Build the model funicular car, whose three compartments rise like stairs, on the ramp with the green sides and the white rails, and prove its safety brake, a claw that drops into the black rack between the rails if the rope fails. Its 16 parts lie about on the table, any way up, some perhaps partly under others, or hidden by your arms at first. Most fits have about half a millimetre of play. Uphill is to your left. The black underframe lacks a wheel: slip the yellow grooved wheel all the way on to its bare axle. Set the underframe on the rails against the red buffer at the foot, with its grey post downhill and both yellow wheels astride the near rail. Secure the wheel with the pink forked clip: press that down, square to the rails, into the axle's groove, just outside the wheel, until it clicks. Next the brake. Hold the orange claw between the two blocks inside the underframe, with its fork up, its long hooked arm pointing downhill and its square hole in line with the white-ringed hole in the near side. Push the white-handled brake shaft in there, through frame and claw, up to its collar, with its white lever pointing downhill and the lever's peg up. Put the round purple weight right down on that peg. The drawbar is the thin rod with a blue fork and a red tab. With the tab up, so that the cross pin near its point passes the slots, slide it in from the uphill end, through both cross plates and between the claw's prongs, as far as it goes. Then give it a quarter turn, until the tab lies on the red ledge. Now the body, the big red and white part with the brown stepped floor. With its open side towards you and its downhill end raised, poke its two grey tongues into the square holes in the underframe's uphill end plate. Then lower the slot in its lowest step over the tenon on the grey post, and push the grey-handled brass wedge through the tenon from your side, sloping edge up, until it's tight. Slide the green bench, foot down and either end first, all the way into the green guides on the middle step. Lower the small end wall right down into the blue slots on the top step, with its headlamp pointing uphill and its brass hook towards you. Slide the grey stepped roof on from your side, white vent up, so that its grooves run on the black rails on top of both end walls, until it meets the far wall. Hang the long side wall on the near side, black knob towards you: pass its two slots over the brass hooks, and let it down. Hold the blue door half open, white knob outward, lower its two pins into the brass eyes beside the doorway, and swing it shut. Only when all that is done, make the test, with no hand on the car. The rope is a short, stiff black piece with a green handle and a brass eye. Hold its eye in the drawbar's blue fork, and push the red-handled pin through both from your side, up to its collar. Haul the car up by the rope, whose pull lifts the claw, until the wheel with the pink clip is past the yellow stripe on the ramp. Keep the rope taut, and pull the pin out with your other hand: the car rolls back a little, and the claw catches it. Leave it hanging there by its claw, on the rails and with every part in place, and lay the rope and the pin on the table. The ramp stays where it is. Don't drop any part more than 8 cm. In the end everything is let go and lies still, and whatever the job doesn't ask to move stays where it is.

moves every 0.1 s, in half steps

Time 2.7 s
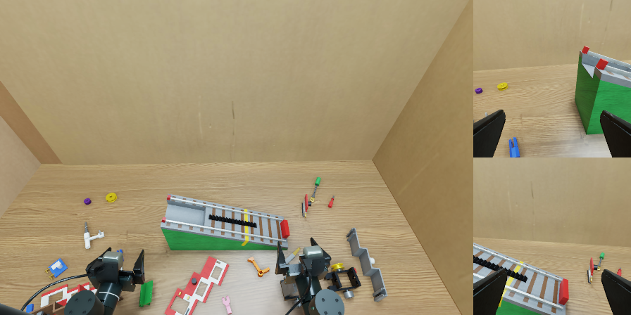C545 R542660325489500599599496511092 L423672323504513599600505495092

R511510501488506510500 L486486502490496501483
R521520502477512520500 L474474504480492502483
R528518502471516528500 L460444513469488501492
R535498499474522531500 L459406523473490502500
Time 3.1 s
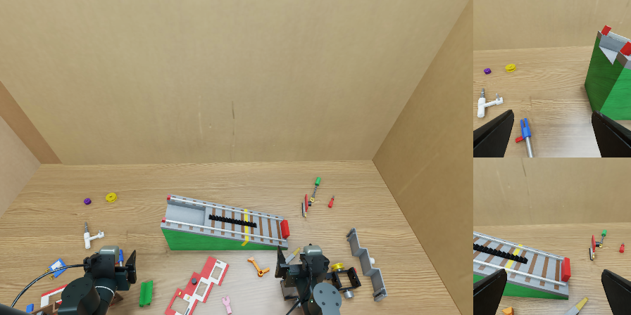C545 R544669325492517598600507507092 L416673324496533594600505503076

R535484499479524532500 L459402542475494500500
R535484499481526533500 L459414555473498496500
R535488497481526531500 L461432567475500493500
R533490498482526529500 L463440575479502492500
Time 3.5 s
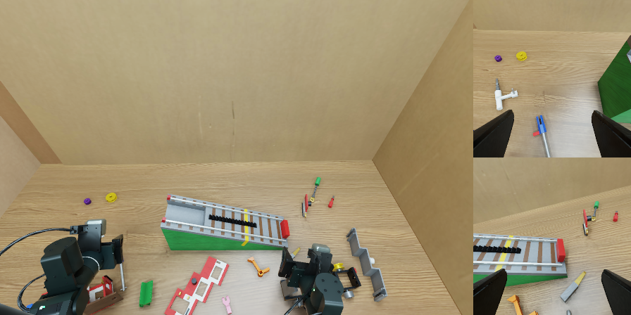C545 R548674324499534594597522493092 L408666332492555583600502509076

R527480500490522522500 L475448560488504495500
R525480500492522519500 L474454563492504494500
R525482500489522518500 L469460569492504494500
R525482500489522518500 L465462576492504494500
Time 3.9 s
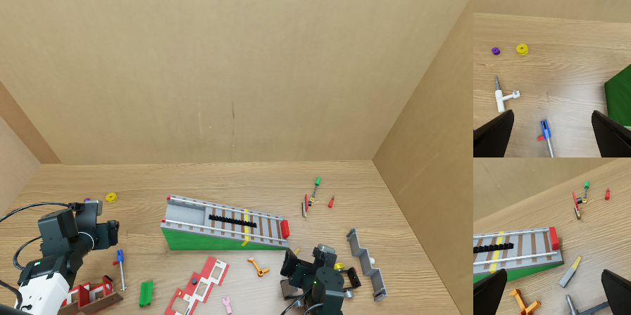C545 R550678322502546589593531481092 L402667341494567574599498510076

R525482500488522516500 L466474578492504494500
R525480500490522516500 L467480580494504495500
R526482502488524516500 L463486583494502495500
R523476505495520512500 L475482560499502496500
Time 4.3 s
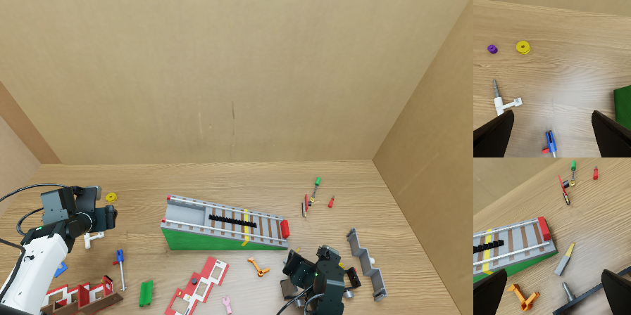C545 R552681321505557582588536469092 L396670352496574567599495511076

R523478505495520510500 L474486563499502498500
R524480503493520511500 L471490568499502498500
R526484502490522514500 L463502581497502499500
R523478505497518509500 L473498561497502499500
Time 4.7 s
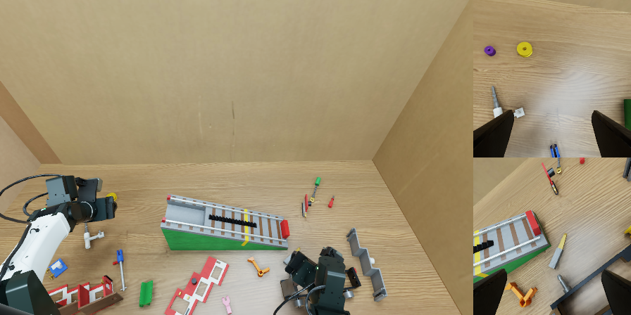C545 R554684319508565576582539458092 L392675361497579561599494512076

R521478506497518509500 L473500561500500500500
R518480505493520511500 L471502568501500502500
R522484503489522512500 L464514579498500501500
R521478506494520508500 L469506560
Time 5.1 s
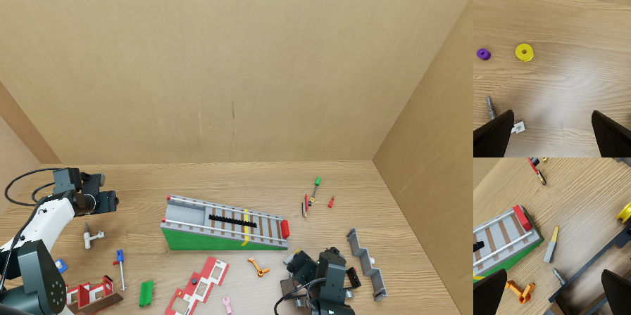C545 R555686318508573568576540449092 L388682369499582557599492513075

R521480508495520506500 L470510558501498504500
R523482507492522507500 L468512565502498506500
R525488505488524510500 L465524576500498506500
R523482507495520506500 L473516559502498506500
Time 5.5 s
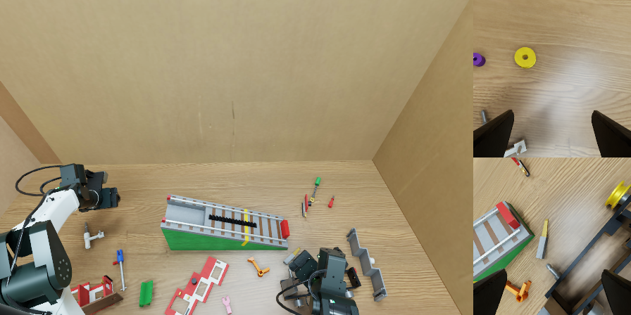C545 R556689316509580560569538438092 L385689376499585553599492514075

R522480510495520506500 L472518557502496508500
R523482507492522507500 L466518563503496510500
R525488507488524508500 L459530574503496510500
R522484510495520504500 L468522558502496508500
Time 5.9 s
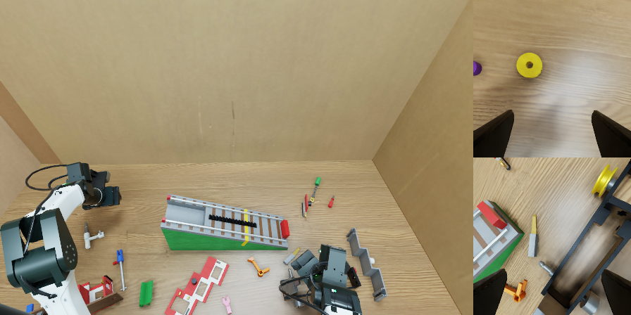C545 R558691315509586551561536429092 L381698383497587550599494516075

R523484512495520504500 L464524551503494510500
R524484509493522504500 L452522555504492511500
R526488509489524506500 L444532560504490511500
R523486512494520502500 L454526546503492510500
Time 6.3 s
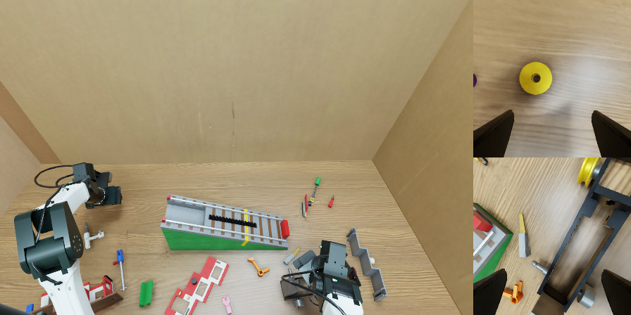C545 R559694313508591541553531421092 L377706388494588547598497518075

R525490511489524504500 L466506532505494509500
R527500506482530508500 L475482527509496508500
R531504505478534509500 L478470530511496507500
R530510503473536509500 L481472527510496505500
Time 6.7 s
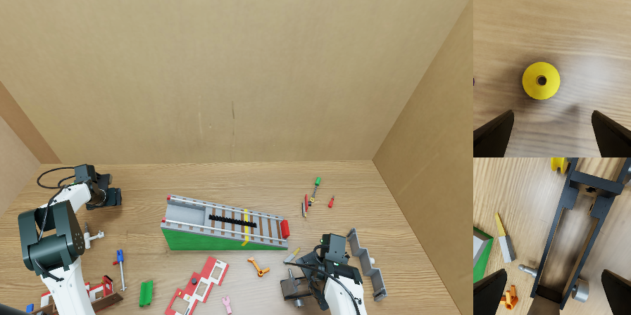C545 R560698310506597525541520411092 L375709389492588546598499519075

R529508505477536505500 L483474524510496505500
R528504510480532504500 L483476524510498505500
R526502510484530501500 L485480519508498504500
R525500513489524499500 L491490511
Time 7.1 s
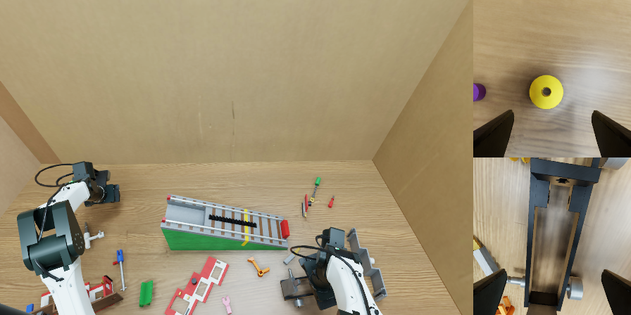C545 R561702309502600508527507404092 L373706392490586549598500519075

R526498515491522497500 L497498503
R525498513491520497500 L500504500
R525498513491518497500
R525498513491518497500
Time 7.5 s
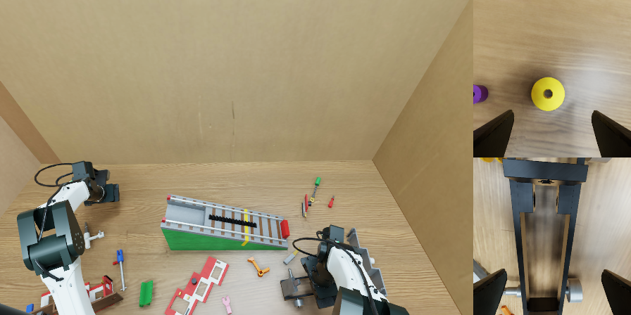C545 R562705308501600499519499402092 L373706392490586550598500520075

R524494515496514495500
R523490518500510494500
R520488517504506492500
R519488519504504492500
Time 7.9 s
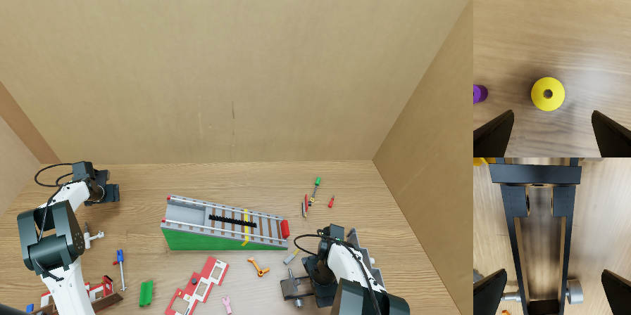C545 R563705307500600497516497401092 L373706392490586550598500520075

R518488517504504492500
R518488517505504494500
R515490514503502495500
R511494509
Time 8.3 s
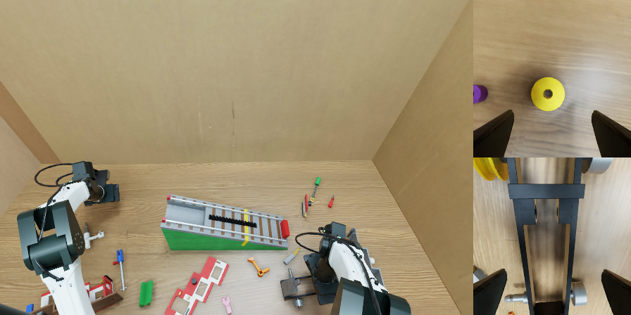C545 R564704309502600498514498401092 L373706392490586550598500520075

R505496503
hold
hold
hold
L494512508
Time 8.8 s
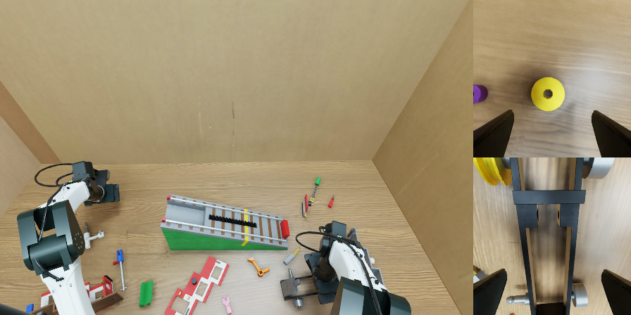C545 R565704310503600498514498401092 L373706392490586550598500520075

L488522514
L488522514
L492522513
L497516516
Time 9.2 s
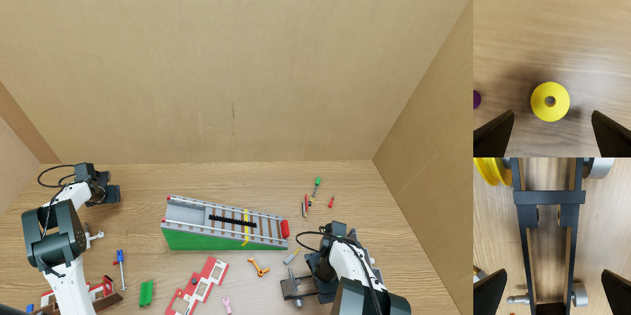C545 R565704310503600498514498401092 L372710394490587549598500520075

L497512518
L500510513
L501510510
L500510513
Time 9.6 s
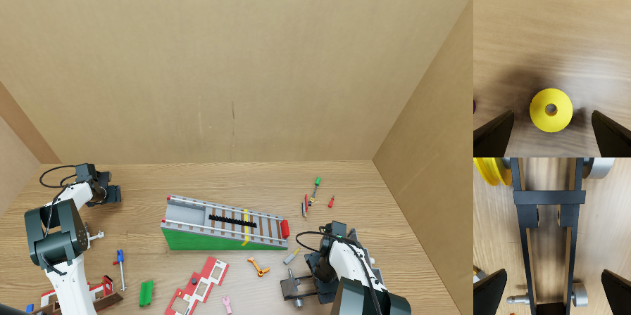C545 R565704310503600498514498401092 L371712395490586549598500520075

L498512513
L498514513
L501510510
L501504508
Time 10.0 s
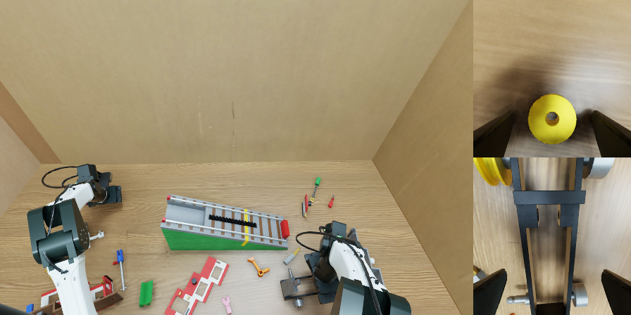C545 R565704310503600498514498401092 L371714396490587549598500520075

L500498506
L499498504
L501500504
L501500504
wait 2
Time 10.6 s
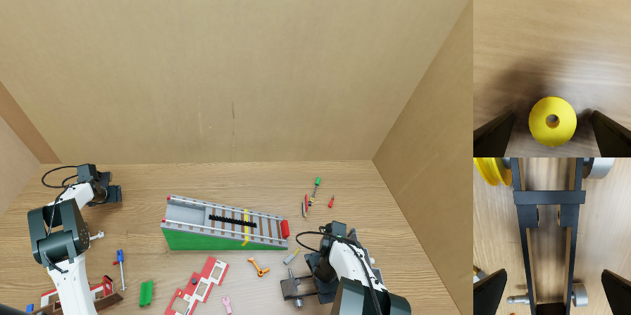C545 R565704310503600498514498401092 L370714397490586549598500520075

hold
hold
L500500500498500501460
L501500502498500501460
L502500499498500501460
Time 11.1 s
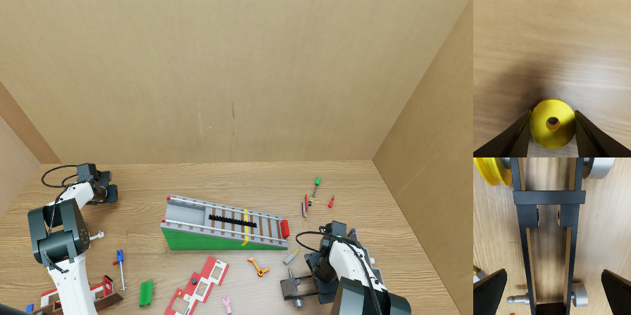C545 R565704310503600498514498401092 L370714398489586550598500520041

L503502497497500499460
L503502497497500499460
L503500497499500498460
hold
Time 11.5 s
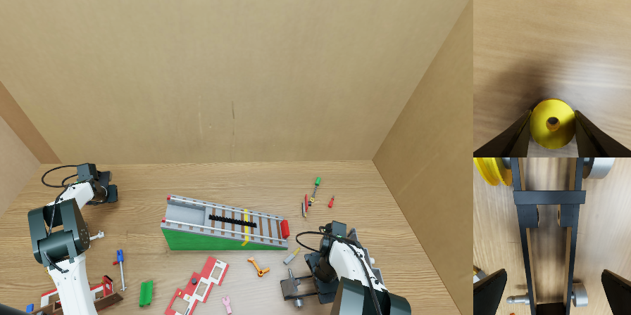C545 R565704310503600498514498401092 L370714397489586549598500521041

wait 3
L501470497
L503440497
L502442499
L496444508508500504490
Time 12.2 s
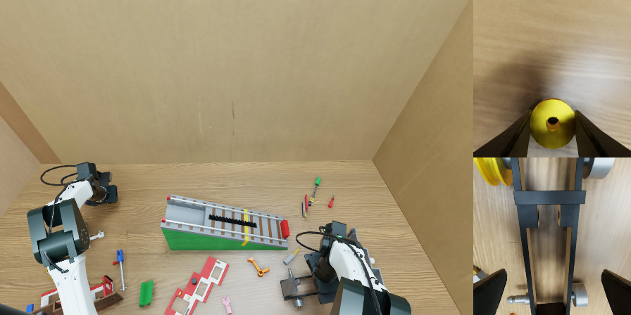C545 R565704310503600499514498401092 L371714395491589545598499521041

L495444512510500505490
L495444512510502505490
L496444514510502505490
L496444514509502503490
L494446514510502505490
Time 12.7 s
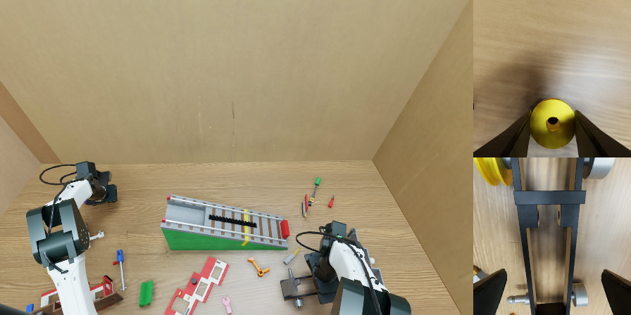C545 R565704310503600499514498401092 L371712395491588546598499521041

L494454514510502505490
L497474509505500503490
L499494504
L502508499
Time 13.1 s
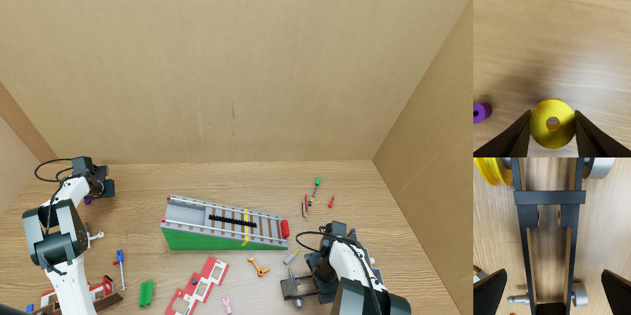C545 R565704310503600499514498401092 L370706397489586550598500521041

L503512497
L503512497
L503512497
L503512497
L503510497
L501510497
L501510497
L501510497
L501508497
L501510497
L499508498
L501510497
L501508497
L499508498
R504514507510498505500 L501508497
R509524514519496508500 L501508497
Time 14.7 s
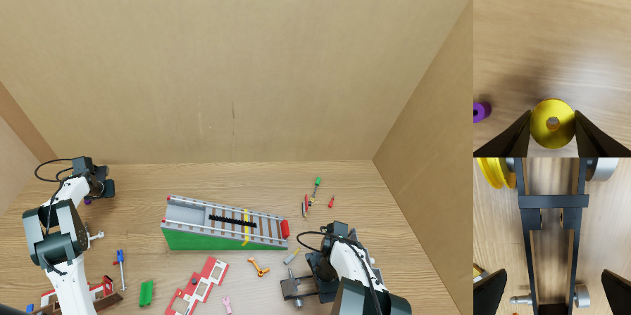C545 R567704312503600503513503401092 L370706397489586549598500521041

R504526505515494508500 L501508497
R487536485501492510500 L501508497
R484538484496494508500 L501508497
R486540483494496506500 L501508497
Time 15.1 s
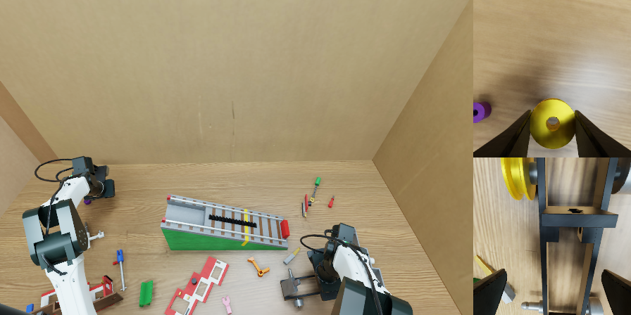C545 R568706315501599511516511402092 L370706397489586549598500521041

R486538477491498505500 L501508497
R486540475489498506500 L501508497
R486540477491498505500 L499508498
R486542477491498505500 L501506497
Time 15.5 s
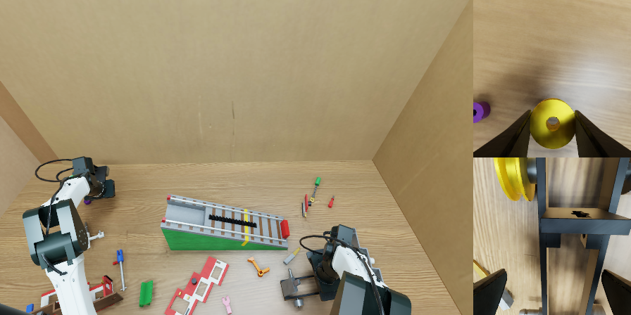C545 R568708315501599511516511402092 L370706397490587549598500521041

R486542475489500506500
R486538475489500506500
R486532475490500503500
R485528473490500503500
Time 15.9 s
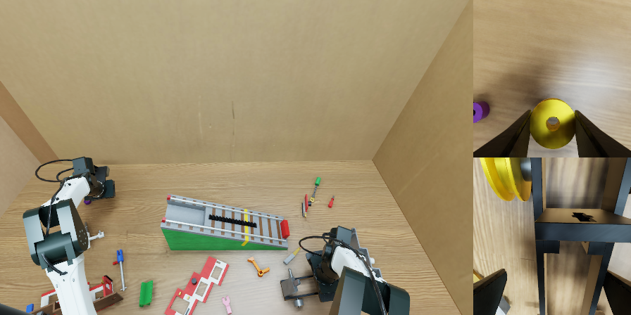C545 R567710315501599510516510402092 L370707397490587549598500521041

R486524475490500503500
R486524477490500503500
R486522477490500503500
R490518480492500502500
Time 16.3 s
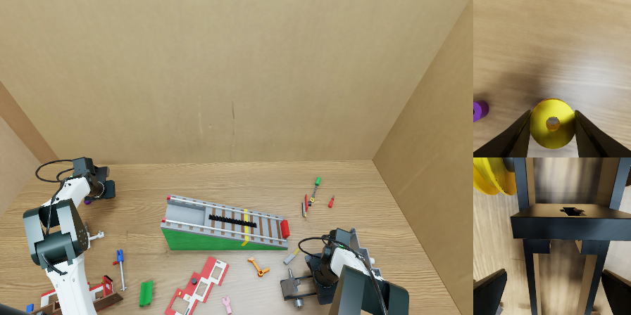C545 R567712313500600508516508402092 L370707397490587548598500521041

R494512489
R496506495
hold
hold
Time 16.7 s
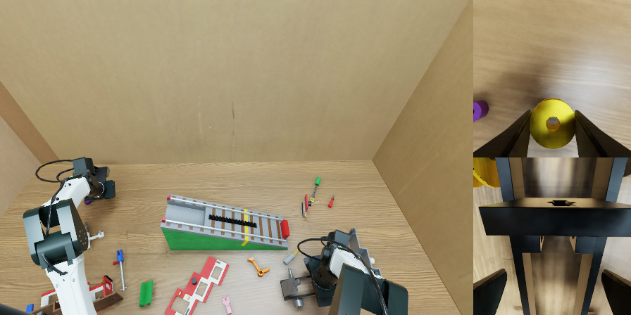C545 R566713312499600507516507401092 L370707397490587548598500521041

hold
hold
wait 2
R503500501500500500460
R503500501500500500460
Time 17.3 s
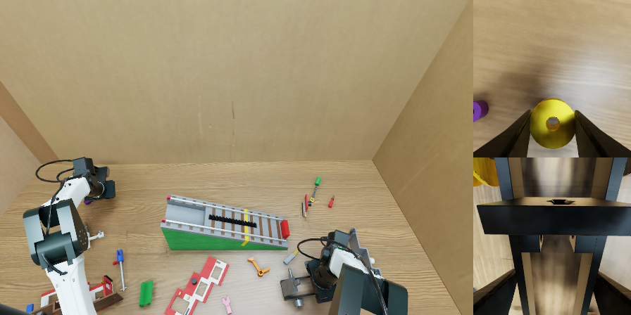C545 R566713311499600506516506401064 L370707397490587548598500521041

R503500501500500500460
R501498502500500500460
R501498502500500500460
R501498502500500500460
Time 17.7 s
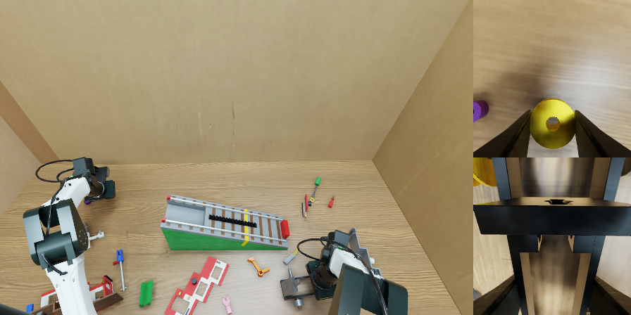C545 R566713311499600506516506401056 L370707397490587548598500521041

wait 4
R503490501 L518476505504506501490
R502480499 L538452507509512501490
R502470499 L556428510513516500490
R503468503 L544416513515514501490
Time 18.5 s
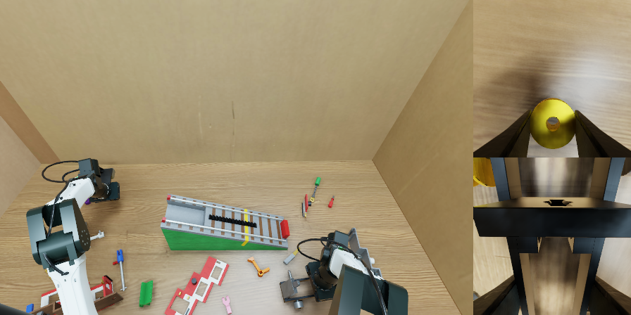C545 R565713309498600503516504401056 L376707396492588548599500517041

R509460514506500498490 L543394518521514502490
R512452524510500497490 L549394514521516502490
R515444529511500496490 L559396508521518500490
R518446538517500495490 L549414510518516498490
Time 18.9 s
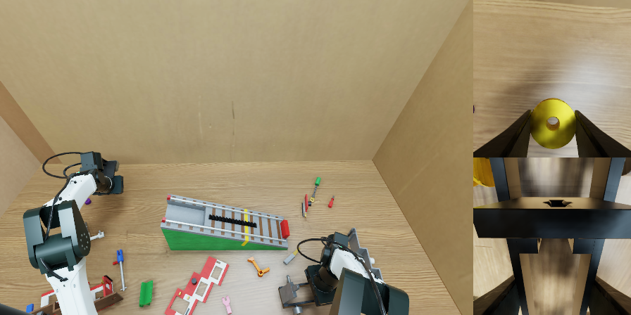C545 R563711305495600497516498401056 L383696398494584554599500510041

R522440548520500491490 L551416507518518498490
R522434548520500491490 L556414503518518498490
R522430548520500491490 L565408500520522498490
R521440546520500491490 L554414504518518498490
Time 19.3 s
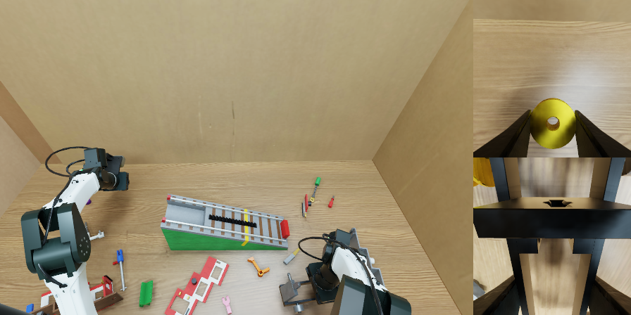C545 R564707306496600498516499401056 L392688398499581559600499502041

R523438545519500494490 L557414501520520498490
R522434541519500494490 L561418493520520498490
R520428544518500492490 L572414490520524498490
R521436546520500491490 L559422494518520498490
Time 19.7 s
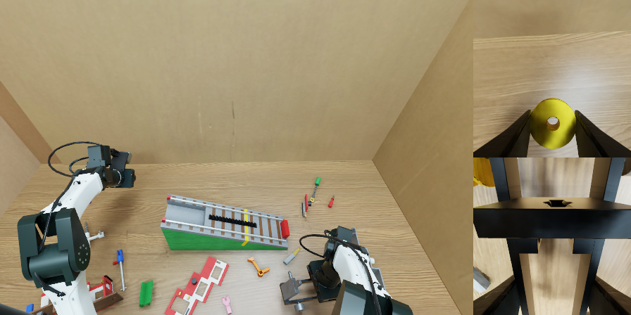C545 R564704306495600498516498401056 L401681398505576564600499494041

R521434546520500491490 L558422492520522498490
R519432540521500493490 L562426484520522498490
R519426540521500493490 L575426478522526497490
R520434542520500491490 L563430486520522496490
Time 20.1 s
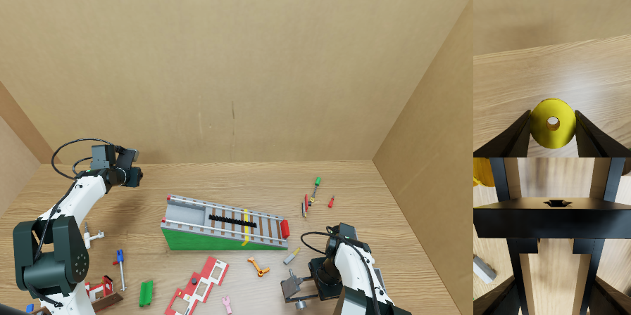C545 R564700307495600498516498401056 L410674396511571569599500484041

R514436550523490495490 L565432481520524496490
R504434553526480496490 L567438474520524496490
R497430558529472499490 L580438466522528495490
R501436554527476498490 L564440476518524496490
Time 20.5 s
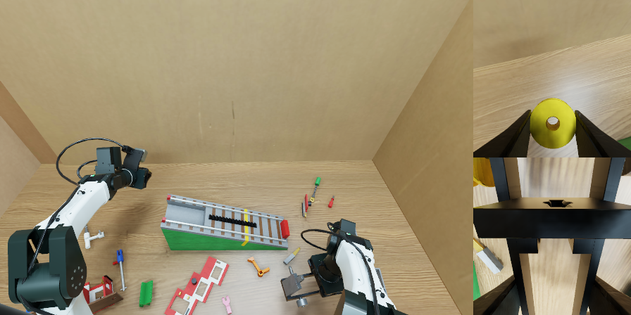C545 R563696309494600500522501402056 L420669393520566573597500474041

R497436558529472499490 L564442471520524496490
R495434556527470500490 L567448466522526495490
R492430559530466501490 L583450457522530495490
R497436556527472500490 L565452467517524495490
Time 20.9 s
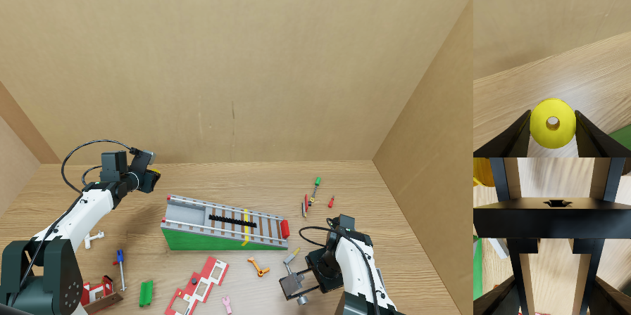C545 R561693311491600503534505406056 L430665388529559575593502463041

R495436558529472499490 L564454463517524495490
R491436557528470502490 L564458458519526494490
R488432561530466503490 L578462448522530495490
R490438556528472502490 L561462460517524495490
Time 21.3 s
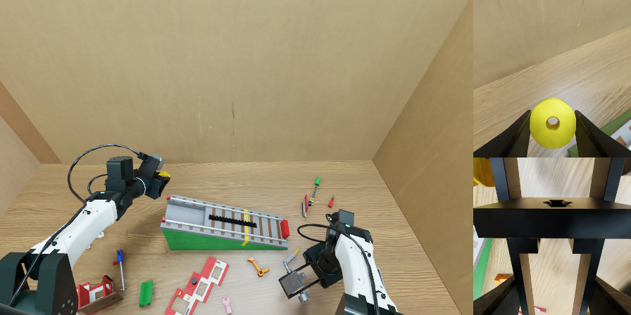C545 R559690315489599506546510412056 L441662383538552576588503453041

R489440556528472502490 L560466458517524495490
R487440557526470502490 L563468455519526494490
R483436560528466504490 L576472442519530494490
R489440556527472504490 L559472454515526495490
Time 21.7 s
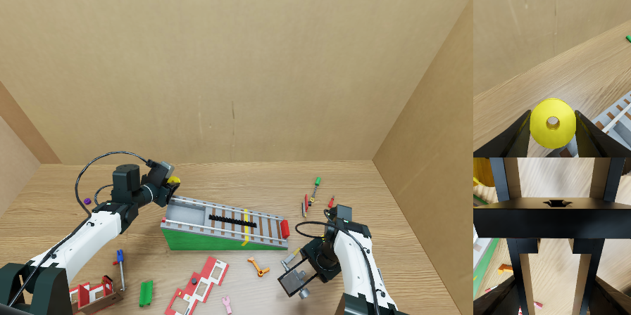C545 R557688318487599509556515419056 L450661376548546575583506444041

R486442555527470504490 L556472453517526495490
R483442558527468504490 L561476449519526494490
R478438562529464505490 L574480436519530494490
R483440558527472506490 L556480451515524495490
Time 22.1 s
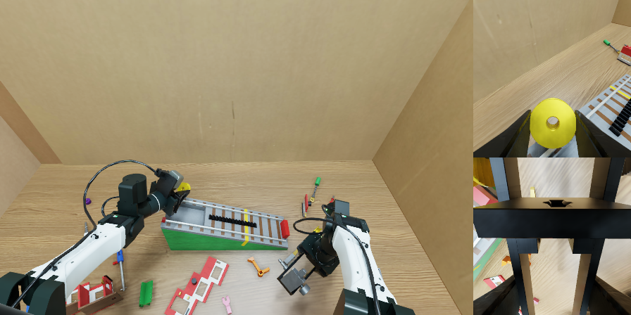C545 R555686321484598510566519427056 L460660369557538572576509435041

R482438556527472506490 L551480450515524495490
R480438557527468506490 L556482446517526495490
R476436562530464507490 L570484436518530492490
R478440557530472507490 L553484449515524493490
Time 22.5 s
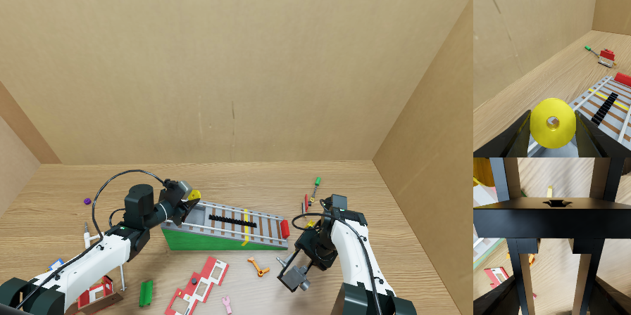C545 R553684324480597511574522437056 L469660362567531568568512428041

R476438558530470507490 L551488448513524494490
R475438558530468507490 L554486445517526493490
R470434564532464509490 L567488434518530492490
R476436556532472509490 L549490449513522496490
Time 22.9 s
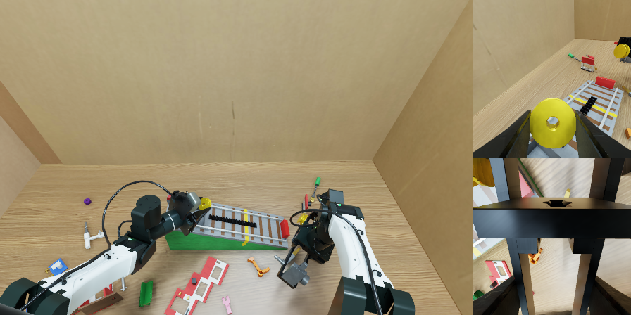C545 R550683328477597512581526448056 L479661354575524562560516421041

R473436555532470509490 L547492451513522496490
R470436558532468509490 L553488448518524492490
R464432566533462511490 L564492438518530492490
R461430567535460512490 L569504434515532493490
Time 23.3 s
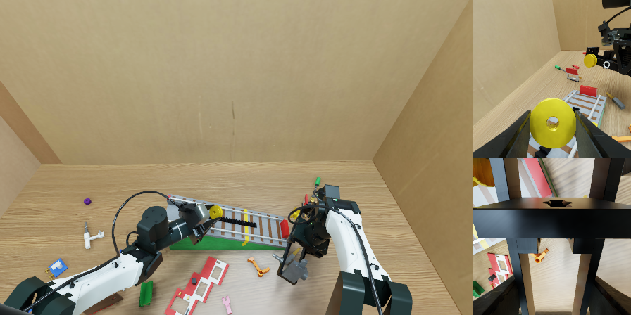C545 R548682331474596513587529460056 L488659346583513554551523417041

R458428566536460514490 L570512438513532494490
R459428561536460514490 L568520443511530496490
R457428562536460514490 L567520445511530496490
R454426561538458515490 L569516447515530495490
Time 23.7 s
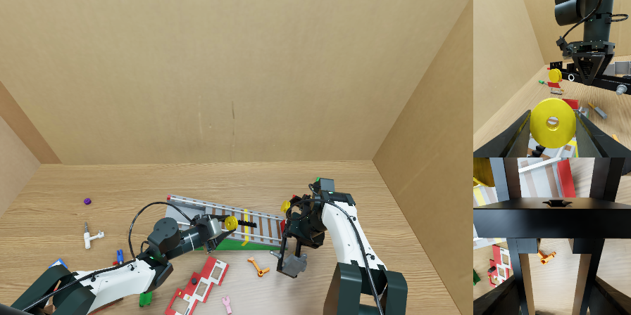C545 R544680336469594513591533477056 L500659337591504542539529413041

R454426559536460516490 L566514452513528496490
R451424558539460517490 L569514453513530496490
R451422558539460517490 L569506459515530493490
R451422556537462518490 L567496466515528493490
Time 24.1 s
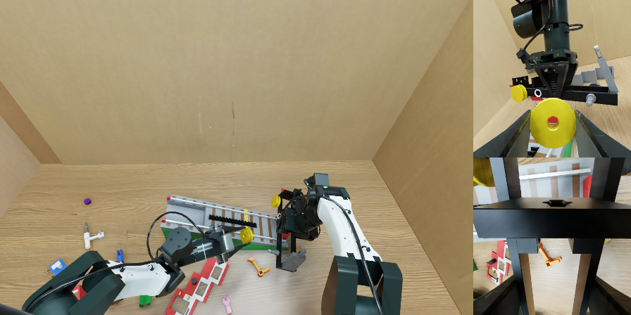C545 R539678340464592514593537494056 L511662329596499528527534410041

R459426551535470516490 L549486482513520494490
R456424547535468518490 L527480493511512494490
R454422548537466518490 L515480501508506498490
R449418552538464519490 L511484503506506498490
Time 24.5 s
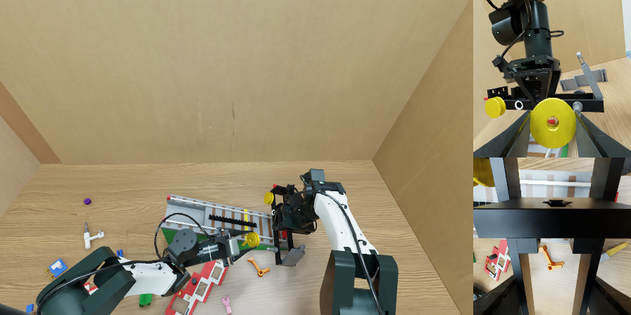C545 R536677343461591513592538508056 L514662328597497523523536409041

R456420546535470518490 L512482505506506498490
R458422541533474519490 L512482505505504496490
R462422537533476519490 L508490504
R460422538531476519490 L504500501
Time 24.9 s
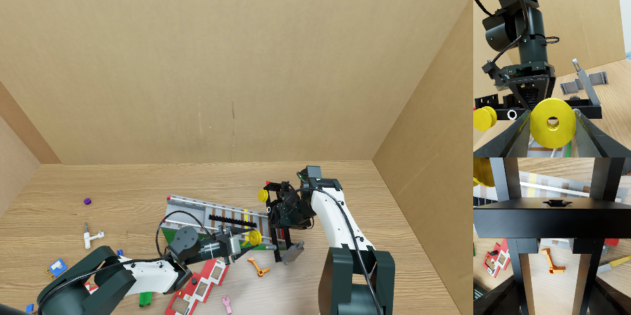C545 R534676344458590513590539518056 L515660328598496522522537410041

R458420539531476519490
R458420539534476521490
R457420537534476521490
R463422535531480519490
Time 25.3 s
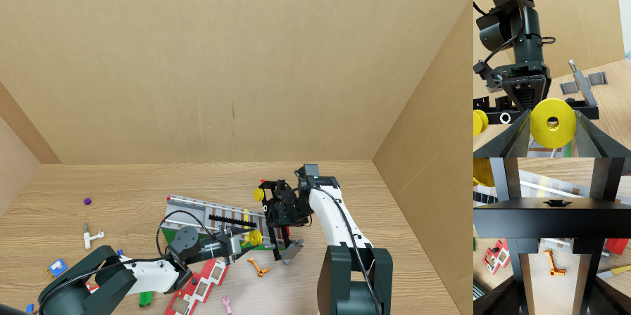C545 R531675345456589513588539526056 L516660328598495521521537410041

R467422534529484520490
R470424532527488519490
R472426532525490519490
R472426530525490519490
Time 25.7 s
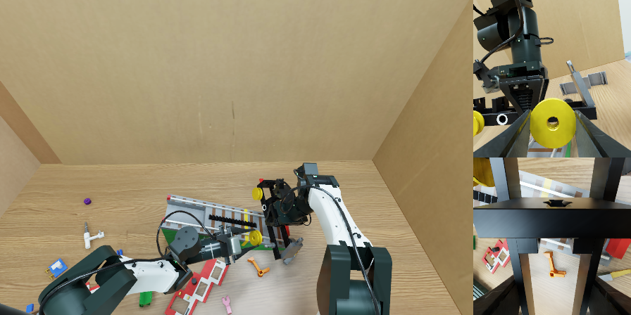C545 R531674346456589513587539529056 L516660328598495521521537410041

R472426530525490519490
R474432525523492518490
R478446517518494515490
R483462507512496513490
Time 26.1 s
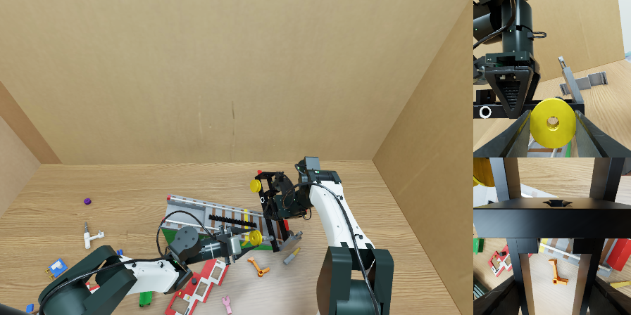C545 R529669350451585518584541535056 L516660328598495521521537410041

R488474502507498508490
R494480500506498505490
R496482501505500503490
R497486499
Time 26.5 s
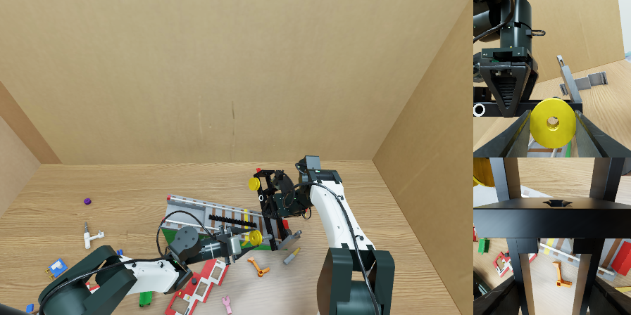C545 R527667350448583520583543536056 L516660328598495521521537410041

R500492500
hold
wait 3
L505502503
L510504505
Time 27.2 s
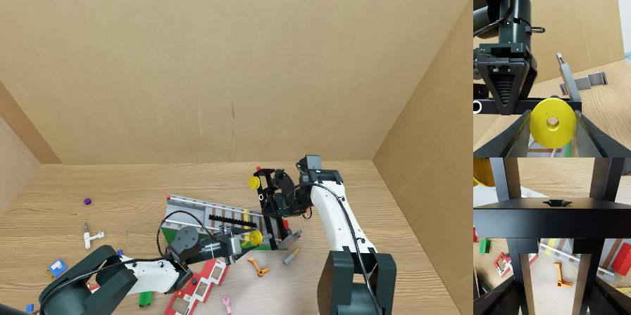C545 R527665350448583520582543537056 L516660328598495521521537410041

L510506505
L512506505501500497490
L512506505
L512508505
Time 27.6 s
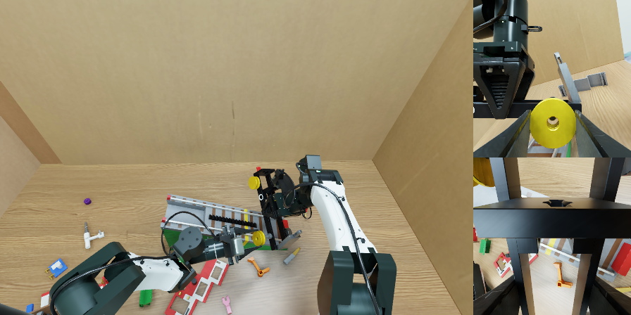C545 R527665350448583520582543537056 L518662328598494520520538410041

L508504504
L502498506
L500496506
L500498506
L500498506
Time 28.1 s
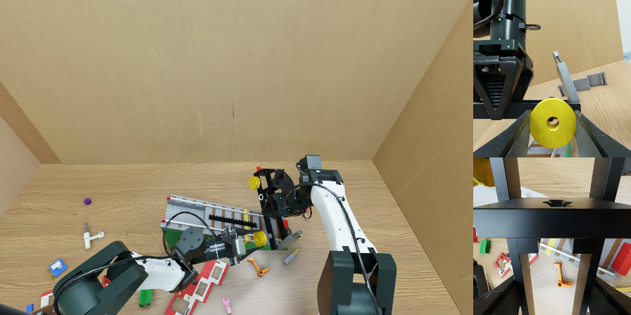C545 R527665350448583521582543537056 L519662328598494520520538410041

L499498504
hold
hold
hold
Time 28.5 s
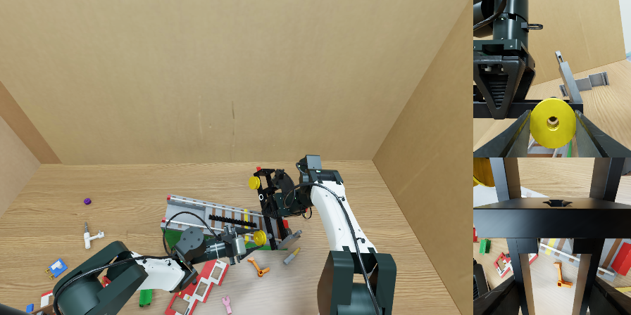C545 R527665350448583521583543537056 L519662329598494521521538410041

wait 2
L504502499499504498490
L506504498
L510508499499506496490
L510510499497506497490
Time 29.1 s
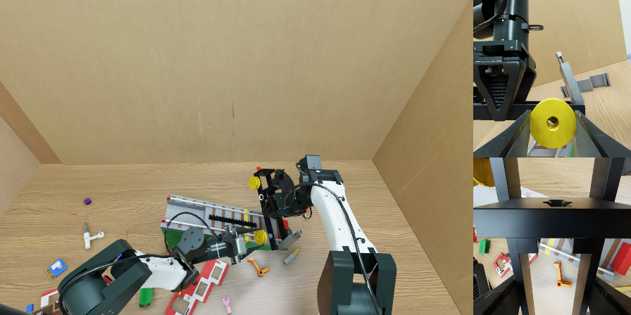C545 R527666350448583521583543536056 L520662329598492520522539410041

L508508498496506499490
L503502497496504499490
hold
hold
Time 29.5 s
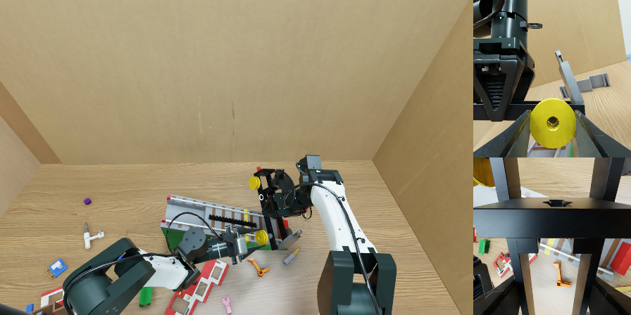C545 R528666350448583521583543536056 L520663329598492520521538410041

L506504500497504499508
L510506505
L513508506
L513508506
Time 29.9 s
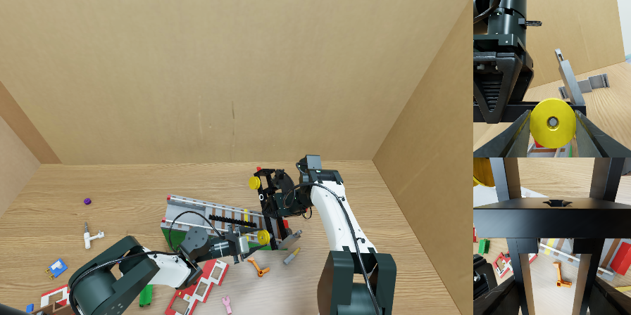C545 R528666350448583521583543536056 L522664330598492518520537409041

L513508508
L515508508500498500500
L510506505
L511506507
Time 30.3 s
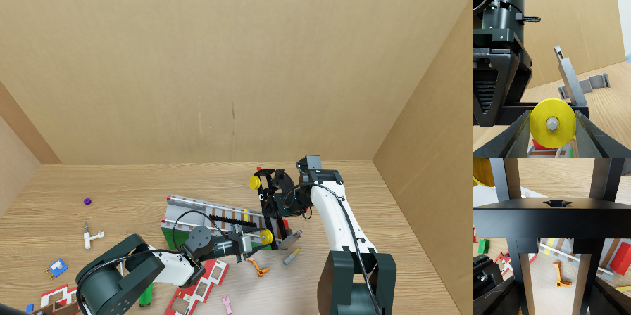C545 R528666350448583521583542536056 L524665331598492518520537409041

L511508507
L508506506
L506504505
L504502505
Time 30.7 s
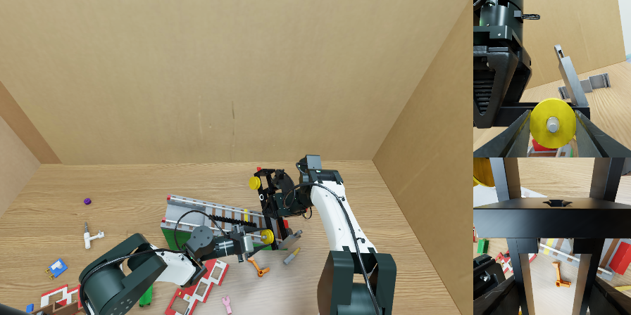C545 R528666350449583521583542537056 L525665331598492518520537409041

L504502505
L503502503
L503502503
L503502503
R497498499 L501502504
R496498499 L501502504
R495496497
R495498497
R495498497 L498500501499500498500
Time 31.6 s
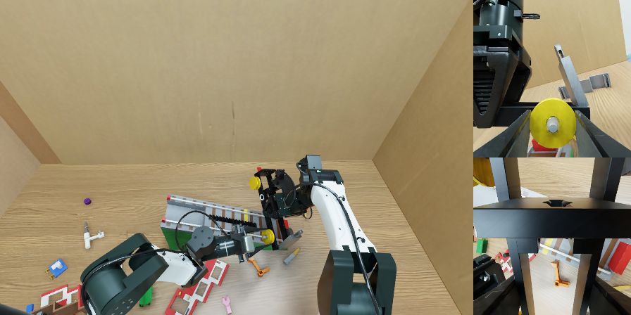C545 R528666350449584521583542537056 L525665331598492518520537409041

R495498497 L499498496
R495498497 L499498496500502500534
R495498497 L499500498500502500534
L497502497499502503517
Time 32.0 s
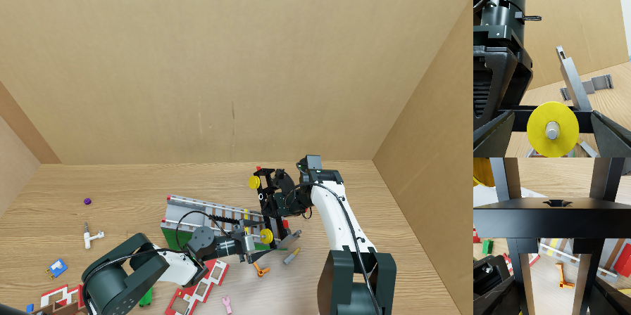C545 R527665350446582520582545536056 L526665332598490519521538410074

R506504500 L496506495
R506504498 L486506496
R506504500 L478506497
R506502498 L471508495
R506502498 L465508490
R504502501 L445510484
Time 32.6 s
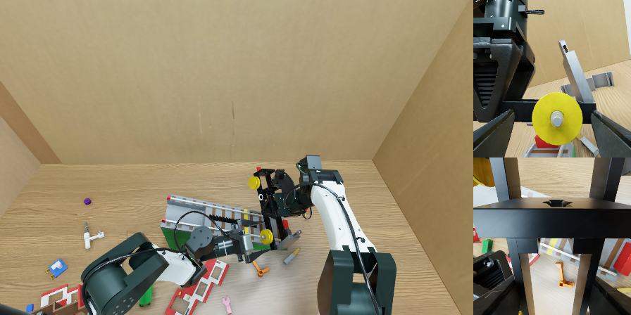C545 R527665350447582520582544536056 L523667332598492521522537410074

R504502501 L429504476
L420486492497496503500
L419464509494490502500
L419452522492484502500
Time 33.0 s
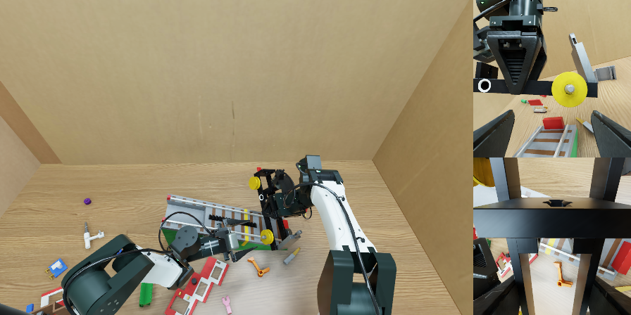C545 R527666350448583520583543536056 L512665335596495527527536411074

L435464514492488502500
R497506505505490496490 L435472512490484501500
R496512508510482493490 L427478515486480502500
R495518510512474490490 L413476524486476502500
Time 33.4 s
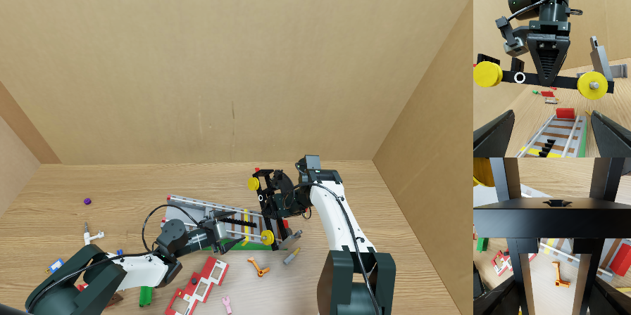C545 R527666350448583520582541541056 L503661339593499536535532412074

R497516509510480491490 L431476516492482501500
R497522511507478489490 L431482514490480501500
R497522516511476488490 L425492514484476503500
R495522518511472488490 L412486520485472500500
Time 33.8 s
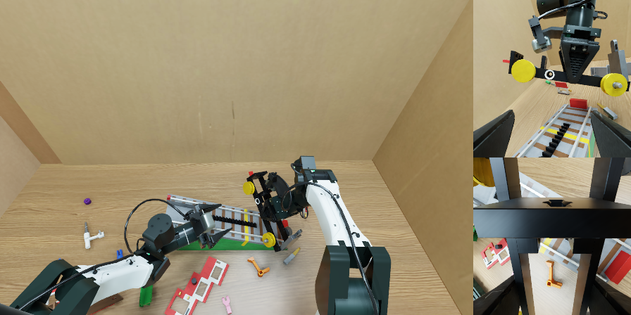C545 R526670350450585516578535552056 L492658344588503548545528415074

R495522518513468488490 L408480521487470500500
R495520518515468487490 L405490520484468501500
R497518516515468487490 L413494515485470500500
R495518518515468487490 L413494515487470498500
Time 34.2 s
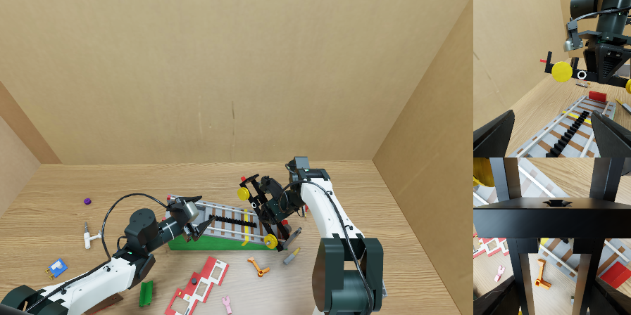C545 R525673351453587513570528565056 L479654349578508562559523423074

R496520520515466487490 L410498514483468499500
R495518518513468489490 L415502510483470499500
R495520518513468489490 L414496508487470498500
R495520518513466488490 L411496510487468498500
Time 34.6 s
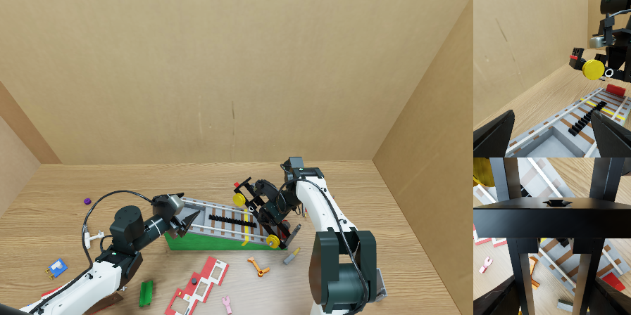C545 R524677352455589510559522578056 L466654353566515573571517432074

R495518518513468488490 L418496507487470498500
R495520516511468488490 L418492505489468497500
R496524514511466488490 L414486506488468495500
R498522513512470490490 L420482507492470496500
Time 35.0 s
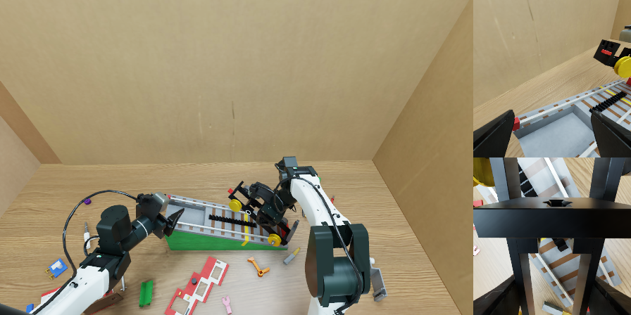C545 R523680353458591507546515588056 L452657354552524582582512444074

R498524513512468490490 L418474505494470495500
R496524514511466488490 L415474504492468496500
R497524511507468489490 L423472502494470495500
R495526512507466489490 L422470500494468495500
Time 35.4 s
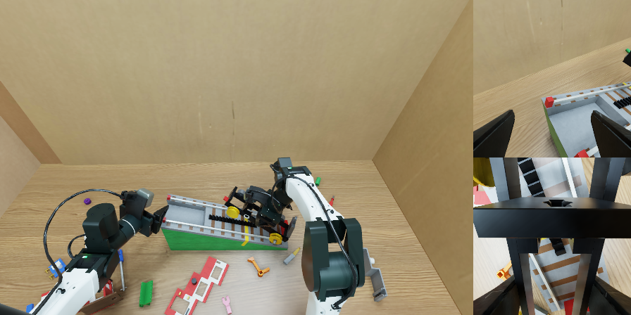C545 R522683354461592504531509595056 L440657355538531587590508458074

R497524511509466489490 L415474496492466496500
R499522509507470489490 L423474495496470495500
R498522507505472490490 L420474494496470495500
R499522509506472492490 L417480489492468494500
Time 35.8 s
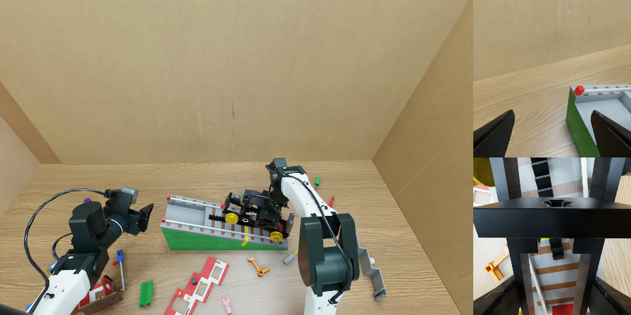C545 R521686355464593501516505599056 L427657354523538589596505473074

R500518506504478492490 L427478488494470495500
R500518506504478492490 L426474484496468495500
R498518507504478492490 L419478477494466495500
R498516507504482492490 L428480479494470495500
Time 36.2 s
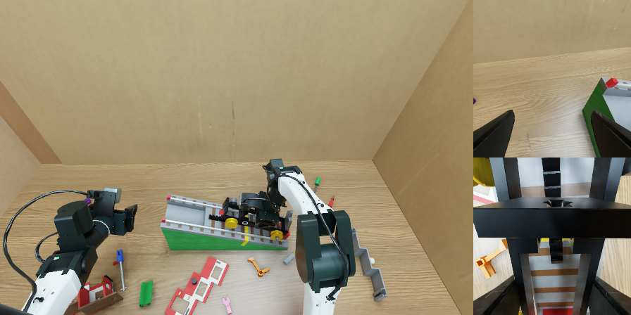C545 R520689355466594500504502600056 L415658352508546589599503490074

R501514504502488493490 L427478475494470495500
R503510503501494496490 L423480470492466494500
R506508505 L433480473496470495500
R506508505 L433478469497470497500
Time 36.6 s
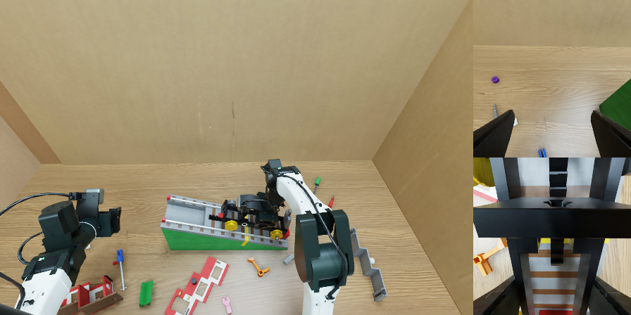C545 R520689355467594499499501600056 L404658348494553585600501506074

R506508505 L428484460492466494500
R506508505 L437482466494470495500
R506506505 L437480461496468495500
R503502503 L435486454494466494500
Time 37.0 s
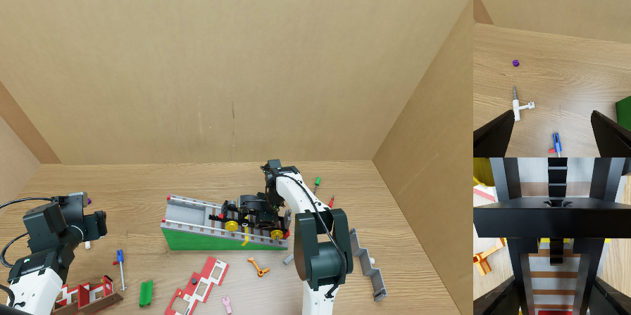C545 R520690356467595499499501600056 L393659341482560578597500523074

L442488457494470495500
L444484455494468495500
L441488445492466494500
L449488451496470495500
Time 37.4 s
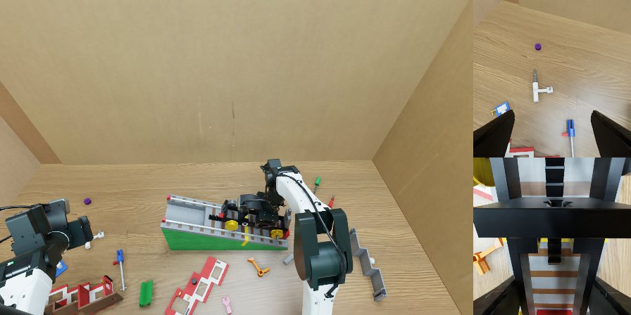C545 R520690356468595499499501600056 L384660334471567568592500539074

L453488450496470495500
L458490448494472494500
L458488448494470495500
L470484465499480498500
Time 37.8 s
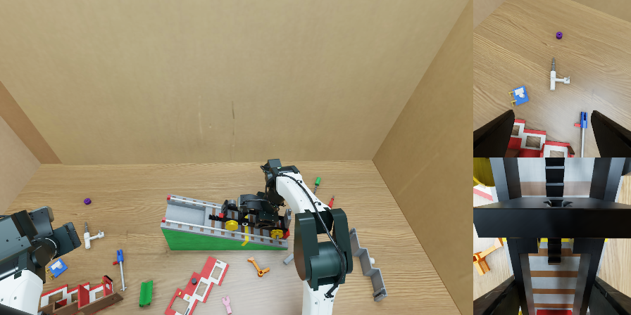C545 R520690356468595499499501600056 L378661326464573559586500551074

L478488469501482497500
L481490468501484496500
L481492468499484496500
L485488471501484497500
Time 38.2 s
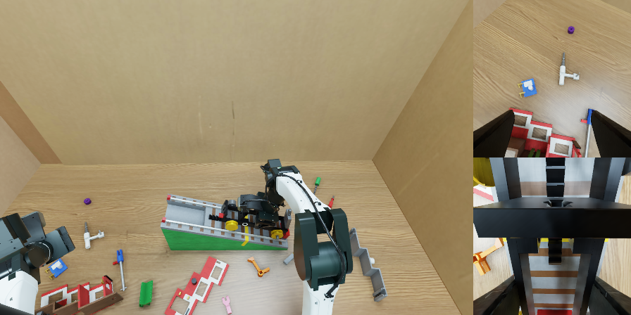C545 R520690356468595499499501600056 L375661322462575554582501558074

L486488477502486499500
L488490476501488497500
L488488476501488497500
L489488478502488499500
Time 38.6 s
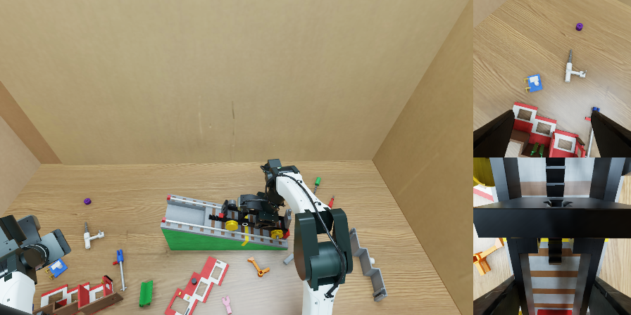C545 R520690356468595499499501600056 L373661319460577550579501562074

L490490482504490499500
L493490485504492499500
L496490489504494499500
L498488492504496499500
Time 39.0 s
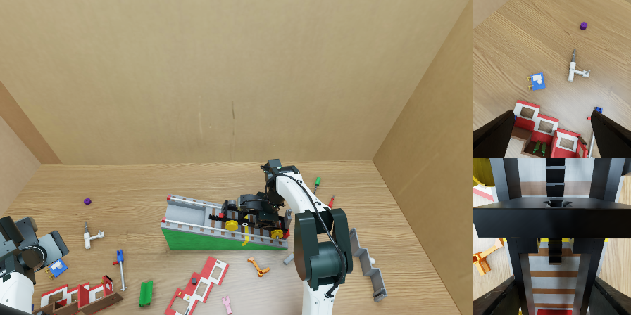C545 R520690356468595499499501600056 L372661317459577548577502563074

L498488494504496499500
L498490494504496501500
L501492496
L501494496
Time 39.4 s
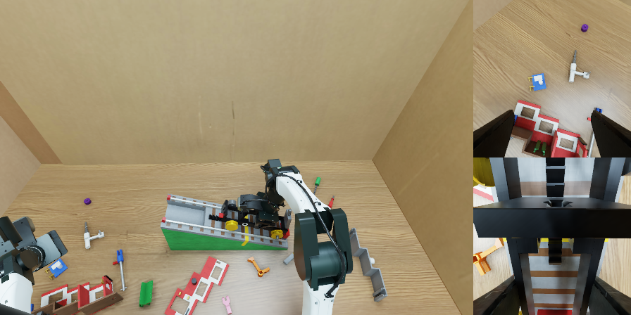C545 R520690356468595499499501600056 L372660317458577549576501564074

L501498497
hold
hold
hold
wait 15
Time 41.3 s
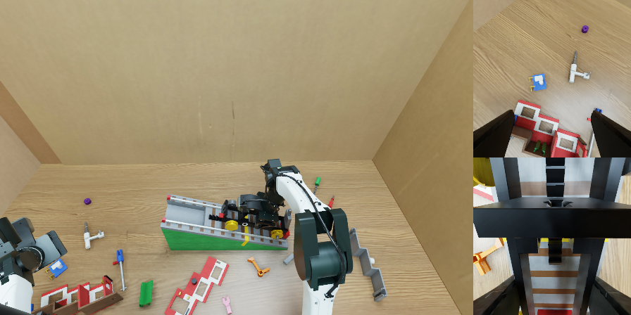C545 R520690356468595499500501600056 L372660317458576549576501565074

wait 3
R500506500
R500512500502500499490
R500514500
R499518498
R499526492500498500490
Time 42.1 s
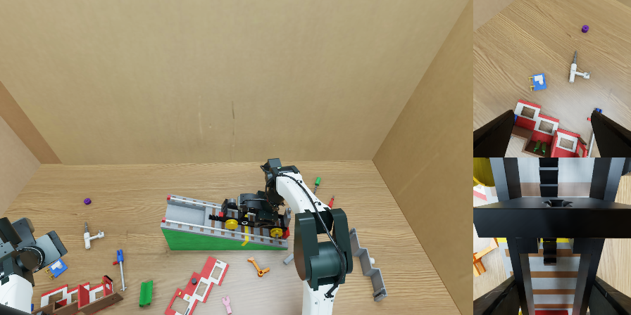C545 R520690358467595502499498600056 L372660317458576549576501565074

R501526489
R501526483
R502524479493500498490
R502522480493500498490
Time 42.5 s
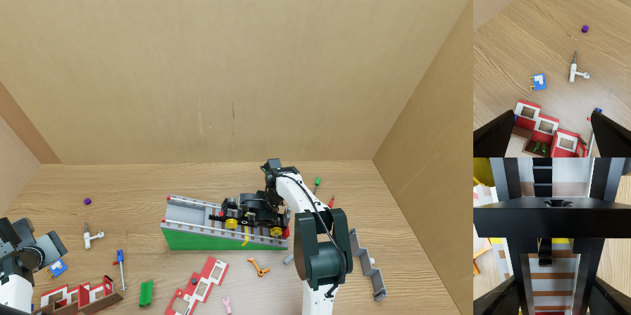C545 R520691359467594503499497600056 L372660317458576549576501565074

R502522480493500498490
R501516483
R499508490
R499502496
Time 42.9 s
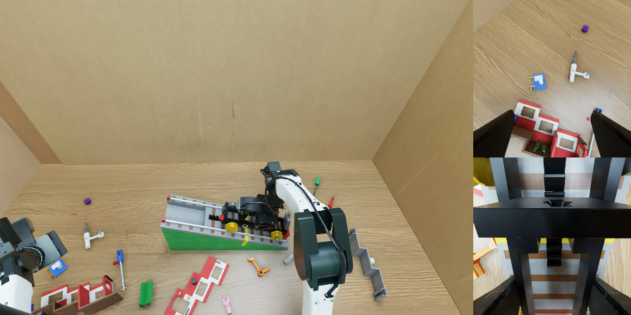C545 R520693356468595500499500600056 L372660317458576549576501565074

hold
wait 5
R498504501
R498510501498498501490
R498516501
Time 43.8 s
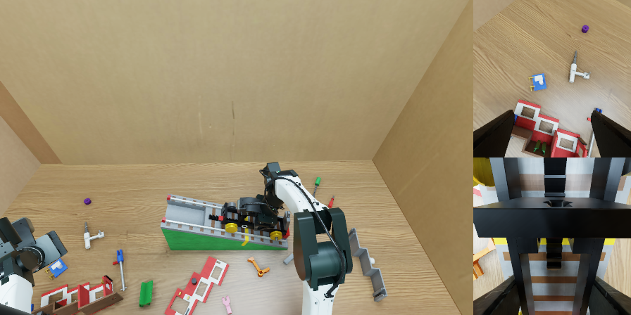C545 R520694356468595500499499600056 L372660317458576549576501565074

R498516501
R498514501
R497512499
R497510499
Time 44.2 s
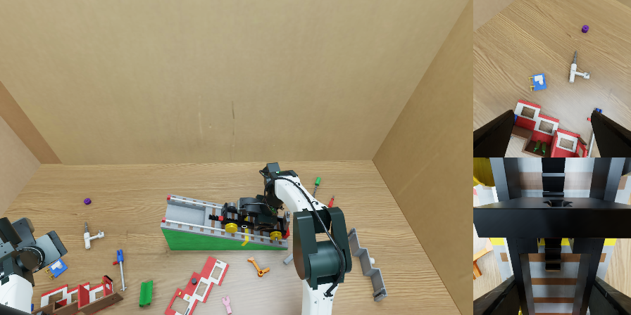C545 R520694357468595500499499600056 L372660317458576549576501565074

R499510498
R499508498
R499506498
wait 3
R503502497498502501490
R506502492498504501490
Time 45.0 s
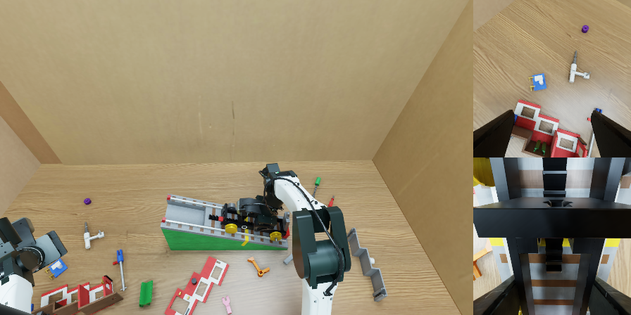C545 R520695356468595500499500600056 L372660317458576549576501565074

R506502492
R508502491
R508502491
R508502491
R508502491
R506502492
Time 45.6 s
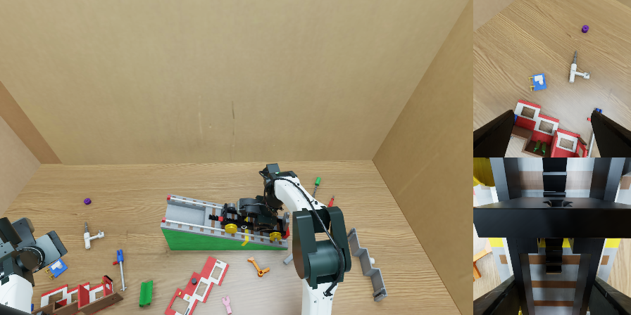C545 R520695356468595500499500600056 L372660317458576549576501565074

R506502492
R504502492
R502500493
R502500493
R501500496
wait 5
R498504494
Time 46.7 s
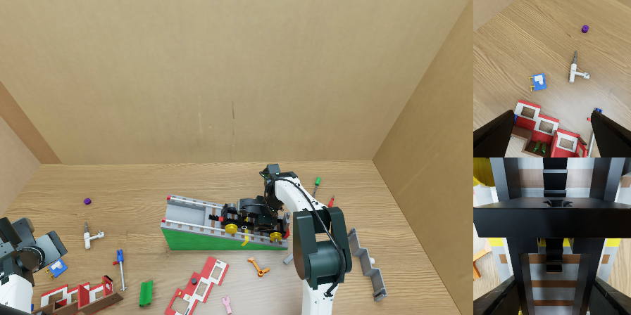C545 R520695356467595500499499600056 L372660317458576549576501565074

R498510492
R498510494
R500510494
R500510494
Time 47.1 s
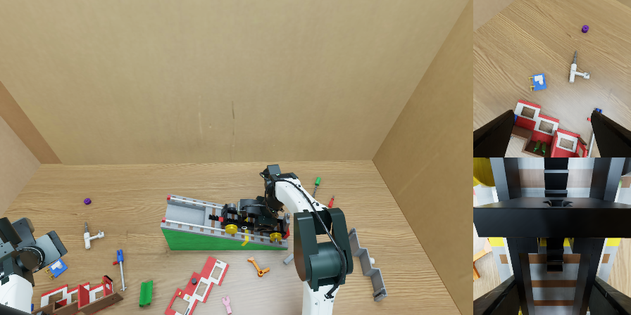C545 R520695356467594502500498600056 L372660317458576549576501565074

R500510494
R501510496
R500510494
R500510494
R501510496
R500510494
R501510496
R501510496
R501504497497500499534
R504500501500502500534
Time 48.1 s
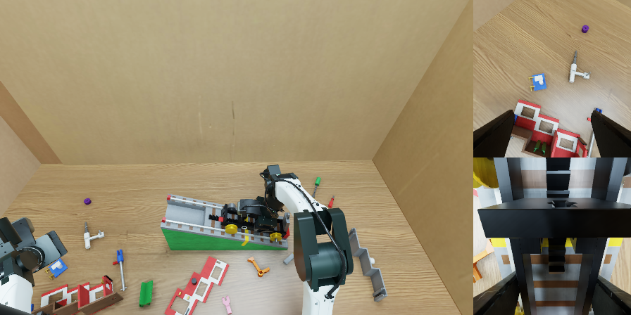C545 R519696355467594500500500600075 L372660317458576549576501565074

R507492502500500500527
R513482508505498496500
R515474514507496496500
R517468522511496494500
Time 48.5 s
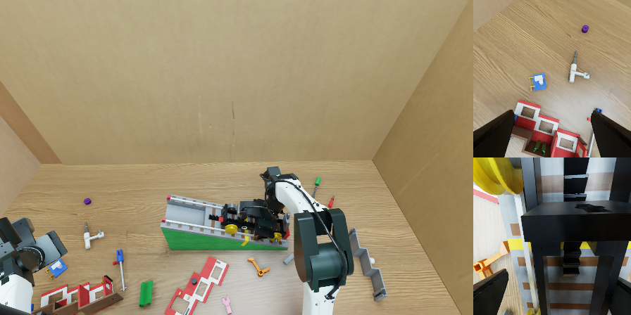C545 R519695352465594496501505600089 L372660317458576549576501565074

R521456527513496494500
R527442527513496494500
R531432526515496495500
R531430526515496495500
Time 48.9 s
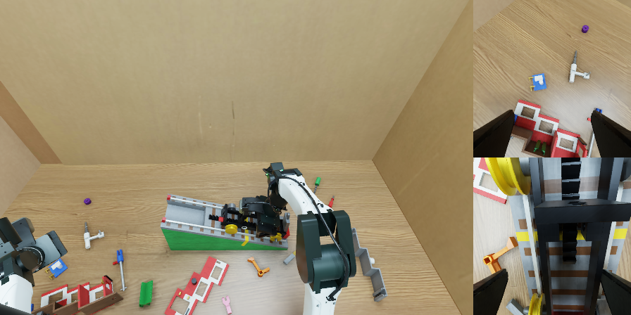C545 R521689351465594495503507600090 L372660317458576549576501565074

R500412506521504493460
R470398497529514491460
R451392472529526491477
R442408443518534492500
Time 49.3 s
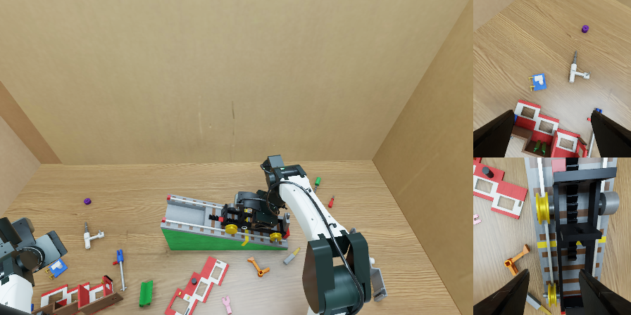C545 R515672345464593506510497599048 L372660317458576549576501565074

R456444441510542493500
R469470449506546492500
R480486462501542491500
R480496462499544492500
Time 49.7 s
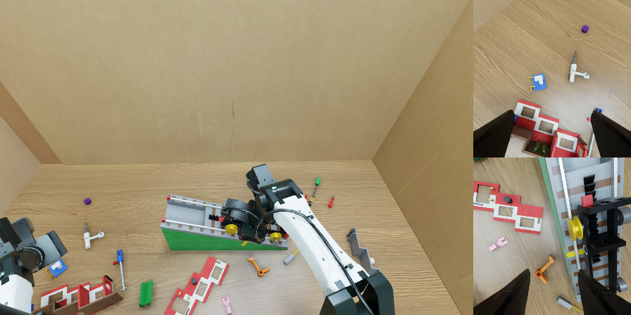C545 R506666332466593512528497596047 L372660317458576549576501565074

R479504461500546494500
R485506473502538493500
R488514475500542494500
R485526471499544492500
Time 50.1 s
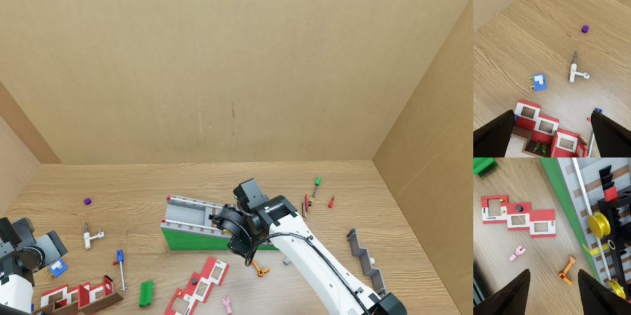C545 R501667322468594514545502589047 L372660317458576549576501565074

R489524478499536492500
R492528482499540492500
R490538480499544492500
R493536483501536491500
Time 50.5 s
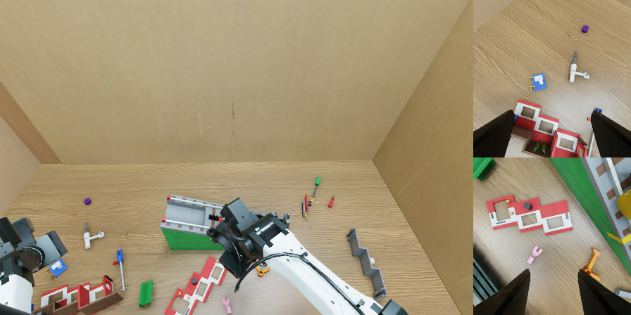C545 R498674313471595512559508580047 L372660317458576549576501565074

R493540485501538489500
R493546485501540489500
R494544487501536489500
R498550488502538487500
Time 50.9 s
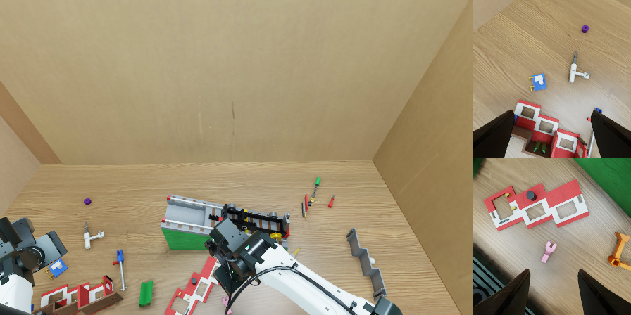C545 R496682306476597509572511569047 L372660317458576549576501565074

R498554486504538486500
R500554487504536486500
R502558487503536484500
R503560489505536484500
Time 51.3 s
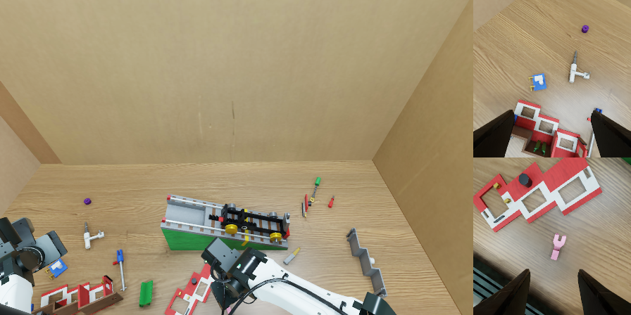C545 R495690298481598508582511556047 L372660317458576549576501565074

R506562487505534484500
R509546501508526485500
R509536508510522486500
R506534511512518486500
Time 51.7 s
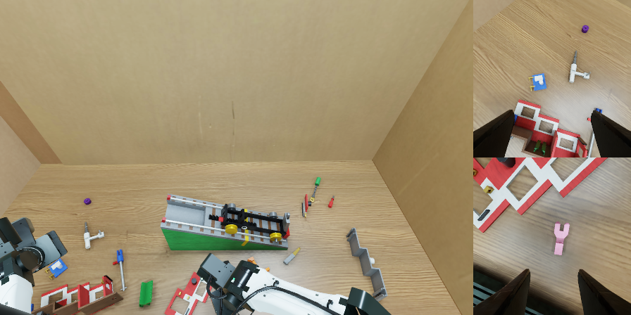C545 R496698293487599507590509544047 L372660317458576549576501565074

R507534508512514486500
R507530510512512486500
R507524515513510488500
R504522518513508489500
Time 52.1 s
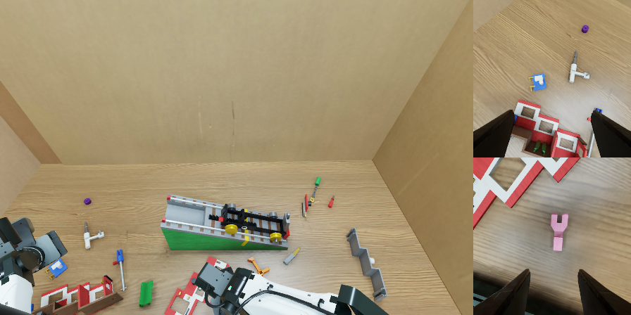C545 R497702290491599506593506537047 L372660317458576549576501565074

R504522518515506489500
R504520518515504489500
R504520518513504489500
R502516520513504489500
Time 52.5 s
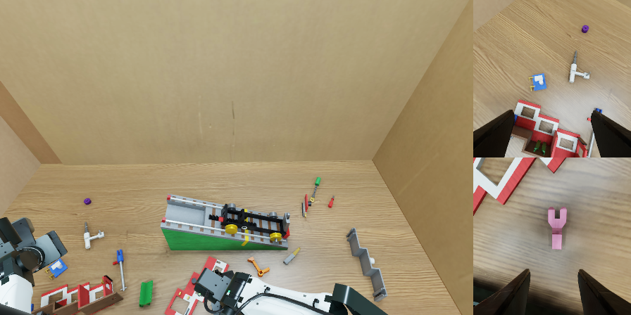C545 R497704289493600506594505533047 L372660317458576549576501565074

R501512523514502491500
R500508525516498491500
R500506527517496493500
R500506527517496493500
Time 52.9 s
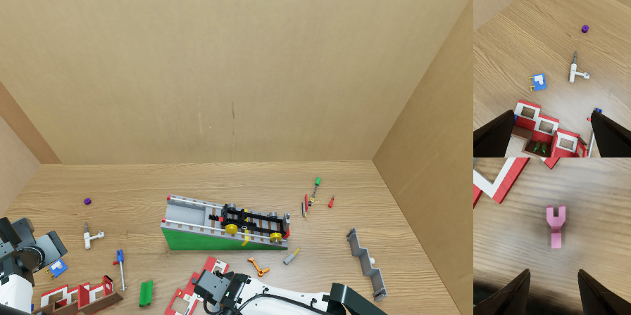C545 R497705289493600507595504531047 L372660317458576549576501565074

R500506527515496493500
R501504523512496492500
R502500518511496494500
R496496514508496498500
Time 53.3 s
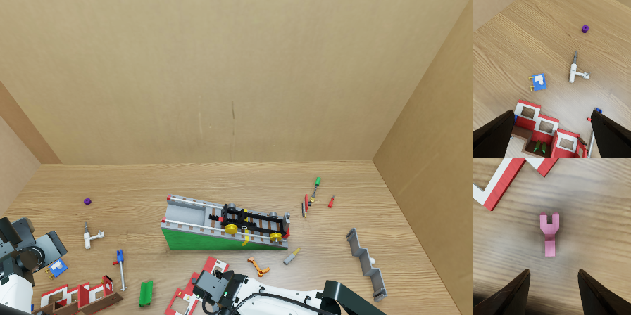C545 R498706291497599511595499532047 L372660317458576549576501565074

R493494511506498500500
R494494506
R493494504
R492496502
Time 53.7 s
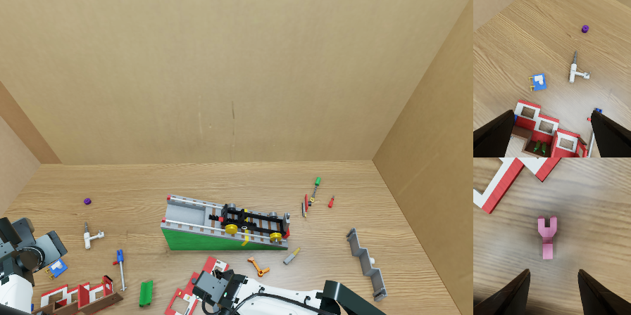C545 R499706291498599513594498533047 L372660317458576549576501565074

R492496502
R492496502
R494496500
R496498499
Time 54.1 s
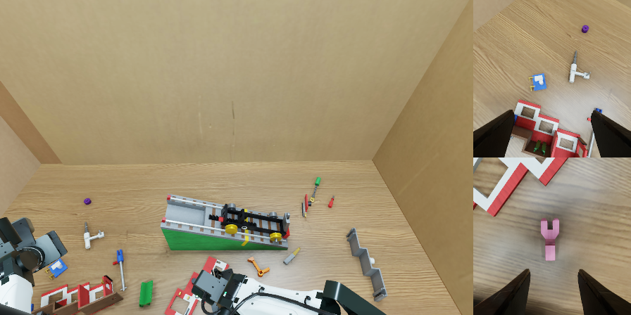C545 R498705292497599513594498533047 L372660317458576549576501565074

hold
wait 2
R496514499501498502500
R493528498501498504500
R500528494
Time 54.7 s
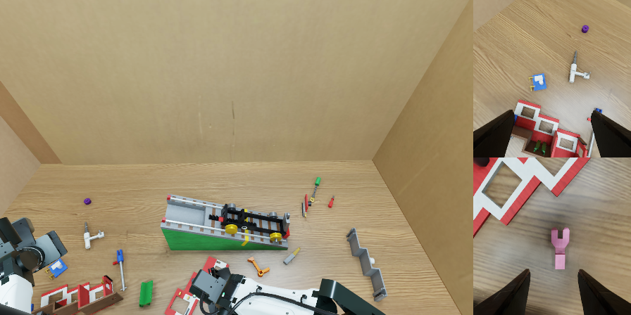C545 R494706293492598516594502534047 L372660317458576549576501565074

R518536490498498494500
R524540490496500493500
R526540490495500491500
R530532488495500491500
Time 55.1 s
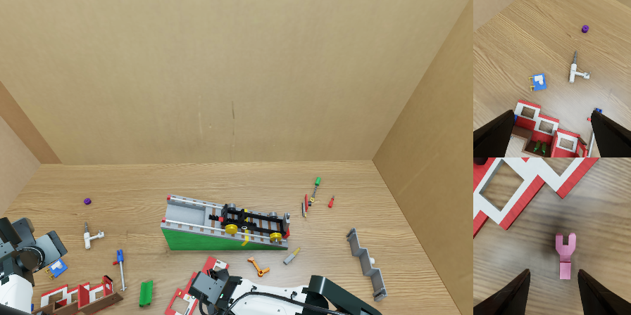C545 R493710294492598516594502534047 L372660317458576549576501565074

R528530489496500493500
R527532491496500493500
R527534491495500491500
R528536489495500491500
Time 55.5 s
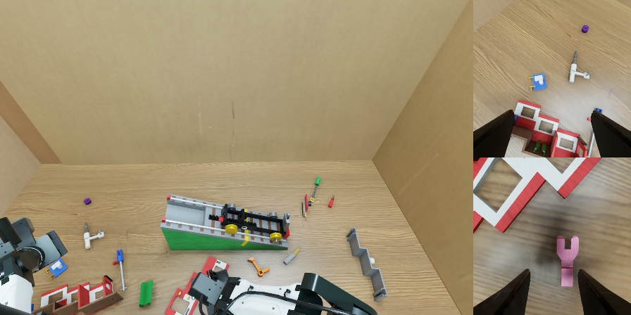C545 R493712294492598516594502534047 L372660317458576549576501565074

R528530489496500493500
R530524488496500493500
R530518488496500493500
R530518488496500493500
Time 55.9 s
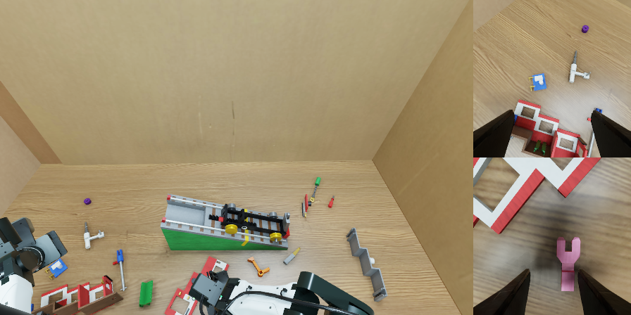C545 R493714294492598516594502534047 L372660317458576549576501565074

R528516489496500493500
R523512493496500495500
R512506498
R510504497
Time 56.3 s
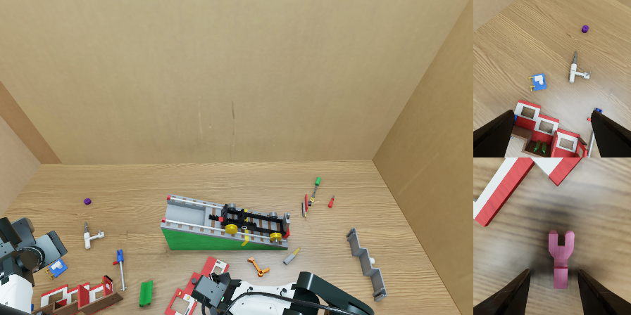C545 R495715293494599515594501535047 L372660317458576549576501565074

R510504497
R510504497
R512504498499502496500
R515502500
R515502500
R512502498
R511502496
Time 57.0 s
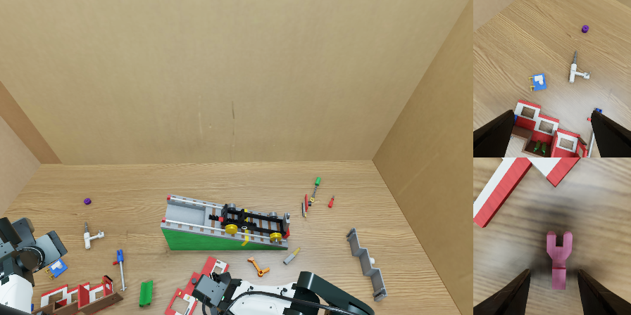C545 R495715293494599515594501535046 L372660317458576549576501565074

R511502496
R510502497
R508502498
R506502498
R506502498
R504502499499500496460
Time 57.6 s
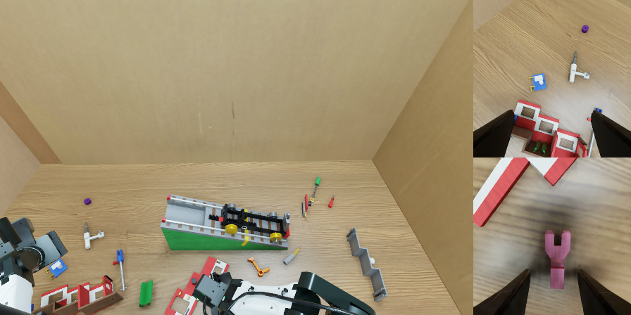C545 R496715293495599515594500534035 L372660317458576549576501565074

R504502499499500496460
R500500500499500498477
R498500501500500500490
R498500501500500500490
R498500501500500500490
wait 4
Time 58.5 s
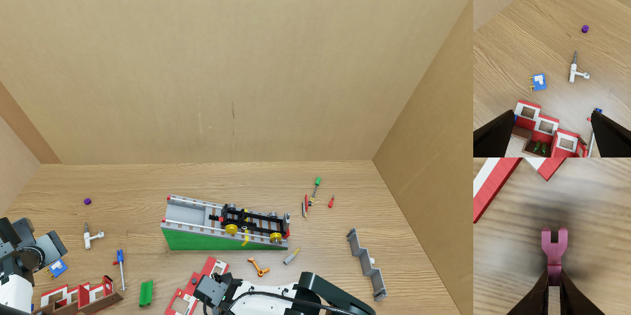C545 R497715293496599514594499534011 L372660317458576549576501565074

R498478501 L530498503501508489460
R497454499 L562496503502518480460
R489442504 L571490507505522477480
R455420525507500523490 L576480516511524475500
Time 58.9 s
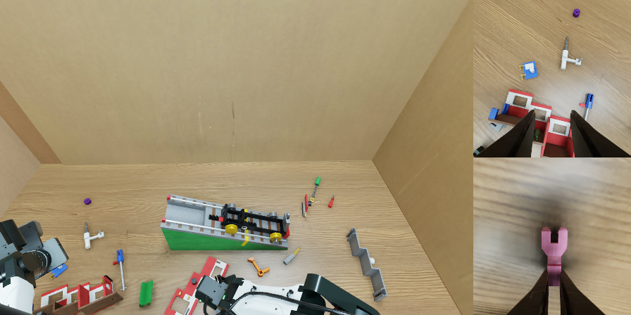C545 R502712290503599510594493534011 L379663315468582548580496560034

R432404543510500539490 L579480517510526472500
R432406543509500541490 L575480518509526474500
R437404541507498542490 L574478521510524474500
R441400540506498540490 L577480517508526472500
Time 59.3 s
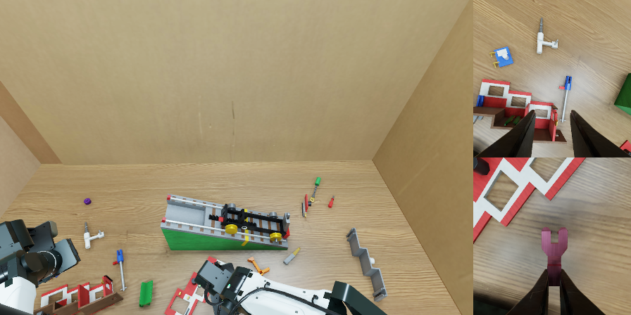C545 R496701296489599513595506532011 L391664315486585550585484550034

R443400539506496540490 L574482516508524472500
R444394543507496542490 L574482516505524471500
R449392544506494540490 L576484516505524469500
R451394543508494539490 L572486515503522470500
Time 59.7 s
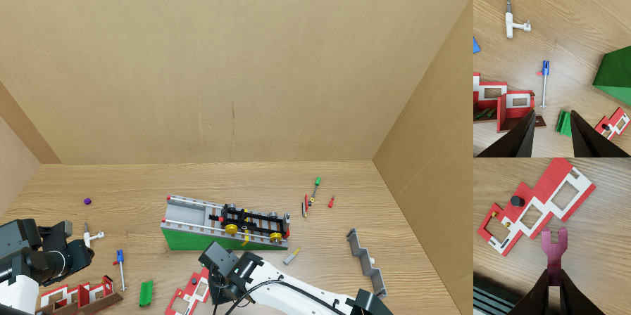C545 R491690302476596514593519530011 L402665316504587550587473540034

R453392544510492539490 L572488515502522468500
R458388545510492539490 L574488514500522466500
R461390544510492539490 L569486514500522468500
R467384542515490539490 L571484513500522468500
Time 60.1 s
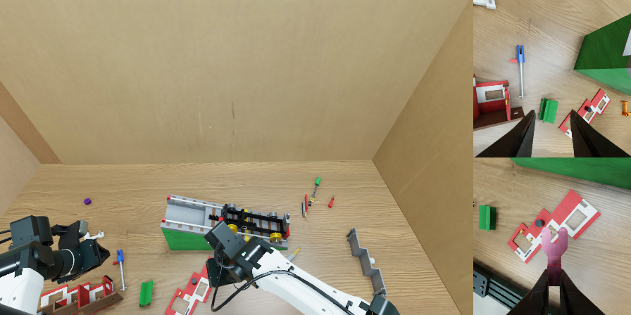C545 R487680309463592515590531530011 L412666316523586545587461531034

R474378538517490539490 L573484512498522467500
R477378533518490536490 L571484511498520467500
R478402522515490529490 L579484511494522462500
R480430509513490521490 L591482509493524458500
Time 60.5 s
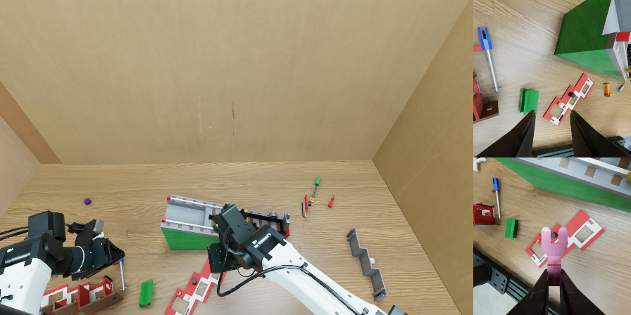C545 R486670314453587517586539533011 L422667316540584537583450523034

R482448504509492516490 L600480512490528455500
R484452503509494516490 L604476511489528453500
R485452505511496513490 L604474515487526454500
R485452507511496513490 L604470515487526454500
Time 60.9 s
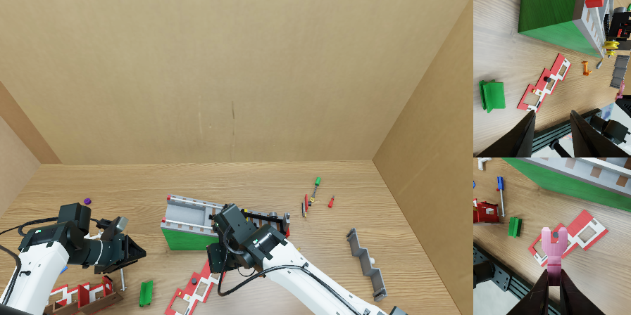C545 R485668314451586517584541535011 L438668317561576521575436515034

R489456506510496512490 L576470516492518463500
R492472502507498508490 L574468516493516464500
R496488501 L583464518493518464500
L578466519492518467500
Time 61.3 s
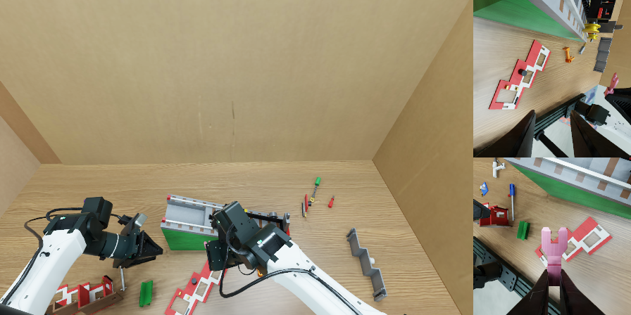C545 R484664314448583519582543537011 L449667318573567509566426512034

L581464518490518468500
L586462521492518467500
L590462520492520467500
L564466515492512475500
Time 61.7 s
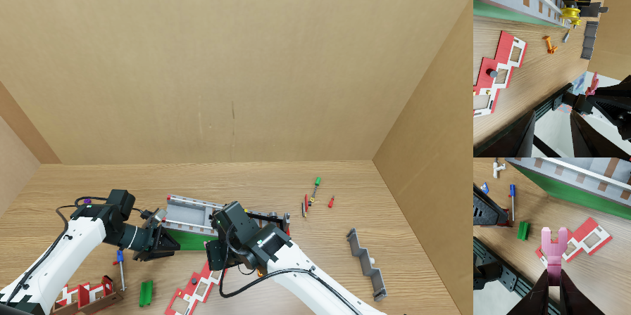C545 R484664314447583519582543537011 L461665320581558497558419508034

L555466514493510477500
L550466513496508480500
L552468513496510480500
L547470510495508483500
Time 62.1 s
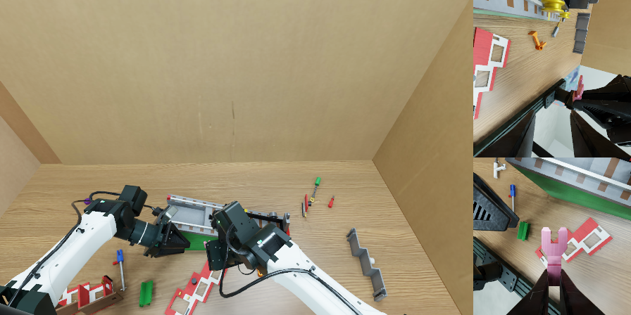C545 R484664314447583519582544537011 L468663321584553492554416506034

L542472512495506485500
L535472512495506485500
L532474509496506487500
L530476509498506486500
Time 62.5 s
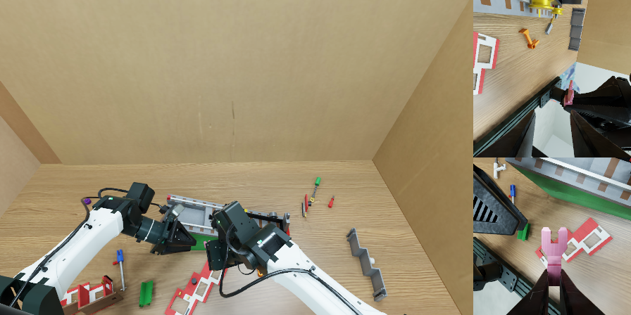C545 R484663314447583520582544537011 L472662321586550489551414506034

L530476509498506488500
L530476509498504488500
L524478509496504489500
L519480507494502489500
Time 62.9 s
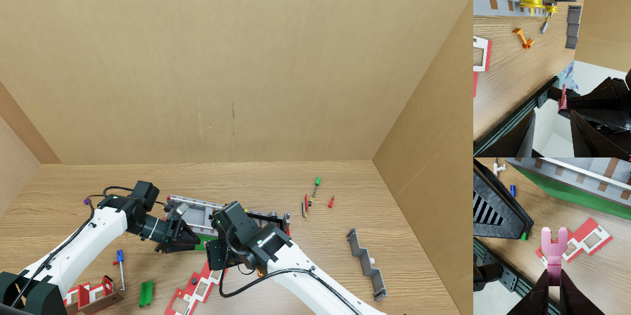C545 R484663314447583520582544537011 L474661322586549488549413505034

L514482506497502490500
L512482505498502492500
L512482505498502492500
L512482505498502492500
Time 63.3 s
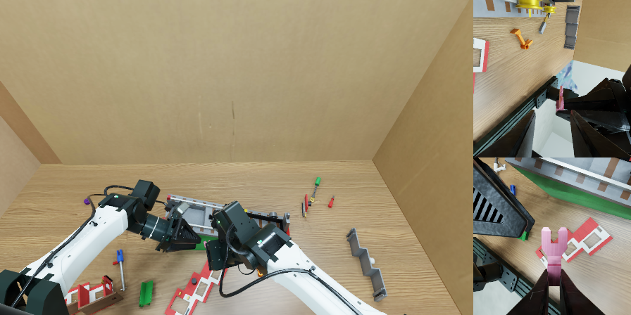C545 R484663314447583520582544537011 L475661323587547487548413505034

L509486501498502492500
L506490500
L504494499
hold
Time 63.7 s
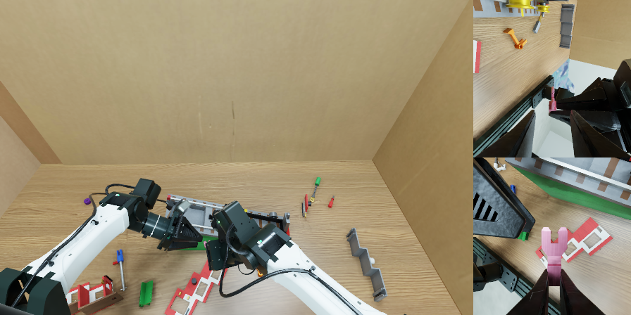C545 R484663314447583520582544537011 L476659323588545486546411505034

hold
hold
hold
L508506499499502503500
L519512500499502504500
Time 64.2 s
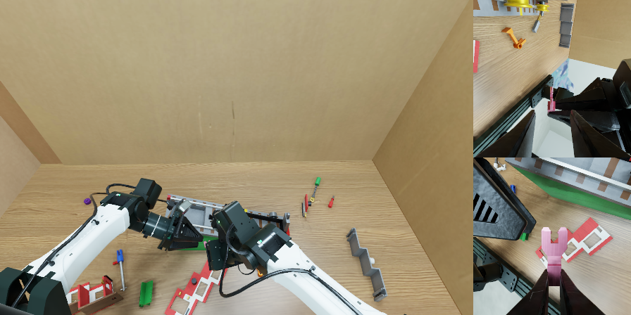C545 R484663314447583520582544537011 L477659323588544485546411505034

L520514498
L516514499
L511518496497498505500
L511522494495498506500
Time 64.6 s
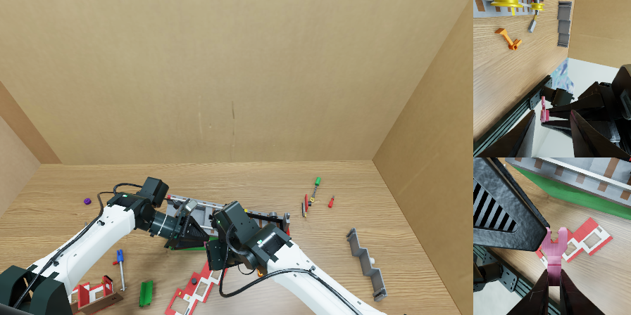C545 R484663314447583520582544537011 L481659323589544485545411503034

L510526491496498508500
L507530489496498508500
L501530489494496508500
L501530491496496508500
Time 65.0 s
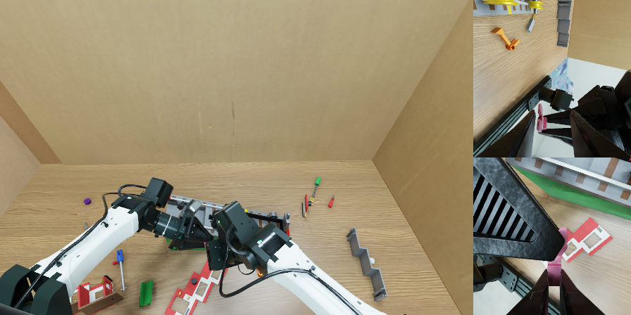C545 R484663314447583520582544537011 L483660323589544484545411503034

L503530491496496508500
L503528489496498508500
L496524489496498508500
L493522492498496507500
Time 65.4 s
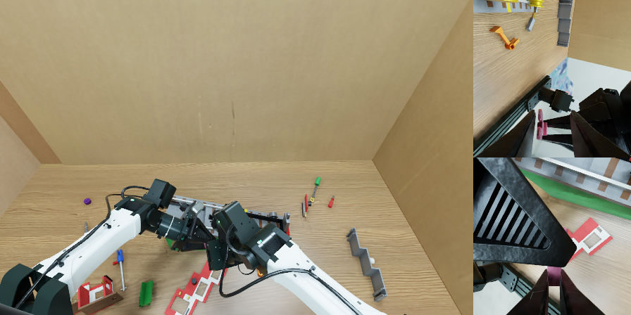C545 R484663314447583520582544537011 L485661322589544484545411505034

L492522494500496506500
L491522492500498506500
L491520492501498508500
L494512494502498506500
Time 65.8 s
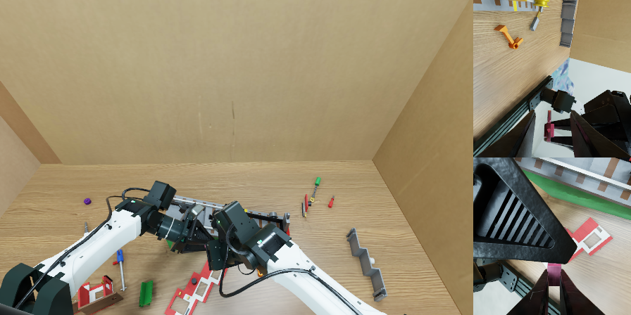C545 R484663314447583520582544537011 L484663322588545484547412506034

L495506497
hold
L500496500
hold
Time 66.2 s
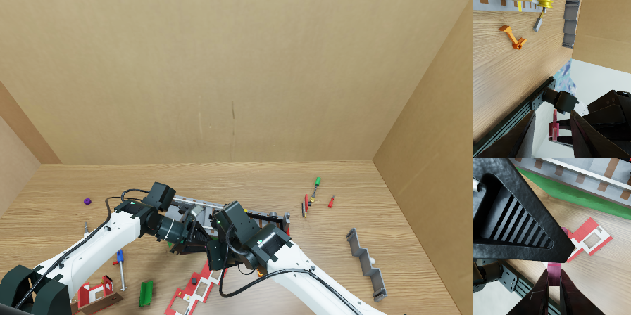C545 R484663314447583520582544537011 L484663322587546485548412506034

hold
hold
hold
L500500500500500500466
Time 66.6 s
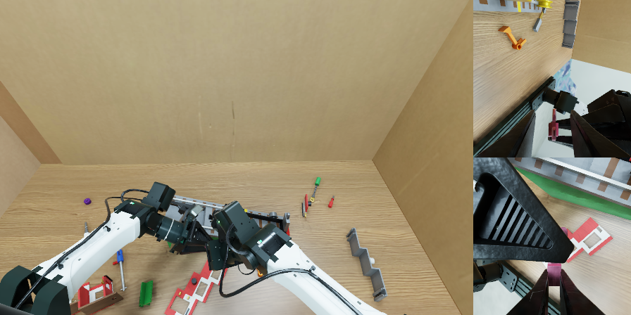C545 R484663314447583520582544537011 L484663322587546485548412505023

L499500498500500500466
L499500498500500500490
hold
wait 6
R499500498500500500527
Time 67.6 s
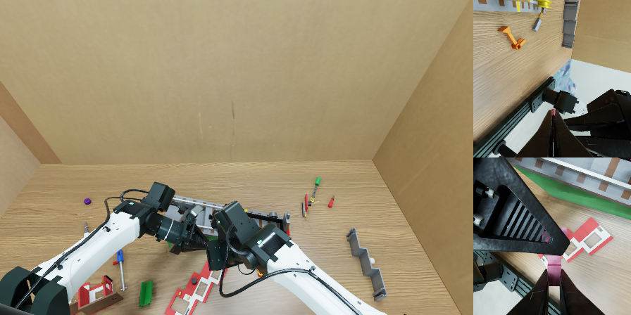C545 R484663314447583519582544537014 L484663322587546485547412505003

R497502497500500500527
R503494497500500500519
R510488497
R515482495 L503496501
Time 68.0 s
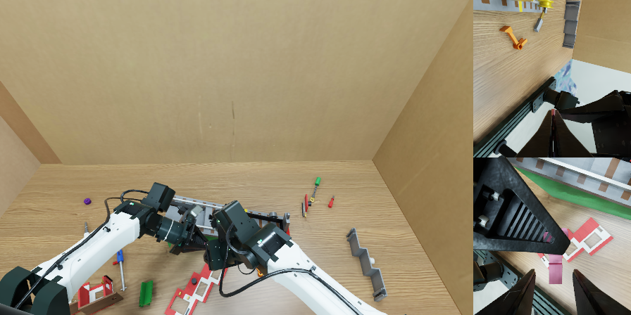C545 R484663314447583519582544537037 L484664321587547485548412505003

R515478493 L503496501
R527462491 L503496501
R536446488 L501496502
R527434504514490510506 L501496502
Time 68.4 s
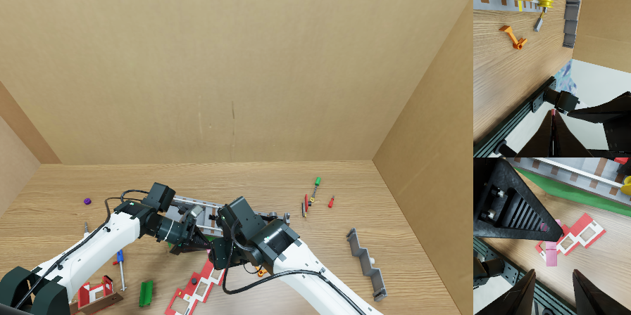C545 R488657313448583520583543536038 L484664321587547485548412505003

R512432519523478520506 L501496502
R506442525528470523500
R502446525533466523500 L501496502
R502448520536464522500 L501496502
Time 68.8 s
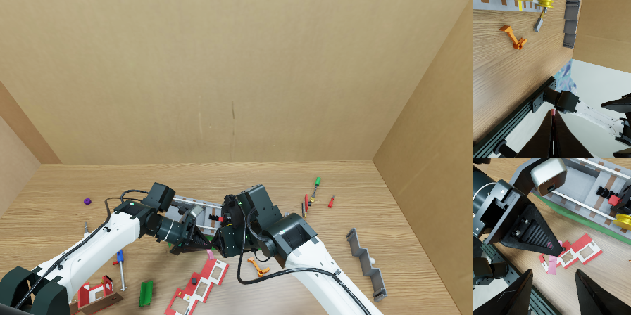C545 R490649320438574526575545549042 L484664321587547485548412505003

R503450516538464521500 L501496502
R504456513540464519500 L501496502
R506464511539464517500 L501496502
R507474510540466514500 L501496502
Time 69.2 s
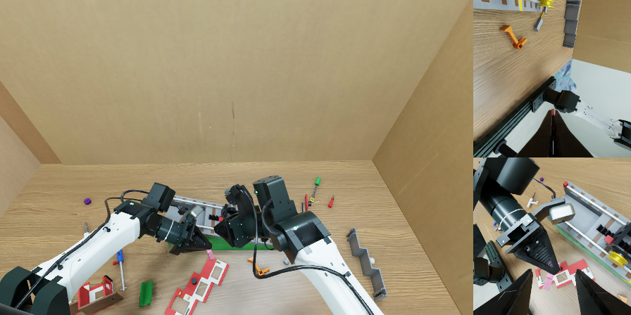C545 R491641326427561532562539568042 L484664321587547485548413506003

R509482508540466513500 L501496502
R509492501537468511500 L501482531511488496498
R509500501535468510500 L500468559521476493498
R504508492523474505500 L497472549515476495498
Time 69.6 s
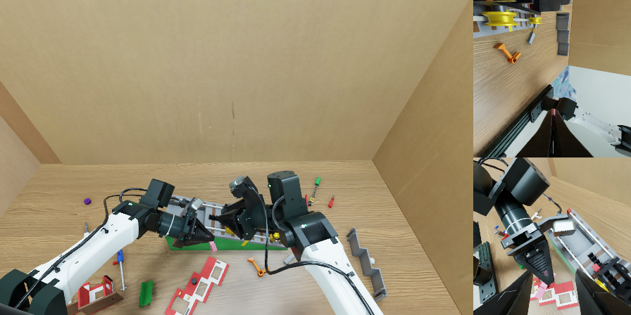C545 R493636331420548535551525582042 L485659327590544493544410498003

R504508492525476505500 L489474545507470496498
R501508497529476505500 L488476554507462496498
R505510503533476506500 L483472558506456492498
R503510501535476506500 L480470555502452487498
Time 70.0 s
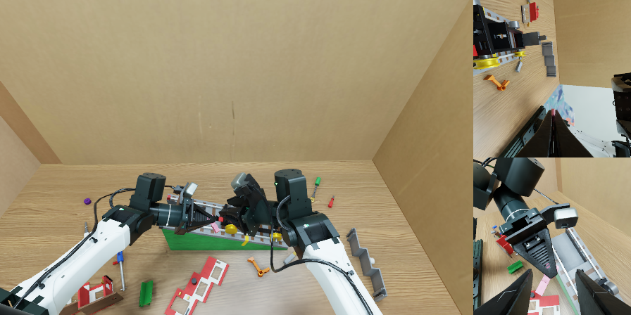C545 R493633334415537537543509590042 L486649336593535513536407490003

R500512500535476504500 L480472550496452482498
R497514499534476502500 L481478546490452480498
R497516505536478501500 L479486540486452475498
R499522511535482499500 L478490536485452471498
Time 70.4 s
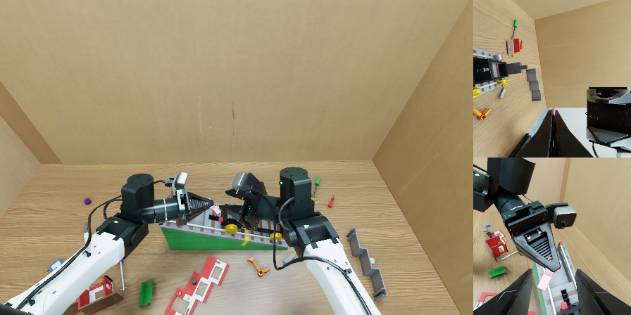C545 R492628337411525537534485593042 L485640343592518533524404488003

R501532504518486498500 L479508526481464479498
R503538495503490497500 L480514523480466477498
R503536491495494497500 L484510522485464471498
R504534492493496498500 L484508516487464464498
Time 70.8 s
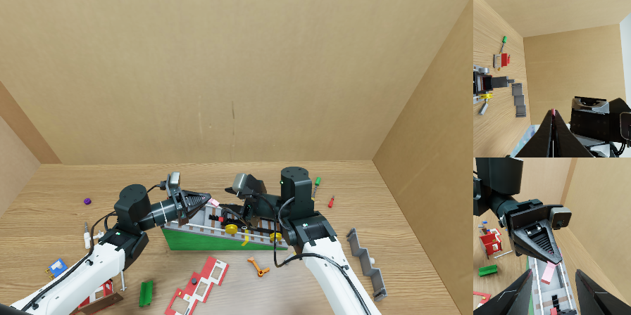C545 R492628338409523536531477592042 L484637345589504545510401490003

R504534492491496499500 L483512514485464459498
R502534493491496499500 L480516509484466457498
R503528495494498500500 L479520507482468455498
R501518497 L481528512480474469498
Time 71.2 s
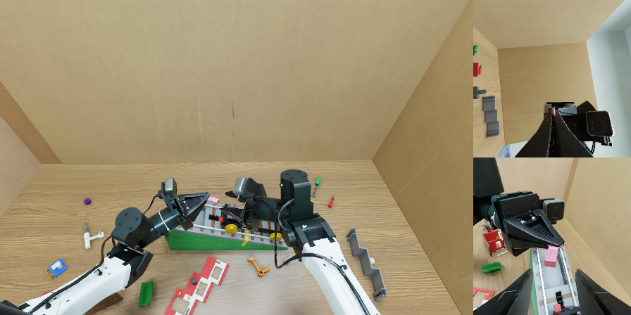C545 R493632337409524534530480593042 L483632344582483554488402487003

R502508499 L482534516479478475498
L481530512484480478498
L482528508488482476498
L481528506488482476498
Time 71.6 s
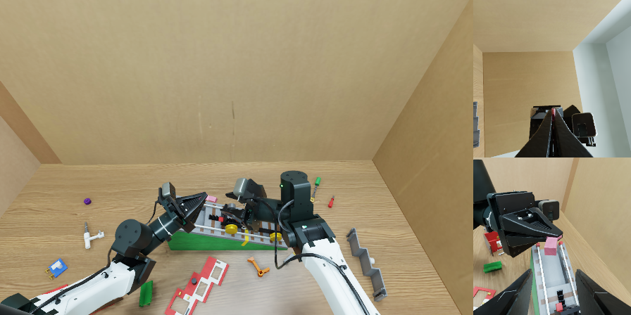C545 R493633337409524534529480594042 L482631343576472558476404486003

L485534511486484483498
L487536512485488492498
L488534514486488496498
L489532512489490499498
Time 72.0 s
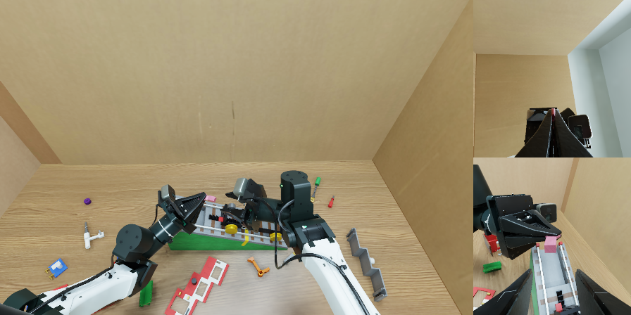C545 R493633337409524534529480593042 L481631343573469561471405487003

L491534511489492499498
L492534509489492499498
L494526508492494501498
L495514506496496499498
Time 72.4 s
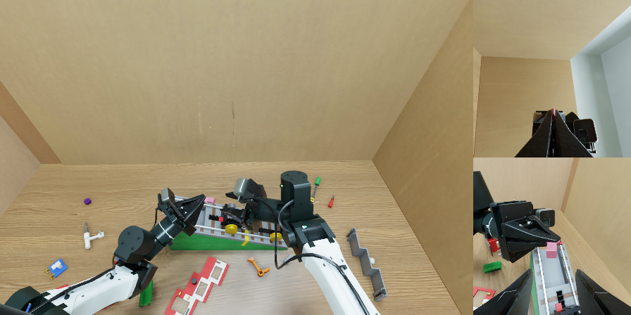C545 R493633337409524534529480594042 L480634344572472564472405490003

L497506503
L498504501
hold
hold
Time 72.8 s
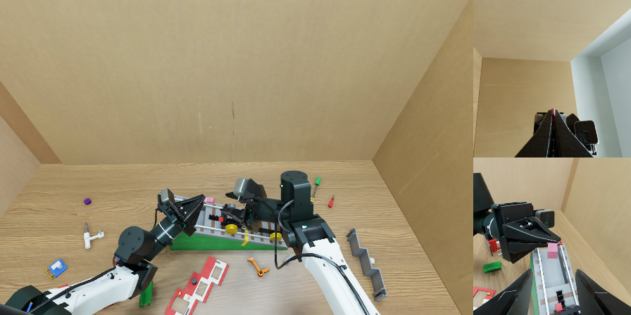C545 R493633337409524534529480594042 L480635344571472565471405490003

hold
R491500499
R485500499501500504500
R479500498502500506500
R476502497499502504500
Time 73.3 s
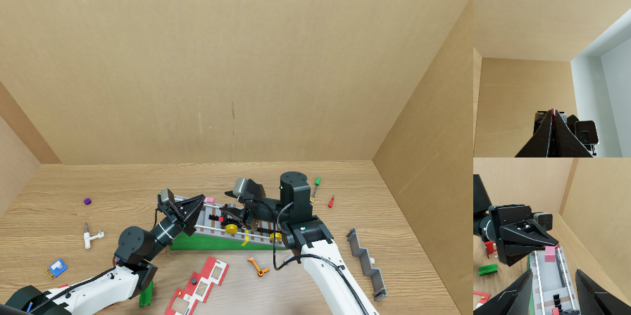C545 R492632338409521535530478593042 L480635344571472565471405490003

R473504500
R472504505
R478506505
R481508506
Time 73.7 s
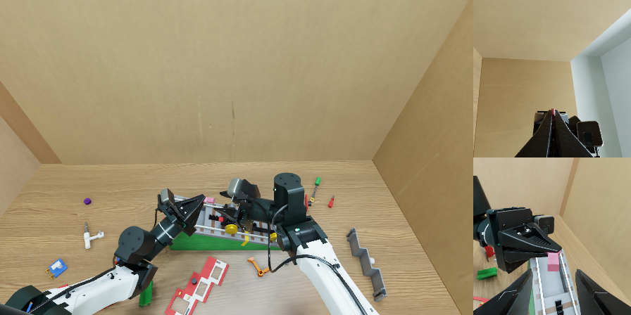C545 R489633338408520535530478593042 L480635344571472565471405490003

R479504507
R478504505
R477504505
R477502505
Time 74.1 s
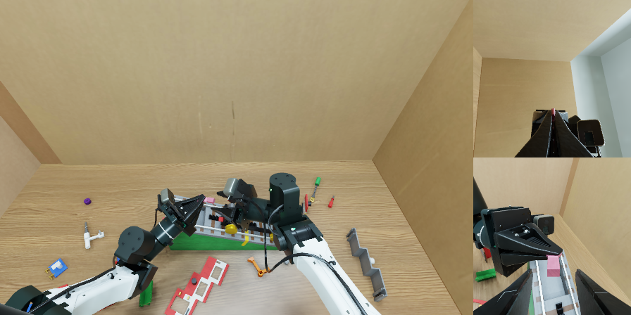C545 R486634339409521535531479593042 L480635344571472565471405490003

R477500505
R483500505
R489496504
R490494501
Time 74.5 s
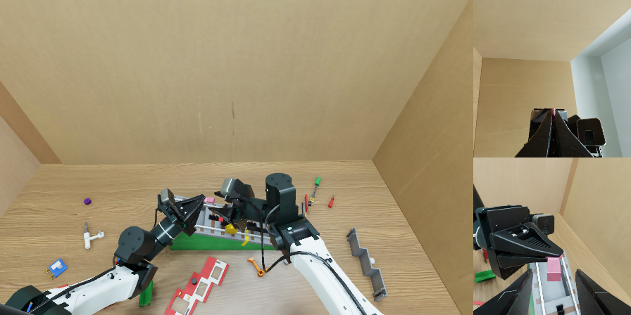C545 R485635340409521535531479593042 L480635344571472565471405490003

R490492501
R490492501
R491492499
R494492500
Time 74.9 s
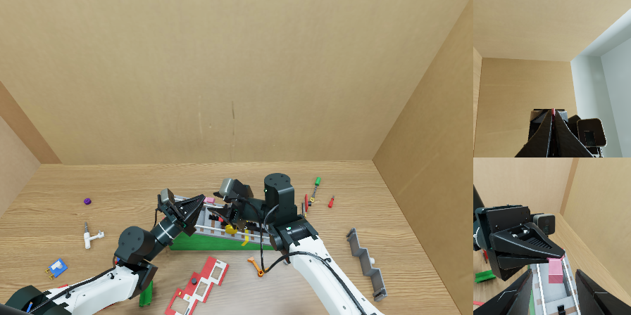C545 R484635340409522535531480593042 L480635344571472565471405490003

R496490501
R496490501
R499490503
R499490503
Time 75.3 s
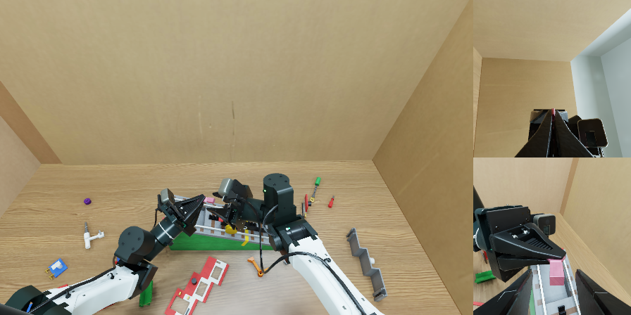C545 R484635340409522535531480593042 L480635344571472565471405490003

R501490502
R500492500
R500496500
hold
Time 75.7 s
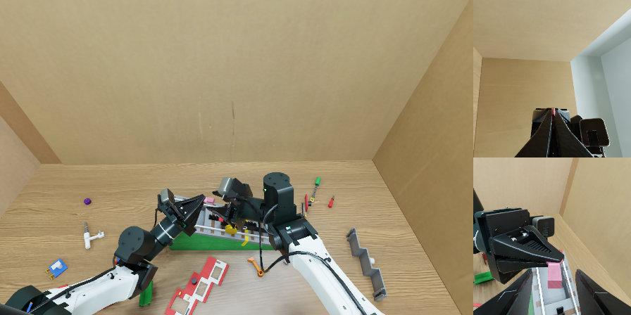C545 R484634340409521535531479593042 L480635344571472565471405490003

hold
hold
R500498500501500502460
R500500500501500502460
R500502500500500500482
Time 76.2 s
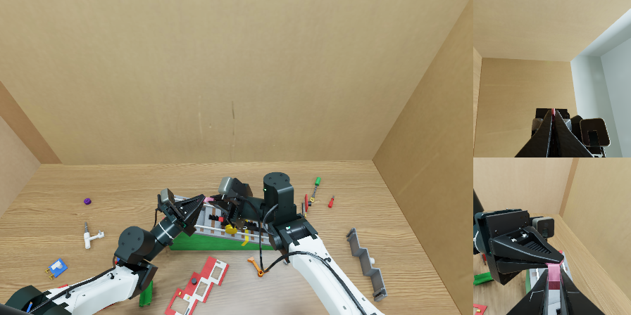C545 R484634340409521535531479593011 L480635344571472565471405490003

R502502499500500500490
R502502499500500500490
R500502500500500500490
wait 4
L498500501500500500527
L497498503500500500527
R502504499 L492502496500500500517
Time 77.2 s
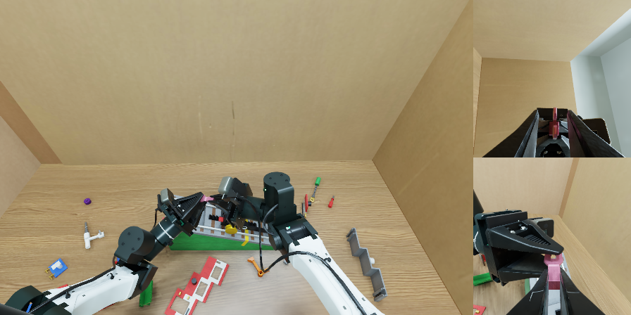C545 R484633340409520535531478593011 L480635344571472565471405490029

R501506497 L488504489
R502506499 L483506486
R502506499 L481506485
R502504499 L473508475
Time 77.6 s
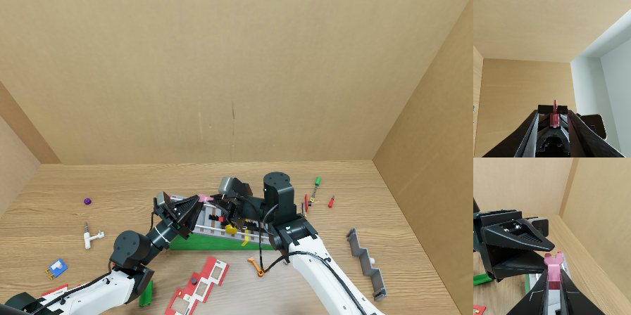C545 R484633340409520535531478593011 L477636342570472566471405491029

R499504498 L464514467
R499504498 L460516460
R501504497 L459518458
R502504499 L455518491499494511500
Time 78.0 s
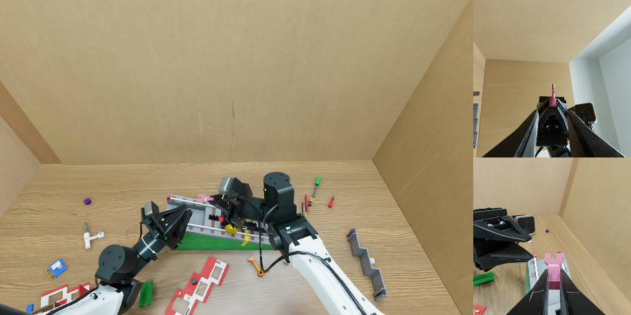C545 R484633340409520535531478593011 L469639337569472567472405490029

L450518527500482519500
L461514536500482521500
L456508541504478526500
L449500546507474529500
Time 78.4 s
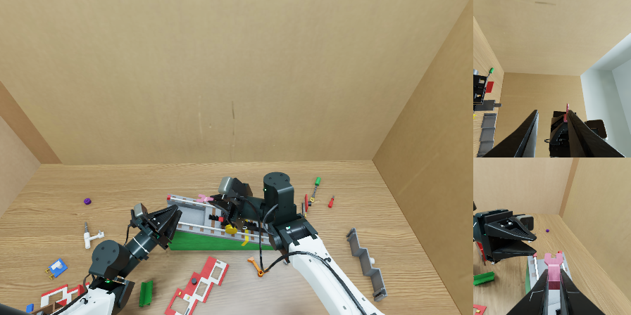C545 R484633340409520535531479593011 L461646342563485576482402496029

L456482541514480525500
R520510502489508497490 L450478541515478527500
R537520505477518495490 L441486544510476532500
R538510507482520495490 L451486537509480529500
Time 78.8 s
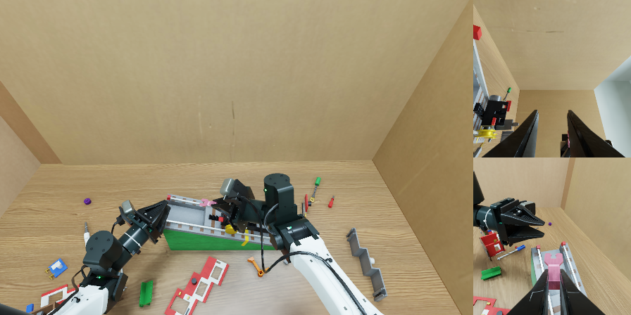C545 R486637339411527536534487593011 L451649348554495584496400497029

R545504511482524495490 L446480534512480530500
R550512511479528492490 L436484535509478535500
R542506514484524495490 L445482530510480530500
R543502518486524494490 L442480529508480533500
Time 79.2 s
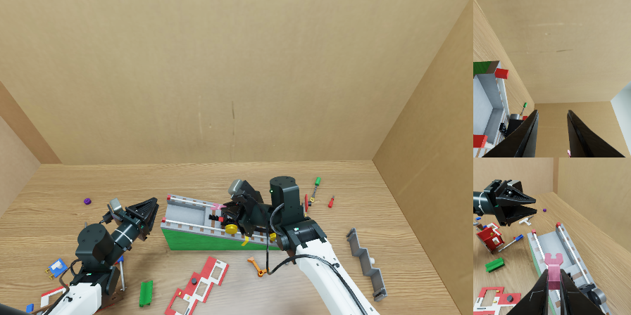C545 R493643339417537541544499590011 L442652351545504589510400500029

R549506516481526493490 L431484528505478536500
R543498516486524496490 L437480526506480532500
R542492520488524495490 L431478522507480536500
R545496517484526495490 L424484520502480539500
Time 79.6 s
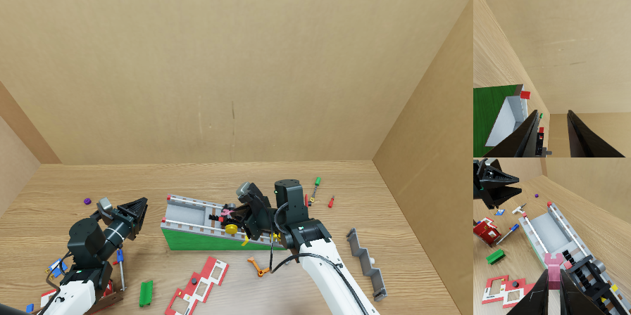C545 R499650339424549543554511583011 L432656353535516592523403508029

R540490519488522495490 L432482517503482535500
R543492522487522494490 L429478514503482537500
R547498523483524493490 L421482508498482540500
R539498523487522494490 L432480509501484535500
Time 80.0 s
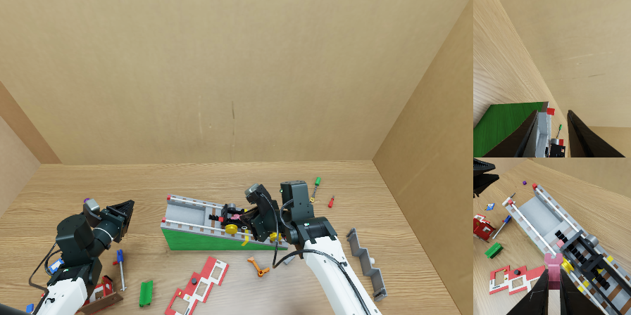C545 R506654339431558543564520575011 L421659353523527593535408518029

R541506525486522494490 L430478505500486540500
R547512521481524492490 L422484498494484542500
R539504523486520494490 L430480499497486537500
R541506525483522493490 L429476495496488539500
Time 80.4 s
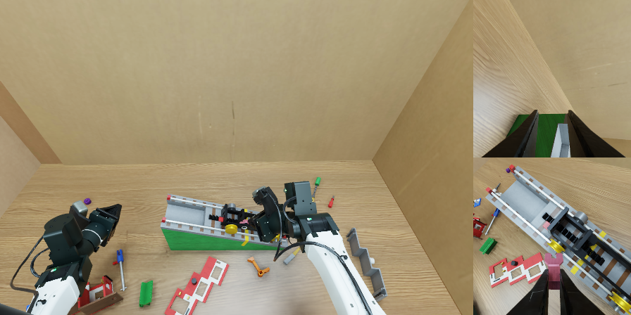C545 R512660339439568541572527564011 L411662350512537592546416528029

R547510521479524492490 L423482489489488543500
R538506521485520492490 L435478493493490538500
R541510523483520493490 L431476488492490542500
R547514521479522492490 L426480478484490543500
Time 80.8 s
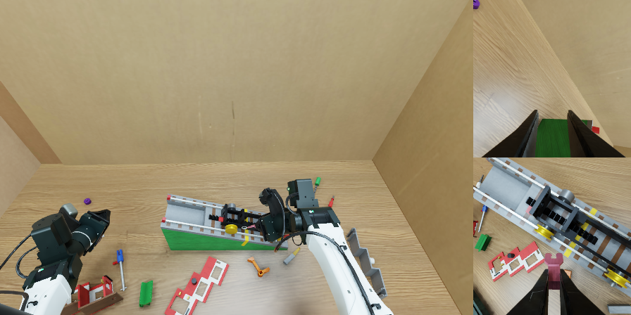C545 R518665338446577535579533552011 L401664346501548588555426540029

R541508523486520494490 L436476485489492537500
R543512522482520491490 L435472481488494542500
R548518518476522491490 L430476470482494543500
R538510521483518493490 L440476477486496536500
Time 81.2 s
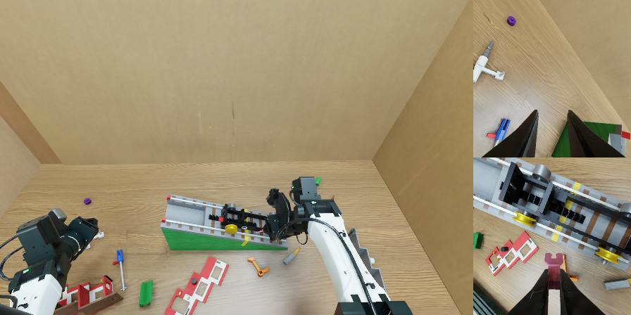C545 R524671337453584526585536537011 L393666340490558581562440550029

R543518522481518492490 L440470475486498540500
R548520518476520491490 L438474463477498541500
R557532520469524489490 L429472449470496545500
R560540519467524488490 L426466446470498550500
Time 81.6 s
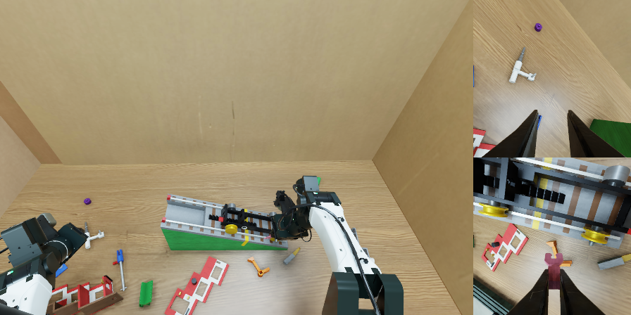C545 R531677336459590513590538521011 L385667332480568570568458560029

R543522522481518492490 L444464468481500540500
R536516522487514492490 L450464470481502538500
R532508521489512493490 L456468466477502533500
R532510521487512494490 L452468463477500533500
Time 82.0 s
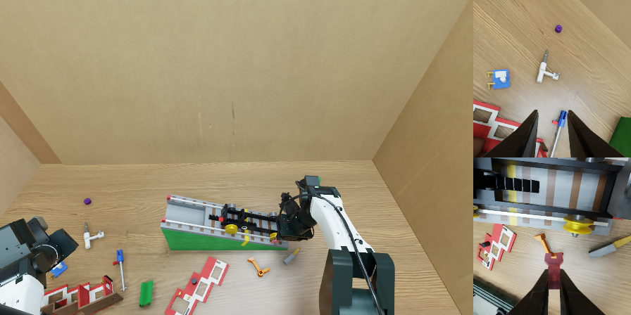C545 R536682336463593504593537510011 L380666325471574561573475564029

R526506521494508495490 L460466479486502528500
R522504522497508497490 L467468481487502525500
R519500521499506496490 L471468482488502523500
R519502521497506497490 L471468482488500521500
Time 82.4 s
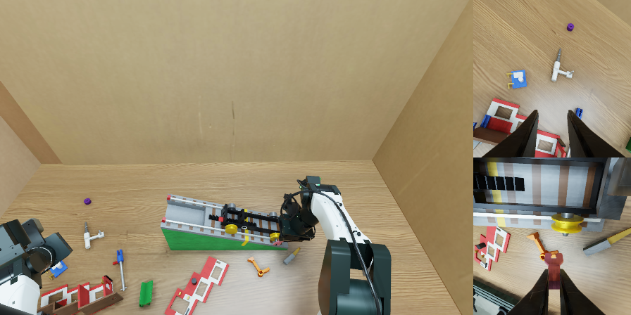C545 R538685336464593500593536505011 L377665321466576555575487565029

R519500519497506497490 L472466484490500520500
R517500520499506496490 L472468486491500518500
R517500520499506498490 L474470485491500518500
R517500520499504498490 L475468487492500515500
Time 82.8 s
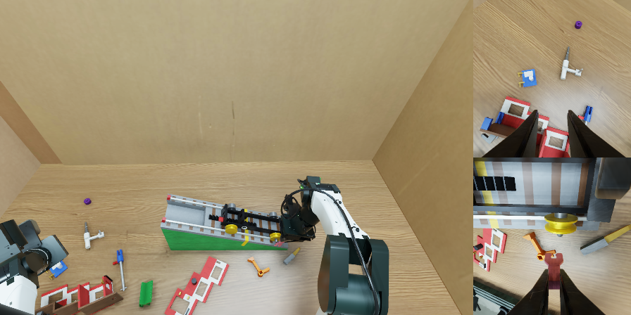C545 R539686337465594497594535502011 L375664318463578551576494565029

R517500520499504498490 L477470488492500515500
R515496520 L479470494496500514500
R513494521 L482472497497500511500
R510492520 L483474499499500511500
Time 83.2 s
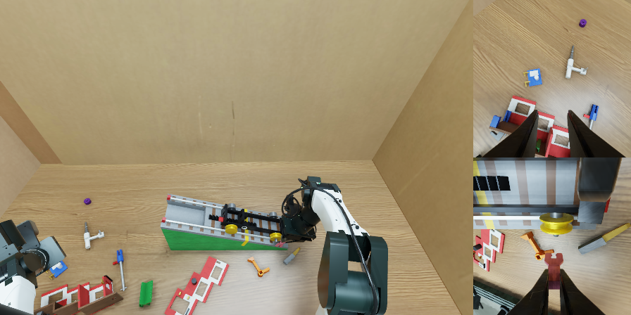C545 R540687337465594496594535501011 L374663316461578549576497565029

R509492520 L485474500501500508500
R509492520 L486474502501500508500
R509492520 L486474502501500508500
R509494514 L488480502500500506500
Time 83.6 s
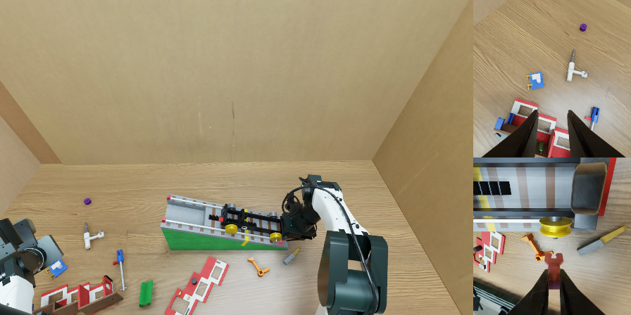C545 R540686338465594497594535501011 L373661317459576549576499565029

R505498509 L492492501
R503500503
R501500502
hold
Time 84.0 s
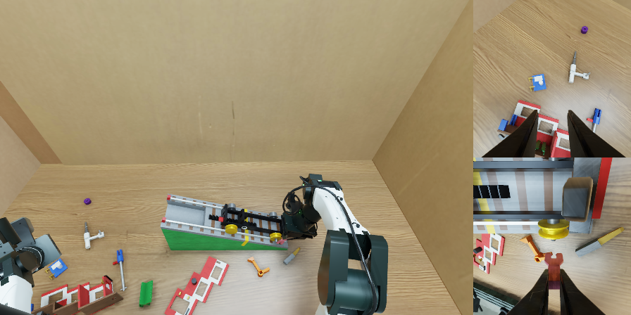C545 R541686339466594497594534500011 L372660317458576549576500565029

hold
hold
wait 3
R498502507502500499490
R496502514506500498490
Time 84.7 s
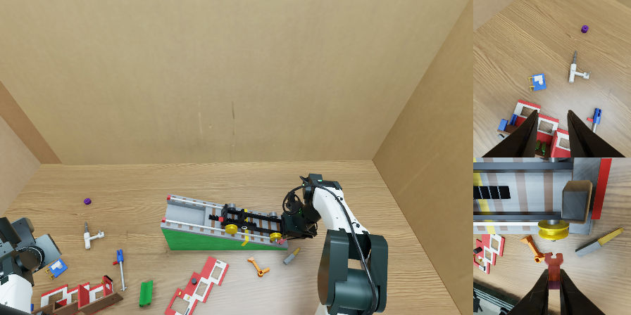C545 R541686339466594498594534500011 L372660317458576549576500565029

R493502519506500500490
R493502517506500500490
R491504518506500500490
R489504518508498499490
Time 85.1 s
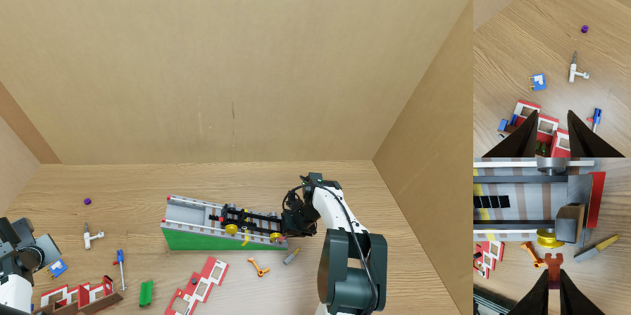C545 R541686342466594501594534500011 L372660317458576549576500565029

R490504520508498499490
R490504514
R490504507
R489502504
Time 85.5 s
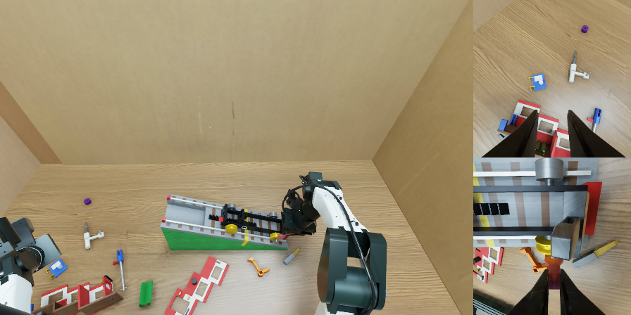C545 R542687343467594503594533500011 L372660317458576549576500565029

R489500504
R489500504
R489500504
R490500503
R494500502
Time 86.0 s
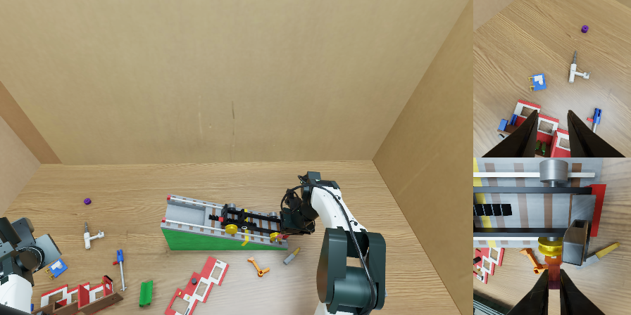C545 R541687344467594503594533501011 L372660317458576549576500565029

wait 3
R496506501498500501490
R496512499496500499490
R494514500
R496516499
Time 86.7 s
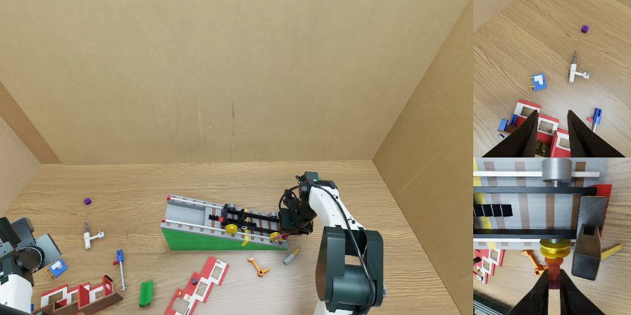C545 R540688344467594502594533502011 L372660317458576549576500565029

R497516499496500499490
R497518499
R497520497494498500490
R494520495494498500490
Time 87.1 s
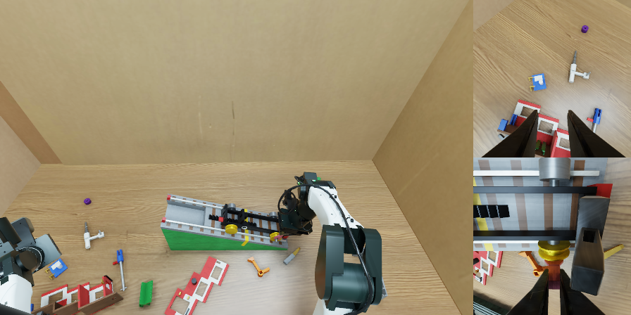C545 R540689344467595501595533501011 L372660317458576549576500565029

R491524492494498502490
R490528488494498502490
R490528488494498502490
R489534485494498502490
R488538481494500502490
R488538481492498502490
R488538481490498503490
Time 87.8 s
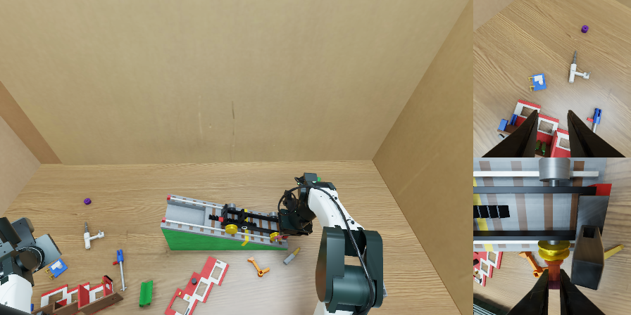C545 R540689344468595503595532501011 L372660317458576549576500565029

R488538481490498503490
R488538481490498503490
R488538481490498503490
R488538481490498501490
R488538481490498503490
R488538481490498503490
R488538481490496503490
R488538481490496501490
R488538481490496501490
R488540481490496503490
R488542481490496503490
R488542481490496503490
R488544481490496503490
R488544481489496504490
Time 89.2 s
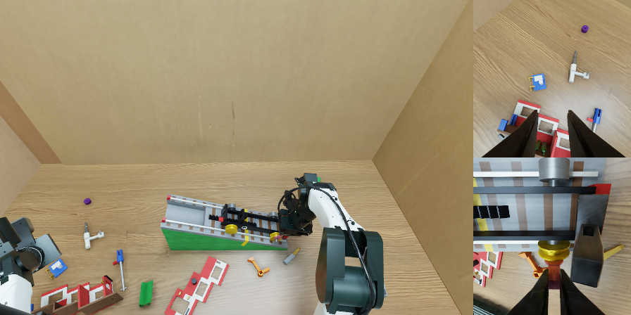C545 R540689344468595504595532501011 L372660317458576549576500565029

R488544481489496504490
R488544483489496504490
R488544483489496504490
R488544483489496504490
R488544481489496504490
R488544483489496504490
R488544481489496504490
R488544481489496504490
R488544481489496504490
R492538482489496504490
R494532481490498503490
R496526482490498503490
R499520484492498502490
R500516485492498502490
R502510487494498502490
R503504489
R505500488
R505494490499498503490
R506488494
R505486496
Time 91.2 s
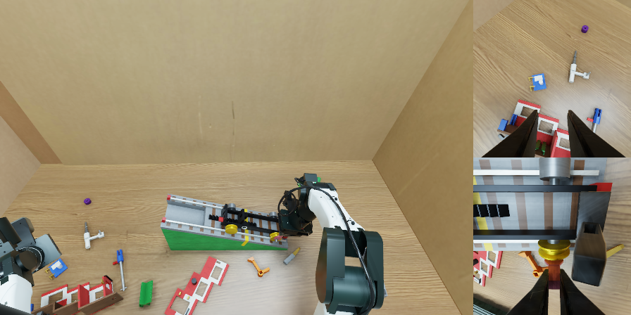C545 R540689343468595503595532501011 L372660317458576549576500565029

R506486500
R507486502
R506490500
R506494498
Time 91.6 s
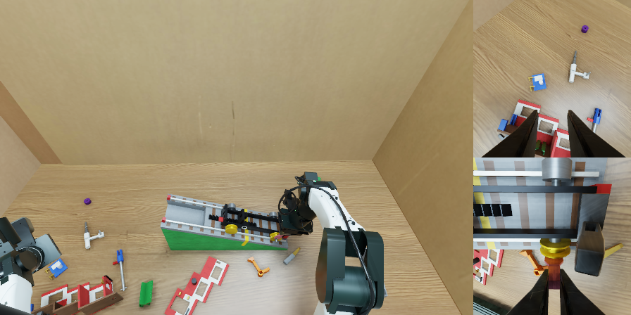C545 R540688344467595503595532502011 L372660317458576549576500565029

R505494496
R505494496
R506494500
R504496501
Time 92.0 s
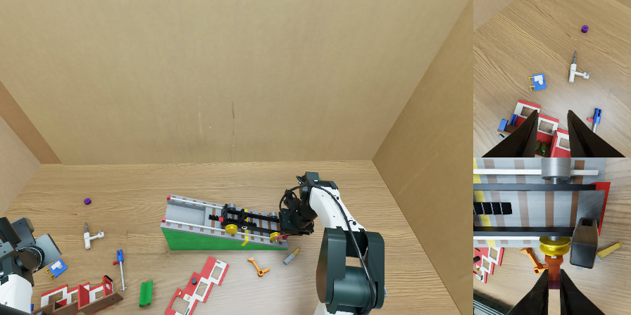C545 R540688343467594503594533502011 L372660317458576549576500565029

hold
hold
hold
R497506503
R495510510
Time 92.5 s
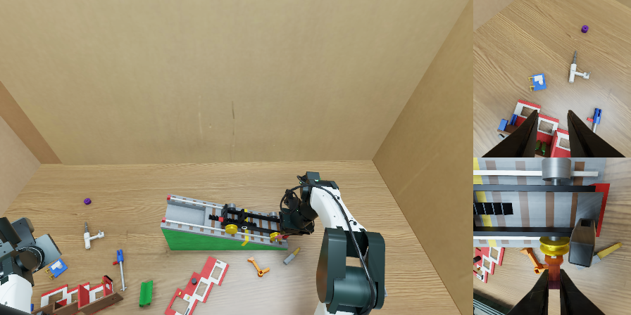C545 R540687343466594503594534502011 L372660317458576549576500565029

R494514508
R492516507
R491516505497500499490
R490518503
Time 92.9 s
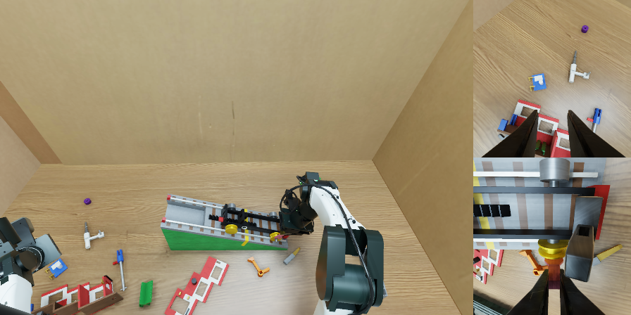C545 R540689344466594502594534502011 L372660317458576549576500565029

R490522503496500499490
R490522501496498499490
R489526497
R490528495
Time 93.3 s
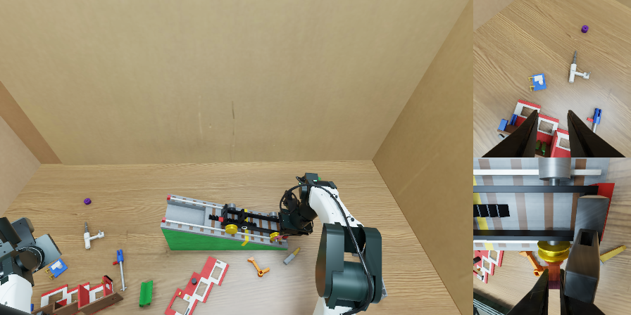C545 R540690344465594501594535501011 L372660317458576549576500565029

R489528493
R488532489495500497490
R487536485495500497490
R488534483495500497490
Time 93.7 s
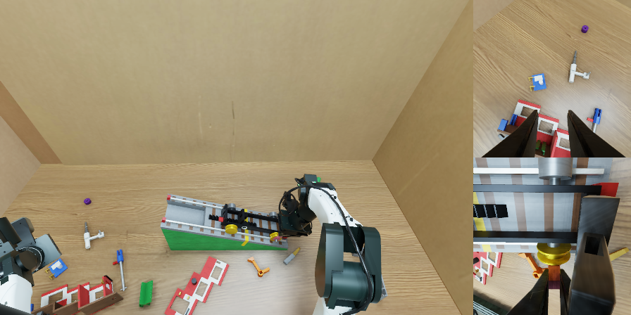C545 R539691344465594501594535502011 L372660317458576549576500565029

R488530483493500498490
R491526484493500498490
R491526484493500498490
R491526484493500498490
R491526484493500498490
R491526484493500498490
R491526484493500498490
R491526484493500498490
R491526484493500498490
R491526484493500498490
R493520485495500497490 L522486516499510498513
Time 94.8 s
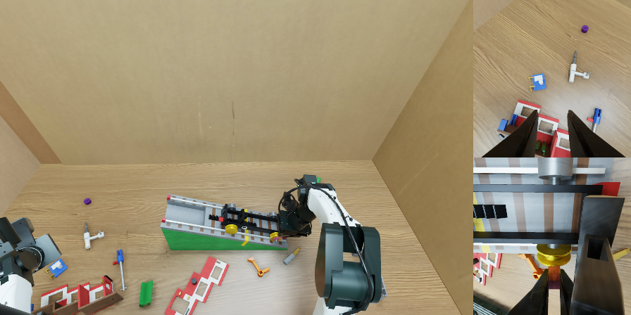C545 R539692344465594501594535502011 L372660316458577549576500565032

R496516487 L544472532497520497513
R498512488497502497490 L559458548497528497506
R500512487 L546466540499524498500
R499510490497502497534 L549472537497524499500
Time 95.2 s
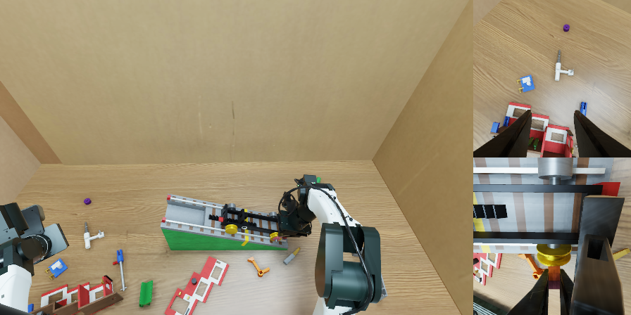C545 R539692344465594501594535502016 L379654322466578552584501555041

R499508490497502499534 L562476535495528497500
R498506492497500499523 L570472541495532497500
R498506494 L573474538493534498500
R499504496 L579478536493534498500
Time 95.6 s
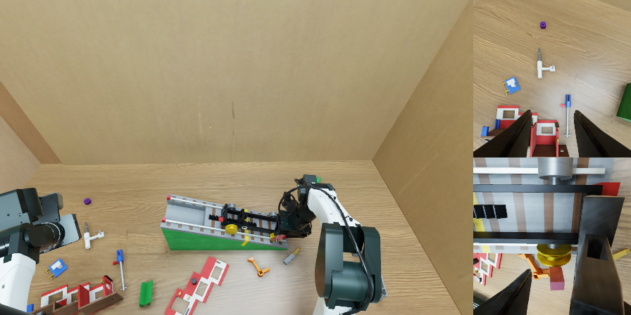C545 R539692344465594502594535502044 L390650328476581553592501540041

R499502498 L577482532494534500500
R501498496 L580488527494532500500
R503492495 L583492524494532500500
R505490494 L585494523492532501500
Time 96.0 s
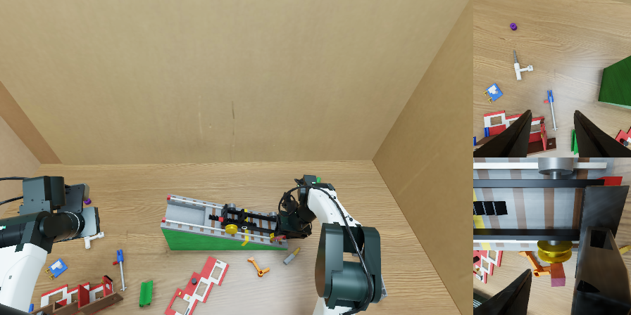C545 R539691343465594500594535501044 L404648333488584553598501521041

R506486494 L586498519494532500500
R507484496 L585504517494530500500
R507480496 L586508513492528501500
R506480498 L561506508494518502500
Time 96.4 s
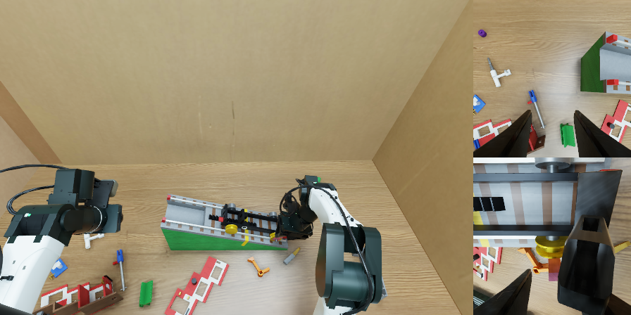C545 R540691342465594498594535501044 L419648336498586551600501502041

R509468495506500500500 L561508506494516502500
R513456489508500499500 L566510502494518502500
R515446487510500499500 L581514504494522500500
R510454493510500497500 L561514501494516502500
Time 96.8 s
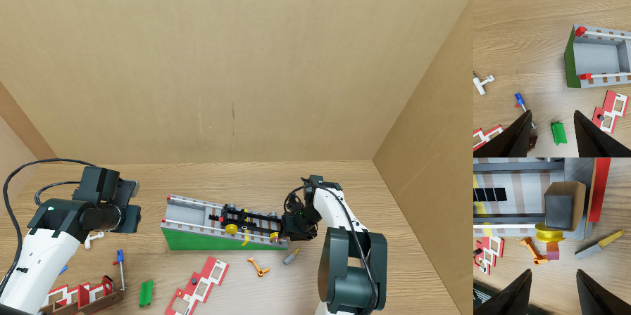C545 R542687339464593498593536500044 L431650336505587548599501489041

R524456497515506493500 L563516501494516502500
R540458494520512490500 L569516499496518501500
R553452487522518484500 L582520499494520502500
R543466482516514484500 L561516501496514501500
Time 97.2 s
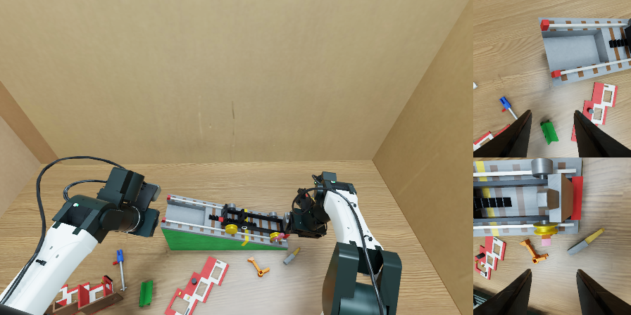C545 R547679339468594510594533498044 L442653335510589544597501476041

R541480477512516484500 L561520501498514501500
R546490473510520484500 L568520502498516501500
R555486470509524482500 L580528495496520501500
R545488475508520485500 L562526497495514504500
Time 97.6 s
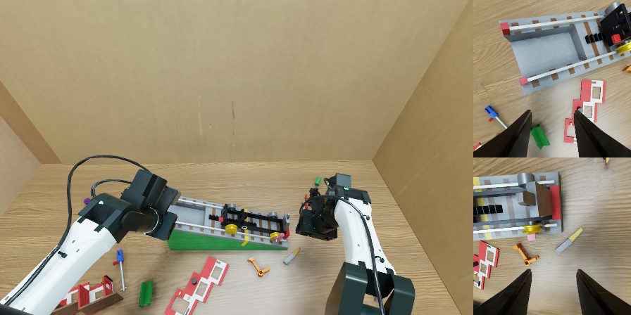C545 R554675338475595520596527492044 L454657335514590540594501465041

R543492476508520485500 L561526495497514503500
R546496473507522483500 L568528495496516501500
R553492468509524482500 L580532493496520501500
R542492474507520483500 L563526495496514501500
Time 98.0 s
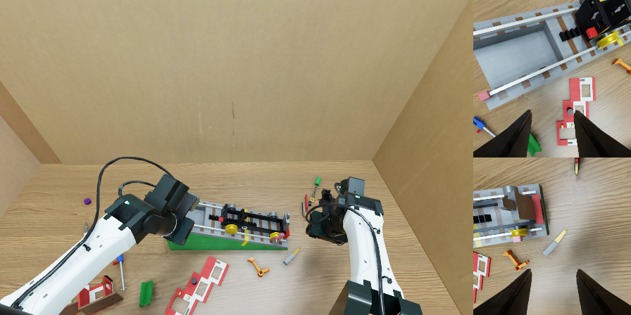C545 R561672336484594529596522485044 L464662334517592536589501454041

R542494474507522483500 L565526492498514501500
R544498473507524483500 L571526492498516501500
R554496470507526483500 L582534488496520501500
R542498474504522486500 L564530490496516501500
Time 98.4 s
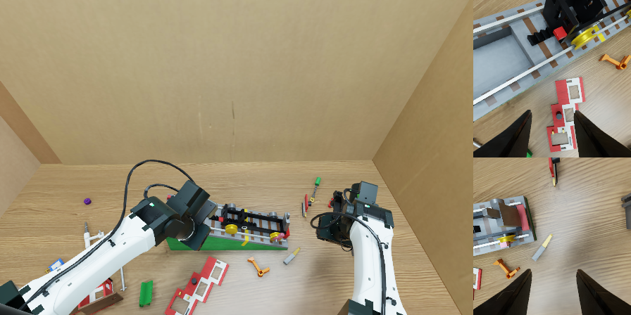C545 R568669334493593536596516476044 L475667332519593532584501445041

R542498474506522486500 L564532490498516501500
R543500471505524484500 L570532488497518499500
R550496467509528482500 L581540485496522501500
R540498473506524486500 L563534486496518501500
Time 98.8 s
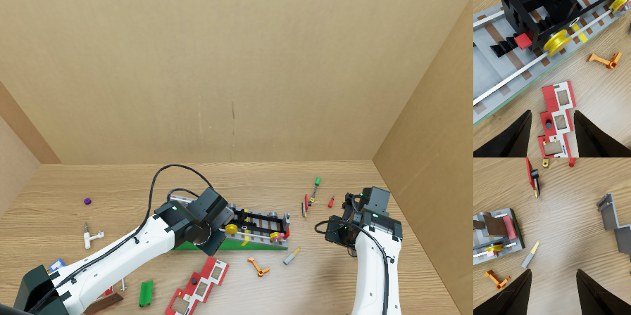C545 R575666332504590543594511468044 L485673331521594529578502438041

R538500469504524486500 L565534486496518501500
R542500468506526486500 L570536484496522501500
R549496463507530483500 L584544480496526501500
R538498469504524486500 L565538479496522501500
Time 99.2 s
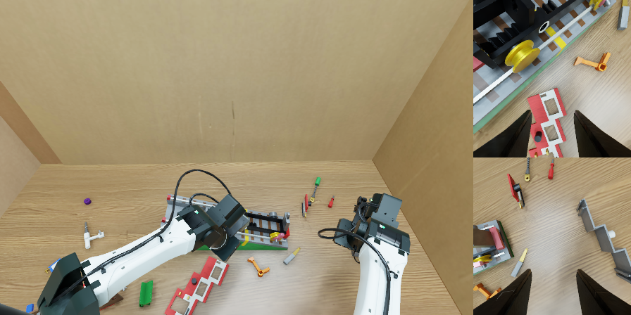C545 R581664329515587547591507459044 L495679329521594525572502431041

R538498467504524486500 L563538480496522501500
R539500464506526486500 L568540483496524501500
R545496458507530483500 L579550479494528502500
R535498464504524486500 L562544478494524502500
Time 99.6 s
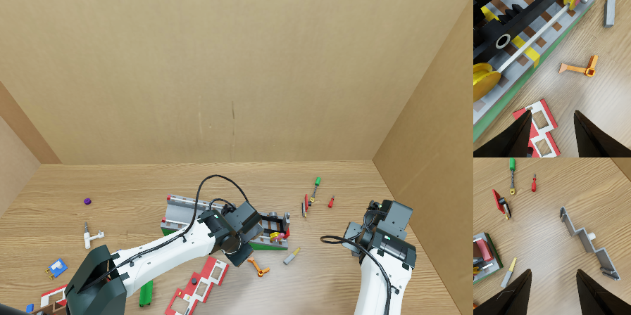C545 R587661326526583549586503450044 L505685328522595521564502424041

R532500462505526488500 L562546478494524502500
R535498459506528486500 L567546481496526499500
R538496454506530486500 L575554478496528501500
R532498461505526488500 L558550477494524502500
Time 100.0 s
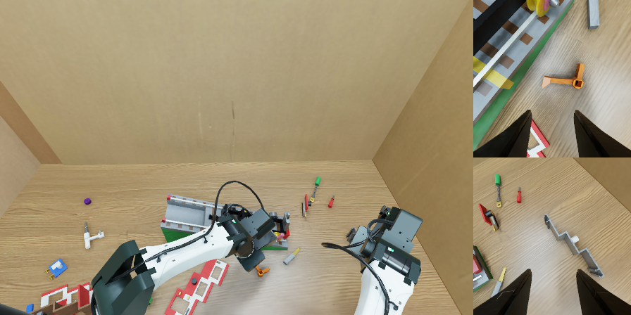C545 R593658321537578550581500441044 L514693326522596517556502417041

R518506471500518494500 L552544479496522501500
R508514481499512496500 L548536485496520499500
R506516486497510499500 L545534484496518499500
R504516486497510499500 L538534482496518501500
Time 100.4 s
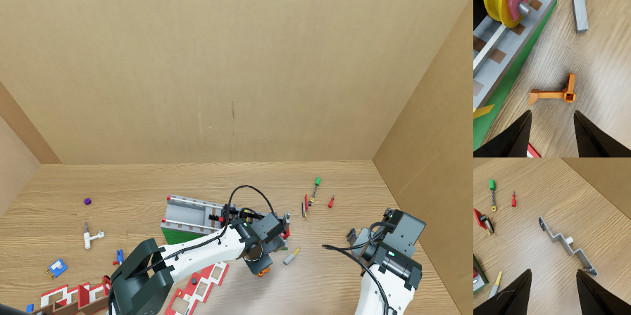C545 R594657320540577550579499439044 L519698326522596514550501413041

R504516486497508499500 L534530483496516501500
R504516486497508499500 L531524484497514499500
R503512491497506499500 L527522485497512499500
R504506492 L524522484497512499500
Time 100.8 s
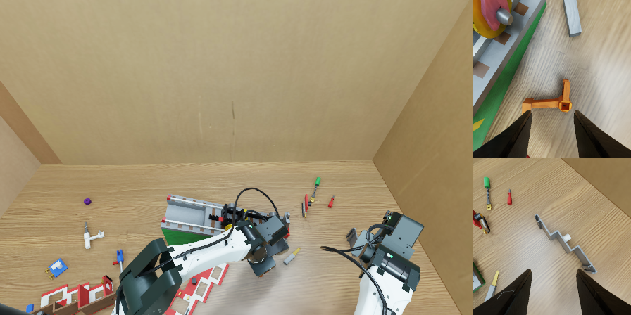C545 R594659319541578548577498437044 L522701325522597513546501411041

R503502497 L526522483496512499500
L526524483496512499500
L522520483496510499500
L515516482496508501500
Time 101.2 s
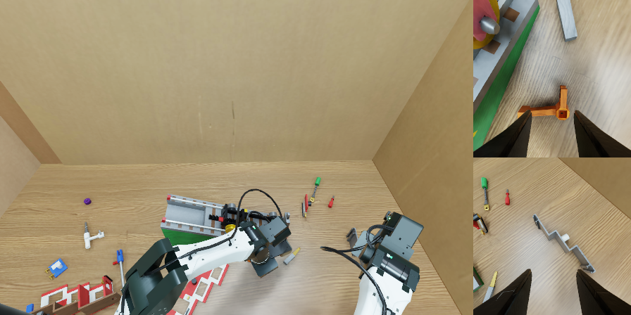C545 R595659318542577547577498436044 L524703325523597512543501410041

L514512483497506499500
L512510486497506499500
L510512484496506501500
L510512484496506501500
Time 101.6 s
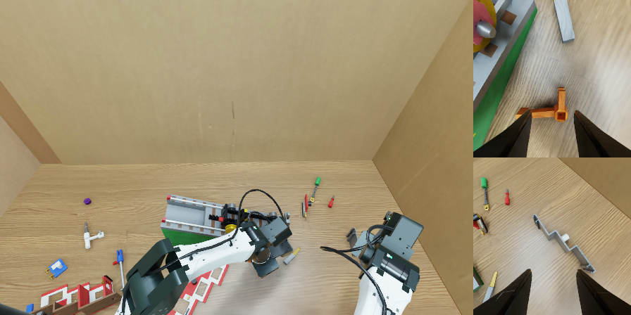C545 R595659318542577547577498436044 L525703325523597512542501409041

L508512487
L503508491
L501502496
hold
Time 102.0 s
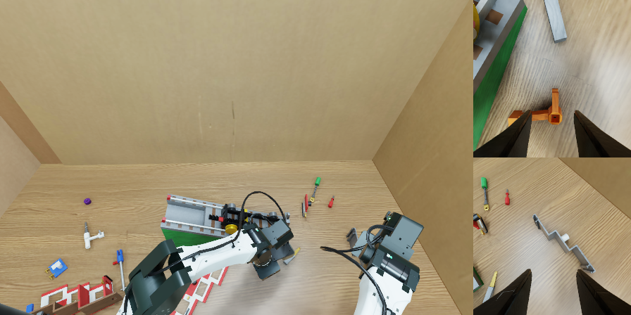C545 R595659318542577547577498436044 L526704323523597510541500409041

hold
hold
L503516501504498499500
L506530500505498496500
L501534497
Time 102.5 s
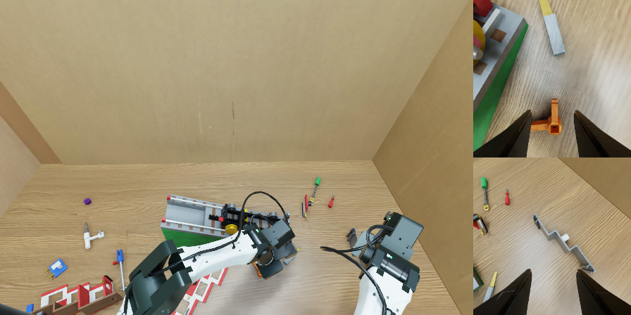C545 R595659318542577547577498436044 L529704324528595513540501408041

L485546492498496507500
L484546495499496509500
L487544498498496507500
L487542498498496507500
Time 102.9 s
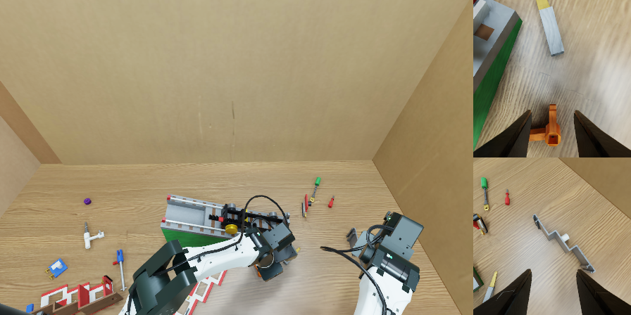C545 R595659318542577547577498436044 L530708324527596512540500408041

L487540498500496506500
L487538498500496506500
L487536498500496506500
L484534497498496507500
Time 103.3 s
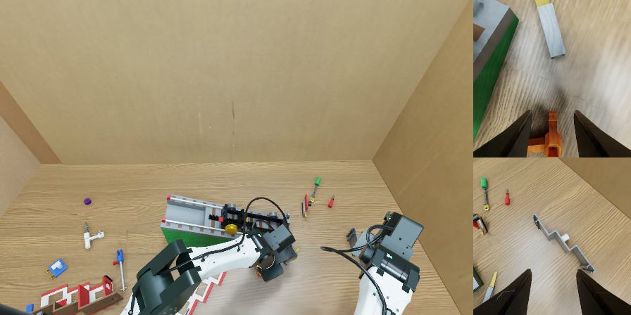C545 R595659318542577547577498436044 L531711325527596512540500408041

L482528497500496506500
L484522497500496506500
L484518497500496506500
L482518497500496506500
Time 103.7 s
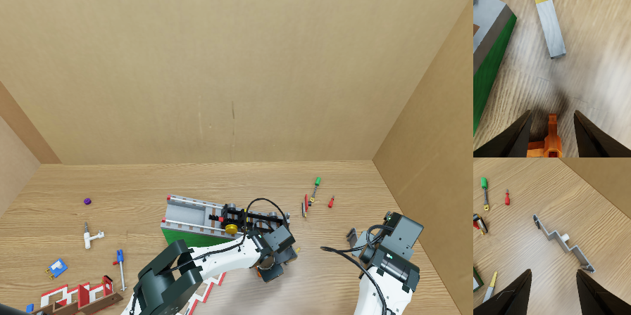C545 R595659318542577547577498436044 L531712325527596512540500408041

L482518497500496506500
L484518497500496506500
L489510499
L494506502
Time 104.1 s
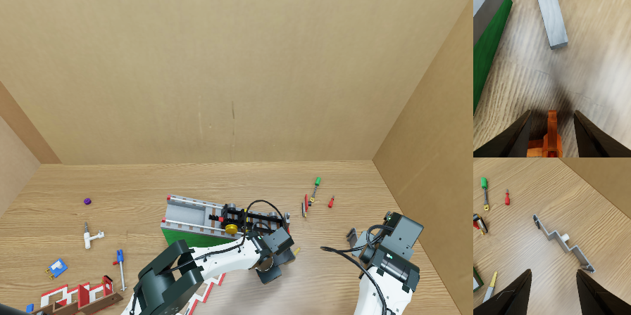C545 R595659318542577547577498436044 L529714324525596511540501408041

L496502501
hold
hold
hold
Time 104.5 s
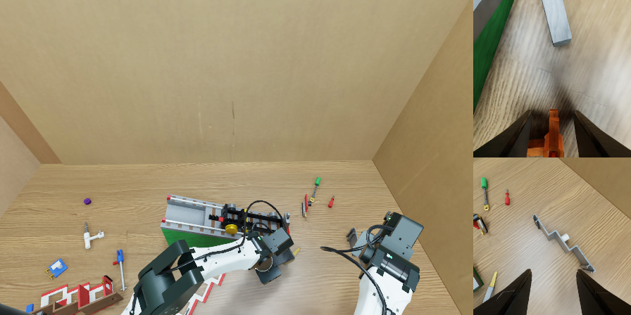C545 R595659318542577547577498436044 L528714324524596512541501409041

hold
L500498500499500498460
L500500500499500498460
L500498500500500500484
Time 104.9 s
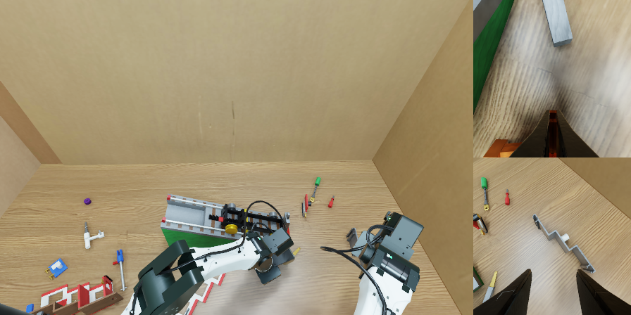C545 R595659318542577547577498436044 L528714324524596512541501409007

L500498500500500500494
L502498499499500498494
L500498500499500498494
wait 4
R497508509508486498506 L498468501
R494516521513470496506 L498438501
R488516514510470497500 L501438502
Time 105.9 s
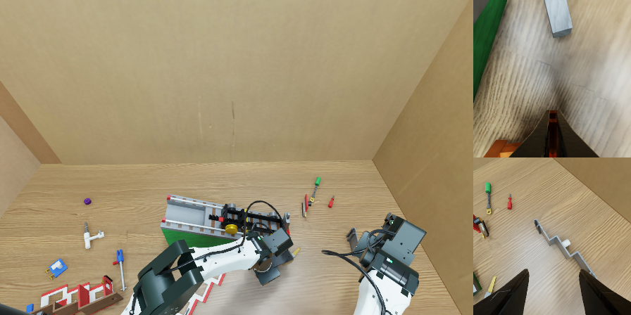C545 R596661320541574553579499439049 L526714323520597510541501409007

R475508514509466495500 L499412504504506492494
R473498515514466491500 L493386504505514488494
R473494513515466489500 L489370504506518486494
R468494512515466489500 L484366501508524485494
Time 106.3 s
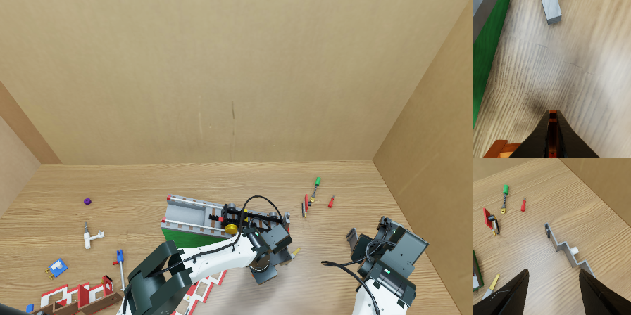C545 R594661321537568563587499451049 L523704321520598509537501407007

R466494513515464487500 L468380500505526488494
R466492511515466487500 L461398496503526491494
R464492512514466485500 L453404496501526491493
R462492512515464482500 L448406494500528494493
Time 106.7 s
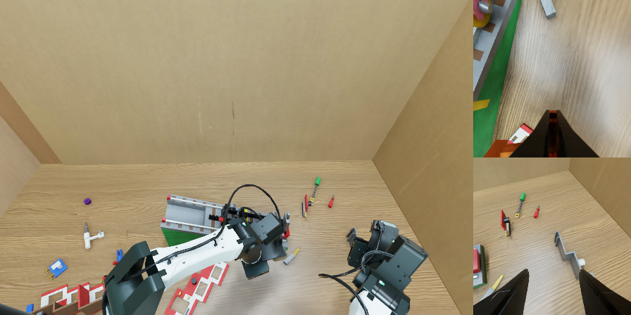C545 R590660323532559574593496464049 L516692320521598507528501404008

R464492512514466483500 L448408494501528491493
R461492510514466483500 L446410494503530489493
R461492510514466483500 L440412490501530489493
R461492510514468483500 L442418489501530491493
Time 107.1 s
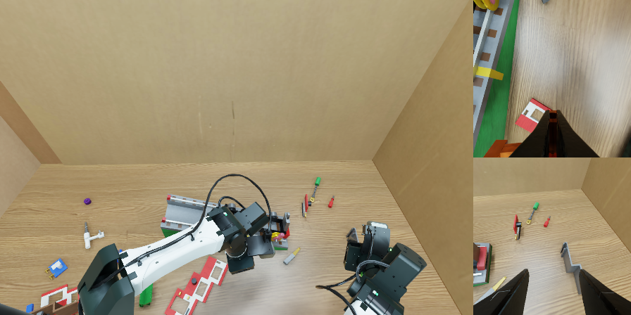C545 R586658324525550583597489477049 L506682319521598503517500401008

R461492510513468481500 L441420487501530489493
R459492509512468479500 L440422481501530489493
R461494508513468481500 L440424481501530489493
R459494509512468479500 L440424475502530487493
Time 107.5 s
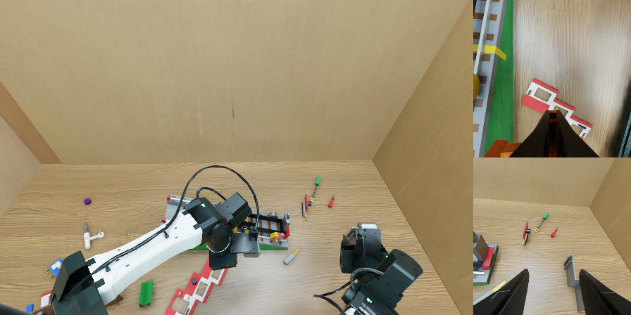C545 R582656326518541589597480489049 L495673317522598500506498400008

R454494508512466479500 L440426469502532487493
R454494508512468479500 L441430466502530487493
R448494508514464477500 L466446477502524487493
R442496510515460474500 L485464486503516489493
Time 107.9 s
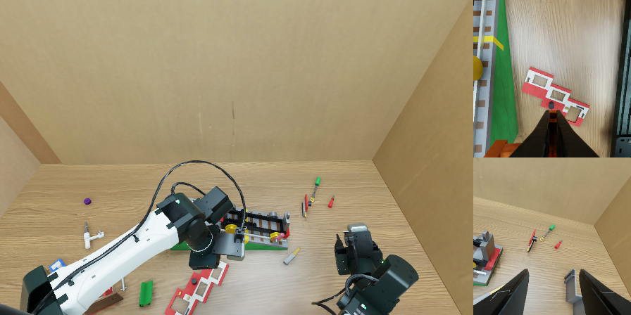C545 R577655327510532594595468501049 L487665314525597498496499400008

R436496510516458470500 L496478489499512492493
R433494509517456469500 L497480490498508494493
R429496508517454469500 L497480490499506492493
R428498506516454470500 L500480494499506492493
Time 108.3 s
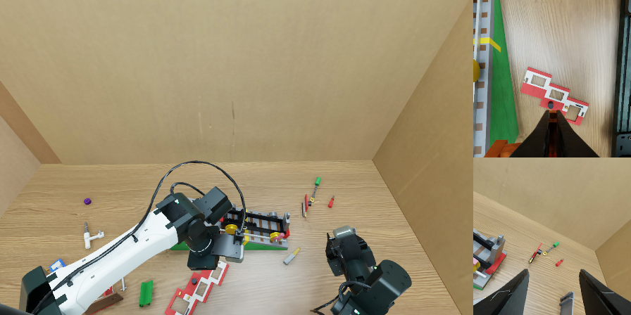C545 R569653328497521598586451513049 L487665313525597496493498400008

R423500503515454468500 L501480496502504493493
R423498503517454467500 L499484498501502496493
R425500501519454467500 L499488498
R427502500517454469500 L503490501
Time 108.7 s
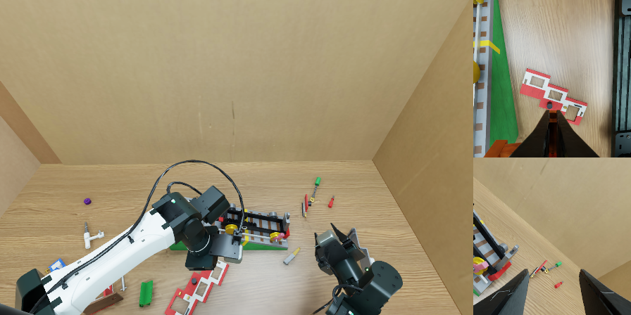C545 R560651329479513597572435524049 L487664312526596495491498400008

R424504499518454471500 L503492503
R424506499518454471500 L503492503
R425510496517454474500 L503492503
R425512496517456474500 L503494503
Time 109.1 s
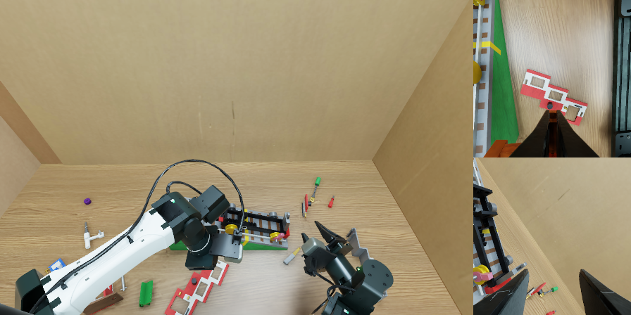C545 R550650330460507591553421529049 L487663312527596496491498400008

R425512495517456474500 L501496502
R425512495517456476500
R425512495519456475500
R424514493518454477500
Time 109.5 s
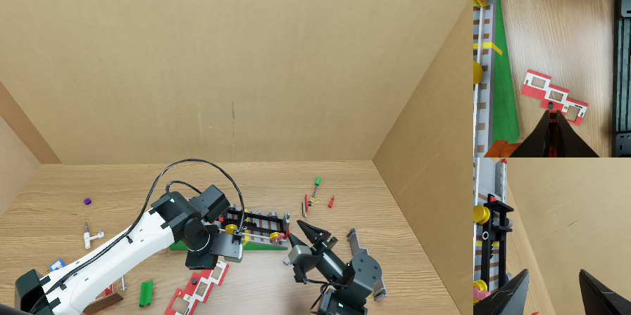C545 R539650330442504581534411529049 L487663313527596496491498400008

R424514491519454479500
R424512491521454479500
R420514492521454481500
R418514493522454483500
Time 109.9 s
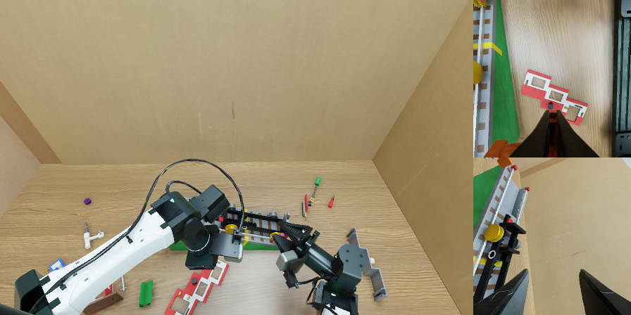C545 R527651329424502565518405524049 L487663313527596496491498400008

R416514493522454484500
R414512494522454484500
R412512494523456486500
R410504499527458487500
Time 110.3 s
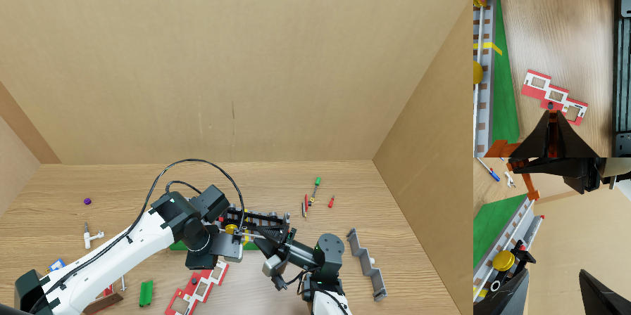C545 R513656328411503545506402519049 L487663312527596496491498400008

R435494502522470491500
R435500502519472494500
R429502502522470495500
R427508502517470495500
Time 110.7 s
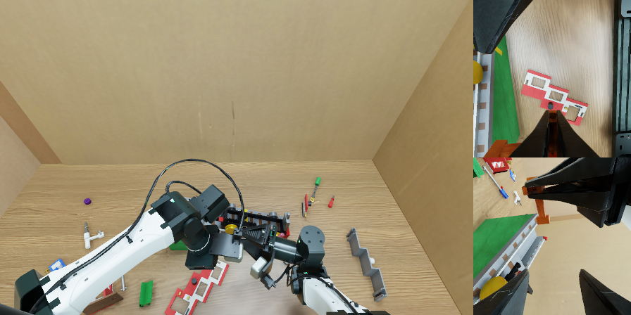C545 R502659327404503528500401511049 L487663312527596496491498400008

R435508502515476495500
R446502501516480497500
R452502501514484498500
R459502503510488499500
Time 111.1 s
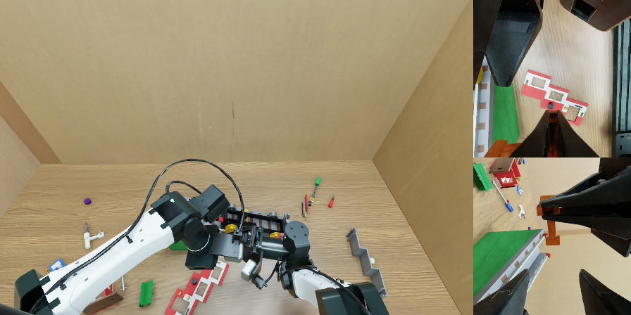C545 R493661325401504517497400506049 L487663312527596496491498400008

R464500505510490499500
R469498508508492499500
R473496509508494499500
R473496509508494499500
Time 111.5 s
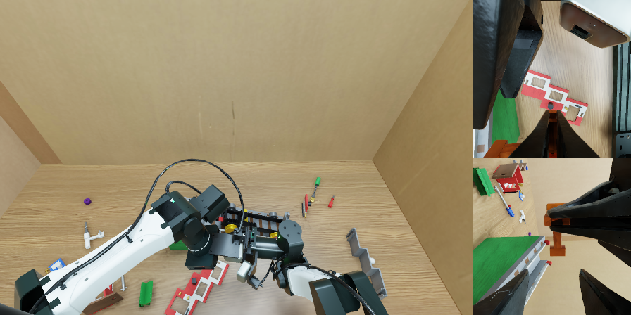C545 R490663325401504512497400504049 L487663312527596496491498400008

R473496509508494499500
R473496509506494500500
R480494509506496500500
R484494509506498500500
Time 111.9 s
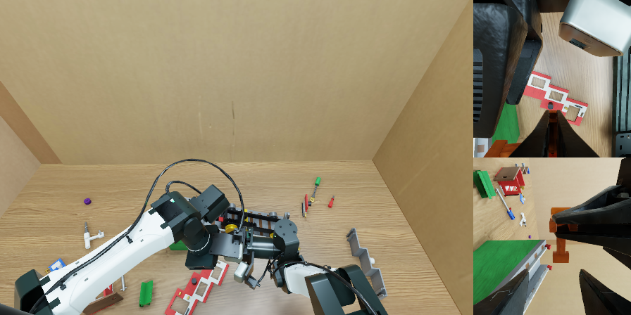C545 R488664325401504510496400503049 L487663312527596496491498400008

R486492509506498500500
R486490509
R488490510
R488490510
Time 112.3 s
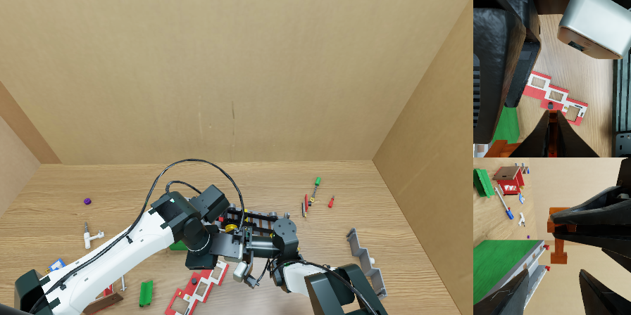C545 R487663325400504509496400501049 L487663312527596496491498400008

R492496507
R495500504
hold
hold
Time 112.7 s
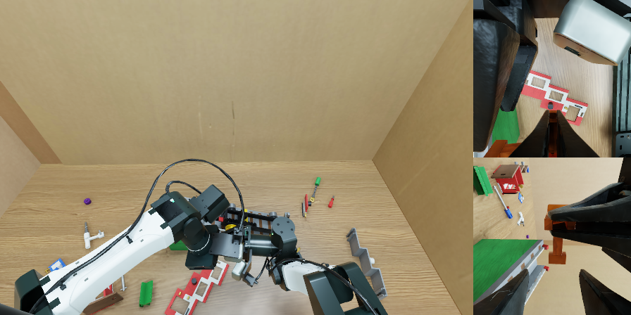C545 R486662326400504509496400500049 L487663312527596496491498400008

hold
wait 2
R496498499499500503500
R492498501
R489498499497500505500
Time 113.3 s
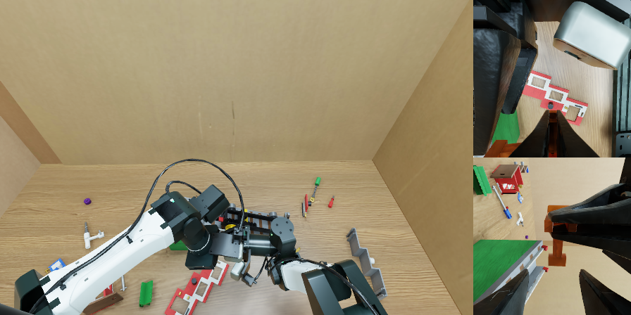C545 R485662326400503509497400499049 L487663313527596496491498400008

R490498501497502505500
R490500501495502506500
R487500500493502504500
R494502500492502502500
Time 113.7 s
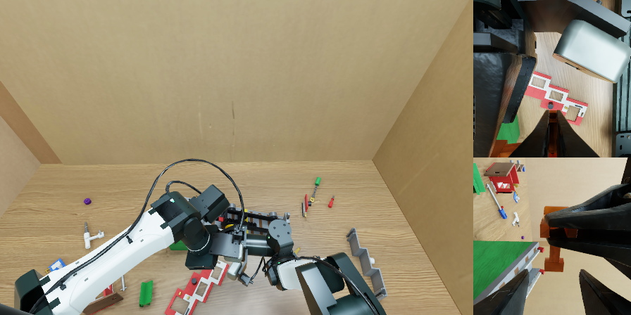C545 R483662326400500509500400498049 L487663313527596496491498400008

R498502501492502502500
hold
hold
hold
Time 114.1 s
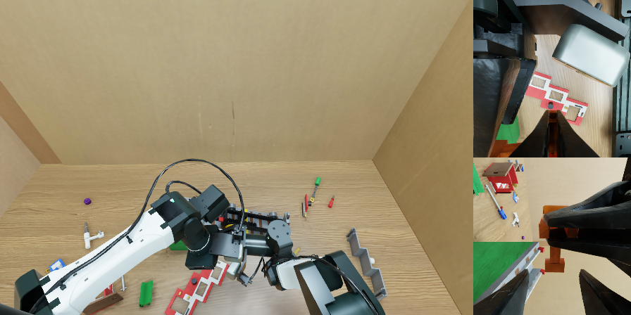C545 R483662326400500509500400499049 L487663313527596496491498400008

hold
hold
R501502497
R501504497
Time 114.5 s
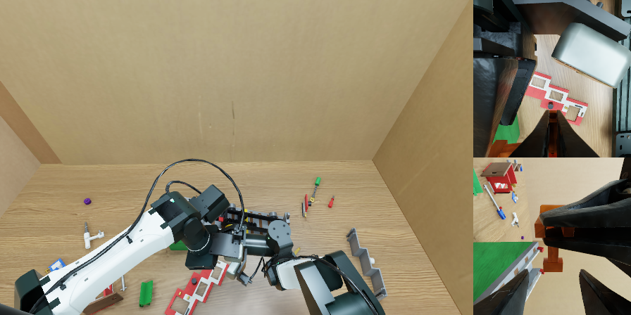C545 R483661326400499509501400500049 L487663313527596496491498400008

R501504497
R501504496
R501504496
R501504496
R501504496
R501502497
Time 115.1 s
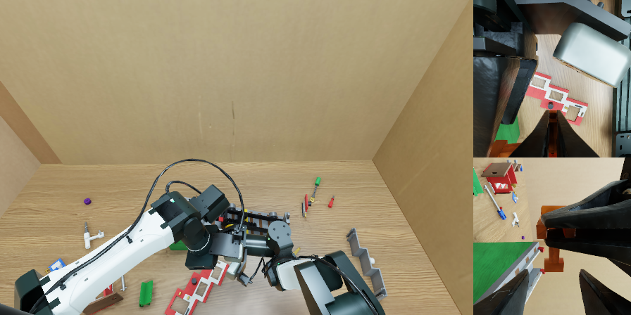C545 R483662326400499510501400500049 L487663313527596496491498400008

hold
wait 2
R492500501
R484500501
R486500502
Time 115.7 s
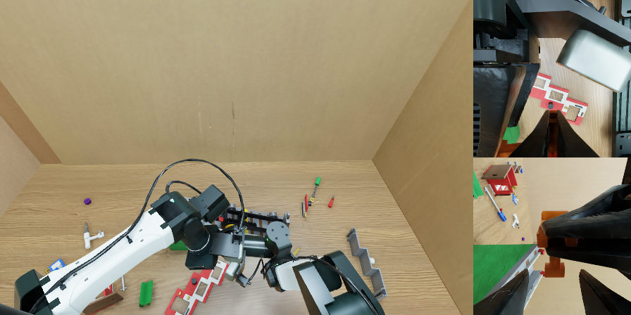C545 R482662325400499509501400501049 L487663313527596496491498400008

R485498507
R484498509
R484498509
R483496514
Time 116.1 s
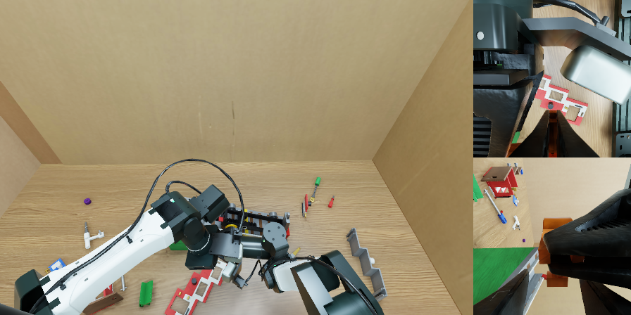C545 R480663325400500509500400502049 L487663313527596496491498400008

R481494514
R481492514
R486488517507502502500
R491488518509502501500
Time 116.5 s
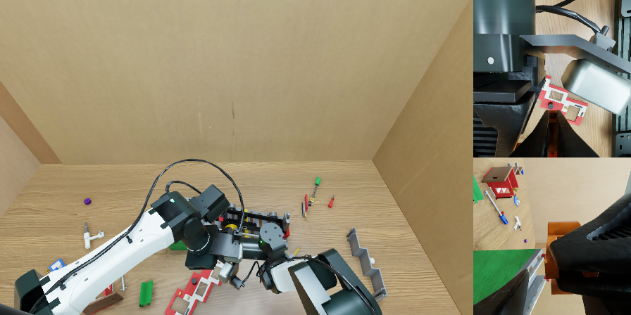C545 R478664325400500509500400503049 L487663313527596496491498400008

R492488515509500501500
R492484515509500501500
R494484514507500502500
R494486513507500502500
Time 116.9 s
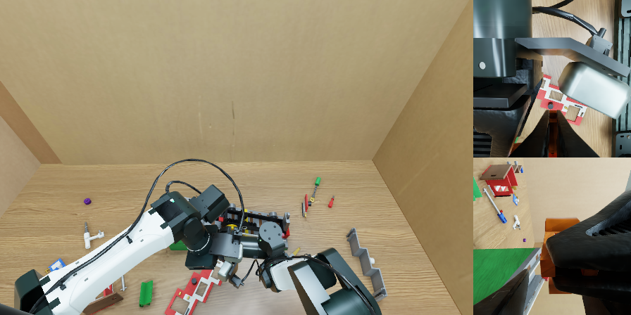C545 R477663325400500509500400502049 L487663313527596496491498400008

R495490510
R497496505
R499496503
hold
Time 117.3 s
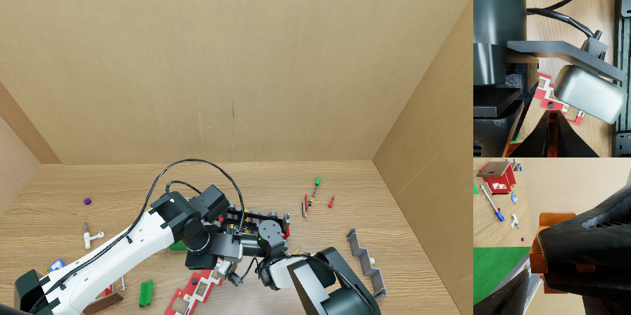C545 R477662326400500509500400500049 L487663313527596496491498400008

hold
R501498502500500500460
R500500500500500500460
R500500500500500500472
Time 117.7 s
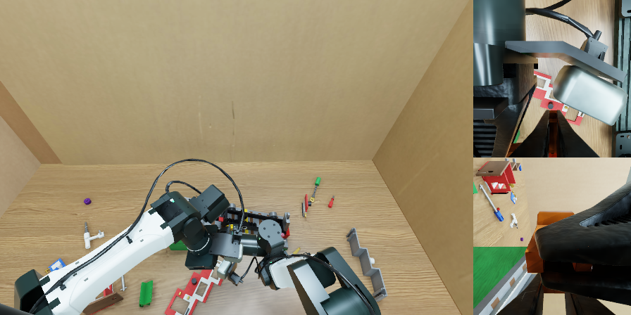C545 R477662326400499509501400500019 L487663313527596496491498400008

R500502500500500500482
R500502500500500500482
R500502500500500500482
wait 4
L500500500500500500514
L500500500500500500513
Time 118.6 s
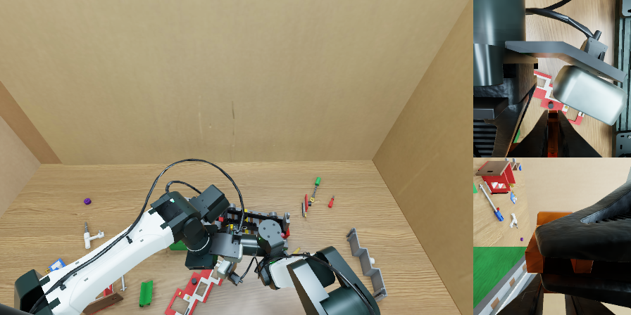C545 R477662327400499509501400500019 L487663313527596496491499400015

L498492501500500500510
L494484502
L494478502
L495476504
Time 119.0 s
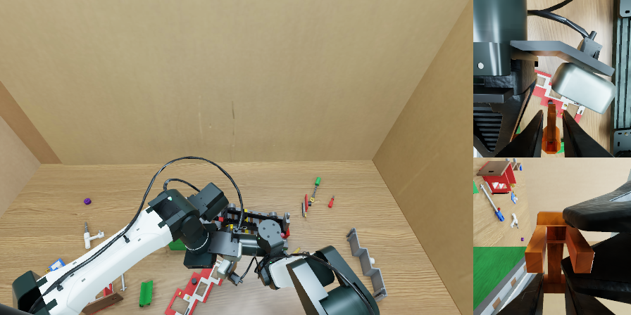C545 R477662327400499509501400500019 L486660312527596496492498400020

L490468503
L489462504
L491462505
L495476506
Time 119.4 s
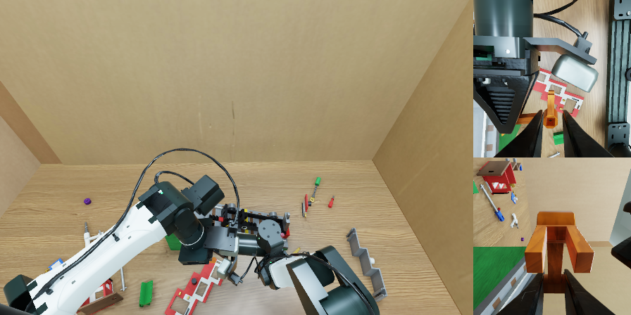C545 R477662327400499509501400500019 L484654313527596497494499400020

L497484505
L497488503
L497488503
L497492505
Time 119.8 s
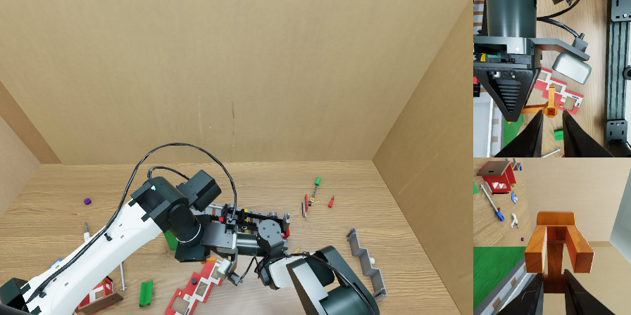C545 R477662327400499509501400500019 L483650313528596498494500400020

L497494505
L499496504
L501500504497504503500
L504508505497504503500
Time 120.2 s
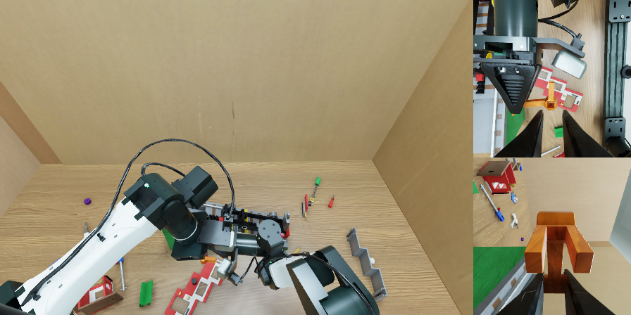C545 R477662327400499509501400500019 L482646312529596499494501400020

L504514505495504504500
L504516505495504504500
L504516505495504504500
L504516505495504504500
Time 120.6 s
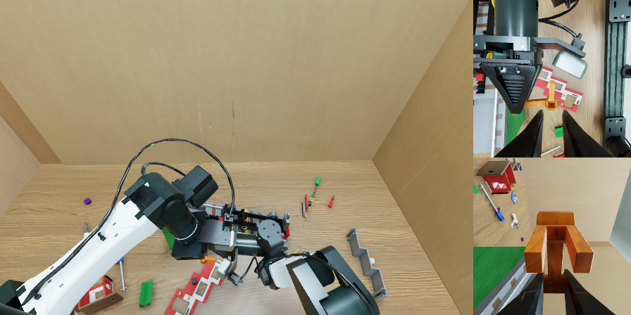C545 R477662327400499509501400500019 L482647313528596499493500400020

L504514505495504504500
L503508501
hold
hold
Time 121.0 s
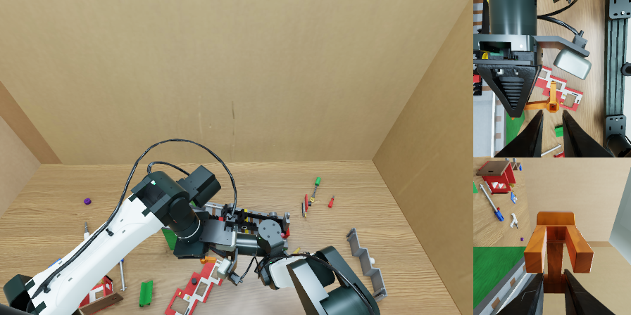C545 R477662327400499509501400499019 L482648313527596497492499400020

hold
L476488512505484494500
L451478524510468493500
L429470527513456489500
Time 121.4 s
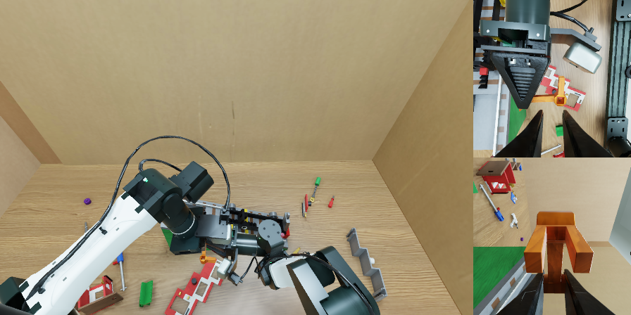C545 R477662327400499509501400499019 L479647317529596501500501400020

L418468520513452489500
R509488514488512495490 L416476518514448491500
R518476530477524493490 L416486518511448494500
R527466538476534491490 L413494517510446497500
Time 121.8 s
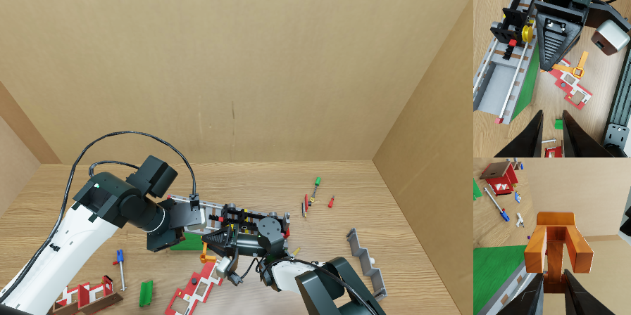C545 R478662327401505514496401511019 L466641320534593516525508403020

R530466547476538491490 L414496519510446497500
R534472554475540489490 L415498517511444496500
R536474560475540489490 L414500515510444497500
R540474559477540486490 L413504511510444497500
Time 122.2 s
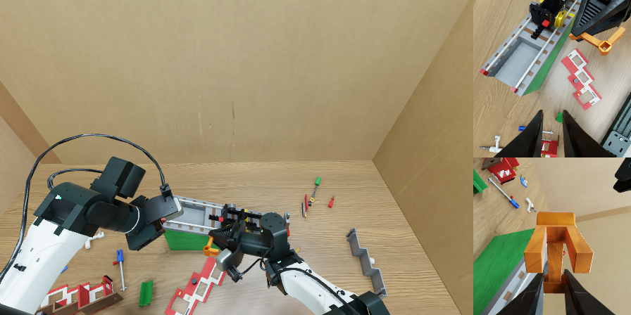C545 R483662331407520530490406532019 L453639324532590531550512414020

R543478556477538486490 L413506511510444497500
R546480551479536486490 L414510508508444498500
R545482549478536484490 L416510506507444496500
R548484546476534485490 L415514504507444496500
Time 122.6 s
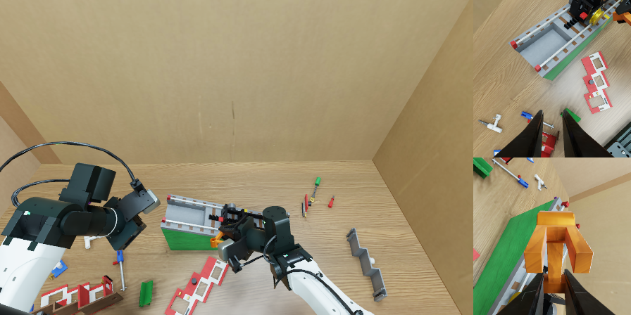C545 R491665335417538540487415551019 L440639326525586544572514432020

R550484545478534484490 L415516502507444496500
R553486542477534482490 L416518500505444496500
R552488538475532481490 L416520500505444496500
R554486537475532481490 L416522500505444496500
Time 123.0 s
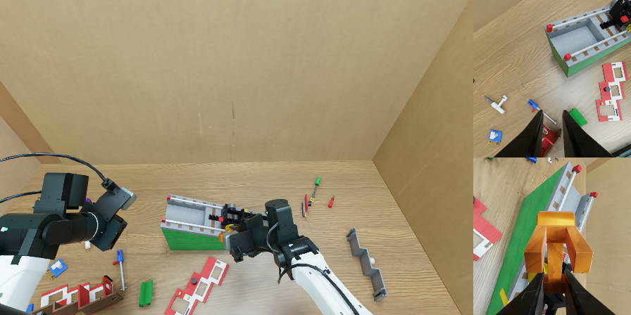C545 R499667337430556544486429569020 L427640327515583553588514454020

R555486539477532480490 L415524496505442496500
R556494539474530479490 L416526493505442496500
R558504538470530478490 L415526489507442496500
R559506540470530478490 L414528487507442496500
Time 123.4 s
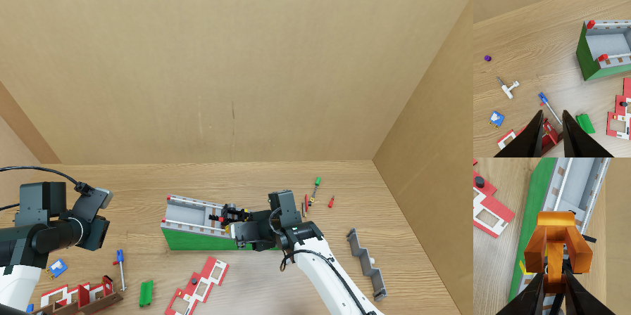C545 R508669338445573541489445583020 L414642327502580560597512480020

R560504542470528478490 L414530486505444496500
R559506546470528478490 L415534483505444494500
R560508550469526476490 L414536481505442494500
R561514552469526476490 L415538477505442494500
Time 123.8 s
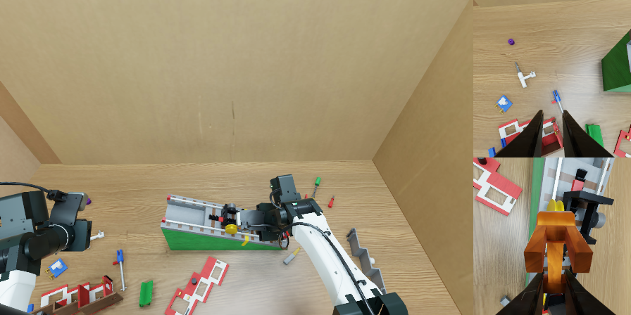C545 R518671342461587530494465593020 L401645326488578562599509507020

R564520555469524476490 L414540475505442494500
R566530561469524476490 L416542472505444494500
R565536565467522475490 L419544471505444494500
R548528552477516482490 L443534474501458496500
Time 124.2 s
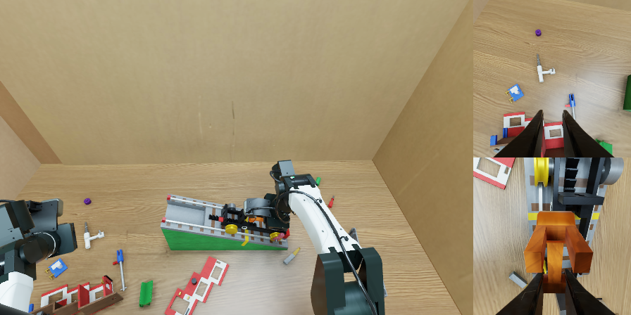C545 R527677349477596515501485599020 L388650324475577559594505533020

R544534553482514485490 L449534472501460496500
R546538552481514485490 L443536474503460497500
R547544554479514486490 L443542472501460496500
R533536538484510490490 L439548467501456496500
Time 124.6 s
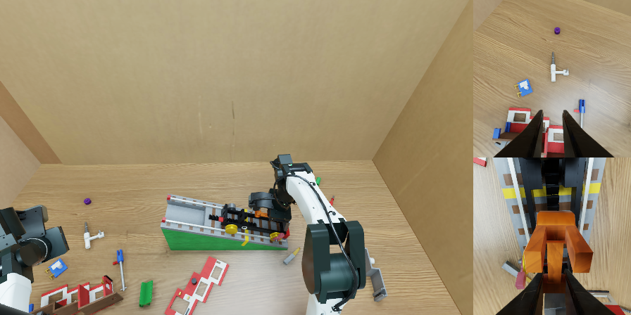C545 R533683355486599506506495600020 L380653321467575557587502549020

R520516523494506495490 L432554463502452493500
R509500516 L445550467498460494500
R506498513 L466558498493478498529
R506498513 L480566529492494502529
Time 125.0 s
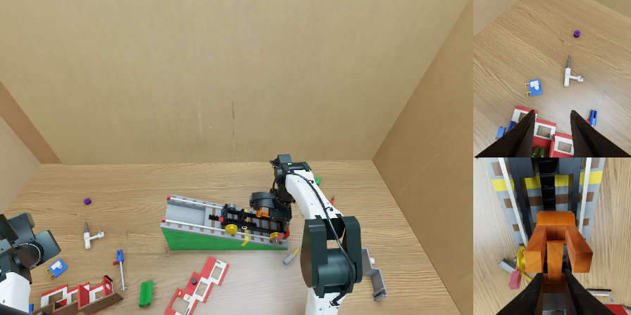C545 R534684356488599505507496600020 L372658320460574553580500560041

R506498511 L485576538489500504514
R503502510 L496590533485504505500
R501506504 L499592530487504506500
R499506503 L502594520485504507500
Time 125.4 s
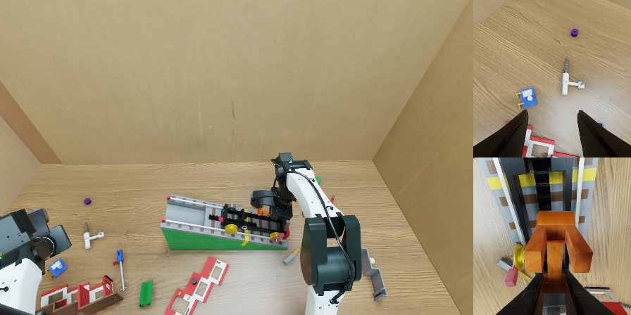C545 R535684357488599504508497600020 L370669329461575554582503557048

L505598517485504507500
L505598515485504507500
L506596513485504507500
L508598512485504507500
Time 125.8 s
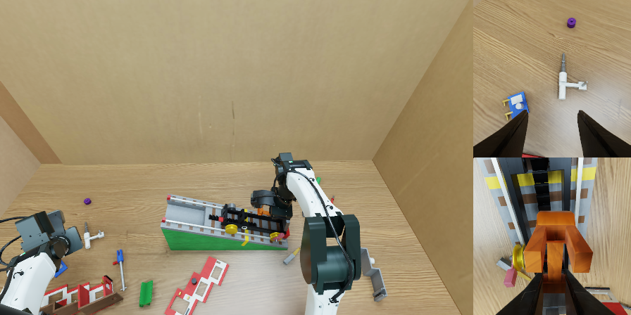C545 R535684358487599504508497600020 L370682335461575554585506552048

L510596512486504509500
L511592509485502507500
L511572496487500506500
L508560493489500506500
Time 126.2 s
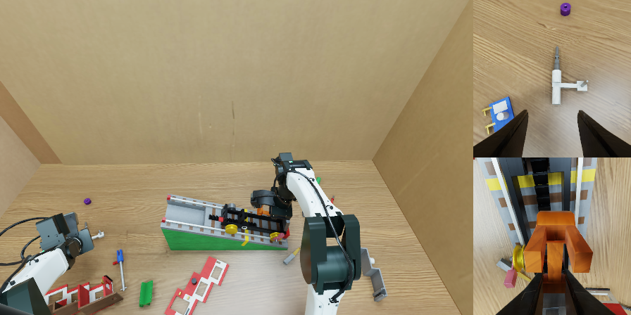C545 R535684358487599504508497600020 L371693340462576553587509549048

L507552496492500507500
L508554498489500506500
L510552493489498504500
L507544489491498505500
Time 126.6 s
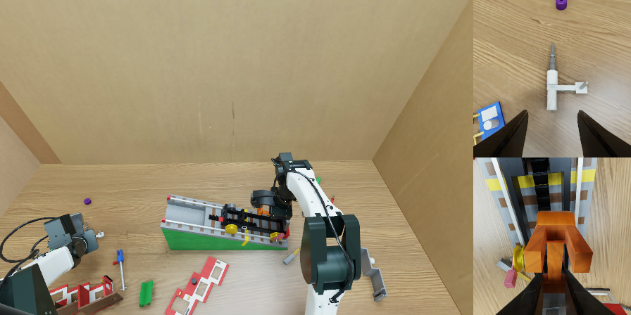C545 R535684358487599504508497600020 L372698342462576553587511547048

L506538487491498505500
L508536487491498505500
L508536487491498505500
L506534487491498505500
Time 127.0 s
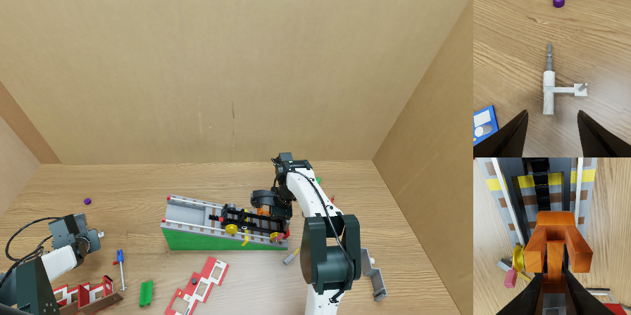C545 R535684358487599504508497600020 L372701344462576553588511547048

L508534485491498505500
L507528483493496504500
L507522481493496504500
L506520479493496504500
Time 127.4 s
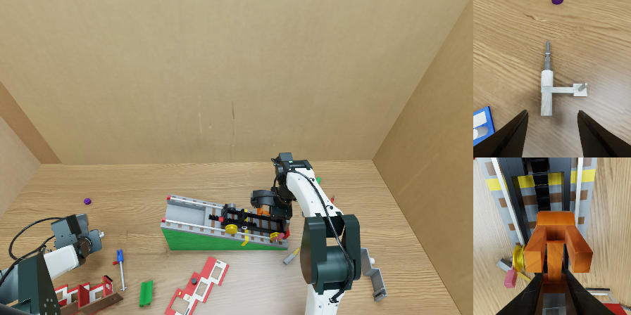C545 R535684358487599504508497600020 L372703344462576553588512546048

L505520482493496504500
L505520482493496504500
L507520481493496504500
L503516484494496502500
L501508489
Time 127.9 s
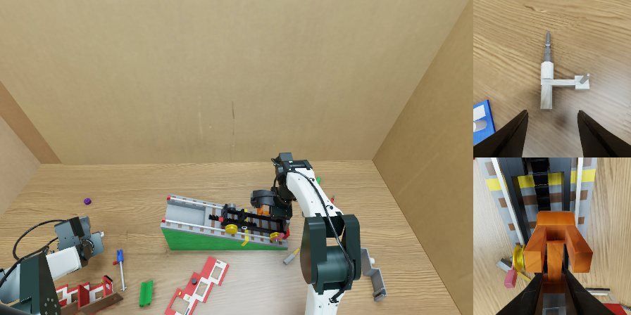C545 R535684358487599504508497600020 L373705342461577550587514546048

L499502496
hold
hold
hold
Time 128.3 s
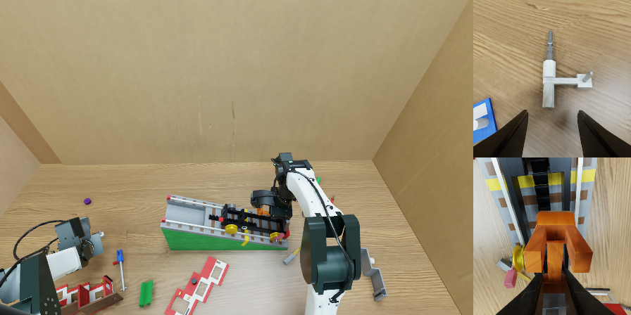C545 R535684358487599504508497600020 L373705341460577550587515547048

hold
L489510506503500497500
L478518509505500494500
L477522507504502492500
L480518510502502493500
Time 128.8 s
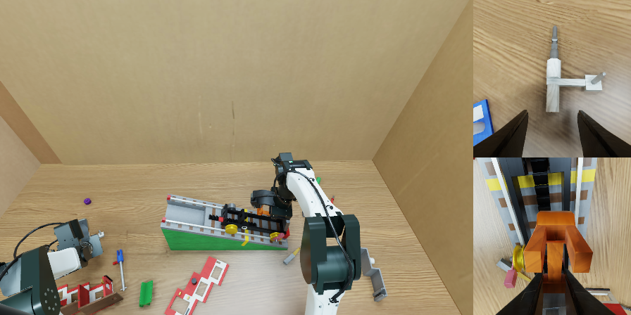C545 R535684358487599504508497600020 L370709341460577549586514549048

L486510521505504496500
L487506525506504498500
L487496525506504498500
L485492526506504500500
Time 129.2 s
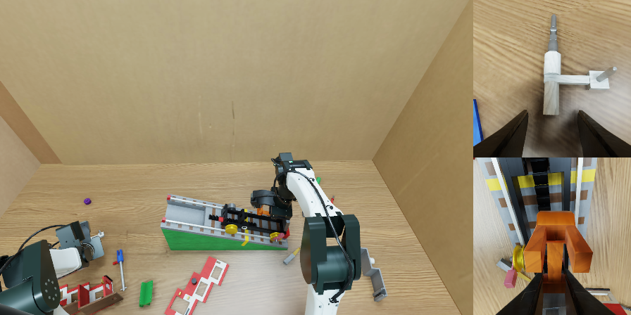C545 R535684358487599504508497600020 L370713342461579548587513548048

L480490529506504500500
L480492529506504500500
L480494529506504500500
L483492526506504500500
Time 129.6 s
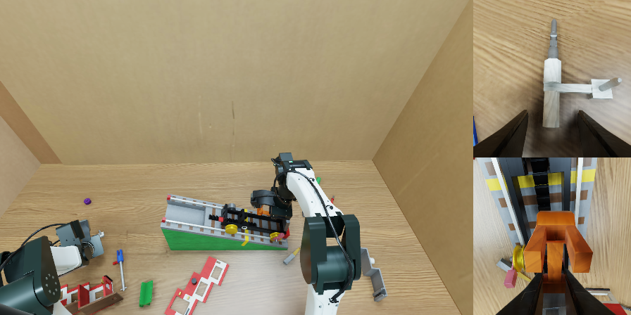C545 R535684358487599504508497600020 L369713344461578549587513549048

L486492521504504501500
L488492516
L490492514
L490492514
L490492514
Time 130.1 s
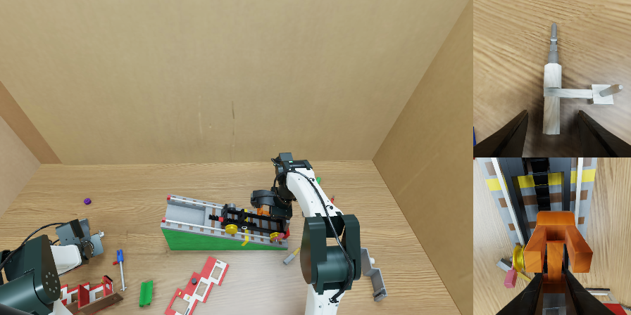C545 R535684358487599504508497600020 L368713345461578550587512548048

L492492513
L495492510
L498494507
L499496503
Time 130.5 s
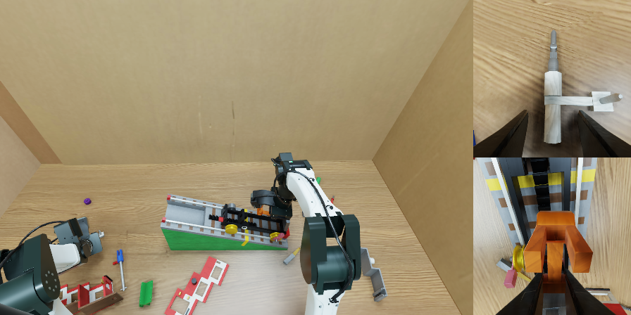C545 R535684358487599504508497600020 L367713346462577551587512547048

hold
hold
hold
hold
L500498500500500500460
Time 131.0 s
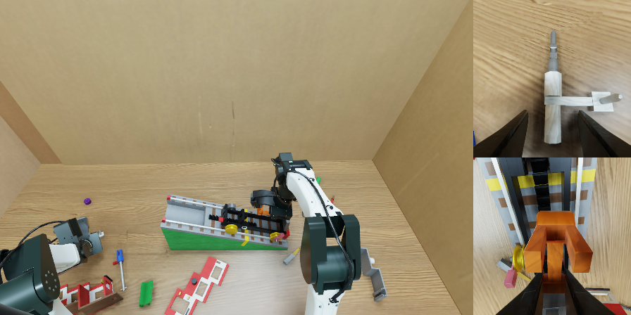C545 R535684358487599504508497600020 L367713346462577551587512547038

L500498500502500499460
L500498500502500499474
L500498500500500500487
L500498500500500500487
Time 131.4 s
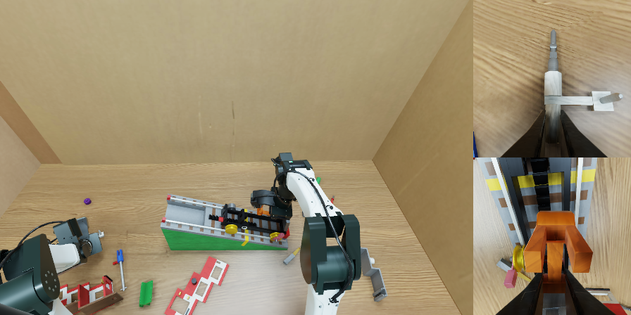C545 R535684358487599504508497600020 L367713346462577551587512547014

L500498500500500500487
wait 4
L500468500
L500438500
L505396515509502514490
L505360541520506529490
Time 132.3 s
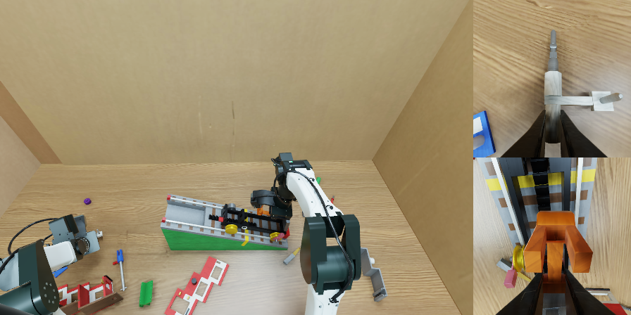C545 R535684358487599504508497600020 L368705345463578550588512546014

L521346552525508534490
L536350547523508533490
L555368539521506525490
L567376538519506521490
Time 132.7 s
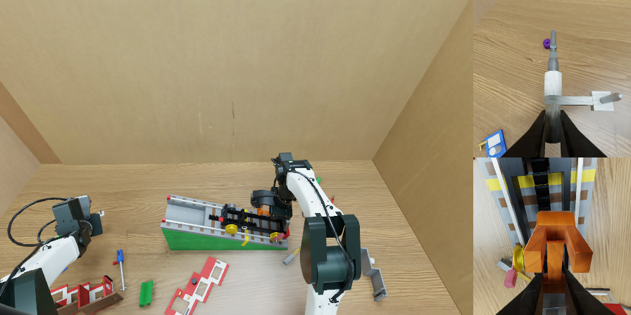C545 R535684358487599504508497600020 L377684354458566562590519540014

L584390538519506515490
L594398537521504508490
L587418529520500502490
L576432520518496498490
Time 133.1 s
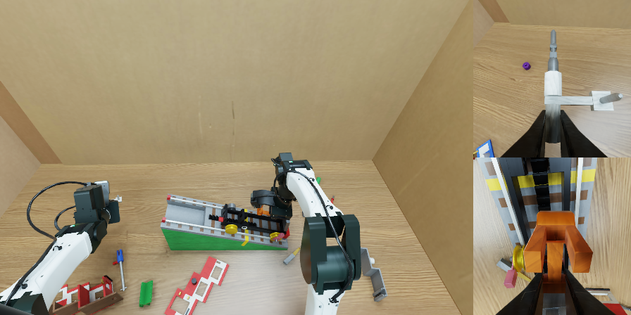C545 R535684358487599504508497600020 L394671360462561570592520532014

L567442514517496495490
L543452509515494495490
L544448507516496497490
L554444504516498497490
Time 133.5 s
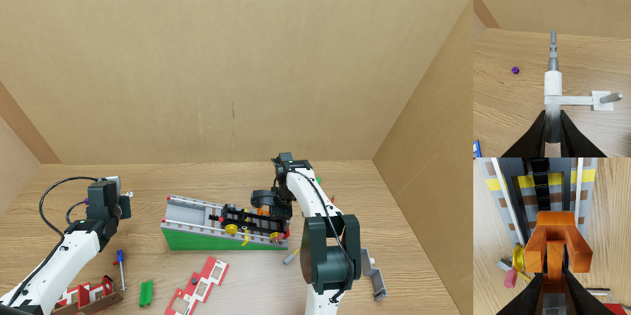C545 R535684358487599504508497600020 L404667362466560573594517530014

L573438504517502495490
L549444503517498495490
L547442497518500496490
L551442490516502497490
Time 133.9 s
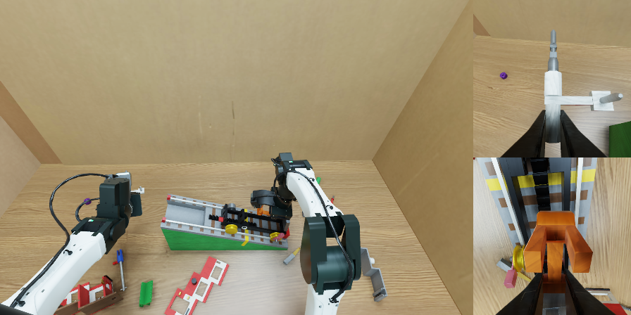C545 R535684358487599504508497600020 L414662362471558577596514525014

L567434487516508497490
L548440491516504497490
L546442485516504497490
L550446478513506500490
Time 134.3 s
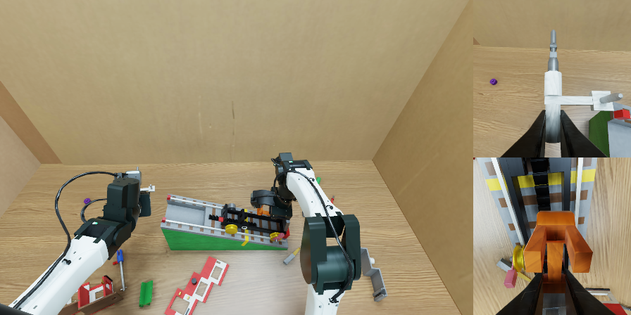C545 R535684358487599504508497600020 L425656359478555581598512518014

L564440471513512500490
L545444482514506498490
L543448478514508498490
L551454469510510499490
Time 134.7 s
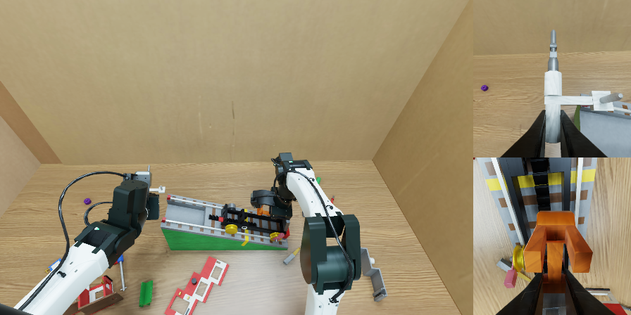C545 R535684358487599504508497600020 L434650355486553584599512509014

L565454460509516501490
L546456473510510499490
L543464471506510500490
L552476465503514503490
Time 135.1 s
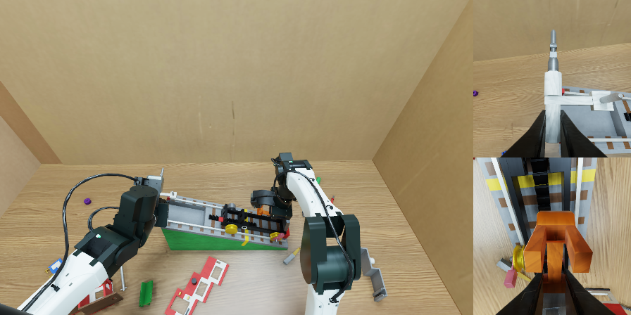C545 R535684358487599504508497600020 L444648350495554584599514497014

L566480458501520504490
L545476471504512501490
L543484471503512501490
L550496467497514505490
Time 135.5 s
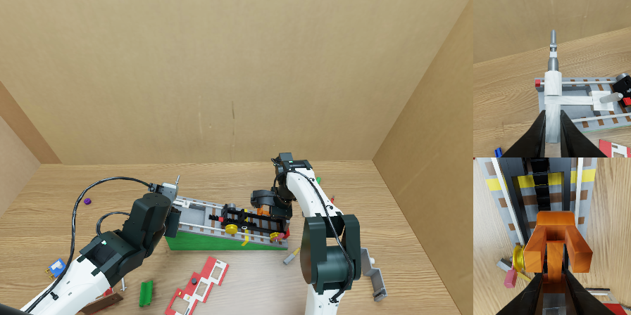C545 R535684358487599504508497600020 L454648344504557582597516484014

L563506461494518506490
L566510464493516504490
L567520468491512505490
L567532468487512506490
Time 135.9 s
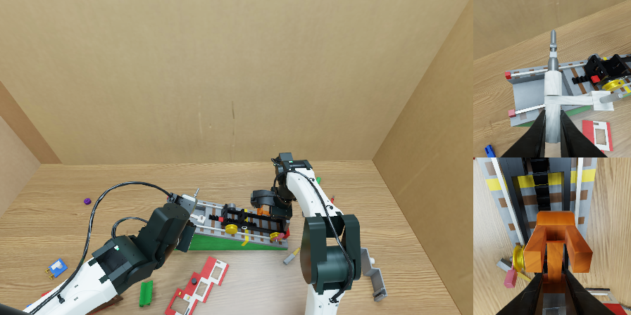C545 R535684358487599504508497600020 L466652336513563576593519469014

L546522481490504503490
L547518483493500498490
L559520481492498494490
L572528475488498495490
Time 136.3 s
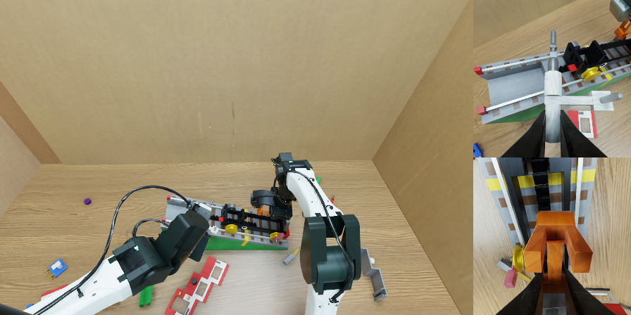C545 R535684358487599504508497600020 L475657331516569570591517462014

L551522484491494497490
L553518487493488492490
L561516487494482487490
L575524485493480483490
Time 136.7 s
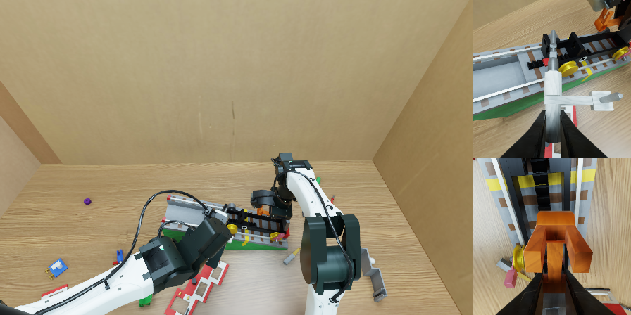C545 R535684358487599504508497600020 L486661328518574565591512461014

L553520489496480487490
L549524491496476489490
L554526491499472490490
L565538488499468490490
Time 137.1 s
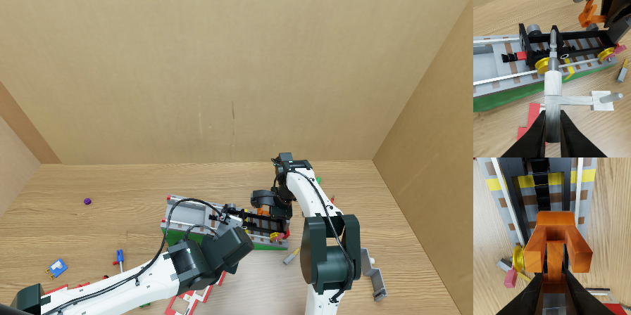C545 R535684358487599504508497600020 L496666324516576562594506468014

L544532492500472494490
L534538495503470497490
L534544495509470501490
L537556492511470507490
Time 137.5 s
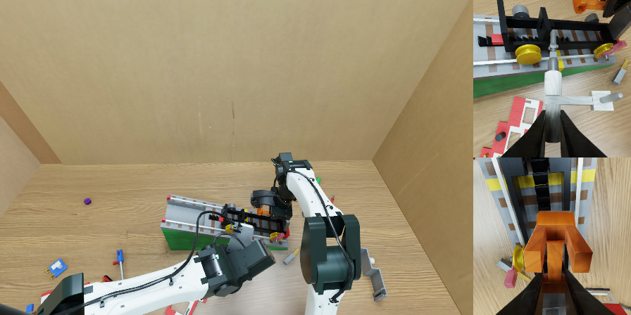C545 R535684358487599504508497600020 L503674322509578562597506477014

L523544495509476508490
L514536504512476505490
L509526510518476503490
L509532508516478505490
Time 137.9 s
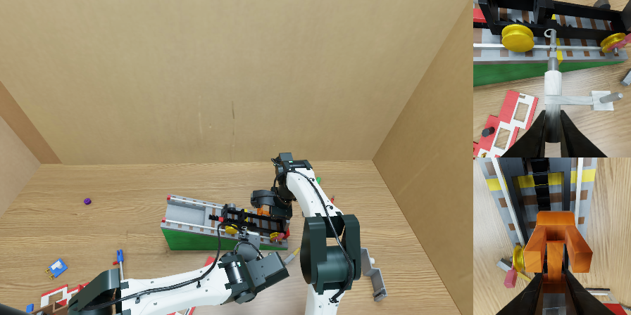C545 R535684358487599504508497600020 L506682321501578563599510486014

L506532506515482508490
L504522507514484506490
L505514509516486503490
L505512509515488501490
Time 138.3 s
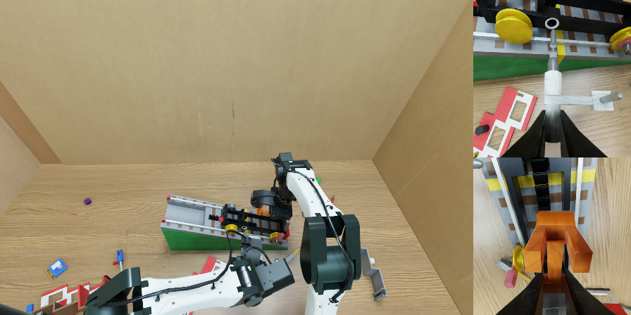C545 R535684358487599504508497600020 L507686321495576564599513492014

L505514509515488501490
L505516509516488503490
L507516508516488503490
L504512507515490501490
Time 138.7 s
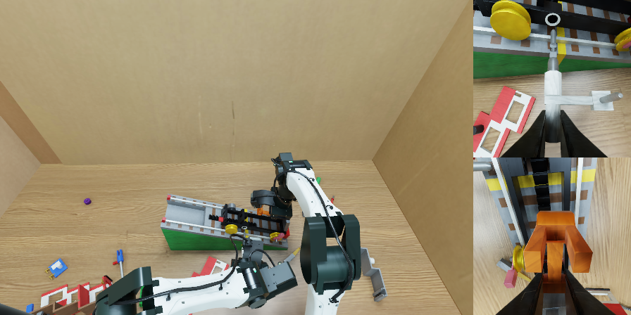C545 R535684358487599504508497600020 L508689321492575566599514497014

L502506506513492502490
L500502506513494502490
L501502504511496503490
L501502504511496503490
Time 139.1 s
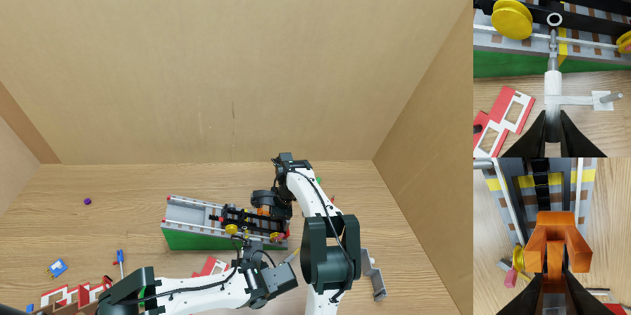C545 R535684358487599504508497600020 L508689321491574566599513498014

L501502504509496503490
L501502504509498503490
L499502504509498503490
L499498503507498502490
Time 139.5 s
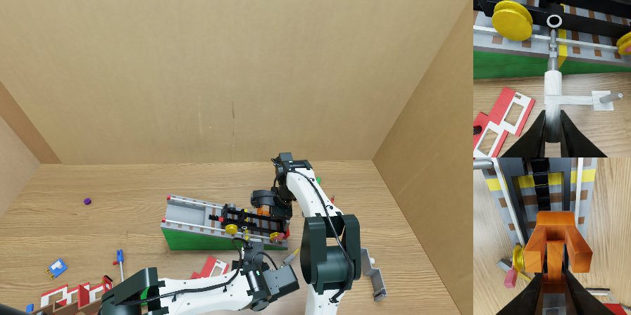C545 R535684358487599504508497600020 L508690322490572569599515500014

hold
hold
hold
hold
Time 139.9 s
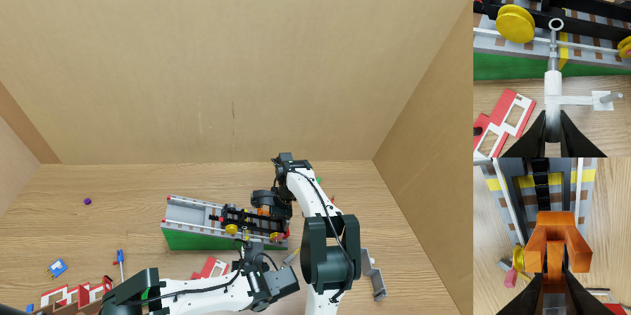C545 R535684358487599504508497600020 L508689322489571570599515501014

hold
L502502506
L504502511496502499490
L505502517
L509500516496504499490
L504502513494504500490
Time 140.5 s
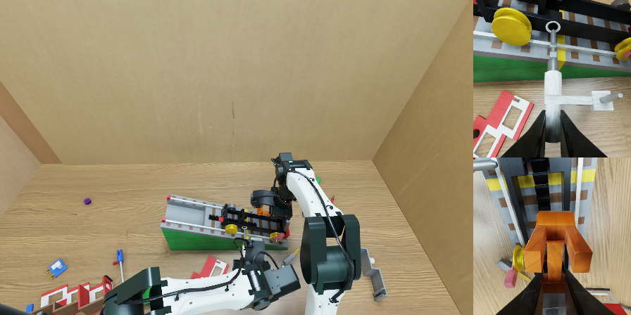C545 R535684358487599504508497600020 L509689323489570570599515500014

L503502510494502500490
L502502506494502500490
L502502506494502500490
L499504504494502500490
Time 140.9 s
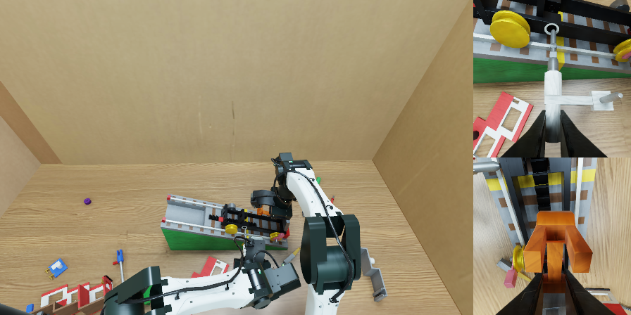C545 R535684358487599504508497600020 L509689323490571570599515500014

L499504504494502500490
L499504503
hold
hold
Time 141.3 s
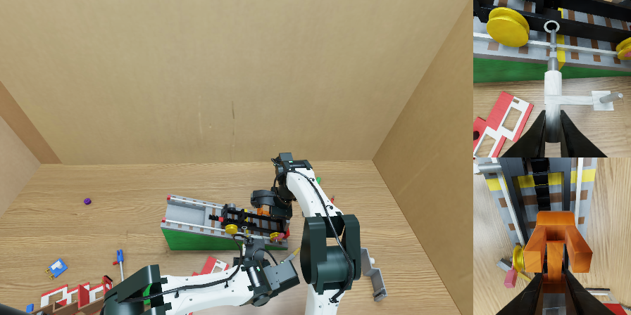C545 R535684358487599504508497600020 L509690324490572568599515499014

hold
hold
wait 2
L497496499504500501490
L495494497508498504490
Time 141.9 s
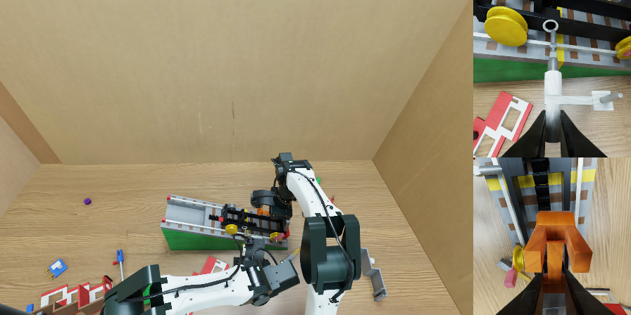C545 R535684358487599504508497600020 L509690324490573568599515499014

L492494496506498505490
L491494499506498505490
L494494500506498505490
L494494500505498503490
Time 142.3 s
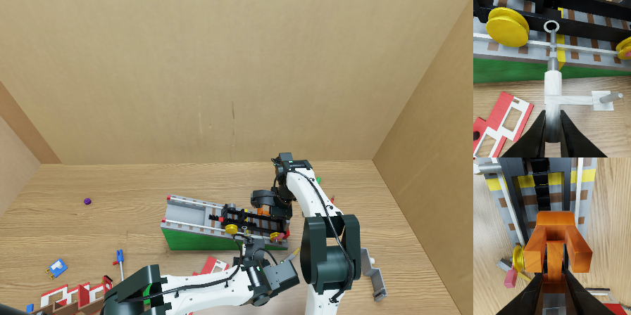C545 R535684358487599504508497600020 L508690324490572568599515499014

L494494500505498503490
L494496500505498503490
L496496499
L497498497
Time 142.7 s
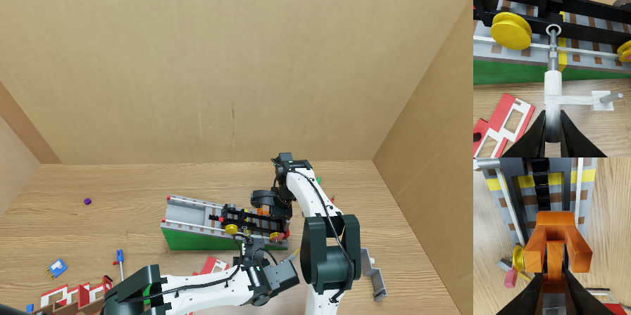C545 R535684358487599504508497600020 L508689324489571570599516500014

hold
hold
hold
hold
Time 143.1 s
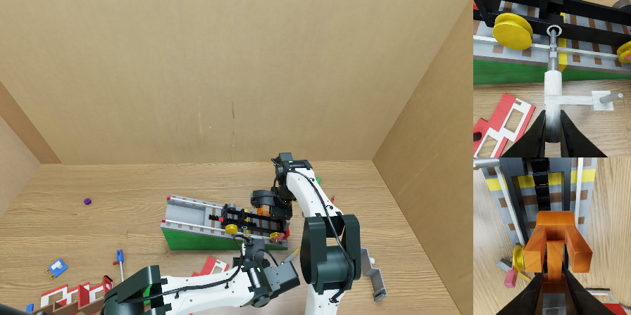C545 R535684358487599504508497600020 L508689324489570570599516500014

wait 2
L500502506
L500502513
L500502519
L502502518
L503502522
L504502526
L505502530
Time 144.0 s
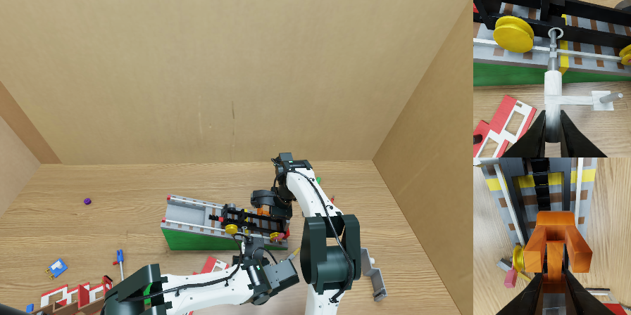C545 R535684358487599504508497600020 L508689326488570570599516500014

L505502523
L506502519
L507502515
L507502515
L506500513
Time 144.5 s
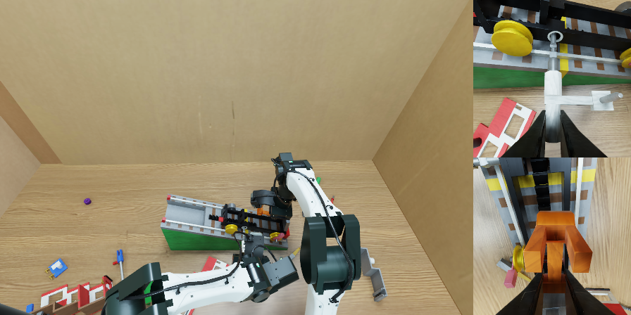C545 R535684358487599504508497600020 L508689327488570570599517500014

L506500513
L505502509
L504502505
hold
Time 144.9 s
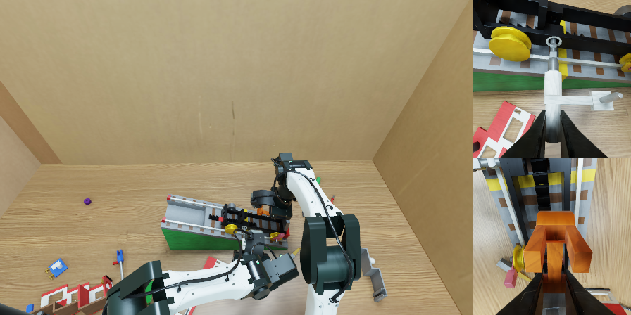C545 R535684358487599504508497600020 L508689328488570570599517500014

hold
hold
hold
hold
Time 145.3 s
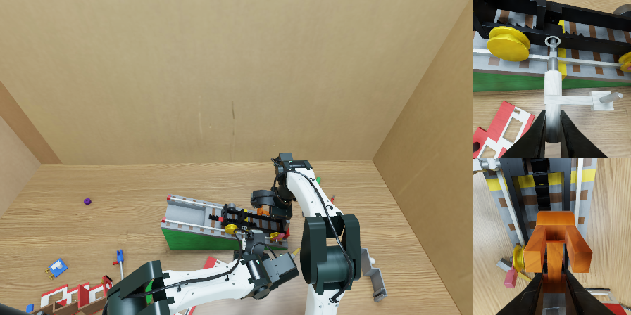C545 R535684358487599504508497600020 L508689328488571570599517500014

hold
hold
R484504497497496499490
R473506496497492499490
R467508496497490499490
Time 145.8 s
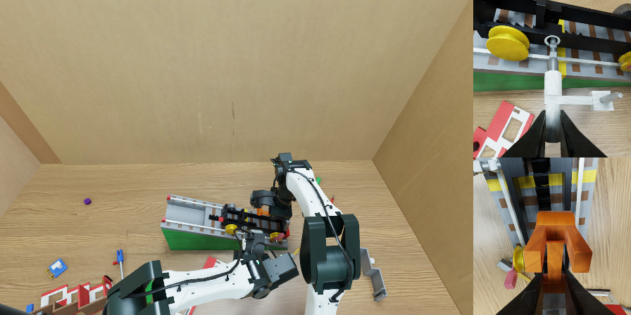C545 R534684357487599504507497600020 L509689328488571570599517499014

R468508498498490501490
R470506497498492501490
R474506498500492500490
R472504496500492500490
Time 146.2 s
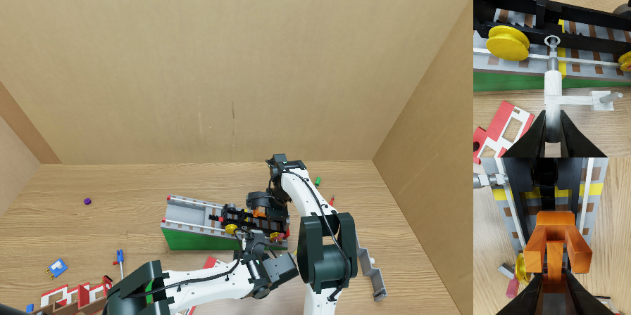C545 R531685357487599502504498600020 L509689328488571570599517500014

R471506495497492499490
R472508492496492499490
R473508496497492499490
R480504498500494500490
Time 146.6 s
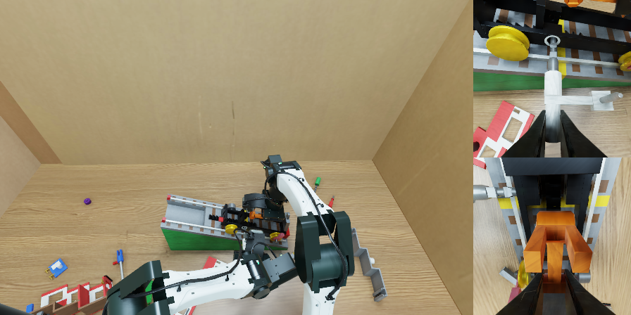C545 R528686356487599501501500600020 L509689328488571570599517499014

R484500501
R487500500
R489500499
R489500499
R489500499
R489500499
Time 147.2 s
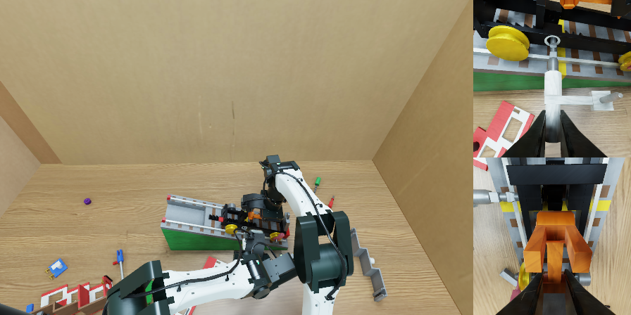C545 R527686356487599500500500600020 L509689328488571570599517499014

R494500500
hold
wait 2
R494506502
R491510505
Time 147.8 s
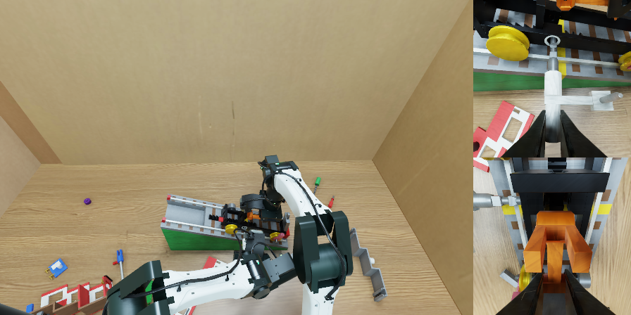C545 R526687356487599500499500600020 L509689328488571570599517499014

R489512506
R489514506
R487512506
R489512504
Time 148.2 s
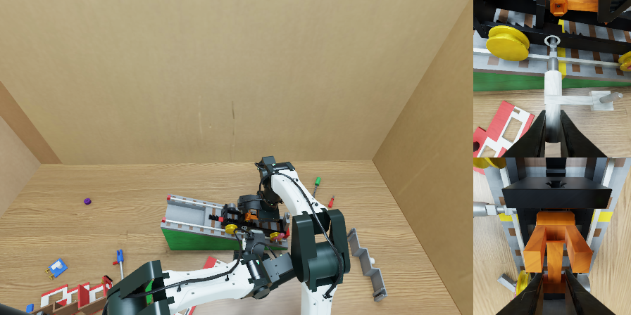C545 R524688356487599500499500600020 L509689328488571570599517499014

R494512500
R497512499
R501510497
R501510497
R501510497
R501510497
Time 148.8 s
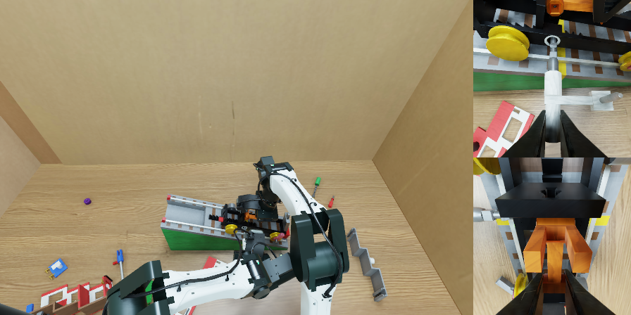C545 R524688357487599501499499600020 L509689328488571570599517499014

R501508496
R502508493
R502508493
R501506496
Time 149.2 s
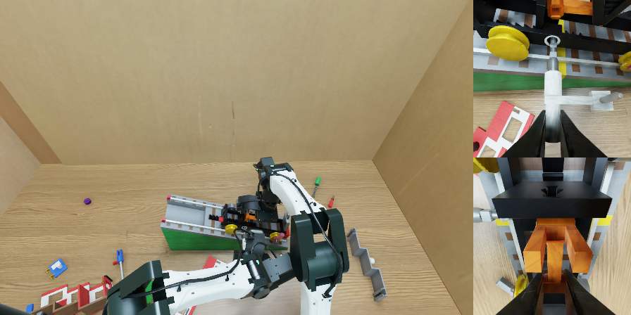C545 R524689357487599500499500600020 L509689328488571570599517499014

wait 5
R501498497
R500498494
R500498494
R499494498
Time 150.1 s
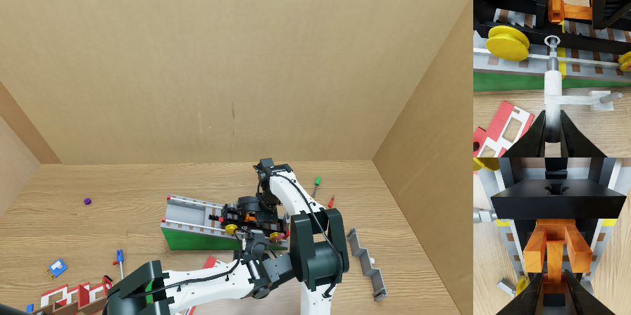C545 R524690356487599500500500600020 L509689328488571570599517499014

R499492498
R499492498
R499492498
R499492498
R499492498
R499492498
R499492498
R499492498
R499492498
R500492500
R500494500
R500494500
R500494500
R500494500
hold
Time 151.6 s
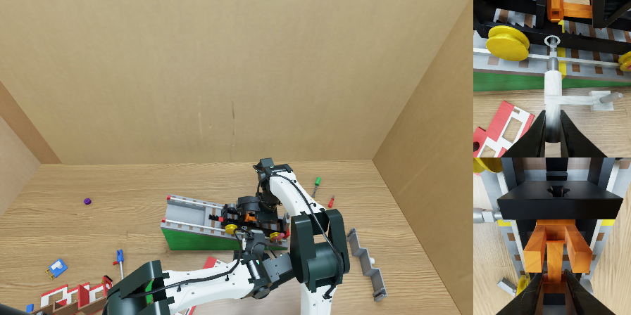C545 R524690356487599500500499600020 L509689328488571570599517499014

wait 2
R499506503
R497510503
R496516501
R497514503
R497512503
R497514503
R497514503
R497514503
R497512503
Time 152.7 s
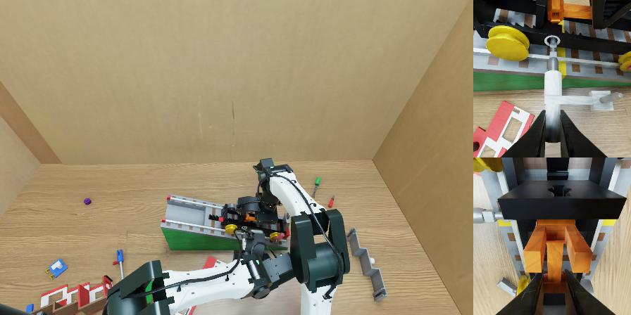C545 R524690356487599501500499600020 L509689328488571570599517499014

R496512501
R497510499
R499510498
R499510498
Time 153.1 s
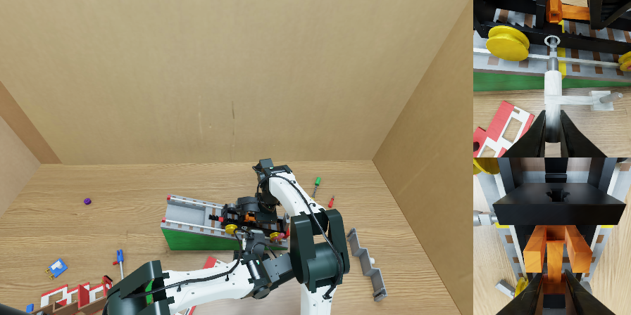C545 R523690356487599501499499600020 L509689328488571570599517499014

R499508498
R500508500
R500506500
R500504500
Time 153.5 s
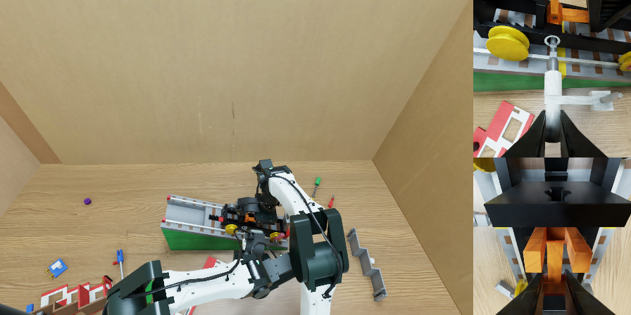C545 R523691356487599501499499600020 L509689328488571570599517499014

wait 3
R498504501
R494510502
R494514500
R492518501
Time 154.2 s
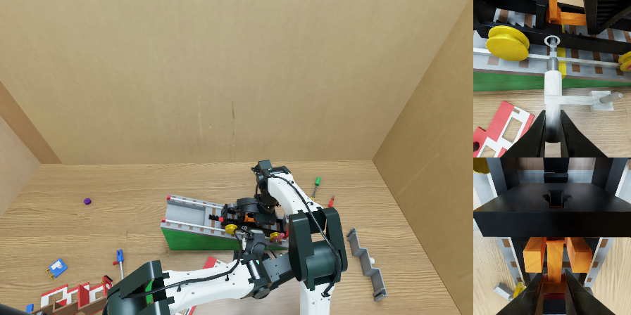C545 R523693356487599500499500600020 L509689328488571570599517499014

R494516500
R497512499
R499508498
R500504500
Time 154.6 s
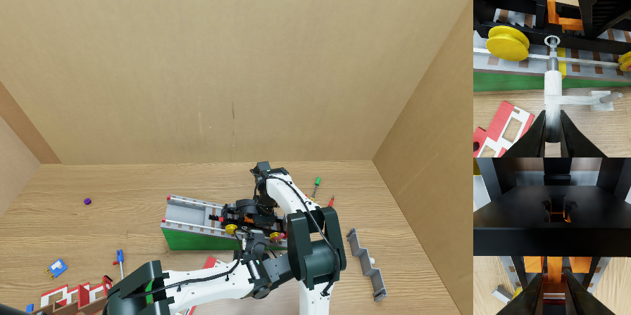C545 R522694356487599500499500600020 L509689328488571570599517499014

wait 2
L500500506
L499500511502500499490
L499502517
L497502518
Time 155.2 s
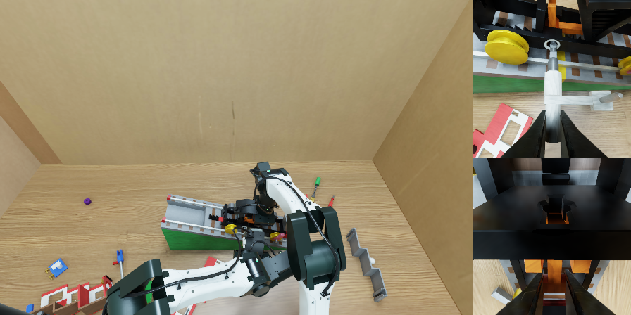C545 R522694356487599500499500600020 L509689330489571570599515500014

L497502516
L497500511
L499500504
hold
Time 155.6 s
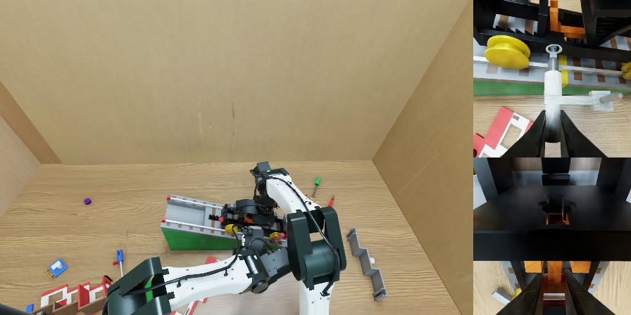C545 R522695356487599500499500600020 L508689331489571570599516500014

hold
L501500508
L500500513
L499500517
L499498517
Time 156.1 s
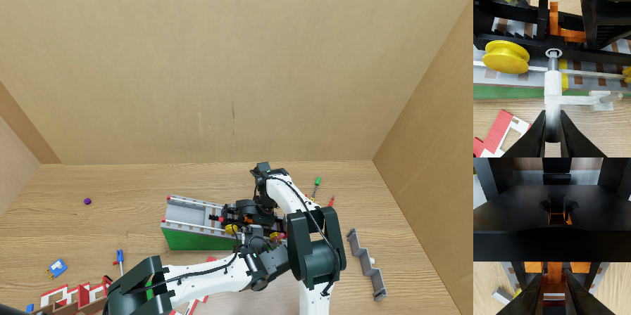C545 R522695356487599500499500600020 L508690333489570570599516500014

L502498518
L500498519
L500498521
L502498518
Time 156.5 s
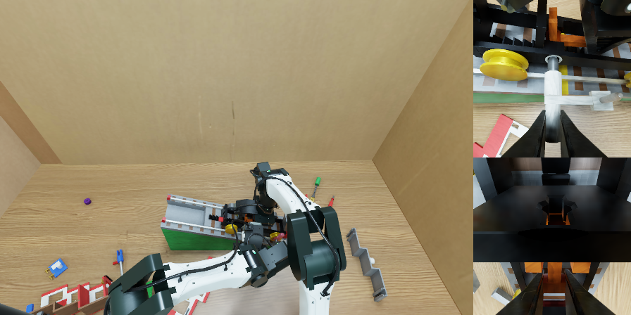C545 R522695356487599500500500600020 L508690335489570570599516499014

L501498523
L501498529
L500498534
L500500500
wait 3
L499500509500500500508
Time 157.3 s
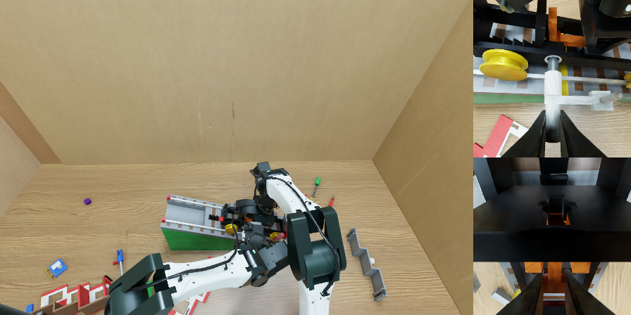C545 R522695356487599501500499600020 L508690335489570570599517499014

L500500515
L500498519
L500498521
L500498527
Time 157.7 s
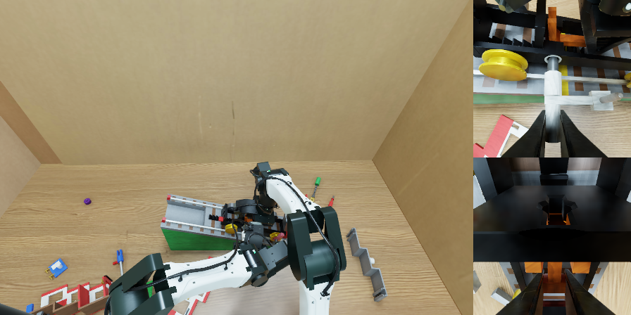C545 R522695356487599501500499600020 L508690335488570570598517499014

L500496534
L499496538
L502494539
L501494537
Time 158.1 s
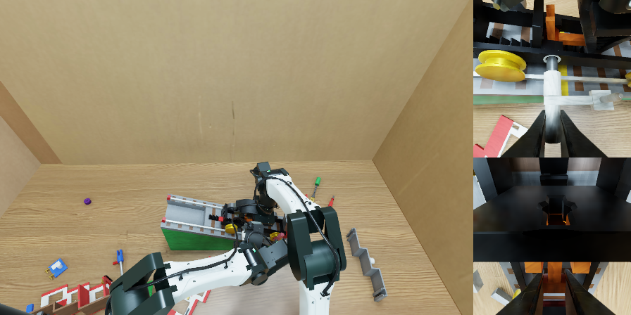C545 R522695356487599501500499600020 L508690336489571569598518498014

L501492537
L500500500500500500500
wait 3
L496496508502498499500
L494494513504496499500
L492490515503494497500
L489488518505494496500
L495486516505496496500
L500484515505496496500
L504480511506498494500
L507484510505500494500
L511488507
L506492506503500497500
L504496505502500499500
L501502504
L496504508500498500500
L492508507499498503500
L488510508
L487506511501496502500
L483502514501494502500
L489500512
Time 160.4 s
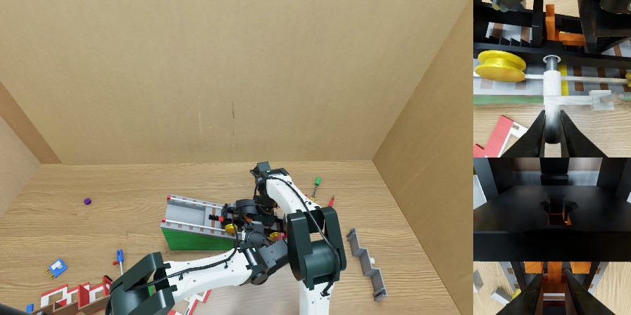C545 R522695356487599501499499600020 L508690336488572569598518498014

L495498510502496499500
L501494510503498497500
L501494510
L500494515
L500494521
L500494527505498496500
L501492531505498496500
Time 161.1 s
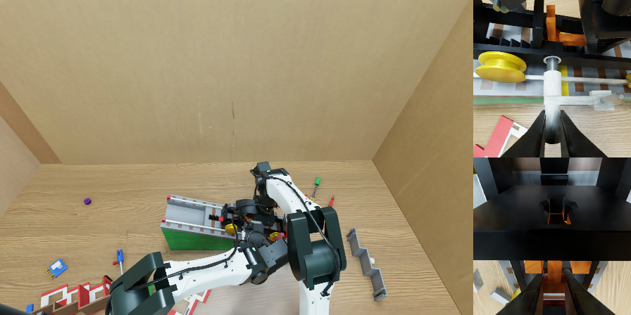C545 R522695356487599501499499600020 L508690336489572569598518498014

L501494535505498496500
L501494535505498496500
L500494534503498497500
L500494534
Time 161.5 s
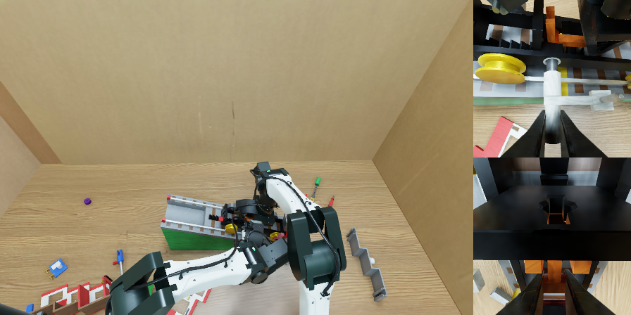C545 R522694357487599501499499600020 L508690336489572569598518498014

L500494534503496497500
L500494532503496497500
L500494532505496496500
L500494532505498496500
L500494532506498498500
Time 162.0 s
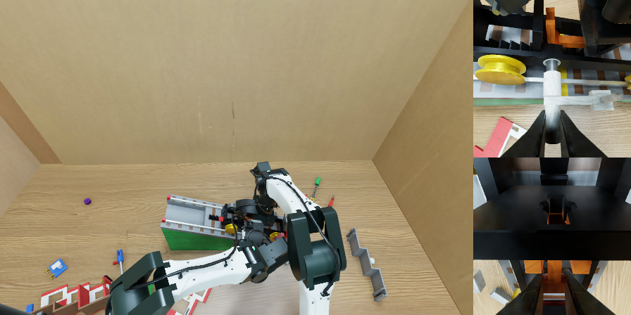C545 R522694357487599501499499600020 L508690337489572569599517498014

L500496532506498498500
L498496521
L501498508
L500498506
R500500500500500500514 L500498506
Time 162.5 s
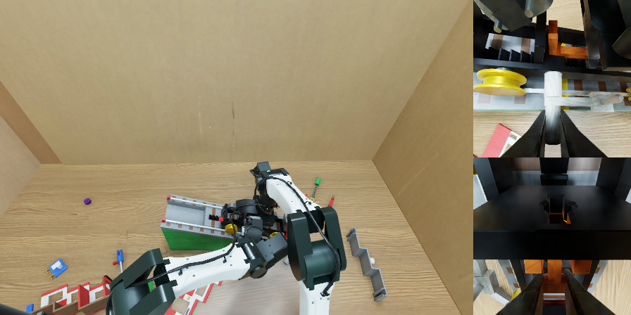C545 R522694357487599501499499600020 L508690340489571570599516499014

R500500500499500498508 L501498508
R508494499499500498506 L500498506
R515486500 L500498506
R519480500 L500498506
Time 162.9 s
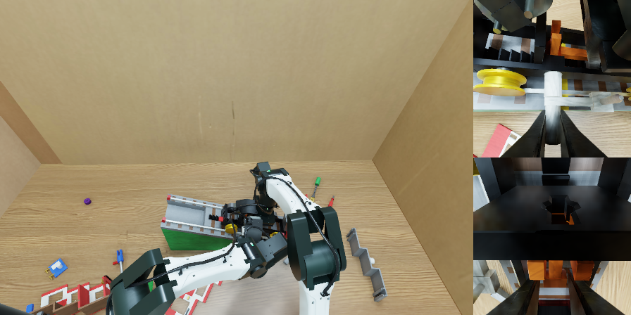C545 R522694356487599500499499600027 L508690340489571570599516499014

R521474502 L500498506
R534452500 L500498506
R547432502 L500498506
R556416503 L500498506
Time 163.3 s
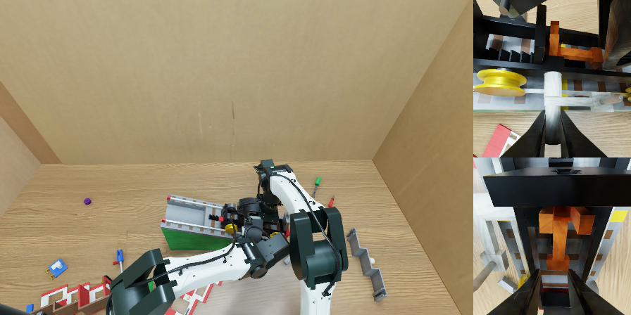C545 R526691354489599495500505600027 L508690340489571570599516499014

R557404507507500502500 L500498506
R551394522516498505500 L498500507
R550394526518498505500 L500500506
R557394501522514503500 L500500506
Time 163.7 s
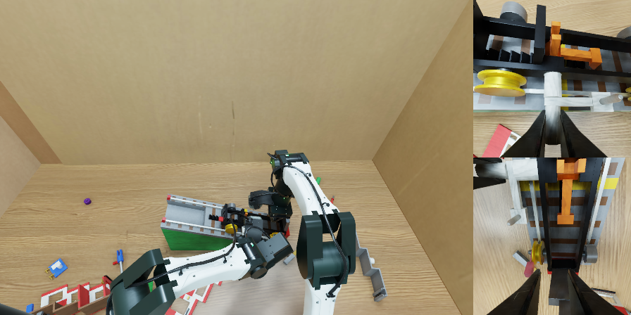C545 R535679354489599494501506600027 L508689340489570570599516499014

R561394481526530502500 L500500506
R564396463528542502500 L500500506
R565410452523550501500 L500500506
R563434448520554502500 L500500506
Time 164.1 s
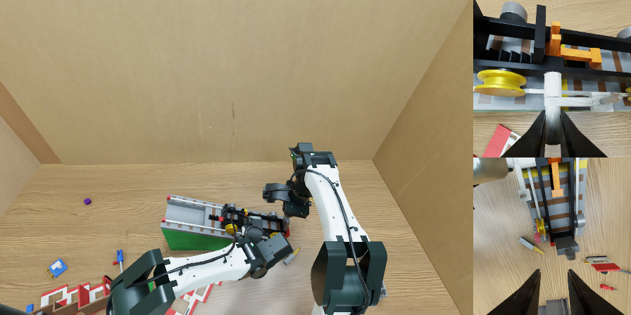C545 R544664348489599510519493598027 L508689340489570570599516499014

R561450449515556501500 L498498507
R561460453515558501500 L500498506
R558462458517558501500 L500500506
R557470461517558501500 L500500506
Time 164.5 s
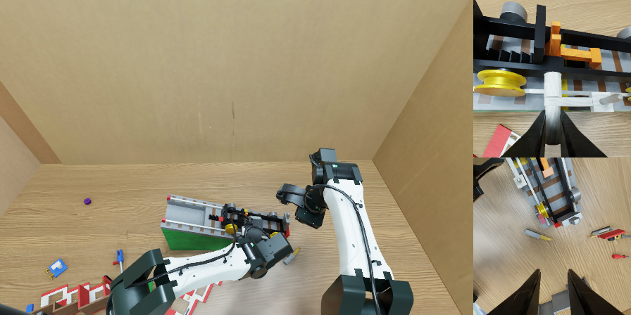C545 R551658340492598519545486588027 L508689340489570570599516499014

R556474465515558501500 L500500506
R557480467515558501500 L500498506
R556486472516558503500 L500498506
R555490474516560503500 L500500506
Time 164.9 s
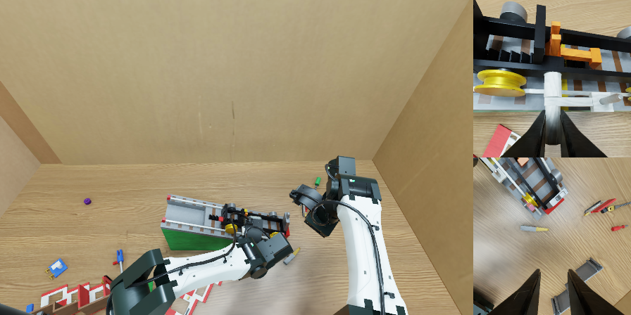C545 R559656335497596528567481572027 L508689340489570570599516499014

R555492476516560503500 L500500506
R554494479516560503500 L500498506
R557496480516558505500 L500498506
R555498482516558505500 L500500506
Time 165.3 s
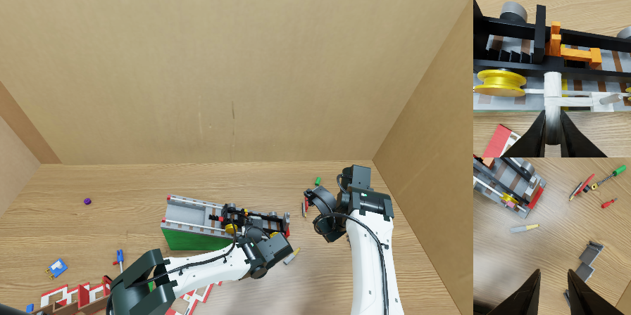C545 R566656333504594535585478549027 L508689340489570570599516499014

R555500482516558505500 L500500506
R555500482516558505500 L500500506
R557500482517560507500 L500500506
R557500480519560507500 L498500507
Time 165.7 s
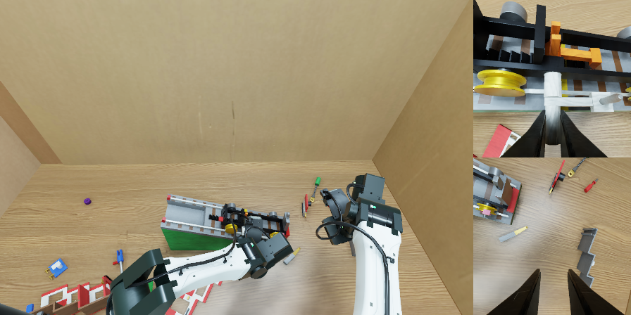C545 R573657331511591540595479522027 L508689340489570570599516499014

R557502480519558507500 L500500506
R554502479519558507500 L500500506
R556502478519558507500 L500500506
R555500474521558506500 L498500507
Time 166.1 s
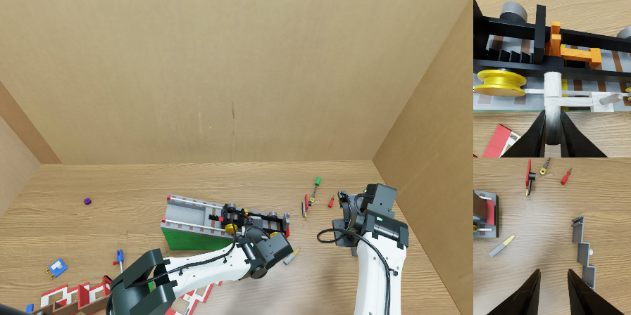C545 R580659329519588544598482494027 L508689340489570570599516499014

R554500472521558506500 L500500506
R553498468523558507500 L500498506
R552498467523558507500 L500498506
R547498464523554505500 L500498506
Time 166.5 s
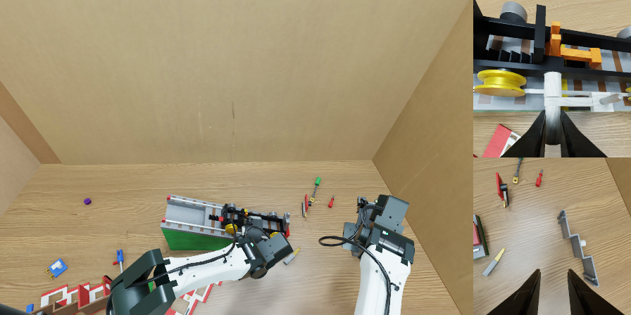C545 R587659326528584547593487466027 L508689340489570570599516499014

R540496466520548504500 L500498506
R534496468518542503500 L500498506
R526494477513530502500 L500500506
R524494478511526501500 L500500506
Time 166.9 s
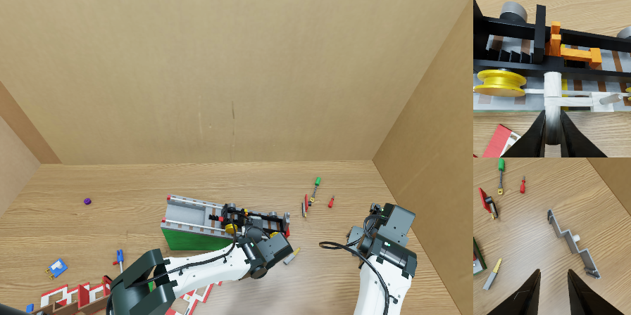C545 R590660323534581548587493450027 L508689340489570570599516499014

R523494480510524499500 L498500507
R524494478512524498500 L500498506
R524494476512524498500 L500500506
R524494476512526498500 L500500506
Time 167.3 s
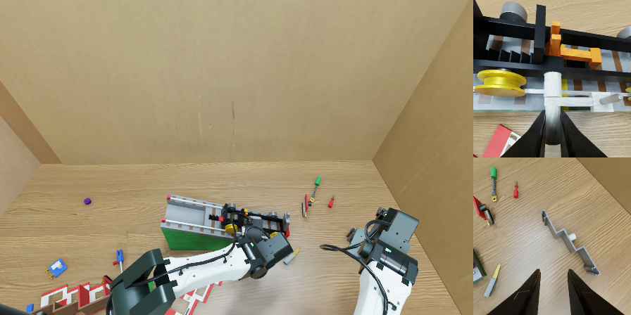C545 R592660321537579548582496443027 L508689340489570570599516499014

R521494479510522499500 L500498506
R518494484508516498500 L498500507
R517494486505512496500 L500500506
R513494489503510497500 L500500506
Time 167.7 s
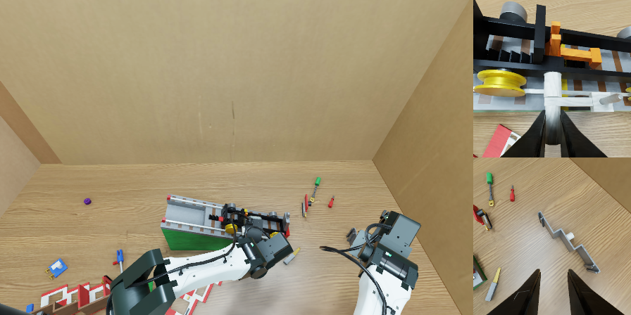C545 R593660320539579548579498439027 L508689340489570570599516499014

R513492489503508497500 L500498506
R514492491503508495500 L500500506
R514492491503508495500 L500500506
R510494493503506497500 L500498506
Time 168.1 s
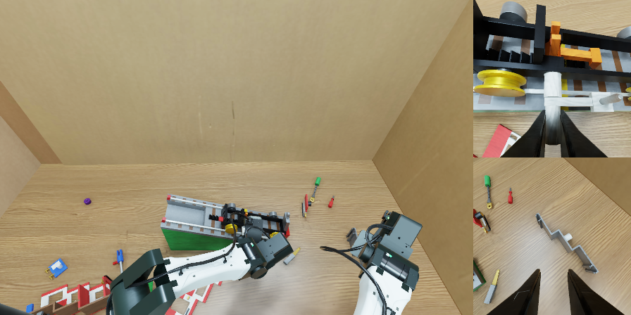C545 R594659319541578548578498437027 L508689340489570570599516499014

R506498494 L500500506
R503500497 L500498506
L500500506
L500500506
L501498502501498510500
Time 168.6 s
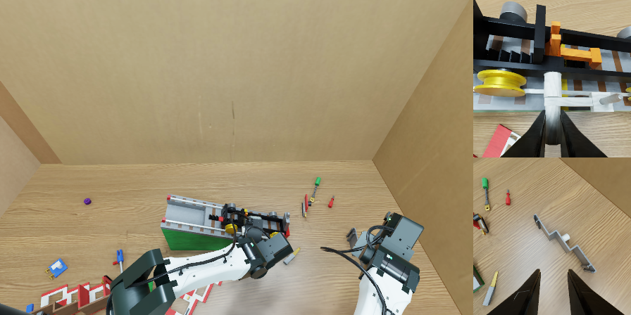C545 R594659318542577548577498436027 L508689340489571570599517499014

L501498497500500521500
L501498497502498527500
L501498497505500528500
L501496497504500518500
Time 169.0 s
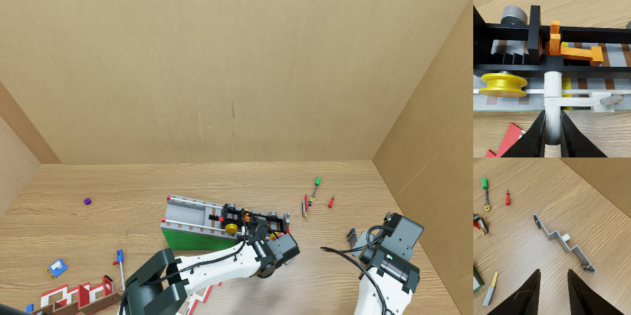C545 R594659318542577548577498436027 L508690340479569569595531499014

L503496497504500507500
L503496497
L501496497
L501496497
L501496497
L501496497
hold
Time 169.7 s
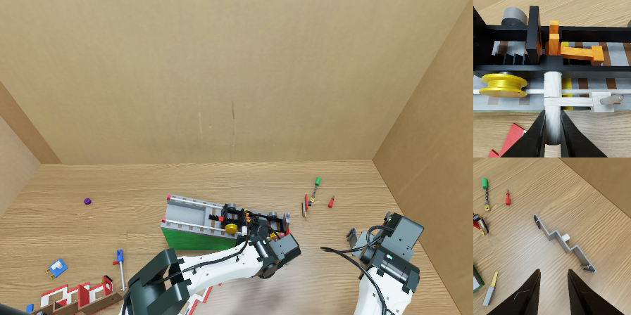C545 R594659318542577548577498436027 L508690340478568570595533499014

hold
hold
hold
hold
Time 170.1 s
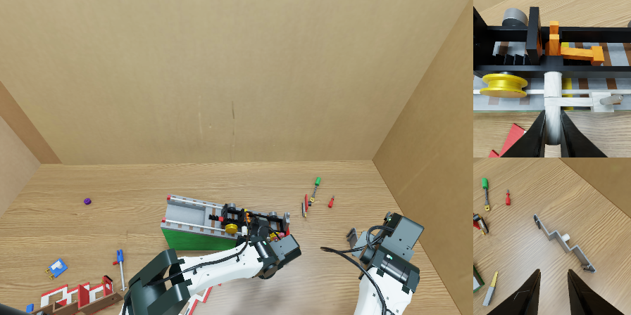C545 R594659318542577548577498436027 L508690340477568570594533499014

hold
L501500497500498500534
L500504494499500503534
L501508496496500499517
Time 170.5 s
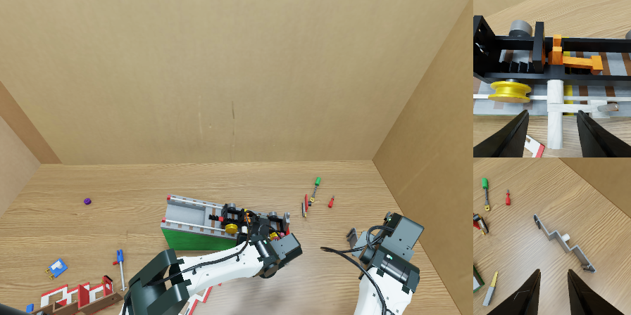C545 R594659318542577548577498436027 L508687341477565572594533501047

L499516496493500498500
L499518496493500498500
L497518499493500498500
L501512491491502499500
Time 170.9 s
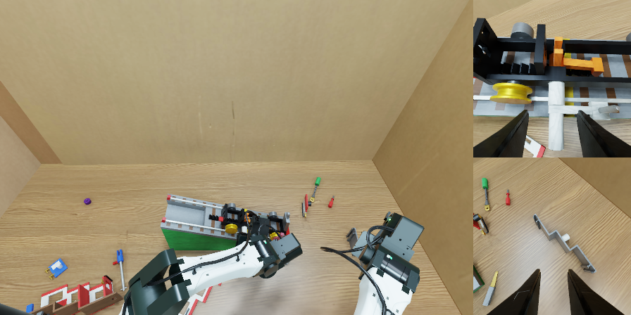C545 R594659318542577548577498436027 L508687341476564573594533501047

L507504483491502499500
L508498481491502499500
L509496482491502499500
L515482474491502499500
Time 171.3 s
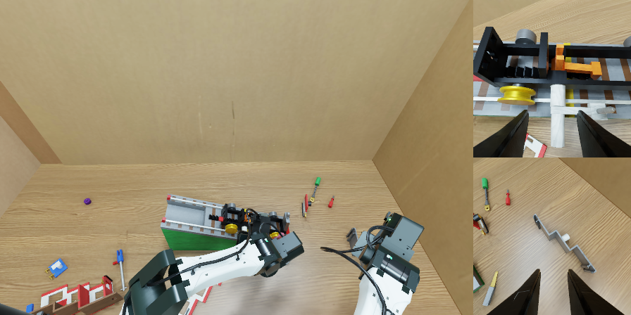C545 R594659318542577548577498436027 L508684341476564573594534501047

L521468468491502497500
L501440496491490492511
L472424526492478488511
L446422553493468483505
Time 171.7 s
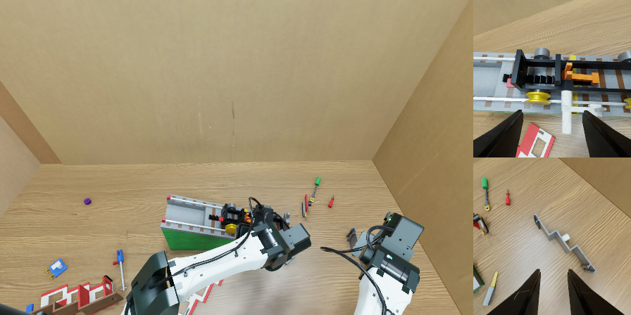C545 R594659318542577548577498436027 L507669341472564571594534506058

L426430570494462481500
L426460564493466483500
L439484551491474486500
L446498540488478489500
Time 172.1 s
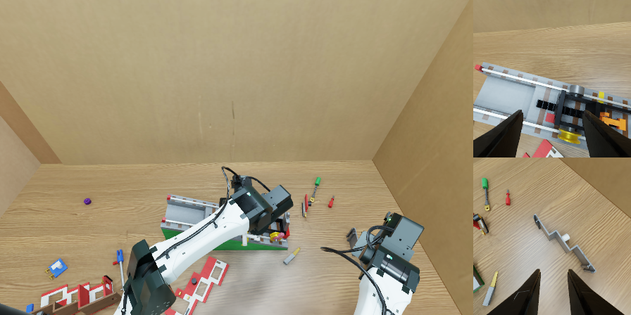C545 R594659318542577548577498436027 L494657354464564567593527524058

L464510526487486492500
L461514529488486489500
L453516532488484487500
L441514540488482487500
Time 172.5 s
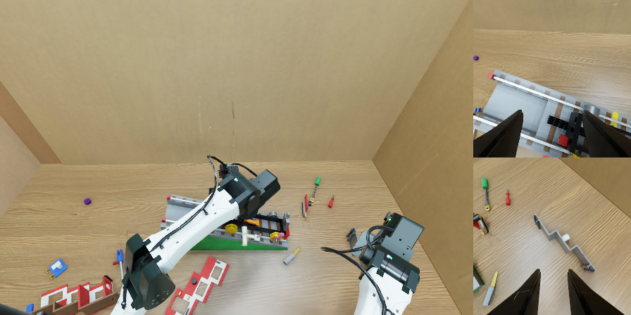C545 R594659318542577548577498436027 L486654361459564564591524534058

L455516529488486487500
L456524527488488489500
L452530528486488490500
L445532532486488488500
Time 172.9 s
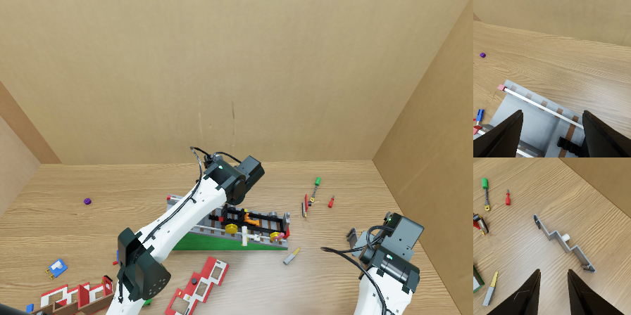C545 R594659318542577548577498436027 L476653368454565561588521543058

L452532526486490490500
L451536524486492490500
L448540523486492490500
L440542523484492490500
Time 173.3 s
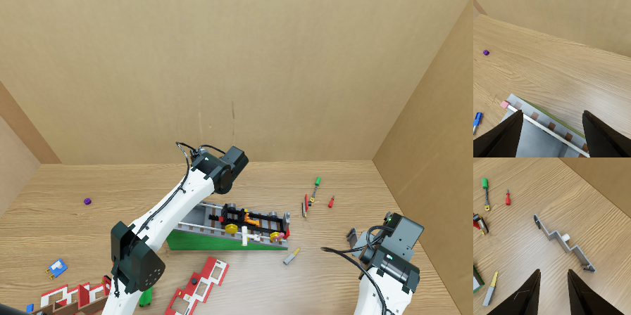C545 R594659318542577548577498436027 L466655375450565557584519551058

L448530514486494490500
L446530515488494489500
L446532515488494489500
L438530516489492487500
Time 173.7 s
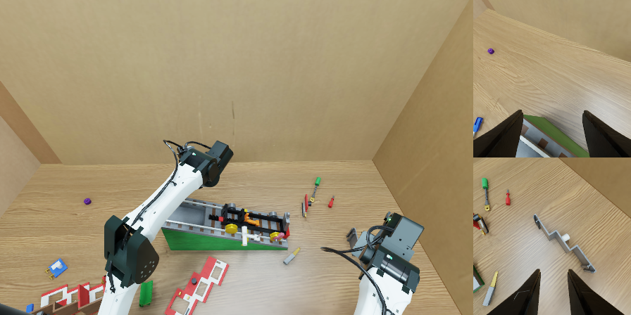C545 R594659318542577548577498436027 L455659381447566553579518558058

L447524511490494488500
L446528509490496488500
L447530511491496486500
L438532511491494486500
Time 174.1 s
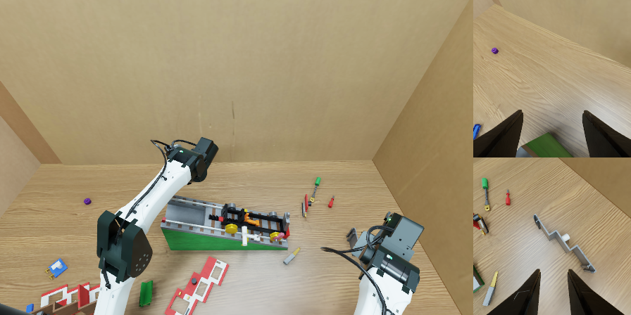C545 R594659318542577548577498436027 L444663386443566549575516564058

L447522504491496486500
L447526504491496486500
L447530506493496485500
L442536508493496485500
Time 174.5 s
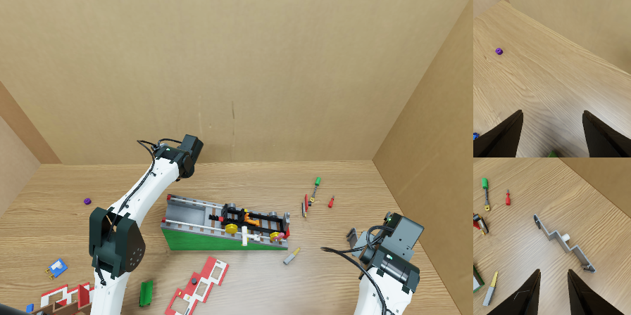C545 R594659318542577548577498436027 L433666390441566546570514570058

L451532503492498488500
L450534501492498488500
L449540504493496485500
L440548504493496485500
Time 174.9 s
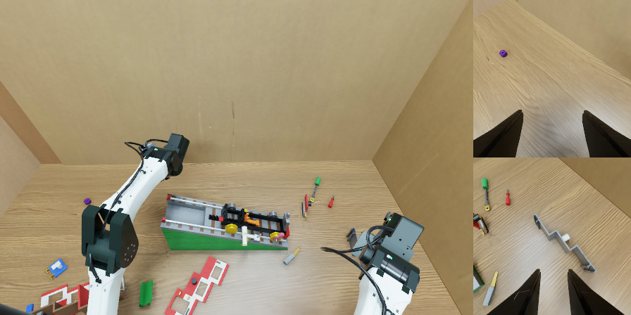C545 R594659318542577548577498436027 L422669393439566543565512575058

L452544501491498486500
L451552499489498487500
L453556503491498486500
L444570503491496486500
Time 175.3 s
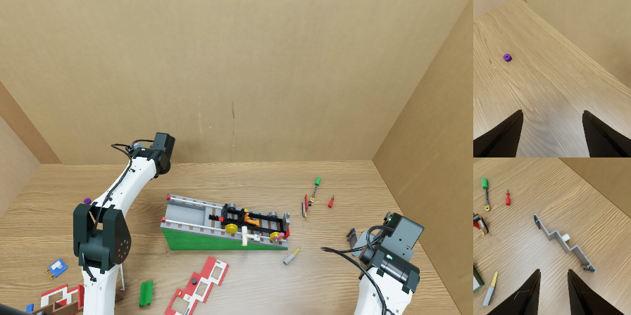C545 R594659318542577548577498436027 L411671395437565541560508580058

L453570498489498487500
L453578496488498487500
L453584496488500487500
L445592499487498485500
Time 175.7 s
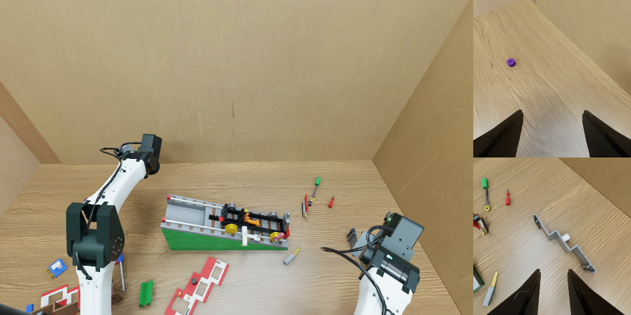C545 R594659318542577548577498436027 L400675397434565539554505584058

L454584494485500486500
L453584492485500486500
L454584494489500487500
L446590494489498487500
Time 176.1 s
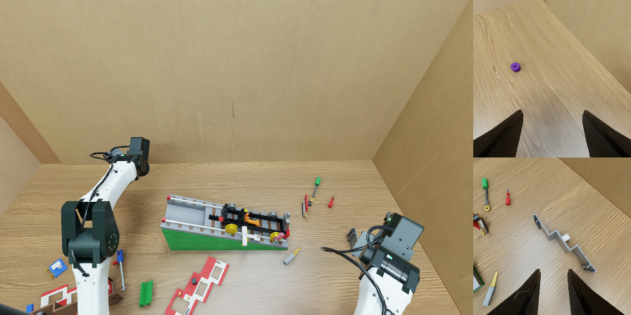C545 R594659318542577548577498436027 L389680398432565535549503587058

L457586489487500485500
L455588485487500485500
L453586485491500484500
L447590485491498484500
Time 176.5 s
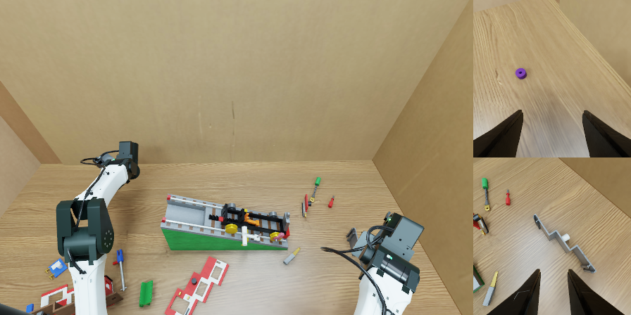C545 R594659318542577548577498436027 L378686397430565532543502590058

L458586482489500485500
L458588480489500485500
L456586480491500484500
L452590480491500484500
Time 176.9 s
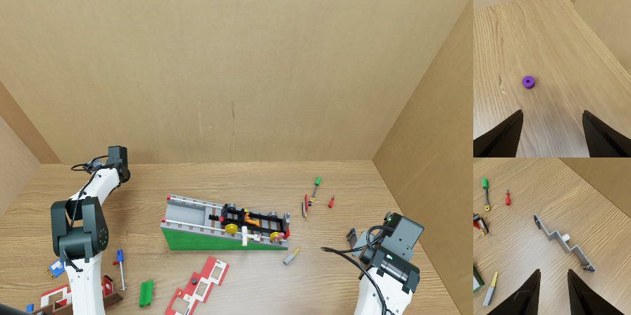C545 R594659318542577548577498436027 L368692396429564528537500593058

L459586477491500484500
L469584476491502484500
L479576479491504484500
L486572481491506484500
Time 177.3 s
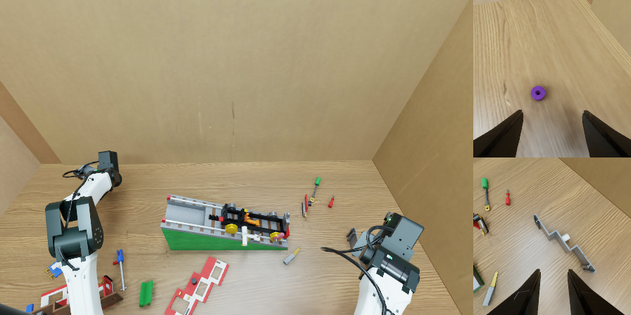C545 R594659318542577548577498436027 L359697394428565524532500595058

L488570481491506484500
L490568482491506484500
L496566482491506486500
L500564485493506485500
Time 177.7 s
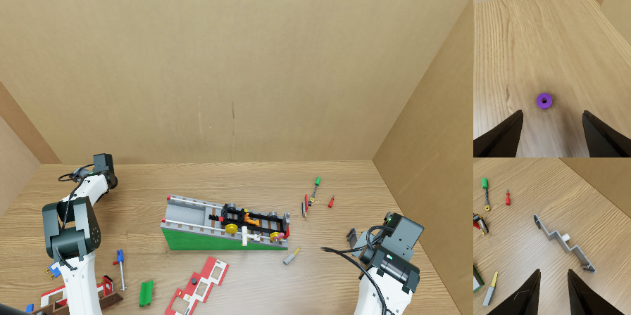C545 R594659318542577548577498436027 L355700392427564523529499596058

L501562485491508484500
L501562485491508484500
L500560485493508483500
L504558486493508485500
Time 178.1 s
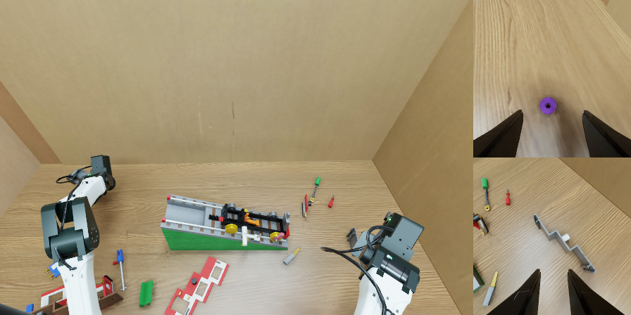C545 R594659318542577548577498436027 L352701391427564522528499596058

L511556488493508485500
L515556489491510484500
L516554491491510484500
L516552491491510484500
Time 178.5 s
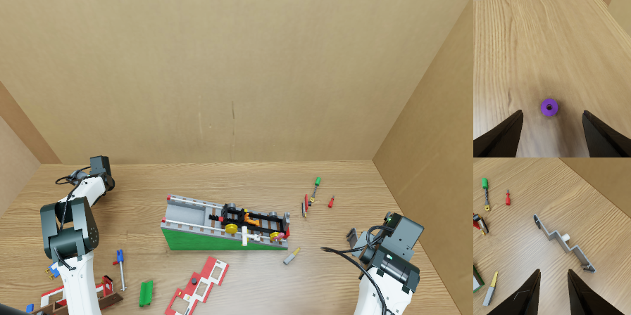C545 R594659318542577548577498436027 L352702391427565522528499596058

L516550491491510486500
L514544491493508485500
L511530496496506489500
L506514500500504494500
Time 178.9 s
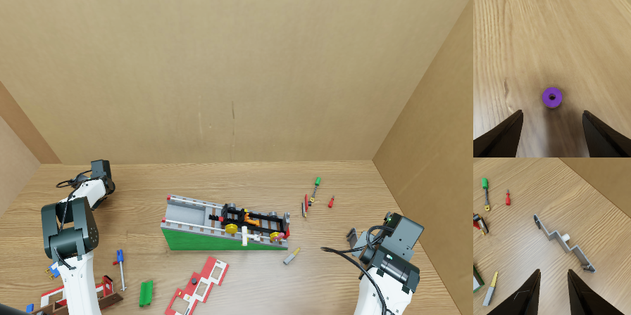C545 R594659318542577548577498436027 L354708390431570522530500595058

L504504501
hold
L501494502
L499494503
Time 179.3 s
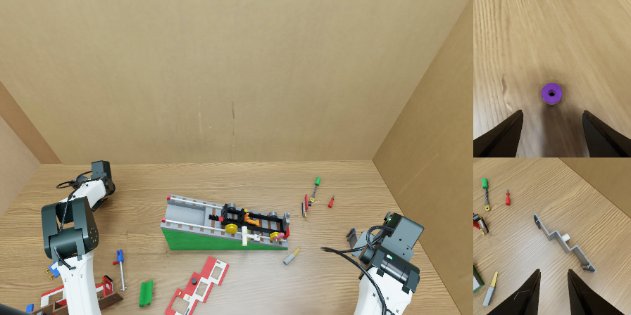C545 R594659318542577548577498436027 L354709390433571522531500595058

L498494501
L498494501
L500494500
L500494500
L500494500
L500492500
L498494501
L500494500
L500494500
L498494501
L498492501
L499492503
L499492503
L487498504
L477502507
L472508511
L469514514
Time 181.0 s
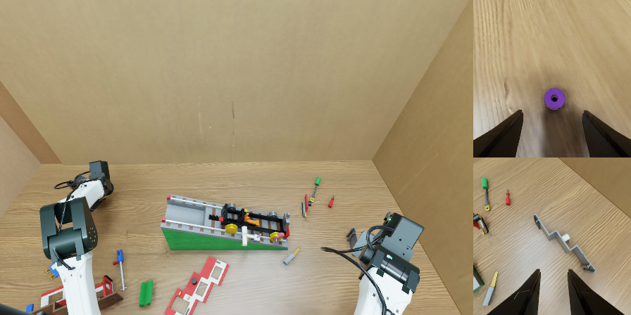C545 R594659318542577548577498436027 L352708390432570522531500595058

L473522515
L485528511
L487528512
L486524515
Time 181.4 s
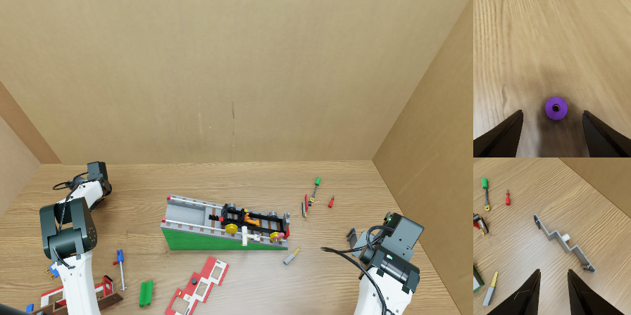C545 R594659318542577548577498436027 L350710390431570522530500595058

L484524516
L481526514
L487524512
L491522511
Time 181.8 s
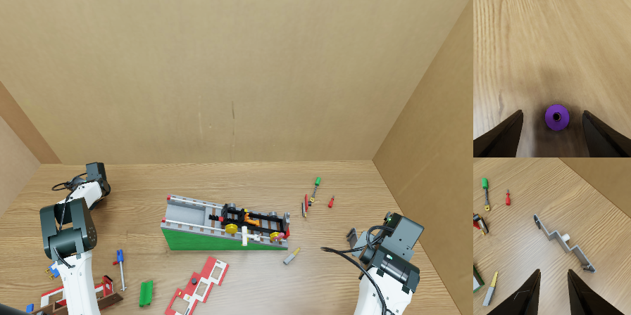C545 R594659318542577548577498436027 L348712390431569521530501595058

L495516512
L496516514
L497516511
L497516511
L498516507
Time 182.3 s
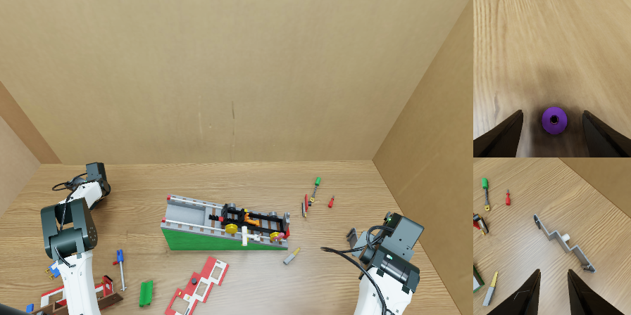C545 R594659318542577548577498436027 L347713391431569522530500595058

L500510506
L499504504
hold
hold
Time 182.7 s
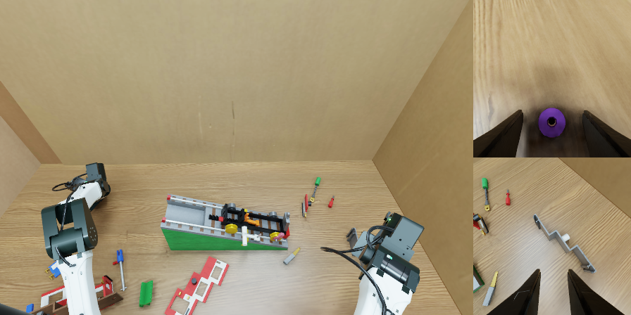C545 R594659318542577548577498436027 L347714392432570522531500595058

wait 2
L502500499
L504500501
L504500501
L504500499
L504500501
L504500499
hold
L502500499500500500460
L502500499500500500460
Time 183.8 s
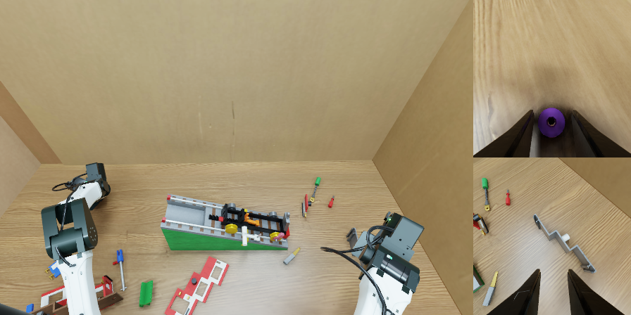C545 R594659318542577548577498436027 L347714392432570522531500595030

L501500497498500501463
L501500497498500501477
L499500498498500501477
L499500498500500500477
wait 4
L501470497
L501440497
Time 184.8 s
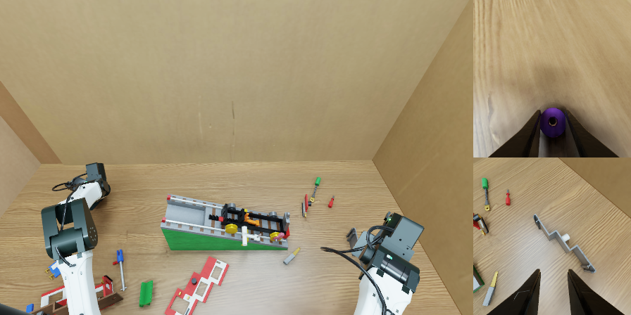C545 R594659318542577548577498436027 L347714391433571522531501595024

L527426506498508501490
L550416524501516502490
L570406541505522503490
L568406541507522502490
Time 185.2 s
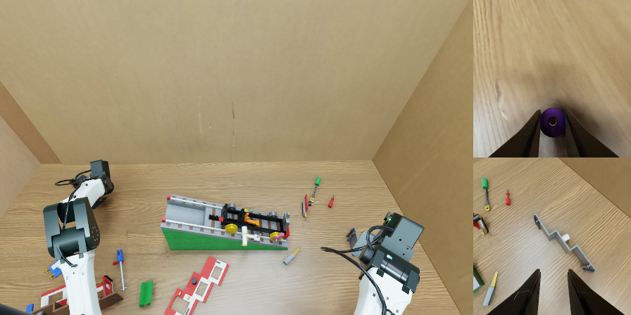C545 R594659318542577548577498436027 L354711391435573521537507593024

L570402541509522501490
L568400537507522502490
L574400535506524500490
L562406537509522501490
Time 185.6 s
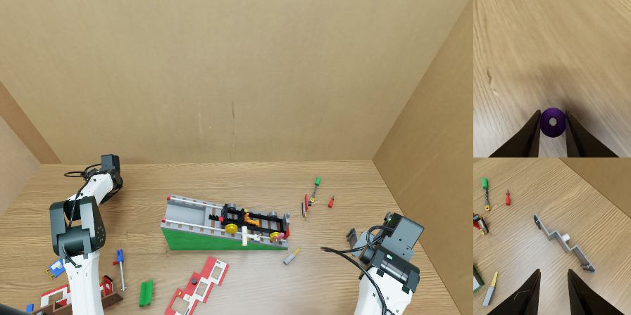C545 R594659318542577548577498436027 L365706394438575524546510588024

L565400538511522501490
L568396535511524501490
L579392536509526501490
L565396534511522501490
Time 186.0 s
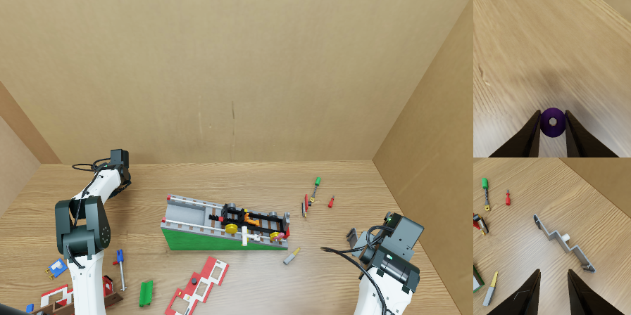C545 R594659318542577548577498436027 L375700397441576529556512582024

L569398533511524501490
L572400528510524499490
L580396527508526499490
L570400528512524498490
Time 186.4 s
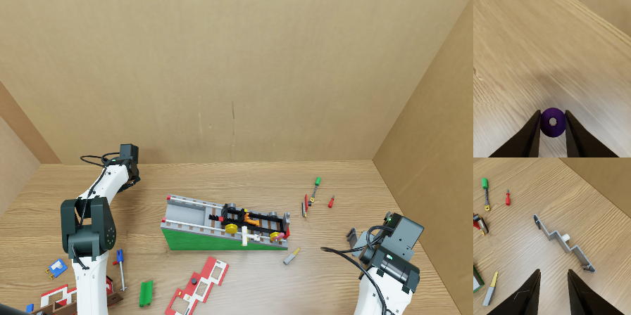C545 R594659318542577548577498436027 L386695399446577533565514575024

L571398526512524498490
L573398519510526499490
L584396519508528499490
L573402519510524499490
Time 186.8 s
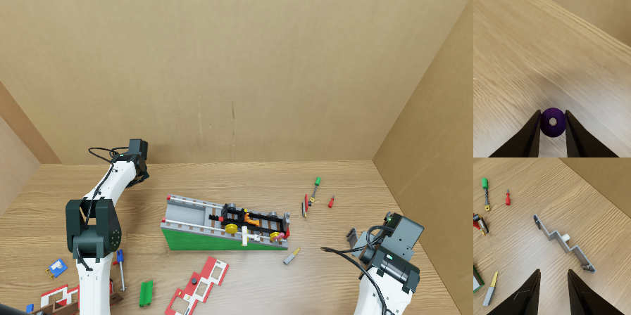C545 R594659318542577548577498436027 L397690401450578537573515566024

L575402518512526498490
L575402512510526499490
L585398509508530498490
L573402512511524496490
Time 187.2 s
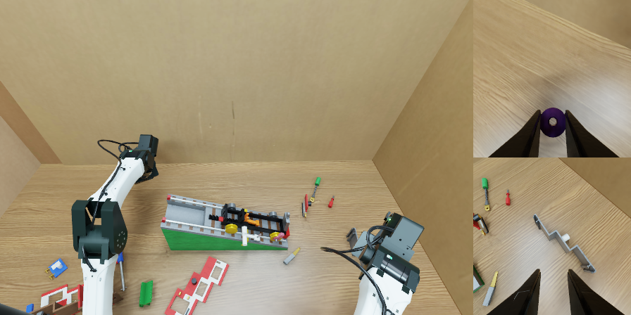C545 R594659318542577548577498436027 L408685402455580540581517556024

L576402509511526496490
L578404502510528497490
L588402499508530498490
L576406501511526496490
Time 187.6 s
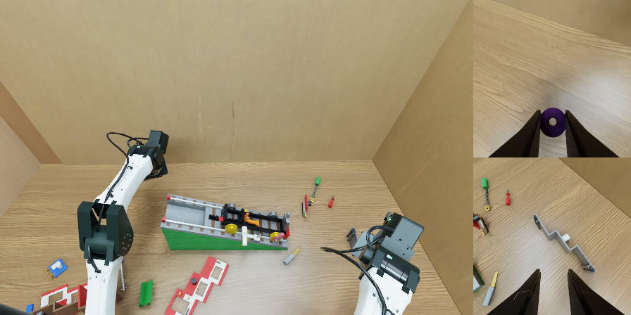C545 R594659318542577548577498436027 L419680401461581543587518545024

L578406500511528496490
L578412494510528497490
L587410491508532498490
L575414493510528497490
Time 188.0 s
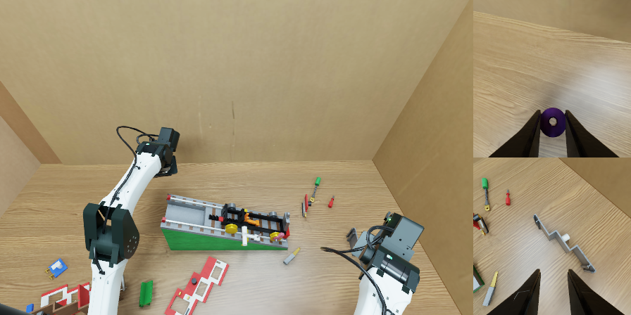C545 R594659318542577548577498436027 L430675401466582546592519533024

L579414490509528495490
L579418483507530496490
L589416482507532496490
L575424485509528495490
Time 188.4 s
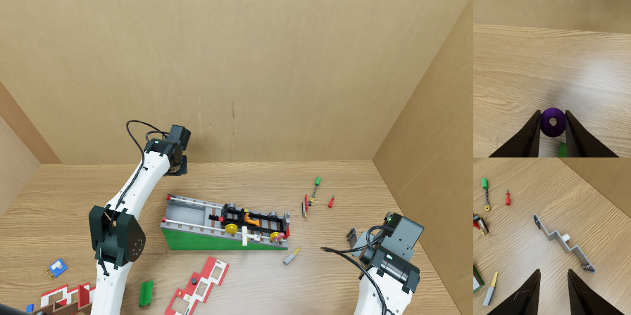C545 R594659318542577548577498436027 L442670398473583548596520519024

L576426482509530495490
L578432475507530496490
L586426468505534496490
L574424474509528495490
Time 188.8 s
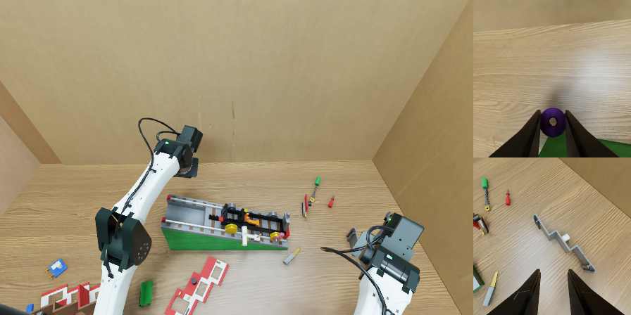C545 R594659318542577548577498436027 L453669395479585549598521505024

L574424474510530493490
L574432468506532494490
L584432461505534494490
L571432467506528494490
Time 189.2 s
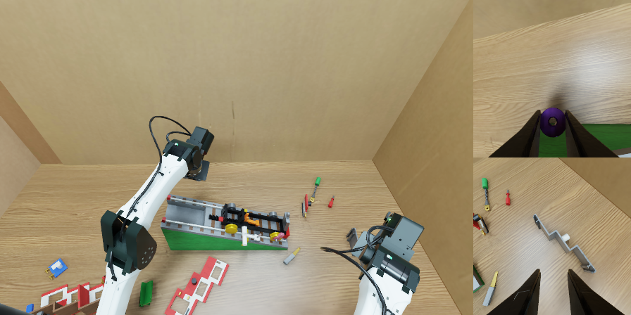C545 R594659318542577548577498436027 L464667391486586550597522491024

L573434466508530493490
L571444460506532494490
L579446452505536494490
L564448458505528494490
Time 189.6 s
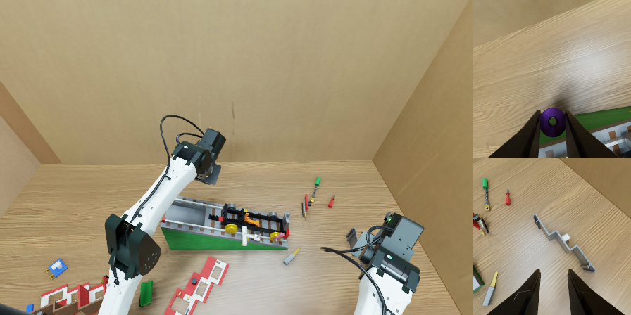C545 R594659318542577548577498436027 L475664386493586551595521476024

L566458456505528494490
L565466452503530495490
L574468443501536496490
L561464453503530495490
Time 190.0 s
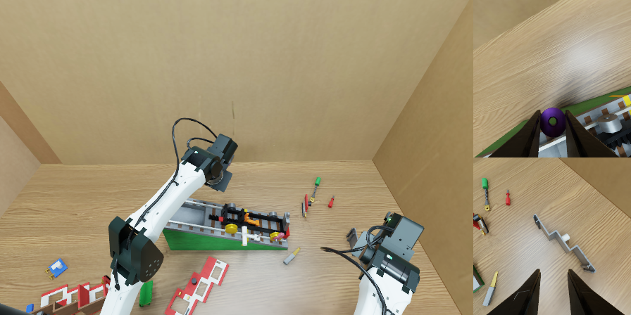C545 R594659318542577548577498436027 L484665380500587549590522463024

L562468451503530495490
L561472447503530495490
L570478438501534496490
L557472448502528493490
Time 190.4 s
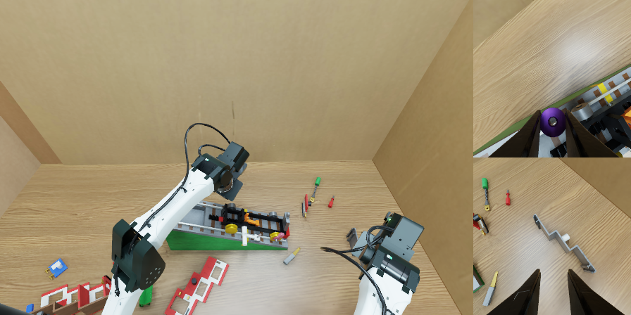C545 R594659318542577548577498436027 L494667374505588548584522450024

L557476448502530493490
L558480444503530495490
L565486435501534496490
L556482444501530496490
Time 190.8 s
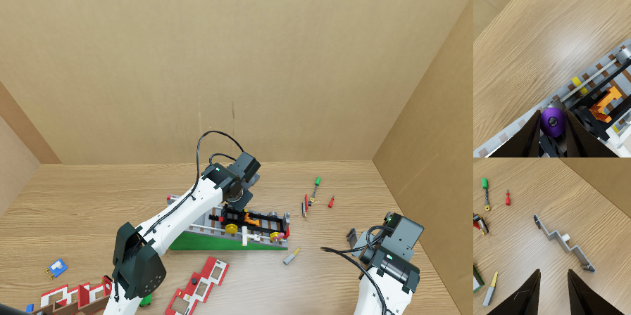C545 R594659318542577548577498436027 L503670366511589545576522439024

L553486443500530494490
L553490443502530493490
L559496435500534494490
L553488441500530494490
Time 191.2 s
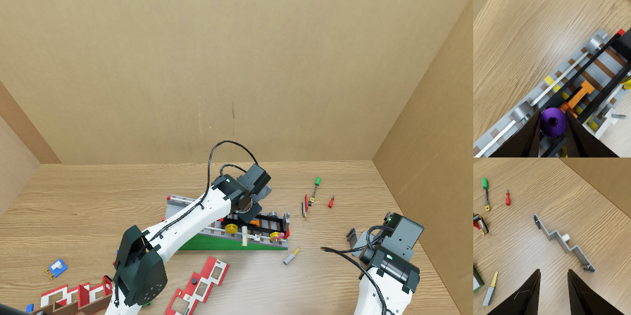C545 R594659318542577548577498436027 L511675359516589542567522429024

L551492442500530494490
L548494445502528493490
L545496444500528494490
L544492446500526494490
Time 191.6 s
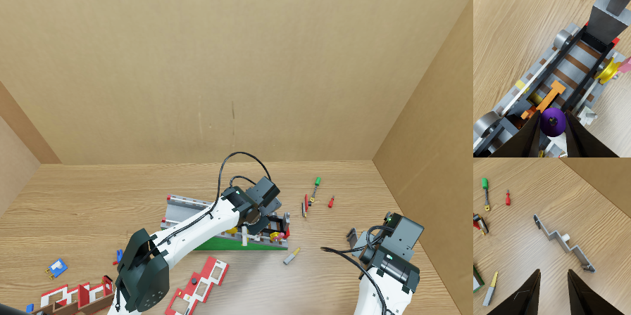C545 R594659318542577548577498436027 L518680352520590539557521421024

L533480460501520491490
L525480467501516491490
L521482468500514494490
L522480470500514494490
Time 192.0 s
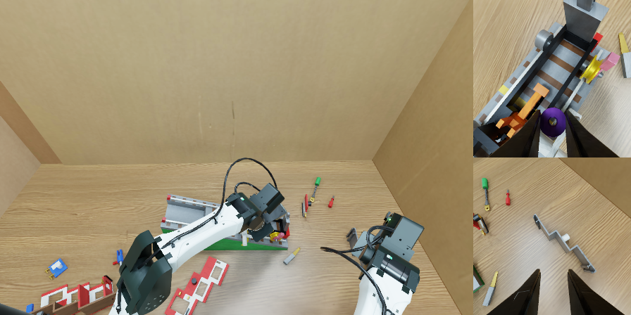C545 R594659318542577548577498436027 L521683349522590537552521417024

L524476471501514491490
L521480472501512491490
L519484473500512494490
L517480474500512494490
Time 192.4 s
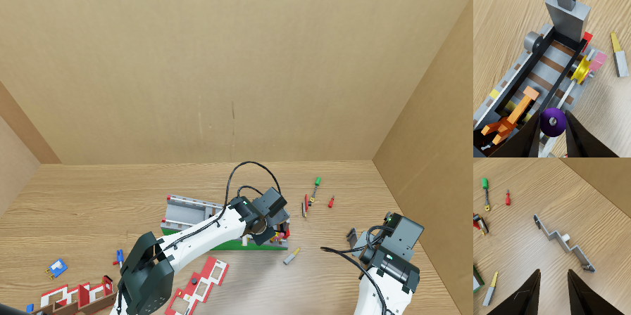C545 R594659318542577548577498436027 L523684347524590536549521415024

L519480475499512492490
L516480478499510492490
L512478479500508494490
L511474482500506494490
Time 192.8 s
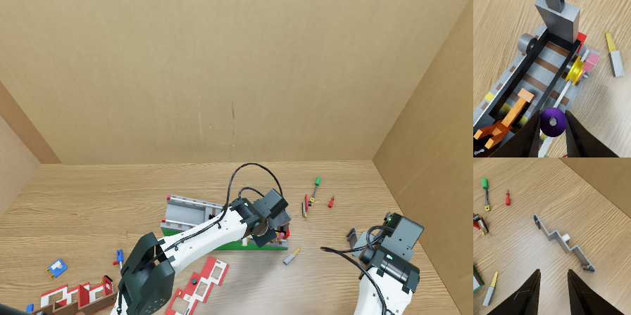C545 R594659318542577548577498436027 L524685346525590536547521414024

L510474484500506494490
L510474484500506494490
L508474485500506494490
L508474487500504494490
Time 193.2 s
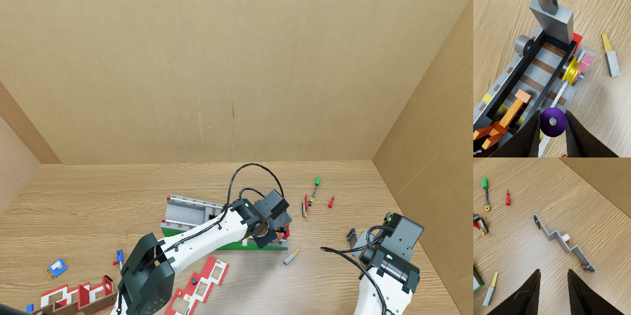C545 R594659318542577548577498436027 L525684345526590535546520414024

L505478490500504494490
L503484495
L499494498
hold
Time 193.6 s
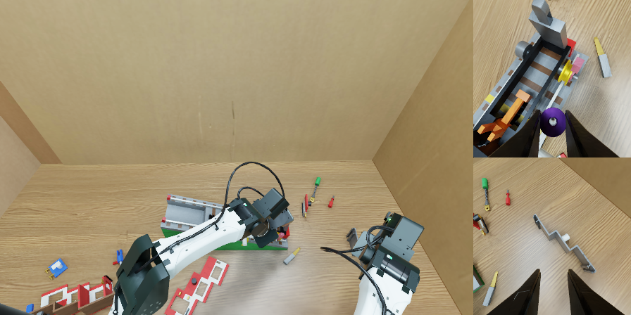C545 R594659318542577548577498436027 L525681344529589535545519413024

L498504501
hold
hold
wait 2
L495504506503498501490
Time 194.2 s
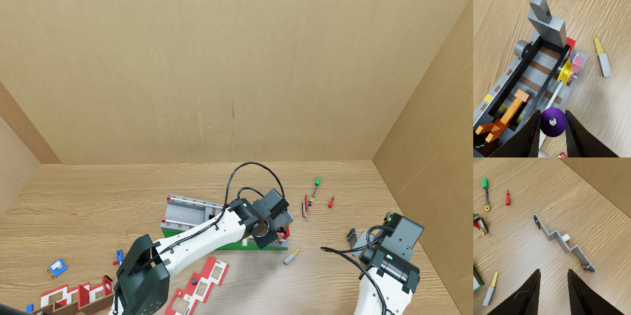C545 R594659318542577548577498436027 L525682344529589534545519413024

L494508506
L490510507503496501490
L488510508
L485508507503496503490
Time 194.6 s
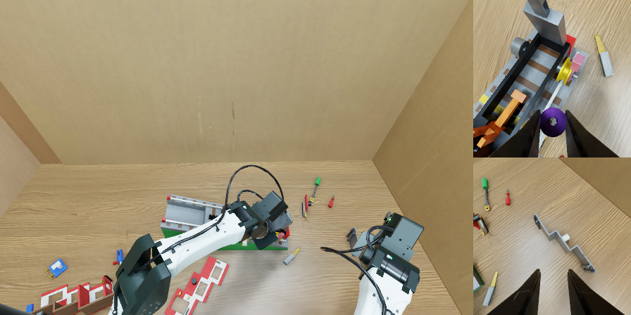C545 R594659318542577548577498436027 L525684343529589534545519413024

L489502506
L492498507
L494496508
L494496508
L494496508
L494496508
L494496508
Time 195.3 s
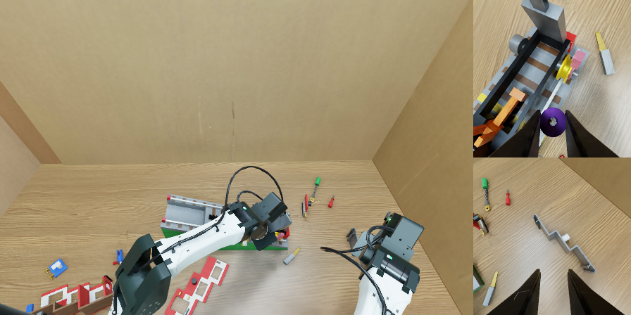C545 R594659318542577548577498436027 L524685343528590534545519413024

L495496506
L495496506
L497496505
L499498503
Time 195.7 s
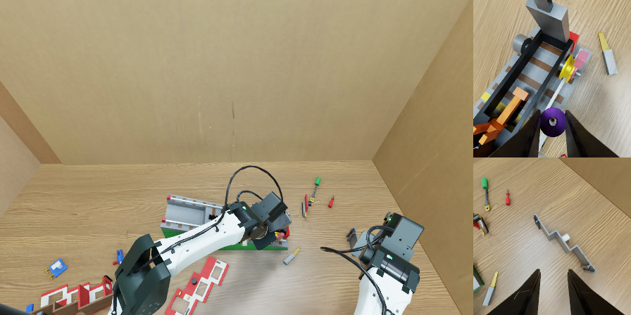C545 R594659318542577548577498436027 L524685344527589536546521413024

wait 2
L498504501
L496510501499498503490
L494516500497498503490
L494516500
L496516499
L495516497
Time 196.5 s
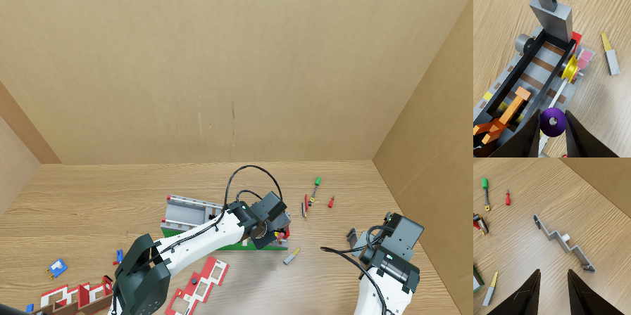C545 R594659318542577548577498436027 L524685345527589536546521414024

L497516497
L497516497
L497516497
L497516497
L497516497
L497514497
L497512499
L499512498
L499510498
L499510498
L499510498
L499510498
L499510498
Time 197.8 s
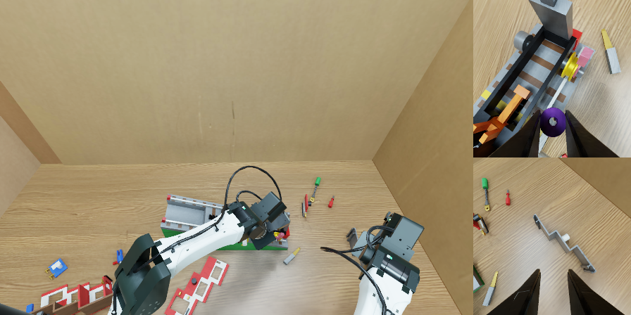C545 R594659318542577548577498436027 L523685344526590536546521414024

L500508500
L500508500
L500508500
L500508500
L500508500
L500506500
L500506500
L500506500
L500506500
L500506500
L505504496500502500490
L508500493499504498490
L510500491
L510486493503504495490
L511478494505504494490
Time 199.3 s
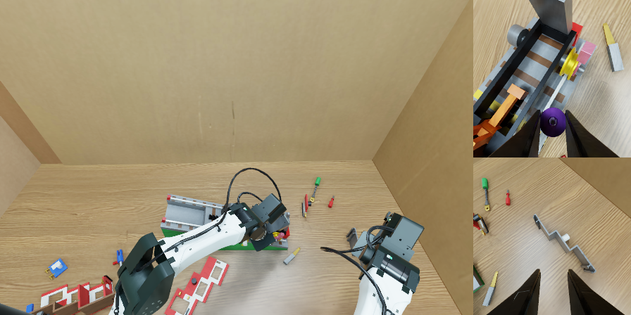C545 R594659318542577548577498436027 L523688344525591534546520414024

L511478494505504494490
L511476496504504492490
L511476496504504492490
L510476497505502494490
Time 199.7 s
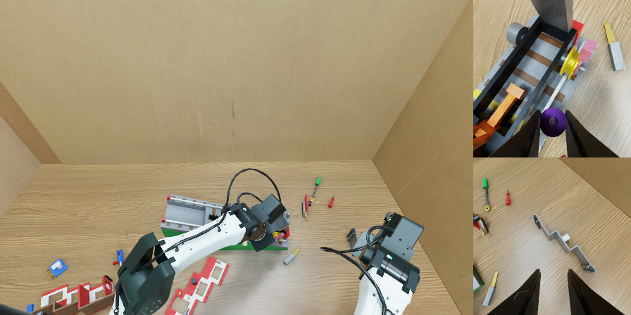C545 R594659318542577548577498436027 L522689344524591534546520414024

L510474497505502494490
L510474497505502494490
L510476497505502494490
L510476497505502494490
L508476498503502495490
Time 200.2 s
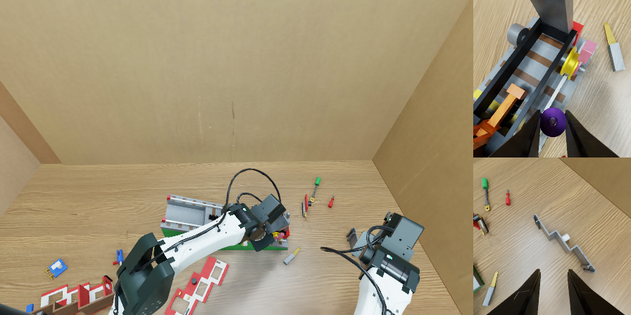C545 R594659318542577548577498436027 L523688344525590535546520414024

L508478498
L506484498
L504490499
L502494499
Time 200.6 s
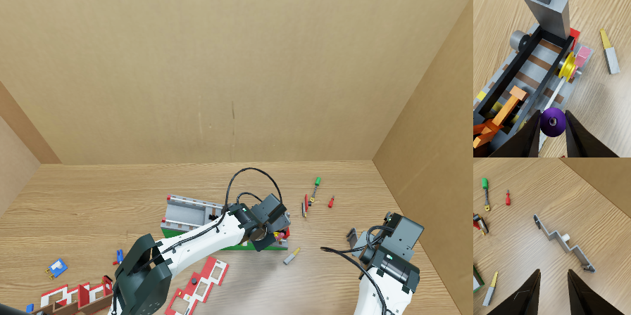C545 R594659318542577548577498436027 L524686344527589536546521414024

L500496500
L501496502
L501496502
L503496501
L503496501
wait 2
L497502503
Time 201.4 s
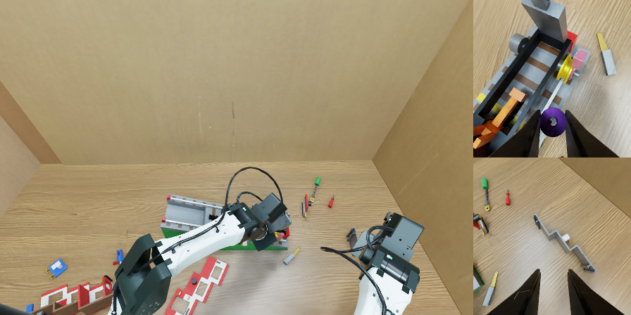C545 R594659318542577548577498436027 L524686343528589535546520413024

L497502503
L497502503
L497502503
L497502503
L499494504
L499484504503498501490
L502486506
L501496504
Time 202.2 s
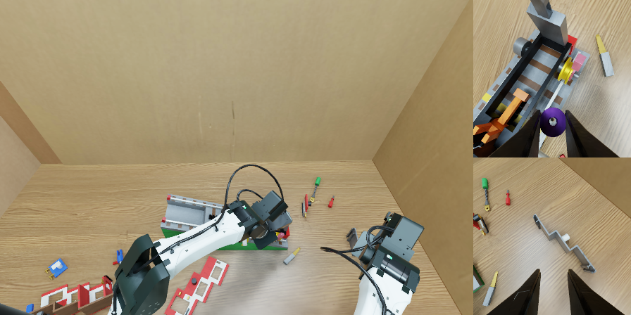C545 R594659318542577548577498436027 L525683344528589535546520413024

L499504503
L499506503
L498506501
L498506501
L498506501
L498506501
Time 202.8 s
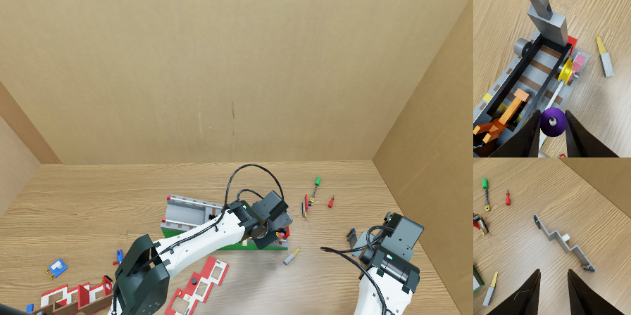C545 R594659318542577548577498436027 L525683344528589536546520413024

L497506503
L498506501
L498506501
L498506501
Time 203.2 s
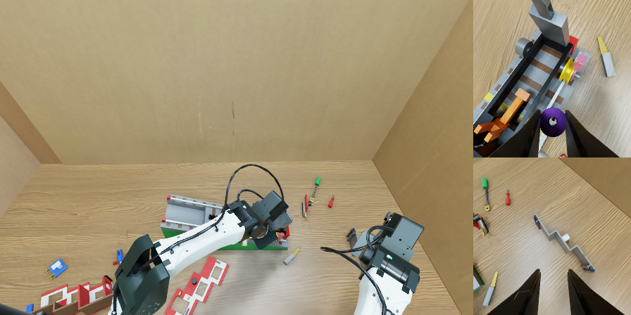C545 R594659318542577548577498436027 L525683344528589536546521414024

L498506501
L500506500
L500506500
L500506500
L500506500
L498506501
L500506500
L500506500
L500504500
L500504500
L500504500
L500504500
L500504500
L497510503
L494514506
L493514504
L492514502
L491516499
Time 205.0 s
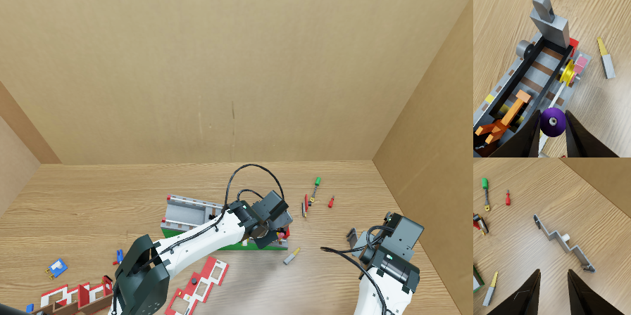C545 R594659318542577548577498436027 L525683344529588537546521414024

L491516499
L491516499
L491516499
L493512498
L496506501
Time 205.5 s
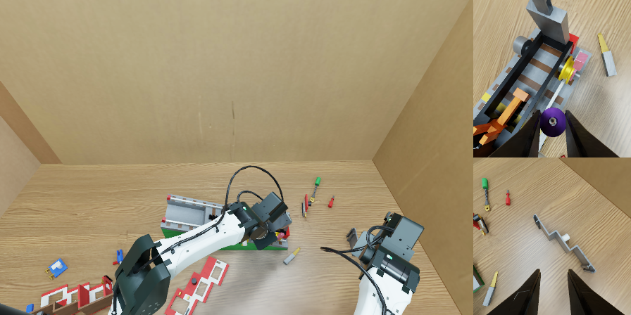C545 R594659318542577548577498436027 L524684344528589536546521414024

L496502501
hold
hold
hold
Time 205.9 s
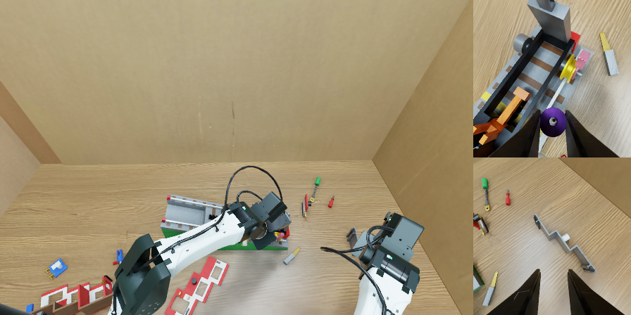C545 R594659318542577548577498436027 L524685344527589536546521414024

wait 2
L505496496
L508496493
L509496495
L507496496
L508496498
L508496498
L508496498
L508496498
L508496498
L506496498
L506494498
L508492498
L506492498
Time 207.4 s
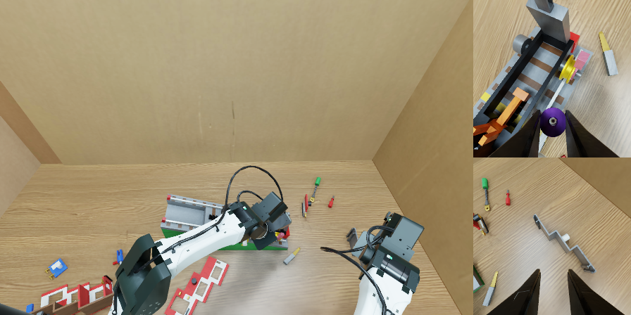C545 R594659318542577548577498436027 L524685344527589536546521414024

L504496499
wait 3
L498502501
L496506499
L496506499
L496506499
L496506499
L496506499
L496506499
L496506499
L494506500
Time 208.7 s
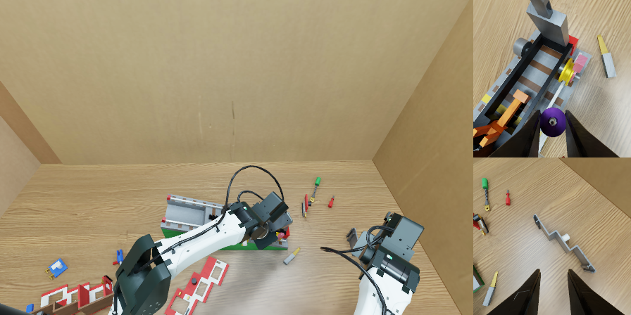C545 R594659318542577548577498436027 L525684344528589536546521414024

L493508498
L493506498
L496500499
L498496501
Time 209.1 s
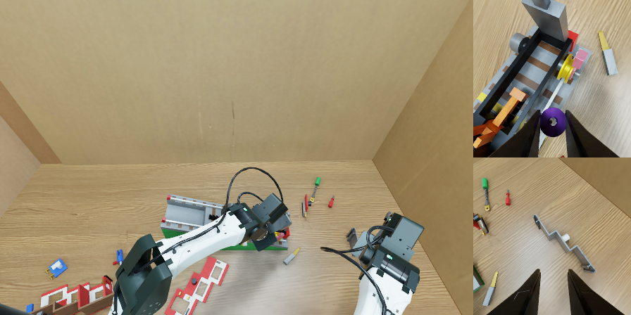C545 R594659318542577548577498436027 L524686344527589536546521413024

L498494501
L498494501
L498494501
L500494500
L500494500
L500494500
L500494500
L500494500
L500494500
L500494500
L500494500
L500494500
L500494500
L500496500
L500496500
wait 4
L497502503501498502490
L493506504
L492510507499498503490
L493508504
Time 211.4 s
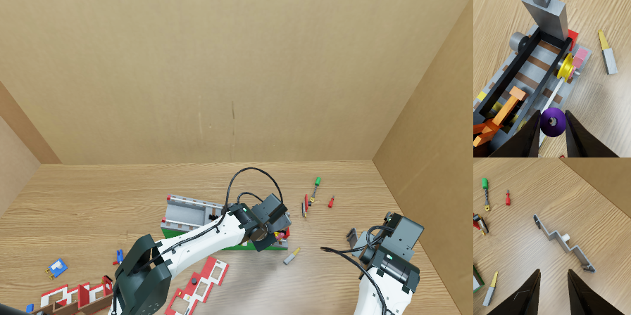C545 R594659318542577548577498436027 L524686343527589536546521414024

L494506506
L494506506
L494506506
L494506506
L495506504
L495506504
L496506501
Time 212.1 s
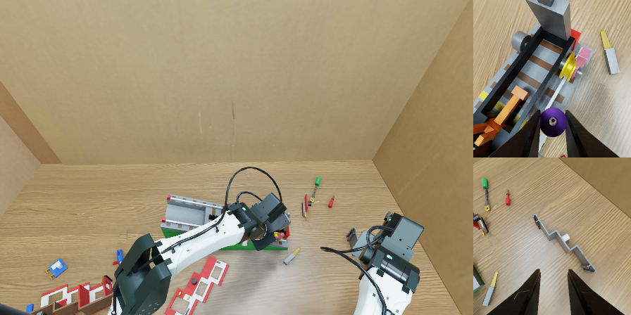C545 R594659318542577548577498436027 L523686344527590536546521414024

L498506501
L498506501
L500506500
L500506500
L500504500
L500504500
L500504500
L501504502
L501504502
L501504502
L501504502
L501504502
L501504502
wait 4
L500506500500500500508
L500508500
L497510499
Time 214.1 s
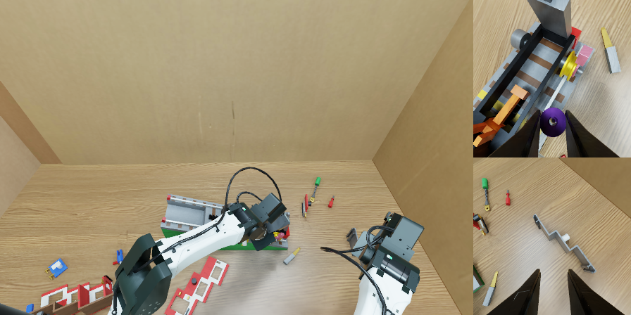C545 R594659318542577548577498436027 L523686344526590535546520414024

L496514499
L493518498499502498500
L488524495
L486524496
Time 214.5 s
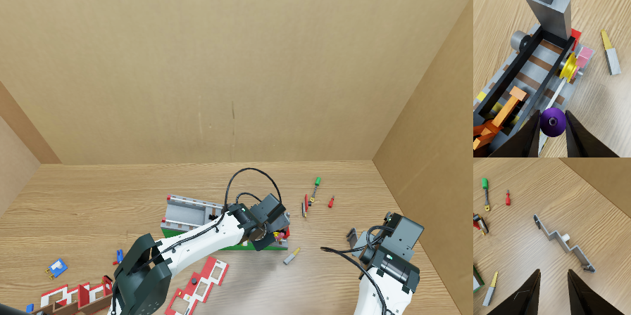C545 R594659318542577548577498436027 L523687344528589536546521414024

L484528497
L482532497
L480536496498500501500
L486524496
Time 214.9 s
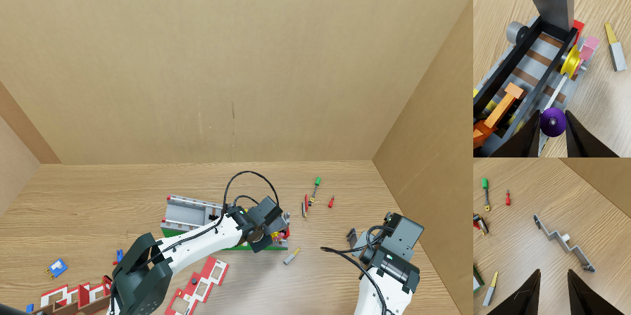C545 R594659318542577548577498436027 L522691344527590536547520414024

L491512497
L497498497
L497498497
L497498497
L497498497
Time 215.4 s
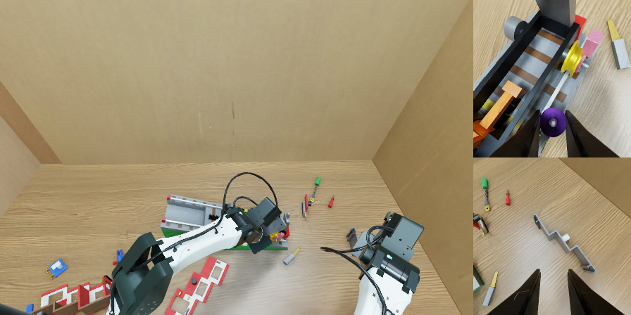C545 R594659318542577548577498436027 L521692344527590536546520414024

L497498497
L497498497
L501488491501504496500
L508478487503506495500
L504484492503502497514
L500488500501500497508
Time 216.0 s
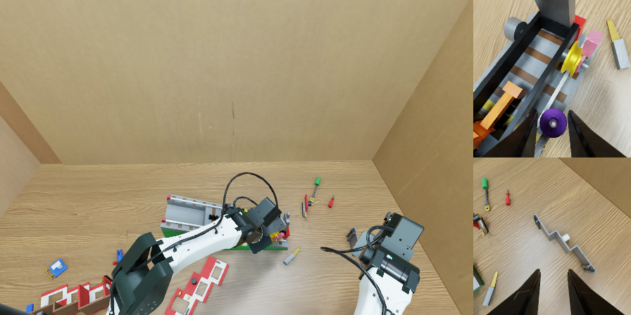C545 R594659318542577548577498436027 L521691344527589536546521414032

L498492501502498499500
L499496503
L499490498
L498482492
L496474489
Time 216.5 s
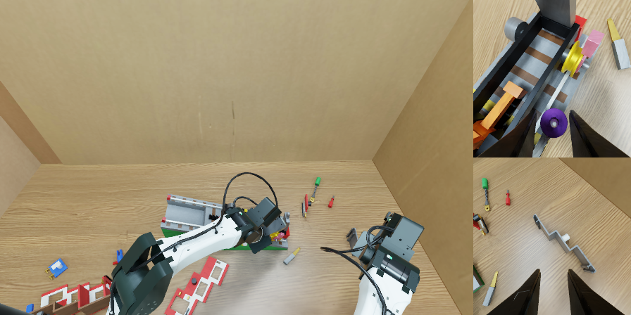C545 R594659318542577548577498436027 L521692344527590536546521414033

L494468487
L492452482
L491434480
L491418478505500494500
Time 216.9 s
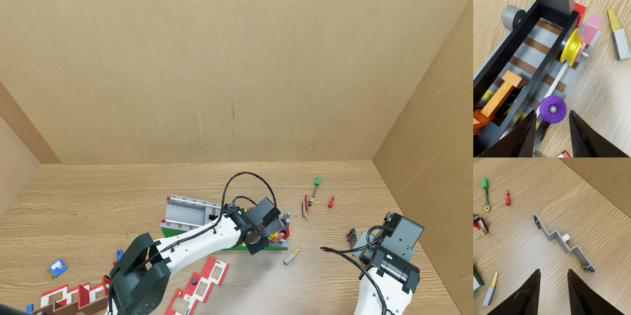C545 R594659318542577548577498436027 L518690342524591534546520413033

L491410480506498492500
L465398469505494490520
L437386461503490489520
L420394458501486489510
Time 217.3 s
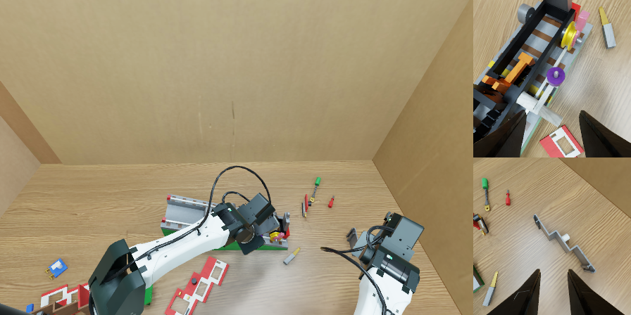C545 R594659318542577548577498436027 L511678337524591534547520414052

L418420465499484492500
L415450470496482495500
L438476476495486497500
L438478476494486495500
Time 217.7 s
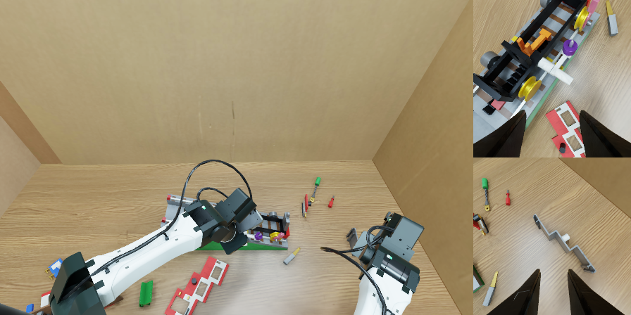C545 R594659318542577548577498436027 L500670335523591536553519418052

L429478476494484495500
L414474473492480496500
L436474478496484495500
L438482478496482493500
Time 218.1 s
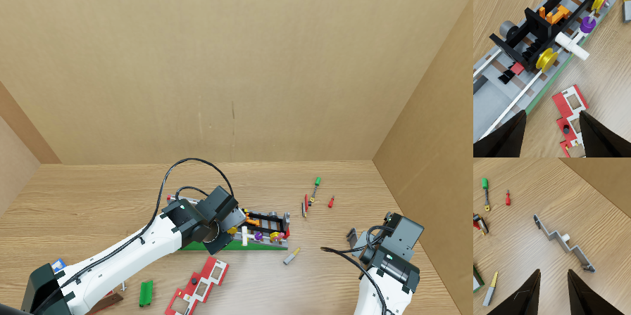C545 R594659318542577548577498436027 L488667333519591536560518422052

L428494477492478494500
L413498477490472495500
L437494480492480494500
L441498479492478494500
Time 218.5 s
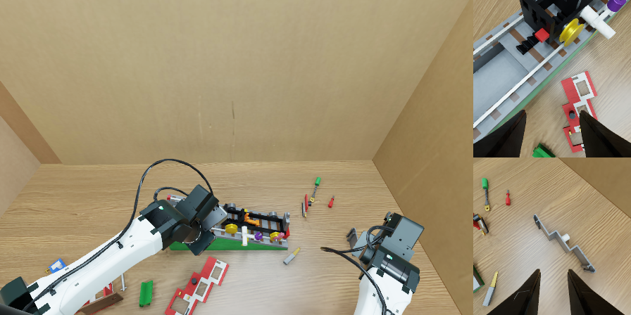C545 R594659318542577548577498436027 L476667332515592535569516430052

L434506477490476495500
L416510474488470495500
L443502478492478494500
L444504476493476492500
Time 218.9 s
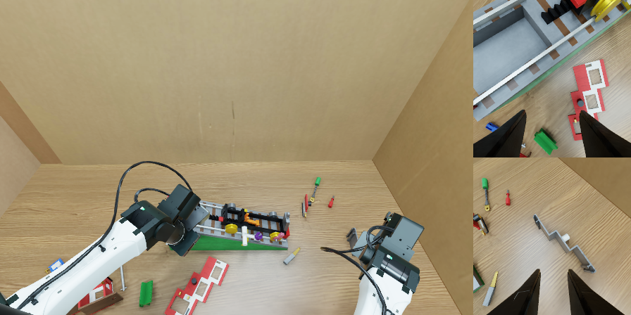C545 R594659318542577548577498436027 L464668331510594533578514439052

L437512474491472492500
L428516472489468493500
L427518475489466493500
L427522475487464494500
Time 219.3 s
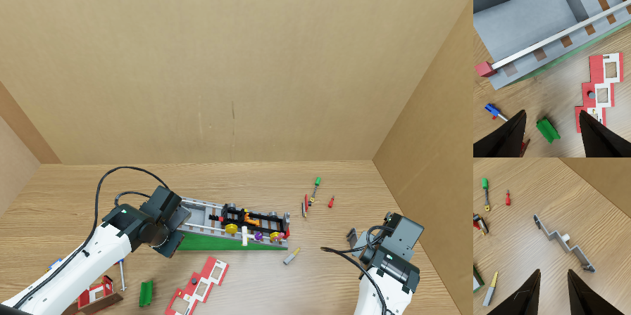C545 R594659318542577548577498436027 L451670329505595531588511453052

L440520475489468493500
L442524483489466493500
L438530488489462493500
L453526490491470492500
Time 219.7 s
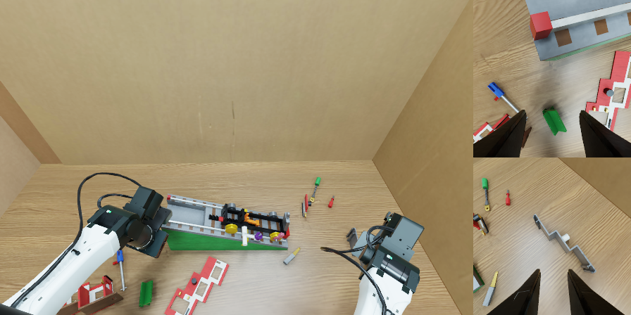C545 R594659318542577548577498436027 L439674328499597526595509470052

L455530498491470492500
L453536511491466492500
L459536511491470492500
L460548513487470494500
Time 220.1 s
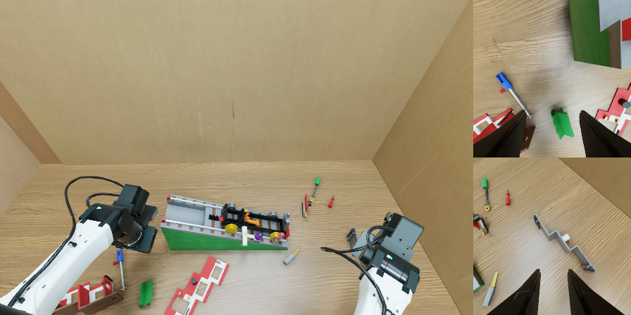C545 R594659318542577548577498436027 L430678331497597523599507486052

L457552518489468491500
L456552520489468493500
L454554515487468492500
L452556513489468491500
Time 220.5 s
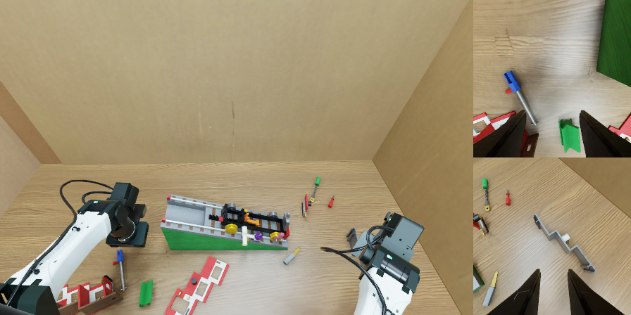C545 R594659318542577548577498436027 L421686336494598517600505503052

L452554515489468491500
L452554507491466490500
L452550501491466490500
L455544498493468492500
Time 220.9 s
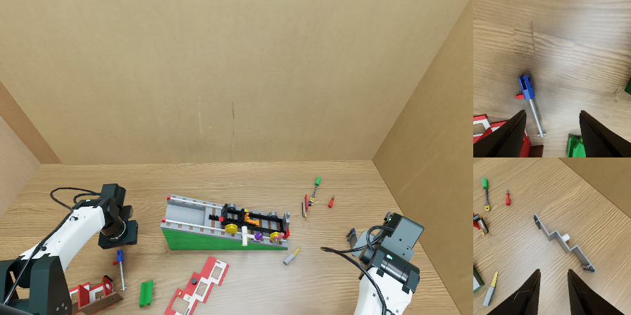C545 R594659318542577548577498436027 L410694338494599512598504521052

L475534493493478492500
L483530493495482491500
L487530492495482491500
L484530490495482491500
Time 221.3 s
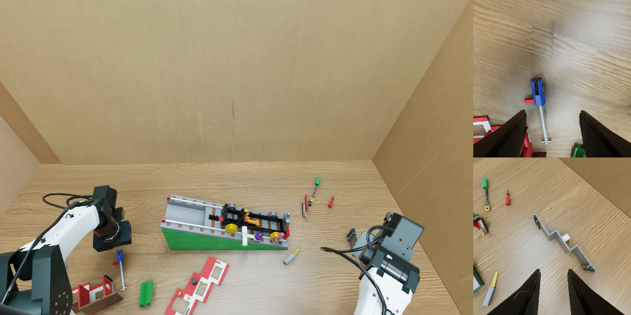C545 R594659318542577548577498436027 L405698338494599509595503530052

L489530487494484494500
L494526487496488493500
L496524487496488493500
L496524487494488494500
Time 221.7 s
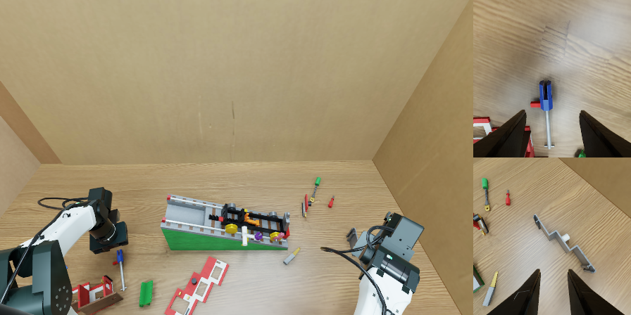C545 R594659318542577548577498436027 L402700337494600508593502536052

L498524488494490494500
L499524490496490493500
L499518492498490494500
L505514490498492494500
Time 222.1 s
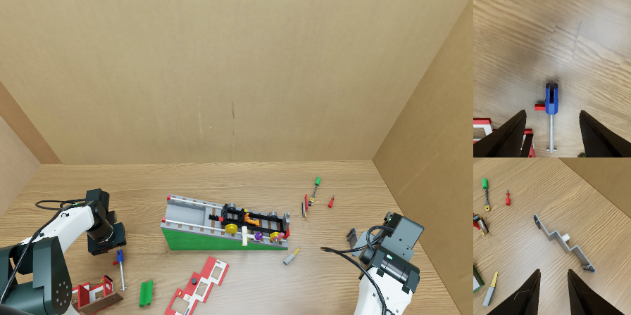C545 R594659318542577548577498436027 L400701337495600507592502539052

L510514491496496495500
L512514490496496495500
L512514490496496495500
L512512490498496494500
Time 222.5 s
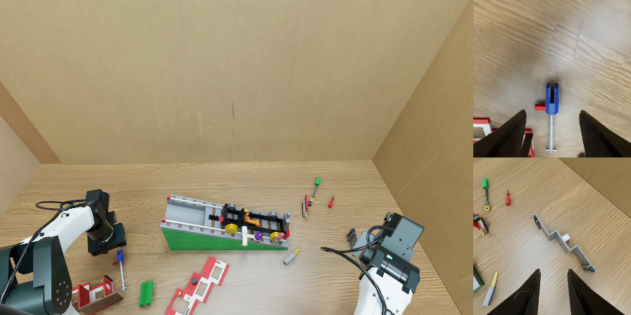C545 R594659318542577548577498436027 L400702336495600506592502540052

L510510493498498494500
L507506496
L504502499
hold
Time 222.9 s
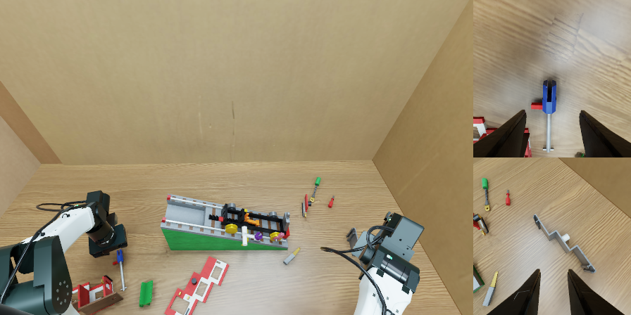C545 R594659318542577548577498436027 L401703336497600505591500541052

hold
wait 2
L495518497499502498500
L492532494501504496500
L491536492498506494500
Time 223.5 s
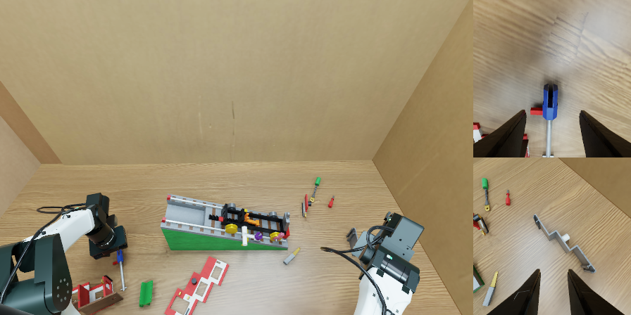C545 R594659318542577548577498436027 L400706335498600506591499542052

L498532492499508496500
L500524500501508497500
L503520501499506498500
L501512502
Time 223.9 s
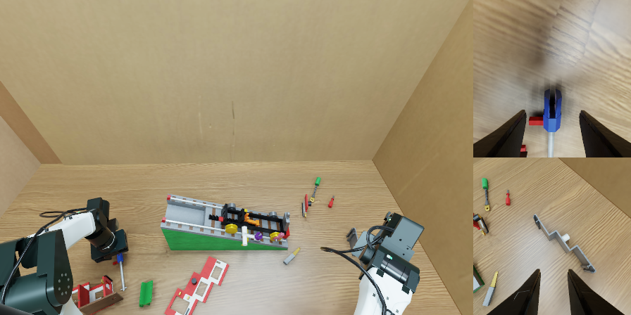C545 R594659318542577548577498436027 L400711335500600505591498541052

L501512502
L501512502
L501516502
L503518501
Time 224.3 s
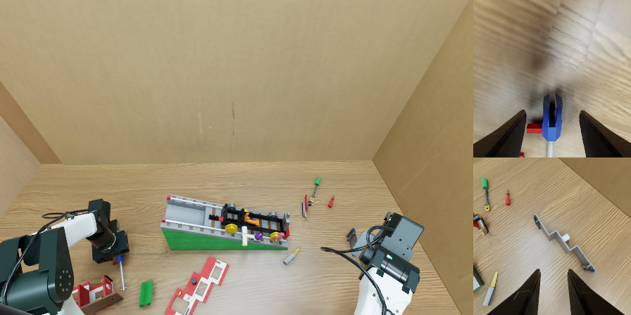C545 R594659318542577548577498436027 L400713335500600505591498541052

L503512501
L502506499
hold
hold
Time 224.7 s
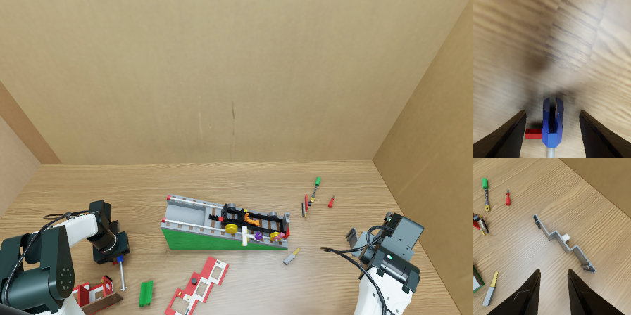C545 R594659318542577548577498436027 L400714335500600505591498541052

hold
L501500502503506501460
L501500502503506501460
L500498500500504500469
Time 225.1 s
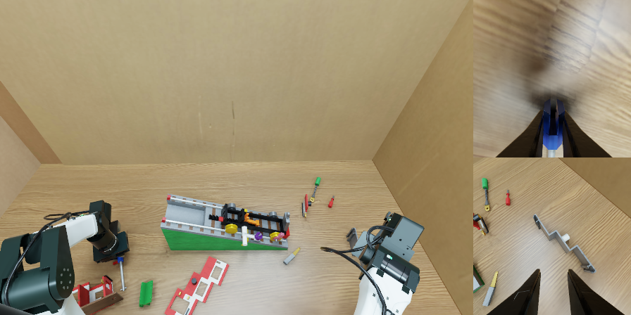C545 R594659318542577548577498436027 L400715335500600506592498540018

L500498500500502500483
L501498502500502500483
L500498500500502500483
hold
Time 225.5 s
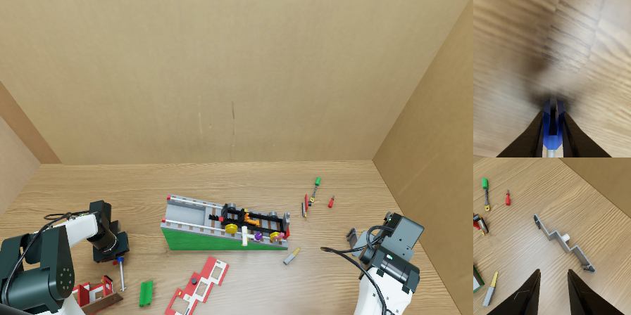C545 R594659318542577548577498436027 L400715335500600506592498539018

hold
hold
hold
R476472529505484494511 L502468499
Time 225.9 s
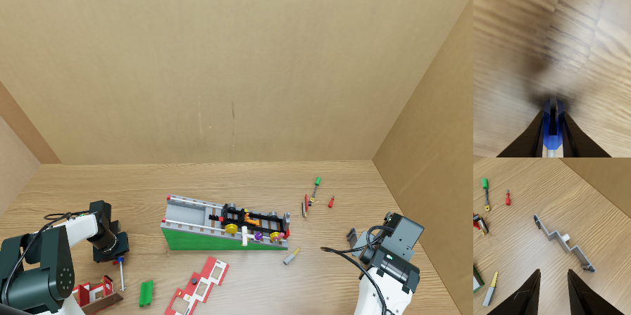C545 R594659319542577548577498436029 L400715335500600505592498539018

R453444557512470490511 L501438497
R440428568517462488506 L505424515509492495490
R440422563519462486500 L503414549525486492490
R447432552517466488500 L507422556529482491490
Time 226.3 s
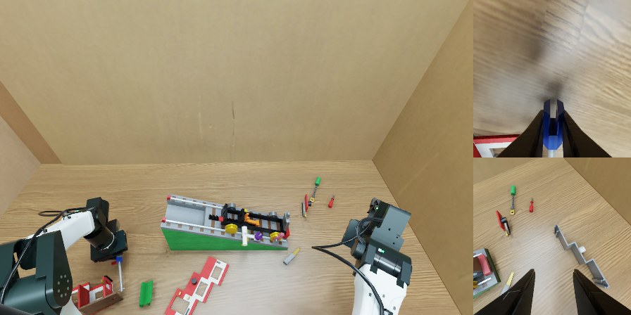C545 R586652327536572559586498450037 L402708333504600503592495540018

R435428554521464487500 L519420553528472483490
R424422558523458486500 L528412554528466474490
R416424552523458486500 L530404555531464471490
R418428545523460486500 L530404555531466471490
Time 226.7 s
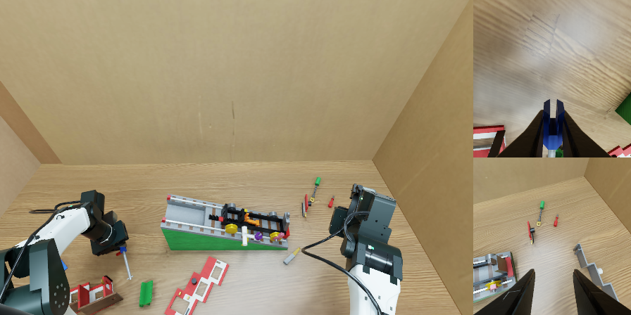C545 R575643336526564572595497468037 L407699338515598514585480550018

R429440535520466490500 L527414544525470473490
R428444529520468491500 L526416542523470472490
R421446527520466491500 L527414540524470469490
R423448522520468491500 L525416538523472472490
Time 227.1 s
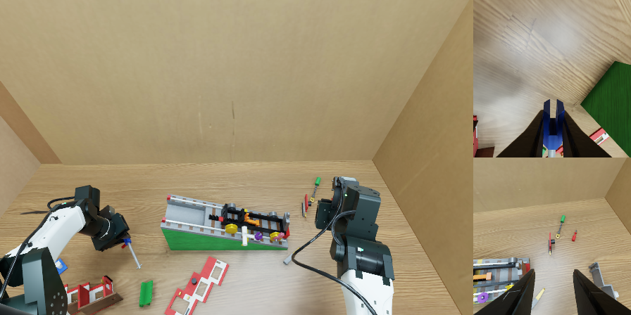C545 R563637341515557581599495485037 L411692342526594523574466558018

R422452519520470491500 L526410536522474470490
R418456518520470491500 L530408535521474468490
R422464512518472492500 L527410531522476470490
R423474508515472493500 L528408529519476469490
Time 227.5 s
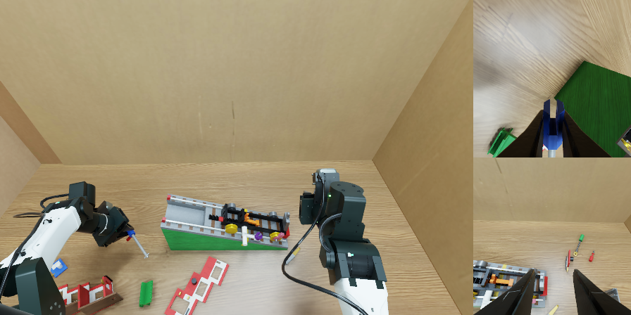C545 R550630344501546589600493502037 L416684344536588531562453563018

R422482506515472493500 L528406529519478467490
R422488504513474494500 L527406527519480467490
R418496501513474494500 L530404522518480465490
R418500499513476494500 L531402519516482464490
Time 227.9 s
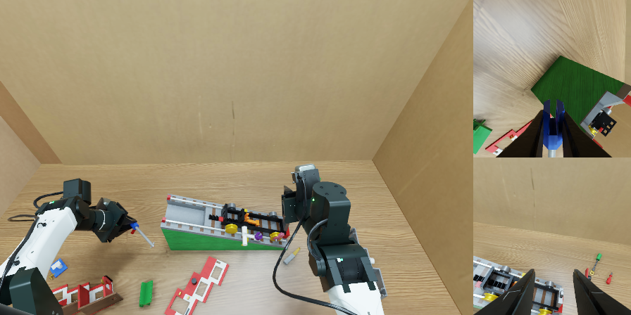C545 R535626346487537592598491518037 L421676346546580539548441565018

R420502498513476494500 L529402520516482464490
R421504496511476494500 L529400518516484464490
R420506494513476494500 L530400516515486462490
R416506493513476496500 L530396516515488462490
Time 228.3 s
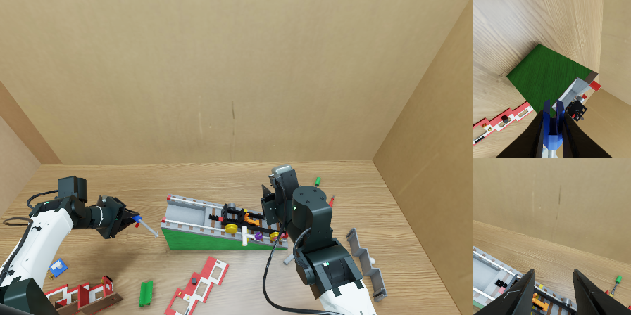C545 R520623346472528592594488532037 L425667348556570544533433566018

R415510491513476496500 L532396515514490460490
R417514491511476494500 L533394512513492460490
R415520491511478494500 L535394510513494460490
R442524495505486494500 L526410509512494471490
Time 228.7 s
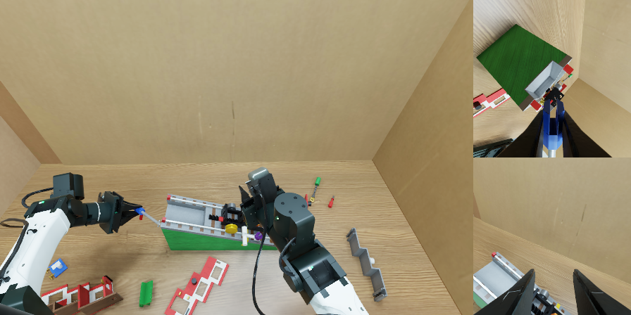C545 R506621344458518589588485545037 L430658349565559548517427566018

R444526495505486494500 L527410504512496471490
R435522493509482495500 L527406504509498470490
R417522489511476494500 L530398503510500465490
R439530492504482492500 L524410503510500472490
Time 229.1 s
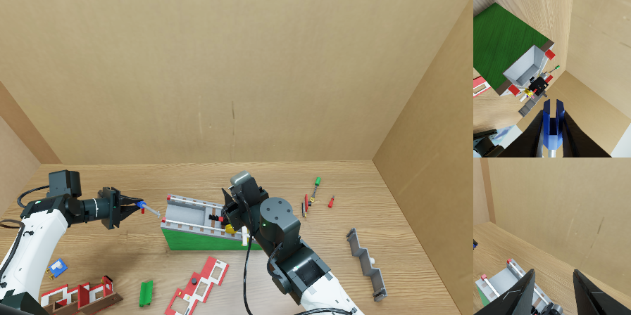C545 R495621342448512585583482553037 L433651349572549549506425566018

R436530491506482494500 L527408498507502470490
R425524488510478497500 L529402497506504467490
R411530484511474496500 L533392498507506464490
R407538485511472496500 L528410495508506472490
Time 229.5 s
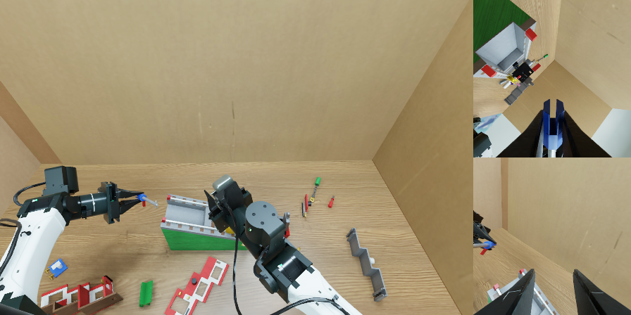C545 R484621341439503580577478560037 L435643350578539549495426567018

R407540484511470496500 L521430493507506481490
R409540483511470494500 L515446493509504489490
R408540481511468496500 L511452494511502494490
R410540480513468496500 L511456494510502497490
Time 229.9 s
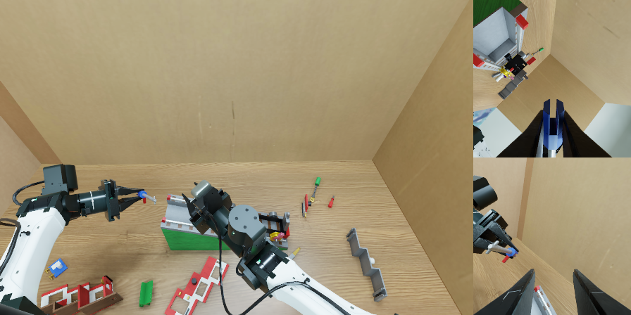C545 R470622340429493570569474568037 L436640350580535549492426567018

R417542482511470496500 L510458493510502497490
R438540484506478494500 L509464495508502498490
R449536485505480494500 L506476498506502498490
R453526485506482498500 L503488501
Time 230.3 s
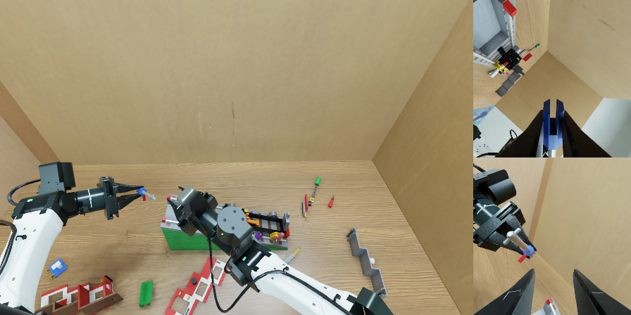C545 R461625339422489561561471573037 L438635349581532549491424564018

R454524487506482498500
R458524488506484498500
R463516491506486498500
R467512489504486499500
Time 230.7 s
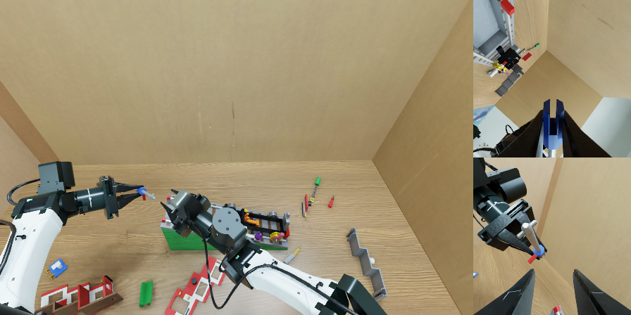C545 R456628339418488556557469576037 L438635349581532549491424564018

R467508489504488499500
R467502489506488500500
R468498491507488502500
R473494494507490502500
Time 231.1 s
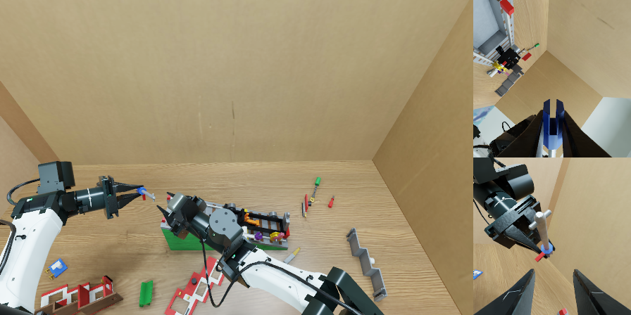C545 R453631338416487552553468578037 L438635349581532549491424564017

R479490492505494503500
R483488493504496501500
R486486494
R486486496
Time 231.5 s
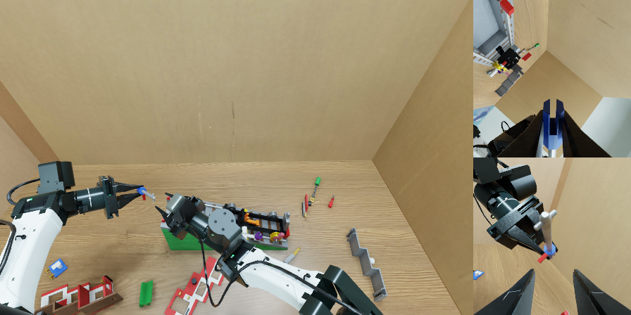C545 R452630338415486551553468579037 L438635349581532549491424564017

R488488495
R491494497
R493502498
R496502499
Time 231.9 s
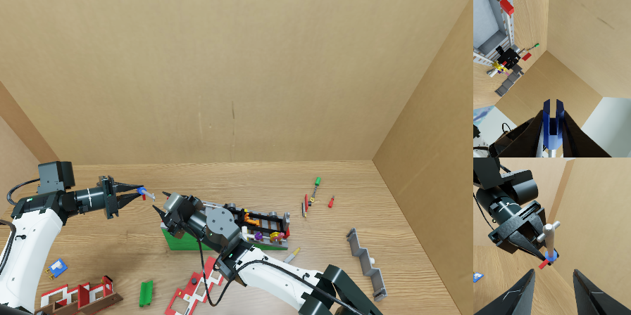C545 R451629338415485550552467579037 L438635349581532549491424564017

hold
hold
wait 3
R494498502502498499500
R488494502504498499500
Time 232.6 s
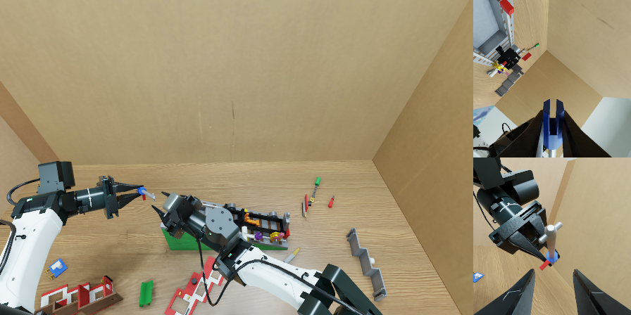C545 R450629338414485550552466579037 L438635350581532549491424564017

R484492503505496496500
R484492501507496496500
R485492505506498498500
R485496507
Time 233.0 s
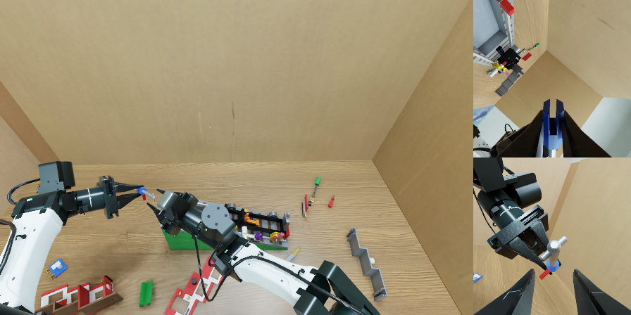C545 R448627339413485548550463579037 L438635350581532549491424564017

R484498509
R484498509
R490498507
R492500507
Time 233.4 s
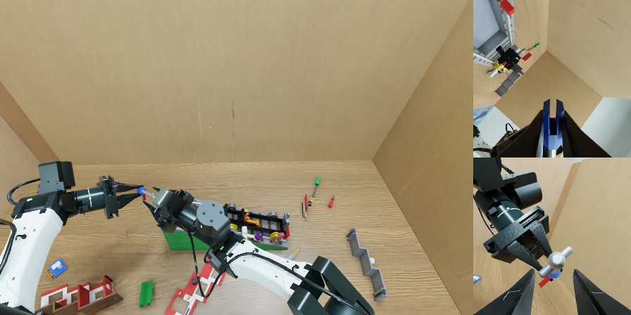C545 R445627340413485547549463579037 L438635350581532549491424564017

R490500507
R491500505
R489500506
R490498507
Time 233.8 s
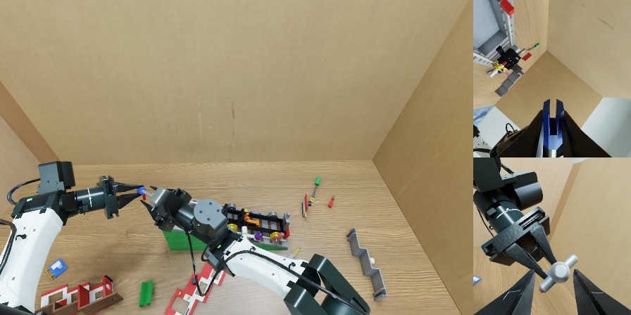C545 R443627340413485547549463579037 L438635350581532549491424564017

R492500507
R497502505
R499502504
R501502504
hold
hold
R501502504
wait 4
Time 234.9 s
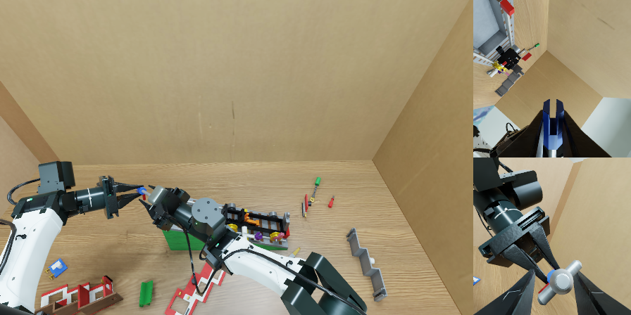C545 R442627341413485547549463579037 L438635350581532549491424564017

R501500502500502500463
R501500502500502500463
R500500500500502500486
R500500500500500500494
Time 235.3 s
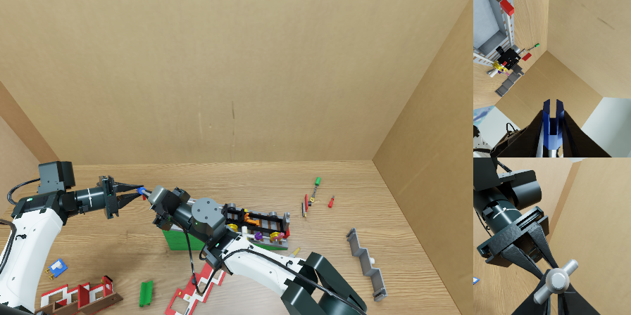C545 R443627341413485547549463579007 L438635350581532549491424564017

R500500500500500500494
R500500500500500500494
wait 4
L500500500500500500527
L500498500498500501527
L493498498498500501521
L486496496
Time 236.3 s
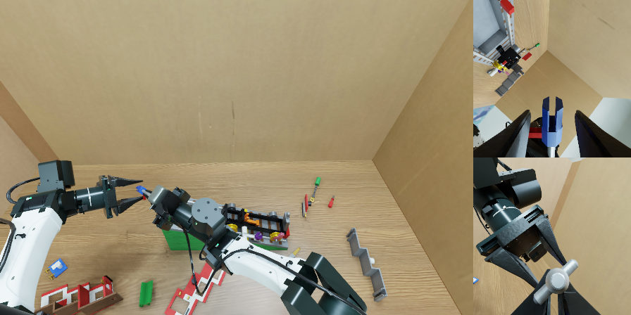C545 R443627341413485548550463579007 L438635349581532548492424565044

L484496495
L481494493
L481492492
L482492491
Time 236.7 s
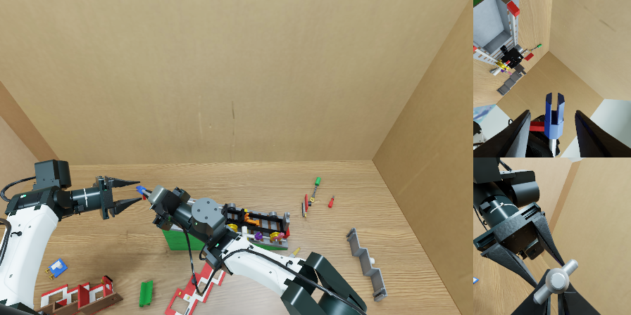C545 R443627341413485548550463579007 L436634348581534548492425566044

L477490488
L472486486
L470482484508502498500
L470480484510502499500
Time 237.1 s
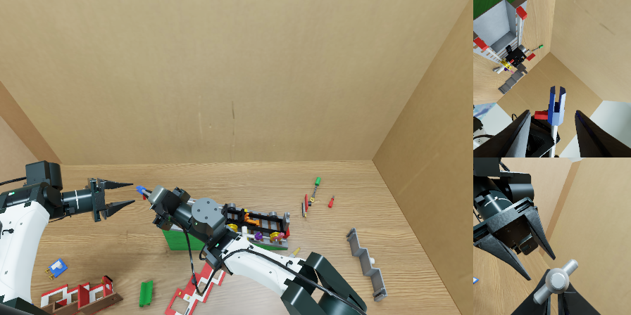C545 R443627341413485548550463579007 L432634346580535548492427568044

L472480484510502499500
L472482484512502498500
L491486492523512505500
L508490498536520514500
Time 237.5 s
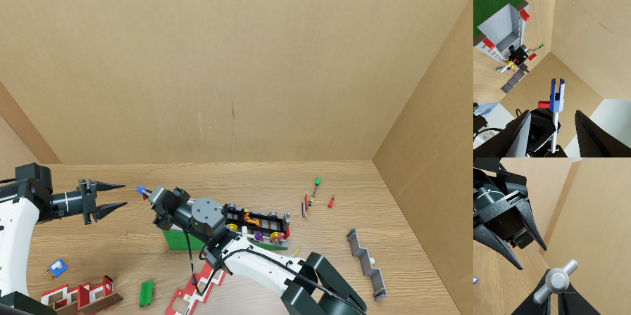C545 R443627341413485548550463579007 L428632344580535548495424565044

L517492501544524520500
L521492500545526521500
L523492501545526521500
L523496501545526521500
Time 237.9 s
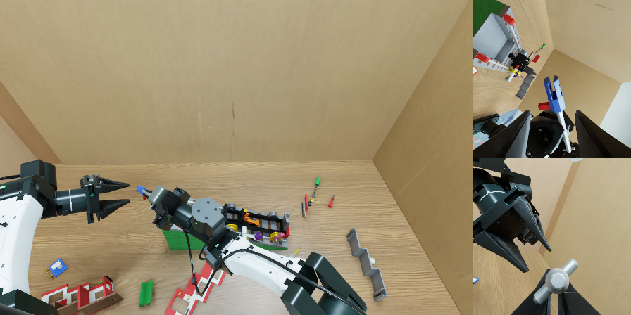C545 R443627341413485548550463579007 L431632344582535545511413548044

L523498499543526522500
L521500502545526523500
L520500502545526523500
L520502502545526523500
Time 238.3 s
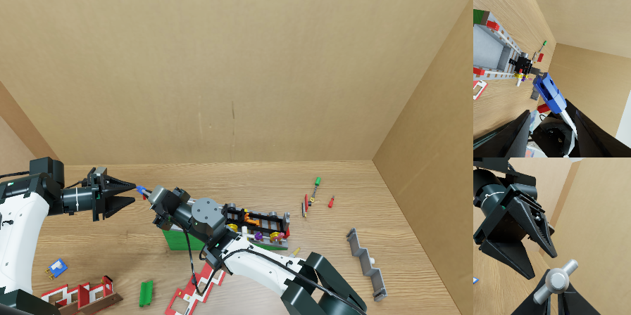C545 R443627341413485548550463579007 L435632344584535541526407527044

L520502502546526525500
L519502500546526525500
L519502500545526523500
L519502500545526523500
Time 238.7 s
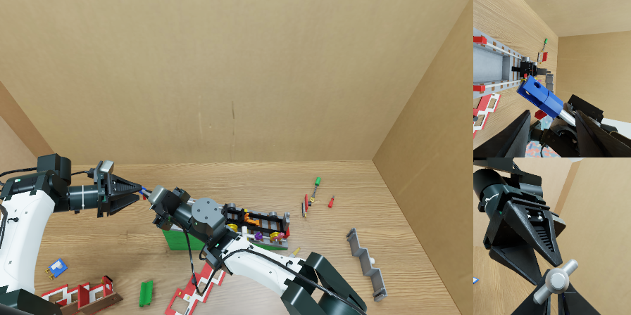C545 R443627341413485548550463579007 L438632344585537538539408502044

L519504500545526521500
L517502501542526520500
L513502500535520516500
L516504499535522516500
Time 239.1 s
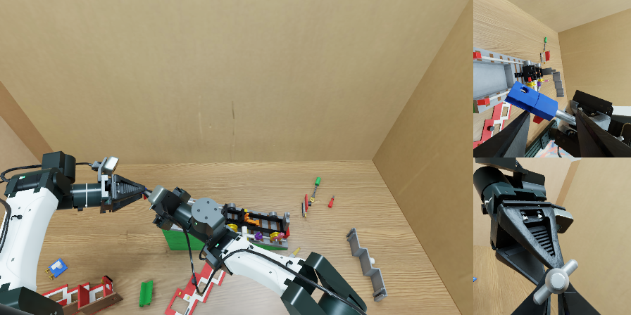C545 R443627342414486549550462578007 L439632345585538536545412484045

L522506497540526519500
R499500496 L524506497537524518500
R498498492 L523506495530522516500
R494498489496494501494 L523506493520518510500
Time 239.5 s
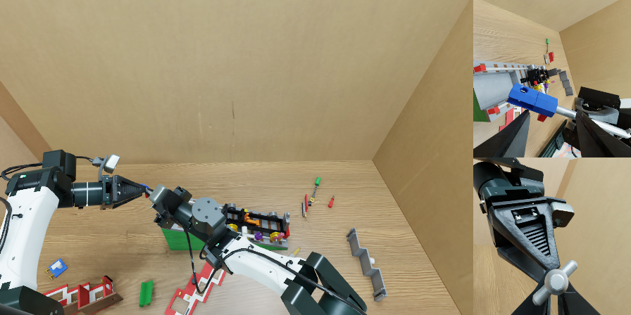C545 R444627343415486550552462577007 L439632346584540536551419470045

R494498489498494501494 L524504490514514504500
R494496487499494503494 L526502490508512499500
R494494487499494503494 L525500488505512496500
R493496485499492503494 L525500486503512497500
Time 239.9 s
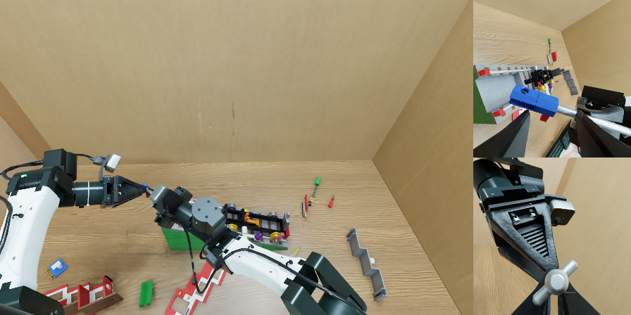C545 R444627343415486551552462576007 L439633347583541537553422467045

R493496485499492503494 L525498486503512497500
R493496485499492503494 L525498486503512495500
R493494485499492503494 L525498488503510495500
R493496485499492503494 L532498488515518501500
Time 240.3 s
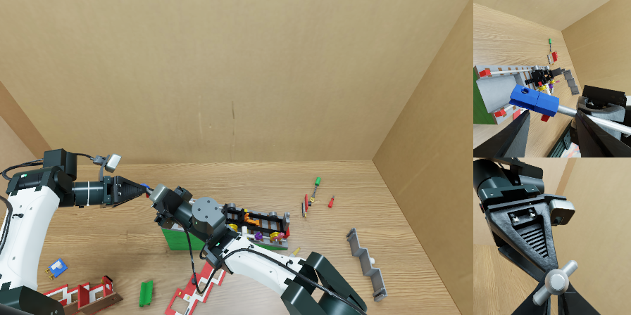C545 R444627343415486551552462576007 L439633347583541537553423466045

R491496486499492503494 L539500485525526507500
R493494485499492503494 L546500485537534511500
R491494484501492502494 L551498484542540512500
R490494480501492502494 L557496482543542511500
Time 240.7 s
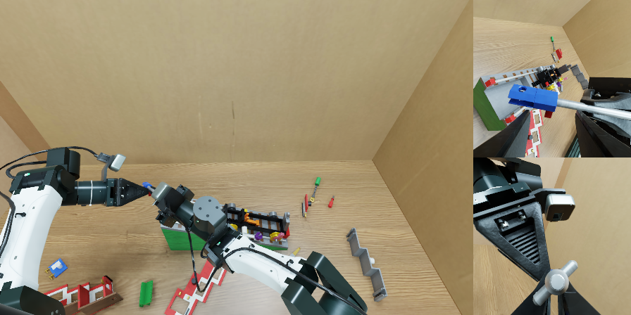C545 R445627345416486553554463575007 L440634347582545535557435449044

R483494474501488502494 L559492481545544509500
R483498472500486500494 L560488479544544505500
R484506478499490498494 L554478479547542502500
R484510478497490497494 L556472478551544501500
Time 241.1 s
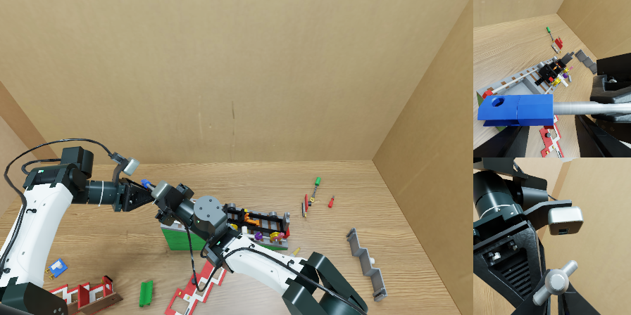C545 R445625345417483553555463574007 L445637346582549529553452430044

R484514476497488497494 L549470482551542501500
R481516474496486495494 L548470485552542500500
R480516471496484495494 L546468487555542501500
R479518467496482495494 L545466490557542501500
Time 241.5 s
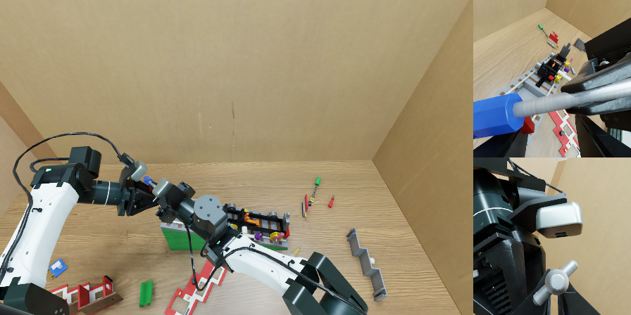C545 R446624346419483556558463572007 L448638345582551525544470416044

R476520466496480495494 L547464489556544499500
R484522469481480500494 L555462487558548498500
R491526473466478507494 L560462483558550496500
R495528472455476510494 L564458477559552494500
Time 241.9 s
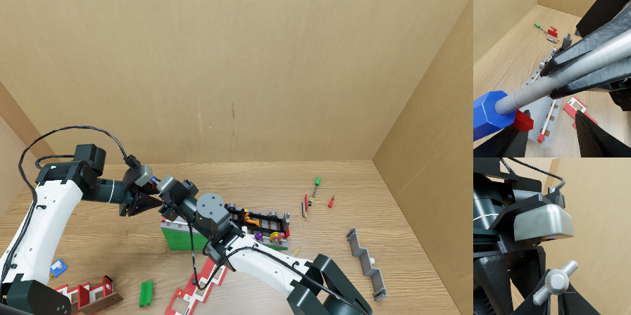C545 R449623348421484559561469573007 L449639346581555523533492406044

R495532470448476514494 L567456474558552492500
R495538470444476516494 L569456474558554490500
R495542470443476518494 L571456473558554490500
R495548470441476519494 L573454473557556488500
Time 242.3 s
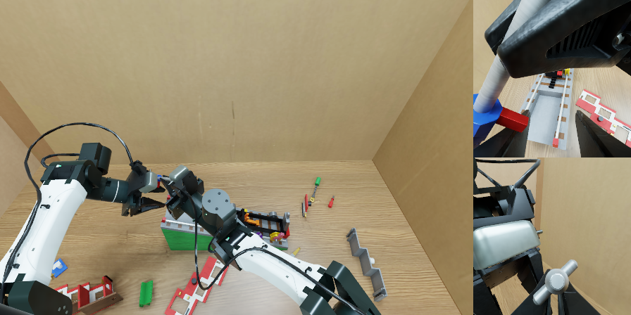C545 R453621349423487562563493577007 L452639346580556522516514402044

R495552470440478517494 L576456469555556489500
R495556470438478518494 L572456469541548485500
R492560469438478518494 L566454469529540480500
R493562471439480519494 L560452470520532477500
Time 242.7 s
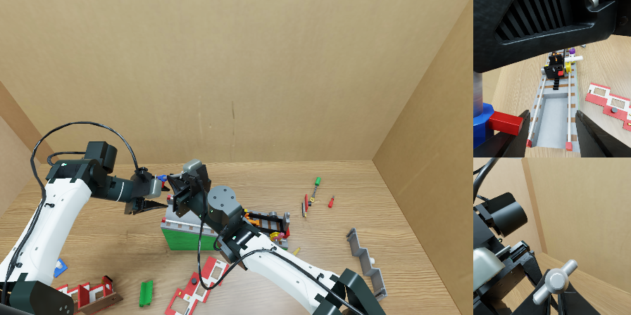C545 R457621350424491564562520576007 L454639346579558519502529404044

R495564470439482519494 L556454472513526475500
R497564470439482519494 L552454473510524474500
R501564470438484518494 L548454474509520474500
R503566470440486517494 L543454478509518474500
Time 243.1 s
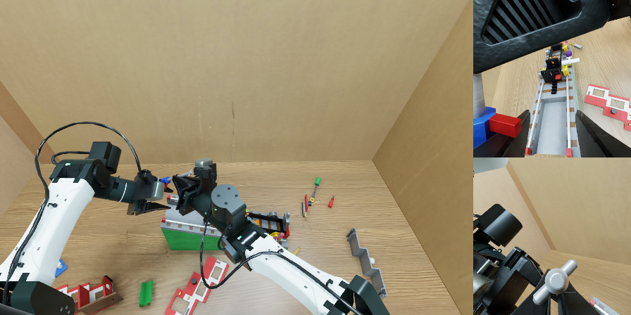C545 R461622350426496567558545567007 L457639345580557516498531405044

R505564471441486519494 L538454482509516474500
R505566469441488519494 L532456483507514477500
R507566468440488521494 L527460487508512479500
R508564466442488521494 L524462490510510480500
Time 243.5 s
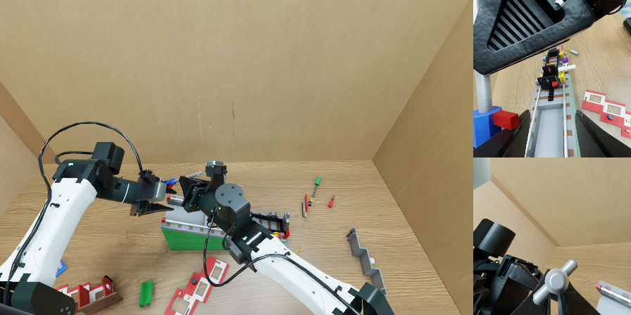C545 R465624351429502570553567552007 L459638343583555513496529404044

R508562466442488523494 L519462494511510482500
R509556463442488523494 L515466495510508484500
R509552462445490524494 L512468498512506486500
R511542461448492527494 L512468498512506486500
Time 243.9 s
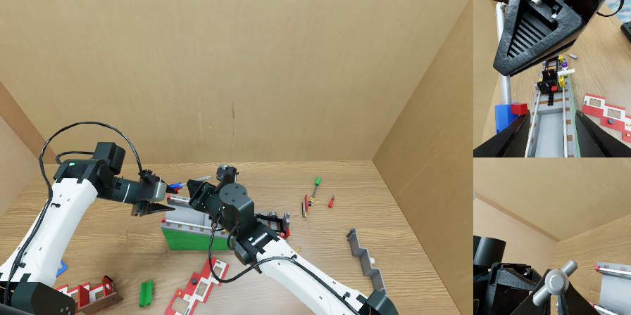C545 R469628351432511572545584530007 L461637343585552512495530405044

R513538460448492529494 L510472499509506489500
R512536458450492528494 L506476498508504491500
R514534458450494528494 L503478501508502493500
R514530460453496530494 L499484503506500494500
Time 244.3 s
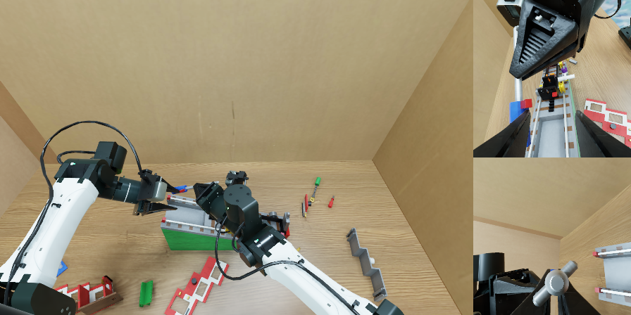C545 R474631350434518573533594507007 L462635342586549511494532405044

R517528461453496530494 L499486503507500496500
R518526463455498531494 L497488503505500496500
R528514476458508532494 L497494497
R538514488461516529494 L496498495
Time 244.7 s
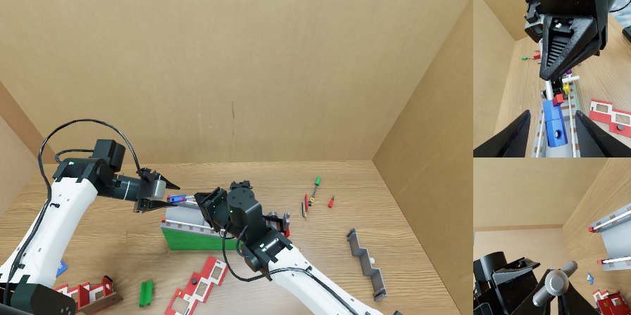C545 R474634344429524566519597485007 L462633343587547513494536407044

R539514492466518525494 L498500494
R542516499471520520494 L501502496
R542516501474520517494 L499502496
R543514503476520516494
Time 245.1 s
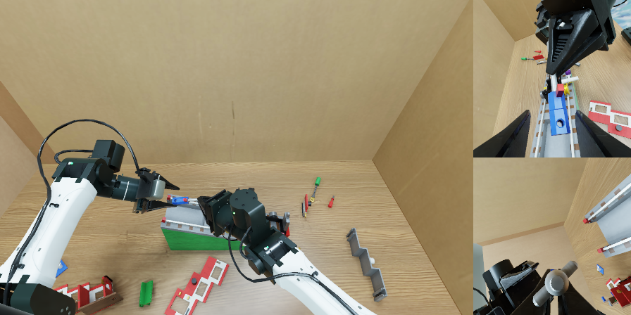C545 R476635342430527566507595468007 L462633343587547512494535406044

R545514502478520516494
R544514505481520512494
R535514506488516508494
R532512507495514504494
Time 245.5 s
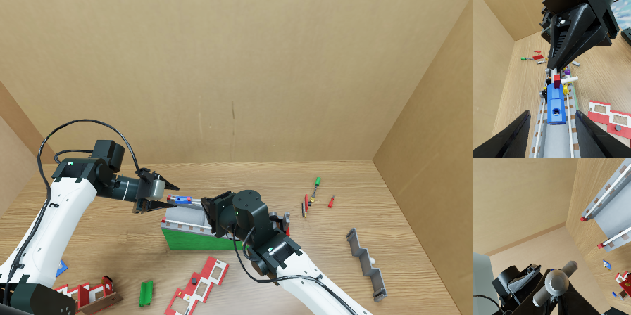C545 R478635342431529566499591459007 L462633343587547512494535406044

R530512507498512501494
R528510508499510498494
R528510508501510497494
R528508508501510497494
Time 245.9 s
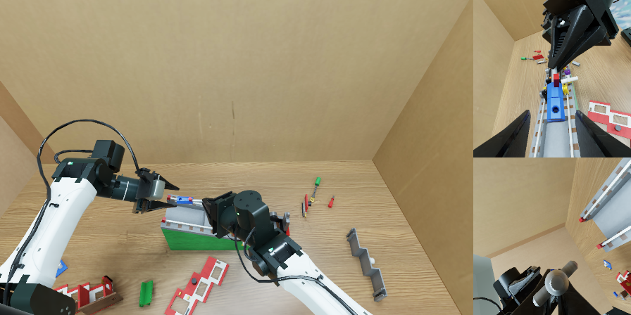C545 R479636342432530567498591458007 L462633343587547512494534406044

R523506505502508499494
R514504504502506499494
R508504504
R506500505
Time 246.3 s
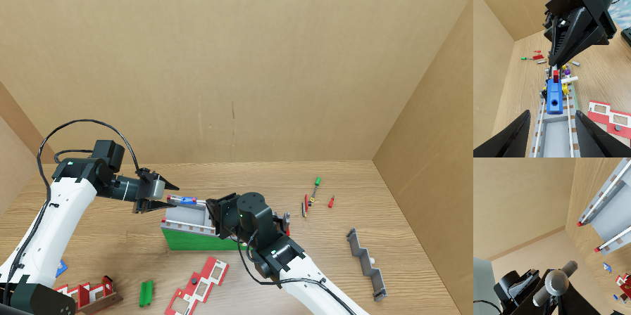C545 R481637342434530568498591458007 L462633343587547512494535406044

R503498503
hold
hold
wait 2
L506508505504502499500
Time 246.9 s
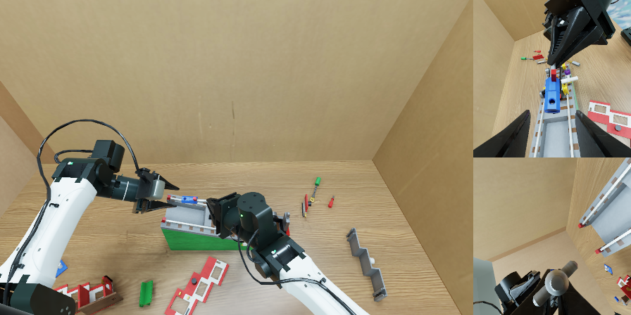C545 R482637343434529569497591459007 L462633343587547512494535406044

L509514510507504496500
L515516508507504496500
L518512503
L520508498
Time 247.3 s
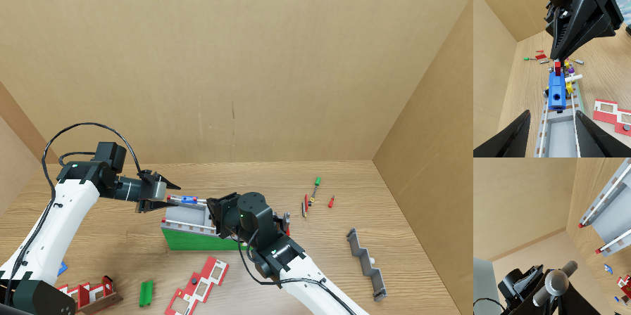C545 R482637343434529569497591459007 L463636345588546514494539408044

L524506497
L525506494
L523508495
L519506494494500500500
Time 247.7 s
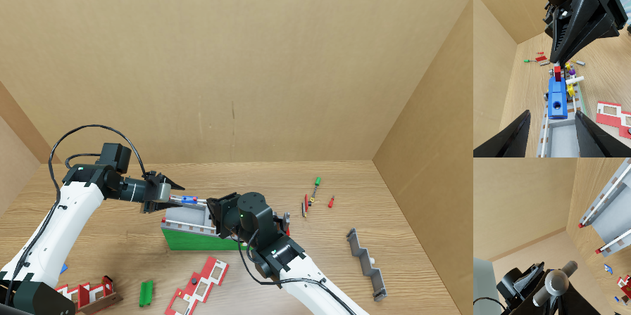C545 R482637343434529569497591459007 L465637345588545513493540408044

L520506496494500500500
L520506498
L518508498
L513508496
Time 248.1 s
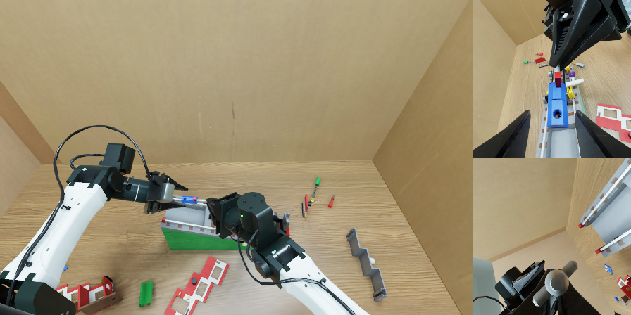C545 R482637343434529569497591459007 L467637345589544512493539408044

L510506497
L510504497
L508502498
L507504496
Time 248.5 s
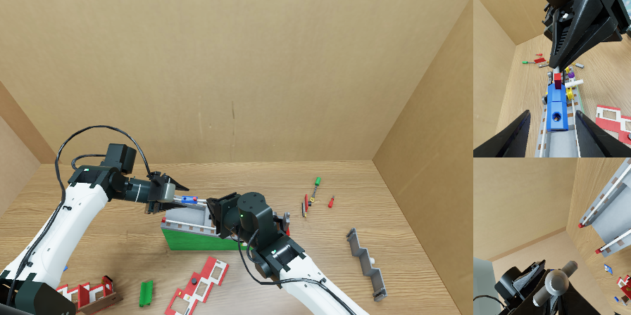C545 R482637343434529569497591459007 L468638345589544512493538408044

L505502496
hold
hold
hold
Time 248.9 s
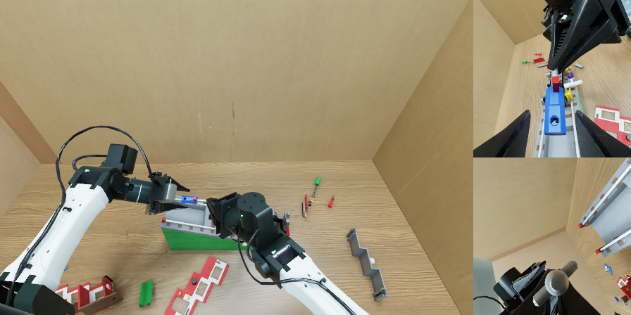C545 R482637343434529569497591459007 L468638345589545512494537407044

hold
hold
hold
hold
L500500500500500500460
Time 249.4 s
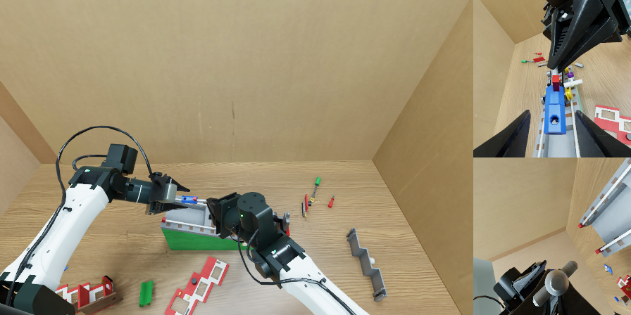C545 R482637343434529569497591459007 L468638345588545512494537407032

L500500500500500500460
L500500500500500500480
L499500503500500500483
L498500501500500500483
L499500503500500500483
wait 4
R497500499500500500527
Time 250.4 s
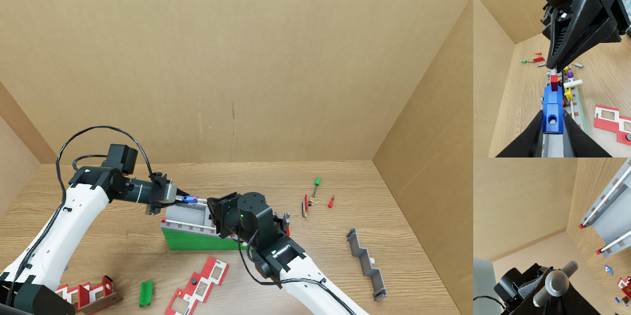C545 R482636343434529570497591459011 L468638345588545512494537407018

R497500497501498502527
R501498491501498502519
R508498487
R514494483
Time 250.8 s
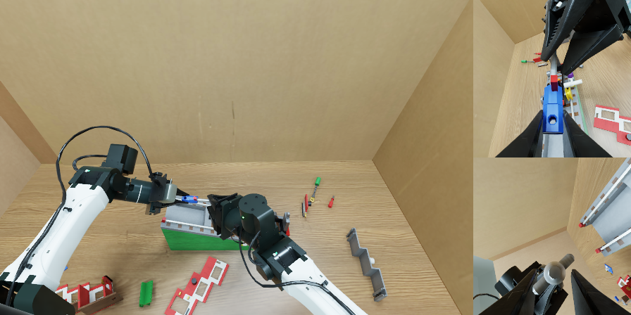C545 R483636342434528569497592460033 L468638345588545512494537407018

R515494482
R522494478
R529494474
R535490470
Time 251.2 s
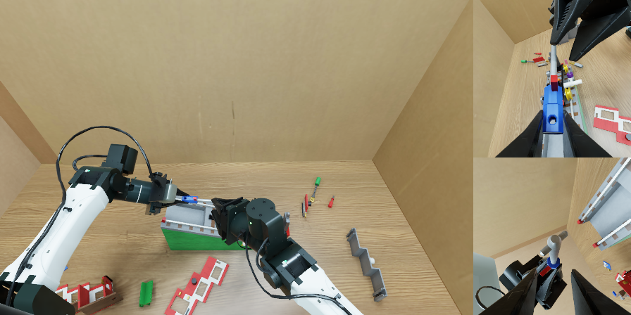C545 R486634337434528569497591460033 L468638344588545512494537407018

R534488468
R552494477503506491500
R571498486507512483500
R584500494514516477500
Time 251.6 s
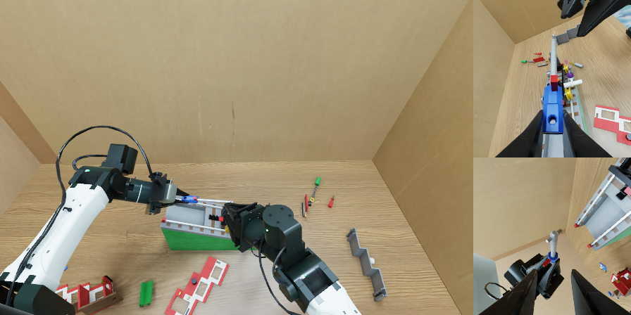C545 R496632333438530573499592461033 L468638345588545512493537407018

R587502497516518472500
R587510497514516466500
R571514498513514469500
R569518499512512465500 L492522515492496507490
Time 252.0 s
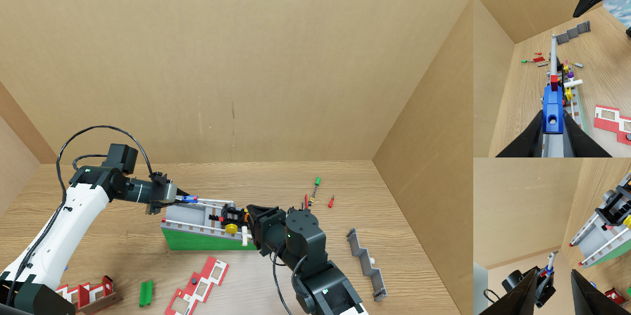C545 R510633332449533580508594467033 L468638345588545512493537407018

R575524499511512461500 L485546532482490516490
R562520503509510468500 L485548532482490516490
R562520503507508464500 L479558534479488521490
R568526502506510460500 L475560535476486524490
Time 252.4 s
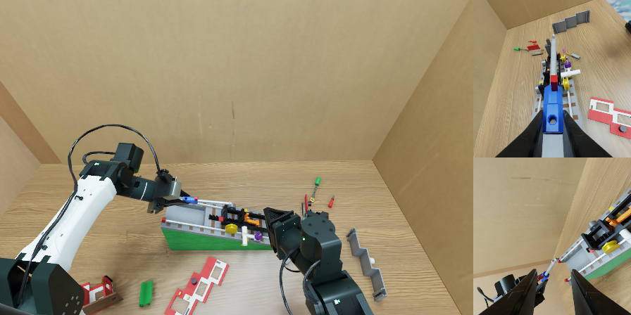C545 R522635331462536585522593470033 L467646349584553509493526404018

R553522502504508467500 L478546530483488520490
R554524504503506463500 L474558529480488523490
R566530504501508458500 L470564531475486527490
R554524504500506466500 L475550527481488521490
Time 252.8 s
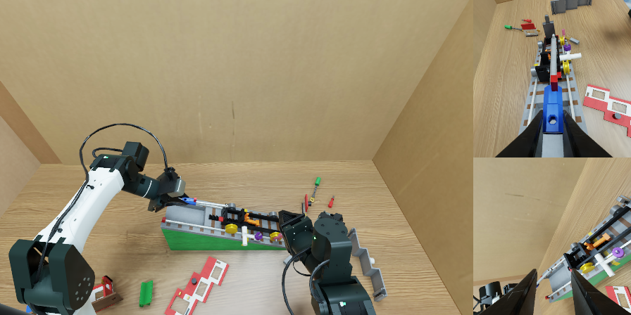C545 R532638331475541588536588470033 L464654353577563505495515401018

R555524501499506463500 L472556524480488523490
R564530503495506459500 L469556520478488524490
R552524504496506468500 L474544519483490520490
R556526503493504464500 L474544517485490518490
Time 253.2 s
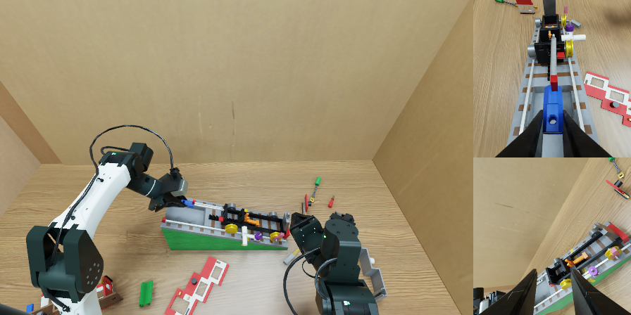C545 R541641331486545588549581467033 L461662356570571501497505400018

R566534502489506459500 L475540512485490518490
R558530503489506466500 L478530511488492514490
R559530502487504464500 L483522507493492511490
R571534500483506461500 L489512504495494506490
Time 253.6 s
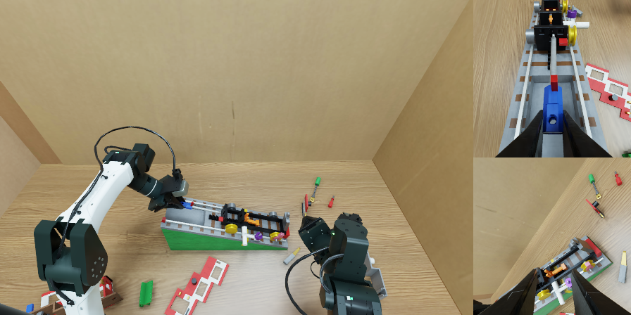C545 R550645331498550586560570461033 L459666357566575499498500400018

R559528502486506469500 L492506501497494503490
R563524499483504466500 L492504501497494503490
R573526493480506462500 L494504500497494503490
R566518496483506468500 L494504500
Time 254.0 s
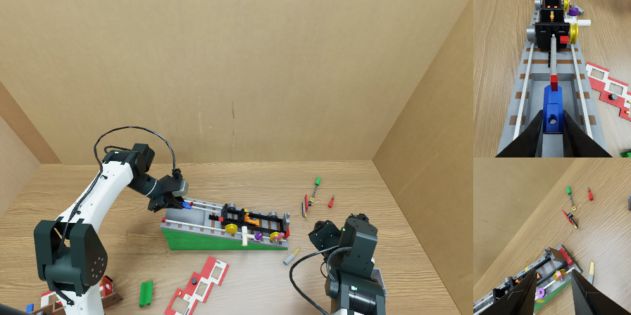C545 R560651330509558581569555453033 L459666357565576499500499400018

R567512493483504466500 L496502499
R577512490478504465500
R567506491482504470500
R570498490480504469500
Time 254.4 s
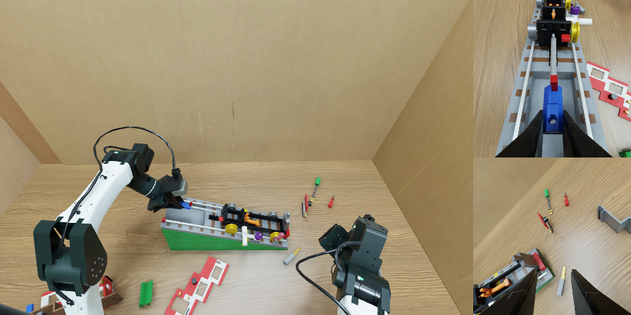C545 R570657328519566573574540445033 L458666358565576499501499400018

R579494485478504465500
R570488488481504468500
R569490484480502471500
R567492481477504474500
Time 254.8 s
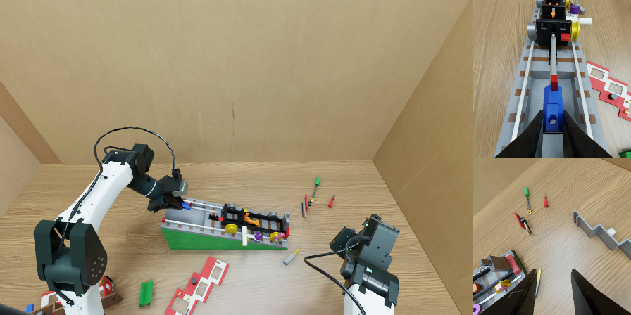C545 R580660325528572564577524440033 L458667357565576499501498400018

R567488481477504474500
R549484489485502480500
R545482490488502481500
R541482489487504485500
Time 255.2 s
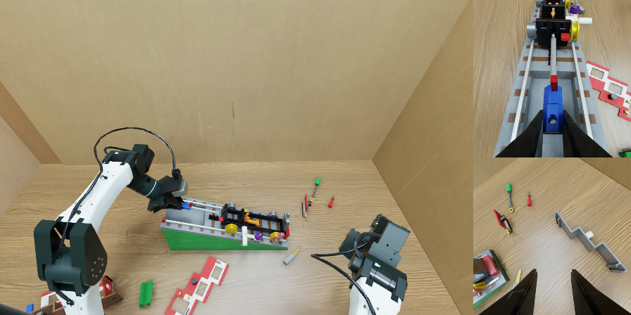C545 R586661322534575557578512438033 L458667357565576499501498400018

R541482489487504485500
R537482490489504487500
R535480491492504488500
R532482494493504490500
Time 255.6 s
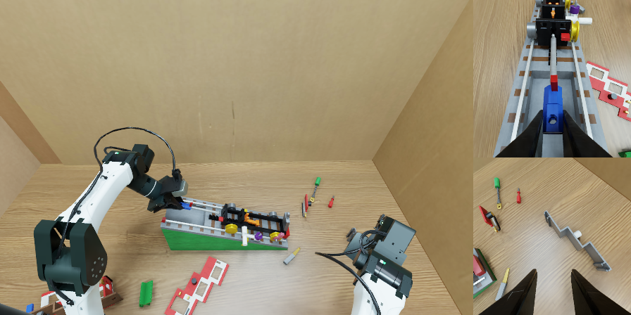C545 R590661319537577552578505437033 L458667357565576499501498400018

R532482494493504490500
R530482495493504490500
R528482495493504492500
R523480499496504493500
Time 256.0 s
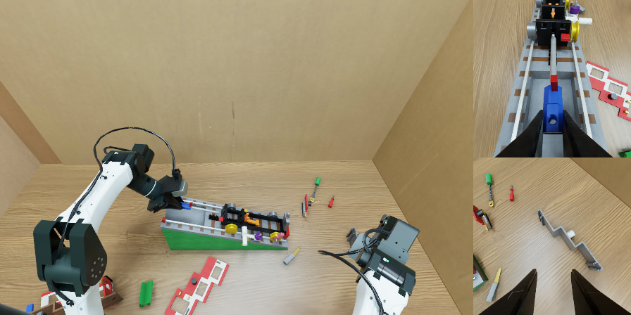C545 R592662318539578549578500437033 L458667357565576499501498400018

R519480500498504494500
R515480501500504494500
R515480501501504496500
R515480501501504496500
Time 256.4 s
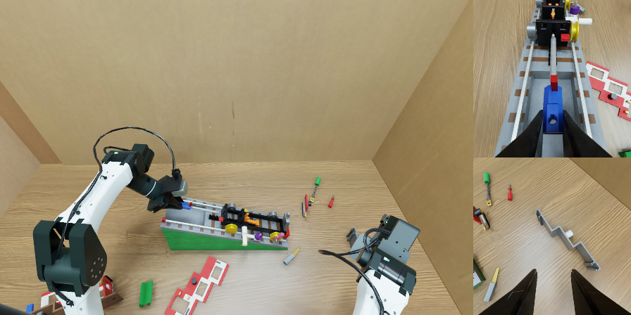C545 R593661318540578548578499437033 L458667357565576499501498400018

R514480504501504496500
R511484503
R506492500
R504496499
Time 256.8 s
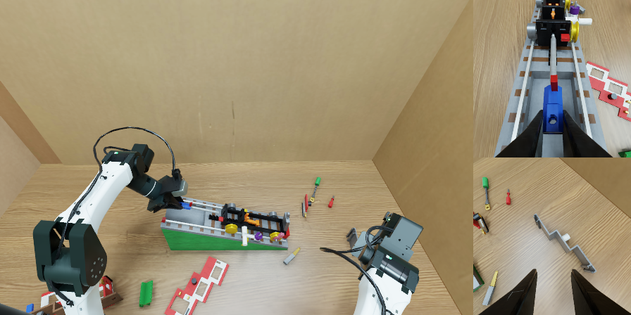C545 R594659318542577548577498436033 L458667357565576499501498400018

hold
hold
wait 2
L506500500
L513500500
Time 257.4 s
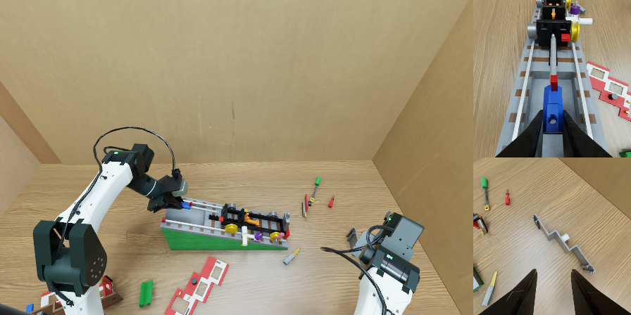C545 R595659318542577547577498436033 L458667358565576500501499400018

L519500500501502497490
L521500500
L526500496
L523500495
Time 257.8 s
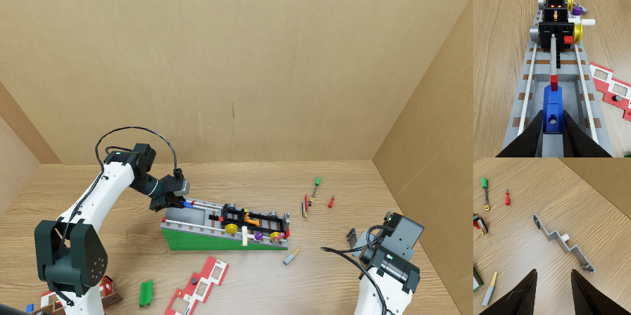C545 R595659318542577547577498436033 L460667358565576501500501400018

L517500495
L511498496
L511498496
L511498496
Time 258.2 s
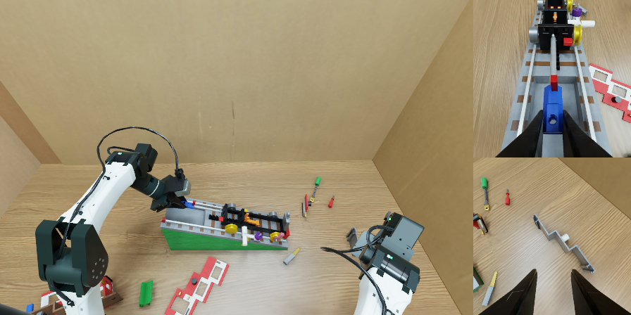C545 R595659318542577547577498436033 L461667358565576500500500400018

L510498497
L506498498
hold
hold
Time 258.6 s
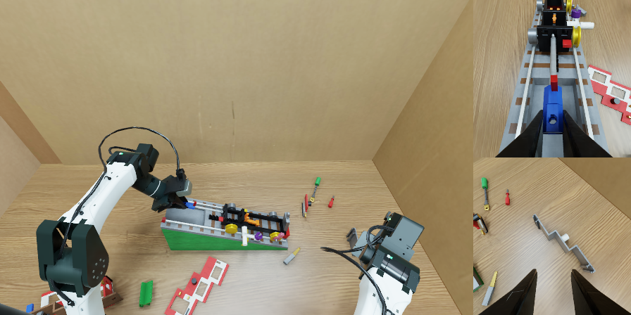C545 R595659318542577547577498436033 L461667358565576500501499400018

hold
L501500496
L499500492497500499490
L498500492
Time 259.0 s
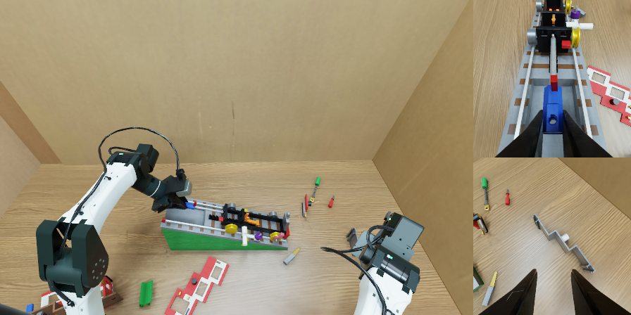C545 R595659318542577547577498436033 L461667358566575500501499400018

L498500494
L498500494
L498500494
L497500497
L497500497
L497500497
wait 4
L504502501
L511504503
L514506504
L515506501
L511506503
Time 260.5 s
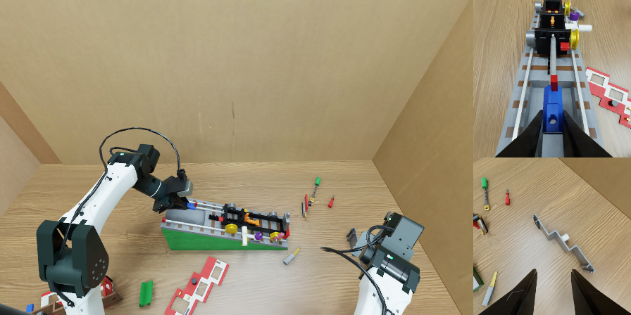C545 R595659318542577547577498436034 L462667357566575499501498400018

L509506503
L509506503
L509506503
L508506504
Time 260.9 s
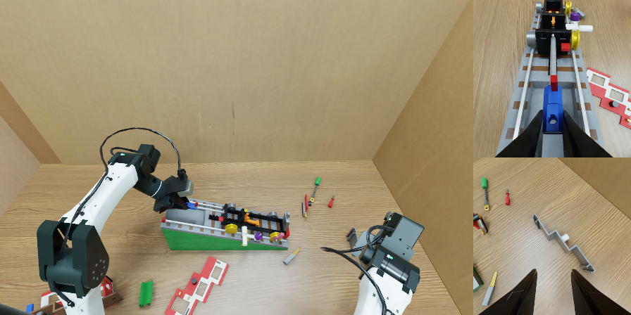C545 R595659318542577547577498436034 L463667357566575500501498400018

L506504500
L506506500
L504504501
hold
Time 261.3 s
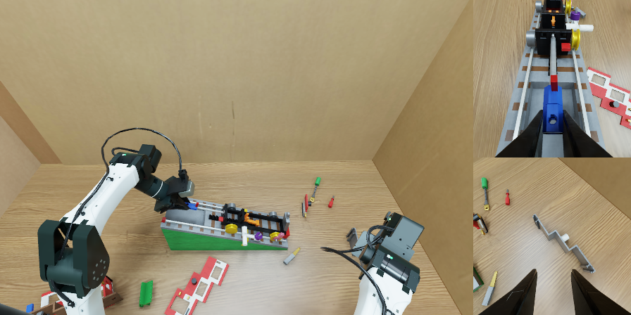C545 R595659318542577547577498436034 L463667357565576500501499400018

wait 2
L509502501
L513504500
L515506501
L517506501
L523508499
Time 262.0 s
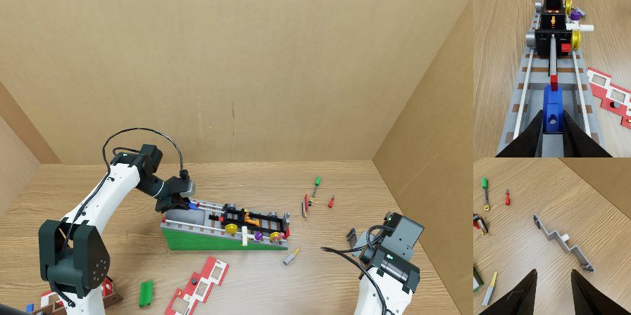C545 R595659318542577547577498436034 L464668357565576500501499400018

L527510500
L527508498
L518504498
L502502499495496497490
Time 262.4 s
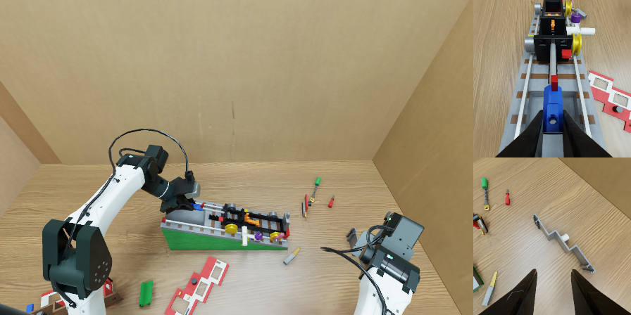C545 R595659318542577547577498436034 L467668357565576500500500400018

hold
hold
L515508500
L532514500
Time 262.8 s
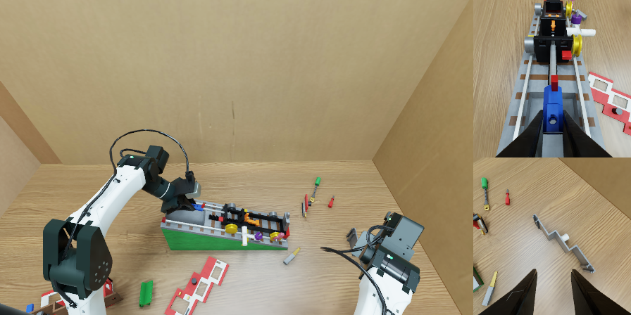C545 R595659318542577547577498436034 L468669357565576500501499400018

L527510500
L525510500
L525510500
L530512501
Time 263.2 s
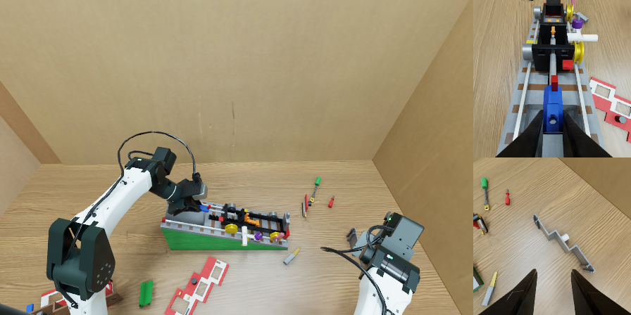C545 R595659318542577547577498436034 L473671357565576500501499400018

L519508500
L517508501
L519510500
L521510502
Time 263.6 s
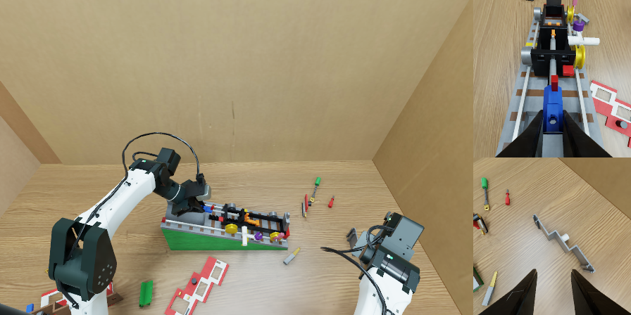C545 R595659318542577547577498436034 L475671357565576500502499400018

L523510501
L521510502
L521510502499502496490
L515508501
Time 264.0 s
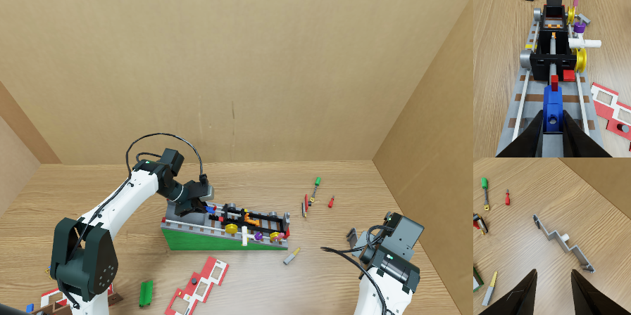C545 R595659318542577547577498436034 L477672357565576501502499400018

L513508502
L513508500
L513508502
L513508500
L513508500
L513508500
L513508500
L510506493497504499490
L510506484496504499490
L505510490496502501490
L499514498496500501490
L499510503
L498504507501498502490
L501498508502498499490
L502492508504498499490
L508488504503500497490
L512486498503502497490
L513490494501504497490
L513494489499504498490
L509496495
L506498498499502498490
L503500501500500500490
L508502504499500498490
L510504505499500496490
L510504505
L510504505
L510504505
L510504505
L510504505
L509504503
L509504503
L509504503
L507510496496502499490
L506516487494502502490
L503512495496500501490
L499510504498498501490
L502502506500498500490
L502496508502498499490
L509492501501500497490
L513490496501504497490
L514492491
L515496489499506498490
L512502486497506499490
L512508484496506501490
L512508484496506501490
L510506491498504501490
L507504496498502501490
L506502500500500500490
L507504502
L508506506499500498490
L508506504
L508506504
L508506504
L508506504
L508506504
L508506504
L508506504
L508506504
L508512493496502499490
L510516484492504502490
L506516492494502502490
L503512501498500501490
L503506503
L504500505502500499490
L509494503501502497490
L516490497503504497490
L517492493501506496490
L519494488499506496490
L517502486497506499490
L515508482496506499490
L515508482496506499490
L513506488
L511504494497504499490
L508504499499502498490
L507504502
L506506506
L508506506
L508504506
L508504506
L508504506
L508504506
L508504506
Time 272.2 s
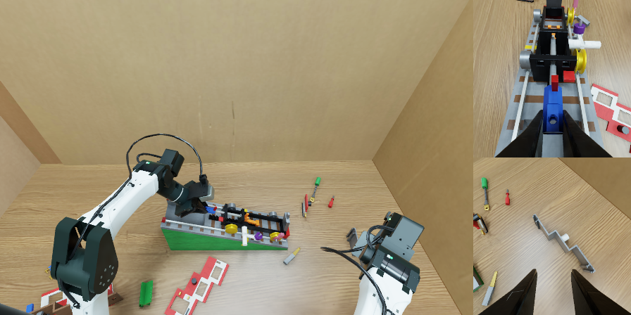C545 R595659318542577547577498436034 L477673357566575500502499400018

L506504505
L506502505
L506504505
L507504502
L510504499
L512498498501502497490
L516492497503504497490
L517492493501504497490
L519494486499506496490
L518500484497506499490
L517506480496506499490
L512512484494506502490
L506516486492504502490
L506516492494502502490
L503514497497500503490
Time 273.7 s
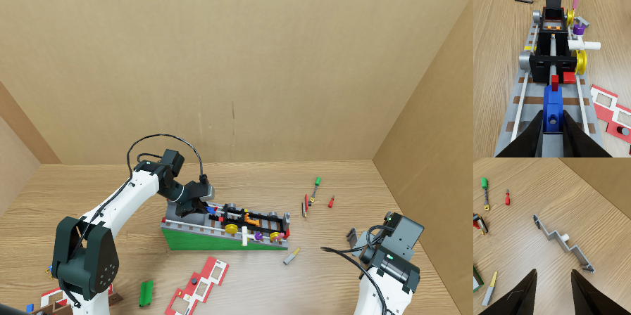C545 R595659318542577547577498436034 L478673357566575499502498400018

L509508495498502501490
L510500493500504500490
L505500496502502499490
L503500501
L499500504503500501490
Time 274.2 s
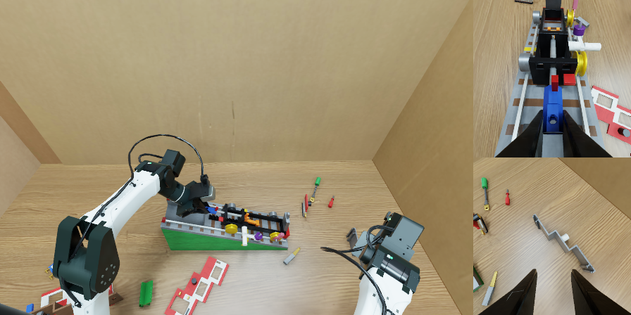C545 R595659318542577547577498436034 L478673357566575499501498400018

L497500503
L495500504
L495498504
L495498504
L495500504
L495500504
L495500504
L495500504
L495500504
L495500504
L496500501
L496500501
L495500504
L496500501
L496498501
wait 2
L508502499
L518506498
L516506499
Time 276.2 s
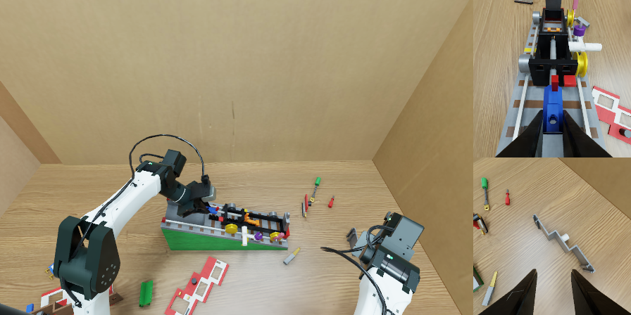C545 R595659318542577547577498436034 L479673357566575500501499400018

L520508498
L522508497
L527510498
L530512497
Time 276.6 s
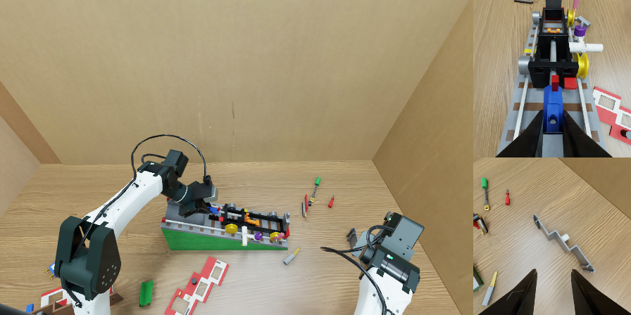C545 R595659318542577547577498436034 L480674357565576500501500400018

L535514497
L537514497
L530512497
L524510497
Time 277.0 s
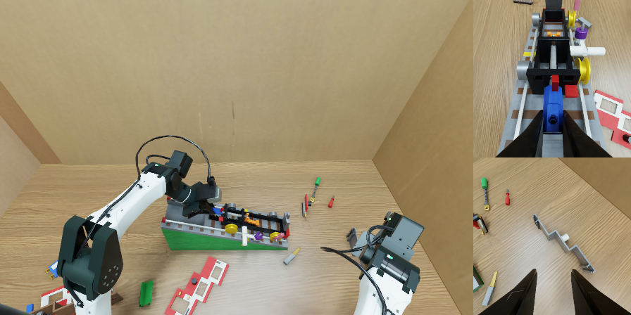C545 R595659318542577547577498436034 L483674357565576500501500400018

L520510496
L518508496
L518508496
L518508496
L518508496
L518508496
L518508496
L508510493496502499490
L501512489494502502490
L501512496
L498512501497498503490
L500504506500498500490
L499498509
L504492507503500497490
L512486505505502496490
L514486498503504497490
L515486493503504495490
L514494491501504497490
L513500488497506499490
L510500493499504498490
L506498498499502498490
L504498501500500500490
L511500501499500498490
L515502501497500497490
L519504500
L519504500
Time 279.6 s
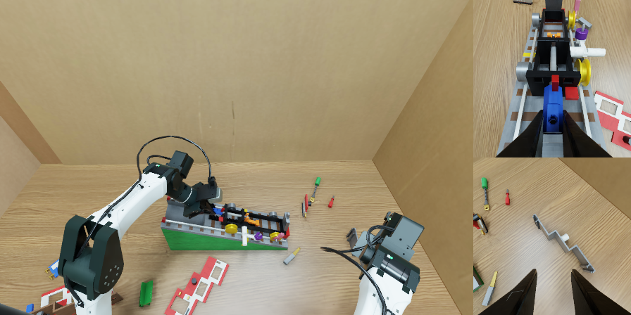C545 R595659318542577547577498436034 L483675357565576500501500400018

L519502500
L515500500
L513500500
L511500501
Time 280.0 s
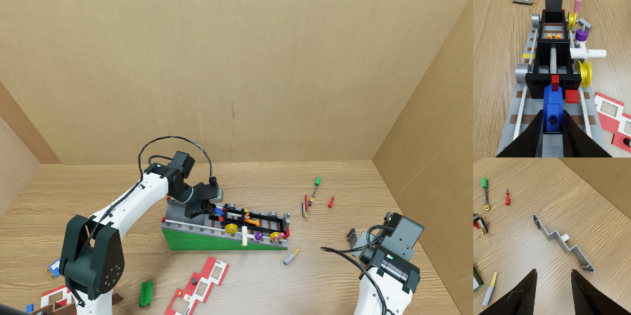C545 R595659318542577547577498436034 L484675358565576500501499400018

L511500501
L511498501
L506498500
L506498500
L506498500
L502498499510504499508
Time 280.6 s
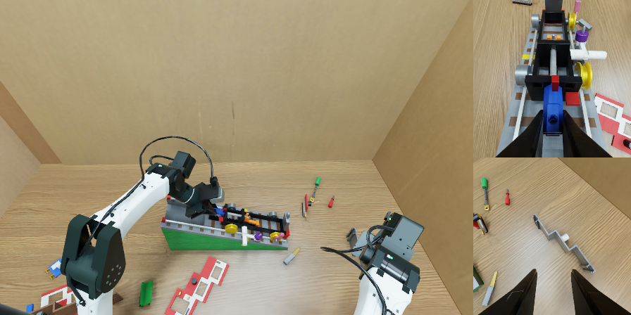C545 R595659318542577547577498436034 L485675358565576500501499400018

L500498500521508500500
L499498498532512500500
L499498496540514502500
L499498496543516503500
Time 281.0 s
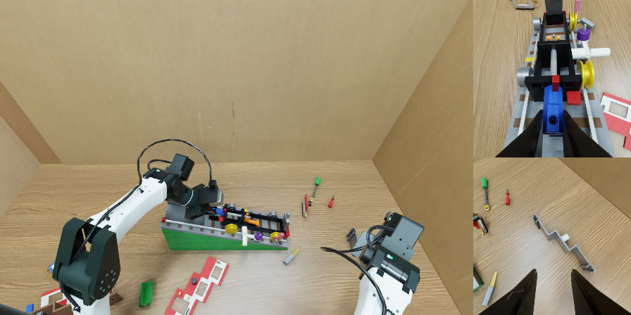C545 R595659318542577547577498436034 L485676358567574506497511401018

L497496497544516505500
L497496497544516505500
L497496497546516506500
L496496495546516506500
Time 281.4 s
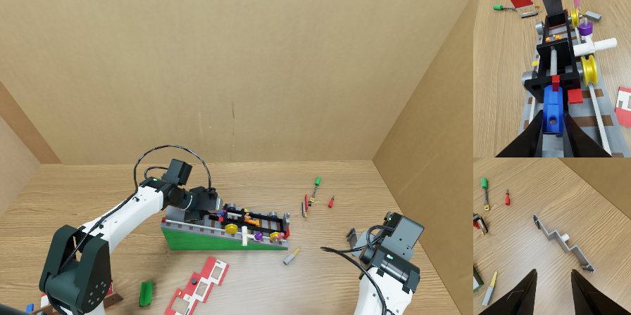C545 R595659318542577547577498436034 L485675358568572516491530405018

L496496495544514507500
L496496495544514507500
L496496495544514507500
L496496495544514507500
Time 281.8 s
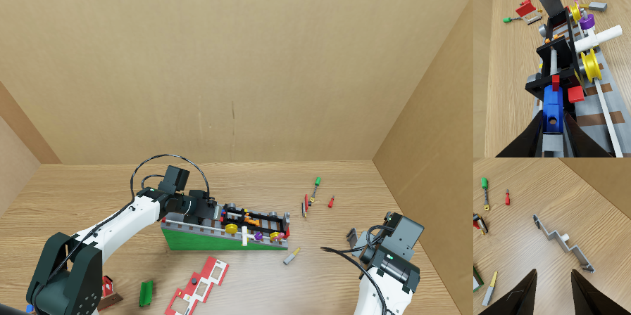C545 R595659318542577547577498436034 L485675358570567525484548414018

L496496495544514507500
L494496494544512507500
L494494494544512507500
L496496493532508507500
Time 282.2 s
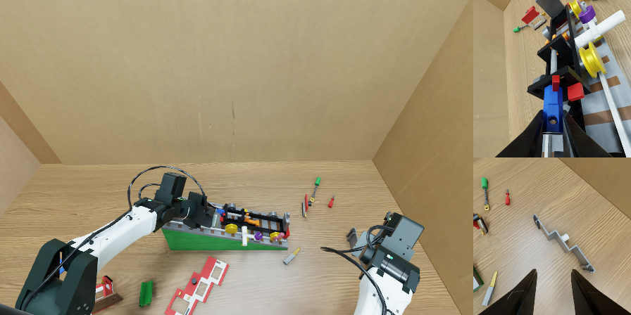C545 R595659318542577547577498436034 L485675358572561532479564426018

L494496494519504508500
L494496494513502506500
L494496494511500507500
L496496493510500505500
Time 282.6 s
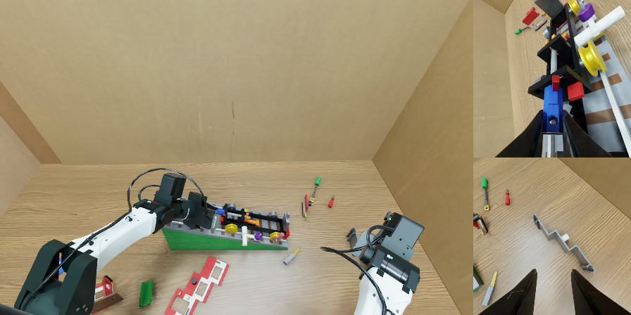C545 R595659318542577547577498436034 L485675358572561533478566428018

L494496494510500505500
L494496494510500505500
L496496493510500505500
L487500494508498506500
L481504493506496506500
L481504493506496506500
L481504493504496507528
L481504493504496507528
L481506492504496507514
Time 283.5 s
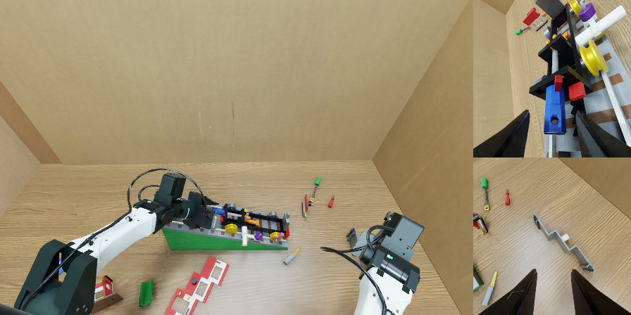C545 R595659318542577547577498436034 L485675359572560534478566429045

L481506492504496507500
L481506492504496507500
L483504493504496507500
L487502498504496505500
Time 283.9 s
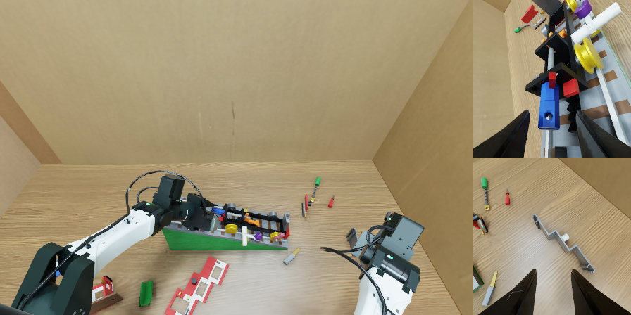C545 R595659318542577547577498436034 L484675357571561535477567429045

L491502499
L500502500492496502500
L507500502484496501500
L514494506479494498500
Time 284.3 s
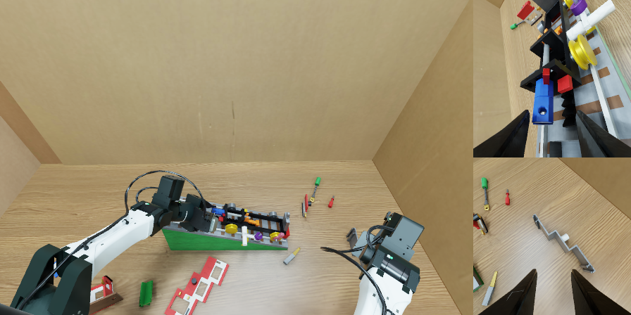C545 R595659318542577547577498436034 L482676356569564534476564427045

L521490512480494496500
L520494517471488495500
L512504513459486496500
L512506513455482496500
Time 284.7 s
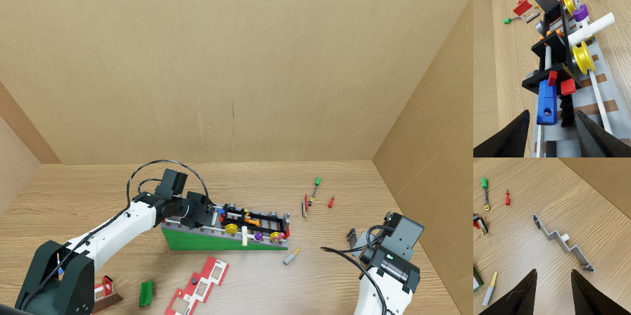C545 R595659318542577547577498436034 L483675356566570527480552417045

L513502515454482494500
L512500513453480492500
L514500512453482492500
L516500510451482490500
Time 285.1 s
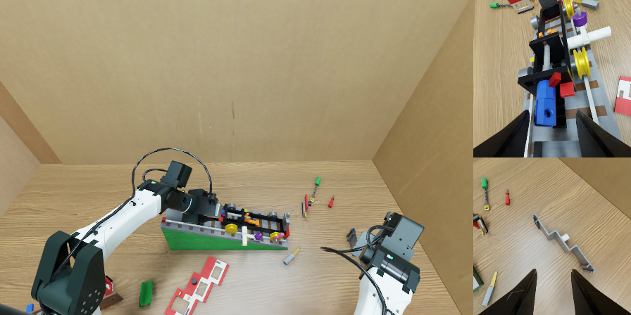C545 R595659318542577547577498436034 L483675356563576516487531406045

L514500512451480490500
L512500513451480490500
L512500511453480490500
L512500513465484490500
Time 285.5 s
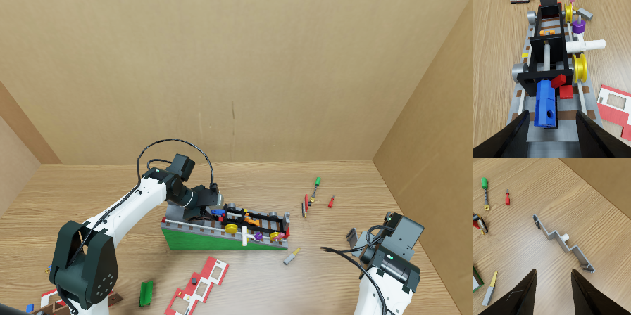C545 R595659318542577547577498436034 L483675356562578505496509401045

L512500513478490490500
L512500511487494492500
L509502510489496491500
L509504510489496493500
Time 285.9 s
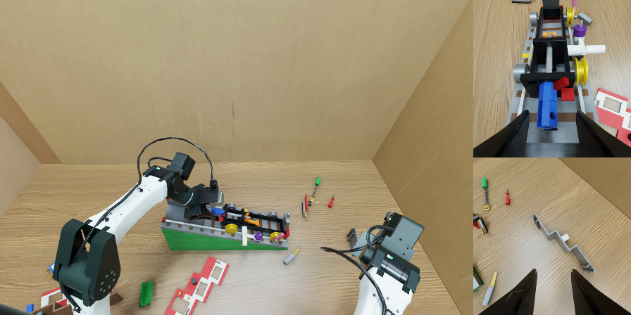C545 R595659318542577547577498436034 L484675356563577503498506400045

L509504510491496492500
L508504506492498494500
L505502503494500495500
hold
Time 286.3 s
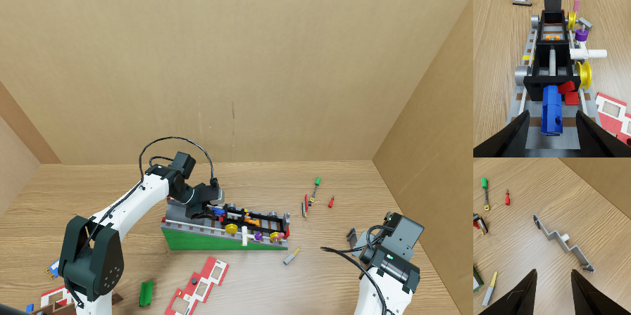C545 R595659318542577547577498436034 L485675357565576501499502400045

hold
hold
hold
hold
hold
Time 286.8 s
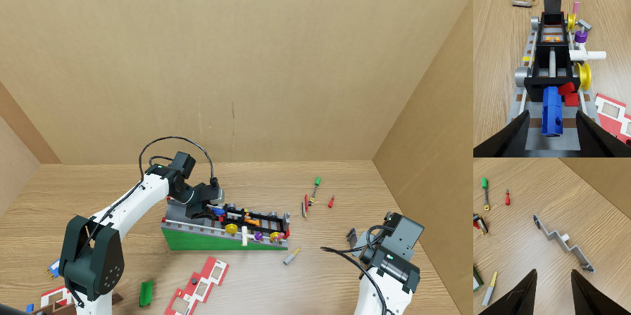C545 R595659318542577547577498436034 L485675357566575501499501400045

L498502501501500502460
L498500501501500502460
L498500501503500501478
L498500501503500501483
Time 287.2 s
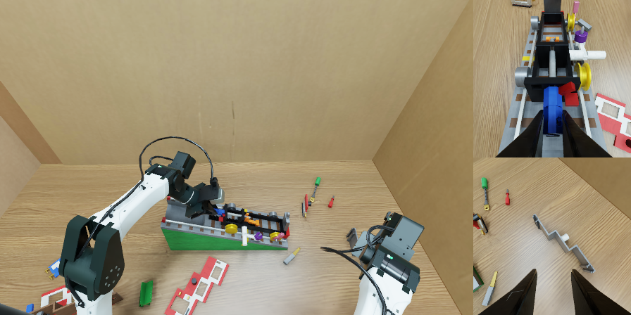C545 R595659318542577547577498436034 L485675357566575501499501400018

L498500501503500501483
L500502500503500501483
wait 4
L500502500513504502508
L500502500524508503500
L497502499532510502500
L496502499535512504500
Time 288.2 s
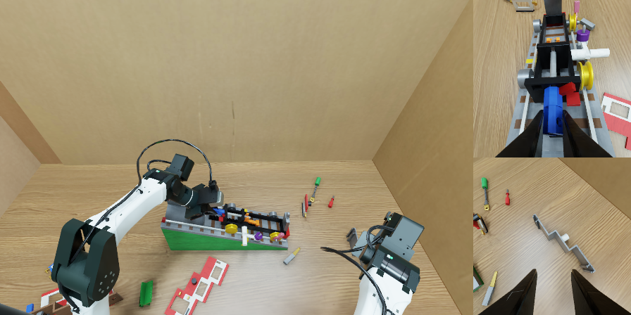C545 R595659318542577547577498436034 L485675358567574507496512401018

L496502499536512507500
L496502499538512507500
L494502500538512507500
L494500500538512507500
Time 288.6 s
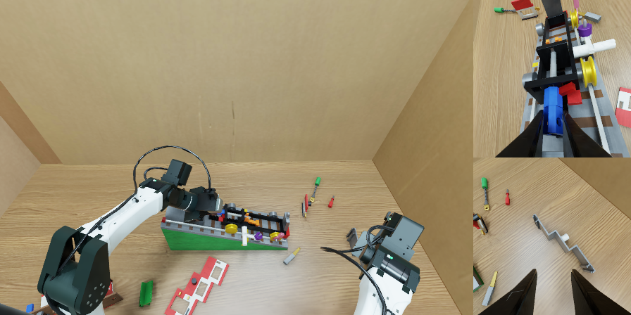C545 R595659318542577547577498436034 L485675358569571516490531405018

L494500500536512507500
L494500500538510509500
L494500500538510509500
L494500500538510509500
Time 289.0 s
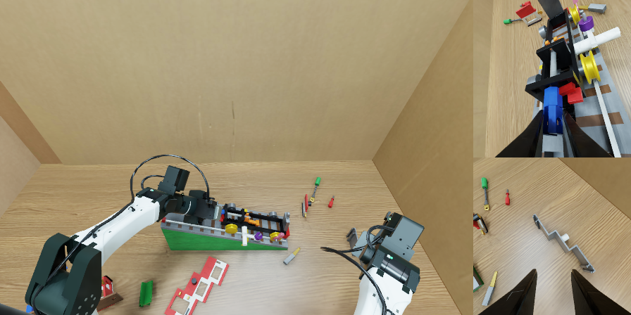C545 R595659318542577547577498436034 L485675358570567525484548414018

L494498500536510507500
L493498498536510507500
L493498498538510507500
L493498498538510507500
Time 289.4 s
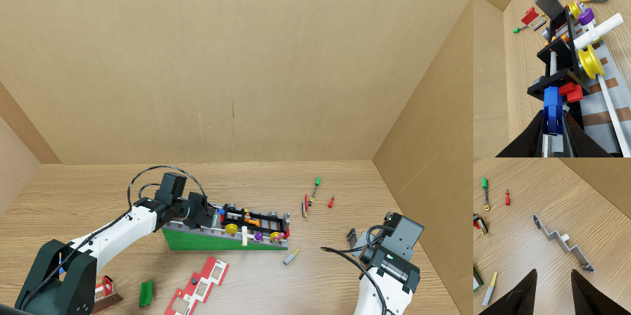C545 R595659318542577547577498436034 L485675358572561532479564426018

L493498498525506507500
L493498498513502506500
L493500498506498506500
L493500498506498506500
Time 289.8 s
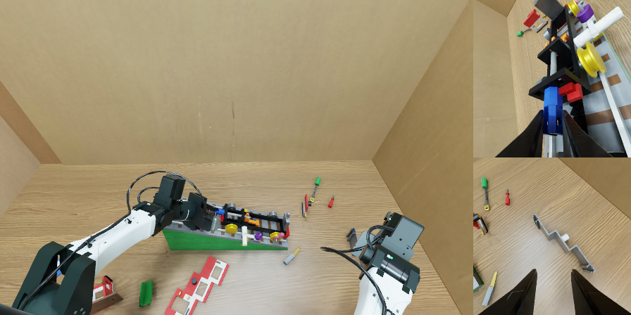C545 R595659318542577547577498436034 L485675358573559534477568431018

L493500498506498506500
L493500498506498505500
L493500498
L493500498
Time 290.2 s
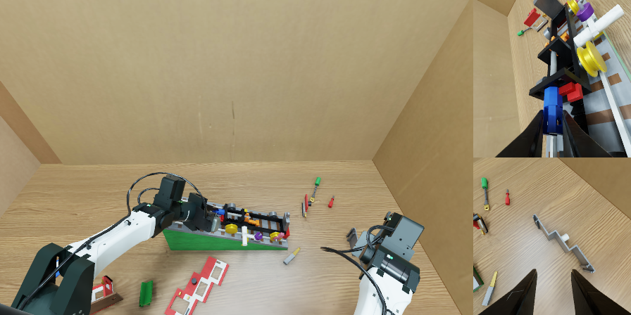C545 R595659318542577547577498436034 L485674358572559536476570432018

L496500499
hold
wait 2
L501496497
L506492498502502499500
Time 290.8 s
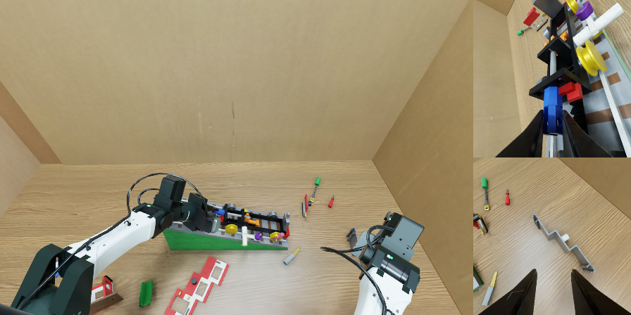C545 R595659318542577547577498436034 L485674357571560536476570433018

L502494499500500500527
L499496503499500498527
L500496500497500497514
L500498500496500495500
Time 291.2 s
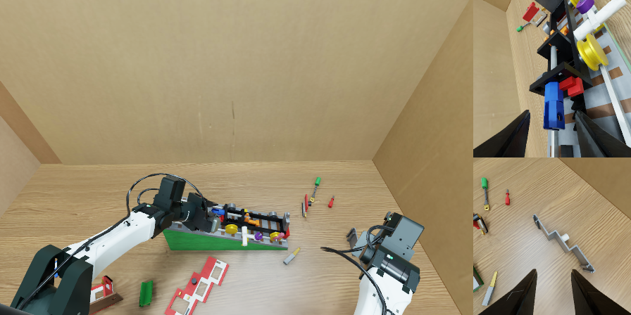C545 R595659318542577547577498436034 L484674358569561539475571434044

L498492494496500495500
L498486486496502493500
L498478482496502493500
L498476482496504493500
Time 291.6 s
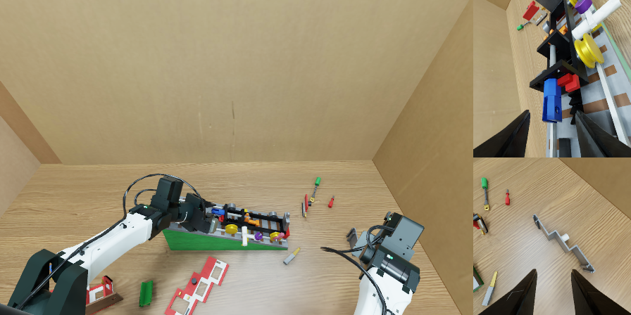C545 R595659318542577547577498436034 L482673357569561539475570434044

L495466472496504493500
L488458462496504493500
L495462470498504492500
L503474484498504492500
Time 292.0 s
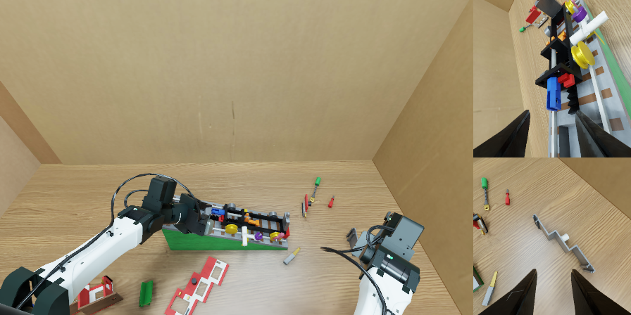C545 R595659318542577547577498436034 L480667353568561540475571434045

L508494493494504494500
L509502495494504494500
L511500496494504494500
L511500494494504494500
L511500496494504494500
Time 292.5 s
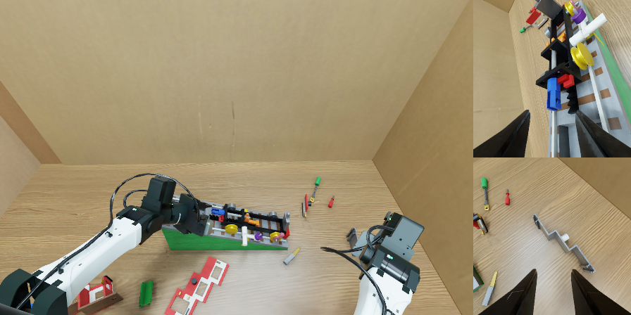C545 R595659318542577547577498436034 L480667352569561539475571434045

L510500497494504494500
L508500498494502494500
L504502501496500495500
L503502503
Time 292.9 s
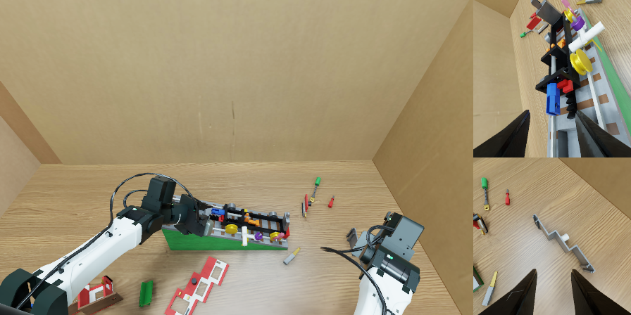C545 R595659318542577547577498436034 L481667351571560537476570433045

L501502504
L499500504
L499498504
hold
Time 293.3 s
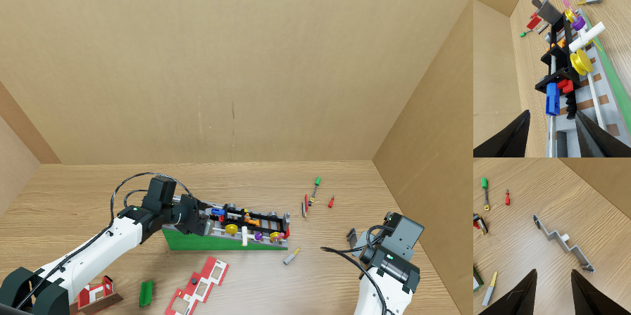C545 R595659318542577547577498436034 L481667351571560537477570432045

hold
hold
hold
L474490491493488498495
L446480482486476496495
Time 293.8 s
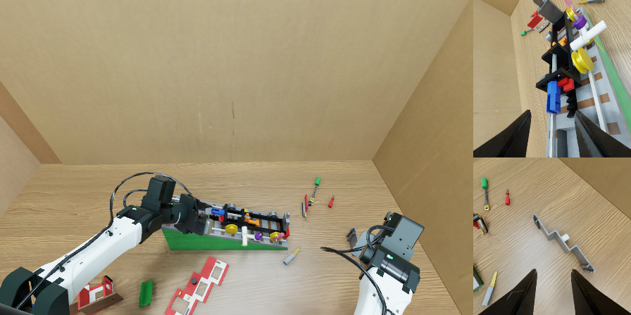C545 R595659318542577547577498436034 L479667352570560538479568430041

L443476478486474496500
L436466470486470494500
L428472466483466493500
L440484471484470495500
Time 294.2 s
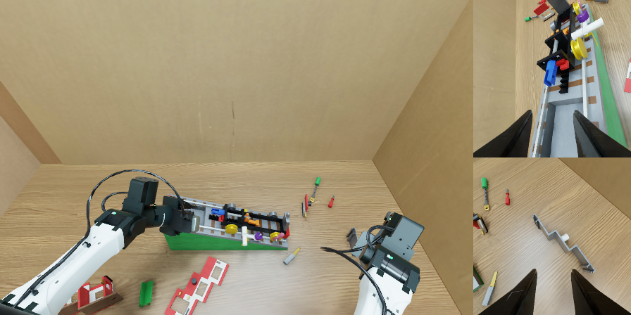C545 R595659318542577547577498436034 L469662348567561543493563422040

L440486471484468495500
L433494467479462494500
L420496465477456493500
L420492465479452492500
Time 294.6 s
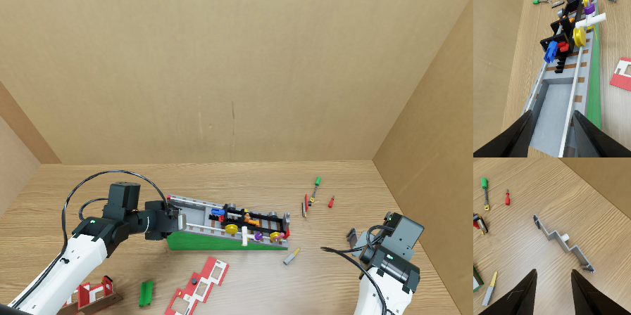C545 R595659318542577547577498436034 L458660344561563548511554416040

L423498464478452490500
L425502463476452491500
L428508466475452489500
L431510467475452489500
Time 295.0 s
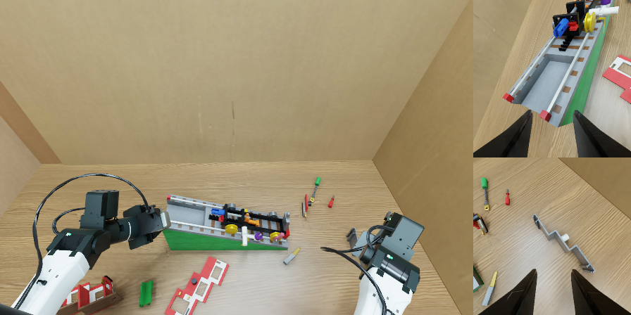C545 R595659318542577547577498436034 L446659339552566554535542416040

L435512466475452489500
L437512466475452489500
L439514467477452488500
L439516467477452488500
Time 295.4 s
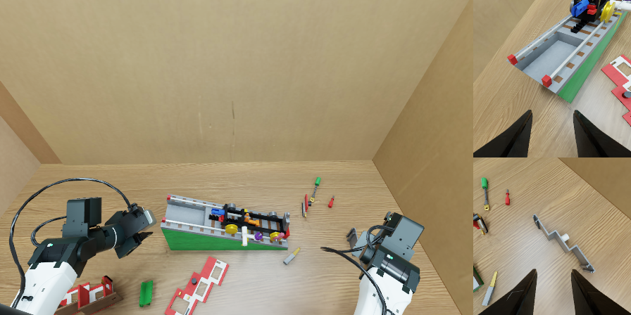C545 R595659318542577547577498436034 L437660335544569558557528423040

L441518466477452488500
L442518468477452488500
L444520468477452488500
L445520467477452488500
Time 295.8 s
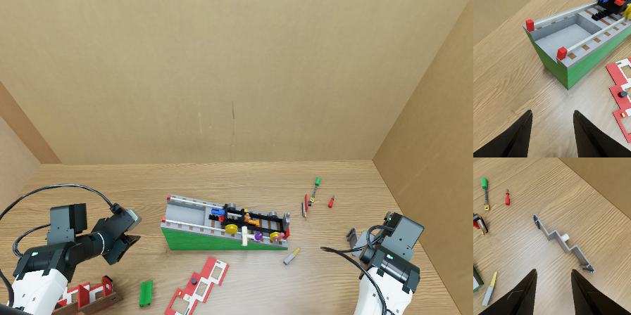C545 R595659318542577547577498436034 L428662331535573559576515437040

L447520466477452488500
L448520468477452488500
L450520468479452486500
L450518468479450486500
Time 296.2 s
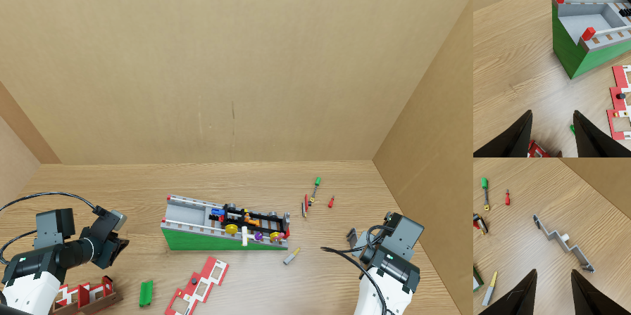C545 R595659318542577547577498436034 L420664327527577558590501457040

L452518469479452488500
L452518469479452488500
L452516469479452488500
L452516469481452487500
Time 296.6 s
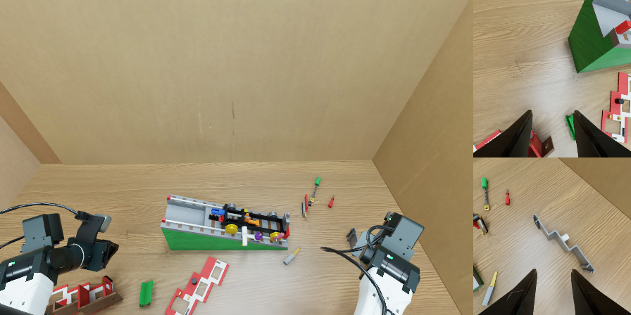C545 R595659318542577547577498436034 L412666323520581556598489481040

L455514472481452487500
L455514472481452487500
L455514472479452486500
L454512473481452485500
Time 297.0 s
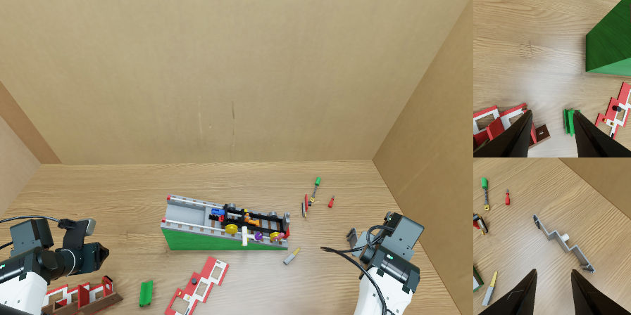C545 R595659318542577547577498436034 L406669319515584551597478508040

L454508475481452487500
L455504477484452488500
L453502479484452490500
L453500477484452488500
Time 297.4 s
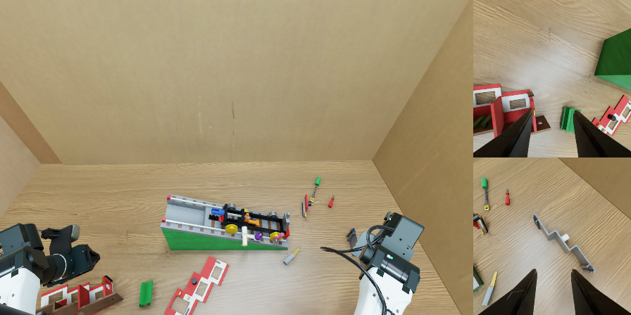C545 R595659318542577547577498436034 L400672315512588546589470534040

L465496484488466495500
L470496484489470497500
L472496484489472497500
L467498483488470495500
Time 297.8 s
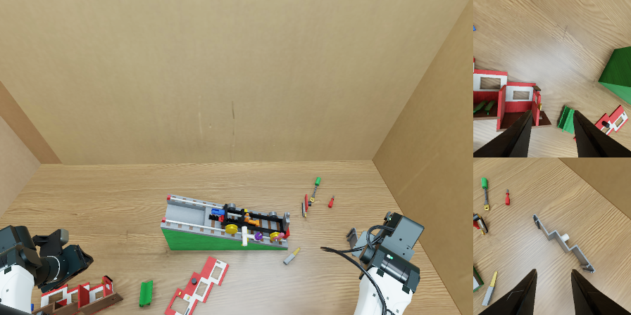C545 R595659318542577547577498436034 L396673313510590543581468550040

L475496487491478499500
L479496488492482501500
L479494488492482501500
L477496486492480501500
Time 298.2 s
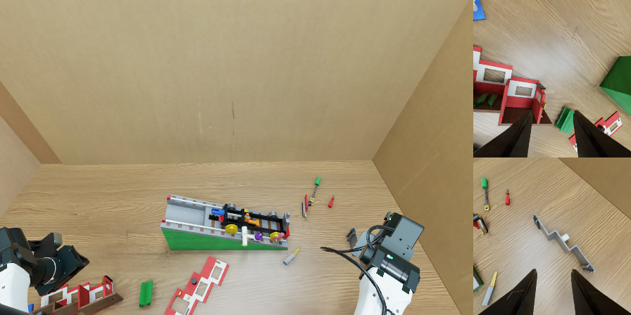C545 R595659318542577547577498436034 L394674312509591540573466559040

L477496486492480501500
L477496486492482501500
L482494489492488502500
L487492492495492504500
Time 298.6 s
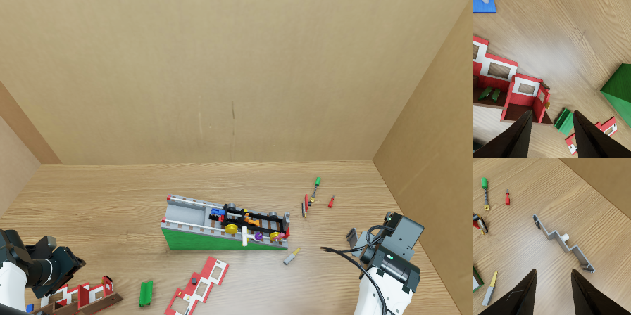C545 R595659318542577547577498436034 L392675311509592539567466565040

L489490493495496506500
L489490493496498508500
L489490493496498508500
L491492492496500508500
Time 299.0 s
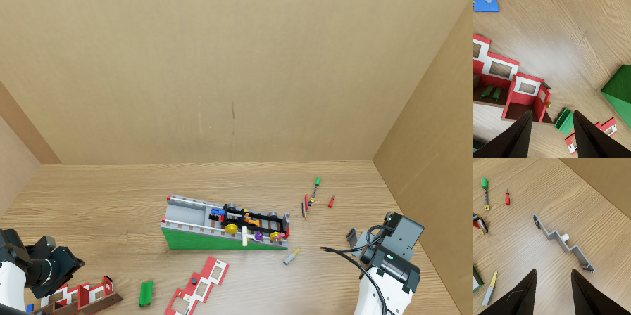C545 R595659318542577547577498436034 L392674310508592538567467567040

L492492494498500507500
L495494497
L497496499
hold
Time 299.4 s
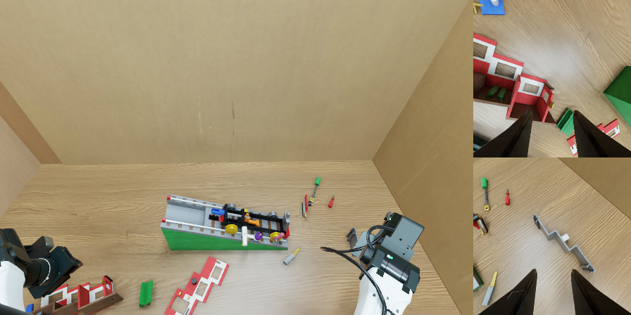C545 R595659318542577547577498436034 L391674310506593537567469567040

hold
hold
hold
hold
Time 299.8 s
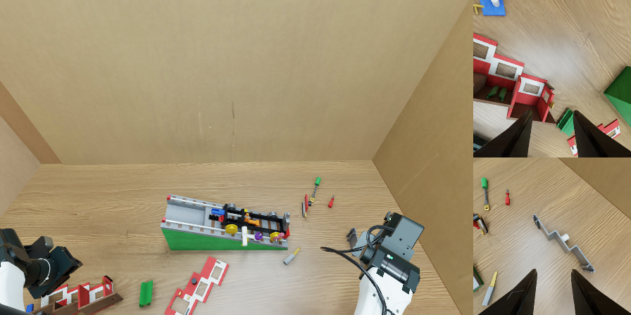C545 R595659318542577547577498436034 L391674310506593537567469567040

hold
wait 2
L489506493496486493500
L476510485489472487500
L467516481486460481500
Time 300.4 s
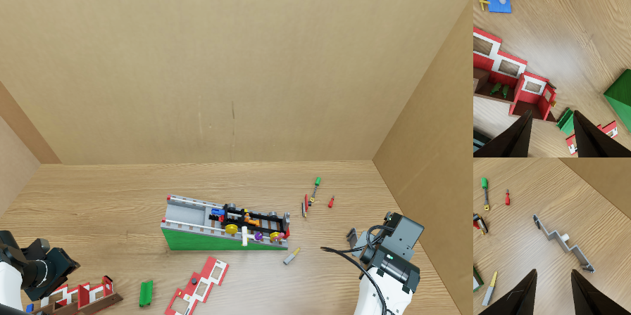C545 R595659318542577547577498436034 L389674308506593536562469572040

L462522481483454480500
L464524478483450478500
L464524478483448478500
L464526478481448479500
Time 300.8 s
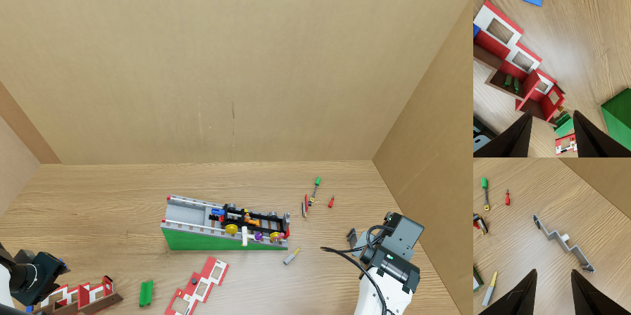C545 R595659318542577547577498436034 L384676305507595530540470587040

L466528477481448479500
L465528475481448479500
L465530475480448477500
L465532475478448478500
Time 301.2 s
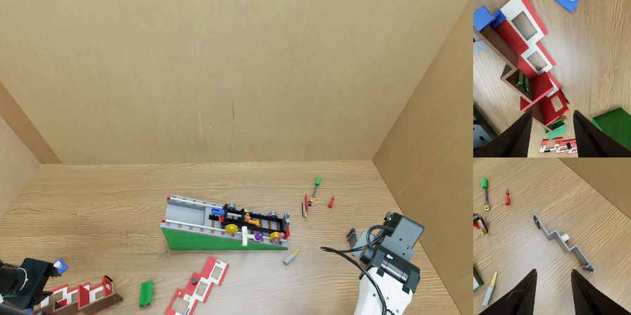C545 R595659318542577547577498436034 L378680302511596524514475596040

L467534475478448478500
L468536472478448478500
L468536472478448478500
L471536476479452479500
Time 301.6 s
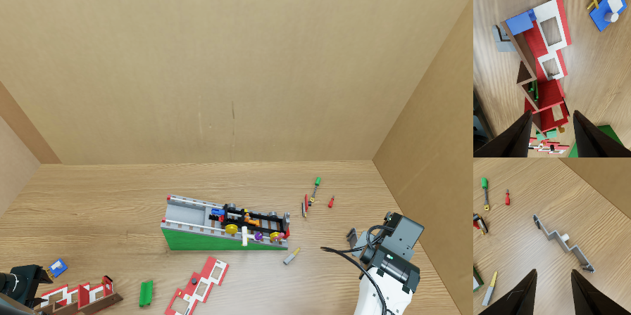C545 R595659318542577547577498436034 L373684299516597518488484598040

L476534478479456481500
L483530480482462485500
L489524485486474488500
L491522486486478490500
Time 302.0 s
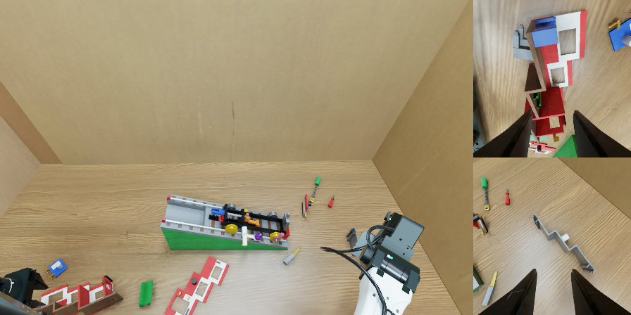C545 R595659318542577547577498436034 L370687297519597514472491596040

L491522486488480489500
L491524484486478490500
L491526486486478488500
L491526486486478488500
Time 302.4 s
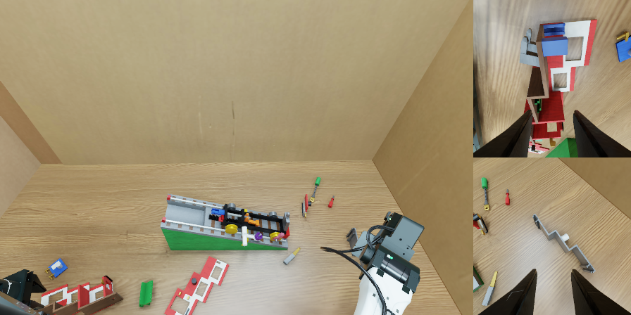C545 R595659318542577547577498436034 L369689295521597512464496593040

L494522487488482489500
L496518489491486492500
L499512492494490494500
L499512492494492494500
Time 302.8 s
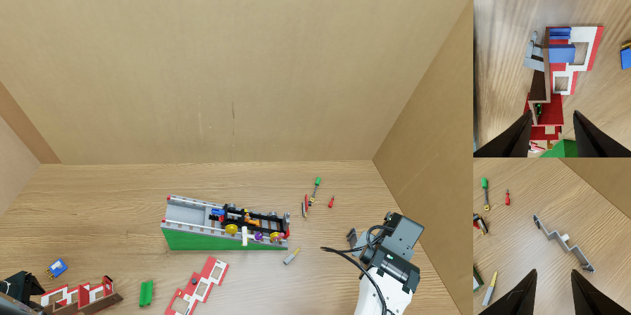C545 R595659318542577547577498436034 L368690295523597511460499592040

L500512494494494495500
L500512494494494495500
L500512494494496495500
L501508496
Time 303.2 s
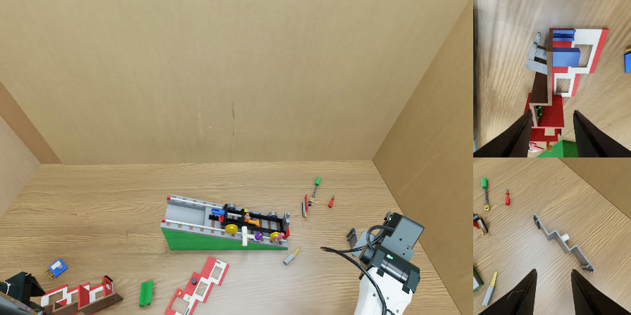C545 R595659318542577547577498436034 L368691294524596510458501591040

L501504497
hold
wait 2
L497516497501502504500
L492530496504502505500
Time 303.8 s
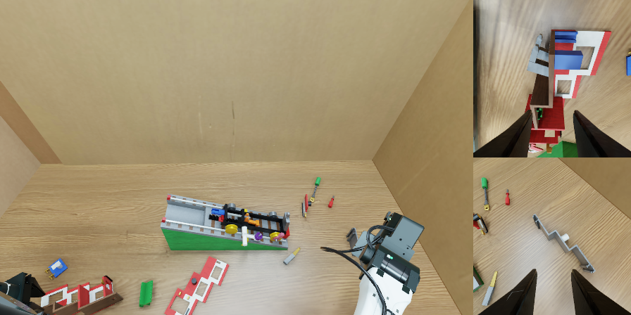C545 R595659318542577547577498436034 L367692294523597510457501590040

L498532494
L515536493
L518536498499506496500
L521534500501506496500
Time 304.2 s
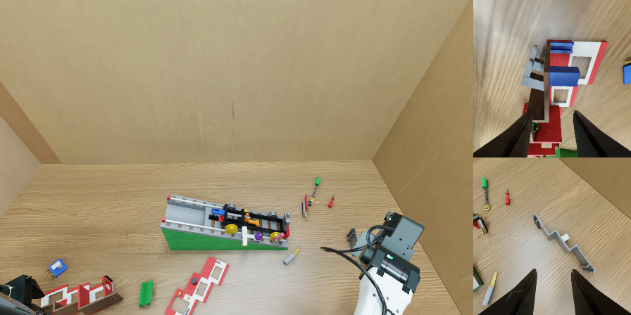C545 R595659318542577547577498436034 L366695294521597511456499590040

L521528500501506496500
L521526500501506496500
L519528500501504496500
L520530502501504496500
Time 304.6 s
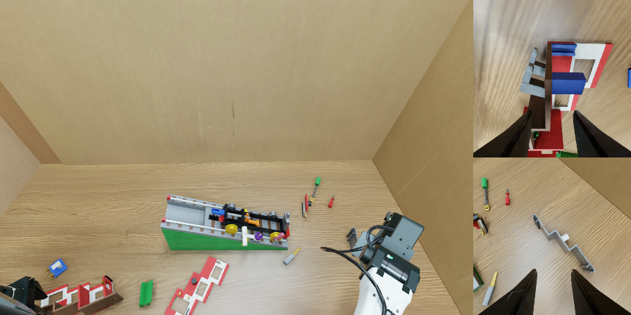C545 R595659318542577547577498436034 L366698294521597511456499590040

L521530502501506496500
L521526502501506496500
L521520502500506494500
L520516502500504494500
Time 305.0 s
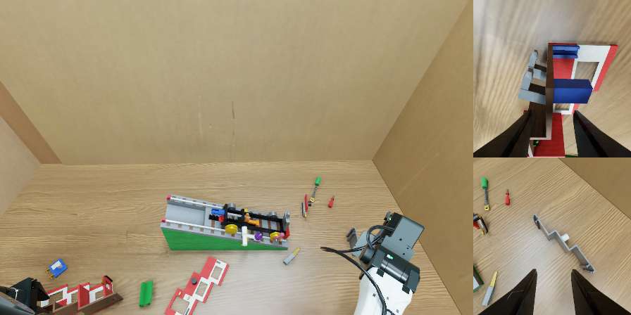C545 R595659318542577547577498436034 L367700294521597511456499590040

L520514502501504496500
L518512503501506496500
L518512503501504496500
L514508504
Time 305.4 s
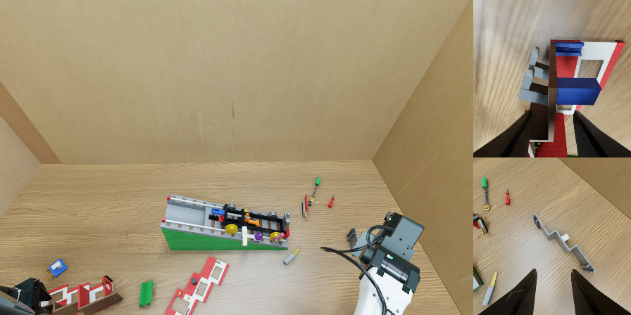C545 R595659318542577547577498436034 L368701294522597510457500590040

L509506501
L504504501
hold
hold
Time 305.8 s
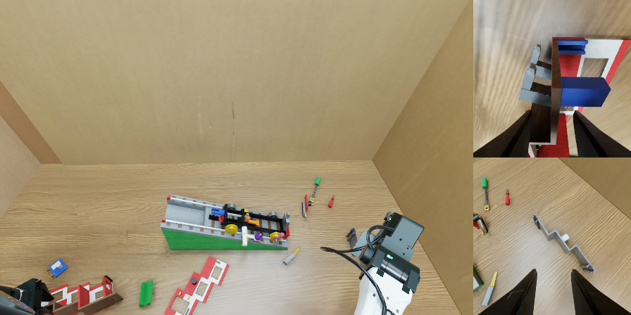C545 R595659318542577547577498436034 L369701294523597510458501591040

hold
hold
L501500502500502500460
L501500502500502500460
L501500502500500500486
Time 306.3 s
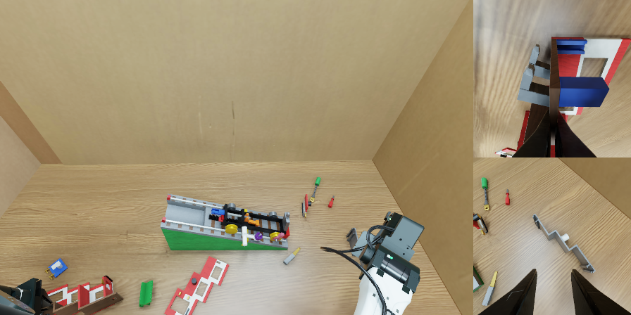C545 R595659318542577547577498436034 L369702294523597510458501591005

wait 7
L502478499
L504458499
L500440500
L490424503
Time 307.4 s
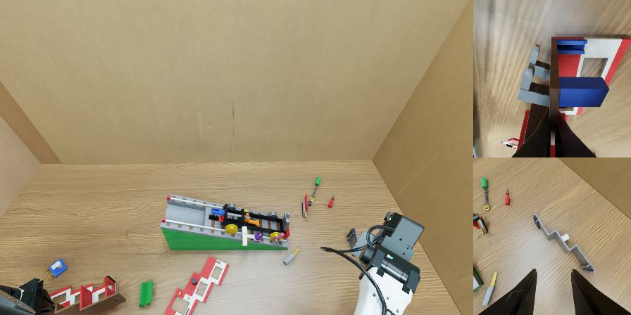C545 R595659318542577547577498436034 L372699292528596507459505591005

L447424517510496526496
L415430523513492540496
L416444520513492540496
L418442520511490543496
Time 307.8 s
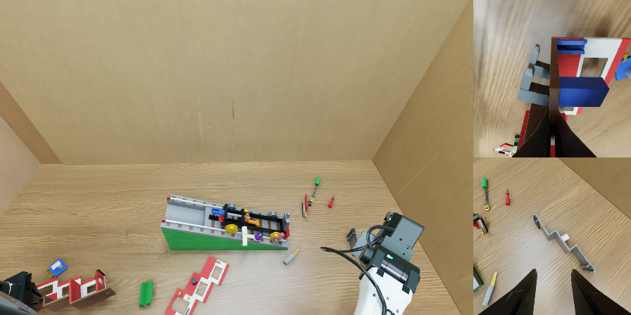C545 R595659318542577547577498436034 L364693296516598513458495591005

L424438520511490543496
L425434522511490543496
L443440512508490533496
L439432526510490539496
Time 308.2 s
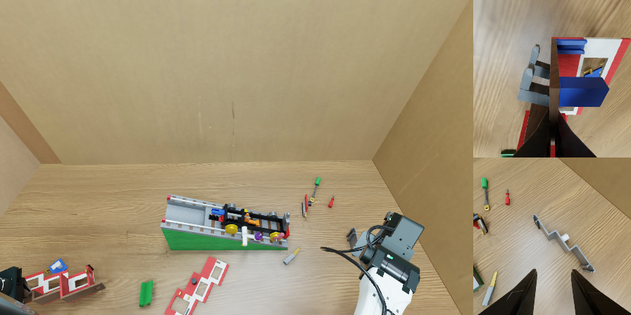C545 R595659318542577547577498436034 L357690299502598517457485589005

L425420541515492548496
L436424535513492542496
L459436517509492529496
L476450503504492518496
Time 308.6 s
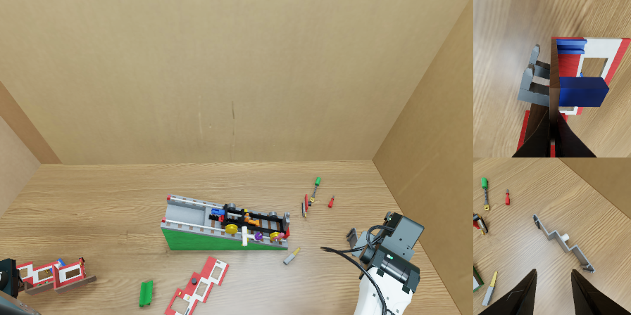C545 R595659318542577547577498436034 L351686303489597521459476588005

L475454502503494516496
L476454503505494515496
L476454503505496515496
L482460502504496513496
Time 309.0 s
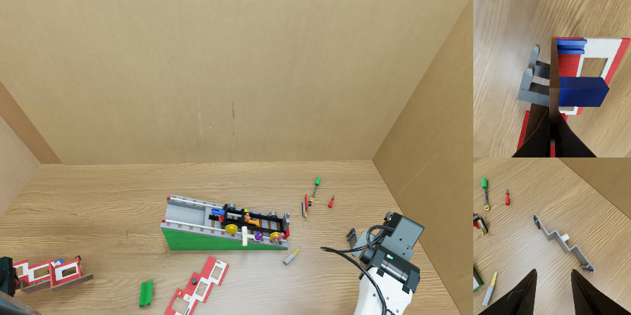C545 R595659318542577547577498436034 L349683304485596522459473587005

L489474499502498508496
L495490497
hold
hold
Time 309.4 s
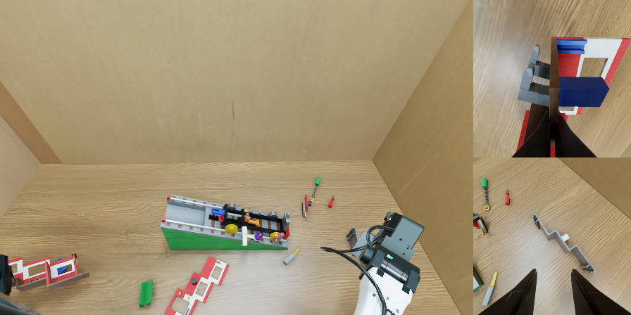C545 R595659318542577547577498436034 L348680304482596523459471587005

hold
hold
hold
L487488525506500513496
L473472548510502524496
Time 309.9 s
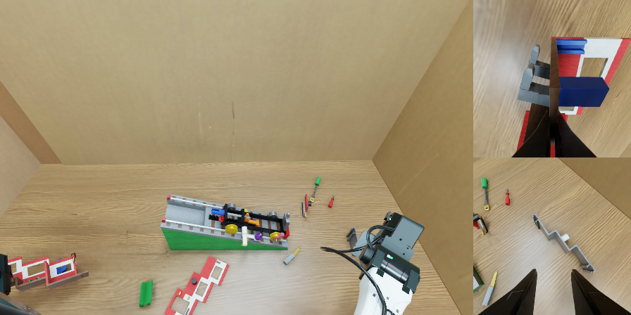C545 R595659318542577547577498436034 L346679306479595524460469586005

L471468553511502528496
L487468563512506525496
L491468572514506525496
L497470583515508527496
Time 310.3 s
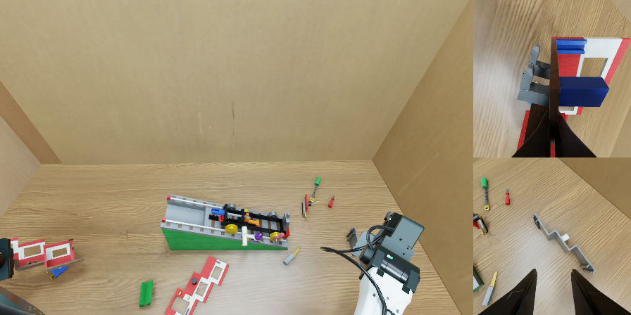C545 R595659318542577547577498436034 L342675317465588532470457585005

L501482556509504516496
L513494553508504512496
L519500559510506512496
L527502578511510515496
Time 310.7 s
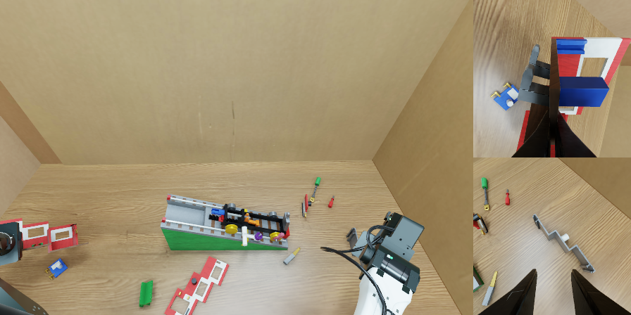C545 R595659318542577547577498436034 L342670329458581541479447583005

L530516555506508506496
L537526549503508503496
L540528552504508505496
L548530565506510505496
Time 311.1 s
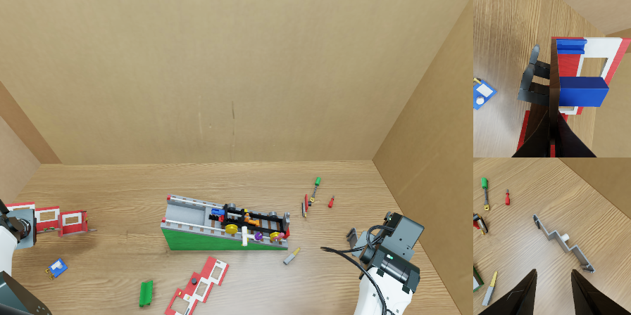C545 R595659318542577547577498436034 L347668341456575549489441580005

L542536547503508501496
L541536544503506501496
L547536548505508503496
L556534558507510502496
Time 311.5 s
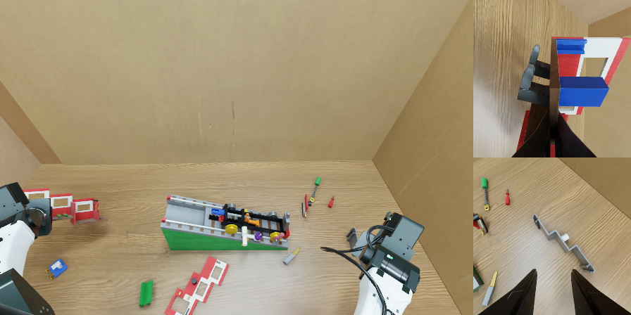C545 R595659318542577547577498436034 L354667351455568557497435576005

L547538542502508499496
L549536537504506499496
L553532540506506500496
L566528548509510501496
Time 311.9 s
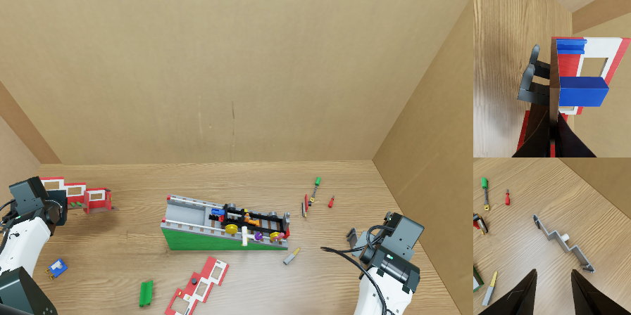C545 R595659318542577547577498436034 L362665360457562565504429570005

L553528535506508500496
L553526529506506500496
L559520527508506499496
L572512534513510500496
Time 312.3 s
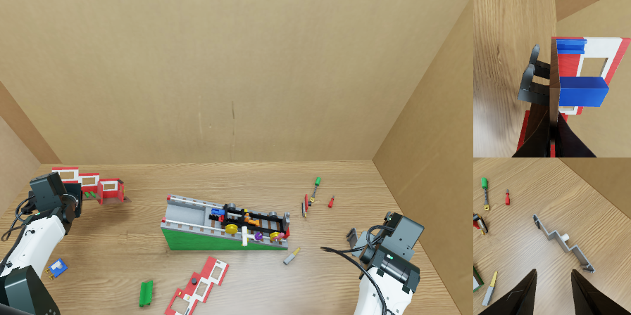C545 R595659318542577547577498436034 L371663368460555573509423563005

L558514524510508499496
L560508517512506498496
L565502513515506500496
L581494516517510501496
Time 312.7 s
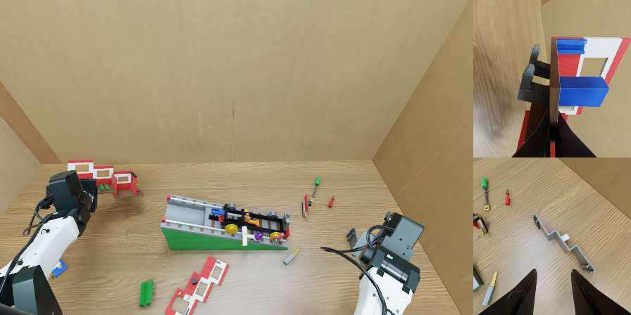C545 R595659318542577547577498436034 L382662374464549580513418556005

L564494509515508500496
L562492503514508498496
L565490500516506497496
L582488501518510496496
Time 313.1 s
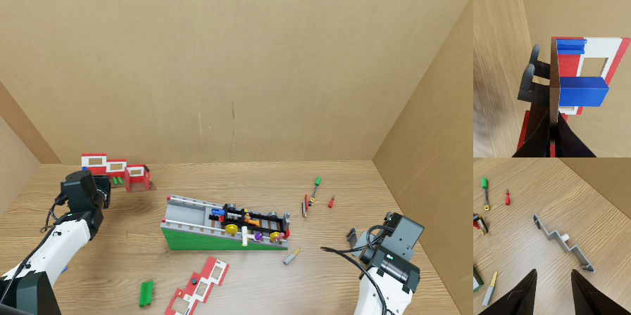C545 R595659318542577547577498436034 L393658377470540586516413546005

L565492500514508498496
L563494495513506496496
L567494493515506495496
L582490493517510495496
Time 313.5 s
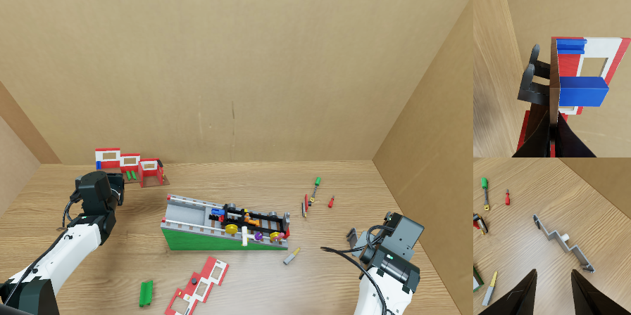C545 R595659318542577547577498436034 L405654379476532592518409537005

L562496491513508496496
L561498487513506494496
L567498485513506494496
L582496487514510491496
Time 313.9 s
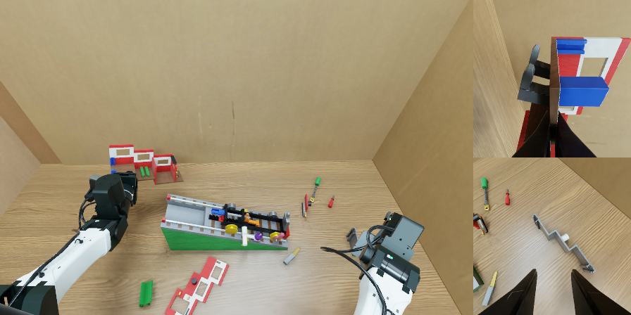C545 R595659318542577547577498436034 L417651379483525595517405528005

L563498486513508494496
L560502483512506492496
L565504479512506490496
L581502476512510490496
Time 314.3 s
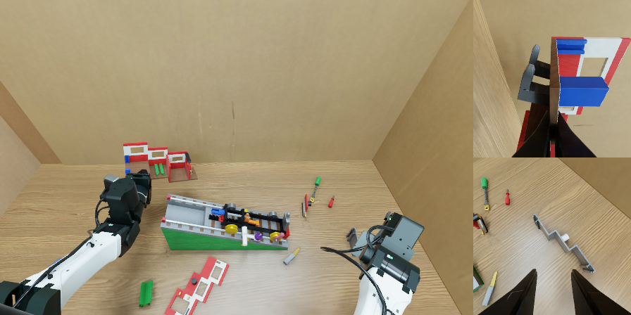C545 R595659318542577547577498436034 L429649378490517598515403519005

L558504479510508491496
L555504476510508491496
L561504474509508489496
L578504469511512488496
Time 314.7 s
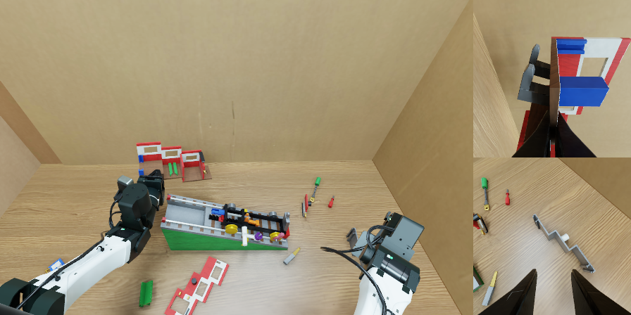C545 R595659318542577547577498436034 L441647376497511599511401511005

L560506472508510491496
L556512472507508489496
L559516469506510487496
L575518466506514487496
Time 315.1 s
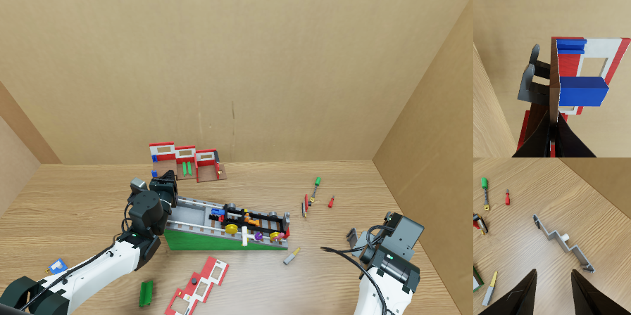C545 R595659318542577547577498436034 L453644373505503600505400502005

L558526471501510491496
L556534472499510492496
L562542472499510490496
L576548467499512490496
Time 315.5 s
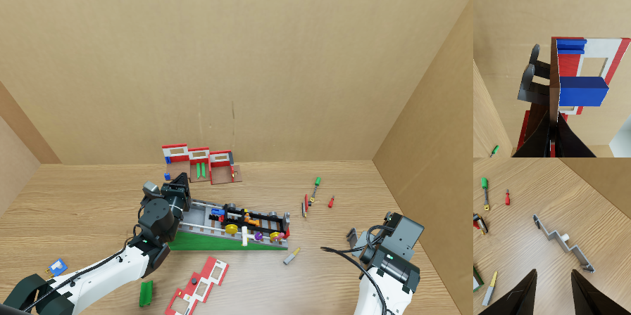C545 R595659318542577547577498436034 L464642369513496599498400496005

L559552475494510494496
L555556476494508495496
L559554475496506493496
L574560470494510494496
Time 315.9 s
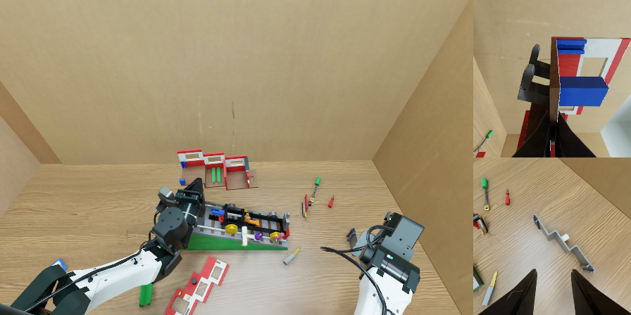C545 R595659318542577547577498436034 L476644365520494598493400495005

L557558475492506496496
L552556477494504494496
L555552476496504493496
L571560473494506494496
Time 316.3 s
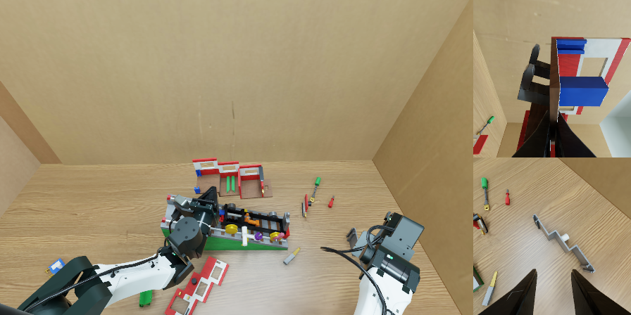C545 R595659318542577547577498436034 L487650361524494597489401497005

L557550480494504495496
L554544485496500493496
L556536486499498490496
L566540483499500490496
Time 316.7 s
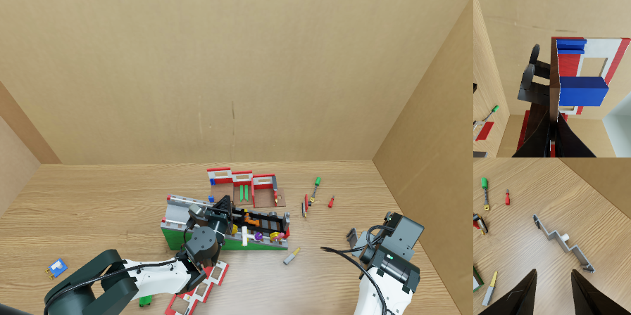C545 R595659318542577547577498436034 L497656358526495596486401499005

L562550482498500492496
L548548487498496492496
L538542488498496492496
L527532491498496494496
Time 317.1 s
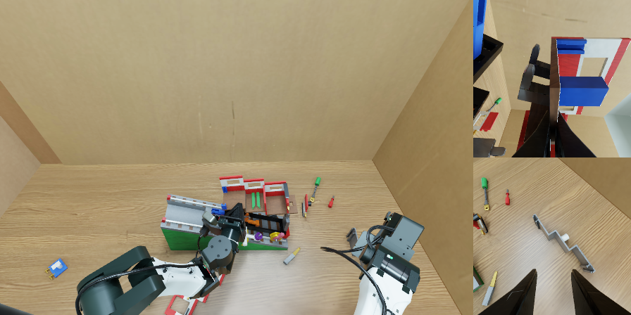C545 R595659318542577547577498436034 L506662355527495596484401500005

L520528491498496494496
L518526492
L518528492
L518528492
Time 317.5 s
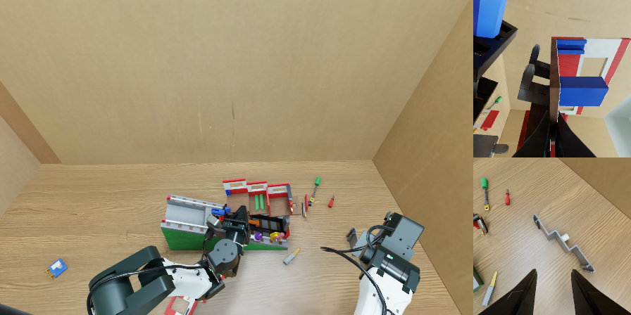C545 R595659318542577547577498436034 L508664354525495597482402500005

L517528493
L517526493499498496496
L517526493
L514524491
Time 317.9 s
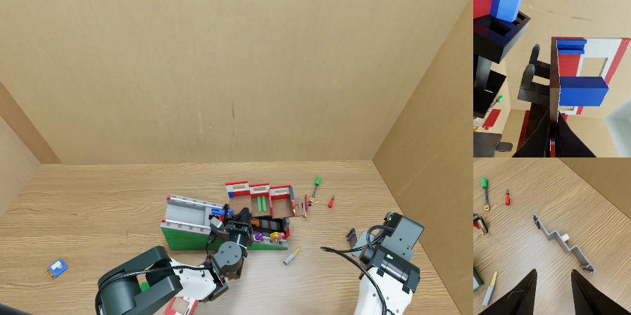C545 R595659318542577547577498436034 L510666354524495597481402500005

L508520493
L506516494
L505514496
L507514496
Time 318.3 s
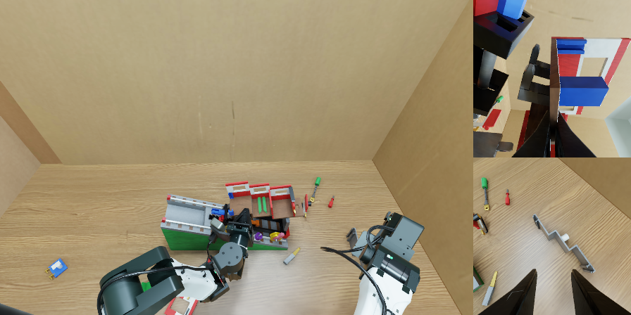C545 R595659318542577547577498436034 L511667354524495597481402500005

L507514496
L507516496
L505514494
L503508497
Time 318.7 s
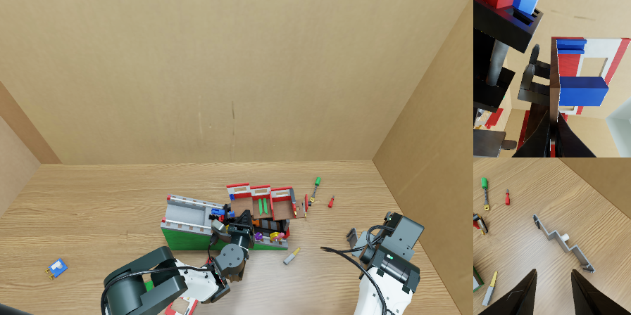C545 R595659318542577547577498436034 L511668353524495597480402500005

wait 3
L494506500499500503496
L488508502499500504496
L484510501500500506496
L479514500499500509496
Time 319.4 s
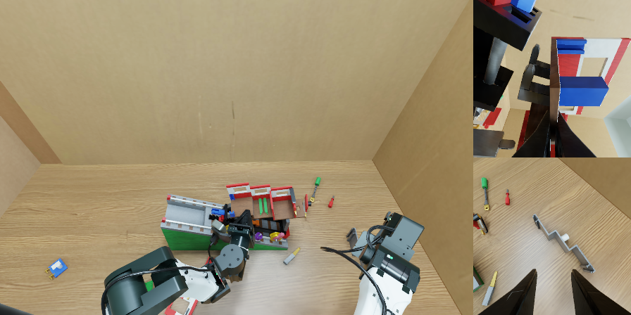C545 R595659318542577547577498436034 L511668353524494597479402499005

L474520498497500511496
L472524496498500513496
L477516499499500511496
L482510502499500511496
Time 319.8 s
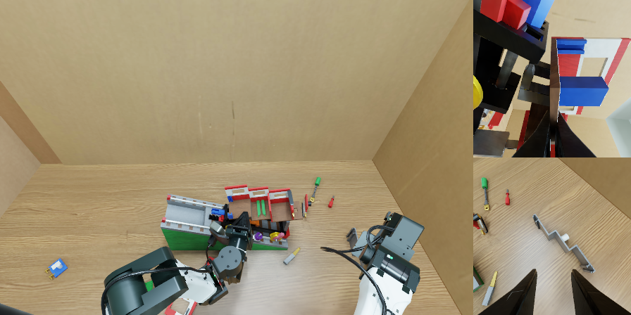C545 R595659318542577547577498436034 L510670353524495597481402500005

L484508501499500511496
L484508501499500509496
L484508501499500509496
L484510501499500509496
L488504502500500506496
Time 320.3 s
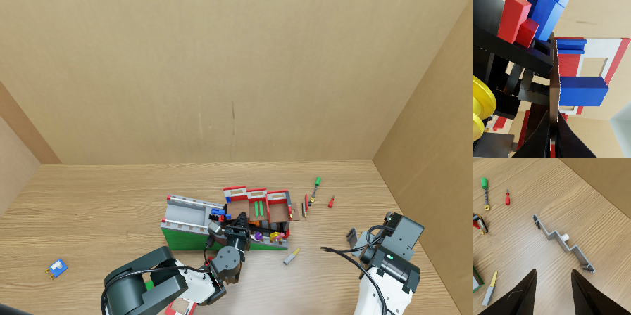C545 R595659318542577547577498436034 L508671353523497597484401501005

L496496499
L499494498
L499494498
L499494498
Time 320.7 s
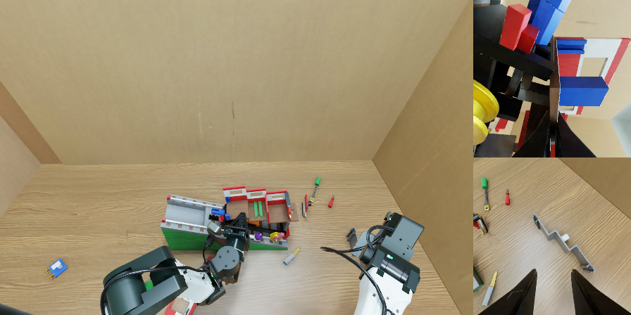C545 R595659318542577547577498436034 L508672353523497597485401501005

L499494498
L499494498
L502494499
L500496500
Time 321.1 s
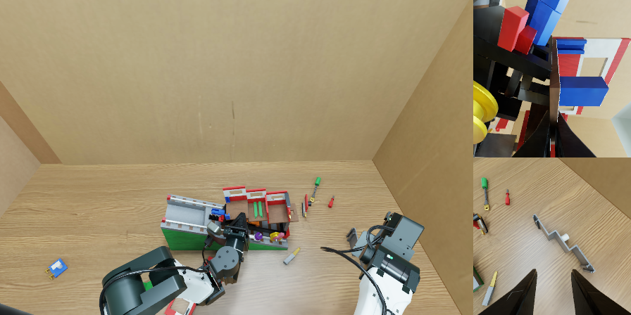C545 R595659318542577547577498436034 L508671353524497597485401501005

L500496500
L502496499
L500496500
L500496500
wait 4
L496498501501498502496
L489496504501496504496
L489496504501494504496
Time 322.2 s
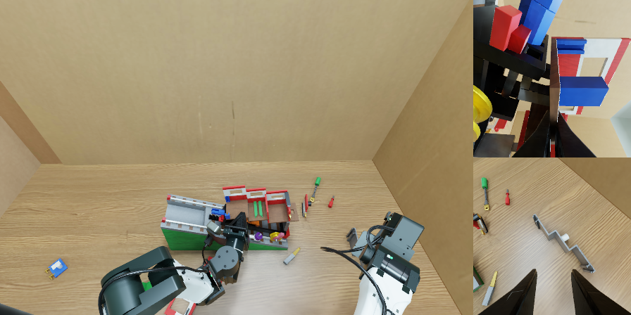C545 R595659318542577547577498436034 L508671353524496597485401500005

L484498503500492506496
L480498504500490506496
L480498504500492506496
L482496504501492504496
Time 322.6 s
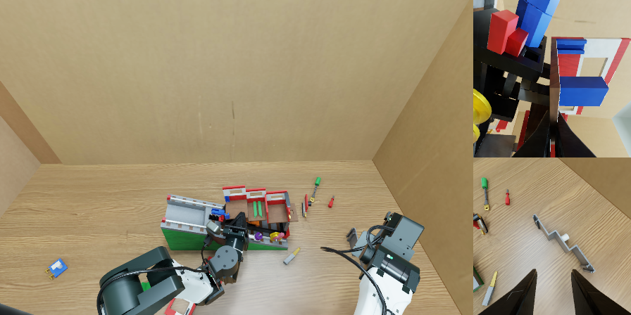C545 R595659318542577547577498436034 L507671353524497597487401500005

L482496504501492504496
L483496505501492504496
L483496505501492502496
L483496505501492502496
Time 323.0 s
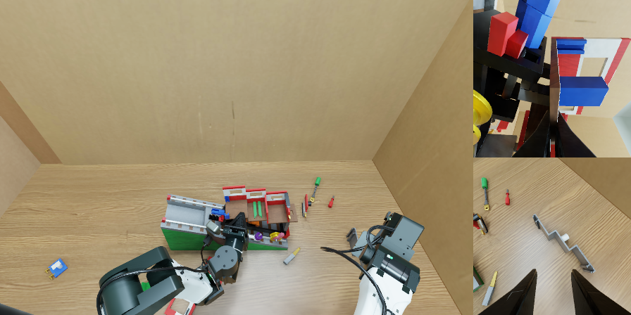C545 R595659318542577547577498436034 L507671353524497597488401500005

L485496505501492502496
L485496505501492502496
L487496504501492502496
L494498502500494500496
L500498500500496500496
L506500498501498497496
L510500497
L513502496501500496496
L519504494500502494496
L521504493500504494496
L522504495500502494496
L520504496500502494496
L520504496500502494496
L520504496500502494496
L518504496500502494496
L518502496500502494496
L518504496
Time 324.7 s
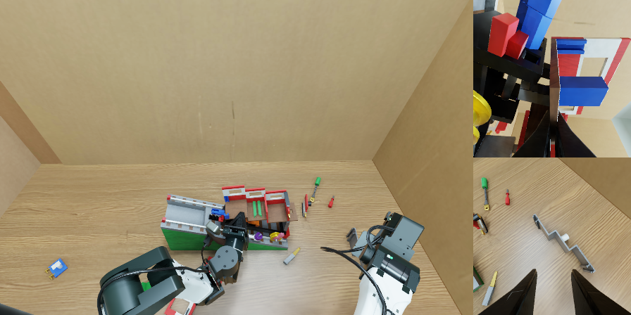C545 R595659318542577547577498436034 L507671353522497597486401500005

L518504496
L516504497499506498496
L515504495500508500496
L513506496500508500496
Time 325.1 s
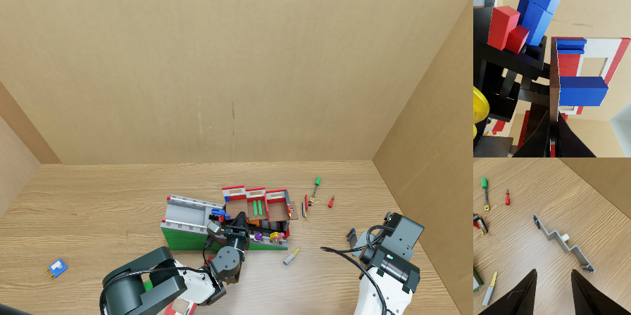C545 R595659318542577547577498436034 L507670353521496598484401499005

L511506496500506500496
L510506497499506503496
L506508500
L501510502
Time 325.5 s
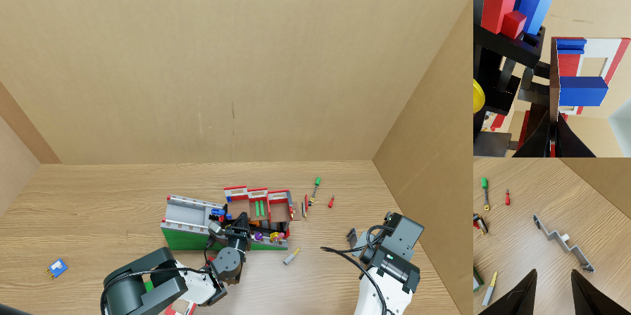C545 R595659318542577547577498436034 L509670352523495597483401499005

L499510503
L497510503
L497508503
L496506501
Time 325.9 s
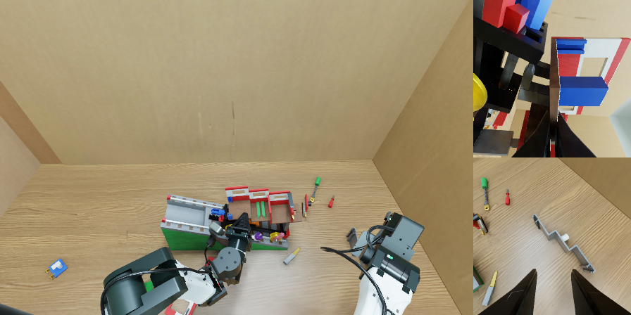C545 R595659318542577547577498436034 L510670352525496597484401500005

L496504501
L496504501
L496504501
L496504501
L496504501
L496504501
L490504503
L485504505
L487506504
L489504499
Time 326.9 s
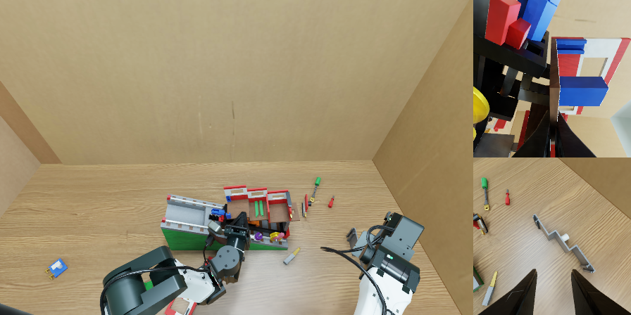C545 R595659318542577547577498436034 L508671353524496597485401500005

L494502495
L494502495
L494502495
L494500495
L497498497
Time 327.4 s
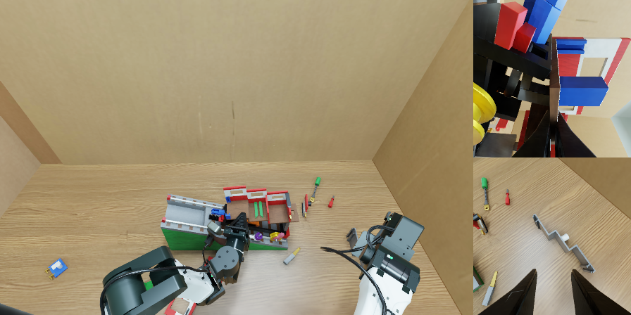C545 R595659318542577547577498436034 L508671353524497597485401500005

L497498499
hold
hold
L499496498
hold
L500496500
L500496500
L500496500
hold
hold
L500496500
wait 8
L494494502501496502496
L489494504501494504496
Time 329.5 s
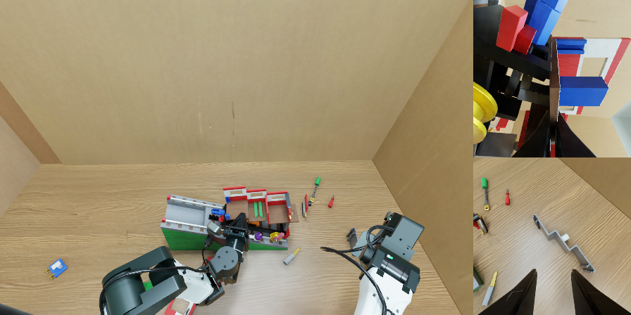C545 R595659318542577547577498436034 L508671352524497597486401500005

L486494502501492504496
L482494504501492504496
L478492505501490504496
L481494506501490504496
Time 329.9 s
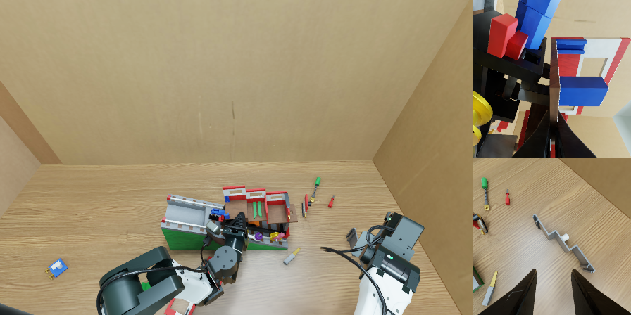C545 R595659318542577547577498436034 L507671352524497597488401500005

L485494505501492502496
L485494505501492502496
L485494505503492501496
L485494505503492501496
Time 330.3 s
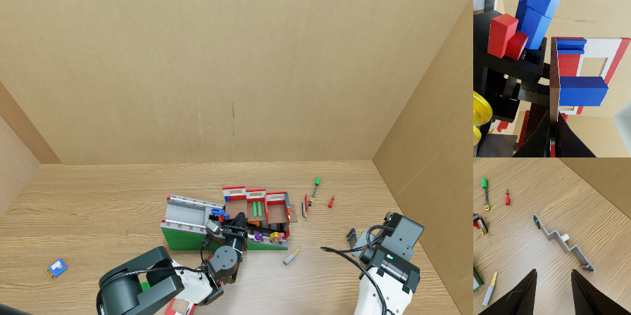C545 R595659318542577547577498436034 L507671352524497597488401500005

L485496505503492501496
L485496505503492501496
L485496505501492502496
L487496504501492502496
L487496504501492502496
L487496504501492502496
L494496502502494499496
L501498502502496499496
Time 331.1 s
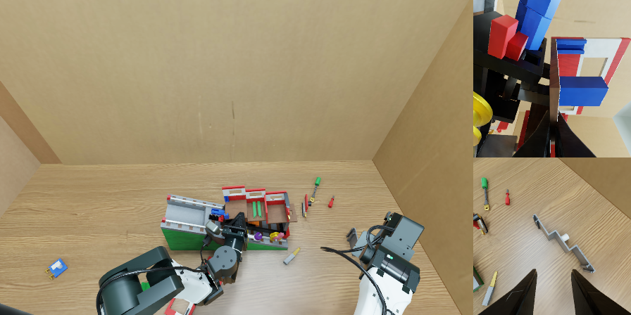C545 R595659318542577547577498436034 L507671353524497597488401500005

L506500500499498498496
L510500499
L516502499501502496496
L523504499500504494496
L525504498500504494496
L525504498500504494496
L523504499500504494496
L523504499500504494496
L523504499500504494496
L523504499500504494496
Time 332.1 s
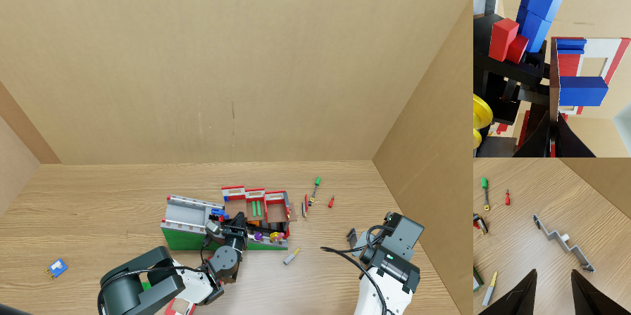C545 R595659318542577547577498436034 L506671353522496598487401499005

L521502500500504494496
L524504497499510496496
L523502495499512496496
L521504493499512496496
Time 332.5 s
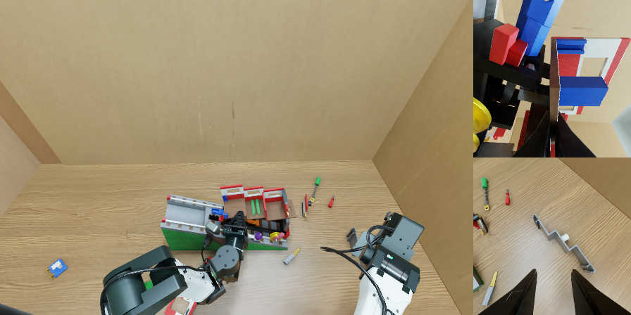C545 R595659318542577547577498436034 L506671354519496598486401498005

L521502493499510496496
L519504494499510498496
L515502495499508498496
L506504498
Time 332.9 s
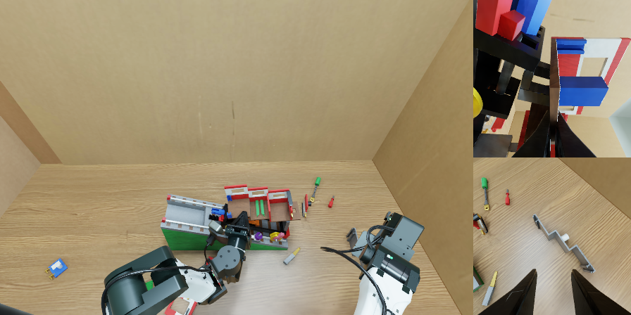C545 R595659318542577547577498436034 L509670353524495597484401499005

L496508499
L494508500
L492508501
L492508501
L492508501
L492508501
L492508501
L492508501
L494508500
L494508500
L494508500
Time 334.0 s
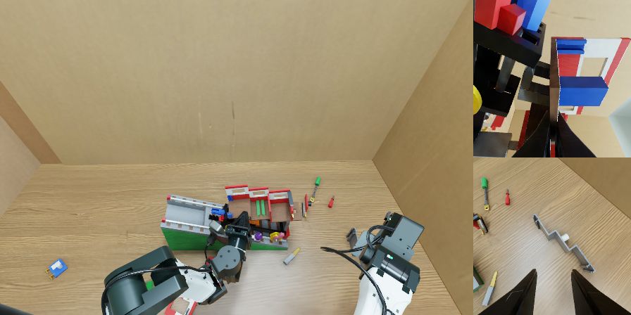C545 R595659318542577547577498436034 L510670353525495597484401499005

L496508499
L496506501
hold
hold
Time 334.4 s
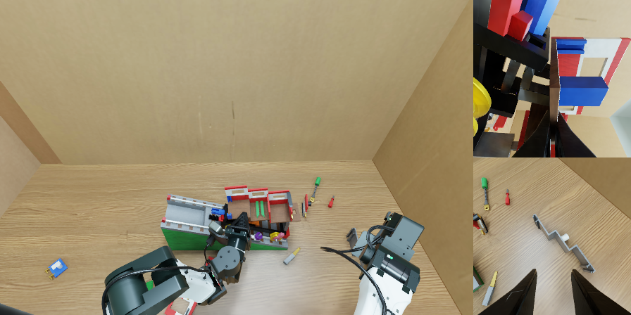C545 R595659318542577547577498436034 L509671353524496597485401500005

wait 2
L496498501
L491496505498500501496
L493494504
L495490504
L495488504
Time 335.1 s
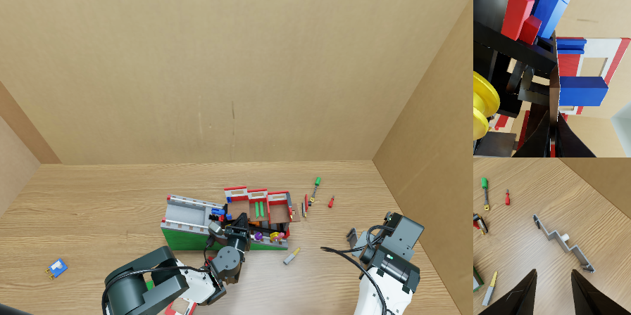C545 R595659318542577547577498436034 L509672353524497597484401501005

L493488504
L495488504
L495488504
L496488501
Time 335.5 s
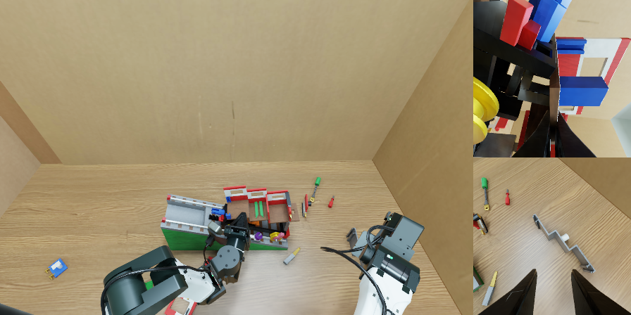C545 R595659318542577547577498436034 L508672353524497597484401501005

L496488501
L500490500
L502490499
L504490499
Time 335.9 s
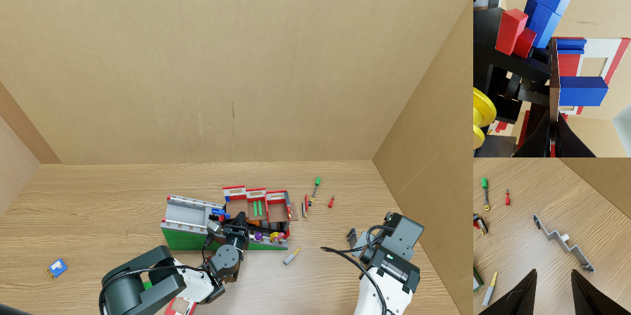C545 R595659318542577547577498436034 L507671353523498597485401501005

L504492499
L504492499
L504494499
L504494499
L504494499
L504494499
L504494499
L504496499
L504496499
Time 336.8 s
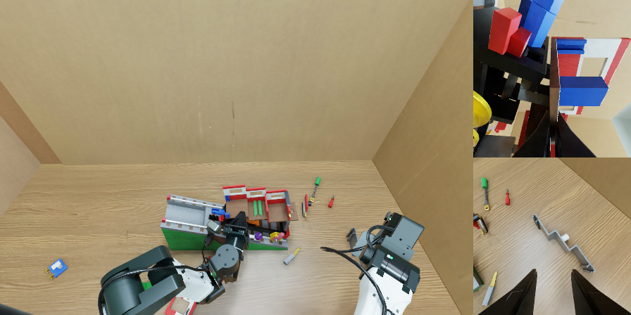C545 R595659318542577547577498436034 L508671353524497597486401501005

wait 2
L494496502500498500496
L488496502501494502496
L484496501501492504496
L479498500501490508496
L479498500501490508496
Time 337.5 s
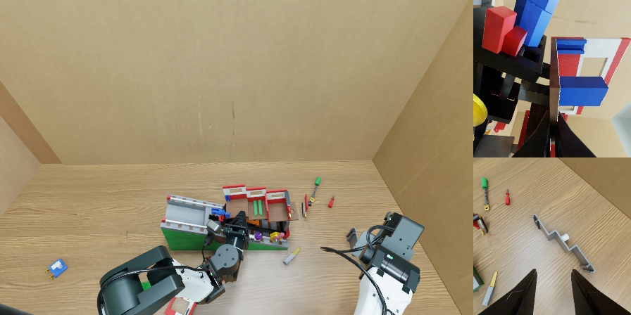C545 R595659318542577547577498436034 L507670353524497597486401501005

L481498500500492506496
L482496502501492504496
L484496501501492504496
L484496501501492504496
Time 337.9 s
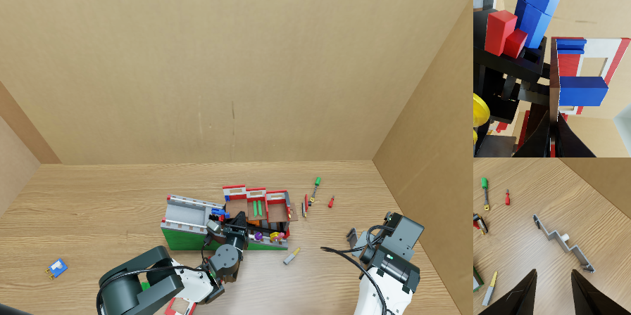C545 R595659318542577547577498436034 L507671353524498597487401501005

L484496501501492504496
L484496503501492502496
L486496502501492502496
L486496502501492502496
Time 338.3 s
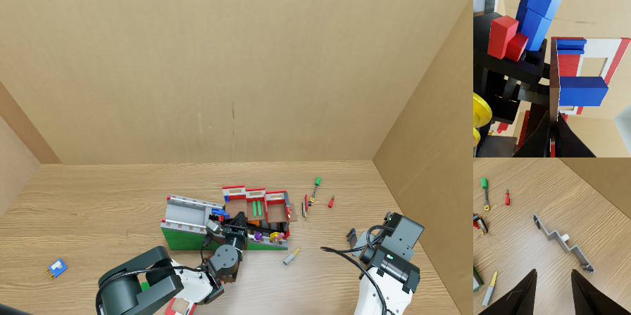C545 R595659318542577547577498436034 L507671353523498597488401501005

L488496502501492502496
L489496504501494502496
L490496503501494502496
L493496504
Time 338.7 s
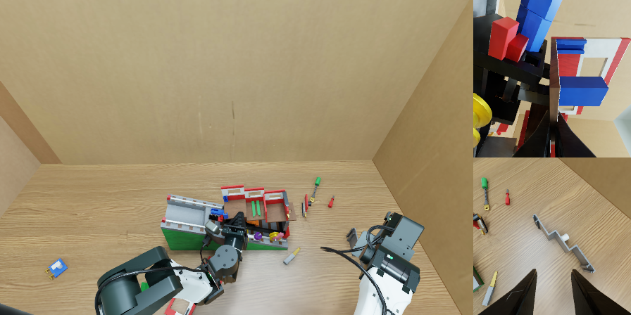C545 R595659318542577547577498436034 L506671353522498598488401501005

L495498504
L495496504
L495498504
L495498504
L497498503
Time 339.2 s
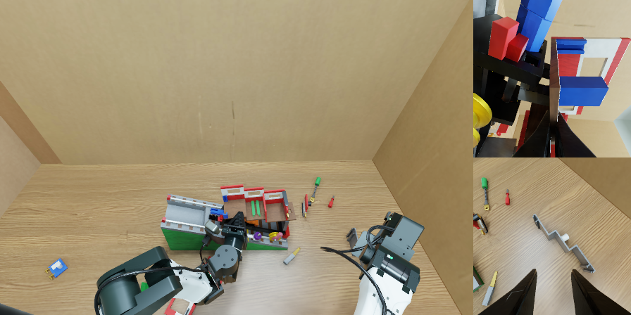C545 R595659318542577547577498436034 L506670353521498598488401500005

L497498503
L497498503
hold
L506502500502502499496
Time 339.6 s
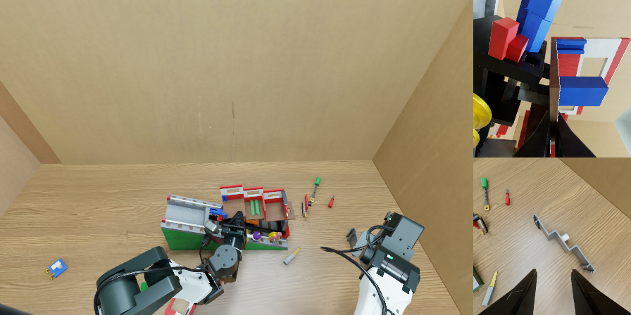C545 R595659318542577547577498436034 L505670353520498598488401500005

L514504498501506497496
L520506496501508496496
L524506497501510496496
L530508495500512494496
L536510493500514494496
L538512494499514492496
L538512494499514492496
L538512494499514492496
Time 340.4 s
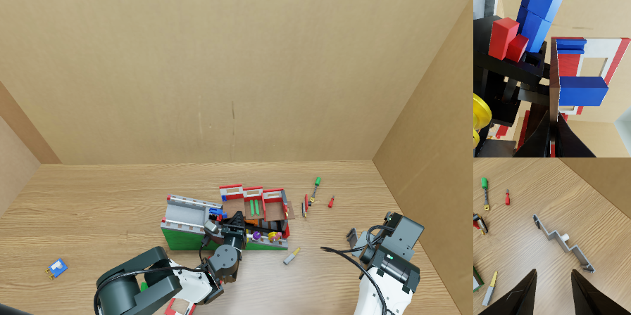C545 R595659318542577547577498436034 L505670353520498598489401500005

L538512494499514492496
L538512494499514492496
L534510493499514492496
L527506493500514494496
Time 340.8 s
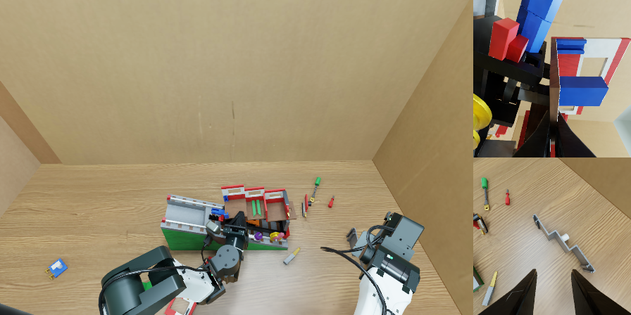C545 R595659318542577547577498436034 L507671353521497598487401499005

L522504495500512494496
L518504496499510496496
L518504496499510496496
L515504495499510498496
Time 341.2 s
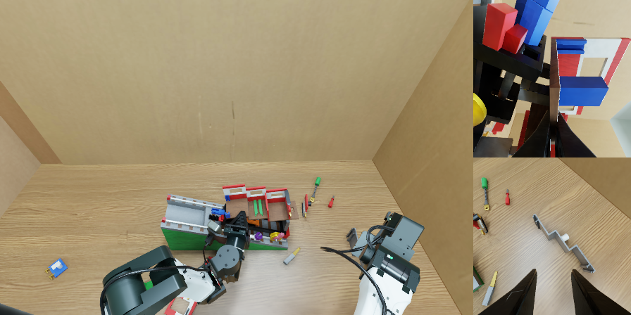C545 R595659318542577547577498436034 L508670354523495597484401499005

L509508495498506501496
L501516496
L497516497
L497516497
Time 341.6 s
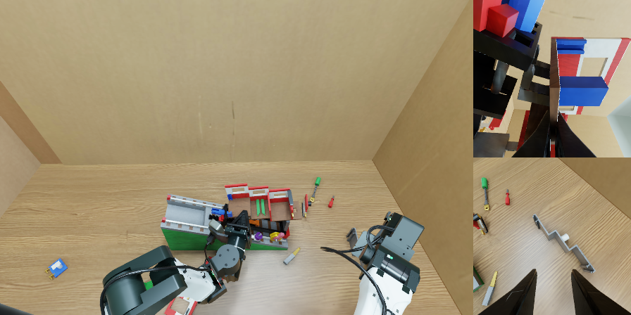C545 R595659318542577547577498436034 L509669353525495597483401499005

L495516497
L495512497
L495512497
L495512497
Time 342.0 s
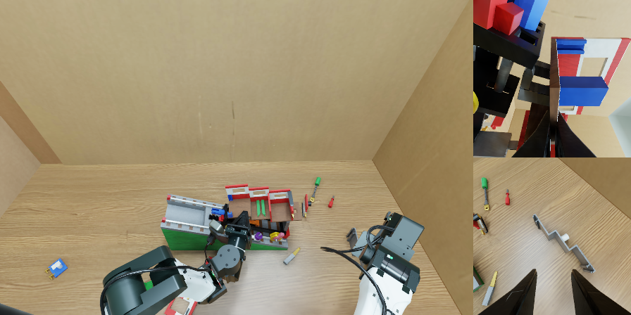C545 R595659318542577547577498436034 L510670353526495597484401500005

L493510498
L494510500
L494508500
L494506502
L496504501
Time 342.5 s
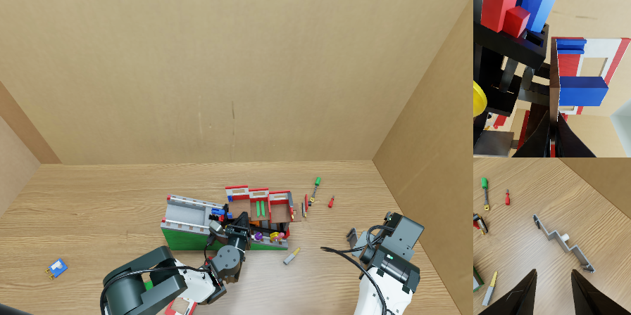C545 R595659318542577547577498436034 L509671353526496597485401500005

L496504501
hold
hold
hold
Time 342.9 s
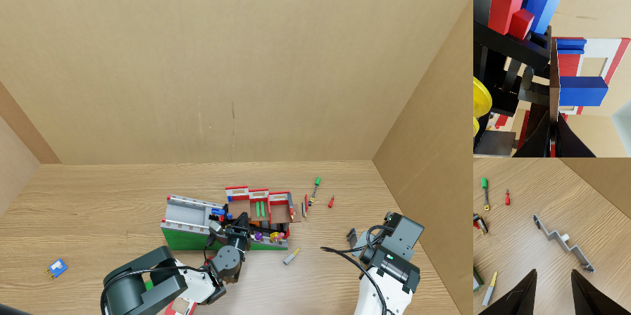C545 R595659318542577547577498436034 L509671353526497597485401501005

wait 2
L492498502500498500496
L487498504500496500496
L484498503500494500496
L488496502
L490496501
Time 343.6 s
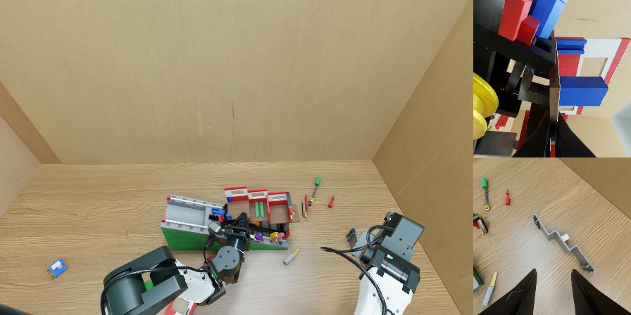C545 R595659318542577547577498436034 L509672353525497597484401501005

L490494503
L492494502
L492494502
L492494502
L492494502
L494494502
L494494502
L494494502
L496494501
L496494501
L496494501
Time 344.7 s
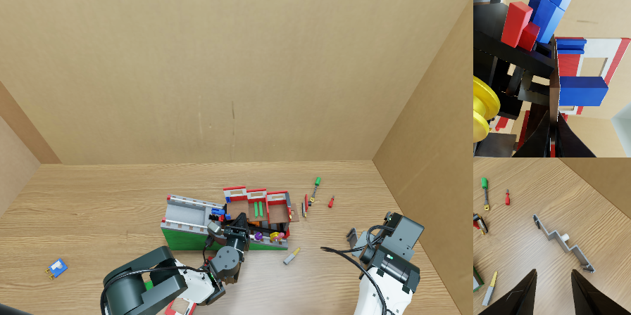C545 R595659318542577547577498436034 L508672353524497597485401501005

L498494501
L500494500
L502496499
L502496499
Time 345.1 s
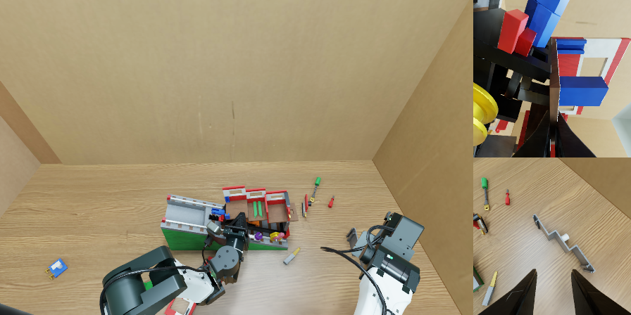C545 R595659318542577547577498436034 L507671353523497597486401500005

L502496499
L502496499
L502496499
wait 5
L496496501500500500496
L492494501501496502496
L486492502501494504496
L486490502502494506496
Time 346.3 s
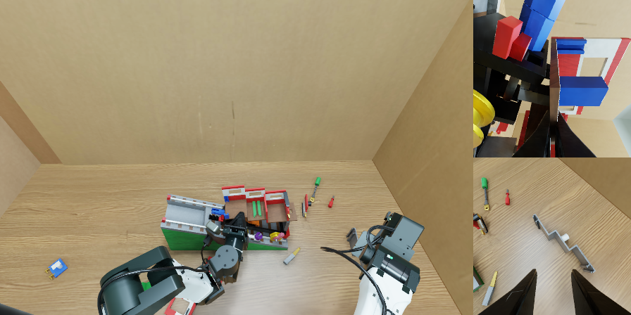C545 R595659318542577547577498436034 L507671353522497597487401500005

L488492502501494504496
L490494501
L494494502
L496494501
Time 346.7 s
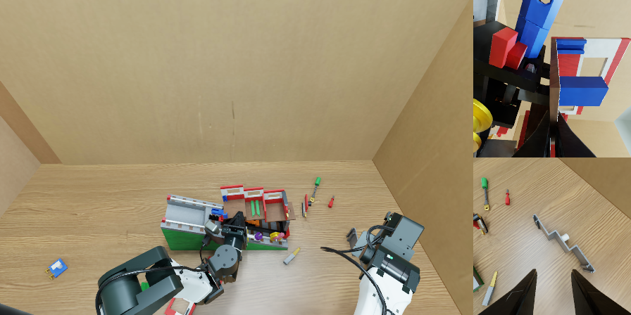C545 R595659318542577547577498436034 L506671353521498598488401500005

L496494501
L496494501
L496494501
L498494501
L498496501
L498496501
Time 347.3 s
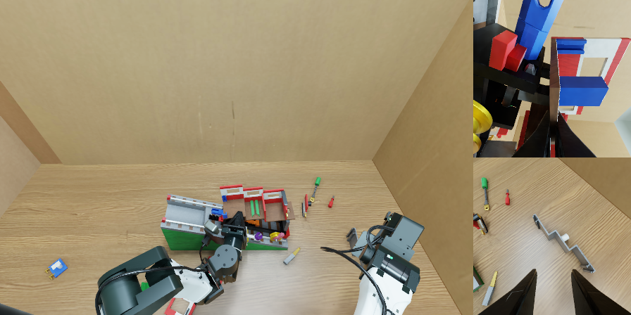C545 R595659318542577547577498436034 L505671353520498598488401500005

L500496500
hold
L500496500
L500496500
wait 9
L501496497502504499496
L503496497499508498496
L503498497499508498496
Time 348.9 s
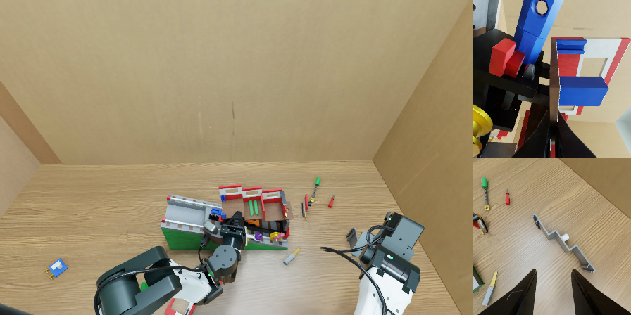C545 R595659318542577547577498436034 L504670353520498598489401500005

L506498498499506498496
L506498498499506498496
L506498498499506496496
L506498498
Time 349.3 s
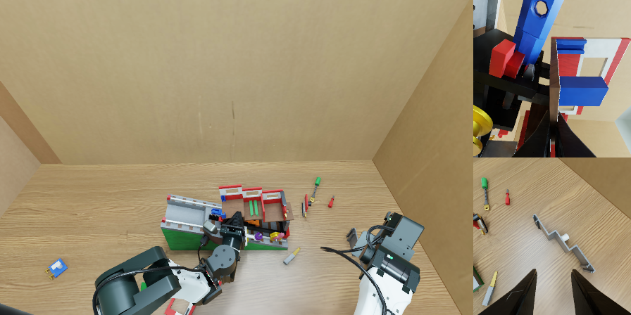C545 R595659318542577547577498436034 L504670353521498598489401500005

L506498500
L506498498
L506498498
L506498498
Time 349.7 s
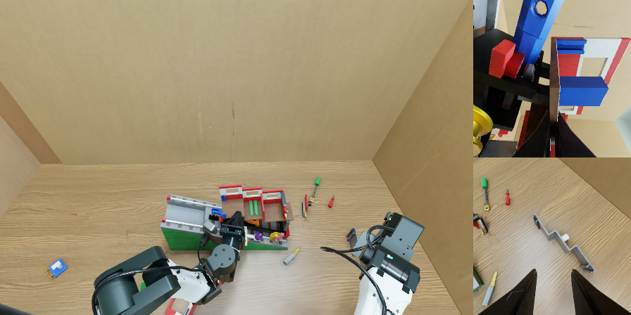C545 R595659318542577547577498436034 L504670353522498598489401500005

L506498498
L506498498
L505498496501506497496
L505498496
L506498498
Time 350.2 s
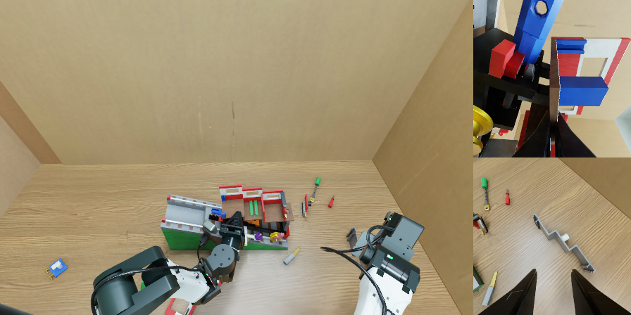C545 R595659318542577547577498436034 L504670353523498597489401501005

L504498499
L504498499
L504498499
hold
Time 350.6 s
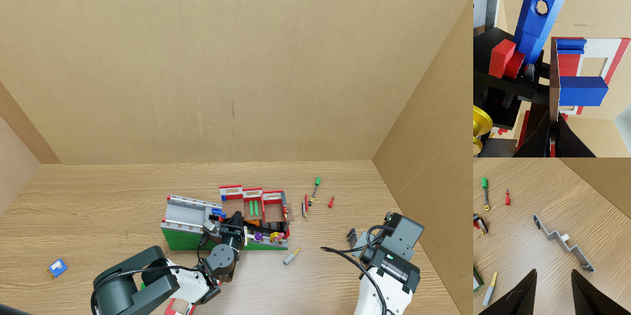C545 R595659318542577547577498436034 L504670353523498597489401501005

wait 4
L504500499
L507500496498502501496
L508500498
L506500498
L506500498
L506500498
L506500498
L506500498
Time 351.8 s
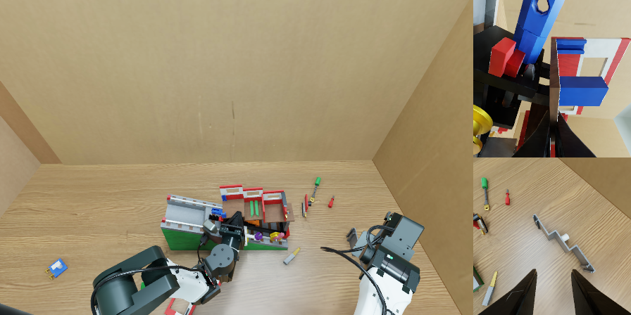C545 R595659318542577547577498436034 L505670353524498597488401501005

L506498498
L506498498
L504496499
L502496499
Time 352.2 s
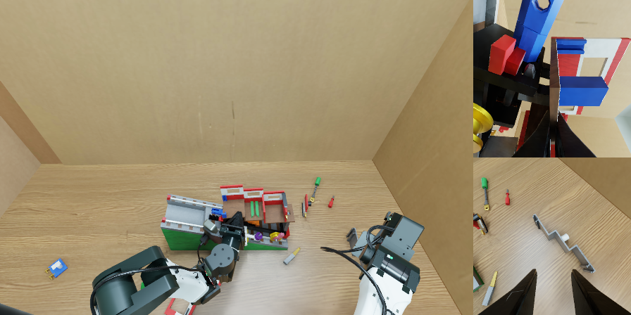C545 R595659318542577547577498436034 L505671353525499597489401501005

L502496499
hold
hold
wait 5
L500500500502500506496
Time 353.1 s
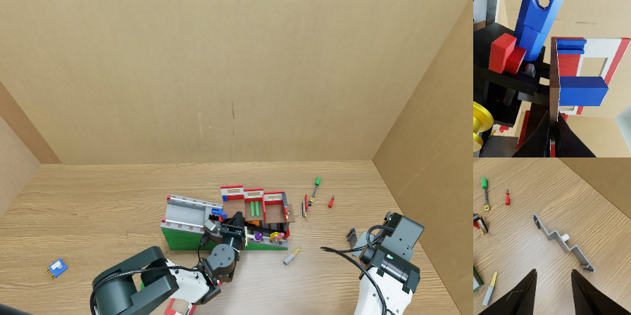C545 R595659318542577547577498436034 L505671353525499597489401502005

L502504499502500512496
L502504499501500510496
L500502500501500510496
L500502500502500508496
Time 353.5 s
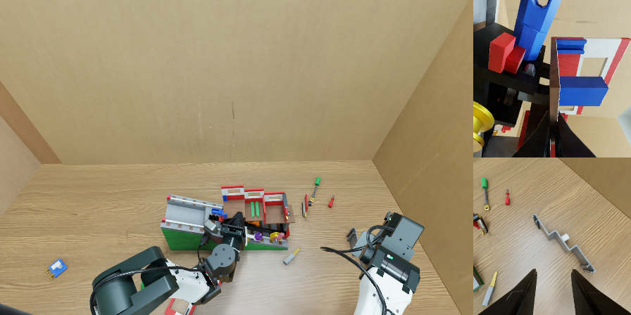C545 R595659318542577547577498436034 L505671353525499597491400502005

L499500498502500506496
L499502498502500506496
L500502500502498508496
L498504501501498510496
L498504501501498510496
L498506501501498508496
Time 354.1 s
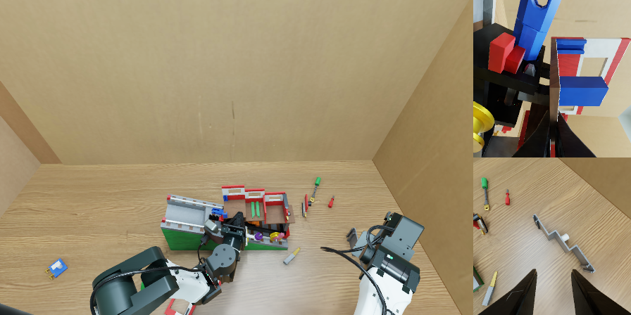C545 R595659318542577547577498436034 L506670353525499597492400501005

L496506501500498506496
L496506501500498506496
L496506501
L496506501
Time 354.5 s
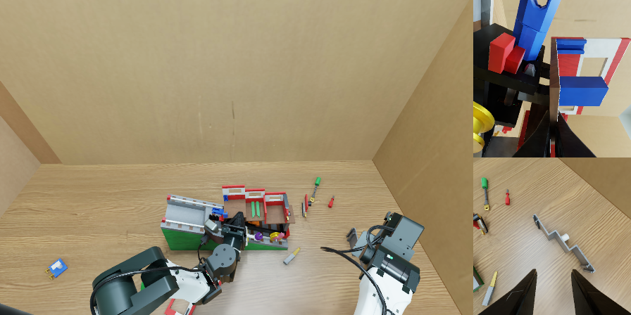C545 R595659318542577547577498436034 L506670353525499597493400501005

L496508501
L496508501
L496508501
L496508501
L496508501
L496508501
L496508501
L496506501
L498506501
L498506501
L498506501
L498506501
L498506501
L498506501
L498506501
L498506501
L498506501
L498506501
L497506499
L502506499498502501496
L506508498
L507508496498504501496
L508510493
L503512495496502501496
L496512499497498503496
L490514503
L487514504497496503496
L487512506
L487512506
L495510504
L500508500498502501496
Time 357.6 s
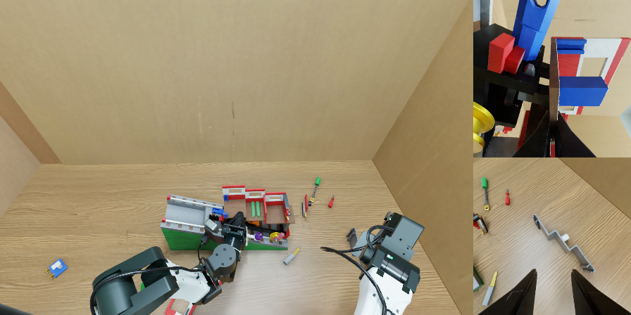C545 R595659318542577547577498436034 L506671353524500597496400501005

L500508500
L501500497500502494496
L503500495499502492496
L501496497501500496496
L499492498504500501496
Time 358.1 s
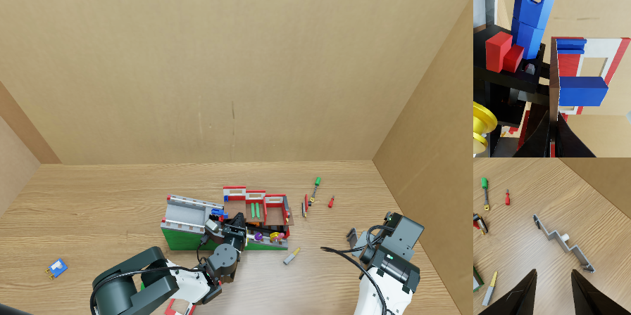C545 R595659318542577547577498436034 L506672353525501597498400502005

L499492498
L499492498
L499494498
L499496498
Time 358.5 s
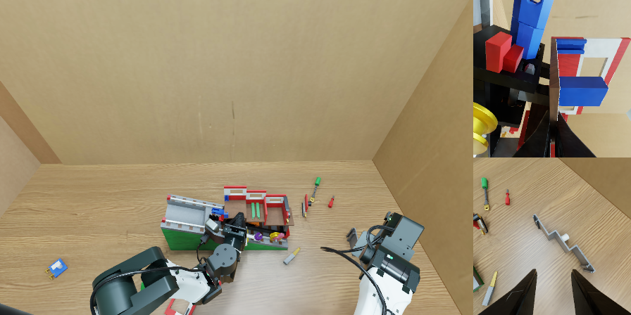C545 R595659318542577547577498436034 L506671353525500597500400501005

L497494499
L497496499
L498496501
hold
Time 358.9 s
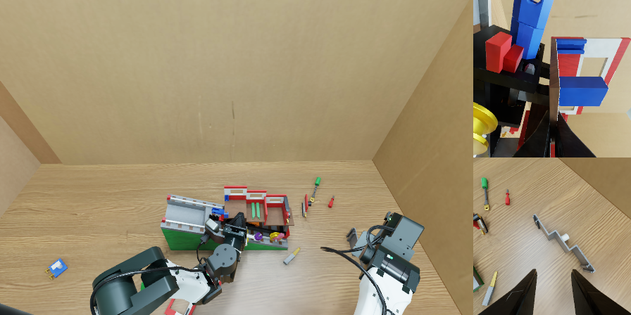C545 R595659318542577547577498436034 L506671353525500597500400500005

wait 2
L500500500499500498496
L500502500499500503496
L502504499499500504496
L502506499499500509496
L502506499499500509496
L502506499499500509496
L502506499499500509496
L502506499499500509496
L502506499499500509496
L502506499499500509496
L502504499499500509496
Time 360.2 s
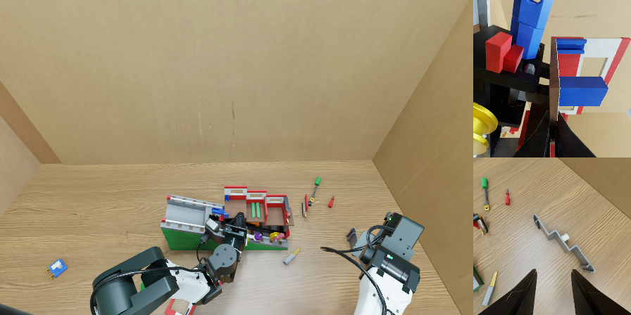C545 R595659318542577547577498436034 L506671353525501597502400500005

L502504499500500506496
hold
hold
L498498501500500500527
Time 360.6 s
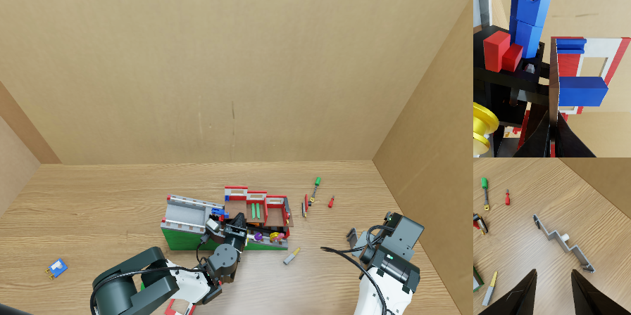C545 R595659318542577547577498436034 L506672353525501597504400500009

L496498501499498498527
L494496494499498492517
L493496485498498486500
L493500477495500485500
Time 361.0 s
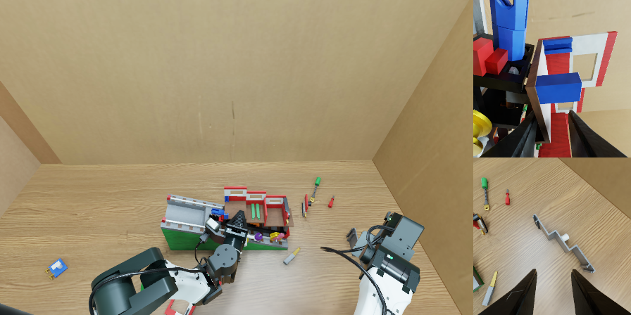C545 R595659318542577547577498436034 L506671352524501597510401498031

L491504471495502483500
L485508459495500483500
L481512447493500483500
L478512438493500483500
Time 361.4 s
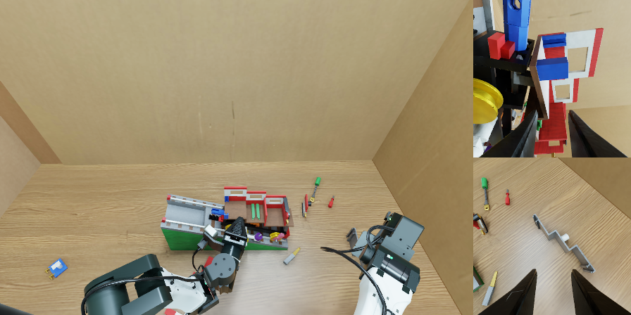C545 R595659318542577547577498436034 L505670345525501597511401498031

L475508435494500481500
L497480451501508491517
L521454466509520501517
L534448476512526511508
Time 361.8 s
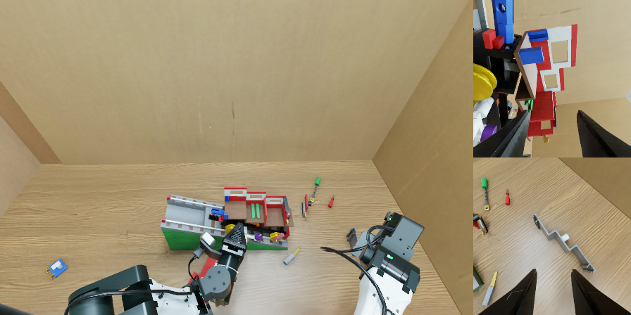C545 R595659318542577547577498436034 L505664338528497596513401493047

L545462475513532521500
L553484475510534526500
L557492474509536529500
L557500474509536529500
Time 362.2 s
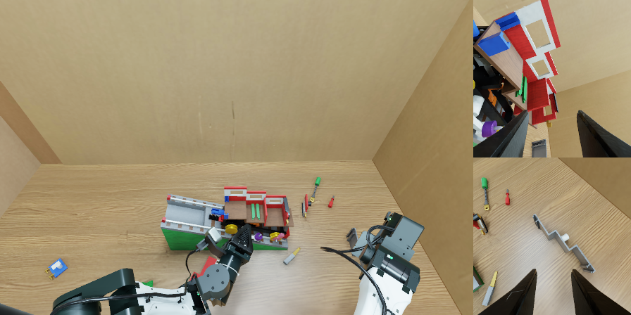C545 R595659318542577547577498436034 L509662335540498591534407484047

L556500472509536527500
L556508472506536525500
L556512472506536525500
L555516474503534524500
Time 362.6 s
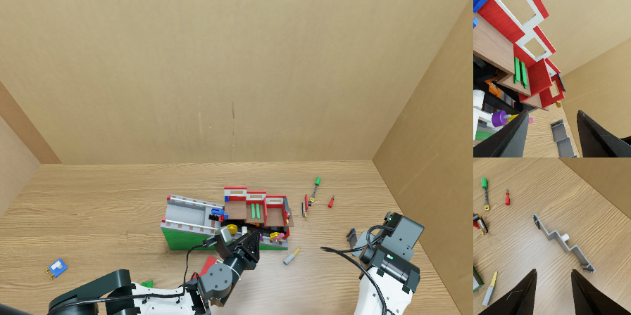C545 R595659318542577547577498436034 L515665332553505585552419473047

L554522472504534526500
L550528473502534527500
L550534473502534527500
L548540474500532527500
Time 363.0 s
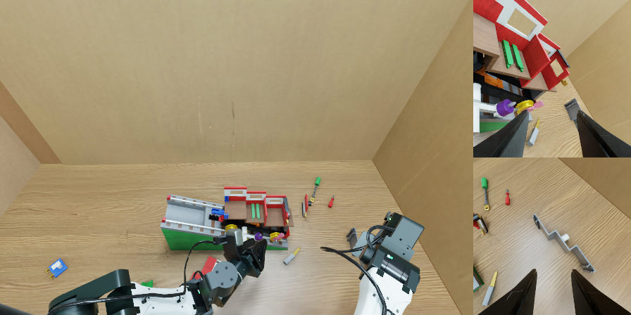C545 R595659318542577547577498436034 L519670329562514577564434461047

L548548474498532528500
L547560477496530528500
L547568477497530530500
L545580477496530533500
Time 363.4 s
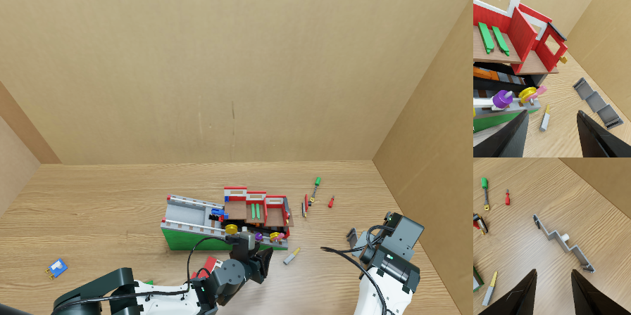C545 R595659318542577547577498436034 L524677327567525570571452449047

L543582478494528533500
L543582478494528533500
L542580480495528531500
L543582484495526531500
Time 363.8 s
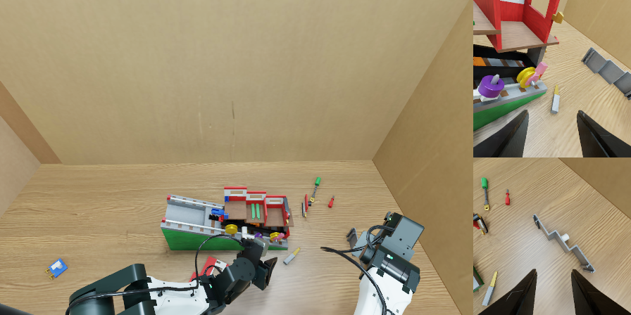C545 R595659318542577547577498436034 L528687325569539562572471437047

L544586486496526533500
L543582490497522530500
L542576493496518527500
L538566494494514521500
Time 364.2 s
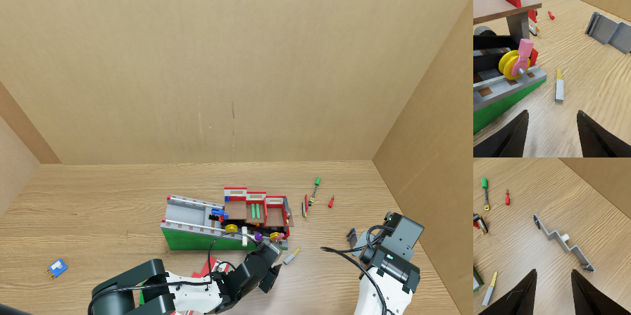C545 R595659318542577547577498436034 L533697325566551556568490428047

L533558498494510514500
L529550499493506511500
L525548498492504507500
L520546498489500506500
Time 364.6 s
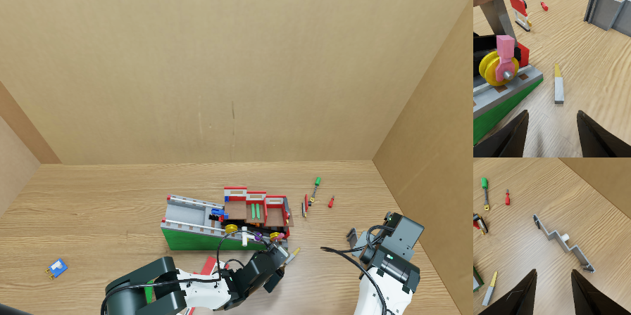C545 R595659318542577547577498436034 L536700326564554554564500423047

L518546498489498504500
L518544498489498504500
L517544501489498504500
L515544500488496502500
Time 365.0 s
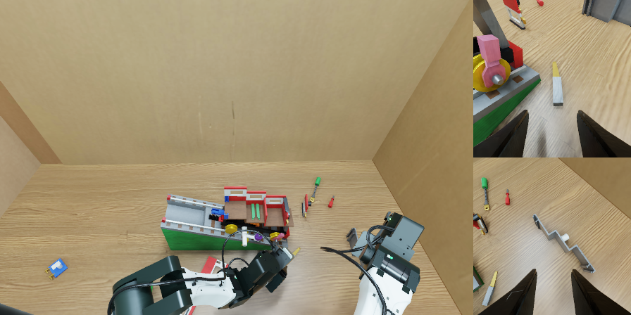C545 R595659318542577547577498436034 L539702327563556553561506421047

L512540498487494498500
L508538498484492497500
L505534496484492497500
L505532496484490495500
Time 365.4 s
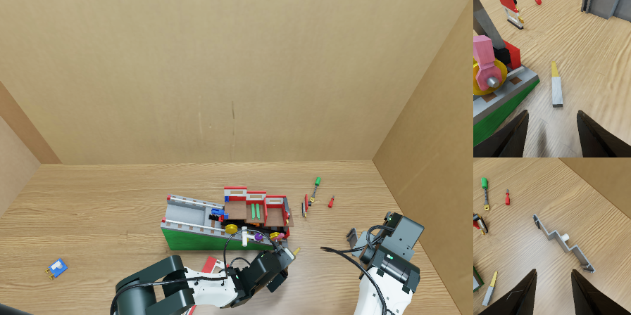C545 R595659318542577547577498436034 L539703327563557553560507421047

L505532496484490495500
L505532496484490495500
L501528497484490495500
L501518497485490492500
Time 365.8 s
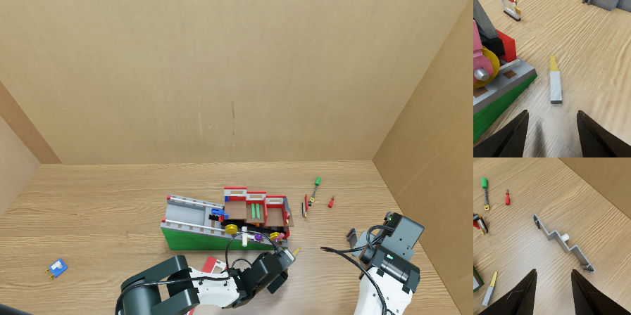C545 R595659318542577547577498436034 L539707327562559552561506421047

L502506499489492491500
L504500499491494492500
L502498499494496494500
hold
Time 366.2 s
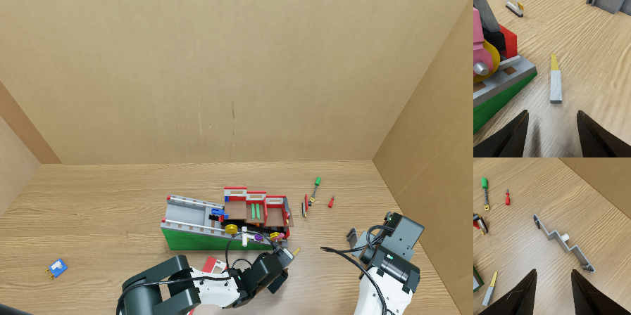C545 R595659318542577547577498436034 L539707327561559552564501423047

hold
hold
hold
L511512507501504497500
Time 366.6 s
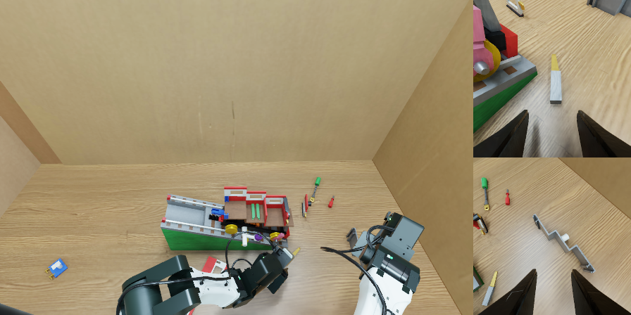C545 R595659318542577547577498436034 L540707327562559552565500424047

L517522514501506497500
L517526514
L515522514
L515510520
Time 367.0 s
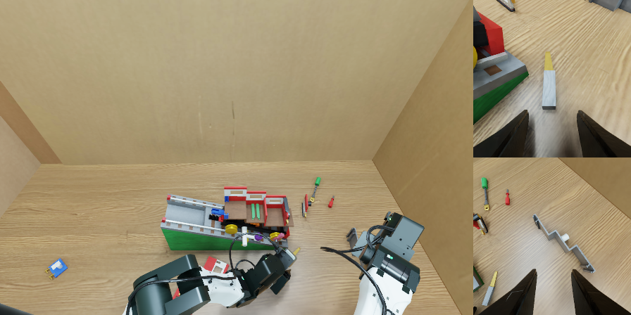C545 R595659318542577547577498436034 L543711327564559550563498422047

L513506521
L506506519
L505506517
L505506517
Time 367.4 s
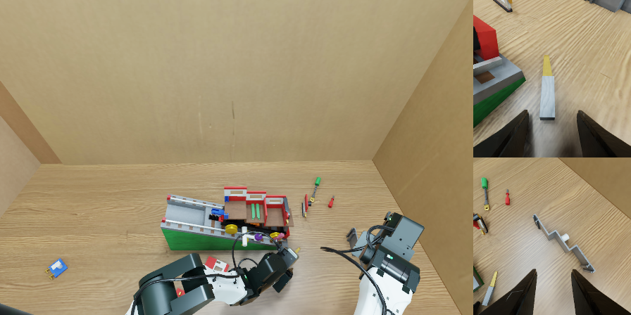C545 R595659318542577547577498436034 L545713328564558550563498422047

L508508518
L507510521
L504508518
L498504513
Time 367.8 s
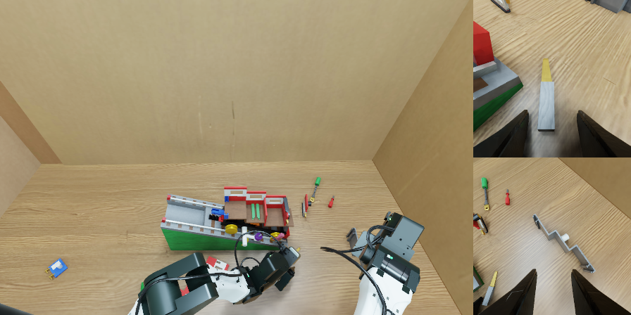C545 R595659318542577547577498436034 L547714330564558550563497422047

L495502510
L495502510
L495502510
L495502510
L495502510
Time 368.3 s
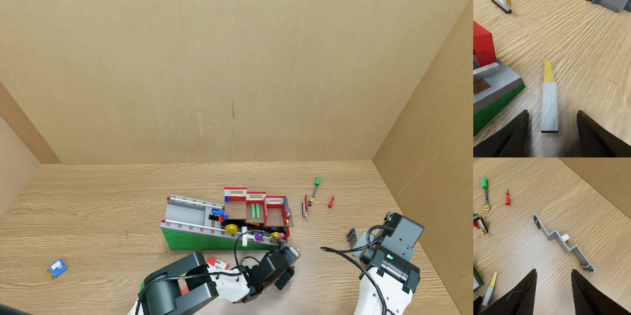C545 R595659318542577547577498436034 L547714331564558551563498422047

L497502505
hold
hold
hold
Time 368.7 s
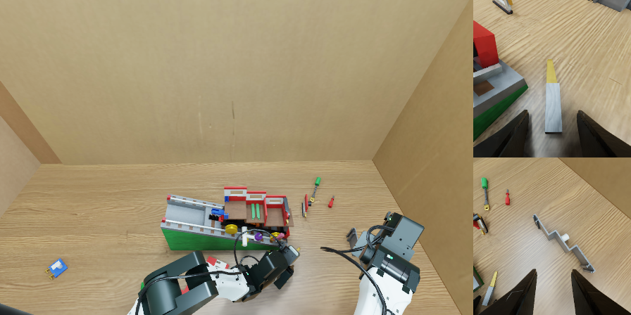C545 R595659318542577547577498436034 L546714331564558551562500422047

hold
L500500500499500498460
L500500500499500498460
L500502500500500500475
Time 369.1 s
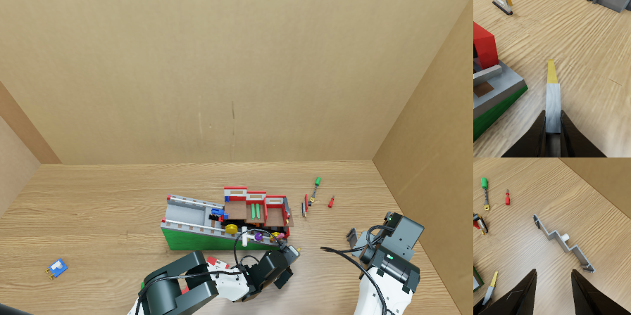C545 R595659318542577547577498436034 L547714331564558551562499422014

L497502499500500500487
L499500498500500500487
L497500499500500500487
L497500499
L498500501
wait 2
R478504522494486506500 L497472499
R455504544487474511500 L497444499
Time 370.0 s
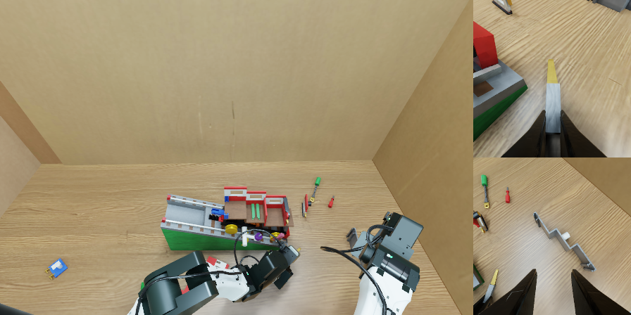C545 R593660319539580546578498438034 L546714331564558550562500422014

R460500544488474508500 L497440499
R457490549489470506500 L504426499499488484490
R447490551487466506500 L508416499497478470490
R435492559484458509500 L506406500492470461490
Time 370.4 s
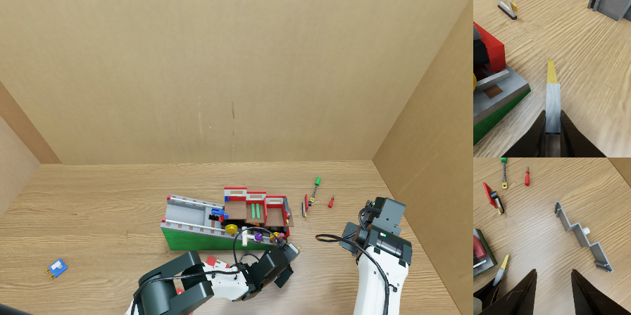C545 R585662326526586543587497451034 L546709331564557552565495424014

R428494559482456510500 L500406500489464457490
R425494555480456509500 L499412498487462454490
R421494555482456508500 L498418501485462454490
R419496549482456508500 L494424502486462456490
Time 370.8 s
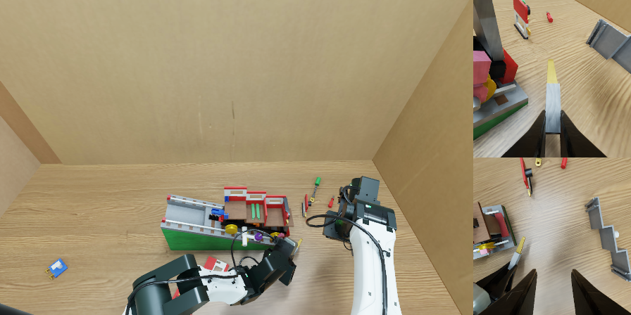C545 R572663333511593534596498473034 L548701332566547559573477436014

R417498543482456508500 L492424502486464456490
R445496530489468506500 L492436501489474466490
R442498529489468504500 L492438501490476468490
R431498526483464505500 L494438502491476465490
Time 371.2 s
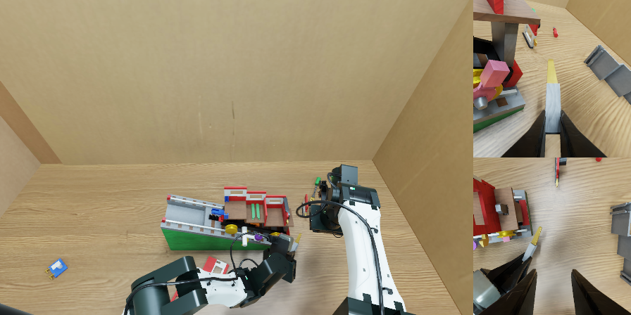C545 R562663337502597525600500491034 L548696332565540564576462447014

R443498525487470504500 L494444500493480471490
R443502520489472504500 L495446497493480473490
R442500514489472504500 L492446496493482473490
R438498518487470504500 L494446495493482473490
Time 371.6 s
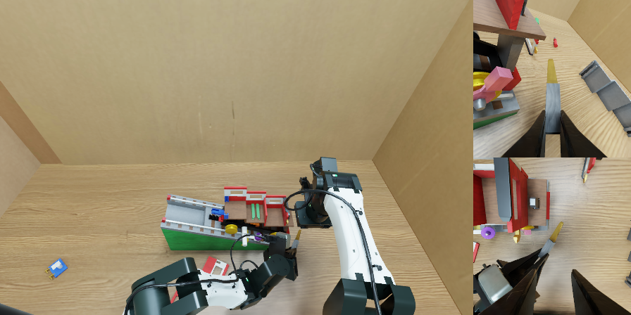C545 R552664339497599516600502506034 L549693333565535567574451454014

R461498515493480504500 L492446496493482471490
R480498510499488503500 L493444498492480469490
R490494507501494502500 L493446498492480469490
R492494507 L493448498492480469490
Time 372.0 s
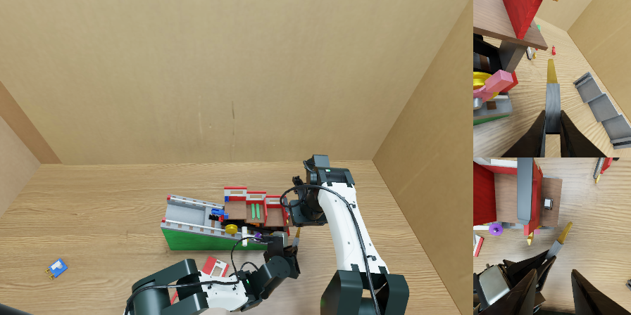C545 R550664340495599514599503510034 L549690333564530571571441461014

R492494507 L493450498493482471490
R491496505 L493454498491484471490
R491498505 L493456498491486473490
R494498502 L492458496494486475490
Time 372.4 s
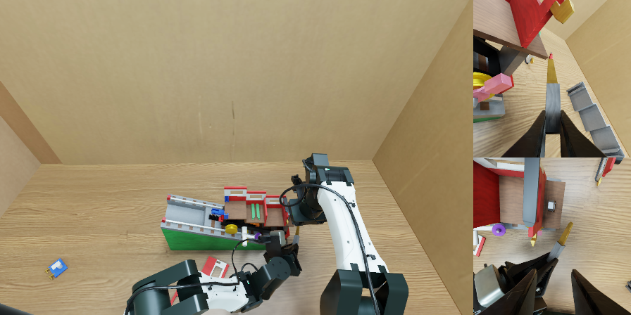C545 R549664340494599514599504512034 L549688334563526573566432468014

L494458495494486475490
L494462494495486477490
L494466495493488477490
L492468496493488477490
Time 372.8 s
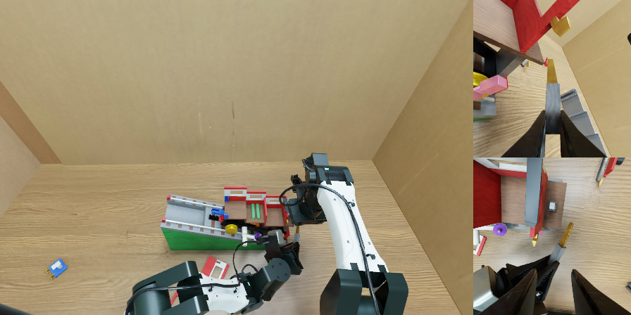C545 R549664340494599514599504512034 L550685334562522575560425472014

L492470496493488477490
L492472496495488478490
L494476494493488479490
L492480494493488479490
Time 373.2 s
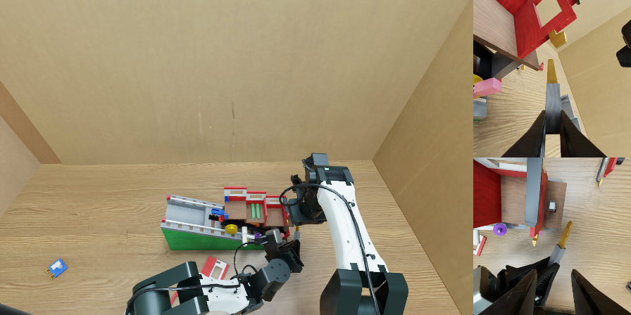C545 R549664340494599514599504512034 L550682334561518577553419476014

L492482496493488479490
L492486496491488480490
L492492496492488482490
L492494494491488480490
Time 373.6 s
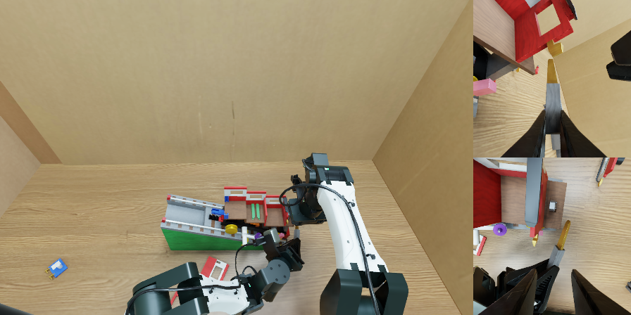C545 R549664340494599514599504512034 L549680335560513579546413480014

L494496494492490482490
L492504494490490482490
L492508496491490484490
L492510496491490484490
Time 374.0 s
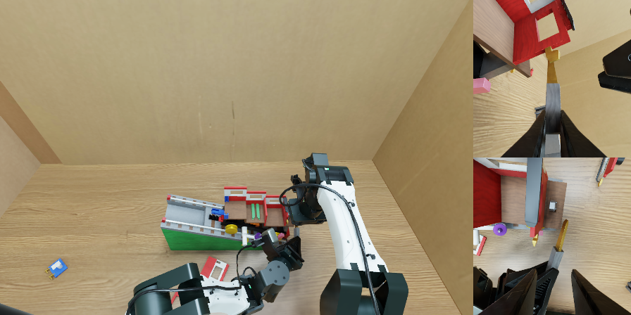C545 R549664340494599514599504512034 L549678335558510581538409484014

L492510494491490484490
L494508494490490482490
L494508494490490482490
L492510494490490482490
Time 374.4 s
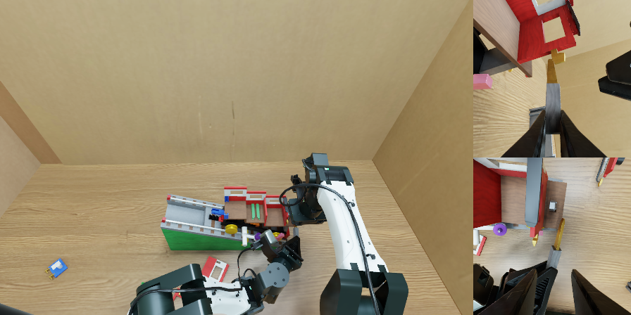C545 R549664340494599514599504512034 L549678335556508582530405488014

L494508494494492487490
L494508494496494493490
L496510493497496497490
L496510493
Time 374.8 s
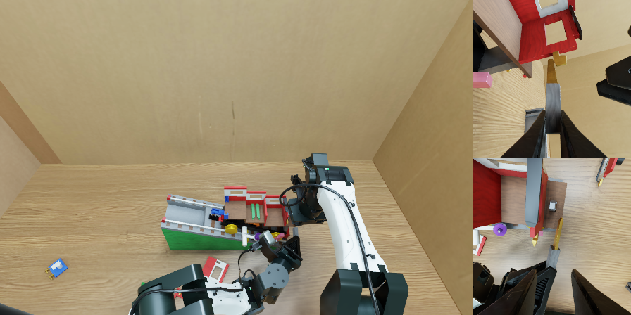C545 R549664340494599514599504512034 L549677335555506583526404490014

L496510493
L496510493
L496508495
L495508497
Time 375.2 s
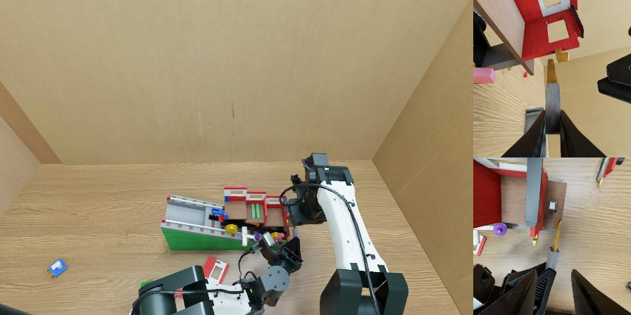C545 R549664340494599514599504512034 L548678334555506584525404491014

L497506499
hold
hold
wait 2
L500500500499498496490
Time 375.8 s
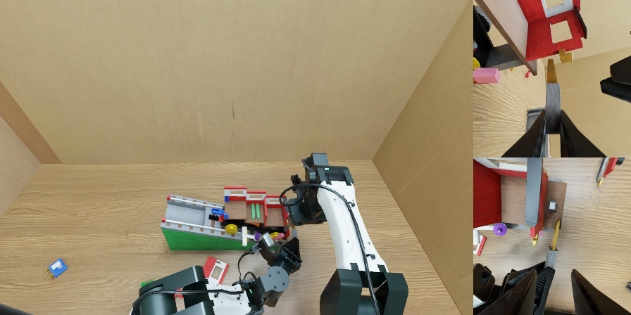C545 R549664340494599514599504512034 L548679334554507584525404491014

L498500501497498490490
L496500501496496487490
L496500501493496483490
L496502501493494483490
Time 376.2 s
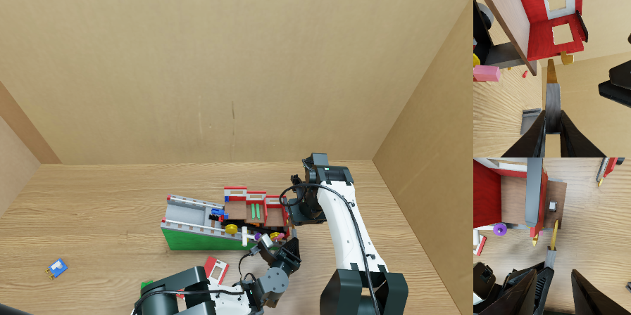C545 R549664340494599514599504512034 L548678334553505585519402493014

L496502499493494483490
L496502499495494483490
L494500502494494481490
L494502500495496483490
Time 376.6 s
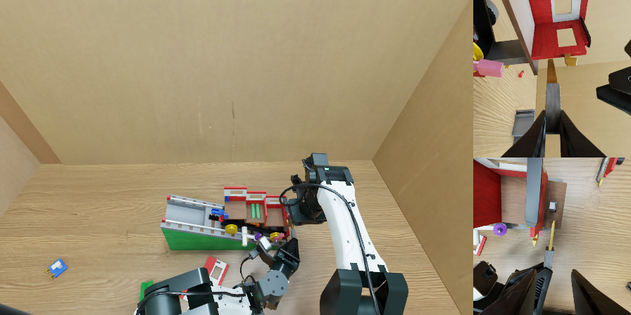C545 R549664340494599514599504512034 L547679334551502586510401496014

L496502499493496483490
L497504497493496483490
L498504494494496481490
L497502497496498487490
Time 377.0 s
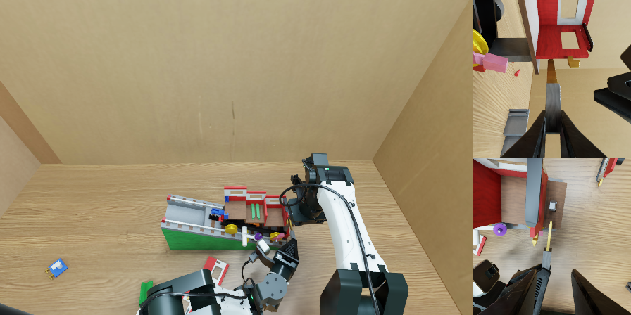C545 R549664340494599514599504512034 L547679333550500587501400499014

L498502501496498493490
hold
hold
hold
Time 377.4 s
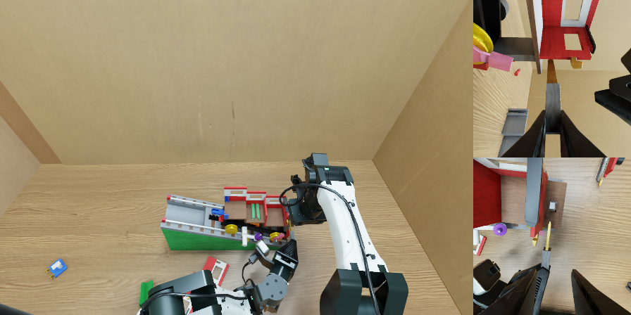C545 R549664340494599514599504512034 L547679333549500587499400500014

hold
L501500508
L502504512501502502490
L501506516
L502508518
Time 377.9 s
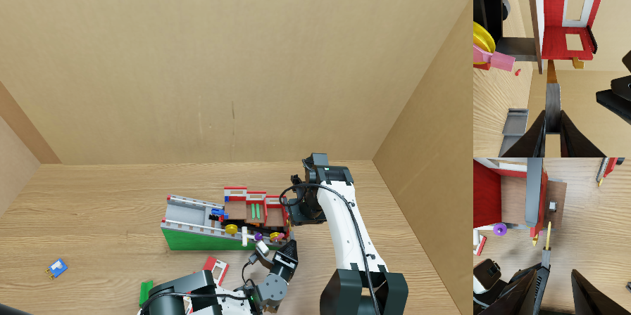C545 R549664340494599514599504512034 L547680333549500587499400501014

L503508524
L503504522
L507498517
L508496512
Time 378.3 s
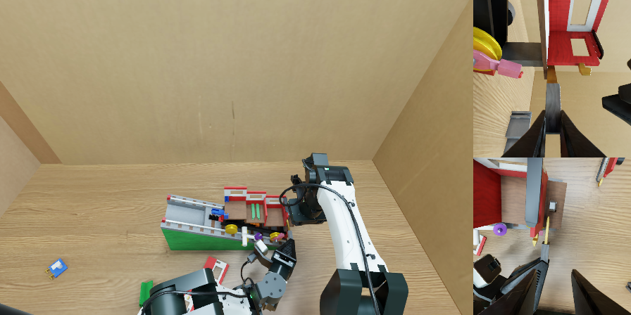C545 R549664340494599514599504512034 L546682334548501587500400501014

L508496512
L508496512
L508496512
L507496510
L506496505
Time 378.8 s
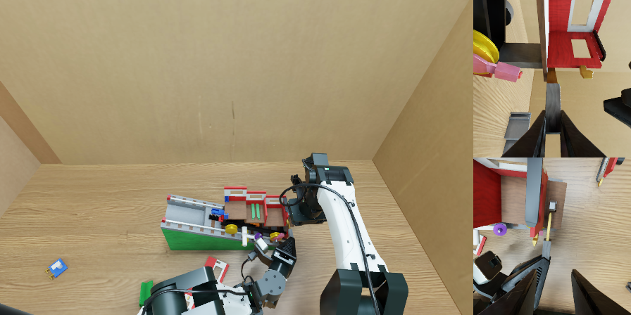C545 R549664340494599514599504512034 L546682336549500587499400501014

L504496501
L502496499
L502496499
L502496499
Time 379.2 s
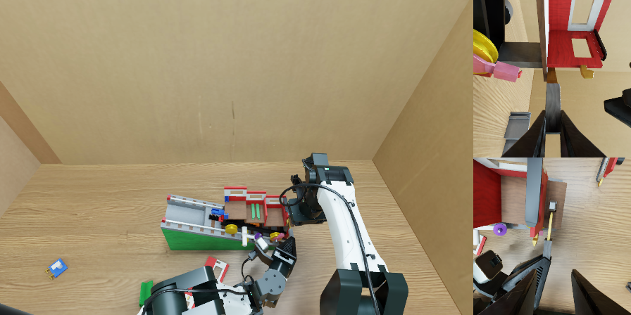C545 R549664340494599514599504512034 L547682336550500587499400501014

L502496499
L500496500
L500496500
L500496500
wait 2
L500496506
L500496513
L499498517
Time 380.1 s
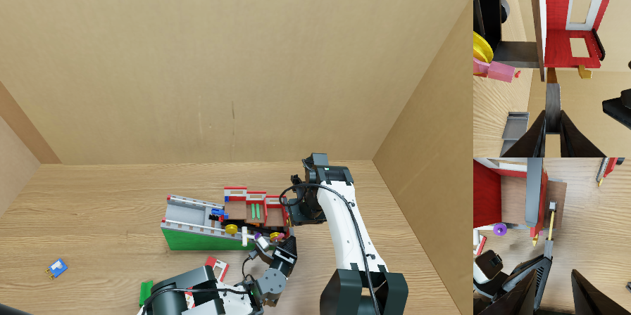C545 R549664340494599514599504512034 L547681337550500587498400501014

L498500513
L499502509
hold
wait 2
L501502510
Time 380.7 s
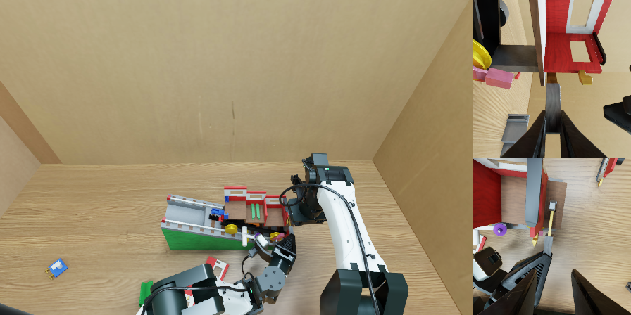C545 R549664340494599514599504512034 L547681338550500587499400501014

L500502519
L500502515
L500502515
L500500515
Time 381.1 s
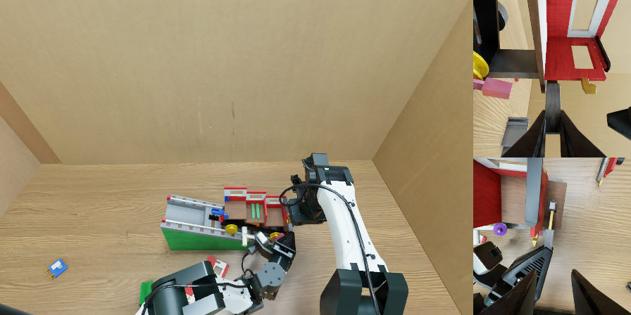C545 R549664340494599514599504512034 L547681341550500587499400501014

L501500516
L499500517
L499500517
L501500516
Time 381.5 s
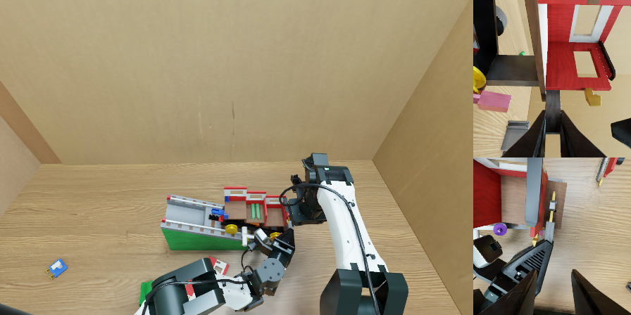C545 R549664340494599514599504512034 L547682343550500587499400501014

L501500510
L499498504
L499498504
L499498504
L499498504
L499498504
L499498504
L499498504
L499498504
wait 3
L504500492500502500534
L509504482501504502534
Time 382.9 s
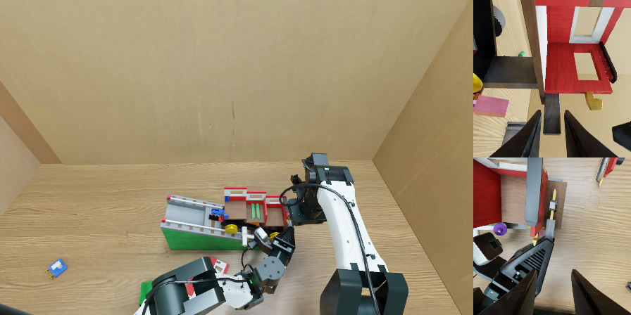C545 R549664340494599514599504512034 L547681344550500587499400501035

L505502488500502500524
L498504492498498501500
L496504495
L495502497
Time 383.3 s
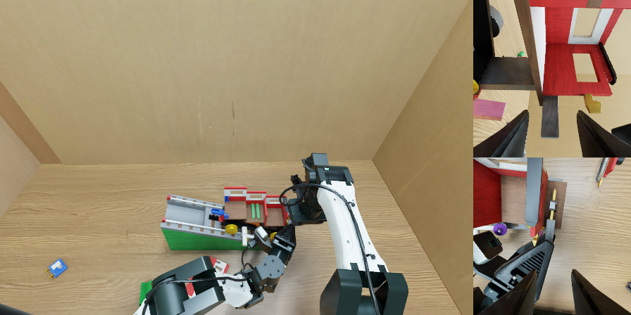C545 R549664340494599514599504512034 L547681345550500587499400501047

L495500491
L496498482
L495496478
L492494475
L489492472
L488492475
L488494476
L490492476
L490492476
L490492476
L490492476
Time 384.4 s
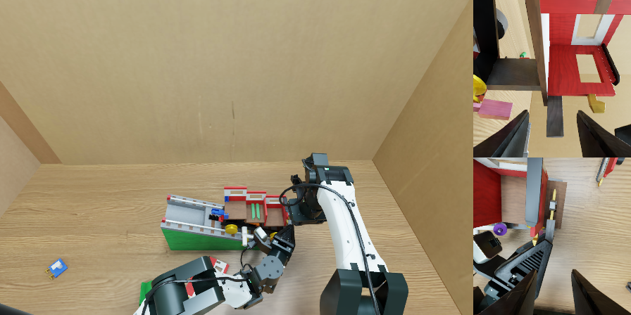C545 R549664340494599514599504512034 L546682344550501586501400501047

L491486480
L494480487
L494484495
L496494499
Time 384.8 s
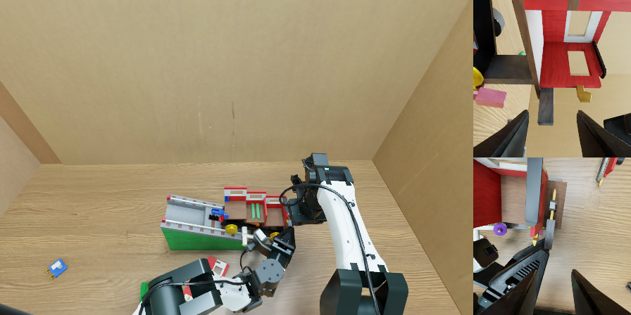C545 R549664340494599514599504512034 L546680342550501587500400501047

hold
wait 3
L499498496
L497496490
L490488480
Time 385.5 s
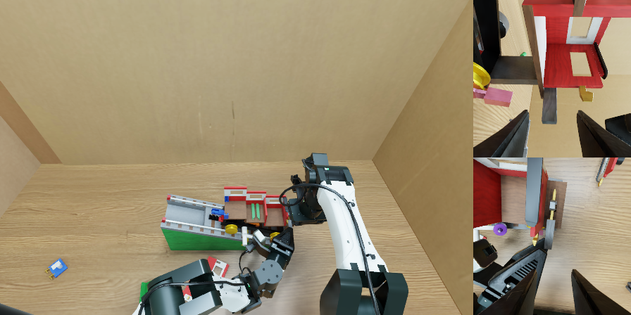C545 R549664340494599514599504512034 L545681341549502587500400502047

L484478469
L480470464
L478470463
L475466481
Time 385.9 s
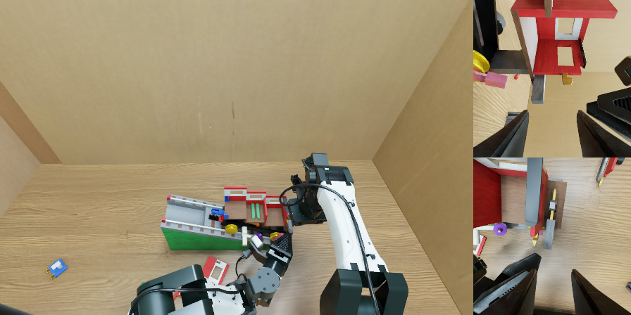C545 R549664340494599514599504512034 L542676335550501586500400501047

L474462498503498501500
L471458509505498503500
L472462511504498507500
L464462512506498513500
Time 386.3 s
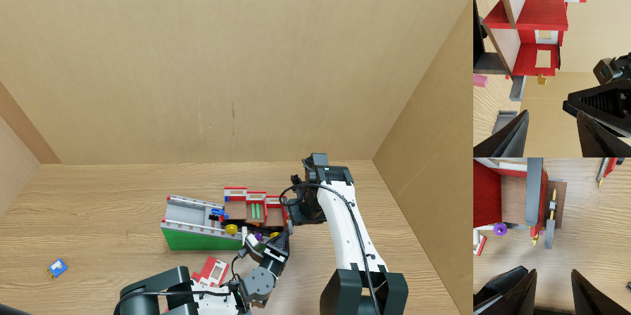C545 R549664340494599514599504512034 L538669333550499587498400500047

L457454516507498515500
L447446519509498516500
L443440518509498516500
L450452514509500516500
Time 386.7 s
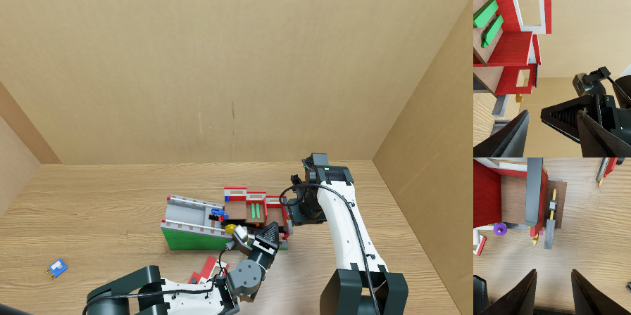C545 R549664340494599514599504512034 L528658335547498588502400497047

L449458512510500518500
L445466513509500522500
L438464516510498524500
L456472512508500518500
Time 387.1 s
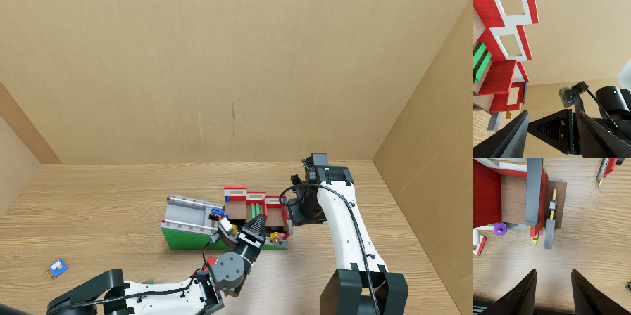C545 R549664340494599514599504512034 L518650337544497590507401493047

L454476513508500518500
L445486513508500525500
L432480517509498527500
L452480513509500520500
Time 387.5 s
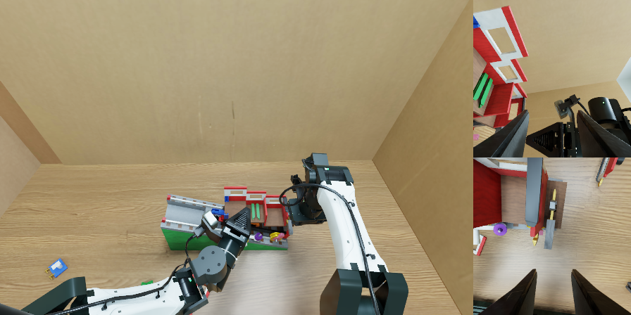C545 R549664340494599514599504512034 L507644338542497591514401490047

R475494487507498502506 L452486513507498523500
R451486472514498506506 L446500515505498530500
R434478456519498508500 L428496519506494532500
R449480459515502508500 L448492514507498523500
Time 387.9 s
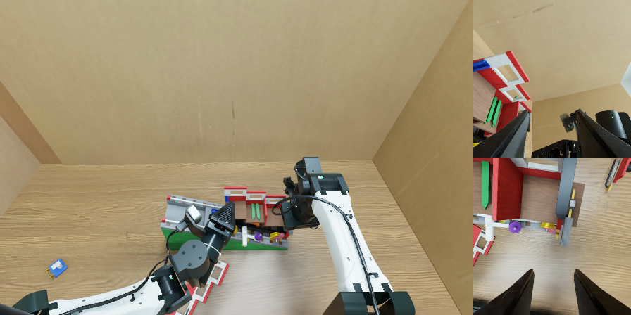C545 R541661337492597521599504516039 L496640340538498593523403489047

R445490461514502512500 L450496514506498525500
R439506459513500515500 L445510518501496531500
R425508448514498517500 L429508521503492535500
R445504459511500515500 L449502516504496526500
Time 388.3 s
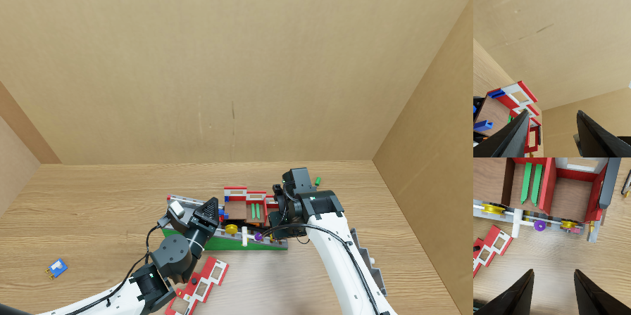C545 R531660331486594531598508520039 L484638342532500595534406489047

R444508461510502518500 L449506516503496529500
R436520464509500520500 L443518518498494534500
R423524455510498524500 L427518521499490536500
R445518465506500519500 L449512516501494529500
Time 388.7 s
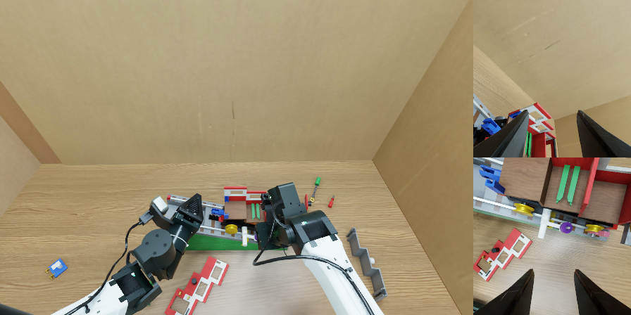C545 R520661327477589538596515524039 L472638345525503597545411491047

R445522467503500522500 L451516518497496530500
R436528472503498524500 L445524520494494533500
R423534464500496527500 L431520522494490535500
R444528468498498521500 L452516515496496528500
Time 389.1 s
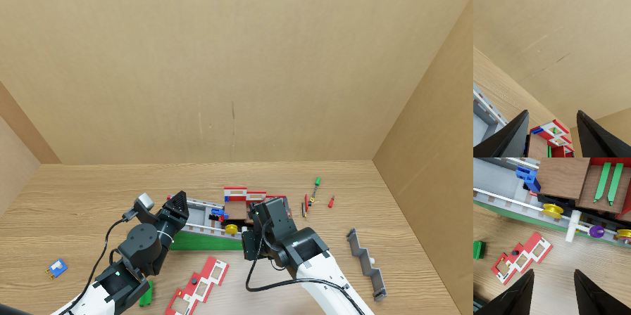C545 R509663324465584542593524529039 L461638347517507598556417496047

R446528469497500522500 L454520515493496530500
R438530471495498525500 L446526515489494533500
R426534467494494527500 L433522519490490535500
R447530471492498519500 L452512515494496527500
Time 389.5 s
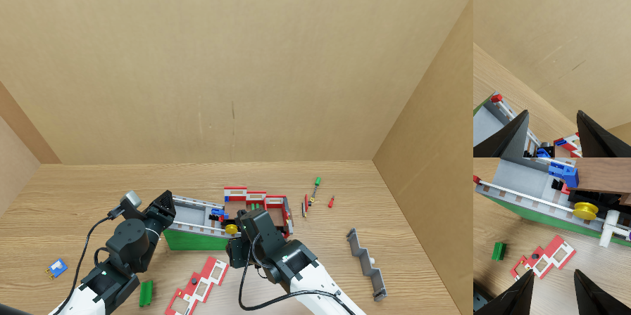C545 R497666321453577542588535533039 L450640348508513599565424504047

R448532468489498518500 L454514513490496526500
R438534471490498520500 L447518513486494530500
R428542466488494523500 L433512515486492530500
R451544472486498515500 L454498515493496523500
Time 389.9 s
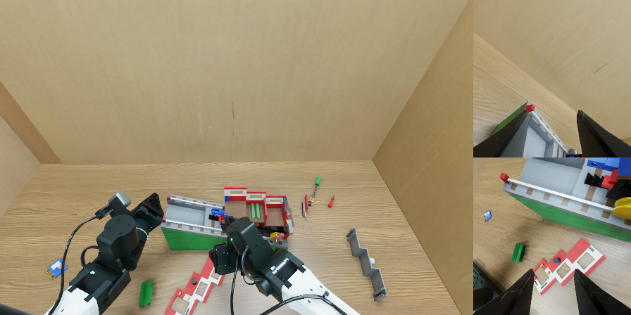C545 R486668318442571540581546536039 L439645349499521598574434515047

R453548471481498514500 L454490513492496521500
R442546470482498516500 L447490511491496524500
R432552463481494519500 L430488512489492525500
R456550468480496510500 L452482513494496521500
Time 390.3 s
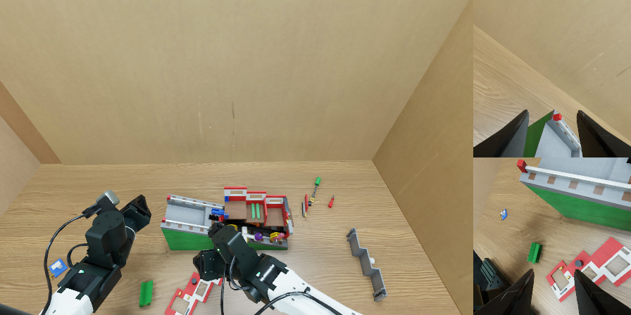C545 R475671315433566535575556536039 L428647349490528595578443525047

R459552469480498510500 L453482511492498519500
R447550471479498513500 L444488507488496521500
R436558464477496514500 L430490503485494524500
R461556468477498507500 L452482507491498518500
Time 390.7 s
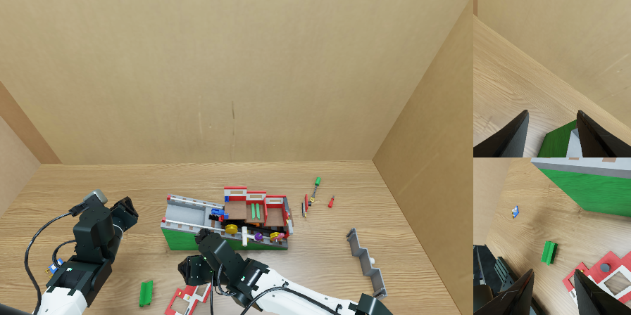C545 R464676312427561529568565535039 L418649348481535592581453535047

R463558470477500505500 L453484503489498518500
R455560472478500509500 L443488499485496518500
R444570468476498510500 L427492496481494519500
R468564470476500503500 L448484502488498514500
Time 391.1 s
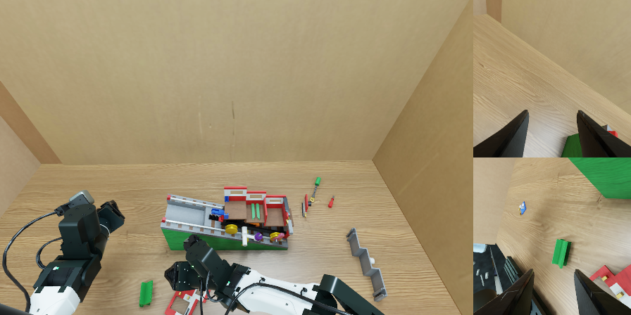C545 R454682309422558524563572530039 L407650345472542586581462544047

R471568474475502502500 L451490497486500515500
R464566480477502505500 L443498491480498515500
R455580479474502504500 L428502485475496514500
R471564480477502501500 L450492495483500512500
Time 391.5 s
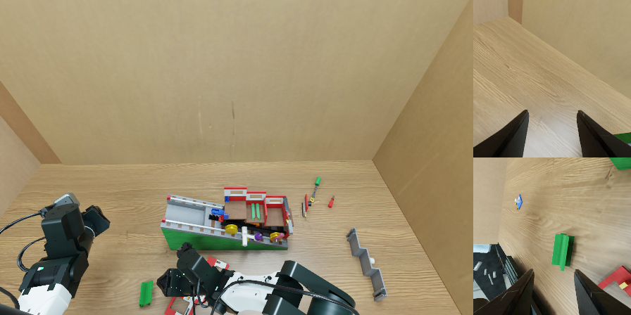C545 R447693306421558518561576522039 L397652341464549580580472553047

R470558486480502502500 L451496492480502510500
R460552494482504508500 L446504482476500510500
R455568496479504507500 L431506474471498509500
R468554493482502504500 L451500486479502507500
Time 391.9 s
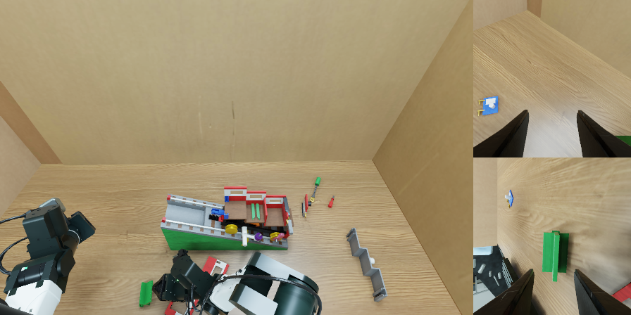C545 R442703306420558515560579513039 L387655335459558570578482560047

R484526495489502504500 L457500482481504506500
R489500497495500506500 L452504469478502503500
R491494499 L445508461473500502500
R493498498 L457500476480504502500
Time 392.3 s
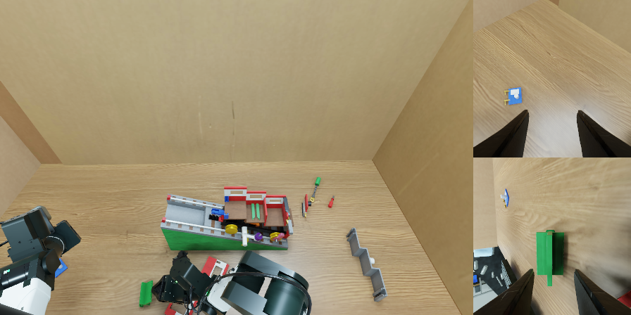C545 R441705305419558514559580510039 L379657327456566560575491565047

R493498498 L469498481484506501500
R494498500 L476500478485508499500
R496500499 L478500478485506499500
L481496485489508499500
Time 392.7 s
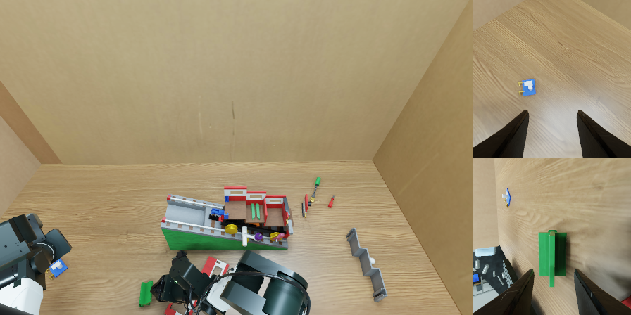C545 R440705305419557513558581510039 L376660321456572554574496567047

L484494490491508499500
L486494494493506498500
L486492496493506498500
L487492498495506497500
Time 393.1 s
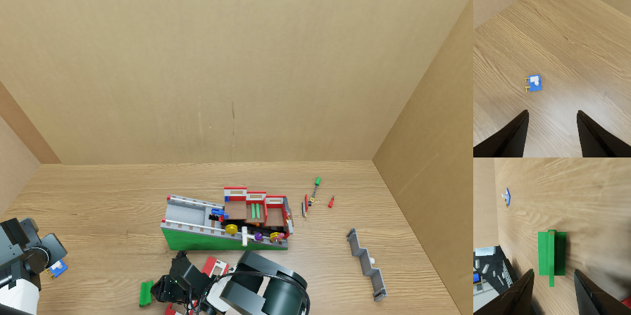C545 R440705305419557513558581510039 L374660317456574551574498567047

L487492498495506497500
L487494498495506497500
L490492501496506499500
L491490505497506499500
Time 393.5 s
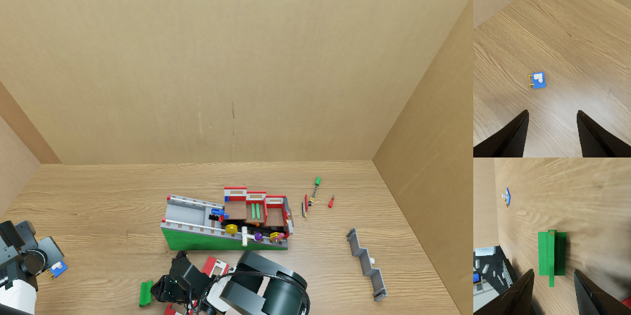C545 R440705305419557513558581510039 L373661315457576549575500567047

L492490509
L493490511
L493488511
L493488511
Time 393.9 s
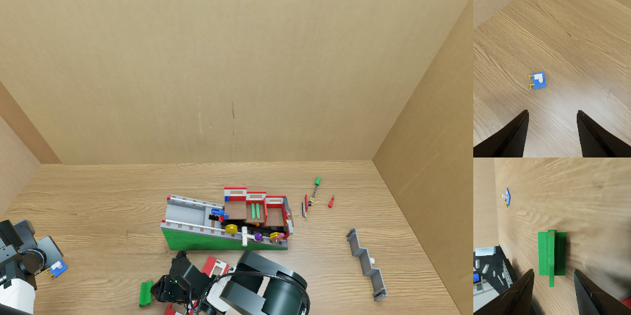C545 R440705305419557513558581510039 L373660316457576549575500566047

L494492508
L499498504
hold
hold
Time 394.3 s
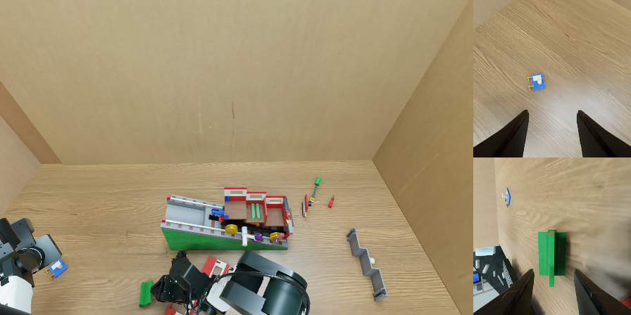C545 R440705305419557513558581510039 L373660317459576550576499565047

hold
hold
R489504499501502497500
R479510498
R475516500
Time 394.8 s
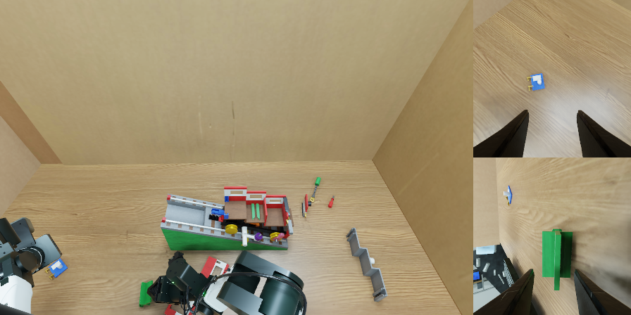C545 R437705304418556512558581511039 L372660317459576550576499565047

R482520504
R486518509501506496500
R490510509
R492506507
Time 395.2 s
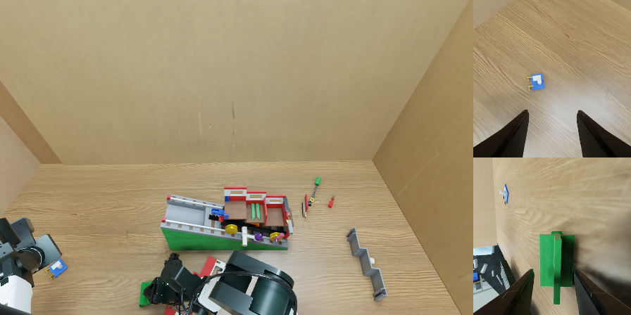C545 R434707304419557512558581511039 L372660317459576550576499565047

R492510507
R492514507
R490514507
R494510508
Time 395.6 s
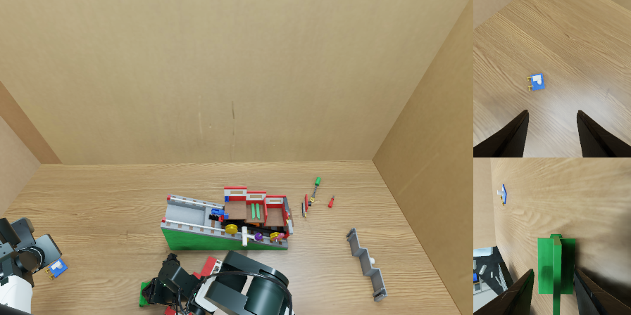C545 R432709305419558512559580511039 L372660317459576550576499565047

R498506507
R502504506
R502504506
R502504506
R502504506
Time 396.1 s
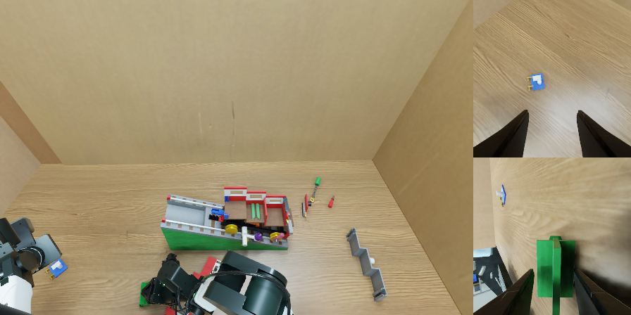C545 R432709305419558513559580511039 L372660317459576550576499565047

R501502504
hold
hold
hold
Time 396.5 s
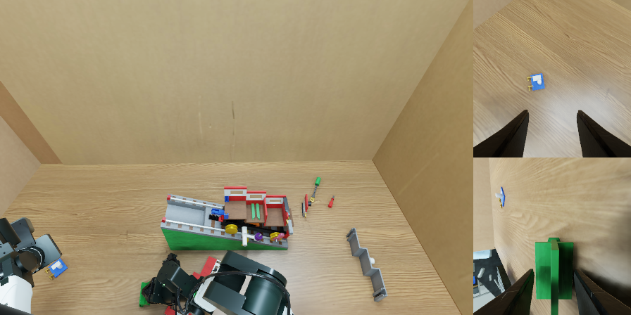C545 R432709305420558514560580510039 L372660317459576550576499565047

hold
R500500500500498500461
R500500500500498500461
R500500500500498500485
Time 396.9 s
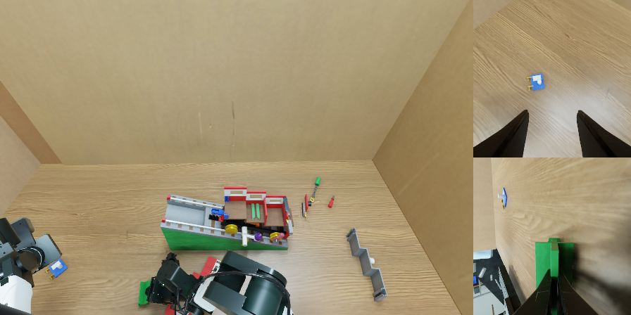C545 R432709306419557514559580511006 L372660317459576550576499565047

R504504499499498498495
R504504499499498498495
R504504499500498500495
R504502499
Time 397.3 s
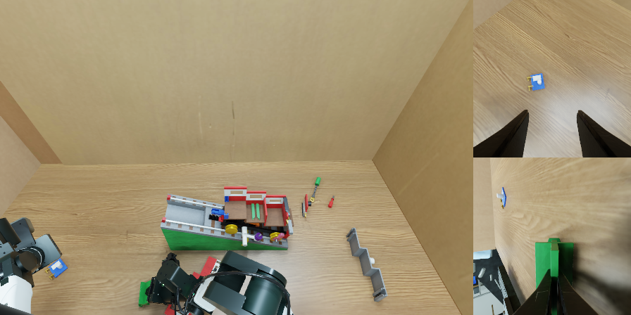C545 R432709306420558514559580511006 L372660317459576550576499565047

R504504499
hold
R504502499
R504502499
R503502497
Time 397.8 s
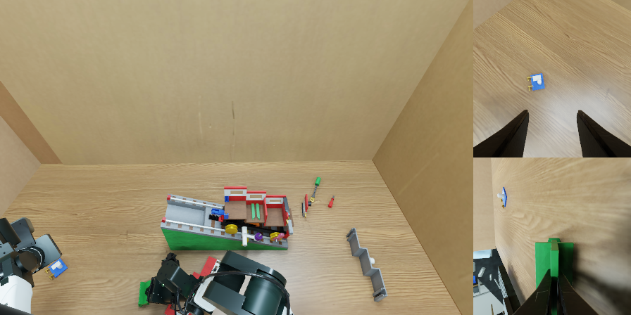C545 R431709306419557514559580511006 L372660317459576550576499565047

R503504497
R503504497
R505504496
R506504498
hold
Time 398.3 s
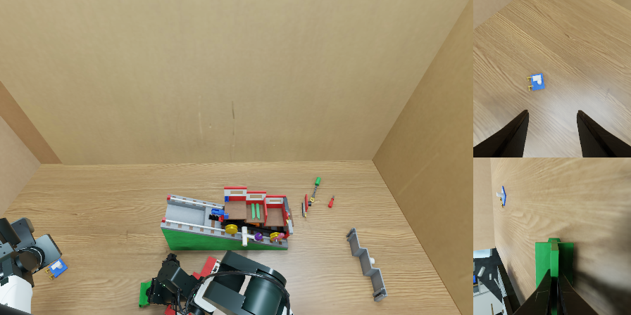C545 R432709305419557514559580511006 L372660317459576550576499565047

hold
hold
R500470500
R502440499
R526404523510504491495
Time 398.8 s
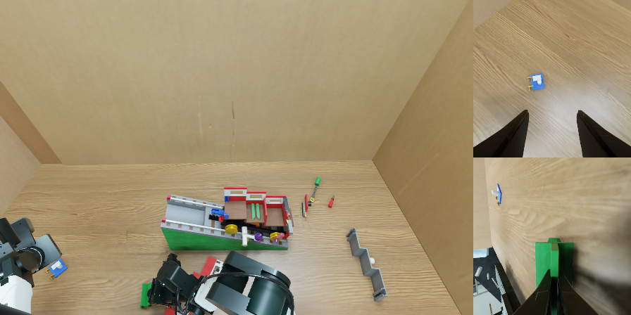C545 R435709304423563512564577509006 L372660317459576550576499565047

R545372549522508489495
R559344565534508493495
R536372560532508502495
R543382556533506498495
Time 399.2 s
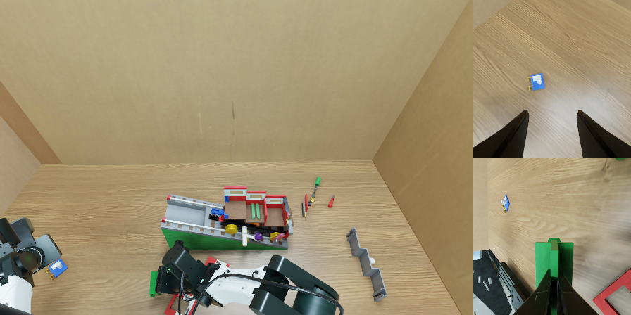C545 R444693309428567518570570515006 L372660317459576550576499565047

R569396545529506485495
R588376552532508483495
R589354556538508488495
R593356554538506488495
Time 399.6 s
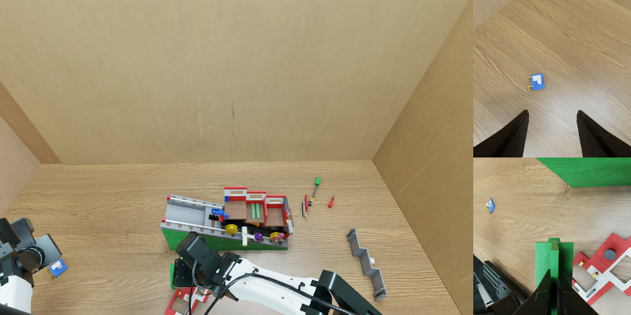C545 R461682311441577524581556518006 L372660317459576550576499565047

R589380547533506485495
R579400544529506486495
R572414540527506487495
R551428534523506493495
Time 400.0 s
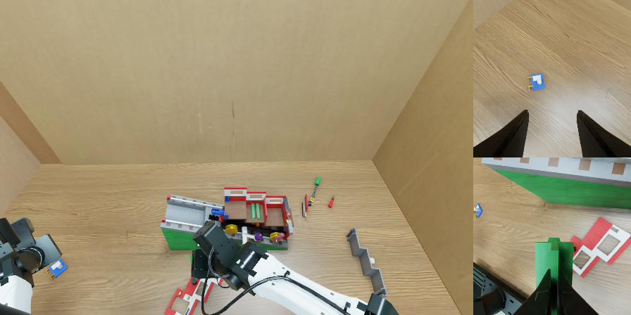C545 R476674314451581530587545521006 L372660317459576550576499565047

R553428535522506489495
R564432536519508486495
R578428540519510481495
R558432538520508490495
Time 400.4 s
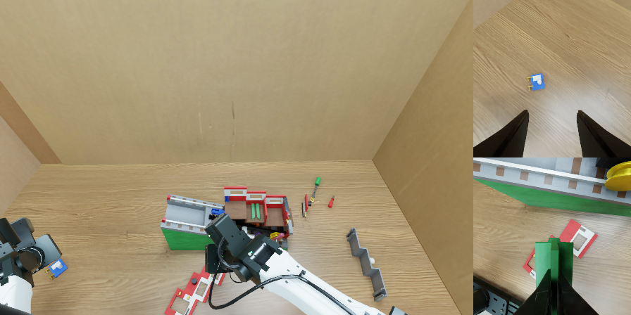C545 R487670317461586533592534519006 L372660317459576550576499565047

R558436543517508486495
R569446545513510481495
R580448552511512475495
R576458562509512474495
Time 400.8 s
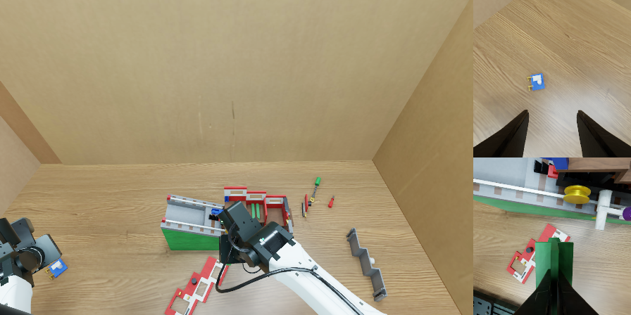C545 R498666321473590534596523514006 L372660317459576550576499565047

R574470567504512472495
R572478567502512472495
R563484566500512475495
R553484561502510480495
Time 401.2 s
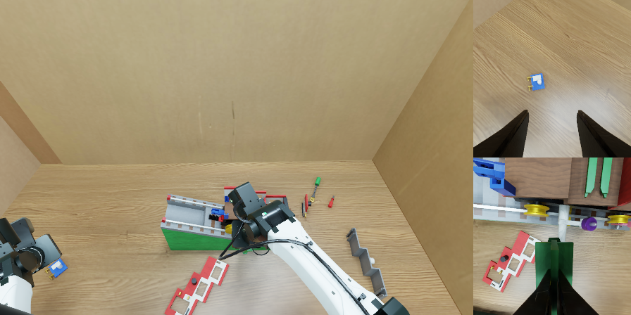C545 R509667330489595530599509507006 L372660317459576550576499565047

R542486554501508485495
R537484545502508487495
R532480540505506488495
R525478532506506492495
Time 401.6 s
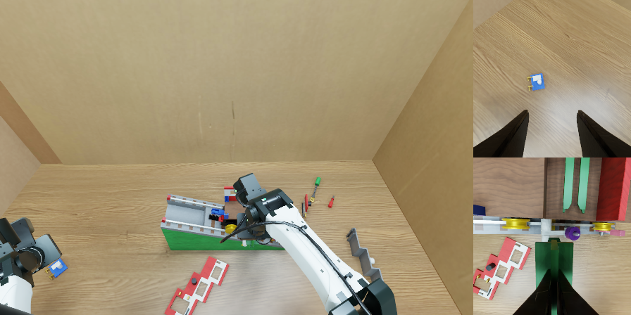C545 R513669335495596527600503505006 L372660317459576550576499565047

R522478529506506492495
R519480527505506494495
R519482527505506494495
R521482527505506494495
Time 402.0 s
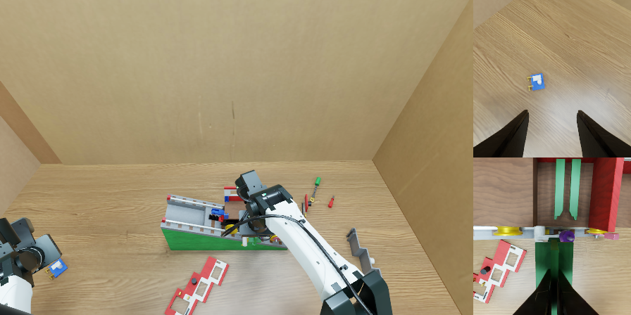C545 R515670337498597525600501503006 L372660317459576550576499565047

R521482527505506494495
R519480526506506494495
R515478520506504494495
R512476517507504496495
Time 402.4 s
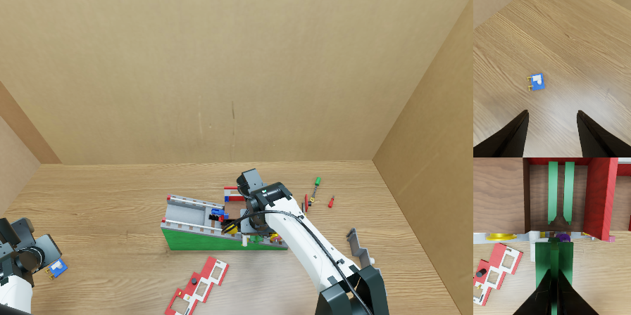C545 R517671338500597524600500503006 L372660317459576550576499565047

R510474518508504498495
R509474516508504498495
R509474516508504498495
R508480512508504498495
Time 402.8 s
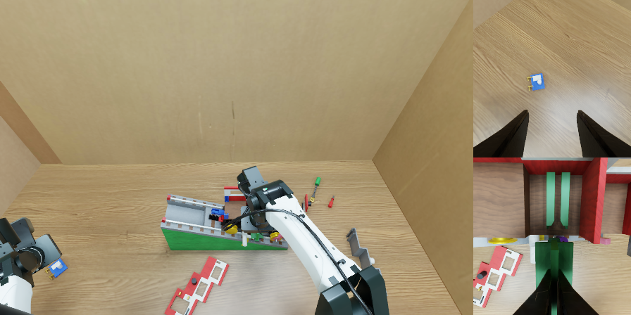C545 R517669340500597526600499502006 L372660317459576550576499565047

R506490506
R505494503
R503494501
R501494502
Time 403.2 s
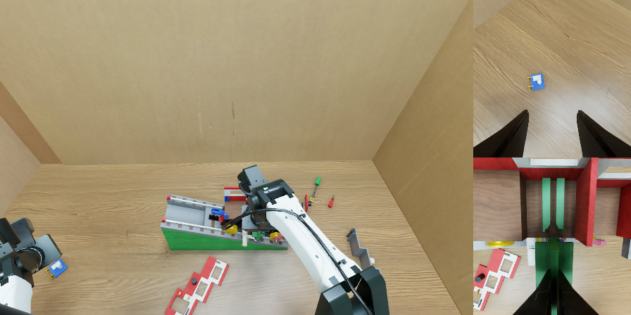C545 R518668340502596527600498501006 L372660317459576550576499565047

R498496501
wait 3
R498504501498500501495
R499510503497500503495
R497514505495500504495
R496520508493500504495
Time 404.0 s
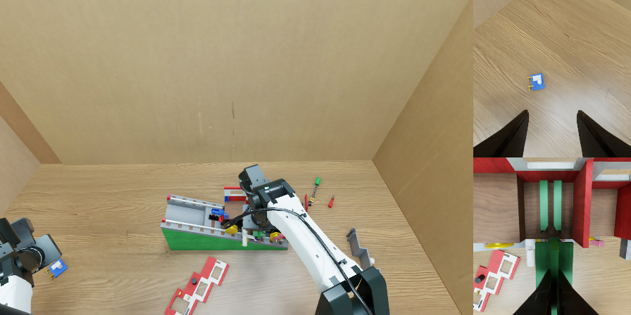C545 R519668341502596527600498500006 L372660317459576550576499565047

R491520505493498504495
R490518503493498504495
R490512503495498504495
R490510503
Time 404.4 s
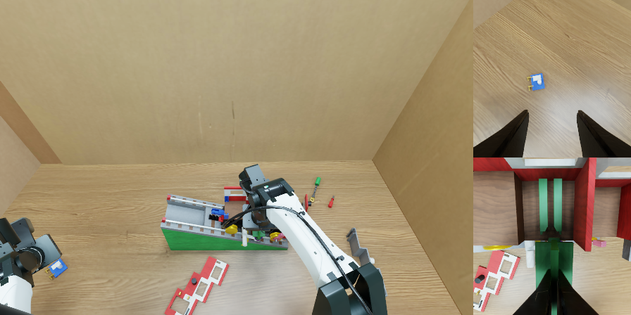C545 R518669341502597525600498500006 L372660317459576550576499565047

R492510502
R492510502
R494508502
R496504501
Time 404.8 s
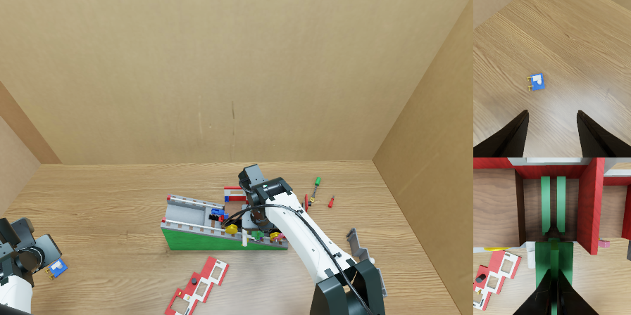C545 R518670341501597523600499500006 L372660317459576550576499565047

hold
hold
hold
R501502508
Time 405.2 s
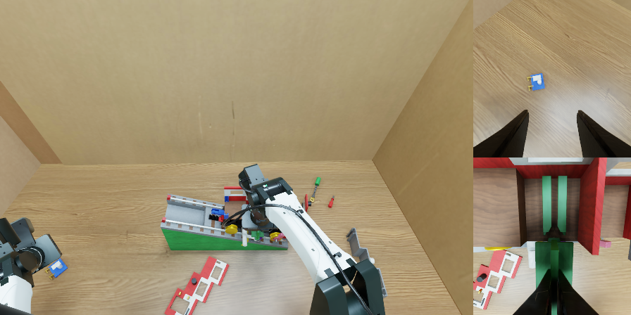C545 R518670341500597523600500501006 L372660317459576550576499565047

R502502514504500499495
R502502514
R504502513503500497495
R505502515
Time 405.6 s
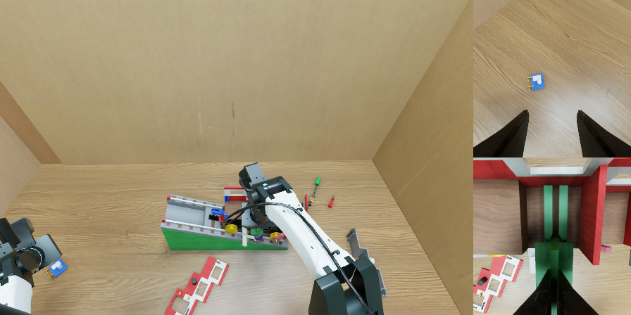C545 R517670344500597525600500501006 L372660317459576550576499565047

R505502515
R504502511
R502502506
R503502503
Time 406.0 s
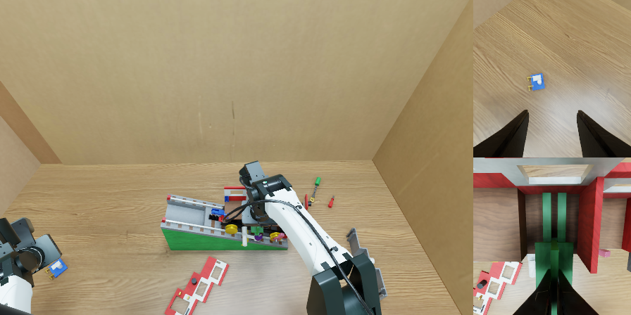C545 R518671345500597525600500501006 L372660317459576550576499565047

R503502501
R503502501
R503502501
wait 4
R501502508
R500502515
R501502523
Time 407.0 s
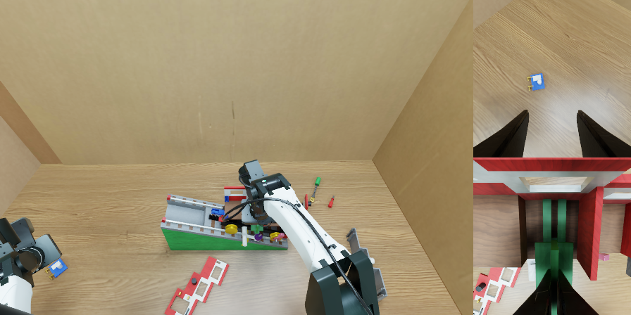C545 R518671347501597526600499501006 L372660317459576550576499565047

R502500525
R502500525
R501500523
R500500521
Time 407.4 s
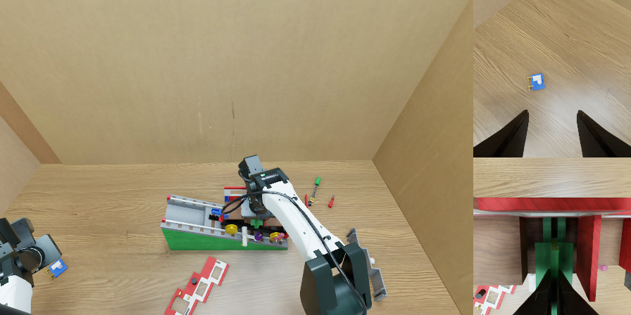C545 R518671352501596527600498501006 L372660317459576550576499565047

R500500519
R499500511
R499500511
R499500511
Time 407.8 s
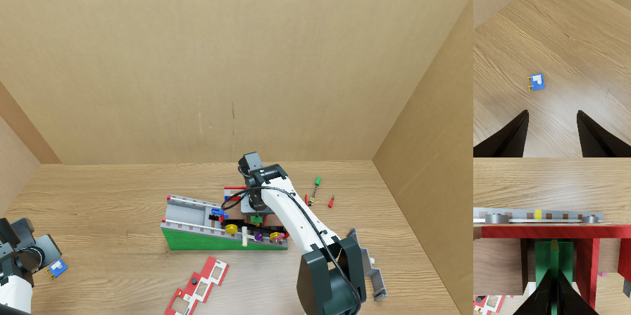C545 R518671354502596526600498501006 L372660317459576550576499565047

R500500513
R500500513
R500500513
R499500511
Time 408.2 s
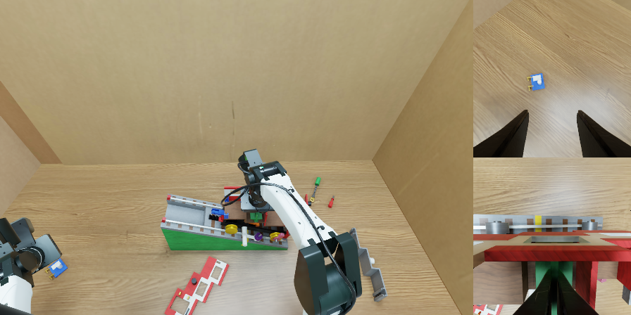C545 R518671357502596526600498501006 L372660317459576550576499565047

R500500506
hold
hold
hold
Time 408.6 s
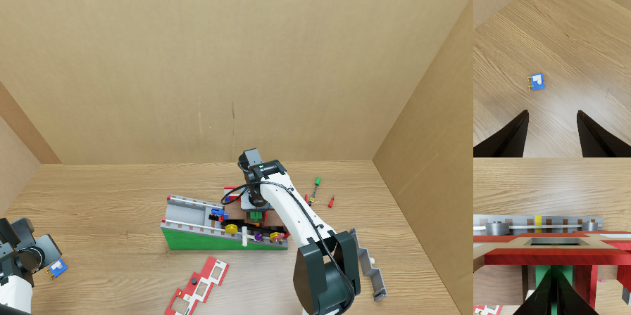C545 R518671357502597525600498501006 L372660317459576550576499565047

hold
hold
hold
hold
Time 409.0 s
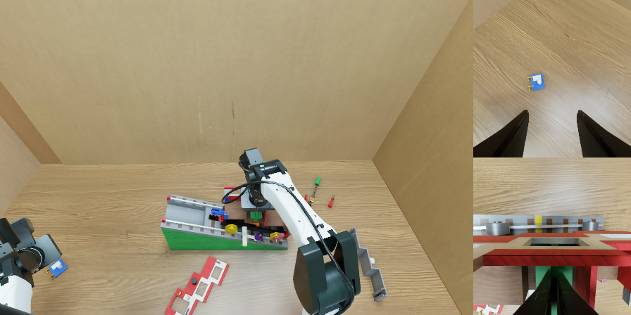C545 R518670357501597525600499501006 L372660317459576550576499565047

hold
R496498499501498502520
R492498496501498502520
R494498495500498500515
R496498493
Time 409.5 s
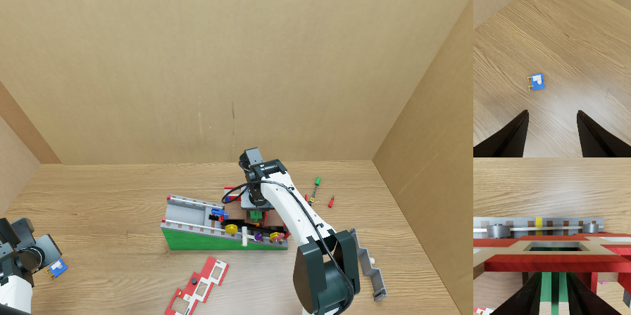C545 R518671358501597526600499501025 L372660317459576550576499565047

R498498492499500498500
R498500492
R497492490
R498482486
R497476484
R498474482
R498462480
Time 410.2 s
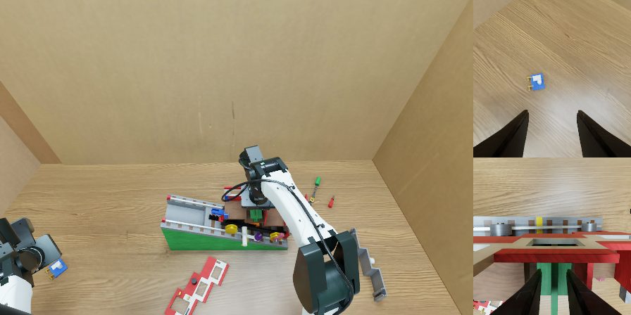C545 R518668357501597525600499501025 L372660317459576550576499565047

R497452478
R495444478
R495442477
R523424499516504503514
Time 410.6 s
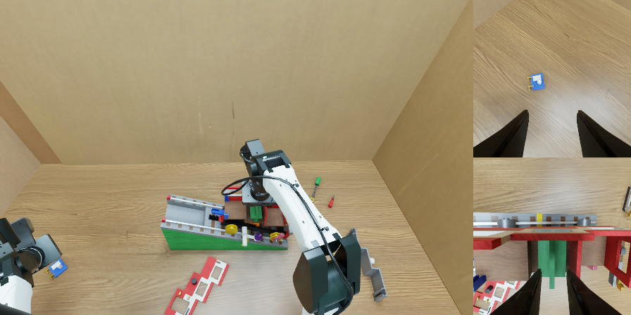C545 R518661356501597525600499501028 L372660317459576550576499565047

R547408523530506507514
R567418533531506505507
R572430536528504504500
R562448531521500502500
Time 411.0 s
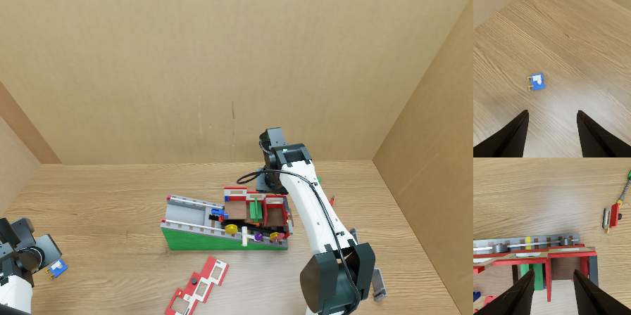C545 R529653365502593538600501494038 L372660317459576550576499565047

R555474529513500502500
R552494532508498499500
R551512534502498499500
R549532537497498499500
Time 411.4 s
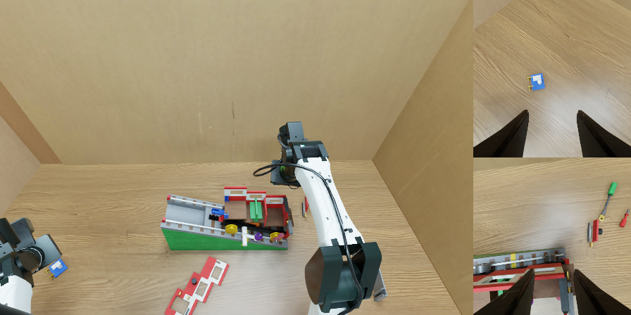C545 R541652372504590543600500491038 L372660317459576550576499565047

R548542539
R545540536496498499500
R542542533494498500500
R539546532
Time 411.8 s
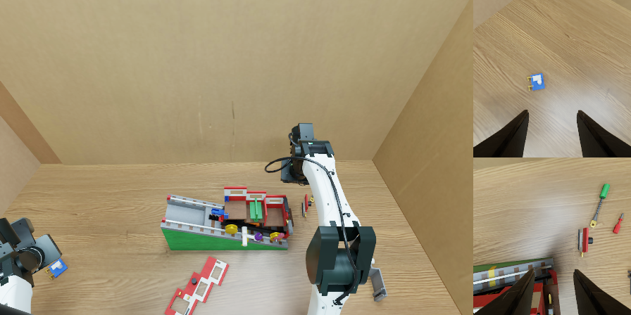C545 R550660379506591541599499489038 L372660317459576550576499565047

R539550530494498502500
R539556523492498501500
R538560519490498501500
R535562516490498503500
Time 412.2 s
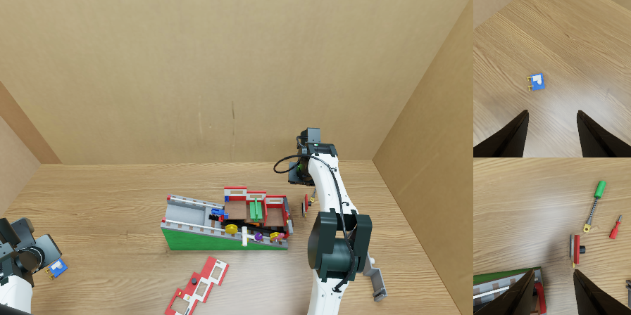C545 R559671384507593537599498487038 L372660317459576550576499565047

R534562514490498503500
R535564510490498503500
R530560507490498503500
R518542503493498504500
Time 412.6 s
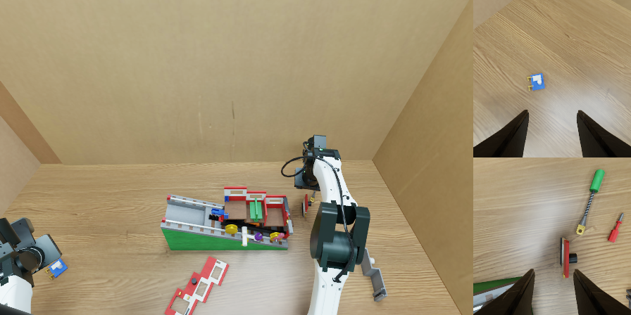C545 R567682386507595531599498486038 L372660317459576550576499565047

R511534501495498504500
R507526502
R506526500497496503500
R506530494493498504500
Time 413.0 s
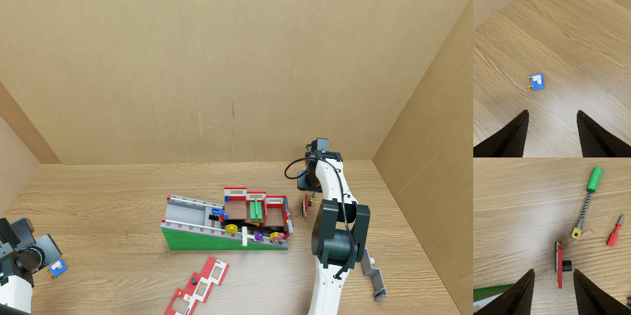C545 R570686388507595531599498486038 L372660317459576550576499565047

R504532492493498504500
R501524496495498504500
R499518496495498504500
R497516497495498504500
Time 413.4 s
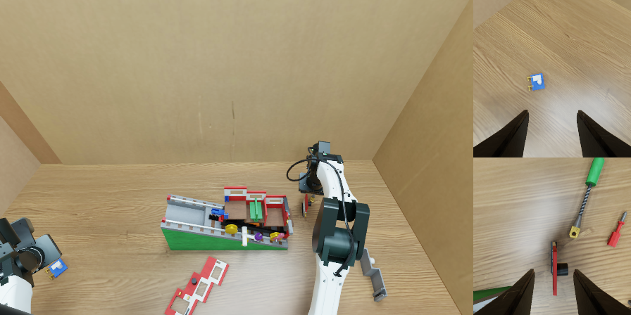C545 R572690388506596529599498486038 L372660317459576550576499565047

R497516497
R498514494
R496508495
R492506494
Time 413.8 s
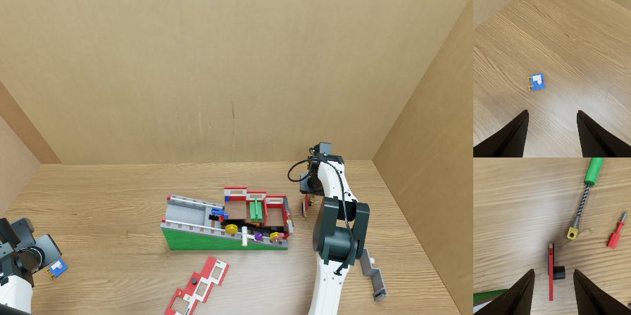C545 R573692388506596528599498485038 L372660317459576550576499565047

R489506493
R487506494
R487506494
R489506493
R489506493
R491506492
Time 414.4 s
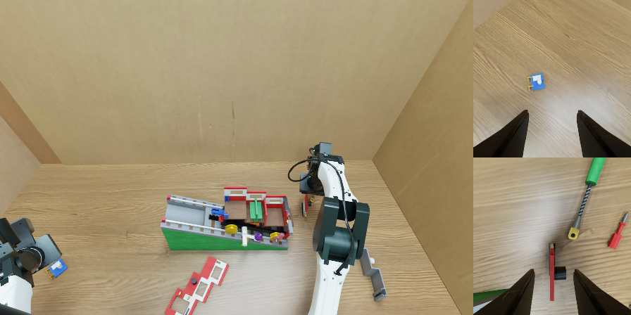C545 R573692388505596528599499486038 L372660317459576550576499565047

R492506494
R494506494
R494506494
R496506493
R496504495
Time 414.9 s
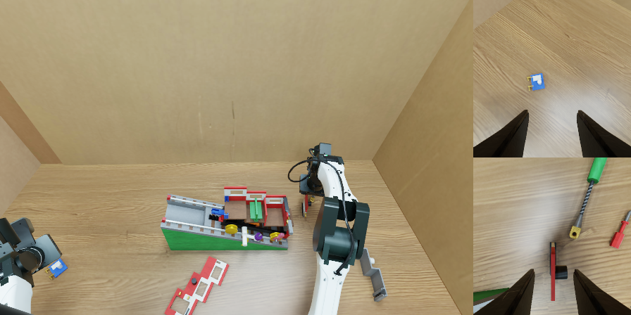C545 R572692388505596528599499486038 L372660317459576550576499565047

R497502497
hold
hold
hold
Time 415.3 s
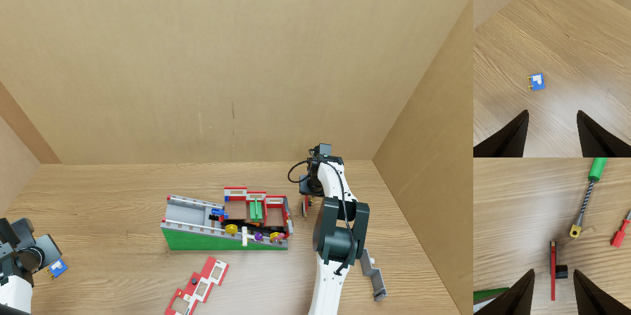C545 R572693387505596527599499486038 L372660317459576550576499565047

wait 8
R496514501496498501500
R494526502
R494530506496498501500
R494538508
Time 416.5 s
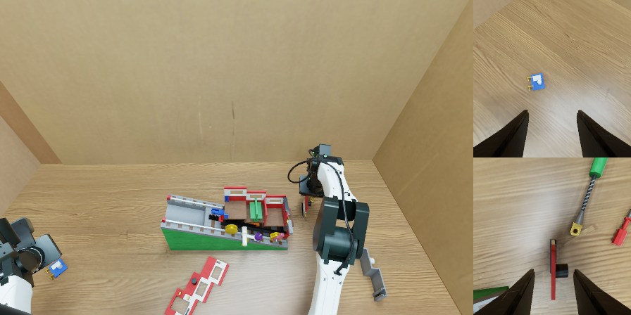C545 R572694387504597526599499486038 L372660317459576550576499565047

R495542512
R495538512
R495536510
R495534510
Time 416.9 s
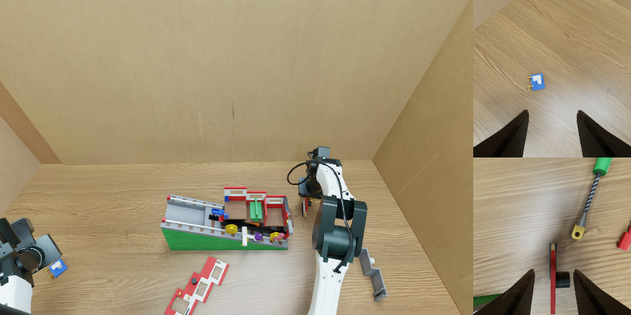C545 R573698388504597526599499486038 L372660317459576550576499565047

R494536508
R494538508
R494534506
R494528506
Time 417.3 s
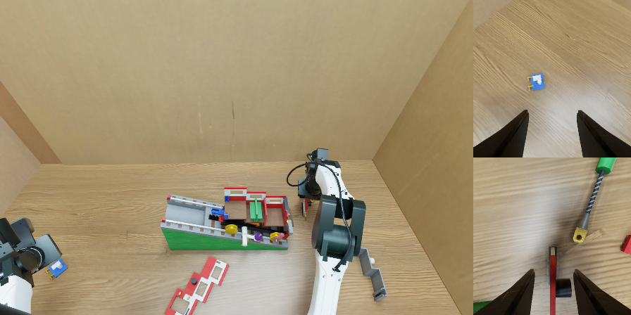C545 R573700388504597525599499486038 L372660317459576550576499565047

R493522504
R494518506
R494518506
R494518506
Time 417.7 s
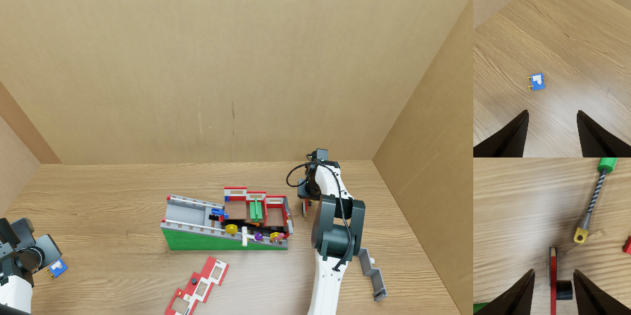C545 R572701388504597525599499486038 L372660317459576550576499565047

R495514504
R497506503
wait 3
R504498501499500498500
R511498501497502497500
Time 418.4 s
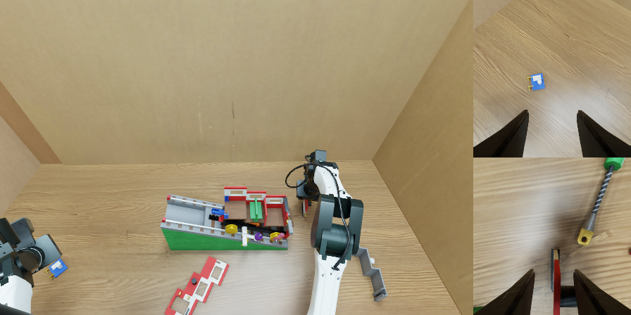C545 R572703388504597524599500487038 L372660317459576550576499565047

R513496502
R514492504
R513484508
R512480511
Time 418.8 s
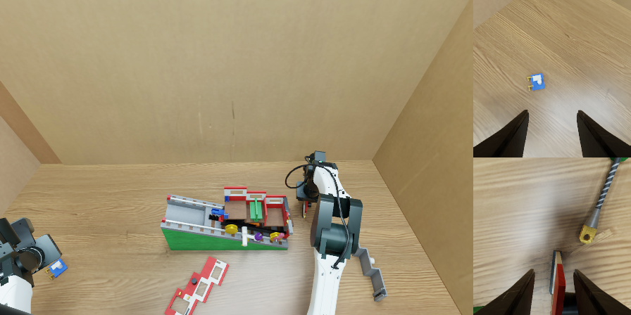C545 R572705388503597522599500487038 L372660317459576550576499565047

R512482511
R511482509
R510488505
R507492502
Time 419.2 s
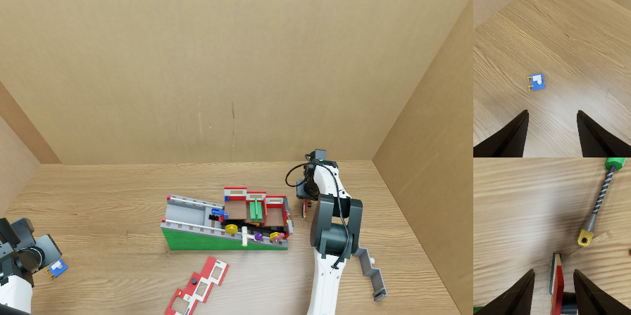C545 R572703389504597523599500487038 L372660317459576550576499565047

R506494500
R504496501
R504498501
hold
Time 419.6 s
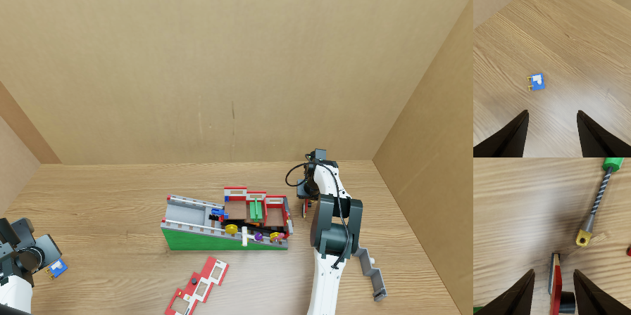C545 R572703389504597523599499487038 L372660317459576550576499565047

hold
hold
hold
R500500500498500501462
R502500499498500501462
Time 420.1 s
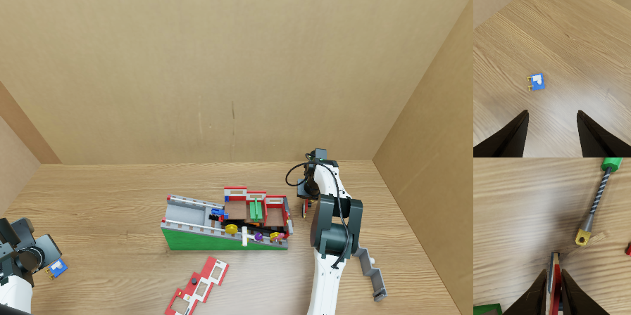C545 R572702389504597523599499487010 L372660317459576550576499565047

R501502502500500500486
R500504500
R501504497
R499504498
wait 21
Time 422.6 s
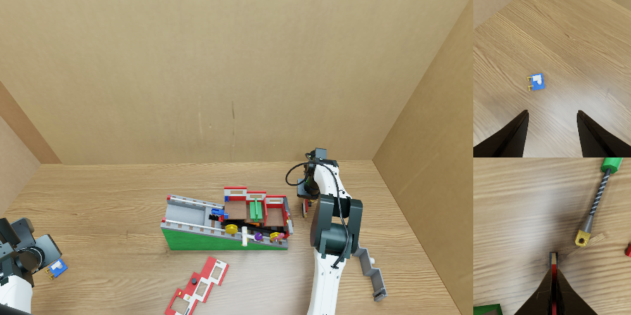C545 R572702389504597523599499487005 L372660317459576550576499565047

R499472498 L517476526514496506488
R499440498 L535454552530494514488
R477426514508498506496 L543446549535492512494
R458414545524496509496 L541460525531486505500
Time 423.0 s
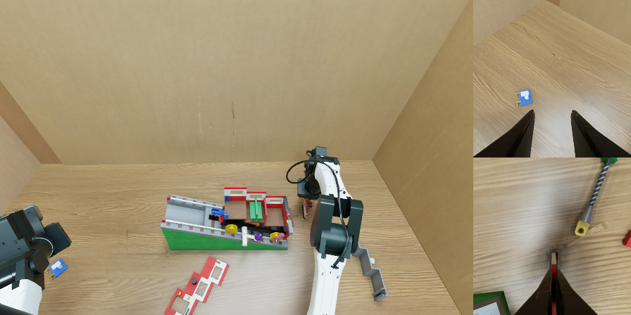C545 R572699387503598519599499487005 L378652325455565561578495562036

R435416552530496514496 L533470512527484500500
R435416548530496514496 L523480507523486499500
R423404548531496517496 L525478505522488497500
R418390545533496519496 L530478503524488497500
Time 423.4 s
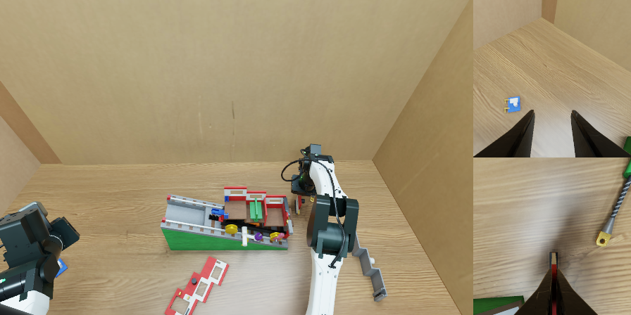C545 R564698391497597525599506488005 L384647327453556568576488564036

R415376548536496522496 L537472505530490497500
R427382540533496519496 L525480500524490497500
R423382535531496519496 L526482496523490493500
R419382534530498522496 L532480496524492490500
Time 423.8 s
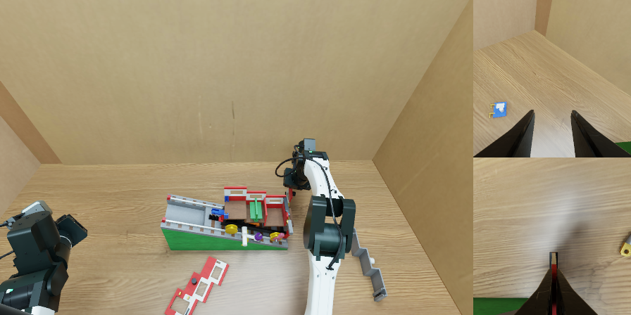C545 R555691396490594533598514490005 L390642329452547574575478562036

R410376533533498525496 L541474495529494491500
R424382531530498522496 L525480494523492493500
R423378522528496523496 L525486492522490491500
R419380517527496525496 L529486491524492488500
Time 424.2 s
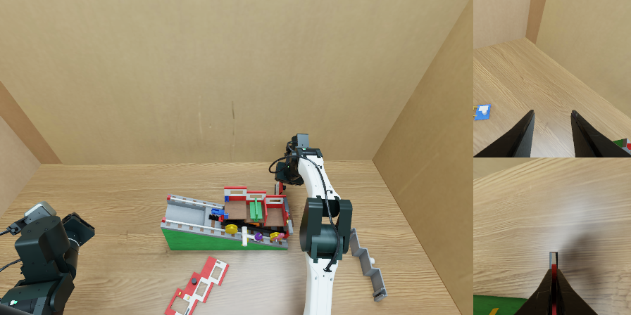C545 R545685399481590540597524492005 L397638329454538580575468558036

R407376519529496526496 L536480488527494485500
R421382515526496523496 L522484489522492489500
R418382505524494524496 L522486489521492487500
R416386501523494526496 L527488487522492484500
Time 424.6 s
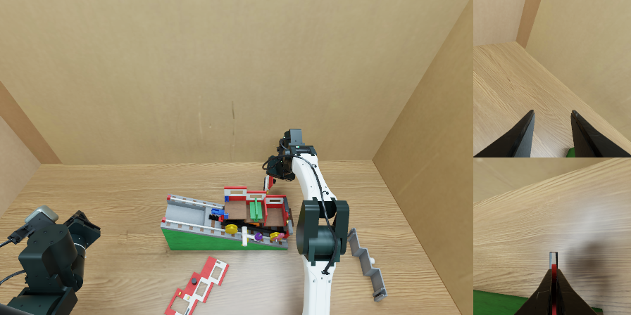C545 R535677401473584546594533495005 L403633327457529585573456552036

R408382500522494529496 L536486487526494483500
R420394494519494526496 L522490489520492485500
R419396490517492526496 L517492486519492486500
R418394486517492528496 L522490484520492483500
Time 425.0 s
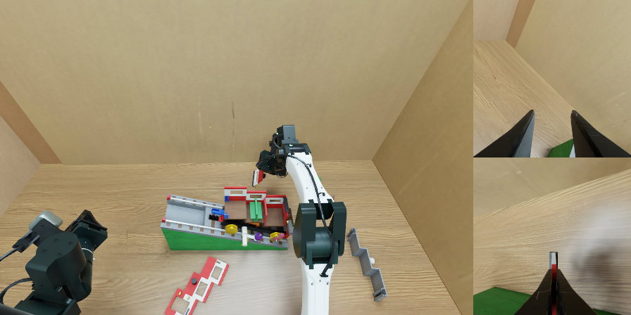C545 R524670402464579550590543498005 L409630326460522589570446545036

R408388481516490531496 L531486484526496481500
R420398479515492527496 L519492486520492483500
R421400475513490527496 L514496485518492484500
R419400471511490528496 L520496485519494481500
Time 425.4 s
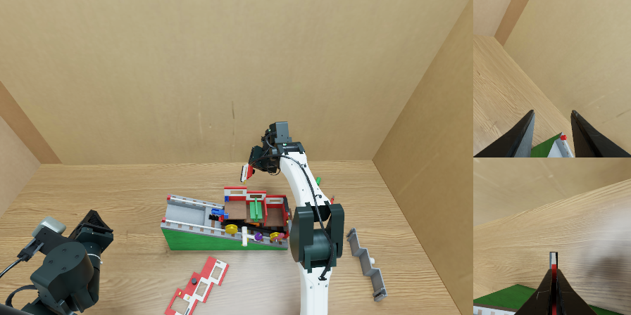C545 R514663401454573551585552502005 L415627324463515592566435537036

R409398466512488530496 L526492483522496478500
R423404468510488526496 L514496485515494482500
R423404462509488527496 L512498486515492482500
R421402458509486529496 L518498484517494480500
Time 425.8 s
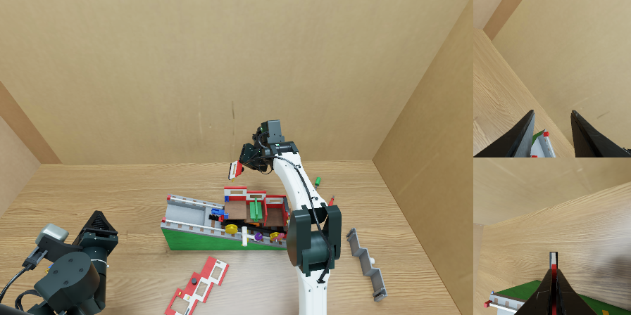C545 R504658399445567550579561506005 L420625323466509594560426529036

R412396455508484531496 L524498484521496479500
R425404457508486525496 L512502486515494482500
R426404452507486527496 L508506487512494484500
R425402448507484527496 L515504487515496481500
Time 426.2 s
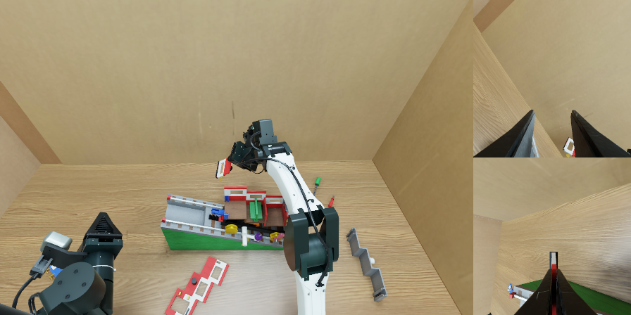C545 R493652396436561547572569509005 L425623321468503595553417520036

R416398441503482530496 L523502486518498477500
R431408447504484526496 L513508489510498484500
R431410440503482524496 L512512490508498485500
R431410436502480525496 L517510493513500481500
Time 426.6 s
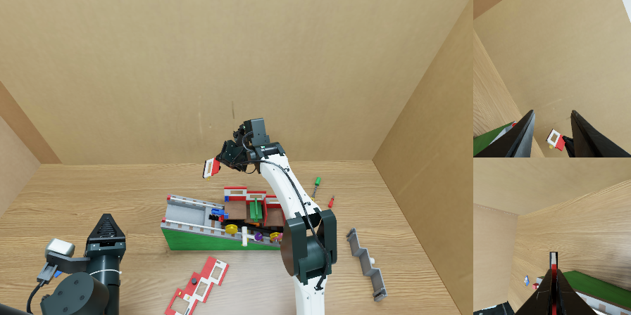C545 R484647391428555542564576512005 L429621320469497595542410511036

R421406429500478527496 L523510493514502479500
R434412437503480524496 L515514495507500489500
R436414432502478525496 L516516497505500490500
R438414425500478525496 L523518499506502487500
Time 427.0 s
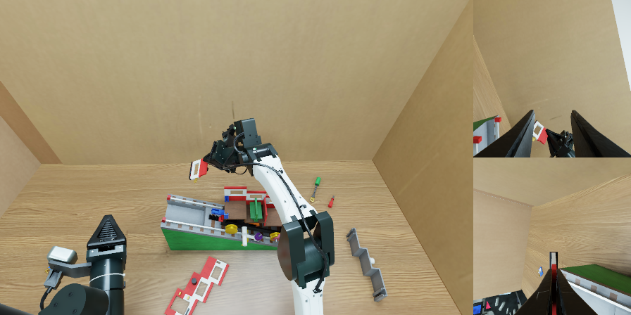C545 R474642385420549535556581515005 L431620319470492595529404502036

R430414417498474526496 L530520501506506487500
R441418426500478521496 L526522502503504495500
R442418422500476521496 L524522503504504492500
R442418418498474521496 L525522505507506489500
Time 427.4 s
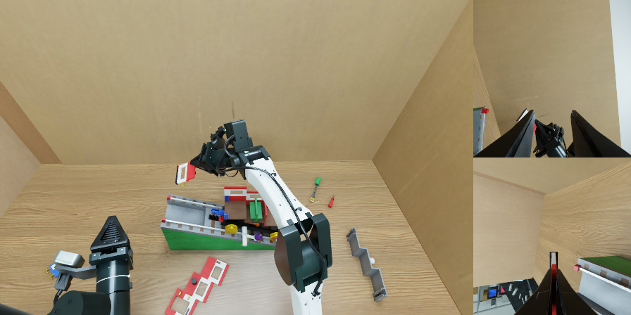C545 R465638377414544526548586516005 L434621319471489595518402495036

R437418407497470522496 L530526507506508487500
R449422420500474519496 L525524507503508495500
R451424417500472519496 L526524510505508490500
R451426413498470520496 L527522512509510482500
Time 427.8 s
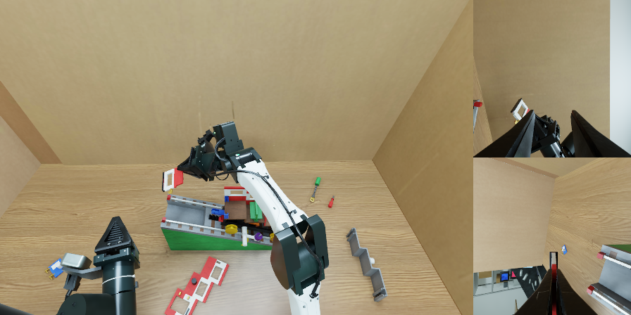C545 R456636369409539514541590516005 L436623319471488595509401490036

R443424401498466521496 L531526517510512480500
R442428397498462521496 L531526519510514478500
R452434402497464518496 L529522520512514477500
R464438415499468517496 L527520519510514480500
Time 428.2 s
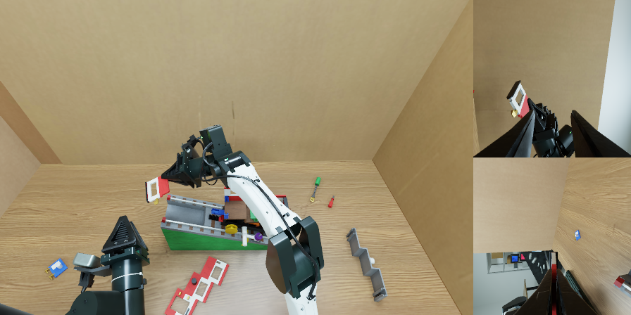C545 R447633358406533498533593518005 L439625322472486595497401485036

R473442427500474515496 L524520517508514485500
R477444436500476513496 L521518514508512487500
R486448448502482512496 L518512511507510489500
R491448459504486511496 L521518514504512492500
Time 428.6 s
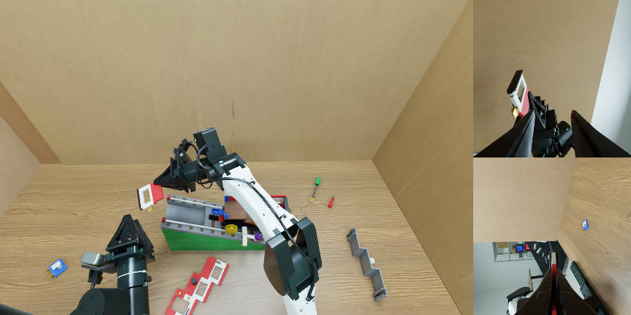C545 R444632353405531490529594518005 L440626323473485595488403481036

R496450468505490509496 L521518514503512491500
R497452470505492509496 L522520516505514488500
R497452471505492509496 L524522515505514488500
R497452471505492509496 L524522515505514488500
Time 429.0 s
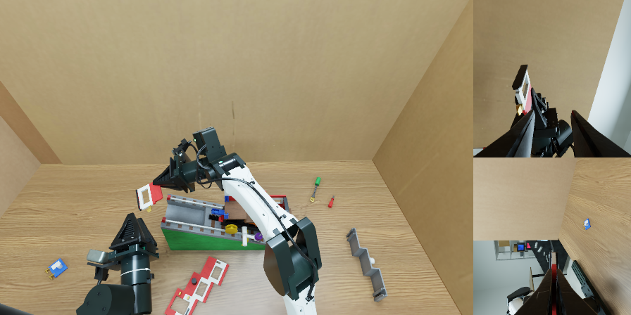C545 R444631352405530489527594518005 L442628325475484596482404480036

R498456475506494506496 L524520515506514487500
R500458481506496506496 L519516513505512490500
R503464489506498505496 L515514508503510497500
R503476495 L512510505502508499500
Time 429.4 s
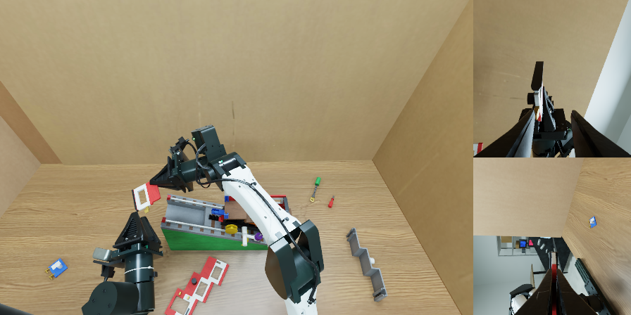C545 R444627349405527487524595520005 L443629327477483596476405478036

R500488500 L511510503500508500500
L509510503501506502500
L509510503501506502500
R499504503 L507508502
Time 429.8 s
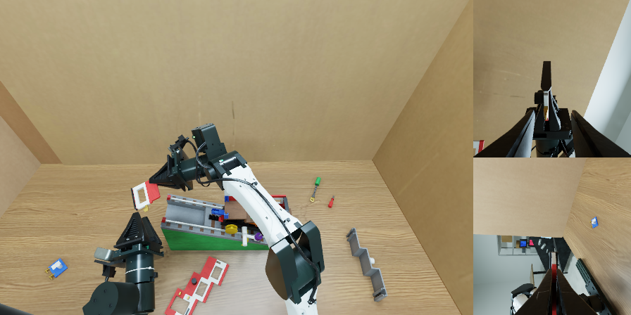C545 R444625349405527487524595521005 L444630327479483596476405478036

R499504503 L507506502
R501504502 L503502501
R499504503
R499504503
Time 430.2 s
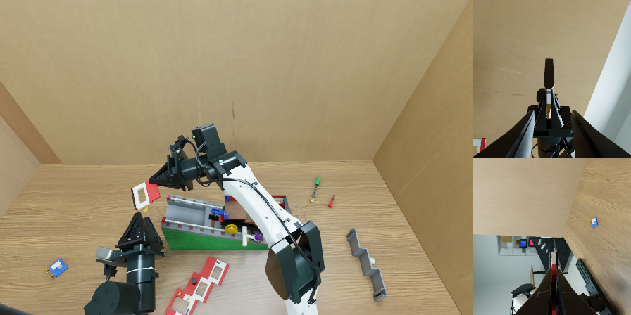C545 R444625349405527487524595521005 L445630327480483597476405478036

R499504503
R499504503
R499504503
R499504503
R499504503
R501504502
R501504502
R501504502
R501504502
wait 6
L498500507498502501500
L495500512
L500496513
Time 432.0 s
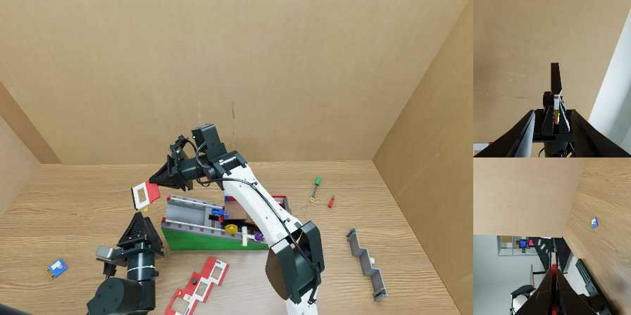C545 R444625349405527487524595521005 L444632329479485597479404481036

L502486512505508494500
L502486514503510497500
L502482514503510495500
L504476511506512494500
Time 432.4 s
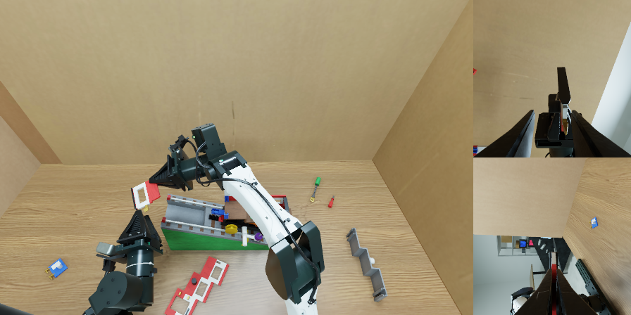C545 R444625349405527487524595521005 L442634331481487597480404483036

L506472506508510491500
L507470502508508491500
L506472500506506494500
L504474499505504494500
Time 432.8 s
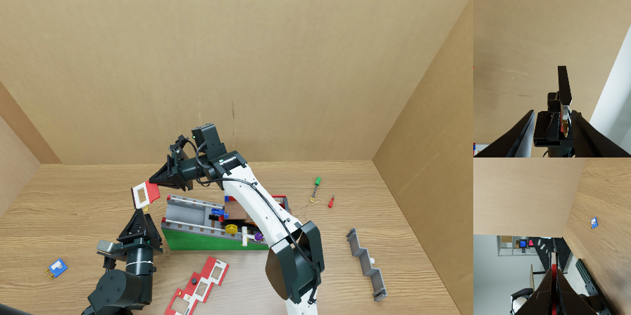C545 R444625349405527487524595521005 L443634332483486598478404483036

L504474499505504494500
L502472499506502494500
L502470499506502494500
L502480499
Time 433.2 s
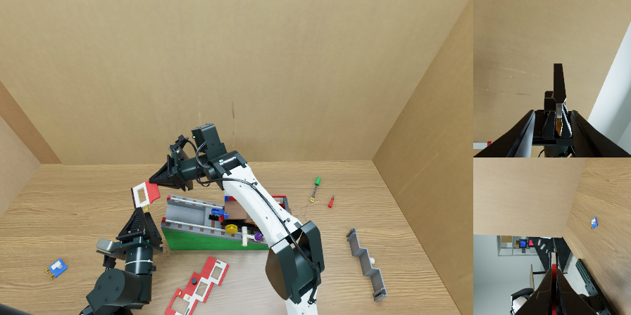C545 R444625349405527487524595521005 L443632332484485598477405482036

L499488498
L499494498
hold
hold
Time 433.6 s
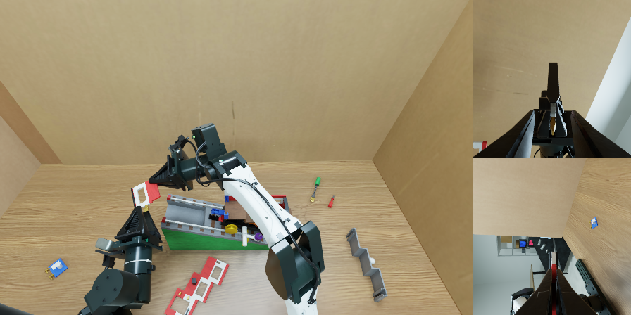C545 R444625349405527487524595521005 L443631332484484597476405481036

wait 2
L500500506
L500500513
L499500515
L501500516
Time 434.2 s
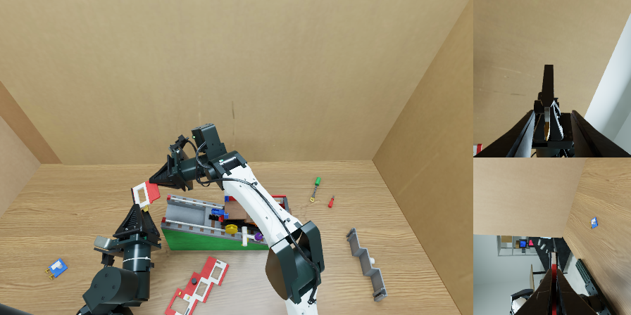C545 R444625349405527487524595521005 L442629333483483597475405479036

L502502520
L502504520
L504506513
L504506507
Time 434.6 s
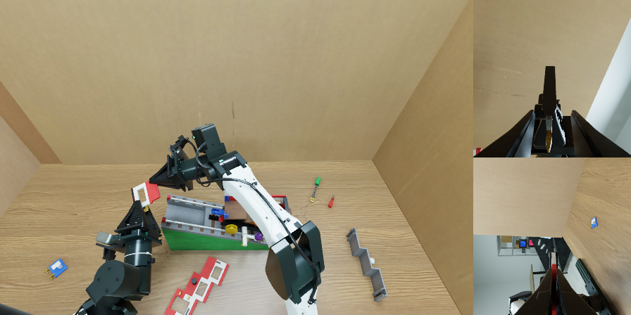C545 R444626349405527487524595521005 L442629335484484597475405480036

L504504505
L501504504
L501506504
L501506504
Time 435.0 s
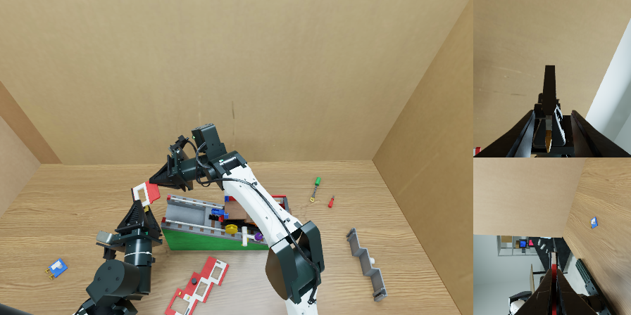C545 R444626349405527487524595521005 L443629335484484597475405480036

L501506504
hold
hold
hold
hold
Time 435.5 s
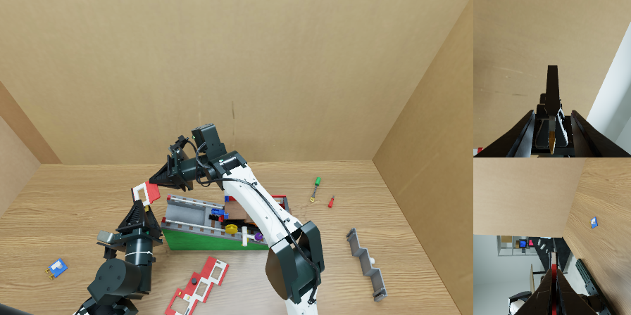C545 R444626349405527487524595521005 L443630336484484598476405481036

L500500500500500500465
L500500500500500500465
L500500500500500500488
hold
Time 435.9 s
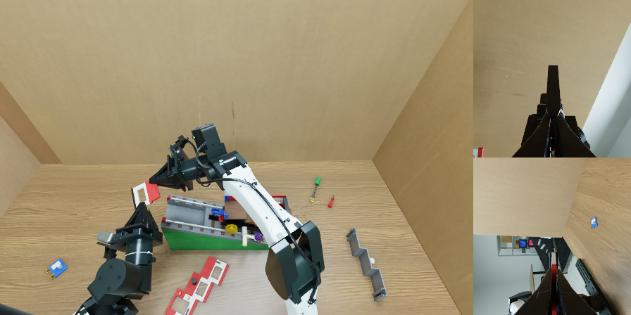C545 R444626349405527487524595521005 L443630336484484598476405481005

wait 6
R501500502500500500527
R503500503500500500527
R512496505500500500518
R518494503
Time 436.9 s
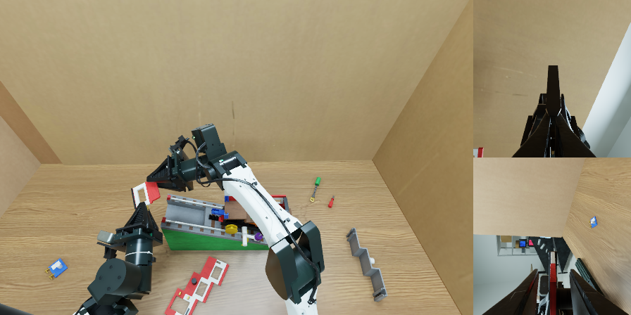C545 R444626349405528487525595521031 L443630336484484598476405481005

R523490505
R529484505
R540478506
R548472506
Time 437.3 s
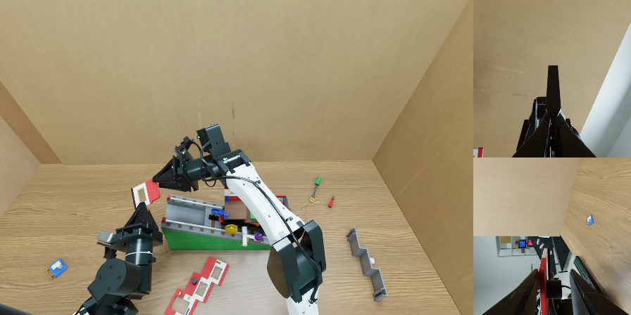C545 R448628350405529486527595518031 L443630336485485598476405481005

R554462504506500505500
R556454505508500506500 L497498497
R574448508515512500500 L492496496
R585436511522522497500 L492496496
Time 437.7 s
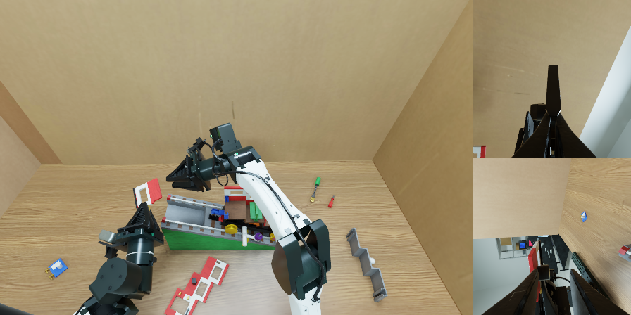C545 R457629352406532489530594514031 L443630336486485598476405482005

R578432502526522496500 L494496495
R582444499522526491500 L495498497
R587470502516528484500
R580488508512528484500
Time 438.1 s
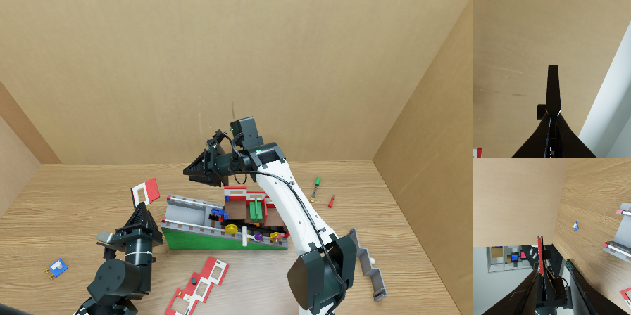C545 R470623353407537503537591517031 L443630336484484597475405481005

R585494511513530481500 L513504506495500512496
R588496506513530481500 L525504511491500524496
R585494502513530481500 L530504516486500530496
R586496500513530481500 L536504516484502536496
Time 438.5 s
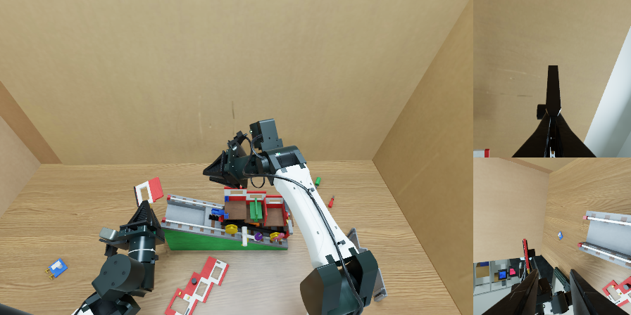C545 R482625354413546517548587513031 L445630337485487598483403485005

R589502497510530480500 L538504515487502538496
R589508497508528479500 L538504515487502538496
R589510497506528479500 L538508515485502538496
R591514494507528477500 L538506513487502540496
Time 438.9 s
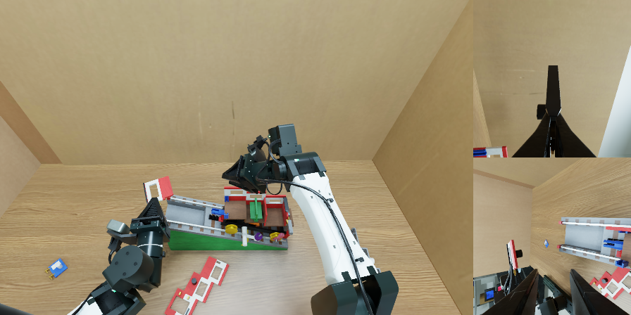C545 R495629354422555529559581506031 L450630339488491599499400491005

R590514492505528477500 L537504511489502537496
R591516490507528477500 L537508511487504540496
R591518488507528477500 L537510511486504540496
R592520485505528475500 L537508511487504540496
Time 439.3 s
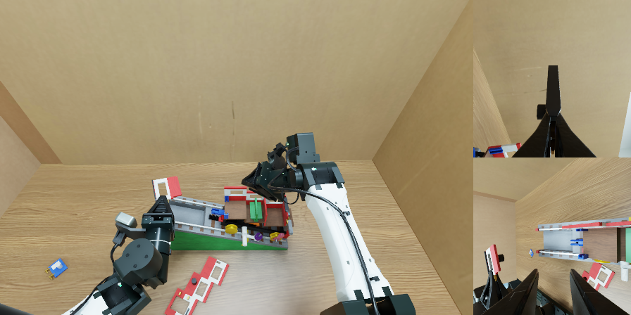C545 R509633352433563540568574497031 L455631341491495599515401497005

R591522484503528476500 L539508511489504539496
R593524481503528476500 L538508509490504541496
R592526479503528476500 L538510509488504542496
R566514483503520482500 L529508505491504532496
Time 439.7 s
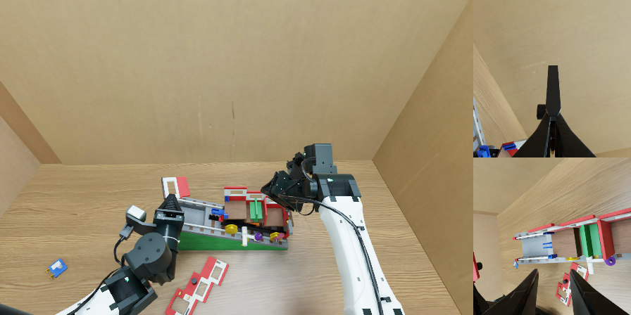C545 R522639350446570547574566487031 L460631342494499600531405501005

R565514481502518480500 L529508505491504530496
R571518478502520479500 L531510505489504533496
R586526473501524477500 L538510507491504537496
R565514479502520480500 L529510505493504530496
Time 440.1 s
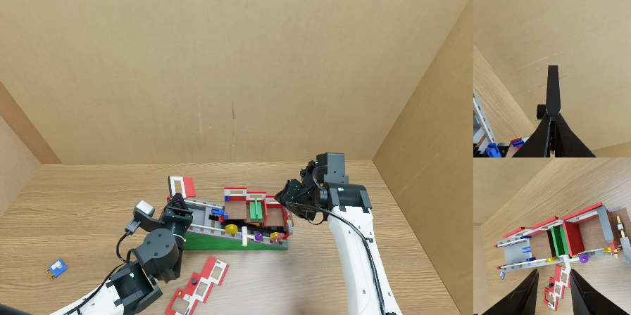C545 R533644347458575551578558479031 L464631343496502600543410504005

R566514477502518480500 L528512504491504532496
R571518473500520479500 L531512505492504534496
R585524469498524475500 L537510505491506537496
R564514476500518479500 L528512504493504532496
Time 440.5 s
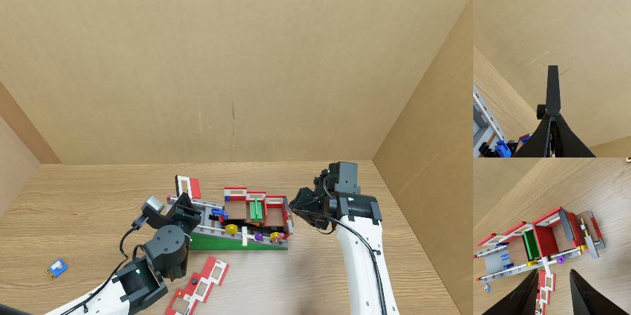C545 R543648343470579553581550470031 L468632344498505600555417506005

R565516473502518479500 L528512504493504532496
R572520469501520477500 L531512505492504534496
R585522464500522473500 L535514506491506538496
R565510475502516479500 L527512504495504529496
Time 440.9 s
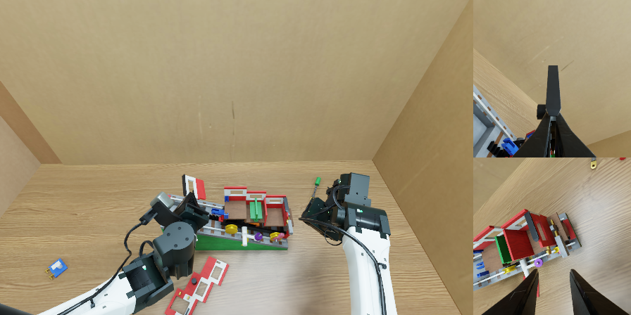C545 R553653338483583553582542462031 L472633345499508600565425507005

R565510475501516477500 L527514504493504532496
R572512471502518474500 L530516503492506534496
R585516463501522470500 L537518505491506538496
R564508471501516477500 L528514504495504531496
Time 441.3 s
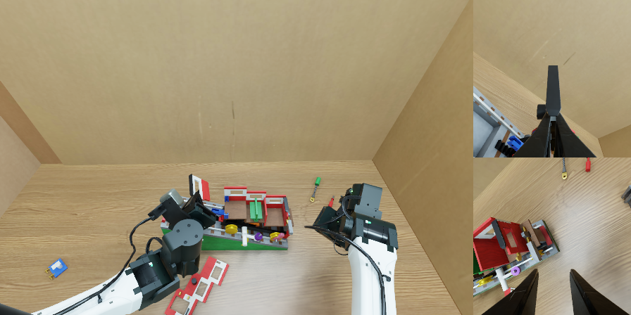C545 R563657334496584554583533455031 L475634345500511599575434507005

R564506469500516475500 L528516504493504532496
R573506466500516473500 L528518504493504536496
R583508459499520469500 L533518504493506538496
R587504456499520465500 L535524506492506542496
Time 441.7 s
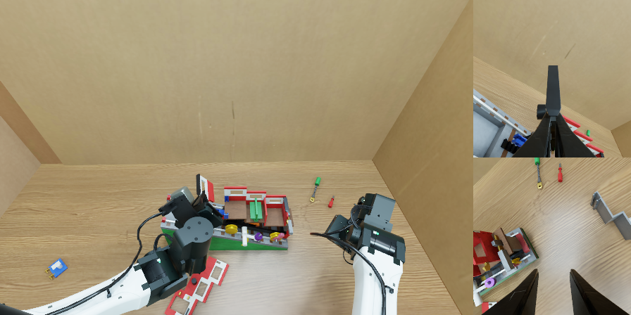C545 R574659329511584553582523448031 L479635346501514599583445507005

R588502453499520463500 L536526507491506545496
R582498455497518465500 L535524506492506542496
R582492455495518464500 L533524506492506540496
R578488456495516466500 L529524505493506538496
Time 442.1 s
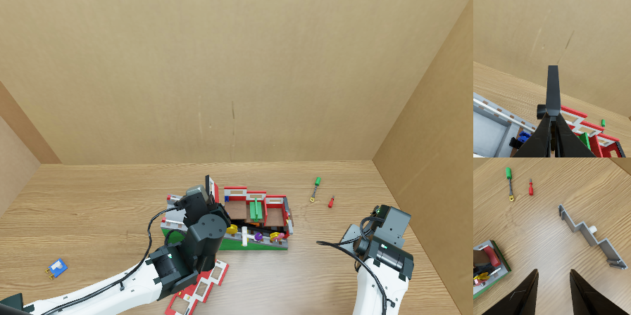C545 R586660323529581551580509440031 L484638347501519598592461506005

R574486455495516466500 L527522506494506533496
R552488467498512473500 L520518502496504527496
R529490478497506484500 L520520502494504527496
R515492487499504492500 L522522503495504529496
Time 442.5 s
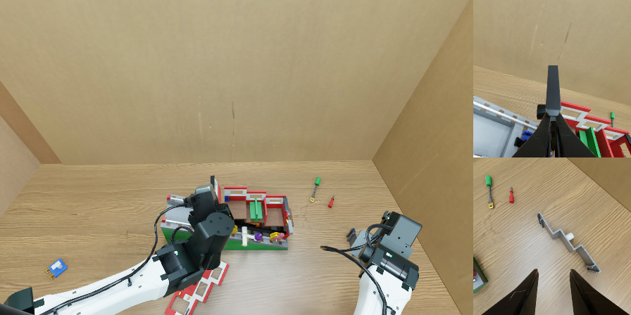C545 R593660319539578548578500437031 L486640348502521598596472505005

R510490491500504494500 L525524505495504529496
R508490491501506496500 L523526505495504529496
R508490491501506496500 L520526504495504529496
R506492494501504497500 L520524504494504527496
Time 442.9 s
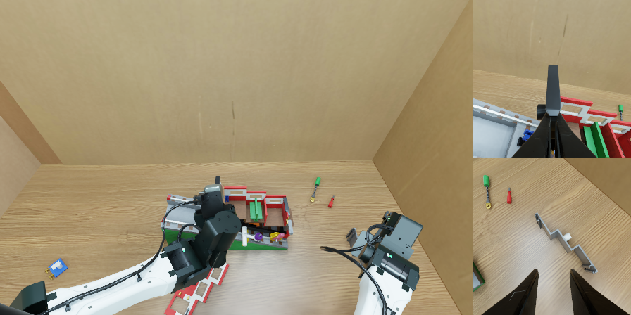C545 R594660319541578548577498437031 L489642349501524597598482503005

R505494496 L521524502494504527496
R504496499 L521522502495504525496
L517520501497502522496
L515520501497502522496
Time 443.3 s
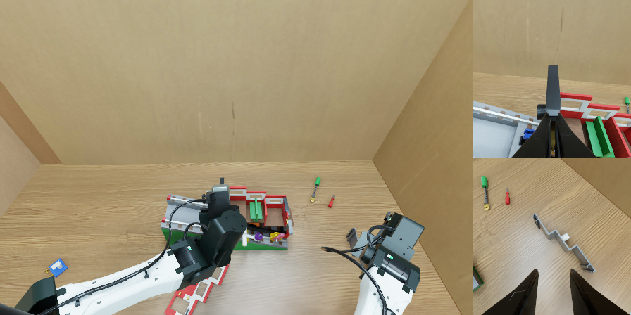C545 R595659318542578547577498436031 L491644350501526597599490502005

L517522501497502522496
L516520499496502520496
L512518498497502516496
L508514498497500511496
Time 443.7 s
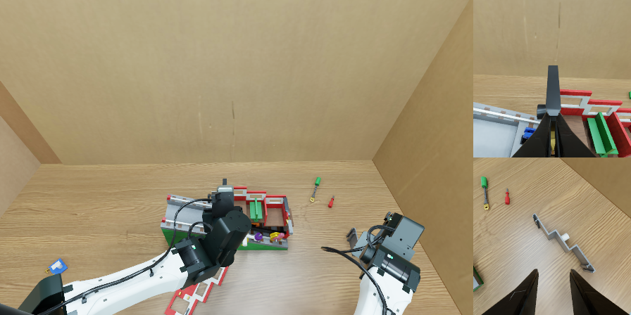C545 R595659318542578547577498436031 L493645350501527596600495501005

L506512498499500511496
L506512498499500509496
L506512498499500509496
L504510501498500507496
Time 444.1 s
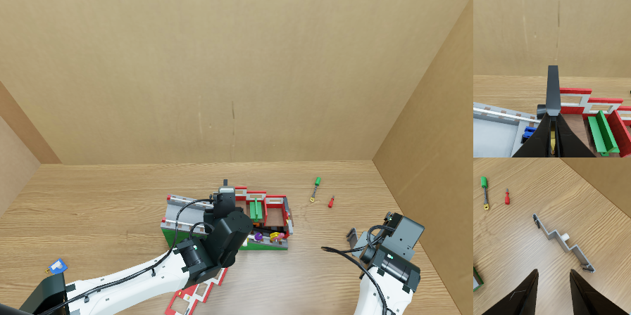C545 R595659318542578547577498436031 L493646350500527596600498501005

L502506499
hold
hold
hold
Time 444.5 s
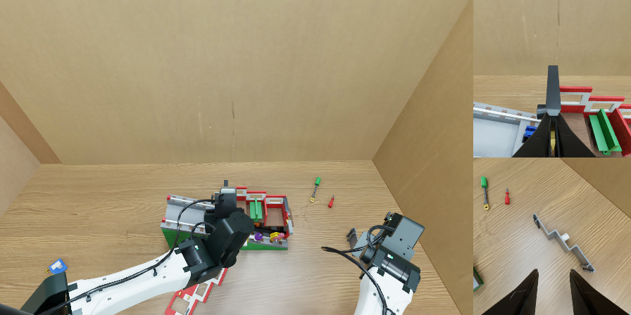C545 R595659318542578547577498436031 L493647350500528596600499501005

hold
hold
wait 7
L499508504502500499496
L496514508
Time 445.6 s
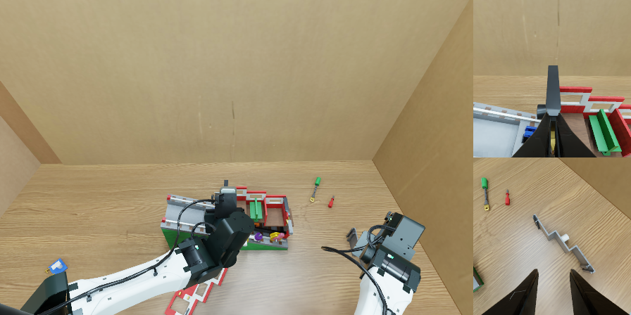C545 R595659318542577547577498436031 L494646350500527596600498501005

L495516506
L491528505
L490536503499500504496
L490538503500500506496
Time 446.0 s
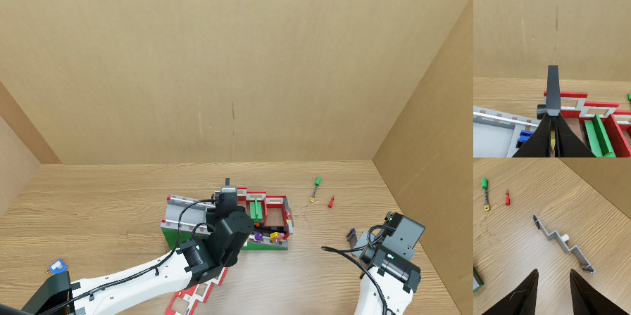C545 R595659318542577547577498436031 L495646350501524597600496500005

L488546502499500509496
L488546502499500509496
L486544502497500509496
L486538502496500508496
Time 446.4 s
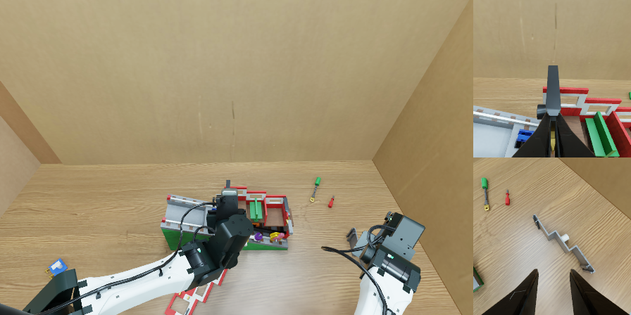C545 R595659318542577547577498436031 L495648351501523597600497500005

L485530500496500508496
L485528500495500506496
L485528500495498506496
L485528500497498505496
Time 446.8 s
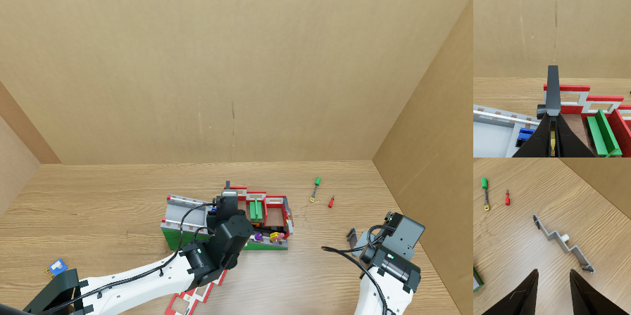C545 R595659318542577547577498436031 L495650351501524597600498500005

L488522502
L492512502
L496504501
hold
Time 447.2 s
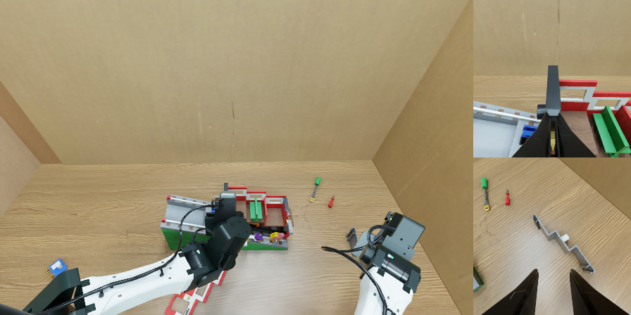C545 R595659318542577547577498436031 L493652351500525597600499500005

hold
hold
hold
L500506500
L503512501498500501496
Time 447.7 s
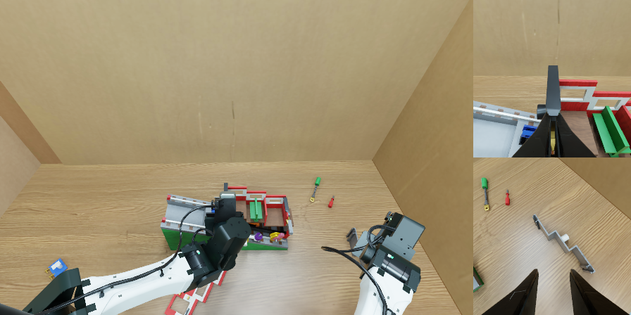C545 R595659318542577547577498436031 L493652351500524597600499500005

L503514501
L503510501
L500504500
hold
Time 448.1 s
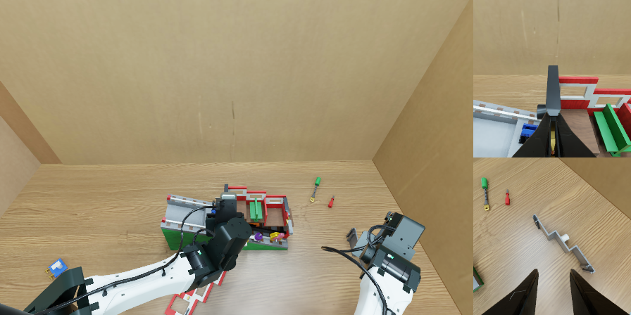C545 R595659318542577547577498436031 L493653351500525597600500500005

hold
L500508500
L500512500
L500516500
L501518502
L501514502
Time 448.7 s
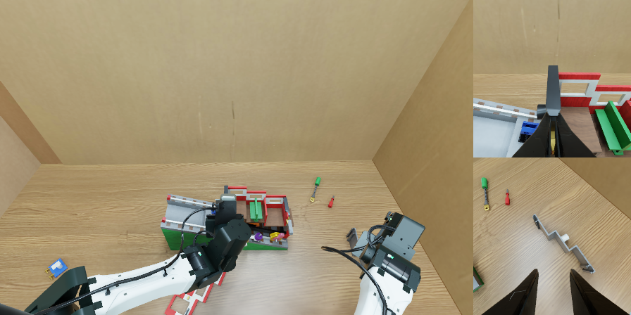C545 R595659318542577547577498436031 L493655351500525597600500500005

L500508500
L500504500
L500504500
L500504500
L500504500
L500504500
L500504500
L500504500
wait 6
L502508499
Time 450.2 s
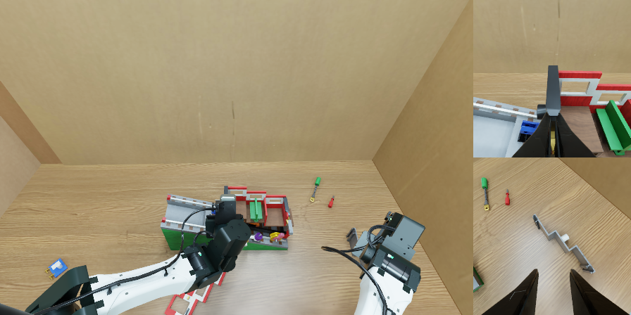C545 R595659318542577547577498436031 L493656351500525597600499500005

L501512497
L501510497
L501510497
L501512497
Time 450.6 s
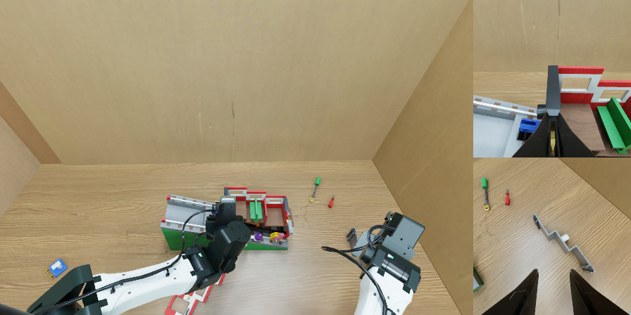C545 R595659318542577547577498436031 L493658351500525597600499500005

L501510497
L501510496
L501512496
L501510496
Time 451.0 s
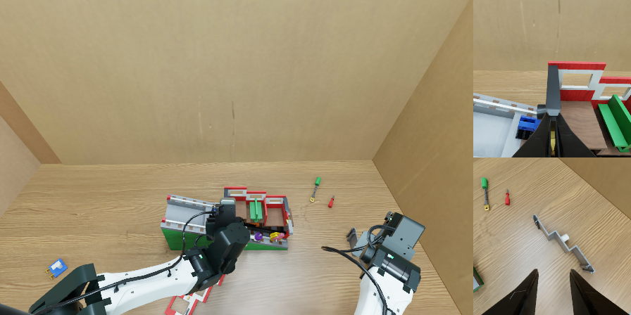C545 R595659318542577547577498436031 L493660351500525597600499500005

L501508496
L501504496
L501504496
L501504496
L501504496
L499504498
L497504499
L497504499
hold
L497502499
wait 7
R512522511494488500507 L502492499503500497496
R524544524486476502507 L504484501505502494496
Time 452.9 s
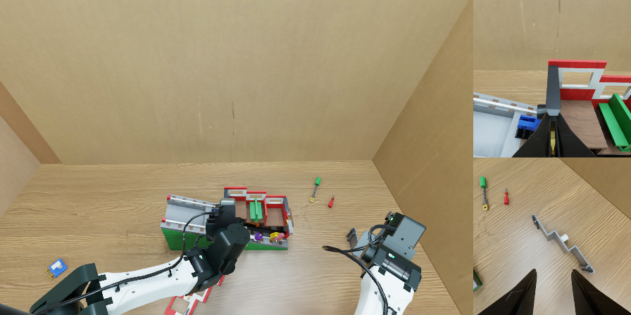C545 R596661319541578547577497437036 L493660351500525597600498500005

R535566531482464504500 L503488501503500497534
R533574531483456505500 L499492503501500497534
R518546524490464501500 L501490504501500497521
R515546520492462502500 L506484506503502495500
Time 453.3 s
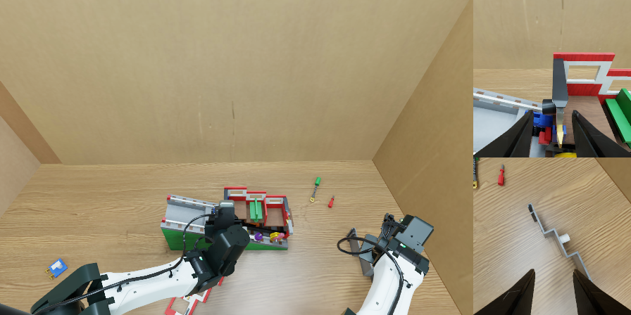C545 R602672322530584544586495450037 L492662351498526597600501502038

R522550522494458502500 L506484506502502493500
R520548517494466502500 L508482506502504493500
R516556516497462503500 L510478499502504493500
R519556515501458502500 L513474489501504491500
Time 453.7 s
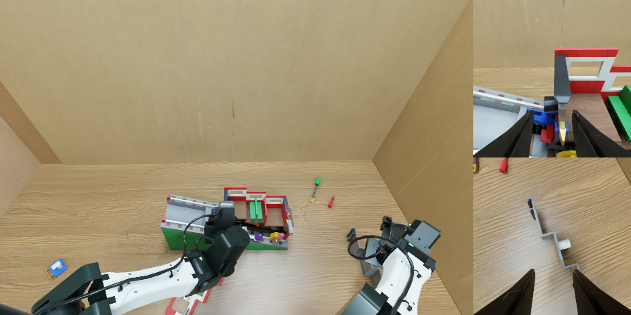C545 R607680324522586545593496463037 L491664350497527596600504502038

R516554512499464503500 L513470489503504491500
R511558509501462504500 L517462486506504486500
R512552511504462501500 L515460487506504486500
R513554506505464503500 L513458488506504486500
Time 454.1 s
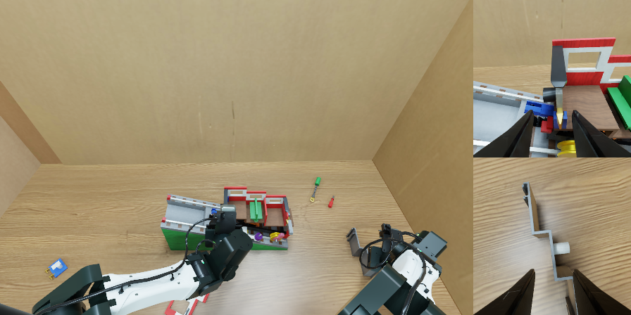C545 R611691323512588547597498478037 L492665348497528596600506502038

R502536508505472503500 L510454493505504484500
R497514509506480500500 L509448482507504483500
R497498511506486498500 L510444474507504481500
R499498509506492498500 L511440469508504481500
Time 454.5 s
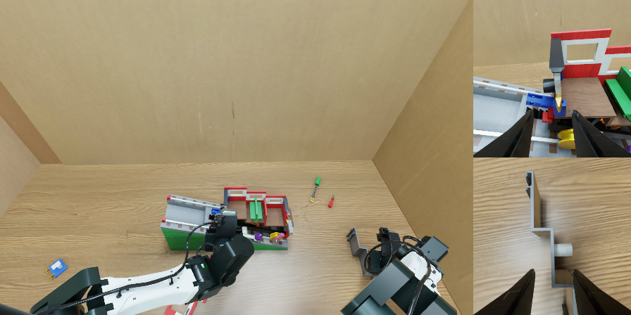C545 R611694324508587548599499486037 L492665345497529596600507501038

R498500507504494499500 L511438482508502479500
R495502506 L508442485508502481500
R495504504 L508444487507502481500
R496504501 L509442482507504481500
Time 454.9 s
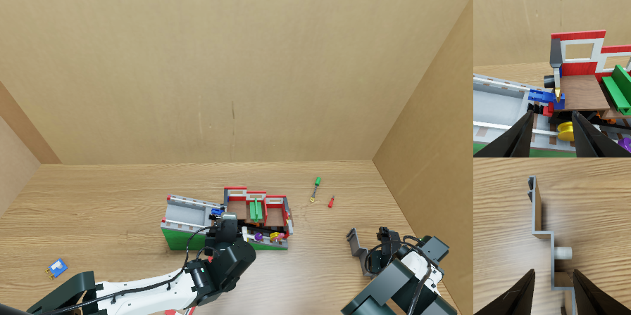C545 R611693324507586550599499488037 L492664342496528596600508501038

R496504501 L509442482508502479500
R498504501 L509442482508502479500
R497502499 L508446485506502479500
R497504499 L508448491506502479500
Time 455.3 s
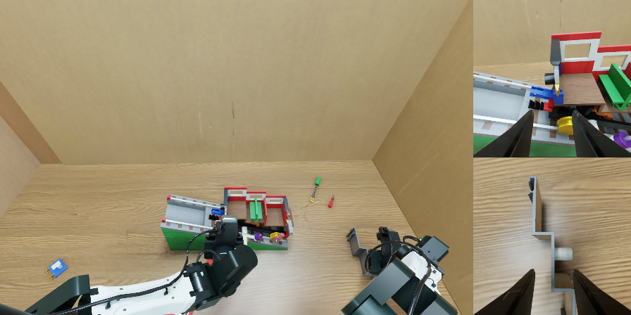C545 R611693325507586550599499488037 L492663339496528596600507502038

L508448498506502479500
L508450499507504481500
R497502499 L510450499507504481500
L510450499507504481500
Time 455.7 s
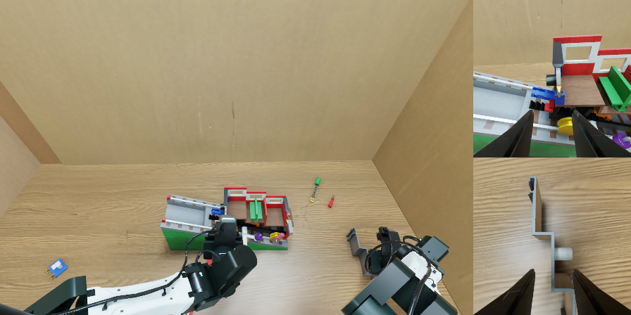C545 R611693325507586550599499488037 L491662339497527596600505502038

L511456501505504484500
L513472500505504488500
L513482502501504491500
L511490501501504496500
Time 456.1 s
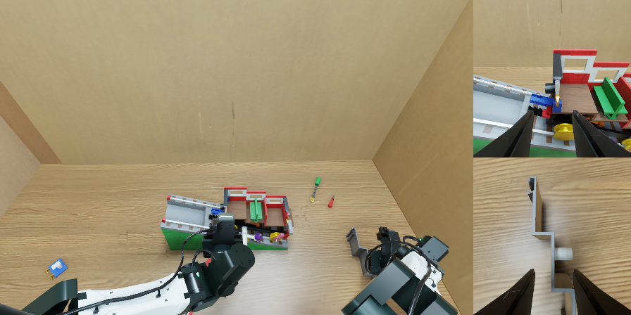C545 R611693325507586550599499488037 L492658339498525597600500501038

L509490501
L507490502
L507490502
L503494501
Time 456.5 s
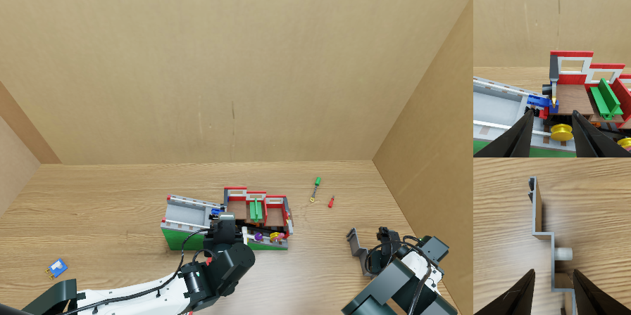C545 R611693325507586550599499488037 L493657339500525597600499500038

hold
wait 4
R499508503
R497514505
R497520505
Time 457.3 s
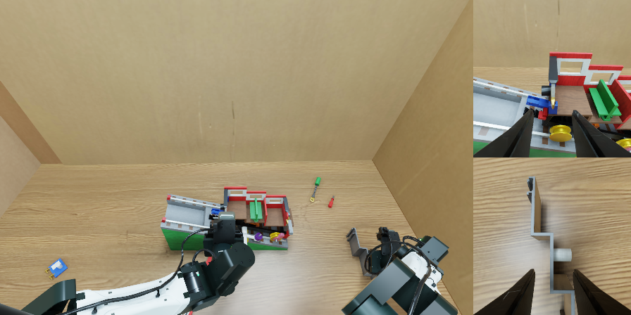C545 R612694325507586551599498488037 L493657339500525597600498500038

R497522505496500501500
R496522508
R497520509
R497514505
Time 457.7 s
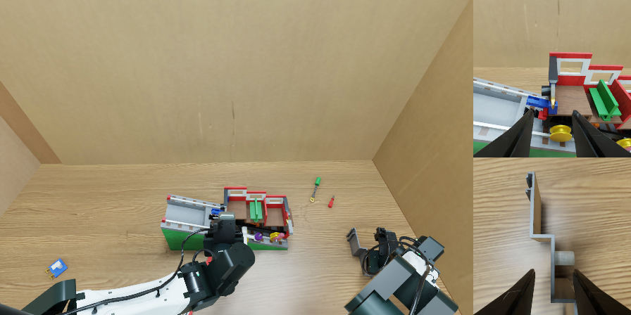C545 R611697326507586550599499489037 L493657339500525597600499500038

R496510501
R498506501
R498504501
R499504503
R499504503
R498504501
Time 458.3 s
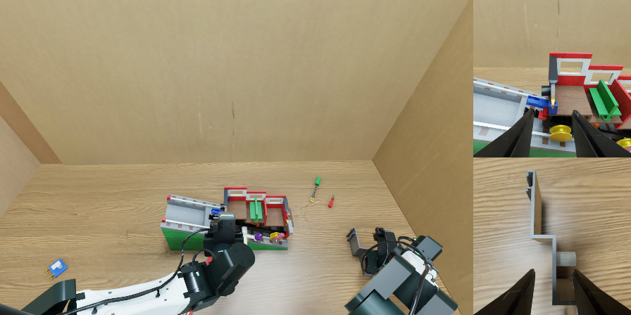C545 R611698326507587550599499488037 L493657339500525597600499500038

R500504500
hold
hold
hold
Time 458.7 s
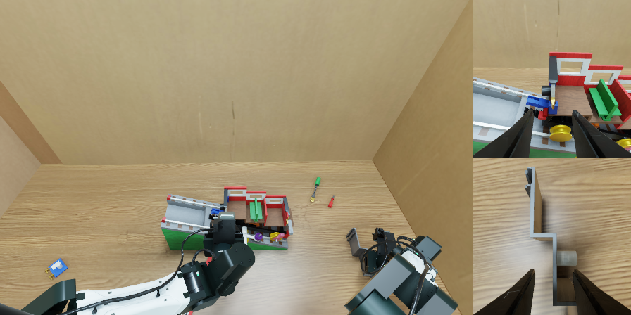C545 R611698326507587549599499488037 L493657339500525597600499500038

hold
R501504504
R502510508
R501514508
R498518507
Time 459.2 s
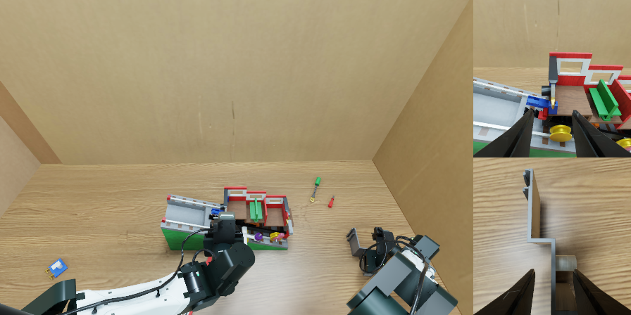C545 R612699327507587549599498488037 L493657339500525597600499500038

R497514505
R497514503
R499514504
R499512503
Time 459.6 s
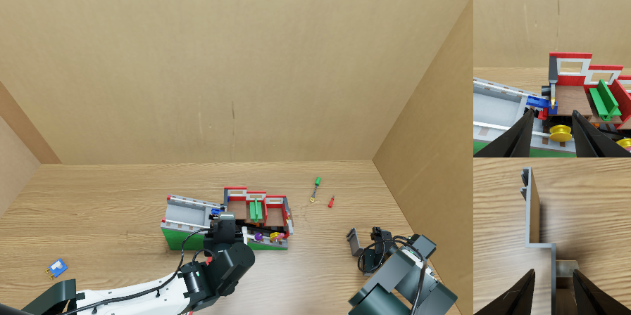C545 R612701329507587549599498488037 L493657339500525597600499500038

R498508501
R497504499
hold
hold
R499502498500498500463
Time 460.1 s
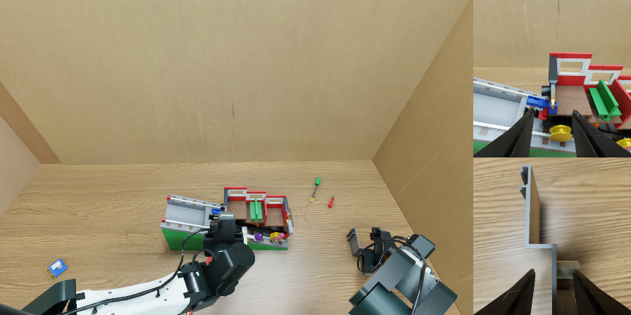C545 R611702329507587549599498488026 L493657339500525597600499500038

R499502498500498500463
R499502498500498500486
hold
hold
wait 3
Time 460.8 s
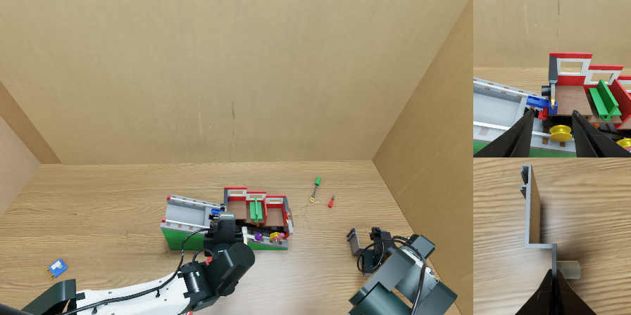C545 R611702329507587549599498489004 L493657339500525597600499500038

hold
hold
R500470500 L516480499495514497500
R499440498 L533462498492528494500
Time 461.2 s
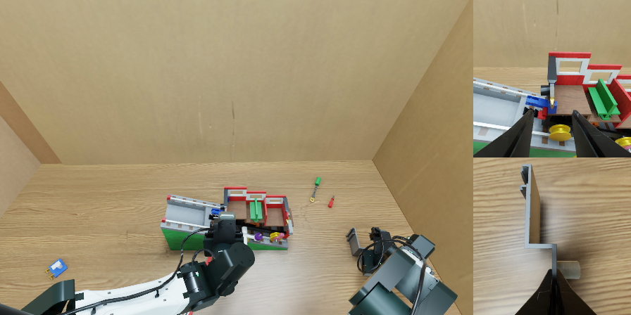C545 R610702328505588548599500489004 L494657338503526596600499498038

R488418514504506507497 L541452497494536494500
R484400536513510506497 L545448502498538492500
R487384557521516506497 L544454505498538494500
R495394556521512502497 L535466506499530496500
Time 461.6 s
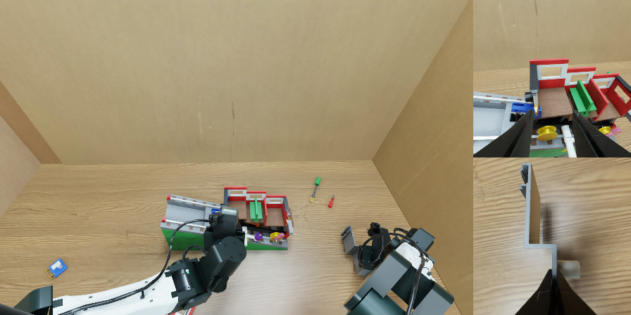C545 R604695329498589546599509486004 L498652338519528594598496482038

R485394551521514506497 L533466506503532495500
R475394546521516512497 L532462509505534494500
R464382551522518516497 L528464508505536496500
R460374553524520517497 L525474507508538499500
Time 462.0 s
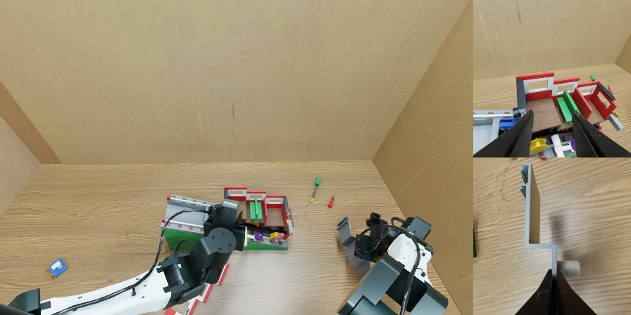C545 R598687333492587548596520480004 L501645341532524592595492469038

R454374548523520520497 L525484505509540501500
R451378543522520522497 L522496503508540506500
R448380540520520523497 L521500502511540507500
R444380535518520524497 L520496502512542505500
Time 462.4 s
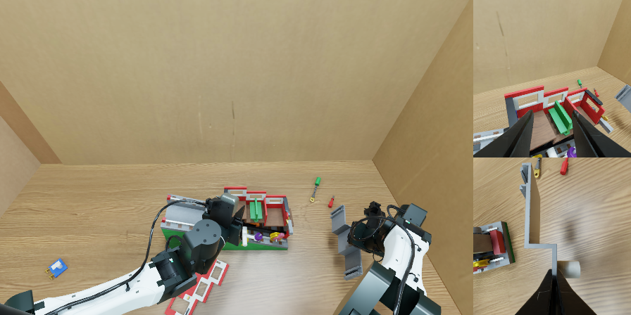C545 R589676337484585551590533472004 L502642343547518587588493454038

R441384531518518524497 L519498500514540506500
R440384528516518524497 L516498499516540505500
R436386524515518527497 L516500497517540507500
R436390523515518527497 L514502498517538507500
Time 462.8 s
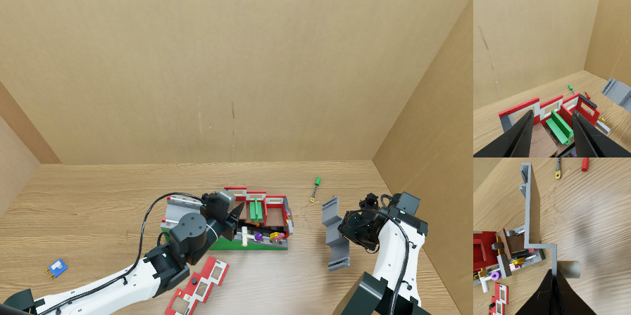C545 R578667339476582552582546466004 L502640346559509580580497440038

R433390519513518527497 L515502495519538508500
R426392513511516528497 L515506495521538508500
R430394512511516528497 L515514495519536508500
R428396510511516528497 L516522497518534511500
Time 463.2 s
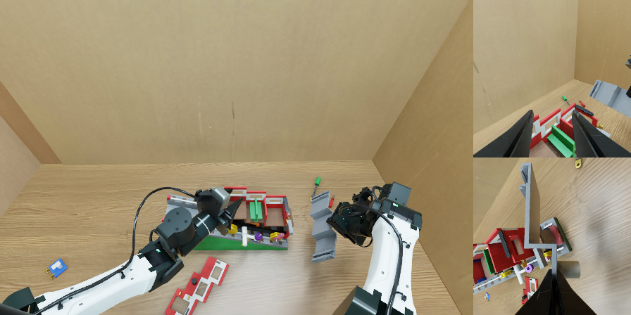C545 R567658340468579552571557459004 L502635347570498571571506430038

R425398507507516529497 L516530497519534513500
R428402506507514529497 L516532497517532514500
R426402505505514530497 L516532497519532513500
R421404502503514530497 L515530495521534512500
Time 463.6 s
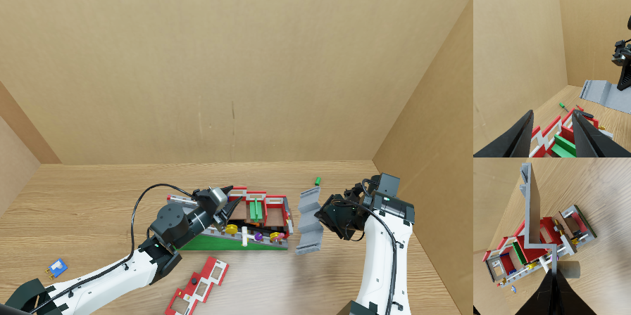C545 R556651340459576551560564452004 L502633348578490561562517424038

R427408500503514529497 L515534495519530513500
R424408499501514531497 L517536493519530515500
R422408500498514534497 L516532491523530514500
R428414498499512530497 L515532493521528512500
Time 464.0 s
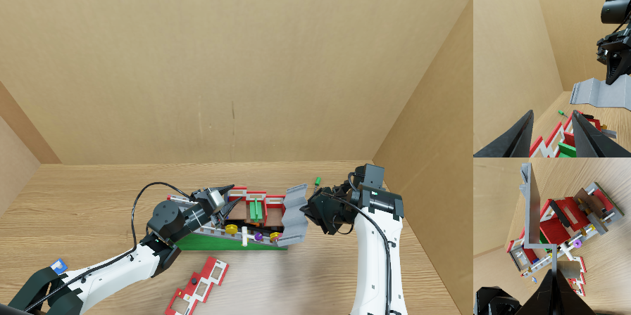C545 R545644341451572549547569445004 L502633347585484550553530420038

R426414498495512531497 L516530491523528512500
R424416499493512532497 L518526490523528512500
R430422499495512529497 L517522493520524510500
R440430502495512529497 L517516493520522510500
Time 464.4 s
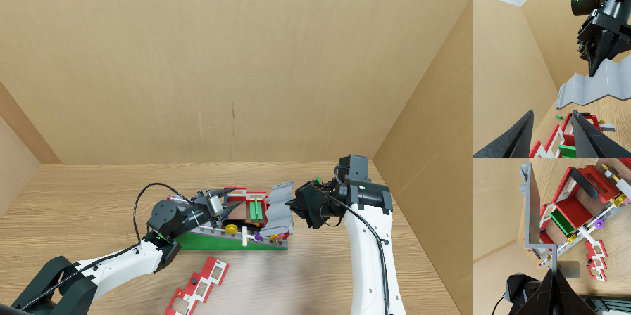C545 R534638341443569545536570438004 L503635346590482539543541419038

R449436504495510525497 L515508495521520508500
R454436506497508522497 L514502498521518506500
R460442506498506520497 L513502500518516505500
R466448507499506517497 L513502500514514504500
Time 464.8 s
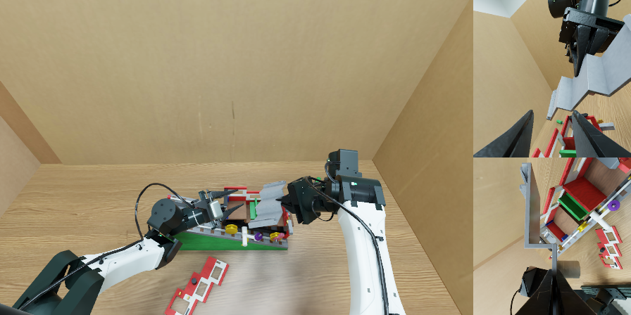C545 R528635342439567542527568432004 L504635344593480531536549421038

R474452504502504514497 L511504503511510503500
R482452504507504510497 L513502502518514503500
R489454504509502508497 L517500501525516505500
R490456501510500505497 L519502500525518507500
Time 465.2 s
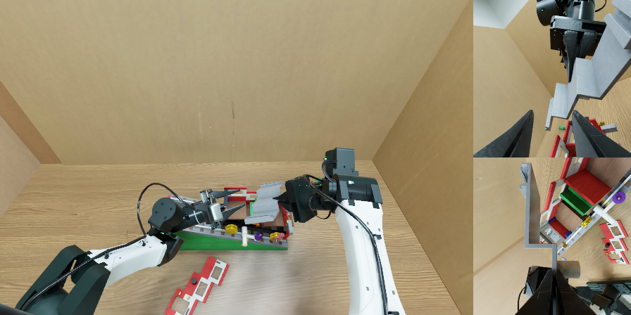C545 R526634342437566542523567430004 L505634344595478523532557424038

R490456501512500505497 L518502498532518509500
R490458501511500503497 L517500501538520509500
R491466499509500503497 L514504504530516507500
R495474497507500502497 L509508503516510505500
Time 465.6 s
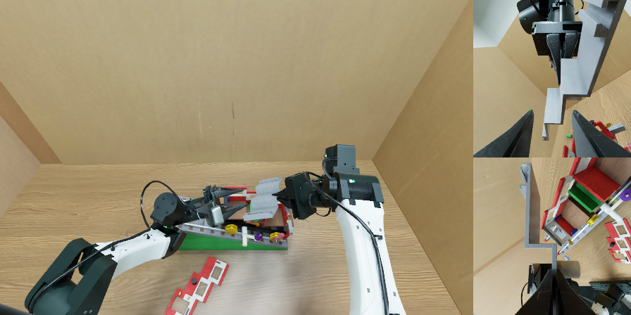C545 R525631343436564544522569431004 L507633343597477513525569432038

R498484494 L508510504508508504500
R498488494 L504508507505504503500
R501492496 L506508511
R501496497 L506508511
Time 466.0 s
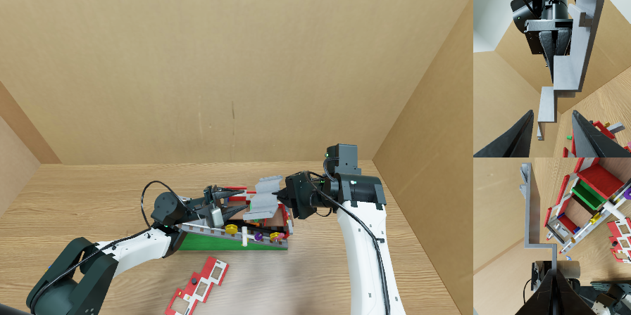C545 R525629343436563545522571433004 L508633342597478510523571434038

L503508510
L502504506
hold
hold
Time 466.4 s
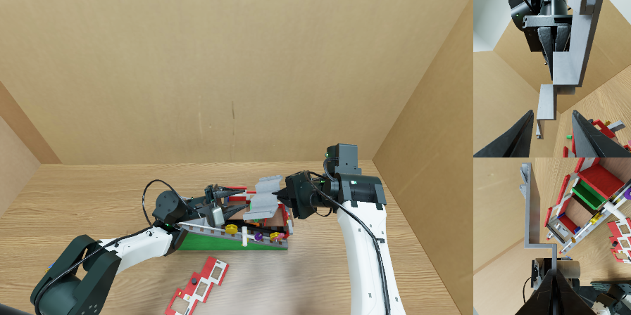C545 R525629343436563545522571433004 L508633343597478510522572434038

hold
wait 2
L506502500497504499500
L515502500496506499500
L518504498494508500500
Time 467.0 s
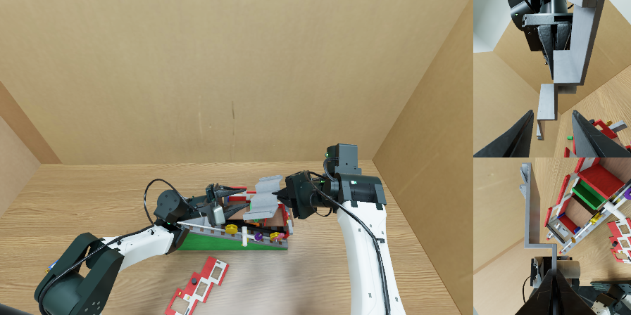C545 R525629343436563545522571433004 L509634344597478509522572434038

L518502496493508498500
L522500497493506498500
L528498495493506498500
L525496492494504500500
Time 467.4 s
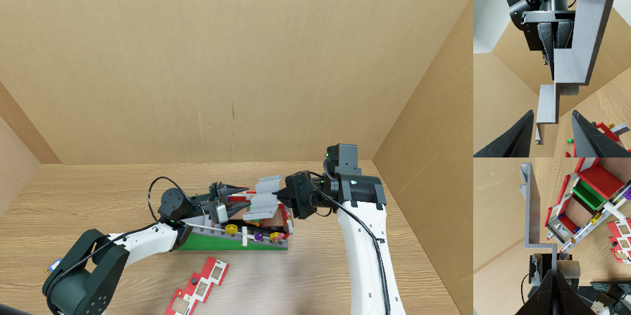C545 R525629343436563545522571433004 L511634345597478507521572434038

L523496493494504500500
L522496495494502500500
L522494497
L524498497494500500500
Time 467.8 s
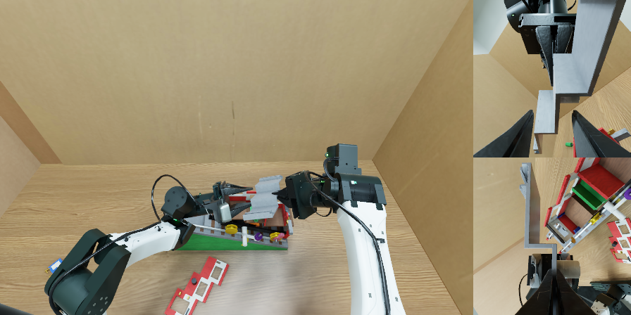C545 R525629343436563545522571433004 L513633344597478505520572433038

L525500498494498500500
L523498501
L518498503
L511500503
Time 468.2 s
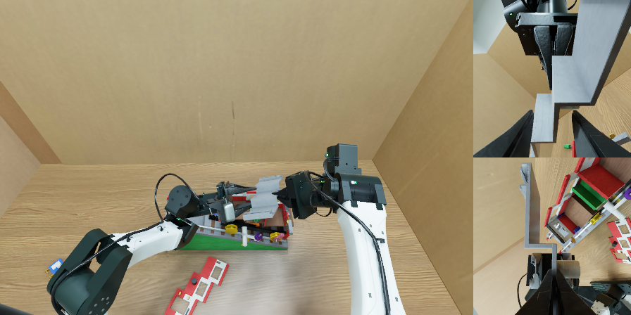C545 R525629343436563545522571433004 L515632344597478505519571432038

L509502501
L509502501
L509502501
L511502501
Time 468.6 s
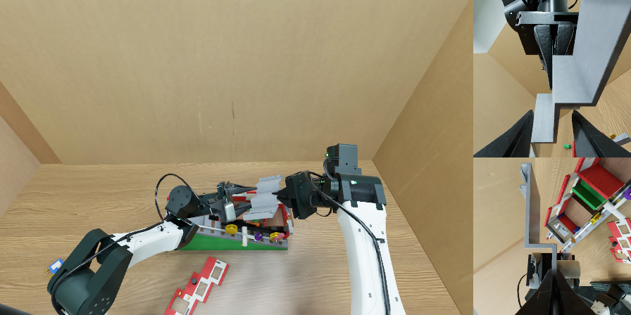C545 R525629343436563545522571433004 L516633344597478506520570432038

L508502499
L504500501
hold
hold
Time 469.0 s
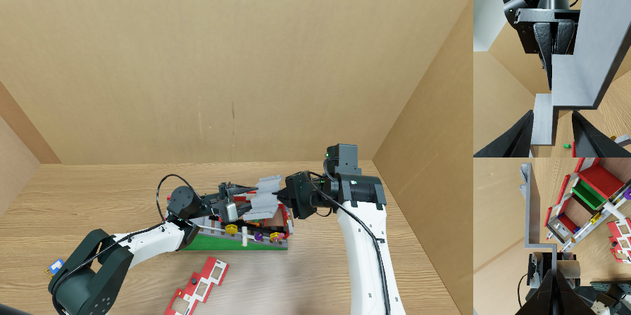C545 R525629343436563545522571433004 L517633344597478507521570431038

hold
hold
hold
L499500498500502500462
L499500498500502500462
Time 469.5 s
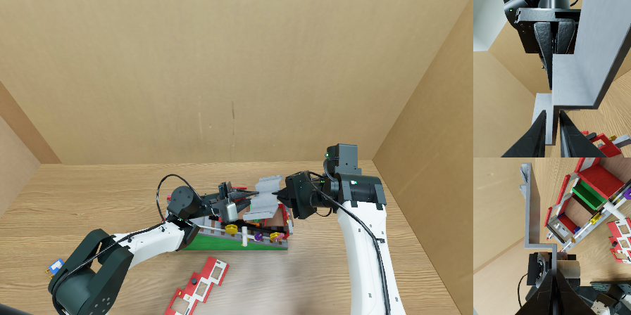C545 R525629343436563545522571433004 L517633344597478507521570431009

L499500498500502500487
hold
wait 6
R502500499500500500527
R504500501500502500527
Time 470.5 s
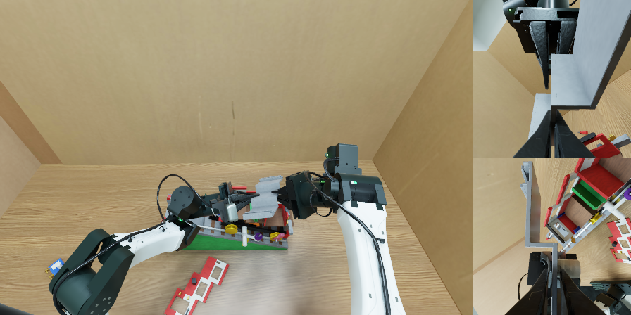C545 R525629342436563545522571433021 L517633344597478506520569431004

R508494498500502500518
R513492494 L497494499
R517488493 L497494499
R522484495 L500494500
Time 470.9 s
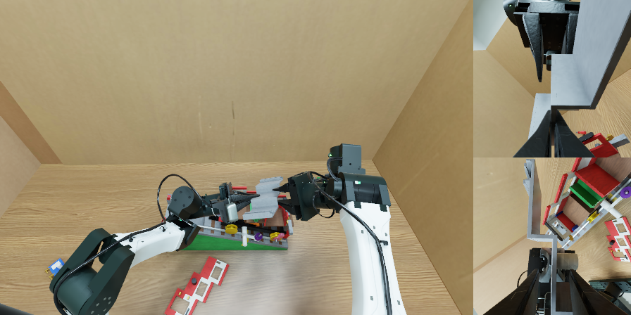C545 R526628341437563544523570433030 L517634344597478506520569430004

R530474488 L500494500
R540466481 L500494500
R543464484 L498494501
R543466489 L500494500
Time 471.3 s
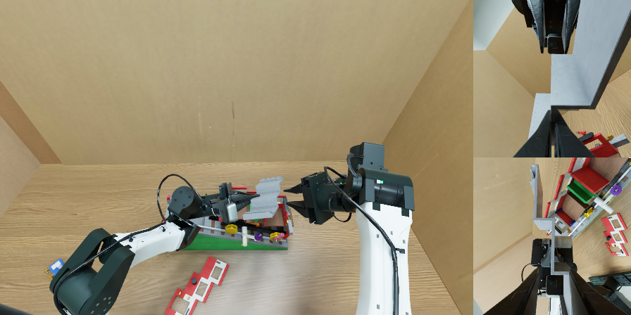C545 R532620335437563546522570432030 L517634344597478506520569430004

R532500490502494487500 L499494498
R524530488504490472500 L500494500
R526552483502492460500 L498496501
R536566474500496454500 L498496501
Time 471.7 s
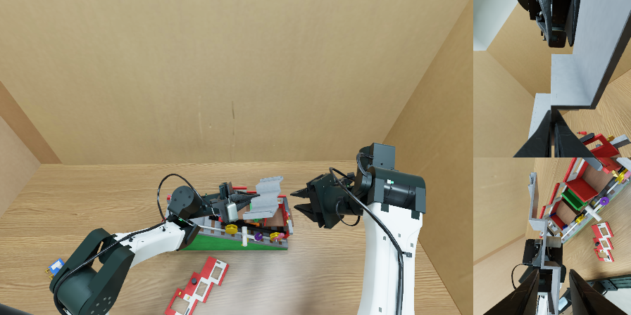C545 R535621331444569546533570437030 L517633344597478506520569431004

R547574470497498451500
R557580474496500447500
R568584476493502446500 L509492501486496494497
R576586476491504446500 L518484503472492490497
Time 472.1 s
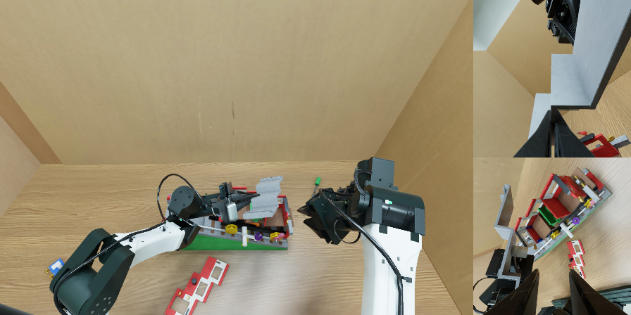C545 R541630326461579547552561440030 L517633344597478507521568429004

R583584476491504446500 L523480507458488486497
R591582475492508448500 L524478509450488482497
R572566481490508461500 L514482512460488486497
R572564481488508462500 L511482513460488486497
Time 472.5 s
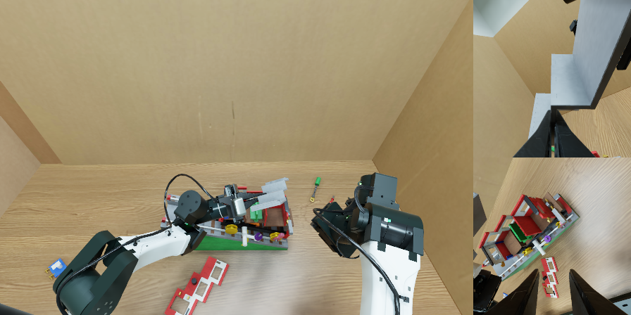C545 R551638323481585548564548440030 L521631345595474515527553419004

R578568481490508461500 L511482513457488484497
R572564481487508466500 L509482510462490485497
R575562478487508466500 L509482508461490483497
R582562480490508463500 L509480508458490482497
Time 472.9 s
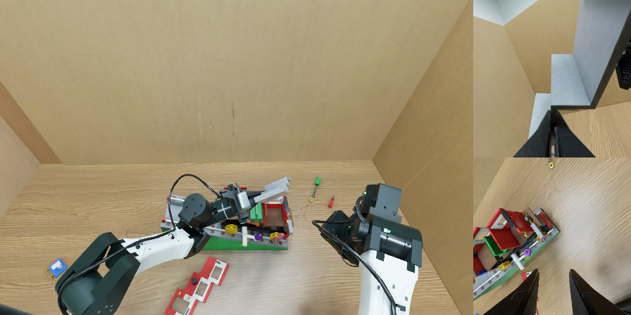C545 R561645321497587549571537440030 L524630346593471524533536413004

R575560478488510468500 L506482505463492482497
R577560478487508466500 L506482505461492483497
R584560482488508464500 L504482505458490482497
R577556480488510468500 L503480503463490482497
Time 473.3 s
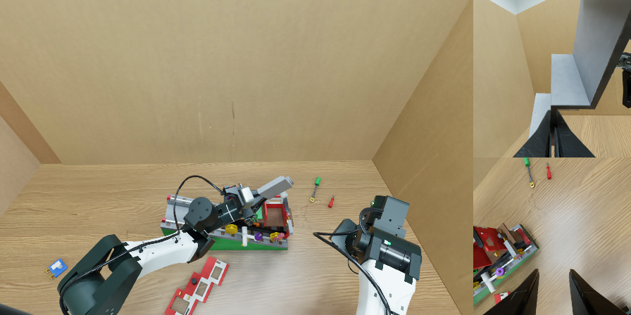C545 R572650320514586550575524438030 L526631346590471532538518409004

R579554479488508468500 L500476500464490478497
R581550483490508468500 L496476501466490477497
R576548482488508470500 L496480501466492479497
R549542482488506481500 L494482500476494485497
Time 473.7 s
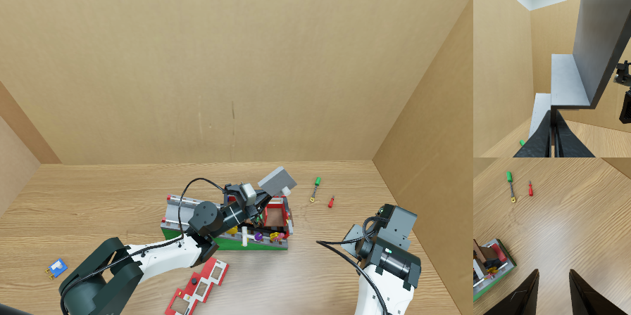C545 R583654319529582550577511437030 L528630347586469540543501410004

R543536484489506485500 L493484498479494486497
R543532489493506485500 L492484496479496488497
R545532490493508485500 L494484494481496487497
R538534488493506490500 L493486492484496488497
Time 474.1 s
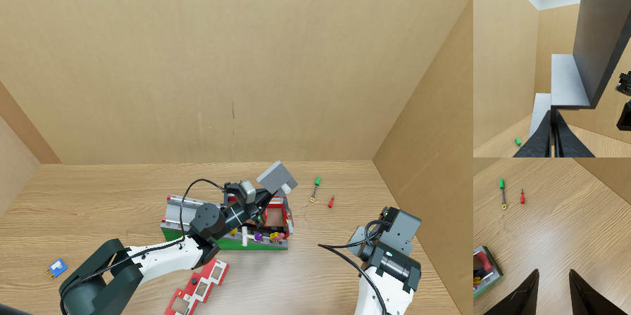C545 R589655320536578551578504438030 L528629347584468545544491411004

R532534488491508492500 L493488492484496490497
R527534487492508494500 L493490492486498490497
R528534489492508494500 L493490492487498492497
R530534488492508496500 L493492492487498492497
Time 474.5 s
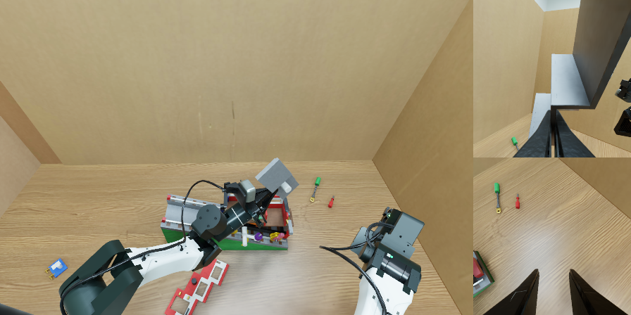C545 R592655320540576552579500438030 L528629347582468547545485412004

R524534488493508498500 L495492491489498493497
R515536487492508501500 L495494491479496488497
R511536488490508503500 L496496489469494481497
R511534488493510504500 L496496489471496482497
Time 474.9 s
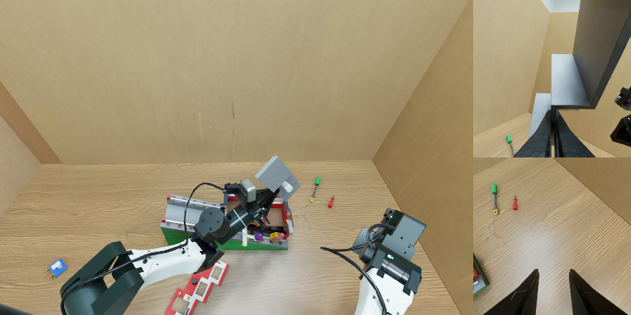C545 R593655320541575552579498439030 L529628346579467551545475414004

R511532488493510504500 L491496492479496488497
R509532489493510504500 L489498497487496494497
R508526491493508504500 L488498495492498496497
R506518494497506503500 L491498492493500498497
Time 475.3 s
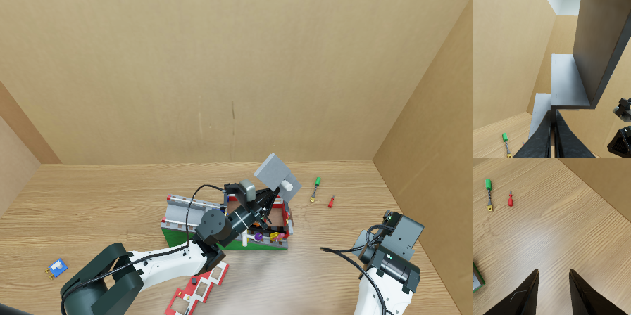C545 R594658319542577549578497437030 L529628347577467554546469416004

R505510496 L491500492
R501504497 L493502492
L496506495
L501510497
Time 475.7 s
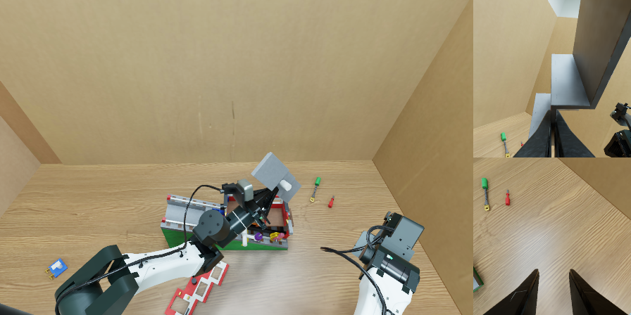C545 R595659318542577548577498436030 L528627346577467555545467417004

L502508499
hold
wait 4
L501504497487498492497
L503508495474494483497
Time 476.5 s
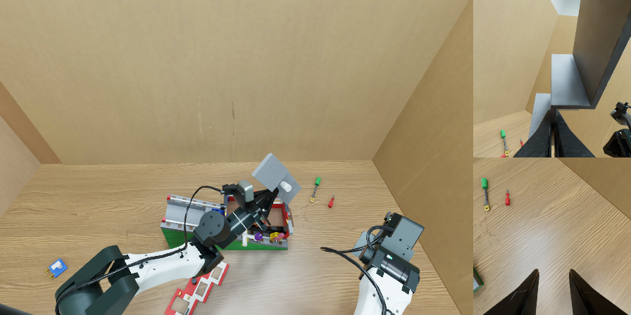C545 R595659318542577548577498436030 L528628345577469556545464418004

L503512495463492476497
L497510499459490471497
L490512503456488468497
L487514504456486466497
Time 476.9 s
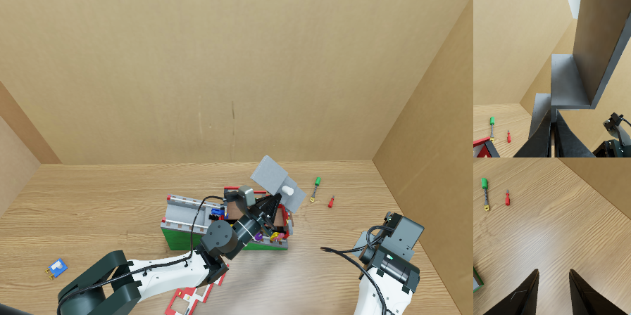C545 R595659318542577548577498436030 L530631343571472565542443429004

L486520502456486466497
L485522500456484466497
L485528499456484466497
L482530497457482463497
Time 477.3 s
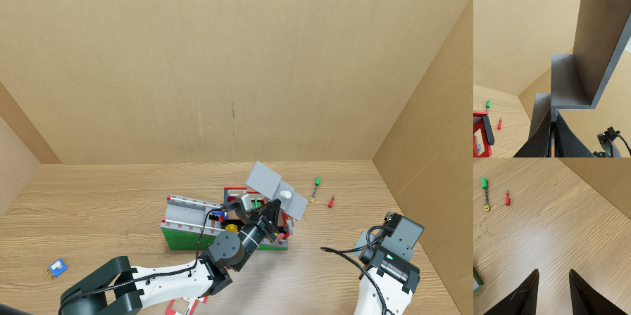C545 R595659318542577548577498436030 L529636341562477575536423447004

L480532496459480463497
L480538496459480463497
L479548492459478465497
L478556490459478465497
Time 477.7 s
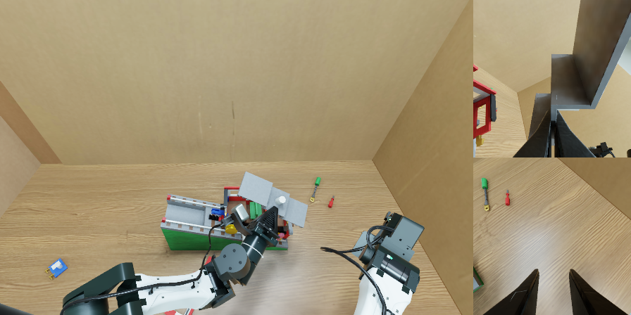C545 R595659318542577548577498436030 L527640338551483584525409466004

L475566487459476465497
L473574488460474467497
L479558494471478476497
L480558496477478480497
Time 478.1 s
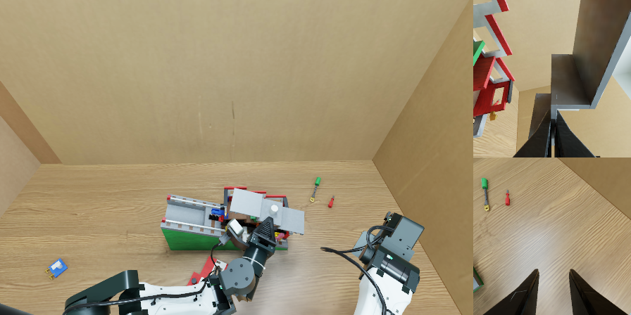C545 R595659318542577548577498436030 L524646334540490591512402484004

L482560495480480483497
L485568492479482488497
L489568493482486491497
L491564497486488494497
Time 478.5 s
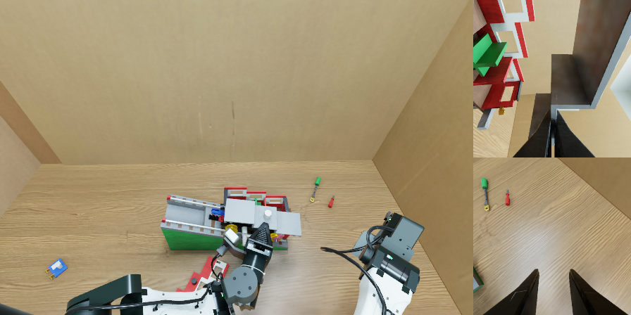C545 R595659318542577548577498436030 L522650332532494594503400493004

L493560498489488497497
L495556497489490499497
L497554497490492501497
L497554497490492503497
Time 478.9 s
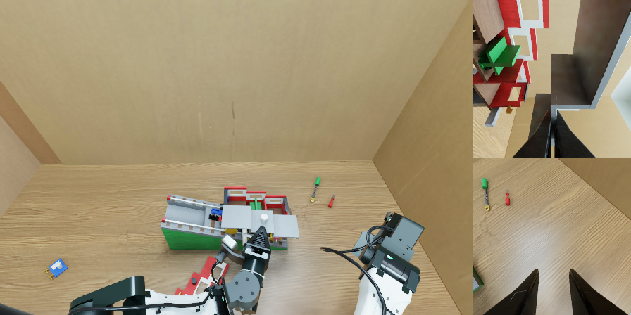C545 R595659318542577548577498436030 L520653331528496596498400497004

L497554497492492502497
L499550498492494502497
L500546500494496506497
L503540503495496506497
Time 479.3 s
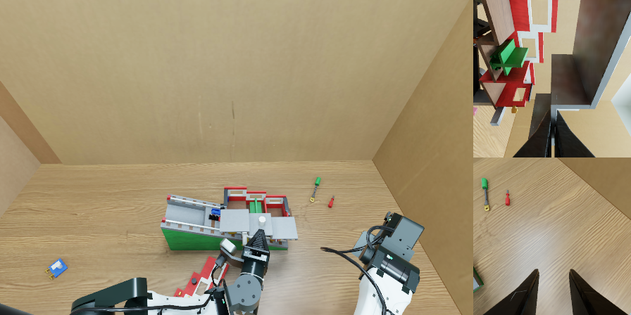C545 R595659318542577548577498436030 L519655330525498597496400499004

L503536503496498508497
L505536503499498509497
L507536502499500509497
L505530503498500507497
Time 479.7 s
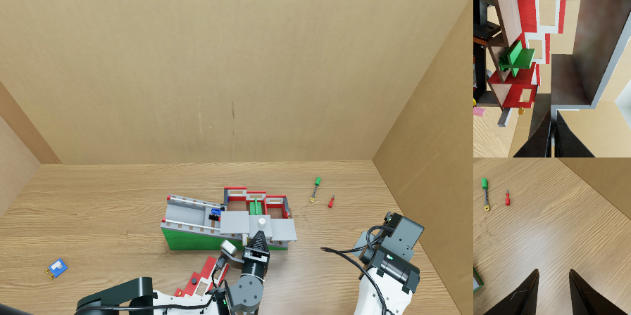C545 R595659318542577548577498436030 L519659330525500597498400500004

L503514501
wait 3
L501498510
L501496516501500497497
L503494522
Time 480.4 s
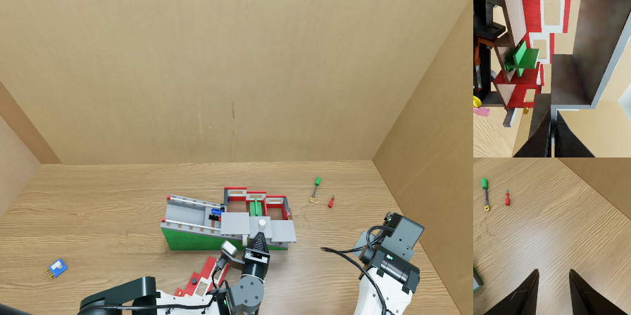C545 R595659318542577548577498436030 L519660330524500597500400500004

L503492522
L503484524502502493497
L506480525501502491497
L509478527503502491497
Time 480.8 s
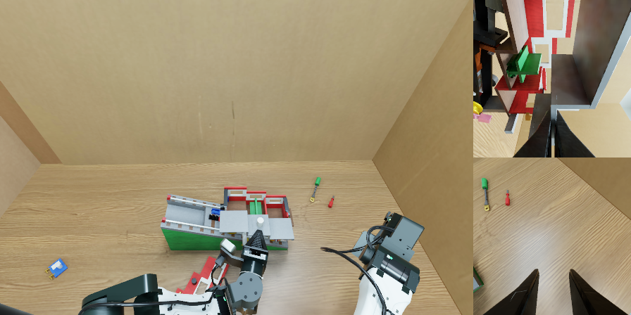C545 R595659318542577548577498436030 L518661333523501597500400501004

L510476526503502489497
L512474519503504491497
L513470515503504491497
L514472512503504491497
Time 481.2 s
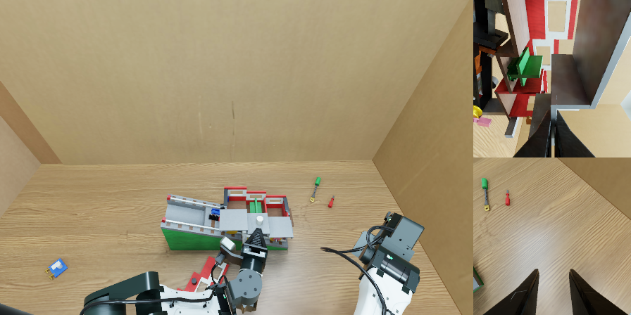C545 R595659318542577548577498436030 L518662334523501597500400501004

L512470511503504491497
L512472511503502491497
L510472512503502491497
L509478510501502491497
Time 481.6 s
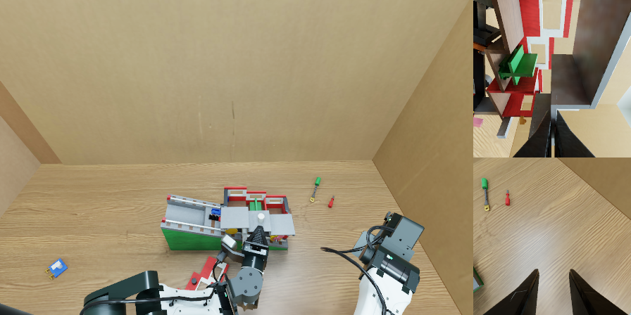C545 R595659318542577548577498436030 L519660335524499597497400500004

L506488505
L503492503
hold
hold
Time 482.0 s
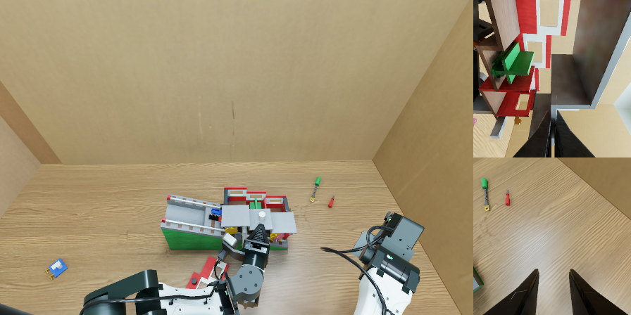C545 R595659318542577548577498436030 L520659336525498597495400500004

hold
hold
hold
hold
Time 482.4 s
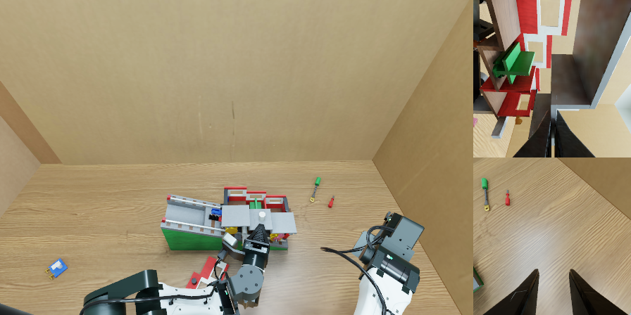C545 R595659318542577548577498436030 L520659336525499597495400500004

L498500501
L499504503501498496497
L499504503
L499506503
L501508508
L500510513
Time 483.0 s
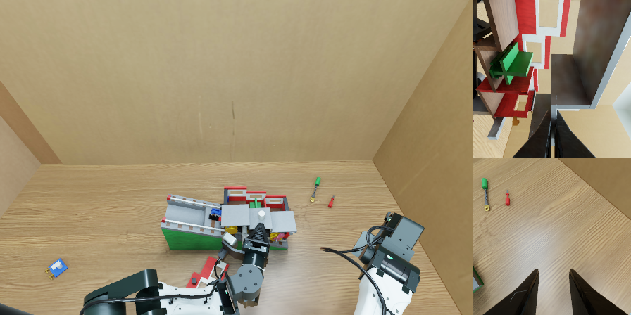C545 R595659318542577548577498436030 L520658337524498597494400500004

L500510513
L502512512
L504510513
L504510513
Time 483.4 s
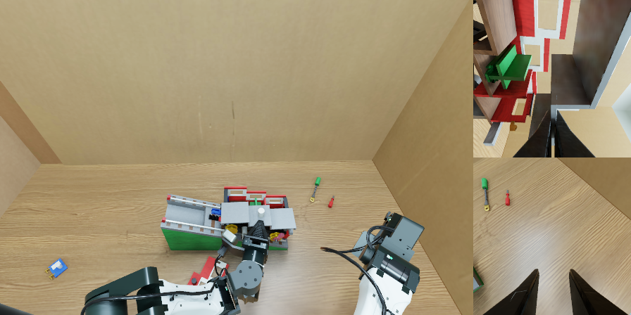C545 R595659318542577548577498436030 L520658338524498597493400499004

L502512508
L502514506
L502514506
L502514506
L502514506
L501512504
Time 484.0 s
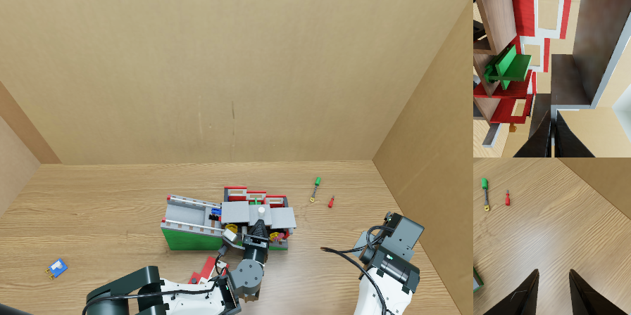C545 R595659318542577548577498436030 L520658339523498597493400499004

L501512502
L501506497
L501506497
L501506497
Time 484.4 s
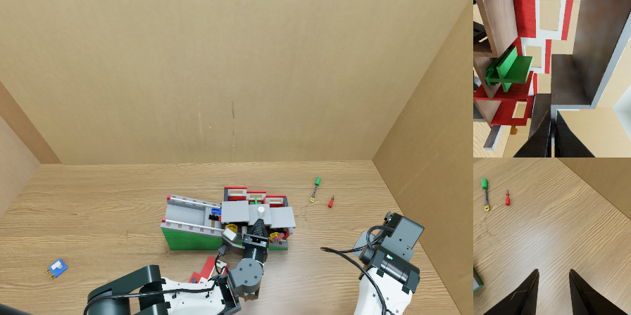C545 R595659318542577548577498436030 L520659340523498597493400499004

L501506497
L501506497
L501506497
L501506497
L501506497
L499506498
L499504498
L499504498
L499504498
L498504501
L498504501
L497504499
L499504498
L500504500
L498504501
L497510499499502509497
L497516499497502518497
L497516499499502517497
L497510497499504509497
L497506497499504504497
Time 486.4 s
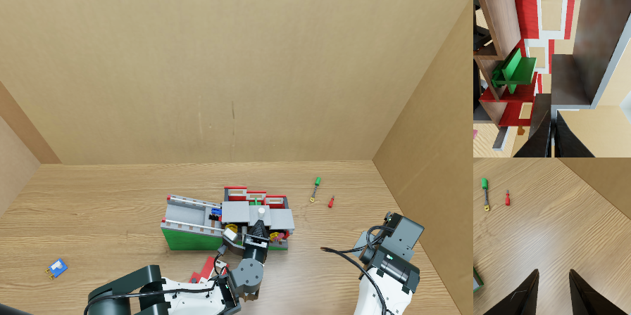C545 R595659318542577548577498436030 L520660340524500597499400500004

L499504503
L499504509
L499504515
L498504520
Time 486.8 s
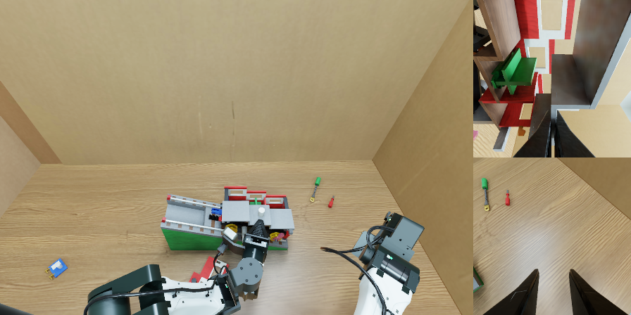C545 R595659318542577548577498436030 L520660340525500597500400500004

L499504515
L499504511
L499504509
L499504509
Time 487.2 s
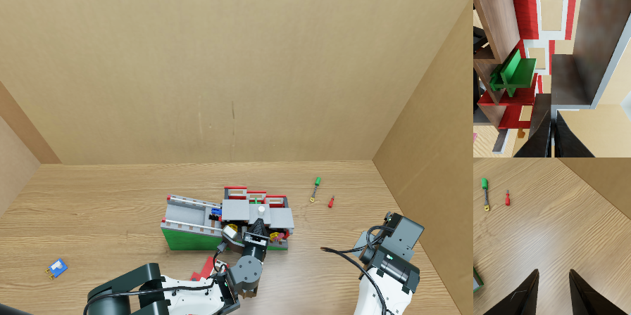C545 R595659318542577548577498436030 L520660341525500597500400500004

L499502509
L500502506
L500502506
L500502506
L499504496
L498504488
L498506482
L496506482
L495506485
L496506487
L496506487
L495506491
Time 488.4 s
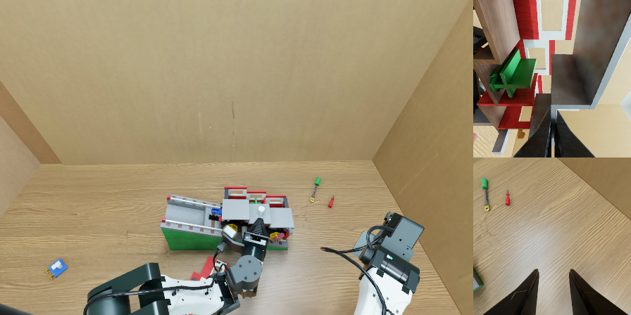C545 R595659318542577548577498436030 L520660341525500597500400500004

L494506500
L495506504
L494506508
L494506514
L495506512
L497506509
L499506509
L499506509
L499506509
L499506509
L499506509
L499506509
L499506498
L498508488
L498508482
L495508485
L496508487
L496508489
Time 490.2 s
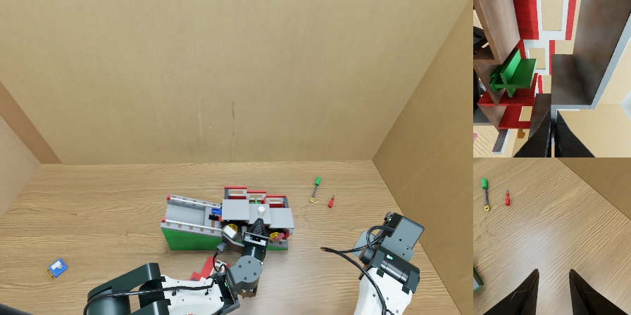C545 R595659318542577548577498436030 L520660341526499597500400499004

L498508488
L498508488
L498508488
L498508488
L498508494
L497508499
L497508503
L496508508
L496508514
L499508511
L499508509
L499508509
L499508509
L499508509
L499508509
L499508509
L499508509
L499506517499498503508
L500504527
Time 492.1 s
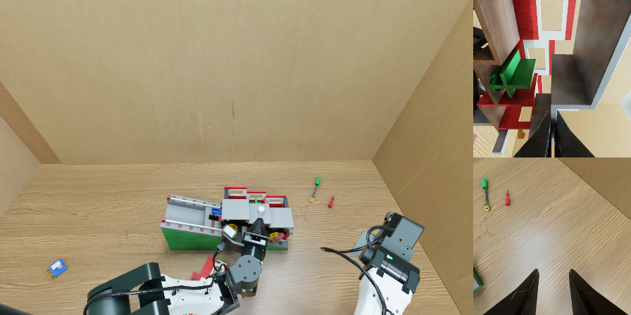C545 R595659318542577548577498436030 L520660342526499597500400500004

L500502534
L499500538500498500500
L500500534
L500500532
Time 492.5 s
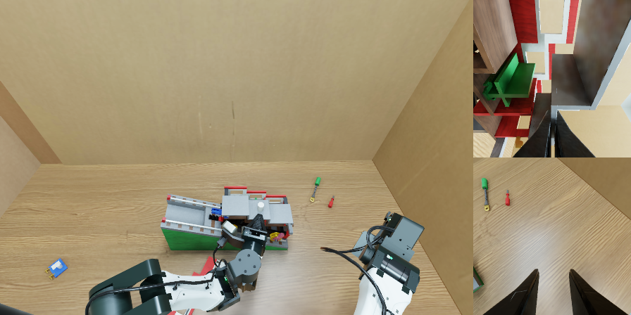C545 R595659318542577548577498436030 L520660345526500597499400500004

L500500532500498500500
L500498534
L501498529
L501498523
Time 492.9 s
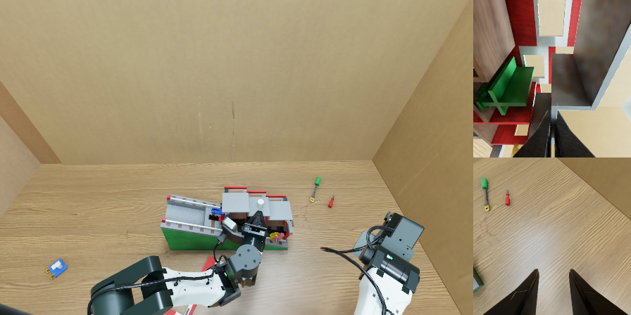C545 R595659318542577548577498436030 L520660348526500597499400500004

L499498517
L499500515
L499498515
L500500513
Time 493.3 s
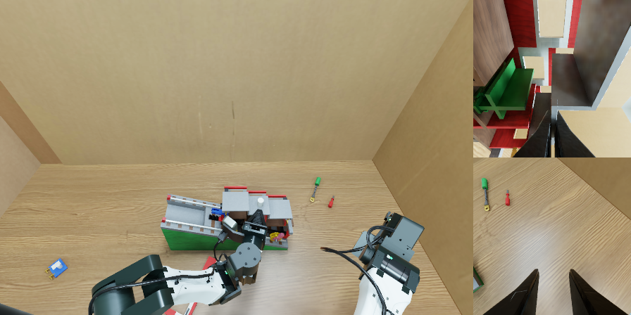C545 R595659318542577548577498436030 L520660349526500597499400500004

L499500509
L499500504
hold
L499500504
L499500509
L499500515
L498500520
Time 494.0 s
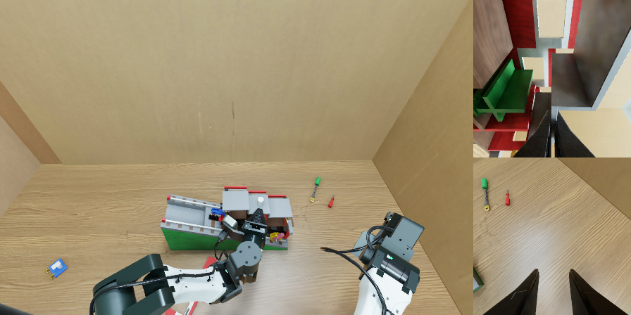C545 R595659318542577548577498436030 L520660350525500597499400500004

L497500524
L499500523
L498502520
L497504516
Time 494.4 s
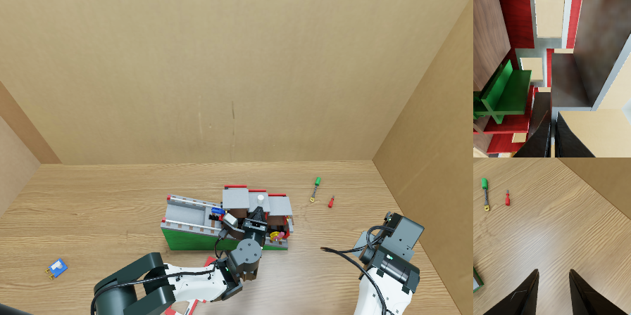C545 R595659318542577548577498436030 L520660351525499597498400500004

L498504513
L498504513
L498504513
L497504511
L497504511
L498504513
L498504507
L500504500503500501500
L500504500
L499506496504500501500
L499506492
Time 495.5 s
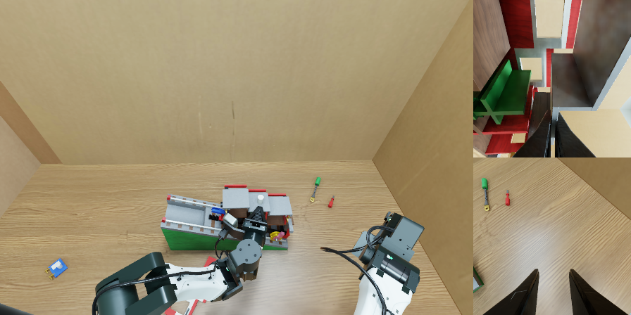C545 R595659318542577548577498436030 L520660351525498597497400499005

L500508487505502503500
L499508484505504503500
L500508485505504503500
L500506487
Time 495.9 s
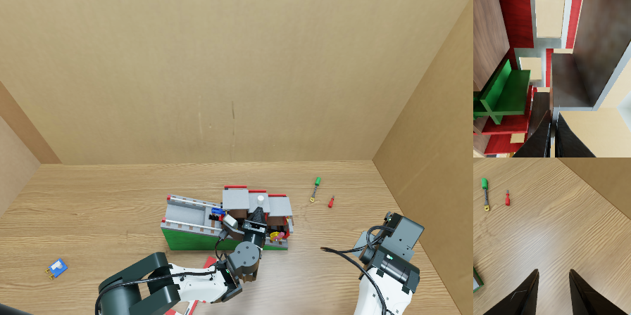C545 R595659318542577548577498436030 L520660350525496597496400497005

L501506489
L501506489
L499506490
L501506489501502504508
L501506489
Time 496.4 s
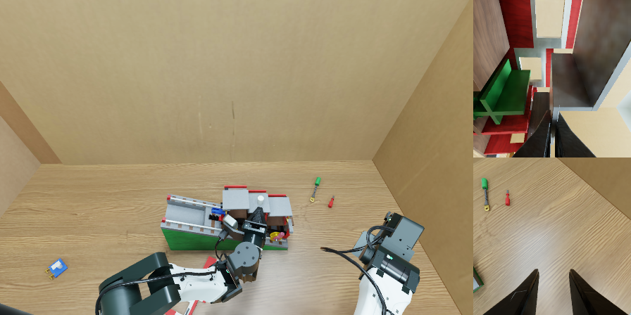C545 R595659318542577548577498436030 L520660350525496597496400496005

L501506489
L501506489
L501506489
L496494499502500499500
L492482509503496495500
L501484502503500495500
L510488497501504496500
L509496495499504498500
L509506495498504501500
L502510499499502503500
L495516506499498503500
L492512507
L487510511499496503500
L487502511500494500500
L487492512501494497500
L492496507501498497500
L497498505500498500500
L503500501500500500500
hold
L500500506498500501500
L499500511497500503500
L500498513495502504500
L500498513495502504500
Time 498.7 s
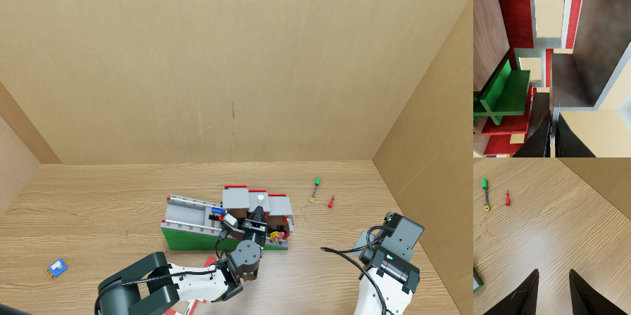C545 R595659318542577548577498436030 L520660351524497597497400498005

L499500511497504503500
L501500508
L500500506
L500502506
L500502506
L500502506
L500502506499504504500
L500500506
L501502502
L501504496501504504500
L500504494503504503500
L499508492505504503500
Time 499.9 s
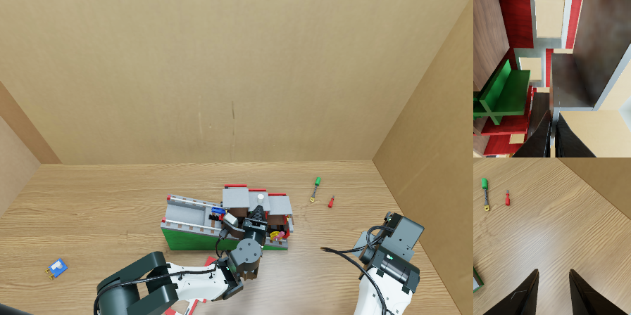C545 R595659318542577548577498436030 L520659352524497597496400498005

L501510489506504505500
L500512487506504505500
L500512485506504505500
L499512484506502505500
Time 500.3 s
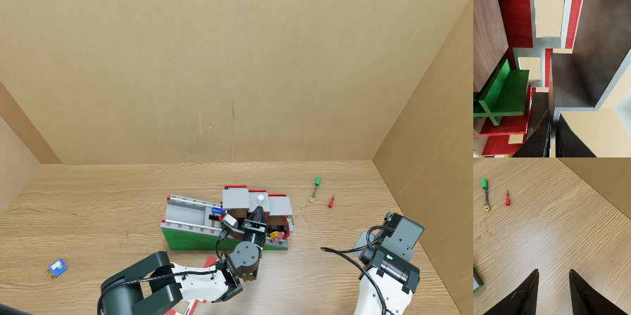C545 R595659318542577548577498436030 L520660351525494597495400495006

L500512485504502505500
L500510487
L501510489
L501510489
L501510489
L501510489
L501510489
L501508489
L501508489
L501508489
L501508489499504504500
L501506489497504505500
L501504489495504506500
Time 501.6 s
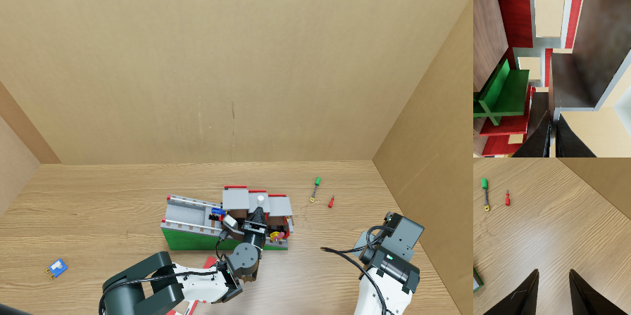C545 R595659318542577548577498436030 L520660351525494597495400495006

L499500490495506506500
L499498490495506506500
L499496490495506506500
L497494490495506506500
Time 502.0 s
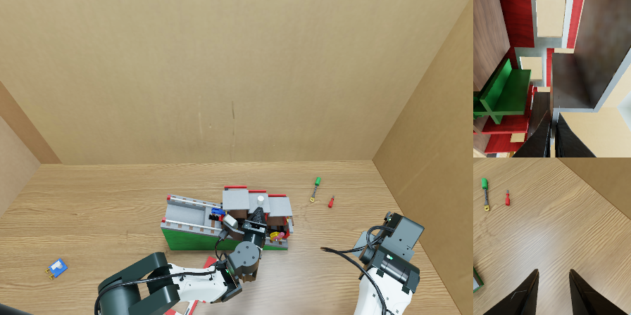C545 R595659318542577548577498436030 L520660350526497597497400498005

L497492490495506504500
L497492490497506503500
L498490492
L498490492
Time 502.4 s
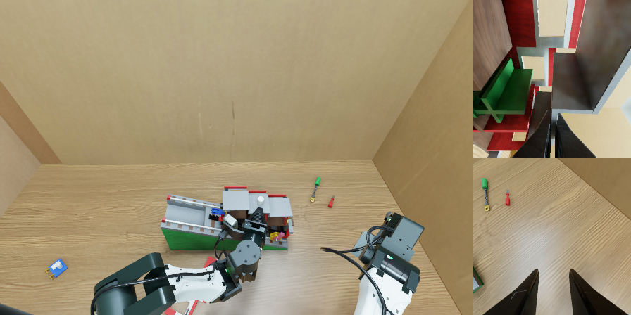C545 R595659318542577548577498436030 L520660350526499596498400500005

L498490492
L498490492
L498490492
L498490492
L498490492
L498490492
L498490492
L498466488505504494500
L499442484507504489500
L499446484507504489500
L500448485508504491500
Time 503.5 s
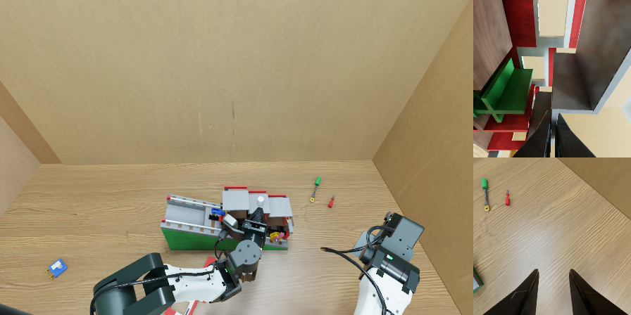C545 R595659318542577548577498436030 L520660350526499596498400500005

L500448485508504491500
L500448485508504491500
L500448485508504491500
L500448485508504491500
L500450485508504491500
L496452489506502492500
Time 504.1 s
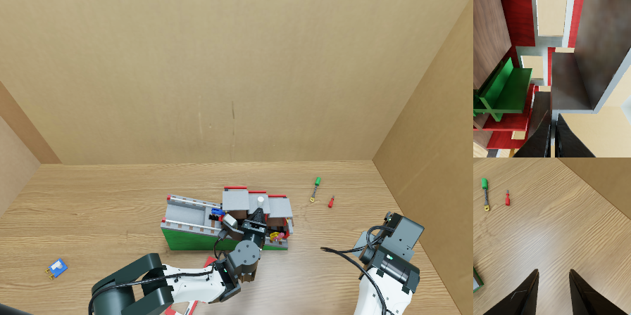C545 R595659318542577548577498436030 L520660350528500596498400500005

L496454493506500492500
L498456494505500490500
L498460494507498489500
L497464497505498490500
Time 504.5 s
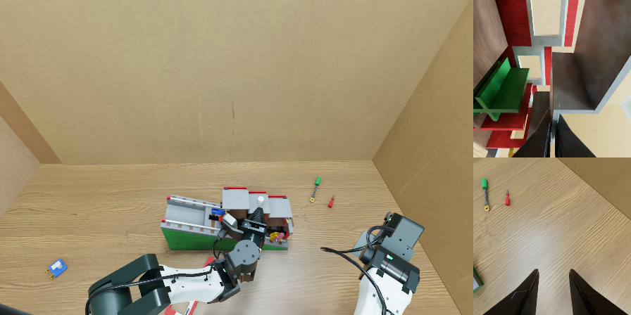C545 R595659318542577548577498436030 L520659349528499596499400500005

L499466496505498490500
L499468496503498491500
L499472496503500491500
L501474497503500491500
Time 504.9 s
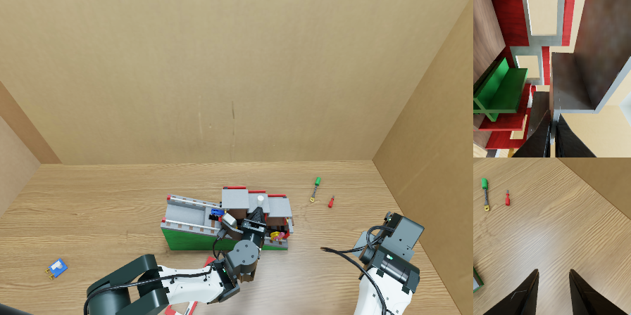C545 R595659318542577548577498436030 L520658349528499596498400499005

L501476497504500492500
L501478497504500492500
L502480499502500493500
L504482499503502495500
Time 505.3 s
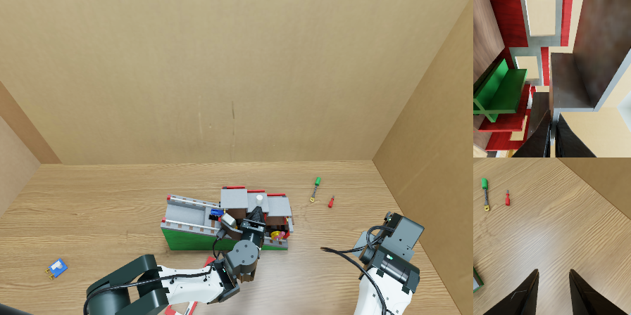C545 R595659318542577548577498436030 L519657349526498597497400499005

L506484498
L506484498
L506484498
L506490498
L504496501500502500500
L504502501
L505506503499502503500
L505510503497502505500
L503514503497502505500
L503516503498502507500
L505520503496502508500
L506524505497502509500
L506528505495504510500
L506528505495504510500
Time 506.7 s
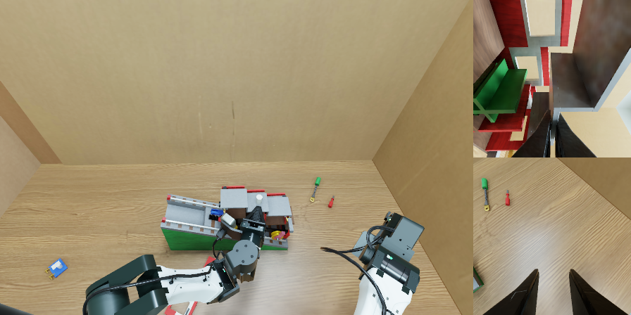C545 R595659318542577548577498436030 L519657349526498597496400499005

L506526505495502510500
L506526505497504509500
L506526505497504509500
L506526505497502509500
L506526505497502509500
L506526505497502509500
L506524505497502509500
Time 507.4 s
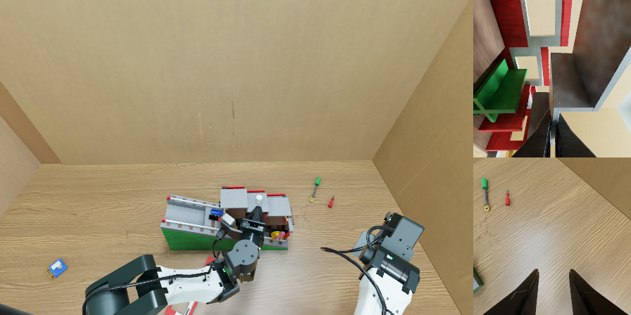C545 R595659318542577548577498436030 L519657349526499597497400499005

L506524505496502508500
L503522503498502507500
L501520504
L501520504
L501518504
L501520504
L501520504
L501522504
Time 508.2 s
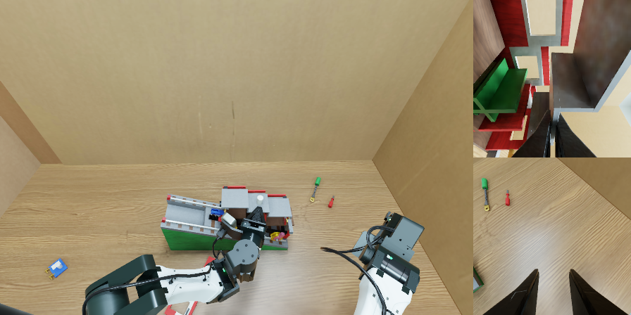C545 R595659318542577548577498436030 L520657349528499596499400499005

L501524504
L501522504
L499522503
L499522503
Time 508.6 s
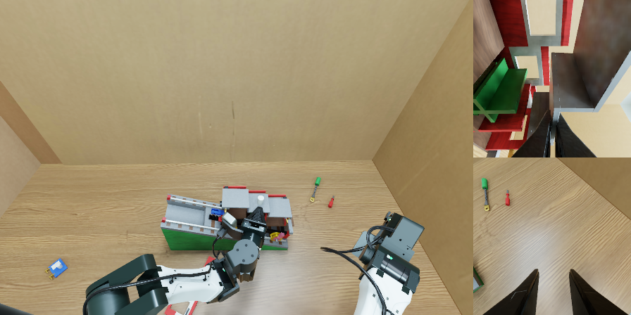C545 R595659318542577548577498436030 L520658349528499596500400499005

L499522503
L499520503
L499518503
L496514501
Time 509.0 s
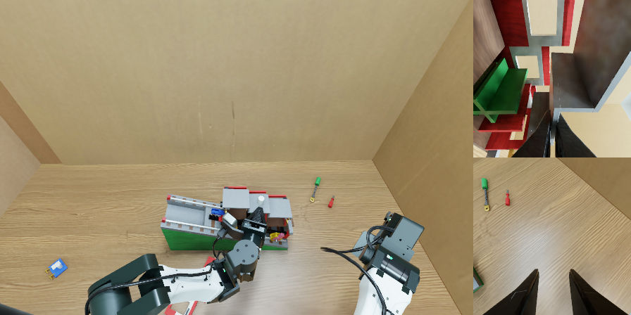C545 R595659318542577548577498436030 L520658349529499596500400499005

L496514501
L496514501
L496512501
L494510502
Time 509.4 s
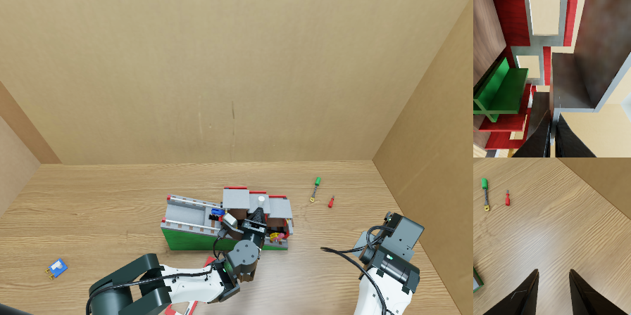C545 R595659318542577548577498436030 L520659349529499596499400499005

L494510502
L494508502
L496508501
L496508501
L496508501
L496508501
L498506501
L498506501
L498506501
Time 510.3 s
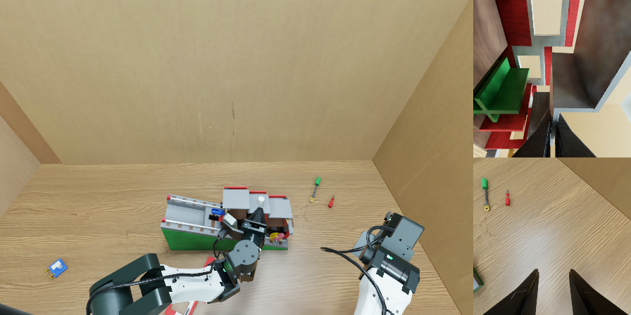C545 R595659318542577548577498436030 L520659350529499596499400500005

L498506501
L497504499
L497504499
L498504501
L498504501
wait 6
L499502504
L499500509
L501500510499500498500
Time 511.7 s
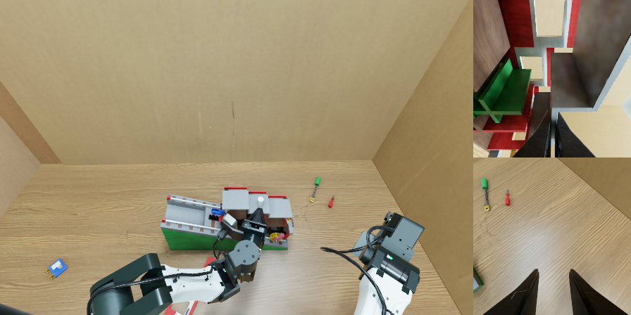C545 R595659318542577548577498436030 L520660350528500596499400500005

L502500514
L502500518
L504498518
L504498513
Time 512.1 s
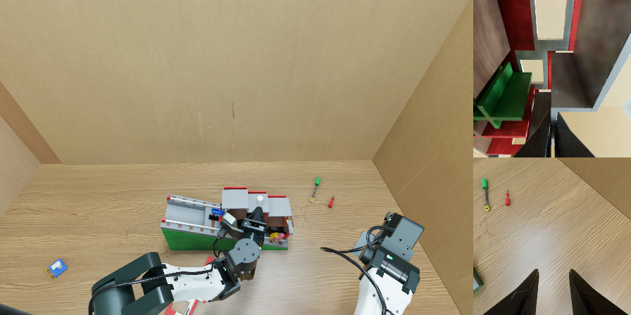C545 R595659318542577548577498436030 L520660351527500596499400500004

L504498511
L504498511
L504498511
L502498508
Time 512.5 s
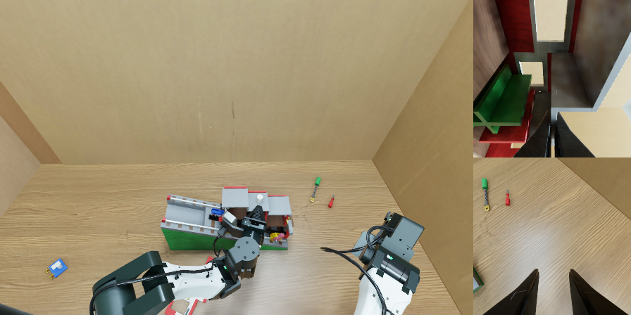C545 R595659318542577548577498436030 L520660352527500596499400500004

L503498503
hold
hold
L502498499499500498527
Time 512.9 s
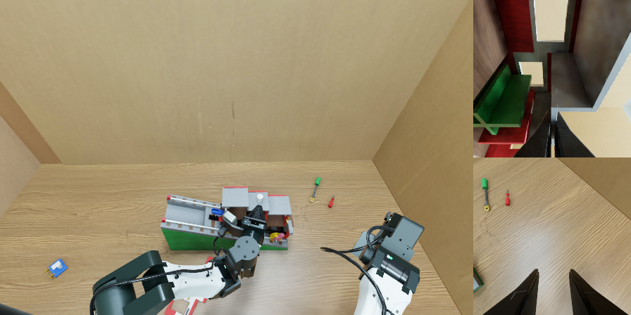C545 R595659318542577548577498436030 L520660352527500596498400500011

L501500496500498500527
L498506486501498502513
L495508477
L491510471
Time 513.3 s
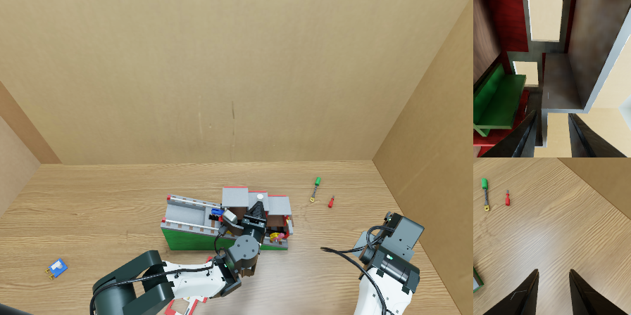C545 R595659318542577548577498436030 L520658353527498596496400499031

L487514466
L484516450498500507500
L479514440498500507500
L475502435
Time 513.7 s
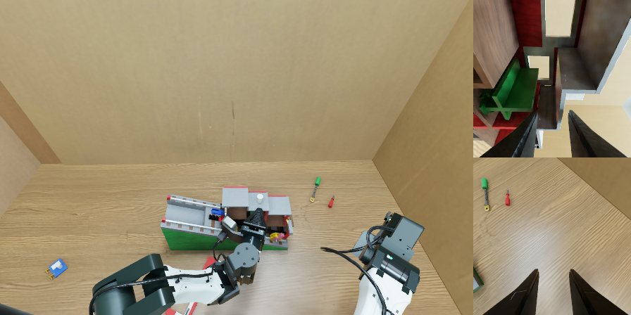C545 R595659318542577548577498436030 L520662348528500596498400501031

L472490440
L473490450
L467486462500498519519
L460480473501502535519
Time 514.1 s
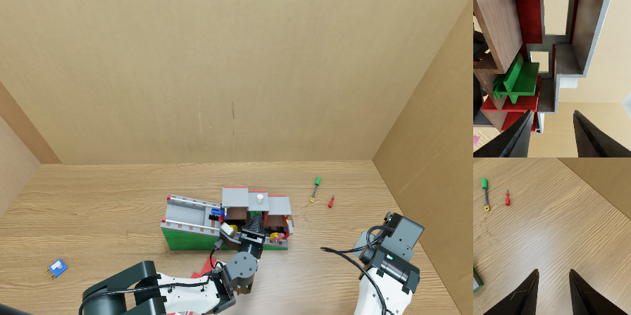C545 R595659318542577548577498436030 L518661343529502596502400502045

L460474475504504539509
L467478475506508538500
L472496477503510543500
L477506480503508535500
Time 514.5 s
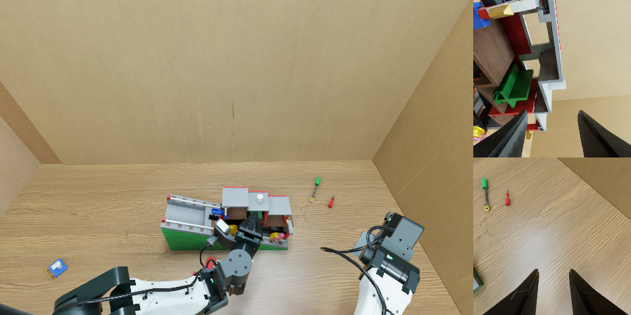C545 R595659318542577548577498436030 L514657341530506595518402501049

L482502485503506522500
L487506485503504516500
L487508485502504514500
L485508486502502512500
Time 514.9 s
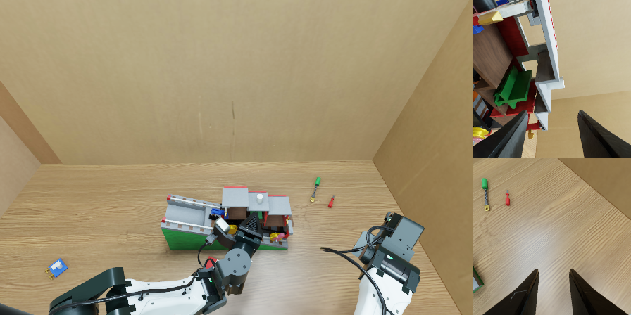C545 R595659318542577548577498436030 L514657340531507595522402500049

L485508486501502510500
L490502488501502508500
L495500491
L498500494
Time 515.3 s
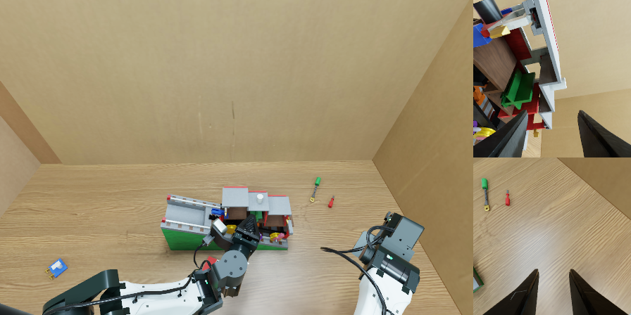C545 R595659318542577548577498436030 L512657339531507595525403499049

L499504496
L499504498
hold
hold
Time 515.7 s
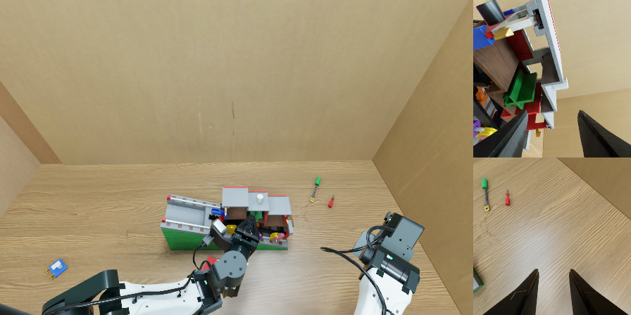C545 R595659318542577548577498436030 L512657339531508595526404499049

hold
L494498495500504515500
L489498491501508529500
L486496488504512539500
L485496486505514542500
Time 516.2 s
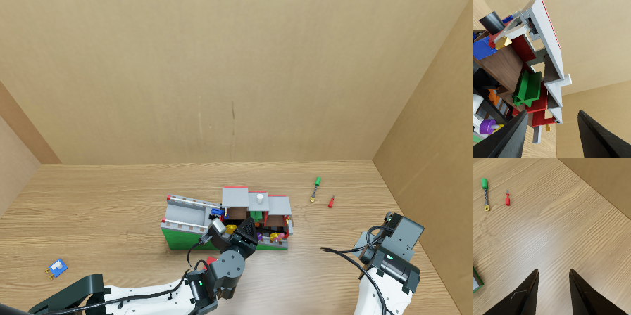C545 R595659318542577548577498436030 L510658337534514593541409499049

L488506487504514547500
L488510489505516549500
L486512490505516549500
L486514490505516549500
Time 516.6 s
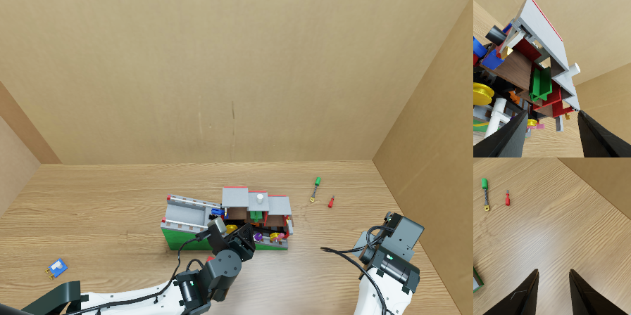C545 R595659318542577548577498436030 L507659334537523590563422494049

L486514490507518548500
L486516490507518548500
L486520490505518549500
L486520490505520549500
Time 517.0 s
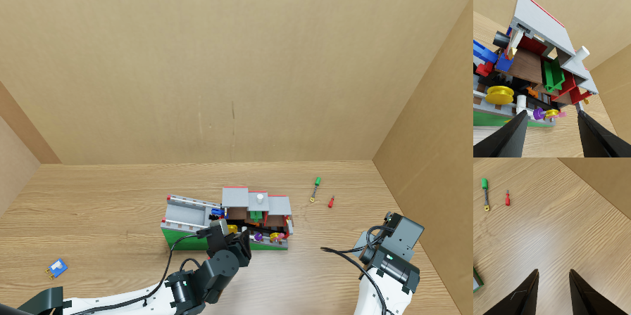C545 R595659318542577548577498436030 L504663331539533586580441486049

L487520492506520546500
L487518492506520546500
L486522490504522547500
L486522490504522547500
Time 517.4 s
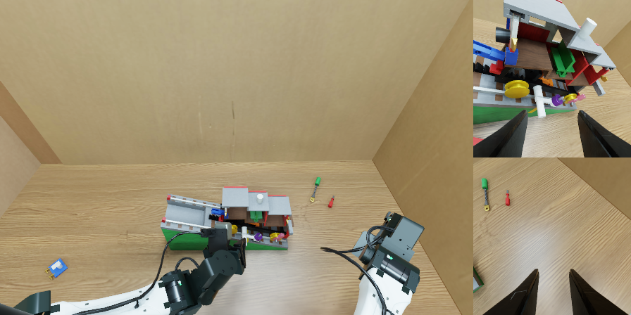C545 R595659318542577548577498436030 L501667328540543581590463475049

L489518491506522544500
L489518491506524544500
L487518494505524542500
L487514494505524542500
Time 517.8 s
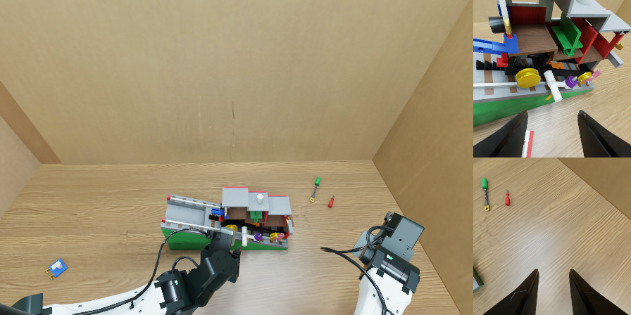C545 R595659318542577548577498436030 L498672325538553576592487463049

L487514494505526542500
L490512495505526541500
L492510496504526539500
L493508498504528539500
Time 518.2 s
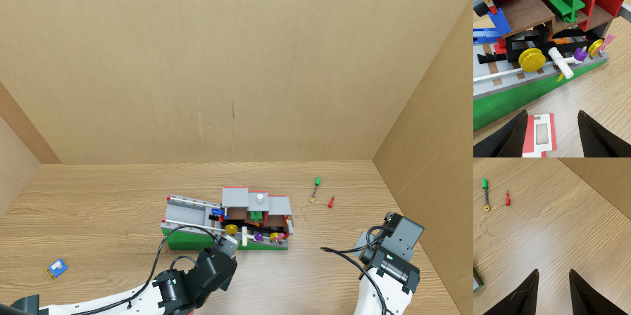C545 R595659318542577548577498436030 L494678322534563570586509450049

L496504499503528537500
L498500501503528537500
L501498502503530535500
L499498503502530533500
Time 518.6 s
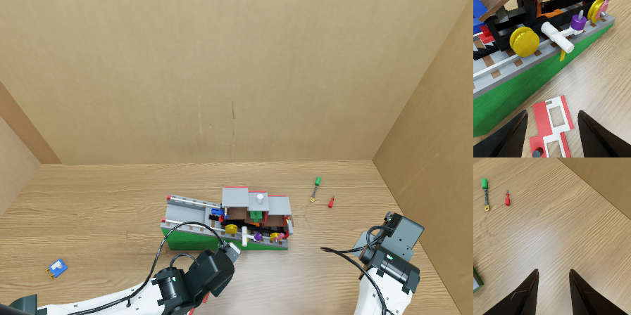C545 R595659318542577548577498436030 L490682320528572563573526437049

L497504503501530535500
L499506503499530536500
L499508504498532534500
L497514505496532535500
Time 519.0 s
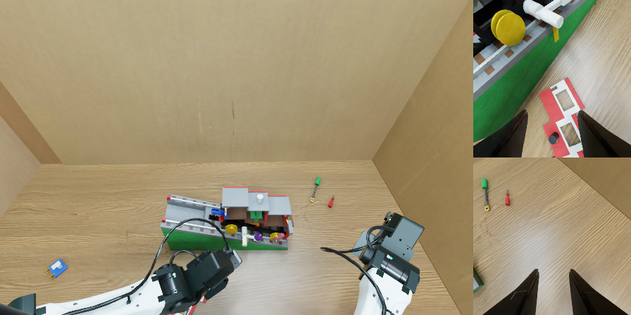C545 R595659318542577548577498436030 L486685317522580556556537425049

L495518504493532538500
L497518505493532536500
L498516507492534534500
L495516506492534534500
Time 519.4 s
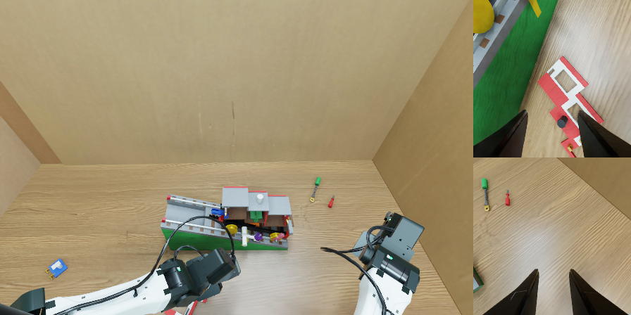C545 R595659318542577548577498436030 L482689315513587547533541415049

L495518506489534533500
L495518506488534533500
L494520506485534532500
L494520508485536532500
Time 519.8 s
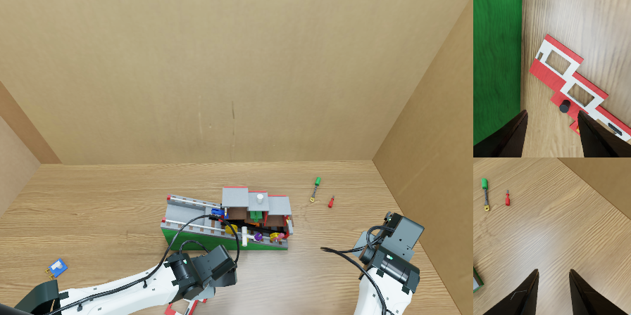C545 R595659318542577548577498436030 L477692314502593538510537408049

L494522508483536531500
L494522508482536529500
L492522509479534528500
L492522509477534528500
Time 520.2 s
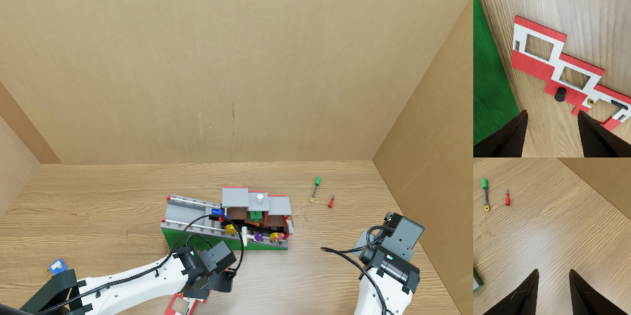C545 R595659318542577548577498436030 L473696313491596527488525404049

L494524513479532526500
L496522514479528521500
L498520513482524516500
L502516514485520513500
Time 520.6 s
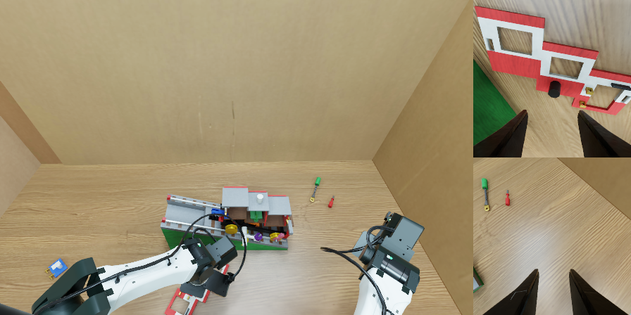C545 R595659318542577548577498436030 L470699313482597517472512405049

L502516514485518511500
L502516514485516511500
L500518515487514511500
L504514513488512508500
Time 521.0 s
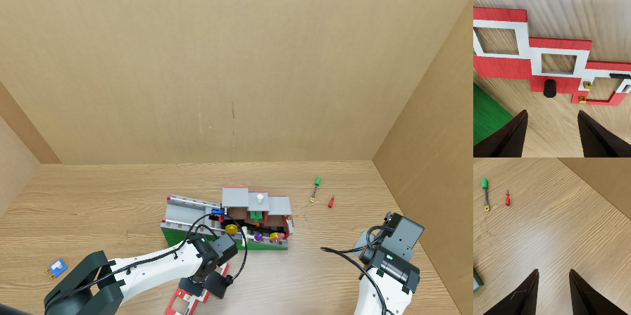C545 R595659318542577548577498436030 L468701313477597511463502407049

L508510512493506504500
L511508513
L512506513
L511506513
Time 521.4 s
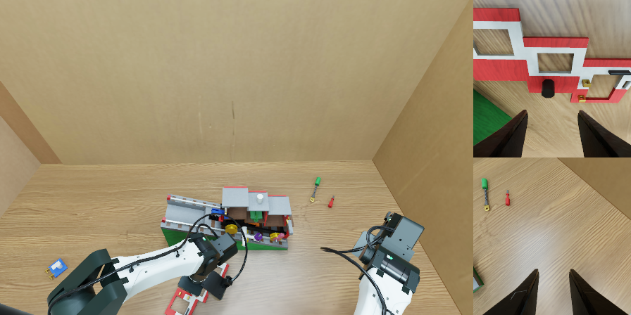C545 R595659318542577548577498436030 L468702313476597510461500408049

L511506513
L507506508
L506504505
L503502503
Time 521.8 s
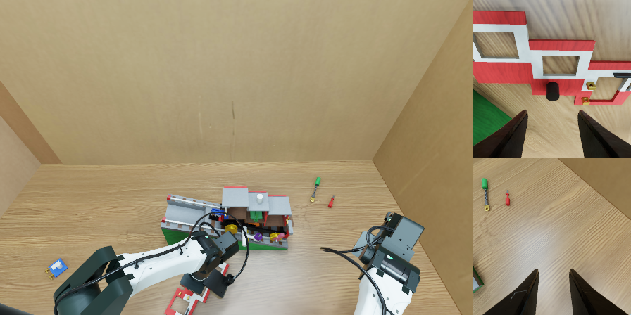C545 R595659318542577548577498436030 L469702314476597509461499408049

L503500503
hold
hold
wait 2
L499516498501500497500
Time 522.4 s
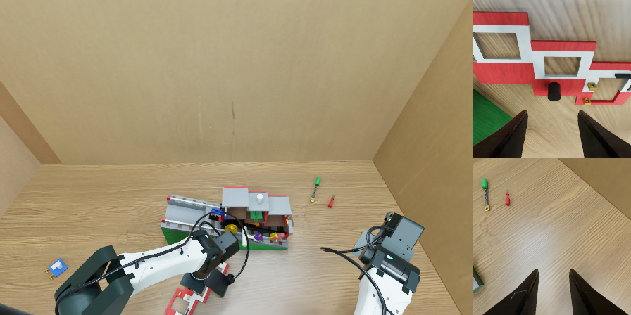C545 R595659318542577548577498436030 L470702314476597510461500408049

L499530498
L492532494499500498500
L478538484495500504500
L474536485495500506500
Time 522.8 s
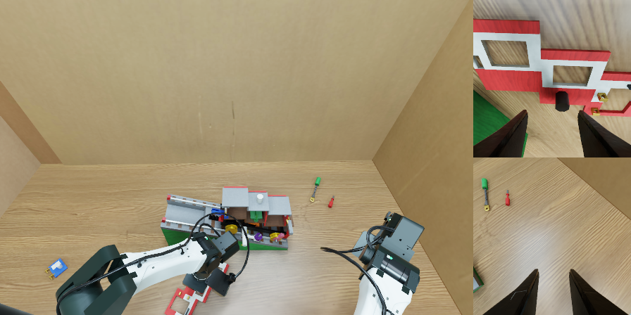C545 R595659318542577548577498436030 L471705316480597512462503408049

L477534486495502506500
L477528486495502506500
L479526488495502506500
L479526488495502506500
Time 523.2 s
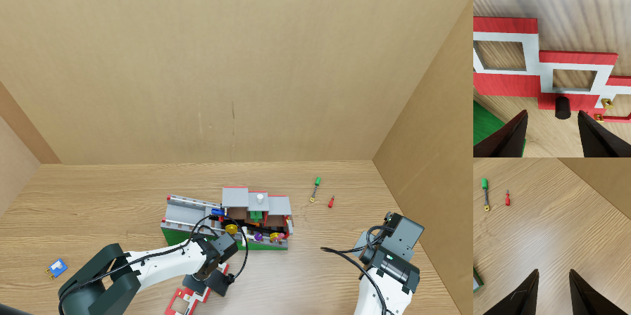C545 R595659318542577548577498436030 L470708316480597512462503407049

L479530486495502506500
L477530486496502508500
L477526486496502508500
L479518486495502506500
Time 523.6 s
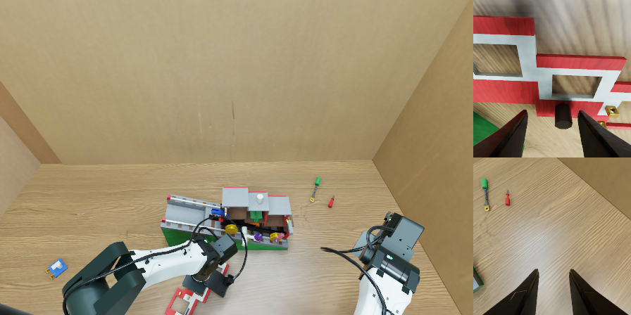C545 R595659318542577548577498436030 L470711316480597511462503407049

L479514486495502506500
L481512487495502506500
L483512486495502506500
L483512486495502506500
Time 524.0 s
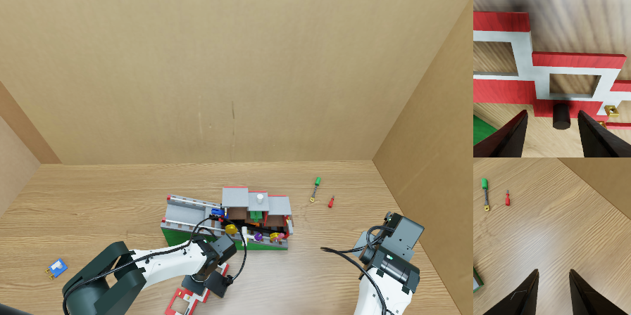C545 R595659318542577548577498436030 L469711316479597511462502408049

L486510488
L491506492
L497502497
hold
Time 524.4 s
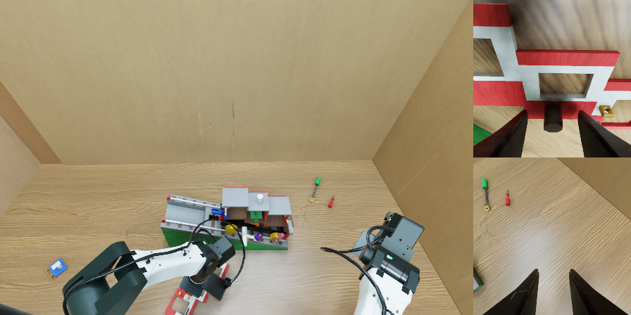C545 R595659318542577548577498436030 L468712315477597509461500408049

hold
L498502501500500500460
L500500500500500500460
L500500500500500500473
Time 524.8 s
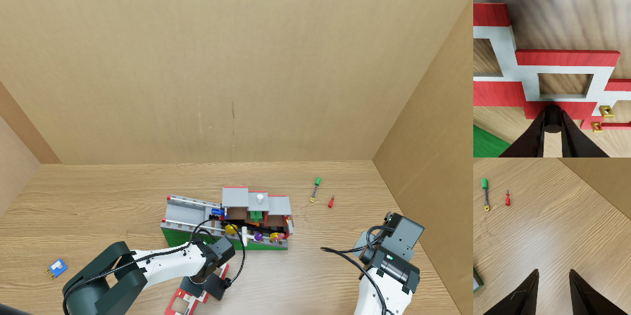C545 R595659318542577548577498436030 L467712315477597509461500408016

L500500500502500499485
L500500500502500499485
L500500500502500499485
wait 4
L497468499
L497438497501500502490
L480402490509492508490
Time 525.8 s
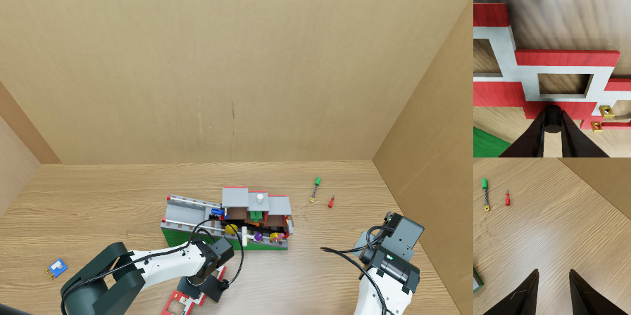C545 R595659318542577548577498436030 L464710311472596505462494408016

L475376493522484510490
L479366507540476500490
L483372514551472494490
L487384519556472484490
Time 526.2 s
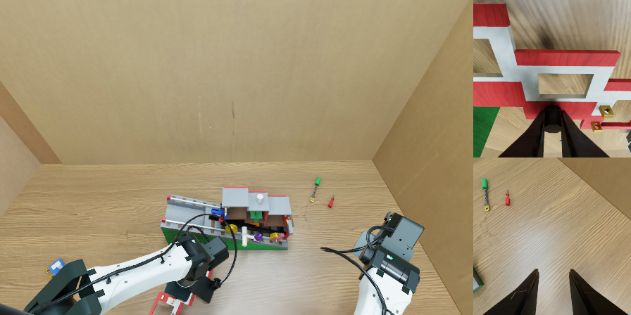C545 R595659318542577548577498436030 L458693309468594513470503405016

L488392521558474479490
L488402523557478475490
L483412518555478474490
L485424518551480475490
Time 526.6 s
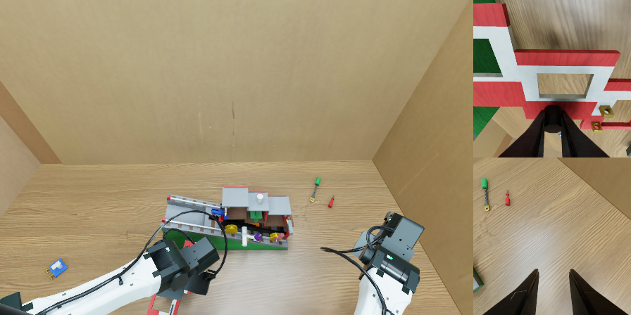C545 R595659318542577548577498436030 L456679311478591534481530407016

L490428522550480473490
L503434529550478472490
L508438531548478472490
L519446534543476470490
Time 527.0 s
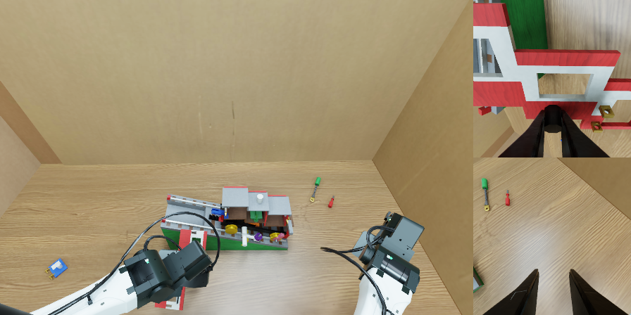C545 R595659318542577548577498436030 L458672314487584552495552415016

L526450536542474468490
L532454536539470464490
L534458535537468463490
L536462535532466462490
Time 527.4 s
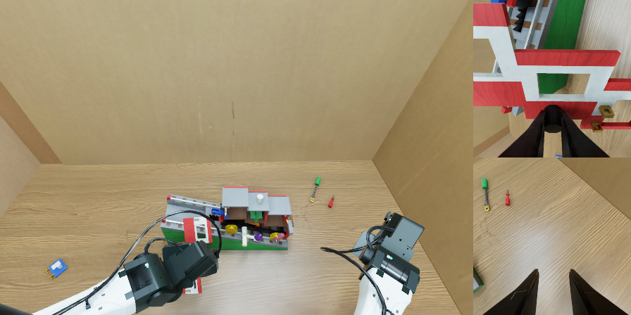C545 R595659318542577548577498436030 L465667320496576565515565425016

L536470535530464463490
L538474532528462462490
L536472533527462460490
L535472531526460458490
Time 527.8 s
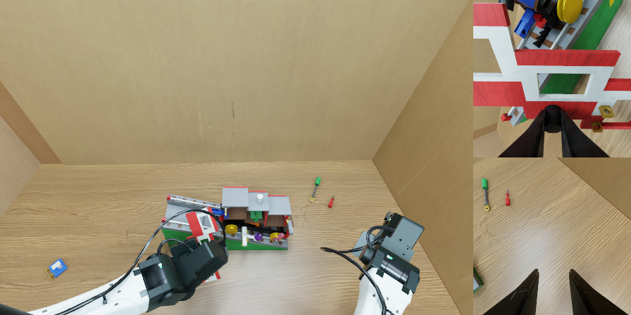C545 R595659318542577548577498436030 L472667325497569572537568437016

L535470531528460457490
L536466528530462455490
L536460526531462452490
L531456524531464452490
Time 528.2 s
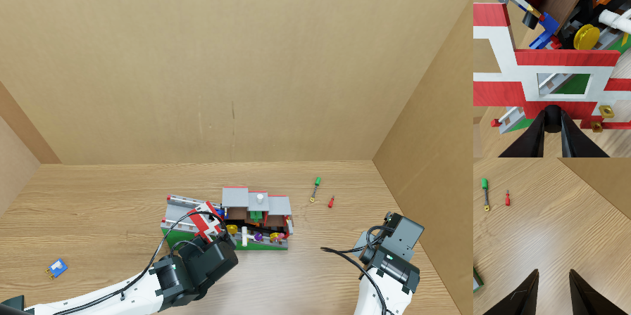C545 R595659318542577548577498436030 L478667328499561579559564451016

L529454520529464453490
L529452518531468452490
L535448518532470450490
L542450518532472450490
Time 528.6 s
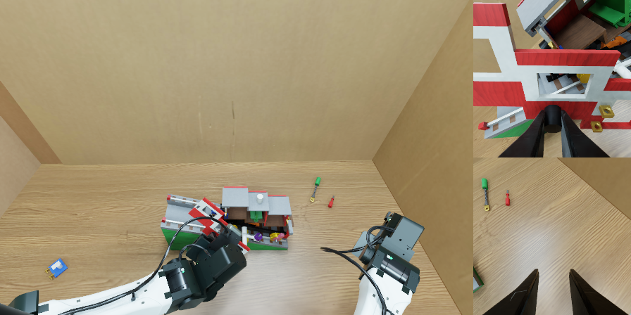C545 R595659318542577548577498436030 L485664331501551586578554467016

L543458516528472451490
L555468516527474452490
L565468519525474448490
L572472521525476448490
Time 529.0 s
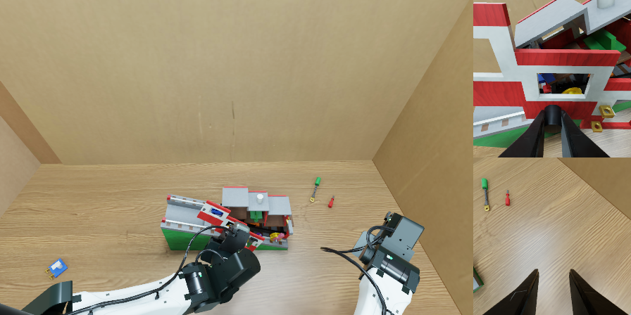C545 R595659318542577548577498436030 L495665334503541591590538480016

L574472521525476446490
L567480519522478451490
L557486515520478456490
L539480511514482466490
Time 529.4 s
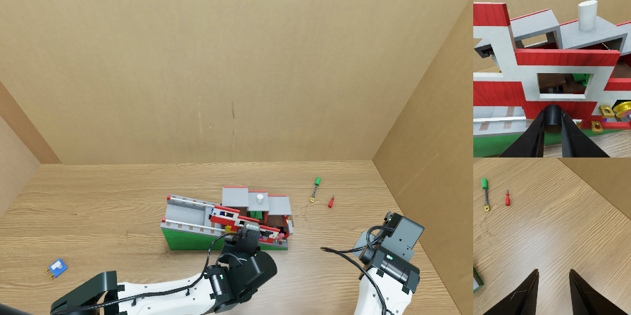C545 R595659318542577548577498436030 L505670336503534594597521489016

L532478509514484470490
L532474509514486470490
L532476509514486470490
L525478507512488477490
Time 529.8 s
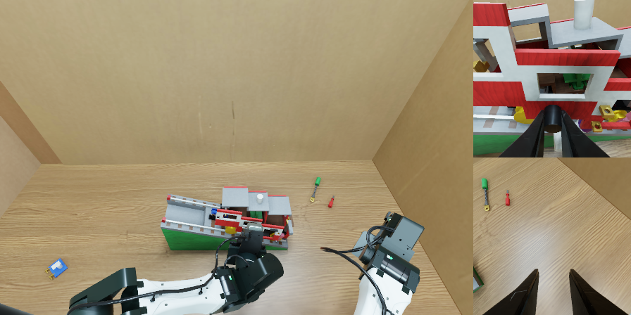C545 R595659318542577548577498436030 L508672338502531595599513494016

L523476505510490480490
L522472503510490480490
L524472503510490480490
L524474503510490480490
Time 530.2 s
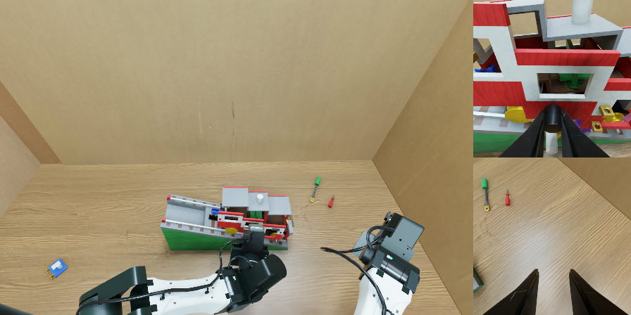C545 R595659318542577548577498436030 L510674338501530595600509496016

L525476505510490480490
L520474504510490480490
L518470503509492482490
L515466501510494484490
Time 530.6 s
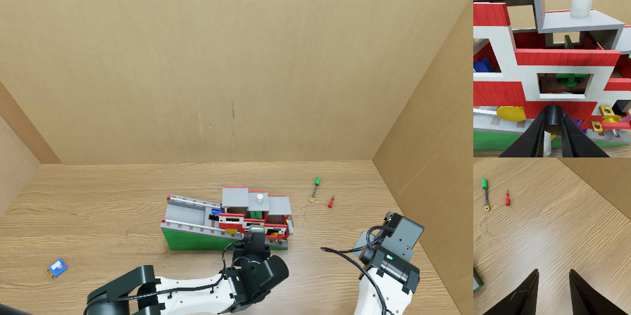C545 R595659318542577548577498436030 L512676339501529596600505498016

L515462501510494486490
L513466500509494489490
L510468499508494491490
L510468499508494491490
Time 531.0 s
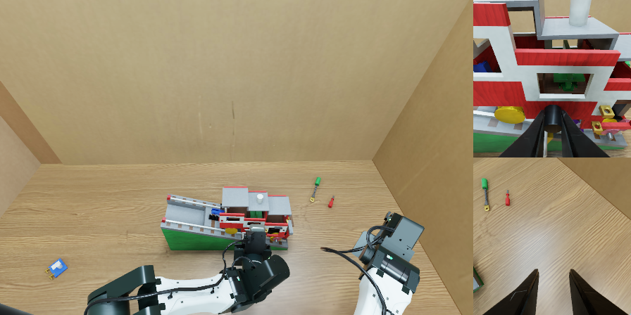C545 R595659318542577548577498436030 L513674339501528596600502499016

L508472499506494492490
L503484501505496494490
L500492500
hold
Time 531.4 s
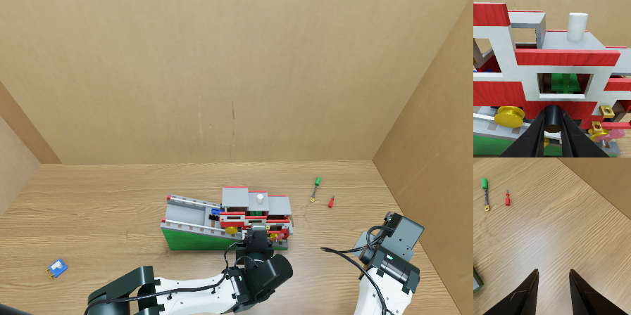C545 R595659318542577548577498436030 L513671339499525597600500501016

hold
hold
hold
L504502505
L506504511
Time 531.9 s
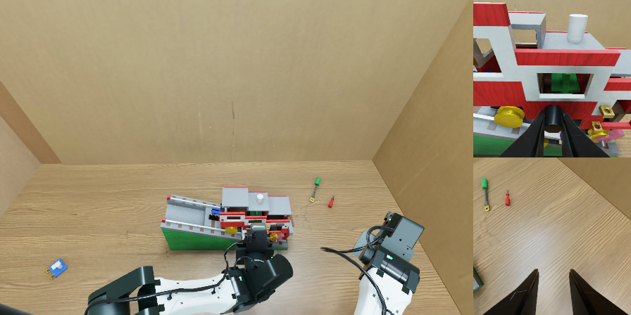C545 R595659318542577548577498436030 L513671339499525597600499501016

L506506513
L507506517
L510504518
L509504516
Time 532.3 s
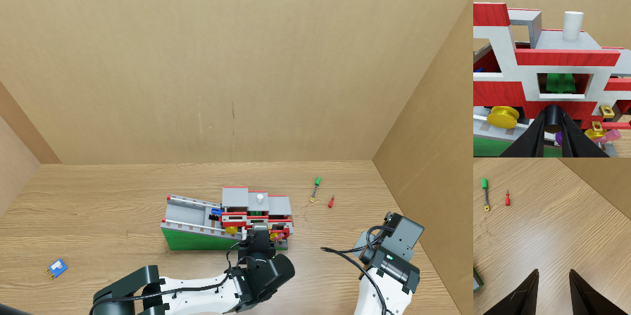C545 R595659318542577548577498436030 L515672340500524597600498501016

L504504513
L502504512
L500502513
L499500511
L499502511
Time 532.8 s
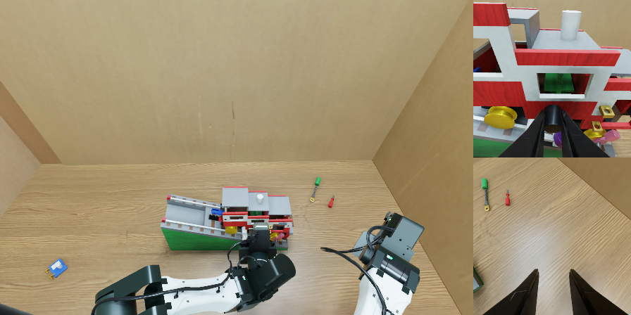C545 R595659318542577548577498436030 L515672340500524597600498501016

L499502511
L501502508
L504502505
L504502501
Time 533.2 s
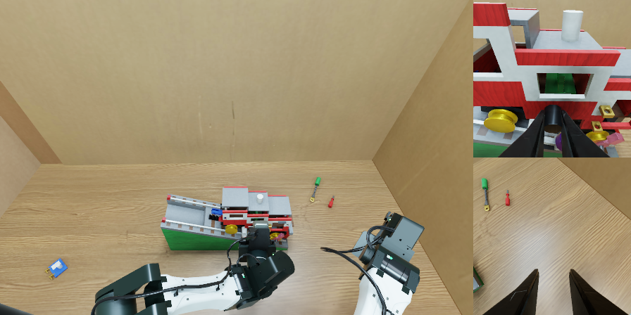C545 R595659318542577548577498436030 L515672341500525597600499501016

hold
hold
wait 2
L498500507
L500500513
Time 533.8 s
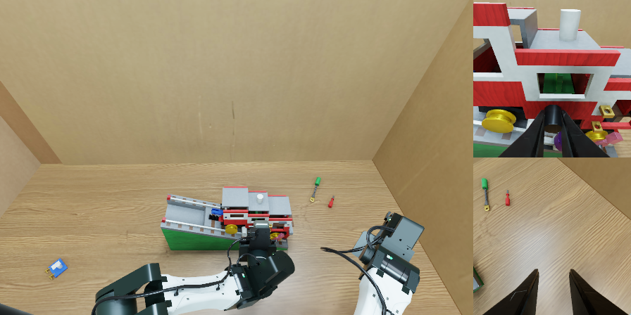C545 R595659318542577548577498436030 L516672342500525597600499500016

L499500517
L500500513
L499498504
L501498502
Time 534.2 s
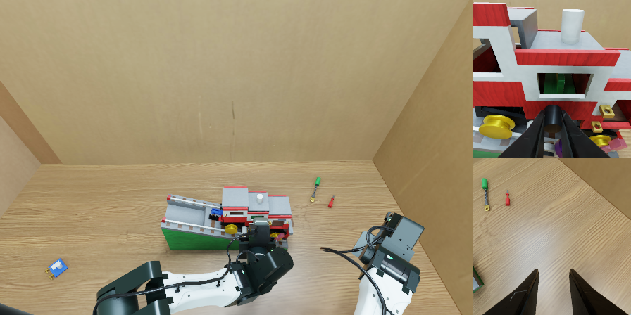C545 R595659318542577548577498436030 L515673343500525597600499500016

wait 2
L500498506
L500498513
L500500513
L501500508
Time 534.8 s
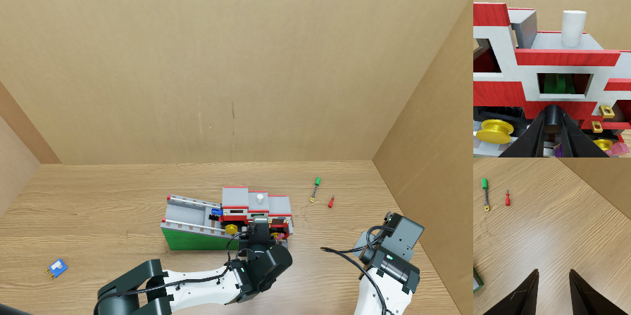C545 R595659318542577548577498436030 L515672345500525597600499500016

hold
hold
hold
L500506500
L501512497498500501490
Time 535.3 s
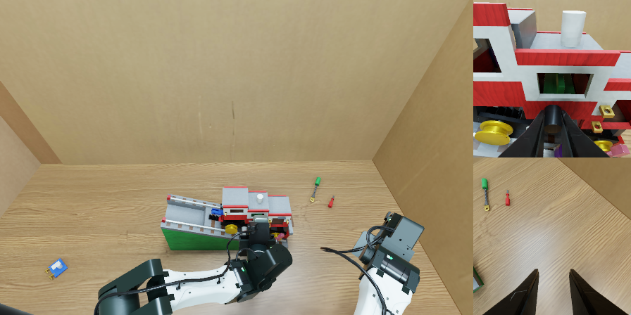C545 R595659318542577548577498436030 L516673345500525597600499500016

L501512496
L501514496
L500516494
L500514494
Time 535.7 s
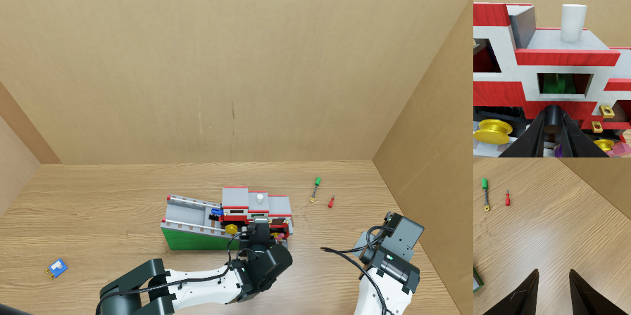C545 R595659318542577548577498436030 L516673345500525597600500500016

L500514494
L500514494
L500514494
L500514494
L500514494
L498512494
L497512497
L497510497
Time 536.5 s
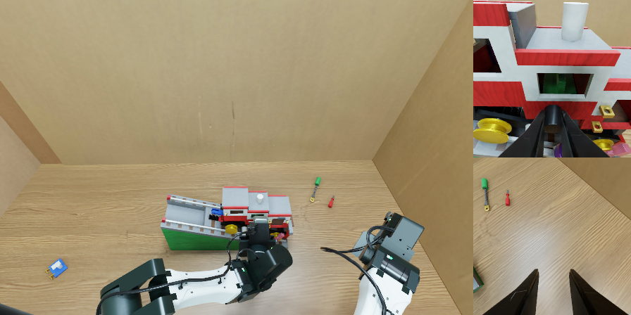C545 R595659318542577548577498436030 L516674345500526597600499501016

L497510497
L497510497
L496504495499498503514
L496500493499498503513
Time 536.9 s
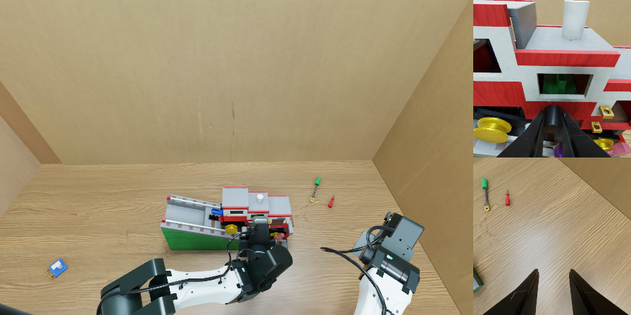C545 R595659318542577548577498436030 L515675345500526597600499501023

L497498497501498502511
L499490503
L499490504
L500488506501500497500
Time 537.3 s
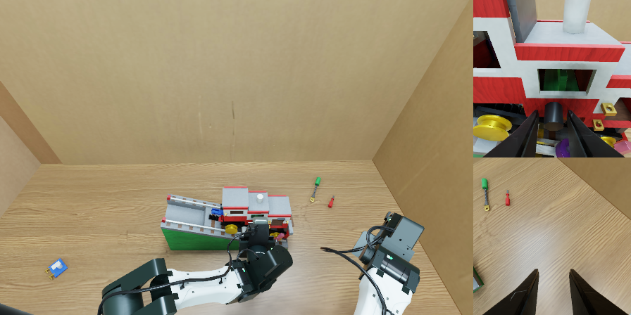C545 R595659318542577548577498436030 L515675345499526596600499501028

L503482495
L505478484
L502472480
L503464478
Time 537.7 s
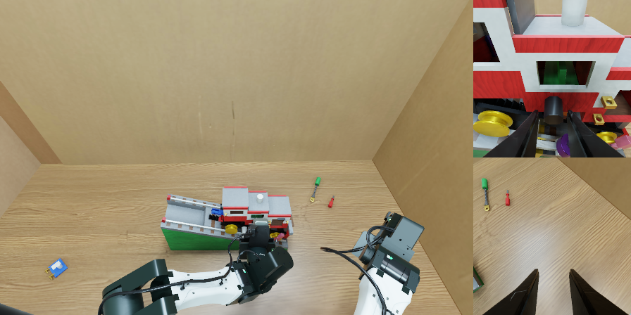C545 R595659318542577548577498436030 L516677344499528596600501500028

L503460482505500494500
L499456490506498492500
L496456495506498492500
L497456497506498492500
L497456497506498492500
L496456495506498492500
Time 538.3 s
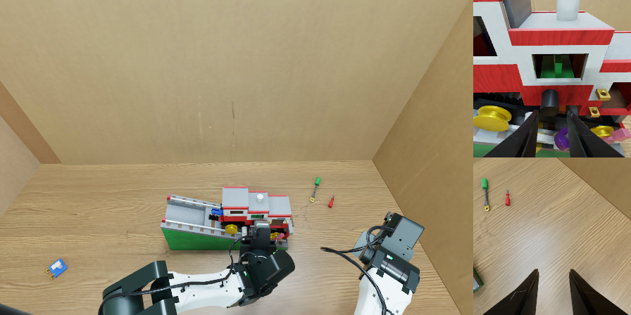C545 R595659318542577548577498436030 L516676343500528596600501499028

L497458497506498492500
L497466497505498494500
L497484499
hold
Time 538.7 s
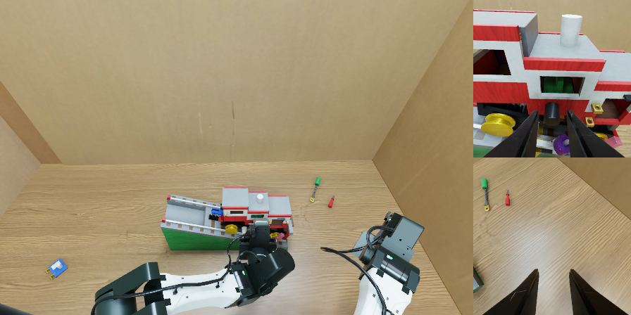C545 R595659318542577548577498436030 L516671342500525597600498500028

hold
hold
L502486480
L501472462
L479432467503500497518
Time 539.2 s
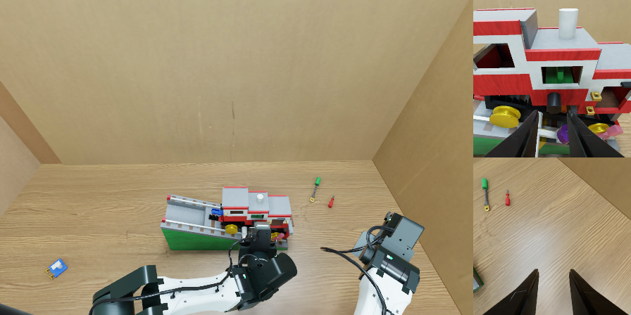C545 R595659318542577548577498436030 L515670338500527596600503499033

L453398484507498489518
L421386502506494492508
L397402507503494503500
L397444520499492511500
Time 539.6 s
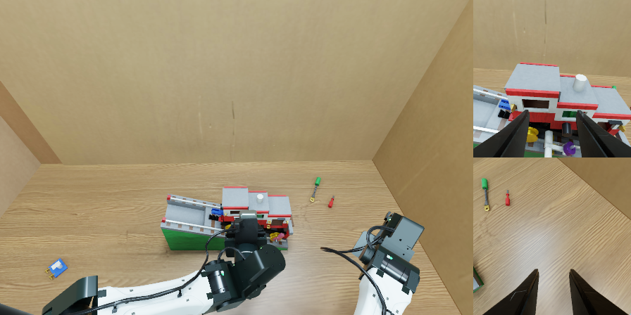C545 R595659318542577548577498436030 L505648337501522598600492501046

L407472525497494516500
L421490527493496517500
L446508521491500518500
L448512527490500516500
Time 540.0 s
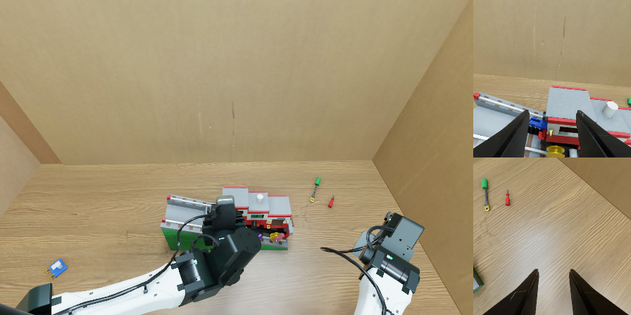C545 R595659318542577548577498436030 L492640340495521598600494507046

L444518535486498517500
L430518543485496518500
L450518535487498512500
L453520536485498511500
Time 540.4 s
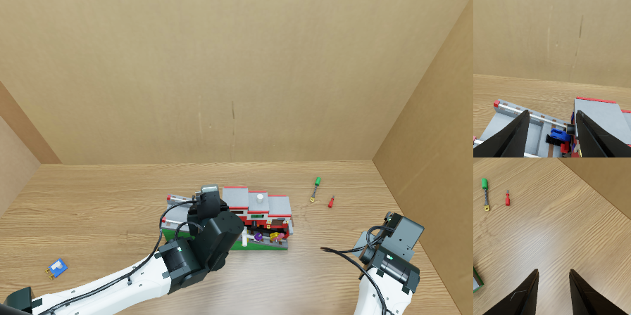C545 R595659318542577548577498436030 L481639346488525596599499513046

L449526544481498514500
L440522555481496512500
L460512544487500506500
L461510544487500504500
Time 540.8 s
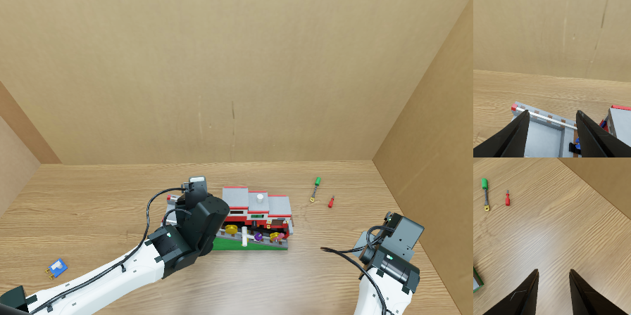C545 R595659318542577548577498436030 L471642353480532593598505519046

L456514546483498505500
L442516554479496507500
L461518544483500505500
L463528543480502504500
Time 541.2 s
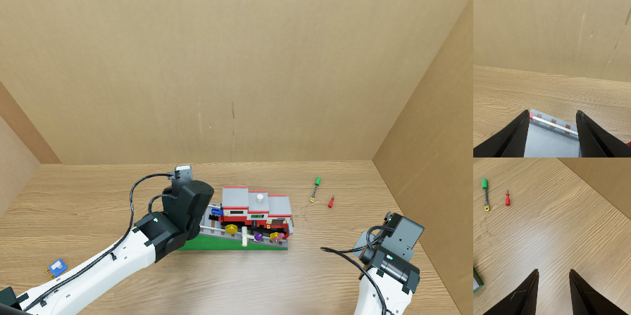C545 R595659318542577548577498436030 L460641358474537589597508525046

L456536546477500505500
L441540552473498507500
L460538544477500505500
L460538540477504505500
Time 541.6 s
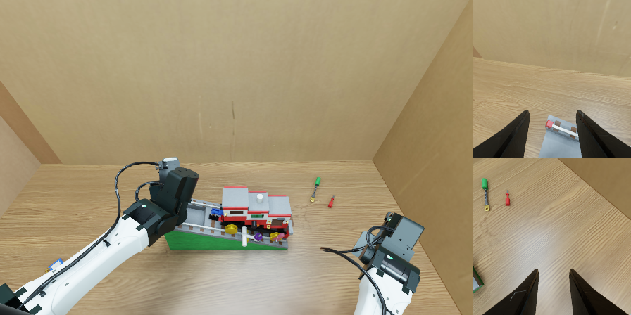C545 R595659318542577548577498436030 L450643364469544584595512529046

L452540540474504504500
L436542543471500503500
L455538535476502503500
L458544532475504502500
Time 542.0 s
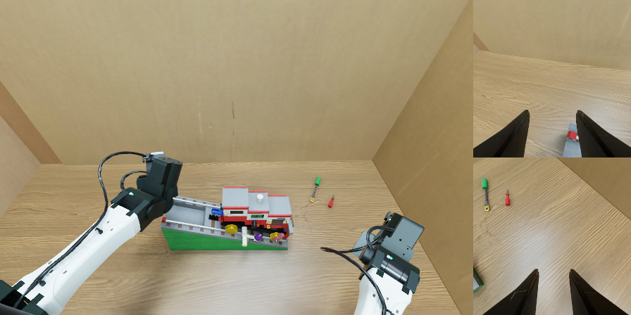C545 R595659318542577548577498436030 L439645368465552578594516532046

L450548533473504500500
L434552536470502499500
L453548532474504498500
L457552529473506496500
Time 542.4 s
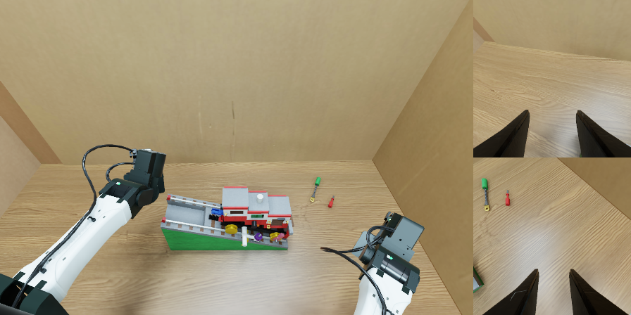C545 R595659318542577548577498436030 L428648371462560571592519533046

L452558528473504494500
L438566528470502493500
L453558523475502493500
L456562520474504490500
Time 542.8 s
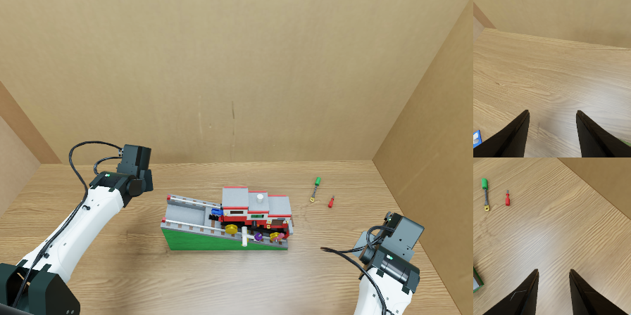C545 R595659318542577548577498436030 L418654372462569562592520534046

L452566522473502488500
L440574521470500484500
L457568518475502487500
L459568515476502485500
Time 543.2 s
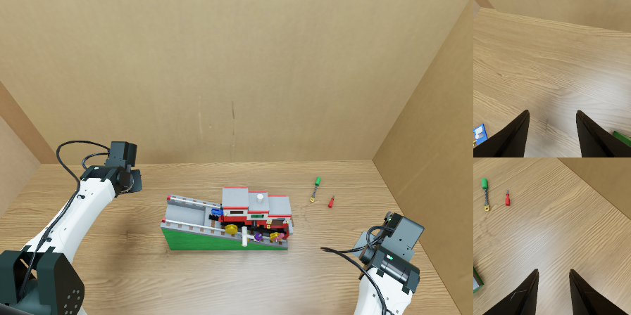C545 R595659318542577548577498436030 L408661373463577552591520536046

L455570510476500483500
L442578510472498479500
L454572508477500482500
L458572507479500479500
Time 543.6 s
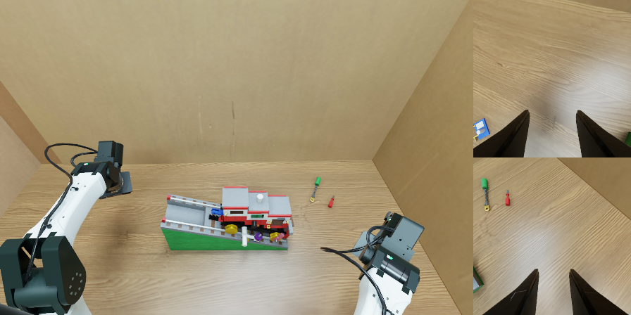C545 R595659318542577548577498436030 L398668373466584542591517539046

L454570500478498478500
L441576498478494476500
L454568500481496479500
L456566495482496476500
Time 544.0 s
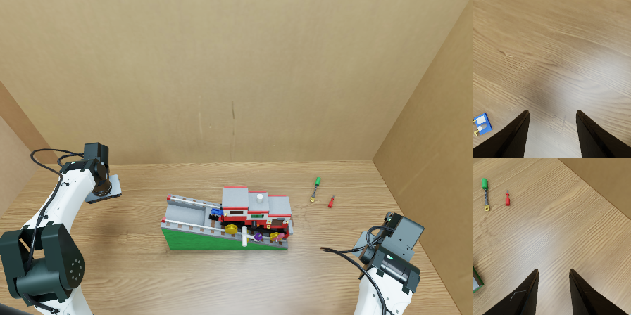C545 R595659318542577548577498436030 L389675371470590531589514543046

L450564489481496474500
L441570485481492473500
L450564489484494478500
L455562483484494478500
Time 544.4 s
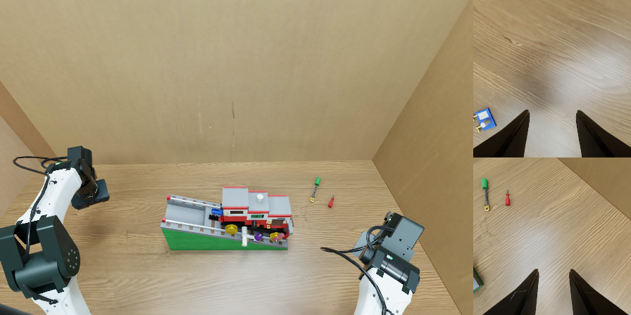C545 R595659318542577548577498436030 L379681368476595522586510549046

L454558475486492475500
L444560470485490473500
L452556473486492477500
L455556470486492477500
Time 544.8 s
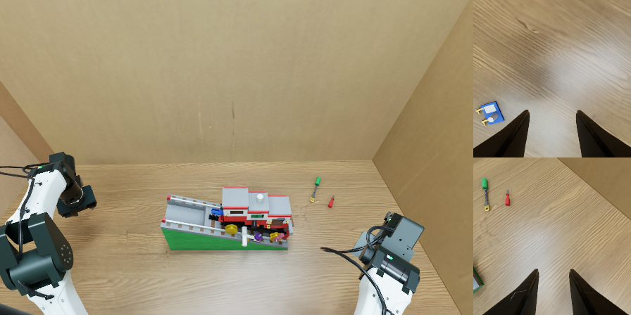C545 R595659318542577548577498436030 L369685362483598514583507556046

L457556463488490475500
L451558459487488473500
L459552465488490476500
L463552462488490476500
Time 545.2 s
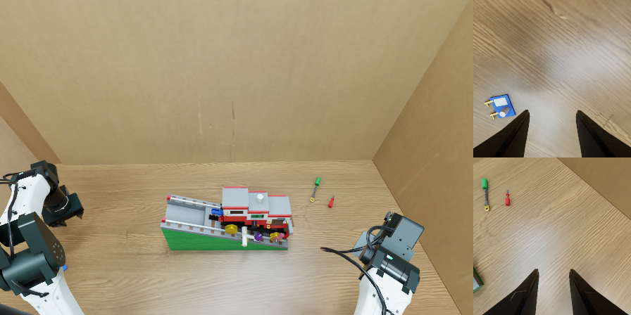C545 R595659318542577548577498436030 L361689354490599506578504563046

L464552453488488475500
L462554447487486473500
L467552456490488476500
L472552452490488476500
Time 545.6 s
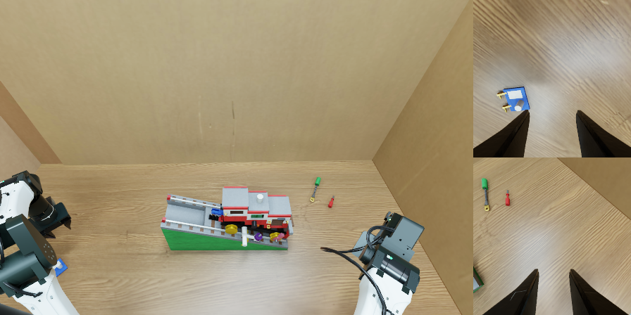C545 R595659318542577548577498436030 L354693345497600499572503569046

L479550446487488473500
L482550445487488473500
L482550455490488476500
L490546461491490478500
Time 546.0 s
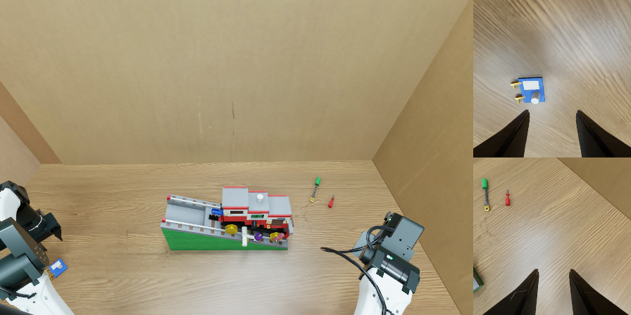C545 R595659318542577548577498436030 L351696336505600492566502575046

L500542466491492478500
L503542470491494480500
L502540474492494482500
L503540478492496482500
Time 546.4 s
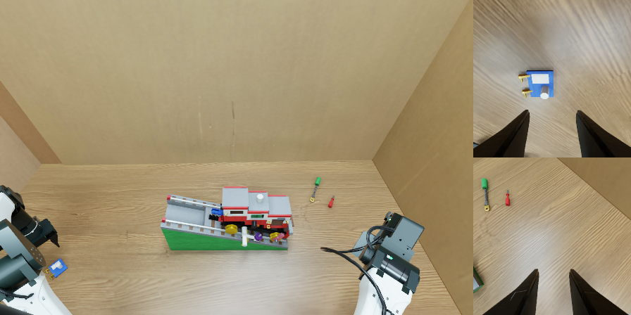C545 R595659318542577548577498436030 L350697332510599488564503577046

L504540480493496483500
L502538480495496483500
L503536478495494485500
L503536478493494483500
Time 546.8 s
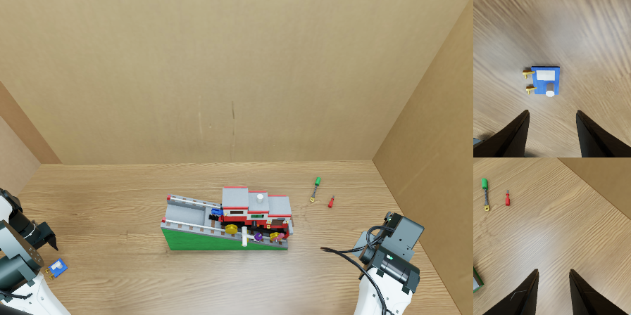C545 R595659318542577548577498436030 L350698329513598486562503578046

L505538482493496485500
L506538487495498485500
L504534492496498489500
L504532492498498488500
L504532492498498488500
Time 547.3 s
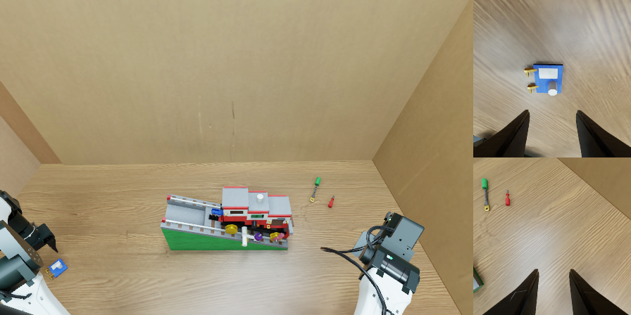C545 R595659318542577548577498436030 L350699328514598484562503578046

L504532492498498488500
L505528494498498488500
L506516500499500492500
L505504503
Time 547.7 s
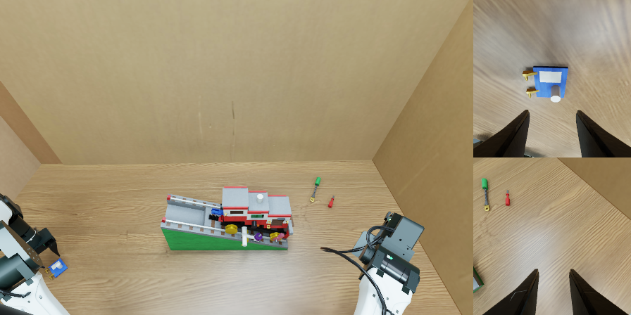C545 R595659318542577548577498436030 L350703327519597483561502579046

L501498504
L501496504
hold
hold
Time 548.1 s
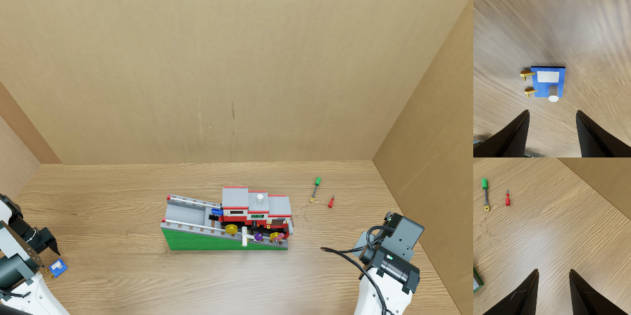C545 R595659318542577548577498436030 L351703327520597483561501579046

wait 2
L503516503501502502500
L506528505503502503500
L508530499
L518532490
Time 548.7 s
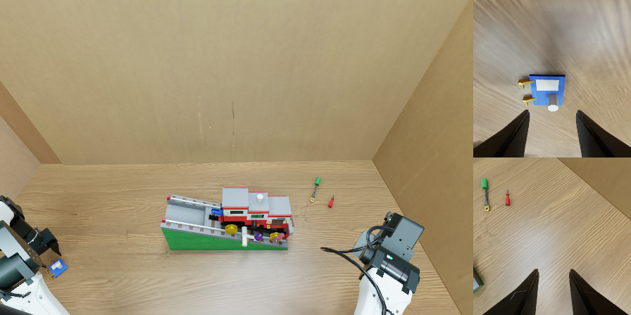C545 R595659318542577548577498436030 L350706328518597485561501579046

L517528493
L517526493
L517524493
L517524493
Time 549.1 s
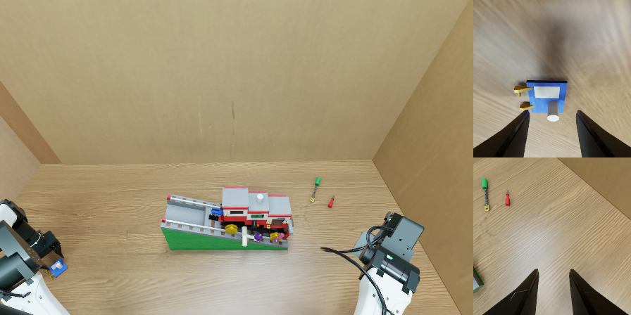C545 R595659318542577548577498436030 L351709327518597485561501579046

L517524493
L517524493
L517520493
L517516493
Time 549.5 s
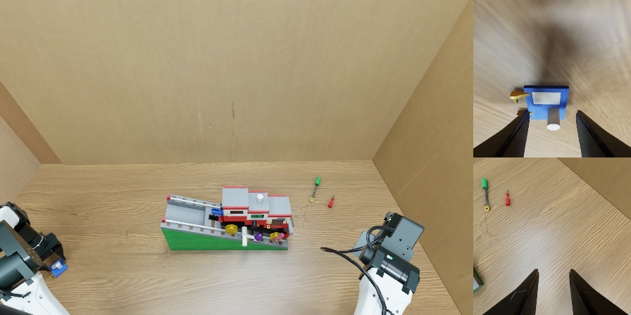C545 R595659318542577548577498436030 L351712327518597485561501579046

L515510493
L513508496
L513508496
L513508496
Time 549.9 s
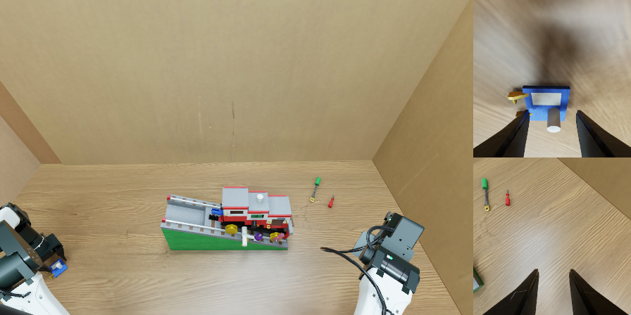C545 R595659318542577548577498436030 L352712326519597484561501579046

L511504496
L506500500
L503496501
L501496502
L501496502
L501496502
L501496502
L501496502
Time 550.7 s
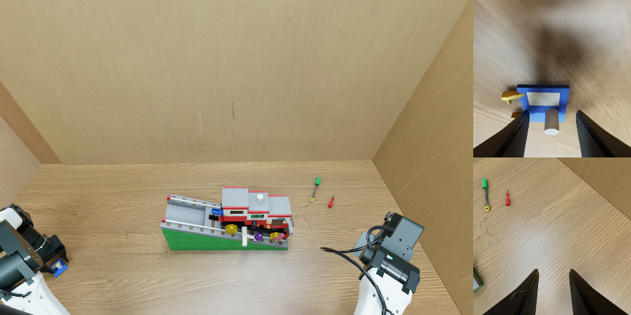C545 R595659318542577548577498436030 L353713326519597484562501579046

L501496502
L498496501
L498496501
L498496501
L498496501
L498496501
L498496501
L498496501
L498496501
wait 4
L498500501500500500460
L498500501500500500460
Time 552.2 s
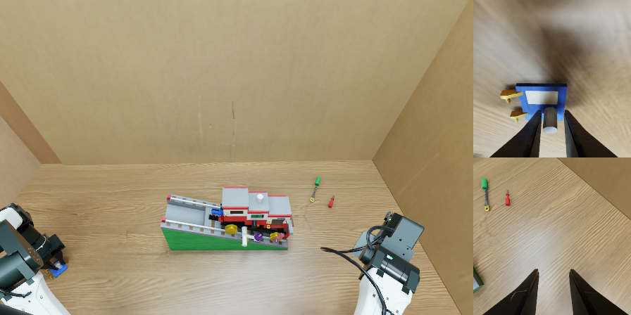C545 R595659318542577548577498436030 L353713326519597484562501578017

L498500501500500500478
L498500501500500500489
L496500501501500502489
L496500501501500502489
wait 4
L499468498
L501438497497500499490
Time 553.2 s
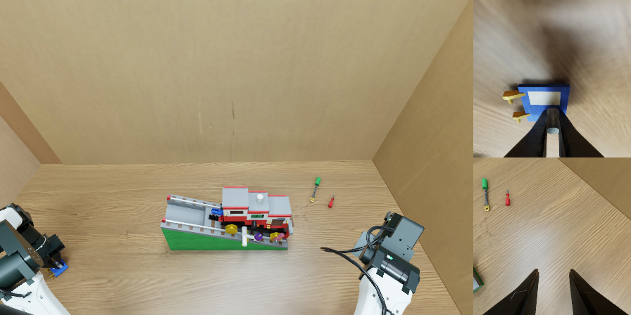C545 R595659318542577548577498436030 L354711325520596483562501578012

L487418511501506516490
L468416531508512537490
L474416538507518548490
L481420538504518551490
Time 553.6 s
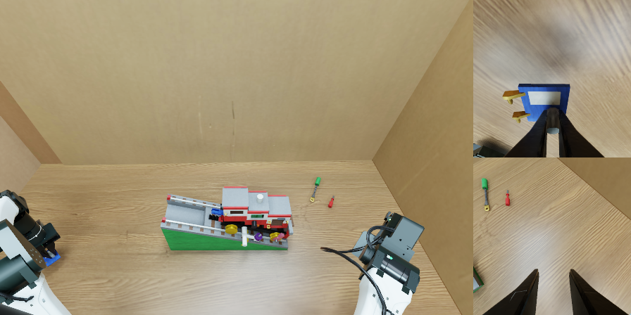C545 R595659318542577548577498436030 L352697331504599488567506574012

L496424533501518550490
L509432527501516548490
L524434524500516546490
L533430525502514546490
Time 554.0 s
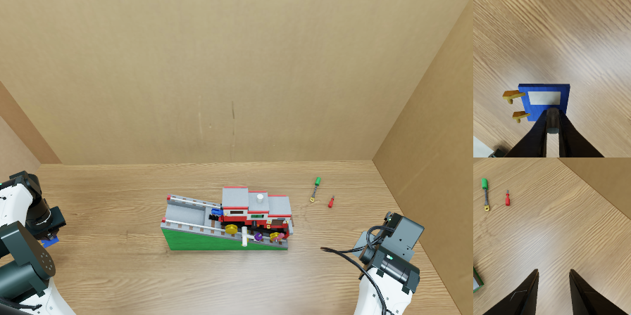C545 R595659318542577548577498436030 L355684339477597496573519566012

L520456510498508532490
L503482495496500520490
L491508484490494509490
L490516482489494506490
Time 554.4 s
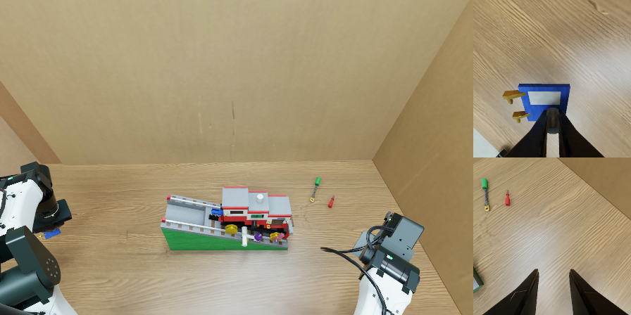C545 R595659318542577548577498436030 L357678342468595500573525563012

L491514484491494505490
L491516484492494502490
L494516487494494502490
L496512493
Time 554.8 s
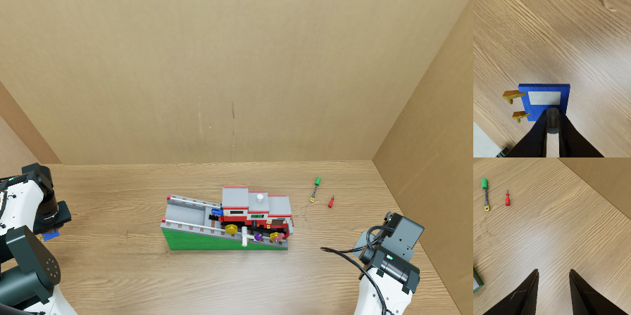C545 R595659318542577548577498436030 L357679340466594497572528564012

L497510497
L497508499
L497508499
L498508501
L498508501
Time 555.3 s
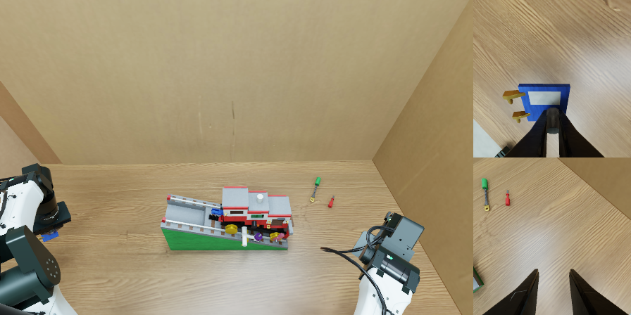C545 R595659318542577548577498436030 L356679340465594496571529564012

L500506500
L500506500
L500506500
L501504502
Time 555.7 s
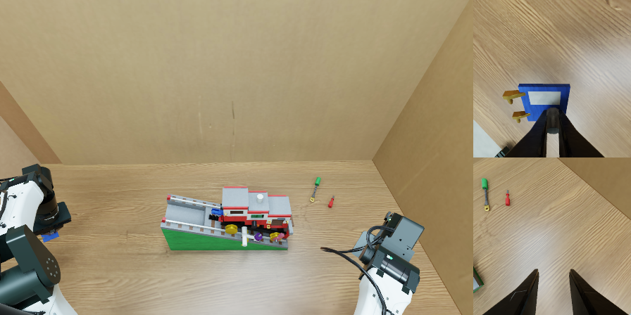C545 R595659318542577548577498436030 L356680340466594496571529564012

hold
hold
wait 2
L525470511506508513490
L548440520510516526490
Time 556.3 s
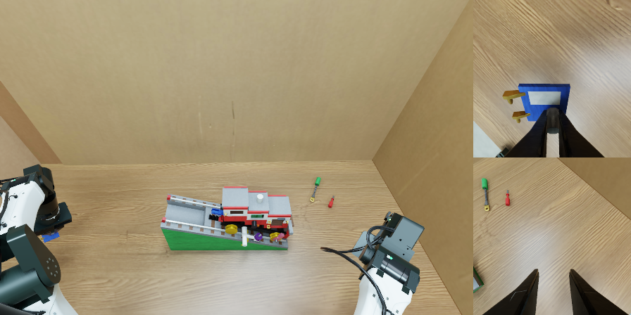C545 R595659318542577548577498436030 L357681340464593496571530563012

L575412518516520537490
L585380515525522545490
L578386502529516543490
L570408490525514538490
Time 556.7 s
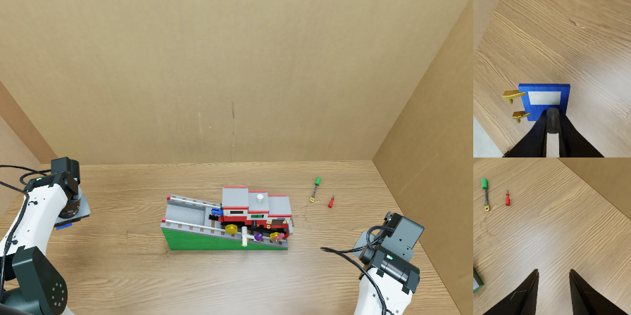C545 R595659318542577548577498436030 L372668344448584512574537556012

L564430484520510531490
L570444482521512527490
L574450483524514524490
L578454481524516524490
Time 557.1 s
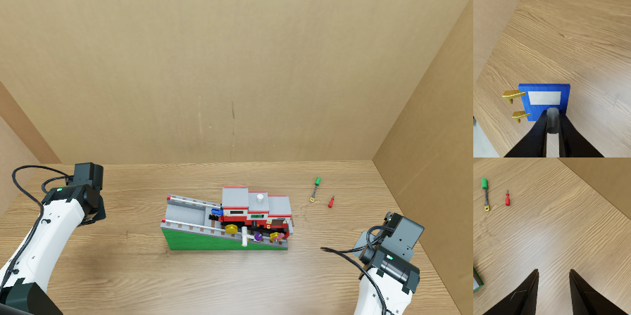C545 R595659318542577548577498436030 L385662343440576525574541552012

L577464480525518519490
L579476479526518515490
L579482477525518513490
L553482481520512510490
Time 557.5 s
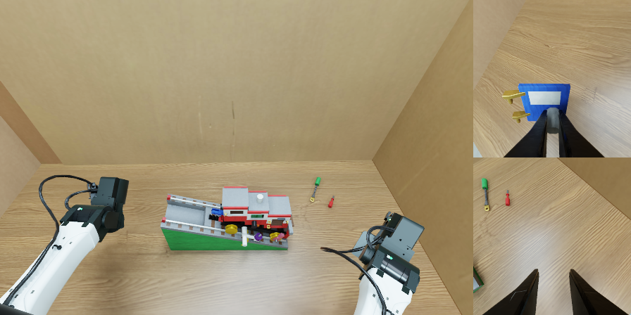C545 R595659318542577548577498436030 L399662341440568541578541546012

L550486478519512507490
L557492474523516505490
L574498468524522503490
L549494476518514503490
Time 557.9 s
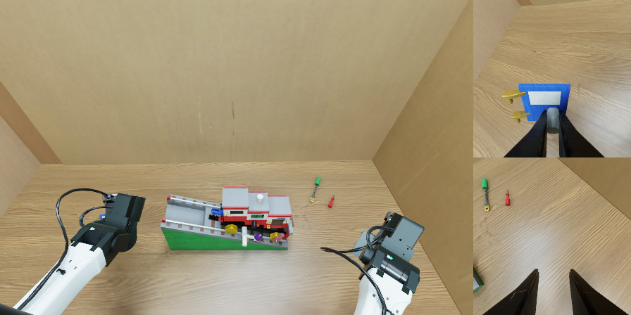C545 R595659318542577548577498436030 L409663338444563553583539540012

L543498471519514500490
L548506466521516500490
L561514455521524500490
L561518455522524495490
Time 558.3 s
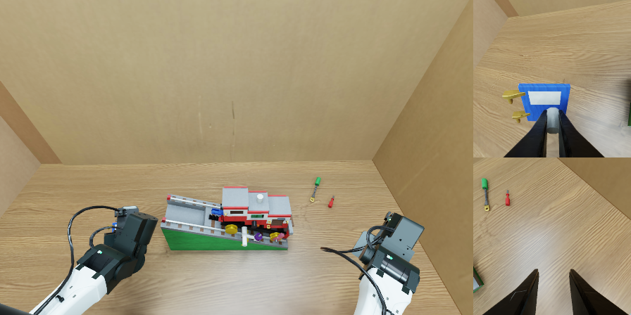C545 R595659318542577548577498436030 L419667332452559565588536532012

L559526456519526494490
L554526458517524493490
L557528463514526491490
L562530470513528489490
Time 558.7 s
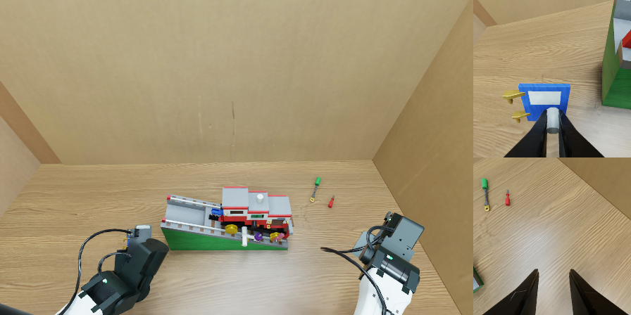C545 R595659318542577548577498436030 L430674326466556576593531519012

L557528475512526490490
L562526478507528489490
L570522482506530487490
L569518484505530488490
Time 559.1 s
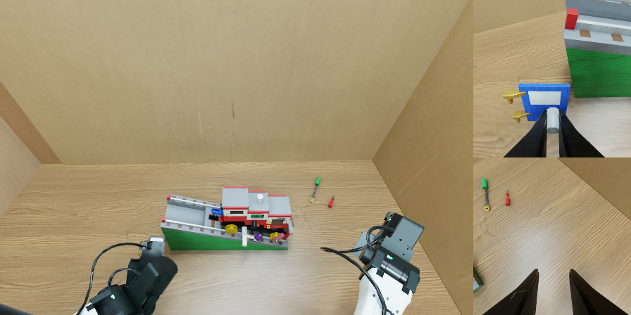C545 R595659318542577548577498436030 L440679323482554582597525505012

L575514486502530487490
L585512490500532487490
L589512490498534488490
L589510490497534490490
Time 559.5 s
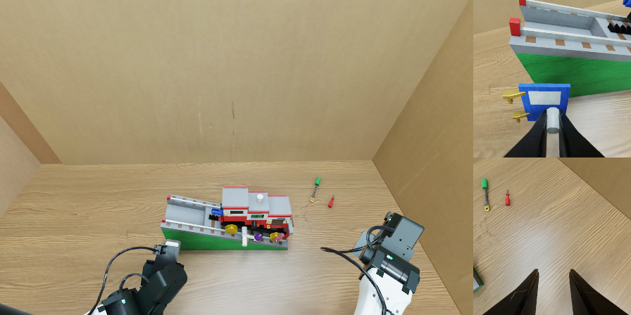C545 R595659318542577548577498436030 L453680323499553585598517491012

L592504492498534492490
L596498492499534492490
L576490495500528494490
L580478500501528491490
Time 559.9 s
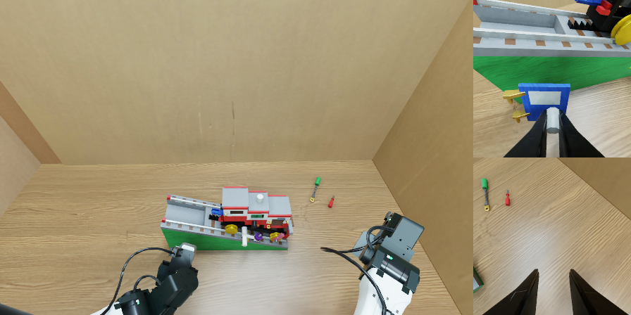C545 R595659318542577548577498436030 L464683322511554584596515478012

L594468504505528488490
L609460507506530486490
L589464503505526488490
L587464504505524488490
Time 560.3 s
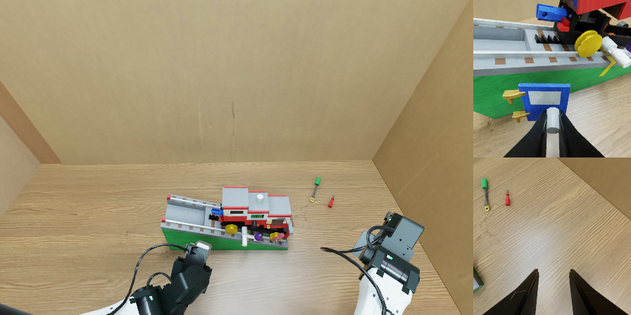C545 R595659318542577548577498436030 L476682324522552583594510468012

L596462505506526487490
L609458507508528487490
L587462504507524489490
L587462504508524491490
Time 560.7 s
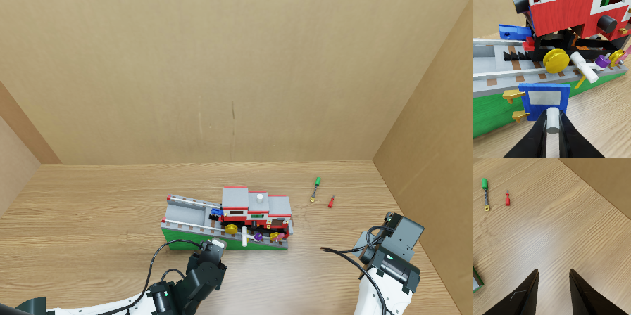C545 R595659318542577548577498436030 L488680326532548581592506460012

L594460506509524489490
L609456507510526486490
L587462504509522489490
L587464504510522491490
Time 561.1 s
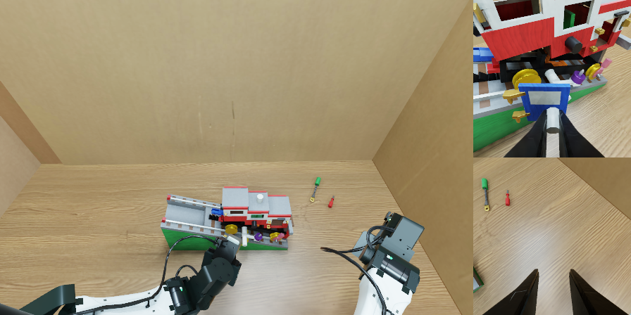C545 R595659318542577548577498436030 L500678328540544580589503454012

L594462506512522490490
L603460507511524488490
L603462507513524488490
L602464505513524488490
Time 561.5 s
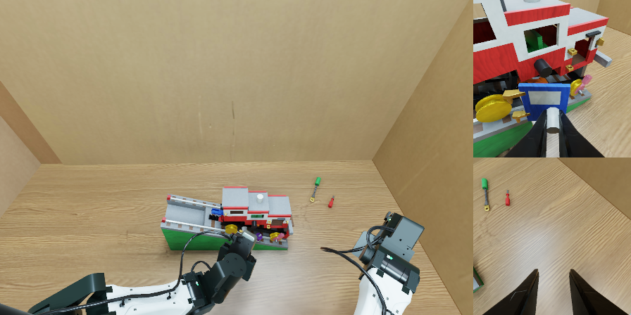C545 R595659318542577548577498436030 L513676332548537579586500448012

L577468498510520493490
L571470498511520494490
L570466501512518490490
L563466499510516493490
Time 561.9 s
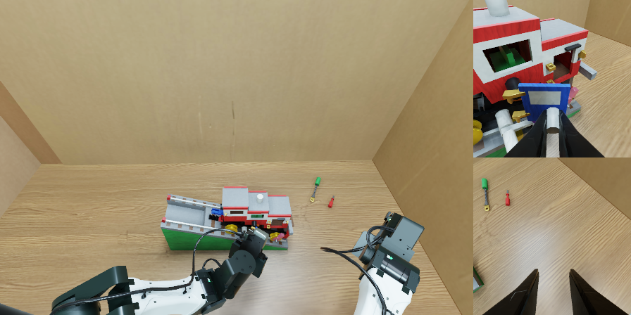C545 R595659318542577548577498436030 L521676334553533578583500444012

L558472496509516495490
L556468497510516493490
L558468496510514493490
L546472494506514494490
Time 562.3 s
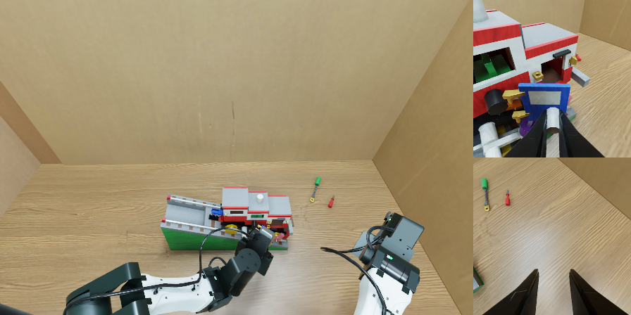C545 R595659318542577548577498436030 L526676335555531577581500442012

L544470492506512494490
L542468495508512493490
L545468496508512493490
L544472494508514493490
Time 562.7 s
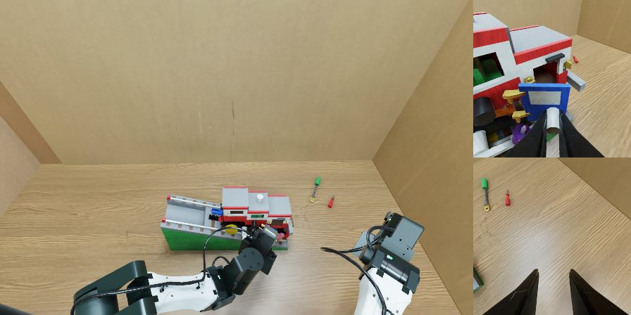C545 R595659318542577548577498436030 L528676336557529577580500441012

L544470494508514493490
L542470493507512496490
L535470491507510496490
L530470490507510496490
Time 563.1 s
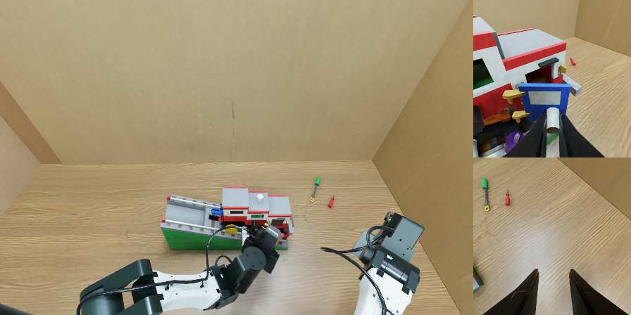C545 R595659318542577548577498436030 L530676336558527577580500439012

L528472489505510496490
L526472490505510496490
L526472490505510496490
L526472490505510496490
L522476491505508496490
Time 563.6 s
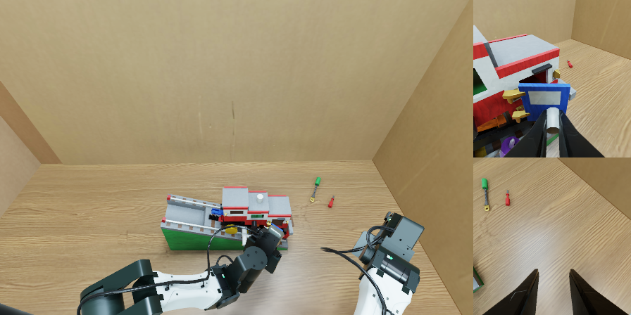C545 R595659318542577548577498436030 L533674336560526575578500437012

L515486493503506497490
L507492496
L502496499
hold
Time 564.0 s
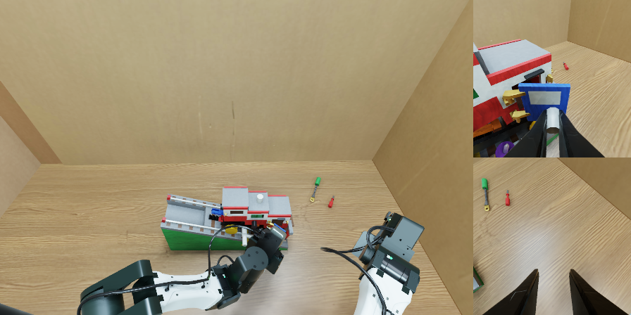C545 R595659318542577548577498436030 L534673335562525574577500436012

hold
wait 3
L499502509
L499504515
L496506520498498501490
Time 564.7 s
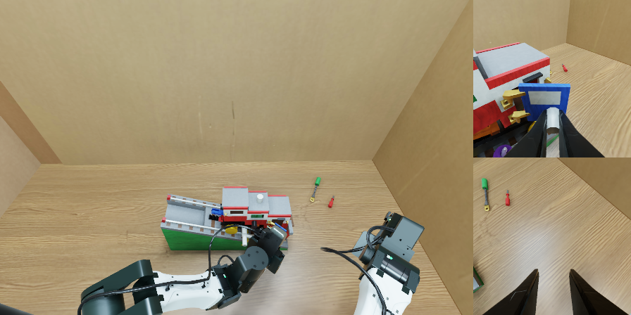C545 R595659318542577548577498436030 L535672335563524574576499435012

L495512518
L493512523
L493518525
L493520525
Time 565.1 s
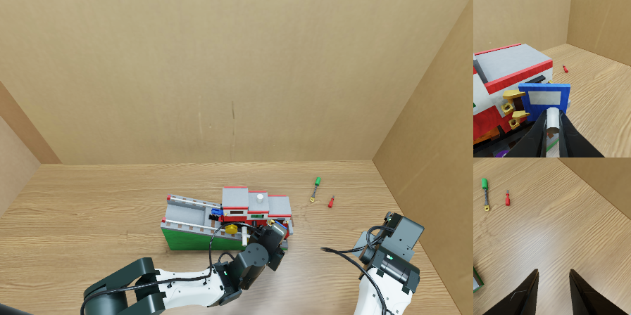C545 R595659318542577548577498436030 L535673337563524574576499435012

L492516521
L492512515
L494506513
L495508510
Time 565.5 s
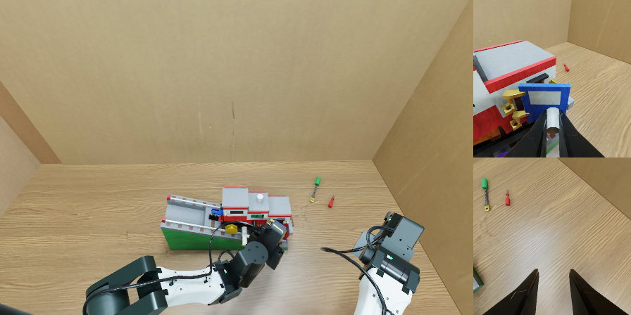C545 R595659318542577548577498436030 L535673338563524574576499435012

L495508510
L493508511
L495506510
L495504506
L499504503
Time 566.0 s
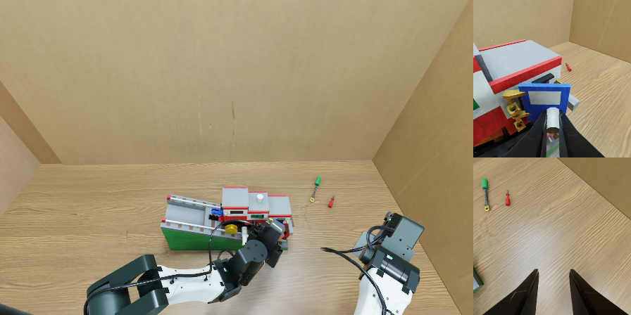C545 R595659318542577548577498436030 L534674340562525574577499436012

hold
hold
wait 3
L500506500
L501512497496500501490
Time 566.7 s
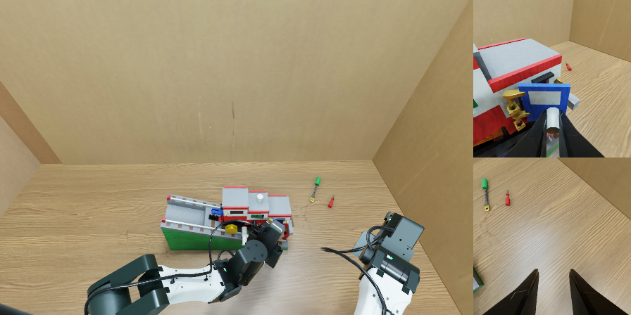C545 R595659318542577548577498436030 L534675340562525574577499436012

L499512498
L499506498
L499504498
L500504500
L500504500
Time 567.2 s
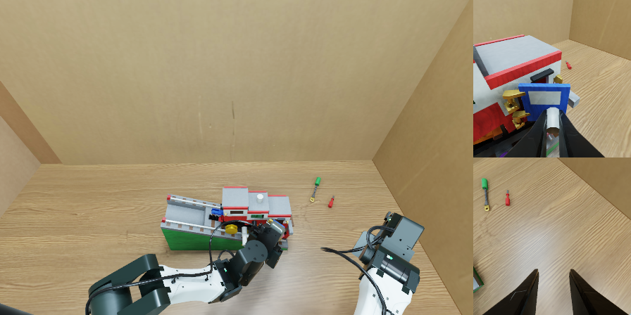C545 R595659318542577548577498436030 L534676339562526574577500436012

hold
hold
hold
hold
L501504497
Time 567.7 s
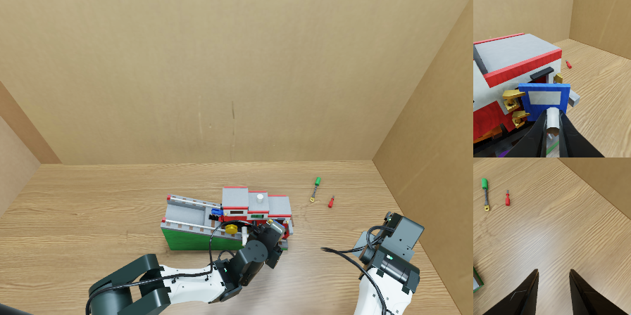C545 R595659318542577548577498436030 L534676339562526574577499436012

L501510496500498500490
L501514496
L499514496
L499514496
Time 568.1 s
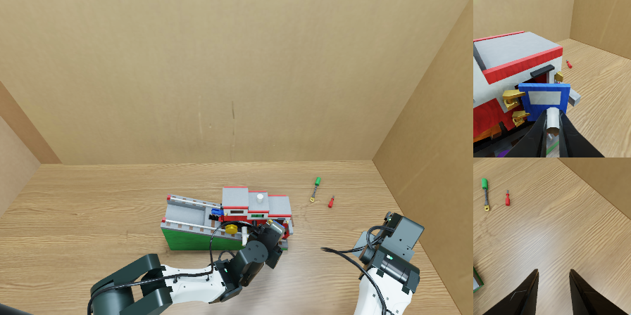C545 R595659318542577548577498436030 L534677340562526574577499436012

L499514496
L499514496
L498514494
L498514494
L498514494
L498514494
L498514494
L497514497499500503508
L497514499
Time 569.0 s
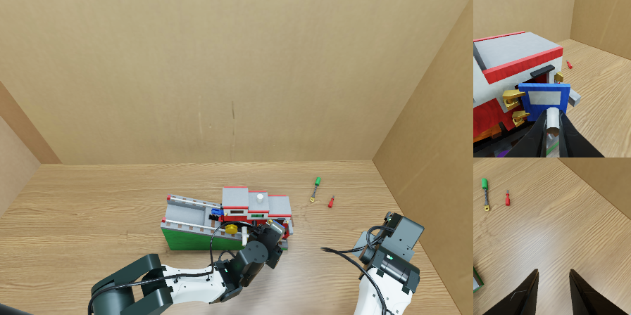C545 R595659318542577548577498436030 L534677340562526574577499436012

L497512499
L497512497
L497512497
L497512497
L497512499
L497512497
L497512499
L497512499
L497512499
L497512497
L497506497
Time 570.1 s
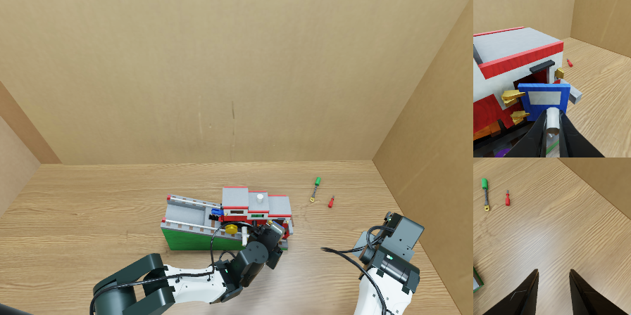C545 R595659318542577548577498436030 L534678340561527574577499437012

L497502497
L497502497
L497502497
L497502497
L497502499
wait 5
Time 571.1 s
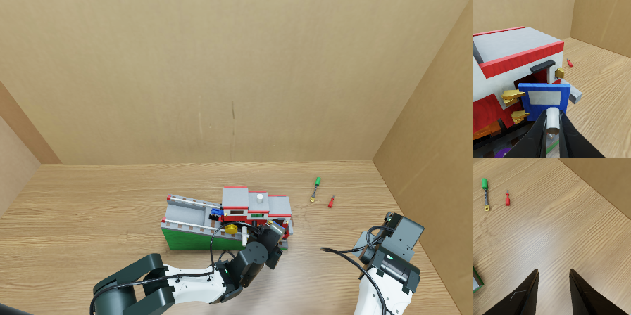C545 R595659318542577548577498436030 L534678340561526574577499437012

L497502499500500500514
L497502499500500500510
L500494500
L505488503
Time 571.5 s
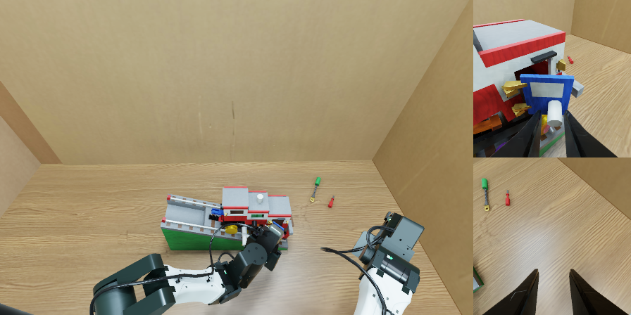C545 R595659318542577548577498436030 L533680339561528574577500437022

L505488503
L505488503
L505488503
L507488502501492497500
L511486503503484497500
L511486509503476497500
L512488511503472497500
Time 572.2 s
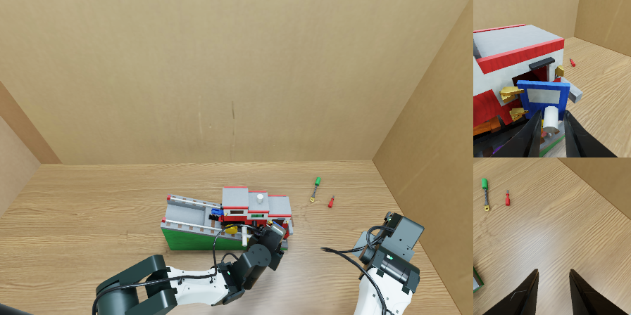C545 R595659318542577548577498436030 L535679339557527577580499441022

L506494513503468497500
L503492516503466497500
L500494515502466499500
L500492515501466497500
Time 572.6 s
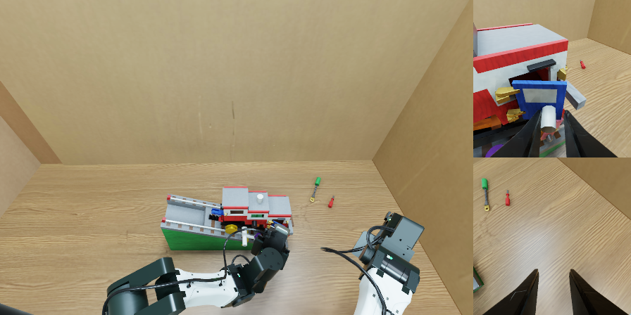C545 R595659318542577548577498436030 L536679341546527584588500452022

L500490515503466497500
L500490515503464497500
L498492513503464497500
L497490511503464495500
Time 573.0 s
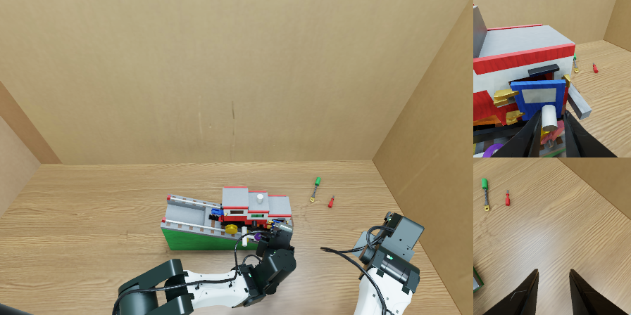C545 R595659318542577548577498436030 L537679342534527590594501465022

L495490512503466495500
L497490509505466494500
L497490509505466494500
L497492509505466496500
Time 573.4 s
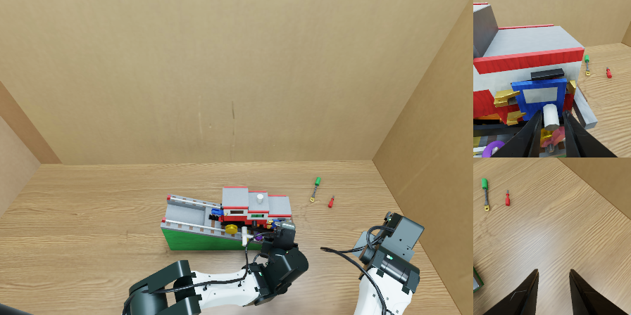C545 R595659318542577548577498436030 L537679344520528594598501478022

L496490508505466496500
L496488508505464494500
L495486506506472494500
L497486503507482489500
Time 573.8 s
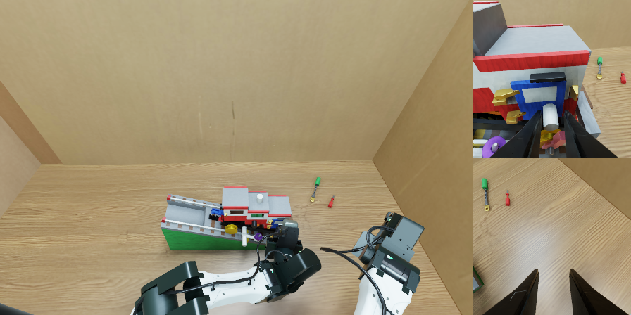C545 R595659318542577548577498436030 L537679345508528596600502491022

L496488501506488494500
L496490501506492498500
L498490501506492498500
L498492501506492500500
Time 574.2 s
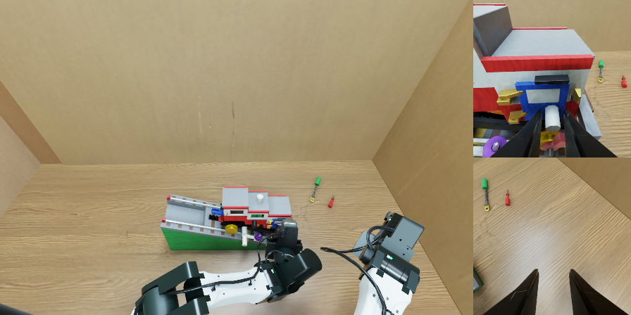C545 R595659318542577548577498436030 L537679345507527596600500493022

L498492501504494501500
L498496501
hold
hold
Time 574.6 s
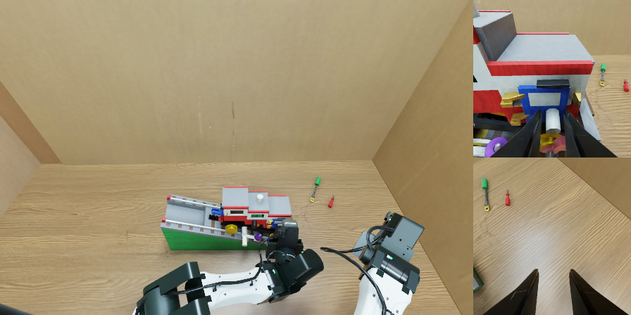C545 R595659318542577548577498436030 L537678345504525597600500496022

hold
hold
L501500502500500500508
L499500503500500500508
L498498494
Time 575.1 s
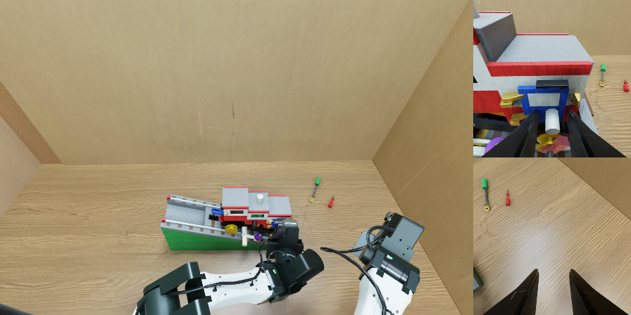C545 R595659318542577548577498436030 L537678345504525597600500496030

L500496485
L499494477
L500490473
L500488475
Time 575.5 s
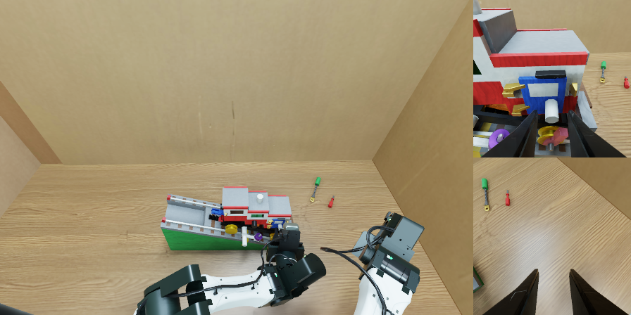C545 R595659318542577548577498436030 L537678342504525597600502496030

L496486480
L488468489
L482452495502500493500
L484452497502500493500
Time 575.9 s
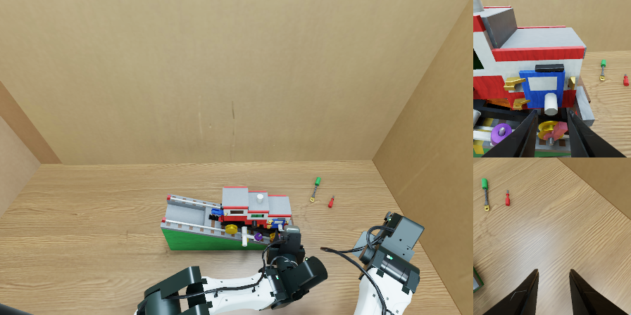C545 R595659318542577548577498436030 L537678341503525597600502496030

L480440496504500492500
L477438495504500492500
L475440495503502495500
L478450497
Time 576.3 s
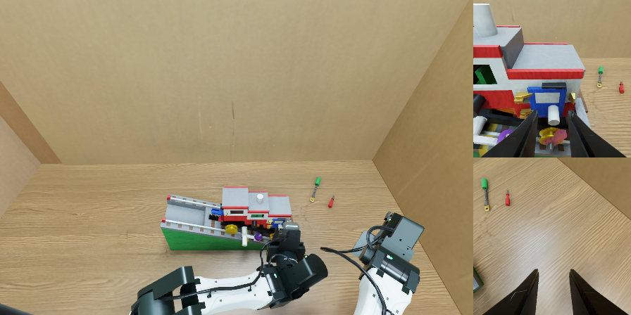C545 R595659318542577548577498436030 L536672341504524597600499496030

L478458497503502497500
L478464497
L477462495
L478456497
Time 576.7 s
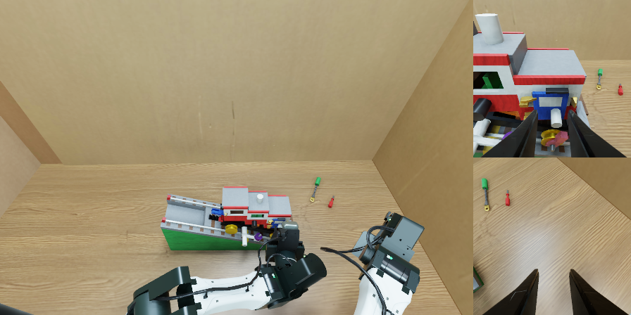C545 R595659318542577548577498436030 L535671340505523597600498496030

L478452497
L478458497501502497500
L480466496
L482474495
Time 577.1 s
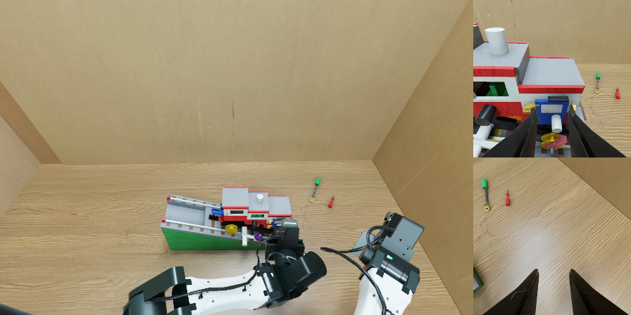C545 R595659318542577548577498436030 L535668340505523597600496496030

L482476497
L482478497
L482476497
L489478497
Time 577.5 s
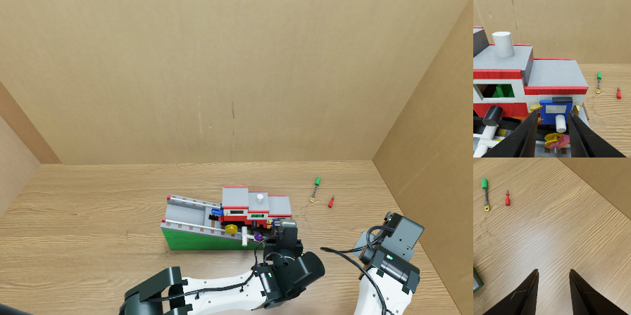C545 R595659318542577548577498436030 L533666340505522597600497496030

L495484497
hold
L502506499
L502506499
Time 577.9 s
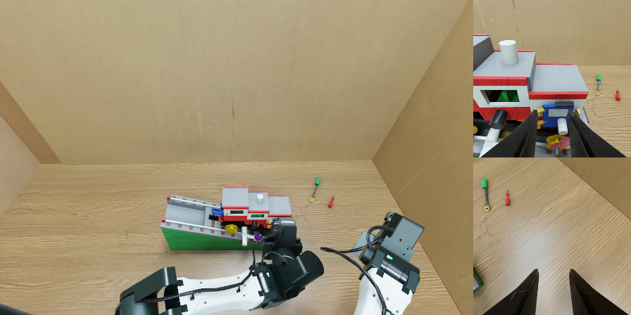C545 R595659318542577548577498436030 L532664340505522597600497495030

L503504501
L503502501
hold
hold
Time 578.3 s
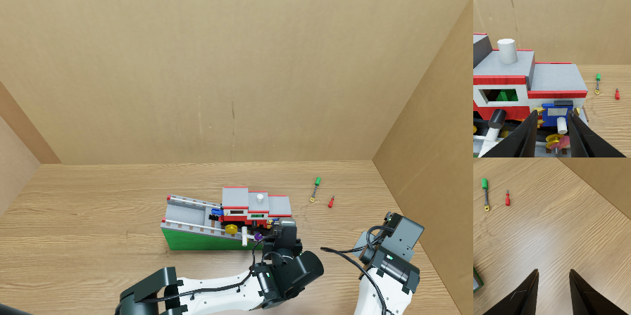C545 R595659318542577548577498436030 L533665339506522597600497495030

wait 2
L494486500
L487470500501500497500
L480456498
L475448500503500497500
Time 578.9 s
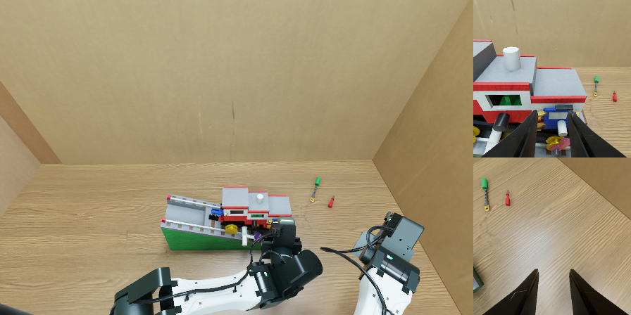C545 R595659318542577548577498436030 L532660339507522597600495494030

R492508528494496500510 L475454502
R482516556487492500510 L478464503502498499500
R478520576483490499505 L480472502
R494502554490496495500 L485484500
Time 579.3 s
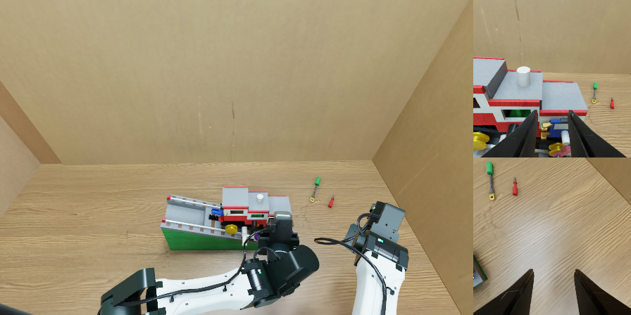C545 R590664326536582544581495442040 L529654339507520598600493494030

R505498555495500491500 L478476503503500501500
R510502564496502489500 L471468503
R507514580494500487500 L466456505504500499500
R507524580493500490500 L459442505
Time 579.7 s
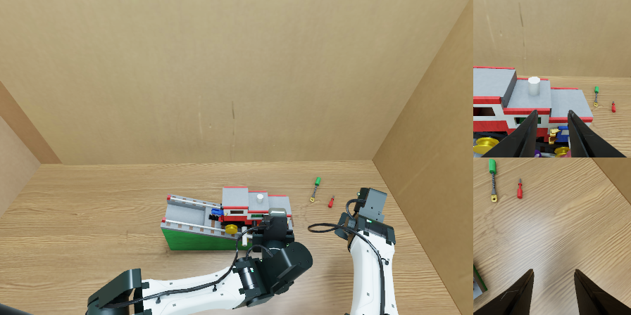C545 R590668336538583541583490445040 L525649339508519598600492494030

R508522579494500489500 L456440506503498497500
R510520579498502488500 L454442506
R510522577501500489500 L446446509503498501500
R509524575501500491500 L440448511503498501500
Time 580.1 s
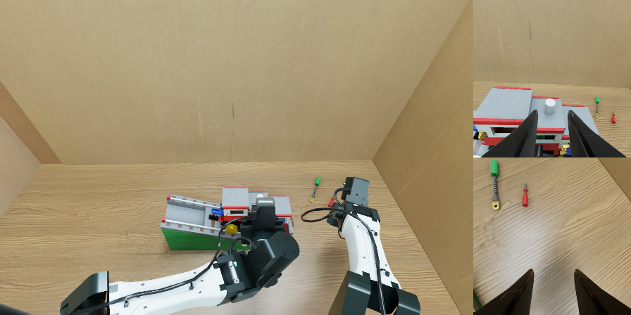C545 R591674349540582540584486447040 L516638340507516598599489495030

R507526575501500491500 L437448512503498501500
R506514557502502493500 L457464510
R504516558502500493500 L454470513501500504500
R504518566506500492500 L449476516500500506500
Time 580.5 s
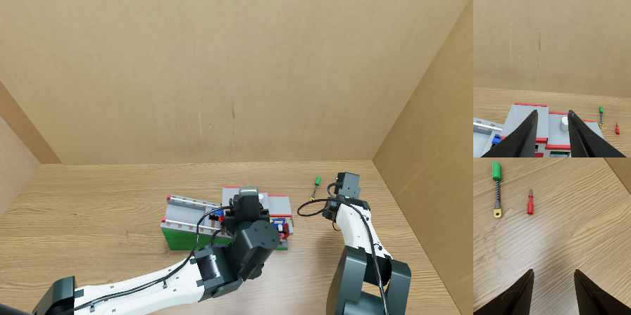C545 R591680358541581541584484448040 L507629342505514599599487497030

R502528577506498492500 L435470521500498506500
R501524554 L452474515
R501524554505500496500 L451478518499498504500
R500522567509500495500 L444488522499498509500
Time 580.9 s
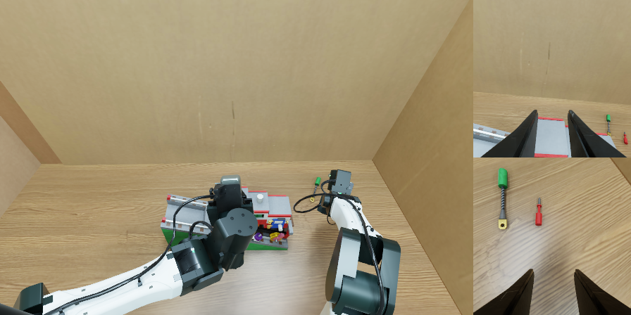C545 R591685367541580544585484449040 L497623345502512599599486499030

R496530579509498495500 L431488528497496509500
R495528556 L452490520498498507500
R494528554506498498500 L452490522498498507500
R495524564511496496500 L448500527495498510500
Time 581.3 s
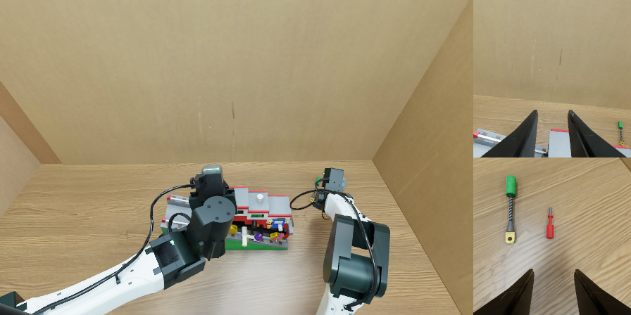C545 R591691376541578547586485451040 L486619349498512599599488503030

R491532578512494498500 L432502536493496511500
R489530556506496498500 L452502526496498508500
R485532557506494500500 L453504523494498508500
R484530568513492500500 L448512527493498511500
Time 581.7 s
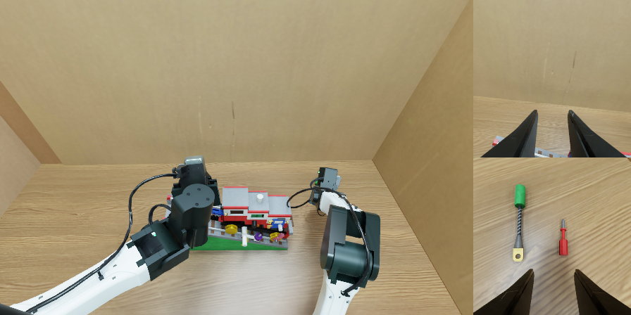C545 R590697385541575552587486452040 L475618354494514599599491508030

R481536579515490501500 L431512535491494511500
R480534557507492502500 L453510525492498509500
R476534556508490504500 L455512523492498509500
R475528567513490502500 L447518525488498510500
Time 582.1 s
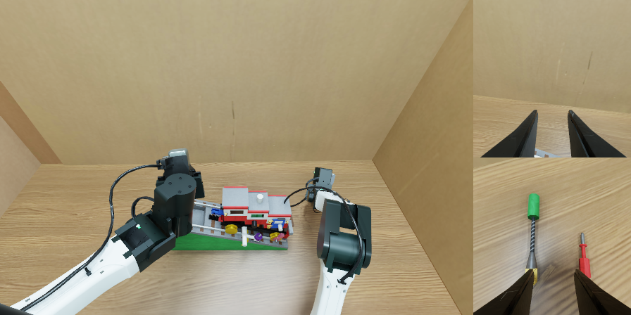C545 R589702394538572558588490454040 L464618358488516598599495513030

R472534578518488503500 L430522531487494511500
R472534557509490503500 L452516522490498507500
R479524532503492503500 L454520519490498507500
R487506519 L445526520486496509500
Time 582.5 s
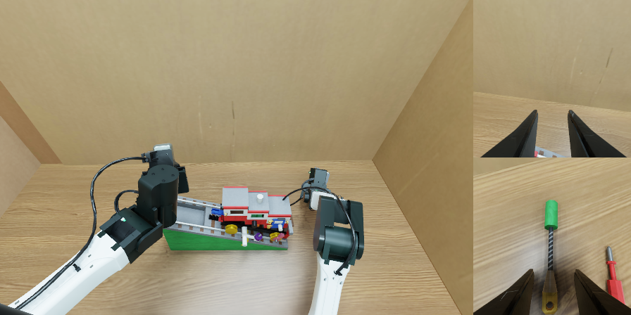C545 R586707401535570562590493458040 L453620362483520596598499518030

R491496518 L428532525485492511500
R491496518 L451524518488496508500
R492496515 L452526513485498507500
R492496515 L443530512483498507500
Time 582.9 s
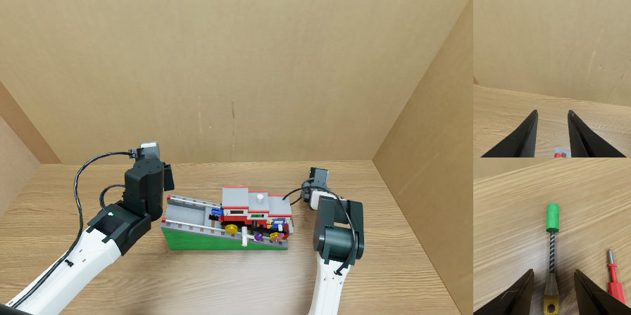C545 R586706402535569563590493458040 L442623365477526594597504523030

R492500513 L427532515483494507500
R494506506 L451526509487496506500
R496508501 L451530505485496505500
R500504500 L442534504482496504500
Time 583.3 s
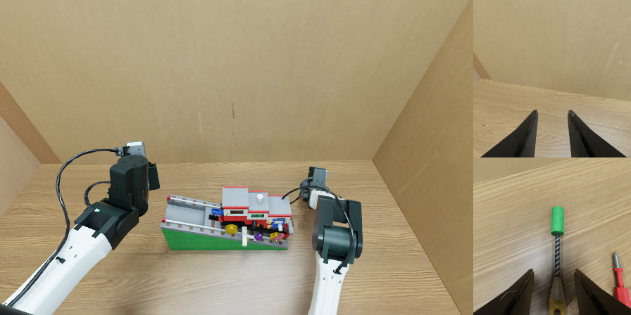C545 R585707403534569564591494459040 L431626366471531590596508528030

R500502500 L425536503482492502500
L448528502486496502500
L451528497487496500500
L443532493485496499500
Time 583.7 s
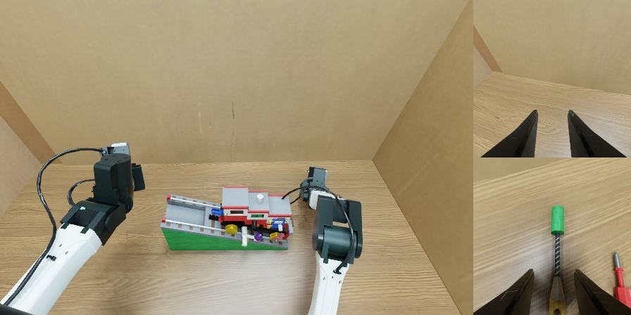C545 R585707403534569564591494459040 L419630365466537586594511532030

L425536490482492497500
L448528496487496498500
L453532492488496495500
L449540485485494492500
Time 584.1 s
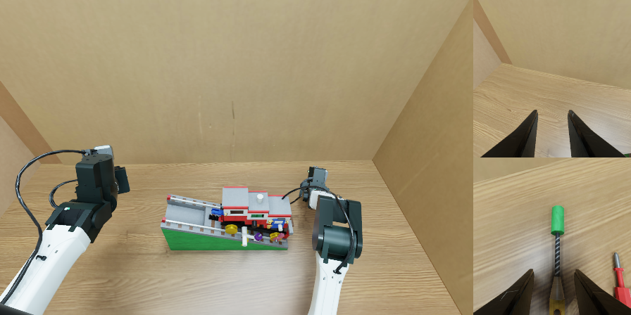C545 R585707403534569564591494459040 L408633363461543582592512537030

L433546479481490492500
L453534485487494494500
L457536482487496492500
L452544475484494490500
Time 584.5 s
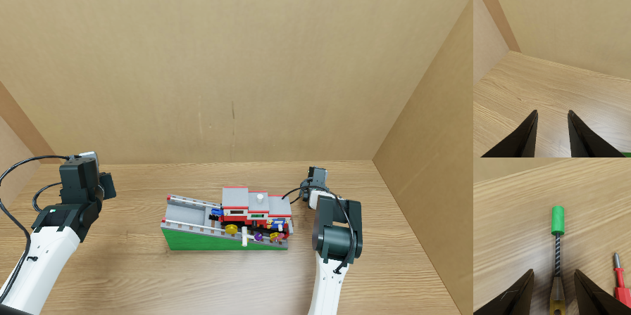C545 R585707403534569564591494459040 L398638359458550576590511543030

L440550469482490489500
L459538477487494492500
L464538472486496490500
L461542462486494488500
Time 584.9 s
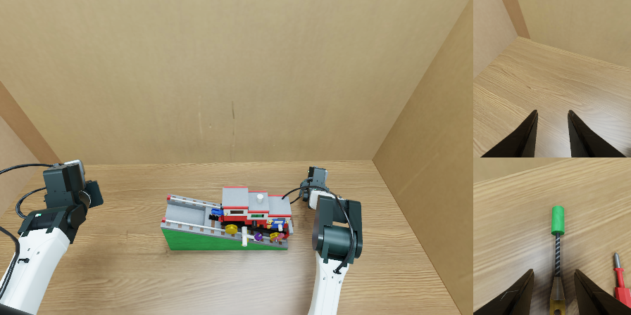C545 R585707403534569564591494459040 L389644354456557569587511548030

L451548453485492486500
L468538466488494489500
L473536460488496487500
L472538450489494487500
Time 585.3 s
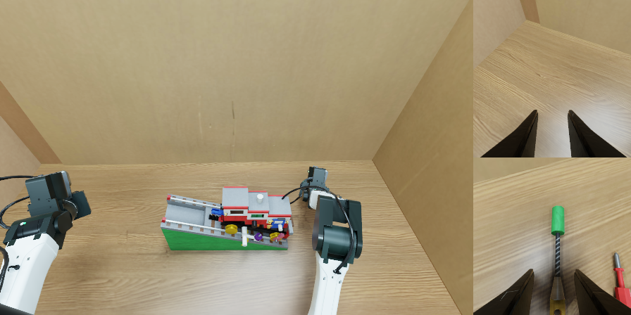C545 R585707403534569564591494459040 L381649346455564563585509552030

L461542437489490485500
L475532455490494488500
L483528453492496488500
L484530444493494485500
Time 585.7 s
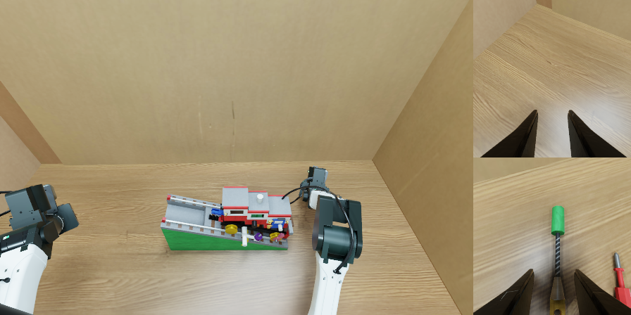C545 R585707403534569564591494459040 L375653336455569557582506558030

L480530431493492485500
L486522450494496487500
L495522459494498489500
L501524464494498489500
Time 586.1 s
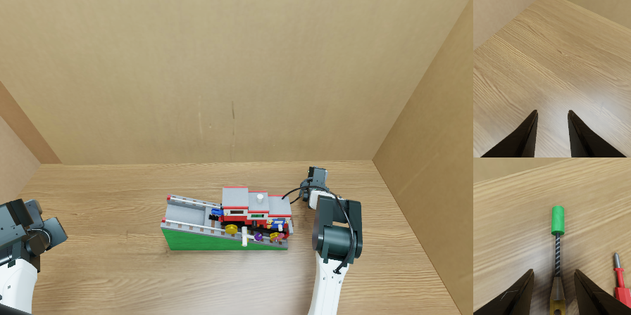C545 R585707403534569564591494459040 L372656326455572553579503562030

L502526461494498489500
L502520468497498490500
L503520476497498490500
L504518480496500493500
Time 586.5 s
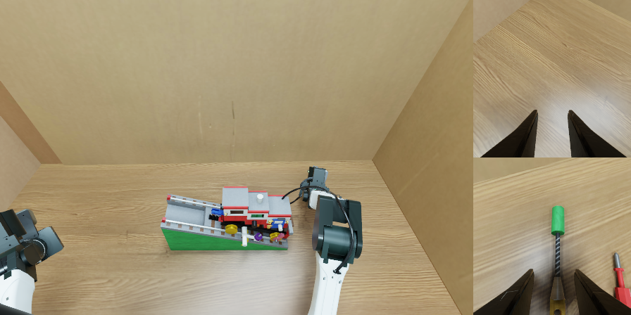C545 R585707403534569564591494459040 L372657321456573552577502564030

L503518482496500493500
L503518482496500493500
L503518484496498493500
L503518484495498491500
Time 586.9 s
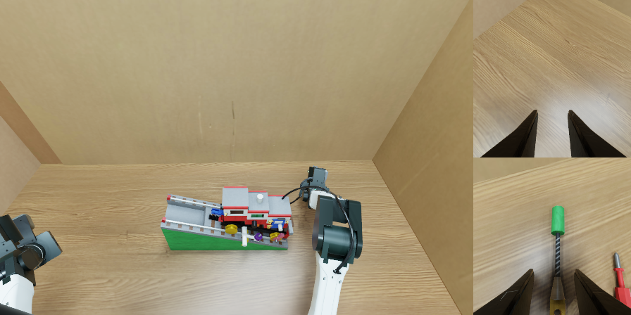C545 R585707403534569564591494459040 L372658318456574551576501565030

L503516489496500493500
L502512493496500495500
L506512498496502495500
L504512499496502495500
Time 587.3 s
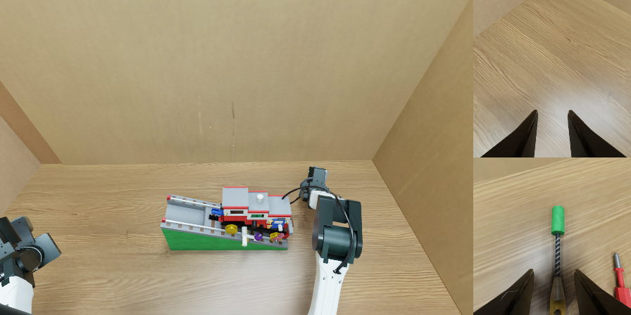C545 R585707403534569564591494459040 L372659317456574550576501565030

L504512499496502495500
L504512499498500494500
L502510499
L502508499
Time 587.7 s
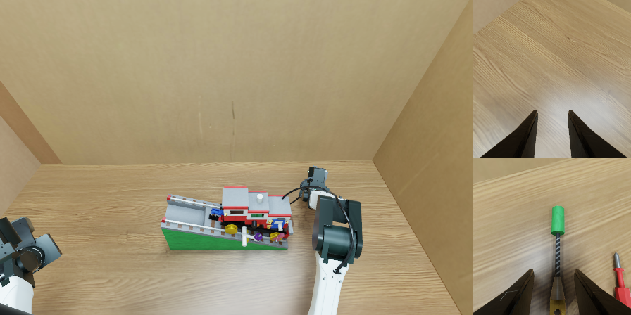C545 R585707403534569564591494459040 L372659317457575550576500565030

L500506500
L500506500
L498504501
L498504501
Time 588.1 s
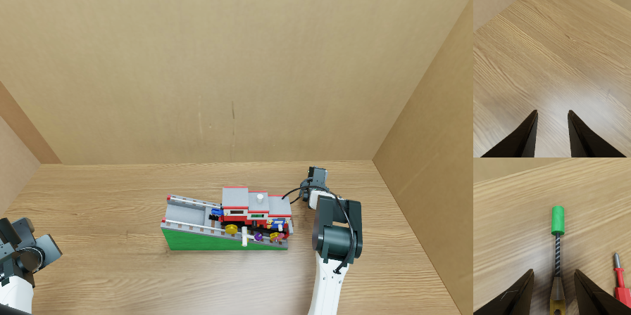C545 R585707403534569564591494459040 L372660317458576550576500565030

hold
hold
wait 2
R509504501497502499500
R518508505495504497500
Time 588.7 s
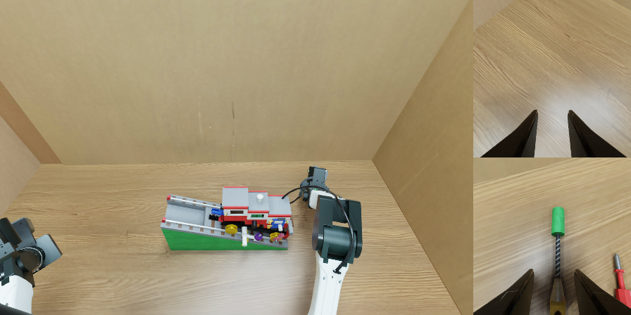C545 R586707404534569564591494459040 L372660317458576550576500565030

R521512508495506497500
R523514505493506498500
R521518508496506499500
R519518508
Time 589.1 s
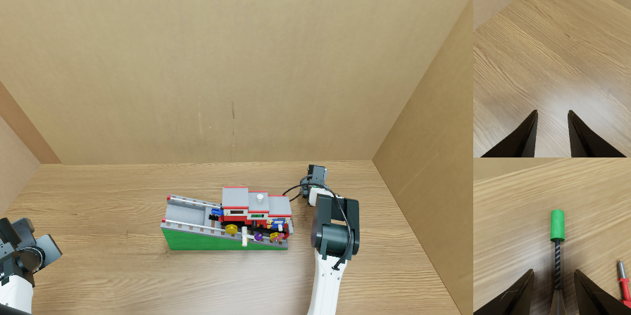C545 R587709406535570562590492458040 L372660317458576549576500565030

R517518507
R516514503
R516512503
R518510505
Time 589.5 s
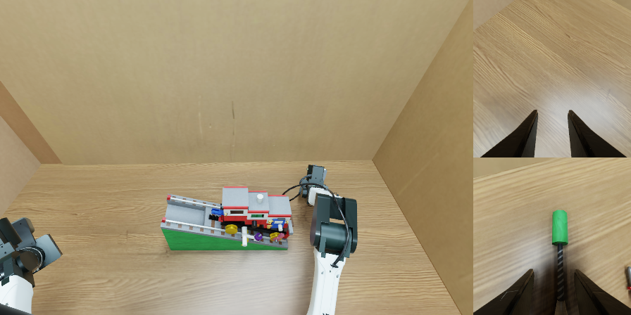C545 R587711408536570562590492458040 L372660317458576549576500565030

R520512504
R520516502
R518512498
R517508495
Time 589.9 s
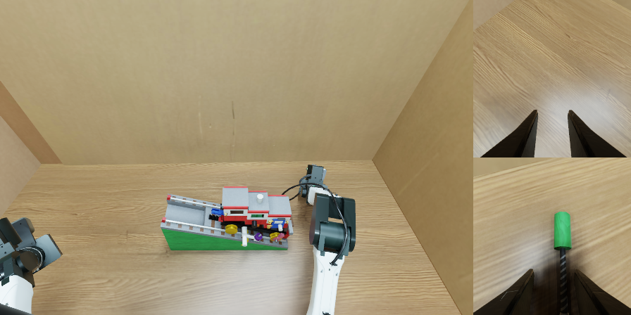C545 R588713410536570562590492458040 L372660317458576549576500565030

R517504495
R517502495
R518504492
R516504491
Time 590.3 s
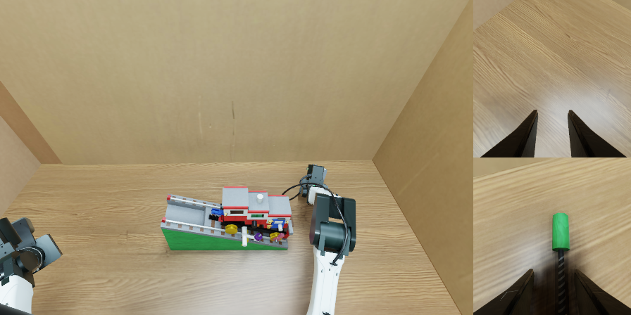C545 R589713410536570562590492457040 L372660317458576549576500565030

R513504494
R505504496
hold
hold
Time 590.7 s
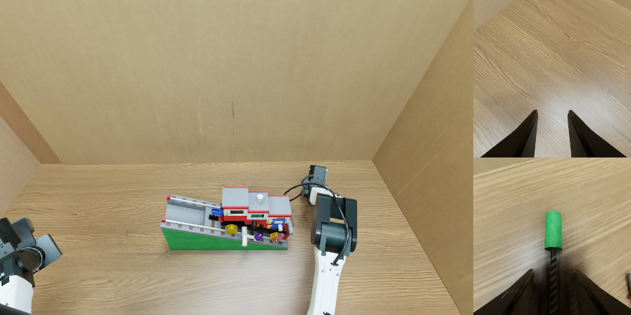C545 R590713409536570561590492456040 L372660317458576549576500565030

hold
hold
R500500500500498500461
R500500500500498500461
R500500500500498500485
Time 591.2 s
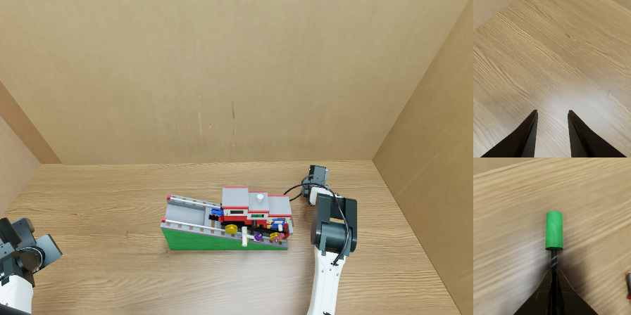C545 R590713409536570561590492456005 L372660317458576549576500565030

hold
hold
hold
hold
hold
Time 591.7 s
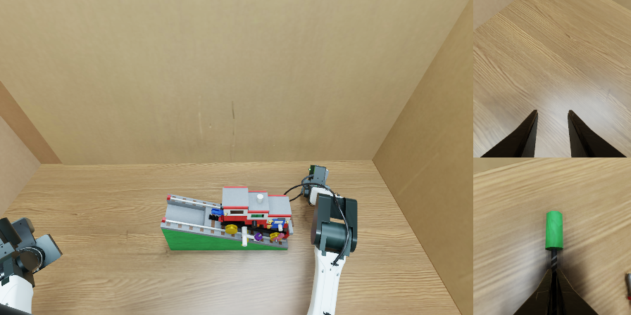C545 R590713409536570561590491457005 L372660317458576549576500565030

hold
hold
hold
R497476499 L516488524510508497518
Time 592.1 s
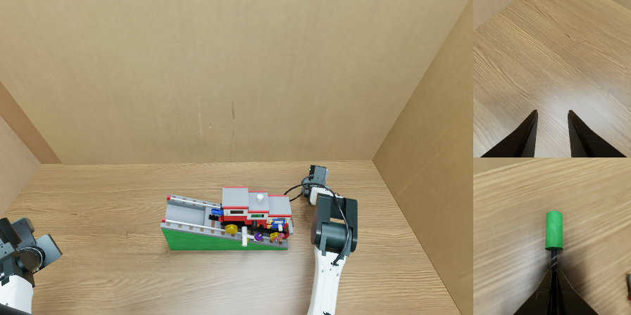C545 R590713409536570561590492457005 L372660317458576550576499565034

R497452499 L534476548518516492518
R500440500 L538470555522520491509
R478418503502492499496 L545466557524522490500
R459400511504484501496 L545458555526522490500
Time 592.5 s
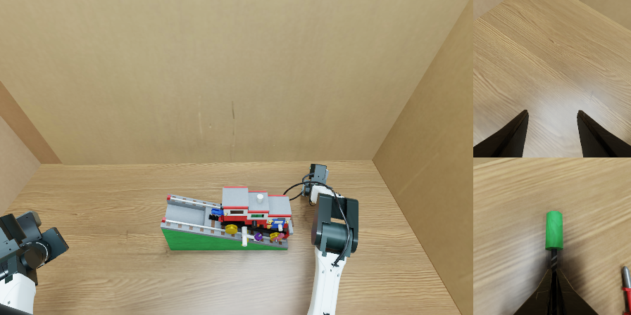C545 R589712406534574557590491459005 L377658323466573559581491558048

R443380518509476501496 L549452556528522489500
R447380525515478501496 L539456544523518493500
R437372526517474501496 L543452543523520493500
R428374519513470502496 L547450544525522492500
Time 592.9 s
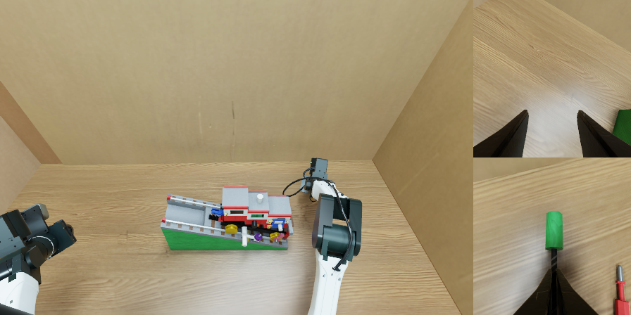C545 R584704406527576560594493467005 L383656329475569568584481550048

R421370515511466503496 L555444548528524489500
R437384518515474501496 L543450537523518493500
R435380514517472501496 L548450533522520491500
R432382503513470502496 L553446534524522490500
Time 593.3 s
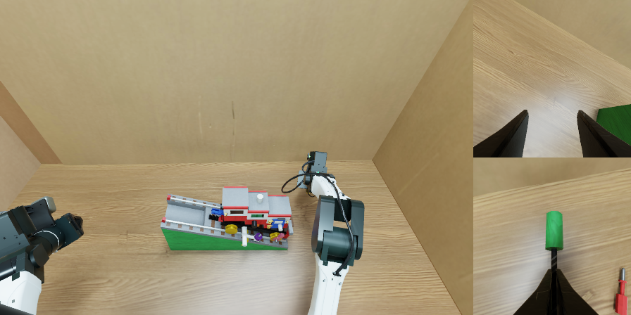C545 R577695406518576562598495479005 L389653334485564576587472541048

R421376496511464503496 L562440537526526490500
R435388502515472501496 L550448526523520493500
R432388498518470503496 L553446523522522491500
R429390489514468504496 L560444523524524490500
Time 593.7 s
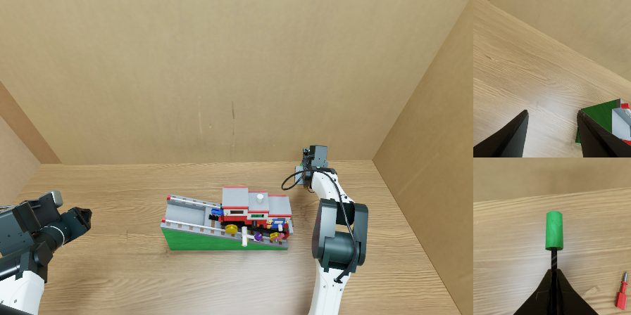C545 R569685404508576565600497492005 L395649339496557582589464530048

R422388479512464505496 L571442524525528488500
R416386472514460504496 L576442520525530486500
R414386467514458504496 L580446514522532484500
R416396462512458505496 L578450513522532484500
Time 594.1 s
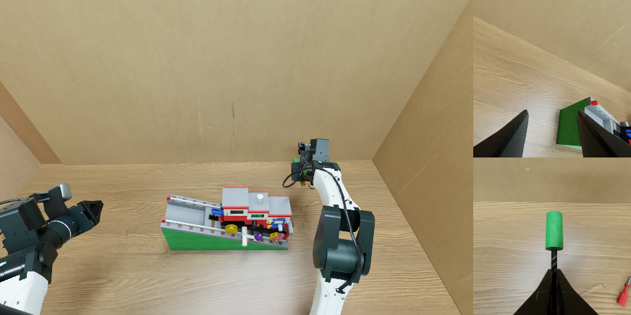C545 R561673400494575566600500508005 L405644343511548587589456514048

R416406455512458505496 L581452510522532484500
R415414450513458506496 L583456505520534483500
R415420445510460505496 L582466499516534484500
R415426439508458506496 L582474495514534483500
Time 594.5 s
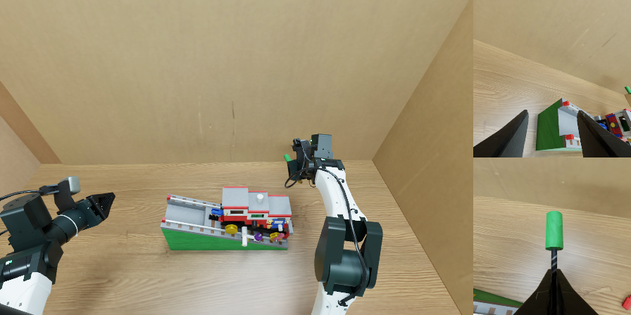C545 R552663394481572567597502525005 L415637345527538589586449496048

R416430434509458508496 L586476494512536484500
R421438435509458508496 L583480490512534484500
R419438431511458507496 L580480489512534484500
R416440428511456507496 L582484487509536482500
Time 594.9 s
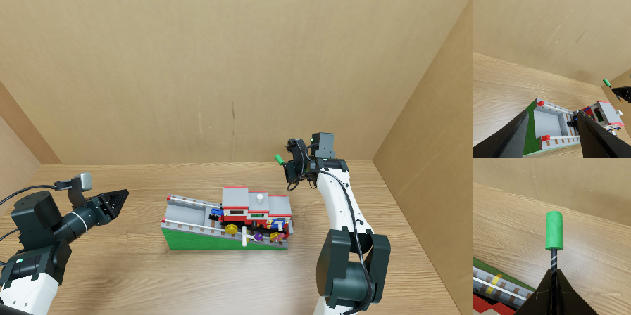C545 R543655386467570563591505542005 L426634346543529586580444479048

R418444427509458508496 L579484485507534483500
R418444427511458509496 L579486483505536484500
R417446424511458509496 L580490481505538484500
R421452424509460510496 L574494483504536486500
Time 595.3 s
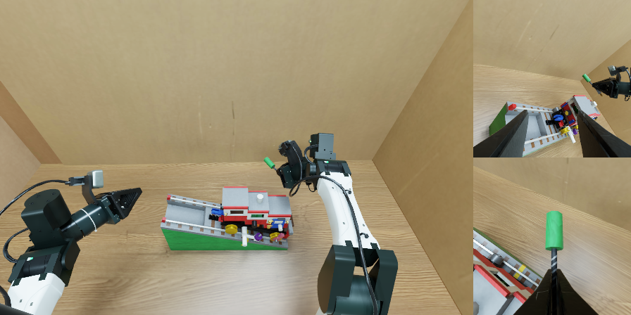C545 R534649377454567558582507557005 L437630345558520579571441462048

R421454422512458511496 L574502483501538485500
R419456419512456511496 L574504483500538485500
R423460422510458512496 L570504482498536488500
R418458421512458511496 L570506482498538488500
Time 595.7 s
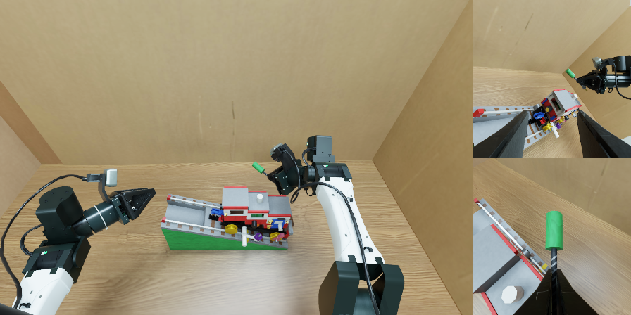C545 R525644368441562551570507571005 L447628344572513568560439448048

R418460419512458513496 L572506481500540487500
R423466422510460512496 L565510481498538488500
R421466422512460513496 L565514479496538489500
R416470422513458515496 L565512479497540490500
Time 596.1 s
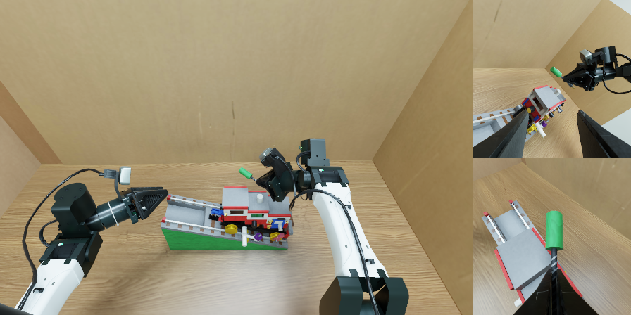C545 R516641360430557543556507583005 L456628344584507554546438436048

R424472426511462513496 L559514481496538493500
R421472429511462515496 L557516482496540493500
R416472428512460517496 L560512483500542494500
R424476434511464515496 L553510483500538494500
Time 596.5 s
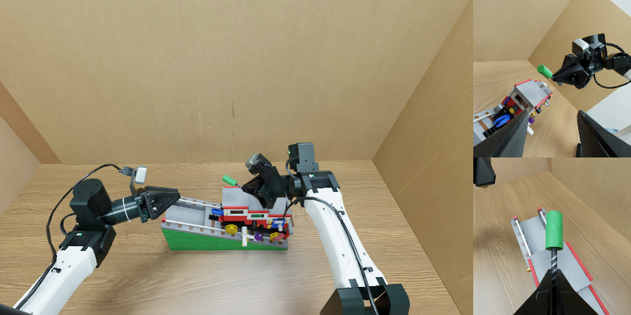C545 R505639352420551532540505591005 L465630343593503538531437429048

R421476437511462515496 L537504484499526496500
R422478441511464515496 L520496485499516498500
R422480441509464516496 L513490488501510497500
R449486451504474513496 L512490490502506499500
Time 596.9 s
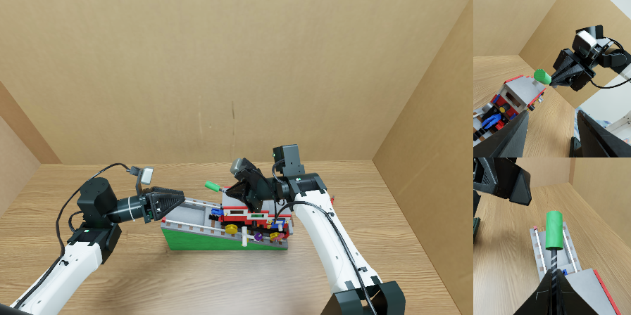C545 R494637347413545522525502597005 L467631342595502531525436428048

R456488460504478511496 L510494493
R457490465504480511496 L510494493
R453494465501480510496 L507492496
R457500465499482509496 L503492497
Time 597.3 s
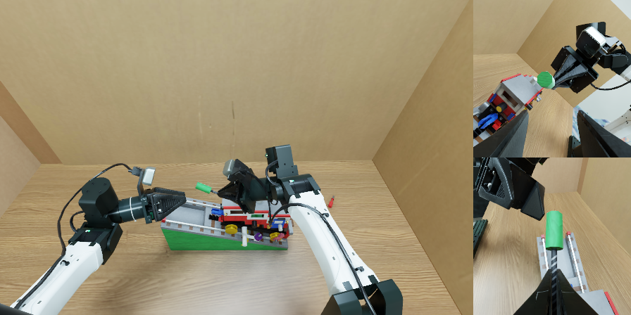C545 R489635345410540517517497598005 L468631341595502530524435428048

R465504469496484508496 L502492499
R468506472494486506496 L502492499
R471506474494486506496 L500492500
R469508476495486506496 L500494500
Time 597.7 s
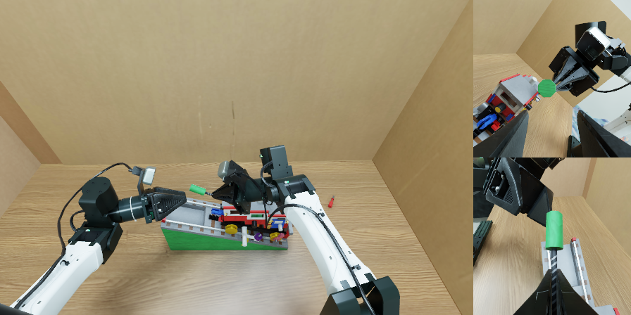C545 R485634344409538513513497599005 L468631341596502530524435428048

R469506476495486506496
R474506477495488506496
R481506479493492504496
R487506479493494504496
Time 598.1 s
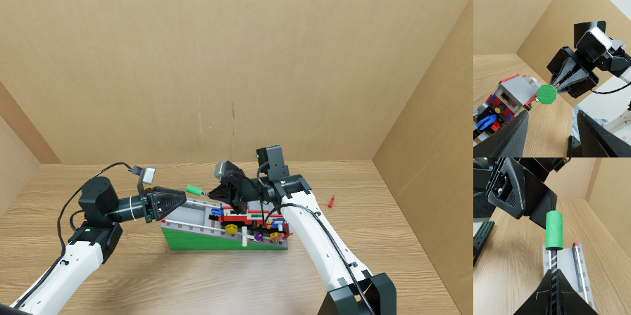C545 R483634344408537511510495599005 L468630341596502530524435428048

R487508479492494502496
R489508478492494502496
R489504478492494502496
R492504482494494502496
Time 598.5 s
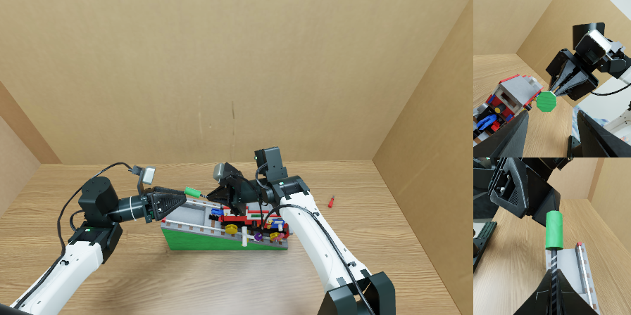C545 R482635342407537509509497600005 L468630341596502530524435428048

R494500487
R497500490
R500498494
hold
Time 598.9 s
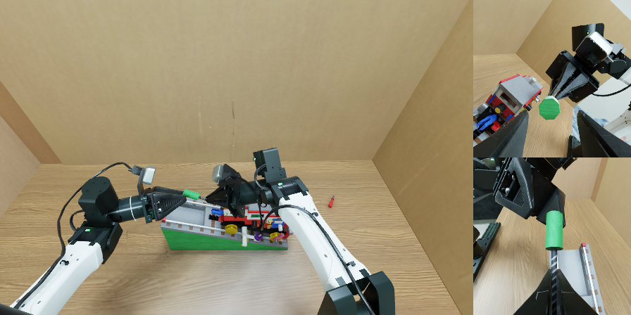C545 R481636341407536507507499600005 L468630341596502530524436427048

R501496497
R500496500
R500496500
R500496500
R500496500
R500496500
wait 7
L509504503496498499500
L518508509490494501500
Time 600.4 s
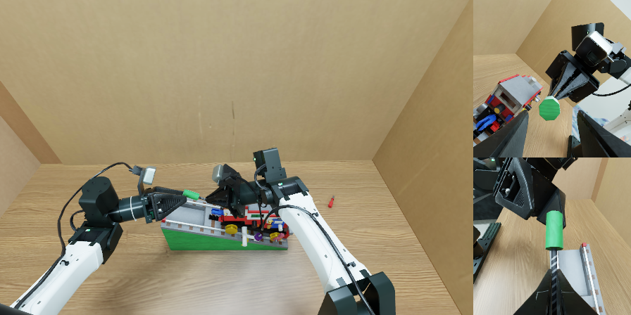C545 R481635341407536507507499600005 L469631341596502529523435428048

L525508511490494501500
L523506518494494500500
L519504519498494501500
L517508522496494499500
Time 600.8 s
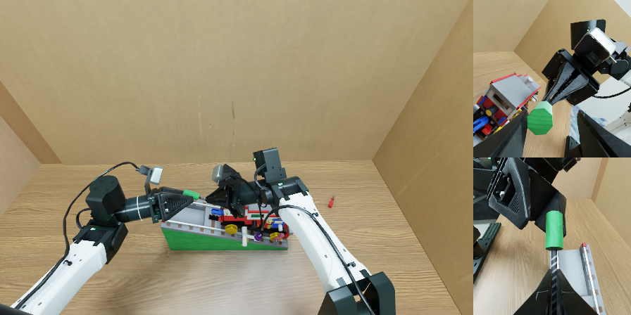C545 R481635341407536507507499600005 L473630340596503528523435428048

L516512522496494499500
L514516525494494500500
L514516525492494501500
L516514524494494500500
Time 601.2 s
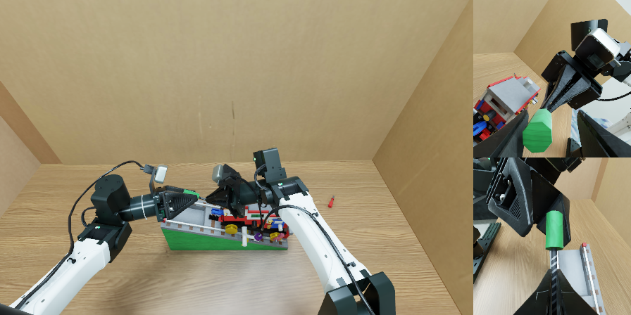C545 R481635341407536507507499600005 L476630341596503528524435428048

L511514522494494500500
L504516520491494499500
L502514518493494498500
L502514518491494499500
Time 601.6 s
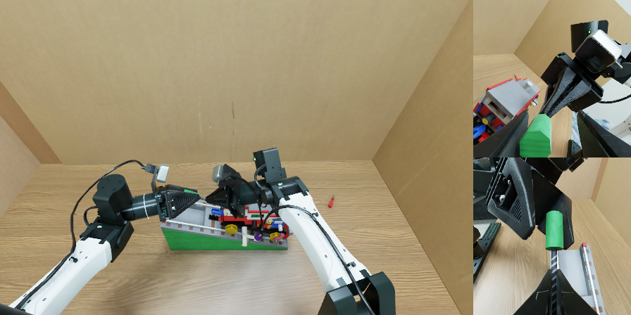C545 R481635341407536507507499600005 L476629342596503529524436427048

L501518516492494501500
L501518516492496501500
L500516513492496501500
L501510508494498500500
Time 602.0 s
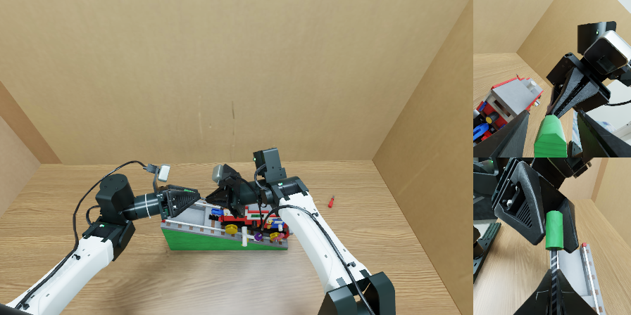C545 R481635341407536507507499600005 L476631344595504531525434430048

L501504504
hold
hold
hold
hold
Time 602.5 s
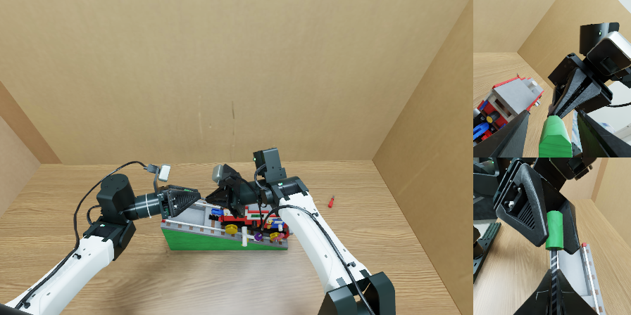C545 R481635341407536507507499600005 L477632344595504531526433430048

L499500498500500500460
L499500498500500500460
L499500498500500500475
L500500500500500500483
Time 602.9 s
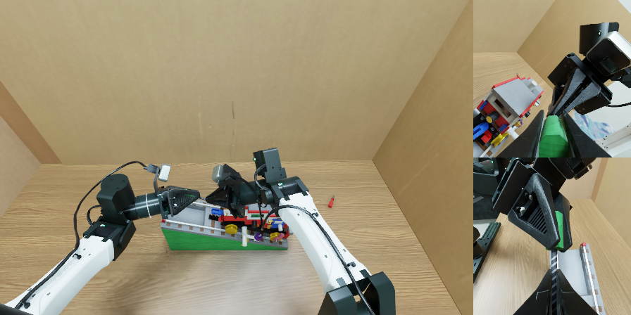C545 R481636341407536507507499600006 L477632344595504531525433430018

L500500500500500500483
L500500500500500500483
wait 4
R500500500500500500527
R500500500500500500527
R507494502500500500518
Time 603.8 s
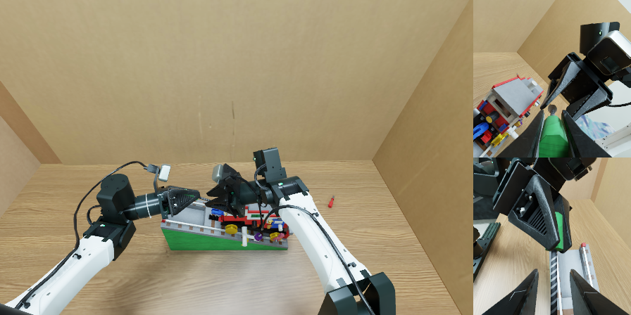C545 R481635341407536507507499600031 L477632344595504531525433431018

R515490501
R520488502
R520488502
R527482504
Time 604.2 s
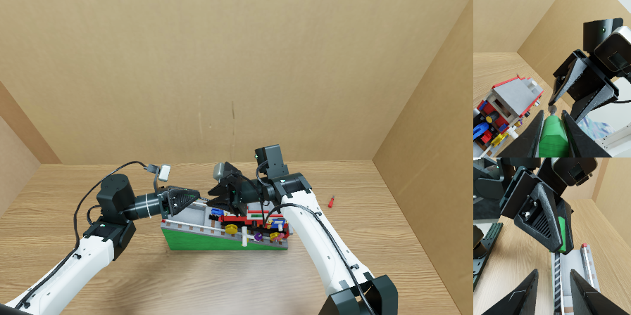C545 R483632340407537507507500600031 L477632344595504531525433431018

R533476504
R554478498497516497500
R570482490492530494500
R557492488490526495500
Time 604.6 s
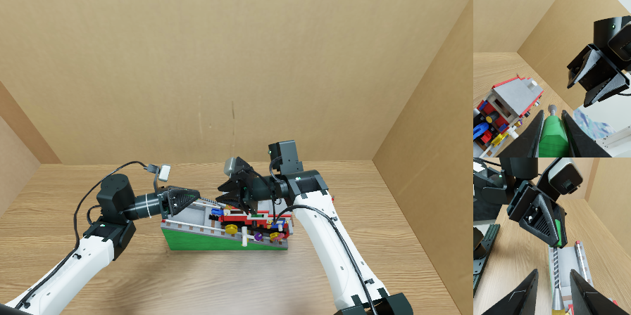C545 R490625338408537514514497599031 L477632344595504531525433431018

R563510486481532493500 L483506512485494500490
R572536490472540490500 L467512523471488501490
R586548494467550488500 L457510530462482499490
R590546492469552489500 L453504536462480499490
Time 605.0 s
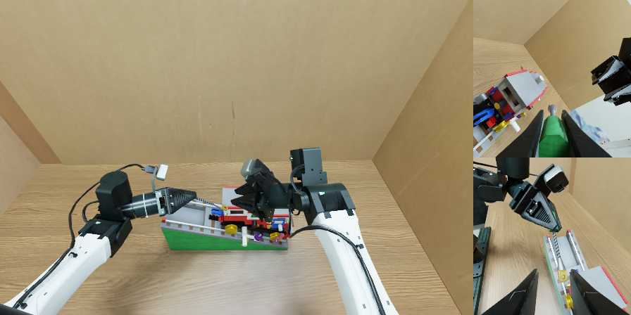C545 R501623335414541529532502595031 L473635346593511535530422445018

R589550495470552491500 L457508535460480498490
R590558499468554491500 L458510534460480498490
R589566503468554493500 L460516532460478498490
R590568505470556493500 L462516531460478500490
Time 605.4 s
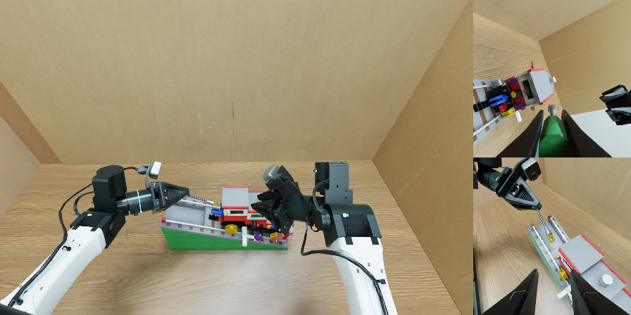C545 R514625333425547546556507583031 L467638350589521540535411470018

R592572506471556495500 L464520531458476501490
R593572508471556495500 L464520531460476500490
R595576509472556496500 L465524530460476500490
R595578509473556496500 L465526528460476500490
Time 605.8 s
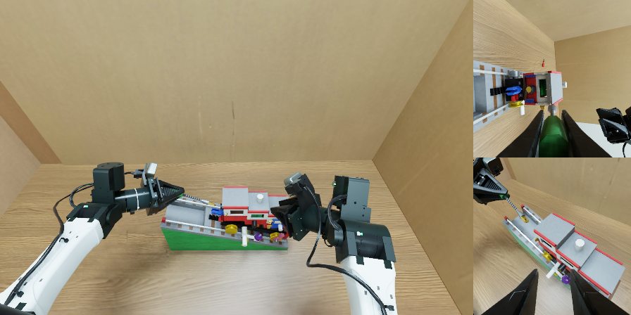C545 R527631332441553561576511564031 L463643353584533543538408497018

R597578509473556496500 L468528525458474501490
R599576508475556495500 L470530524460474500490
R571566507479540498500 L477518520473480500490
R573566504479540498500 L476522518473480500490
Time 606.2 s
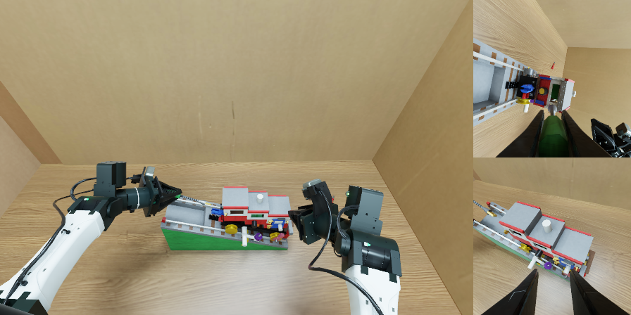C545 R539636333458558569589513544031 L460648355578544544539410520018

R580568502479544498500 L476526516466478500490
R570562501481538500500 L478520516475482500490
R573566498481540500500 L480524515473480500490
R583568497480544498500 L481530512468478500490
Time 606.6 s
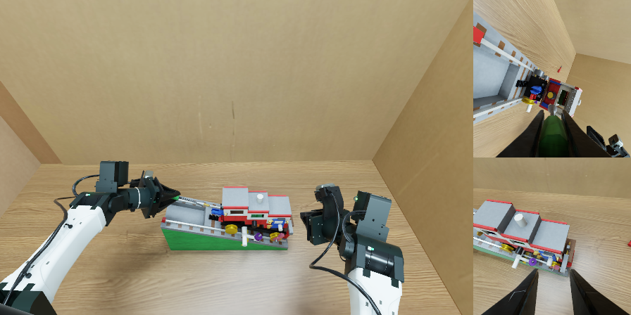C545 R549641334472562574596512526031 L458653356574552543538415537018

R570564495481536500500 L485524511475482500490
R573564491481540500500 L485530511471480501490
R582566488481544500500 L484534509465478501490
R567562487481538500500 L486526509473482500490
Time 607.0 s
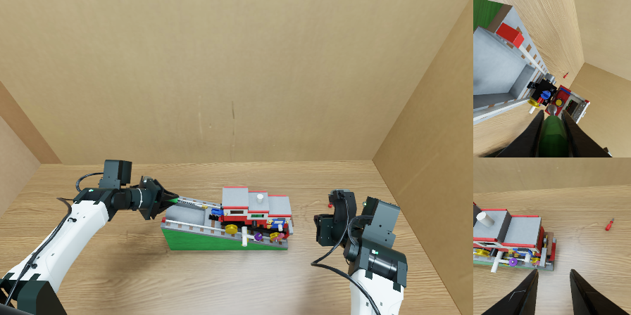C545 R559645333487565575599511508031 L456658357569560540535423554018

R572564483479540500500 L490532507473480500490
R582564480479546500500 L493536504467478502490
R570560482481538500500 L497528503473484502490
R572562477481542500500 L497516505485490500490
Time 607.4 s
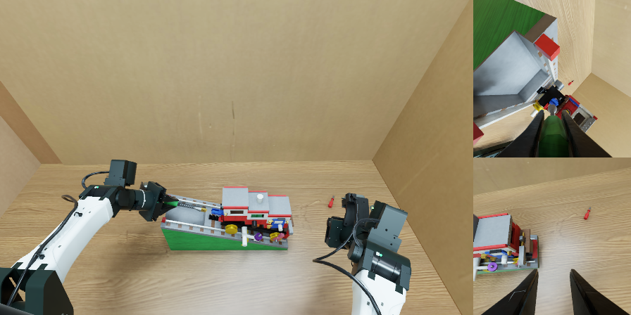C545 R568648331501568573599509490031 L455663357564567537531433567018

R581566472479546500500 L499502504496494499490
R593568464479554500500 L501498504
R594566460477556499500 L501496502
R567562466480544502500 L501496502
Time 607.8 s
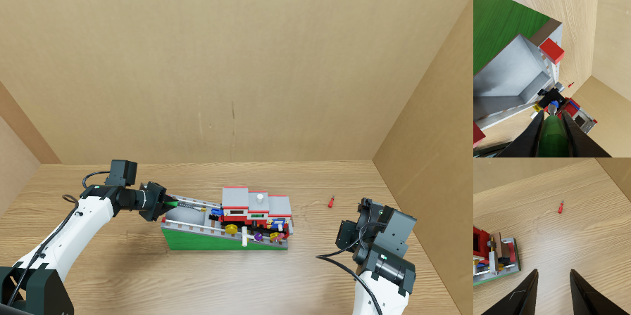C545 R579651328519571568595505468031 L454664357564568537530434569018

R562558465480542502500 L501496502
R560556464482540502500
R562556464482540502500
R547554468482532504500
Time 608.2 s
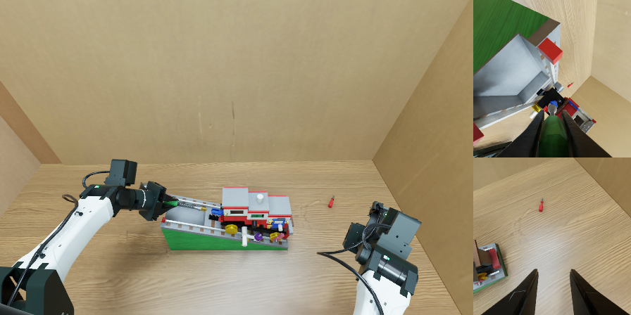C545 R586652325530572562589503454031 L454664358564567538529434569018

R541552470482528504500
R537550471485526505500
R536548469485526505500
R533548471487524504500
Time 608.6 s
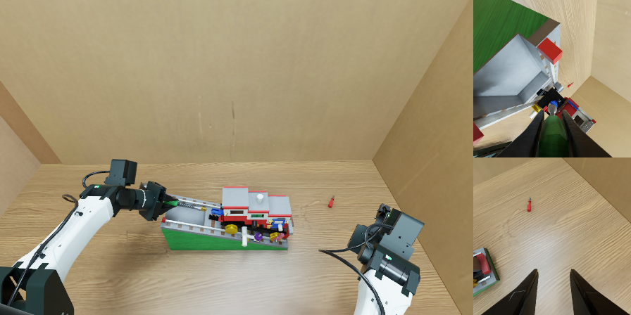C545 R590653323536573558584501446031 L454664358564567538529434569018

R531548473487522504500
R529548474485522505500
R529546474485522505500
R526546475487520504500
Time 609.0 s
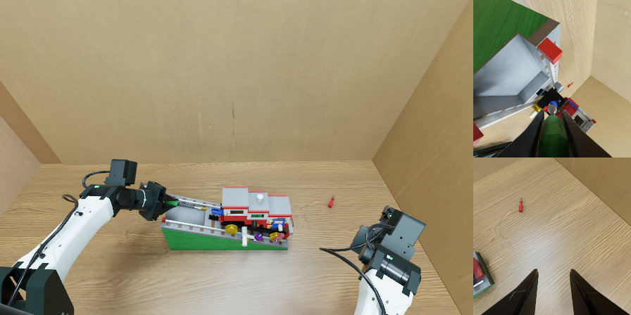C545 R592654321540574554581500441031 L454664358564567538529434569018

R521544479487516504500
R517542482489512504500
R515542482489510506500
R514542483489510506500
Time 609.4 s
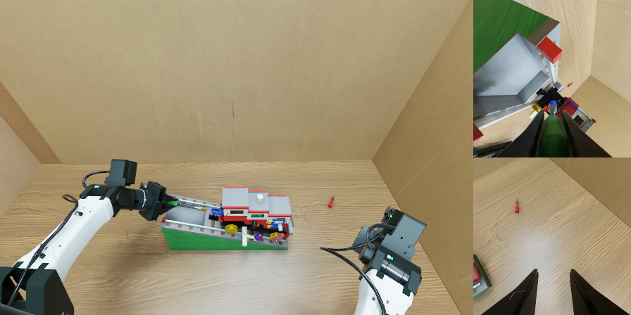C545 R593654320542574553579499439031 L454663357564567537529434569018

R512544484489510506500
R509536489489508506500
R508522491492506502500
R505510494
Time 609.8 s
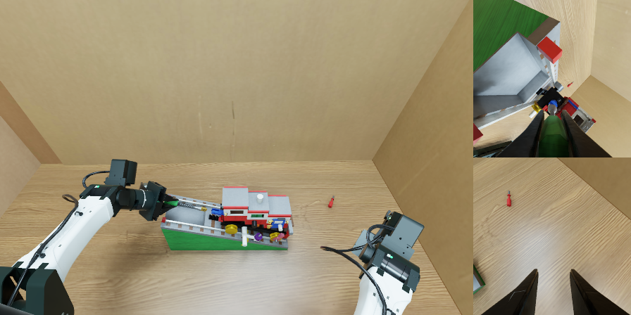C545 R595659319542577548577498436031 L454663357564567537529434569018

R501504497
hold
hold
hold
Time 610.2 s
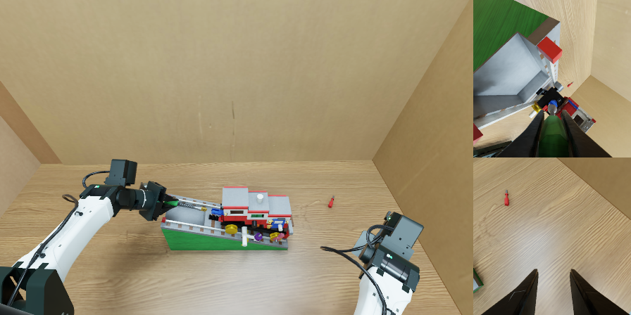C545 R595659318543577547576497435031 L454663357564567537529434569018

R495518525497496499517
R490536547497492497517
R485554564493492498508
R484546547491494499500
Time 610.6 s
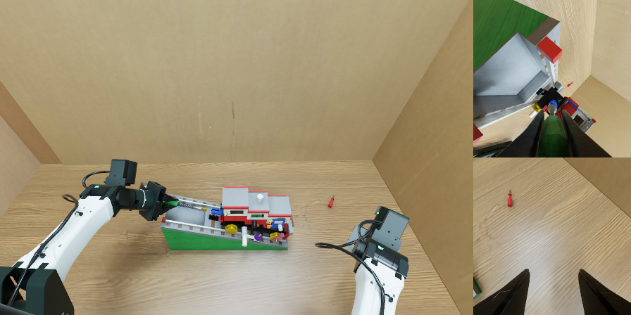C545 R594665326542577547578495438048 L454663357564567537529434569018

R492544547493498498500
R500544552496498495500
R500556561496498495500
R496548541494498495500
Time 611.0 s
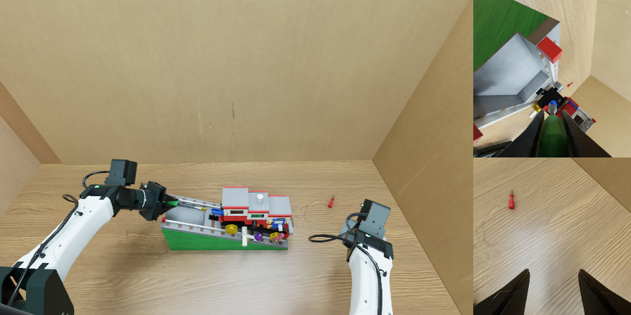C545 R595672335544577547579492439048 L454663357564567537529434569018

R498548540
R501546550500500494500
R502558560501498496500
R496550541
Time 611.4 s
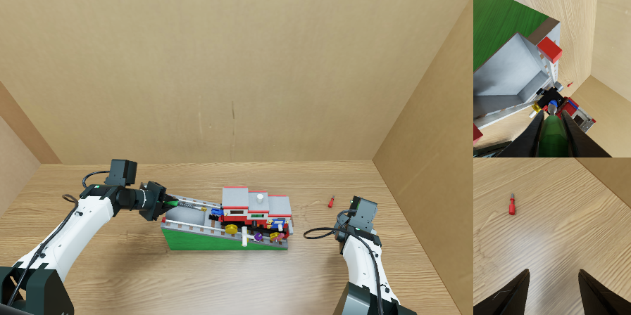C545 R597680344546575548579491439048 L454663357564567537529434569018

R496550541499498498500
R498548553505498494500
R499560561505496496500
R494554540
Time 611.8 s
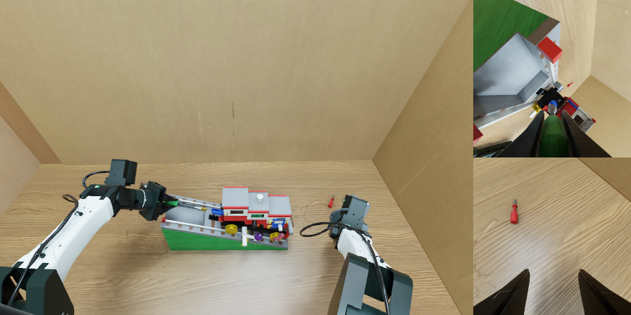C545 R598688352548572551579491439048 L454663357564567537529434569018

R492550542504496499500
R495546556510494497500
R493558565510492499500
R489552545504494501500
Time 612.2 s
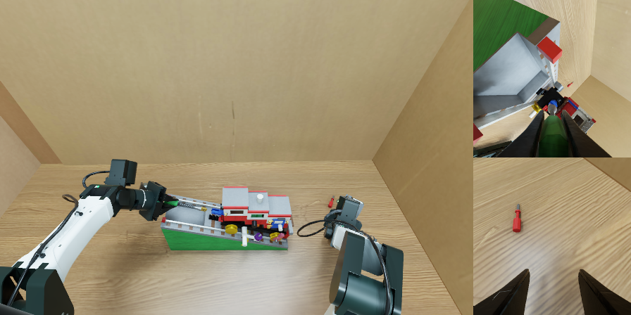C545 R600697360548568556580493440048 L454663357564567537529434569018

R487542552511490501500
R488534569518488498500
R485544572516486499500
R480540561509486503500
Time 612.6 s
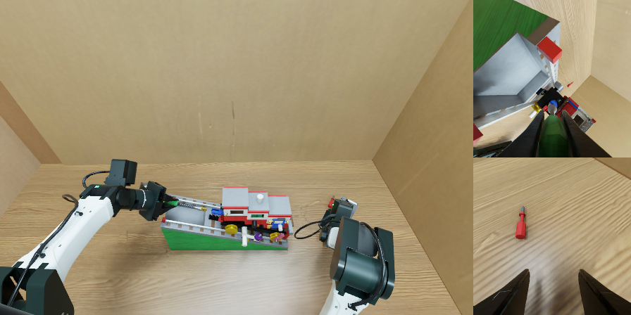C545 R600705367548563561581495441048 L454663357564567537529434569018

R480518561513486502500
R481498567519484500500
R479498566518484498500
R478504555513486500500
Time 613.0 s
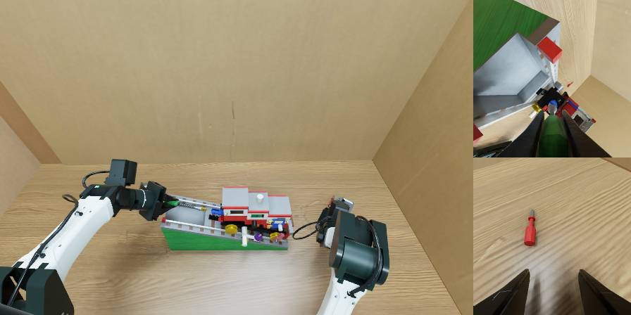C545 R599708373546558567583499444048 L454663357564567537529434569018

R478502549511486501500
R482496548511488501500
R482494548511488501500
R481494546510488499500
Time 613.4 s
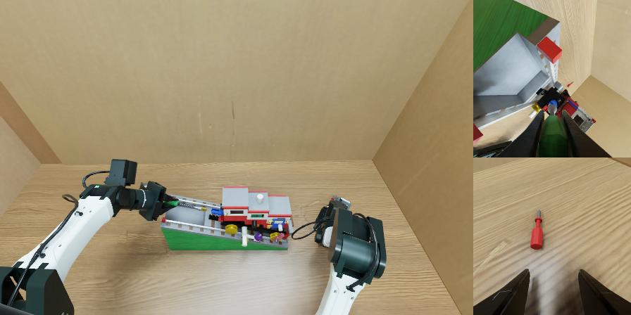C545 R599710376544556570584501446048 L454663357564567537529434569018

R481496546510488499500
R482494542510488499500
R482492537508488499500
R483490531506490500500
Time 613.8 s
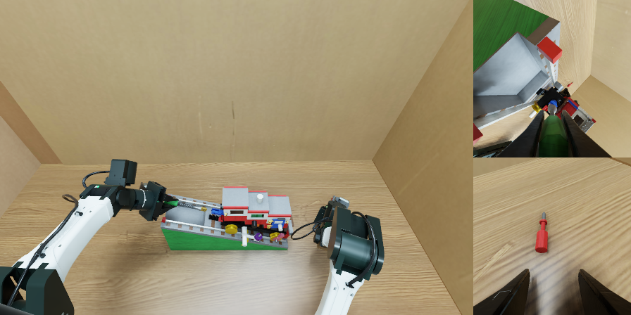C545 R598711378543554572585502448048 L454663357564567537529434569018

R484488530504490501500
R484488530504492501500
R486488530506492498500
R488494521504494499500
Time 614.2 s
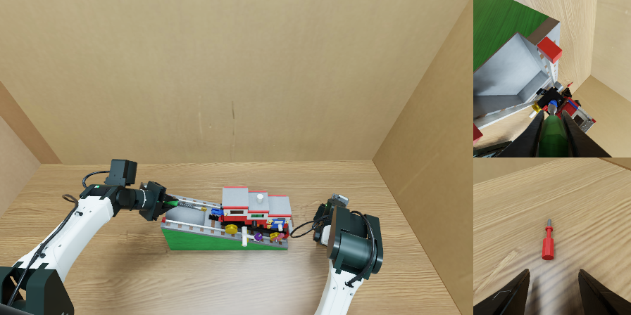C545 R597710381542552574586503449048 L454663357564567537529434569018

R491500511
R495498506
R499496504
hold
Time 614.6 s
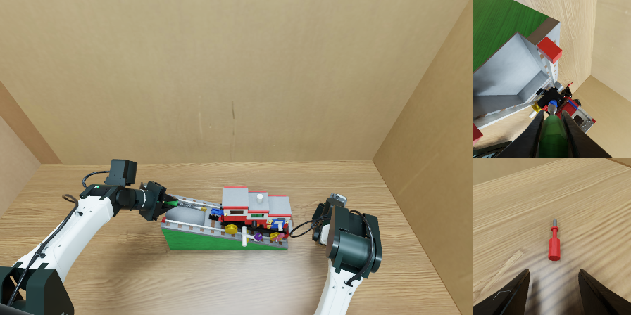C545 R596710381541552575587503450048 L454663357564567537529434569018

hold
R506500505497502499500
R509502510495504497500
R509506514492504496500
R510510512490506495500
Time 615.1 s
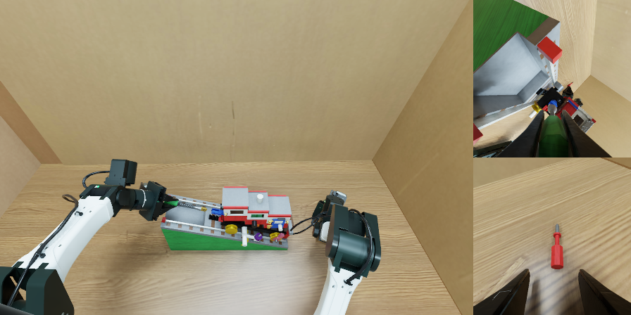C545 R597709384541553574587502451048 L454663357564567537529434569018

R516516510492506496500
R522516510495506497500
R521518506497506497500
R519514500495506497500
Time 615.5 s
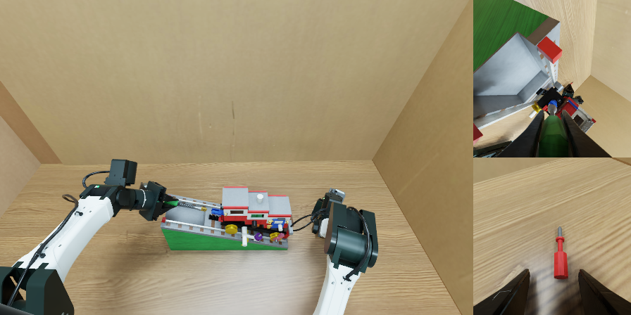C545 R598712387541554573587501450048 L454663357564567537529434569018

R518512498497506499500
R520508502497506499500
R520512504
R520514504
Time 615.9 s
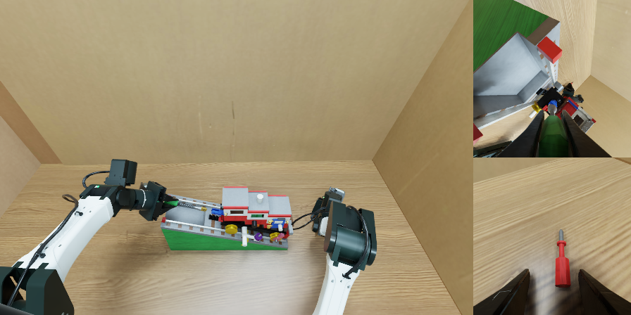C545 R599712389542554574587501450048 L454663357564567537529434569018

R518514498
R515510493496504499500
R514508491
R514506491
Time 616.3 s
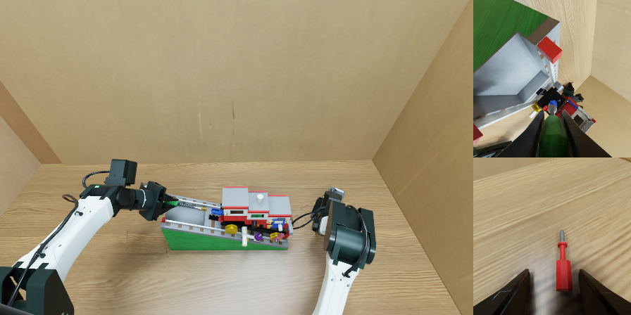C545 R599713390541554573587501450048 L454663357564567537529434569018

R514506491
R513506489
R514506491
R514504491
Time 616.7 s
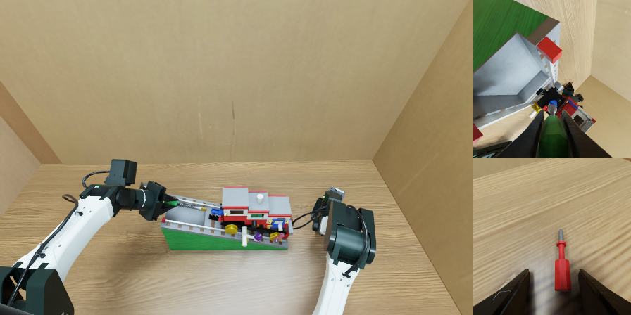C545 R599713390542554573587500450048 L454663357564567537529434569018

R510504493
R507504496
R501502497
hold
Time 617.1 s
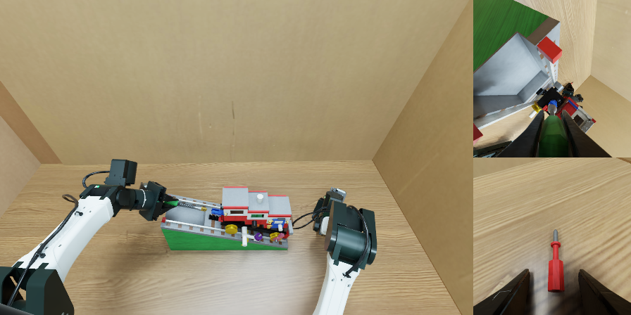C545 R601714389543554572586500449048 L454663357564567537529434569018

hold
hold
R499502498500500500460
R499502498500500500460
R497504499500500500474
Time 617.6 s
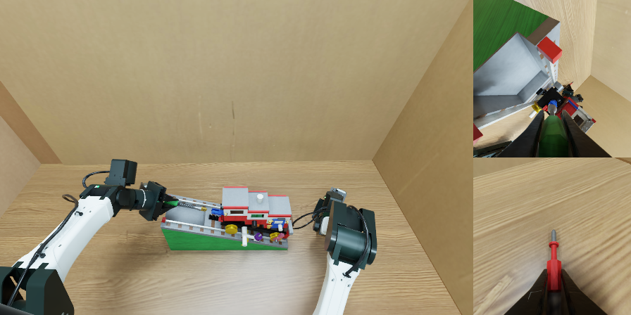C545 R601714389543554572586500449013 L454663357564567537529434569018

R497502499500500500488
R497502499500500500488
R497502499500500500488
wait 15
R499472498
R499442498
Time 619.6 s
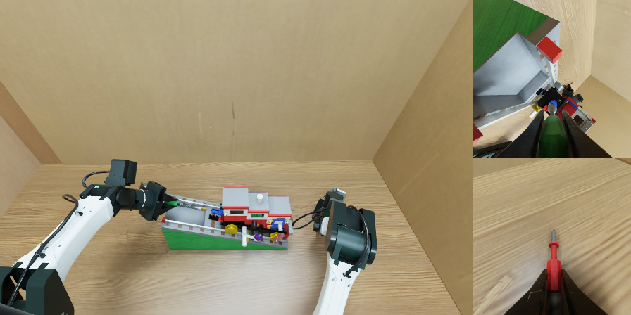C545 R601713389543555571586499448013 L454663357564567537529434569018

R478400516511498501490
R458360539525498498490
R439332551535496499490
R449362544530496501490
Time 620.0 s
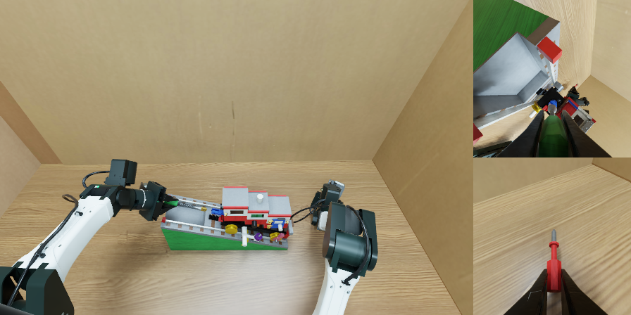C545 R594701392542551575587502450013 L454663357564567537529434569018

R447364538530496503490
R438366528529496505490
R421344529534494508490
R436364524531494505490
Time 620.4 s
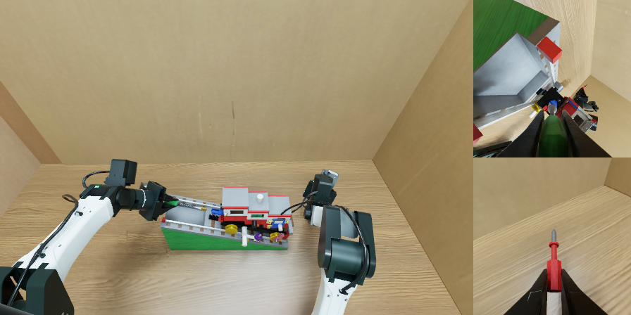C545 R584687396538544581588510454013 L454663357564567537529434569018

R433366515530492507490
R427372509528492510490
R410356501531488513490
R427376500526488510490
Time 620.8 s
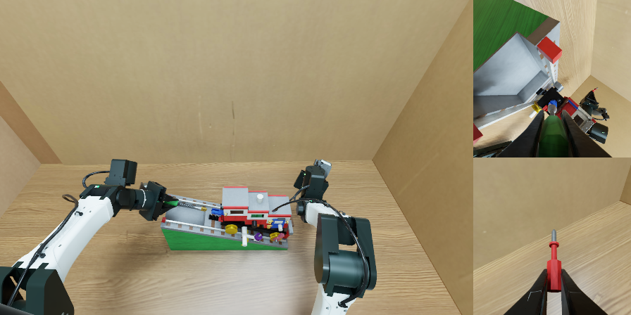C545 R572672398531536588590518460013 L454663357564567537529434569018

R427378494527486512490
R417386484524484515490
R396374476527478519490
R378362467529472520490
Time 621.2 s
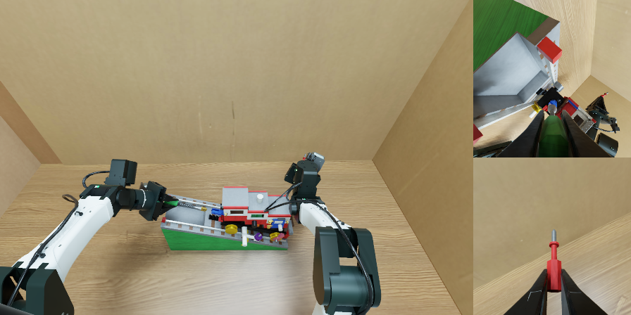C545 R559659397523530593591527469013 L454663357564567537529434569018

R378366459528472521490
R393392454521474521490
R406412454518476517490
R416428453514478517490
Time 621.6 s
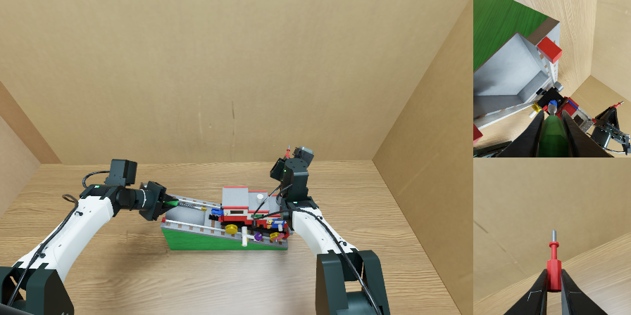C545 R542646391509522597591537483013 L454663357564567537529434569018

R438442463511482513490
R439444459510482512490
R434448450510482512490
R420446441511480513490
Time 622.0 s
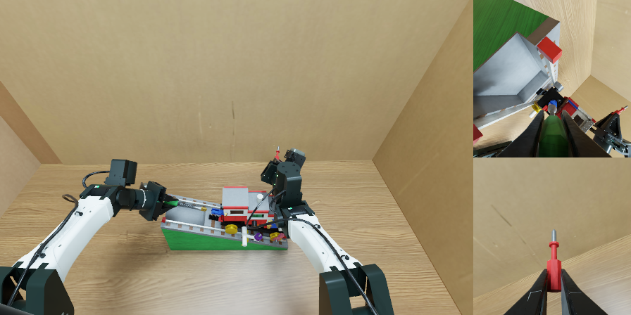C545 R532643385500521598591541491013 L454663357564567537529434569018

R439448454510484512490
R444452451508484512490
R443460445506484513490
R431460434507480515490
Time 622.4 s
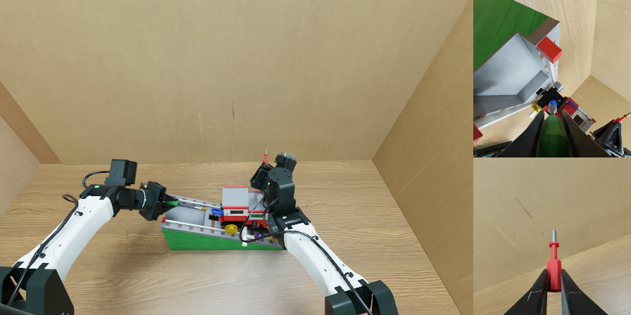C545 R522640378491520598589546499013 L454663357564567537529434569018

R448458447508484512490
R451460444506484513490
R446466437504480513490
R435464428505476515490
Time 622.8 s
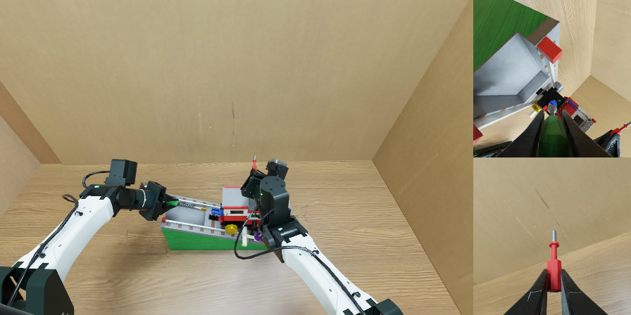C545 R513639370482519596587550506013 L454663357564567537529434569018

R450460441507480515490
R451464438505478515490
R447474431502476514490
R439474421501472516490
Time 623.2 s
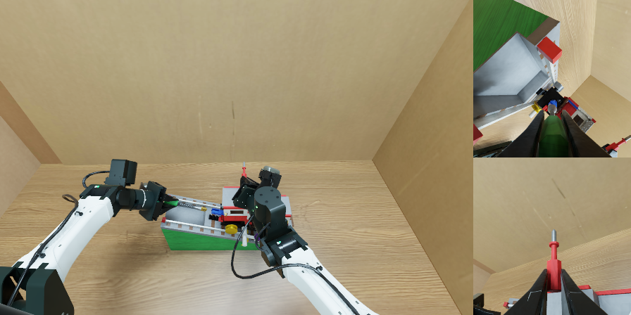C545 R505637361472518594583554514013 L454663358564567537529434569018

R453472437502476514490
R455480437500476515490
R451492432498476513490
R443500420495472512490
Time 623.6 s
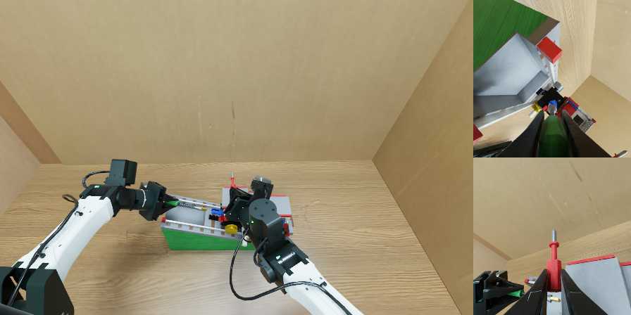C545 R497638351460519590578559522013 L454663358564567537529434569018

R457492438499478511490
R463502444496482508490
R462520445491484505490
R457532438489484504490
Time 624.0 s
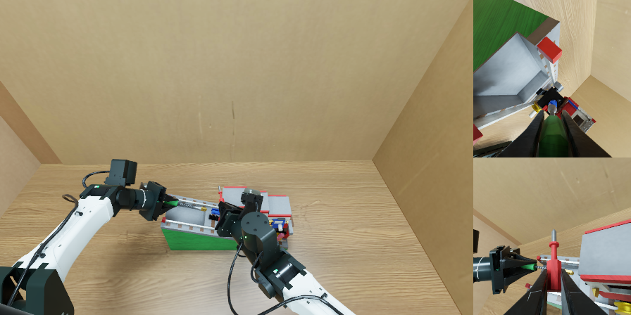C545 R490644342451523584574561527013 L454663358564567537529434569018

R473518454493490504490
R481526468494500500490
R483536474492506494490
R479556475488508489490
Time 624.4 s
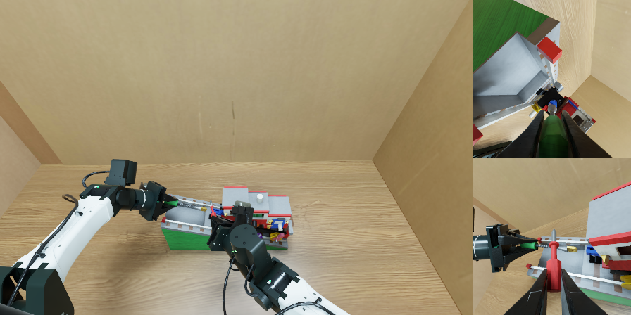C545 R484651336449530581576560526013 L454663358564567537529434569018

R489546485491508490490
R496552495493516483490
R497552499496520480490
R498554501495520478490
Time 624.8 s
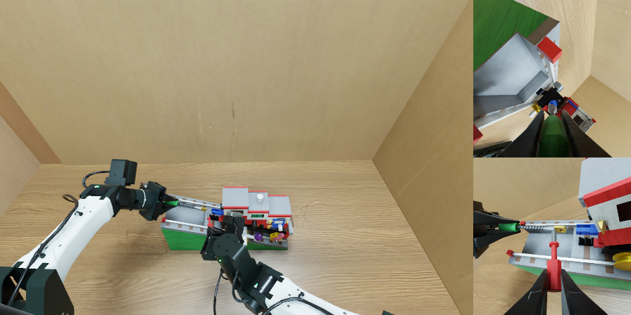C545 R482663334457540581583553518013 L454663358564567537529434569018

R506544505500522479490
R509528508503522482490
R507518510503520484490
R507508510505518488490
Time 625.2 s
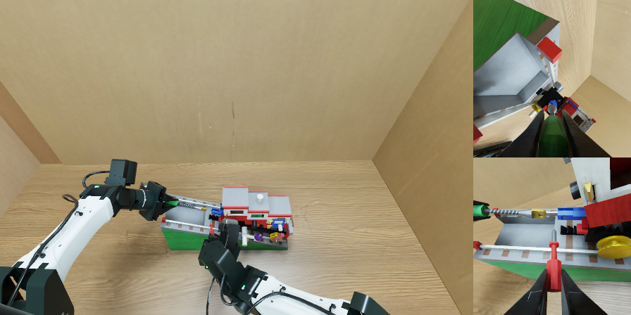C545 R483673335470547583591541510013 L454663358564567537529434569018

R503494510506514494490
R499484511508512498490
R497482511508512498490
R494482513508512498490
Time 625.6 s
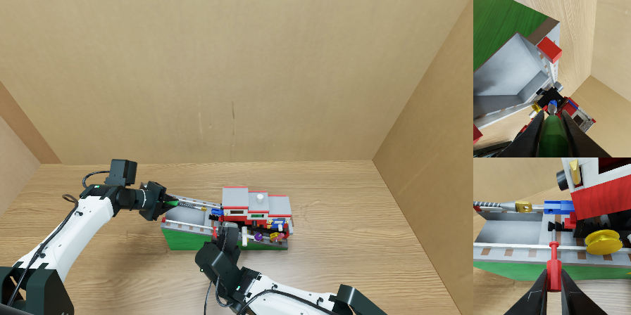C545 R485677335478548585594534505013 L454663358564567537529434569018

R492480513510512497490
R490476514510512497490
R489468512509508501490
R487462512508506506490
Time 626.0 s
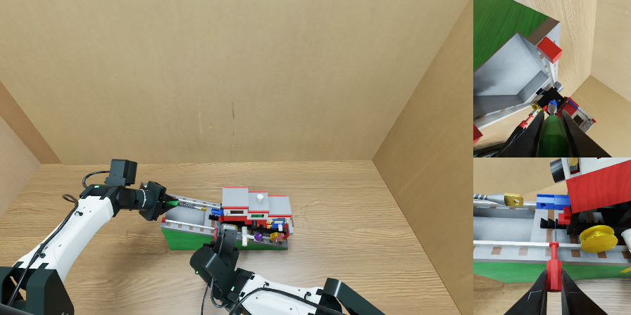C545 R485680335484549586596529501013 L454663358564567537529434569018

R487460511509504508490
R486460509507502508490
R484462509507502508490
R484462509507500508490
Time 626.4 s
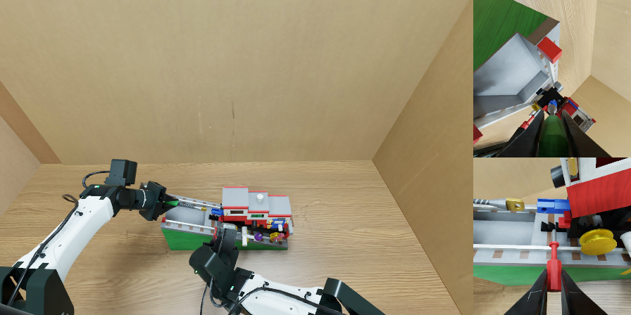C545 R485678336485547587596530501013 L454663358564567537529434569018

R487468506505500509490
R492480502
R496486501
R498488501
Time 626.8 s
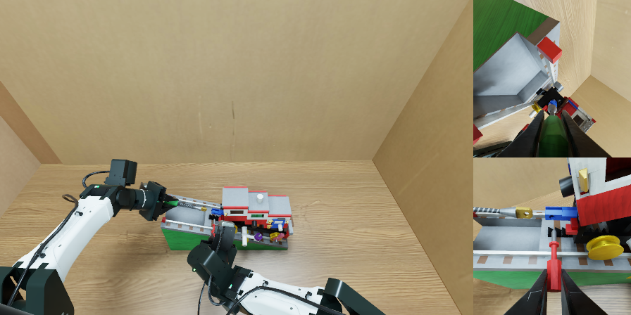C545 R484676337484546587595532501013 L454663358564567537529434569018

R500490500
R500492500
R500496500
hold
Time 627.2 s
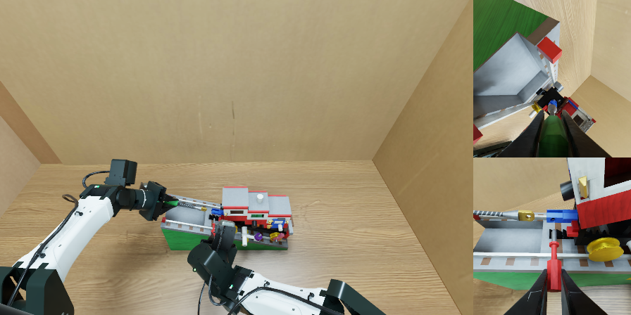C545 R483675337483545588595532501013 L454663358564567537529434569018

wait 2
L506502500
L513504502498500501490
L515506501
L518508503496498499490
L518510503496496501490
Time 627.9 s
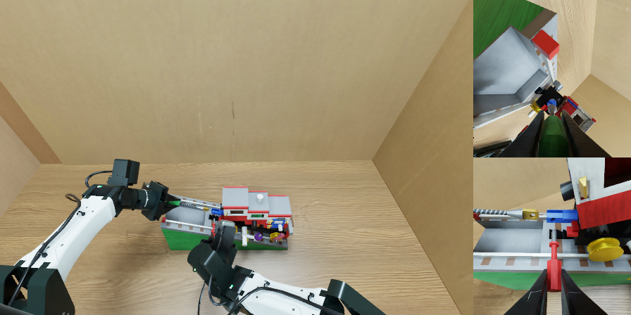C545 R483675337483545588595532501013 L456663358565567537529434569018

L516512503494496502490
L511512501494496502490
L504512501495496504490
L503508501
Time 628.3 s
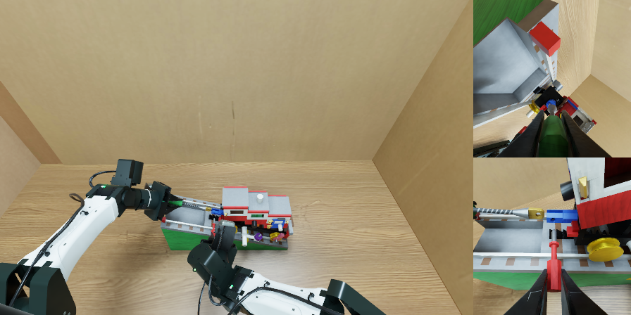C545 R483675337483545588595532501013 L458664358565567536528435570018

L501506502
L501506502
L501506502
L503504501
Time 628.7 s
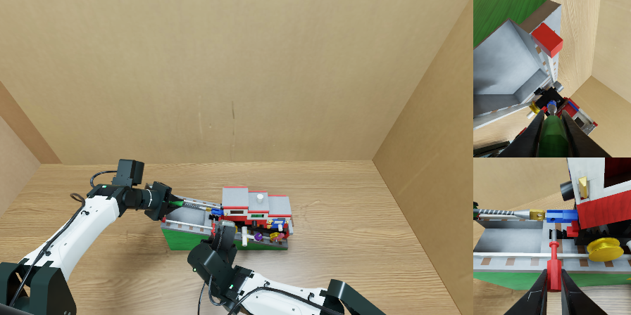C545 R483675337483545588595532501013 L458665358564568536529435571018

hold
hold
hold
hold
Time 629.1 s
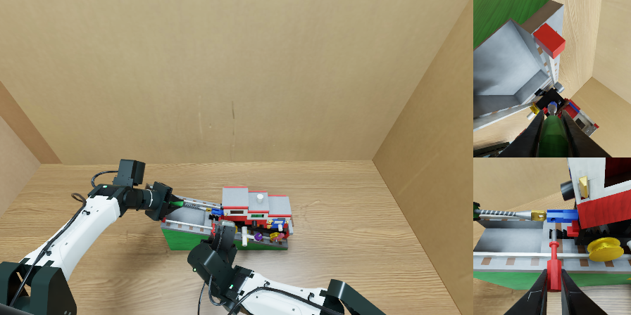C545 R483675337483545588595533501013 L458665358563569536529436571018

hold
L506500500
L511502501
L515504500
L510504499
L506506498
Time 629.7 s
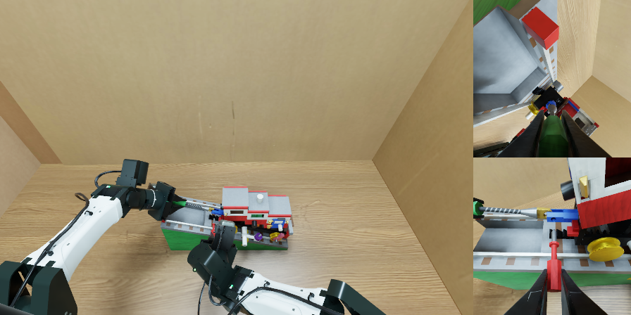C545 R483675337483545588595533501013 L460665358563568536529435571018

L499506498
L499506498
L497506499
L497506499
L497506499
L497506499
L497506499
L497506499
L499506498
L499506498
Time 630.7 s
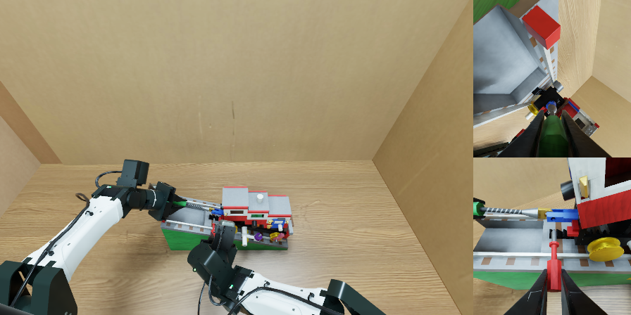C545 R483675337483545588595533501013 L461665358563568537529435571018

L499504498
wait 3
L504504499
L510506499
L515506500
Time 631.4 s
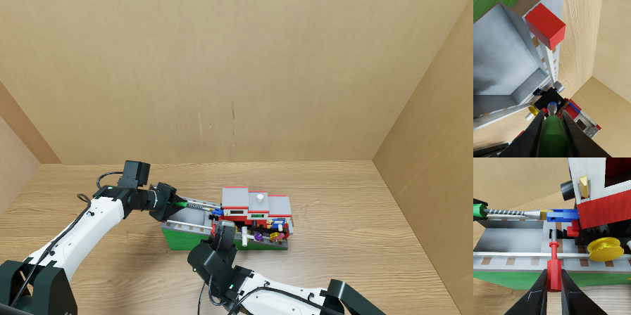C545 R483675337483545588595533501013 L461666358563568537529436571018

L513504500
L506502500
hold
hold
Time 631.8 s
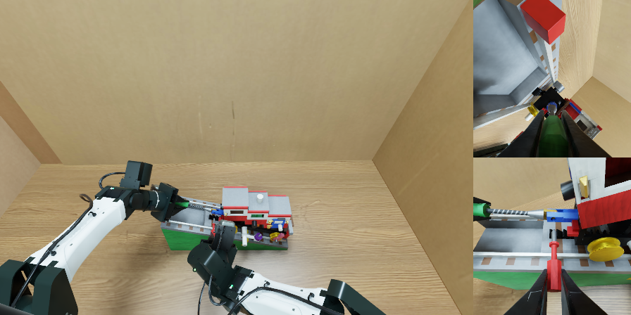C545 R483675337483545588595533501013 L462666358563569537529436571018

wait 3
R500500506
R502498512
R499498515498500501490
R500496521
R500494525
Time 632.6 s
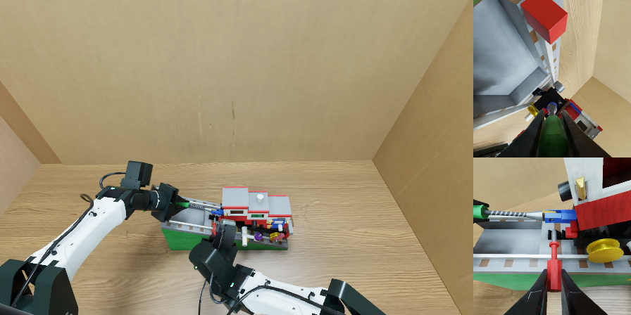C545 R484675338483546587594533501013 L462666358563569536529436571018

R497492522
R493496517
R492498513
R494500513
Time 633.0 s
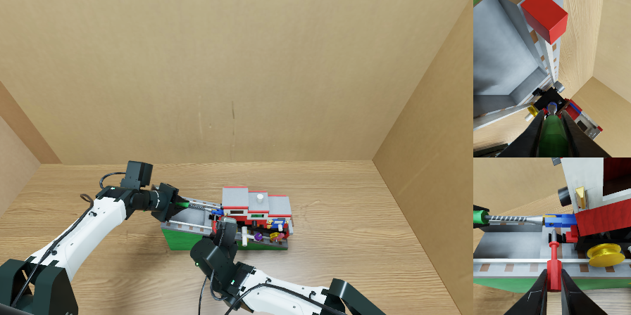C545 R484674339482546587594534501013 L462666358563569536529436571018

R495500512
R495500512
R496500508
R497500505
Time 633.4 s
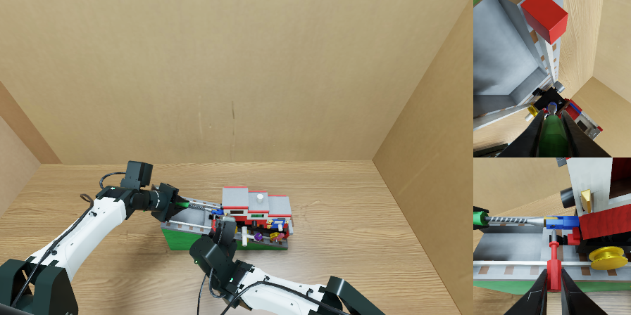C545 R483674340483546587594533501013 L462666358563569536529436571018

hold
hold
hold
hold
R500500506
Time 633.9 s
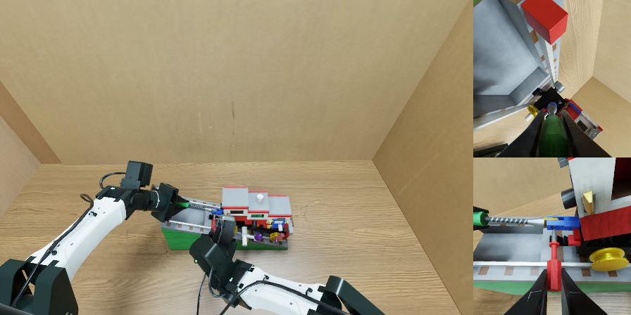C545 R483674340483546587594533501013 L462666358563569536529436571018

R500500513
R500500513
R498500507
hold
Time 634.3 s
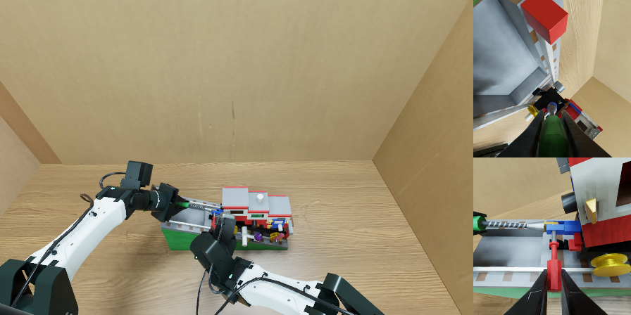C545 R483674342483546587594533501013 L462666358563569536529436571018

hold
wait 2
R501500508
R500500515
R501500516
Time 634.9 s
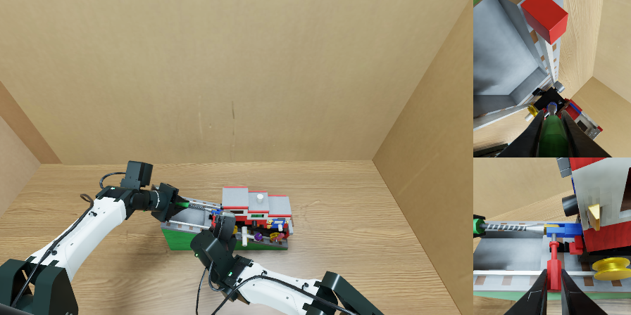C545 R483674344483546587594533501013 L462666358563569536529436571018

R500500515
R501498516
R501498516
R502498512
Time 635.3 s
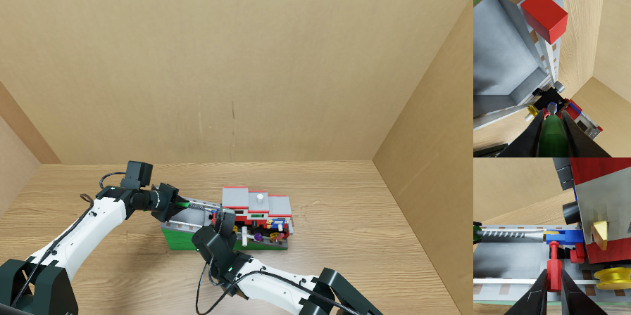C545 R483674346483546587594533501013 L462666358563569536529436571018

R500498506
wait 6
R500500500498500501490
R499502498
R499500496500500500540
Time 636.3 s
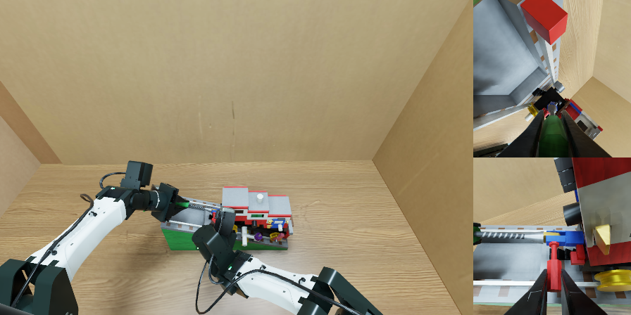C545 R483674347483547587594533501019 L462666358563569536529436571018

R497500497500500500540
R499500496500500500527
R500504494
R502504487
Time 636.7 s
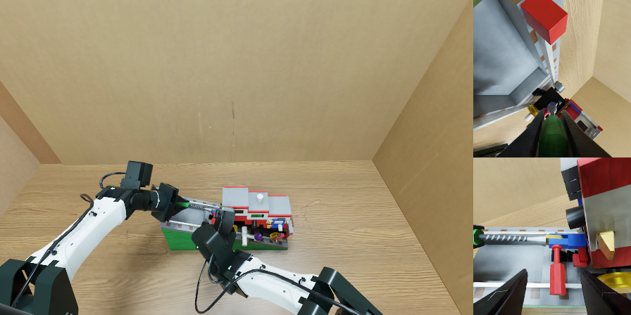C545 R483673347483546587594534501052 L462666358563569536529436571018

R503500482
R505498477
R506494473
R507490475
R505488471
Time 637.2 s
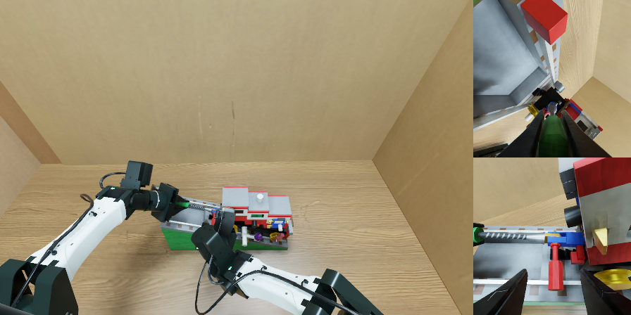C545 R483673346483547587595532501052 L462666358563569537529436571018

R507492470
R507494470
R509498474
R507504477
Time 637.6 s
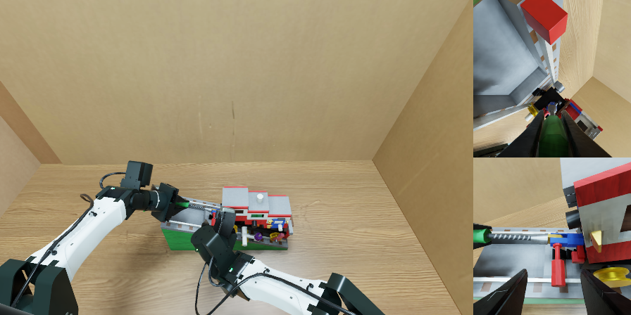C545 R483671345483546587594533501052 L462666358563569537529436571018

R508506479
R508508479
R508508479
R508508479
R508510481
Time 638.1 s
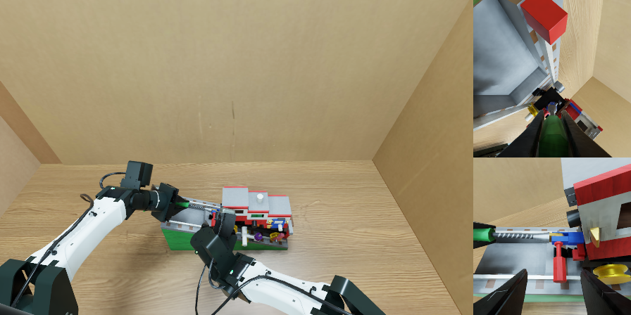C545 R483670343482545587594534501052 L462666358563569537529436571018

R508514487
R505510494
R503506497
hold
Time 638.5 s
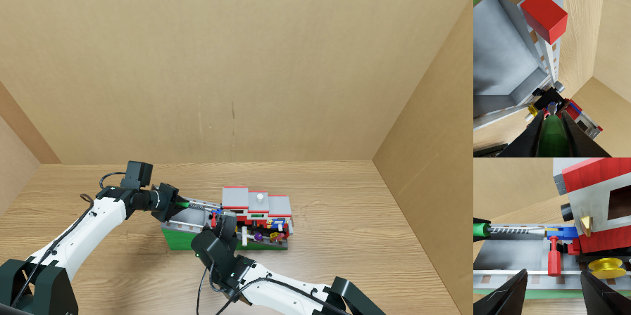C545 R484672342483546587594533501052 L462666358563569537529436571018

hold
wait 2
R494498500 L489494504500498500490
R487496500 L475490506502496499490
R482492502 L465486509502494499490
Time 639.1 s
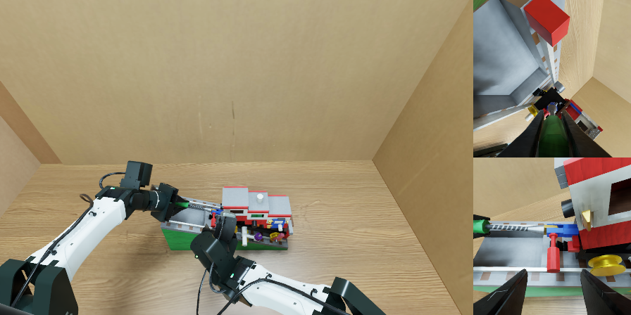C545 R484672341483547587595532501052 L462666358563569536528436572018

R478488505 L459480511504494501490
R471482509 L445472513507494502490
R462476512 L433466515510492505490
R456476512 L427464515510494505490
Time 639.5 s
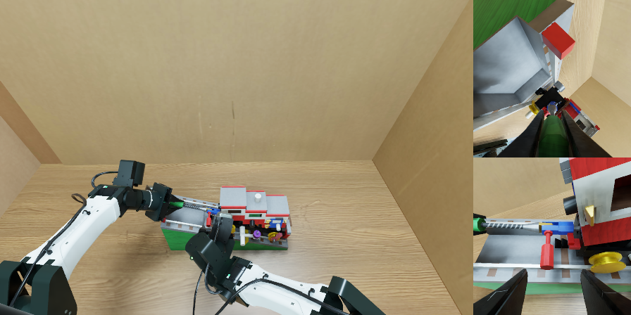C545 R481671340483547586595532501052 L457665358564568535526437574018

R456478512 L423462516513494506490
R458478513 L425460515513496508490
R460478513 L427462515513496508490
R460478513 L427462515513496508490
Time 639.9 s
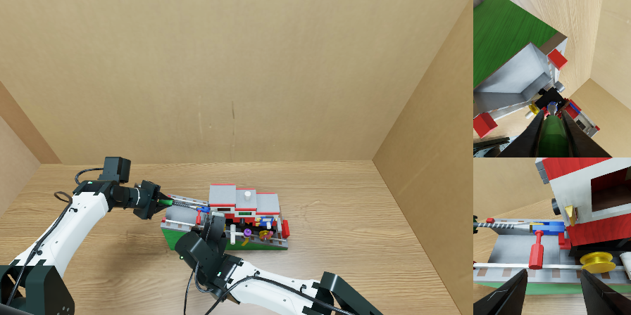C545 R476669340483547586595532501052 L449662357563569536526438574018

R460480513 L427466515513496506490
R460480513 L429466514513496506490
R459480511 L429468514513496506490
R459480511 L431468514513496506490
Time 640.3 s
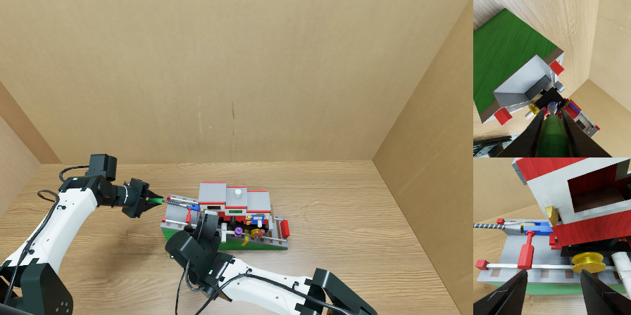C545 R472668340483547586595531501052 L442660357563569536526437574018

R459480511 L431468514513496506490
R460482513 L433468513511498507490
R460482513 L435468512511498507490
R459482511 L437470512513498506490
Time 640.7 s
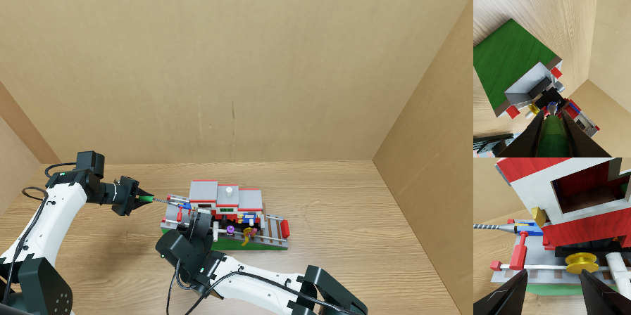C545 R467666341483547587595532501052 L436657357563569536526438574018

R459482511 L437470512513496506490
R459482511 L438472511511496507490
R462482512 L438472509511496507490
R461484510 L438472509511496507490
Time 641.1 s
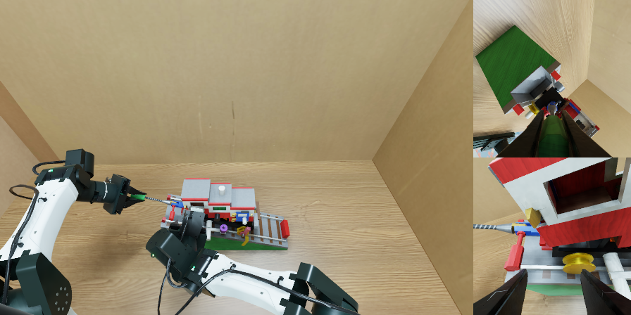C545 R463664341483547587595532501052 L430655357563568536526437574018

R461484510 L438472509511496507490
R461484510 L449476510511496507490
R461484510 L459480509511498507490
R461486510 L469484508511496507490
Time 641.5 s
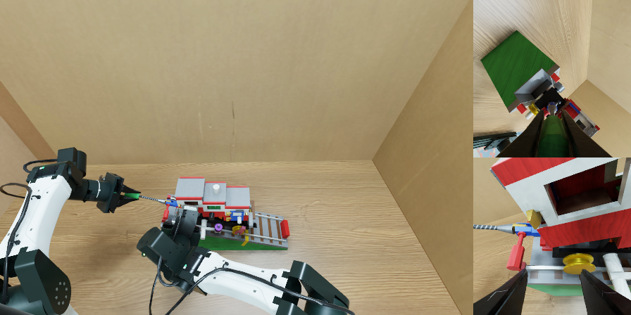C545 R459662341483547587595532501052 L427654357563568536527437573018

R461486510 L469484508510496505490
R463486510 L471486507508494506490
R464486512 L471486507508494506490
R470490512 L473486507508494506490
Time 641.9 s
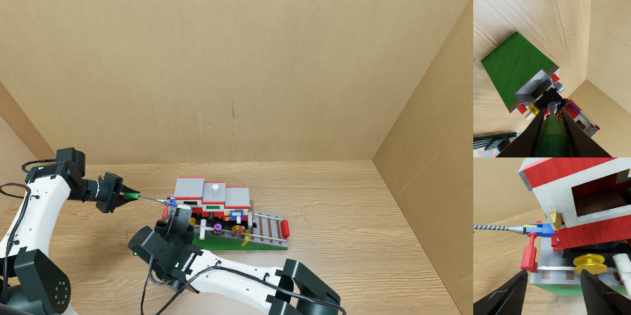C545 R455661341483547587595532501052 L426654358563568537527436572018

R472492511 L475486506508496506490
R471492509 L479486507506496506490
R471492509 L481488506506496506490
R469490508 L483490505504496505490
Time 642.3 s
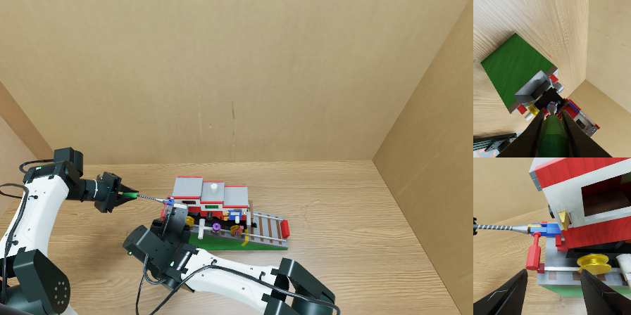C545 R453660341483547587595532501052 L425653358563568538527435571018

R470492510 L483490505504496505490
R470492510 L485492505504496505490
R476494510 L487492504504496505490
R482496508 L487492504504496505490
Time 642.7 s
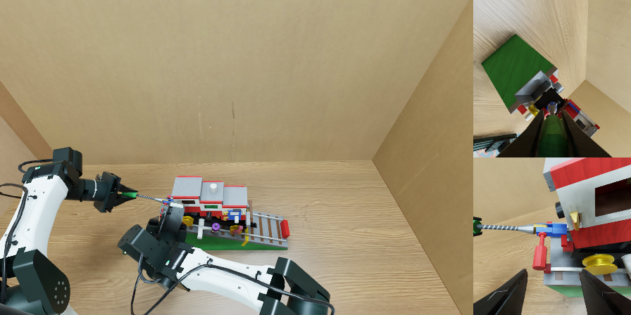C545 R451659341483547587595532501052 L425653358563568538527435571018

R484498509 L487492504504496505490
R484498509 L487492504504496505490
R484498509 L487492504503496503490
R484498509 L487492504503496503490
R487500506 L487492504504496505490
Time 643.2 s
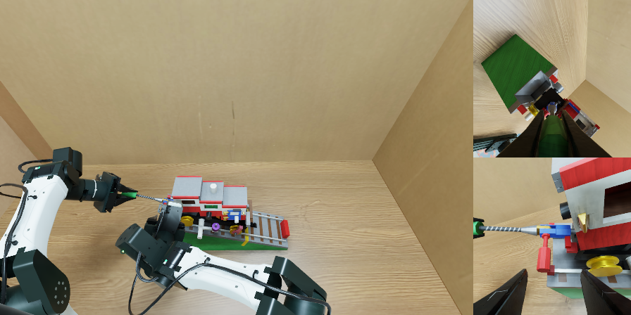C545 R449659342483546587595532501052 L425653358563568538527435571018

R493500504 L487492504504496505490
R497498503 L487492504504496505490
L487492504504496505490
L487492504503496503490
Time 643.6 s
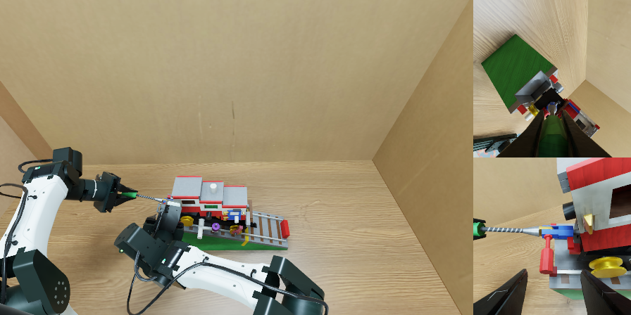C545 R449659342483546587595533501052 L425653358563568538527435571018

L487492504503496503490
L487492504504496505490
L487492504504496505490
R500504506498500501478 L486496502501496504490
R499504515498502501478 L485498500499496504490
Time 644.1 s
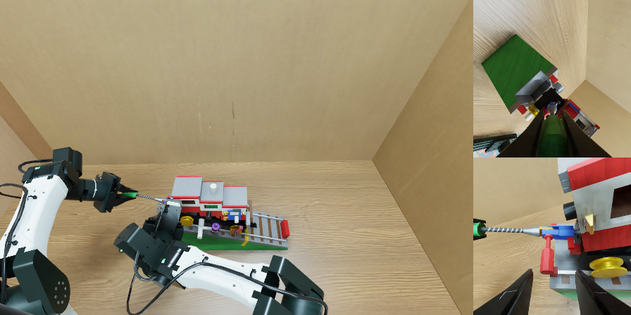C545 R448659342483546587595533501036 L425653358563568538527435571018

R495508518498504501489 L486498502499496504490
R493510517 L486498502501496504490
R500508515 L488498502
R503506516 L488500502
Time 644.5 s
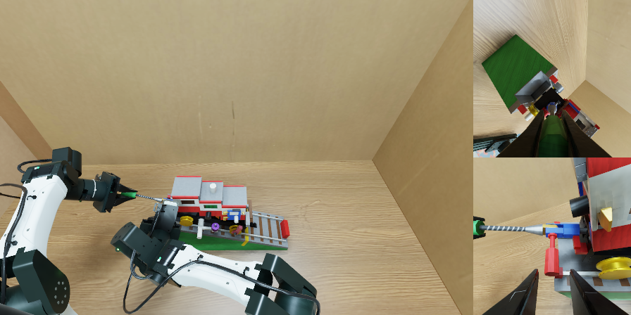C545 R446660343484546587595532501031 L425653358563568538527435571018

R502504520500504500500 L488500502
R499506523 L488500502
R500508525500506500500 L488500502
R504506520 L488500502
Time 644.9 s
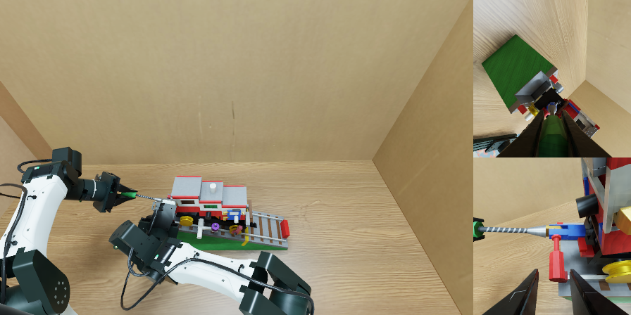C545 R445661345484546587595532500031 L425653358563568538527435571018

R507502517 L488500502
R511500513 L488500502
R511500513 L488500502
R512500513 L488500502
R512500513 L488500502
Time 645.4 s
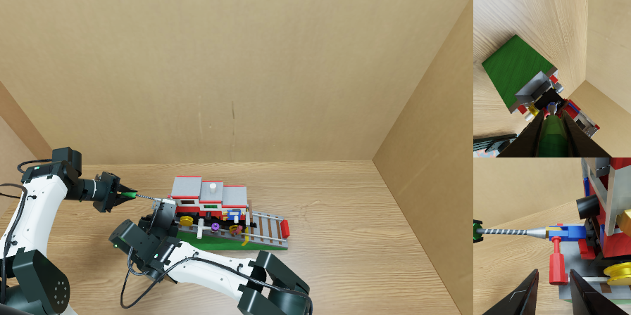C545 R445661346485546587595533499031 L425653358563568538527435571018

R510500512 L488500502
R506500505 L488500502
L488500502
L488500502
L488500502
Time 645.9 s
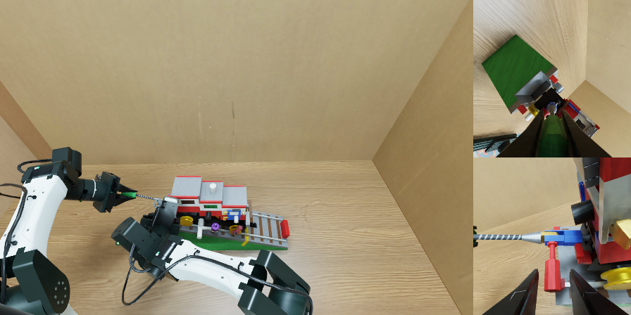C545 R446661347486546588595533498031 L425653358563568538527435571018

R500500500499500498470 L488500502
R500500500499500498470 L488500502
R500500500500500500487 L488500502
R502502499500500500487 L488500502
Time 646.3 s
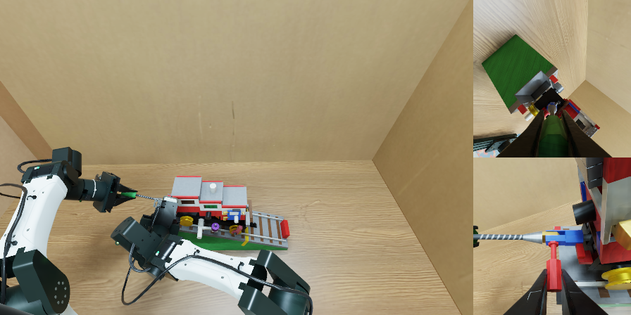C545 R446661347486547587595533498014 L425653358563568538527435571018

R502502499499500498487 L488500502
L488500502
L488500502
L488500502
L488500502
L488500502
L488500502
L488500502
L488500502
R500502494 L488500502
R498502488 L488500502
R497502484 L488500502
R498502482 L488500502
R501502464 L488500502
R500502448 L488500502499496504490
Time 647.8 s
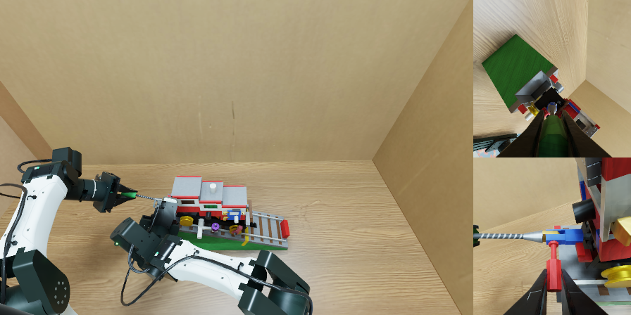C545 R446661345486547587595532497014 L425653358563568538527435571018

R500502439 L488500502499496504490
R501500451 L489498504501496504490
R503500457 L490500503
R500490460501496508490 L508500499
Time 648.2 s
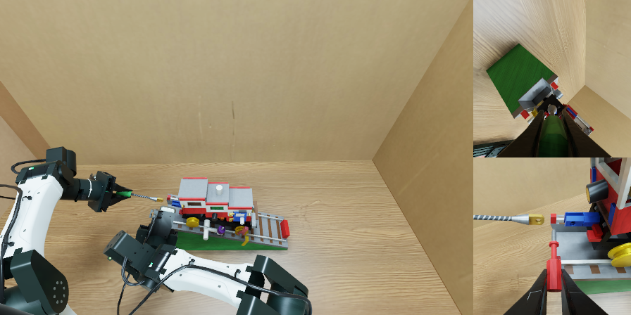C545 R446663340489547587596529496014 L421653359559570541527435571018

R502488460500496506490 L518500496
R500482460501496508490 L515498495
R501480464501496508490 L513498496
R501482464501498508490 L513500496
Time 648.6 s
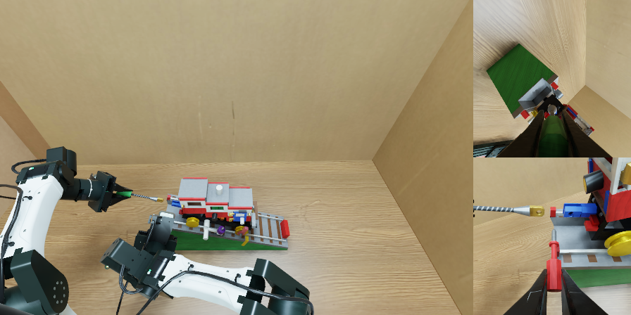C545 R446663336489548587596529496014 L421653359559570541527435571018

R501484464501498508490 L511500496
R500484468501496508490 L510500497
R500482475502496508490 L505498496
R502482480502496506490 L505500496
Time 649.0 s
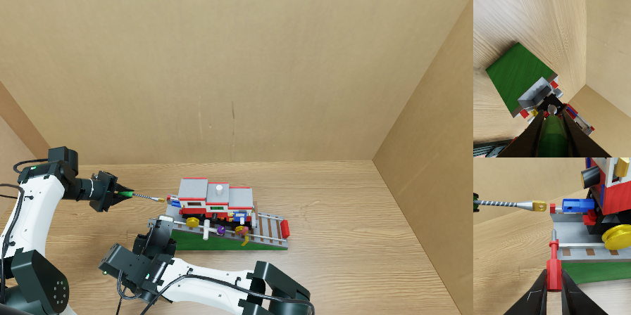C545 R446663334489548587596529496014 L422653359560569540527435571018

R503482482502496506490 L503500497
R500484481500496506490
R500484481500496506490
R500484485500496506490
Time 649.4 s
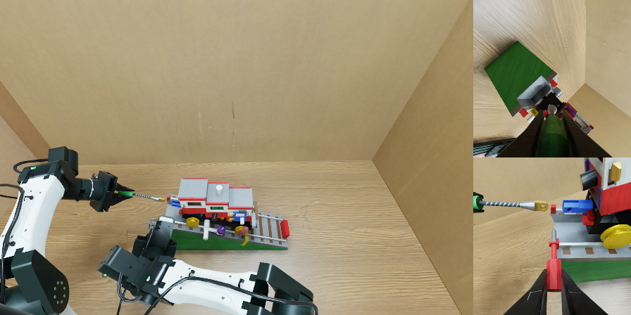C545 R446662332487547587595531497014 L422653359560569540527435571018

R499492492
hold
R496504499
R496504499
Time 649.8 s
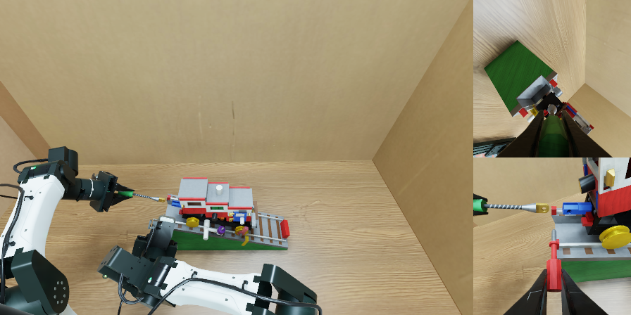C545 R446661332487547587595532498014 L422653358560569540527435571018

R496504499
R497504499
R497504499
hold
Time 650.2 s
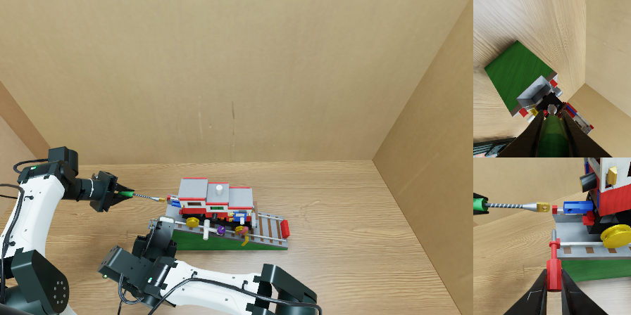C545 R446661332486547587595532498014 L422653358561569540527435571018

hold
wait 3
R481504512501492504490 L480522502502494499490
R462506525501484510490 L459544505504490499490
R460514532500480506490 L449550506506488498490
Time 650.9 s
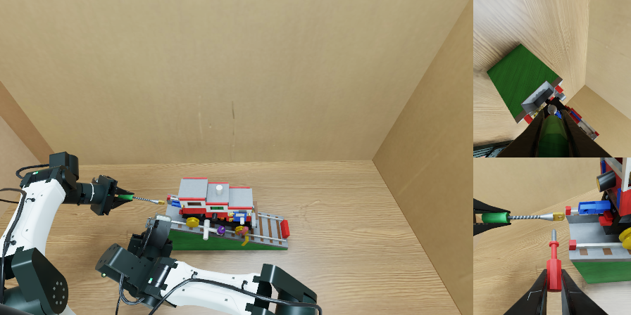C545 R441658333477543587591542503014 L420658358560568541524435572018

R471542526498474494490 L446554507506486498490
R478568524500470487490 L451558511508490498490
R482584516500468481490 L455562510505490496490
R482600508497466478490 L456568512503492497490
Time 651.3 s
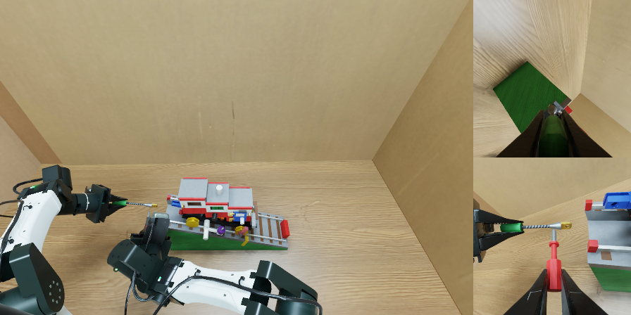C545 R436663335464540584588545516014 L412667359557566548518432571018

R480610502495464478490 L456580514501492496490
R481616500493464479490 L459586515501494496490
R497612490497464476490 L461594515498496494490
R514602485500466475490 L464594513499496496490
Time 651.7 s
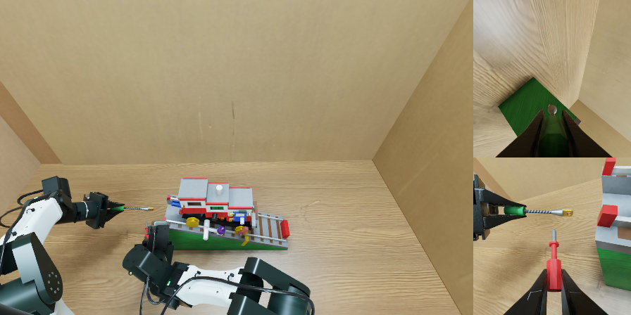C545 R434676333452543576586541531014 L406679362556565552514431571018

R522592483504468473490 L466592513
R526578483508468472490 L468594510501498496490
R528566483512468473490 L466594513
R531556484513470475490 L470594510501498496490
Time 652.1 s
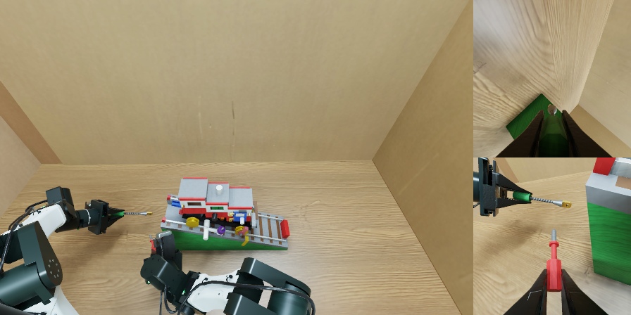C545 R438687328445545570583531546014 L401692364555563554511430570018

R538560480516470470490 L480580504
R543564478516468465490 L489566499
R535548485514474470490 L494546500
R545542496511488475490 L494542500
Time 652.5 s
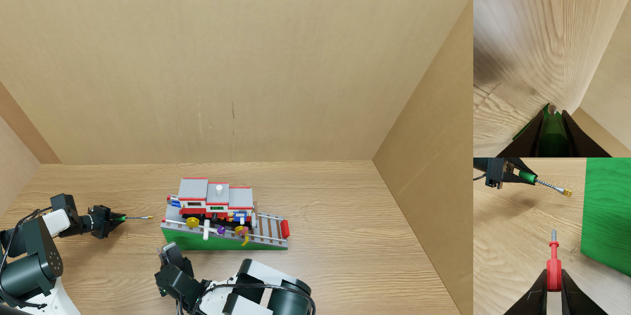C545 R445696323442549565579516559014 L400699364556563554510430571018

R558536505508498479490 L494542500
R576542507507506477490 L493546498
R559524513507508483490 L494542495
R560514517506512487490 L495532497
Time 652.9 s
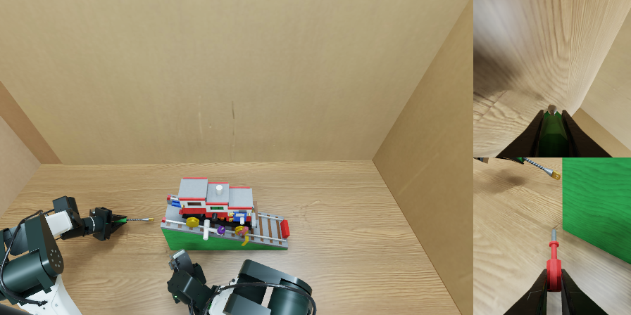C545 R454704321447554565580507559014 L400703364556563554510430571018

R562508518507514489490 L493524498
R569514518505516488490 L492522501
R560512517505516490490 L494522500
R543504518506512494490 L494522500
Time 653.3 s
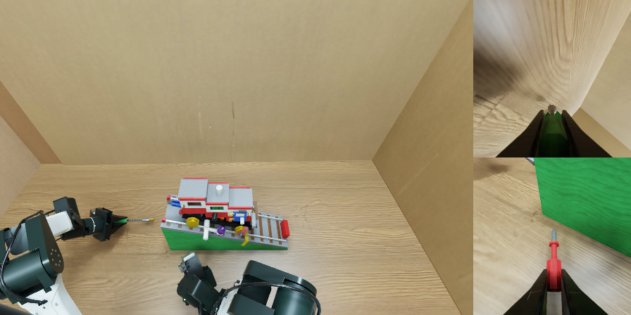C545 R463707321454557568583501555014 L400704364556563554510430571018

R527506519505510496490 L494516500
R516512518504508499490 L496508499
R512518517503506497490 L496502501
R515526514500506494490
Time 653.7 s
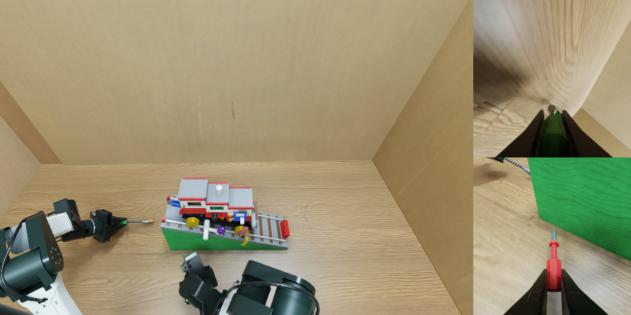C545 R464707322453554570584502554014 L399705364556563554510430571018

R518534511499504492490
R516532512500504494490
R518536511499504492490
R518540511499504490490
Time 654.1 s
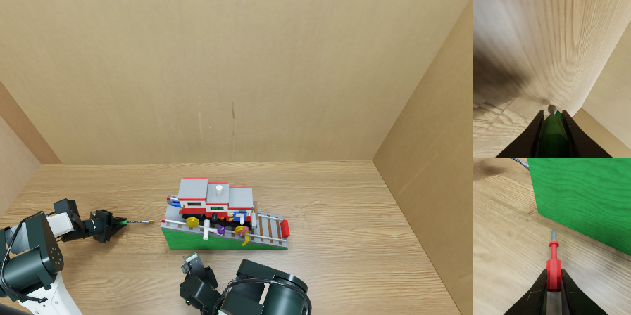C545 R464709322453554570584502554013 L399706364556563554511430571018

R518536511499504492490
R516528512499504492490
R516522512499504492490
R516518512500504494490
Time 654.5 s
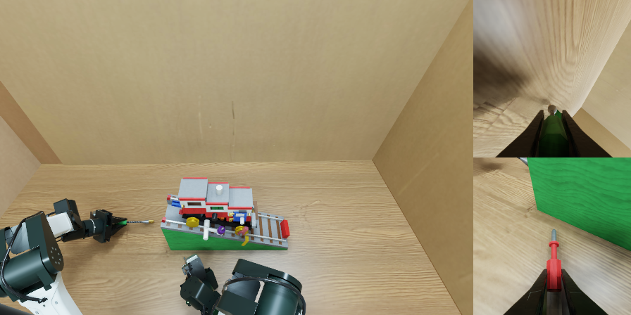C545 R464711322454554570584502554013 L399706364556563554511430571018

R516518512500504494490
R516518512499504492490
R513516508500504494490
R508508506
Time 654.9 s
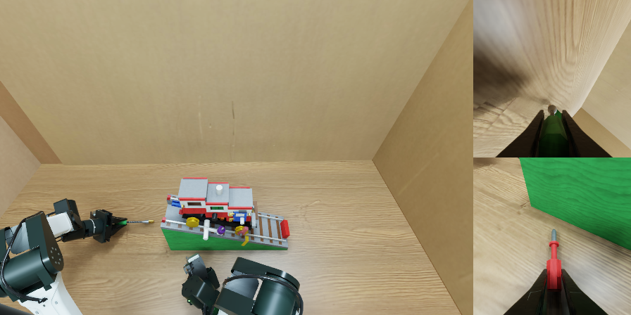C545 R465713323456556571585500553013 L399706364556563554511430571018

R505506503
hold
hold
hold
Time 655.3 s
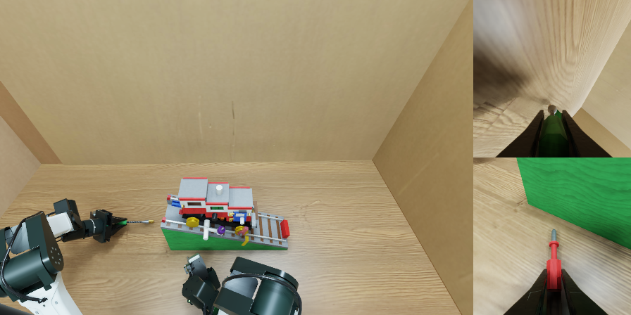C545 R466714323457556571585499552013 L399706364556563554511430571018

hold
R497498499500500500520 L501500502500500500520
R498498494500498500520 L502500499500500500520
R498494494500498500516 L496494495500500500516
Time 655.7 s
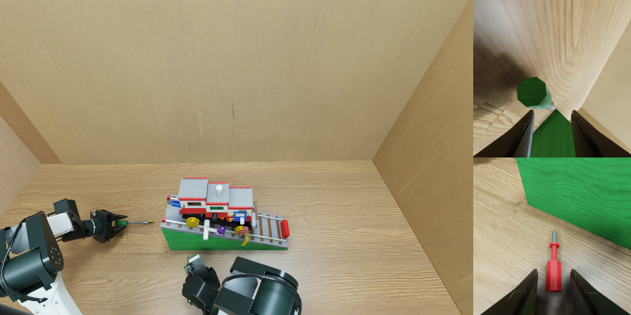C545 R466713323457556571585499552032 L399706364556563554510430571037

R498490494 L493490490
R498484492 L488484487
R498478492 L487480485
R496470493 L476464478
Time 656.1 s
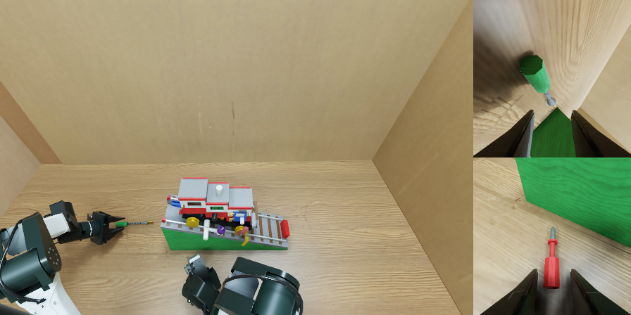C545 R467714323458557571585498552032 L397705361557563553508432573037

R494464494 L466448467
R494448494 L455432464506502506500
R495436491 L450420468511504509500
R493430492502498508500 L466400486516506512500
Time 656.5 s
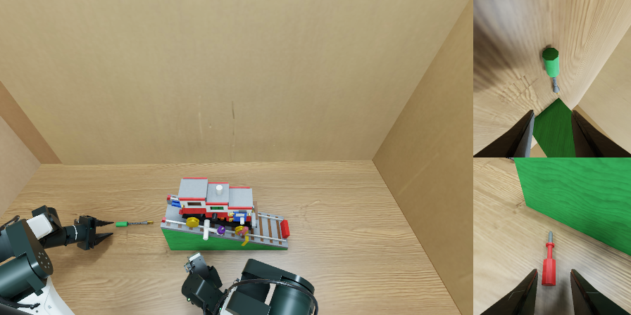C545 R468709323459558570585497552032 L390700355558563551505435575037

R493432492502498508500 L484390497516506512500
R493444490502498508500 L499392503514506510500
R491440490502498508500 L502420506512504511500
R492434488502498508500 L503452503509504510500
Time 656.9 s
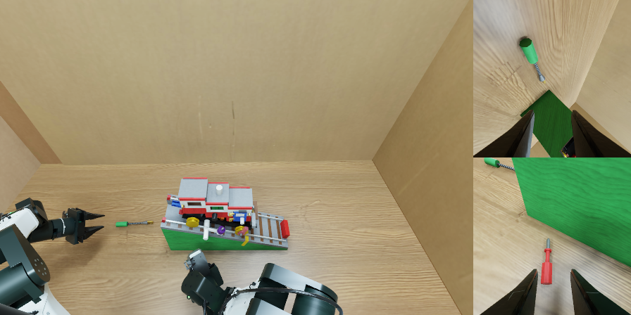C545 R469703322460559570585496552032 L388688355557563553507431572037

R486426490502498508500 L506472498506504505500
R481424493504498511500 L508476498504504505500
R476426497504498513500 L506476498506502505500
R470428499505498515500 L506476498506502505500
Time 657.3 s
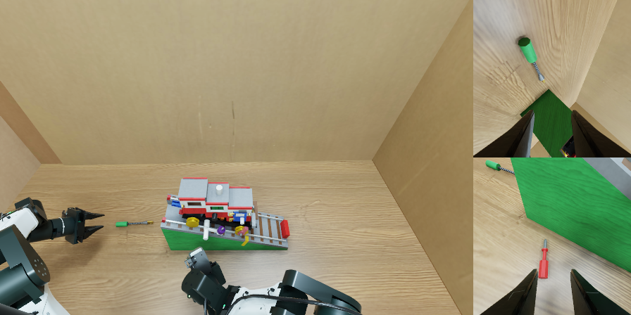C545 R471697321461560570585495552032 L388687355557563553508431572037

R470432499504498513500 L506478498
R470438499504498513500 L506484498
R472440498504498513500 L506494498
R472440498504498513500 L506500498
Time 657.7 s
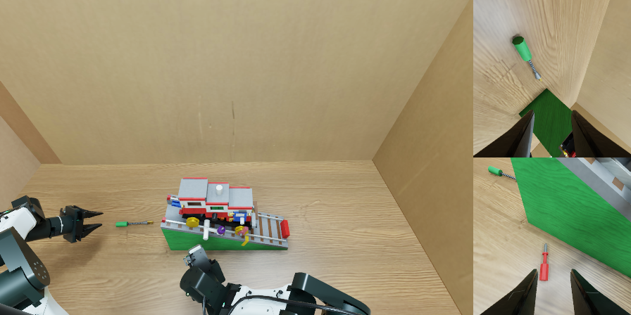C545 R471694321461560570585495552032 L388684355556562555510430570037

R472438498504498513500 L506502498
R472440498505498515500 L506502498
R472446496505498515500 L504502499
R473454496504498513500 L503504497
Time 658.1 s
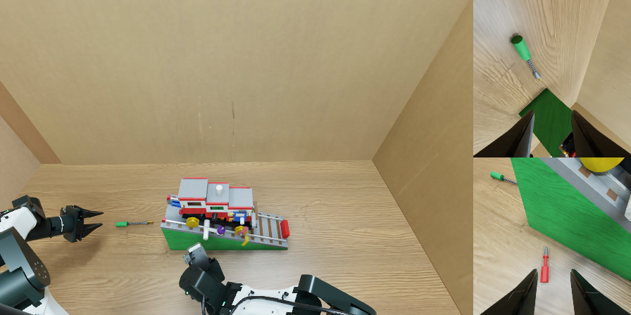C545 R471692321461559571585495552032 L388684355556562555510429570037

R473458496502498512500 L501504497
R474458498502498512500 L503504497
R474456498502498514500 L503504497
R479464498504498511500 L503504497
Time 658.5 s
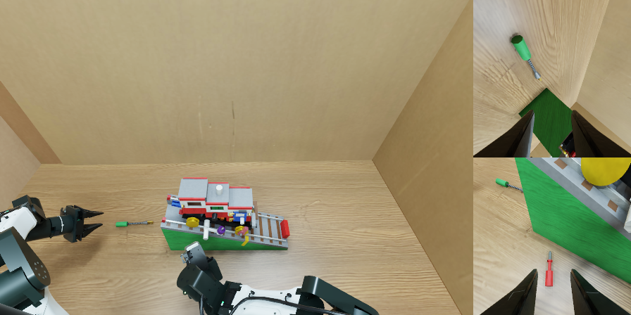C545 R468688321459557571585497552032 L389684355556562554510430570037

R489480497502498506500 L501504497
R495494497
hold
hold
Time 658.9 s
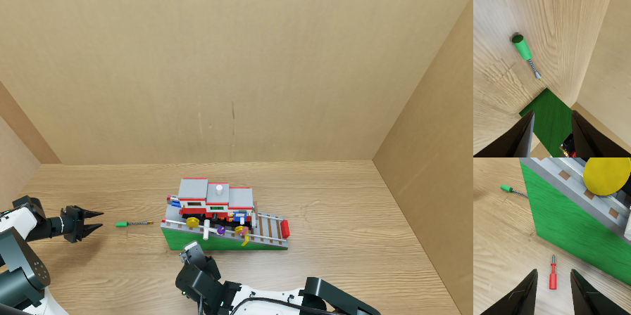C545 R467686321457556571585498552032 L389684355556562554510430570037

hold
hold
hold
hold
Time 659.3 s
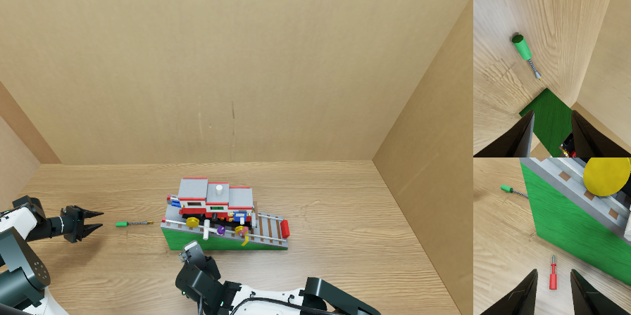C545 R467686321457556571585498552032 L389684355556562554510430570037

hold
hold
hold
hold
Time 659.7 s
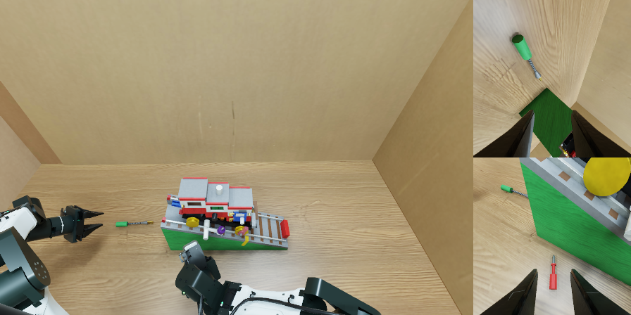C545 R467686321457556571585498552032 L389684355556562554510430570037

hold
hold
hold
hold
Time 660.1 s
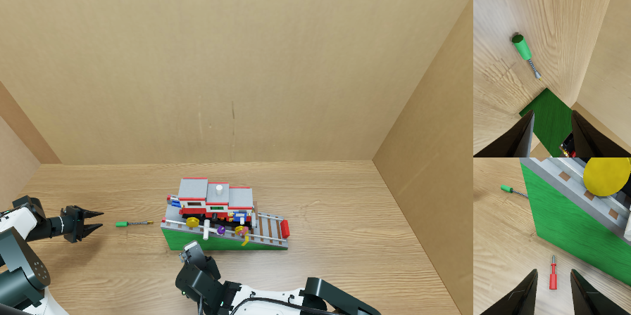C545 R467686321457556571585498552032 L389684355556562554510430570037

done
